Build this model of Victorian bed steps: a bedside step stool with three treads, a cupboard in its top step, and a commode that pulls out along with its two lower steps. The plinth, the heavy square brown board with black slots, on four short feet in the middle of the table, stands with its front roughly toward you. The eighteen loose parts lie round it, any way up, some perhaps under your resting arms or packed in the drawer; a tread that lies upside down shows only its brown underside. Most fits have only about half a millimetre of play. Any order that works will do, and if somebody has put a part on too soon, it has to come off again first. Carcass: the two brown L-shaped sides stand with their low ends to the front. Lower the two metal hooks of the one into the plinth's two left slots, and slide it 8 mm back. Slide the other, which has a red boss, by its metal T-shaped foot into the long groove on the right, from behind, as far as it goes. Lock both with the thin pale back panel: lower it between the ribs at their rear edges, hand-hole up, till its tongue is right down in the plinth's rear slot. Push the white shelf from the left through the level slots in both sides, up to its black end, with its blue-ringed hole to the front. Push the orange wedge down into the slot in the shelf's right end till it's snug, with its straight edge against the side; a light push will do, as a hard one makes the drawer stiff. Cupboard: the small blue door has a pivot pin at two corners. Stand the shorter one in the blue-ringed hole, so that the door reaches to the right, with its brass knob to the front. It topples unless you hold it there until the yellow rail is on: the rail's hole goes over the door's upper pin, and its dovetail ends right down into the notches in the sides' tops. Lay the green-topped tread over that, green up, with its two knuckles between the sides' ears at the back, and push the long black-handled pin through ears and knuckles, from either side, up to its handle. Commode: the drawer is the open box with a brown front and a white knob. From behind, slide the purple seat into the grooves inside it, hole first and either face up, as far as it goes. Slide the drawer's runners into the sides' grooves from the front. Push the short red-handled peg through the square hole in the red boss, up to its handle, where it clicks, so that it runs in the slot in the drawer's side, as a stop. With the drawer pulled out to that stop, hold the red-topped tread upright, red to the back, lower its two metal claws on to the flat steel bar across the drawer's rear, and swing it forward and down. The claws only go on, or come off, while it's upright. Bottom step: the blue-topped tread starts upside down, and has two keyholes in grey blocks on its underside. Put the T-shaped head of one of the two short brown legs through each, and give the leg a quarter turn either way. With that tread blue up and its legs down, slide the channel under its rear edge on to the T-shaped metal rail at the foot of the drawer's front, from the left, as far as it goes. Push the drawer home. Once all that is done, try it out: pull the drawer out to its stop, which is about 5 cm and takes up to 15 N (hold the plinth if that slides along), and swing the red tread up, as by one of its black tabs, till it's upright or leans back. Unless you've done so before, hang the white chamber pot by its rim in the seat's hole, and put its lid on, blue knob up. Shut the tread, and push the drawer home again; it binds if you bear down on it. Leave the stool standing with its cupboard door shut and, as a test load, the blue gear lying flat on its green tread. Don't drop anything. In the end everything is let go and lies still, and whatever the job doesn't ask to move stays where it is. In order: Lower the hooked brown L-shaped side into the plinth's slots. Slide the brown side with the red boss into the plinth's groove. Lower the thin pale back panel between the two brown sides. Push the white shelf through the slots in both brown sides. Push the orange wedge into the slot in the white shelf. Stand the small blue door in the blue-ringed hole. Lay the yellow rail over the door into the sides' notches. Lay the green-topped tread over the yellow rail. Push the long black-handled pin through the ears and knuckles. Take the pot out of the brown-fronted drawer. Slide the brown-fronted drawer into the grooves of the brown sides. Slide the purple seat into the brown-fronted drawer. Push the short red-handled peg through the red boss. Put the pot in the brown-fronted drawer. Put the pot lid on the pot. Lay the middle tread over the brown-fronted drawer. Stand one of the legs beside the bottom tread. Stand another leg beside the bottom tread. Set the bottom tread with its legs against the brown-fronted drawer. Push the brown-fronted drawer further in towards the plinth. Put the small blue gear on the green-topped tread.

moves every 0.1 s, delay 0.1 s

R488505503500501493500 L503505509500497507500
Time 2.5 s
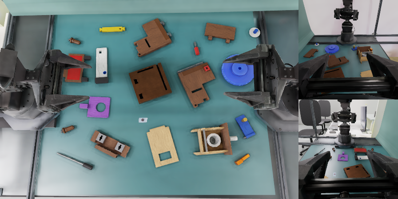C576 R541625295400499501501492600074 L459625292600501500500497400073

R475511506500502486500 L506510518501494514500
R467513509500503482500 L507509525501491517500
R465512510500503481500 L506508527500491518500
R466515509500502481500 L510509527499491519500
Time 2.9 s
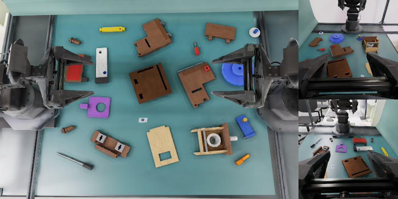C576 R532632298402520504503492600074 L460631299597521508509498400073

R466515509500502481500 L515510527499492519500
R468516509500502482500 L521511528499492518500
R470516509499501483500 L524512530498492517500
R479508506499501489500 L518506521499495511500
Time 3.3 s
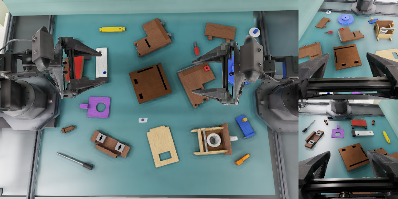C576 R522641301411545506502490599074 L467638308588544516518499402073

R480509506498501489500 L517507522498495511500
R478512506498501488500 L519511525498495512500
R481509506499501490500 L517508523498495510500
R482510506499500490500 L515510525498495510500
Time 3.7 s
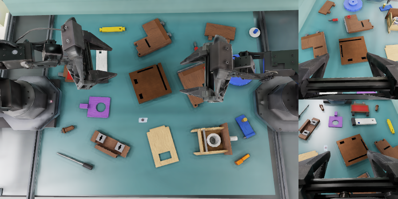C576 R516648303419559506502492600074 L472644315579559519524499403073

R481513506499500489500 L516512526497495511500
R483511506498500490500 L514511524497495510500
R484512506498500490500 L513512526497495510500
R482514506498500489500 L513515528497495511500
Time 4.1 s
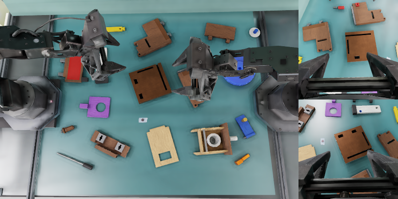C576 R512655305430571505501494600074 L476652322568571520529499404073

R484512505498500490500 L512513527497496510500
R485513505498500490500 L511515528496496510500
R485515506498500489500 L510517528496496510500
R486513506498500490500 L509516527496495509500
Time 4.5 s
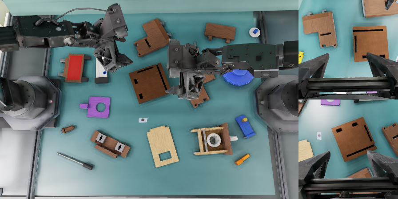C576 R507664307443582503500497600074 L479661331554582518534498406073

R487513506498499491500 L513513529496496509500
R488514505497499491500 L517512531496496509500
R488515505497500490500 L519512534495496509500
R491505503498500495500 L518513535495496508500
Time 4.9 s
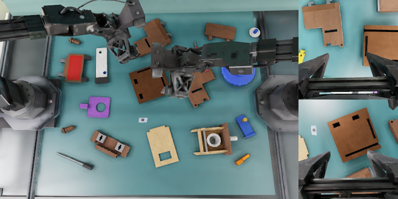C576 R505673308456590499499500600074 L484670340541590514539497408073

R494496502 L517514535495496508500
R494488501 L514513532496497507500
R495488500 L511505524498498504500
R495488501 L510503518499499501500
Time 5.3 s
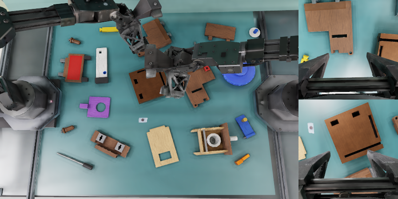C576 R504675309459591499499501600074 L488679350530595509544495410073

R495488501 L509504514500499500500
R496489501 L508503513500499499500
R498491500 L507500511
R498493500 L506498511501499499500
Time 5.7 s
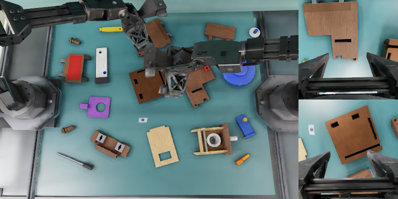C576 R503673309457590499499501600074 L490684352527596507545494411073

R499495500 L507495510
R499497500 L507494510
R500498500 L506493509501499498500
L506493509
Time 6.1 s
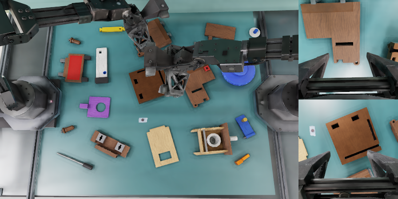C576 R503672309456590499499501600074 L491688353525597507545494411073

L506492510
L505490509
L504487508502500497500
L504486507502500497500
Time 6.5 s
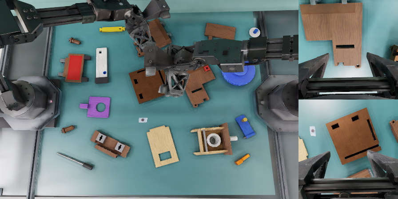C576 R503672309456590499499501600074 L491689354525597506545494411073

L504486506502500497500
L504486506502500497500
L504486507502500497500
L503487505501500497500
L502489503
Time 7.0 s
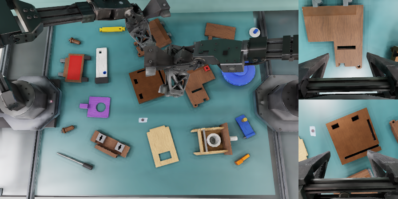C576 R503672309456590499499501600074 L492688355525596507545494411073

L502490502
L502492501
L501495500
L500498500
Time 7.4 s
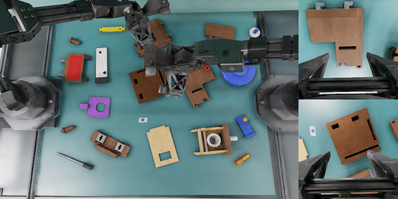C576 R503672309456590499499501600074 L492686356527596507545494411073

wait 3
L500503498
L500505497500499501500
L500508495
L500510494
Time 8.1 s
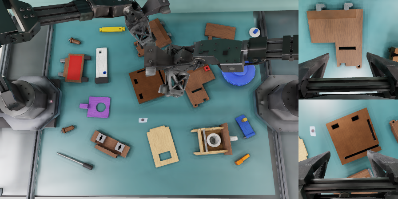C576 R503672309456590499499501600074 L492686356528596508546494411073

L499513492499500502500
L498515489498500503500
L498518487498500503500
L499517488498501503500
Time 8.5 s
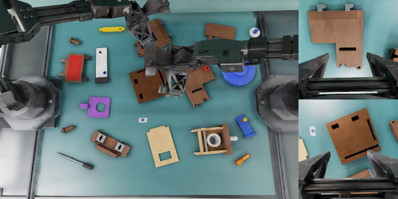C576 R503672309456590499499501600074 L493686356528596509546494412073

L500518490498501503500
L501520493498501503500
L503521494
L505519495499501502500
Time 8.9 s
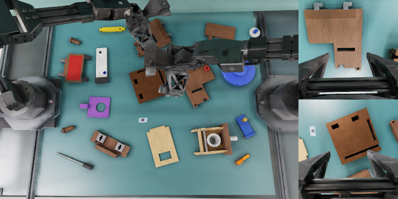C576 R503672309456590499499501600074 L493689355527596508546494412073

L505517496500502501500
L505517496
L505518495
L504519494
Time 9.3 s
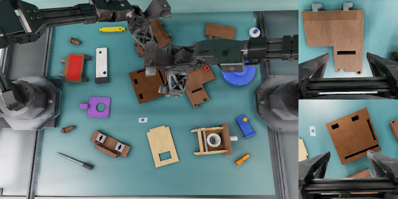C576 R503672309456590499499501600074 L494692356528596508546494411073

L505518494
L504518494
L504516494
L503514494
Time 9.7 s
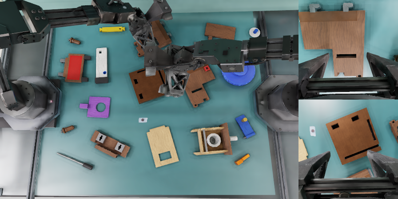C576 R503672309456590499499501600074 L494694356528596508546495411073

L503511494
L501510496499500501500
L499510499
L498510499
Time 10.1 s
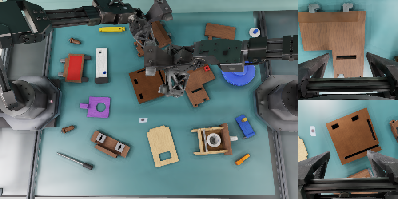C576 R503672309456590499499501600074 L495695356528596508546494411073

L498510498
L498510498
L498510498
L498510498
L498510498
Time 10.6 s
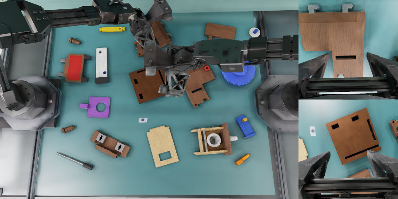C576 R503672309456590499499501600074 L495695356528596508546494411073

L499509498
L499506498
L499503500
hold
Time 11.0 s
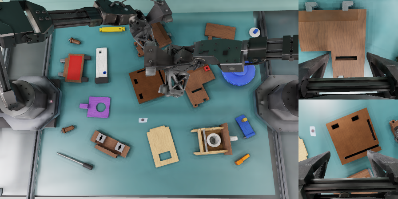C576 R503672309456590499499501600074 L495697356527596508546494411073

hold
L500500499500500500460
L500501499500500501460
L500500499500500500460
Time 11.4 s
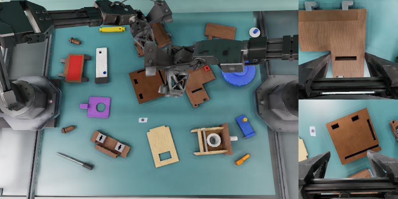C576 R503672309456590499499501600074 L494697356527596508546494411065

L500500500500500500460
L500501499500500500460
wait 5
L496486495501501501490
L493473490502503502490
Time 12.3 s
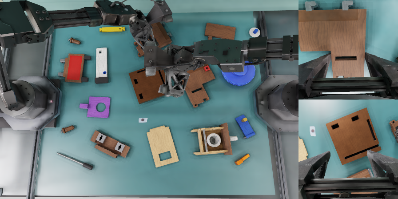C576 R503672309456590499499501600074 L494697356527596508546494411065

L482467485506507505490
L475465483510511506490
L479474487509510504490
L476478488510511505490
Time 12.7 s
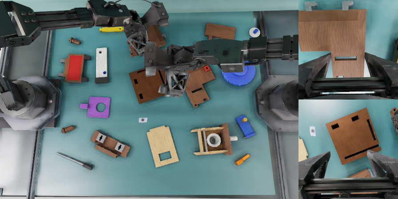C576 R503672309456590499499501600074 L487689351520597513537505407065

L469480488512513506490
L477482490510511504490
L476483490510512505490
L470483490511513506490
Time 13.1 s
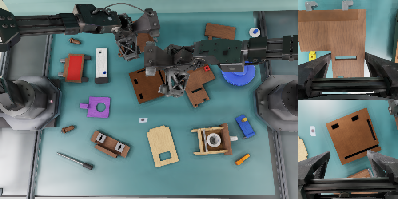C576 R503672309456590499499501600074 L477685348515596522525517405065

L477485492509510504490
L475485492510511505490
L470485491512514506490
L467483492514516507490
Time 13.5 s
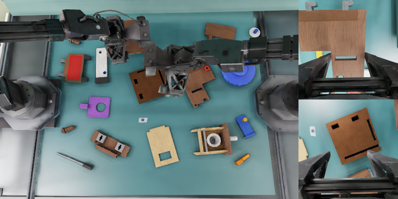C576 R503672309456590499499501600074 L467681345512594531510530405065

L468484494514517507490
L477486497514517507490
L485488498513518507490
L492488499512518507490
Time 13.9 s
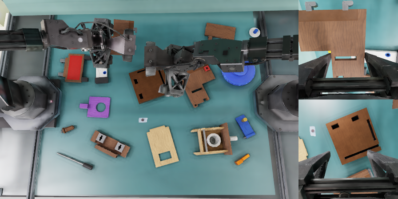C576 R503672309456590499499501600074 L458677343512589544488545412065

L495488500512518507490
L497488500512518506490
L497488499513519507490
L498488498513519507490
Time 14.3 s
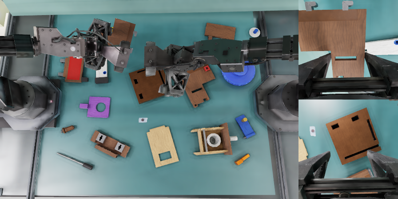C576 R503672309456590499499501600074 L457673343515583553466555424065

L498488497513518507490
L499488497513518506490
L500487496513518506490
L501487496513519507490
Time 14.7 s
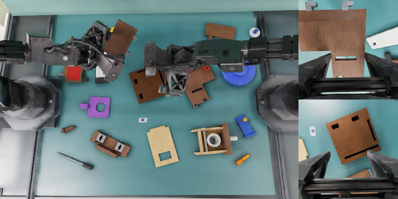C576 R503672309456590499499501600074 L456669342522576561447562442065

L500487496513518507490
L500488496513518507490
L501488495513518506490
L502488494514517506490
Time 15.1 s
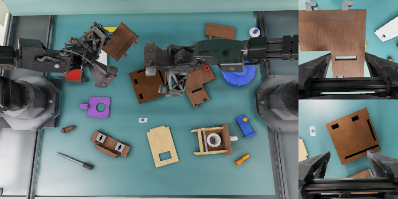C576 R503672309456590499499501600074 L456664341530568567432565465065

L503487493514517506490
L503488493515517507490
L502487493515517507490
L503488492515517507490
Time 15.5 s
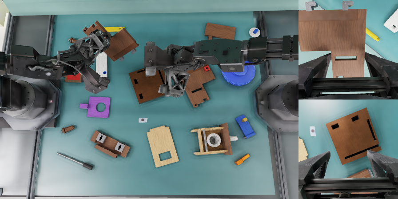C576 R503672309456590499499501600074 L457660339540559570423563491065

L503488491515517506490
L503488491515517506490
L503489490515517506490
L504489489515516506490
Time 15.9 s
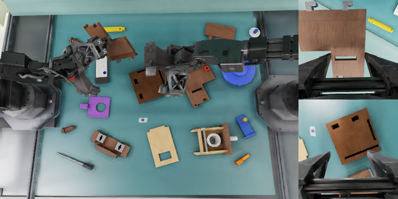C576 R503672309456590499499501600074 L457655336551550570420557517065

L504490488516516506490
L505490487516516505490
L505490486517516505490
L510491488517516505490
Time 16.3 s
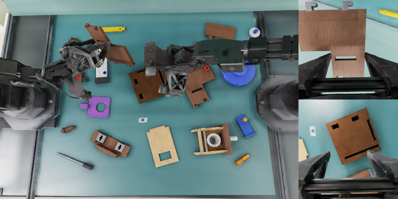C576 R503672309456590499499501600074 L459651332562540568423548542065

L514493489517516505490
L521496489517516504490
L525499489517516505490
L527505487516517505490
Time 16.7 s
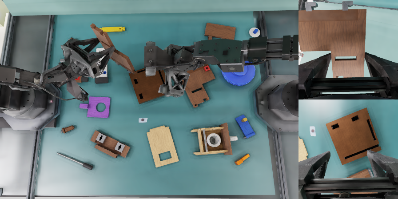C576 R503672309456590499499501600074 L465648329573530561432534564065

L527507485516517505490
L526510483515517506490
L525513483514517507490
L523515481513518507490
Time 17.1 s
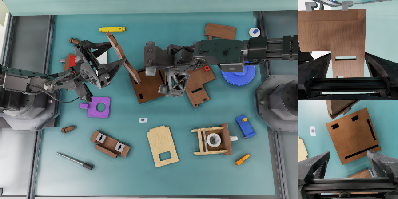C576 R503672309456590499499501600074 L474650322583526549446518582065

L521515483511516506490
L515511489508511504490
L510511493506507503490
L508512497504505502490
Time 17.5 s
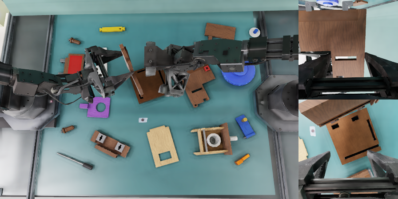C576 R503672309456590499499501600074 L479655317589527537460506591065

L506513498503503501490
L504512500503502501490
L503510500503502501490
L503511500503502501490
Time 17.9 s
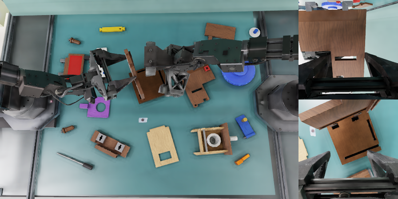C576 R503672309456590499499501600074 L481658315590527534464503593065

L502511501502501501490
L501510501502501501490
L501509501
L500508502
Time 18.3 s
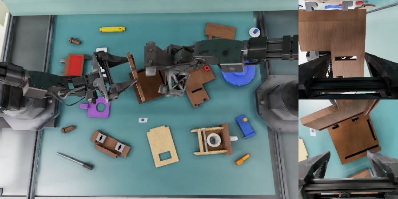C576 R503672309456590499499501600074 L482661314591528532467501594065

L500505502
L499504502
L499503503
L499503502
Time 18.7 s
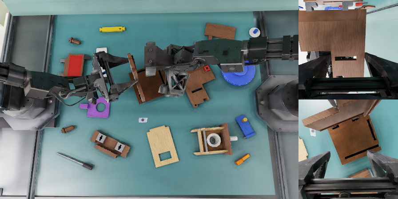C576 R503672309456590499499501600074 L482661314591528532467501594065

L500503502
L499502502
L499502501
hold
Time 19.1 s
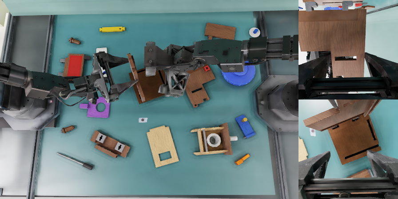C576 R503672309456590499499501600074 L482662315590528532466500594065

hold
hold
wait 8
L500502500
L500505499
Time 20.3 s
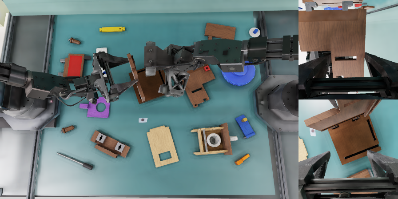C576 R503672309456590499499501600074 L482662315590528533466500594065

L500507499
L499507498
L500507498500501500490
L499508498
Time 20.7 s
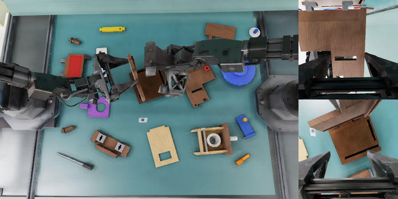C576 R503672309456590499499501600074 L481665315590528533465501594065

L500505498
L499503498
hold
L500501498
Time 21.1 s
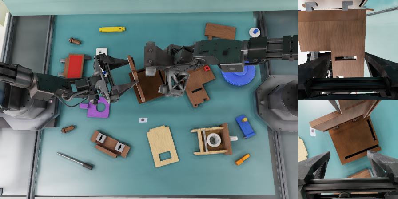C576 R503672309456590499499501600074 L481666315590528533466500594065

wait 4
L500501498499501499490
L499503499
L499505499
L500504500
L500504501
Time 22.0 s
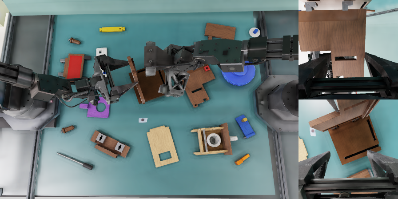C576 R503672309456590499499501600074 L481667314591527532466502594065

L500504500
L500503500
L500504500
L499506501
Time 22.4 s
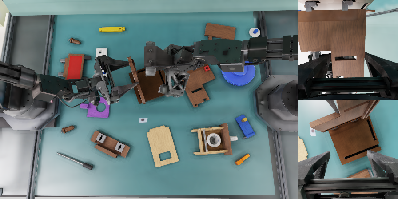C576 R503672309456590499499501600074 L482667314591526532467502594065

L499508500
L498510500
L500500500500500500490
L500500500
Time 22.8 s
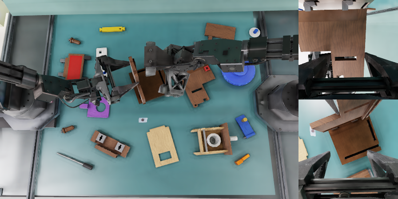C576 R503672309456590499499501600074 L482668314592524532467501594065

hold
hold
L500498499500500500490
L501496497501501499490
L501493496
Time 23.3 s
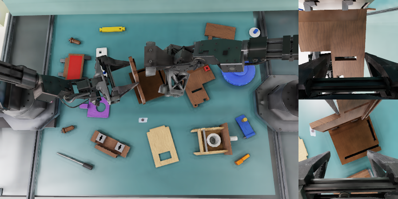C576 R503672309456590499499501600074 L482668314591525532467502594065

L501491495501502499490
L501490494
L501490495
L501490496
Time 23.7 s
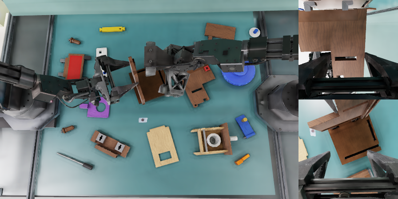C576 R503672309456590499499501600074 L482666314592525531467501595065

L500493497502501498490
L499493499503500497490
L498497501
L498501503501499499490
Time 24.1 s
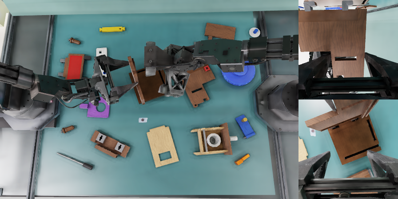C576 R503672309456590499499501600074 L481665314592523532467500594065

L498504505499499501490
L499504505
L499502504
L499502503
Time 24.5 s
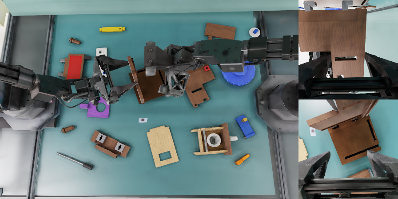C576 R503672309456590499499501600074 L481666314592524532467501594065

L499501502
hold
L499500502
L500500502
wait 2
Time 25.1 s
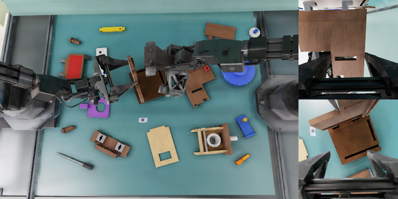C576 R503672309456590499499501600074 L481666315592524532467501594065

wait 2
L500501502501499499490
L499502502
L499503502
L499504501
L499504501
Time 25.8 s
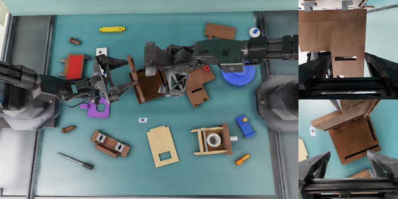C576 R503672309456590499499501600074 L481667315592523533466500594065

L499504499
L499504500
L500504499
L499506499
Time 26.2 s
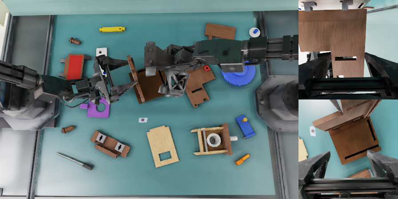C576 R503672309456590499499501600074 L481668315592522533466501594065

L499507499
L499509499
L499510499
L498510499
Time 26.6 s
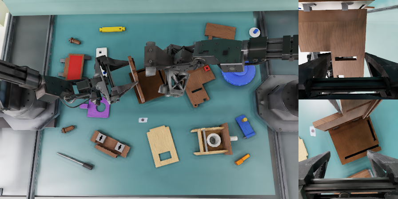C576 R503672309456590499499501600074 L481669315592522533466501594065

L497510499500500503490
L496509499500500504490
L496509499500500505490
L496508498501500504490
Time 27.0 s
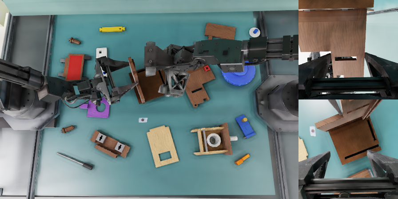C576 R503672309456590499499501600074 L481671315592523533466501594065

L496508498501500504490
L497508498500501504490
L497507499500501504490
L500500500500500500490
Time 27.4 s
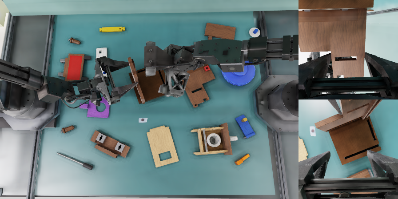C576 R503672309456590499499501600074 L481671315591523533466501594065

hold
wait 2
L496508503501500503490
L492515506502500506490
L491511510502499506490
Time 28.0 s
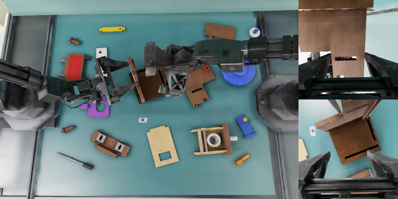C576 R503672309456590499499501600074 L481671315592523533466501594065

L491508514503498505490
L490508516503497505490
L490508516503496505490
L491508515503496505490
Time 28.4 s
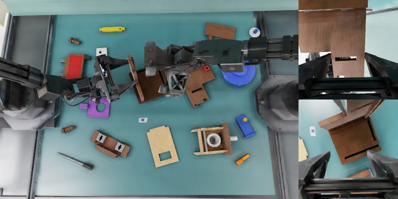C576 R503672309456590499499501600074 L480671317591523533466499594065

L490507518503495505490
L490508517503495505490
L490508517503495505490
L492506514503496503490
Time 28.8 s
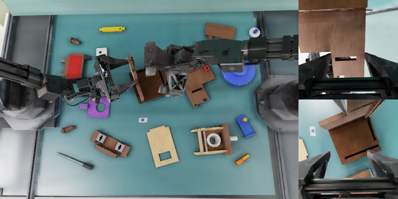C576 R503672309456590499499501600074 L480671317591523533466499594065

L493504512502497502490
L494503510502497502490
L496502508501497501490
L497500506500498500490
L498499504
L499498501500499499490
L500496500499500498490
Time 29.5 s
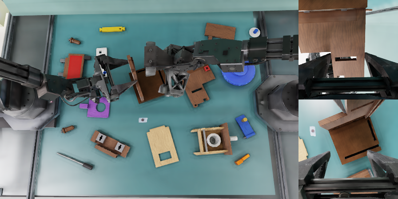C576 R503672309456590499499501600074 L480671317591523534466499594065

L500496500
L500497500
L500499500
L500502500500500500490
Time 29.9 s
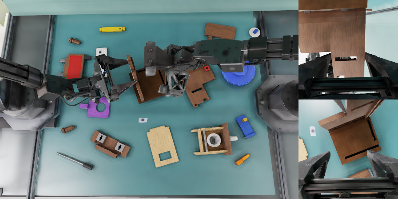C576 R503672309456590499499501600074 L480671317592522534466499594065

hold
hold
hold
hold
L500501498500500501514
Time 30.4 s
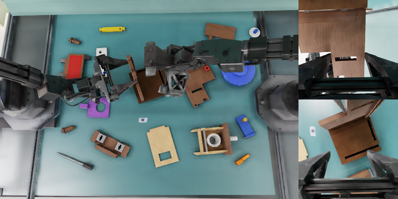C576 R503672309456590499499501600074 L480671317592522534466499594065

L501500495500501500509
R505503500503493498500 L495499493499501501508
R509503499506486497500 L489497491
R513505499508482495500 L478496488494501501500
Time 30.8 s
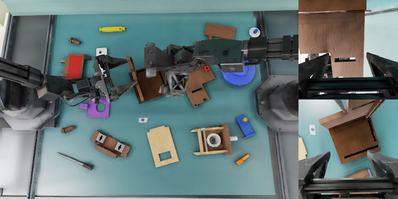C576 R504672309457590498491497600074 L478671317591524534465500594073

R515505499508482495500 L471495487490500502500
R516507499508481495500 L475498493485498503500
R516506500508481495500 L481503499481496504500
R516506500508481495500 L490505503480495504500
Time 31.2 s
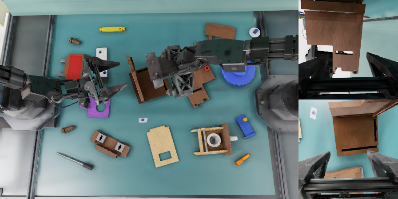C576 R508674309463593498467488594074 L470671314589532531463514592073

R516506500508481495500 L496503506480494504500
R516506499507481494500 L497502506480494504500
R517507499507481494500 L498500505480494504500
R517506499506480495500 L496500505481494505500
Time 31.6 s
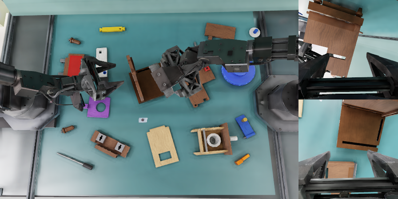C576 R512675309468595499444482581074 L467674316584546528454534582073

R517506499506480495500 L494501505481493505500
R517506499506481494500 L491501506482492506500
R517507499506481494500 L490500506482491506500
R517507499505480494500 L489499506482490506500
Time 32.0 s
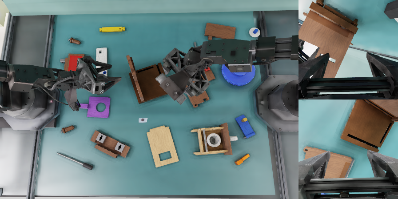C576 R517676309473596499425480563074 L463677317577559524443547568073

R517507498505480494500 L487498506483489507500
R518507499505480494500 L485497506483489507500
R518506499504480494500 L485495505483488506500
R518506499504480494500 L484494505484487506500
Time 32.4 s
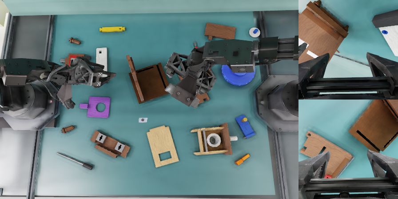C576 R521677309478598499410480540074 L456678319568571520430553548073

R518507499504480494500 L482494505485486507500
R518506499504480494500 L481493506487487508500
R518506499503480494500 L479493507487486509500
R519506499503480494500 L480492506487485508500
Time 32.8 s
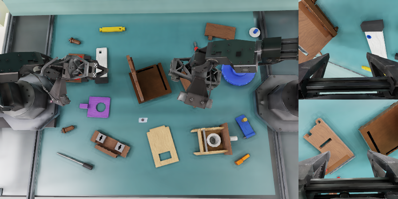C576 R526677309483599499402484514074 L448677320557581517418552525073

R519507499503480494500 L480493505487485508500
R519507500502480494500 L484493503487486507500
R519507499502479493500 L485495503486486507500
R519507499502480493500 L492496501485486506500
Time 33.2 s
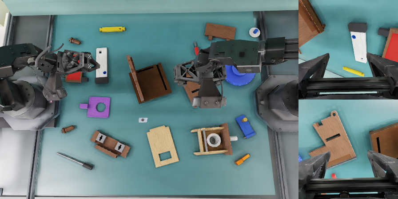C576 R530678309488599499401488488074 L441676321545589512411545502073

R519507498502479493500 L496498500484486506500
R517519498501481494500 L503500499482488505500
R516531498501482494500 L507502499481488504500
R512526498500489495500 L513502500480488502500
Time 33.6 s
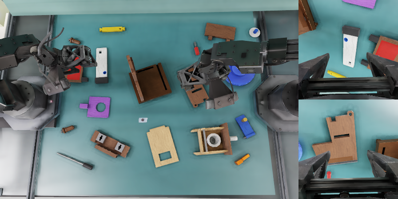C576 R534681309492600500407493464074 L440677321537593500409536479073

R509518498500495495500 L516502499480489501500
R508511498499499496500 L518501500480490499500
R507509498499499496500 L520501502480490498500
R507509498499499496500 L522500504480490497500
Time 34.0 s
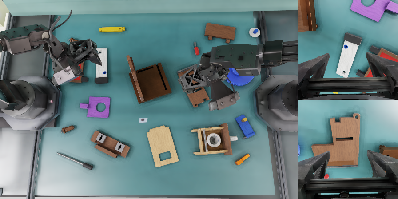C576 R535684309493600500408494460074 L444679320537591483413528459073

R507509498499500496500 L523500505480490496500
R505506498 L524499507480490495500
R504503499 L525498509480489495500
R502502499 L526497512481489493500
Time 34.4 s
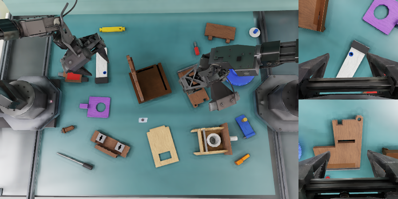C576 R536686308496600499408496460074 L451680323543584467420519442073

L526496514482489492500
L526496518482488491500
L526495520482488490500
L525495523483488489500
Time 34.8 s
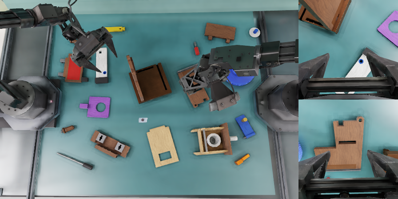C576 R536686308496600499408496460074 L459681328555571457431510428073

L524495526484488489500
L522494528486488489500
L519494526488489489500
L515493522491491490500
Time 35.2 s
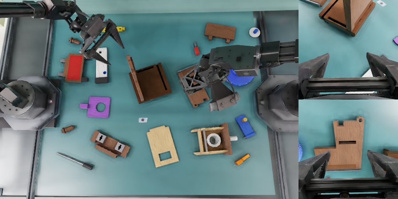C576 R536686308497600499408496460074 L465682337568557454443502418073

L513493519493493491500
L510493517495495492500
L509492515497496493500
L507492512498496494500
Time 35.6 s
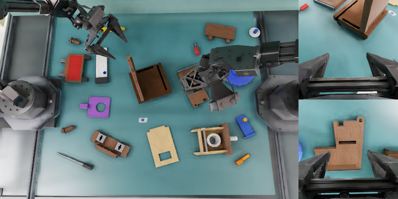C576 R536686308497600499408496460074 L468682342575549456450499414073

L507492511498497494500
L507492510498497494500
L507492511498497494500
L506491510499498495500
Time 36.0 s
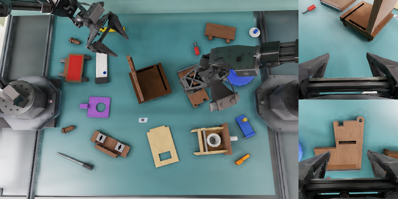C576 R536686308497600499408496460074 L469682345579545457453497412073

L504492507500499496500
L504491505501500496500
L504491503501500496500
L503491503501500497500
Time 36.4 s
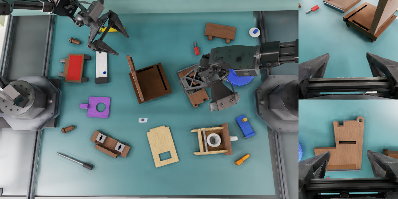C576 R536686308497600499408496460074 L469682346580544458455497411073

L503491502501500497500
L503491503501500497500
L503492502
L502494502
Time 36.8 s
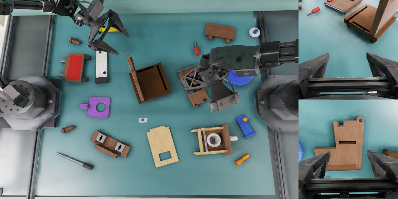C576 R536686308497600499408496460074 L470682346580542458455498411073

L501495501
L501496501
L500497500
hold
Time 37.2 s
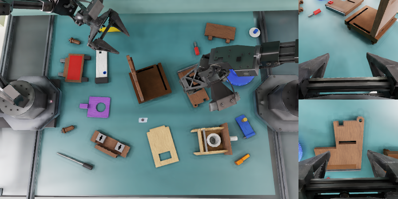C576 R536686308497600499408496460074 L470681347581542458454499411073

hold
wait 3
R499502501
R499505500500501500500
R499507500
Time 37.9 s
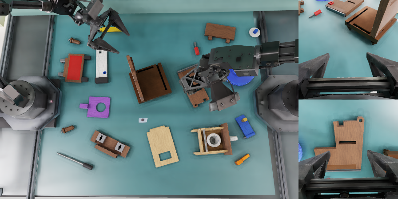C576 R536686308497600499408496460074 L470680347581542458454499411073

R499509500
R500510500
R500508500
R500508499
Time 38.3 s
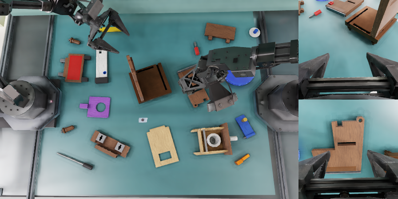C576 R536689308496600499408496460074 L470680347581542458454499411073

R500508500500501501500
R500508499
R501505499
R501503499500500500500
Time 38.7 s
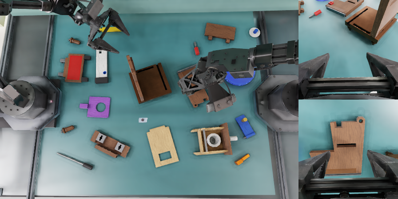C576 R535691309496600499408496461074 L470680347581542458454499411073

hold
hold
R502501499
hold
hold
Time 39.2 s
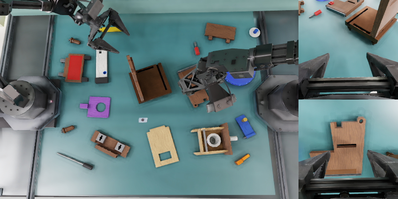C576 R536692309496600499408496461074 L470680347581542458454499411073

hold
R500504499
R499506499
R500508500
R500509500
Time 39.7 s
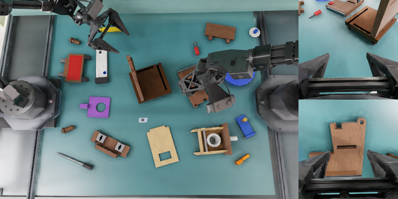C576 R535693308495600500408496460074 L470680347581542458454499411073

R501507500
R500507500
R500508500
R499509500
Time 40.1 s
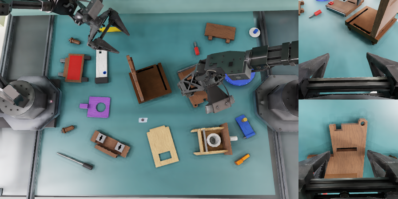C576 R535696308495600500408496461074 L470680347581542458454499411073

R500509499
R500506499
R500503499
hold
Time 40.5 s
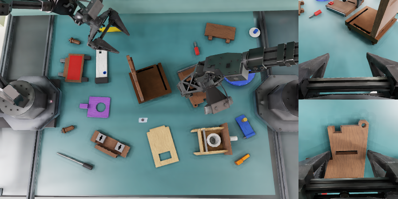C576 R535698308495600500408496461074 L470680347581542458454499411073

hold
hold
R501501500500500499460
R501501500500499499460
R500500500500500500460
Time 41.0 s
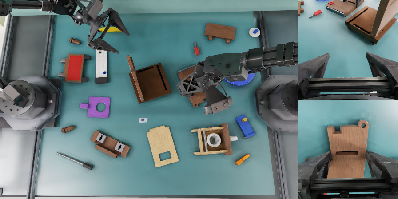C576 R535698308496600499408496461065 L470680347581542458454499411073

R500500500500500500460
R500500500500500500460
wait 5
R497484502499502501490
R494467505499505502490
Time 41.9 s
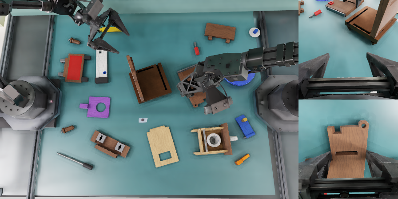C576 R536698308497600499408496461065 L470680347581542458454499411073

R488453504494511502490
R482446503491516503490
R481444501487518502490
R482442499486517502490
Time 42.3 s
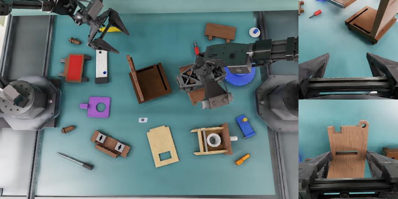C576 R533684307497599490403495475065 L470680347581542458454499411073

R484438497484516503490
R485435496483515504490
R482445496482515505490
R479457497482514505490
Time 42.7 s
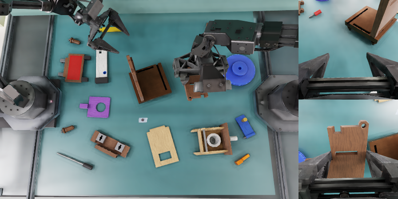C576 R529666305494595470401492494065 L470680347581542458454499411073

R476472499483514506490
R474481500483514506490
R472484502483515507490
R471485504483515507490
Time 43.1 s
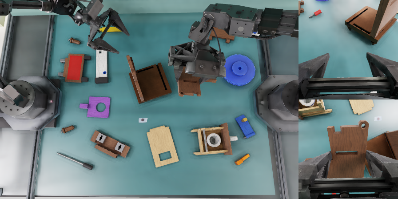C576 R522661304484587453401488512065 L470680347581542458454499411073

R470484507483516508490
R470483510483516508490
R470480515484517509490
R470479518484517509490
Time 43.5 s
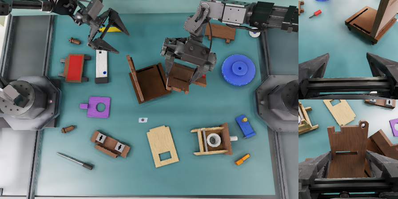C576 R514659306470575441406486531065 L470680347581542458454499411073

R469477521484517509490
R470477523484517509490
R471475527484517510490
R473475529484517510490
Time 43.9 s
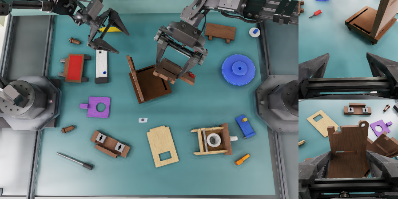C576 R505655312453560436415487550065 L470680347581542458454499411073

R474474533485517510490
R475473535485517510490
R476474538485517511490
R477476540485517511490
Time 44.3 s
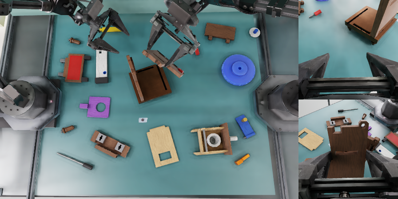C576 R498650322436544436427491567065 L470680347581542458454499411073

R480487542486515512490
R482497543488514513490
R487499534491510511490
R489502534492510511490
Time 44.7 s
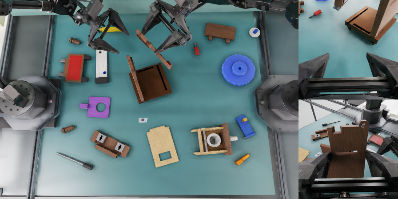C576 R492653333423527442439496579065 L470680347581542458454499411073

R490504535493511512490
R491506536493511512490
R494507538494512511490
R496506535495512510490
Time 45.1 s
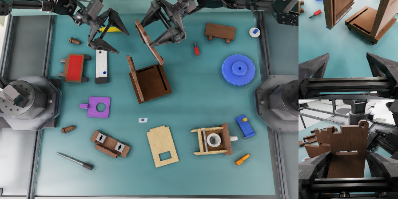C576 R490660343415514449448498585065 L470680347581542458454499411073

R498504532496511509490
R499501528497509507490
R499497520498506506490
R501497514499506505490
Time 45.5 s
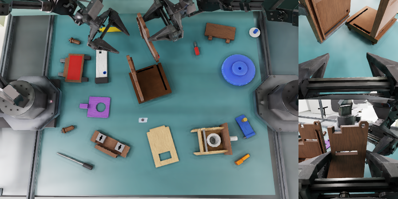C576 R489665351410508457457500590065 L470680347581542458454499411073

R502496510500505506490
R504498508499505505490
R504498507499505504490
R504498508499505504490
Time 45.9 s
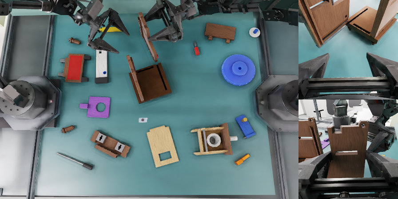C576 R490667352408504461461499592065 L470680347581542458454499411073

R504498508500504504490
R504497508499504504490
R504496508500504504490
R503493507500503503490
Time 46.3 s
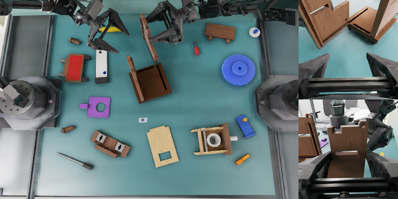C576 R490670353406502465465500594065 L470680347581542458454499411073

R502491506500502503490
R502490505
R501490505
R501490505
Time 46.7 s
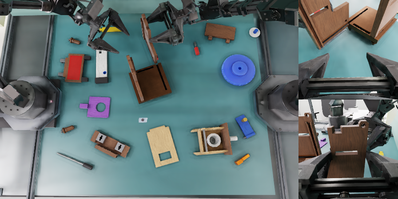C576 R491671353406502465465500594065 L470680347581542458454499411073

R501489505
R501491505
R501491504
R500493502
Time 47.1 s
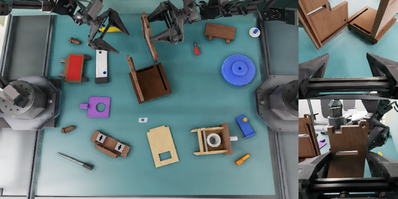C576 R491670354406501466466500594065 L470680347581542458454499411073

R500494501
R499494500
R500494501
R500496501
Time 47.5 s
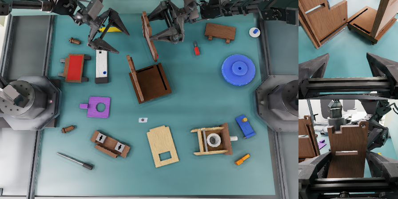C576 R491669354406500466466499594065 L470680347581542458454499411073

R499498500
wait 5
R501501498
R501502494
R502502492
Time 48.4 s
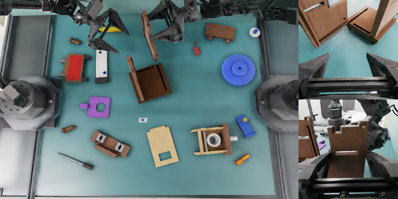C576 R491668354406500467467498594065 L470680347581542458454499411073

R503504490
R503505489
R503506487498498499490
R501505488
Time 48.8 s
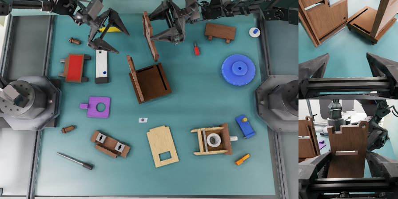C576 R492668353405499467467498595065 L470680347581542458454499411073

R500504490
R501505493
R501505493
R501505494
R501505493
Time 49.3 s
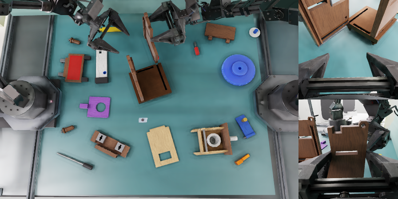C576 R492668352406499467467499594065 L470680347581542458454499411073

R501504494
R500503496
R500501498
hold
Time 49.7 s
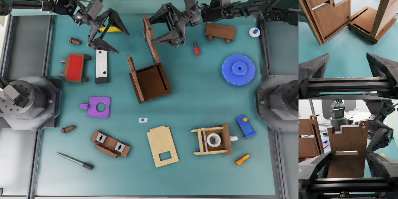C576 R492669351406500466466500594065 L470680347581542458454499411073

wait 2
R500501497
R501502495500501499490
R501501495
R500500495
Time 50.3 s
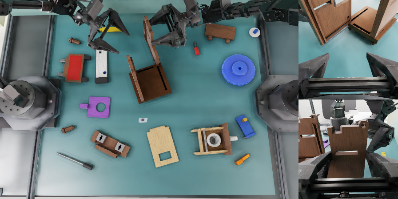C576 R493670349406500466466500594065 L470680347581542458454499411073

R500499495
R500500495
R500500494500499500490
R500500495
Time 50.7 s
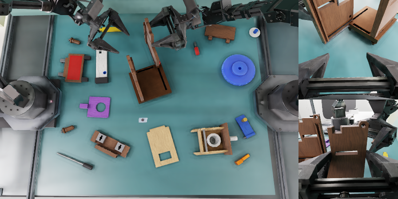C576 R493670348406500466466500594065 L470680347581542458454499411073

R500500495
R500500493
R501499491
R501500490
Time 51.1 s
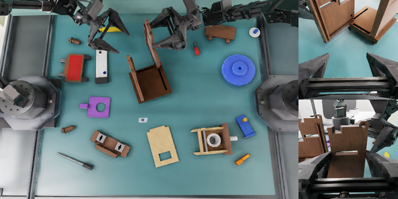C576 R493670347406500466466501594065 L470680347581542458454499411073

R501500491
R501500490
R501500489
R501500490500499500490
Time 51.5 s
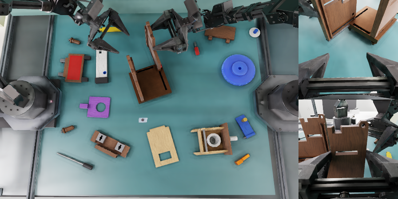C576 R494670344406500466466500594065 L470680347581542458454499411073

R501500490
R502500491501498499490
R502500492
R502500491
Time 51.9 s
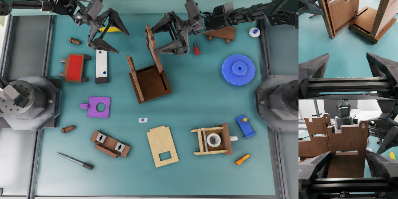C576 R495670341407501464464500593065 L470680347581542458454499411073

R502500492
R502501493500501500490
R502501492
R502500492
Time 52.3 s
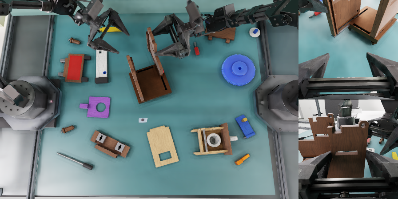C576 R496670339406501465465500594065 L470680347581542458454499411073

R501500493
R501501493
R502501492
R501500492
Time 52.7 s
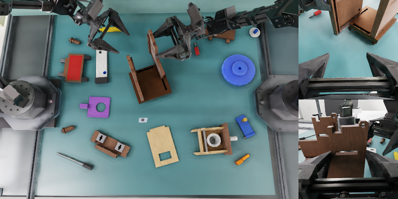C576 R496670337406501465465500594065 L470680347581542458454499411073

R502501492
R502501491
R502501492
R501500491
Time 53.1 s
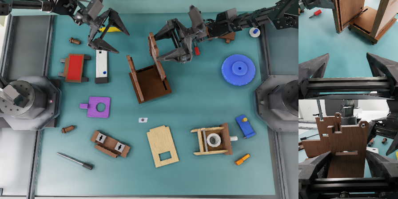C576 R497670335406501465465500594065 L470680347581542458454499411073

R502501491
R502501492
R502501492
R502501491
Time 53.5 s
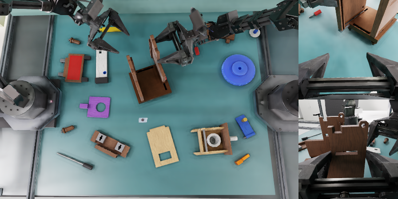C576 R498670332406501466466500594065 L470680347581542458454499411073

R502501492
R502501491
R502501491500499499490
R502501492
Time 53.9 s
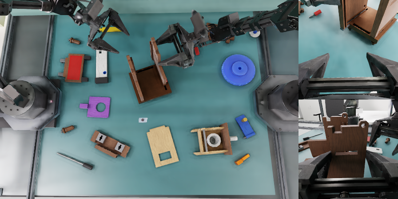C576 R499670330406501466466500594065 L470680347581542458454499411073

R502501492501500500490
R503501490
R502501491
R502501489
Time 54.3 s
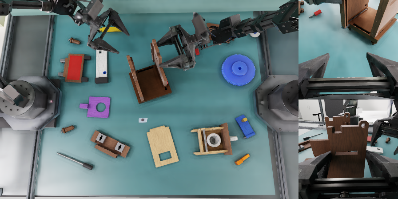C576 R500670329406501467467500594065 L470680347581542458454499411073

R503502487499498500490
R502501487499497501490
R502501487
R502502488499499500490
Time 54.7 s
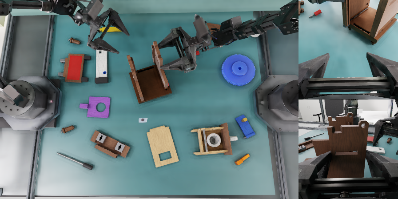C576 R500670327406501467467500594065 L470680347581542458454499411073

R502503487
R502503487500500500490
R502503488
R502503489
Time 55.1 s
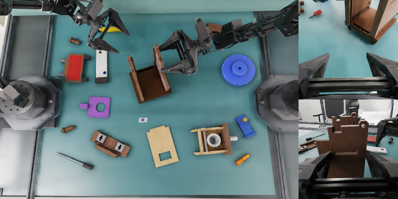C576 R501670324405500468468500595065 L470680347581542458454499411073

R501503489499498499490
R500503487498496498490
R500503487498496498490
R499504486498496498490
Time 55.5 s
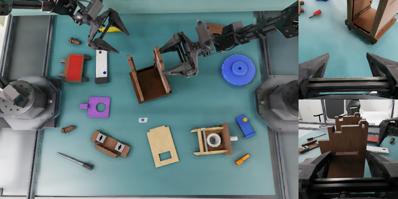C576 R501670323406500467467500594065 L470680347581542458454499411073

R499504483499495498490
R499504481499495498490
R499504482500495498490
R499504483500495499490
R500500500500500500490
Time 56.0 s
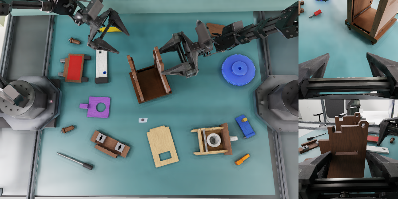C576 R501670323406501467467500595065 L470680347581542458454499411073

hold
R500501498
R500501497
R500501497500499500514 L500500501500500500460
R500501497500499500510 L500500501500500500460
R500501498500499500509 L500500500500500500473
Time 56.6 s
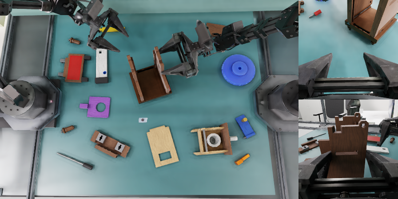C576 R501669323406501467467499594072 L470680347581542458454499411041

R501503499 L500501500500500500492
R501503499
R501503501
R500503501
R500503500 L508489503504496503500
R500502501 L517477507509492505500
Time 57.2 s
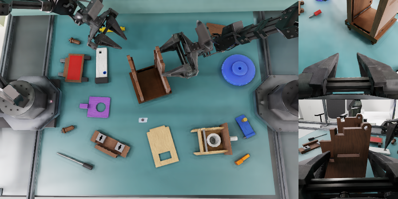C576 R501669322406501466466499594073 L470680348581543460456499410034

R500502501 L518474504510493504500
R500502501 L520470501510493502500
R500502501 L520466502510492501500
L520464502510491500500
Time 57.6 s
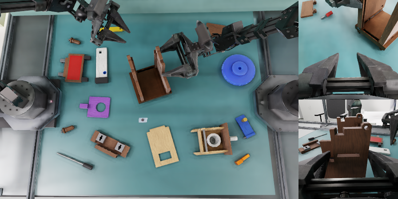C576 R501669322406501466466499594073 L476670350582551475467507406034

L519461501510491499500
L518458501509490497500
L517456501509490496500
L518455501508489495500
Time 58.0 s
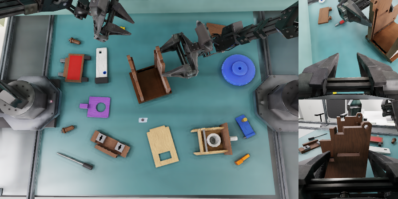C576 R501669322406501466466500594073 L481658351585551490479517404034

L520455501508489493500
L520456501507490492500
L527461504506490491500
L533466508506489491500
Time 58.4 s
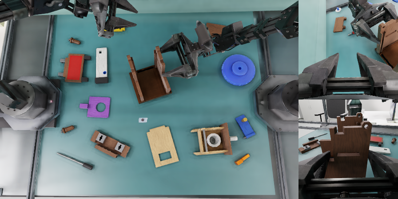C576 R501670322406501466466500594073 L487646352589545505493525404034

L534471508505490491500
R500500503500501500500 L536472507504488491500
R501500505 L537474506503486491500
R502500505 L532479504502488493500
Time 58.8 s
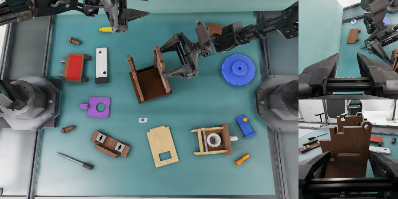C576 R501670322406501466466500594073 L498636355591535521511530405034

R507501507 L533481500500487495500
R512500508 L535481499499484495500
R520499508499500499500 L536483490497482497500
R526498506498500498500 L533489484494482499500
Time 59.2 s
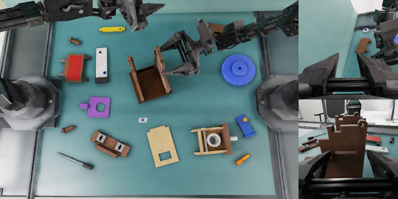C576 R504670325406501466466500594073 L508630355587530538530527409034

R519496503 L523494484495488501500
R520492493497494496500 L518502478491489504500
R524489483495488493500 L517506472488488505500
R521488477496486491500 L516510461488489508500
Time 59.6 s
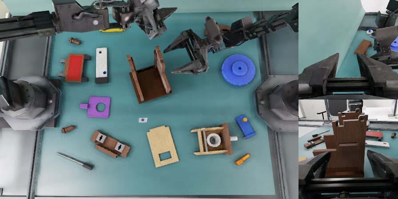C576 R512669323408505460460506592073 L514631350578538549545520413034

R514488476498486490500 L515512455489493510500
R507491478499489491500 L511510462492496508500
R507493480500490491500 L506509464492497508500
R507494481501491490500 L504510463492497509500
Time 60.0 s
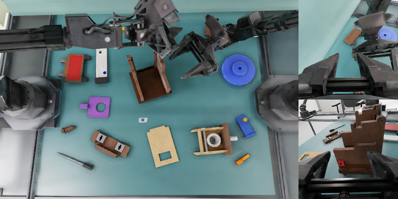C576 R516667316416514448450516585073 L516636337569553549550514414034

R507493483501491491500 L504510461492498510500
R507494485502492490500 L503509457492500510500
R508495487503493489500 L501510456493502510500
R509496488504494489500 L499509457493502510500
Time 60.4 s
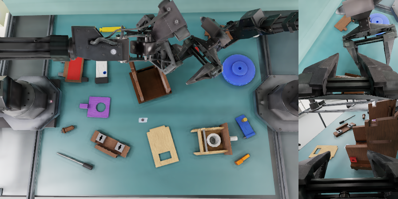C576 R519666311424525440445524580073 L516642324560567544551510414034

R510497489504494489500 L498509457493502510500
R510497490504495489500 L496507456493503510500
R510497492505496489500 L495507456493504510500
R510498494506497489500 L496508455493504510500
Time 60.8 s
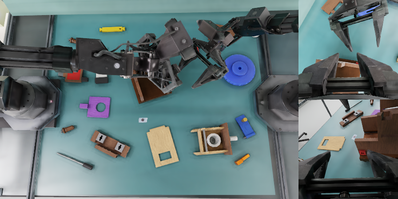C576 R524666307433538437444530577073 L514646311551578535548508413034

R508498497507498489500 L497509455493504511500
R507498498507499489500 L498509456494505510500
R503496501508500489500 L503512456495505509500
R500495504509501490500 L507515458495504508500
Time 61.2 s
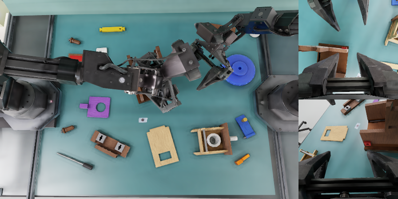C576 R527667306441552439448534579073 L512651297541587525544505410034

R498495506509502490500 L510517459495503508500
R494492509510503492500 L509516459496504508500
R491491511510505492500 L507517458496504508500
R489489513511505493500 L506516458496504507500
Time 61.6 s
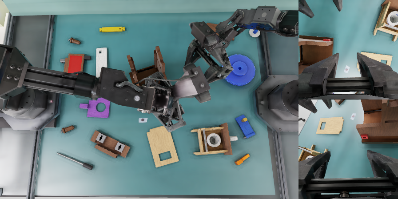C576 R527666309447566446456533584073 L514659284532593518541504409034

R487486514511506495500 L504516457496504507500
R486483515511507497500 L502516458496504507500
R485481515512508497500 L502516458496504507500
R484478516512509499500 L499516458496504508500
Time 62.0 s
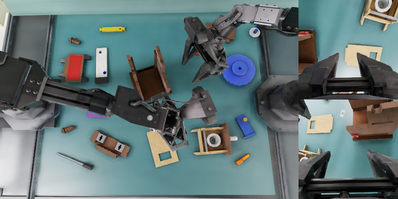C576 R524662314449576459467527590073 L515667271522597511537502407034

R483475516512510501500 L498515458496503508500
R482473517511510502500 L497515458496503507500
R482470516511510503500 L495516457496504507500
R482468515510510504500 L493514458497505507500
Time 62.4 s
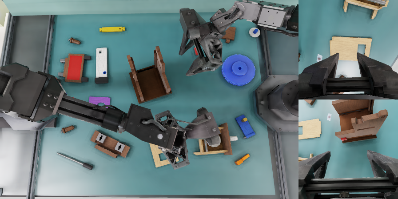C576 R520656319447581474479517596073 L514674258512599505534501406034

R482468513510509505500 L493512461497504507500
R486474510508507505500 L495507471498503505500
R487474508507506506500 L496507478499503502500
R488475507505506506500 L498509485499502501500
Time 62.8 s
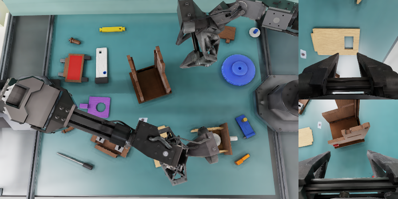C576 R517650322444582486488508599073 L511680248503600501531500405034

R488475507505505507500 L499510487
R490477506504504506500 L499508488500502500500
R491479505504504506500 L498506489
R491482503503503505500 L498505489500502500500
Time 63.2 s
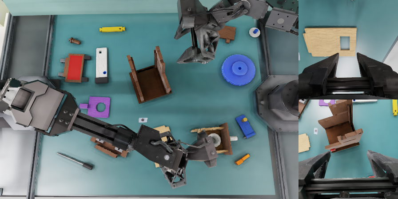C576 R515645324441580492493505600073 L511684246502600500530500405034

R491482503503503505500 L498504490
R491482503503503505500 L498504491500501501500
R492482503503503505500 L498504491
R492482503503502505500 L498503491
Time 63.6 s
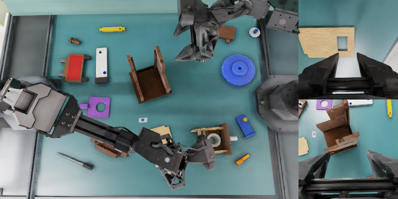C576 R514643325440580495496503600073 L510687245500600500530500405034

R494485502503501504500 L500499492
R494487501502501504500 L500496493
R494489500502500504500 L501495494
R494489500501500504500 L500495494
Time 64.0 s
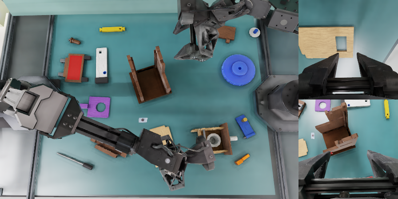C576 R513642325439579497497502600073 L510688244500600500530500405034

R495489501501500504500 L501495495
R495490501501501503500 L501496497
R496491501501500503500 L501497499
R497494500 L501498500
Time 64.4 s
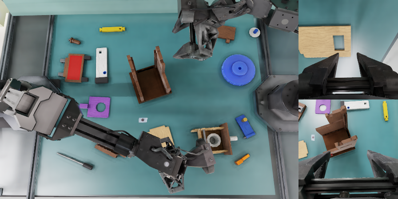C576 R512640325437578497497501600073 L510687242501600500529500404034

R499497500
hold
hold
hold
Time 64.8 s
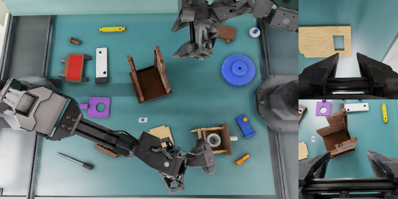C576 R512639325437577497497501600073 L510687242501600500529500404034

hold
L501500503
L502500506
L503499507
L502502506
L502505506
L502508506
L501508506
L500511507
L499514508
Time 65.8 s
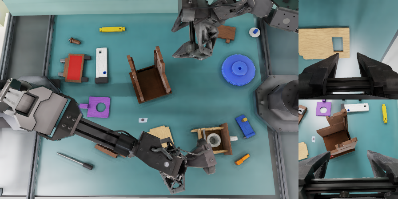C576 R512639325437577497497501600073 L511687242503600499529499404034

L499515508
L499516508
L498517508
L498517507
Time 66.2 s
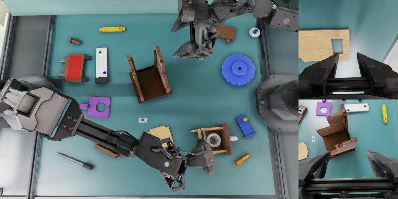C576 R512639325437577497497501600073 L511690242503600499529499404034

L498517508
L498517508
L498515508
L498515508
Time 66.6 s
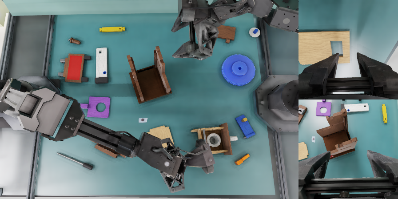C576 R512639325437577497497501600073 L511693242503600499529499404034

L499516508
L498517508
L498517508
L498517508
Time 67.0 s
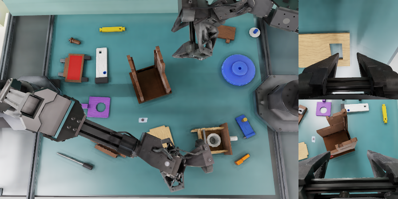C576 R512639325437577497497501600073 L511696242503600499529499404034

L498515508
L498512508
L498510508
L497509505
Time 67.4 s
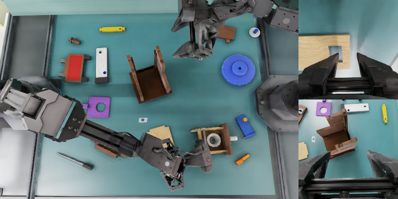C576 R512639325437577497497501600073 L511697242503600499529499404034

L495508502
L495508501
L495508501
L496508503
L496508503
L496508503
L497506501
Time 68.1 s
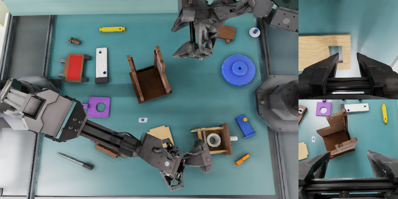C576 R512639325437577497497501600073 L511698242502600500529499404034

L499503502
L499502501
hold
hold
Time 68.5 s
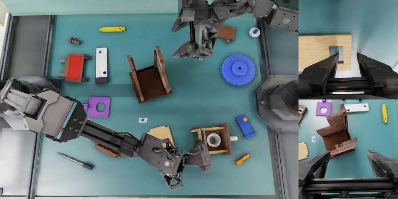C576 R512639325437577497497501600073 L510699242501600500529500404034

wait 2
L500501500500500500466
L499501500500501500466
L500500500500500500479
L500500500500500500485
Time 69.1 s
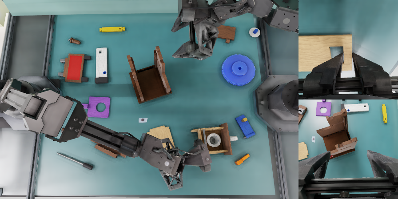C576 R512639325437577497497501600073 L510699243501600501529500404015

L500500500500500500485
L500500499500500500485
L500500499
L500500499
L500500499
L500500499
hold
L501482498498502499490
L503464496497504498490
L499444490494509498490
L498426485490513497490
L495420482488517496490
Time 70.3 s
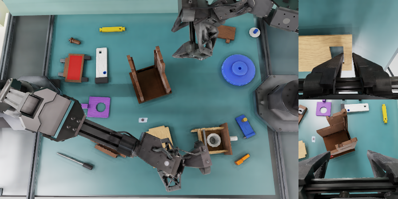C576 R512639325437577497497501600073 L508690241498600496520497402015

L491422481487518496490
L488426482487519496490
L486427482487519495490
L484429484487519495490
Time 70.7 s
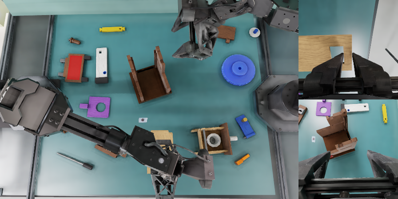C576 R512639325437577497497501600073 L503670236496599484498484401015

L483429485487519494490
L481433489488519495490
L481435492487518495490
L484438499484513496490
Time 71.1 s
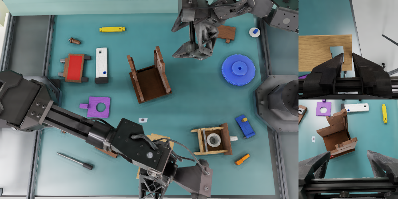C576 R512639325437577497497501600073 L496652232493596473476472407016

L490439506480507498490
L498444516478499500490
L504448523478495501490
L506446526477494499490
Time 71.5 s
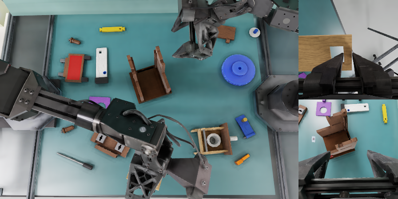C576 R512639325437577497497501600073 L493637235489587453475451416016

L505444526477495498490
L503440527476495496490
L501438528476495495490
L499436531476496494490
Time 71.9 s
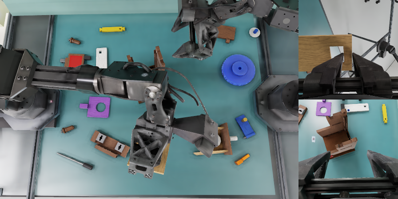C576 R512639325437577497497501600073 L495622245493572431482431430016

L496436532477496493490
L494435535477497491490
L492433536477497490490
L488433537478498489490
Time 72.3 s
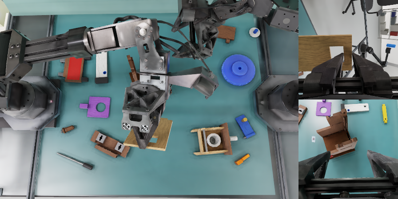C576 R512639325437577497497501600073 L495604257500552415483416449016

L485433538478498487490
L481433538479498485490
L478434539480498485490
L475437539482499484490
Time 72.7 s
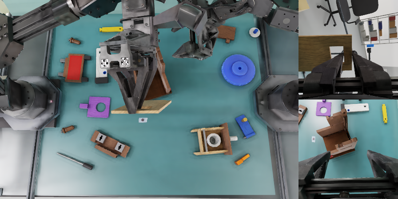C576 R512639325437577497497501600073 L491585271508530405475408469016

L472439538482499483490
L470443540483498483490
L469447542484498483490
L483474539488497490490
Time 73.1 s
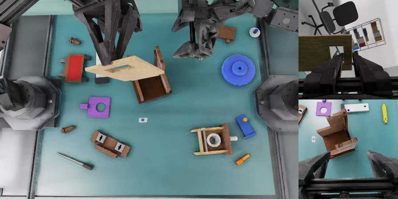C576 R512639325437577497497501600073 L482568285514509401462408486016

L498499534492496497490
L507514530495496502490
L507512520496498502490
L510518521497498503490
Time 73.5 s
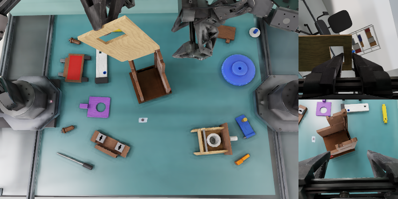C576 R512639325437577497497501600073 L483570295519503402464407490016

L512523522497497504490
L514529527496496506490
L510520521497497504490
L508522521497497504490
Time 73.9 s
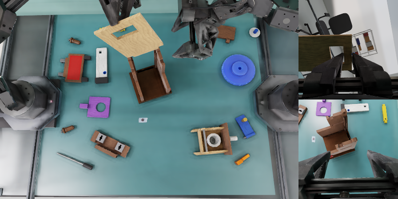C576 R512639325437577497497501600073 L487578302523503403472405491016

L508526522497497505490
L510531526496497507490
L507522521497497504490
L505522520497497504490
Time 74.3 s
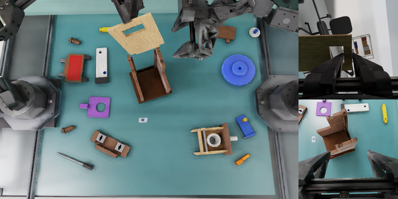C576 R512639325437577497497501600073 L490588309526502403481402493016

L504526522497497504490
L506532526496497506490
L504522520497497504490
L501522519497498504490
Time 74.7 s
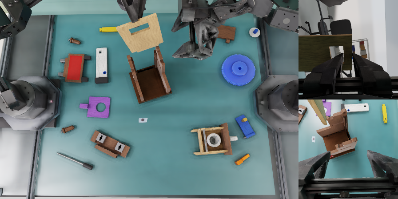C576 R512639325437577497497501600073 L492597315529502404490401495016

L500526520496497504490
L500531523496497505490
L500522519496497503490
L499519515497498502490
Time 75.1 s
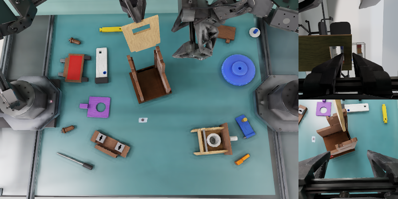C576 R512639325437577497497501600073 L492607321532502405498400498016

L499517510
L499517509498499500490
L498514509
L498510508498499499490
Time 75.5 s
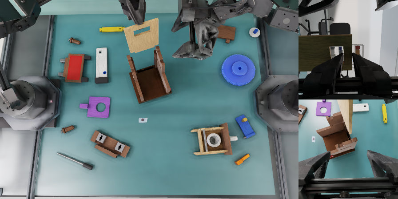C576 R512639325437577497497501600073 L492613323533501406501400499016

L499508508
L499507507498499499490
L498507506
L498506506
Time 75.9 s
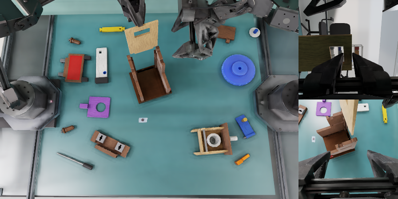C576 R512639325437577497497501600073 L492617324533501406503400500016

L499505506498499498490
L499502506
L499500505
L499498504
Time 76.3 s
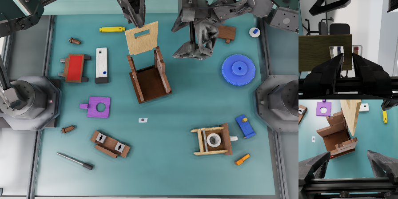C576 R512639325437577497497501600073 L492618325534501406503400500016

L499498504
L499498504
L499498503
L499498502
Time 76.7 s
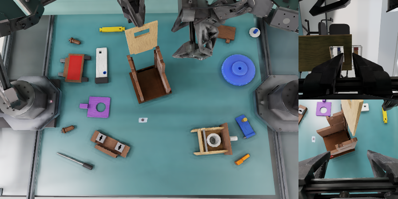C576 R512639325437577497497501600073 L492618326534500406502400501016

hold
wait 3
L501501497500501500490
L501503495501502500490
L501505494
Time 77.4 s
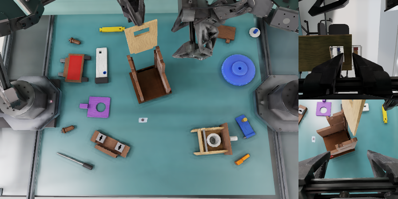C576 R512639325437577497497501600073 L492618326534499406501400501016

L501506493501503500490
L501508494
L501509494
L500508494
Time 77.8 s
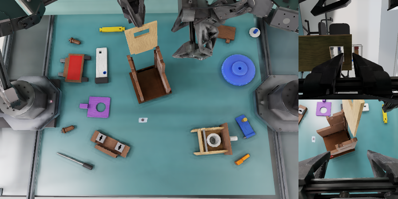C576 R512639325437577497497501600073 L492620326533499406500400501016

L500506497
L499503500
L499502501501500501490
hold
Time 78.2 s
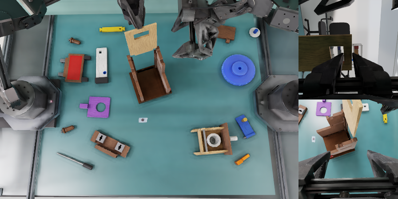C576 R512639325437577497497501600073 L491622326532499405501400501016

hold
hold
hold
hold
hold
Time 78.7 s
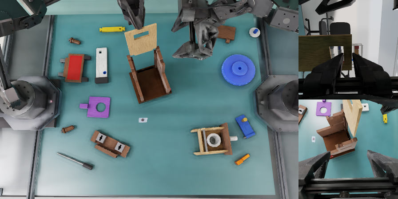C576 R512639325437577497497501600073 L491622326532500405501400500016

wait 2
L500497497500501499490
L500495494
L500495493500502499490
L500496493
L500497494
L500500494
L500502494
L501505494
L501504495
L501504495
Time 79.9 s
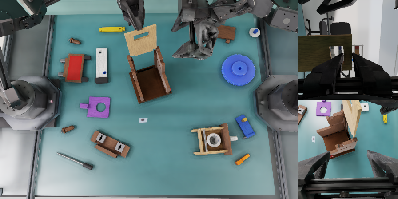C576 R512639325437577497497501600073 L491623326532500405501400500016

L502505495
L502506495
L502506495
L502509495
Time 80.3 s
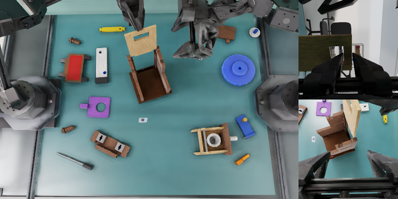C576 R512639325437577497497501600073 L491624326532500405500400500016

L502510495
L502509495
L503510496
L503512496
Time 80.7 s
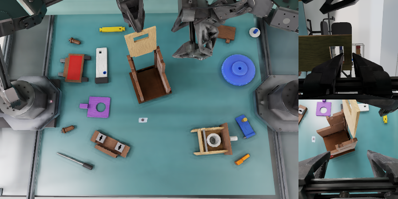C576 R512639325437577497497501600073 L491625326532501405500400499016

L502512496
L502510496
L503509496
L503509496
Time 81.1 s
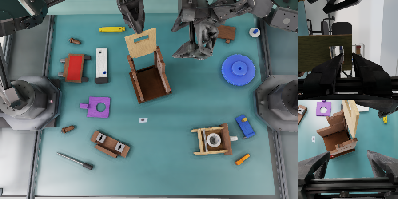C576 R512639325437577497497501600073 L491627326532501405500400499016

L503510496
L502510495
L502511495
L502512496
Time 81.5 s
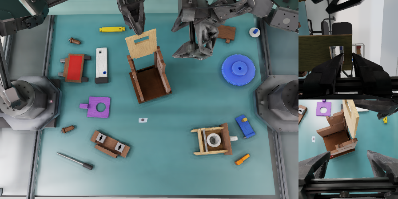C576 R512639325437577497497501600073 L491628326532501405500400499016

L502512496
L503513496
L502513496
L502512496
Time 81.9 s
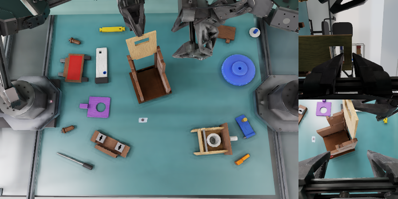C576 R512639325437577497497501600073 L491631326532501405500400499016

L502512496
L503513496
L502512496
L502512495
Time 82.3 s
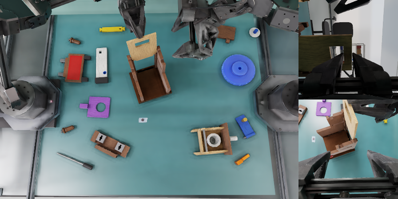C576 R512639325437577497497501600073 L491633326532501405500400499016

L502513495
L502512496
L502513496
L502513495
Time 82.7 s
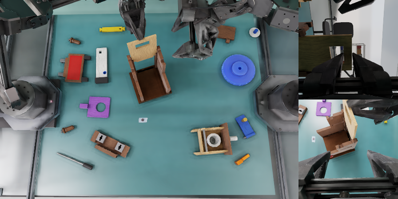C576 R512639325437577497497501600073 L491635326532501405500400499016

L502512495
L502512495
L502513496
L502512495
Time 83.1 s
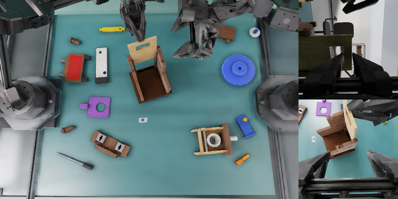C576 R512639325437577497497501600073 L491638326532501405500400499016

L502512495
L502513495
L502512495
L501512495
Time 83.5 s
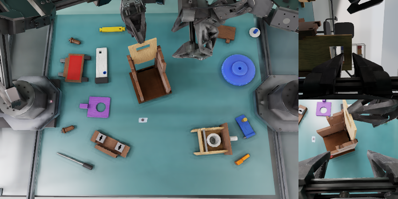C576 R512639325437577497497501600073 L491640326532501405500400499016

L502513495
L501512495
L501511497
L501511499499500501490
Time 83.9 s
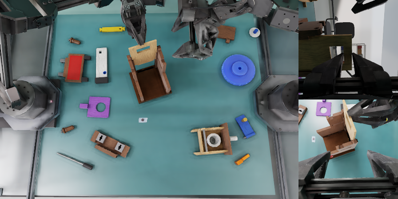C576 R512639325437577497497501600073 L491643326532501405500400499016

L500512500
L500510500
L500511499
L500512499
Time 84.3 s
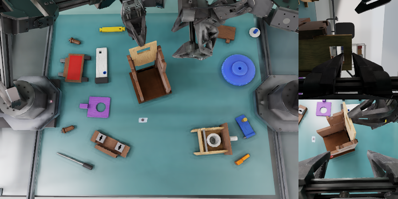C576 R512639325437577497497501600073 L491644326532501405500400499016

L500511499
L500512499
L500513499
L500512499
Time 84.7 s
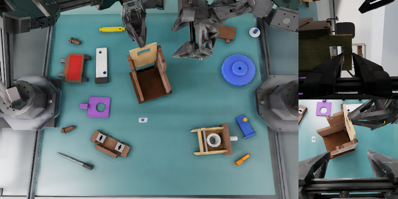C576 R512639325437577497497501600073 L491647326532501405500400499016

L500512499
L501513500
L500512499
L500512499
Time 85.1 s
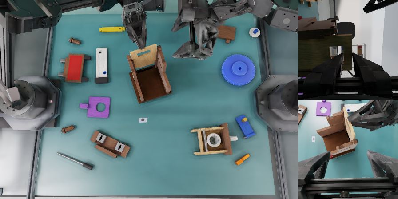C576 R512639325437577497497501600073 L491649326532501405500400499016

L500513499
L500512499
L501512499
L501513499
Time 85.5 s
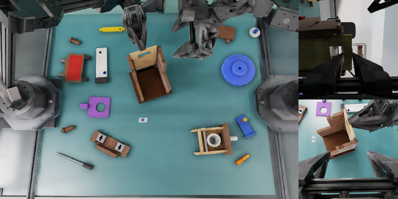C576 R512639325437577497497501600073 L491651326532501405500400499015

L500512499
L500512499
L500513499
L501512499
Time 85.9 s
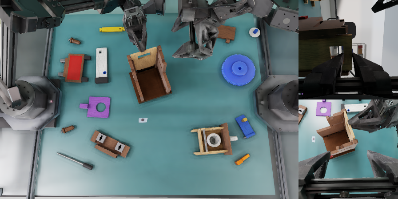C576 R512639325437577497497501600073 L491654326532501405500400499015

L500510499
L500509499
L500509499
L500509499
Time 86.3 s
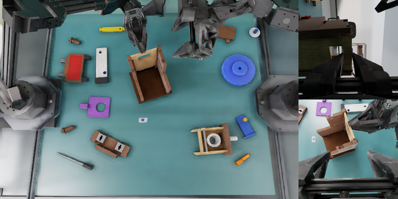C576 R512639325437577497497501600073 L491655326532501405500400499015

L501510499
L501510499
L501509499
L500509499
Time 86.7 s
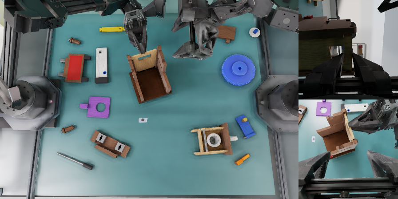C576 R512639325437577497497501600073 L491657326532501405500400500015

L501511499
L502513499500499502490
L501511499
L501508499
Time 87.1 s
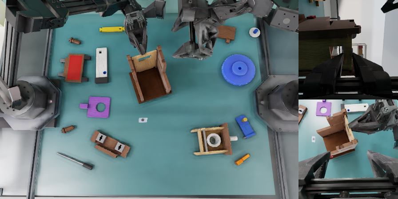C576 R512639325437577497497501600073 L491659326532501405501400499015

L501507499
L500507499
L500507499
L500507499
L500505499
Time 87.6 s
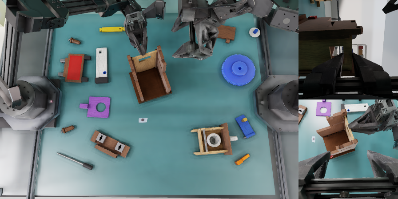C576 R512639325437577497497501600073 L491659326533501406501400499015

L500505499
L500505499
L500500500
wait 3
L501500501500500500514
L501499501500500500509
R501505498494505499500 L499498508501500500506
R501509497488509499500 L496498515
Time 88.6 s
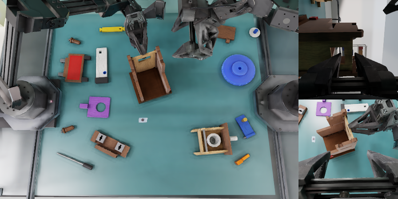C576 R512639325436577497498502600073 L492659326533502406502400499024

R503513497484512498500 L494497521
R504516498482513498500 L493497522
R505518499482514497500 L494496519500501501500
R505518499481514497500 L494495515
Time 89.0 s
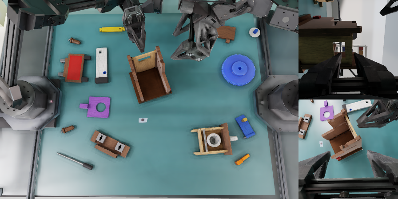C576 R512641324436576492513521597073 L490659333534502406503400499023

R504517499482514496500 L496490500501504505500
R505517499482514496500 L497486488502506509500
R505517499482514496500 L499482483503507510500
R505516499481514496500 L499477480504508510500
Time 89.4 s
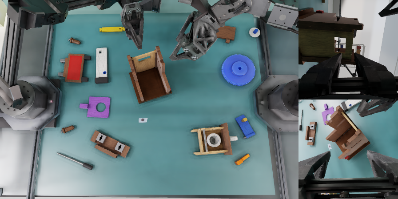C576 R513645323435575487529540587073 L488659333530505405514401499024

R504516499481514496500 L497475478505508512500
R504516499482514496500 L496474478506507513500
R504515499482513496500 L494473478507507514500
R504515499482513496500 L493475477507506516500
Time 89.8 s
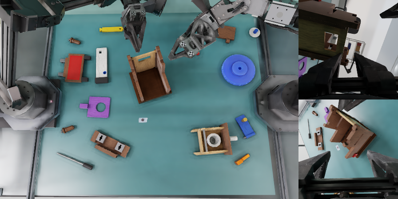C576 R514647322435574482544556570073 L487653327522515404531405493024

R505515500482514496500 L492475476508506517500
R505515500482514496500 L492475475509506518500
R505514500482513496500 L490475474510505518500
R504514500482513496500 L489475473510504518500
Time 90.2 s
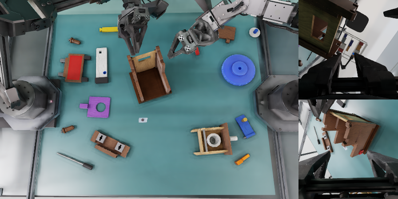C576 R514650322433571477556568548073 L485648320513527405553417483024

R505514499482513496500 L489474474511503518500
R505513499482513496500 L489475474511502518500
R505513500482514495500 L487483474512502517500
R505513500482514495500 L486492475513502517500
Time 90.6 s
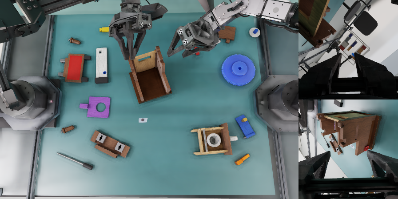C576 R515652322431568474564573523073 L482642313504540408570434474023

R504512499482513496500 L485501477514502517500
R505512500482513496500 L484505478514502517500
R505513501482513495500 L483506479515502516500
R505512501482513495500 L483507481516501516500
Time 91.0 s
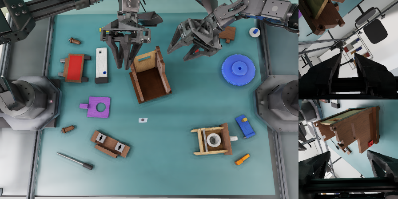C576 R515654322429565472568573497073 L477644307493553416582455465023

R504512501482513496500 L482506483517501515500
R504511501481513496500 L482507485518500515500
R505511501481513496500 L481507487518500514500
R505511501481513496500 L481507488519499514500
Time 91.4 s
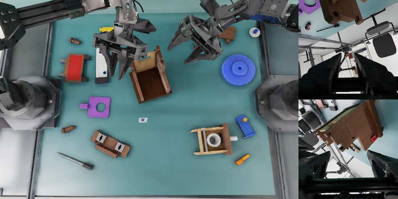C576 R516655322426561470568567471073 L471648302482566427589479459023

R505511501481513496500 L480506490519499513500
R505511501481513495500 L480505492520499512500
R505511502481513495500 L480506494520499511500
R504511502482512496500 L480505495521498510500
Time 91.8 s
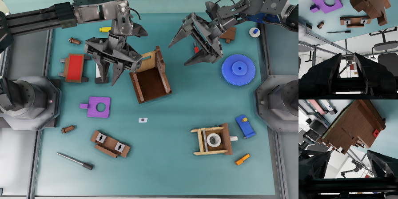C576 R516656323424557470563556446073 L465651300473577443592502460023

R504510502482512496500 L480505498522497509500
R505510502481513496500 L481504499522497508500
R505510502481513496500 L481504501522497507500
R505510502481513496500 L481504502522497506500
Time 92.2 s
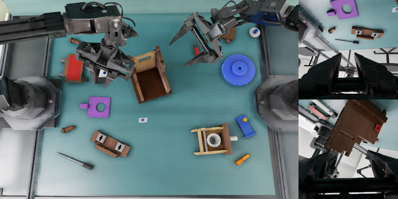C576 R516657325421554471555541427073 L458653300467586461592521468023

R505509503481513496500 L482502504523497504500
R505510503480512497500 L483502506524497504500
R505511503480512497500 L484501508524497503500
R505510503480513497500 L484500509524497501500
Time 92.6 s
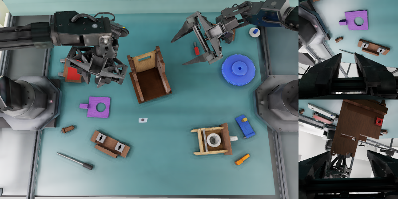C576 R517658327418549472543523413073 L453654302464592483592533479023

R495515499481512497500 L486499510524497500500
R485520496483510497500 L487498511524496498500
R488518494489506497500 L491506512524496497500
R494512493494502498500 L494514512523496495500
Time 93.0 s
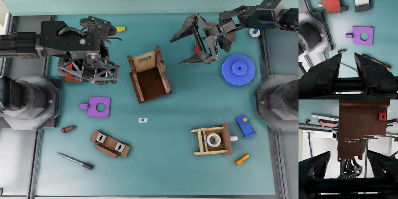C576 R514662327415547475531506405073 L448654305466594506594535494023

R499506496497500499500 L498525512522496493500
R501505496 L500532512522496491500
R501504496 L501537511521497489500
R501504496 L502538510520499488500
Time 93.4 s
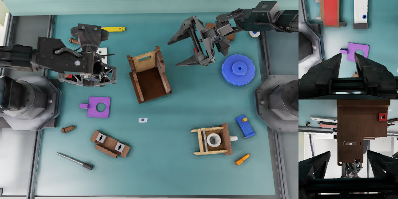C576 R513663327415546475530504405073 L448664309474593526597525508023

R501504497 L502538507518501486500
R501502497 L501535505515503486500
R501502497 L501526503511504489500
R501502498 L500520504507504493500
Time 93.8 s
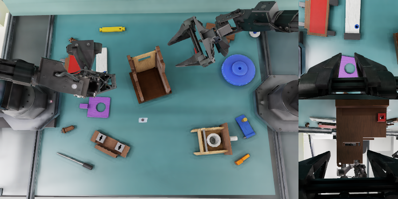C576 R513663327415546474531503405073 L448676311489590541599507512023

R501501499 L500518505505503496500
L500516506504502497500
L500515506504502498500
L499513504503502499500
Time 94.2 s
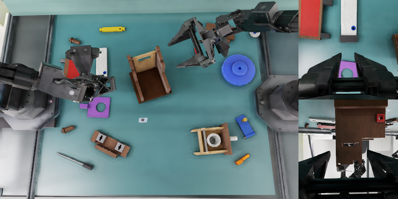C576 R513663326415547474531503405073 L448681312495590544599501510023

L498512504503501500500
L499511504
L499511504503501500500
L499511504503502500500
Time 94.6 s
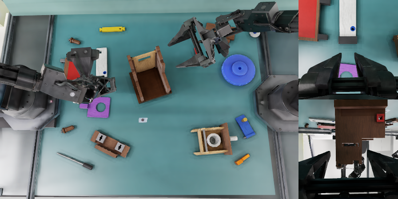C576 R513663326415547474531503405073 L448684313497589545600499510023

L498509504
L498506503
L498504503
L499503502
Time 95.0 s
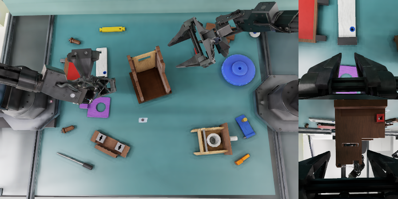C576 R513664326416547474531503405073 L448685313498589546600498508023

L498504502
L499502502
L499501501
hold
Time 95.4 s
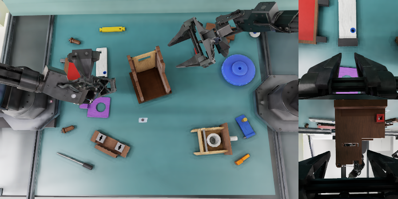C576 R513664326416547474531503405073 L448686314497588547600499508023

hold
hold
L500503501500500500540
L501505503500500500540
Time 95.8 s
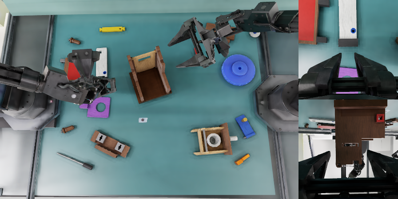C576 R513664326416547474531503405073 L448686314497588547600499508036

L500507504500500500529
L501507505500500499510
L500507506
L500507506
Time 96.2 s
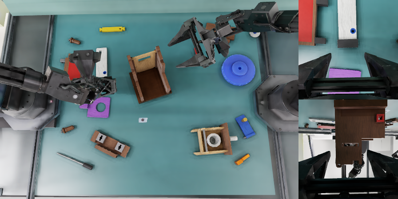C576 R513664326416547474531503405073 L448689315498588548600499507065

L500506506
L500507506
L500507506
L500507506
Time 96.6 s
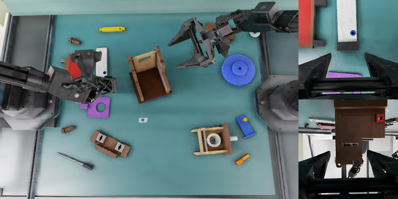C576 R513664326416547474531503405073 L448691316498588548600499507065

L500508506
L500506505
L500506505
L500506505
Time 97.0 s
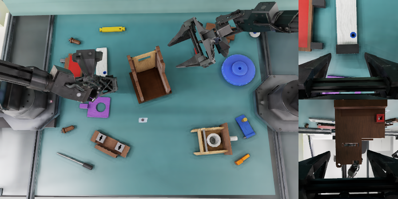C576 R513664326416547474531503405073 L448694317498588548600499507065

L500507505
L499507505
L499507506
L499506505
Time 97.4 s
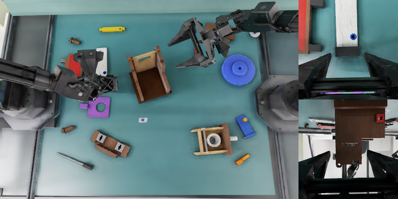C576 R513664326416547474531503405073 L448696319498588548600499507065

L500503504
L499501502
hold
hold
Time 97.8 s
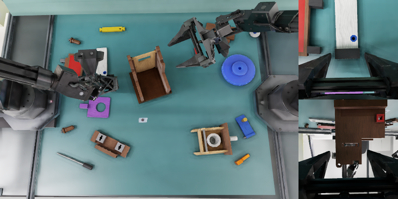C576 R513664326416547474531503405073 L448697319498588548600499507065

hold
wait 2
L500500500500499500460
L500500500500499500460
L501500500500500500460
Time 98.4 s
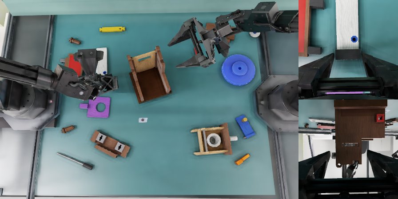C576 R513664326416547474531503405073 L448697319497588548600499508047

L501500500500500500460
L501500500500500500460
L501500500500500500460
hold
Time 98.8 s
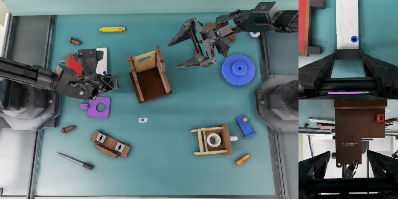C576 R513664326416547474531503405073 L448697319497588548600499508047

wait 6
L504486497499504499490
L507472495499508499490
L503467492497514499490
L497470489496518500490
L494476487495520500490
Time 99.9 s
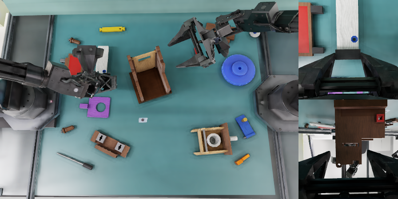C576 R513664326416547474531503405073 L449688318503589545600500494047

L492481487496520501490
L493483487496521500490
L494485487497522500490
L494486487497522499490
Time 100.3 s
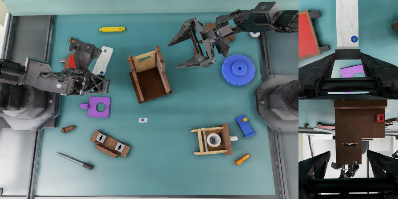C576 R513664326416547474531503405073 L446682314512591539595501470047

L494487487498522499490
L494487487498521498490
L493489488499521498490
L494490487499521498490
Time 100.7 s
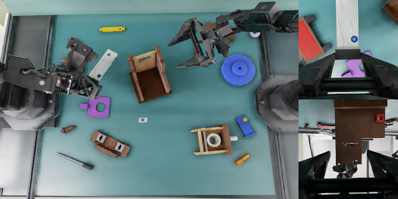C576 R513664326416547474531503405073 L444677311522592533585499447047

L494490488499521498490
L494491488500521497490
L494491489501521497490
L494491488501521496490
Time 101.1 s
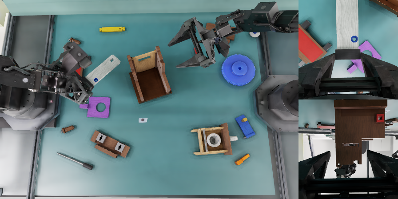C576 R513664326416547474531503405073 L442673307531591527569498428047

L495491488501521496490
L496492488502521495490
L496492489503521495490
L501494492503517496490
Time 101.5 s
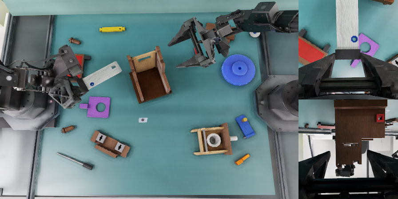C576 R513664326416547474531503405073 L440669304541589521549497413047

L505497494502512497490
L508498496501509497490
L509498498501508497490
L509498499501508497490
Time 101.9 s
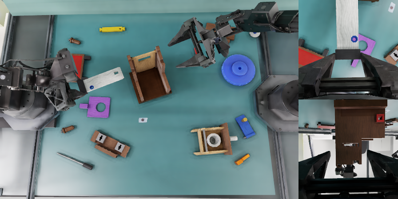C576 R513664326416547474531503405073 L441668302547587517537498407047

L507499500501505498490
L505500500
L504500499
L503500499
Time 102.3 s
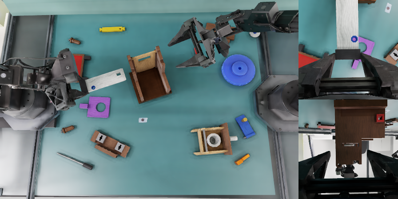C576 R513664326416547474531503405073 L442668302548586516534499406047

L503499499
L503499499
L503500500
L502500499
hold
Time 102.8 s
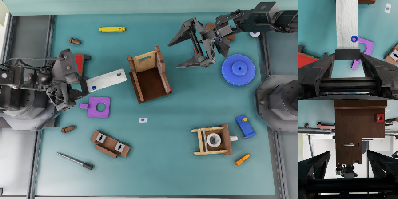C576 R513664326416547474531503405073 L443668302549586516533499406047

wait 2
R498501499
R495503498500500499500
R493503497
R491504496
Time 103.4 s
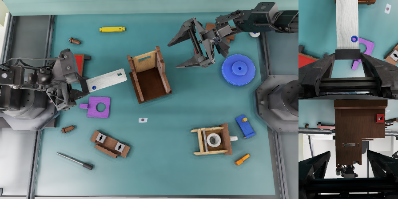C576 R513664326416547474531503405073 L443668302549586516533499406047

R490503497499500498500
R489502498
R489502498
R489503498500500499500
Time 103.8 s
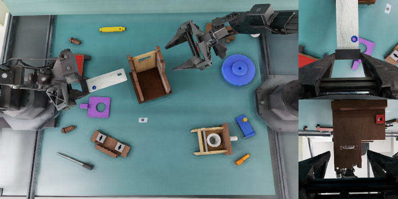C576 R510665325417549473531501405074 L443668302549586516533499406047

R489502499
R492501500
R495500500501499500500
R496499501
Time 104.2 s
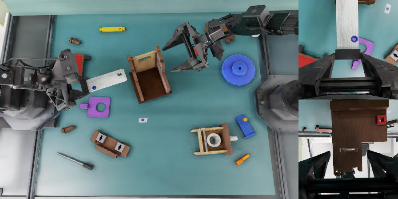C576 R509666324417549473531501405074 L443668302549586516533499406047

R496499501
R496500501
R497500501
R497499500
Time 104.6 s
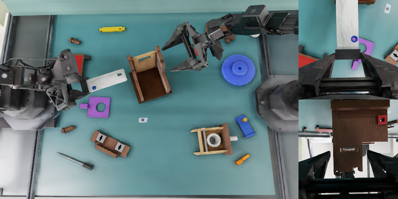C576 R508666324417550473531501405074 L443668302549586516533499406047

R498499500
hold
hold
hold
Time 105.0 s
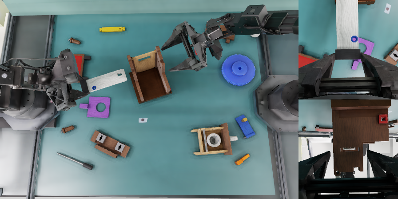C576 R507666324417550473532501405074 L443668302549586516533499406047

R498502499
R495503499
R493504498
R493504498
R495502499
R495503499
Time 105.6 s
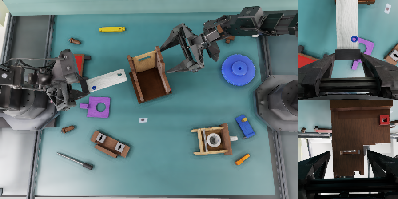C576 R505668323418550473531501405074 L443668302549586516533499406047

R494503499
R493504499
R493504497
R494502499
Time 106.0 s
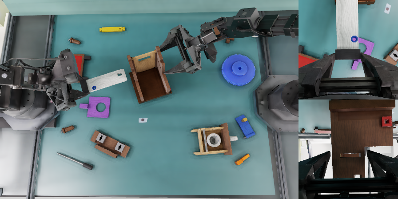C576 R503669323418550473531501405074 L443668302549586516533499406047

R497500500
hold
hold
hold
R500499501501500501460
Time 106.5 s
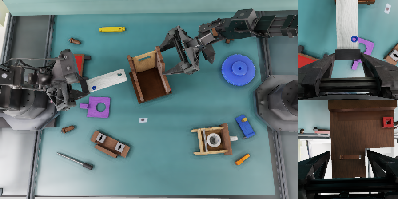C576 R502669322418550473531501405074 L443668302549586516533499406047

R500499501500500501460
R500500500500500500460
R500500500500500500460
R500500500500500500460
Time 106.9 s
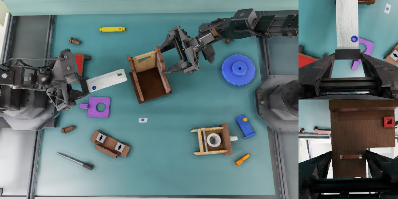C576 R502669323417550473531501405065 L443668302549586516533499406047

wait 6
R501503500
R502506500500500498490
R503508500
R504510500500501497490
R504510500500501497490
R503509501500501497490
R504510500500500497490
R504510500500500497490
R504509500
R504509500
R504509500
R504510500500500497490
R504509500
R504510500500500497490
R504510500500500497490 L502500502
R504510500500500497490 L505501503
R504509500 L507501503499500500490
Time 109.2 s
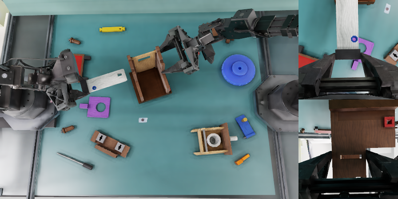C576 R502669323417549474531501405065 L443668302549586515532499405047

R504509500 L508500505
R504509500 L508500505
R504509500 L508500505499499500490
R504509500 L506500503
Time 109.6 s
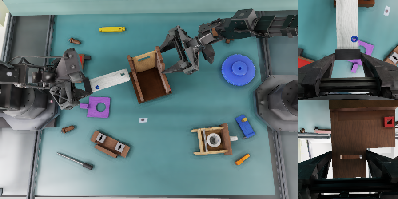C576 R502669323417549474531501405065 L446668302549586514532498405047

R504509500 L503500503
R504509500 L501500502
R504509500 L501500503
R504510500500500497490 L501500503
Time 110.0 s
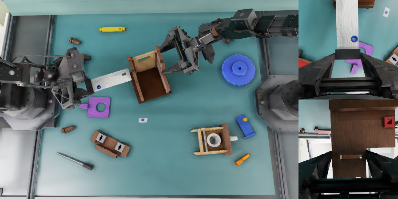C576 R502669323417549474531501405065 L446668303549586514532497405047

R504509500 L501500503
R504510500500500497490
R504509500
R504510500500500497490
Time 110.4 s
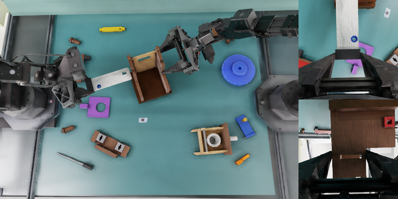C576 R502669323417549474531501405065 L447668303549586514533497406047

R504509500
R503509500
R504510500500500497490
R504509500 L501499500
R504509500 L503499501499500499490
R504509500 L504500501
R504509500 L505499501
R504509500 L505499501
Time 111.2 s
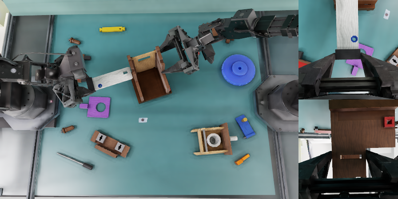C576 R502669323417549474531501405065 L448668304549586514533496406047

R504510500500500497490 L504500501
R504509500 L504500501
R504510500500500497490 L504499501
R503509500 L505499502
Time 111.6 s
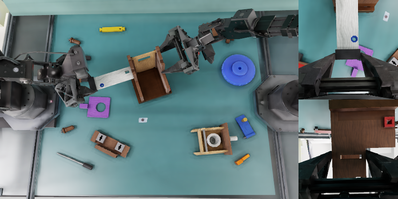C576 R502669323417549474531501405065 L449668304549586513532496405047

R504509500 L505499502
R504510500500500497490 L507498503
R504509500 L508497503
R504509500 L511496504
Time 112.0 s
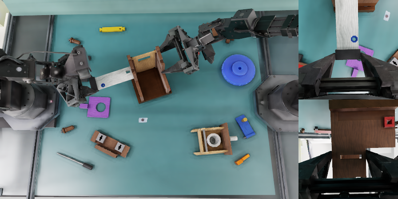C576 R502669323417549474531501405065 L450668304548587513532497405047

R504510500500500497490 L511496504
R504509500 L509497503
R504510500500501497490 L510496503
R504509500 L511496504
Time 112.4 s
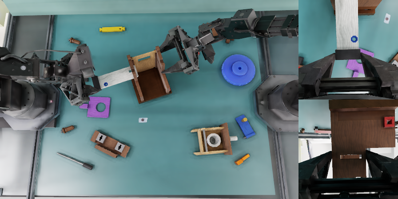C576 R502669323417549474531501405065 L453668305548587513532497405047

R503509500 L510496504
R504510500500500497490 L509497503
R503509500 L510497503
R504510500500500497490 L509497503
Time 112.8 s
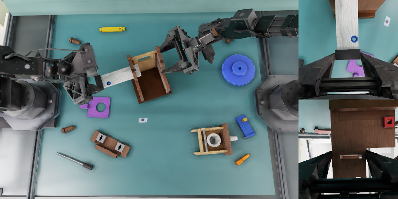C576 R502669323417549474531501405065 L455668306548587513532497405047

R504510500500500497490 L510496503
R504509500 L510496504
R503509500 L509496503
R504510500500500497490 L509496503
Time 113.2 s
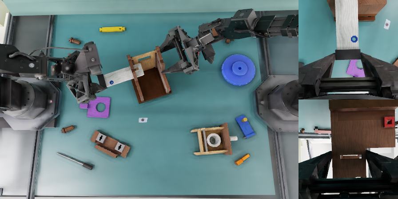C576 R502669323417549474531501405065 L457668307548587513532497405047

R504509500 L510496503
R504509500 L509497503
R504510500 L510496503
R504510500500500497490 L510497504
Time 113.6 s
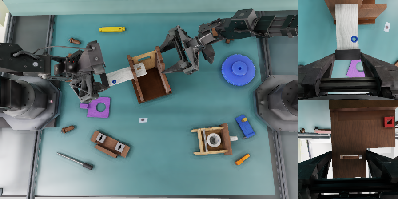C576 R502669323417549474531501405065 L459668307548587514532497405047

R504509500 L509497503
R504510500500500497490 L508497503
R504510500500500497490 L509497503
R504509500 L508497503
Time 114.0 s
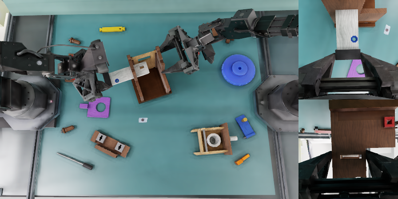C576 R502669323417549474531501405065 L462668308548587514532497405047

R504510500500500497490 L509497503
R504509500 L510497504
R504509500 L509497503
R504510500500500497490 L509497503
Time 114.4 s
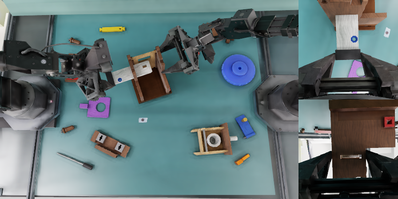C576 R502669323417549474531501405065 L464668309548587514532497405047

R504510500 L509497503
R504509500 L510497504
R504509500 L511496504
R504509500 L500500500500500500490
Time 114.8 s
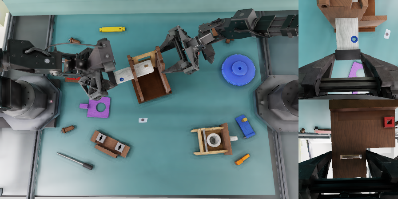C576 R502669323417550473531501405065 L465669309547587513532497405048

R503509500 L500500500
R503509499 L500500500
R503509499
R503509499 L499498499499500501490
R503509499 L498498499
R503509500 L498497499499500503490
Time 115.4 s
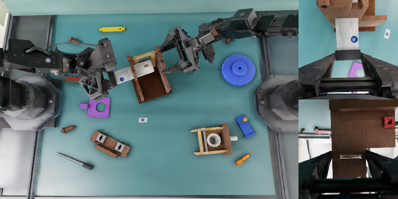C576 R502669323417550473531501405065 L465668309546588513531497405047

R503509500 L498497499499500503490
R503509499 L498498499
R503509499 L498498499
R503509499 L498499500
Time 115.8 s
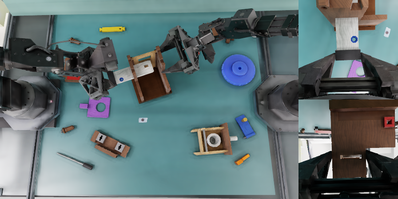C576 R502669323417550473531501405065 L465668309544589512531497405047

R503509499
R503509499
R503510499
R503509499
R503509499
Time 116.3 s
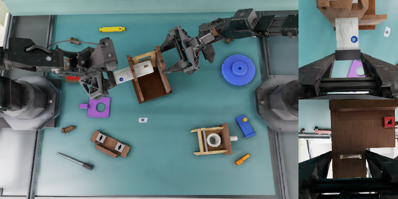C576 R502669323417550473531501405065 L465668309544589512531497405047

R503509500
R503509499
R503509499 L503499501
R503509499 L505498502499500501490
R503509499 L507498502
R503509499 L509498503
R503509499 L510499503
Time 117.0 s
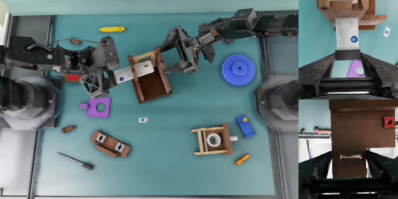C576 R502669323417550473531501405065 L466668309542590511531497405047

R503509500 L510499503
R503509500 L511499503
R503509499 L511498504
R503509500 L510498503
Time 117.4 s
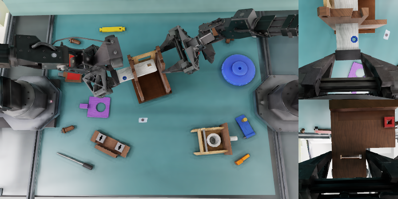C576 R502669323417550473531501405065 L468668310542590511532497405047

R503509500 L509498503
R503509500 L508499503501500498490
R503509499 L508498502
R503509499 L508498502
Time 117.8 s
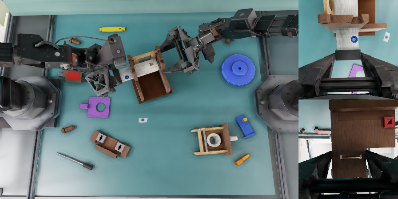C576 R502669323417550473531501405065 L470668311543590511531497405047

R503509499 L509498503
R503509499 L509498503
R503509500 L510498503
R503509500 L511498503
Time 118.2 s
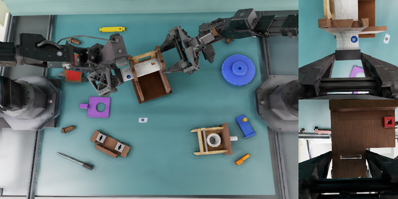C576 R502669323417550473531501405065 L471668311543590511531497405047

R503509499 L511497504
R503509499 L511498504
R503509500 L511498503
R503509499 L511498503
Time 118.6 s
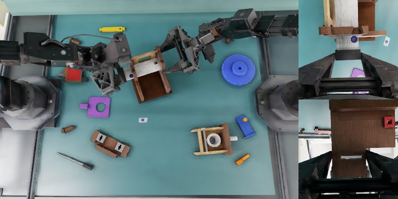C576 R502669323417550473531501405065 L474667312543590511531497405047

R503509499 L511498503
R503509500 L512498503
R503509499 L510498503
R503509499 L510498503
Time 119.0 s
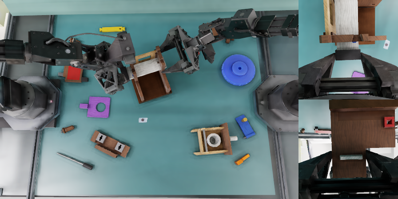C576 R502669323417550473531501405065 L476667313543590511531497405047

R503509500 L511498504
R503509500 L510498503
R503509499 L509496503
R503509500 L508496503500500497490
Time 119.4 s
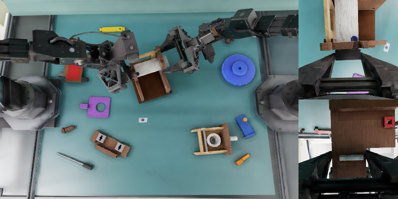C576 R502669323417550473531501405065 L478667314543590511531497405047

R503509499 L508494503500500496490
R503509499 L509493504501499496490
R503509499 L508494503501499496490
R503509499 L508494503501499496490
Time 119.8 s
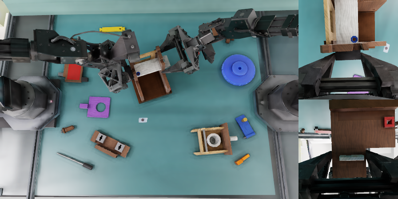C576 R502669323417550473531501405065 L479667314543589511531497405047

R503509499 L505496502501500498490
R503509499 L502497501500500499490
R503509500 L503497501
R503509499 L503497501
R503509499 L503497501
R503509500 L503497501
R503509499 L503496501
R503509499 L503497501
R503509499 L503497501
R503509500 L502497501
R501505499500500499490 L502497501
R499500498500500501490 L502497501
L502498501
L502498500
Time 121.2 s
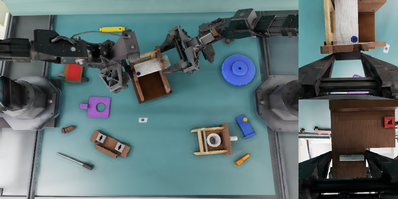C576 R502669323417549473531501405065 L479667314544589511531497405048

L502497501
L502498501
L502498501
L502498501
L502497501
L501499501
L502497501
R501501499500500500514 L502495500500500499527
R501501499500500500510 L502494501501499498527
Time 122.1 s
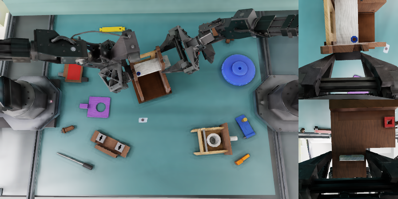C576 R502669323417549474531502405065 L479667314544589511531496405050

R505496502500500500509 L496488500500500499523
R510492504 L486487495500501502505
R513489505 L481478495500504504500
R515488506 L479471495500506505500
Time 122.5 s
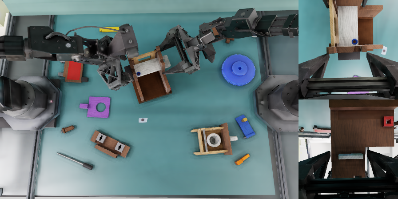C576 R503667323417549473532503405073 L478660314546588512530497405073

R513490504 L480473496500506505500
R517486503500500500500 L482472498501511507500
R523482503 L484471500501516510500
R527477494503495499500 L488475501500518510500
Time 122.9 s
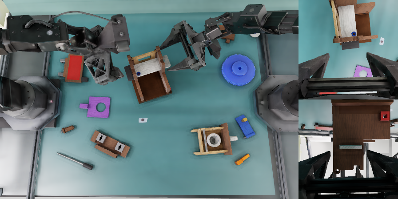C576 R508663324417549473533503406073 L474647315543590508518501402073

R529477484505490498500 L492482502499518510500
R523483482505490498500 L495492500498514509500
R518490475507487497500 L501498501498515509500
R515496468509485497500 L507500503498518508500
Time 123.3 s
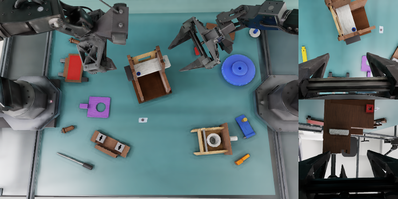C576 R515656319421552467544510411073 L473640317537593502499503400073

R513501460510482497500 L511501505497521508500
R512504457510481497500 L512502506496521507500
R512506458511480498500 L512503506496522506500
R513507461511480498500 L512503506495522505500
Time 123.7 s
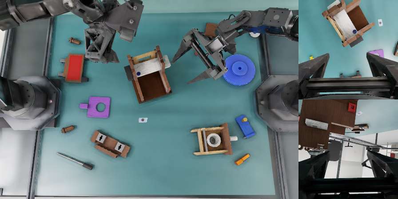C576 R519655305431559457563519425073 L478637321532594493473502404073

R513508462511480498500 L511504507495522504500
R514508463511481499500 L511505507495522504500
R515508464511481499500 L510504507495522503500
R516509466511481499500 L509504506494522502500
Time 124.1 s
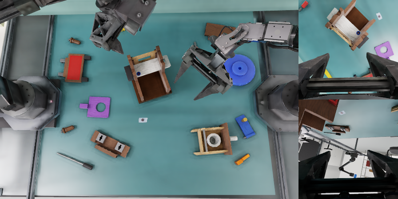C576 R523657292442565450579528445073 L483636325527595483448499415073

R517509468511481500500 L509505507493522501500
R518509469511480500500 L510506508493522500500
R520509470511480500500 L514511509493522499500
R520509471511480501500 L518513511494522498500
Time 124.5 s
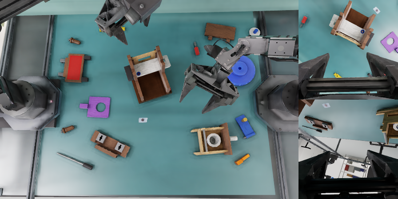C576 R528659281454571447589535470073 L488636331524593472427498432073

R521509473511481501500 L521518513494522498500
R521509475510481501500 L522521514494521498500
R521509476510480501500 L521525513493521497500
R521509478511480502500 L519525512493522496500
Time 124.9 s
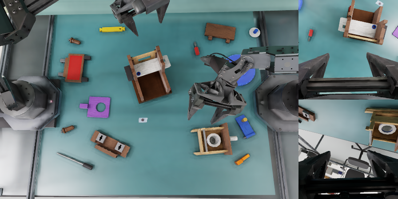C576 R534661272465577446592539496073 L496642338521591463412501452073

R522509479511480502500 L510518506495515498500
R523508480511481502500 L502509498496507501500
R523508483511481502500 L498502492497503501500
R522508484510480503500 L497502491497502502500
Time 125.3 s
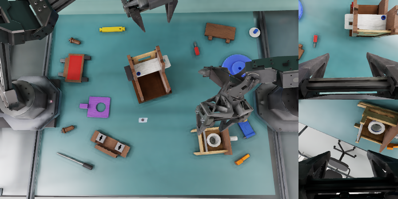C576 R541662264475582449588542523073 L500646342519589460407503462073

R522508485510480503500 L497502491497502502500
R522509486510481503500 L497501491497502502500
R522508487510480503500 L497503492498502502500
R522508488510480504500 L498503493
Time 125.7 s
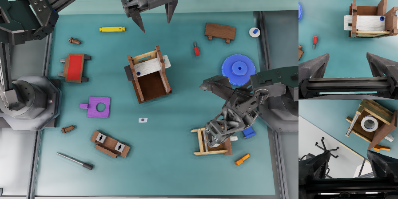C576 R548664259482586453577542548073 L499646341519589458407502463073

R521507490510480504500 L498502496
R521507491510481504500 L499500496
R520507493510481504500 L500499497
R519507493510480505500 L501499497
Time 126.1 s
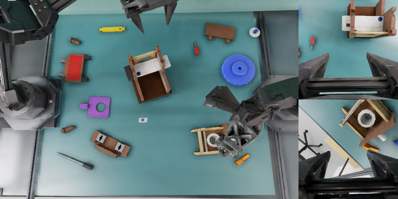C576 R555665255488590459560540569073 L499647340517589457407500463073

R519507494510480505500 L500498499
R519506494510480505500
R518506496510480505500
R518505496510480506500
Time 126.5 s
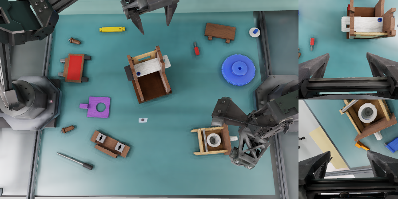C576 R561665252491593465538535585073 L499647340517589457407500464073

R516505497510481506500
R516505497509481506500
R515505498509480506500
R514505499509480507500
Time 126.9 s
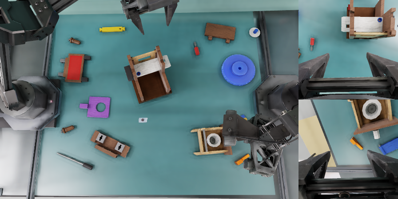C576 R566666250491596472514529595073 L499647340517589457407500464073

R513504499509481507500
R513504499509481507500
R512504499509480508500
R511505499509480508500
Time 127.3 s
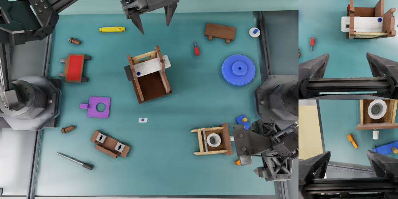C576 R571666248488597478488520597073 L499647340517589457407500464073

R509507499509481508500
R508509499509481508500
R505517497508481509500
R503525496508481509500
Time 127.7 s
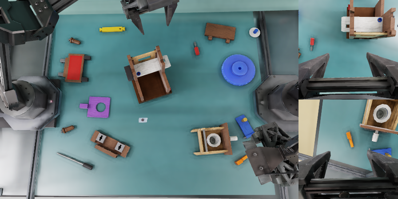C576 R574668247483597484464509593073 L499647340517589457407500464073

R500530497506486507500
R499530499504492503500
R497526501503496502500
R497522501502498501500
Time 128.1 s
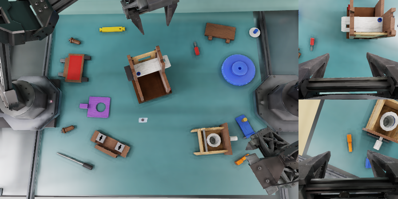C576 R574676246479597485452503588073 L499647340517589457407500464073

R498519502
R499517502502499500500
R499515502
R499514502502498501500
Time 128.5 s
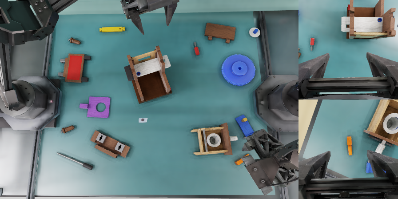C576 R573680245479597485451503587073 L499647340517589457407500464073

R499513502
R500513502
R500511503
R500508503
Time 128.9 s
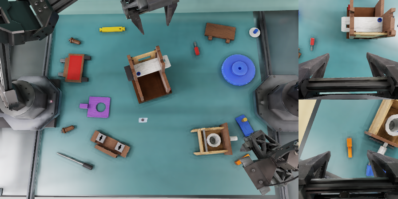C576 R573683245479597485450502586073 L499647340517589457407500464073

R500506503
R500505503
R500505503
R501506503
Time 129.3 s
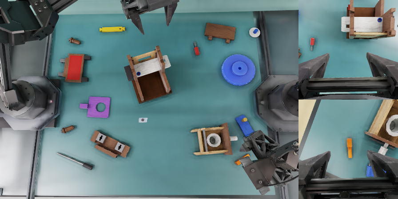C576 R573683245479597485449502586073 L499647340517589457407500464073

R500504502
R501503501
R500501501
hold
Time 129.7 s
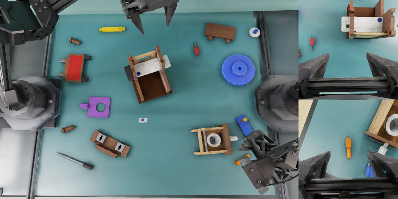C576 R573684245479597486449501586073 L499647340517589457407500464073

hold
hold
R499503500500500500460
R498506500500500500460
R496506499500500500470
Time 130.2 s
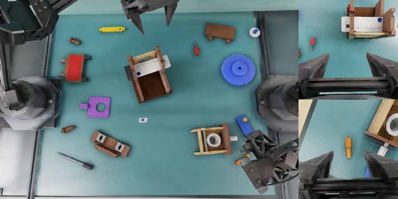C576 R573685245479597486449501586041 L499647340517589457407500464073

R495507500500500500489
R495507500
R495507501
R495507501
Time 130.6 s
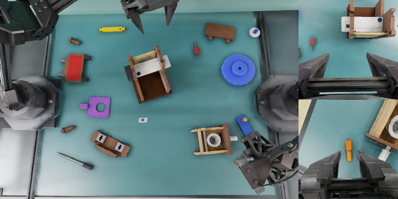C576 R572688245479597486449501586031 L499647340517589457407500464073

R495507501
R496508501
R496508500
R496507500
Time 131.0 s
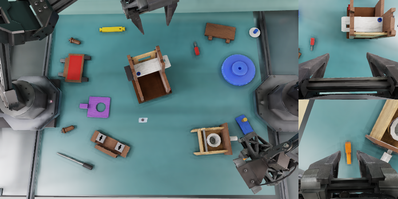C576 R571691245479597486449501586031 L499647340517589457407500464073

R497506500
R496506501
R496506500
R496507500
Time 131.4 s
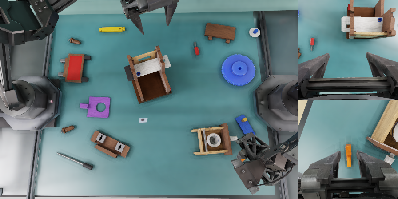C576 R571693244479597486448501586031 L499647340517589457407500464073

R496508501
R496508501
R497506501
R498503501
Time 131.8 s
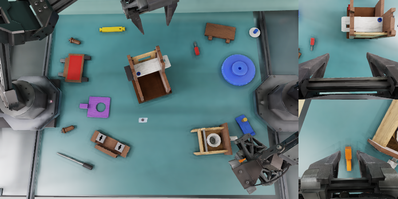C576 R570696244479597486448501586031 L499647340517589457407500464073

R498501502
R500500501500500500500
R501500500
hold
hold
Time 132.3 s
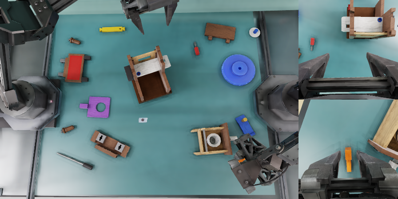C576 R570696244479597486449501586031 L499647340517589457407500464073

hold
hold
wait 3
R500500500500499500470
R500499499500499500470
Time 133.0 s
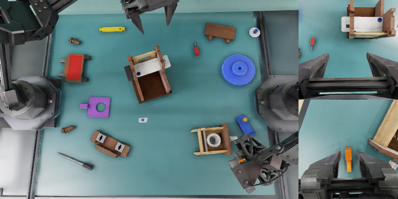C576 R570696244479597486448501586018 L499647340517589457407500464073

R500499499500499500483
R500500500500499500490
R500499499500500500490
R500500500500500500490
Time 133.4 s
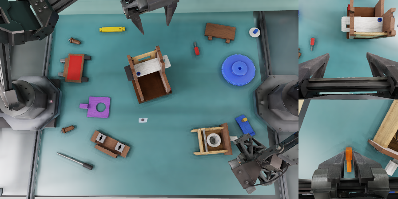C576 R570696244479597486448501585012 L499647340517589457407500464073

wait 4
R497485497499500501490
R495471495498500502490
R495450493498500503490
R496438494498500503490
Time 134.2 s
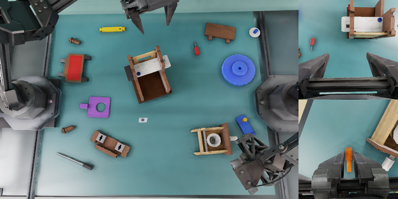C576 R570689244478597487448500586012 L499647340517589457407500464073

R501431497
R504430501
R491436506497504505490
R477443510495507508490
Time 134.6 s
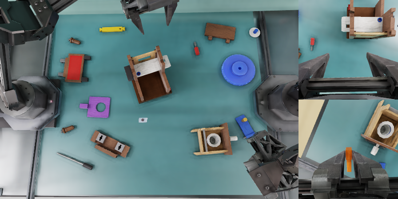C576 R571667244476596485449501586012 L499647340517589457407500464073

R463464512494510511490
R456481512494511512490
R458492509495510511490
R458492509495509512490
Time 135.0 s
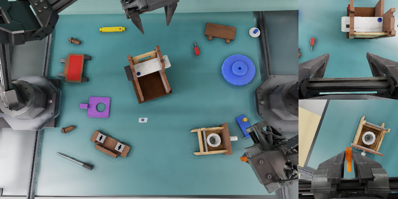C576 R559659249463592483459500591012 L499647340517589457407500464073

R457492510495508513490
R458492512496508513490
R459491514496508513490
R459491517496508513490
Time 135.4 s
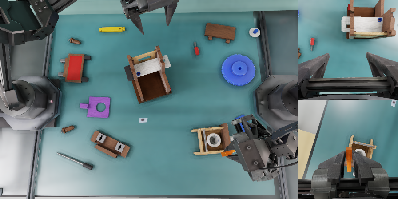C576 R546656252449584482467500594012 L499647340517589457407500464073

R460492518496507513490
R461491521497507513490
R461489521497507513490
R462489523497506513490
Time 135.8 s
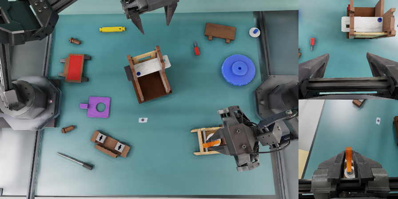C576 R533653258435574484475499597012 L499647340517589457407500464073

R464488525497506514490
R465487528498506514490
R466487529498505514490
R476491521499504510490
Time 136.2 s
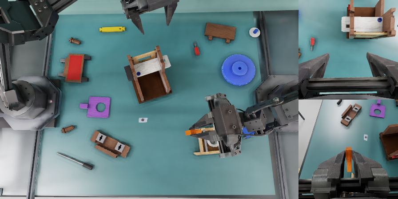C576 R521649267423562486481499598012 L499647340517589457407500464073

R478490522499503510490
R478488525499503511490
R474486532498504513490
R481490525499503510490
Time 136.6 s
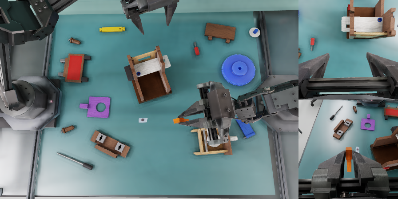C576 R513645275415552489486498599012 L499647340517589457407500464073

R483489525499502510490
R483487528499502511490
R480485536499502514490
R485490528499502510490
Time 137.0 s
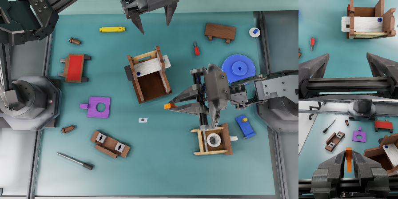C576 R508641284409540490488497599012 L499647340517589457407500464073

R489489528499501510490
R491488530500500511490
R490484539500500514490
R493489530499501510490
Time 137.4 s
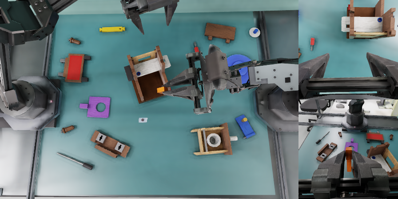C576 R504637295404528491489495599012 L499647340517589457407500464073

R497489529499500510490
R501488531499498511490
R502486540499498513490
R502490531499499509490
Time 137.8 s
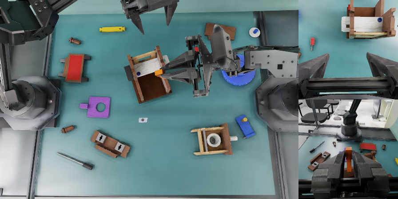C576 R503633306402515490489494599012 L499647340517589457407500464073

R508492528499497509490
R514491528498495510490
R518490537498496512490
R514492529498498509490
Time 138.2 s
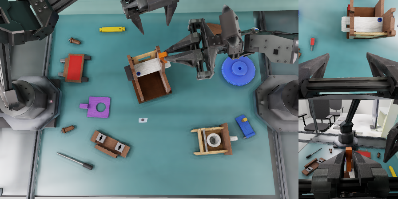C576 R507630316401503485485493599012 L499647340517589457407500464073

R518494523497496508490
R524494522497494508490
R531493529496494510490
R523495523497497507490
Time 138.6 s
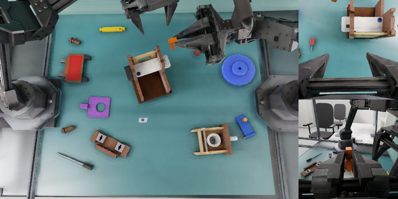C576 R514628324402493479480493598012 L499647340517589457407500464073

R525496517496496506490
R530496514495494507490
R537495520495493508490
R528496517496496506490
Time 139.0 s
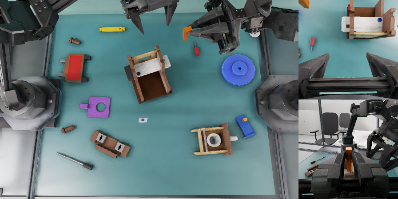C576 R524626330405485473474495596012 L499647340517589457407500464073

R515505511495495507490
R505512507494493509490
R491519502495495508490
R479519500497499505490
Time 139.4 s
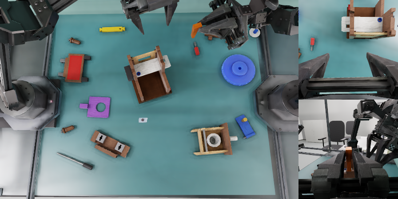C576 R527631332408476468468499595012 L499647340517589457407500464073

R470520495499500503490
R476512494
R478514494
R479517495500502501490
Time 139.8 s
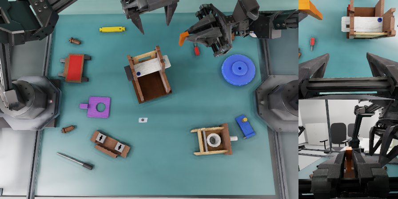C576 R519638330409474468467499594012 L499647340517589457407500464073

R479518494
R481515493501501500490
R487509497
R490507499
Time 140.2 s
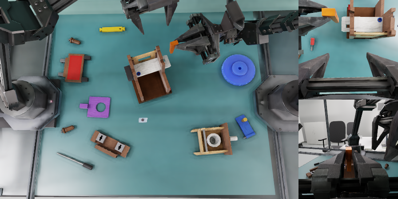C576 R512645326408476468467499594012 L499647340517589457407500464073

R492507500
R493506499
R494504498
R495502499
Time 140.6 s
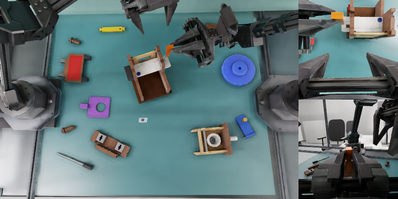C576 R510649326408476468468499595012 L499647340517589457407500464073

R495502500
R496502499
R496501499
R497498500
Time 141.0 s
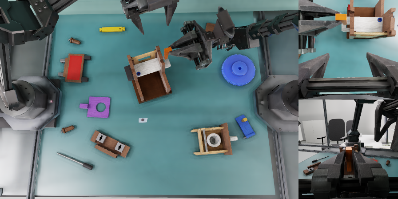C576 R509651325408476469468499595012 L499647340517589457407500464073

R498496501
R499496501
R499495501
R499495501
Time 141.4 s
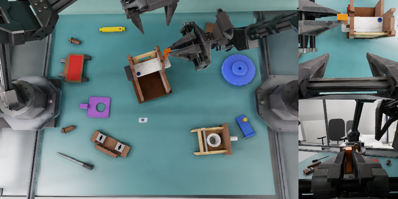C576 R509651325408476469468499595012 L499647340517589457407500464073

R499496501
R500497500
hold
hold
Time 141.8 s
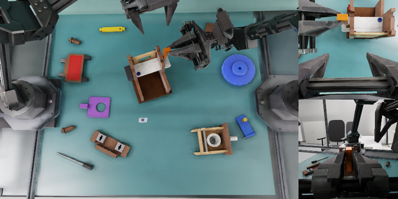C576 R508650325408475469468498595012 L499647340517589457407500464073

hold
R499502500
R499505500
R498507499
R499508500
R499508499500499499490
R499508500
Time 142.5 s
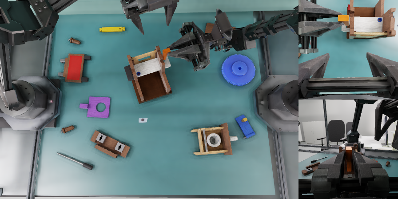C576 R508652325408475469468498595012 L499647340517589457407500464073

R499506500
R499504500
R500502500
hold
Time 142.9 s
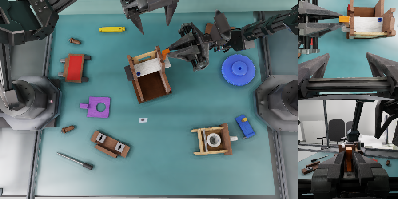C576 R508654325409475468467498595012 L499647340517589457407500464073

hold
R500502500
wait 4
R501502499499500499490
R502503498
R502505498498500498490
R502507498498500497490
R501505500499500499490
R500505501
R500504500
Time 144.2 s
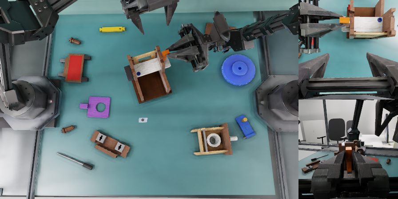C576 R508655325408476468467499595012 L499647340517589457407500464073

R500504500
R500503499
R500504499
R500506500
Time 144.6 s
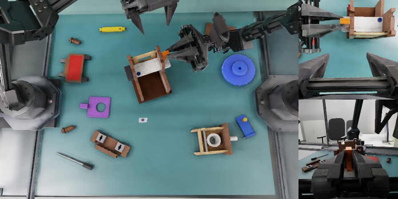C576 R508657325408476468468500595012 L499647340517589457407500464073

R500507499
R500506499
R500506499
R500506499
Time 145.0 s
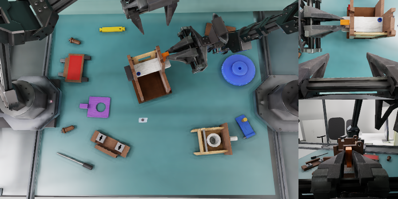C576 R508659325408476469468500595012 L499647340517589457407500464073

R500506499
R500506499
R500507499
R500507499
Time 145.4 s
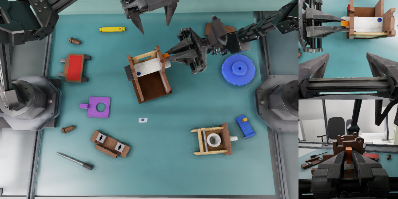C576 R507662325408476469468500595012 L499647340517589457407500464073

R500505499
R501504499
R501503498
R501503499
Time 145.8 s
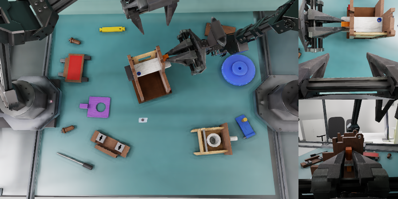C576 R507663325408476469468500595012 L499647340517589457407500464073

R500504498
R500506499500500498490
R500507498
R500508499500500496490
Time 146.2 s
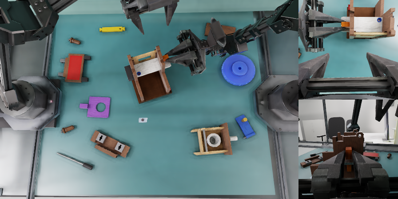C576 R507664325408476468468499595012 L499647340517589457407500464073

R500508498500500497490
R500506499500500497490
R500500500500500500490
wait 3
R502501501499500499534
R503499502499501499533
R512495505499501499526 L486503496495501499500
R520490507499501499507 L472505493491502498500
R526487507502503497500 L462506492489500496500
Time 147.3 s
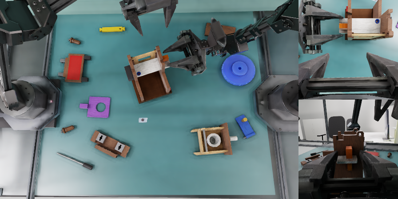C576 R509664326408477468468500595044 L495648337516586453406500467073

R529488504504504495500 L459507493488498496500
R521492501503503495500 L471506494491498497500
R514500493505504492500 L472508490492498498500
R509509486507506488500 L469510485491498497500
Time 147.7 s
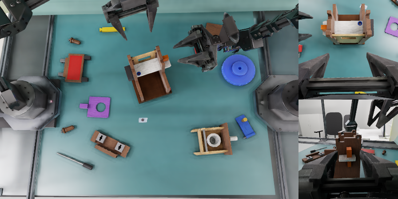C576 R516661327405484472472497596044 L484649335521580444406500466073

R507509485507505490500 L472509488492498498500
R510513484507505488500 L483506495495498499500
R513517484508506485500 L493504498
R519522483510507482500 L497504500
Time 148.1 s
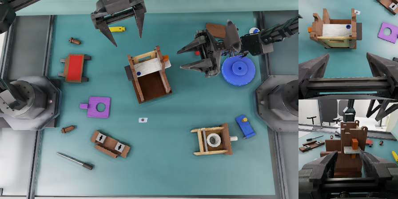C576 R519666323403502478478491597044 L478651332524576440407501464073

R522524482510507482500 L498503500
R516524486510507481500 L497503500
R509524489510506481500 L498503500
R503522492510506481500 L498503501
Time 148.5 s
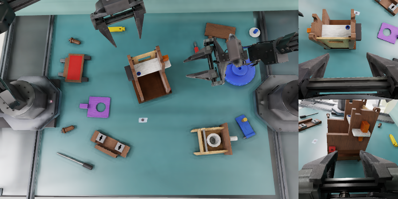C576 R524673318404525487482482597044 L477651332524576439407501464073

R501521495509506481500 L499502501
R503520494508507480500 L499502501
R506519494507507480500
R510516491507507479500
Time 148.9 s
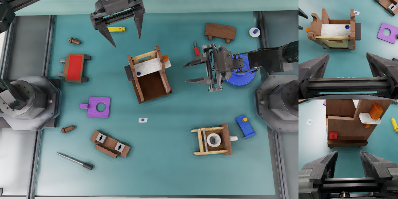C576 R525680316412548498484475595044 L477651332524576439407500464073

R514514491506507479500
R518510488505506480500
R521509487504507480500
R526507484503507479500
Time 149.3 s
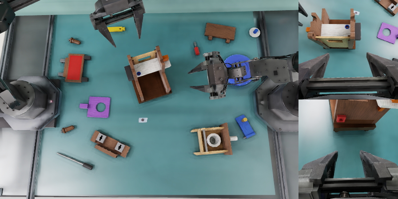C576 R532685312428569508484472595044 L477651332524576439407500464073

R530505481502506479500
R534504480501504479500
R535503479500504480500
R526502484499503486500
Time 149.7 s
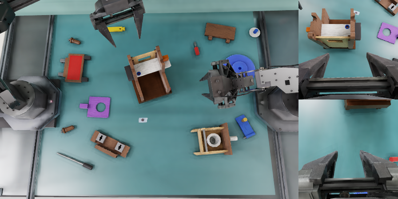C576 R543686306449585514481474595044 L477651332524576439407500464073

R526500483499502487500
R530499483499502485500
R528498483499501486500
R529498481499500485500
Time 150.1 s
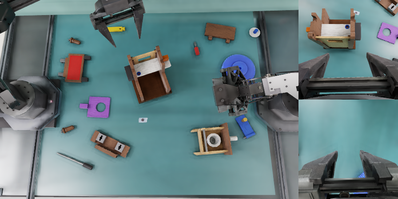C576 R554687300464592513478478595044 L477651332524576439407500464073

R532497480498499483500
R525497484499499486500
R517494483499498485500
R513492481499497482500
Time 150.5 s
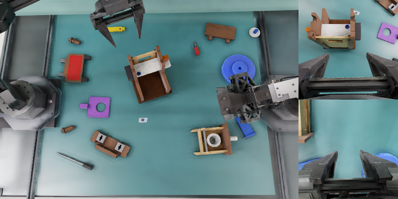C576 R563685294480597512474484595044 L477651332524576439407500464073

R515490477499496478500
R516489475498495478500
R515487476498494479500
R514488479498495482500
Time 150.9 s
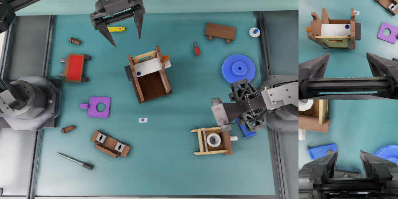C576 R568681286505600509465493594044 L477651332524576439407500464073

R511489483499496485500
R507493489500497491500
R506499492500497493500
R506504494499498494500
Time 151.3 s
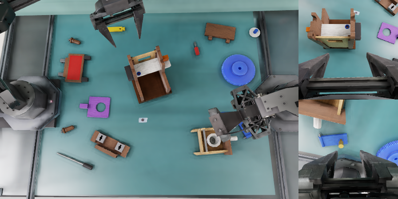C576 R571679281517598508461499592044 L477651332524576439407500464073

R507506494499498494500
R506505495500498495500
R507505495500498495500
R507506496500498495500
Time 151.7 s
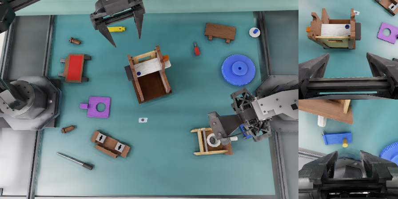C576 R573680279522597507459502591044 L477651332524576439407500464073

R508506496500498494500
R507505498500499495500
R505503499500499497500
R504502501
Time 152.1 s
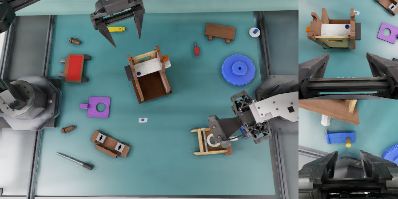C576 R574681278524597507458504591044 L477651332524576439407500464073

R504502501
R503502501
R504502501
R504502501
R502501501
R502501500
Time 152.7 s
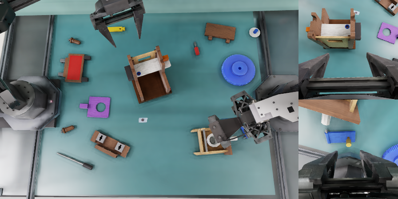C576 R574681278525596507458504591044 L477651332524576439407500464073

hold
hold
hold
hold
R500503501500500500488
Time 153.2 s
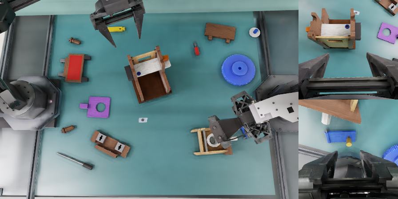C576 R574682278526596507458505590044 L477651332524576439407500464073

R501506501500500500488
R501507501500500500493
R501508501
R501508501
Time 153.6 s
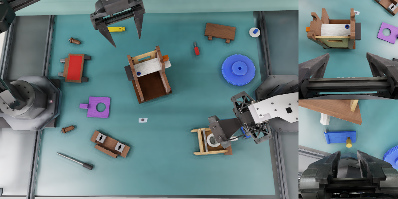C576 R575684279526596507458505590033 L477651332524576439407500464073

R501508501
R501506501
R501506500
R501507500
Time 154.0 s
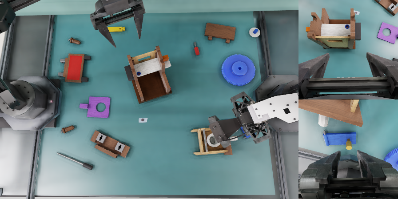C576 R576686279526596507458505591033 L477651332524576439407500464073

R501509501
R501509500
R502509501
R501507500
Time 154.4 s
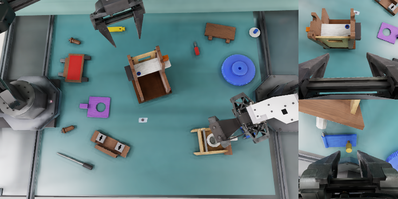C576 R576689279526596507458505591033 L477651332524576439407500464073

R501506500
R501507500
R502508500
R501509500
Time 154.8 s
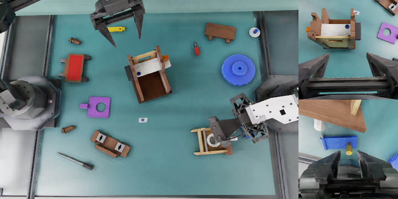C576 R577691279526596507458505591033 L477651332524576439407500464073

R501508500
R501507500
R501504500
hold
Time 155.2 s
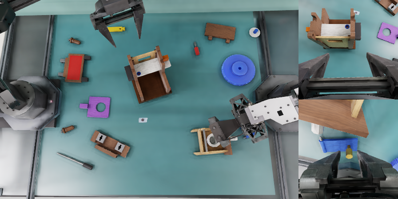C576 R577693279526596507458505591033 L477651332524576439407500464073

hold
hold
hold
R500500501500499500468
R500500500500499500468
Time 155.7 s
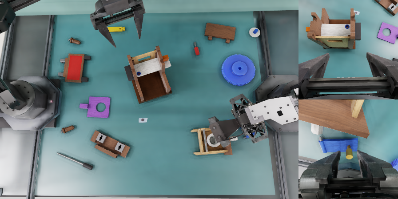C576 R577694280526596507457505590019 L477651332524576439407500464073

R500500500500500500481
R500500500500500500489
R500500500500500500489
R500500500500500500489
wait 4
R497485500500501501490
R494469499501502502490
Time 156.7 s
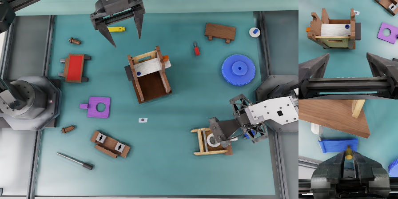C576 R578693280527596508457505590013 L477651332524576439407500464073

R491458505506507505490
R490455511512511506490
R492456516515513507490
R493457517516513507490
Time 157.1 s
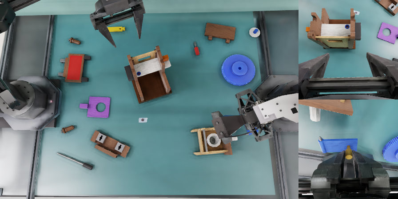C576 R577680283524596516468492594013 L477651332524576439407500464073

R494459518515513508490
R494460518515513509490
R490466517515513510490
R486473515515514510490
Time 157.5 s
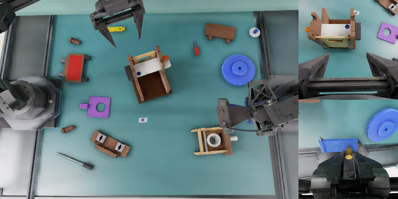C576 R577668289521593531484472595013 L477651332524576439407500464073

R479481514514513511490
R475486513514513512490
R473488513514512513490
R472488512514512513490
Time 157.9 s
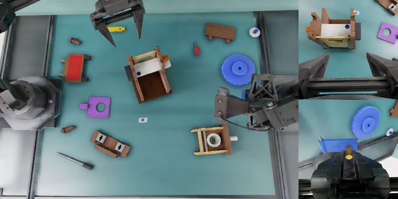C576 R571664294516588544504455589013 L477651332524576439407500464073

R472488512514511514490
R471487511514511515490
R470486510514510516490
R470485509513510517490
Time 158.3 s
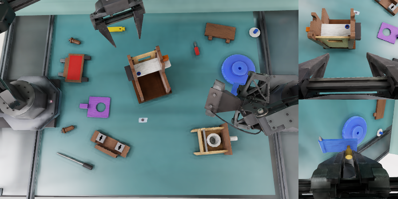C576 R563661298510582556523443579013 L477651332524576439407500464073

R469485508512510518490
R468484508512510519490
R468483507512509519490
R468483506512509520490
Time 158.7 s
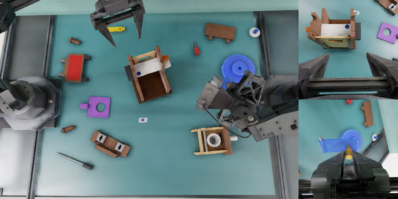C576 R554658300503574567543439566013 L477651332524576439407500464073

R468483505511508520490
R468482505511507521490
R468481504510507521490
R468480503510507522490
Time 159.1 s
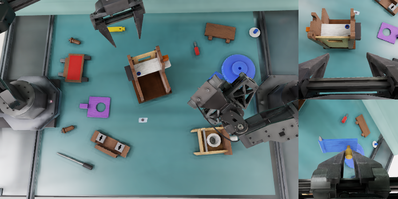C576 R544655302495565576562442553013 L477651332524576439407500464073

R468480502509506522490
R469481501509505523490
R465486501509505523490
R461491500508505523490
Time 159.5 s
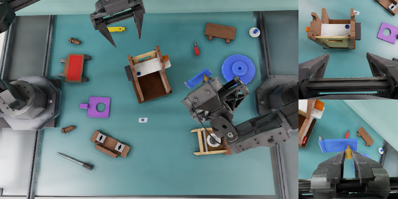C576 R535652303486554583578454542013 L477651332524576439407500464073

R457496500508504524490
R456499501507504524490
R455502501507503524490
R455503502506503524490
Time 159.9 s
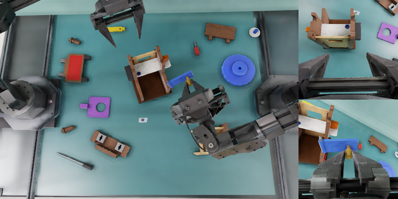C576 R521655301478542588589472536013 L477651332524576439407500464073

R469498503504502517490
R473498503503501516490
R474498503503500516490
R473499502502500516490
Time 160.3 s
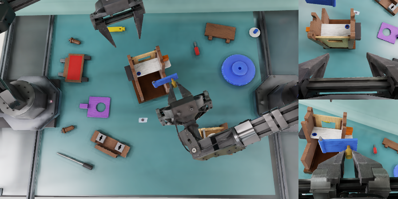C576 R512659301472534590593486534013 L477651332524576439407500464073

R478497503502501513490
R483494506501501510490
R486492511501500508490
R488491512501500507490
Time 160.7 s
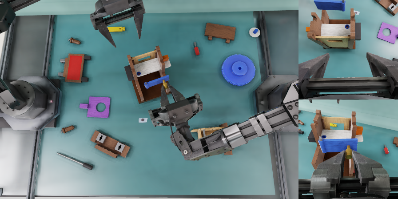C576 R506662302469530590594493534013 L477651332524576439407500464073

R489491511501501506490
R491492510500501506490
R490491509500501507490
R490491509500500507490
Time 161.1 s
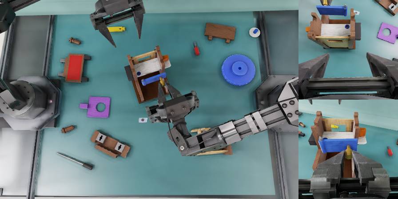C576 R504663304469529590594495534013 L477651332524576439407500464073

R492490509501501506490
R493488507501501505490
R494488505500501505490
R495487503500500505490
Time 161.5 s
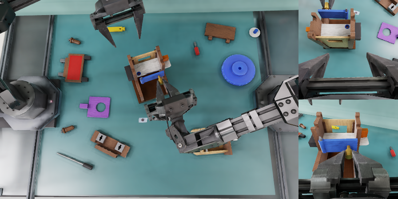C576 R503664306468528591594496534013 L477651332524576439407500464073

R495487504500500505490
R496487504500501504490
R496487504500501504490
R497488503501501504490
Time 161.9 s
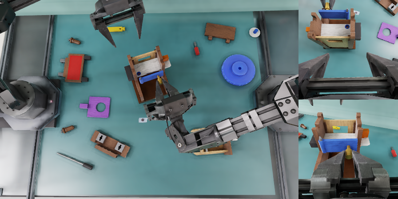C576 R503663306468528590594497534013 L477651332524576439407500464073

R498490502500500503490
R499492500
R500495500
hold
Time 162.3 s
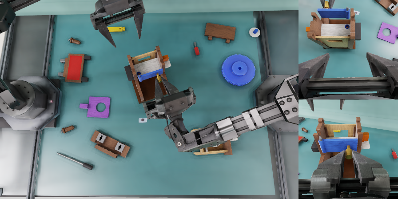C576 R502661306468527591594500534013 L477651332524576439407500464073

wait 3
R498500503
R497500504
R497500507
R497501508
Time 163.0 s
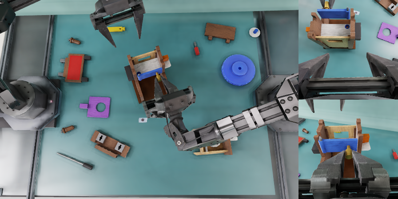C576 R502661308467527591594500534013 L477651332524576439407500464073

R497501507
R498501507501500500490
R498501507
R498502507
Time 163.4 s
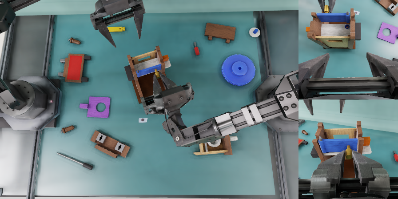C576 R501660310467527591594501534013 L477651332524576439407500464073

R500504506
R501505503
R502505501
R502505500
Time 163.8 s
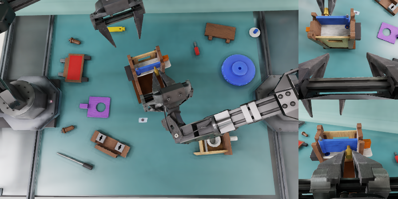C576 R500660312467527591594502533013 L477651332524576439407500464073

R502505500
R502505500
R502505500
R502505500
R501504500
R501503500
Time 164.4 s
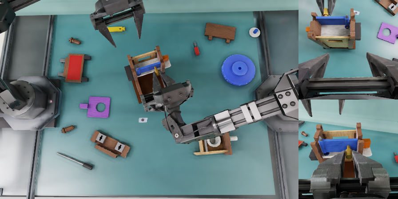C576 R501661312467527591594501533013 L477651332524576439407500464073

R500502500
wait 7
R499498499
R497497498
R497498500
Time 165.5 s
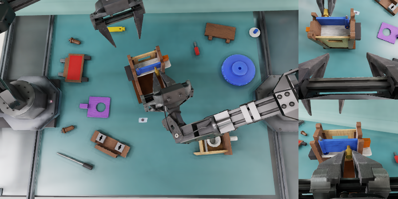C576 R501661312468527591594500534013 L477651332524576439407500464073

R496498501500501500490
R498501502
R501503503
R502502503
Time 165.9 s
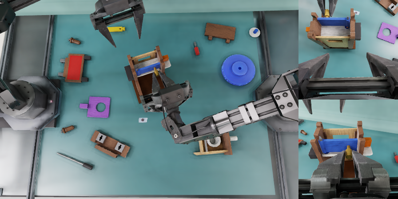C576 R500662312468527591594499534013 L477651332524576439407500464073

R502503503
R501504503
R501505502500501499490
R501507502500500498490
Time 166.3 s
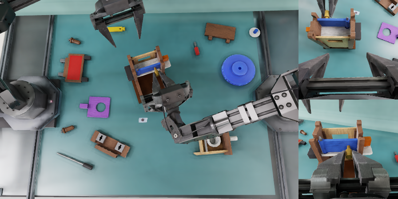C576 R500663312468526591594500533013 L477651332524576439407500464073

R501505501
R501504500
R501504500
R501504500
R501504500
R502504500
R501504501
R501503500
R501503500 L497506506502494505485
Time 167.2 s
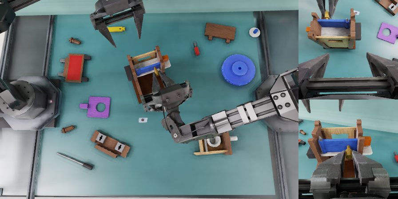C576 R500663312468526591594499533013 L477651332524576439407500464073

R501503500 L494513512504489510485
R501503500 L492518517505485513491
R501502500 L490519519505483513500
R501503500 L489520521506482513500
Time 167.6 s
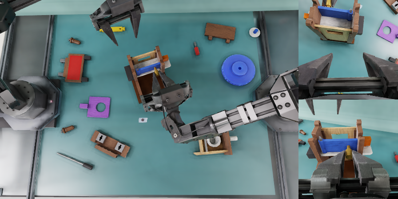C576 R500663312468526591594499533013 L476656336522581446414491450059

R501502500 L488521521506483513500
R501502500 L488520521507483513500
R501502500 L487519521507483513500
R501502500 L486519521507482512500
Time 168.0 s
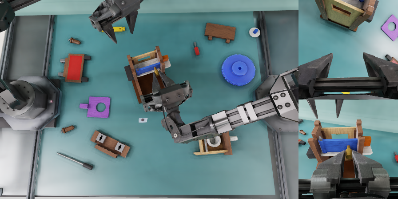C576 R500663312468526591594499533013 L473662343520588457429483432059

R501502500 L485518521507482512500
R501503500 L485518522507482511500
R501502500 L485517522508483511500
R501502500 L484517523508482510500
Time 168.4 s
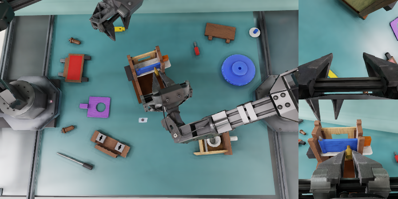C576 R500663312468526591594499533013 L469668350516594468448481417059

R501502500 L484517523508482510500
R501502500 L483516523509482509500
R501502500 L483516524509482509500
R501502500 L482515524509482509500
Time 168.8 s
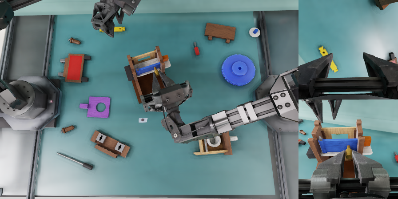C576 R500663312468526591594499533013 L464673357511597481470485406059

R501502500 L482515524510482508500
R501502500 L482516524510482507500
L483515523510483506500
L487511517507488505500
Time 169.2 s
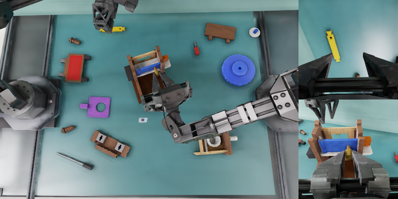C576 R500663312468526591594499533013 L460677364506600493492494400059

R501502500 L490513512504492504500
L492515508503495503500
R501503500 L493515507503496502500
R501502500 L494513506502497501500
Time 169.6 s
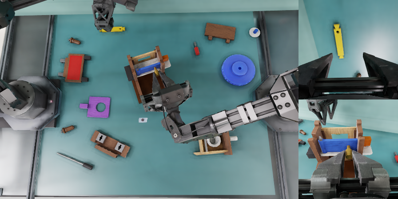C576 R500663312468526591594499533013 L458681367504600498500498400059

R501502500 L494512506502497501500
R501502500 L494512505502497502500
R501502500 L494512505502497502500
R501503500 L495511504502497502500
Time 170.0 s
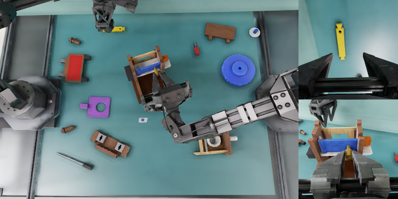C576 R500663312468526591594499533013 L457684368503600500503500400059

R501502500 L496509503
R501502500 L496506503
R501502500 L497504502
R501502500 L497504502
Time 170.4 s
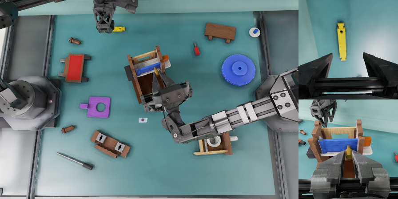C576 R500663312468526591594499533013 L457685369503600501504501400059

R501502500 L497504502
R501502500 L497503502
R501502500 L497502501
R501502500 L498501501
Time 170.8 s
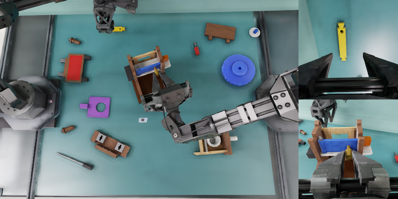C576 R500663312468526591594499533013 L456686369502600501504501400059

R501502500
R501502500
R501502500
R501502500
R501502500 L500502500
R501502500 L500506500
R501502500 L500508499
R501502500 L499507498
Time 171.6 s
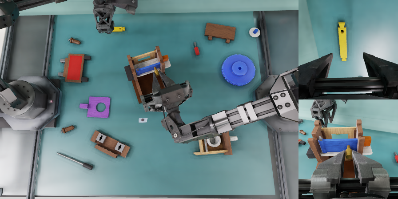C576 R500663312468526591594499533013 L456687369502600501505501400059

R501502500 L500507499
R501502500 L500508499
R501502500 L499509499
R501502500 L499507498
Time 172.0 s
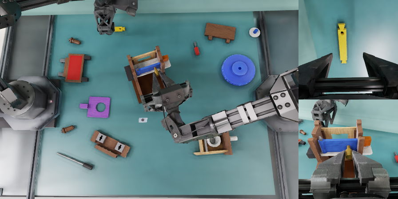C576 R500663312468526591594499533013 L456690369502600501505501400059

R501502500 L499507498
R501502500 L500507499
R501503500 L500509499
R501503500 L499510499
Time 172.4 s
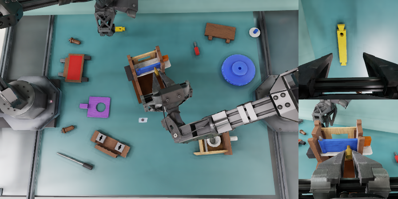C576 R500663312468526591594499533013 L456692369502600501505501400059

R501502500 L499510499
L499507499
R501502500 L499508498
L499508498
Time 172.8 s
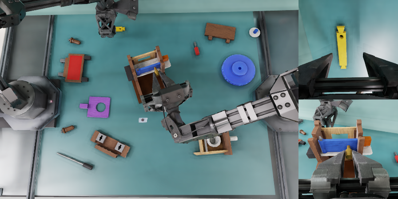C576 R500663312468526591594499533013 L456695369502600501505501400059

R501502500 L499509499
L499510499
R501502500 L500509499
R501502500 L499507499
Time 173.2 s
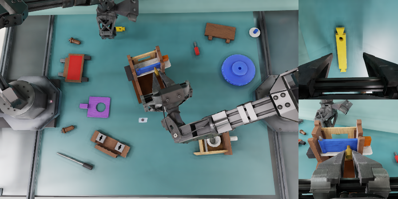C576 R500663312468526591594499533013 L456698369502600501505501400059

R501502501 L499504498
R501502500 L499502499
R501502500 L499502499
R501502500
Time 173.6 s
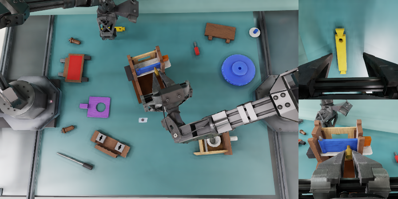C576 R500663312468526591594499533013 L456699369502600501505501400059

R501502500
R501502500
R501502500
R501502500
R501502500 L500500499500500500460
R501502500 L500499500500500500460
R501502500 L500500499500500500460
R501502500 L500500500500500500473
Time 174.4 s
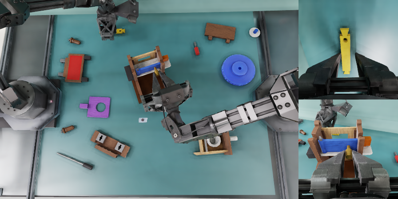C576 R500663312468526591594499533013 L456699369502600501505501400017

R501502500 L501500500500500500483
R501502500 L500500500500500500483
L501500500500500500483
hold
R501502500
R501502500
R501502500
R501502500
hold
R501502500
R501502500
R501503500 L506487500501502499490
R501502500 L511472501502505497490
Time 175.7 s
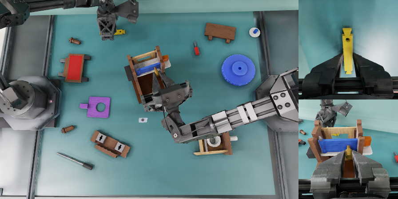C576 R500663312468526591594499533013 L456699369501600501505501400017

R501502500 L516463500502512497490
R501502500 L522456499503518497490
L525459495503521497490
L525462494503522497490
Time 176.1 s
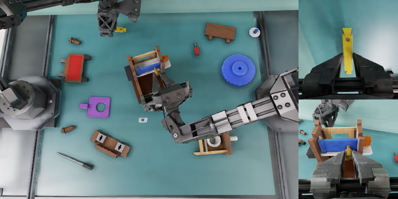C576 R500663312468526591594499533013 L459690368501600500488500401017

R501502500 L524464494502523497490
R501502500 L523465494502523497490
R501503500 L523464492502523497490
R501503500 L522464491502522497490
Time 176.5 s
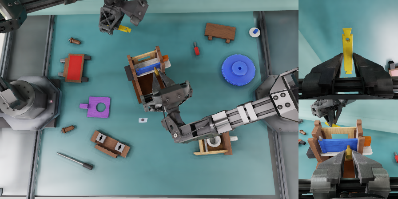C576 R500663312468526591594499533013 L465682365501600499461500408017

R501502501 L521464490502522497490
R501503500 L519466489502522497490
R501502500 L517466489501522497490
R501503500 L517467488501522497490
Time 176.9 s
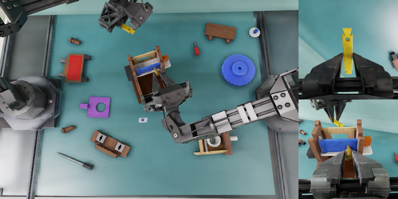C576 R500663312468526591594499533013 L470674361500600499439499421017

L516466488501521497490
L516466487501522498490
R501502500 L516464485501522497490
R501502500 L516463485502522497490
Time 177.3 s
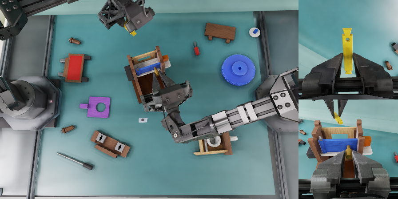C576 R500663312468526591594499533013 L474667357499600497421498439017

R501502500 L515463484502523497490
L515462483501523496490
R501502501 L514462482501523496490
R501502500 L513463482501523496490
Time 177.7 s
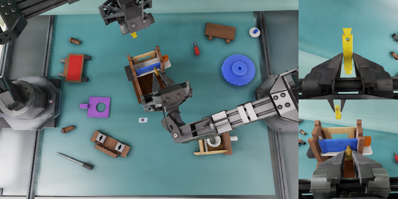C576 R500663312468526591594499533013 L477659352499600497407498463017

L512467481501523496490
R500502500 L511471481501523496490
R501502500 L511477481501523497490
R501502500 L511480481501523497490
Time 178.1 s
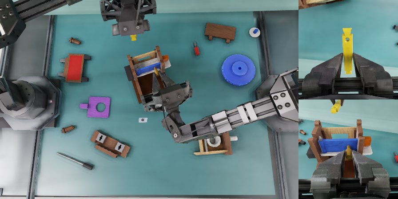C576 R500663312468526591594499533013 L480653346498600497401498489017

R501502500 L511482480501523497490
R501502500 L511484480501523497490
L510485480501523497490
R501502500 L510486481501523496490
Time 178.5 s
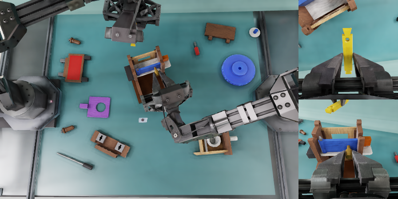C576 R500663312468526591594499533013 L483651341498600498401498517017

R501503500 L510486480501523497490
L509485481500523497490
L509485480500523497490
R501502500 L509486480500522497490
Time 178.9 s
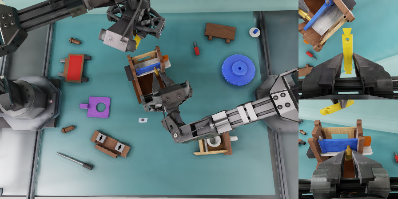C576 R500663312468526591594499533013 L486650335498600498409499542017

L508487479500523497490
R501502500 L508487479500523497490
L508487479500523497490
R501502500 L508487479500523497490
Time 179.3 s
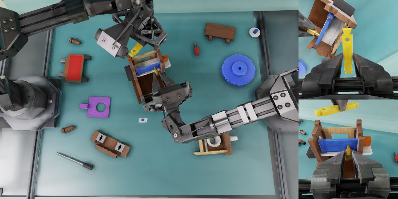C576 R500663312468526591594499533013 L488649329497600498424499565017

L507487478500523497490
L507488478500523497490
L506488478500523497490
R501502500 L506488479500521497490
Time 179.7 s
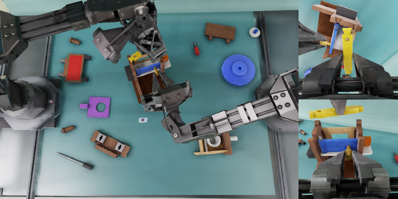C576 R500663312468526591594499533013 L490648323497600498444500583017

L504488485500515498490
L503492489500511497490
R500502500 L502496491500509498490
R501502500 L501499492500508498490
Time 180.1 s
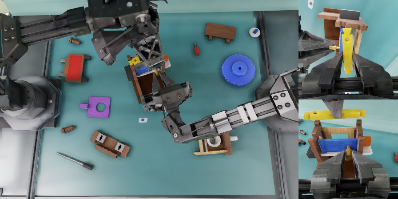C576 R500663312468526591594499533013 L491648320498600499457500590017

R501502500 L500501491500507499490
L500502491500507499490
R501502500 L500502491500507499490
L500501492500507499490
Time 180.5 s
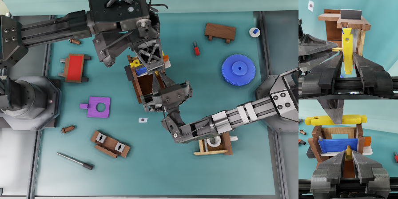C576 R500663312468526591594499533013 L492650318498600499463500593017

L499499494500505499490
R501502501 L499497496500503499490
R501502500 L499496496
L499495497
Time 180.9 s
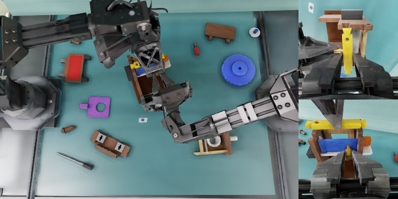C576 R500663312468526591594499533013 L492651317498600499466501594017

L499495496
R501502500 L499495498
R501502500 L499495498
R501502501 L499496499
R501503500
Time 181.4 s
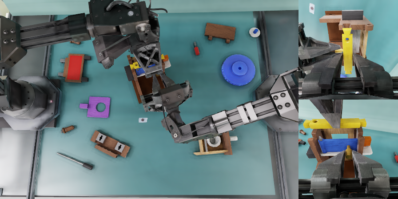C576 R500663312468526591594499533013 L492650317499600499467501594017

hold
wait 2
L500503500
R500502500 L501507500501500501490
L501509500501499502490
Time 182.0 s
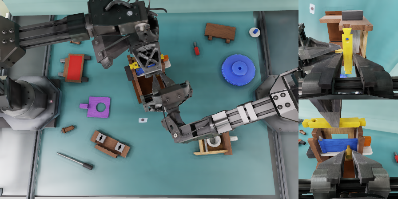C576 R500663312468526591594499533013 L491650317499600499467501594017

R501502500 L502508499
R501502500 L502511499502499502490
R501502500 L502514500503499503490
R501502500 L501515500503499503490
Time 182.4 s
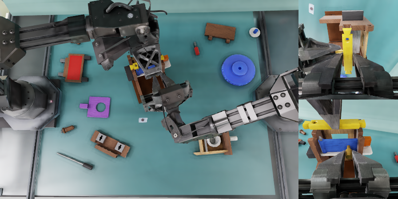C576 R500663312468526591594499533013 L492651316498600501467498594017

L502515500503499503490
L501510501502499502490
L501505501501500501490
L500503501
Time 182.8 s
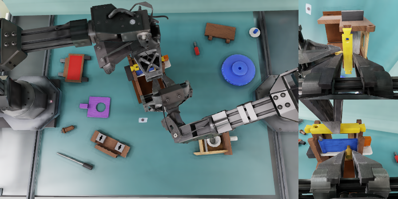C576 R500663312468526591594499533013 L492652316498600504468496594017

L501503501
L501504501
L501504501
L501504501
R501502500 L501503501
L501503501
L501503500
L501503500
R501502500 L501502500
hold
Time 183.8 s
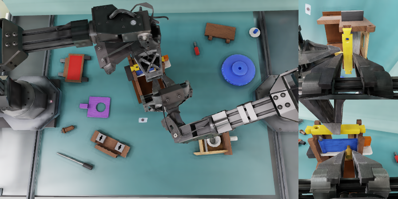C576 R500663312468526591594499533013 L492653316497600504468495594017

hold
R501502500
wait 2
L500500500500499499490
L500501501501499499490
L500503501
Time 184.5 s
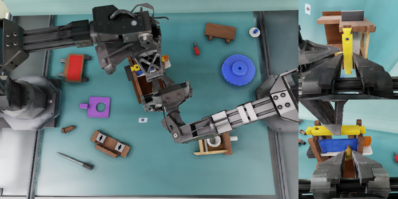C576 R500663312468526591594499533013 L492653316497600504467495594017

L498504501
L498505500
L498505500
L498504500
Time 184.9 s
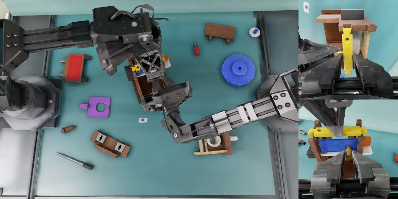C576 R500663312468526591594499533013 L493654317498600505467495594017

L497507500501500502490
R501502500 L497509500
L497510500
L497510499
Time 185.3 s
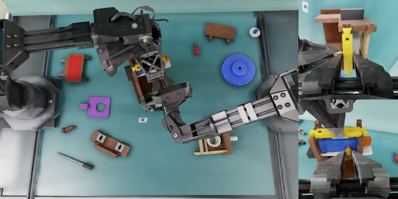C576 R500663312468526591594499533013 L493655317498600506467494594017

L497512499
L497512499
R500502500 L497513499
L497516499499501503490
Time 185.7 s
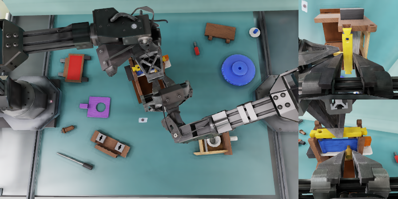C576 R500663312468526591594499533013 L493655317499600506467494594017

L500500500500500500490
R501502500
R501502500
hold
L502500500
L503499500
L503496500
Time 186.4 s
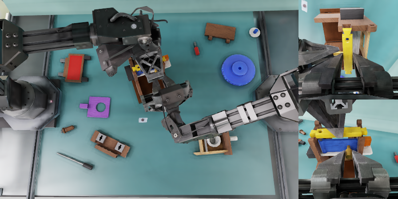C576 R500663312468526591594499533013 L493655317499600506467494594017

L503494500
L503492501500500499490
L500497500500501500490
R500502500 L498501499499501502490
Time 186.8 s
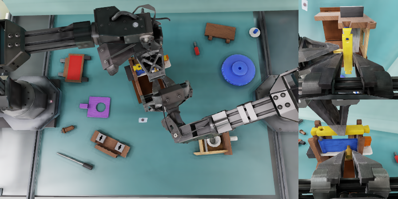C576 R500663312468526591594499533013 L494653317499600506466493594017

L496502499499501503490
L494500499
L496499498
L497498499
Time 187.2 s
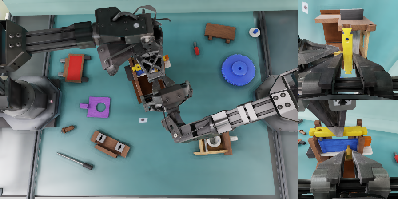C576 R500663312468526591594499533013 L493654317496600506467493594017

L497498499
R501502500 L497498499
R501502500 L497498499
L497498499
L498498500
L498498500
L499498500
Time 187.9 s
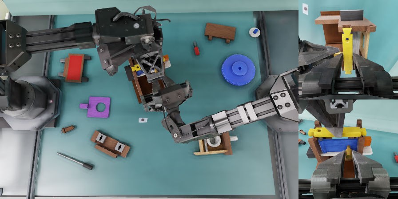C576 R500663312468526591594499533013 L492654317496600506468493594017

L499498500
hold
R501502501
hold
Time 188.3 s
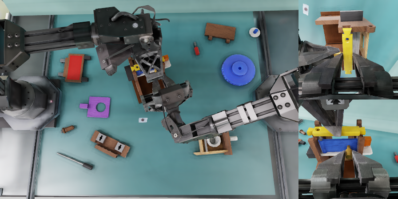C576 R500663312468526591594499534013 L492654317496600506468493594017

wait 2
L500500500500499500490
L500501500
L499502500501499499490
L499504500
L499504500
L500506500
L500507500500499501490
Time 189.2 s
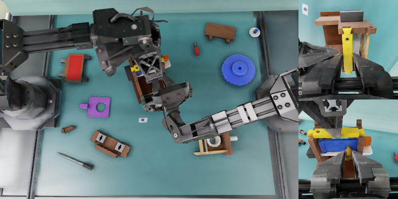C576 R500663312468526591594499534013 L492655317497600506467493594017

L500508500
L500509500
L499510500
L499511500
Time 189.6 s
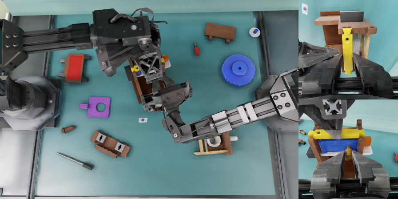C576 R500663312468526591594499534013 L492656317497600506467493594017

L499511500
R501502500 L499512500500499503490
L498514499499499504490
L499514499499499504490
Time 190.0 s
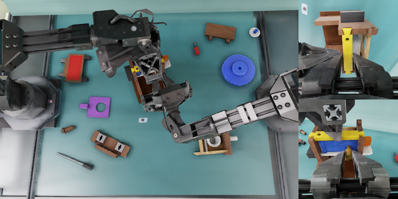C576 R500663312468526591594499534013 L492657316497600506467493594017

L499517500499499505490
L499520500499499505490
L498520500499499506490
L498519499499499506490
L499514500499499505490
L499507500499500504490
L499505500499501503490
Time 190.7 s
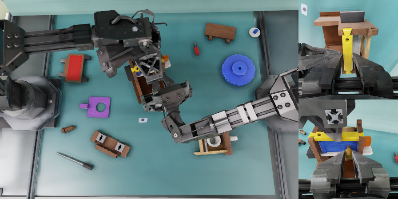C576 R500663312468526591594499534013 L492657316496600506467493594017

L499505500
L499506500
R501502500 L499506500
R501502500 L499506500
R501502500 L499506500
R501502500 L499506500
R501502500 L499506500
R501502500 L499505500
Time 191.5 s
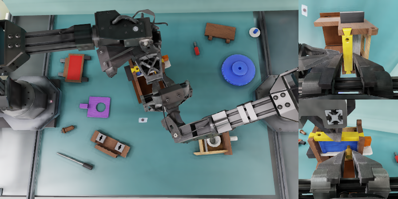C576 R500663312468526591594499534013 L492657316496600506468493594017

R501502500 L499506500
R501502500 L499506500499499502490
R501502500 L499506500
R501502500 L500507501500498501490
R501502500 L500507501
R501502500 L500510501
R501502500 L500512501
R501502500 L499513501
R501502500 L499514500500498502490
R501502500 L498518500499498503490
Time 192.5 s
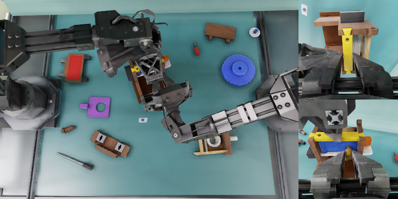C576 R500663312468526591594499534013 L492657316497600506468493594017

R501502500 L498517500499498503490
L500500500500500500490
hold
L500503501
L499503501
L500503501
L500503501500498500490
L500504501
L500504501
L500507500
R501502500 L499510500
L500510500
L500512500500499502490
L499515500500499503490
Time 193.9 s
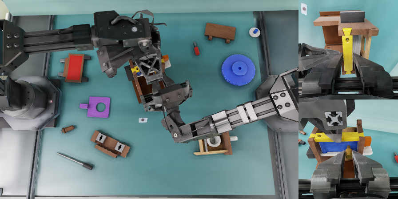C576 R500663313468526591594499533013 L492657317498600506468493594017

L499514500500499503490
L499513500
L499513501
L499513501
L499514500500500503490
L499513500
L499513500
L499513500
L499513501
L499513500
L499513500
L499514500
L499514501
L499513500
R501502500499501499534 L499513500500500503533
R501502500499501499534 L499513501500499503533
R500500500500500500526 L500509500500500502526
R499496500501500501507 L501501500500500499508
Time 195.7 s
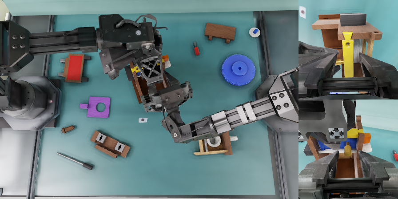C576 R501665312469528591594498533045 L491661316494600505468493594048

R499496500
R499496500 L501498500
R499496500 L500498501
R502492489 L500498500
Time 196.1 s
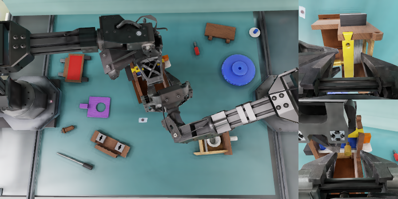C576 R501665312469528591594498533045 L492662316494600506468493594049

R505488477 L500498500
R519488475499501500500 L501497500
R530490477496502500500 L503495500501499498500
R530493485495502499500 L503495500
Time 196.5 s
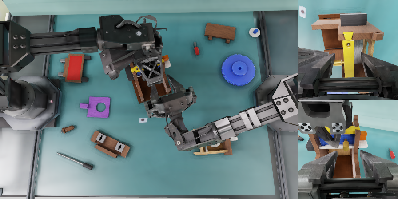C576 R506663306470528591595496532045 L492662316494600505468493594050

R532499498494504498500 L505480500501498497500
R534503508494505498500 L505465499502497497500
R538505514494505497500 L506453499502497496500
R529504511495503498500 L505460498502498496500
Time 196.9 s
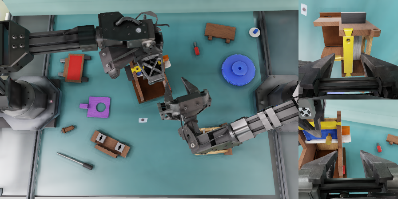C576 R517663307475533591596494528045 L492655316495600506464493593050

R529505511494504498500 L505466498504495495500
R534507513494505498500 L506470498505491494500
R540509515493506498500 L507468497506490493500
R528507511495504498500 L506475497505493494500
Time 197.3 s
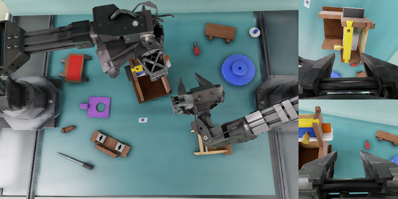C576 R528664311480539590597493524045 L494647316498599510455490589050

R527509514493506497500 L505477497505493494500
R529512518491508497500 L506478498506490493500
R532513522490508496500 L506478498506490493500
R531515525488509496500 L507477497507489491500
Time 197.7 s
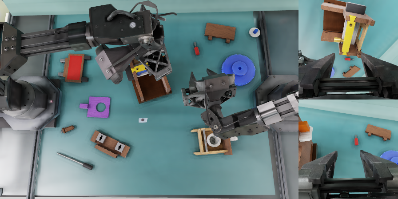C576 R537667316488547587598492518045 L495642315501599516445487582050

R531517526486510496500 L507476496507487490500
R524515521488509497500 L506478497506490491500
R526516519487509498500 L507476497506489490500
R529518519486510498500 L507476497506487489500
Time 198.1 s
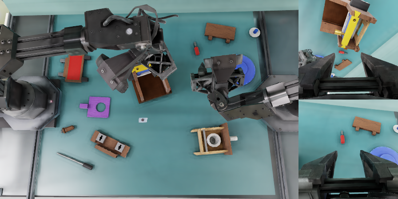C576 R546671324498559580599491509045 L496638315505597523432486572050

R524514515488508498500 L506478497505490491500
R526515515487509500500 L506477496505491490500
R529517514485510502500 L507475497506488489500
R523519521483513504500 L507472496506485487500
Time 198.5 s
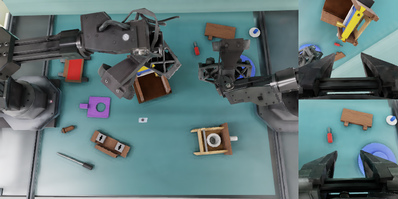C576 R555675330506571570600492499045 L498634314510595530421489560050

R512518526482514505500 L506471495506485486500
R498515530485511505500 L505474495505487487500
R485510533489509506500 L504475496504489487500
R478508534491507506500 L503476497504490488500
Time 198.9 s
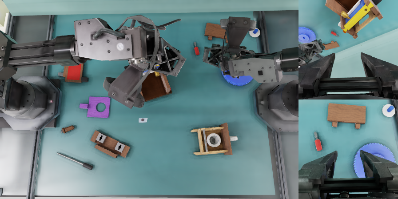C576 R558679341511582556599495487045 L499628312515591537410497544050

R483507523494505504500 L503480497503494491500
R488513524496504504500 L504480497502494491500
R490520526496503504500 L504477497502492489500
R491523531496503504500 L503476497503491488500
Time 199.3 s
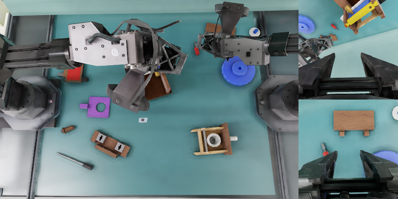C576 R554683350511586550598498482045 L500625312519589542406503535050

R494516521498502503500 L503472495503489485500
R494508509 L504469494503487483500
R493503502 L504467493502487481500
R494502500 L504467493502486481500
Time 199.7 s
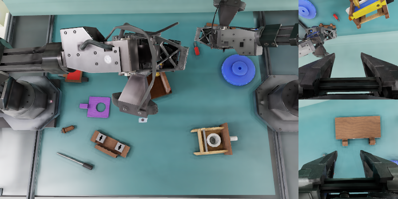C576 R554687355510586549598500480045 L501619310525584548404517520050

R494502500 L504468494502486481500
R496502499 L503469494502486481500
R497501500 L504475493502486481500
L505479492501486482500
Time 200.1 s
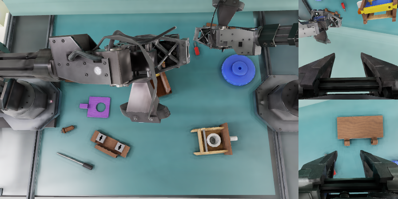C576 R552687355509587549598500480045 L503613308531578554406535503050

L507488489502486483500
L510498488503484484500
L513511486504484485500
L516522484505484487500
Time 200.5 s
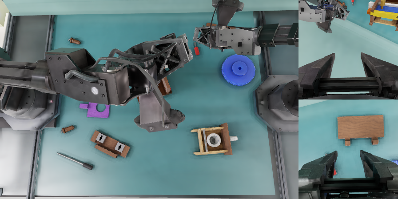C576 R552687355509587549598501480045 L505612304534571562416553485050

L516526483506485487500
L516529481506486486500
L515528480507488485500
L514527478507489484500
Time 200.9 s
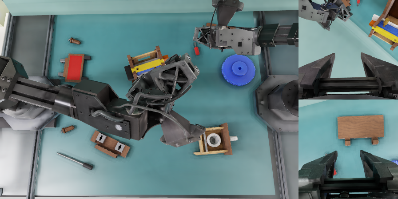C576 R552687355509587549598501480045 L510621298532562572431567473050

L514526477507490483500
L513526477508491482500
L512525476508493481500
L511524474507495480500
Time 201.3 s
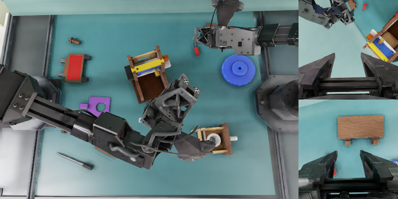C576 R552687355509587549598501480045 L514631291533550580450581470050

L510521474506497481500
L509518477506498483500
L507514481505499486500
L505507488504500491500
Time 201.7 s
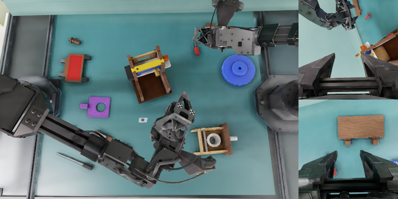C576 R552687355509587549598501480045 L517639283538539584469591472050

L504505491503500492500
L504504491502500492500
L504504489502501492500
L503503489502502493500
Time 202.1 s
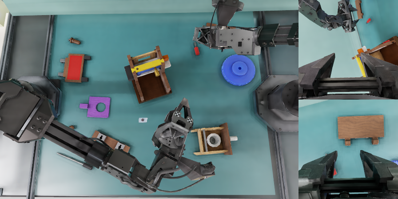C576 R552687355509587549598501480045 L518642280540534585476593473050

L503503490502502493500
L503503491502501493500
L503503491502501493500
L503502491502501494500
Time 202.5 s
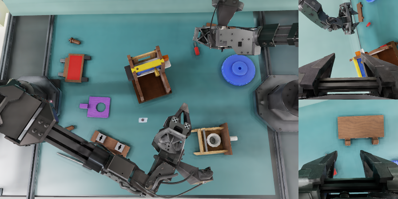C576 R552687355509587549598501480045 L518644278543531585482595474050

L502500493502501496500
L502498496502501497500
L502497497
L501497497
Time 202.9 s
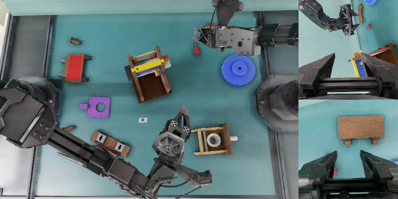C576 R552687355509587549598501480045 L519644277544530585484595475050

L501497498
L501497497
L501498498
hold
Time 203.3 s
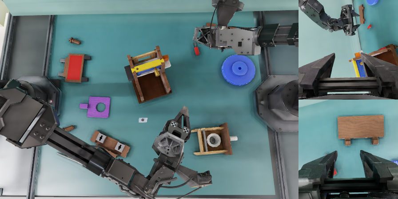C576 R552687355509587549598501480045 L519644277544528585485596476050

hold
hold
hold
hold
R502503500500500500487
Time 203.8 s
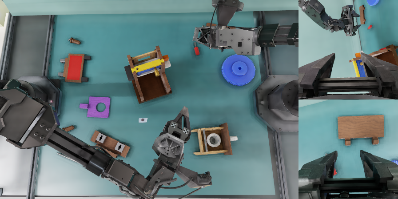C576 R552687355509587549598501480045 L519644277545528585485596476050

R502505500499500500487
R505508500499501499492
R507510501
R507508501
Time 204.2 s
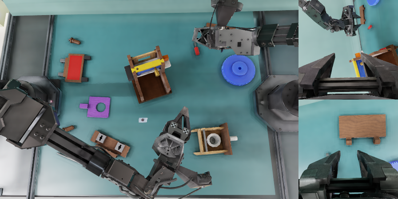C576 R551688355508587548598501481033 L519644277545528585485596476050

R507508502
R508509503
R508511504
R508508503
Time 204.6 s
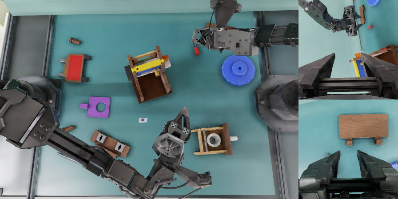C576 R551690356508587548598501481033 L519644277545528585485596476050

R508508503
R508510503
R508511504
R508510504
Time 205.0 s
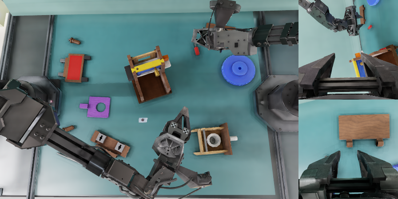C576 R552692357508587548598501481033 L519644277545528585485596476050

R509510505
R509509504
R509509504
R508509503
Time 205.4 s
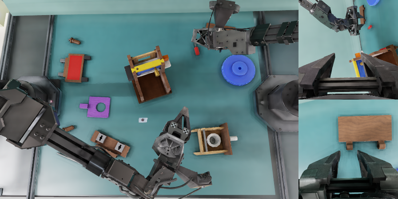C576 R552695358508587549598501481033 L519644277545528585485596476050

R508510504
R508511504
R508510505
R508509503
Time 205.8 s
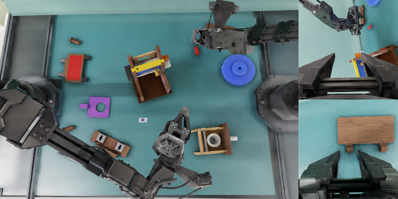C576 R552697360509587548598501481033 L519644277545528585485596476050

R508506502
R507503501
R505501502500500499500
R503500503
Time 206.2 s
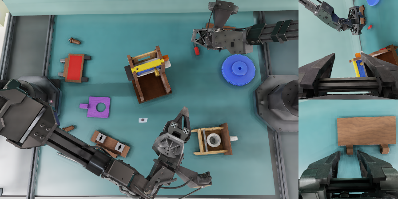C576 R552698360508587549598501481033 L519644277545528585485596476050

R503500503
R503500503
R503499503
R503500502
R503500502
R503500502
R503500502
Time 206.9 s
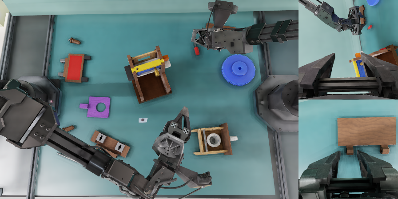C576 R553698361509587548598500481033 L519644277545528585485596476050

R502500501
hold
hold
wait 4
R500500500500499501468
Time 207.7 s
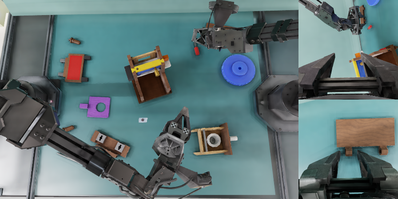C576 R553698361509587548598500481033 L519644277545528585485596476050

R500500500500500501468
R500499500500500501481
R501500499500500500488
R501500500500500500488
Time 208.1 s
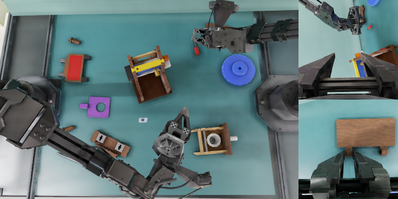C576 R553698361509587548598501481014 L519644277545528585485596476050

R501500500500500500488
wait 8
R501487498499503500490
R503474496498506500490
R503469489494511501490
R501471483490515502490
R499476477487515503490
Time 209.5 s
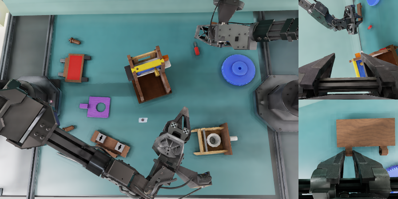C576 R555690357514590541595498470014 L519644277545528585485596476050

R497481473485515503490
R493481470484513504490
R490481468483512505490
R488479467482510506490
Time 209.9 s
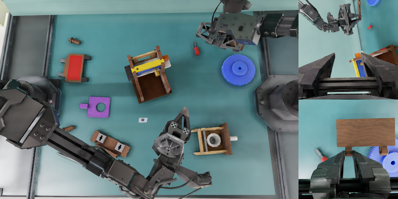C576 R555684346517597520589494455014 L519644277545528585485596476050

R486478465481509506490
R484477465481507506490
R482476464481505506490
R486483476487503505490
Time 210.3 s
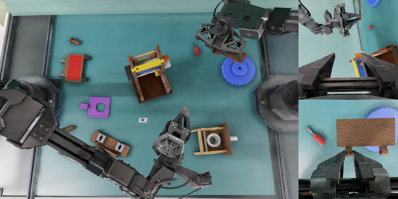C576 R552678333512599495585487449014 L519644277545528585485596476050

R485481475487502506490
R482478470484502507490
R480476465481501508490
R479477464480500509490
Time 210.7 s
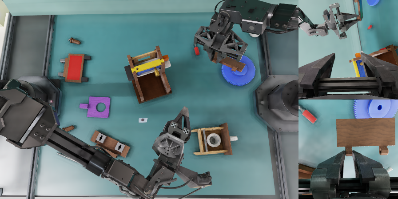C576 R548671323505597476585483450014 L519644277545528585485596476050

R477478466481499511490
R477479467481499511490
R476479468481499512490
R476480469481500512490
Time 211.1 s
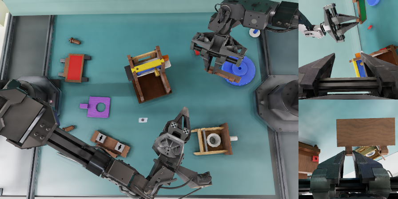C576 R542665312495589455588482455014 L519644277545528585485596476050

R475480471481500513490
R474479472481500513490
R475478474481500513490
R475478476481501513490
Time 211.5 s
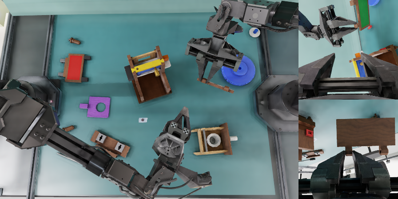C576 R535658302483576437590487459014 L519644277545528585485596476050

R475477479481501513490
R475475481481502513490
R476474483481502513490
R476472484481502514490
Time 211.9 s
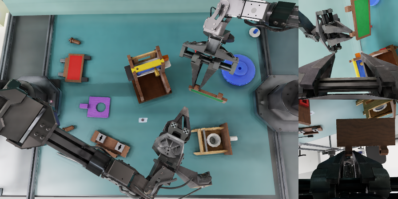C576 R528650295471558424591493460014 L519644277545528585485596476050

R475470488482503515490
R476470489482504515490
R477468493483505515490
R478469496483505515490
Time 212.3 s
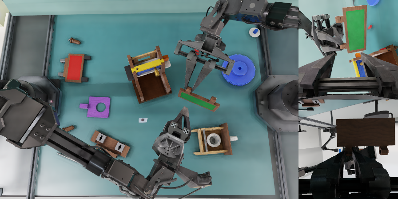C576 R521640292459537416590502457014 L519644277545528585485596476050

R485479498488503510490
R491490499492502505490
R495497500496501501490
R496499501497501501490
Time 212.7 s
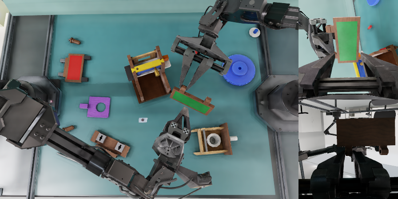C576 R518635291455526415589505454014 L519644277545528585485596476050

R496499501
R497499501
R498500500
R498499500
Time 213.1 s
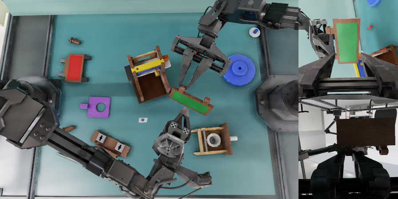C576 R517635291454524415588505454014 L519644277545528585485596476050

hold
hold
hold
hold
L500499502500499500523
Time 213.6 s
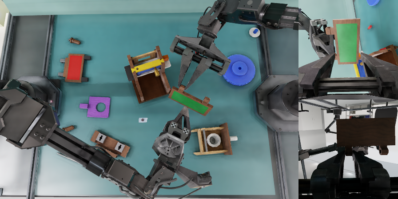C576 R517635291454524414588504454014 L519644277545528585485596476050

L500499503500499500523
L502500505500499500514
L504502507
L505501509
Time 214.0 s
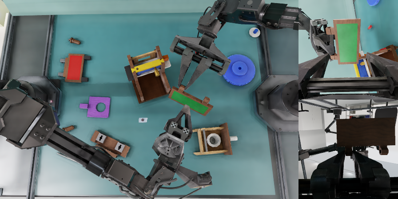C576 R517635291454524414588504454014 L519643277545528585486596476072

L506502511500499499500
L507503512
L505502508
L505503508
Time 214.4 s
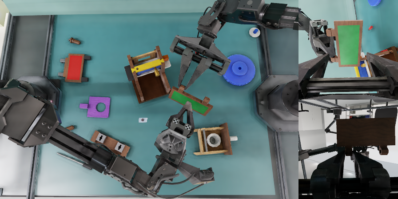C576 R517635291454524414588504454014 L521644279544528585486596476072

L505504509
L505504510
L505504511
L505505511
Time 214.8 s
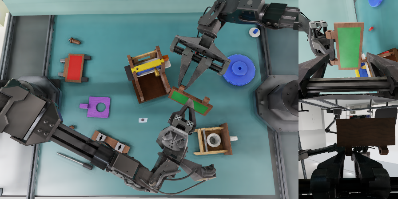C576 R517635291454524414588504454014 L522644281545528585487596476072

L504504509
L504505510
L504505510
L504506511
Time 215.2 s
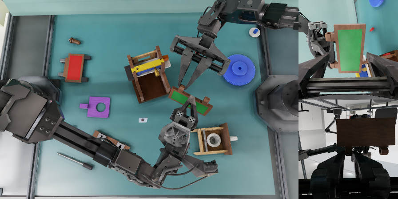C576 R517635291454524414588504454014 L523645283545528585487596476072

L504507512
L504506512
L503507510
L501506507
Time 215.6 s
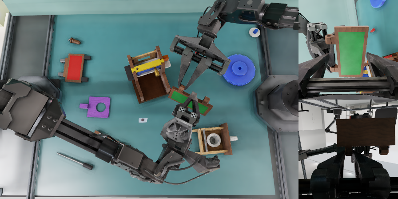C576 R517635291454524414588505454014 L524645286545528585487596476072

L500506505
L500506502
L500506500
L500506500
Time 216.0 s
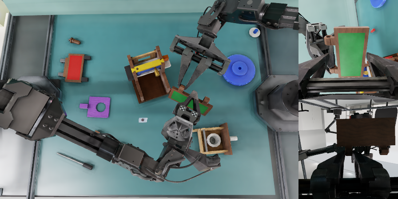C576 R517635291454524414588505454014 L525646286545528585487596476072

L500503500
L500502500
L500503500
L500503500
L500503500
hold
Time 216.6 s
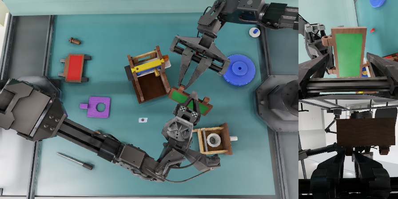C576 R517635291454524414588505454014 L525646286544528585487596476072

hold
hold
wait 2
L500500500500501500460
L500499500500501500460
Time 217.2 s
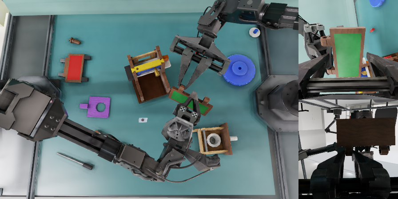C576 R517635291454524414588505454014 L525646286544527585487596476060

L499499500500501500460
L499500501500500500460
L499499500500500500460
L500499500500500500460
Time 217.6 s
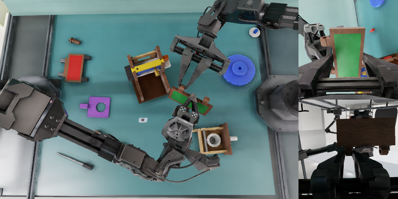C576 R517635292454524415588505454014 L525647286544527585487596476053

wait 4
R499499500500499500533
R499497501500500501533
R503496509501500501526
R507495517501500501507
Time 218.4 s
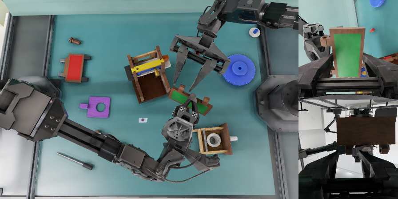C576 R517634292454523414589505454045 L525647286544527585487596476053

R512494530504500507500
R514495539506500512500
R510498528505500509500
R506503519505500510500
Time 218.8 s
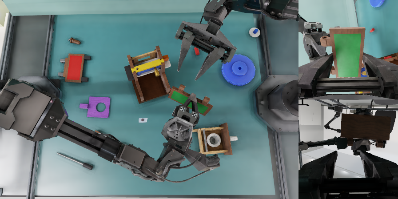C576 R521632302451522415587516454045 L525647286544527585487596476053

R502507511507498514500
R500508511508498517500
R499508512508499518500
R499508511508500518500
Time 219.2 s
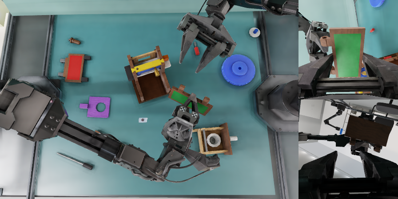C576 R521633305450520416583539460045 L525647286544527585487596476053

R499509511508500518500
R499510510508500517500
R499510511508501517500
R499510510509501518500
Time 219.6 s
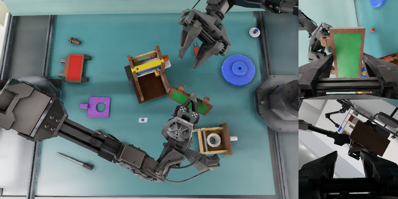C576 R520635309446517417571562466045 L525647286544527585486596477053

R499510510509501517500
R499510511510501517500
R499510511510501517500
R500510511510501517500
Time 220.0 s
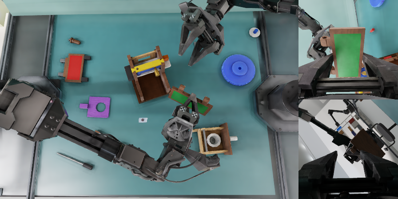C576 R519637312442514419554581476045 L525647286544527585486596477053

R500510511510502517500
R500510511511502517500
R500511510511502517500
R500510510511502517500
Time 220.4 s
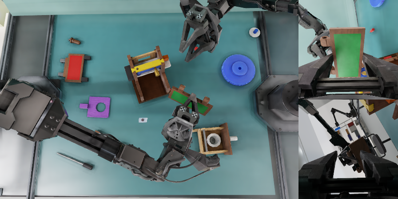C576 R519639315439511422533594488045 L525647286544527585486596477053

R500510511511502516500
R501510511511502516500 L500494500500501499490
R501510511512503516500 L501489500499501498490
R501511511512503516500 L495489512494495499490
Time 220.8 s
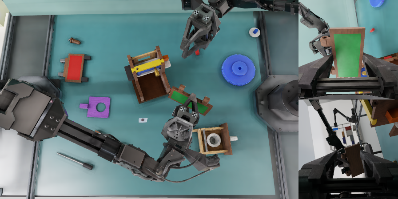C576 R518641319435509425511599502045 L525646286545527585487596476053

R501510510512503516500 L490493525489489501490
R502510510513503515500 L487494534486486502490
R502510510513503515500 L486492540484484501490
R502511511513503515500 L485493536484485501490
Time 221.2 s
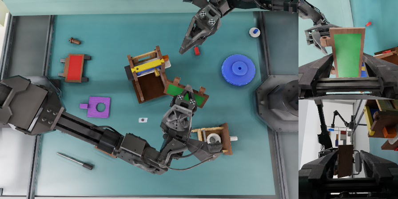C576 R518644322431507428490598519045 L521646295532540586488592462053

R502511511513503515500 L484492531483486501490
R502511510513504515500 L484492527483487501490
R502511510513504514500 L483493525482487501490
R503511510514504514500 L483493523482487501490
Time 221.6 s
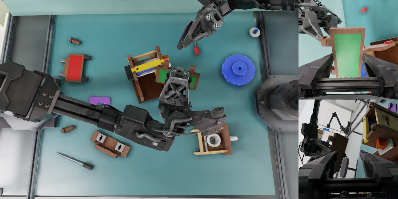C576 R518646326427505431472589536045 L515645304517558580493582443053

R503510511514504514500 L484492521482488500490
R503511510514504513500 L484492519481489500490
R503511510514504513500 L484494517481489500490
R503512510515504513500 L484499515481490500490
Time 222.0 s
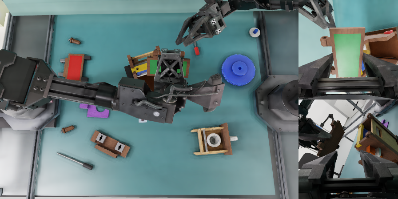C576 R518648330424503435458574553045 L508643311505574567500567426053

R503512510515504512500 L484504513481490501490
R504512510515504512500 L485507510480491500490
R504511509515504512500 L486508510480491500490
R504511510515505512500 L486506508480491499490
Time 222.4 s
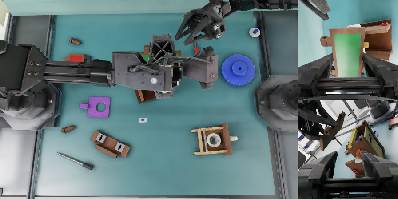C576 R518651334420502440450553568045 L503644314499587549510549413053

R504511510515505511500 L486506506480491499490
R504512510515505511500 L487504504480491498490
R505512509516504511500 L488503502480491497490
R505512509516504510500 L489501502480491497490
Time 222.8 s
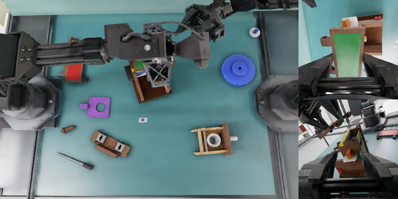C576 R518654338417501444447528580045 L498645316497596527519527406053

R505512509515505509500 L490499501480491497490
R504510506509504505500 L494500501486494498490
R504508503506502503500 L496504500491495498490
R504507502505502503500 L497508498493497498490
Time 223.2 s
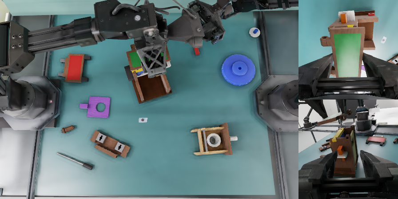C576 R519656341414501448449510585045 L496644317499599511528511405053

R504507502505502503500 L498510498492497498490
R504507503505502503500 L498510500492496499490
R504507503505502502500 L498510501493496499490
R504507501504501501500 L499509501494497499490
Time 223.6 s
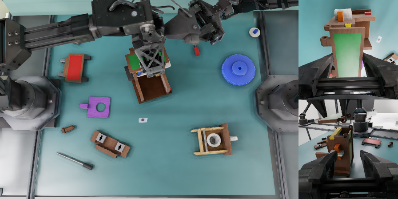C576 R519656342413500450450500587045 L495647316500600504531504405053

R504506499 L500505501496498499490
R504505498 L500503500
R503505498 L500503500
R503505498 L501502500
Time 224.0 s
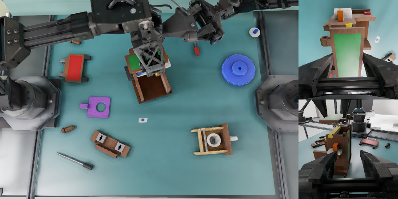C576 R519657342413501451451498587045 L494648316500600501532501405053

R503504498 L501502500
R502503499
hold
hold
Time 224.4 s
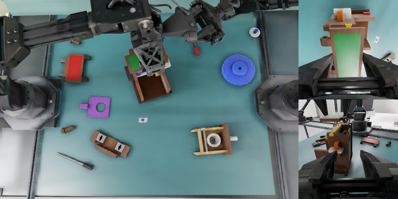C576 R520658342413501451451499587045 L495648316501600500532500405053

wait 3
L501504500
L500507500
L501509501
L501509500
L501507500
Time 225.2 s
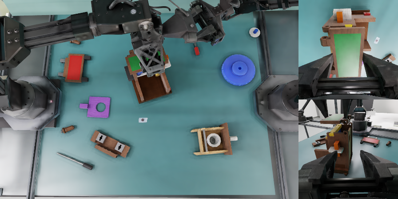C576 R520658342413501451451499587045 L495650316501600500532500405053

L500505501
L500504501
L500503501
L500502501
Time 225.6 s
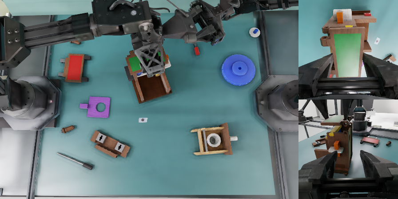C576 R520658342413501451451499587045 L495651317501600500533500405053

L500502500
L500502500
L500502500
L500502500
L501502500
L500502500
L500502500
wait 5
L500501500500500498490
L501503500
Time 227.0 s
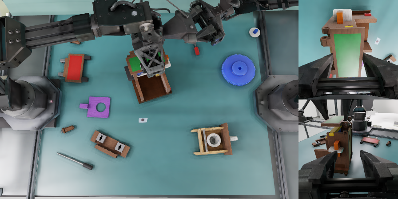C576 R520658342413501451451499587045 L495652316501600500533500405053

L500503500
L499500500
L499501500
L499501500
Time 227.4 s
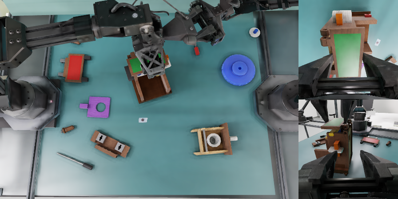C576 R520658342413501451451499587045 L495654316501600500533499405053

L499502500
L500504500500500500490
L500504500
L500505500
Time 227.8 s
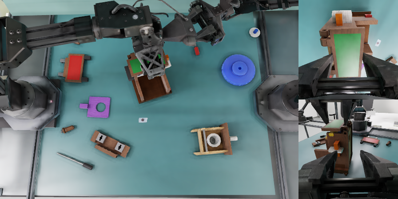C576 R520658342413501451451499587045 L495655316501600500533499405053

L500507501
L500509500
L500510500
L499510499
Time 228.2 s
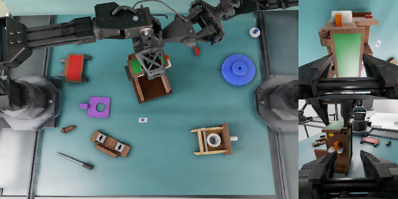C576 R520658342413501451451499587045 L495656317502600500533499406053

L500500500
L500500500
hold
hold
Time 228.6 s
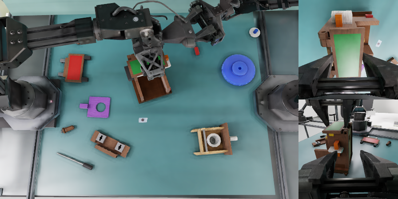C576 R520658342413501451451499587045 L495657316501600500533499406053

hold
R499497498 L503498500500500498521
R497495498501499501500 L504496501501500498521
R490490495503493497500 L504486500500500498518
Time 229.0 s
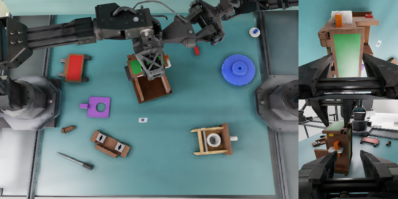C576 R520658342413501451451499587045 L495657316502600500533499406070

R484486492505487493500 L503476500
R481484490508485491500 L501469489500503499500
R480484490509486491500 L501467478500505500500
R485485494508490493500 L501473476500505500500
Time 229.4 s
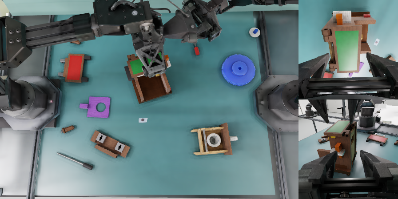C576 R515656340422513439439502579045 L495649315501600500532499405072

R487485496508492493500 L499485465500507500500
R487485497509493493500 L496497459499507501500
R486484498510493492500 L494501455499508501500
R485482498511494492500 L491502453499509502500
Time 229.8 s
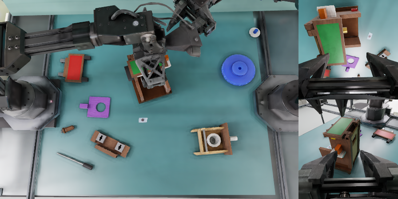C576 R511654340429525434432504574045 L495648304498600499525499403072

R484481499511495492500 L490500453500509501500
R484479499511496493500 L489499455499509500500
R484478500512497493500 L487500456499509500500
R484477502513498493500 L485500456500509501500
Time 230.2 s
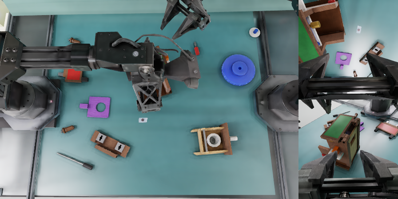C576 R507651340437540433430506571045 L493651289495600498515499401072

R484475502513499493500 L484501457500508501500
R483472503514501494500 L482501458500509501500
R482468503515502495500 L480501458500509501500
R483467503514502496500 L480502461499508501500
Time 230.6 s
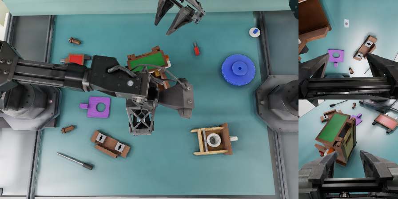C576 R502646342442555440431506572045 L488653276492600499505499400072

R488472501510501499500 L478505462499508501500
R493479499506500502500 L478508464500508501500
R496484499504500503500 L478509466500508501500
R497485498503500503500 L476512467500508501500
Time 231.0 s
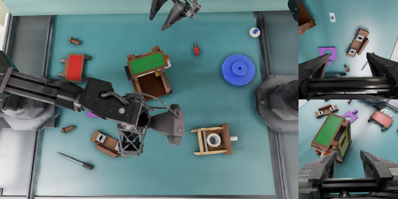C576 R500643343444561444431503572045 L481657264489599500496499400072

R497486498503500503500 L475514468500508501500
R497485498503500503500 L475515470500507501500
R498489498 L473515471500507501500
R498492498 L471516472500508501500
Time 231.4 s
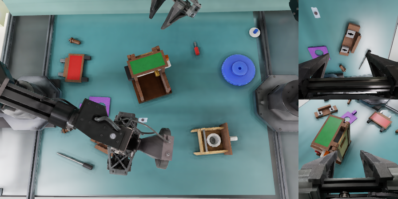C576 R500640342443561445431501572045 L474664254487599501488500401072

R498496499 L471515472500508501500
R499498500 L469515474500508501500
L467515476500508501500
L467516477501508501500
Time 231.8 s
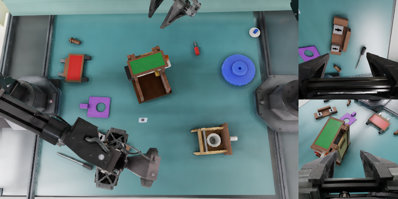C576 R499639342443561445431500572045 L465671246484599503480500402072

L465516479501508501500
L465516481501508501500
L466515484501507501500
L475509488500505500500
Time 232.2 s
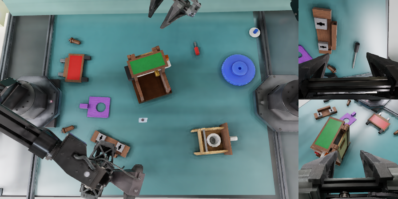C576 R499639342442561445431500572045 L454678239483598506471501404072

L481510492500504500500
L484511496
L485512497
L486511497500502500500
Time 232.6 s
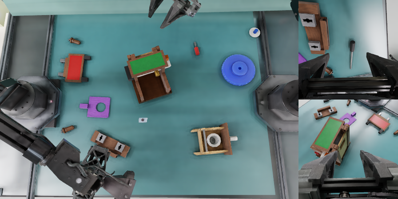C576 R499639342442561445431500572045 L450682237483598507469501405072

L488509497
L488508498500502501500
L489508498
L489508498501502501500
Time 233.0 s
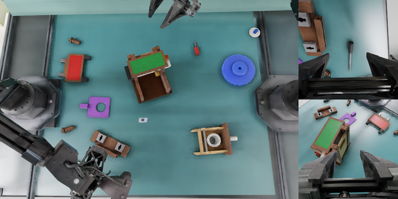C576 R499639342442561445431500572045 L448684237483598506468500405072

L489508498
L489508498
L491507499
L493505500
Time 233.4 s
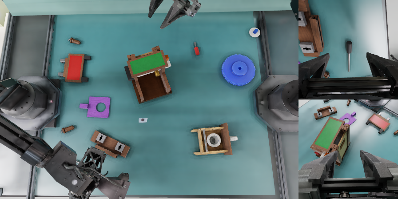C576 R499639342442561445431500572045 L446686236483598506467501406072

L493504500
L494503500
L494503500
L494503501
L495503500
L496502500
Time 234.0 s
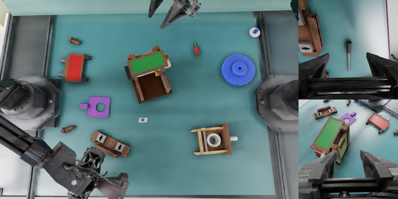C576 R499639342442561445431500572045 L445687236482598507467501406072

L498501500
hold
hold
hold
L500500500500501500460
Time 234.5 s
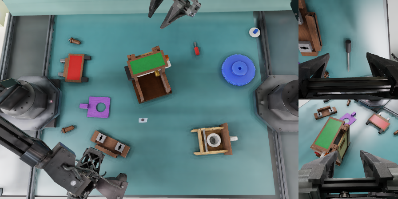C576 R499639342442561445431500572045 L445687236482598507466501406072

L500500500500502500460
L500503500499502500472
L499506500499502500491
L498508501
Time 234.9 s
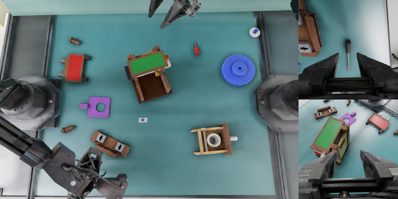C576 R499639342442561445431500572045 L445688236483598507465501406033

L499506501
L498506500
L497506500
L497507501500502501500
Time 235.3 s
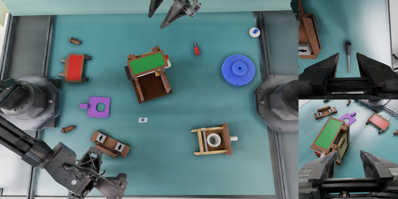C576 R499639342442561445431500572045 L444690236483598507465501406032

L498507501
L498508501
L498509501
L498509501
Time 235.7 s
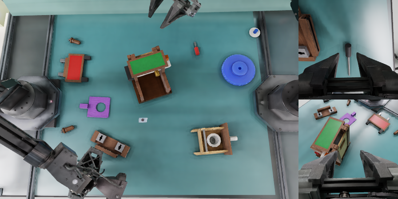C576 R499639342442561445431500572045 L443693237482598507465501406032

L498508500
L498506500
L498507501
L498508501
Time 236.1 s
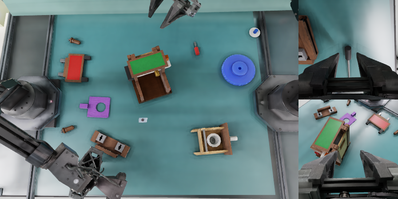C576 R499639342442561445431500572045 L443695237482598507465501406032

L498509501
L498508501
L498509501
L498507501
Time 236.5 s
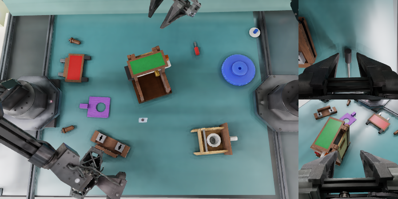C576 R499639342442561445431500572045 L442698237482598507465501406032

L498503500
L499501501
hold
L499500500500500500500
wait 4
L500500500500500500467
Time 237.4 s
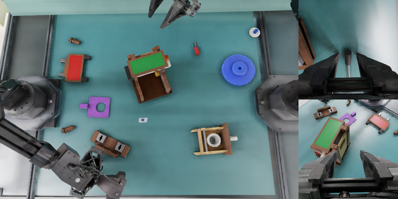C576 R499639342442561445431500572045 L442699237482598507464501407032

L500500500500500500467
L500500500500500500481
L500500500500500500487
L500500500500500500487
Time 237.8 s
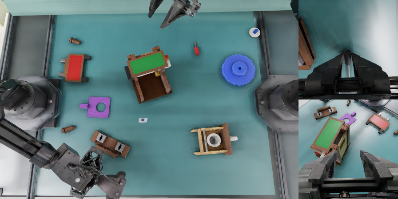C576 R499639342442561445431500572045 L442699237482598507464501407013

L500500500500500500487
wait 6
L505485502499502499490
L509471504499505497490
L508469512499512498490
L507474518500517498490
L507481522500519499490
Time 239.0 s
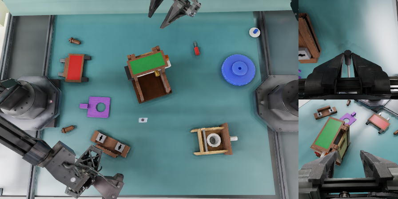C576 R499639342442561445431500572045 L442692240484598510451501413013

L506485524501519500490
L505487524501519500490
L505487524502519500490
L504486524502520501490
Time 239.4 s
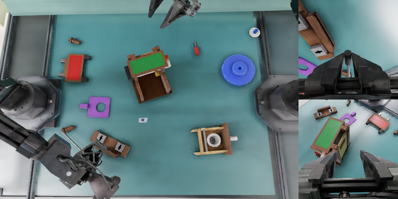C576 R499639342442561445431500572045 L442688247486598516430502428013

L503487524502520501490
L503488524502519502490
L503488524503520502490
L503489524503520502490
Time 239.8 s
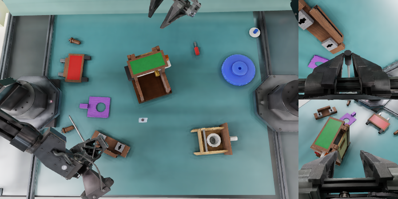C576 R499639342442561445431500572045 L442685255489597522413502450013

L501489524503520503490
L501489524504519504490
L501489524504519504490
L502489525504519504490
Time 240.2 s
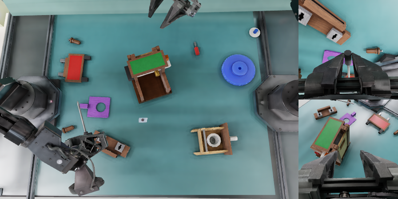C576 R499639342442561445431500572045 L442682262491595529403499475013

L501488525504519504490
L501487526505518505490
L501487525505518505490
L501488526505518505490
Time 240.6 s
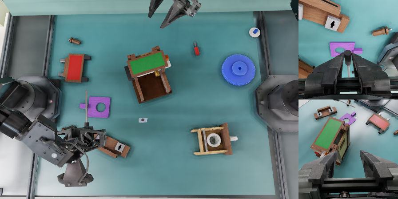C576 R499639342442561445431500572045 L442678270494593536400493501013

L500488526505518506490
L499488526505518507490
L499488526506518507490
L499488526506517507490
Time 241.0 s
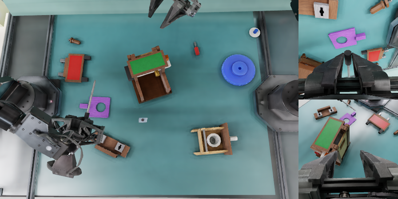C576 R499639342442561445431500572045 L441674278497590543404485525013

L498488525506517508490
L498487525507517508490
L498487526507517509490
L497488526507517509490
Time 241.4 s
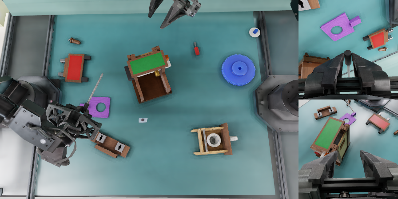C576 R499639342442561445431500572045 L440670285499587550415473546013

L496488526507516509490
L495488525508516510490
L496488525508516511490
L496488525508515511490
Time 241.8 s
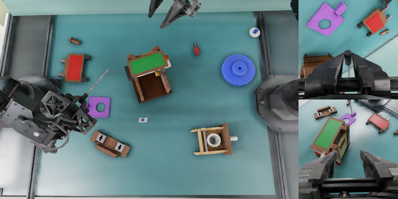C576 R499639342442561445431500572045 L439666293502583556431460561013

L495487525508515511490
L494487525509515512490
L494487525509515513490
L493488525509514513490
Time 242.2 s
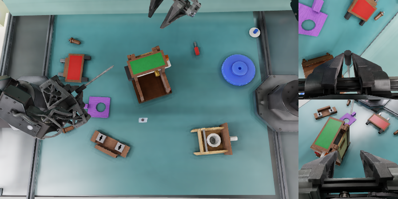C576 R499639342442561445431500572045 L437661301503577563452446569013

L493488525510513513490
L498491521508509510490
L503493516506505507490
L505495513504503505490
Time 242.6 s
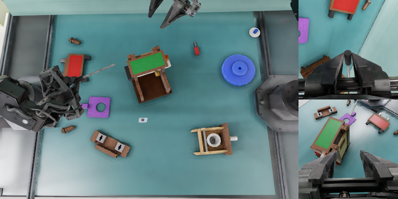C576 R499639342442561445431500572045 L436658307504573569468436570013

L505496511503502505490
L506497510503502504490
L508496509503502504490
L509496509503502503490
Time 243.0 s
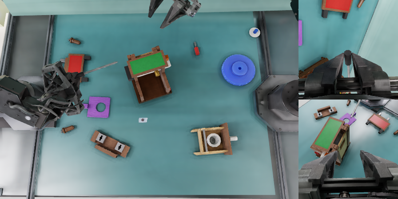C576 R499639342442561445431500572045 L437657310503571570474432569013

L507497507502501502490
L505497504
L504498502
L504498502
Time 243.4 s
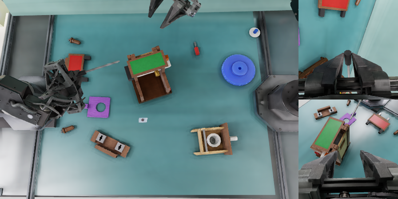C576 R499639342442561445431500572045 L438657311504570571476432569013

L504498502
L504498502
L502498502
L501499502
hold
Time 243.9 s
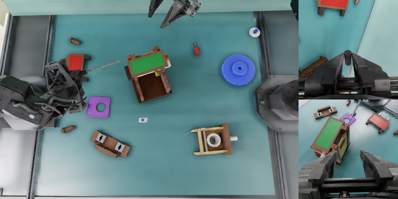C576 R499639342442561445431500572045 L439656311503570571476431568013

hold
hold
hold
L503500501
L505500501
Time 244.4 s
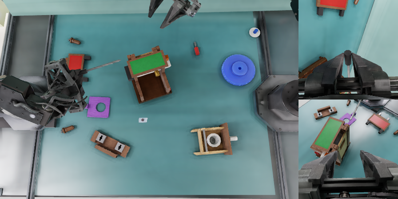C576 R499639342442561445431500572045 L439656311503570572476431568013

L507500501
L507500501499500501490
L508500501
L508500501
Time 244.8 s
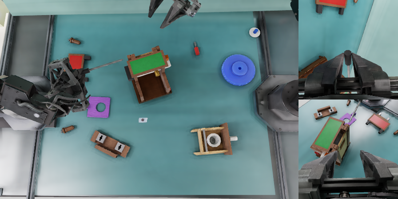C576 R499639342442561445431500572045 L441656312502570572477431568013

L505500501
L503500500
hold
hold
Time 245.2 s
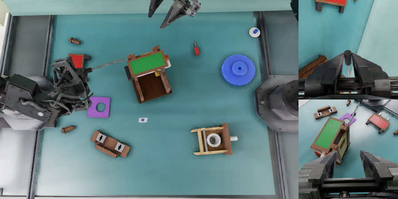C576 R499639342442561445431500572045 L443656312502570571477431568013

hold
L502500500
L503500501
L503500501
L504500501
L504500501
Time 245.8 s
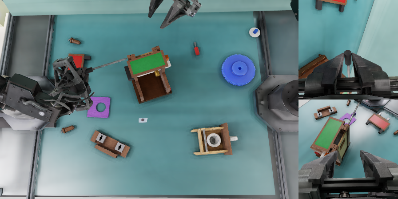C576 R499639342442561445431500572045 L444656312502570571477431569013

L504500502
L504500501
L503500501
L503500501
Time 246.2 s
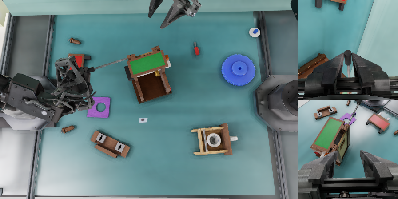C576 R499639342442561445431500572045 L445656313502570571477431569013

L504499502
L504500501
L503500501
hold
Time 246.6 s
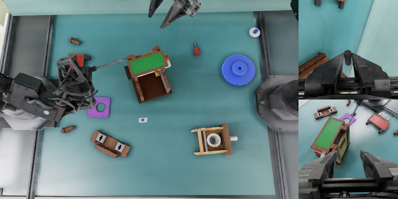C576 R499639342442561445431500572045 L446656313502570571477431569013

hold
hold
hold
R505499492494498504529
R509497484489496508529
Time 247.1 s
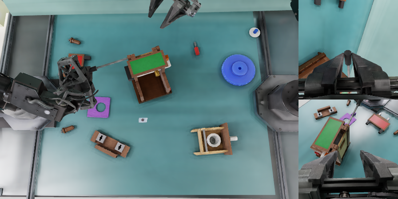C576 R499639341442559444431500572057 L446656313502570571477431569013

R511498480485496511517
R513499482484497512500
R513508484484500514500
R514514486485503514500
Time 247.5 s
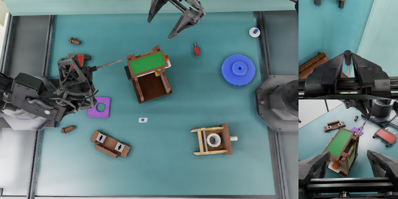C576 R502639334438539432427500568073 L446656313502570571477431569013

R514519489486507513500
R514520491486509513500
R515521493488512512500
R517522496489515511500
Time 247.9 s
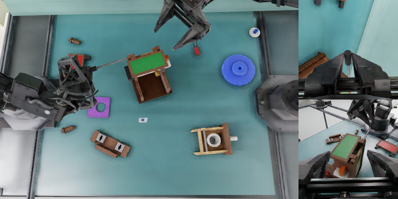C576 R506645329427518434433498574073 L446656313502570571477431569013

R518526498490517509500
R519530500491518508500
R519536501493517505500
R517536502494515502500
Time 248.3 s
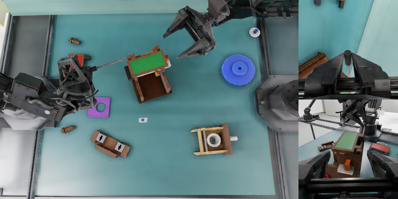C576 R512653328414503449449496586073 L446656313502570571477431569013

R514536502495512500500
R512533501495509499500
R509525500496505498500
R504521498496504498500
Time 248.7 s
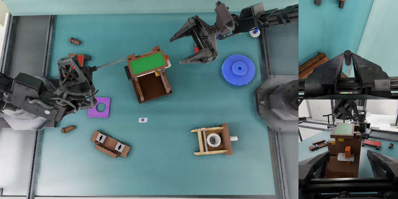C576 R515660329409500459459497591073 L446656313502570571477431569013

R500520497497504498500
R499520495497504498500
R498519492497503497500
R499519491497502497500
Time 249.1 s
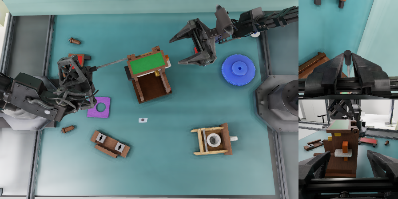C576 R514663330406500465465497594073 L446656313502570571477431569013

R500519492498502497500
R500519492498502497500
R500518492498501497500
R501515493497500498500
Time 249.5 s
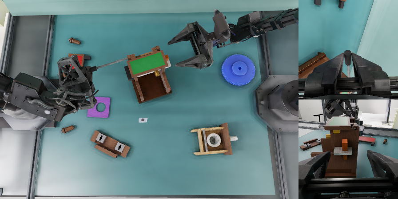C576 R512666329405500468468496595073 L446656313502570571477431569013

R503513494497500498500
R504511494497499498500
R504511493497499497500
R504511494497499497500
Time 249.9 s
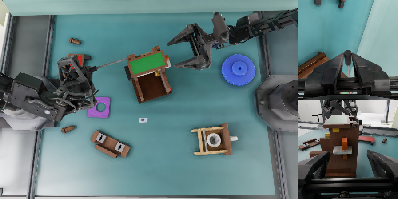C576 R512666329405500469469497595073 L446656313502570571477431569013

R504511494498499498500
R503508495
R502505497
R501502498
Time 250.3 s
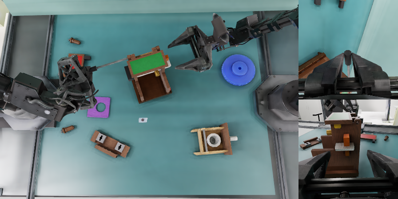C576 R513668328405501468468499595073 L446656313502570571477431569013

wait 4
R499499501
R497497503
R495498501
R493498500
R491498500
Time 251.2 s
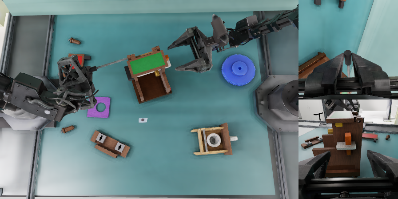C576 R512669327405501467467499595073 L446656313502570571477431569013

R490498500
R489498500
R489498500
R491498501
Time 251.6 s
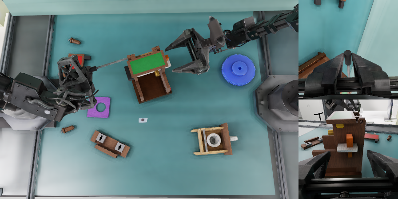C576 R510669325406501467467499594073 L446656313502570571477431569013

R492498502
R490497502
R489497502
R489497501
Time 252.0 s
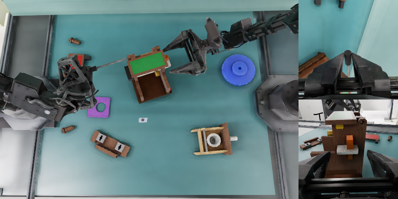C576 R507669325406501467467499594073 L446656313502570571477431569013

R489497501
R491497502
R490497502
R490497502
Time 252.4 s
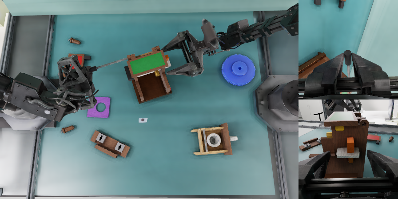C576 R505669324406502467467499594073 L446656313502570571477431569013

R489496501
R489496501
R488496501
R490497502
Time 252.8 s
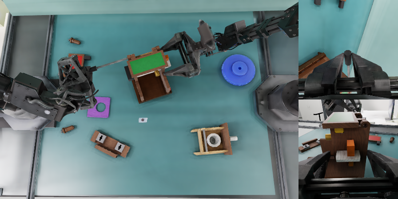C576 R502669323406502467467499594073 L446656313502570571477431569013

R493497503
R495496503
R498498503
R499500501499500500500
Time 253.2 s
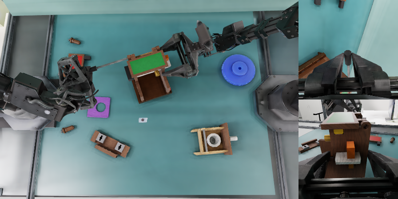C576 R501669323405502467467499595073 L446656313502570571477431569013

hold
hold
hold
hold
hold
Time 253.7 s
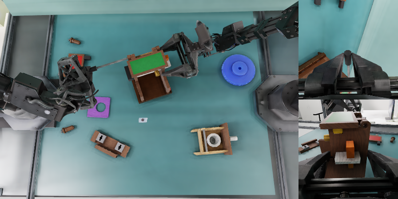C576 R501670323406502467467500594073 L446656313502570571477431569013

hold
hold
R500499501500500500460
R500499501501500500460
R500499500501500500460
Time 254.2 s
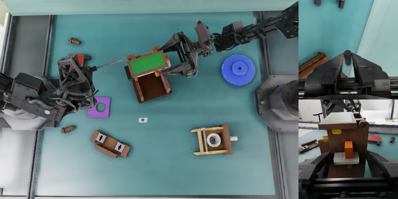C576 R501670323405501467467500595065 L446656313502570571477431569013

R500500500500500500460
R500499500500500500460
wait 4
R500503500
R501506499500500498490
R501508499500500497490
R501511499501500496490
R502512499501500496490
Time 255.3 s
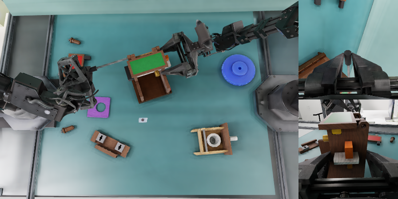C576 R501670323405502467467500595065 L446656313502570571477431569013

R502512499500500496490
R502511499500501496490
R502511500500501496490
R502511499500500496490
R502511499500500497490
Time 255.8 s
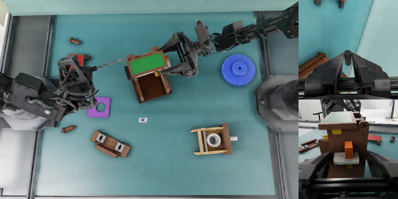C576 R501670323405502467467500595065 L446656313502570571477431569013

R502511499500500497490
R502511499500500497490
R502511499500500497490
R502511499500500497490
R502511499500500497490 L499501500
R502511499500500497490 L500502501499501499490
R502511499500500497490 L501502502499502498490
R502511499500500497490 L502501502
R502511499500500497490 L503500501
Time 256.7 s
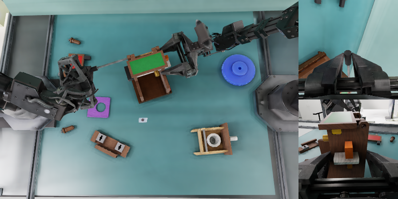C576 R501670323405502467467500595065 L447656314504571570476432570013

R502511499500500497490 L505500501
R502511499500500497490 L507499502
R502511499500500497490 L509499502
R502511499500500497490 L510499502
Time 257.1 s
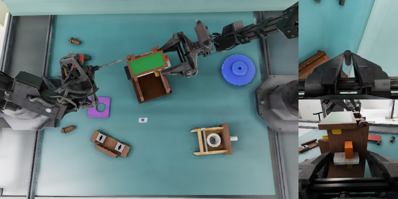C576 R501670323405502467467500595065 L449656314504571570476432570013

R502511499500500497490 L509500502
R502511499500500497490 L509499502
R502511499500500497490 L509500502
R502511499500500497490 L508499501
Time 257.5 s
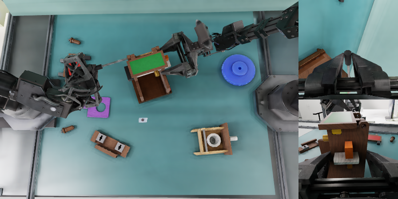C576 R501670323405502467467500595065 L451657315504571571476432569013

R502511499500500497490 L508499501
R502511499500500497490 L508499502
R502511499500500497490 L508499501
R502511499500500497490 L509499502
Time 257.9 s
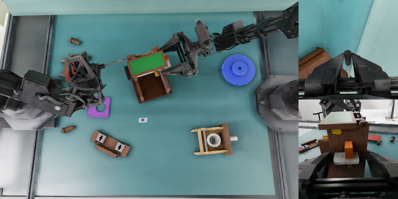C576 R501670323405502467467500595065 L453656316504571571476432569013

R502511499500500497490 L509499502
R502511499500500497490 L507499501
R502511499500500497490 L508499502
R502511499500500497490 L509499502
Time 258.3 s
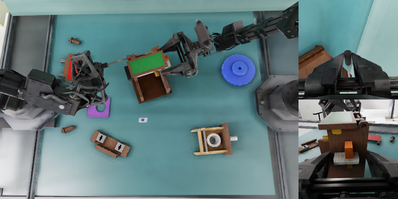C576 R501670323405502467467500595065 L455656316504571571476432569013

R502511499500500497490 L508499502
R502511499500500497490 L508499502500500498490
R502511499500500497490 L509499502
R502511499500500497490 L508499501
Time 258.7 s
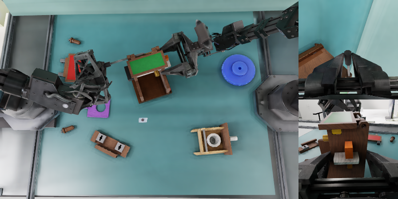C576 R501670323405502467467500595065 L457656317504571571476432569013

R502511499500500497490 L508499502
R502511499500500497490 L509499502
R502511499500500497490 L509498502
R502511499500501497490 L510499503
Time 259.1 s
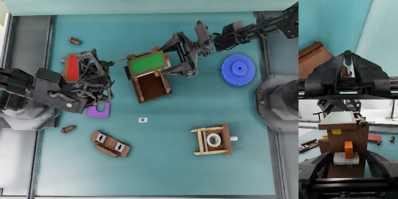C576 R501670323405503467467500595065 L460657318504571571475432569013

R502512499500501497490 L510498503
R502511499500500497490 L510498503
R502512499500500497490 L508498502
R502511499500500497490 L507498502
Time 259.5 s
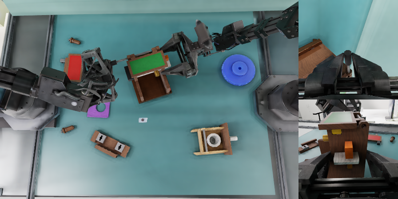C576 R501670323405502467467500595065 L462656319504571571475432569013

R502512499500500497490 L506499501
R502511499500501497490 L506498501
R502511499500501497490 L505498501
R502512499500500497490 L505499501
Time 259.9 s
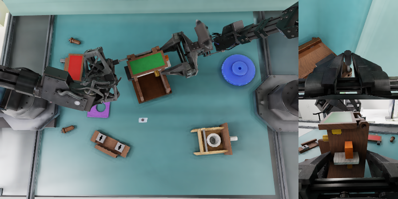C576 R501670323405502467467500595065 L463656319504570571475432569013

R502512498500500497490 L508498502
R502512498500500497490 L510498503
R502512498500500496490 L510496502
R502512498500501496490 L508495501
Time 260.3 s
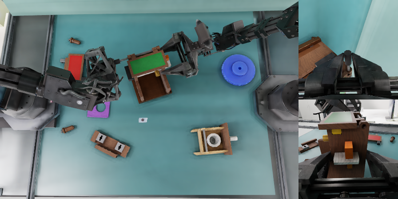C576 R501670323406503467467500594065 L465656319503571571476432569013

R501512498500501497490 L508493501
R501512499500501497490 L508493501500501499490
R502512499500500497490 L508493501
R502512499500500497490 L508494501500501500490
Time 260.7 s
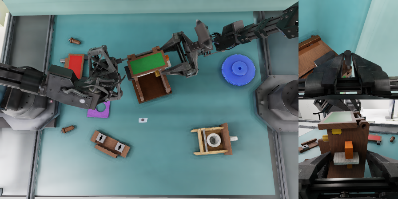C576 R501670323406503467467500594065 L466656320503571570477432570013

R502512498499500497490 L507493501
R502512499499501497490 L508494501
R502512498499501497490 L510494502500500499490
R502512499500500497490 L511494502
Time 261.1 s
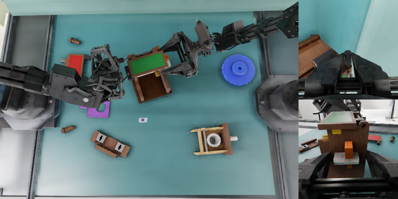C576 R501670323406503467467500594065 L468656320502571570477432570013

R502512499500500497490 L511495502500500500490
R502512499499501497490 L511494501500501498490
R502511499500501497490 L512493501500502496490
R502511499500500497490 L509493500500502496490
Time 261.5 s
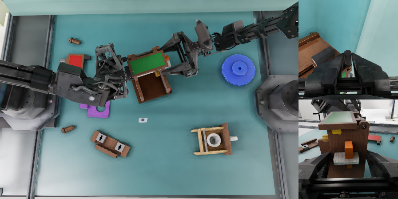C576 R501670323406503467467500594065 L470656321501572570477432570013

R502512499499500497490 L507493499501502496490
R502512498499500497490 L504495499501501498490
R502511499500501497490 L502496500501500499490
R502511499500501497490 L501496500
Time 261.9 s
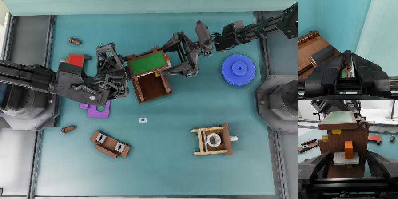C576 R501670323406503467467500594065 L470656321502571570477432570013

R502512499500500497490 L502495499
R502511499500500497490 L502496499
R502512498499500497490 L502496498
R502511499499501497490 L502496499
R502511499500501497490 L502496499
R502511499500500497490 L502496500
R501511498500500497490 L501496500
R501505498499500499490 L501496500
R500499500499500501490 L502497500
L502496500
L502497500
L501497500
L501497500
L501497500
L501498500
L502497499
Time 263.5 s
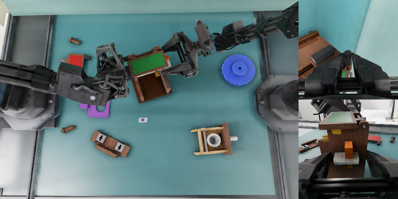C576 R501670323406502467467500594065 L470656321502571570477432570013

L501498500
L501498500
L501498500
R501498500500500501514 L501498499500500500534
R501495502500501501510 L501498499500500499534
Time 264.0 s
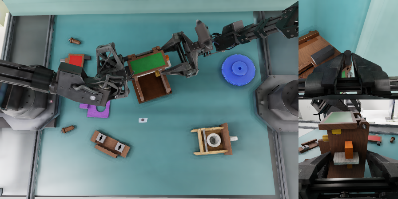C576 R501670323406502467467500594065 L471654321502571571476432569020

R506495505501501501509 L497490488499498499526
R511496507 L491489475496496500507
R511496507 L492490474496497499500
R516494510 L489499479494493496500
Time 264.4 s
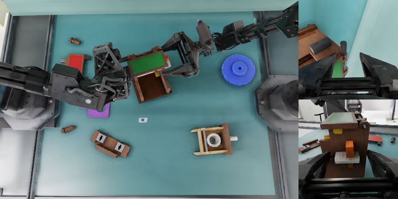C576 R503669323406501467467500594073 L471648316504571571471433569045

R520494511 L485506485492488493500
R529490513 L483512490491485492500
R535485516500501501500 L482516493491484492500
R536477516 L483520495492486494500
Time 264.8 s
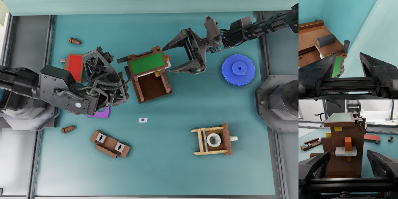C576 R511667327406501466466499594073 L468647312504575566451444567045

R535472514 L484520497492487496500
R534470511 L485520497493489496500
R523480507 L487518499495492499500
R521483495497496496500 L486520499494490498500
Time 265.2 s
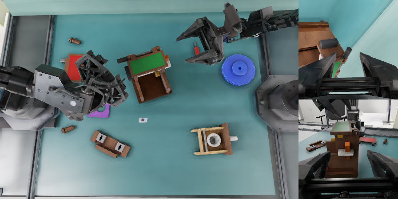C576 R521658331406500467467499594073 L465650310504579562438453564045

R521482483495491492500 L483521499493486496500
R515486471494487490500 L481523498491483494500
R508494467494486489500 L480523498491482494500
R503502464493485488500 L481523497491481494500
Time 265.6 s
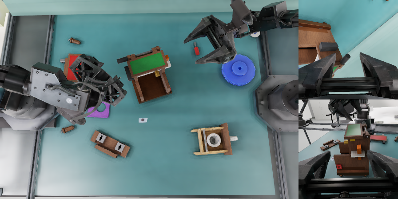C576 R526654323412507454455512588073 L462653309503583556423466554045

R500505462494485487500 L481523497491481494500
R500505463495485487500 L481523496491481495500
R501505465496486487500 L481522496491481495500
R503504466497486486500 L481522496491481495500
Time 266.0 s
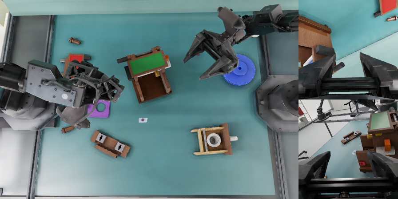C576 R527656308425515436442529576073 L458656308502587550410480539045

R504504467498487485500 L480522496491481495500
R505504469499487485500 L481522495492480495500
R506504470500488485500 L480522495492480496500
R507504471501488485500 L481522494491480496500
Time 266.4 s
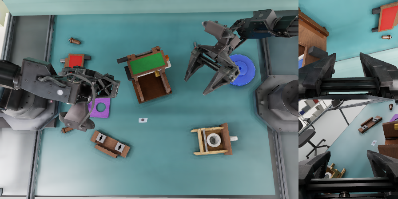C576 R529658296441526424438545564073 L454660306502590544402493519045

R507504472502489484500 L481522494491479496500
R509505473503489484500 L481521494492479496500
R510505474504490484500 L481521493492479497500
R511505476505491484500 L481521493492479497500
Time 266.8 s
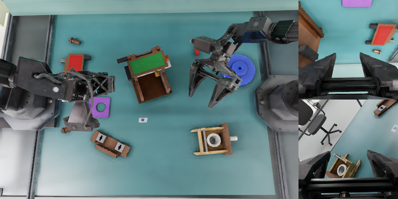C576 R533660286460538416441559555073 L451663304502593537400504496045

R510505477507492484500 L481521493491479497500
R511504479508492484500 L481521493491479497500
R511505480509493484500 L481520493492479498500
R511504482511494485500 L482520493492478498500
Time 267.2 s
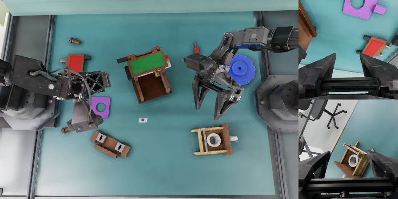C576 R538663277479551416451569554073 L447666302502595531405511472045

R511505483512495486500 L482520492492478498500
R511504485513495487500 L482519492492478498500
R511504487514496487500 L482519492492478499500
R509502489515498488500 L482519492492478499500
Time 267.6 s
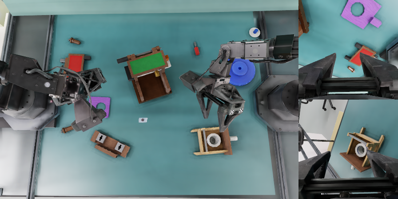C576 R544665271497565424463570561073 L444668300502597525415515449045

R508502490516499489500 L482519492492478499500
R507501491517500491500 L483519491491477499500
R506500492519501492500 L483518491492477500500
R504499494520502495500 L483518491492477500500
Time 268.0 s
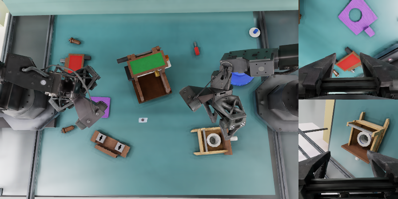C576 R549666267510578438474562574073 L441671298502598518432515429045

R502497494520503497500 L483518491492477500500
R499494495520504499500 L484518491492477500500
R497493495520506501500 L484517491492477500500
R494493495519507504500 L484517491492477501500
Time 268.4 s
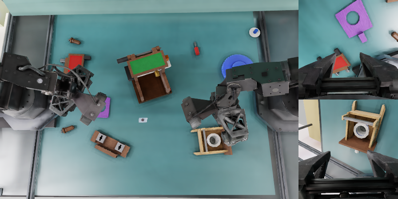C576 R551666265514590459483543589073 L439673296503599513452513413045

R491492494518508507500 L484518491492477501500
R490508493514506507500 L485519491492479502500
R490521492509504507500 L486518492493482502500
R491528494506503506500 L487518493494484502500
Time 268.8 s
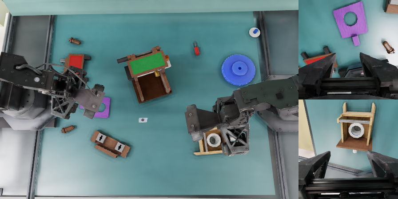C576 R550667262507597475489525596073 L437675294504600507473508404045

R495524497503502503500 L489515494495489503500
R497521498 L489518495495490503500
R498520499 L489520496495490503500
R498519498 L489521496495490503500
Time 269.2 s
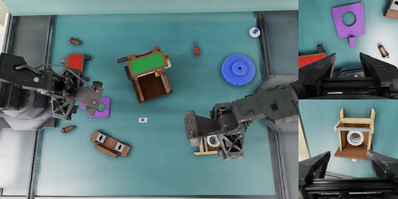C576 R549675261504597478490522597073 L436678293505600505483506402045

R498517498 L490520495496491503500
R498514499 L490519496496492504500
R499512499 L490518496496493505500
R499511499 L489518496496494505500
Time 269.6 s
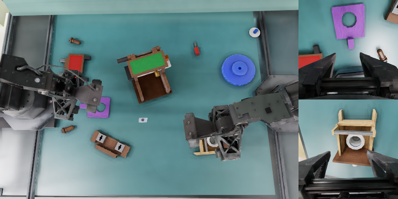C576 R549679260504597478491522597073 L436680293506600503489504401045

R499511499 L489518496497493504500
R499511500 L489518496497493504500
R498509500 L489516496497495505500
R499506500 L489514496497496505500
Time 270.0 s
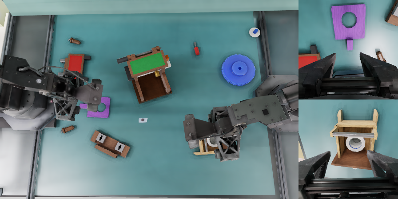C576 R550682260504597478491522597073 L435682293507600503493504400045

R498504500 L490513497497496505500
R498503500 L491512497497497504500
R499503500 L490512497497497505500
R498502500 L490512497497497505500
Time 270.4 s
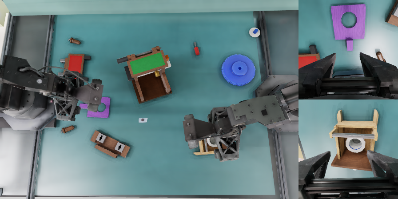C576 R549682260504597478491522597073 L435683292506600502494503400045

R499502500 L493509498498497504500
L496505499
L498503499
L498501500
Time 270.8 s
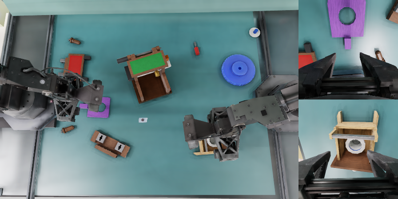C576 R549683260504597478490522597073 L433685292502600501496501400045

hold
hold
hold
hold
R500501499500501500460
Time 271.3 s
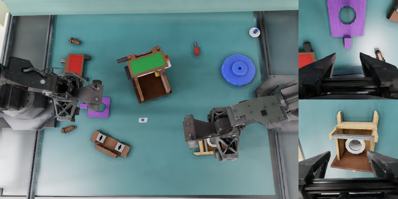C576 R549683260504597478490522597073 L433685292502600501496501400045

R500501499500502500460
R500503499500502499461
R500504499500501499480
R500505499501501500492
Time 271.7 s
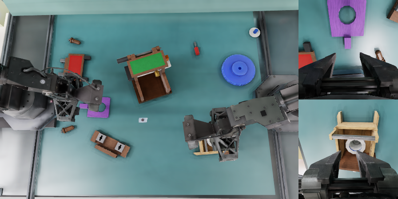C576 R549684259504597478491522597023 L433685292502600501496501400045

R500506499
R500508499
R500508499
R500505499
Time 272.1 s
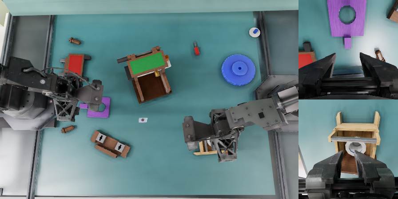C576 R549686259503598479491522597022 L433685292502600501496501400045

R501502500500499500500
R501501500
hold
hold
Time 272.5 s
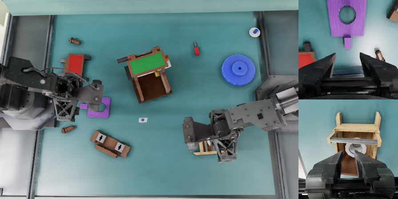C576 R549686259504598479490522597022 L433685292502600501496501400045

hold
R500503500
R500506499
R500507499
R500508498
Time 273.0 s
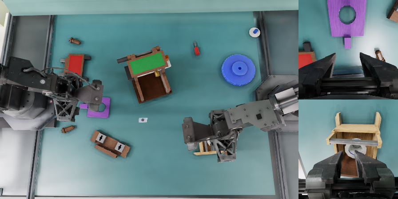C576 R549688259504598479491522597022 L433685292502600501496501400045

R500508498
R500508498
R501508498
R501508498
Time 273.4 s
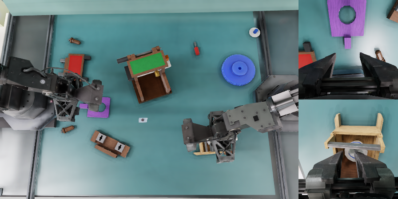C576 R549691258504598479491522597022 L433685292502600501496501400045

R500508498
R500505498
hold
hold
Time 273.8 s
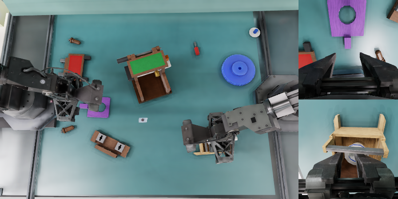C576 R549693258504598479491522597022 L433685292502600501496501400045

hold
R501500500500500500479
R500499500501500500479
R500499500501500500491
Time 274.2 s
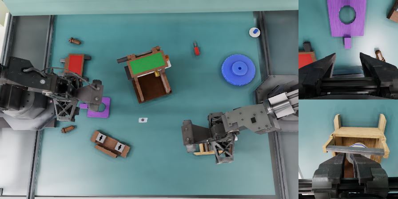C576 R549693258504598479490521597010 L433685292502600501496501400045

R500499500500500500491
R500499500500501500491
hold
hold
hold
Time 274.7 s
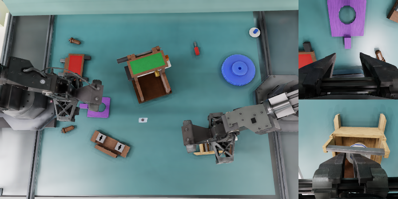C576 R549693258504598479491521597010 L433685292502600501496501400045

hold
R497491499499500501491
R493482498499501502491
R492472499499501503491
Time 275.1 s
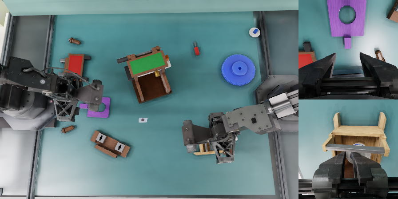C576 R550691258505598479491521597010 L433685292502600501496501400045

R491467501499502503491
R493464501499501503491
R493462501
R491455503
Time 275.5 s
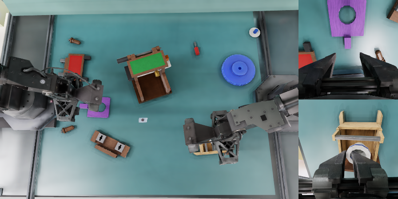C576 R550681258503598479491521597010 L433685292502600501496501400045

R490450505500501502491
R481459516503501502491
R474469525506501503491
R475480525506501503491
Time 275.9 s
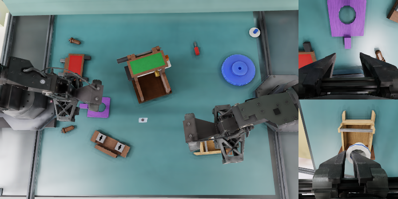C576 R546668262503598483491518598010 L433685292502600501496501400045

R476497527507501502491
R475509528507500501491
R474514530507500502491
R476521528506500502491
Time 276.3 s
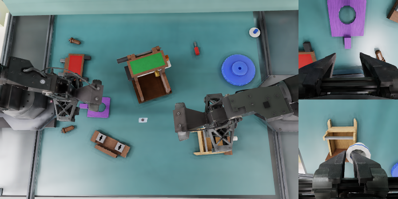C576 R540670271503600491491509599010 L433685292502600501496501400045

R479526525505500502491
R482527521504499502491
R488519515503500501491
R493519510
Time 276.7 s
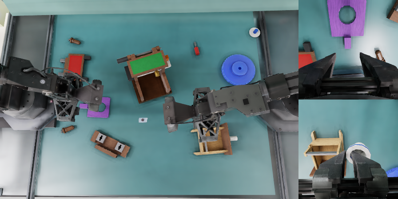C576 R534678277501600497490504599010 L433685292502600501496501400045

R495518508
R496519508501500501491
R497516508
R497513506
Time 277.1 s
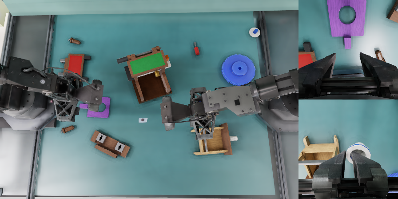C576 R533684279501600498490502599010 L433685292502600501496501400045

R498512506
R498510506
R497510506501500500491
R497509505
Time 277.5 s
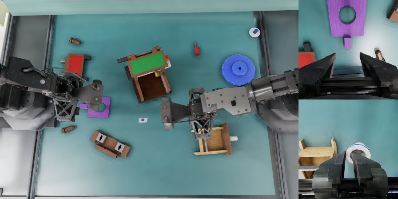C576 R533687280501600498490502599010 L433685292502600501496501400045

R498509505
R498505504
R499502504
R499501504
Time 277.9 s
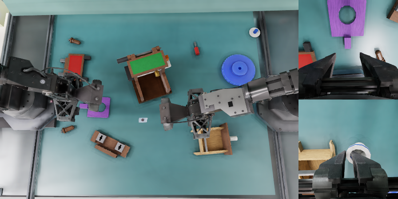C576 R532689280501600499490501599010 L433685292502600501496501400045

R499502504
R498501504
R499501504
R499501503
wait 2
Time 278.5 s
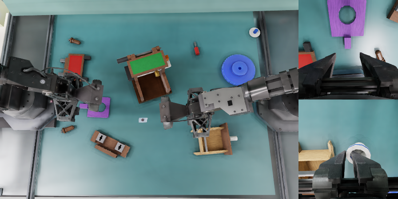C576 R532689281501600499490501599010 L433685292502600501496501400045

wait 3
R500500500498500500491
R500501499495500500491
R501503500494500500491
R500503500493501500491
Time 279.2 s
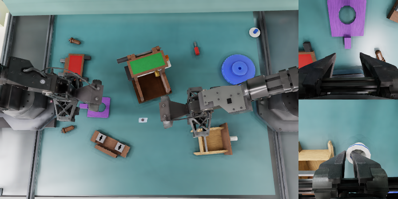C576 R532690281501600495489505599010 L433685292502600501496501400045

R500503498493501500491
R500503499493500500491
R500502498493500500491
R501502498493500500491
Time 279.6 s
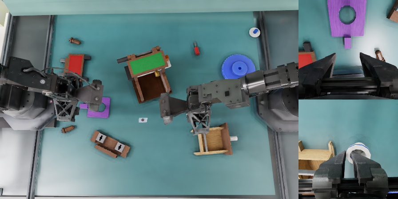C576 R532691281501599487489513599010 L433685292502600501496501400045

R501502498493501500491
R501503499493501500491
R501504499495500500491
R500505499
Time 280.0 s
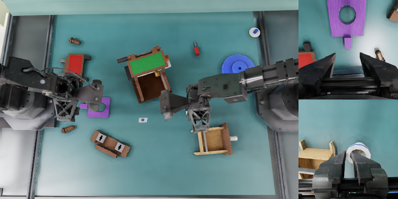C576 R532692281500598480489520597010 L433685292502600501496501400045

R500506498
R500506498
R501504498
R501503498
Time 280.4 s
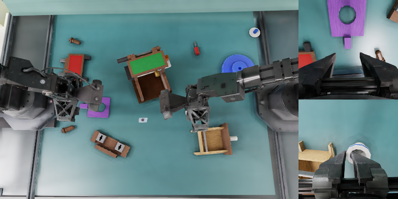C576 R532693281500598479489521597010 L433685292502600501496501400045

R501501498
R501500498
hold
hold
R500500500
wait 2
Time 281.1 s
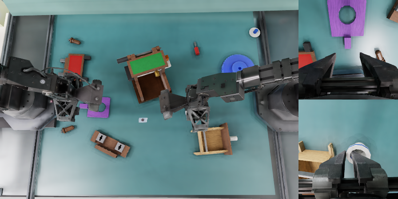C576 R532694281500598479489521597010 L433685292502600501496501400045

hold
R497497500500501501515
R495495500500501502515
R495489501500501502512
R495483503
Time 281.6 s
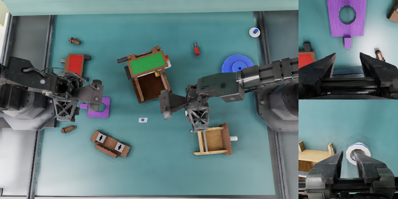C576 R532693281501598479489521597023 L433685292502600501496501400045

R494472506
R493464508501501503500
R488456519505500508500
R484451530509499513500
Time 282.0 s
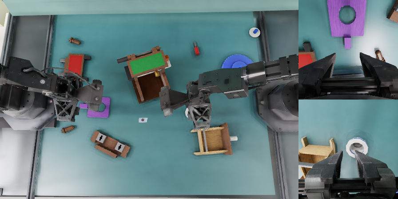C576 R532685284500598480488520597023 L433685292502600501496501400045

R480452538513499517500
R479455540515498519500
R479456540516498519500
R479454539516498519500
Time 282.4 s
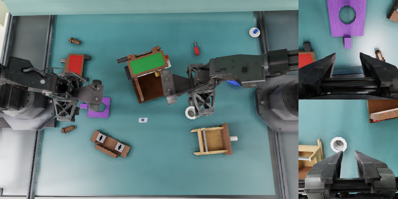C576 R527672296483598496483501599023 L433685292502600501496501400045

R482454540516498518500
R484453539516498518500
R484455539516500518500
R483457538517500518500
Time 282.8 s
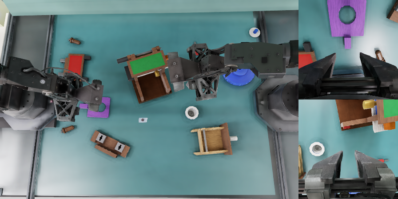C576 R523660309466593513482480596023 L433685292502600501496501400045

R479464538516501518500
R476469537515502519500
R473472535515501520500
R473472532514500520500
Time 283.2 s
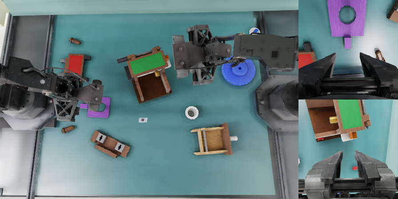C576 R516651322448580529489460591023 L433685292502600501496501400045

R474472527514497519500
R475473524513496519500
R476474518512494519500
R476475513511492518500
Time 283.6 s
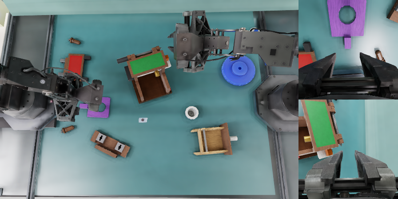C576 R508642331431561538496444583023 L433685292502600501496501400045

R477476506510489517500
R479477501509487516500
R481481495508484514500
R483483490507483513500
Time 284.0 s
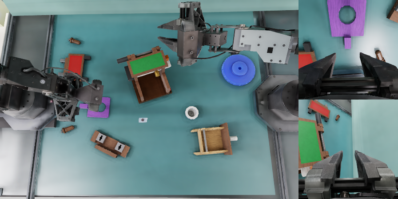C576 R500635332416543533495433575023 L433685292502600501496501400045

R487488484505481511500
R489490479504480509500
R494497474503478506500
R497501471502477504500
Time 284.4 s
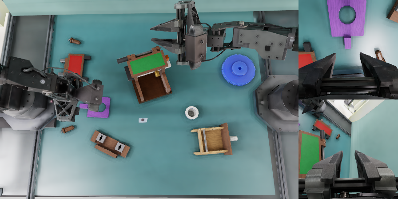C576 R497632326406531515487428568023 L433685292502600501496501400045

R502506470500477501500
R506508469499478500500
R511512469498478497500
R514515469497478496500
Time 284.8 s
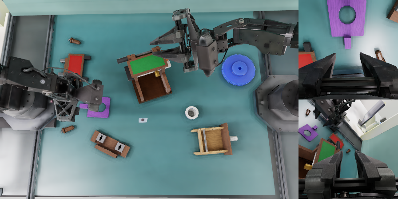C576 R498634316405530489469427562023 L433685292502600501496501400045

R518518470496479494500
R520519471495480492500
R524520473494481490500
R527521473494481490500
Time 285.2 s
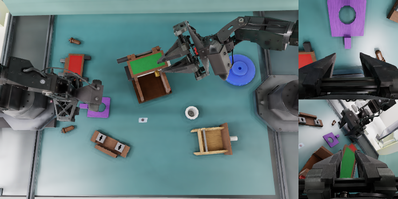C576 R505641306414537465449433554023 L433685292502600501496501400045

R530521476494482488500
R532521477494483487500
R522514485495489491500
R523513487495490490500
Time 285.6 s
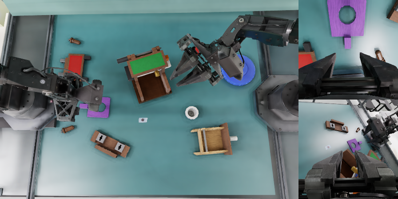C576 R514647298428545447431443544023 L433685292502600501496501400045

R528515486494489488500
R521511490495491490500
R523515490495490489500
R527520489494489487500
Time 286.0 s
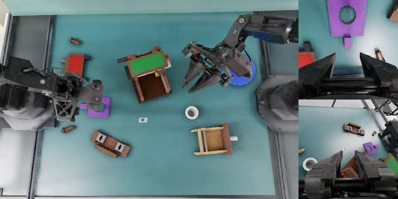C576 R522652294441550437420453537023 L433685292502600501496501400045

R520515492495492490500
R518520493495491490500
R520527492494489489500
R517523493495491491500
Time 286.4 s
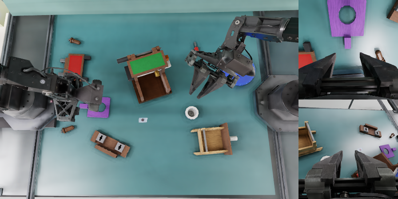C576 R529659291456553427411465528023 L433685292502600501496501400045

R519524493494490491500
R522527492493487490500
R518521494494490491500
R521520494492490491500
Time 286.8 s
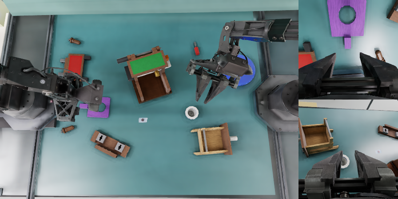C576 R536668289472552419405476518023 L433685292502600501496501400045

R526522493491488490500
R532523491488485489500
R534521491487485488500
R533517492486486489500
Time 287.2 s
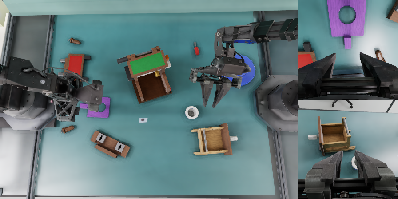C576 R545675287491544411401487504023 L433685292502600501496501400045

R530513493487488490500
R524508494490491492500
R518506491493494494500
R513504488495496496500
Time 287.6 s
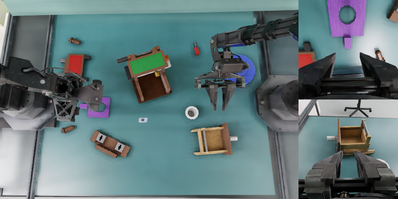C576 R552680285504534406400496494023 L433685292502600501496501400045

R511503487496497497500
R509503487496497497500
R508503488496498497500
R507502489497498497500
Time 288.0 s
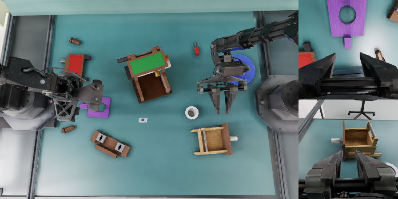C576 R555681282507530405400497492023 L433685292502600501496501400045

R507502489497498498500
R507502489497497498500
R506501491498498498500
R505500494499498498500
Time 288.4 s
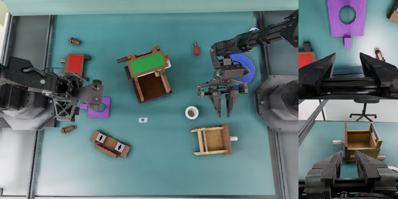C576 R556682279509528405401498490023 L433685292502600501496501400045

R504500496
R503499496
R503499496
R504499496
R503499497
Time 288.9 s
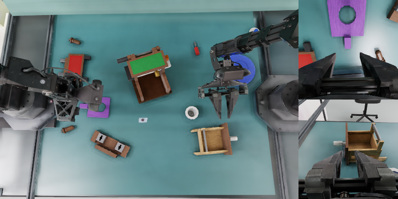C576 R556682279510528405401498489023 L433685292502600501496501400045

R502500499
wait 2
R501500497
R501502494
R501502492
R501503492500501500500
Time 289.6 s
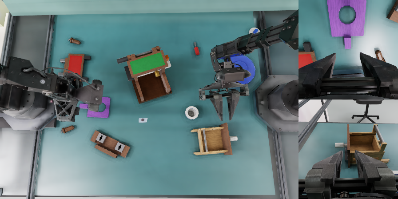C576 R557682277511527404401499488023 L433685292502600501496501400045

R500503492
R500503492
R500502494
R500502495
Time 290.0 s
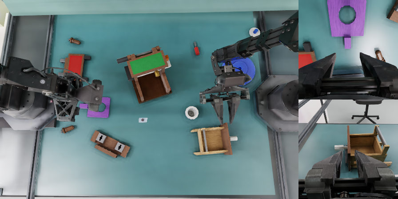C576 R558683274511527404401500489023 L433685292502600501496501400045

R500502494
R499503493
R500503492
R500503492
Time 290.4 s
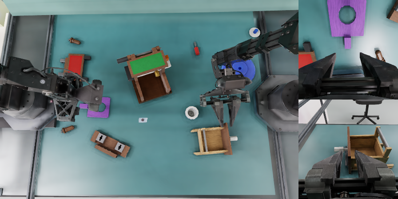C576 R558683272511527404401500489023 L433685292502600501496501400045

R500503494
R499503493
R499503493
R501503492
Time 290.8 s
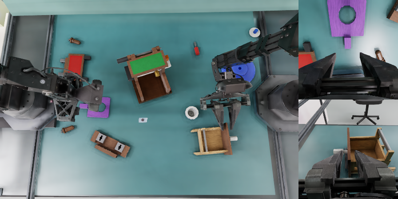C576 R558684269510527404401500489023 L433685292502600501496501400045

R500503492
R500504492
R500503494
R500502497
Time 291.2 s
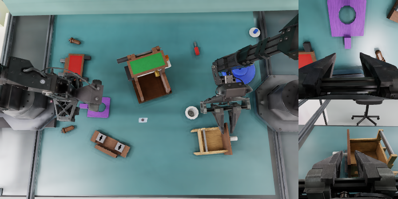C576 R558685266511527404401500489023 L433685292502600501496501400045

hold
hold
hold
hold
hold
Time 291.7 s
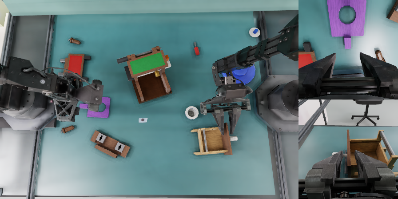C576 R558685266510527404401499489023 L433685292502600501496501400045

hold
hold
R500500500500501500477
R500500500500501500477
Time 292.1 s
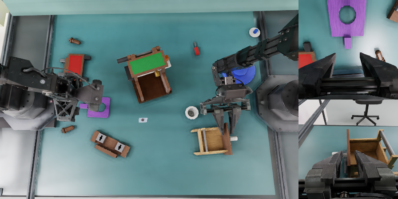C576 R558685266510527404401499490012 L433685292502600501496501400045

R500500500500500500489
hold
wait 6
R497489500500501500496
R495477499501501500496
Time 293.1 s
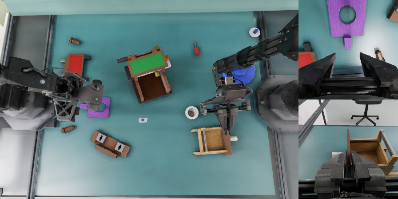C576 R558685266510527404401500490006 L433685292502600501496501400045

R481474496502505501496
R469477493503508502496
R462481491503509503496
R459481490503511504496
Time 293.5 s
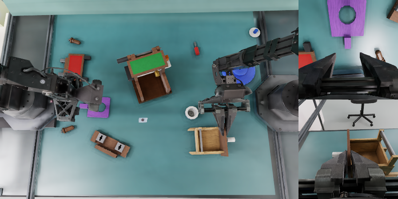C576 R551678264503530405400502497006 L433685292502600501496501400045

R458480489502512504496
R461481489501511503496
R457475487499512503496
R453469485498514503496
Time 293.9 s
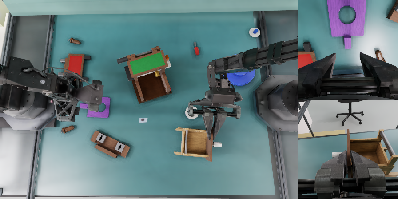C576 R539673260491532406400502510006 L433685292502600501496501400045

R450461482496516503496
R450456481495516503496
R466467488496510504496
R481478495498505504496
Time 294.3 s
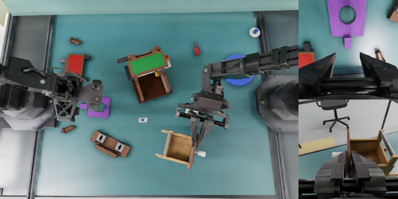C576 R526664254477529407403503525006 L433685292502600501496501400045

R490487500499502504496
R491488501499502504496
R492488501499502504496
R492489501499502504496
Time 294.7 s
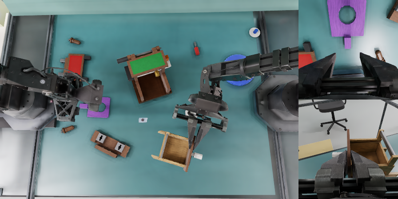C576 R525662254475528407404502526006 L433685292502600501496501400045

R494491501
R497495501
R498498500
hold
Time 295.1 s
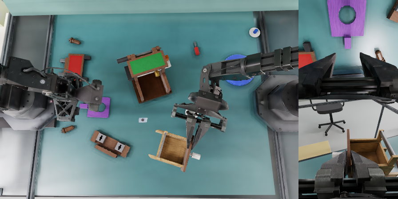C576 R523660254474527407404500527006 L433685292502600501496501400045

hold
hold
hold
L500503500500500500488
L501506500500500500488
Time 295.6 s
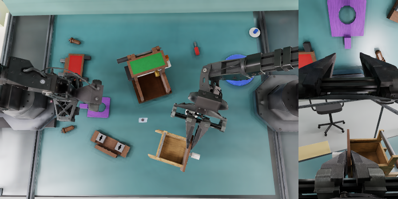C576 R523660254474527407404500527006 L433685292502600501496501400041

L501509500500500500493
L499510500
L498510500
L499510500
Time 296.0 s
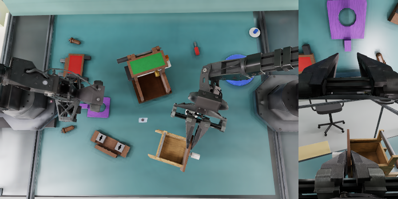C576 R523660254474527407404500527006 L434688292503600501496501400034

L499508500
L498509500
L498510500
L498510500
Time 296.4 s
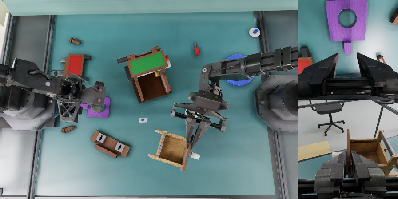C576 R523660254474527407404500527006 L434690292503600500496501400034

L498510500
L498510500
L498508500
L497509500
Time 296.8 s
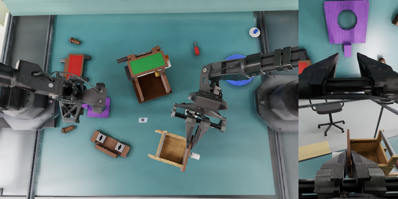C576 R523660254474527407404500527006 L434693292503600500496501400034

L498509500
L498510500
L498510500
L497511500
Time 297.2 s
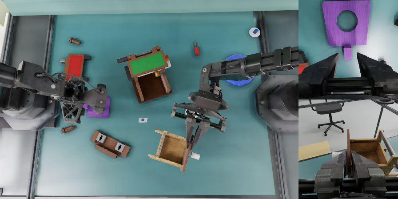C576 R523660254474527407404500527006 L434696292503600500496501400034

L497509500
L497505500
L498503500
L497502500
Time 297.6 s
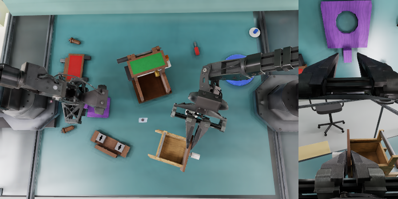C576 R523660254474527407404500527006 L434697292503600500496501400034

L497502500
L498502500
L498502500
hold
hold
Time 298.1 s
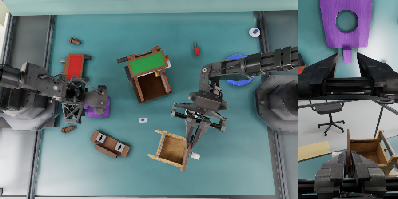C576 R523660254474527407404500527006 L433698292502600500496500400034

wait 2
L500500500500500500466
L500500500500500500466
L500500500500500500479
L500500500500500500485
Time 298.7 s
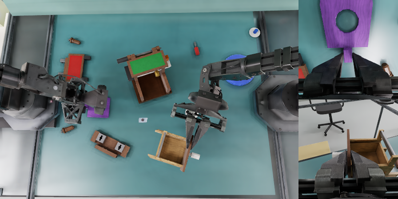C576 R523660254474527407404500527006 L433698292502600500496500400015

L500500500500500500485
L500500500500500500485
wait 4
L506484498500501499490
L513469495500503497490
L531460488500504496490
L545460481500506497490
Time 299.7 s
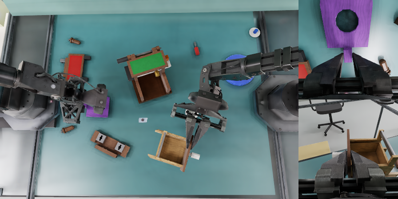C576 R523660254474527407404500527006 L436691291502600500495501400015

L551461476499508498490
L552462474500509499490
L550462470500509499490
L548462468500510499490
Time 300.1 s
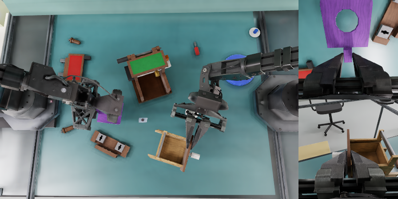C576 R523660254474527407404500527006 L452679283501600500486500401015

L545461465499510499490
L544459463499510498490
L536467469499508498490
L527477476499506498490
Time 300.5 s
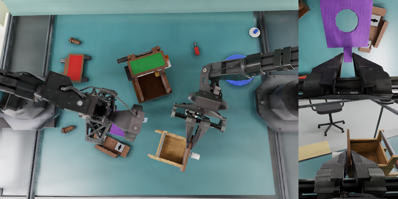C576 R523660254474527407404500527006 L465668272500600500476500403015

L521483484499504498490
L518485487499503497490
L515486489499503497490
L513487490499502497490
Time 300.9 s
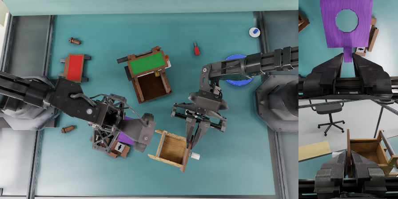C576 R523660254474527407404500527006 L470666269500600500474500403015

L512487490499502497490
L511488490499502497490
L511488491499503497490
L511488490499503497490
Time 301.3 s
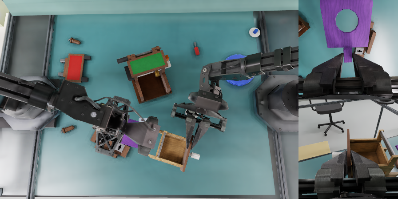C576 R523660254474527407404500527006 L472665267500600500473500404015

L509489493499502497490
L506490494499502497490
L504490495499501497490
L505490495499501497490
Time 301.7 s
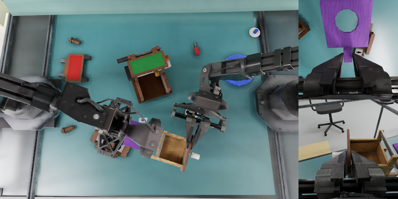C576 R523660254474527407404500527006 L473664266500600500473500404015

L505490495499502497490
L504491495499502497490
L503492496
L502494498
L502495499
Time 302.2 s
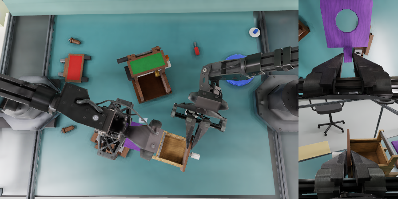C576 R523660254474527407404500527006 L474663265501600500472500404015

L501496500
L500497500
L500497500
hold
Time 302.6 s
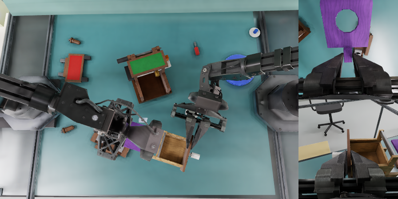C576 R523660254474527407404500527006 L475662265502600499472500404015

hold
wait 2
L502500499
L505501498
L505502498
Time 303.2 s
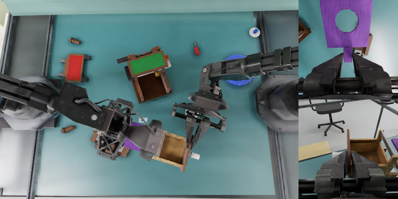C576 R523660254474527407404500527006 L475661265503600499472500404015

L505504497
L506507497
L507508496500500501490
L507508497
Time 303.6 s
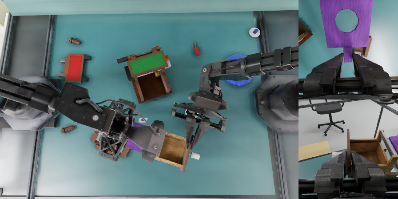C576 R523660254474527407404500527006 L477661264504600499471500404015

L505507498
L503507498
L501507498
L501507499
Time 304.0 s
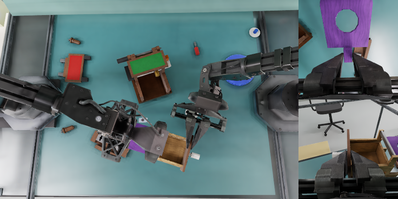C576 R523660254474527407404500527006 L478661263504600498471500404015

L501507499
L501507499
L501505499
L501503499
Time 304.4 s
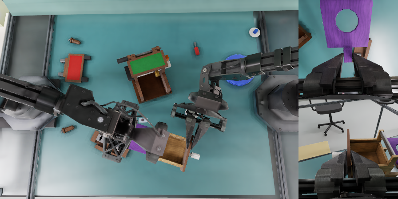C576 R523660254474527407404500527006 L479662263503600499471500404015

L500501500
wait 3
L501500502
L501500505
L504502505
L505504504
L505504503
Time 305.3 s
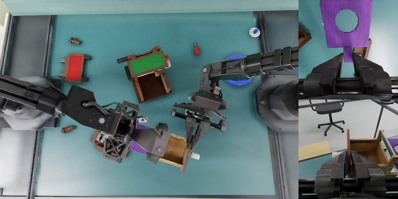C576 R523660254474527407404500527006 L479663263503600499471500404015

L505502503
L504500503
L504499503
L503497504
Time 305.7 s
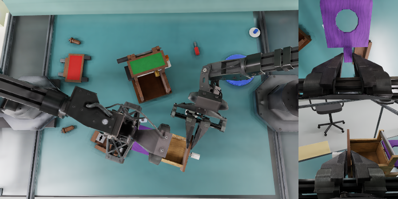C576 R523660254474527407404500527006 L480664263503600499471500404015

L502498504
L501498504
L501498504
L501499504
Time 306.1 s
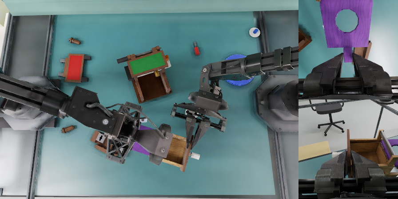C576 R523660254474527407404500527006 L480663263503600499471500404015

L502497504
L502497505
L502497504
L504497503
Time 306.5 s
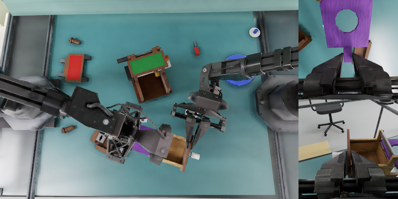C576 R523660254473527407404500527006 L480663263503600499471500404015

L504499503
L505500503
L505501503
L506500503
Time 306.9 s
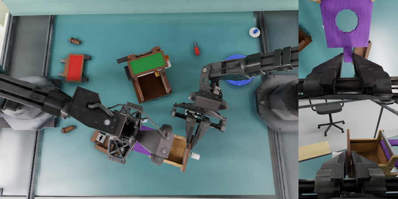C576 R523660254473526407404500527006 L481663262503600499471500404015

L507499503
L508499502
L509499502
L506499503
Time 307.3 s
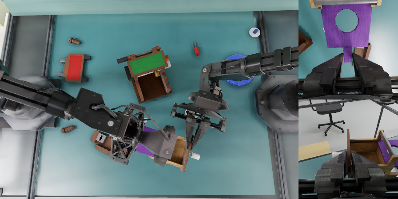C576 R523660254474527407404500527006 L484663262503600499471500404015

L504499504
L502499504
L501499502
L500498499
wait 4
L501499503499499500490
L502499505
L504500503499498500490
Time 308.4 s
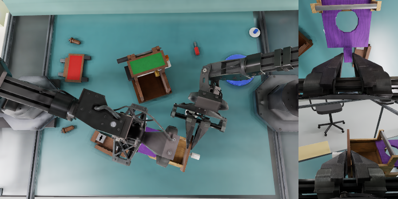C576 R523660254474527407404500527006 L484663261503600498471499404015

L507500502
L508501502
L509500502
L508500502
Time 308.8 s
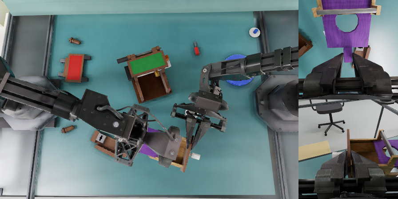C576 R523660254474527407404500527006 L486663261503600498471499404015

L508500503
L508500502
L509500502
L507500502
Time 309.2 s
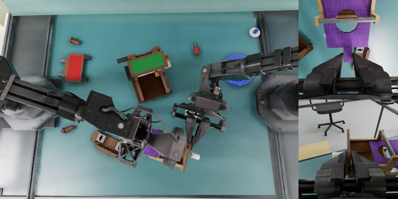C576 R523660254474527407404500527006 L489663260503600498472499404015

L507500502
L508500502
L507500502500499499490
L508500502
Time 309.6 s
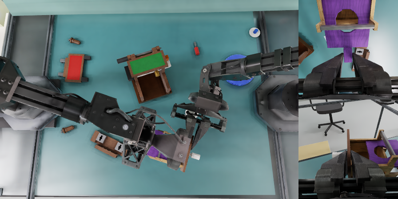C576 R523660254474527407404500527006 L491663259503600498472499404015

L508500502500498498490
L508499502
L509499501
L510499501
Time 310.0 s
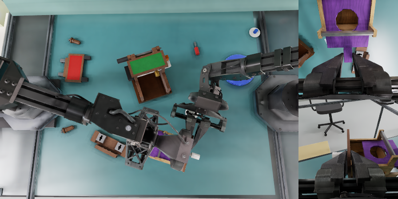C576 R523660254474527407404500527006 L493663259504600498472499404015

L508499502500500499490
L508499502
L509499502
L507499503
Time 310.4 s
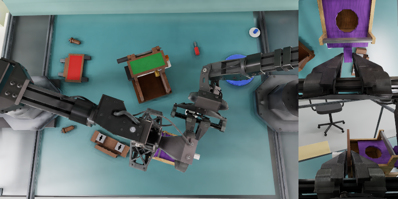C576 R523660254474527407404500527006 L496663258504600497473499404015

L507499502
L508499502
L508499503
L508499502
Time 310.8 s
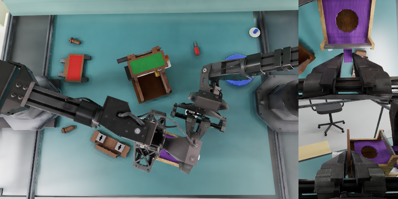C576 R523660254474527407404500527006 L498663257504600497473499404015

L508499502500500499490
L507499503
L507498502499500498490
L508498502499500497490
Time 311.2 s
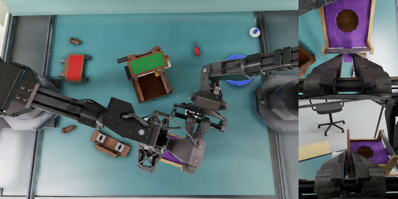C576 R523660254474527407404500527006 L500663257505600497472499404015

L509498502499500496490
L510497502499500495490
L509496503499499496490
L505496503500498497490
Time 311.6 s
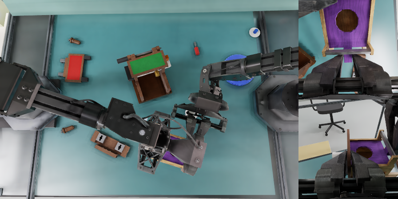C576 R524660253475527407403500526006 L500663256506600496472498404015

R498499502 L500496504501498498490
R499500502 L498497506501498500490
R499500502 L496497506501499501490
R498499502 L494498506500499502490
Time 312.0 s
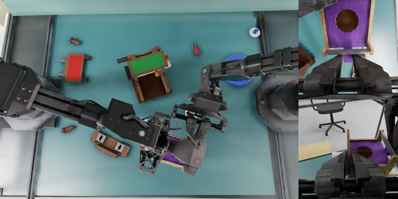C576 R524660254474527407404500527006 L500664256506600497473499404015

L495497506
L496497506499500500490
L496497503499501498490
L496496500499502497490
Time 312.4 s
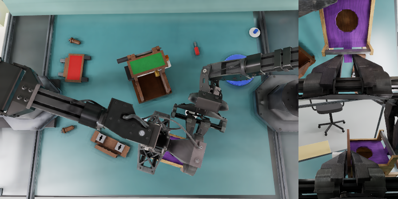C576 R523660254474527407404500527006 L500664256506600497473499404015

L496496500499502498490
L496496500
L496496501
L496496501
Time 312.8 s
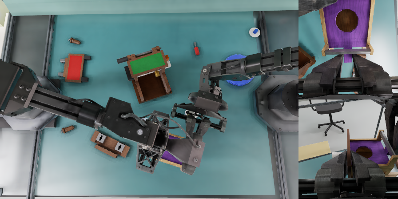C576 R523660254474527407404500527006 L500664256507600496472499404015

L496496501
L497497500
L498497499
R502501499 L498498499
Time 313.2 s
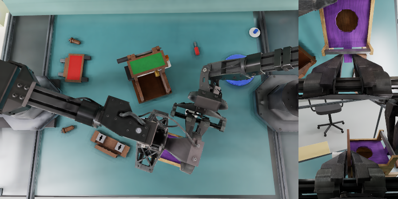C576 R523660254473526407404500528006 L499663257508600496471498404015

R502501499 L498498499
L499499499
hold
hold
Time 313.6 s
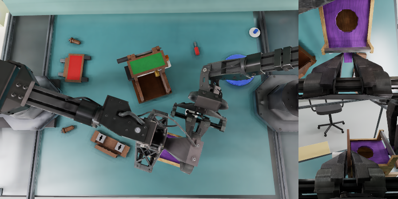C576 R523660254474526407404500527006 L499663257507600496471498404015

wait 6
L502499498
L504499498500500499490
L506498497
L509498496499500498490
L510499495499500497490
L512500496499500496490
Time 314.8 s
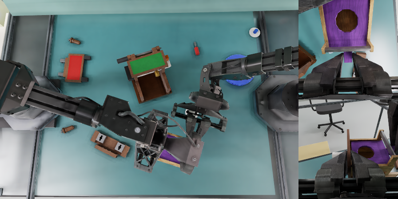C576 R523659254474526407404499527006 L499662257508600496471498404015

R500502500 L514499496499500495490
R499502501 L515499497499499494490
R499503502 L514499497499499495490
R498502503 L513499499499500496490
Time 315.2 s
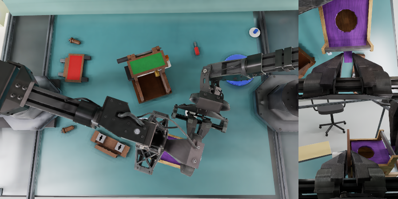C576 R524659253476526407403499525006 L500662255510599495471498404015

R497502504 L500500500500500500490
R497502504
R497502504
R498502503
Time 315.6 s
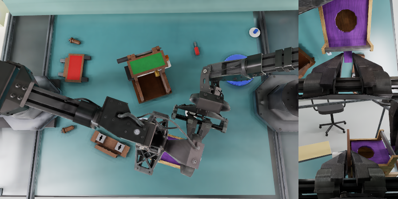C576 R524660253475526407403499526006 L500662255509599495471498404015

R498502503 L502500500
R499502503 L502500500
R496501506500502500496 L504499499499500498490
R494500508501503501496 L507498499499500497490
R491500512501505501496 L508498498499500496490
R488500516501507501496 L510496497498500496490
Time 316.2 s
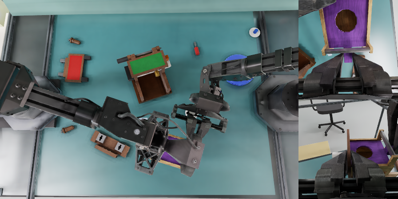C576 R524660253474526407403498526006 L500662255510599495471498404015

R485500519502508502496 L512495497498500495490
R482500524502510502496 L515494497498499494490
R479500528502512502496 L517494496497499493490
R476499532502513502496 L519493496497499492490
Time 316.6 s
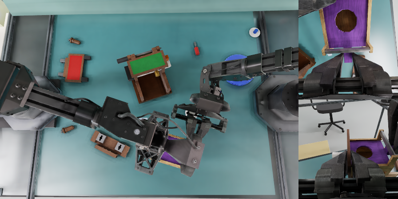C576 R524660253474527407403497526006 L500662255510599495471498404015

R476499531502513502496 L519493496497499492490
R477498531501514501496 L518493496497499492490
R477499531501514501496 L518493496497500492490
R476498530501514501496 L518493496497500492490
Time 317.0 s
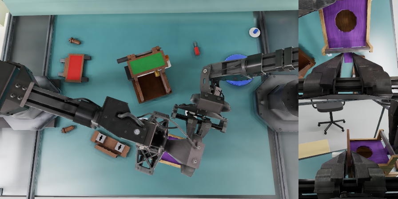C576 R524660253475527407403497525006 L500662255510599494471498404015

R481498524500511500496 L514494497498499494490
R484498519499509500496 L512495498498500495490
R486498516499508500496 L510496498498500496490
R486498516499508499496 L510496498499500496490
R488498514499507499496 L509496498499500496490
R490498511499506499496 L508497498499500497490
R492497509498505499496 L507497498
R493497507498504499496 L505498499499500499490
R495498505498503498496 L504498499
R496498503498503498496 L503498499
R496498504498503498496 L503498499
R496498504498503498496 L503498499
R496498504498503499496 L504499499
R496498504498503499496 L504499499
R496498504498503499496 L504498499
R496498504499503499496 L503498499
R496498504499503499496 L503499499
R496498504499503499496 L503499499
R498499502499501499496 L503499499
R500500500500500500496 L502501500
L502500500
hold
L502499500
L502498500
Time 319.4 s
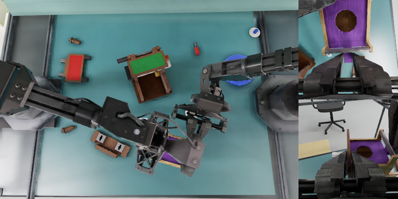C576 R524660253475528407403497525006 L500662255511599494471498404015

hold
hold
L502498500
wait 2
L502497500500500499533
L502496500499500499533
L501489500499500499526
R502498498 L500485501499500500508
R502498497 L499477501
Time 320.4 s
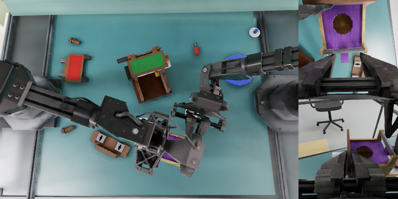C576 R523661255473528408404497527006 L500659255512599493471497404047

R503498496 L499472502
R503498496 L500473488495500497500
R503499497 L500477474491501494500
R502500497 L501483471491502494500
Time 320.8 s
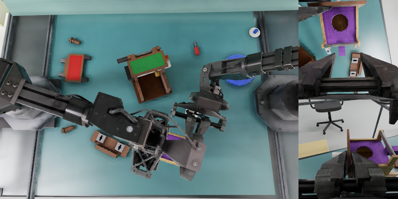C576 R523660255473528408404497527006 L500650251515598488469493405047

R501499498 L501489467490501494500
R502500498 L500495464488500495500
L499497463488500495500
R496496494497504502496 L497498463487500496500
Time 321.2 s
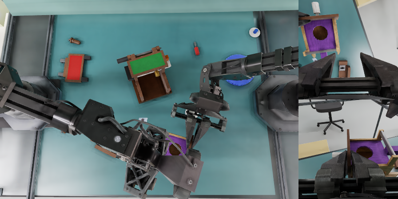C576 R523661254474528408404497526006 L500645238523594474465483408047

R490493491495508504496 L497497462487500496500
R487491489494510505496 L497496463487500496500
R486490491494513506496 L496498463486500495500
R484490493494515506496 L495500462485501495500
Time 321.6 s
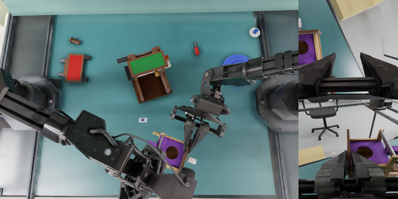C576 R520658251463520409407495537006 L498642224529586459462471412047

R486491496495513505496 L496501469487501496500
R485494498495515504496 L495503468486501495500
R484495501495518503496 L495504466484500494500
R488496501497514502496 L496505475488499496500
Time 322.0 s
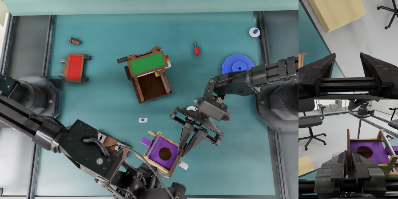C576 R515657249446512417416493554006 L497641211535574443457459420047

R490499504497515501496 L495505475488497495500
R489502507498518501496 L495504475485495494500
R489506511499521499496 L495506476484491492500
R491509514499522497496 L494507481484488492500
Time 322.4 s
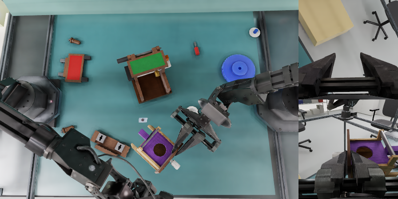C576 R511658251430509429429495570006 L494640201544560433456449426047

R495515517500522495496 L496511492487485493500
R498518519501522494496 L497515502489482494500
R503522522503521492496 L498521513494479496500
R506524523503520491496 L498526522497477497500
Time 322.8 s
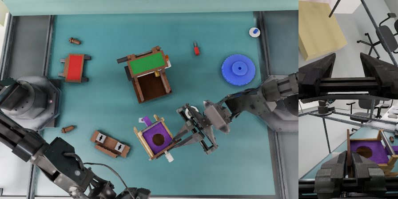C576 R510664257415516450449498586006 L492642199562544435464442426047

R506525528503517491496 L496528527500479498500
R506525531503514492496 L495528529502481499500
R504522530503511493496 L496526526504485500500
R502514521503506496496 L494527530506485501500
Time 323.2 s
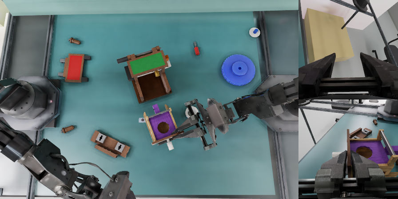C576 R513672266409525467466500594006 L490647208577542451480443420047

R501509510502502497496 L491530534507484501500
R500505504 L492528531506486502500
R501505502 L491527531508487502500
R500503502 L489529535510487502500
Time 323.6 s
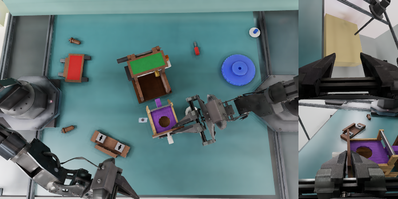C576 R513673268409527469468499595006 L487653218584544467495447415047

R500503502 L489527533510488502500
R500503502 L487528534510488503500
R500502500 L485528535511488503500
L485528535511489503500
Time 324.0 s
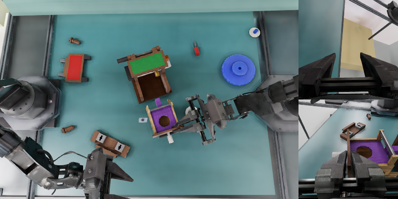C576 R513674269409528469468499595006 L483659229587547485509455411047

L485530534512489503500
L485532535512489503500
L484534536512489503500
L483535537513489502500
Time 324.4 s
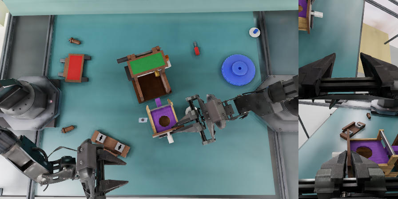C576 R513674269409528469468499595006 L478665239587549502522464409047

L482536538514488501500
L482536537514489501500
L481533538515490500500
L480529541516490499500
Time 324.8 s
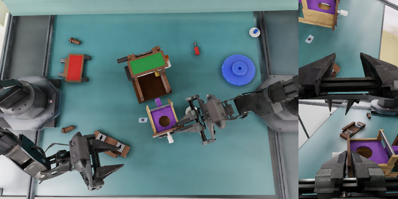C576 R513674269409528469468499595006 L472672250587546519534474410047

L481526539515491498500
L481521538515492497500
L481517537515493496500
L483514534515494497500
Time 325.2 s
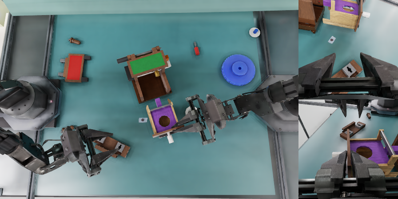C576 R513674269409528469468499595006 L466676262586537535543483411047

L487512525512496499500
L489510521511497499500
L489509520510498498500
L489509520510498498500
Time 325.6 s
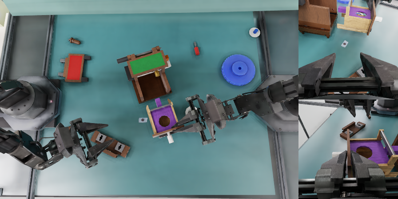C576 R513674269409528469468499595006 L463676268586530542547488412047

L491509517509499499500
L492509515508499500500
L492508514508500500500
L492508514508499500500
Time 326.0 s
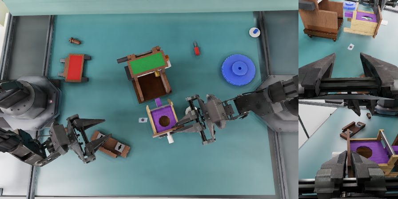C576 R513674269409528469468499595006 L461675271586524544548491413047

L493508514508499500500
L494509513507499501500
L495510511506500502500
L496510508505500502500
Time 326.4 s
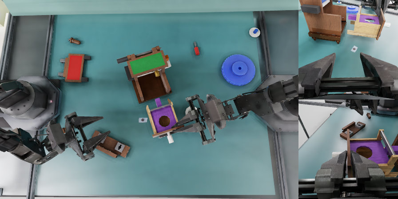C576 R513674269409528469468499595006 L460675273586521546548492413047

L496510507505500503500
L496510507505500503500
L497509507505500503500
L498507505504500502500
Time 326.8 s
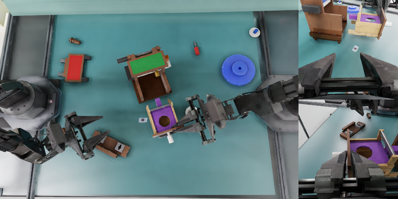C576 R513674269409528469468499595006 L459676274586521546548495413047

L499505504
L499503503
L500501502
hold
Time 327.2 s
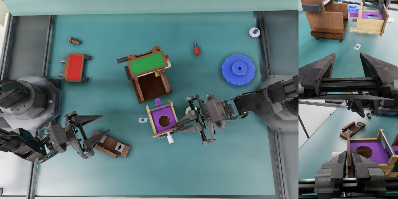C576 R513674269409528469468499595006 L459677274586521546548497412047

hold
R501501503
R500502506
R500503507
R499503509
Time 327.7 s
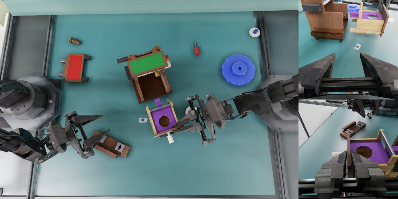C576 R513675269409528469467498594006 L459677274586521546548497412047

R499502509498500501496
R499501508
R498499506
R498498503
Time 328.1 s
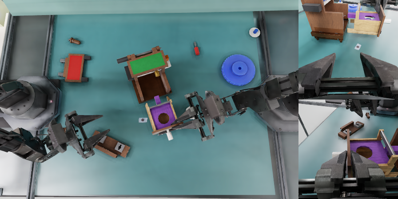C576 R512675272409528468467499594006 L459678274586521547548497412047

R498498501
R498498502
R498497502
R498497502
R498497502
R499498501
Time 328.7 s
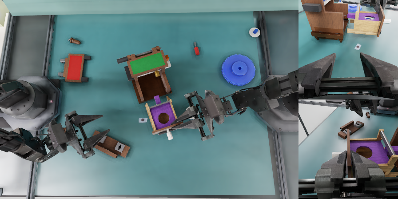C576 R512675272409528468466499594006 L459678274586521547548497412047

R499497501
R499498501
R499498501
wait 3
R499498501500500501496
R499498503
R498499505
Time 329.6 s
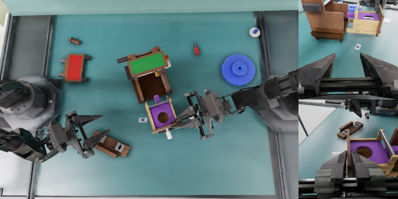C576 R512675272409527468467499594006 L459678274586521547548497412047

R498500505
R499500504500501501496
R499500504
R499502504
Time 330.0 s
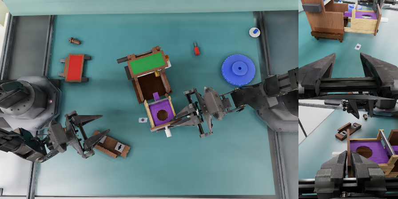C576 R511674274409526469468499595006 L459678274586521547548497412047

R499503504
R499503505
R499504505
R498503507
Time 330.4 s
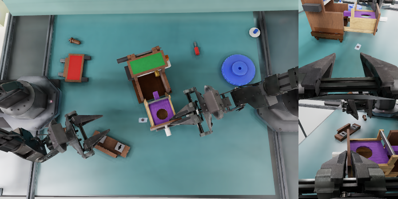C576 R511674275409526468467499594006 L459678274586521547548497412047

R498504507
R497504509
R496504510
R500500500500500500496
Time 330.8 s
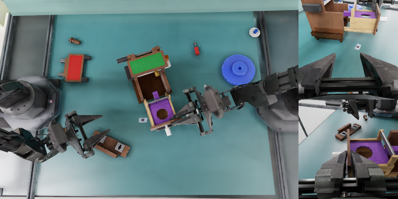C576 R511674275409526467466499594006 L459678274586521547548497412047

hold
hold
hold
hold
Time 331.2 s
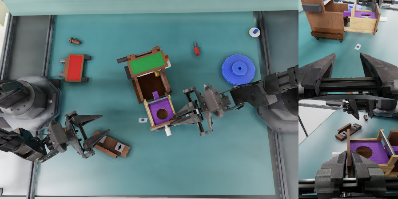C576 R511674275409526467466499594006 L459678274586521547548497412047

R501500499
R504499496501499500496
R506499494
R507499492
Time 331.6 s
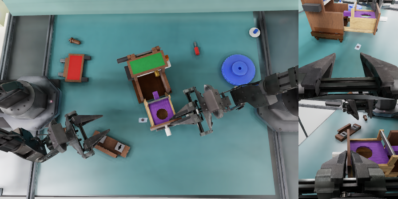C576 R511673275409525468467500594006 L459678274586521547548497412047

R507501490502498500496
R508504489502497500496
R509505488501497499496
R508505488501497499496
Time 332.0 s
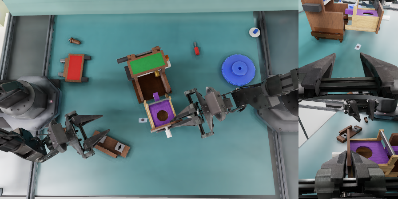C576 R512672273409524467466498594006 L459678274586521547548497412047

R506506492501498498496
R504507496
R502507501500500498496
R500508502500501498496
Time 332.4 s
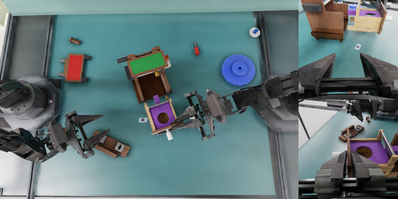C576 R512672271409525467465498594006 L459678274586521547548497412047

R498509504499502498496
R498508504
R499506503
R500505501
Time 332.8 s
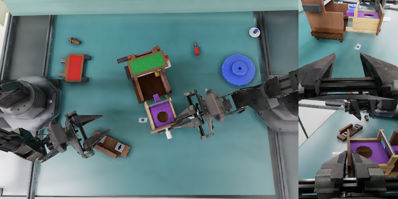C576 R511674273409525469467499594006 L459678274586521547548497412047

R500504499
R501504499
R501505499
R501504499
R501503500
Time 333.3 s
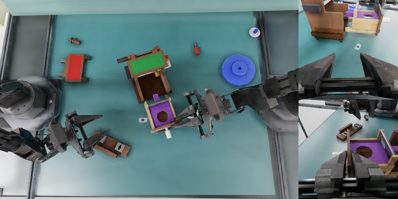C576 R511674273409526468467499594006 L459678274586521547548497412047

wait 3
R503502500501500499496
R505505500
R505504500501500498496
R505506501
R504506502
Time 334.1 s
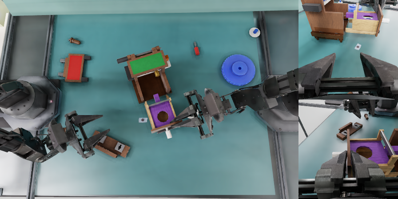C576 R512675273409527468467499594006 L459678275586521547548497412047

R502503503
R499501504500500500496
R498500504
R498499503
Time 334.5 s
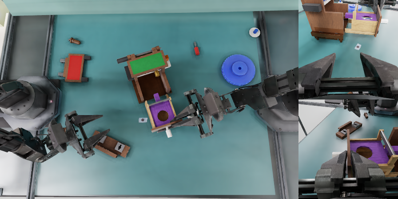C576 R512676274409527468467499594006 L459678275586521547548497412047

R498499503
R497499504
R496499505
R496499507
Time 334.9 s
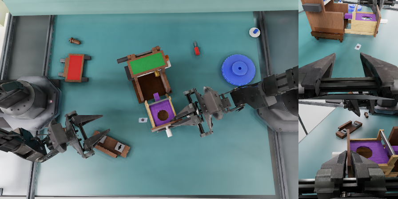C576 R512676274410527467466500594006 L459678275586521547548497412047

R496499509501502501496
R496498510
R495498511500503501496
R495499512
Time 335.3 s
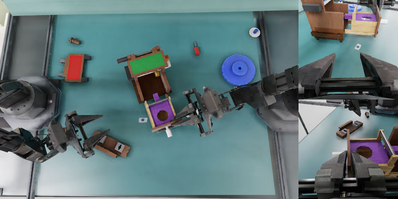C576 R512676274410527466465500594006 L459678275586521547548497412047

R495499513500503501496
R494498514501503501496
R500500500500500500496
hold
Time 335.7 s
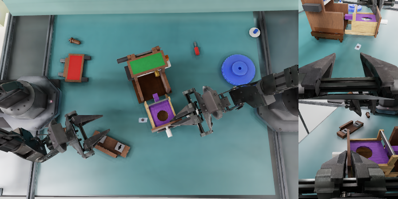C576 R512676274410527465464500593006 L459678275586521547548497412047

hold
hold
L509489505501493502460
L518478510502486504460
L523467515500481506465
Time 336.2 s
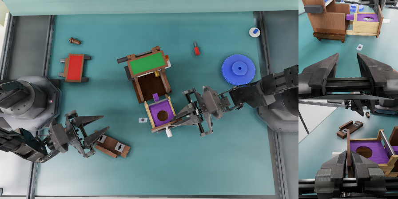C576 R512676274410527466464500593006 L461675277582522553554503416015

L522464517498480507485
L520460517495482509500
L519457518493483511500
L518452519490486512500
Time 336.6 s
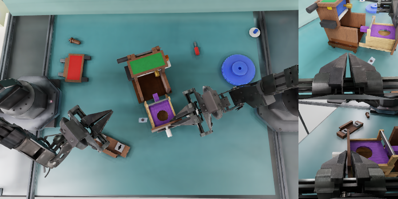C576 R512676274410527466465500594006 L467664284564532570570512430000

L518448520488488512500
L516443521486493511500
L515441521484496510500
L521460523483500506500
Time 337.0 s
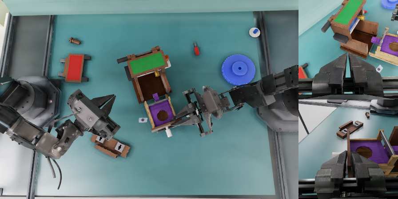C576 R512676274410527466465500594006 L471647293547552571574519436000

L528481525484502503500
L530495523486503501500
L530496525487503498500
L530495524489504497500
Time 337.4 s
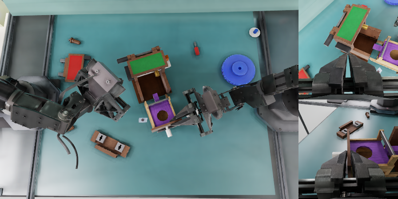C576 R512676274410527466465500594006 L478646303545566561572513432000

L529494523490503496500
L525493518492503495500
L521495514495502495500
L518497511496502495500
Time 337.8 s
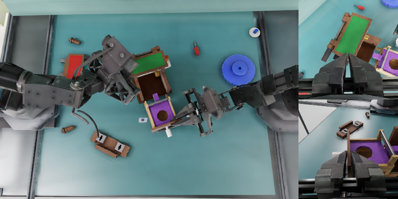C576 R512676274410527466465500594006 L485647311546571553571506430000

L516497508497502495500
L515496507498502495500
L513495506499502495500
L512495505499502496500
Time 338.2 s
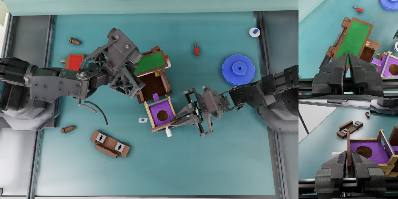C576 R512676274410527466465500594006 L487649314549571551571502429000

L511496506499502496500
L510497506499502496500
L509497505499502497500
L507497502
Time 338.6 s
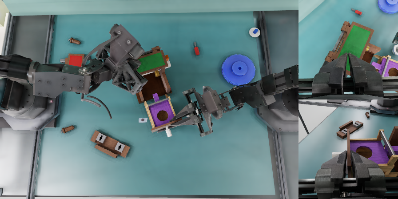C576 R512676274410527466465500594006 L489649316551571550570500429000

L506495500
L506495499
L505494500
L506493499500502497500
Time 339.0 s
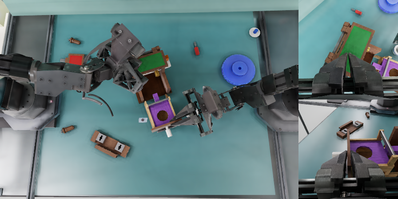C576 R512676274410527466465500594006 L489650316551571549570500428000

L505495500
L503495500
L502496501
L502496500
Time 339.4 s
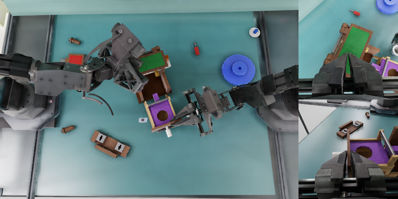C576 R512676274410527466465500593006 L490650316552570549569499428000

L502496500
L501496500
L500497500
L500498500
L500498500
hold
L500501500
L500504500
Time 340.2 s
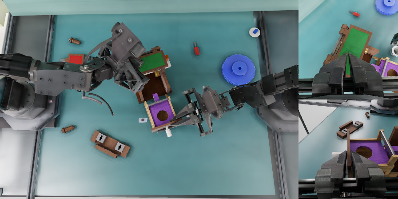C576 R512676274410527466465500593006 L491649316553570549569499427000

L500507500
L499510500
L496515501500499503500
L493519500499498505500
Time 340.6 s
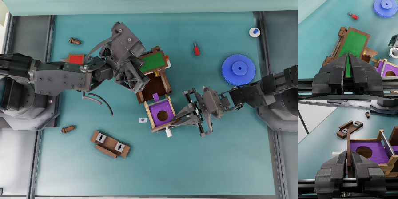C576 R512676274410527466465500593006 L492648316554568549569497427000

L492521500499498505500
L493518500499498505500
L493519500499499505500
L492519500499498505500
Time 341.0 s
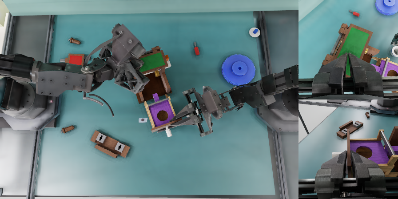C576 R512676274410527466465500593006 L491651316552570549569498428000

L492520500499498506500
L492521500499498506500
L492520500499498506500
L493519500499498505500
L493520500499499506500
L493519500499499505500
L492520500499498506500
L493519500499498505500
L493519500499499505500
L493519500499499505500
R503501499 L493519500499499506500
R505502498500499499496 L492519500499498506500
R507502496 L493519500499498505500
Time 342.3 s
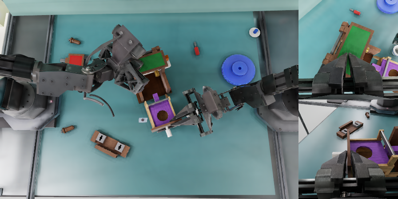C576 R511676274410527466465500594006 L490651317552570549570499428000

R508503496 L493519500499499505500
R508502493500498499496 L493519500499498505500
R507500490 L493519500499498505500
R507499487 L493519500499499506500
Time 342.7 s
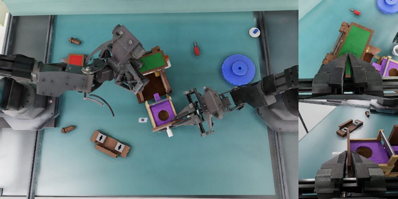C576 R512677274410528467465499594006 L490651317552570549570498428000

R507499487500497500496 L493520500499499506500
R506496487 L492520500499499506500
R505492487501498501496 L493519500499498505500
R504490488501499502496 L493519500499498505500
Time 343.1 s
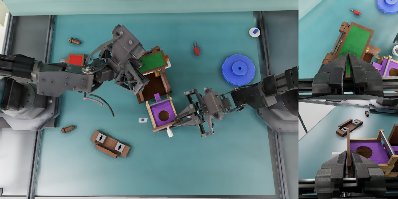C576 R512676274409528468466498594006 L490651317552570549570499428000

R504493488 L493519500499499506500
R503496491 L493519500499499506500
R501498494498498500496 L493519500499498505500
R499498496498499500496 L493519500499498505500
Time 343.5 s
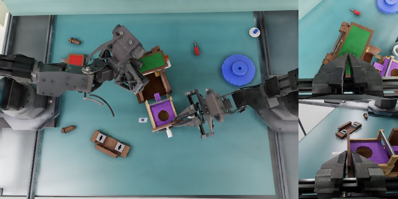C576 R512675273409527469467497594006 L490651317552570549570499428000

R498498496 L493519500499498505500
R499498495 L493519500499499506500
R499498494 L493519500499499506500
R500498494 L493519500499498505500
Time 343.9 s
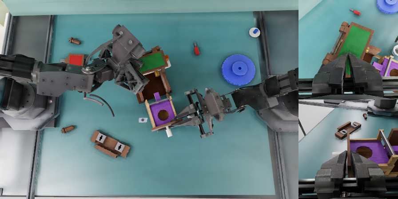C576 R512675274409527469467497594006 L490651317552570549569499428000

R500499494 L492520500499498505500
R500498494 L493519500499498505500
R500499494 L493520500499499506500
R500499494 L493520500499499506500
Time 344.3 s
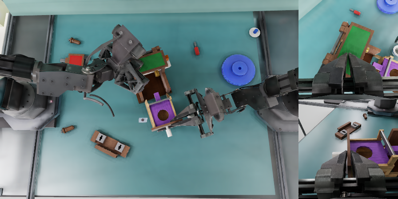C576 R512675274409527469467498594006 L490651317552570549570498428000

R500499495 L493519500499499506500
R501499496 L493519500499499506500
R501500497 L493519500499498505500
R501500497 L492520500499498505500
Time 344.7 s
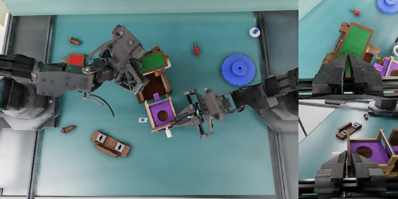C576 R512675273409527468467498594006 L490651317552570549569499428000

R501501498 L493519500499498505500
L493520500499498506500
L493520500499499506500
L492519500499499506500
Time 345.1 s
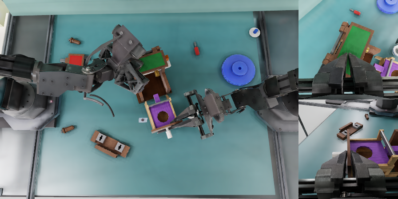C576 R512675273409526468466498594006 L490651317552570549570499428000

L493519500499499505500
R500497500499501501496 L493519500499498505500
R500495500 L493519500499498505500
R499495503 L493520500499498506500
R499495505 L492520500499499506500
R498495507 L493519500499499505500
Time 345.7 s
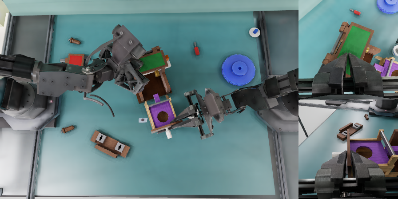C576 R512674272409526467466499594006 L490651317552570549570499428000

R497498509500502501496 L493519500499499505500
R497499509500502500496 L493520500499498505500
R497500507 L492520500499498506500
R497500508 L492519500499499505500
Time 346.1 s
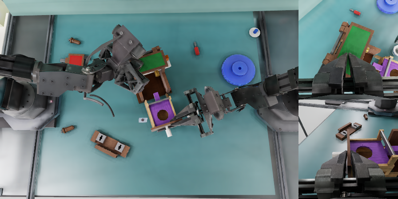C576 R511674274409526468467499594006 L490651317552570549570499428000

R497500508 L492519500499499505500
R497500510 L493520500499499506500
R497500511501502500496 L493519500499498506500
R496500512501503500496 L492519500499498506500
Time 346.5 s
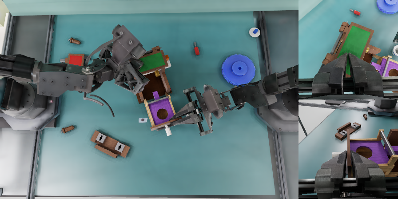C576 R511674275409526468466499594006 L490651317552570549570499428000

R496500513501503500496 L492519500499498505500
R495500515501503500496 L493519499499499505500
R495500517501503500496 L493519499499499505500
R495500518501503500496 L492519500499499505500
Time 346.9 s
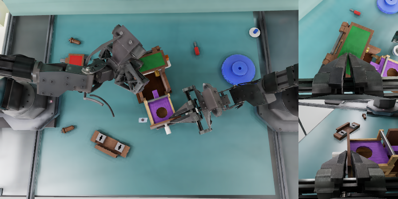C576 R511675277409527468467499594006 L490651317552570549570499428000

R495499518501503501496 L492519500499498506500
R495499518501503501496 L492519500499499506500
R495499516 L493519500499498505500
R496498516 L493519499499498505500
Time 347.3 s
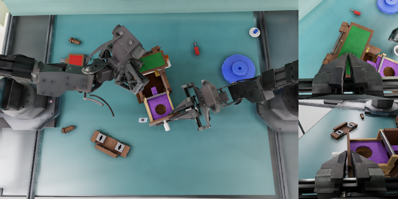C576 R510675280409527468467499594006 L490651317552570549570499428000

R496499516 L493519499499499505500
R495498516500503501496 L492519500499499506500
R495499517500503500496 L492519499499499506500
R495498517 L493519499499499505500
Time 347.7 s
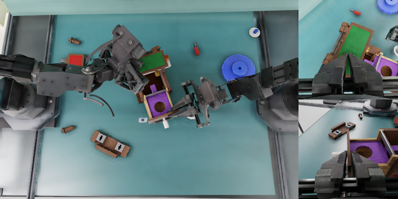C576 R509675282409527468467499594006 L490651317552570549570499428000

R496499515 L493519499499499505500
R496499515 L493519499499498505500
R496499517 L492519499499499506500
R497500516 L492520500499499506500
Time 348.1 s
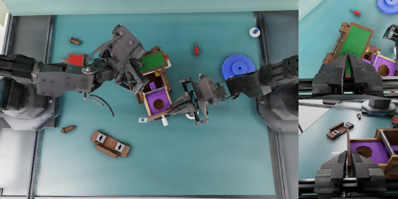C576 R508675284409527468467499594006 L490651317552570549570499428000

R496499516 L492519500499498505500
R496499517500503501496 L493519499499498505500
R496499516500503501496 L493519500499499505500
R497499513 L492520500499499506500
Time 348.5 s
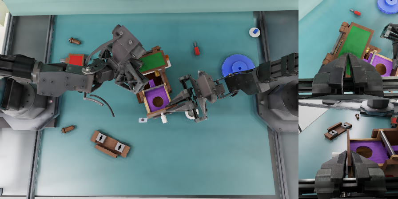C576 R508675286409526468467499594006 L490651317552570549570499428000

R498499511 L493519499499499506500
R498499509 L492519500499499506500
R498499507500502500496 L493519499499499506500
R499499504 L492519500499498505500
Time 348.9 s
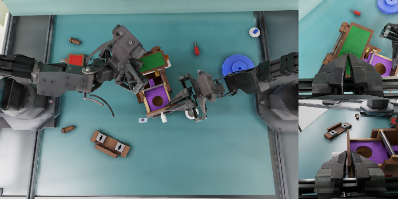C576 R508675286409526468467499594006 L490651317552570549570499428000

R499499502500501500496 L493519499499498505500
R499499503 L493519499498499505500
R499499503 L492520500499499506500
R499499503 L493519499499499505500
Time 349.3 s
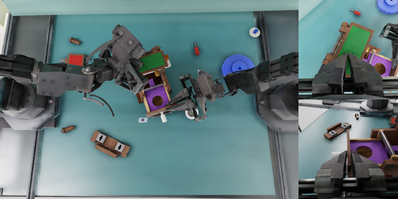C576 R507675286409527469467499594006 L490651317552570549570499428000

R499499503 L493519499499499505500
R499499503 L493519499499499505500
R499499503 L493519499499499506500
R499499502 L493519499499499506500
L492519500499499506500
L492519500499499506500
L492520500499498506500
L492519500499498505500
R502499501500500500528 L494516498499499504500
R504499500500500500528 L495514496499499504500
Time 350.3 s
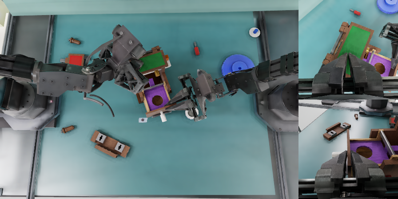C576 R507675287409526469468499595012 L490651317552570549570499428000

R511498500500500500520 L499499496499500501500
R518499498 L503485496499501499500
R517500497 L504484496500501498500
R523498499 L506481485499501499500
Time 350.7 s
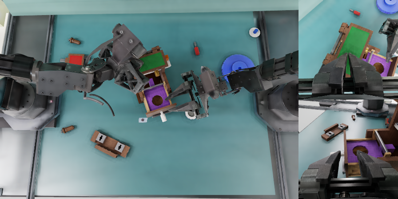C576 R510673289408525471470499595032 L491648316553570549569498428000

R530496501 L507482474498501502500
R522488502500498501500 L508491460497501503500
R511481502501498504500 L508503454497501504500
R504483498501497504500 L506511461497501505500
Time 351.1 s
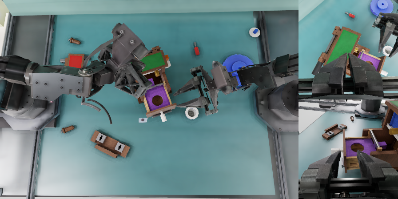C576 R515667292407522472470497595032 L493643307552571547570497428000

R499480497502497506500 L504519469498501504500
R493472497503497508500 L502527474498500503500
R488464497503498511500 L502532474499501504500
R488460497503498512500 L500535472500502504500
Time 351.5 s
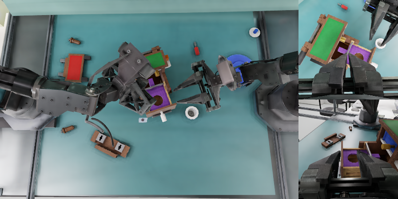C576 R513658293405514472470491595032 L495648299550574545570496429000

R489460497503498512500 L497538473500501504500
R490459496503498511500 L496539473500502504500
R493473495503498507500 L495529481501502504500
R494473495503498508500 L495518489501501503500
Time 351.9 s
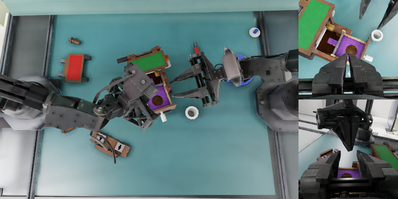C576 R510644294404502472472483595032 L496657291549575544569497428000

R493469494503498509500 L495512495501501503500
R493465493502498510500 L495512496500501503500
R491472505499505509500 L495511497501500503500
R489481515495511508500 L495511497501500503500
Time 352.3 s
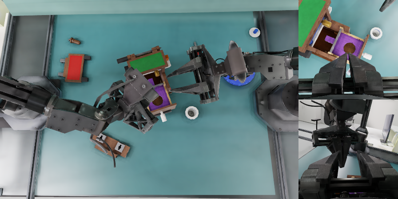C576 R508634296403493475477479595032 L496658290549575544569497428000

R489485523492515507500 L496508497
R489488526491517507500 L498504498
R491491527491517506500 L498503499
R493494526492517505500 L499502500
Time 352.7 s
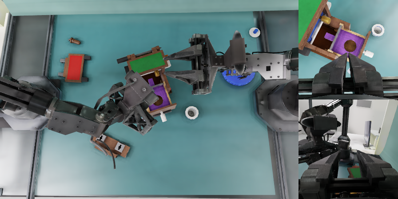C576 R505628307402482499501487599032 L495660290548576544569499428000

R496497526492517503500
R497499526492517503500
R499503525491517501500
R500506525491518500500
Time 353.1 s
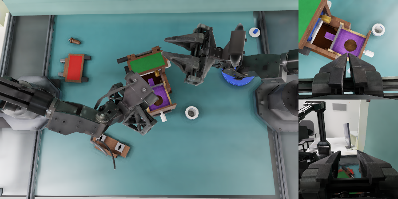C576 R505626320405478524525497597032 L495660290548576544569499428000

R502510523491517499500
R503513522491517499500
R505516521491517497500
R507517519491516496500
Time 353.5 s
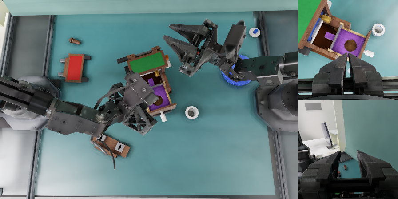C576 R508629331414483549548508587032 L495660290548576545569499428000

R509519517491516496500
R510522515491515495500
R510526512491515493500
R511527510490515493500
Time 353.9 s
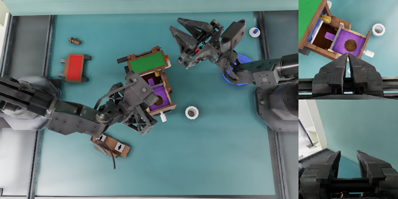C576 R514636339427495569567515572032 L495660290548576545569499428000

R513528507490514492500
R514529504489513492500
R515531502489513491500
R515532499489512490500
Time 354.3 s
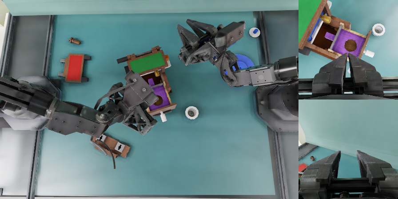C576 R521645344443512582582518554032 L495660290548576545569499428000

R515533495488511490500
R516534493488511489500
R517533489488510489500
R517534487487509489500
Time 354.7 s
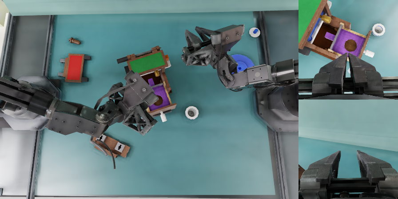C576 R529657344461531586592515537032 L495660290548576545569499428000

R516534483487508489500
R517534481486508489500
R517533478486507488500
R517532476485507488500
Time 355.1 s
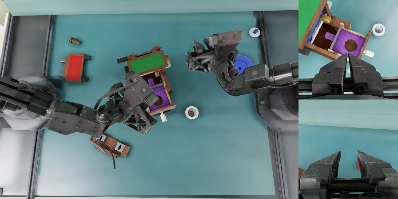C576 R537668339477551583597509521032 L495660290548576545569499428000

R513535478488505490500
R508536481491503493500
R503531485495500495500
R500525494498498497500
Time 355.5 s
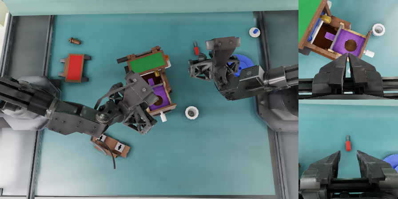C576 R542678334489564576599503512032 L495660290548576545569499428000

R498522500500497497500
R498520504501496497500
R500518506502496497500
R500515505502497498500
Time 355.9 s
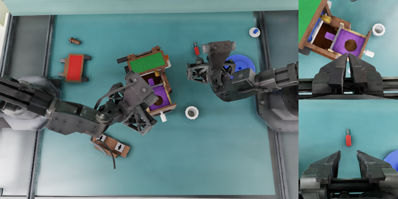C576 R541684334489564576599503512032 L495660290548576545569499428000

R500513504501497498500
R501512503501497497500
R500511502501496497500
R501512502502496497500
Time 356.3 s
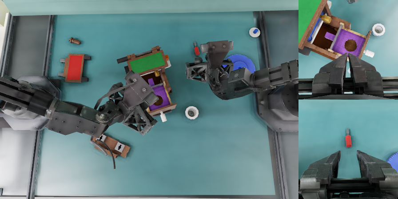C576 R541687336489565575599503512032 L495660290548576545569499428000

R501511502502497498500
R502508500501497498500
R502506499501497498500
R501504498501497497500
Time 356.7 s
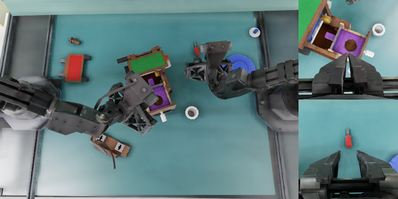C576 R541689337489564576599503512032 L495660290548576545569499428000

R501504499501497497500
R502504499501497497500
R501504499501497498500
R501503499501497498500
R500502498
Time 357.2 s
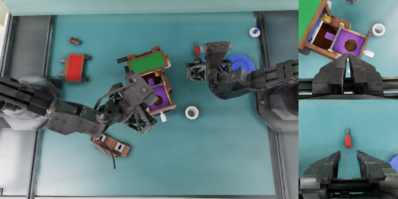C576 R541689337488564576599502514032 L495660290548576545569499428000

R500501498
hold
hold
hold
hold
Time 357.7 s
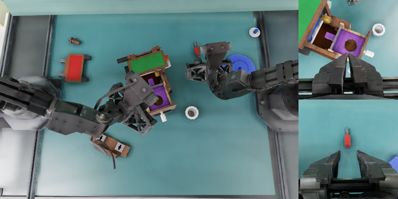C576 R541690337488564576599501515032 L495660290548576545569499428000

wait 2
R499502502
R500504504
R500505506
R500506508
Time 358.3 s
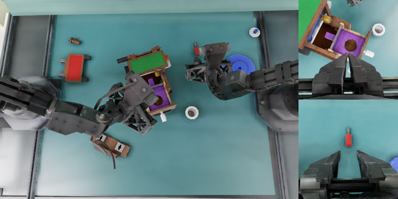C576 R541691337487564576599500517032 L495660290548576545569499428000

R500506509
R500505510
R498504510500501501500
R497503509
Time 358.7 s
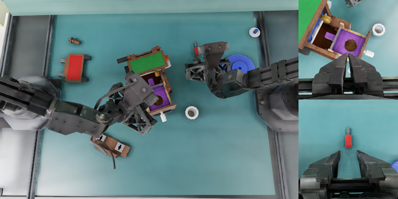C576 R541693339488564576599499517032 L495660290548576545569499428000

R496503510500501502500
R495502510500501503500
R494501510500501503500
R494501509
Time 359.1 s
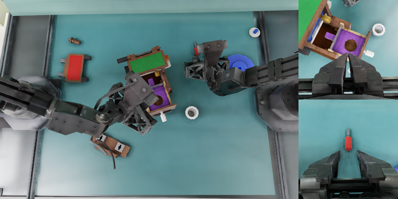C576 R540695341487564576598500517032 L495660290548576545569499428000

R494501509
R494501509500502503500
R495502510500502503500
R495502510
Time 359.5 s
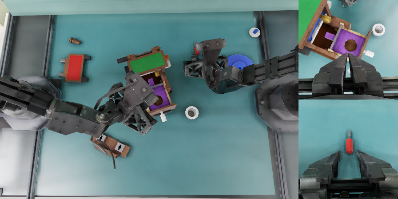C576 R539696343487564576599500517032 L495660290548576545569499428000

R496502511
R495501509
R496499507
R496498504
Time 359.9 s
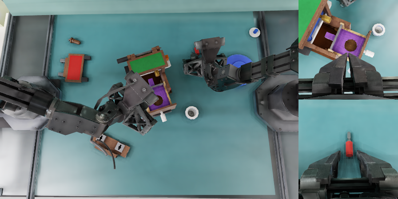C576 R539698345487564576599500517032 L495660290548576545569499428000

R499498503500501501500
R502499503
R502499503
R502499503
R502499503
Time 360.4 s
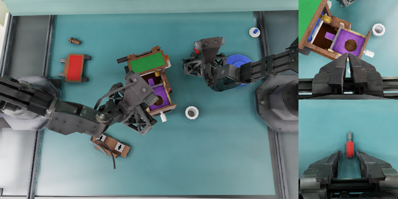C576 R539698345486564576598501518032 L495660290548576545569499428000

R502499503
R501499503
R502499503
R502499502
R501499501
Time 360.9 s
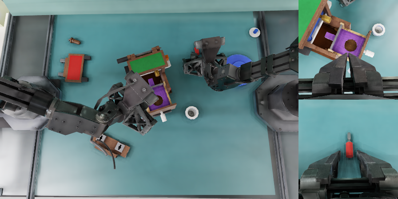C576 R539698346486564576599501517032 L495660290548576545569499428000

hold
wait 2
R500499501500500499469
R500499501500500499469
R500499501500500500482
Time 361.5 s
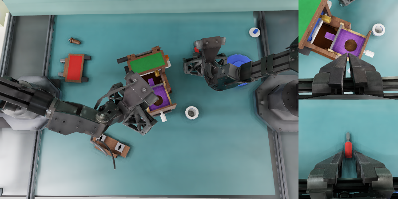C576 R540698346487564576599501516013 L495660290548576545569499428000

R499499500500500500488
R499499500500500500488
R499499500500500500488
hold
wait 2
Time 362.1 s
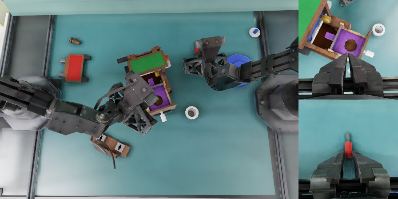C576 R540698346487564576599500516013 L495660290548576545569499428000

hold
R499486501501499501490
R499472503502498501490
R500465508508494503490
R501466512512491505490
R502471511514487505490
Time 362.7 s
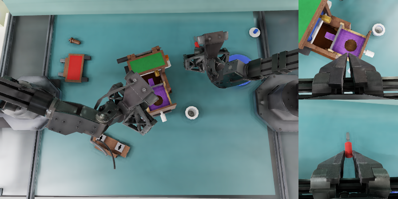C576 R539688348480558579597502522013 L495660290548576545569499428000

R500473508514485506490
R498476503514484506490
R495478499513483506490
R490480498512482505490
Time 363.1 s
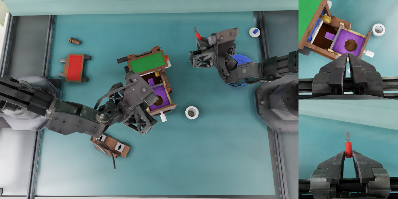C576 R538678350462542582592506540013 L495660290548576545569499428000

R487480499511481504490
R485482499510481503490
R484484498509480503490
R484488493508479502490
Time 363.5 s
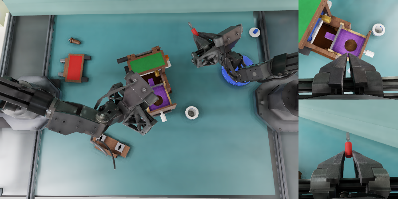C576 R533671351442529576580504560013 L495660290548576545569499428000

R485491490507479501490
R487494486506479500490
R488496483505478500490
R490499480504478499490
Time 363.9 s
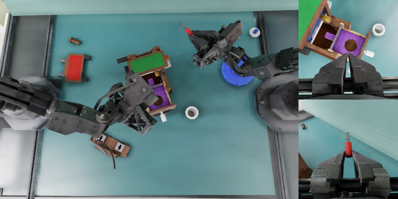C576 R527667348424522561563500578013 L495660290548576545569499428000

R493501478504478498490
R496504475503478497490
R498506473502478497490
R502510470501479495490
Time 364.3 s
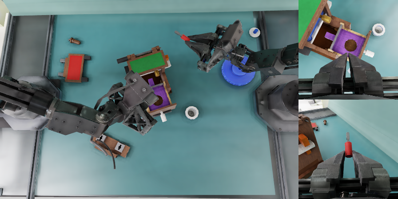C576 R525667341411521541541496591013 L495660290548576545569499428000

R505511469500479495490
R508514468499479493490
R511517468499479492490
R510519468499480491490
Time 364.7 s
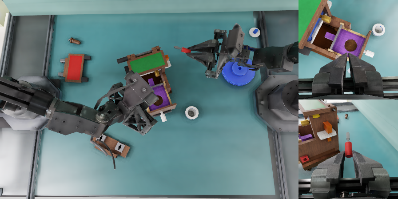C576 R527669331405526517516493598013 L495660290548576545569499428000

R509521469498480491490
R506522471497480490490
R505523473497481488490
R505522478497483488490
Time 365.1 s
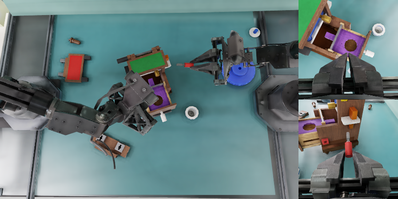C576 R529675321407537494491494599013 L495660290548576545569499428000

R505521482498485489490
R505518487499488491490
R500514491499492493490
R497512493498495494490
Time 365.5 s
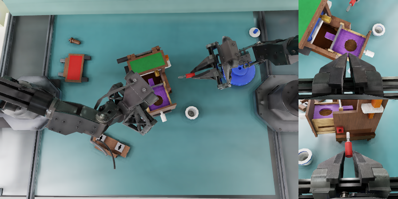C576 R531680316413546480475496597013 L495660290548576545569499428000

R495511493498496495490
R494509491499496496490
R494509491499496496490
R494509492498496496490
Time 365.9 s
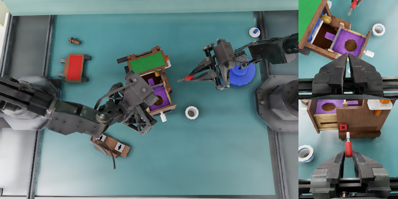C576 R529682314416549476471496595013 L495660290548576545569499428000

R495508492498497496490
R496506495498498497490
R497505496
R498505497
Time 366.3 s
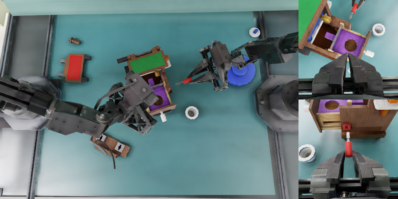C576 R528683313418551473468497595013 L495660290548576545569499428000

R499504498
R499503497
R499502498
R499501499
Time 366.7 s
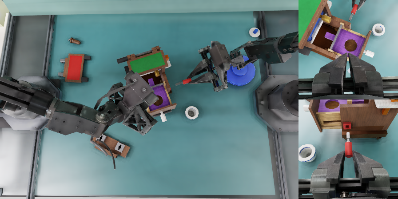C576 R528684312419552473468499595013 L495660290548576545569499428000

hold
hold
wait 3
R497500499
R495500498500500499490
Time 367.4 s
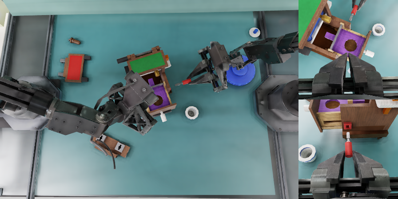C576 R528684312419552473468499595013 L495660290548576545569499428000

R495500497
R494500497
R493500497501500499490
R495500497
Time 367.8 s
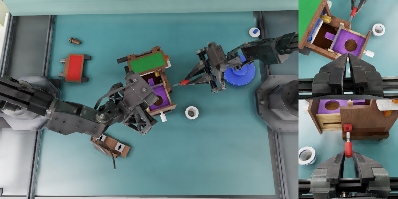C576 R526684311420553473468500595013 L495660290548576545569499428000

R497500498
hold
hold
hold
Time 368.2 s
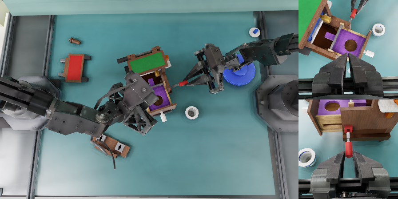C576 R525684311420554473468499595013 L495660290548576545569499428000

hold
R498499500500500499490
R497499499
R496498498
R496498498
R496498498
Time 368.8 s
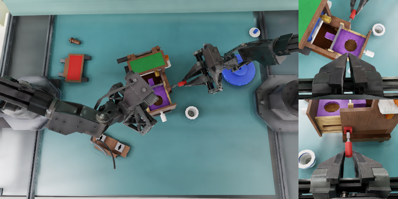C576 R524684310421555473468500595013 L495660290548576545569499428000

R496499499
R496499499500499500490
R496500498
R496500498
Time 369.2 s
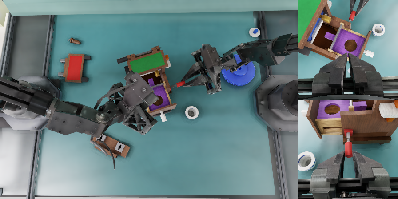C576 R523684310421555473467500595013 L495660290548576545569499428000

R495500497
R493499497
R492499496
R494499496
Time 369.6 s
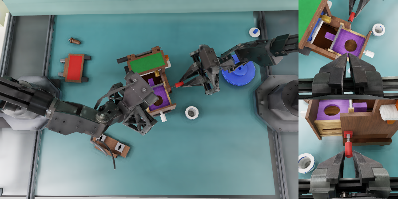C576 R521684310421555473467500594014 L495660290548576545569499428000

R495499497
R495499497
R495499497
R495499497
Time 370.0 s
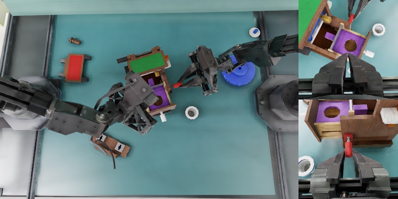C576 R520684309421555473467500594014 L495660290548576545569499428000

R495499498
R495498497
R493498496
R491498496
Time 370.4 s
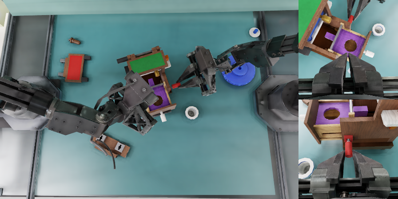C576 R518684309421555473467500595014 L495660290548576545569499428000

R493498497
R495498496499499502490
R496497495499498502490
R496496493499498502490
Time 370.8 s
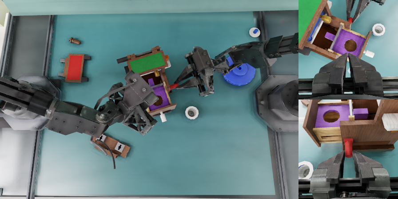C576 R517684308421554473468501595014 L495660290548576545569499428000

R496495492500497502490
R496495492500497502490
R496496492500497502490
R497497495
R498497497500498501490
R499499499500499501490
R500499501501500500490
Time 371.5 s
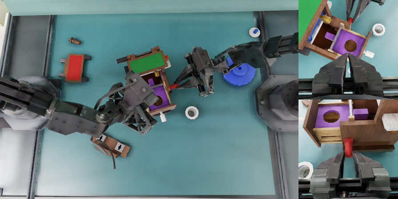C576 R517684308421554472467501594014 L495660290548576545569499428000

hold
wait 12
R502499502500501501540
R504499503500501500540 L500500499
R516491507500502500540 L489495497
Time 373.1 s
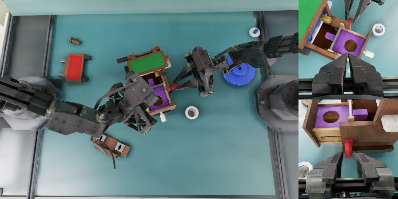C576 R516683308420554473467499595041 L495660290548576545569499428000

R528486510500502499523 L478491495
R535482514500502499509 L471487492
R523485516502506499500 L465486493
R509488516505511499500 L461486494
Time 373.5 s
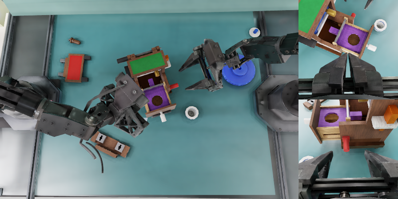C576 R524676313419553477471497596063 L486657287548576545569500427000

R502494511504510499500 L466490496
R498494513504512499500 L465492498
R495492517504515499500 L462493499
R495492516504513500500 L466494500
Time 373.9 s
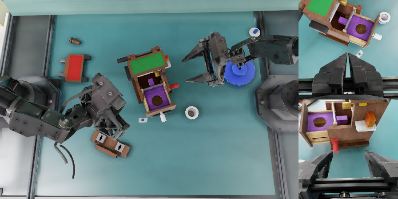C576 R523671319416554493486490598063 L474654286548576544569499427000

R498492515502514499500 L465496501
R499490517502516499500 L462498503
R499492514501513499500 L467500503
R502491513500515498500 L480501502
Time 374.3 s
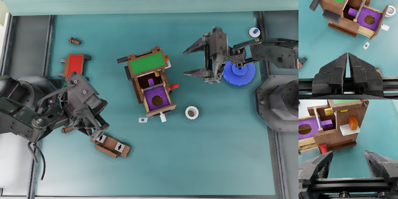C576 R523667324416554509502488599063 L462652286548576544569498427000

R506490514499518497500 L492502502
R511491510496520496500 L496503502
R514494507494520494500 L498503502
R518498501491519492500 L498503501
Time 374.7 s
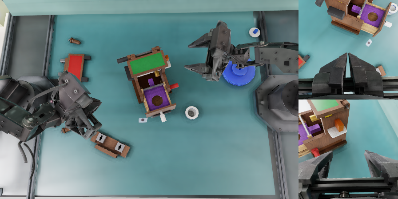C576 R526664327422558525524490597063 L460652286548576544569498427000

R520501496489518491500 L499503501
R522504488485516490500 L499503501
R523507482483515490500 L499502500
R512510480484513489500
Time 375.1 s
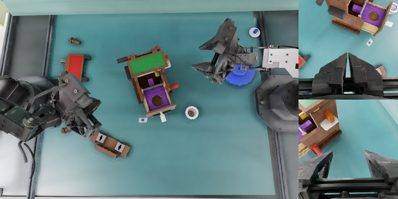C576 R534664324435569531543501590063 L460652287548576544569499427000

R502511481485511488500
R494513481486510487500
R491513480486510486500
R491514477487510485500
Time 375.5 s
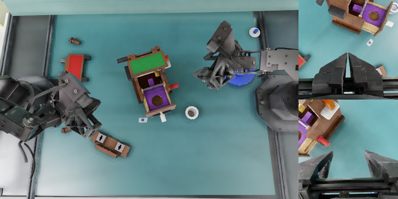C576 R534666316449582524556511582063 L460652287548576544569499428000

R492514475487510485500
R494514472487510485500
R495514470488509484500
R496513467488508483500
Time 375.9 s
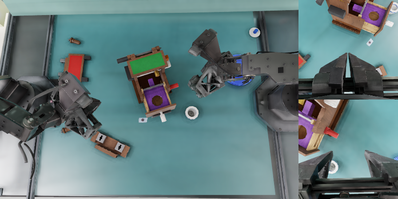C576 R532669307466593515568513572063 L460652287548576544569499428000

R498512466489508483500
R499510465490507483500
R500508467492506484500
R501507474494505487500
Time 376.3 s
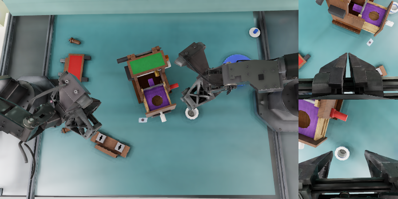C576 R531672294485599505576509564063 L460653287548576544569499428000

R501511482496503490500
R501514488497502493500
R502515492498502494500
R501513494499501495500
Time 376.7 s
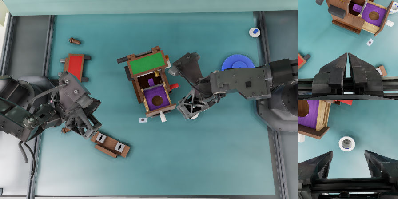C576 R531675289493600500579505561063 L460653287548576544569499428000

R501511495500500496500
R501510496500500496500
R501510496499501496500
R500510495499501496500
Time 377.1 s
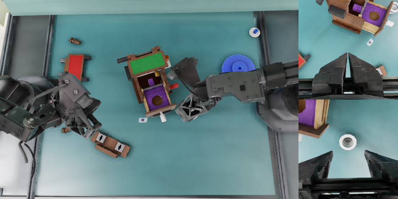C576 R532677286497600499580504560063 L460653287548576544569499428000

R501509496500500497500
R501507498
R500505500
R500504501
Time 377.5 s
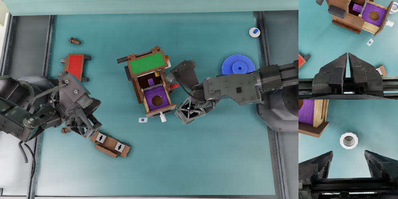C576 R532679285498600498580503560063 L460653287548576544569499428000

R500504502
R500504501
R500504502
R500502501
hold
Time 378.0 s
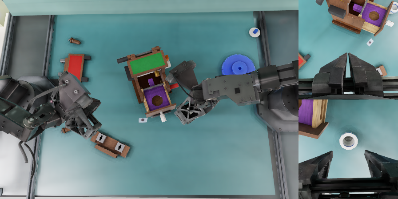C576 R532679285499600498580502560063 L460653287548576544569499428000

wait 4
R503502500
R505503501500499498500
R505506500
R505509500
R504510500
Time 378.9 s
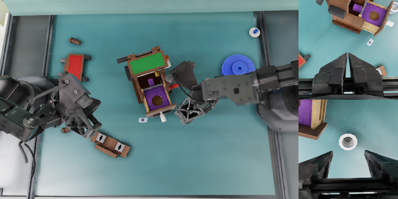C576 R532680286500600499580501560063 L460653287548576544569499428000

R505511500
R505512500
R505512500
R505510500
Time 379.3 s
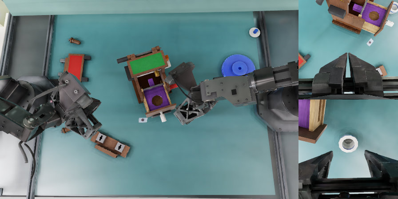C576 R532683286500600499580501560063 L460653287548576544569499428000

R505510499
R505511500
R505512500
R505512500
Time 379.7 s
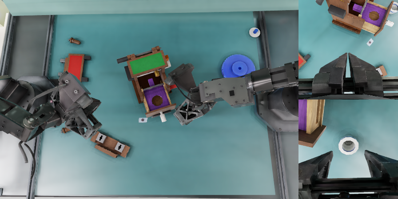C576 R531685286500600499580501560063 L460653287548576544569499428000

R505512500
R505510500
R506510500
R506511500
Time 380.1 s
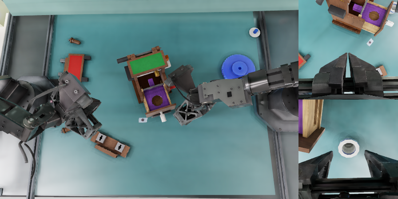C576 R531688286500600499580501560063 L460653287548576544569499428000

R505511500
R506512500
R505512500
R505510500
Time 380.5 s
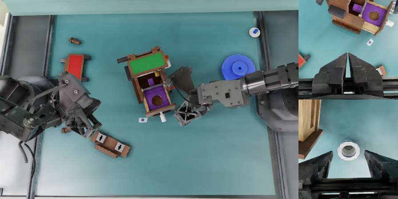C576 R531691286500600499580501560063 L460653287548576544569499428000

R506507500
R505504499
R503502499500499500500
R501501499500500500500
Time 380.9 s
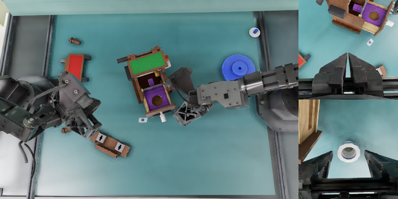C576 R531692286499600499580501560063 L460653287548576544569499428000

hold
R502501500
hold
R502501500
hold
R502501500
R502501500
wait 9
R500500500500500500460
R500500500500500501460
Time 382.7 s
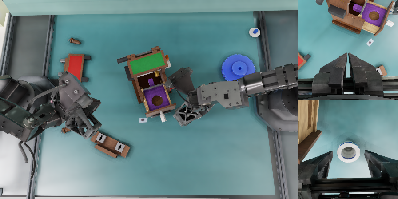C576 R532692286500600499580501560051 L460653287548576544569499428000

R500500500500500500460
R500500500500500500460
R500500500500500500460
R500500500500500500460
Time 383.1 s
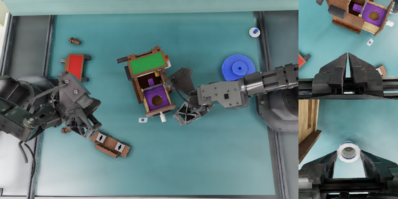C576 R532692286499600499580501560046 L460653287548576544569499428000

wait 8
R499489500
R499480500500500501490
R495465502
R490454504500501503490
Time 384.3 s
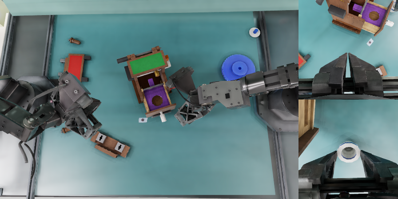C576 R533688286502600499580499560046 L460653287548576544569499428000

R490444503500501503490
R491437503500501503490
R495433502500501503490
R498432503500501503490
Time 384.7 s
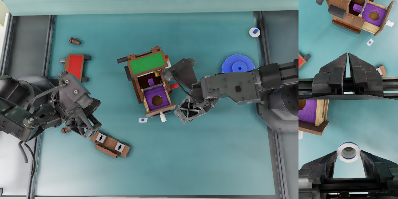C576 R531670286501600499580500560046 L460653287548576544569499428000

R486446504500504502490
R473460507500508501490
R462480509500511501490
R458493510500512501490
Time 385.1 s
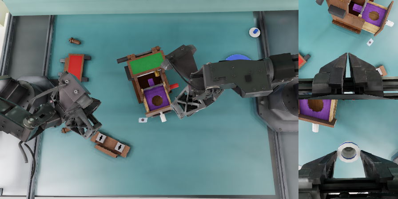C576 R525656287501600498584500555046 L460653287548576544569499428000

R459500510501512501490
R459503511501512502490
R461504511501511502490
R465503511500510502490
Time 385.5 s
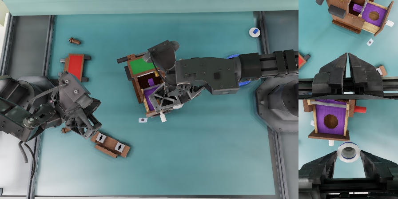C576 R512659289502600499590499543046 L460653287548576544569499428000

R472501510500508502490
R479503509500506502490
R485505507500505502490
R488504506500504502490
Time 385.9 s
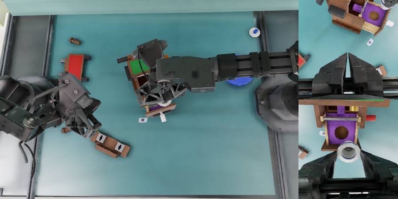C576 R505662291502600499593498537046 L460653287548576544569499428000

R489503505500503502490
R490501505500503503490
R491500505500503503490
R490500505500503503490
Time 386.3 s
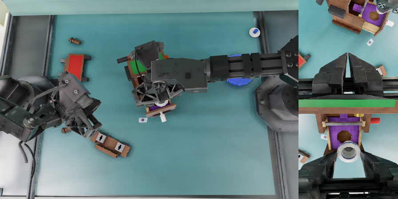C576 R503665291502600499594498535046 L460653287548576544569499428000

R491500505500503502490
R492499505500503502490
R493495505500502503490
R494494504500502503490
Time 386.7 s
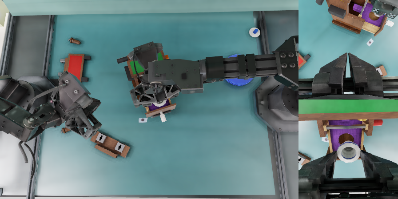C576 R502667292503600499594498533046 L460653287548576544569499428000

R495493503500502503490
R495493503500502503490
R495493503
R496493503
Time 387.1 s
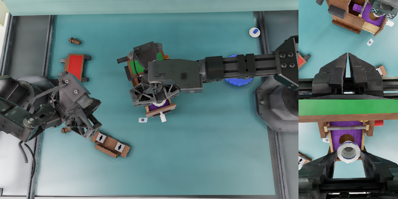C576 R502667292502600499595498533046 L460653287548576544569499428000

R496493503
R497494502
R499495501
R499497500
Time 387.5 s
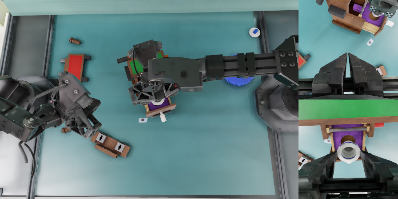C576 R501667293501600499595500532046 L460653287548576544569499428000

R500497500
R500497500
R500498500
R500497500
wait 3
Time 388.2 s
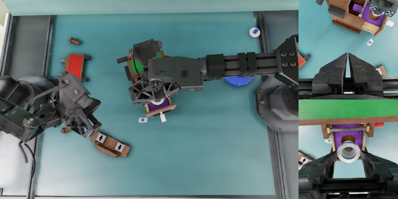C576 R501666293500600499595500532046 L460653287548576544569499428000

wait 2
R500503500500499500490
R500505501
R500508501
R501511502500498499490
R503511502500499498490
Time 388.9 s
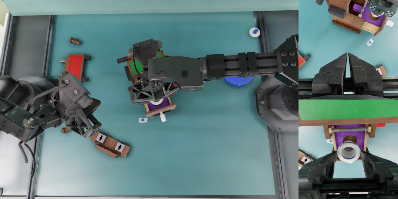C576 R500666293498600499595502532046 L460653287548576544569499428000

R504510501500500498490
R504509501
R504508501
R504508500
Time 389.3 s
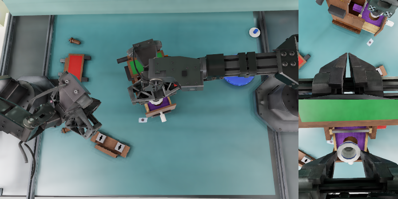C576 R500666293498600499595502532046 L460653287548576544569499428000

R504508500
R503507500
R502505500
R501504500
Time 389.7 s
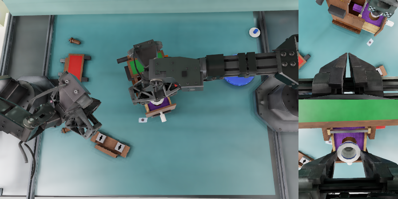C576 R501668293499600499595501532046 L460653287548576544569499428000

R500503500
R500503500
R500502500
hold
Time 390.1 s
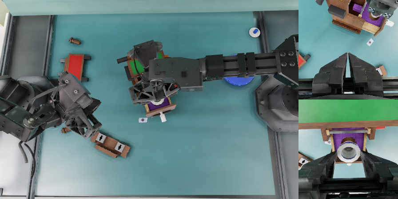C576 R501668293500600499595501532046 L460653287548576544569499428000

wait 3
R500501500
R500504500
R500504500
R501505500
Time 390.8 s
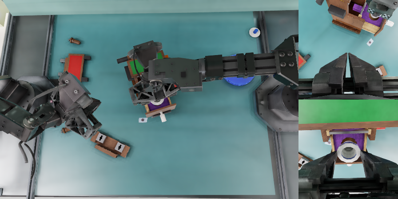C576 R500669293500600499595501532046 L460653287548576544569499428000

R500504500
R501505500
R501505500
R501505500
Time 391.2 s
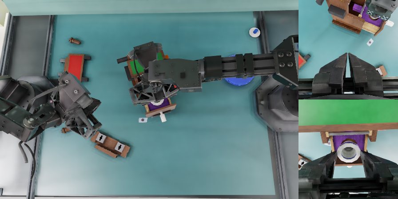C576 R501670293500600499595501532046 L460653287548576544569499428000

R501506500
R501507500
R500508500
R501509500
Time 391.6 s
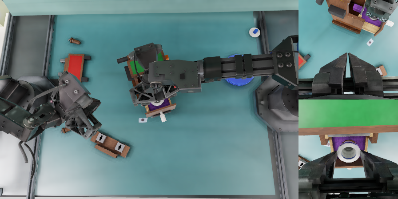C576 R500672293500600499595501532046 L460653287548576544569499428000

R501508500
R501508500
R501509500
R500508500
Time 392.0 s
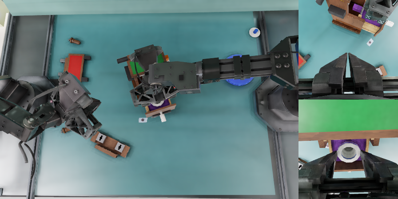C576 R501675293500600499595501532046 L460653287548576544569499428000

R500505500
R500503500500501499490
R501503500
hold
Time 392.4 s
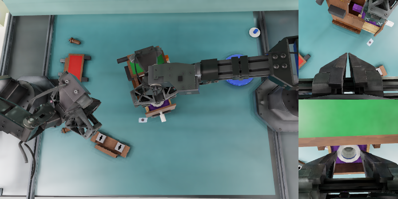C576 R501677293500600499595500532046 L460653287548576544569499428000

hold
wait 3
R498496500500500501529
R496491500500500503529
R496483501500500503525
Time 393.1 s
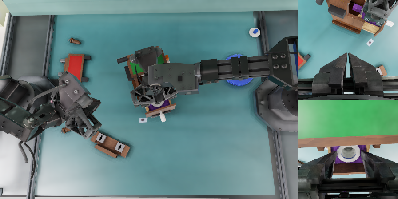C576 R501676293501600499595500531066 L460653287548576544569499428000

R496476502500500503508
R496465503500501504500
R498458506500501504500
R504446515501503504500
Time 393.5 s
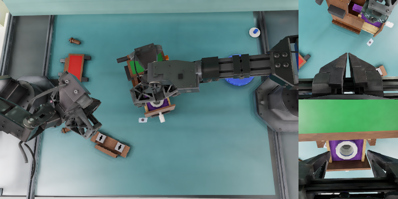C576 R501671294502600499595499531073 L460653287548576544569499428000

R511438523502505504500
R520438531503507504500
R527443536503509503500
R530447536503510503500
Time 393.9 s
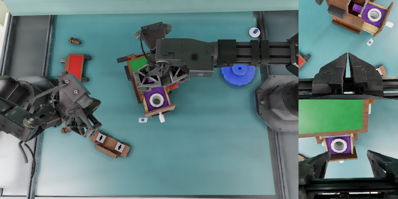C576 R508654303501600501597499523073 L460653287548576544569499428000

R533449536503510503500
R537454535503511502500
R540459536504511502500
R538471534504511501500
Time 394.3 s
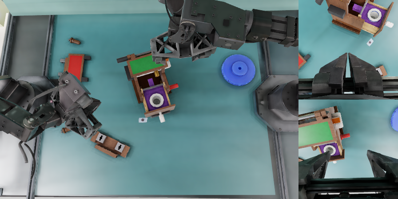C576 R519639316500600504599500510073 L460653287548576544569499428000

R535481532504511501500
R532487530503510500500
R531494529503510500500
R531497530503511500500
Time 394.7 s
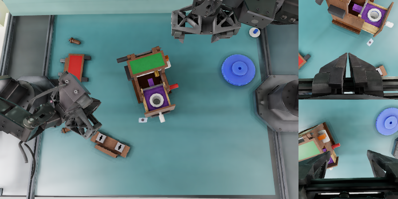C576 R531634327501600507600499497073 L460653287548576544569499428000

R531500530503511501500
R520500520503507501500
R522500519503507500500
R527501519503508500500
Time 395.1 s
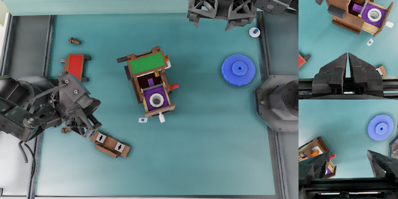C576 R539635335502600510599499486073 L460653287548576544569499428000

R533502524503510500500
R523501518503508501500
R524502516503507500500
R528503516503508500500
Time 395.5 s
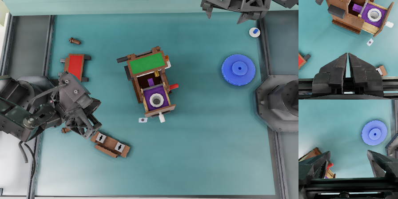C576 R548636341503599512597500476073 L460653287548576544569499428000

R535504520504510500500
R525503515503507500500
R525504512503507499500
R530506512503508499500
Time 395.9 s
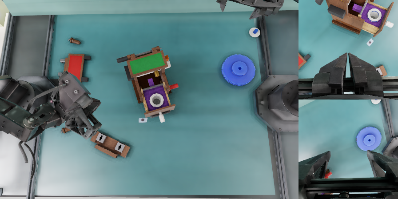C576 R558637347505599514594500466073 L460653287548576544569499428000

R537507516503511499500
R527504512503508499500
R524510511503508499500
R526516512503508499500
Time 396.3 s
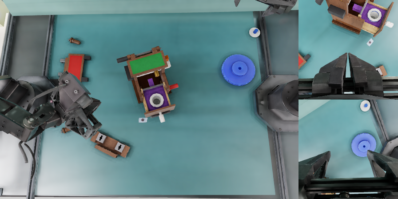C576 R568639351507598516590500456073 L460653287548576544569499428000

R532519516503510498500
R529525518503509498500
R523531517502508498500
R519535517502507498500
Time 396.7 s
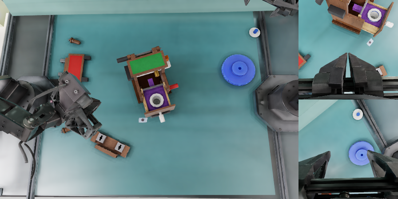C576 R578647356511598518584501446073 L460653287548576544569499428000

R512525512502504498500
R512527510501503498500
R514531510501504499500
R518537513501505498500
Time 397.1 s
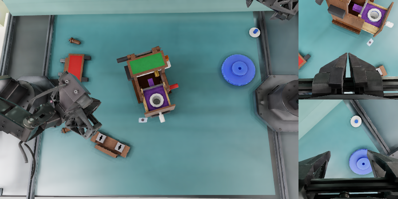C576 R583657360512597519580502441073 L460653287548576544569499428000

R513527509500504498500
R513528507500503499500
R515532506500503499500
R518536506501504499500
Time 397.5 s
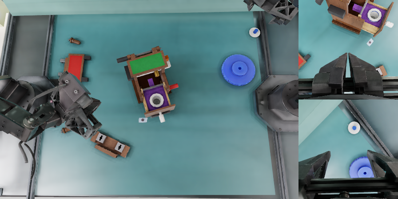C576 R588666363514597520577502436073 L460653287548576544569499428000

R514527504500503499500
R510524503
R508522502500501499500
R507522501
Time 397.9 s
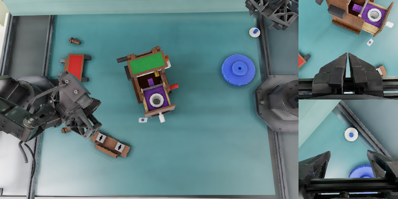C576 R592675364515597520575502433073 L460653287548576544569499428000

R506519501
R506516501
R505513501
R504512501499500499500
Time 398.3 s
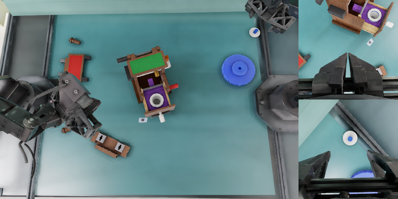C576 R594679365515597520574503433073 L460653287548576544569499428000

R504512500
R504512499
R504512500499501499500
R503509499
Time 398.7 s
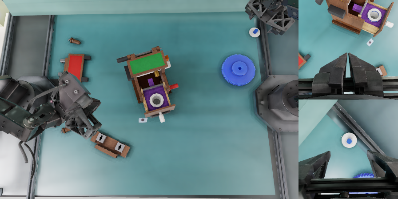C576 R595682365515597520573502432073 L460653287548576544569499428000

R502506499
R501504499
R501504499
R501504499
R501504499
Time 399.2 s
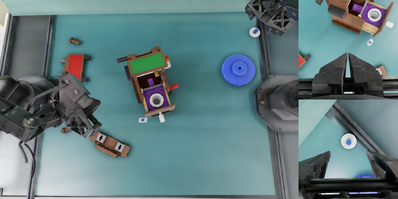C576 R595683365515597519573502432073 L460653287548576544569499428000

R500502499
R500502499
hold
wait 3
R500503500500499500460
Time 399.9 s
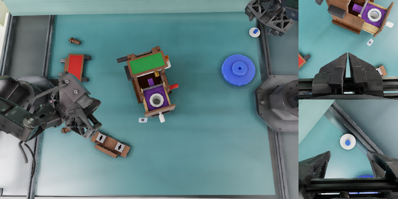C576 R595684365516597519573501432073 L460653287548576544569499428000

R501505501500499500460
R501507501500499500471
R502508501500500500491
R502508502
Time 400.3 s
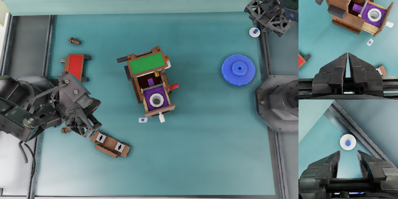C576 R595686365516597519574501433032 L460653287548576544569499428000

R502508502
R502508502
R502508502
R502508502
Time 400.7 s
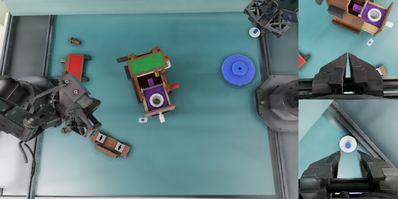C576 R596689365516597519574501433032 L460653287548576544569499428000

R502508502
R502508502
R502506502
R502506502
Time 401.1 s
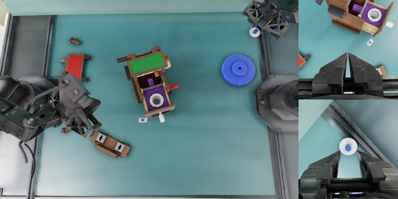C576 R596691366516597519574501433032 L460653287548576544569499428000

R502507502
R503508501
R503509501
R502509502
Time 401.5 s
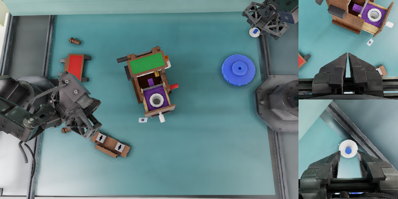C576 R597694367516597519574501433032 L460653287548576544569499428000

R502507501
R501503501
R502501500
hold
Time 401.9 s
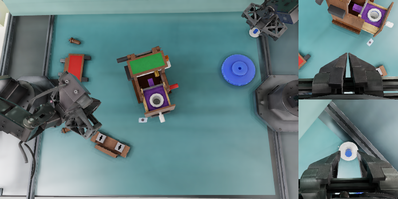C576 R597695367516597519574501433032 L460653287548576544569499428000

hold
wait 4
R500500500500499500468
R500500500500499500468
R500499501500500500482
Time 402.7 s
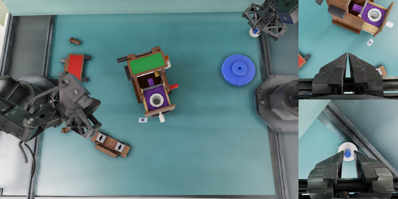C576 R597696367516597519574501432013 L460653287548576544569499428000

R500500500500500500489
R499499501500499500489
R499499501500499500489
hold
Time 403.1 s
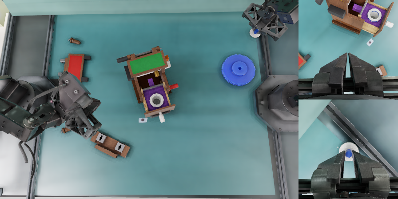C576 R597696367516597519574501433013 L460653287548576544569499428000

hold
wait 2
R499489503501500501490
R498479505502500501490
R485475500501500503490
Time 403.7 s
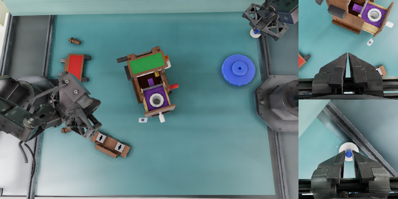C576 R598693367516597518574500433013 L460653287548576544569499428000

R473476494499500505490
R469481492498499506490
R465484489497499507490
R463486485496500507490
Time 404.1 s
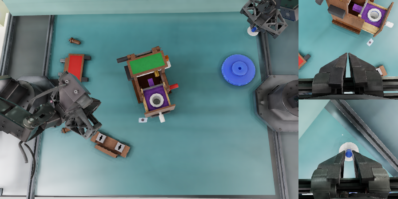C576 R590687364510598515573503432013 L460653287548576544569499428000

R460486483496500508490
R470489489497500506490
R471489487497500506490
R469488483495500507490
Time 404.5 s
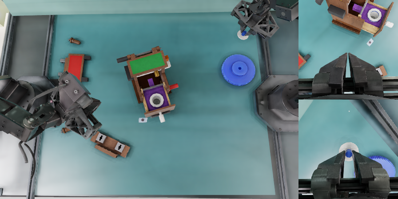C576 R580684358504600509573503432013 L460653287548576544569499428000

R463486479494499508490
R471489486497499506490
R472488484496499506490
R471487480495499506490
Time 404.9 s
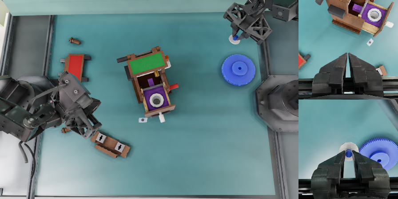C576 R570681352497600502574504432013 L460653287548576544569499428000

R466485475494498507490
R474488483496499506490
R475488481495498506490
R473486477494498506490
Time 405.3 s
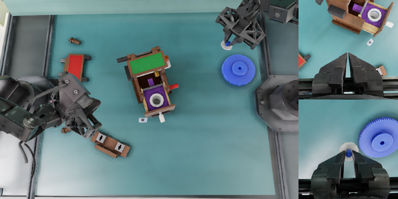C576 R562678344491599495574503433013 L460653287548576544569499428000

R469484471492497506490
R469483468491497507490
R470482468491497507490
R472481468491497507490
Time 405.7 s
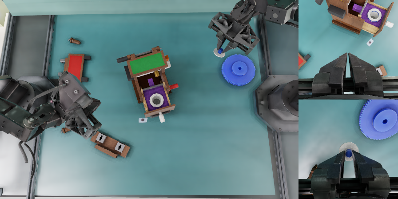C576 R553674334485597483577501436013 L460653287548576544569499428000

R473481466491496506490
R474480465491496506490
R476480465491496506490
R477478464491495506490
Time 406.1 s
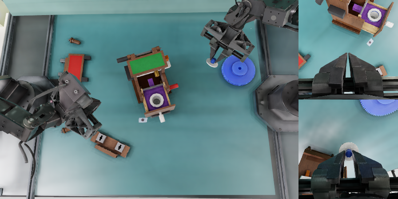C576 R546668322480594471580499440013 L460653287548576544569499428000

R479477464491495506490
R479476463491495506490
R485482475493497505490
R480484480498492502490
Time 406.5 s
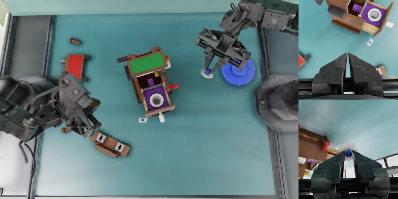C576 R540662311477589461584497445013 L460653287548576544569499428000

R473485483503488499490
R466488483508484496490
R465492485511483495490
R464494487513484496490
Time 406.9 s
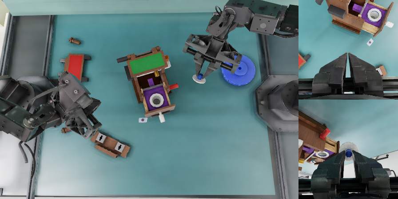C576 R531658307487592464592498460013 L460653287548576544569499428000

R462494487514485496490
R461494484515485497490
R460494481516485498490
R471494486511490499490
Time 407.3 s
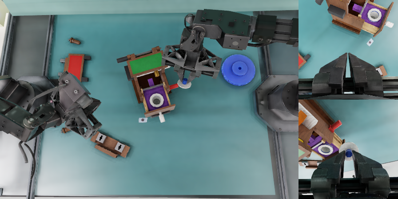C576 R519657302497598479597498477013 L460653287548576544569499428000

R473496485512491500490
R471498485514491500490
R472503485518490500490
R476508486519489499490
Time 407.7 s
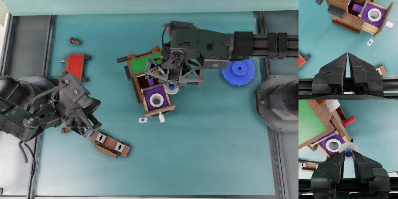C576 R510658297501600495599499489013 L460653287548576544569499428000

R478509490520490500490
R479507492519491501490
R484503494513494502490
R489503495508496502490
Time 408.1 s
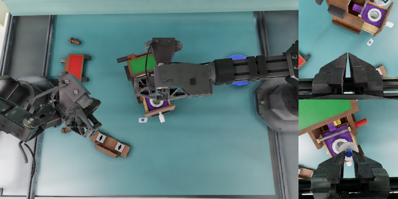C576 R504663294502599516600498500013 L460653287548576544569499428000

R492504498506498502490
R492505499505498502490
R493505497504498502490
R494504496503498502490
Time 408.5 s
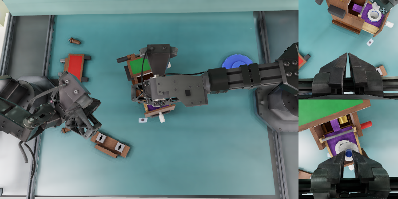C576 R502666294501598521600498503013 L460653287548576544569499428000

R495504497503499502490
R495505497503499502490
R496504497503499502490
R498502497
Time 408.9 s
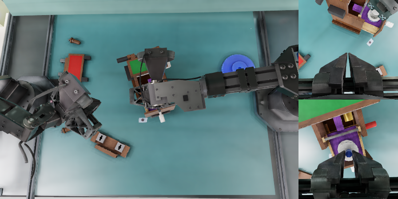C576 R501668294500597524600499504013 L460653287548576544569499428000

R500500498
R500499498
R500498498
R500498498
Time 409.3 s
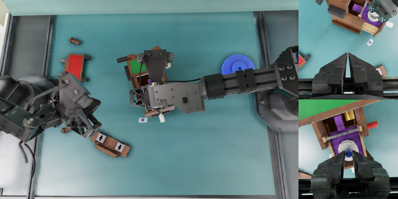C576 R501668294499597524600500505013 L460653287548576544569499428000

R500499498
hold
hold
hold
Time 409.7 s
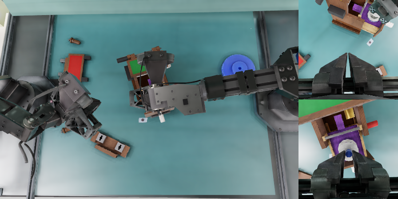C576 R501668293499597525600500505013 L460653287548576544569499428000

hold
hold
R499498500
R499498499
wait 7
R500498500500500502490
R499496499500500503490
R499499499501499503490
R500505500
R500508499
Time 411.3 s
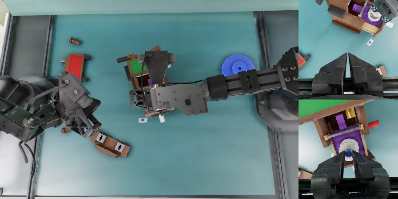C576 R500668293496597525600503505013 L460653287548576544569499428000

R501509500501500499490
R502510501
R502509501
R501508500
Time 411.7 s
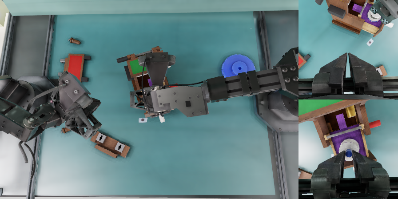C576 R500669293495596526600503505013 L460653287548576544569499428000

R502507501
R501507500
R502507501
R502507501
R501506501
R501505501
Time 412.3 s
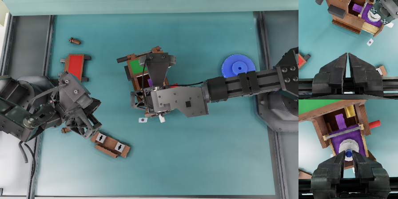C576 R500670293496596526600503505013 L460653287548576544569499428000

R501504500
R500502500
hold
hold
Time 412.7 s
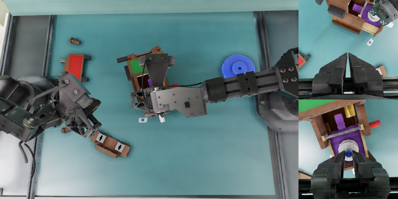C576 R500671293497596526600502505013 L460653287548576544569499428000

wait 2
R500500503500501499490
R500500506
R498500505499502500490
R497500505
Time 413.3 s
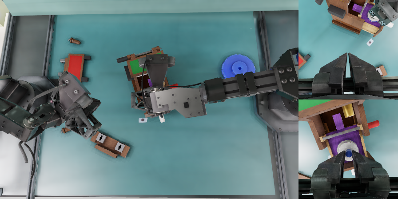C576 R501671293498596526600500505013 L460653287548576544569499428000

R497501504
R497500504
R497501503
R498502503
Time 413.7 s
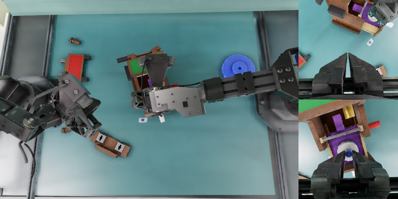C576 R501672293498597526600501505013 L460653287548576544569499428000

R499503503
R500504503
R500504503
R501504503
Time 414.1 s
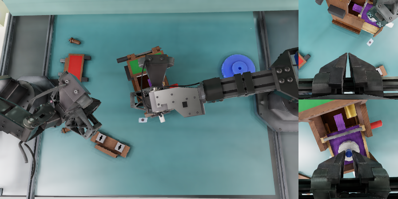C576 R500673293497597526600502504013 L460653287548576544569499428000

R501503504
R501502503
R501501500500500500490
R501501498
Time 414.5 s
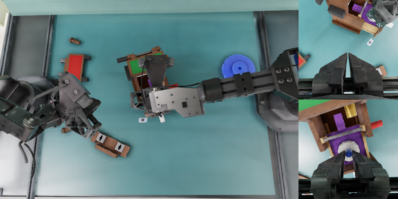C576 R500673293497597526600502504013 L460653287548576544569499428000

R501501498
R501501498
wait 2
R498496499500498501534 L500500500500500500532
R497492498500498502534 L500500501500500500532
R497478496499498502526 L500499500499500500523
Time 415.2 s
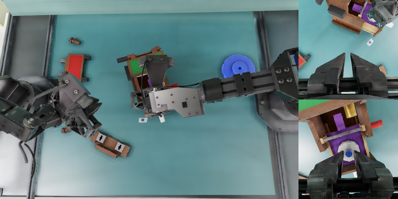C576 R500673293497597526600502504038 L460653287548576544569499428026

R498465493499498502507 L501499500499500500506
R500453493498493503500
R503447495497489504500
R503451497496489505500
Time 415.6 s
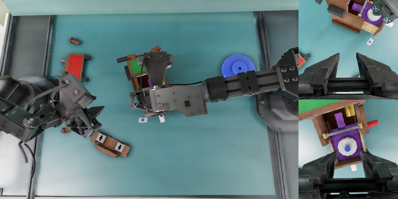C576 R501664292496597524599501511045 L460653286547576544569499427032

R506459501496488504500 L514492501500501493500
R509466506496486504500 L528484501499503487500
R509473508496488504500 L531483501499503486500
R509475510497488504500 L533480502500504486500
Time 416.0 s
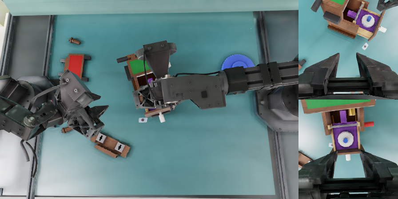C576 R504654292491598519596504527045 L466649287557571542566491425032

R510476509497487504500 L535478501500505485500
R509477507497488504500 L531479501500505486500
R510477508498488505500 L532477500500506486500
R511476508498486506500 L533474500500507485500
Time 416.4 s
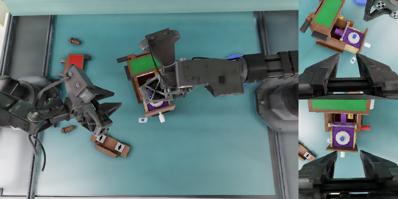C576 R507648294486598514591507541045 L476642287570561538559482421032

R510479507498487505500 L529476499500507487500
R509479508498487506500 L529475499501508487500
R511479508499486506500 L531472497501509486500
R509482506499489505500 L527475497501508488500
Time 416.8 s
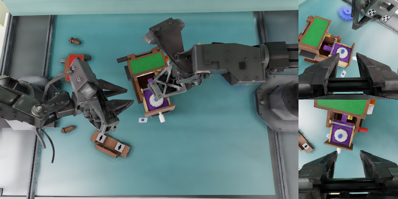C576 R511642297479597509581513557045 L486634287582548531547474416032

R510481506500488506500 L526473497502510488500
R512481506500485507500 L528471495502512487500
R510483506500488506500 L522476496502510489500
R511483506501488506500 L522475495503511490500
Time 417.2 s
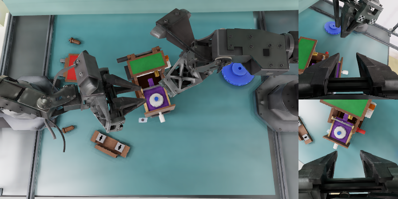C576 R515636299472596506571517569045 L495625285591535521533470410032

R513482505502485507500 L524472493504514489500
R515479505502483509500 L525472491505518489500
R516478506503482510500 L522474491506519491500
R517479506504482510500 L517479491508520494500
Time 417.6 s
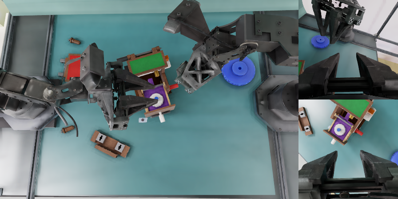C576 R521630300464593502554519582045 L502617283597523505511473404032

R517479505505483510500 L514484491508520496500
R517480503505483510500 L509491494509520500500
R517481503506483510500 L506497496509519502500
R516483503507484510500 L502504500510518505500
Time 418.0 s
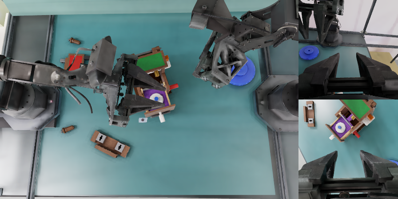C576 R528624302453588500532517593045 L505615280596524483487484402032

R516483503507484510500 L498509503510517508500
R516485502508484510500 L494514508510515511500
R516486502508485511500 L492517513510513513500
R515487501509486511500 L488520517510510515500
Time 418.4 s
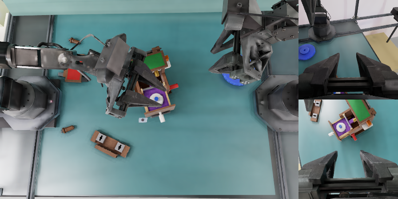C576 R534618303443582499510509599045 L503621281587539469469494405032

R515487501509486510500 L486521521509509516500
R508492500506491507500 L482520524509507516500
R501498500502496503500 L481521527508505517500
R496501500 L487512518505502512500
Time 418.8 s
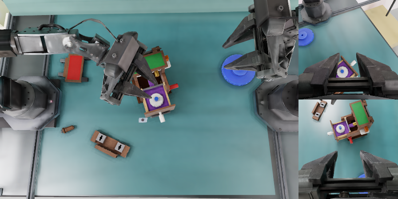C576 R539614303436577499498500600045 L497630289573560467460499408032

R496502500 L487511519504501512500
R496502500 L483512521505501513500
R496502500 L486509520504500511500
R496502500 L484509523504499511500
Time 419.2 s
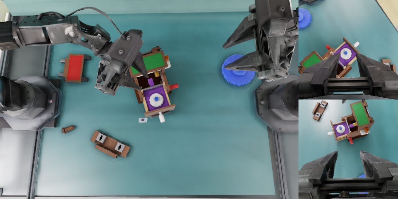C576 R539614303436577498497500600045 L491636296561574471458499409032

R497502500 L481510524504499513500
L484507521503498511500
L482507523504497512500
L479507525505496514500
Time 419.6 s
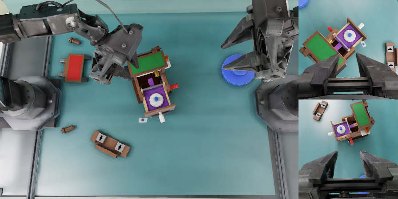C576 R538615303436577498497500600045 L484640304549584476459498409032

L482506522503497512500
L480504523503496512500
L477504526504495513500
L480503522504496511500
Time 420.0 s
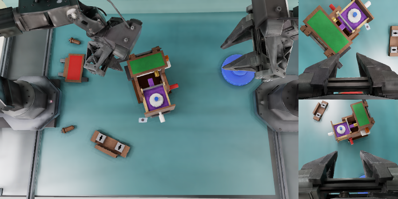C576 R538615303436577498497500600045 L476644312533593483463496407032

L479502523504495512500
L476501524504494513500
L479500520503494511500
L477499522503493512500
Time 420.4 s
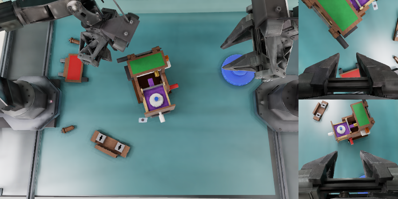C576 R538615303436577498497500600045 L467646320519598489468496405032

L474499523504493513500
L479498519503494511500
L477498520503493511500
L473498522504492513500
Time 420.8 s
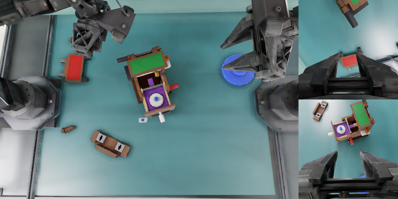C576 R538615303436577498497500600045 L459646328504600495475496403032

L479498517503493510500
L478500518503492511500
L474502520504490513500
L479502516503492510500
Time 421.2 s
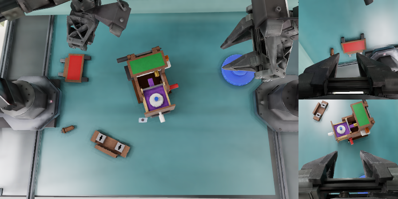C576 R538615303436577498497500600045 L449647335488599499485498401032

L482511515503493509500
L482522515503493510500
L482526514503493510500
L486532510502494507500
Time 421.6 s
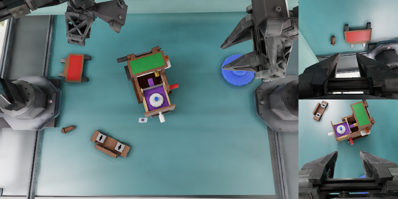C576 R538615303436577498497500600045 L443652340476597502493501400032

L491538505501496504500
L493543503500497503500
L496531501500498502500
L495531499
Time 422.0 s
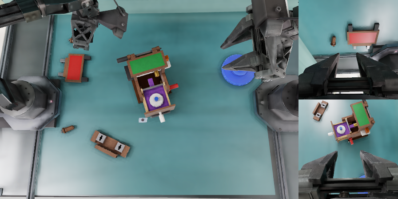C576 R538615303436577498497500600045 L441664343472596503495502400032

L494535497
L493538496
L494531497
L494525497
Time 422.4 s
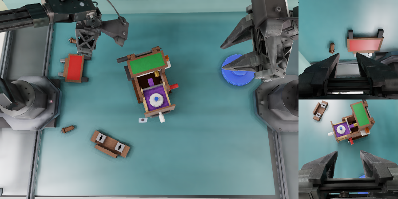C576 R538615303436577498497500600045 L440675342472596504495502400032

L493522496
L494519496
L494516496
L495514496
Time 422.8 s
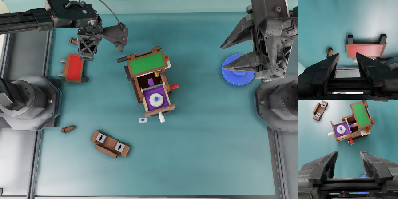C576 R538615303436577498497500600045 L439682342472596504495502400032

L495512496
L495511497
L495511497
L495510497
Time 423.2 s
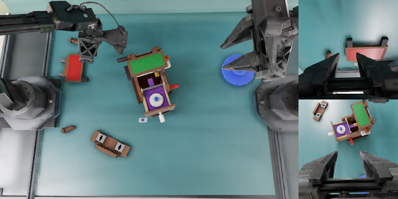C576 R538615303436577498497500600045 L438685342472596504495502400032

L496508497
L496505497
L496503497
L497503497
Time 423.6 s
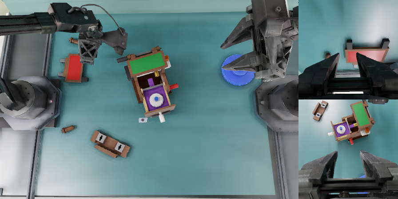C576 R538615303436577498497500600045 L438687341472596504495502400032

L497502497
L497502497
L498501498
hold
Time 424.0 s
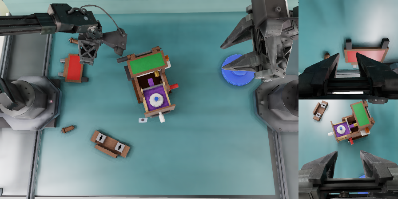C576 R538615303436577498497500600045 L437687341471596503496502400032

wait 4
L499503500
L498506500
L498507500
L497509500499499500500
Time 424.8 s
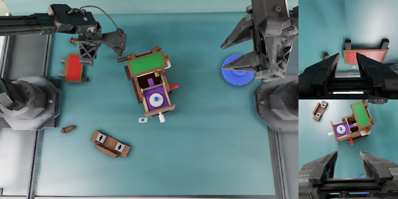C576 R538615303436577498497500600045 L436688341472596503497502400032

L497509500
L496509500
L498506500
L498507500
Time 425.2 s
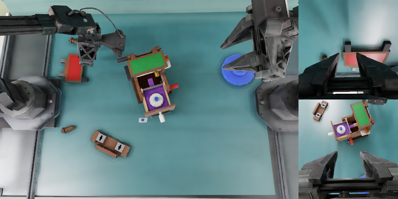C576 R538615303436577498497500600045 L435691341472596502497501400032

L498508500
L497509500
L497509500
L497509500
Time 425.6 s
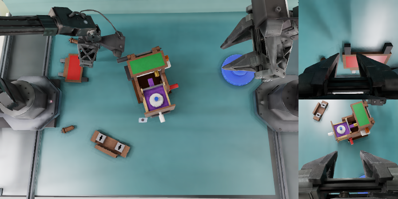C576 R538615303436577498497500600045 L435693341472596502498501400032

L498508500
L498507500
L497508500
L497509500
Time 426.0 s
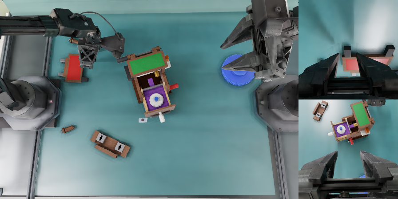C576 R538615303436577498497500600045 L434696341472596502498501400032

L497509501
L497509500
L497508500
L498505500
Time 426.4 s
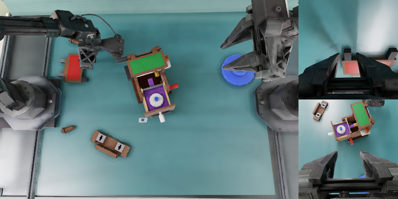C576 R538615303436577498497500600045 L433698341472596502498501400032

L499502500
hold
hold
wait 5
L499500500500500500468
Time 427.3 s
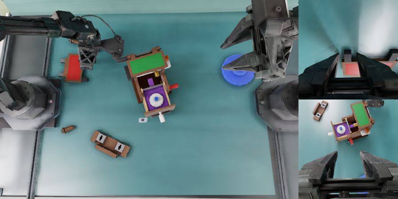C576 R538615303436577498497500600045 L433699341472596502498501400032

L500500500500500500468
L500500500500500500481
L500500500500500500487
L500500500500500500487
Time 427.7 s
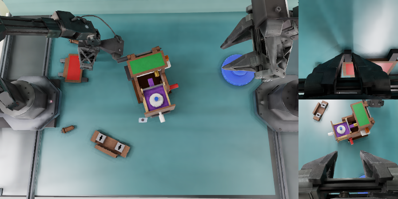C576 R538615303436577498497500600045 L433699341471596502497501400014

L500500500500500500487
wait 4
L503485502
L506471503501501498490
L508472505501501497490
L515468503499499495490
L520464501497498495490
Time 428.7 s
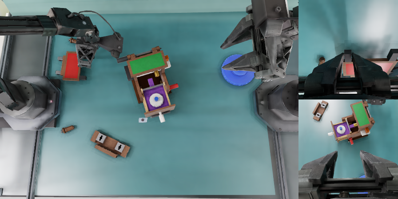C576 R538615303436577498497500600045 L433692340471596500498499400014

L524458500496497494490
L518469501497498495490
L517468498497498494490
L518463497495498494490
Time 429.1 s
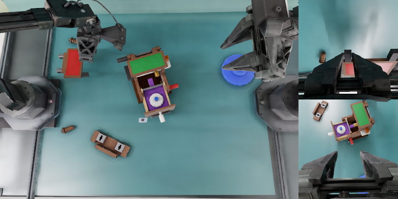C576 R538615303436577498497500600045 L439683339475597494502494400014

L521456496494499493490
L516467498497500494490
L514467496497500494490
L515461494495501493490
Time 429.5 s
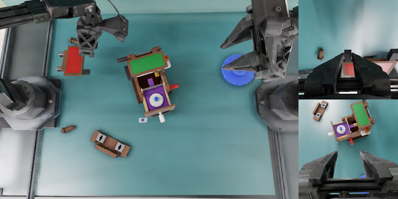C576 R538615303436577498497500600045 L443672337479597487503487401014

L516454491494501492490
L513466495496501493490
L512467492495502492490
L514463489493503491490
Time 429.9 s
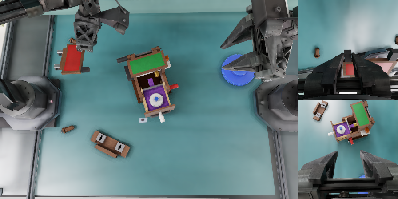C576 R538615303436577498497500600045 L446662334484596479502479402014

L514462488493503491490
L519475481489504491490
L525486474486506490490
L528490470483506488490
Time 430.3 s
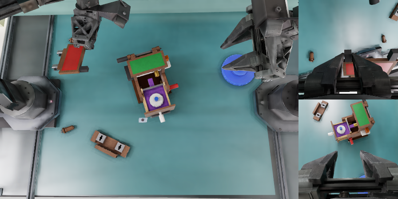C576 R538615303436577498497500600045 L451654328491594467497467406014

L529492469482506488490
L529489469482505487490
L529487470482505487490
L529484470482505486490
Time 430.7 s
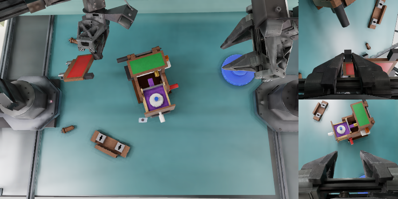C576 R538615303436577498497500600045 L459652319500585448488448415014

L530482471482505485490
L530480472482505484490
L529478472482505484490
L528476474483505484490
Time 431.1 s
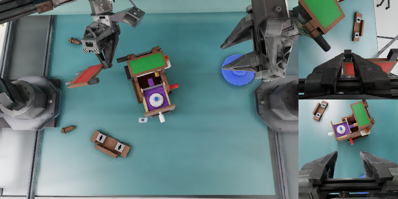C576 R538615303436577498497500600045 L467648310510571431476434429014

L527474475483505484490
L527472476483504483490
L527471477483503483490
L526470479483503482490
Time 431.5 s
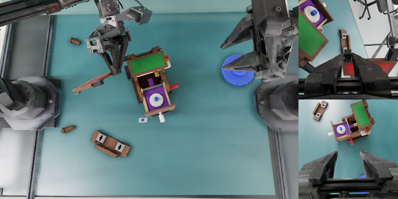C576 R538615303436577498497500600045 L475641303518554418463426443014

L525469480483503482490
L524468484484503481490
L523469486486503481490
L524477494493504479490
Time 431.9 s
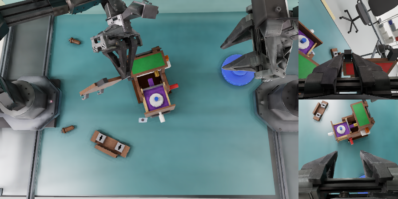C576 R538615303436577498497500600045 L482633299524534409448425458014

L525484499499505477490
L525490503502506476490
L525492504503506476490
L525493504504506476490
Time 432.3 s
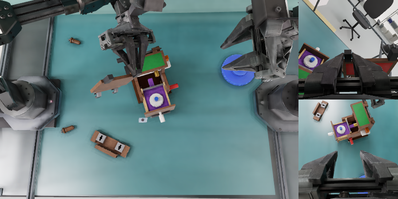C576 R538615303436577498497500600045 L490632301527529408430441461014

L524492503505506476490
L524492503505506476490
L524492502504506476490
L524493502504506476490
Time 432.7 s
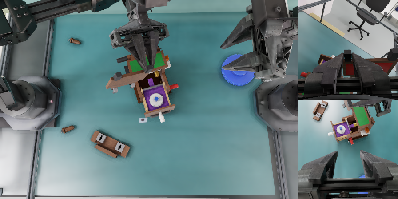C576 R538615303436577498497500600045 L497633304528528408415463463014

L523493501504506476490
L522493501505506476490
L521492500504505478490
L516491498503504484490
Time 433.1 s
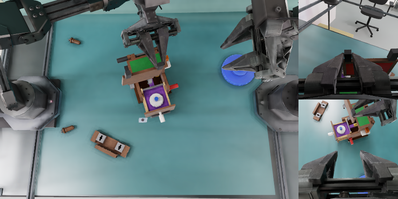C576 R538615303436577498497500600045 L504635307529527408407486467014

L510494496502503489490
L506496495501502492490
L505497495500502493490
L504497494500502494490
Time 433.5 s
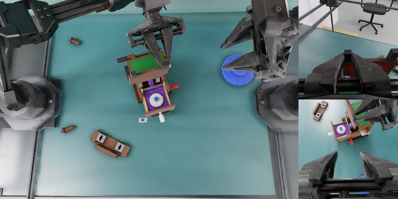C576 R538615303436577498497500600045 L506637307529526408405494468014

L504498494500502494490
L504498494500502494490
L503497495500501495490
L502494493500501496490
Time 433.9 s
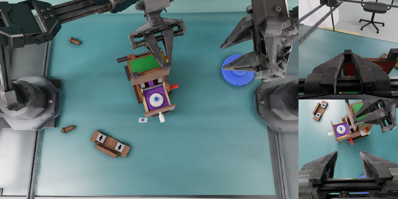C576 R538615303436577498497500600045 L507639308530526408405497469014

L502492493500501497490
L501491493500502497490
L501491493500502496490
L501491493499502497490
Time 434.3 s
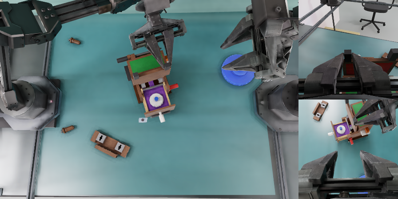C576 R538615303436577498497500600045 L507640308530526408405497469014

L501491495500501497490
L501493497
L501494499
L501494500
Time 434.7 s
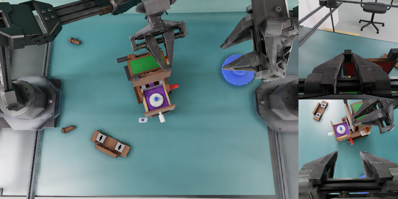C576 R538615303436577498497500600045 L507639306529525408405498470014

L500495500
L500496499
L500496500
L499497500
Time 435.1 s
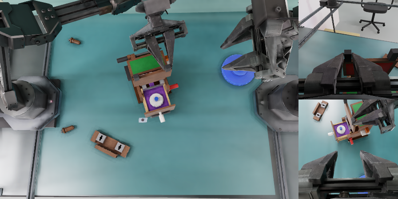C576 R538615303436577498497500600045 L507638306529525408405499470014

hold
hold
hold
hold
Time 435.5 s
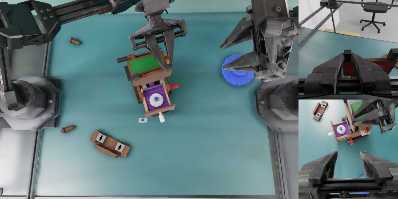C576 R538615303436577498497500600045 L507638306529526408405500470014

hold
L499502503
L500504505499499500490
L499506507
L499506507
L499510507498498501490
L498513506498499501490
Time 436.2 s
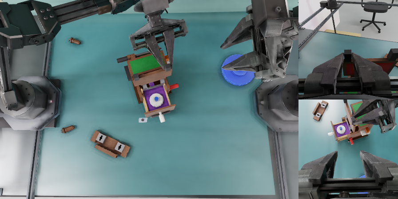C576 R538615303436577498497500600045 L507638306530525408405502470014

L499512506
L499511503
L499511500498500502490
L500509498498501502490
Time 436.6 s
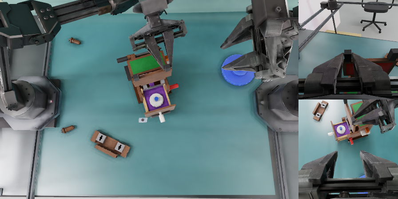C576 R538615303436577498497500600045 L507639306530524408405503470014

L500509499498501503490
L500509500498500503490
L500509500498500503490
L500509500498500503490
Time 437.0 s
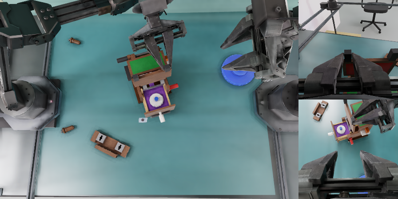C576 R538615303436577498497500600045 L507638306530524408405503470014

L500509500
L500509500
L500509500
L500507500
L500504500
hold
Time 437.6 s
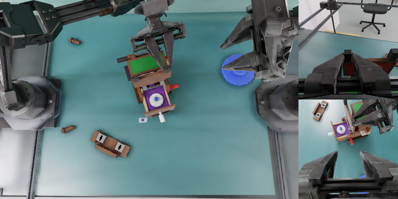C576 R538615303436577498497500600045 L507640306529523407405500470014

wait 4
L500502500
L500503500
L501504500
L501504500
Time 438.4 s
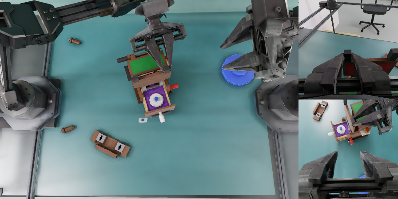C576 R538615303436577498497500600045 L507641306529523407405499470014

L501505500
L500504500
L501504500
L501505500
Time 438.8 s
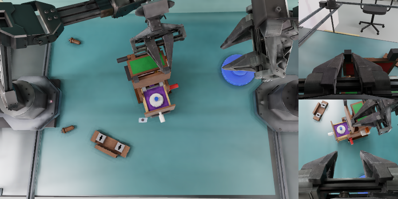C576 R538615303436577498497500600045 L507642306529523407405499470014

L501505500
L500505500
L500505500
L500506500
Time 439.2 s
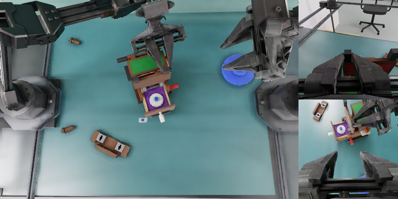C576 R538615303436577498497500600045 L507643306529523407405499470014

L500508500
L500510500
L500512501502501499490
L500514501503501499490
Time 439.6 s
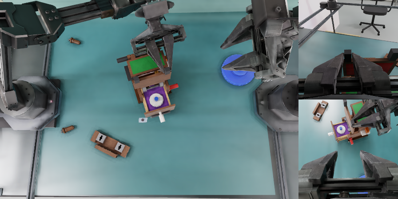C576 R538615303436577498497500600045 L507644306529522407405500470014

L500512501
L500505501
L500502501
L500502501
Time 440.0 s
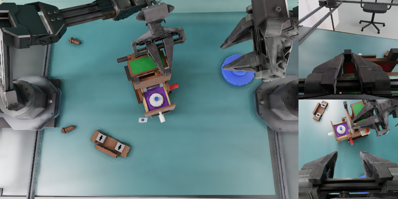C576 R538615303436577498497500600045 L507646306529523407404500471014

L500502501
L500502501
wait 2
L500500499503500500490
L501498496505499501490
L501497494507499502490
L501495493508499502490
L501495495506499502490
L501494494506499502490
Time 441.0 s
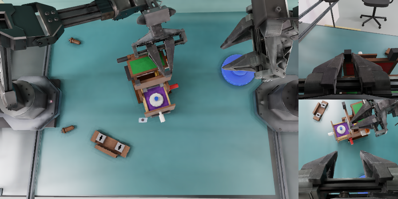C576 R538615303436577498497500600045 L508646304529531409405501470014

L502494494508499502490
L503493492510499502490
L503493493508500501490
L503493493508500501490
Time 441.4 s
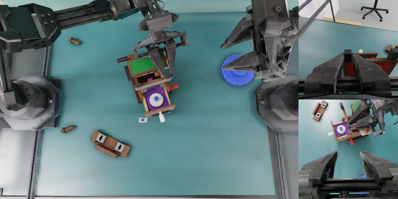C576 R538615303436577498497500600045 L508647302528540413405501470014

L503494494509499502490
L503494492510499502490
L503494493508499501490
L503494494508499501490
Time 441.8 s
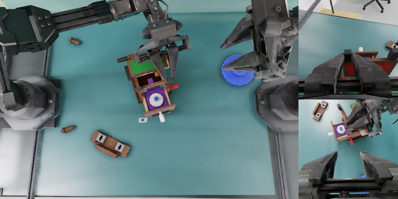C576 R538615303436577498497500600045 L509647299527549417405501470014

L503494493509499502490
L503495493510499502490
L503495494508500501490
L503494494508499501490
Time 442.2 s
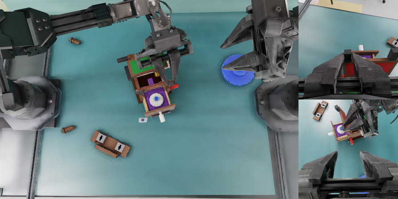C576 R538615303436577498497500600045 L510648297525558422405501470014

L503495494509499501490
L503496493510499502490
L503494494508499501490
L503495495508499501490
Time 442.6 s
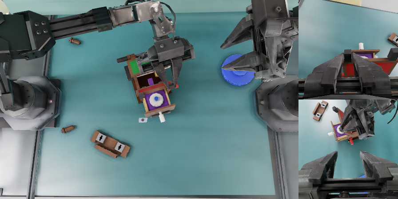C576 R538615303436577498497500600045 L510650295523566429405501470014

L503495494508499501490
L503496494509499501490
L503495495508499501490
L503496495507499501490
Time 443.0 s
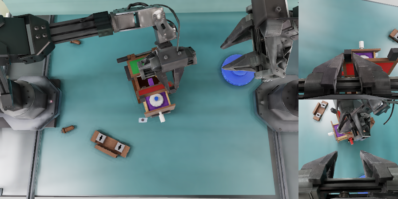C576 R538615303436577498497500600045 L511651293521573435404501470014

L503496495507499501490
L504498496507498501490
L504500495507498501490
L503498496506499501490
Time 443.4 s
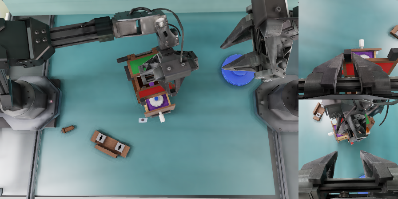C576 R538615303436577498497500600045 L511652291519579442405501470014

L504498497507499501490
L504499497508498502490
L505499495508498502490
L504498495507498501490
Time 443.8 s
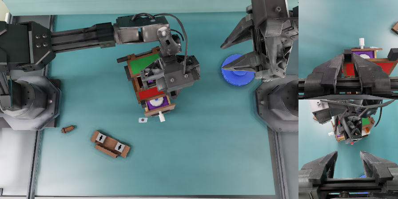C576 R538615303436577498497500600045 L512654289517585450404501470014

L504499495507498501490
L504500495508498501490
L505500494508499502490
L505499495507499501490
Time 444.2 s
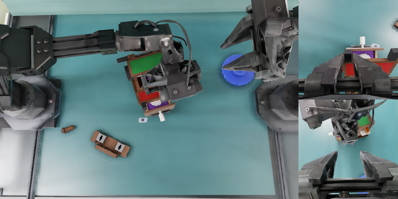C576 R538615303436577498497500600045 L512656288515590458405502470014

L505500495507499501490
L504500495508498501490
L504500494509498501490
L504499495507498501490
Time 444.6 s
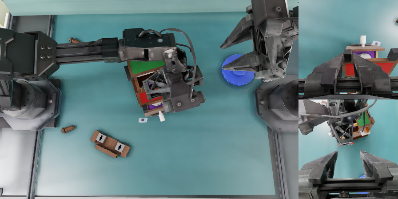C576 R538615303436577498497500600045 L513658286512594467404502470014

L504500495507499501490
L505500496508498501490
L504501495508498501490
L504500494507499501490
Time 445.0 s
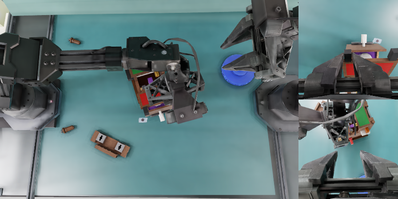C576 R538615303436577498497500600045 L513661285509597477404502471014

L504500496507498501490
L504500496508498501490
L504501495509498501490
L504500495507499501490
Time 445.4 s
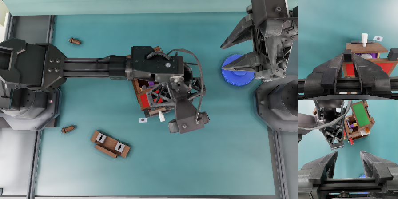C576 R538615303436577498497500600045 L514663284506599486404502471014

L504500496507499501490
L504501497508498501490
L504501496509498500490
L503500496507498500490
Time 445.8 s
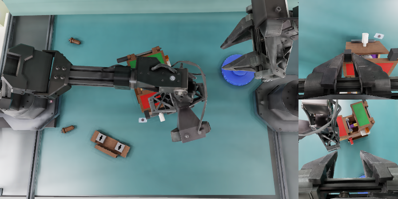C576 R538615303436577498497500600045 L514666284502600496404501471014

L503500497507499500490
L503501496508499501490
L503502496509498501490
L504500496508498500490
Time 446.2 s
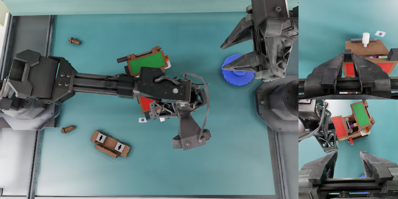C576 R538615303436577498497500600045 L514668283499600506404501471014

L503500496507498500490
L503501497508499500490
L503502497508499500490
L503500497507498500490
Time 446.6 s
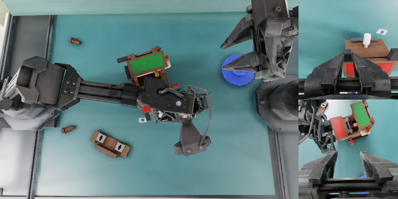C576 R538615303436577498497500600045 L514671283497599515404501471014

L503498497504498499490
L503496497
L502496498501499499490
L501497497
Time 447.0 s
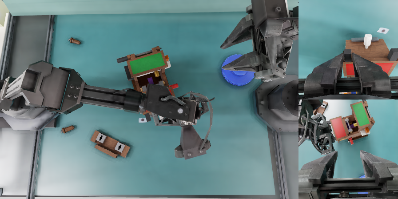C576 R538615303436577498497500600045 L514672283495598519404501471014

L501496497
L501496498
L501496498
L502496497
L501496497
L501496497
L501496497
L501496498
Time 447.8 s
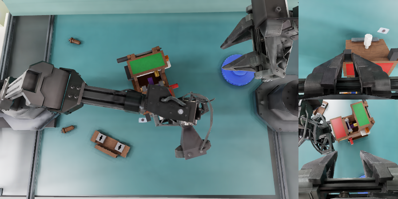C576 R538615303436577498497500600045 L514672283495598520405501470014

L501497498
L500497497
L501497498
L501497498
L501497498
L501497498
L500497498
L500497499
L500497499
L500497499
L500498499
L500498499
L500498499
hold
hold
hold
hold
L500500500
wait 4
L501499500500500500533
L502498500500500499533
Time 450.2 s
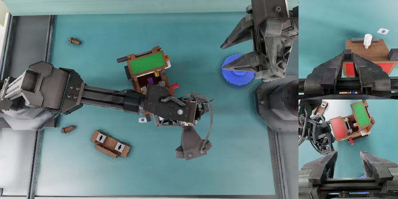C576 R538615303436577498497500600045 L514671282496598519405502470019

L502488499500500499526
L503480502500499500507
L498470505500500502500
L493468506500502504500
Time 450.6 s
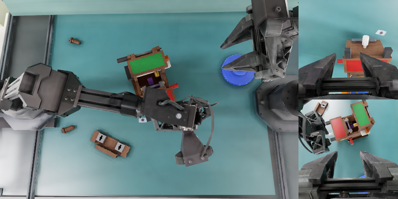C576 R538615303436577498497500600045 L515663279499598518404504472045

L492477506500503505500
L481488512499505507500
L469498517498508510500
L467503520498508510500
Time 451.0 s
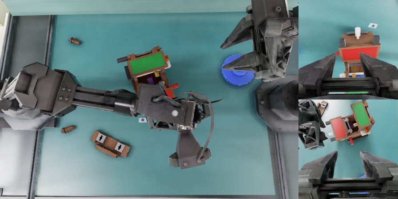C576 R538615303436577498497500600045 L508655278495599516402498480045

R489499490498497504500 L465507520498508510500
R477498480496495507500 L462509521497507511500
R470498471494492509500 L459511521497508511500
R478500476496493507500 L471510519498504509500
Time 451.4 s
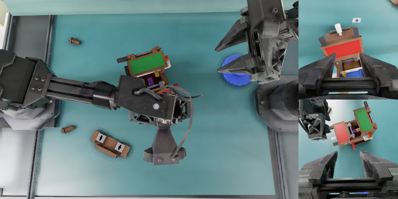C576 R532614299432573492493504600045 L495654279489598513401490494045

R479499475495494507500 L470512518498504508500
R477498472495494508500 L465514518498505509500
R473498466493492510500 L459515518497506510500
R481499474495494507500 L470514516498503509500
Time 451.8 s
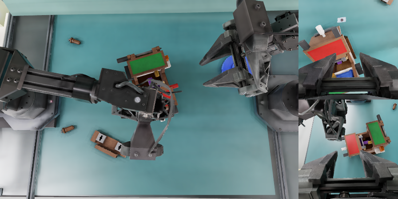C576 R523614290426565483485509598045 L484654281484598511401484503045

R482499474494495507500 L476517516498504509500
R480499469493496508500 L477520515497506511500
R477497463492495510500 L474522514496508512500
R484497472494496507500 L481519514497504510500
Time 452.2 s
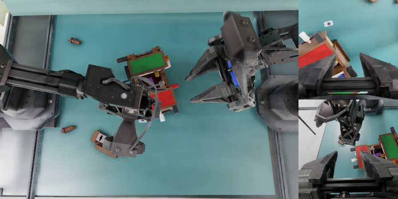C576 R516614281421556474479515597045 L476656282479597509403478514045

R485498472493497507500 L482519514496504510500
R483499469492497508500 L481520514495506511500
R481498462491497509500 L478522514495508512500
R487498471494497507500 L483519513497505510500
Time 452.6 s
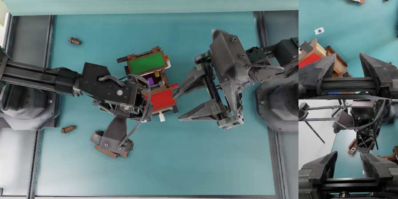C576 R509613271417546467475522594045 L470659283473596506407472525045

R488500471493499507500 L482519512496505510500
R486501468491500507500 L479519512494506511500
R484502461489501508500 L475520512493507513500
R490502470492500506500 L481517512496504511500
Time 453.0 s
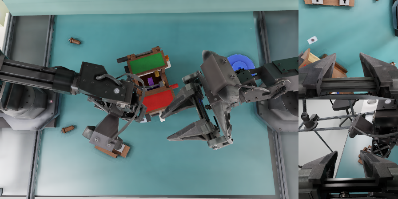C576 R503614260414535463473529592045 L465662283467594503412469537045

R492504471493502506500 L480517511495504510500
R491508470491505506500 L477518511494505511500
R490510462490506507500 L474519512492506512500
R494506471494503505500 L481516512495504510500
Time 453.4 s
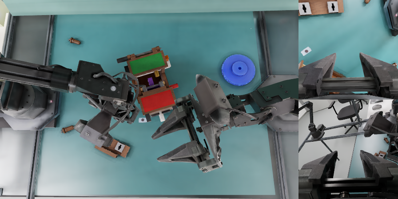C576 R499617249410526464475537590045 L458665284461592499418466547045

R495510475495505503500 L480515510494504510500
R493516476495509503500 L477516509493505510500
R493521471493511502500 L472517509491506511500
R497515476496507502500 L479515510494503510500
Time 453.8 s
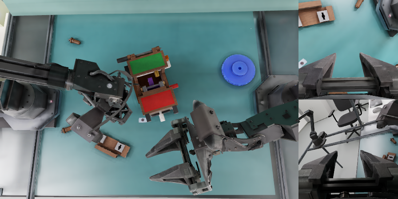C576 R496624240407521471482543589045 L452667284456590496425466557045

R500516479499508501500 L478515509494503510500
R499519482500510501500 L475515508492505511500
R500523477500511501500 L471515508490506511500
R501513480500507502500 L477514508493503510500
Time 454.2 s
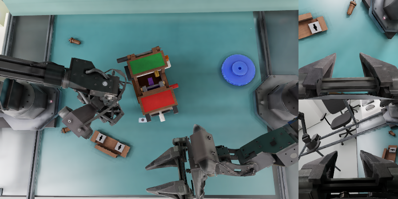C576 R495635234404523483494543590045 L446669284451587492432468566045

R505513483502508501500 L477513507493503510500
R507517486503510501500 L474514506491504510500
R510523483504511500500 L470514506490505511500
R509514484503507501500 L477512507493502510500
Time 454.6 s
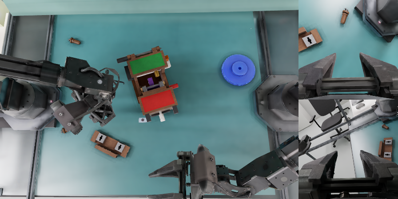C576 R497645229403525496507540592045 L439670284447584488439472574045

R512513487505507500500 L479513505492502510500
R515516491506509500500 L478514503490504510500
R519521489507510500500 L475515502488505511500
R524523488508509499500 L482518500487505511500
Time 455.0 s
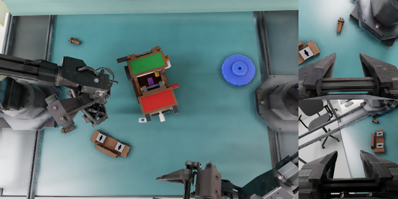C576 R502655227404528510519532593045 L434672284442580484446478581045

R526521490509509499500 L490522498486504511500
R524517493509509500500 L494524497487504512500
R527516494510509500500 L494525495487503512500
R527515495510508500500 L495525495487503511500
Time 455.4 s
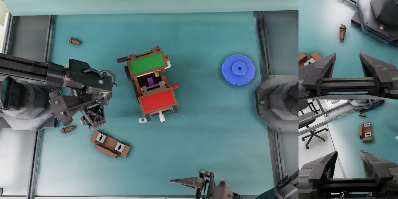C576 R511666225408529525531519593045 L433677281437574477454489588045

R526512495509507500500 L496524496487503511500
R518505495506504500500 L496519499491501509500
R515501496505504501500 L492518500494500508500
R513498497504503501500 L489518501496499507500
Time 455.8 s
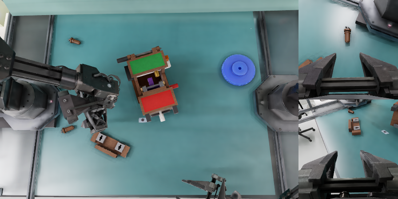C576 R518673225411528536539509591045 L433682278434570472459497591045

R513498497504503501500 L486518501496499508500
R512498495503501501500 L485517501497499509500
R509497496503501501500 L485515501498499509500
R508495495 L485514502498499509500
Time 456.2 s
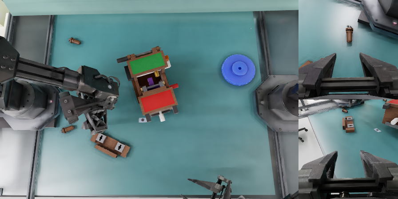C576 R522675226413526541544503590045 L432685277434569470459500591045

R507495496502500501500 L485514502498500509500
R507495496502501502500 L485514501498500509500
R507495495 L484514500497500508500
R505493495501500502500 L485512501498500508500
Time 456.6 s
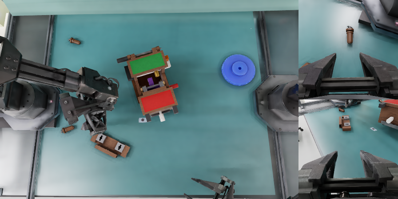C576 R525677226414525545546500589045 L431687276434568470459501591045

R502492495 L487510503498499508500
R501491495 L488509503499499509500
R500490495 L488508504499499509500
R500491495 L488508504499499508500
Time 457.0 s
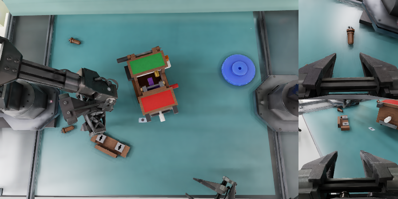C576 R526677226414524545547499589045 L431687276434568469459502591045

R499491495 L488508504499499508500
R499491496 L491505504499499507500
R500493498 L495503503500499504500
R500495499 L497502503
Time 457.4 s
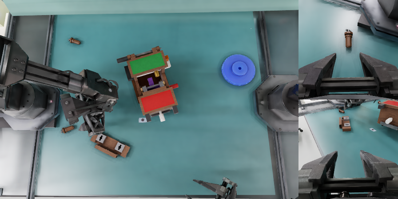C576 R526676225413524544545500589045 L428689276430564468459500591045

R500497499 L499501501
hold
hold
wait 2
L498502499500501500488
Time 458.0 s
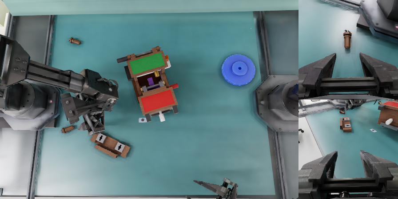C576 R526675225413523544545500589045 L428689277429563468459499591045

L496503498500501500488
L494505498500501500492
L495504497
L496504497
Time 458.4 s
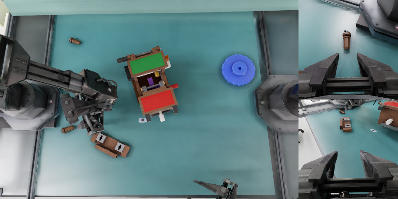C576 R526675225413523544545500589045 L427690277429563469459499591033

L495505495499502500500
L494506495499503500500
L495504495
L495504496
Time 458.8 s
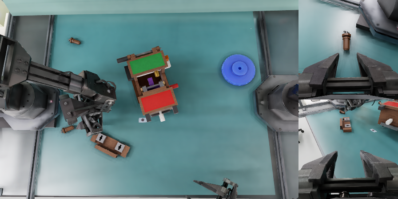C576 R526675225413523544545500589045 L425692276429563469460499591033

L494505495
L493506495
L493506495
L492506495
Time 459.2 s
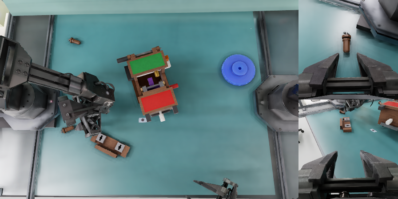C576 R526675225413523544545500589045 L424693275429563469460499592033

L494505495
L494504495
L493505495
L492506495
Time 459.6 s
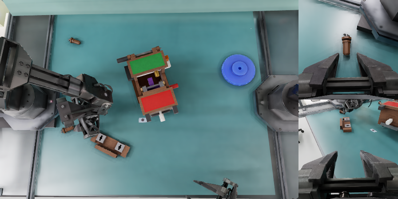C576 R526675225413523544545500589045 L422695274429563469460499591033

L492506495
L492506495
L493505495
L495503496
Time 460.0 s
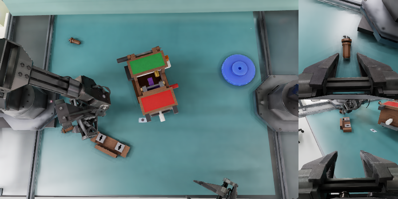C576 R526675225413523544545500589045 L420697274429563469460500591033

L497501497
L498500498
L498500498
L498501498
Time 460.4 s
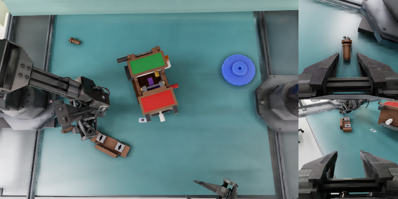C576 R526675225413524544545500589045 L420697273429563469460500592033

hold
hold
hold
hold
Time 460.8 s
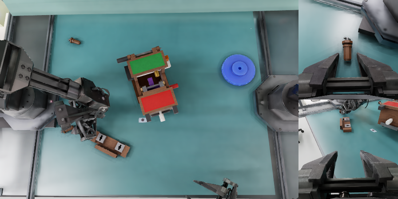C576 R526675225413524544545500589045 L419697273429563470461500592033

L500500500500500500467
L500499500500500500467
L500499500500500500480
L499500500500500500486
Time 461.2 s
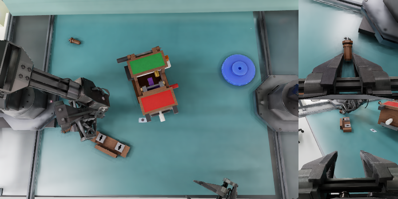C576 R526675225413524544545500589045 L419697273429563470461500592014

L500500500501500500486
L500500500500500500486
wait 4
R489499510499496497500 L503490502502500499490
R477497519497493495500 L505481503503501498490
R472497525498493494500 L506477503504501497490
R471499532498492493500 L507480506508503495490
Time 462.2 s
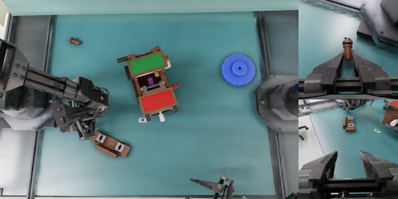C576 R520674228412529537539502592045 L419693274428564472461497592014

R474501532498489491500 L508485510513505493490
R482502525499491493500 L508490509511505494490
R486505529499490492500 L509491510513505493490
R489508534499488490500 L510490512516506491490
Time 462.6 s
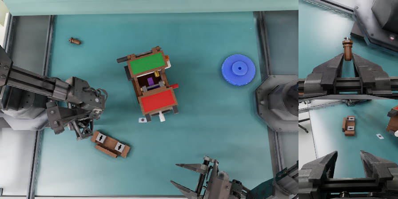C576 R513673238411537526529502596045 L420689277430570485465485593014

R493506527499491492500 L509492509511505492490
R497505518501497495500 L512491509511505491490
R502506505502499498500 L514491511514504490490
R503505500 L517491511516505487490
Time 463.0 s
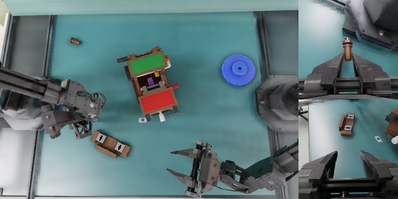C576 R510673245412542520523502597045 L421687281436577501468472591014

R503506500 L519493511516505485490
R503506501 L522497510515505484490
R502505500 L524499509515506483490
R502505501 L525499506513506482490
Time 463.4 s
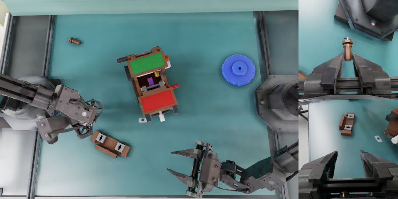C576 R511674245412543520523502597045 L426686285448583520468459585014

R501503501 L527499505512507481490
R501503500 L528497503511506481490
R500503500 L529497501510507481490
R500502500 L531494499509507479490
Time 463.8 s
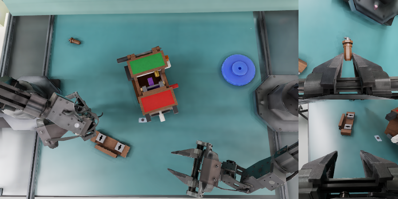C576 R511674245412543520522501597045 L433687286467587536465453581014

L533492496507507478490
L534490493506507477490
L534489490505507477490
L534487487503507477490
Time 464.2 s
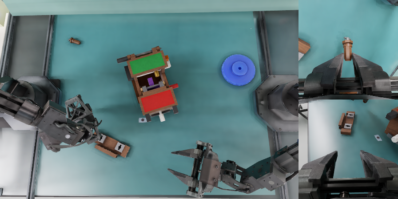C576 R511675245412543520522501597045 L442685285491588546459455579014

L535485484501508477490
L534483481500508477490
L534481478499508477490
L534482474497509477490
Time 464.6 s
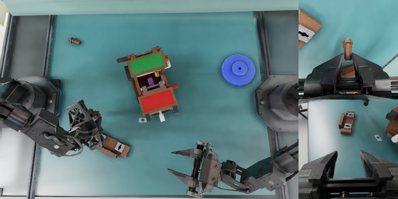C576 R511675245412543520522501597045 L451682281516586548455464581014

L533483472496509477490
L532486469494509477490
L529489466493509477490
L524492465492510480490
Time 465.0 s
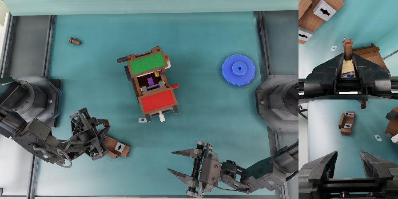C576 R511675245412543520522501597045 L460678272542581541454480586014

L518495466493510483490
L514497472494509487490
L510502477495507491490
L507506483496505494490
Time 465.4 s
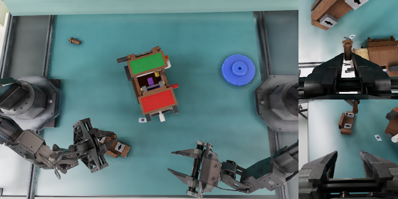C576 R511675245412543520522501597045 L464678263558576531459494591014

L505508486497505496490
L504507487498504497490
L504505489498504497490
L504504489498503497490
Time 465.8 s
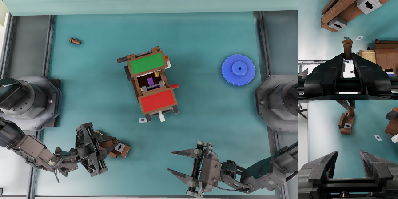C576 R511675245412543520522501597045 L465681260561574527462498592014

L504504489497503497490
L504504489497503497490
L503503491498503497490
L503501494499502498490
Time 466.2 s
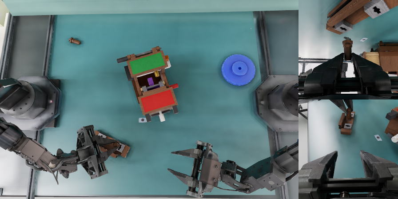C576 R511675245412543520522501597045 L466682258564573524464501593014

L502500495
L502499495
L502499495
L502499496
L502499497
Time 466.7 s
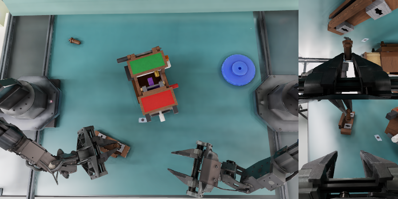C576 R511675245412543520522501597045 L466683257564573524465501593014

L502499497
L502499498
L502498498
L502498499
L502498499
L501499499
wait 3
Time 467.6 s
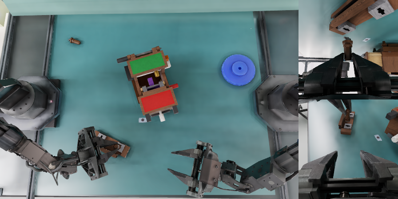C576 R511675245412543520522501597045 L466683256565573523465501594014

L501502501
L502504504
L502506506501499501490
L502506507
L502507507
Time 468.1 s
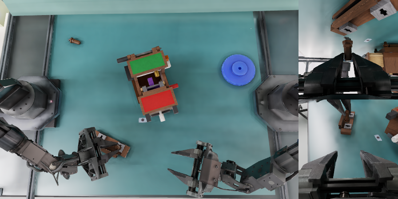C576 R511675245412543520522501597045 L467684256565573523466501594014

L502508505
L502507505
L500505502
L498502499501501501490
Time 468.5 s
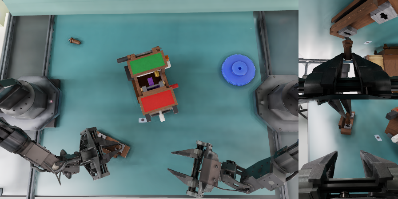C576 R511675245412543520522501597045 L467686256564573523465501594014

hold
hold
hold
hold
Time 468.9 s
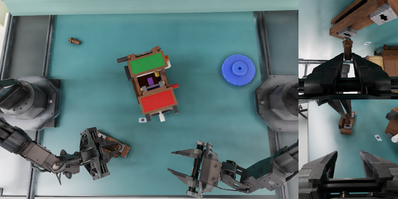C576 R511675245412543520522501597045 L467686256564573523465501594014

L501499499
L503497497499500499490
L503499497
L502501498
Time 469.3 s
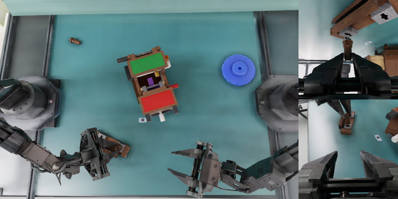C576 R511675245412543520522501597045 L467686256564573523466501594014

L500504501501500500490
L498506502
L498505502
L498505502
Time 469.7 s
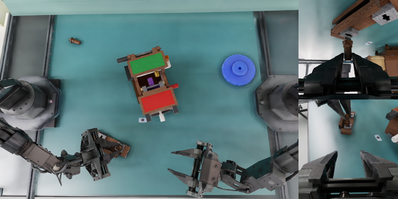C576 R511675245412543520522501597045 L468686255565573523466501594014

L497506503
L497507503
L497507503
L497508503
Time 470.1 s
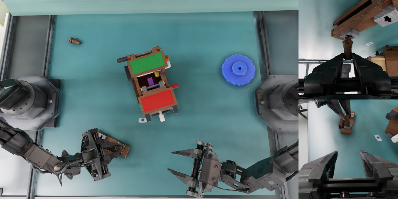C576 R511675245412543520522501597045 L468687255565573522466501594014

L496509504
L495510504501499503490
L500500500500500500490
hold
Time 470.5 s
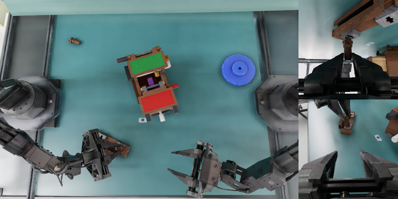C576 R511675245412543520522501597045 L468687255566572522467501594014

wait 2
L501499501
L503496501499499499490
L504494501
L506491501498498498490
L506489501498498498490
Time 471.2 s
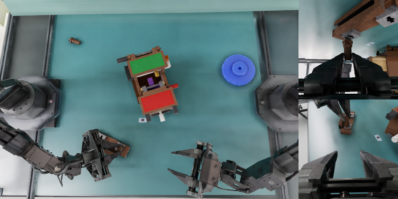C576 R511675245412543520522501597045 L468687255566572522466502594014

L507489501498498498490
L506488502
L505487503499499498490
L502490506500499499490
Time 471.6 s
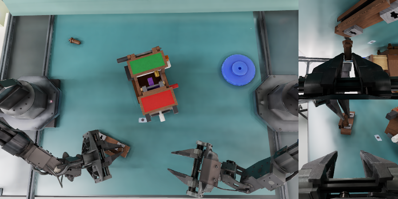C576 R511675245412543520522501597045 L469685254566572522466503594014

L500494508500498500490
L499497508
L498500508501498501490
L496502507
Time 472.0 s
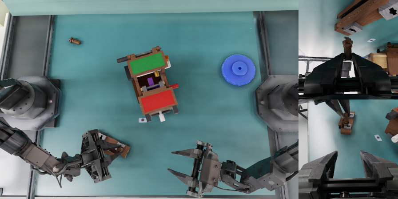C576 R511675245412543520522501597045 L469684254566572522466503594014

L495504506501499502490
L494506506
L493507506502500502490
L495505505
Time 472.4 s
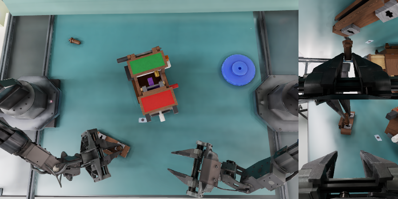C576 R511675245412543520522501597045 L468685255565573523465502594014

L496504504
L497504503
L497504503
L497504503
L497503503
L498503503
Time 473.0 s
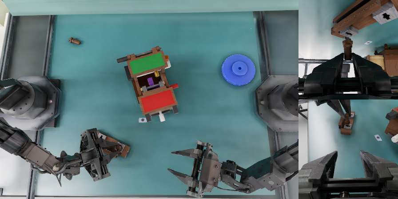C576 R511675245412543520522501597045 L467686256564573523465501594014

L498502502
hold
hold
hold
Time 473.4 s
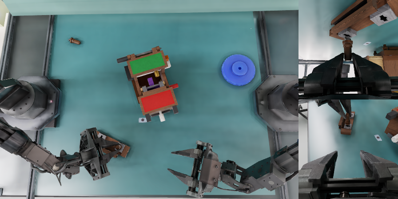C576 R511675245412543520522501597045 L467686256564573524465500594014

L501500502
L502500504500498500490
L502501505
L501502504
L501503504
L502504504
L502504504
L501504504
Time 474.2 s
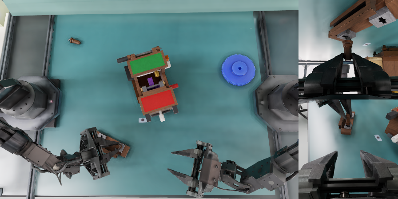C576 R511675245412543520522501597045 L467687257564573524465500594014

L501504503
L501504503
L501506504
L501506504
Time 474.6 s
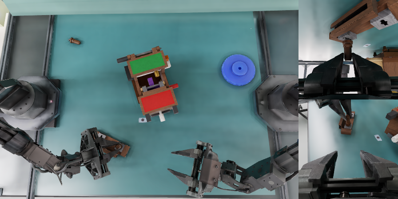C576 R511675245412543520522501597045 L467689257564573524465500594014

L500507504500499501490
L499506503
L499505504
L499505504
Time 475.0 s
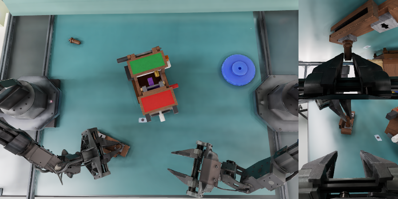C576 R511675245412543520522501597045 L467690257564573524465500594014

L498505502500499502490
L500500500500500500490
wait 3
L502499499499492500490
L503498497499484500490
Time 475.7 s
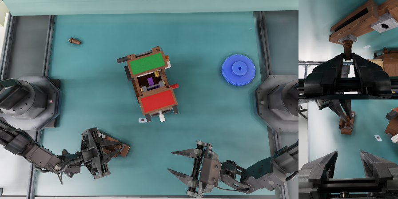C576 R511675245412543520522501597045 L467689257564573525464500593014

L503498497499479500490
L503499498499477500490
L502499498499477500490
L502499498498477500490
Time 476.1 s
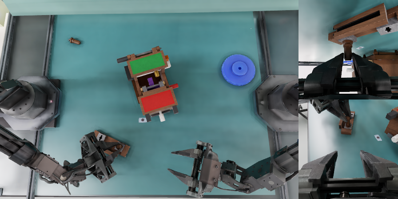C576 R511675245412543520522501597045 L467689256555573541441499581014

L502500500498477500490
L503499502499476500490
L504499502499476500490
L503500501498476500490
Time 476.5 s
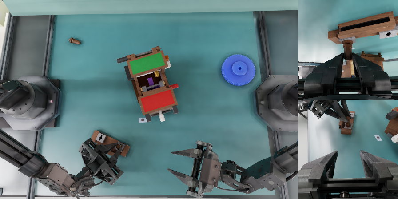C576 R511675245412543520522501597045 L467689256542573554422499563014

L503499501498476499490
L503500501499476500490
L503500501499477500490
L503500501499477500490
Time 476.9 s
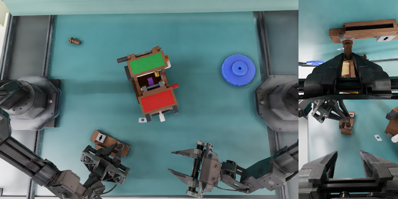C576 R511675245412543520522501597045 L467689256527573563409499540014

L503500501498476499490
L503500502498476499490
L503499501498476499490
L503500502499476500490
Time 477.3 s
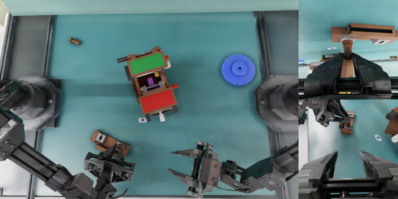C576 R511675245412543520522501597045 L467689256510573568401500515014

L503500501499476500490
L503500501498476500490
L503500502498476500490
L503500502498476500490
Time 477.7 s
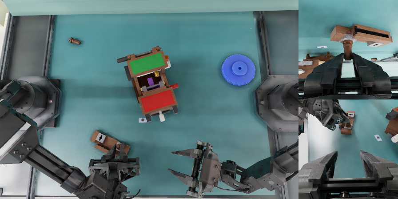C576 R511675245412543520522501597045 L467689255492572569401499489014

L503500502498476500490
L503500502499475500490
L503500502499483500490
L504500502498491500490
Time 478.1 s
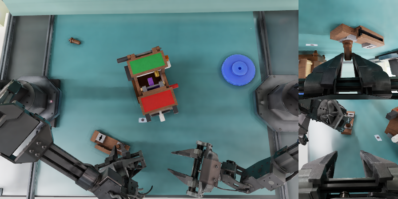C576 R511675245412543520522501597045 L467689255475572565407500465014

L501501501499497500490
L498502500
L498502500
hold
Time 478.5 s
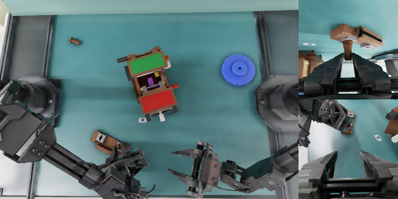C576 R511675245412543520522501597045 L467690255474572564407500463014

hold
hold
L501500499498500501533
L503499498497500501533
L508485487499500500526
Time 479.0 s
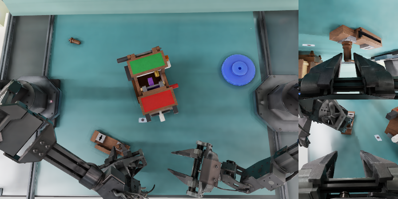C576 R511675245412543520522501597045 L466691255473572564407498463039

L514468475500500498508
L517456485500494493500
L516452498500490489500
L513454517501485486500
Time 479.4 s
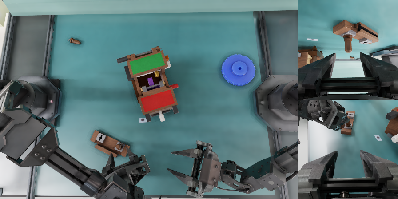C576 R511675245412543520522501597045 L469682250472571565409502459046

L511452529501483483500
L510453535501482482500
L506455536502482483500
L502456535502482483500
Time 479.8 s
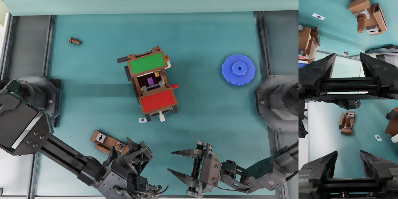C576 R511675245412543520522501597045 L472671260472574562420518442046

L501457535502483483500
L499459535503483484500
L497461534503483484500
L495463533504482484500
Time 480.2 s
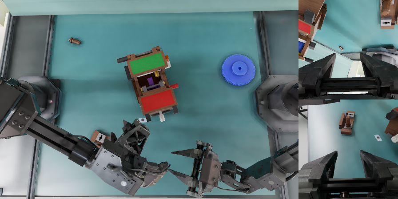C576 R511675245412543520522501597045 L472660271472575560437533429046

L494464533504483484500
L492464534504483484500
L490465534503483484500
L488465534504482484500
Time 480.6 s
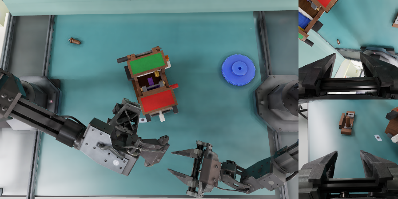C576 R511675245412543520522501597045 L470651281473576559459546421046

L487466535504481484500
L485468534504481484500
L484469534504482484500
L483469534505482484500
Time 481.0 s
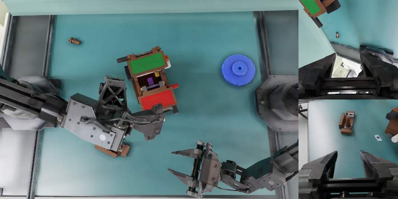C576 R511675245412543520522501597045 L465642291473578557484555418046

L481470533505482485500
L480472532505481485500
L478473532506481485500
L477475530506481485500
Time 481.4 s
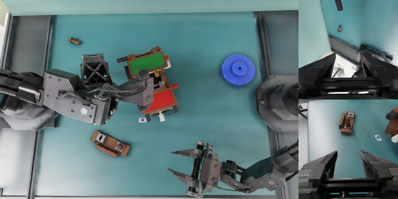C576 R511675245412543520522501597045 L459634301474578556510560421046

L476475530506481485500
L474477529506481485500
L474478528506481486500
L473479526506481486500
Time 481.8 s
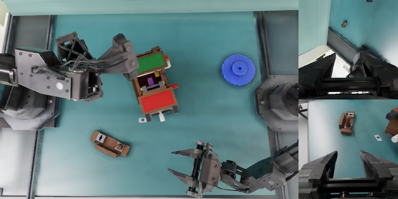C576 R511675245412543520522501597045 L451627310474579556536562430046

L472481525506481486500
L477487526507481487500
L482493527508481489500
L495506529509482494500
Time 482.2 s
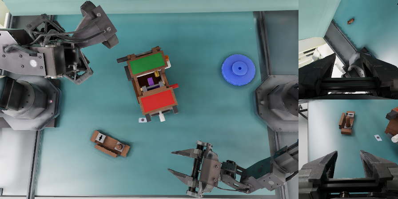C576 R511675245412543520522501597045 L443624318472578556558560445046

L505516532509483497500
L509519529508486499500
L509522530508486499500
L508524531508486500500
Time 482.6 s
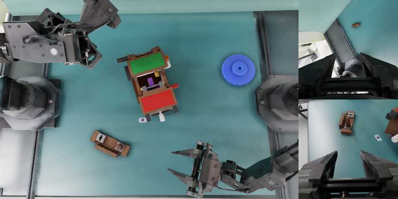C576 R511675245412543520522501597045 L445630327464574557568563461046

L507526533508486500500
L504526534509487500500
L502527535509487500500
L501527535508487500500
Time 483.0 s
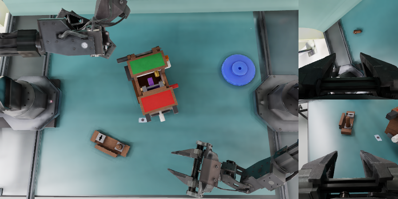C576 R511675245412543520522501597045 L447640338455568557572566478046

L500517525506491500500
L498517524506492500500
L496521527507491501500
L494526532507489500500
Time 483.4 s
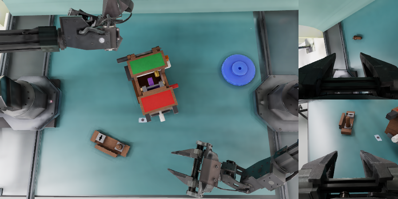C576 R511675245412543520522501597045 L448648346449564557573568489046

L494518525505491500500
L494515517507489497500
L495515511509486494500
L493517510510483491500
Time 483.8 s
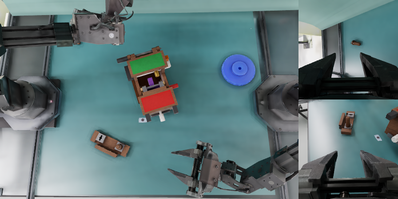C576 R511675245412543520522501597045 L446655352443562554575566504046

L492517509510482490500
L492517508510482491500
L492517507510482491500
L492517506511482492500
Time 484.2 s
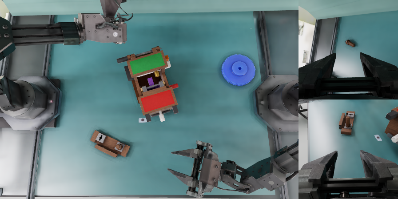C576 R511675245412543520522501597045 L444662353439563549579555527046

L492517506511482492500
L491516506511481492500
L491516506511481492500
L490516506511481493500
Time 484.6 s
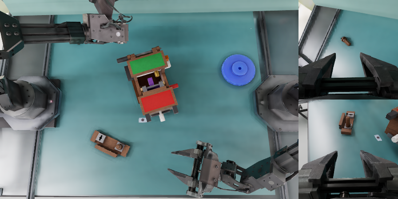C576 R511675245412543520522501597045 L442668354435563543575542551046

L490516506511482493500
L489516505511482493500
L490516505511482493500
L489516504511481494500
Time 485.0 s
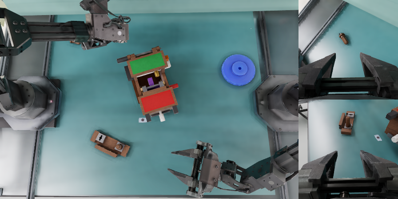C576 R511675245412543520522501597045 L439674355432563537565528571046

L489516504511481495500
L489515504512481495500
L488516503512482495500
L488515502512482495500
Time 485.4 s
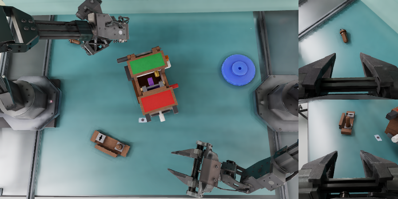C576 R511675245412543520522501597045 L436680355429563531548512587046

L488515502511481496500
L487513504508486497500
L486510505504492499500
L487508505502496500500
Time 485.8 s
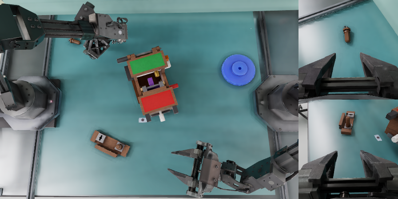C576 R511675245412543520522501597045 L433686356427563525534502594046

L489506505502497500500
L490505505502497499500
L490504505
L491504505
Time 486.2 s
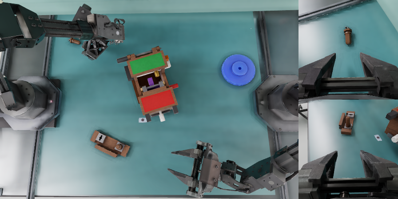C576 R511675245412543520522501597045 L430688356427563525532500595046

L491503505502497500500
L492501504
L494500504
L496499503
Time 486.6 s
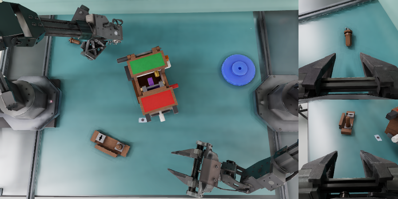C576 R511675245412543520522501597045 L429689357426563524531499595046

L497499503
L497498503
L497498503
L497498502
L498498502
hold
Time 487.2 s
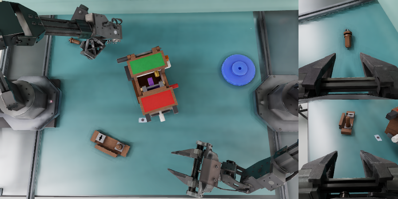C576 R511675245412543520522501597045 L428689357426563524530499595046

hold
hold
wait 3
L498501501500500500486
L496503501499500500486
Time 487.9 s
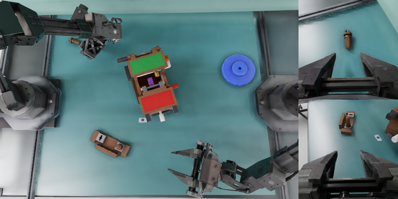C576 R511675245412543520522501597045 L427689357426562524530499595042

L495504503500500499492
L496505502
L496505502
L496505502
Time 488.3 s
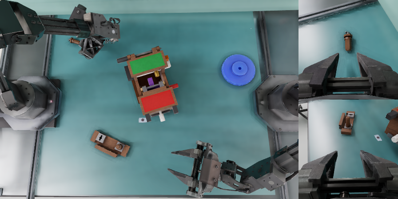C576 R511675245412543520522501597045 L425691358426563523530499596033

L496505503
L494506502
L494507502
L495507502
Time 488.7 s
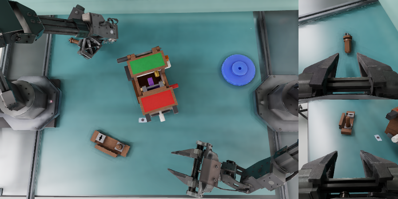C576 R511675245412543520522501597045 L424692359426563524530499596033

L494507502
L493508502
L495507502
L495507501
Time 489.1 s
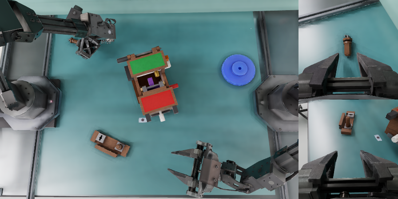C576 R511675245412543520522501597045 L422693360426563524530498596033

L494508501
L493509501
L493509502
L493510502
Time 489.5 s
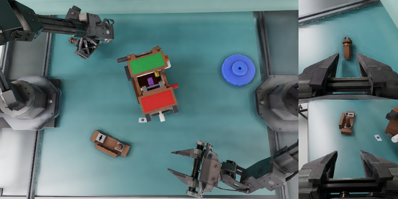C576 R511675245412543520522501597045 L420695360426563524530498595033

L494509501
L497507500
L499505499
L499505499
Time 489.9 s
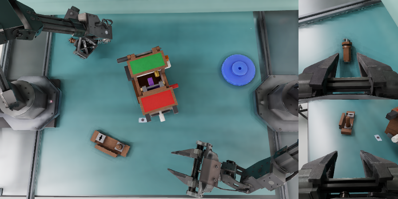C576 R511675245412543520522501597045 L419696361426563524530498596033

L499505499
L499504499
L500503499
L500501500
L500501500
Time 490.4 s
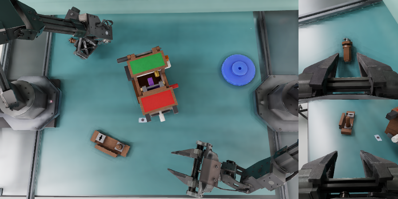C576 R511675245412543520522501597045 L419697361426563524530499596033

L500500500499500500466
L500500499499500500466
L500500499500500500480
L500500500500500500486
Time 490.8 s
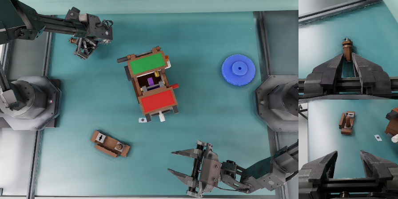C576 R511675245412543520522501597045 L419697361426563524530499596014

L500500500500500500486
L500500500500500500486
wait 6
L503486496499501498490
L507472493499502497490
L512467482498502492490
L516470472497502488490
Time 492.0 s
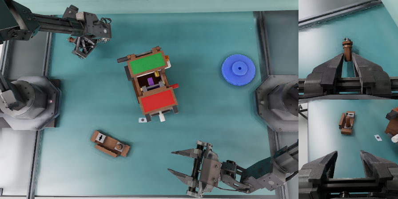C576 R511675245412543520522501597045 L419691358428566522529500596014

L518475466497502486490
L517479463496502485490
L517481462495503485490
L516483463494503485490
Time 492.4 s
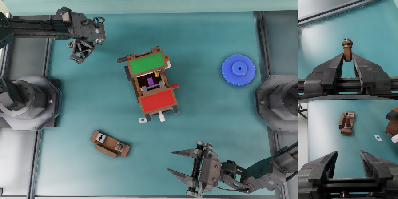C576 R511675245412543520522501597045 L424684346440578519531500595014

L514483462494504486490
L513484461494504485490
L511486464494504486490
L510486463493504486490
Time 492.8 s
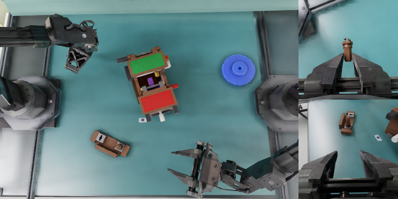C576 R511675245412543520522501597045 L428679333455588515534502594014

L509486461492504486490
L508487464493504487490
L507488463492505487490
L506488461492505486490
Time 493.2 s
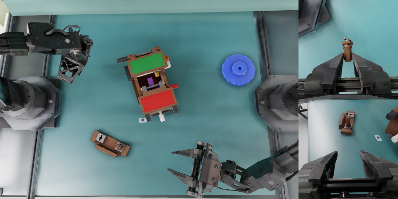C576 R511675245412543520522501597045 L430675321469595508537505593014

L505490467493504488490
L512495466492504487490
L518498465491505485490
L516499473493504488490
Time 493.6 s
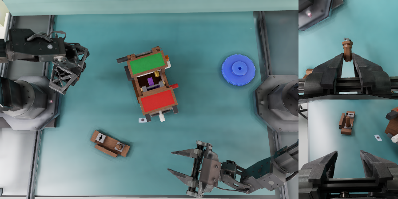C576 R511675245412543520522501597045 L433672310485599499542507591014

L519500473493504488490
L524501471492503486490
L522501475493503488490
L523499472493503487490
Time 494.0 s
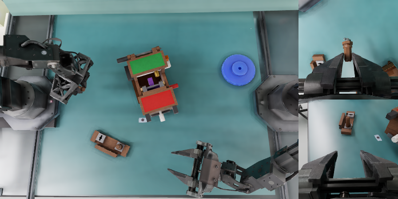C576 R511675245412543520522501597045 L439672301500600491546508589014

L526497469492503485490
L523497472493503487490
L523495471492502487490
L524493468491502485490
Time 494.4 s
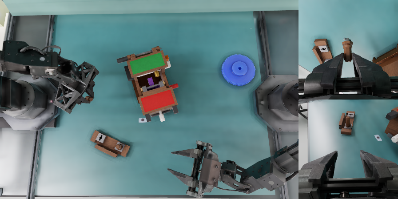C576 R511675245412543520522501597045 L446672293514598483549508587014

L521493472493502487490
L521491470492501487490
L523488468491500485490
L520490473492500487490
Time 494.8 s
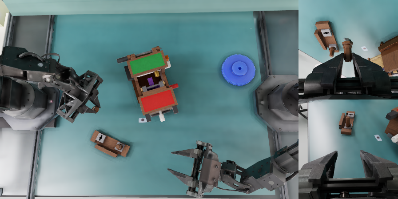C576 R511675245412543520522501597045 L453669283530592474551508586014

L519487471492499487490
L522484469490498485490
L517486474492498488490
L517484474491497487490
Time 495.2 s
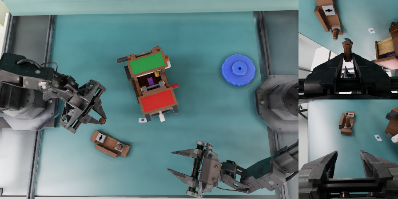C576 R511675245412543520522501597045 L459665274544583466550508586014

L519480471490495485490
L520476468488493483490
L519473469487492483490
L516472475487490483490
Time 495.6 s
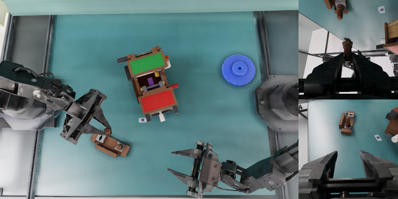C576 R511675245412543520522501597045 L465659265560569460546511588014

L514473478487489484490
L511475483487487486490
L509477488487485488490
L505480494488482491490
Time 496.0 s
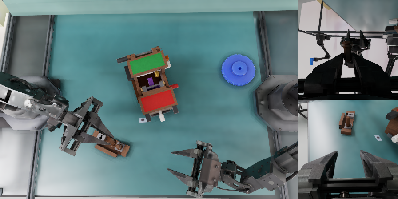C576 R511675245412543520522501597045 L469650259577551462535517592014

L502483499488481492490
L497489505490480495490
L494493509492480496490
L492509508495480502490
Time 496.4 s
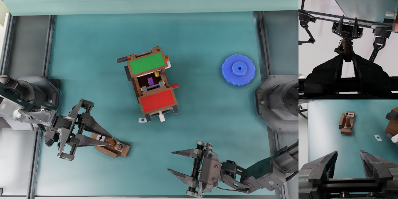C576 R511675245412543520522501597045 L468646260588541475514526595014

L491521506497481507490
L489534502501483512490
L488539500503485514490
L491530498503490511490
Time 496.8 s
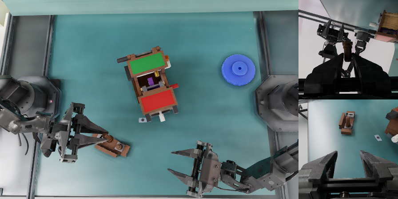C576 R511675245412543520522501597045 L464656262586551494491528596014

L489528498505491511490
L486530499507491512490
L488523497506493509490
L486520497506493509490
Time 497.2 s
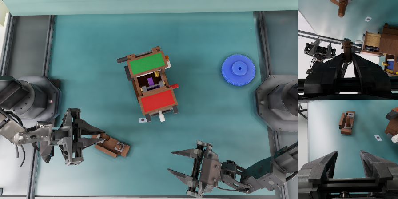C576 R511675245412543520522501597045 L458667263577563506477519596014

L484520498507492509490
L485519498507493508490
L488517497505496506490
L492515497504497504490
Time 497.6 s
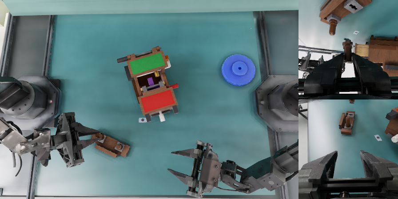C576 R511675245412543520522501597045 L453675264569570517468508594014

L494513497503498503490
L495511497503498502490
L496510497502499502490
L496508497502499501490
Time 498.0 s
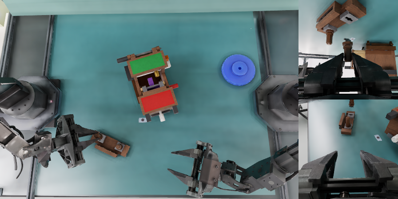C576 R511675245412543520522501597045 L451679265566572521465504594014

L496508498502499501490
L495508498502499502490
L495509499502499502490
L496507499
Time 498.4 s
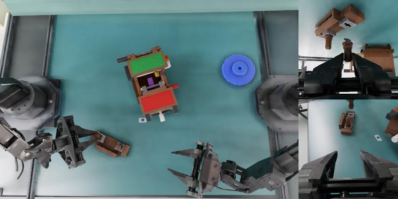C576 R511675245412543520522501597045 L450681265565573523464502593014

L498504499
L498502499
L498502499
L499501498
L499501498
L499501498
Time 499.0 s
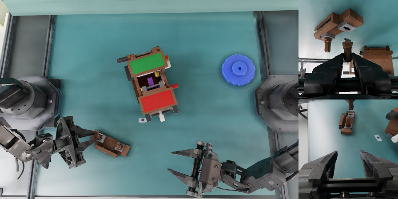C576 R511675245412543520522501597045 L449682264564573524464501593014

hold
hold
hold
hold
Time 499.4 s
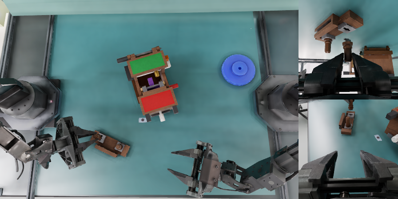C576 R511675245412543520522501597045 L449683264564573524464501593014

L500502499
L500504499
L500506499501501499490
L500508499
L500508500
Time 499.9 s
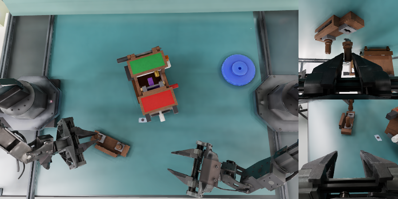C576 R511675245412543520522501597045 L449684264565572525463501593014

L500508500501501500490
L499506501
L499504502
L499502502
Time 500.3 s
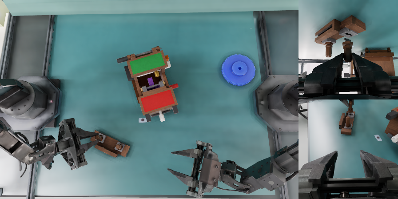C576 R511675245412543520522501597045 L450686264565572525464501593014

L499502501
L499502501
L499501502
hold
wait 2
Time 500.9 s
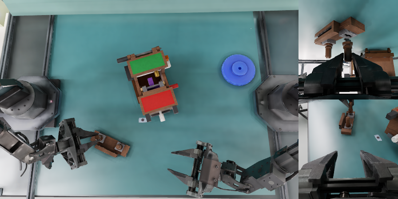C576 R511675245412543520522501597045 L449686264565572525464500593014

hold
L501500502500499500490
L501500503
L501501504
L502503503500498499490
L502504503
L501504503
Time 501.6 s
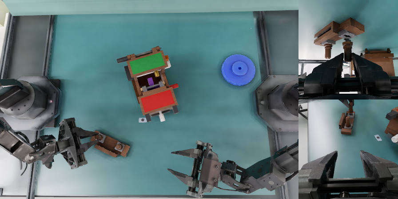C576 R511675245412543520522501597045 L449687264565572525463501593014

L500504503
L500504502
L500505502
L501505502
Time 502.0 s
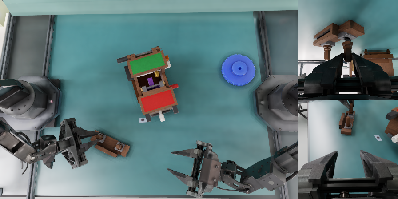C576 R511675245412543520522501597045 L449688264565571525463501593014

L501505501
L500507502
L499506502500499501490
L498506502500500502490
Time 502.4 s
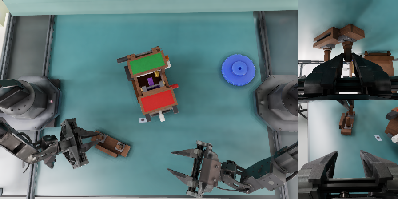C576 R511675245412543520522501597045 L449690264565571525463501593014

L499504502
L499503502
L499503501
L500500500500500500490
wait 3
L501499498500492500490
L503498496499485500490
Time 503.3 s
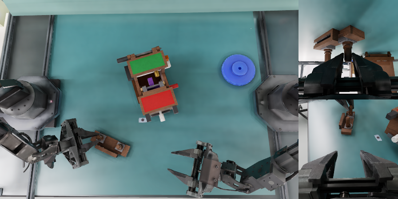C576 R511675245412543520522501597045 L449690264565572526462501592014

L503498496499480500490
L503499495500479500490
L503499498500478500490
L503499499500476500490
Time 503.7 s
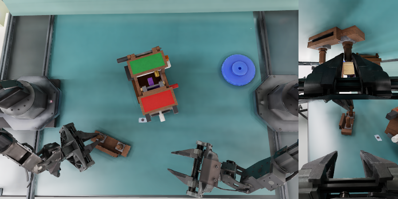C576 R511675245412543520522501597045 L449690264556572541440500580014

L503499499499476499490
L503499499499477499490
L503499499499477500490
L502499499499477500490
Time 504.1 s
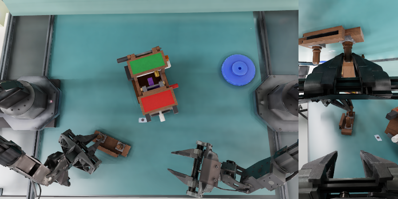C576 R511675245412543520522501597045 L449690264543572555421500562014

L503499499499477500490
L503499499499477500490
L503499499499477499490
L503499499499477499490
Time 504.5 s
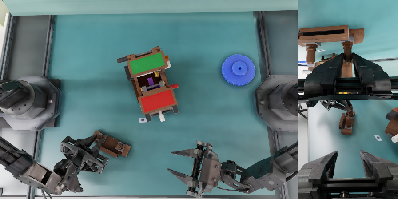C576 R511675245412543520522501597045 L449690263527572564408500539014

L503499499499477500490
L503499498499477500490
L503499499499477499490
L503498499499476499490
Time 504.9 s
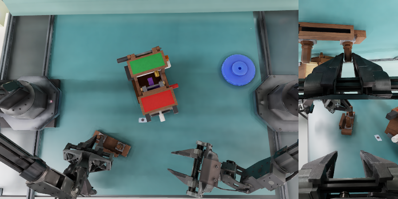C576 R511675245412543520522501597045 L449690263509572569401499514014

L504499499499476499490
L503499500499476500490
L504499499499477500490
L504499500499477500490
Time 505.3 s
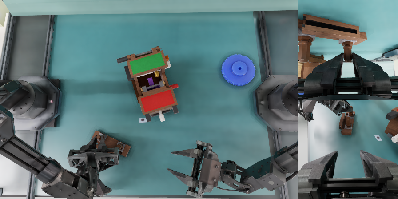C576 R511675245412543520522501597045 L450690263490571569401499487014

L504499500499476499490
L504499500499476499490
L504499499499484499490
L504499500499492500490
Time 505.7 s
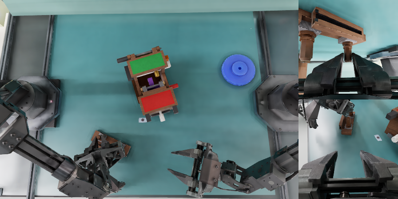C576 R511675245412543520522501597045 L450690263474571565407499463014

L501500499
L499500500500499500490
hold
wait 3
R500500500500500500513 L501500498499500500533
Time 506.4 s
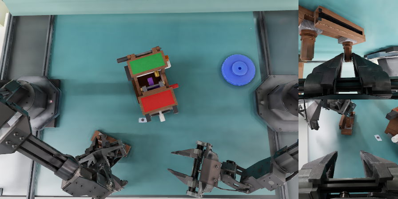C576 R511675245412543520522501597045 L450690263473571565407499462014

R500500500500499500513 L502499497498500500533
R487507499499503498508 L505495495499501500527
R473514499499506497500 L507491493499501499508
R464517500499508496500 L509489491
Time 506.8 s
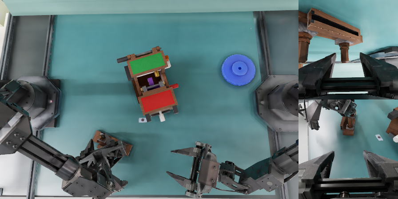C576 R508677244413544521524501597058 L450690262472571564408498462046

R461519503499508497500 L512483488499503498500
R461520504498508497500 L513477485498504498500
R462520505498507497500 L515474482498505497500
R463521507498506497500 L516475488497509496500
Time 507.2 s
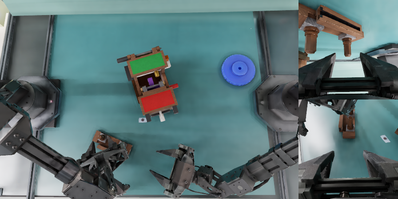C576 R495684245417548529533500594058 L453685259474572565407499463046

R463521509498506498500 L517477494497513495500
R464521510498505498500 L518478498497514494500
R475511507498503500500 L521477500496517493500
R487503504 L522477504497520493500
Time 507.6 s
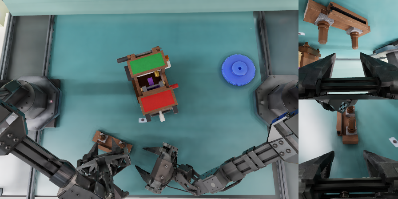C576 R484692248421551533538500592058 L458681259486574566402501478046

R495498500 L523477505497522493500
R497497499 L523477505498523493500
R497496499 L522477504499523493500
R497496499 L521477504500523493500
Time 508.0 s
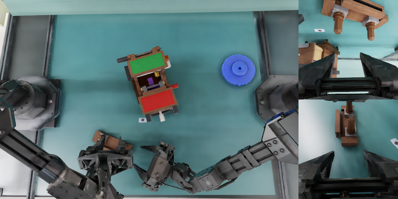C576 R484692248421551533538500593058 L465676262507575566400506504046

R497496499 L521476502501522494500
R498497500 L521475501501522494500
R499498501 L519475500502522494500
R499498501 L518475499502523494500
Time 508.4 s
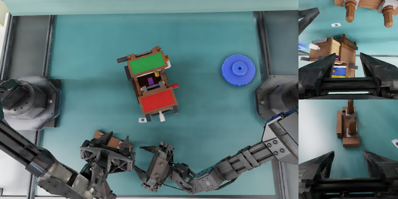C576 R483692247420551532538501593058 L472671264527573563405510529046

L518474498503523494500
L517473497504522494500
L516472496505522494500
L514473494505522495500
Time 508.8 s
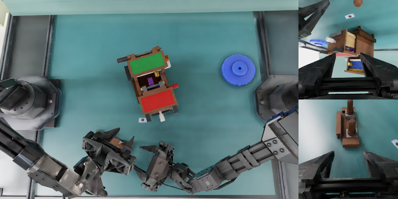C576 R483692248420551532538501592058 L477665264545568558416512552046

L513472493505522495500
L512472494506522495500
L511472493507522495500
L510473492508522495500
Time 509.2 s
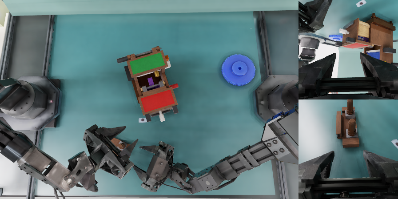C576 R483692248420551532538501592058 L481659264561562549432509573046

L508473490508521495500
L507473490508521494500
L505474490509521494500
L504474489509521495500
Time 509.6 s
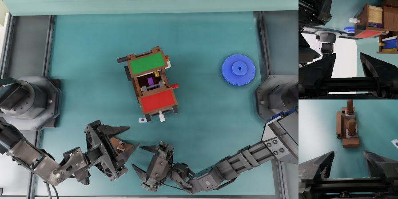C576 R483692248420551532538501592058 L483652262574555539451503587046

L503474488510521495500
L502474488510520494500
L500475488511520494500
L499476487512520494500
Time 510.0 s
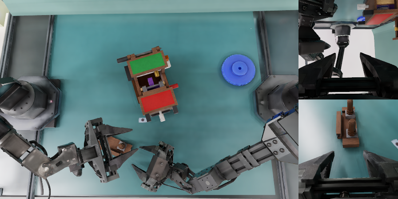C576 R483692248420551532538501592058 L484646260583548527472493596046

L498477486512520494500
L497478486512519494500
L495479487513519494500
L494480486513519494500
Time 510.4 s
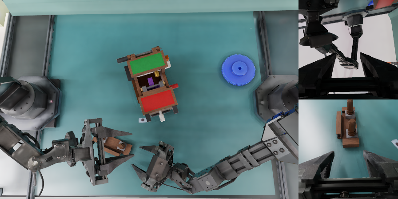C576 R483692248420551532538501592058 L483641256590541515493480598046

L493481486513519494500
L492482486514518494500
L491483487513517494500
L491486487512515495500
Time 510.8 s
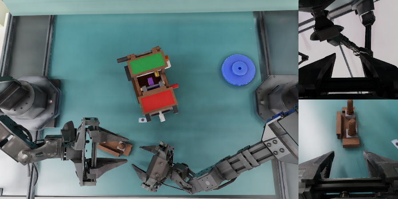C576 R483692248420551532538501592058 L481637253594535502511465593046

L492488489510512495500
L495490492506508496500
L496492493506508496500
L495491492507508496500
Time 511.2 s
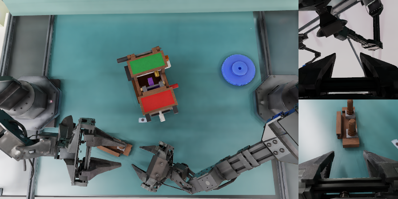C576 R483692248420551532538501592058 L479635251594532494520457588046

L494491492508509496500
L494490493508509496500
L496492493506507496500
L498494496503504497500
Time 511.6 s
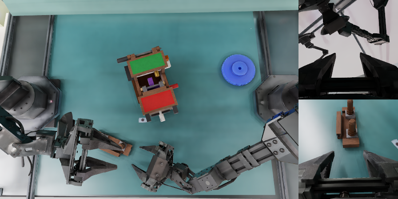C576 R483692248420551532538501592058 L477634249595531489526450583046

L500494497502502498500
L500494498
L500494497
L501493498
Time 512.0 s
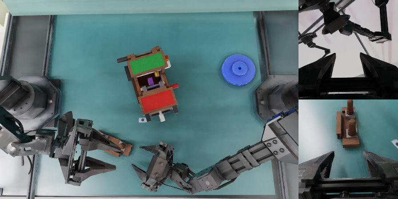C576 R483692248420551532538501592058 L477634249594530488527450582046

L500493497
L500495497
L501496498
L501496499
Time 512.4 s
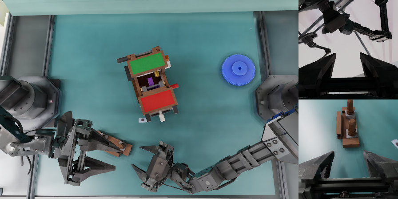C576 R483692248420551532538501592058 L477633249595530488527448581046

L501497500
hold
hold
hold
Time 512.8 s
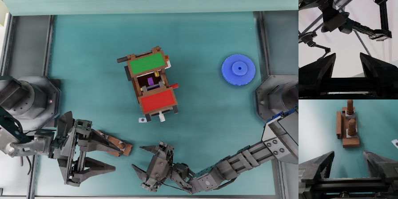C576 R483692248420551532538501592058 L477632248595529487527449582046

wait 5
R500503502
R499505505
R499507506500499499500
R499507507
R499509508
R499510509
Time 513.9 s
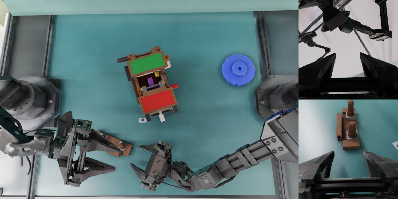C576 R482692249420551531537502593058 L477632248595529487527449582046

R500511508501499498500
R499513507
R497513506
R496513506502499499500
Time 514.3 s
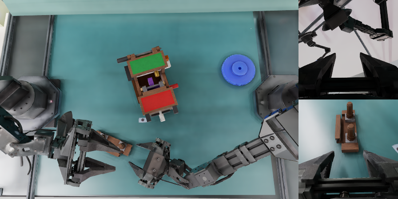C576 R480692250419551531537502593058 L477632248595529487527449582046

R494514505
R493514504
R494512503
R494514504
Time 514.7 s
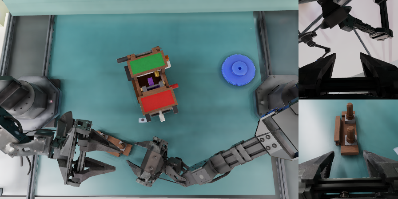C576 R478693251419550530536502593058 L477632248595529487527449582046

R495514504
R494515505
R494515505
R494515504
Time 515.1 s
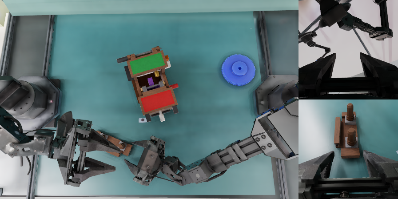C576 R475694252419550530536502593058 L477632248595529487527449582046

R496514504
R498512503
R500511502
R501510502
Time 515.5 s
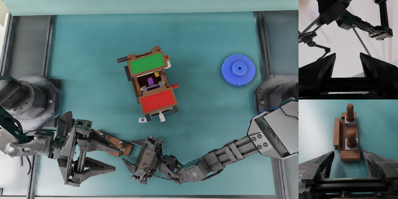C576 R474695252419550530536502593058 L477632248595529488527449582046

R501510502
R501510502
R500508502
R500505502
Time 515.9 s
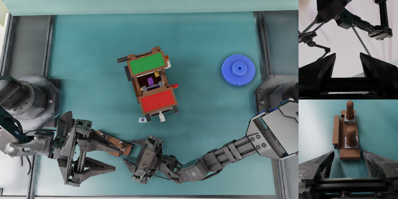C576 R474697253419551531536501593058 L477632248595529488527449582046

R500502500
hold
hold
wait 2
R500500500500500500460
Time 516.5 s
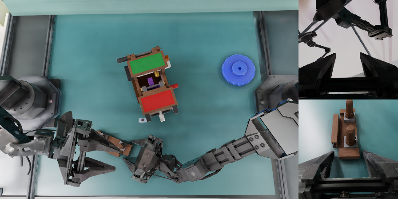C576 R474697253420551531536501593058 L477632248595529487527449582046

R501501500500500500460
R500500499500500500460
R500500500499500500461
R500500500499500500461
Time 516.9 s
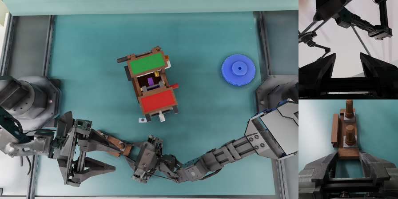C576 R474697253420551531536501593040 L477632248595529487527449582046

R500500500500500500461
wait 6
R505486497501499500490
R509472494503498500490
R520460492509496502490
R529452489515495505490
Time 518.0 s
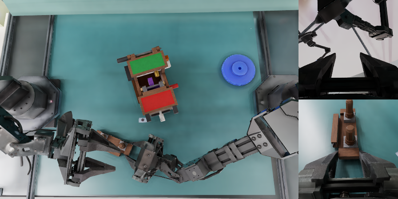C576 R477693253420550532535496594040 L477632248595529487527449582046

R536452488519493507490
R538454489520493508490
R537454492519493509490
R537454494519493510490
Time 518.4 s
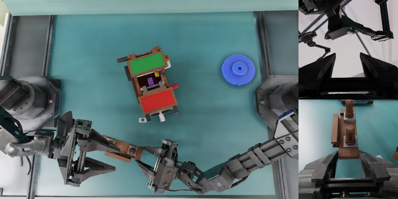C576 R489679249414536535528476593040 L477632248595529487527449582046

R537454495519493511490
R537454495519493511490
R539455495518493512490
R539455496517493513490
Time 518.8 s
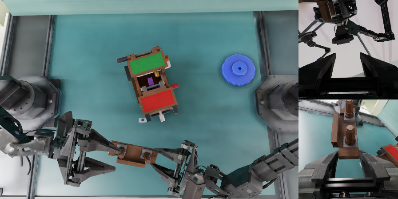C576 R501664248408517534525459588040 L477632248595529487527449582046

R541455495516492514490
R543456495516492515490
R530471497510494510490
R515486499505497505490
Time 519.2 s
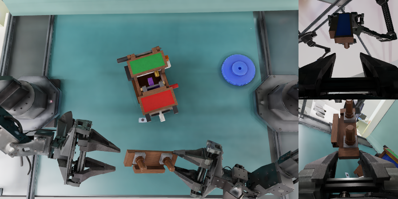C576 R513650246404497527525448582040 L477632248595529487527449582046

R505497501
R503500502
R502500502
R502500501
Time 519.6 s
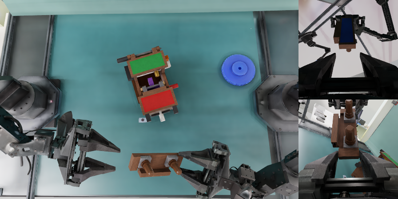C576 R514649246404496527525447581040 L477632248595529487527449582046

R502499501
hold
hold
hold
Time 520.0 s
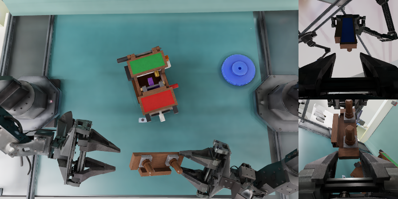C576 R514649246404495527525447581040 L477632248595529487527449582046

hold
hold
L503501500500500500511
L506501500499500500511
L508502501499500500507
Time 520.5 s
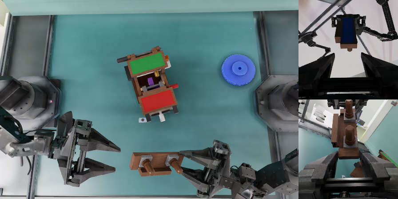C576 R514649246404495527525447581040 L477633248595529487527448581056

L510501502
L511501503
L511502502
L511502502
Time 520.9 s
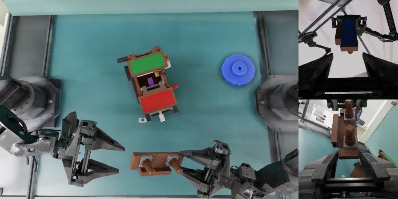C576 R514649246404495527525447581040 L480634248595529487527449581057

L508500502
L508500502
L509500501
L511501501
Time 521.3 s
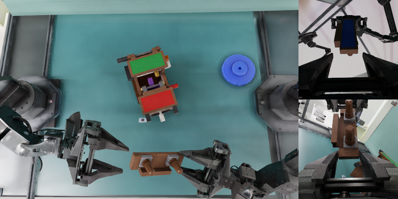C576 R514649246404495527525447581040 L482634248595529486527449581057

L511501501
L511500500
L509501502
L509500501
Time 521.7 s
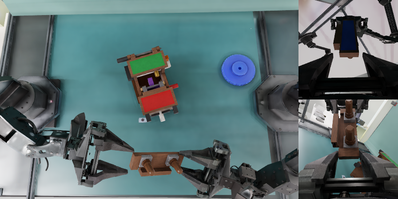C576 R514649246404495527525447581040 L485635248595529486527449581057

L509500501
L510500501
L511500501
L511500502
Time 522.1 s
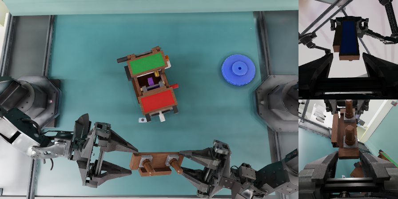C576 R514649246404495527525447581040 L487636247595529486528449581057

L509500502
L506499502
L504498502
L502497502
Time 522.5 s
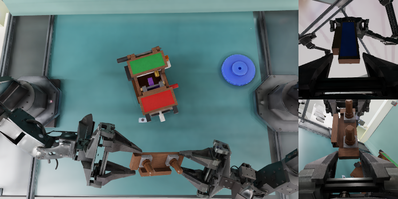C576 R515649246404495527525447581040 L489637247595529487527449581057

L500497501499500499500
L500497501
L500498501
L500499502
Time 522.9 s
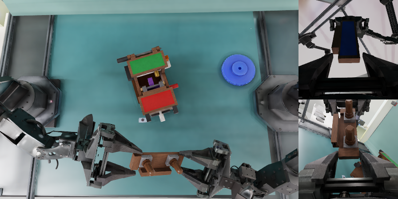C576 R515649246404495527525447581040 L489636247595529486527448581057

L500499502
L500499502
L500499502
L500499502
L500499502
L500499502
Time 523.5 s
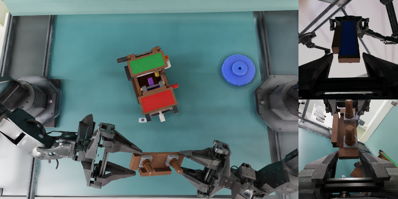C576 R515649246404495527525447581040 L489636247595529486527449581057

L500499502
hold
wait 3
L500500501500500500460
L500501501500500500460
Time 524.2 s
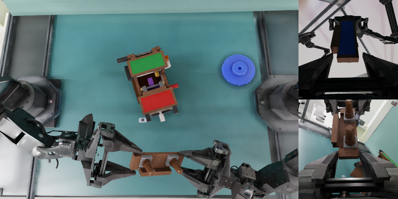C576 R515649246404495527525447581040 L489636247595528486527449582045

L499501500500500500460
L499501500500500500461
L500500500500500501461
L500500500500500500461
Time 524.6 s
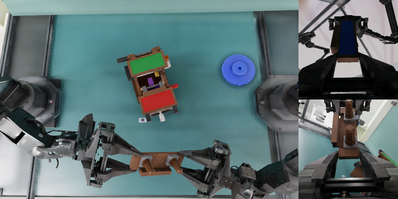C576 R514649247404495527525447581040 L489636247595528486527449582040

L500501500
hold
hold
hold
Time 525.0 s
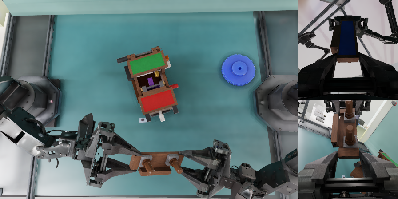C576 R514649247404495527525447581040 L489636247595528486527449582040

R500501500500500500533 L498502499501500501490
R500500500500500500533 L497504498
R514501496499500500528 L497511498508502501490
R529502492499500500509 L497517498514503500490
R531502490 L497519497514503501490
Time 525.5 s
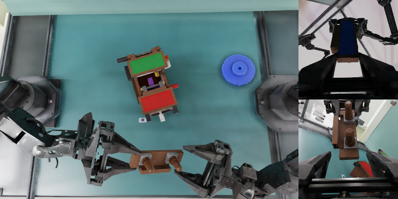C576 R518649246404495527525447581071 L489638249595530488527444578040

R533498499497500501500 L497521496515503501490
R535493510494500503500 L497521496516503501490
R534492515494501503500 L496520497516502501490
R532491519493500504500 L496520497516503501490
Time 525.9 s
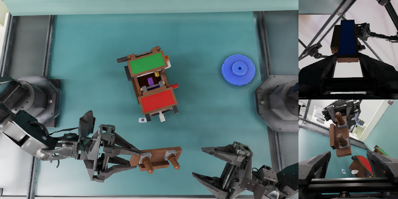C576 R530647246404494526526452584072 L488643249594532492529432567040

R530492524493500505500 L495521497516503502490
R528491528492500505500 L496521498516503502490
R508500529497500504500 L495519498516503501490
R489508530501499502500 L495519498515503501490
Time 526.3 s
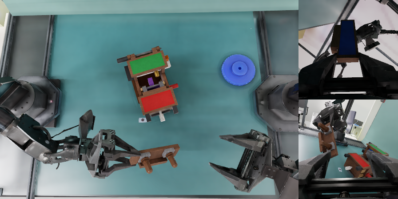C576 R539643254404490526528462588072 L487649249594534496531422554040

R476514533504500501500 L495519497515503502490
R480513526504501500500 L496514497512503501490
R483516525504499498500 L495515498513503501490
R483521527504497497500 L495516499515503501490
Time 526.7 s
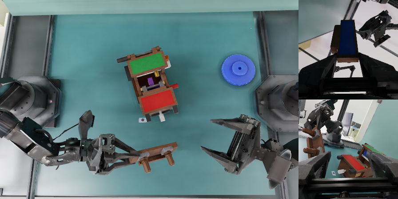C576 R532645263404487525528460587072 L487653249594535499532415543040

R481524534504498496500 L494518499516504502490
R487519525503500496500 L495513498511503502490
R491522524502499494500 L495513498511503502490
R494527526502497493500 L495515499514503501490
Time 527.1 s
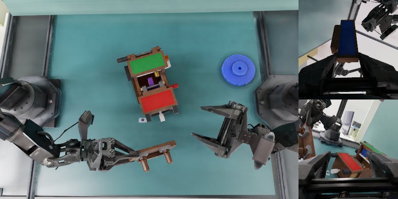C576 R527649272403488522525458587072 L486657250593537502534411530040

R493530535502499491500 L495517499516503501490
R497533536501500490500 L494517500517504502490
R500535535500499488500 L494516500517504502490
R503536533500499488500 L494516501516504502490
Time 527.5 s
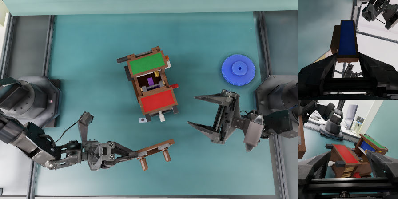C576 R526658283402497520519456588072 L485661251593537506536408513040

R504537533499497488500 L493517502518504502490
R504537530498495489500 L492519503521505503490
R499532521497491492500 L491520503523505503490
R494527512496487496500 L490521502524505503490
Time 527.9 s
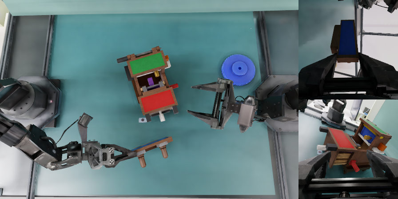C576 R526667293401506513509457590072 L483666252592537511538408491040

R496524506493485498500 L489520503524505503490
R499524504490484499500 L489520503524506503490
R504521503487485499500 L489518504523506503490
R506519502485485499500 L489518505523506503490
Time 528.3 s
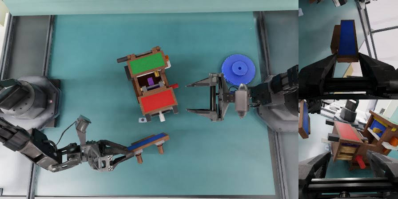C576 R525673294400507493491467594072 L480671253592537516540415466040

R509516502484487498500 L489517504524506503490
R512514502483488498500 L488516504524506503490
R515511501482489498500 L488515504524506503490
R516508502481490499500 L488515505524506504490
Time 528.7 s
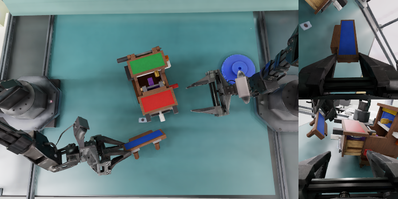C576 R528677294403504476475486596072 L478676255592535521540429442040

R507506500486493499500 L489514506524505504490
R497505498491496499500 L488514506523505504490
R489506495496498498500 L488513506523505503490
R484506494 L487513506524506503490
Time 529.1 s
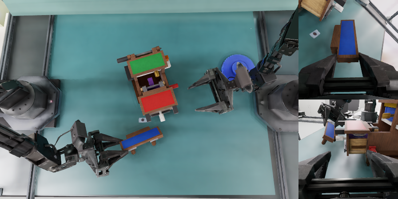C576 R528677294405500469469497595072 L475680257591532525539448424040

R489506496 L488511506524506503490
R494505499 L488511507524506504490
R498503502 L488510507523506504490
R499503502 L488510507523505504490
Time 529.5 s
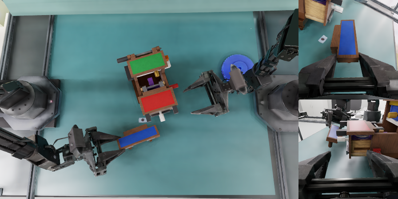C576 R526678292405501468468498595072 L472683258592529527535472411040

R499503502 L491509509523505503490
R499503502 L494508510520505503490
R500503501 L495505509515504502490
R500502500 L498504508509502501490
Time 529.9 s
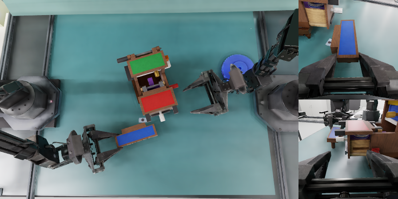C576 R525678293405501469469498595072 L470685260593525528531493405040

R500502500 L501503509506500501490
R501502500 L503503511505500501490
R501502500 L504503512504500501490
L502503511504500501490
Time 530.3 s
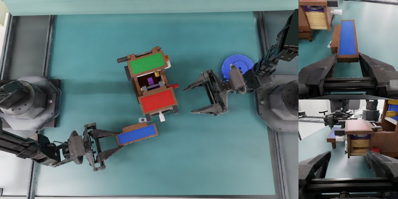C576 R525678293405501469469499595072 L472685262593524528530496405040

L500503508503500501490
L498503505503500501490
L497503504
L497503505
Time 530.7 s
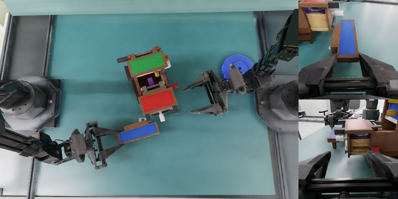C576 R525678293405502469469499595072 L472685262593524528529497405040

L497503505
L498502504
L499501502
hold
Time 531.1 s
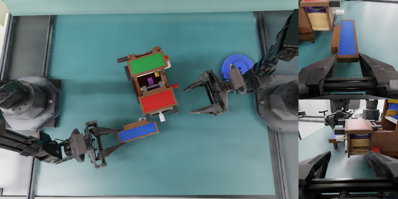C576 R525678293405501469469499595072 L472686263593524528529499404040

hold
hold
hold
R497500499500500500460
R494500498500500501460
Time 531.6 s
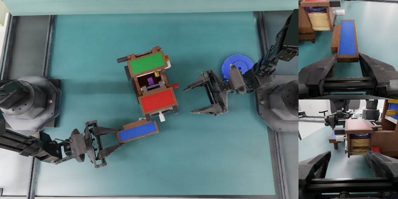C576 R525678293405501469469499595059 L472686263593524529530499405040

R492500497500500500465
R491501496500500500484
R491501496500500500494
R491501496
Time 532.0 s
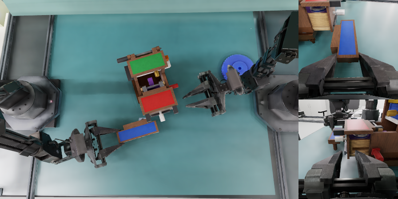C576 R523679292405501470470498595024 L472686263593524529530499405040

R491500497
R491500497
R490500496
R490499496
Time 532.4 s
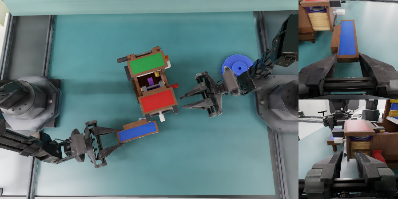C576 R520679291405501470470498595024 L472686263593524529530499405040

R490498496
R491498497
R492497497
R491497497
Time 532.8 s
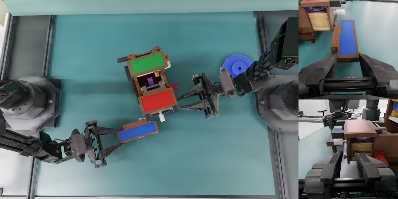C576 R518679291405502470470499595024 L472686263593524529530499405040

R490497496
R490497496
R489497496
R491498496
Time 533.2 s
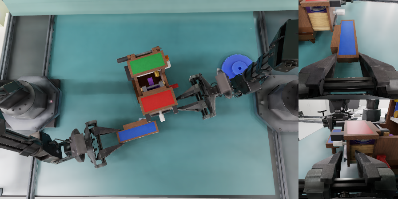C576 R515679290405502470470498595024 L472686263593524529530499405040

R494498497
R497498498
R498498499
R498498499
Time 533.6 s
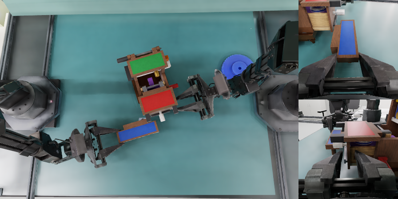C576 R514679289405502470469498595024 L471686263593524529530499405040

R498498499
R498498499
R499498499
hold
hold
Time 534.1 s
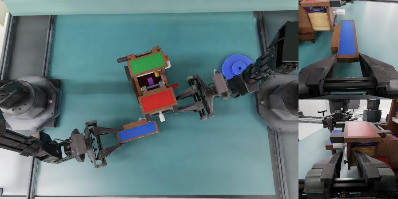C576 R514679289405502469469499595024 L472686263593524529530499405040

R500498500
hold
R500499500500500501477
R500499500499500501477
R500499500499500500489
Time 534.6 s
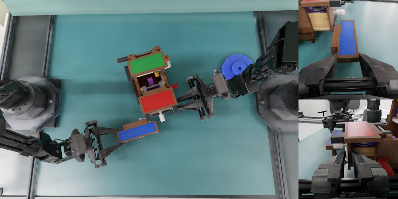C576 R514679289405501469469499595006 L471686263593524529530499405040

hold
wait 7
L501499503499499500490
L501497505497499500490
L503497506
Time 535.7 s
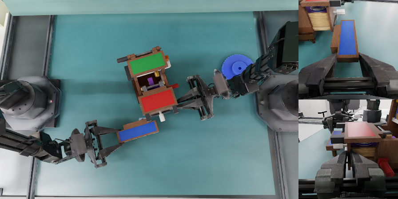C576 R514679289405501469469499595006 L472686264593524529530499405040

L504497506
L503499503499500500490
L502500500501500501490
hold
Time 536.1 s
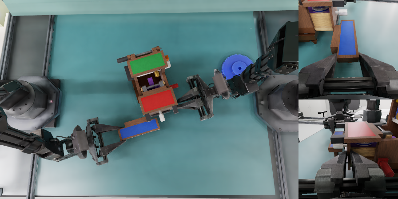C576 R514679289405501469469499595006 L473686266592525529530499405040

hold
L501500498
hold
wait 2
L501499498
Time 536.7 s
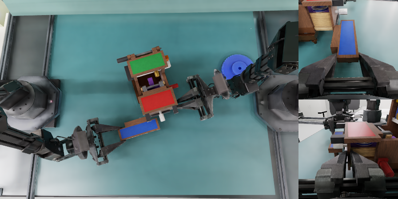C576 R514679289405501469469499595006 L473686266592525529530500405040

hold
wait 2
L501496499498500498490
L502494498497500497490
L503493497496501497490
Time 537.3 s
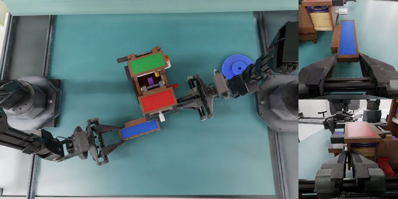C576 R514679289405501469469499595006 L473686265592525529531499405040

L502493498497500497490
L501495499
L501499501500500499490
L500503501502500501490
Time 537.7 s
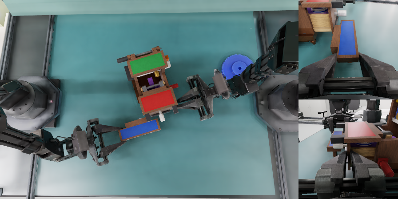C576 R514679289405501469469499595006 L473685265593524529530497405040

L500502500
L500502501
L500502501
L500502500
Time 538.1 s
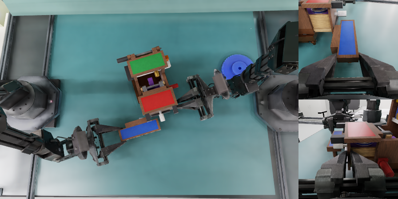C576 R514679289405501469469499595006 L473686265593525529530498405040

L500502501
L499502501
L499502500
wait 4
L498501502
L497502504
L498502505
L499502506
L503500505
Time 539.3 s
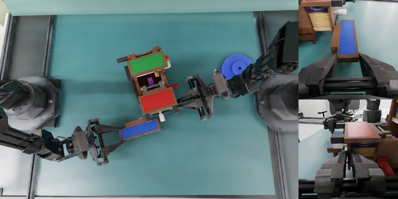C576 R514679289405501469469499595006 L473686265593525528530499405040

L505499505
L507499503
L507498501
L507498502
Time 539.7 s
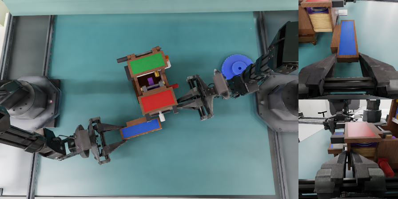C576 R514679289405501469469499595006 L475686266592525529530499405040

L505498502
L507498502
L509498502
L508498502
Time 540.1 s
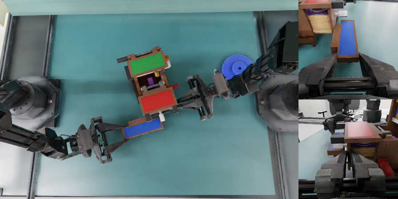C576 R514679289405501469469499595006 L476686266592525529530499405040

L510498504
L512497505
L500500500500500500490
L500500500
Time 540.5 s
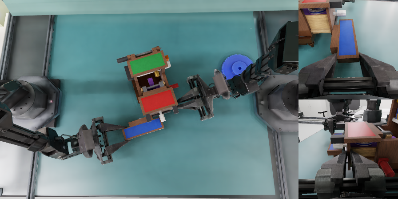C576 R514679289405501469469499595006 L476687266593526527528499404040

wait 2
L502498503499500500490
L503496505498501500490
L503496506
L506497506
L509497505
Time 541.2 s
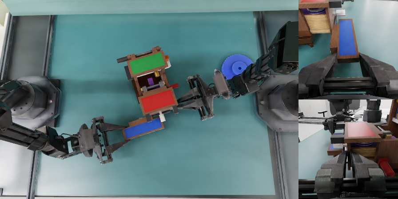C576 R514679289405501469469499595006 L477687266593527526527499404040

L500500500500500500490
L500500500
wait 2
L502498502498501499490
L503497505497502499490
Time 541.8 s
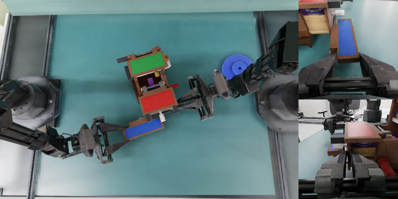C576 R514679289405501469469499595006 L477687266593527525527499404040

L503496506497502499490
L506497506499501500490
L509497506
L511497506
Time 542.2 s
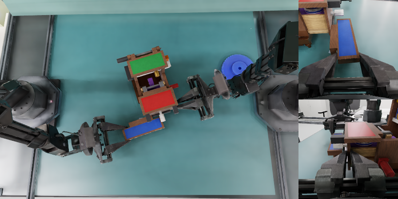C576 R514679289405501469469499595006 L477687266594527522524497403040

L500500500500500500490
L500500500
hold
hold
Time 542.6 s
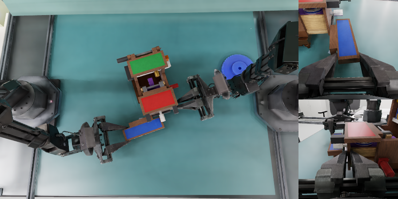C576 R514679289405501469469499595006 L477687266594527522524497403040

L502498504499502500490
L503497506498504500490
L506497506499504500490
L510498506
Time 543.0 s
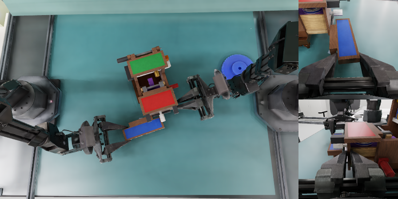C576 R514679289405501469469499595006 L477687266594528519521496402040

L500500500
L500500500
hold
hold
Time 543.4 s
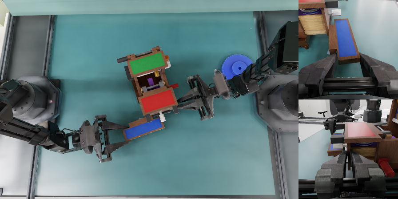C576 R514679289405501469469499595006 L477687266594528518520497402041

hold
L502498503499501500490
L503496506498503500490
L506497507498503500490
L511497505
L510497506
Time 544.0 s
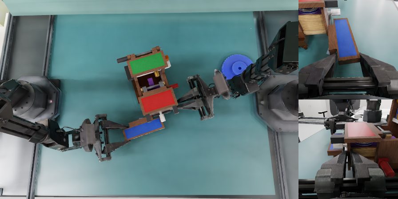C576 R514679289405501469469499595006 L478687265595529514516496401041

L512497508
L516497510500498499490
L500500500500500500490
L500500500
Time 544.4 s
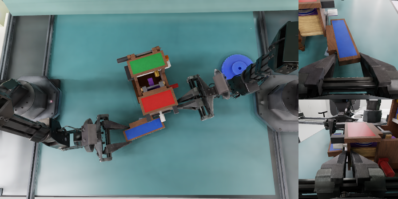C576 R514679289405501469469500595006 L479687265595529513514495401042

hold
hold
hold
L499499500
L498498499499501500490
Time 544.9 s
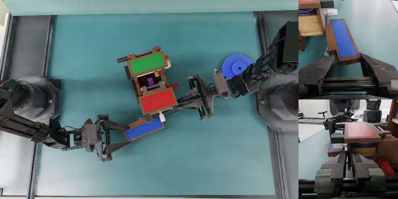C576 R514679289405501469469500595006 L478687265595529513515496401042

L497498499
L496498499
L496499498499499500490
L497499499500497499490
L497498499499496499490
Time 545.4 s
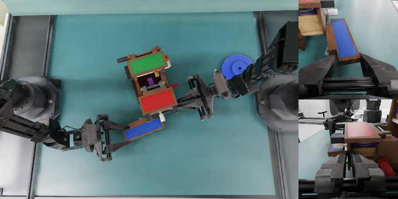C576 R514679289405501469469499595006 L478687265595529515517495402041

L498498498499496499490
L498497498499496499490
L497498499499495499490
L497498500499495499490
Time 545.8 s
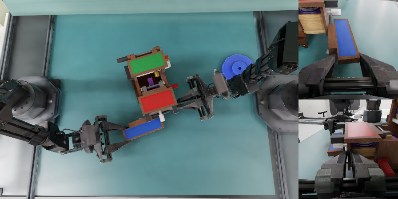C576 R514679289405501469469499595006 L477687265594528520522494403040

L497498501499495499490
L497499502499495499490
L498498502499494499490
L498499502499496499490
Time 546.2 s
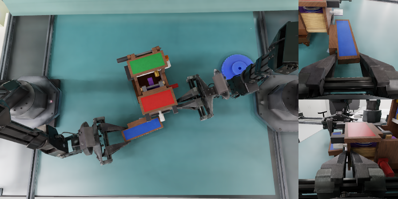C576 R514679289405501469469499595006 L477686265593528524527493404039

L498499503
L499500505
L499500506500498500490
L499500506
L499500506
L499500506
L499500506
L499500507
L499500506
L499500505
L499500505
L500500500500500500490
L500500500
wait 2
L499500500500501499490
L498500501500503499490
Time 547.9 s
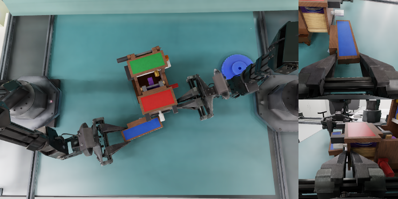C576 R514679289405501470470499595006 L477686265593527525528492404039

L497501501500504498490
L497502501500504498490
L495503502500504499490
L494504502501505500490
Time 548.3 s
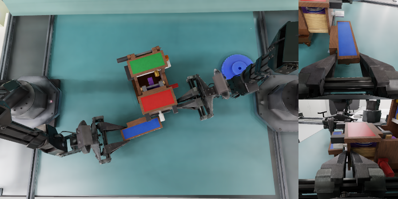C576 R514679289405501470470499595006 L476686266594525522525491404039

L495504502501503500490
L495505502500503500490
L493506503499503500490
L496504501
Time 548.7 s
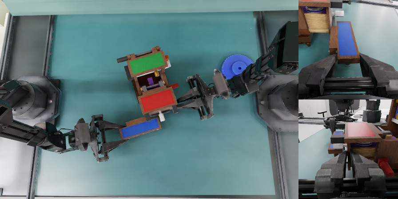C576 R514679289405501470470499595006 L475686266596523518521489403039

L500502498500502500490
L502501497
L502501498
L501502498
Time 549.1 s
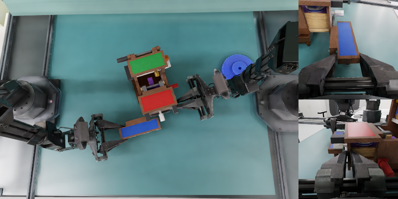C576 R514679289405501470470499595006 L474686267596523517520489403039

L501502498
L501502497
L500502498
L500502497
L500501498
L500501498
L501500497
L500500498
L500500497
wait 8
L499499496501501498490
L499498493502501497490
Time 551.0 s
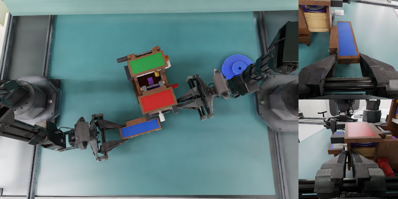C576 R514679289405501469469499595006 L475687267596523517520490403039

L499498493502501497490
L500497494501500497490
L499498496
L501497500
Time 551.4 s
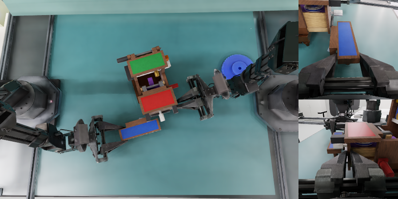C576 R514679289405501469469499595006 L474687265596521518521491403039

L502497504501499499490
L502497504
L501497503
L501497502
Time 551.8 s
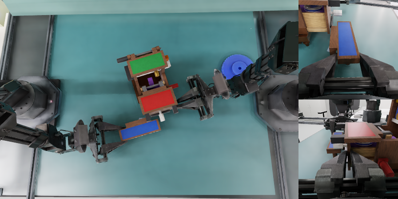C576 R514679289405501469469499595006 L474687265596521518521491403039

L502496502
L502496502
L501496502
L501497502
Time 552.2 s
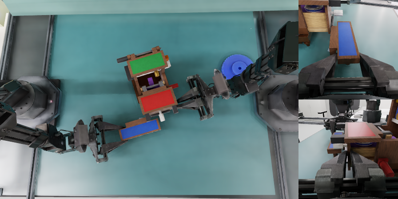C576 R514679289405501469469499595006 L475687266596521519521492403039

L501497501
L500498501
L501498500
L501498500
hold
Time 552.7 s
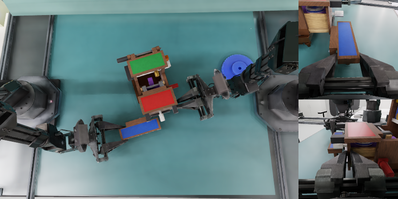C576 R514679289405501469469499595006 L475686266596520519521491403039

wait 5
L500500500499500499490
L501500500
L502501500498500499490
L503502501
L503502502500500501490
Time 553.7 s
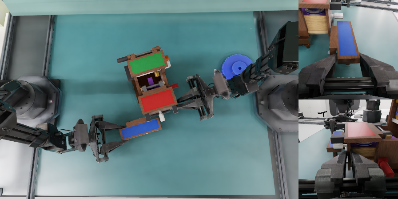C576 R514679289405501469469499595006 L475686266596519519521490403039

L503503502
L503503502
L505502502
L500500500
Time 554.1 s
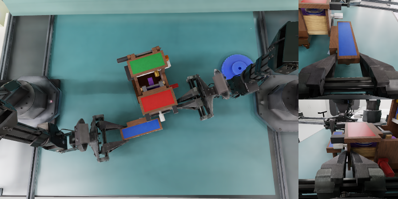C576 R514679289405501469469499595006 L476686266596520518520490403039

hold
hold
hold
hold
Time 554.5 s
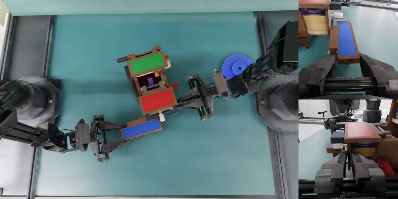C576 R514679289405501469469499595006 L476686266596520519521490403039

L498500499500501500490
L497499498
L496499499
L497500499
L497502501
L497505504500500501490
L497505504
L499504502
L500503502
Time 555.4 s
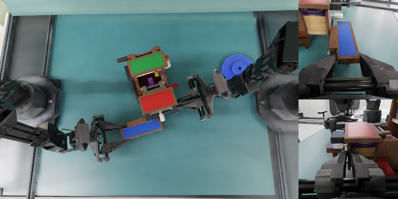C576 R514679289405501469469499595006 L476686266596520518521490403039

L501503502
L501504502
L500504501
L501503501
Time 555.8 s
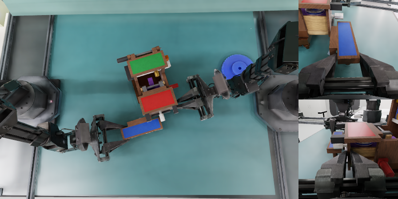C576 R514679289405501469469499595006 L476686266596520518521490403039

L501503501
L501504501
L501503501
L500503501
L500502501
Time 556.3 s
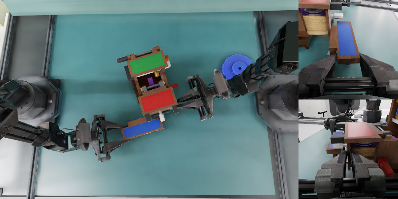C576 R514679289405501469469499595006 L477686266596520518521490403039

L500502501
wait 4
L499500497
L498500495499501499490
L499500495
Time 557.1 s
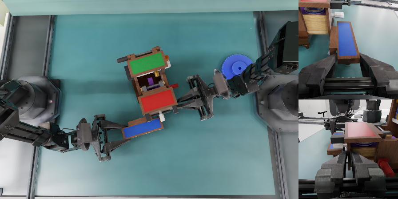C576 R514679289405501469469499595006 L477687267596521519521491403039

L499500496500501498490
L500497497
L502494499499500498490
L502494500
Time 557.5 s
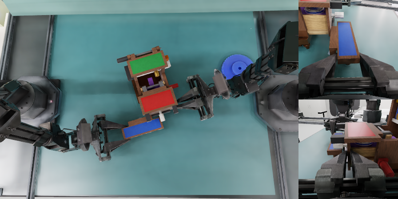C576 R514679289405501469469499595006 L477687267596520519521491403039

L502494499
L502495500
L502494500
L503494500
L503494500
L500500500500500500490
L500500500
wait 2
L498501499500501501490
L495501498
L495501498
L495500498
L495498498
L496495497500501499490
L496496498
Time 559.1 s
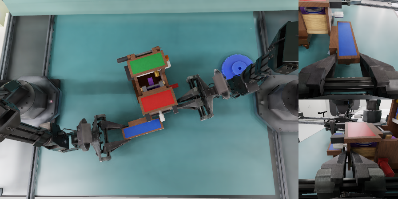C576 R514679289405501469469499595006 L477687266596520519521491403039

L496496498
L496496498
L496496498
L498497499
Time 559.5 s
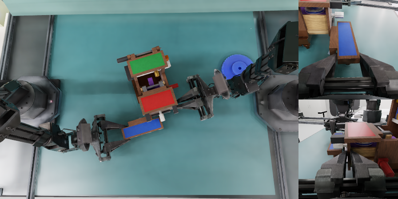C576 R514679289405501469469499595006 L477687266596520519521491403039

L501499500500500499490
L502500502
L502501502
L501501501
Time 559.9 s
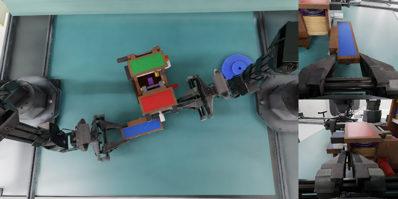C576 R514679289405501469469499595006 L476686266596519518520491402039

hold
hold
L501501501
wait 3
L501500500499499501490
L502500501
L502500501
L502499502
L502500502
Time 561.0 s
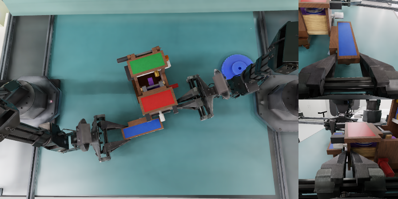C576 R514679289405501469469499595006 L477687267596520519521491403039

hold
hold
L501501500
hold
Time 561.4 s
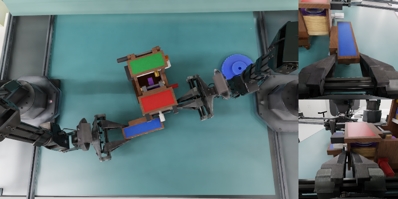C576 R514679289405501469469499595006 L477687267596520519521491403039

L501501500
L501502500
hold
L501502500
hold
L501502501
hold
L501502501
L501501501
L502501501
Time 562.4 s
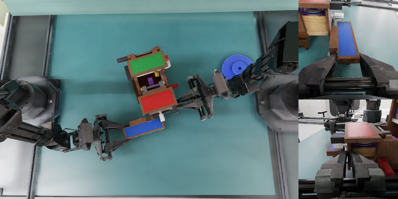C576 R514679289405501469469499595006 L478687267596520519521491403039

L502500501
L503500501
L504499502
L506499502
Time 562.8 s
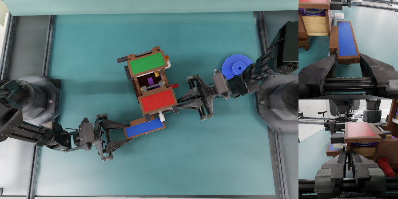C576 R514679289405501469469499595006 L479687267596520519521491403039

L504500502
L502499501
hold
hold
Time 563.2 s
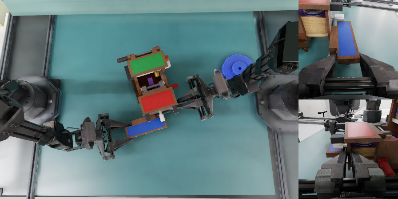C576 R514679289405501469469499595006 L480687267596520519521490403039

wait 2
L503500501
L506500502
L506499502
L507499503
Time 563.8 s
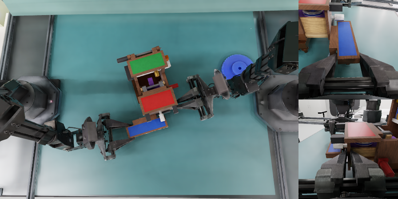C576 R514679289405501469469499595006 L481687268596520519521491403039

L507499503
L507499503
L507499503
L508499503
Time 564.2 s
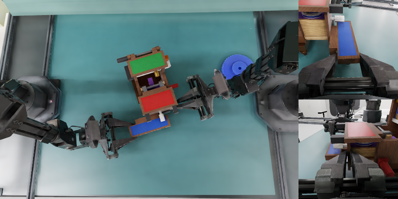C576 R514679289405501469469499595006 L483687269596521519521491403039

L507499503
L507499503
L508499503
L507499503
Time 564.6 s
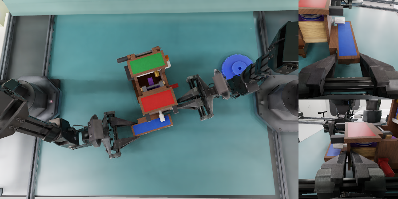C576 R514679289405501469469499595006 L486687269596521519521490403039

L507499503
L508500504500499499490
L508500504
L508499504
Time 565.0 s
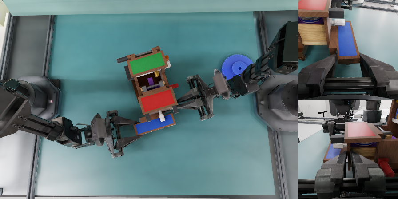C576 R514679289405501469469499595006 L488686270596520519521490403039

L508499504
L507500504
L508499504
L509499504
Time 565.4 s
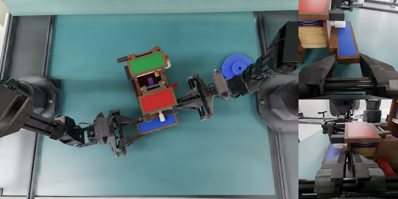C576 R514679289405501469469499595006 L490686271596520519521490403039

L507500504
L507500504
L509499504
L507499504
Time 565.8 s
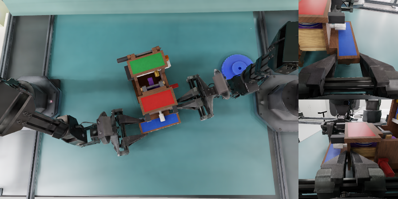C576 R514679289405501469469499595006 L492686271596520519521490403039

L507500504
L508500504
L508499504
L506499505501498499490
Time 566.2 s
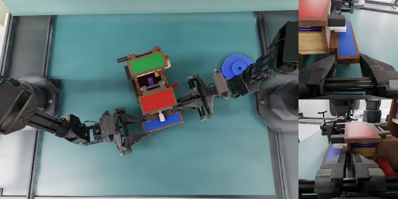C576 R514679289405501469469499595006 L494686272596520519521490403039

L504498506
L505497508
L505496509500497498490
L506495512500496498490
L507495514500496498490
L507495514500496497490
L507495513500496498490
L506496511500497498490
L500500500500500500490
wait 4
R500501500500500500529 L498501500500500500514
R499500501501500501529 L496502498500501501509
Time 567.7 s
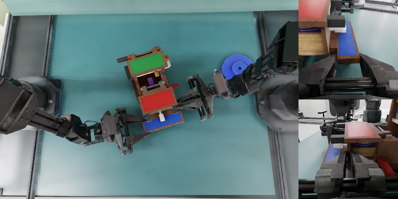C576 R514679289405501469469499595012 L494686272596520519521491403039

R514500505500500500521 L491501497500501501508
R528500510 L485500496
R527501512 L486498495
R523495515502504501500 L484496494
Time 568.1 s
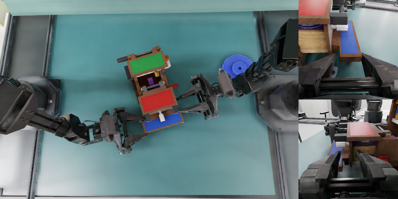C576 R519678291405500469469499595033 L492687272596522519522491403048

R520490514505505502500 L482494494
R512477516508509505500 L478493493
R503468519511513507500 L475492493
R500463518511515508500 L477492495505503499500
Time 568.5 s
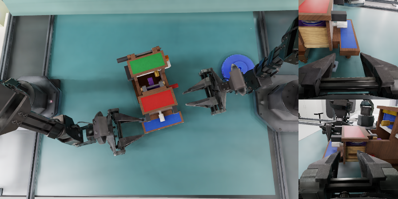C576 R523671296403496478478489597033 L486686272596522520522491403048

R501463516510516508500 L481491496511505500500
R502474511507511506500 L487493497511504500500
R505475512505511505500 L492493499512504500500
R507471515505513506500 L495494502514504500500
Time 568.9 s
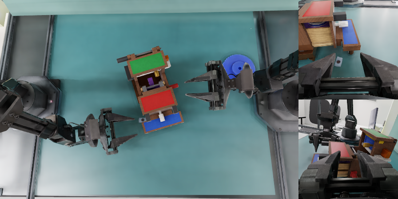C576 R523659300401488491494477597033 L482684272596519519519503402048

R507473513504512505500 L496494502513504500500
R507472514503513506500 L496493502513505500500
R507470516503515507500 L497492503515505499500
R505477513502512506500 L497493502512504499500
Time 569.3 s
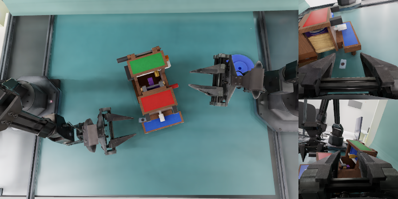C576 R525647305402479506512472595033 L482682272597517517514521403048

R496478515501513507500 L497493502514504499500
R487477518500515509500 L496493502517505500500
R482472518499517511500 L496491502519505499500
R482472517498518512500 L496490502519505499500
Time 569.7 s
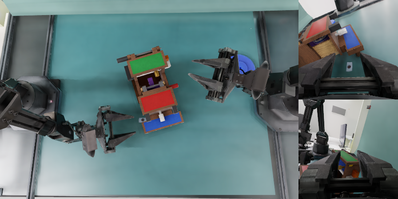C576 R523639310408469522530474592033 L482681273598513516509540409048

R484475515497519511500 L496491502519505499500
R486477513496520510500 L495493503520505500500
R489481509494520508500 L494493503520504499500
R491483507492520508500 L494492502520505499500
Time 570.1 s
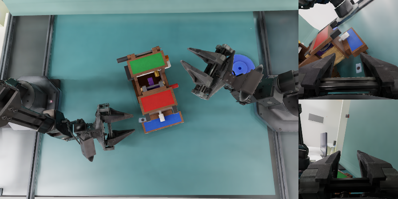C576 R518630314420459543554482582033 L481678273599509513505562421048

R494488503491519506500 L493492502520505499500
R496493500490519505500 L494493502520504499500
R499498497488519502500 L493493502520504499500
R500502493487518501500 L493493502519504499500
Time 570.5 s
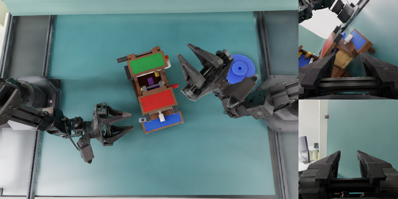C576 R518627314435461565572495569033 L480676274599505510502580440048

R502507488485517499500 L493493502519504499500
R504511486485516497500 L493493502520504499500
R506515481484514495500 L493493501520504499500
R507517477483513494500 L493492501519503499500
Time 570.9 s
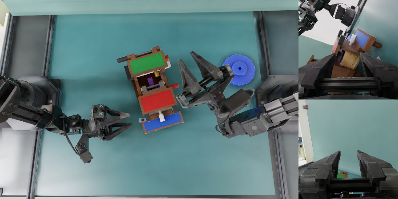C576 R520630309449476582585503553033 L479675275600502507501593463048

R508519473483512493500 L492492502519503498500
R509522471483511491500 L492493501519503498500
R499525471484508492500 L492494501518503499500
R489528472486505493500 L493495501516503499500
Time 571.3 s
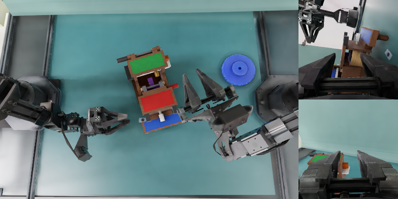C576 R523638299459498591591504541033 L477673275600499505502599487048

R483527476487504494500 L494495500513502499500
R482528476487503494500 L494497501507501499500
R482528473487502495500 L495499500
R482529471487502495500 L496499500
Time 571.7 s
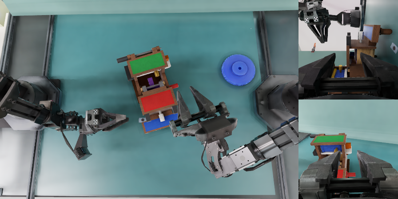C576 R518648291465515592594503535033 L477672276600497504503600498048

R486519480492501497500 L496500500
R487518480491500497500 L496500500
R486521477490501496500 L496500500
R485527471488501496500 L497500499
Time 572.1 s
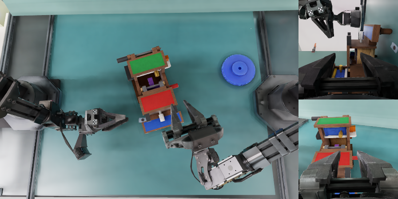C576 R515656284469528591595501532033 L476672276600497503503600498048

R488518478492500498500 L498499499
R489517478491499498500
R489518477491500497500
R489520476490500497500
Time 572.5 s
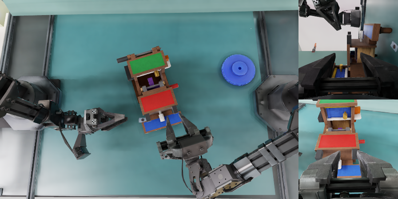C576 R512664276472539588595500531033 L476672276600497503503600498048

R490516478492499498500
R491509485494499499500
R491508493496499500500
R490508498496499500500
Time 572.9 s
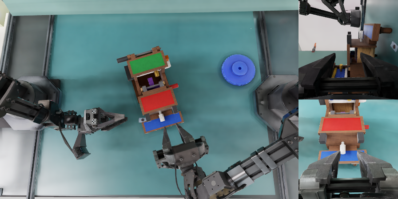C576 R511670270473547584595499531033 L476672276600497503503600498048

R490508501496499501500
R490507502
R491505504498500501500
R491505504498500501500
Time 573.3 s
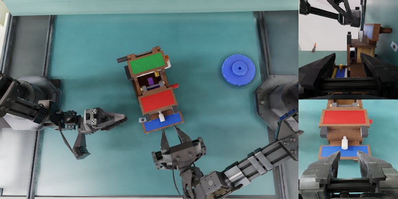C576 R510674269473549583595498532033 L476672276600497503503600498048

R491504504497501501500
R491504504497501501500
R491502503
R492499503
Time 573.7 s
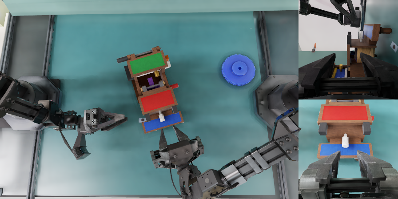C576 R509676270474551582595498531033 L476672276600497503503600498048

R493497502
R493496503
R493496503
R493496503
R495497503
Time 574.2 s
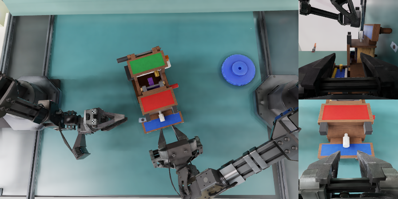C576 R508676270474552582595499531033 L476672276600497503503600498048

R496497501
R498498500
hold
hold
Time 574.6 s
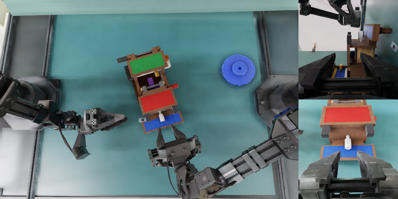C576 R507676271473552581595500531033 L476672276600497503503600498048

hold
R502501501
R503502503501500499500
R502503505
R501505506
R501506508
R501507510
R501507509
R501507509502501499500
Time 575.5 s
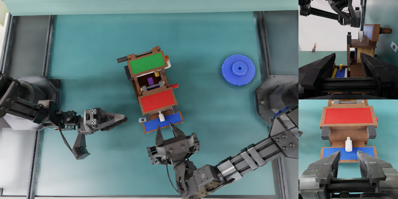C576 R506677273473552581595499531033 L476672276600497503503600498048

R501507509
R501508509
R501509509
R501509509
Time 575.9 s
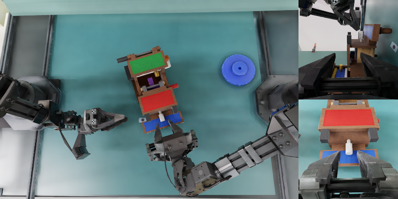C576 R506678275474551582595499531033 L476672276600497503503600498048

R502509509
R502507508
R502508507
R502508508
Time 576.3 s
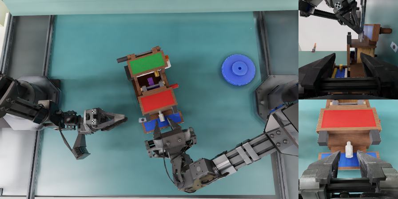C576 R505679277474551582595499531033 L476672276600497503503600498048

R502509509
R502509510
R502508510
R502507507
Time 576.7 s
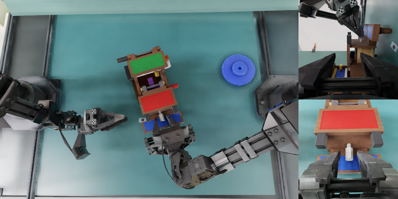C576 R504681280474551582595499531033 L476672276600497503503600498048

R503506505
R504505503
R502503501500500500500
R500502500
R501502501
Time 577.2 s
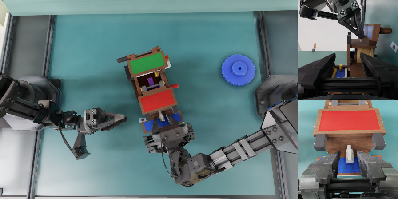C576 R504681280473551582595500531033 L476672276600497503503600498048

R501502501
hold
hold
R502502500
R501502501
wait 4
R501500500500500501468
R501500500500500501468
R501501501500500500481
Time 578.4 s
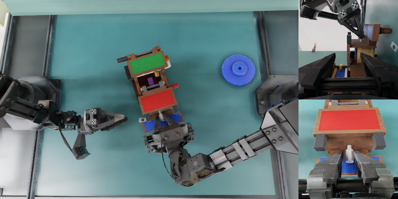C576 R504682281474551582595500530015 L476672276600497503503600498048

R500500500500500500486
R500500499500500500486
R500500500500500500486
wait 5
R502499501500500499490
R503498501
R500497515500501499490
R497496528501503499490
R495496533501503499490
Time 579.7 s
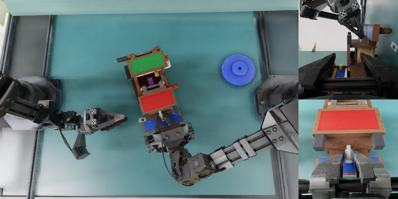C576 R504682281473551582595500531015 L476672276600497503503600498048

R493496536500504499490
R494497535500503499490
R495496532
R496496529
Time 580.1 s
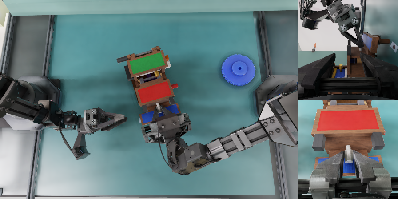C576 R501681290474550582595499531015 L476672276600497503503600498048

R496497529
R499496528500504500490
R501495527500506500490
R501495526500506500490
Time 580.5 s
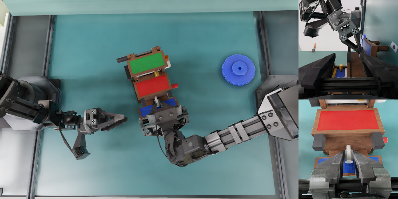C576 R500681293474550582595499531015 L476672276600497503503600498048

R501496525501506500490
R502497520500505499490
R501497515500503500490
R501498512
R501497509500502500490
R500497507
R500498504500501500490
R500498501499500500490
R501498501
R500498501
R500498501
R499499501
R498500500
R498499500
R498500500
R498499500
R498500500
R498500500
R498499500
R498500500
R498499501
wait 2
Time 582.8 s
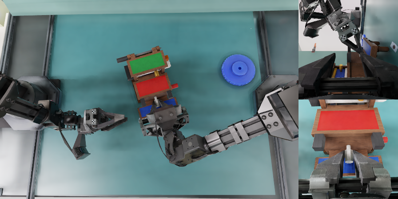C576 R500681293474551582595499531015 L476672276600497503503600498048

hold
R501500486500498501490
R504501471499496501490
R505501468499495500490
R507500464500495500490
R508500463500496500490
R508500463500496500490
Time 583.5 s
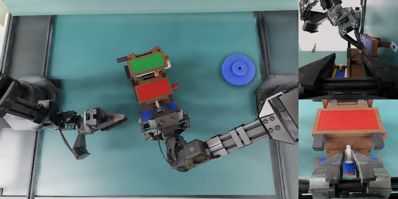C576 R502681288474551582595499531015 L476672276600497503503600498048

R509501463500496500490
R509501463499495500490
R509500463499496501490
R508501462499494501490
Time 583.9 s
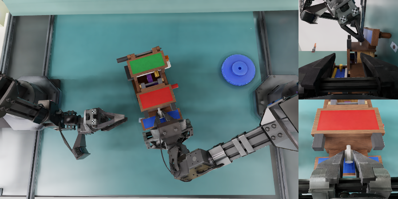C576 R504682282474552582595499531015 L476672276600497503503600498048

R507501463499493500490
R505501469499493500490
R504501473500494501490
R503500479500495501490
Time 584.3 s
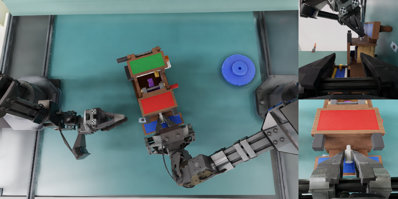C576 R504682279474552582595499531015 L476672276600497503503600498048

R503499485500496501490
R503499486500497500490
R502499489
R502499492500498501490
R501499495
R501499497500499501490
R501498497
R502498496
R501498498501500500490
R500498500
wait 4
L506501499500501501482
L511501498500501501482
L514500499500500500489
L516498501
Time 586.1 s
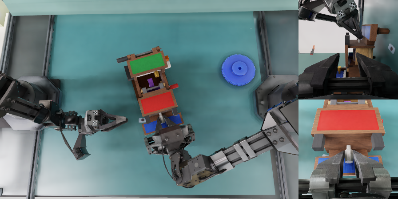C576 R504682279474552582595499531015 L477672275600499501501600498030

L515498501
L513500502499499500500
L513501501
L513501502
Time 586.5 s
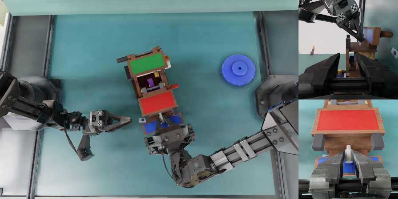C576 R504682279474551582595499531015 L480672274600499501501600497030

L511499502
L508500502
L506501503
L505501503
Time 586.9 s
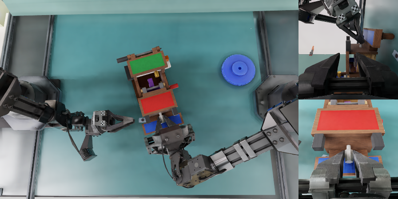C576 R504682279474551582595499531015 L482672274600499501501600497030

L504501503
L504501503
L503501502
L502500501
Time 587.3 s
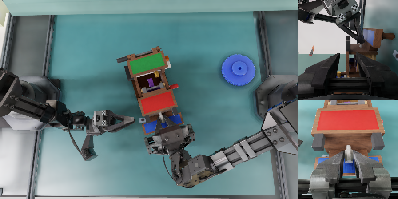C576 R504682279474551582595499531015 L483672274600499501501600497030

L502500501
hold
hold
hold
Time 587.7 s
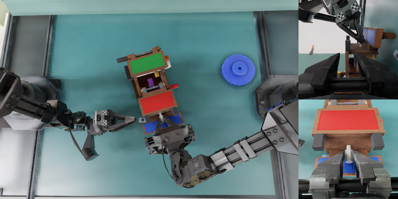C576 R504682279474551582595499531015 L483672275600499502501600497030

hold
L502498499
L505497499
L507495500
L506493500
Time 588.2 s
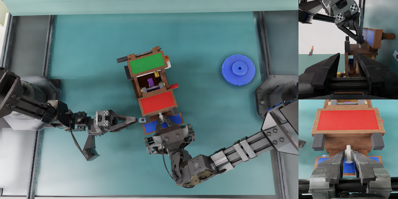C576 R504682279474551582595499531015 L484673275600500502500600498030

L507493500
L508492500
L508493500
L508495500
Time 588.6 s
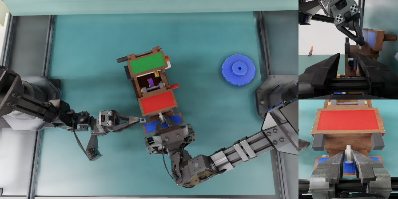C576 R504682279474551582595499531015 L487672275600500502500600498030

L509496500
L509497500
L509501500501500500500
L508502500
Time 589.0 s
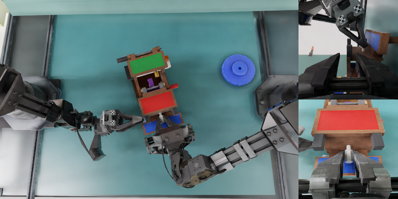C576 R504682279474551582595499531015 L490671275600499502501600498030

L507501501
L507501501
L508500500
L509499500
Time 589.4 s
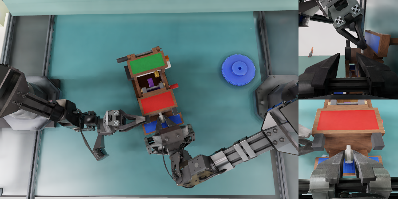C576 R504682279474551582595499531015 L492672275600499502501600498030

L510498500
L509499500
L507499501
L504499500
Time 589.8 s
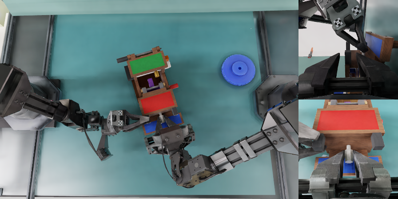C576 R504682279474551582595499531015 L495672275600499502501600498030

L502499500
hold
hold
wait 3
L500499500500500500470
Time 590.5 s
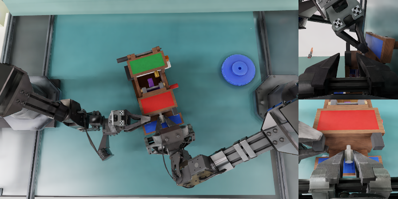C576 R504682279474551582595499531015 L495672275600499502501600498030

L500500500500500500470
L500499500500500500483
L500499500500500500489
L500499500500500500489
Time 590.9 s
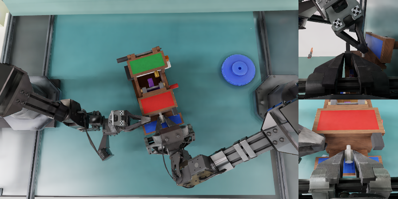C576 R504682279474551582595499531015 L495672275600500502500600498011

L500499500499500500489
hold
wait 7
L498492501492500497490
L497484503484500495490
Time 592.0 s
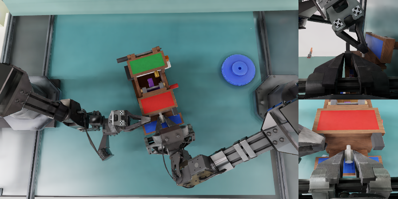C576 R504682279474551582595499531015 L495671275600499502501600495011

L496481504480500494490
L495481505480500494490
L495482506480500494490
L495482508480500494490
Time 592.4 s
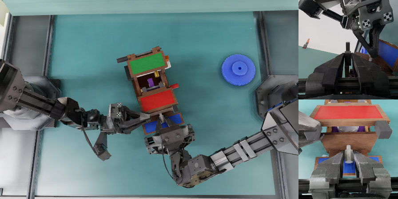C576 R504682279474551582595499531015 L495664276600491503509594468011

L495483509480500494490
L494483510480499494490
L494484511481499494490
L494486511481500494490
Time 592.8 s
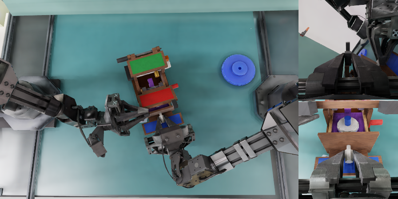C576 R504682279474551582595499531015 L494657279599485507516582445011

L493486513480500493490
L493486514480500493490
L493488515480499494490
L493490515481499494490
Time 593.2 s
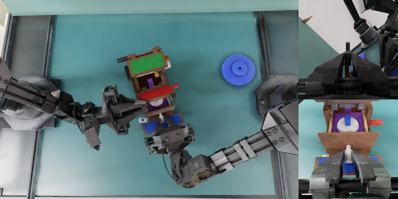C576 R504682279474551582595499531015 L492651283597479511522562425011

L492491516481499494490
L492492516481500494490
L492493517481500494490
L492494518480500494490
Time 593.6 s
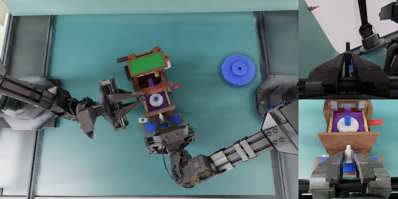C576 R504682279474551582595499531015 L491647289595474518527538411011

L492496518480499495490
L492497518481499495490
L492499517482500495490
L493501515484500495490
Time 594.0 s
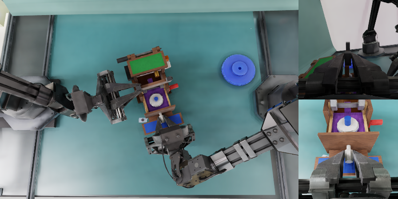C576 R504682279474551582595499531015 L489645296593473525529511405011

L494501511488500496490
L494502508490500497490
L495503507492500498490
L495502507492500498490
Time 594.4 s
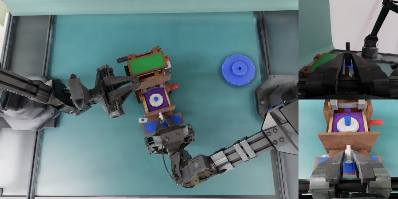C576 R504682279474551582595499531015 L487645301591472530529494405011

L495503506492500499490
L496503504494501499490
L497503502
L498503500
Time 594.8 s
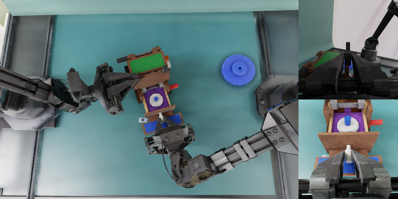C576 R504682279474551582595499531015 L486645303591473532529485406011

L500503498
L502504498503500501490
L501503497
L501504498
L501504498
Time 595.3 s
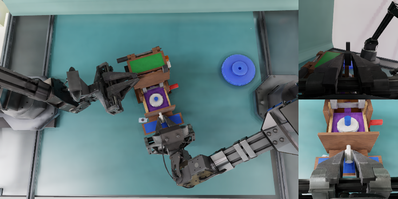C576 R504682279474551582595499531015 L486645303590472532529485405011

L501504498
L501504498
L501504498
L501503498
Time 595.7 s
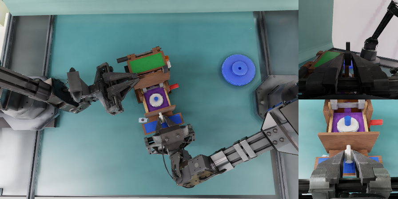C576 R504682279474551582595499531015 L487645303591472532529487405011

hold
hold
hold
hold
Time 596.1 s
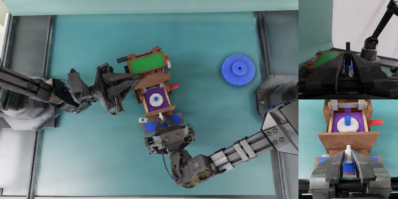C576 R504682279474551582595499531015 L487645302591472531529487405011

L502501491507501503490
L505501481515501505490
L506501478519501506490
L506502478520501506490
L506504479520501507490
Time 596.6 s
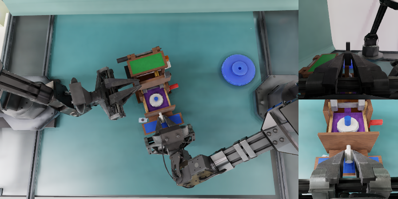C576 R504682279474551582595499531015 L488646296592472526530510405011

L505505479520501507490
L505506480520502506490
L505507480520502506490
L505508480520501506490
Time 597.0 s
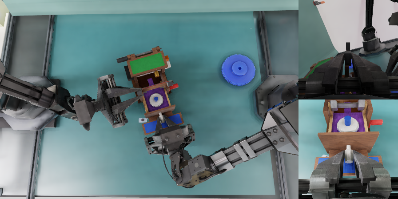C576 R504682279474551582595499531015 L490648290595474518527538412011

L505509481520501506490
L505510482519501506490
L504511484519501507490
L504512484520501506490
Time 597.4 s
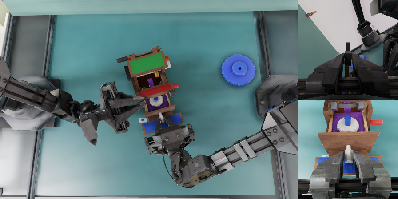C576 R504682279474551582595499531015 L492652284597478512524562425011

L504513484520501506490
L504514485520501506490
L503514486519501506490
L503515487519501506490
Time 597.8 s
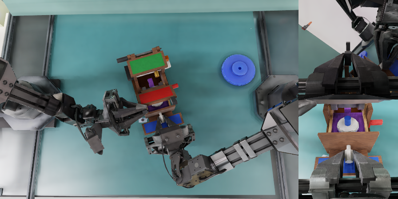C576 R504682279474551582595499531015 L494657279598483507518581445011

L503515488519501506490
L502516489520501506490
L502516491519501506490
L502516492519501506490
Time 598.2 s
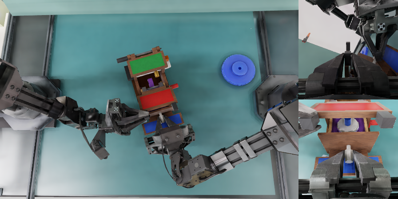C576 R504682279473551582595499531015 L495664276599490503510594469011

L501514493517501505490
L501510495512501503490
L500508496509501503490
L500507497508501502490
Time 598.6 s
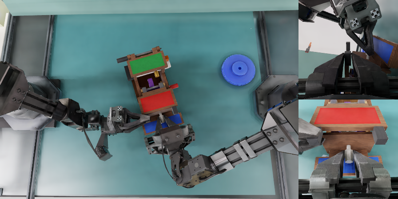C576 R504682279473551582595499531015 L495669275600496502505599487011

L500507497508501502490
L500507497508501502490
L500504497505501502490
L500501497
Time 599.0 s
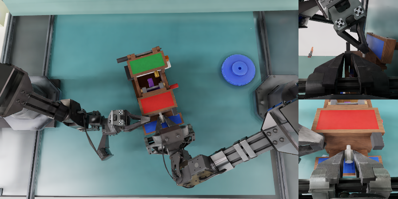C576 R504682279473551582595499531015 L495672275600498502502600498011

L500499497
L501499500
L501499503499500500490
L501499503
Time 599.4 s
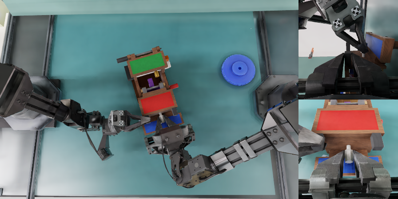C576 R504682279474551582595499531015 L495672275600499501501600499011

hold
hold
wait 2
L501499502
L500499502
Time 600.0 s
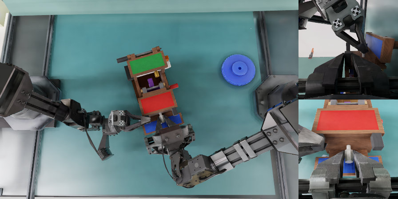C576 R504682279474551582595499531015 L495672275600499501501600499011

hold
L500499502
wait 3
L498498501499499500533
L496498502499499500533
L489497500499500500526
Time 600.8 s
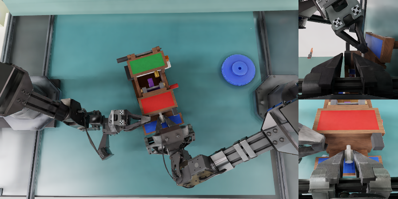C576 R504682279474551582595499531015 L495672275600499502501600497036

L481498499500501500508
L473494499500501498500
L468489497500501497500
L469471500499500493500
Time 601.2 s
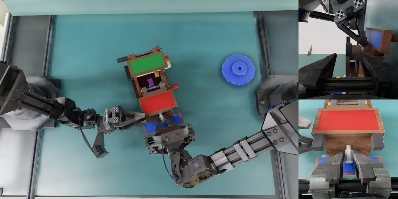C576 R504682279474551582595499531015 L488671277600498503502600496044

L473456503498499489500
L479444508497498485500
L483440511497498484500
L489436512496497482500
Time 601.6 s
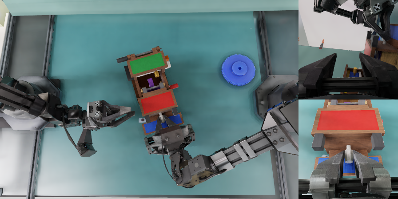C576 R504682279474551582595499531015 L481652279598482506518598491044

L495434514496496482500
L502435516497496482500
L509435516497496483500
L512436515498496483500
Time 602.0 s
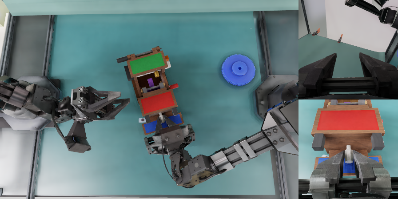C576 R504682279474551582595499531015 L481630285592463512539591486044

L512436514499496484500
L510435515499496484500
L507434516500496484500
L504457510501497490500
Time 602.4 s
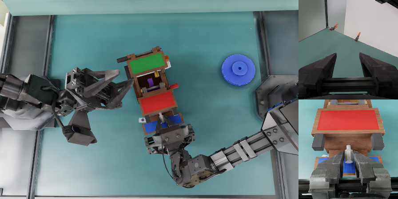C576 R504682279474551582595499531015 L485608291583446517556582485044

L502478503501498495500
L502493499
L501496497
L501497497
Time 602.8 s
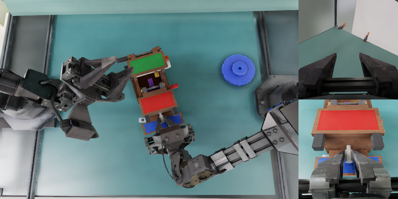C576 R504682279474551582595499531015 L485603293580443518559579486044

L501498497
L501498497
L501499498
L501500498
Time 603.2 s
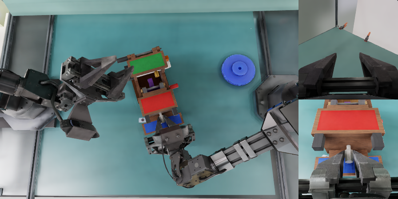C576 R504682279474551582595499531015 L485602293580443519560579487044

L501501498
L501501498
L501502498
L501502499
hold
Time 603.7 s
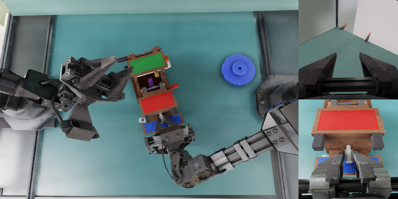C576 R504682279474551582595499531015 L485602292580443518560579487044

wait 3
R498499514500502500490
R496498529501504500490
R494498534500504500490
R493498536500503500490
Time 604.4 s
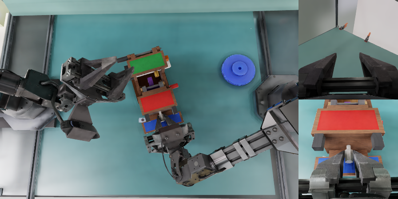C576 R503682283474550582595499531015 L485602292580443518560579487044

R494498532
R495498529
R496498527
R496498527
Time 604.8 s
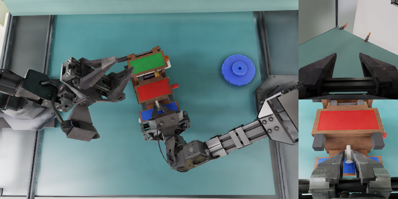C576 R501681291474550582595499531015 L485602292580443518560579487044

R499498526500504500490
R501497526500506500490
R502498525500506500490
R502498524500506500490
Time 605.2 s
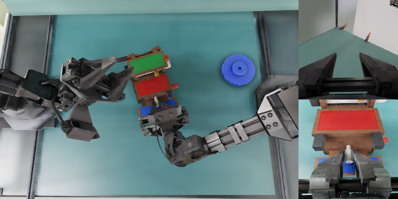C576 R500681293474551582595499531015 L485602292580443518560579487044

R501498518500504500490
R501498515500503500490
R500499512
R500498511
R501499508500502500490
R500499506500501500490
R500499503
R500499500499500500490
R500500500
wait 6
R498498496499499501534
R496497493499498502534
R500491483499499502526
R504485475500499502507
R506472468501498502500
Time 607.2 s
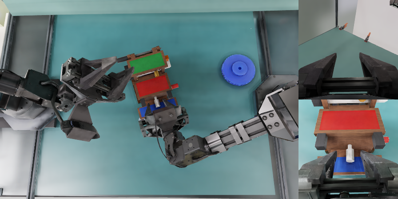C576 R500680290473551582595500532047 L485602292580443518560579487044

R505463466502496502500
R501451479505493503500
R497442491508491504500
R495435500510490505500
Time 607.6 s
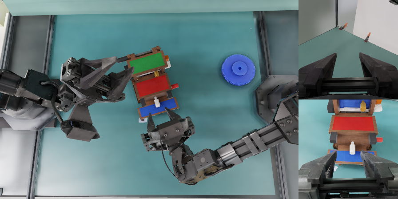C576 R501664282464546581592500540047 L485602292580443518560579487044

R495433503511490505500
R498433504512490506500
R501434503512490506500
R505435505512492506500
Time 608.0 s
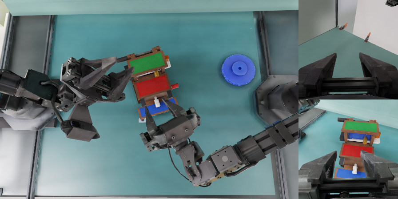C576 R499640284452533581586499551047 L485602292580443518560579487044

R507435506512493506500
R510435508513494506500
R512436508513495506500
R515438510513497506500
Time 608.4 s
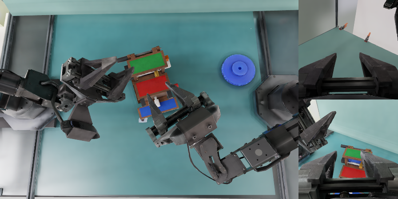C576 R502616288444517581582497557047 L485602292580443518560579487044

R517440512513498506500
R516457520510501506500
R513473529507505506500
R510484535506508505500
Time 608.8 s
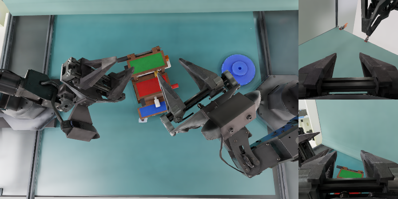C576 R508598294443503582582497557047 L485602292580443518560579487044

R509493539504510505500
R509499540502510505500
R508504540501510505500
R505504527501507503500
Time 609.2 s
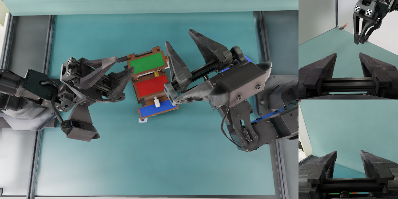C576 R512595309453498588588501547047 L485602292580443518560579487044

R506505526502507503500
R508504530502508504500
R511505537502510505500
R508505528501508503500
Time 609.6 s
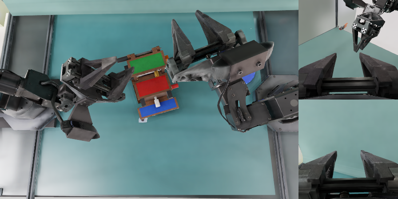C576 R516595320462494592592506538047 L485602292580443518560579487044

R510504527502508503500
R512505529502508504500
R516505535502510505500
R511505527502507503500
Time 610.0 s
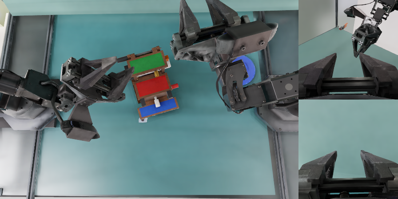C576 R521595330472491596595511529047 L485602292580443518560579487044

R512506526502507502500
R514506527502508503500
R519506533502510504500
R513506525502507503500
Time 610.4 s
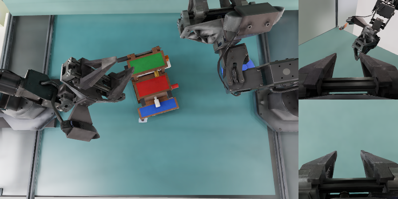C576 R528594340482488598597515520047 L485602292580443518560579487044

R515506524502507503500
R518506525503507503500
R522506531503509503500
R516506523502507502500
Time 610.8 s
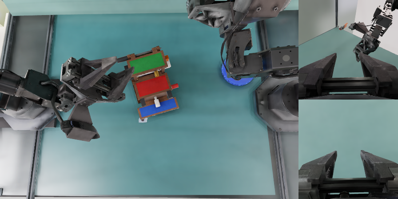C576 R536594349492485599597520511047 L485602292580443518560579487044

R516506521502507502500
R519507522503508503500
R526507527504509503500
R519507521503507502500
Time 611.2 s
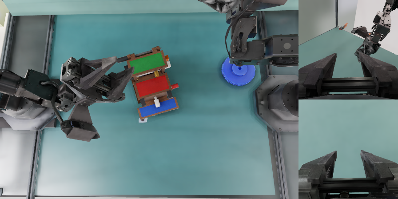C576 R544594357502482598597525503047 L485602292580443518560579487044

R519507520502507502500
R521507520503507502500
R529507524504509502500
R521507519503507501500
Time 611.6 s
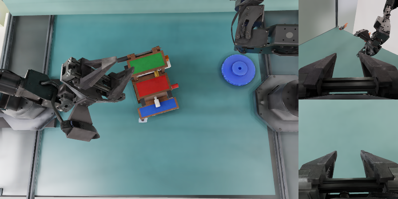C576 R553594365512479597595530495047 L485602292580443518560579487044

R521508517502507501500
R524508517503508502500
R531508520504509503500
R522508515502507501500
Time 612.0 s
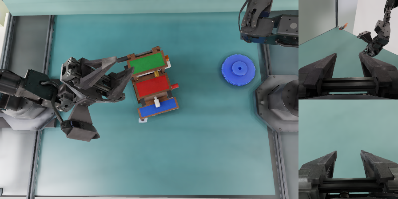C576 R564594370522476594593534487047 L485602292580443518560579487044

R523508514502507500500
R525508514503507501500
R533509516504509502500
R524508513503507501500
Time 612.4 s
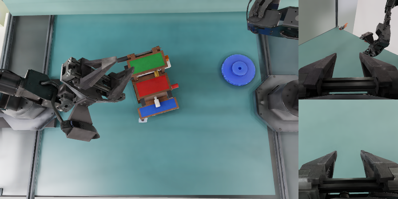C576 R575594375531473591590539480047 L485602292580443518560579487044

R518508513506505497500
R517507514509504494500
R499508513511499488500
R479509511511495484500
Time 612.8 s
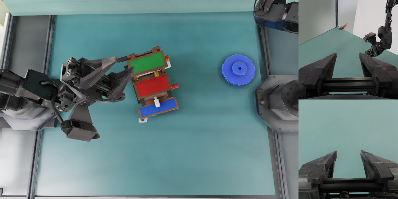C576 R583593378535462586590538480047 L485602292580443518560579487044

R460513508510490482500
R455515506509488481500
R454519505508487481500
R455522504507486482500
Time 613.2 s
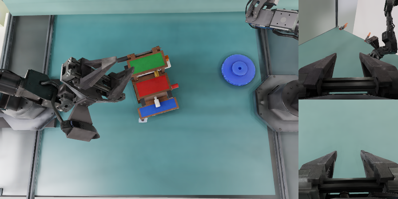C576 R570594379514445582598521497047 L485602292580443518560579487044

R455526501506485483500
R455529500505485483500
R468525501503490489500
R470527499502489489500
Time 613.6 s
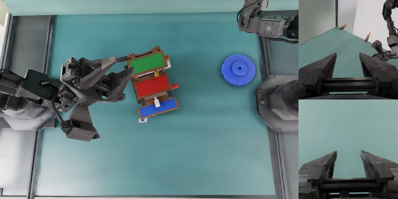C576 R557599378491438578599503514047 L485602292580443518560579487044

R467530498502488488500
R473528499500490490500
R473530497500489490500
R470534495500487489500
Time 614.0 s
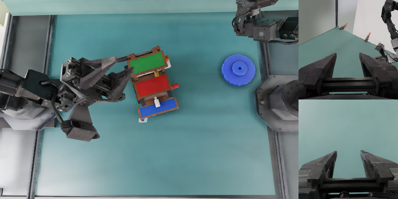C576 R548604376474436573596492527047 L485602292580443518560579487044

R474532497499489490500
R475534495498489490500
R474538493498487489500
R477536495497488491500
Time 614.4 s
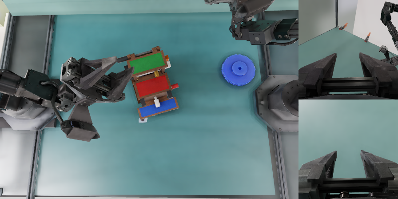C576 R539612373456439566589480540047 L485602292580443518560579487044

R478538493497488491500
R477541490497487490500
R481537491497489491500
R482538489496488491500
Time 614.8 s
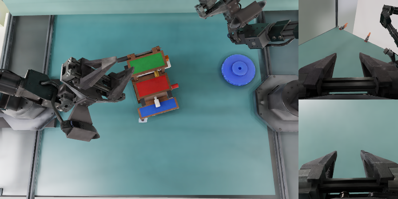C576 R531620369441444558580471553047 L485602292580443518560579487044

R482541488495487491500
R485538489495488492500
R486539486494488492500
R486542484493487491500
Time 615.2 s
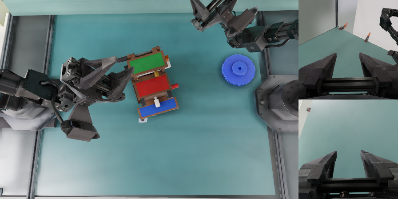C576 R525629364428451549568465564047 L485602292580443518560579487044

R489539487494488492500
R490541485493488491500
R491543483492487491500
R492539484492489492500
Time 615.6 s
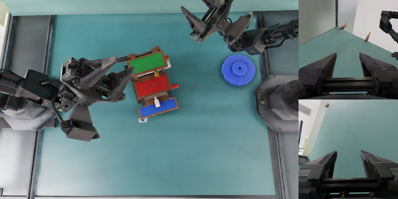C576 R521639357416460538553461576047 L485602292580443518560579487044

R494539482492488492500
R495542480491487491500
R497537482492489492500
R499537480491489492500
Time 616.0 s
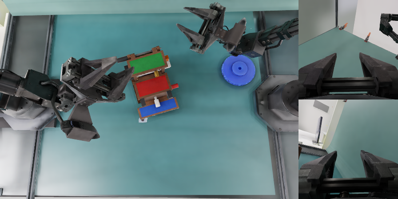C576 R518649350408470526537461584047 L485602292580443518560579487044

R500540477490487492500
R501537481490489493500
R502537478490489492500
R504538475489488491500
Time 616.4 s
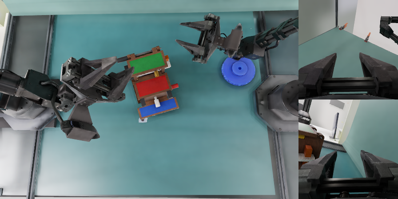C576 R517658342403478514521464591047 L485602292580443518560579487044

R505533479490490492500
R507534477489489492500
R509536474488488491500
R508532477489490492500
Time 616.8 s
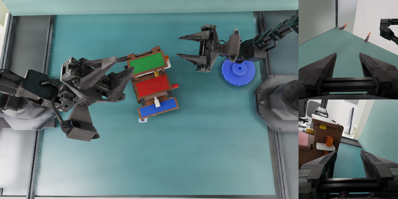C576 R518667333401487500504470595047 L485602292580443518560579487044

R510530475488490492500
R512531471487488491500
R511528476488491493500
R512525476488491493500
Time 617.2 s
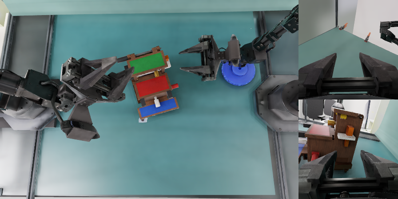C576 R521674324401493487488478597047 L485602292580443518560579487044

R513523476488491493500
R513522476488491493500
R511519482490494494500
R506515485491496494500
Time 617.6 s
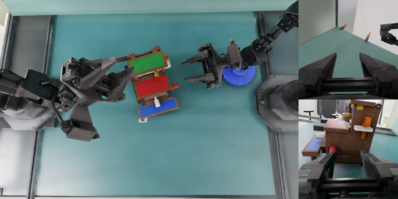C576 R523678317403497476477486596047 L485602292580443518560579487044

R503513487492497495500
R501513486492497495500
R500513486492497495500
R500512487493498496500
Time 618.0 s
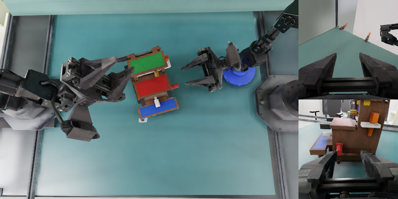C576 R523680314404498472473491596047 L485602292580443518560579487044

R500512488494498496500
R500511489494498496500
R500511490494498496500
R500510493495499496500
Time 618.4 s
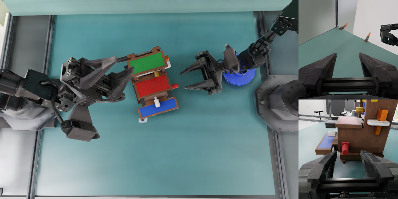C576 R523681311405499469469494595047 L485602292580443518560579487044

R501509496495500497500
R501508497495501498500
R501508498496501498500
R501507498496500498500
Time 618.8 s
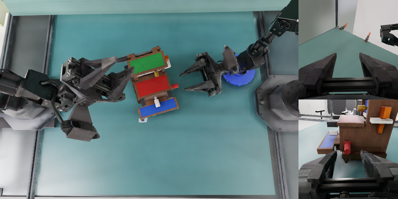C576 R523682310405500469469495595047 L485602292580443518560579487044

R501507498496500498500
R500505499497501498500
R500503498
R501502499
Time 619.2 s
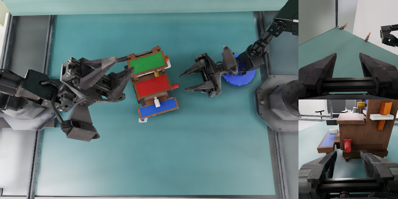C576 R522683310405501469469498595047 L485602292580443518560579487044

hold
hold
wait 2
R498500499500500500460
R495501498500500500460
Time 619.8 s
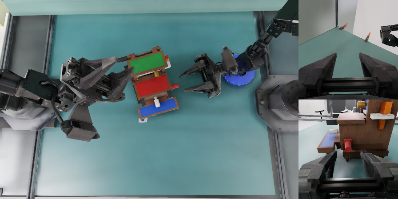C576 R522683310405501470470499595034 L485602292580443518560579487044

R493501497500500500467
R492501496500499500487
R491501497
R490500499
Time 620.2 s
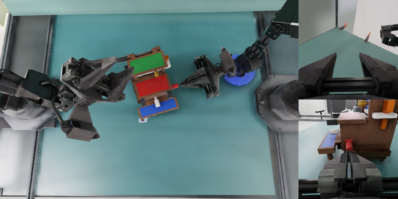C576 R521684309405501469469500595000 L485602292580443518560579487044

R492498497501499501500
R493496495502499502500
R494495496502499502500
R495495498
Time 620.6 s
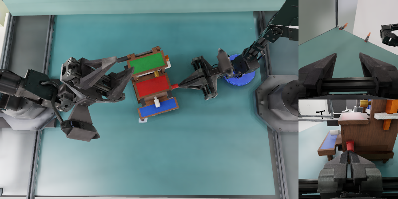C576 R519684307405501468468500595000 L485602292580443518560579487044

R496495500
R497497500
R497499500501499501500
R497499500
R497499499
R497499500
R497499500
R497498501
R497498500
R500500500500500500500
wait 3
R512497503500499500540 L489491496
R524495506500498500540 L478481493
R525494508500499500540 L476480494
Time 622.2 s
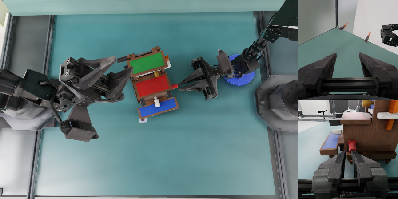C576 R522684307406501466466501594030 L482599291580443518560579488044

R520484501499493500540 L470480494
R514476488497485499529 L464479495
R517476483498481496515 L473484495
R520478483500480494500 L487494497
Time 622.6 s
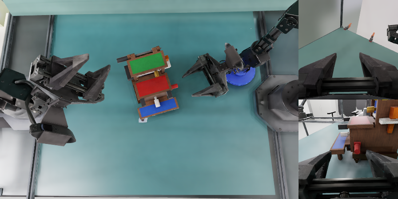C576 R528678304412501453453506588072 L472591289579442518561578487044

R523484487503481491500 L497502500
R525488489505482490500 L500503501
R527494494508484488500 L500502501
R528498496510486487500
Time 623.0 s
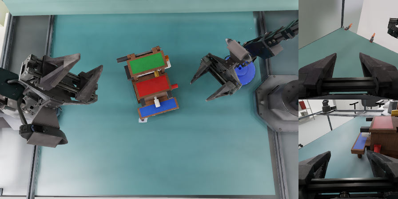C576 R537673299426512433434512575072 L471591289580442519560579487044

R528503501512488485500
R529506504513490484500
R528508509514493484500
R528509513515494484500
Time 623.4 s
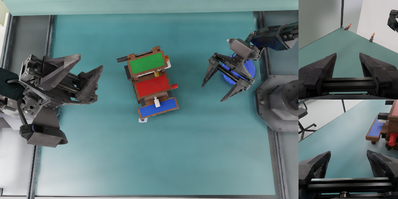C576 R547674298441535427427517566072 L471592289580443518560579487044

R527510516516496484500
R526510520517498484500
R525509524518500485500
R525508527518502486500
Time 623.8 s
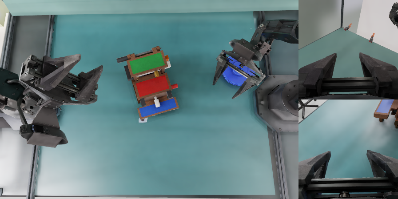C576 R558678303455558433428520566072 L471592289580443518560579487044

R525507530518504487500
R525506531518505487500
R523503533519506488500
R523502534519507488500
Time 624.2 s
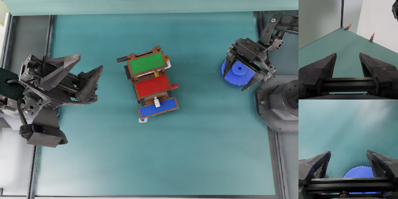C576 R567680311464578448434518573072 L471592289580443518560579487044

R523500536519508489500
R522498536519508490500
R514497527513506494500
R511495524512506495500
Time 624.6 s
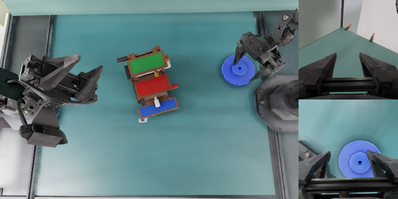C576 R575680320472590467442511581072 L471592289580443518560579487044

R511495523511506495500
R511495524511506496500
R509496520509505497500
R504501516507504498500
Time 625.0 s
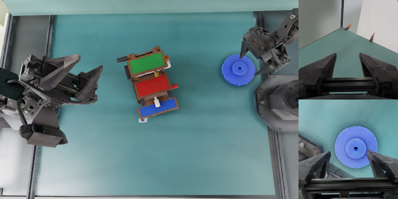C576 R580679326477595478447506585072 L471592289580443518560579487044

R501505513506503499500
R499507511505503500500
R499508508503502499500
R500510505502502499500
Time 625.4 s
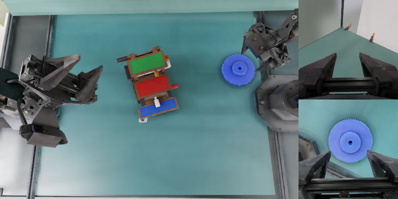C576 R580680329477596485449502586072 L471592289580443518560579487044

R500510504502502499500
R500510503
R499507502
R499504502
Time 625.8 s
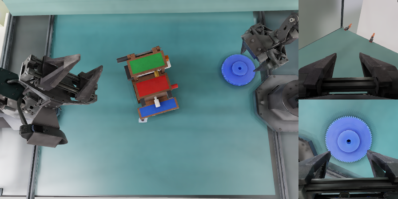C576 R581682330478597487451501587072 L471592289580443518560579487044

R499502501
R499502501
R499502501
R499502502
R499502501
hold
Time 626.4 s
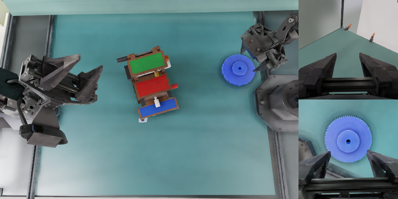C576 R581683330478597487451501587072 L471592289580443518560579487044

hold
hold
hold
R499503499
R498506498
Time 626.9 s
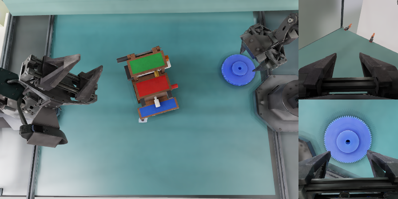C576 R580683330478597487451501587072 L471592289580443518560579487044

R497507498
R497507498
R498507498
R498507498
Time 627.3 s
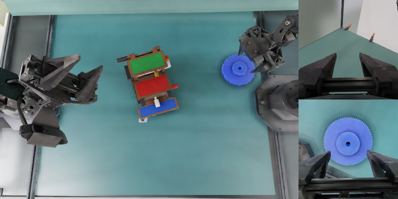C576 R580686329478597487451501587072 L471592289580443518560579487044

R498508498
R498508499
R498508499
R498508499
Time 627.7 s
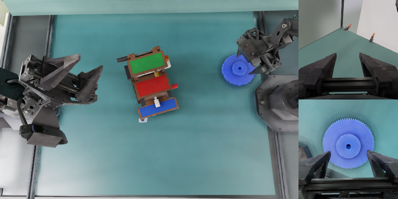C576 R579689329478597487452501588072 L471592289580443518560579487044

R498508499501499500500
R498507499
R499507499
R498507499
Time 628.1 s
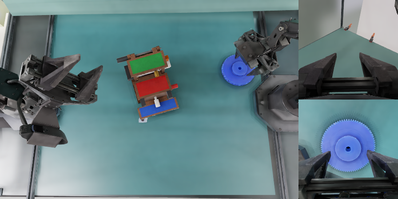C576 R578691329478597487451500587072 L471592289580443518560579487044

R498508499
R498508498
R498508498
R499507498
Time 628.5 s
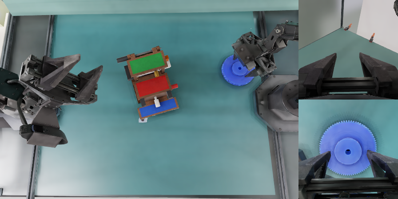C576 R578694328478597487452500587072 L471592289580443518560579487044

R500504499
hold
hold
hold
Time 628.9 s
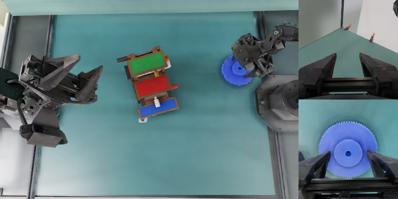C576 R577695328478597487451500587072 L471592289580443518560579487044

hold
hold
hold
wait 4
R500500500500501500460
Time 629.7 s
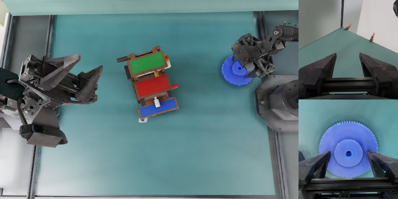C576 R577695328478597487451500587072 L471592289580443518560579487044

R500500500500501500460
R500500500500501500460
R499499501500501500460
R499500500500501500460
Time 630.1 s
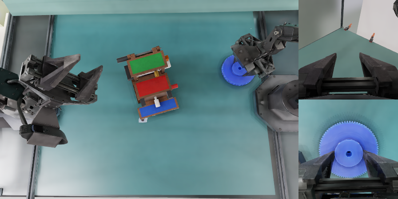C576 R577695328478597487451500587055 L471592289580443518560579487044

R500500500500500500460
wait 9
R496485504501500501490
R493470508502499502490
R479458515502497502490
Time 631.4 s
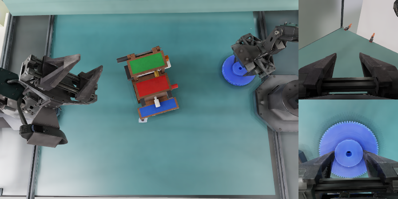C576 R577691328478597487451500587055 L471592289580443518560579487044

R468454521501496502490
R460451522500494501490
R458450521500494501490
R455450519501494501490
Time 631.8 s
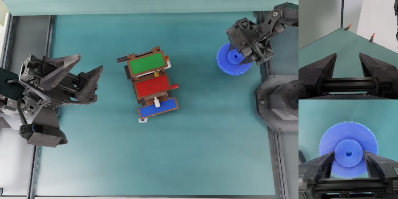C576 R566676335478596486448501585055 L471592289580443518560579487044

R454450516501494502490
R450453514501494502490
R446456512501494502490
R450463507501494501490
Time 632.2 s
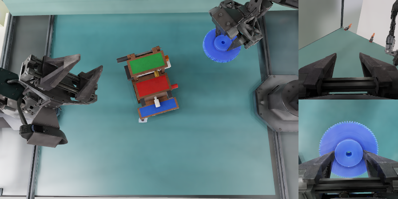C576 R550662340478596484443501582055 L471592289580443518560579487044

R455468503501495501490
R459472502501495501490
R460472500502495502490
R460472497502496502490
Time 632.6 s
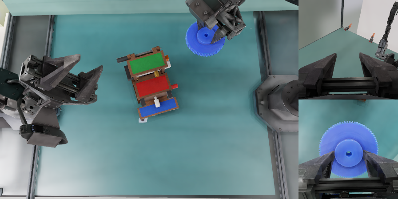C576 R535654340481596482438502579055 L471592289580443518560579487044

R460472495502496502490
R460473492501495502490
R460472490501495502490
R462472489501495502490
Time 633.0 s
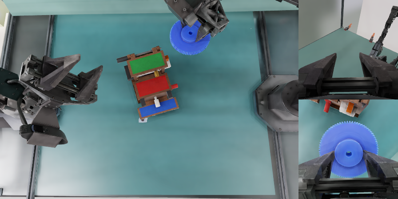C576 R522648337482597481435503576055 L471592289580443518560579487044

R463473485502495503490
R463473482502496503490
R463473481502496503490
R475479487502496503490
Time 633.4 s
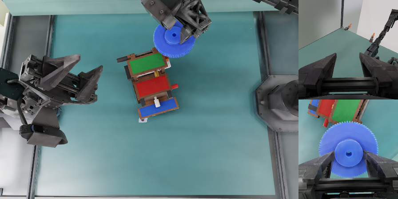C576 R510642332484597481432503573055 L471592289580443518560579487044

R476484485502496503490
R474487481502497503490
R472488478502497503490
R477488479502497504490
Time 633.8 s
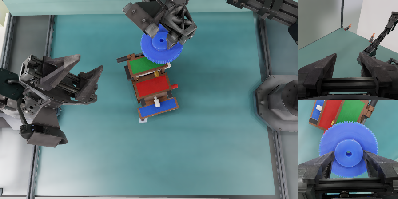C576 R501642326485597481429503571055 L471592289580443518560579487044

R482492484502497504490
R487495489502498504490
R489496492501499504490
R490495493501499504490
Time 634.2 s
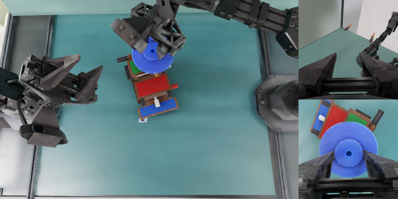C576 R497644321486597481427502569055 L471592289580443518560579487044

R492494494501499504490
R493493494501499504490
R493492495501499503490
R493493495501499503490
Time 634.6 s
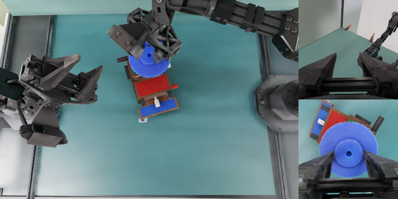C576 R494646318486597481427502568055 L471592289580443518560579487044

R493492495501499504490
R494490496501499504490
R496488498501500504490
R497487500501500504490
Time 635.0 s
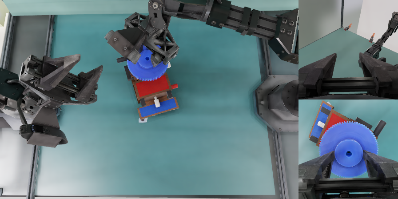C576 R493648317486597481426503568055 L471592289580443518560579487044

R498486500501500504490
R498486500501500504490
R498487500501500504490
R498487500501499504490
R499488500501499503490
R499489500
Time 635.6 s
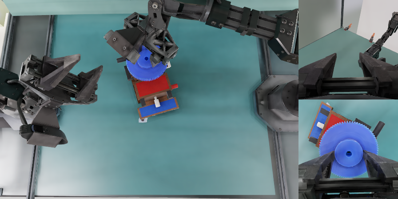C576 R492647317485597482427501568055 L471592289580443518560579487044

R500492500
R501495500
R501497500
hold
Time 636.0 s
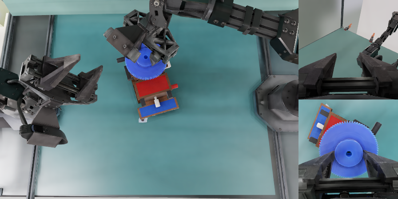C576 R492644317483597482426500568055 L471592289580443518560579487044

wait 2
R502499499
R503499499
R503502499
R502508500
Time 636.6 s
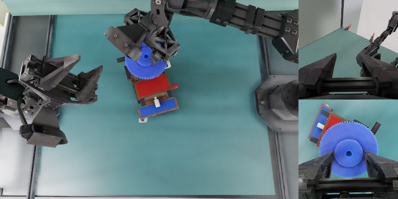C576 R493643317482597482426498567055 L471592289580443518560579487044

R502513499
R502515500
R502511500
R502511499
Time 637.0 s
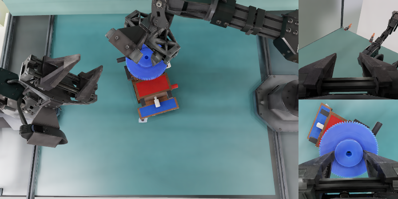C576 R493645317482597482426498567055 L471592289580443518560579487044

R502512499
R502510499500499499490
R502511499
R502512499
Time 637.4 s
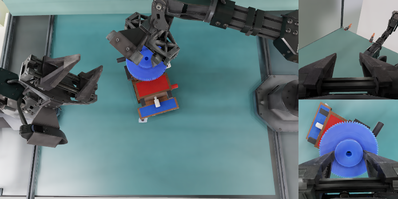C576 R493647317482597483426498567055 L471592289580443518560579487044

R502511499
R502508500
R502506499
R501508500
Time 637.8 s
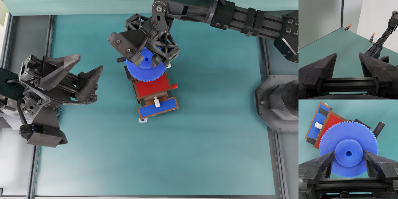C576 R493648317482597482426498567055 L471592289580443518560579487044

R499508500499501498490
R499508500
R499508500
R499508501
R499508500
R499508500
R499509500
R499507500
R499507500
R500507501
R500500500500500500490
R500500500
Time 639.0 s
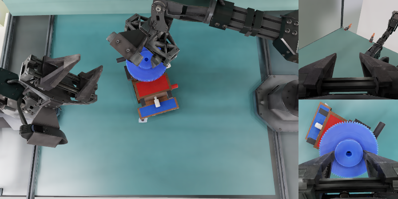C576 R493648317482597482426498567055 L471592289580443518560579487044

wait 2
R500500501500500500520
R501499502500500500520
R502493503500500500517
R502488502
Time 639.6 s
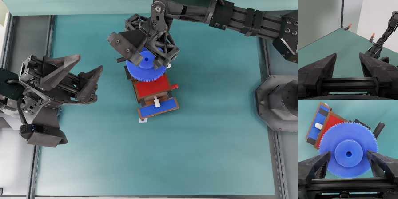C576 R493648317482597482426498567073 L471592289580443518560579487044

R505476504
R507469507
R507477508
R504488506
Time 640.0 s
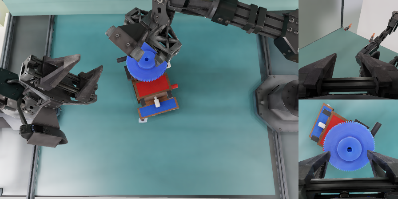C576 R494640317482597482425499566073 L471592289580443518560579487044

R502495505
R502497503
R502498503
R502498503
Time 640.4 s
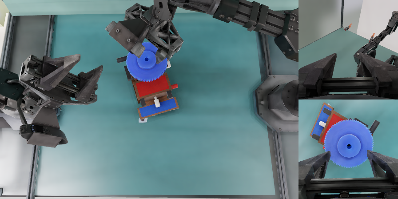C576 R494640318482597482425499566073 L471592289580443518560579487044

R501498503
R501498502
hold
hold
hold
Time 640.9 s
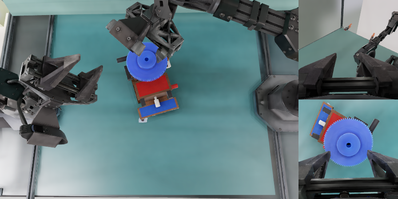C576 R494639319482597482426499567073 L471592289580443518560579487044

hold
hold
hold
hold
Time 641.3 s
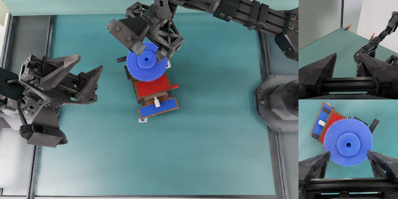C576 R494639319482597482426499567073 L471592289580443518560579487044

hold
hold
hold
hold
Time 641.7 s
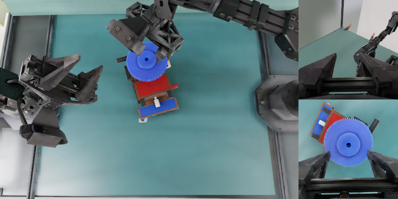C576 R494639319482597482426499567073 L471592289580443518560579487044

hold
hold
hold
hold
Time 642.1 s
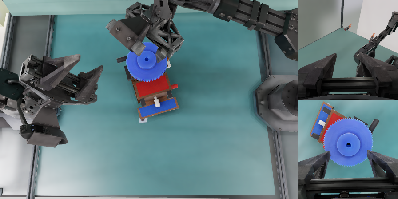C576 R494639319482597482426499567073 L471592289580443518560579487044

done
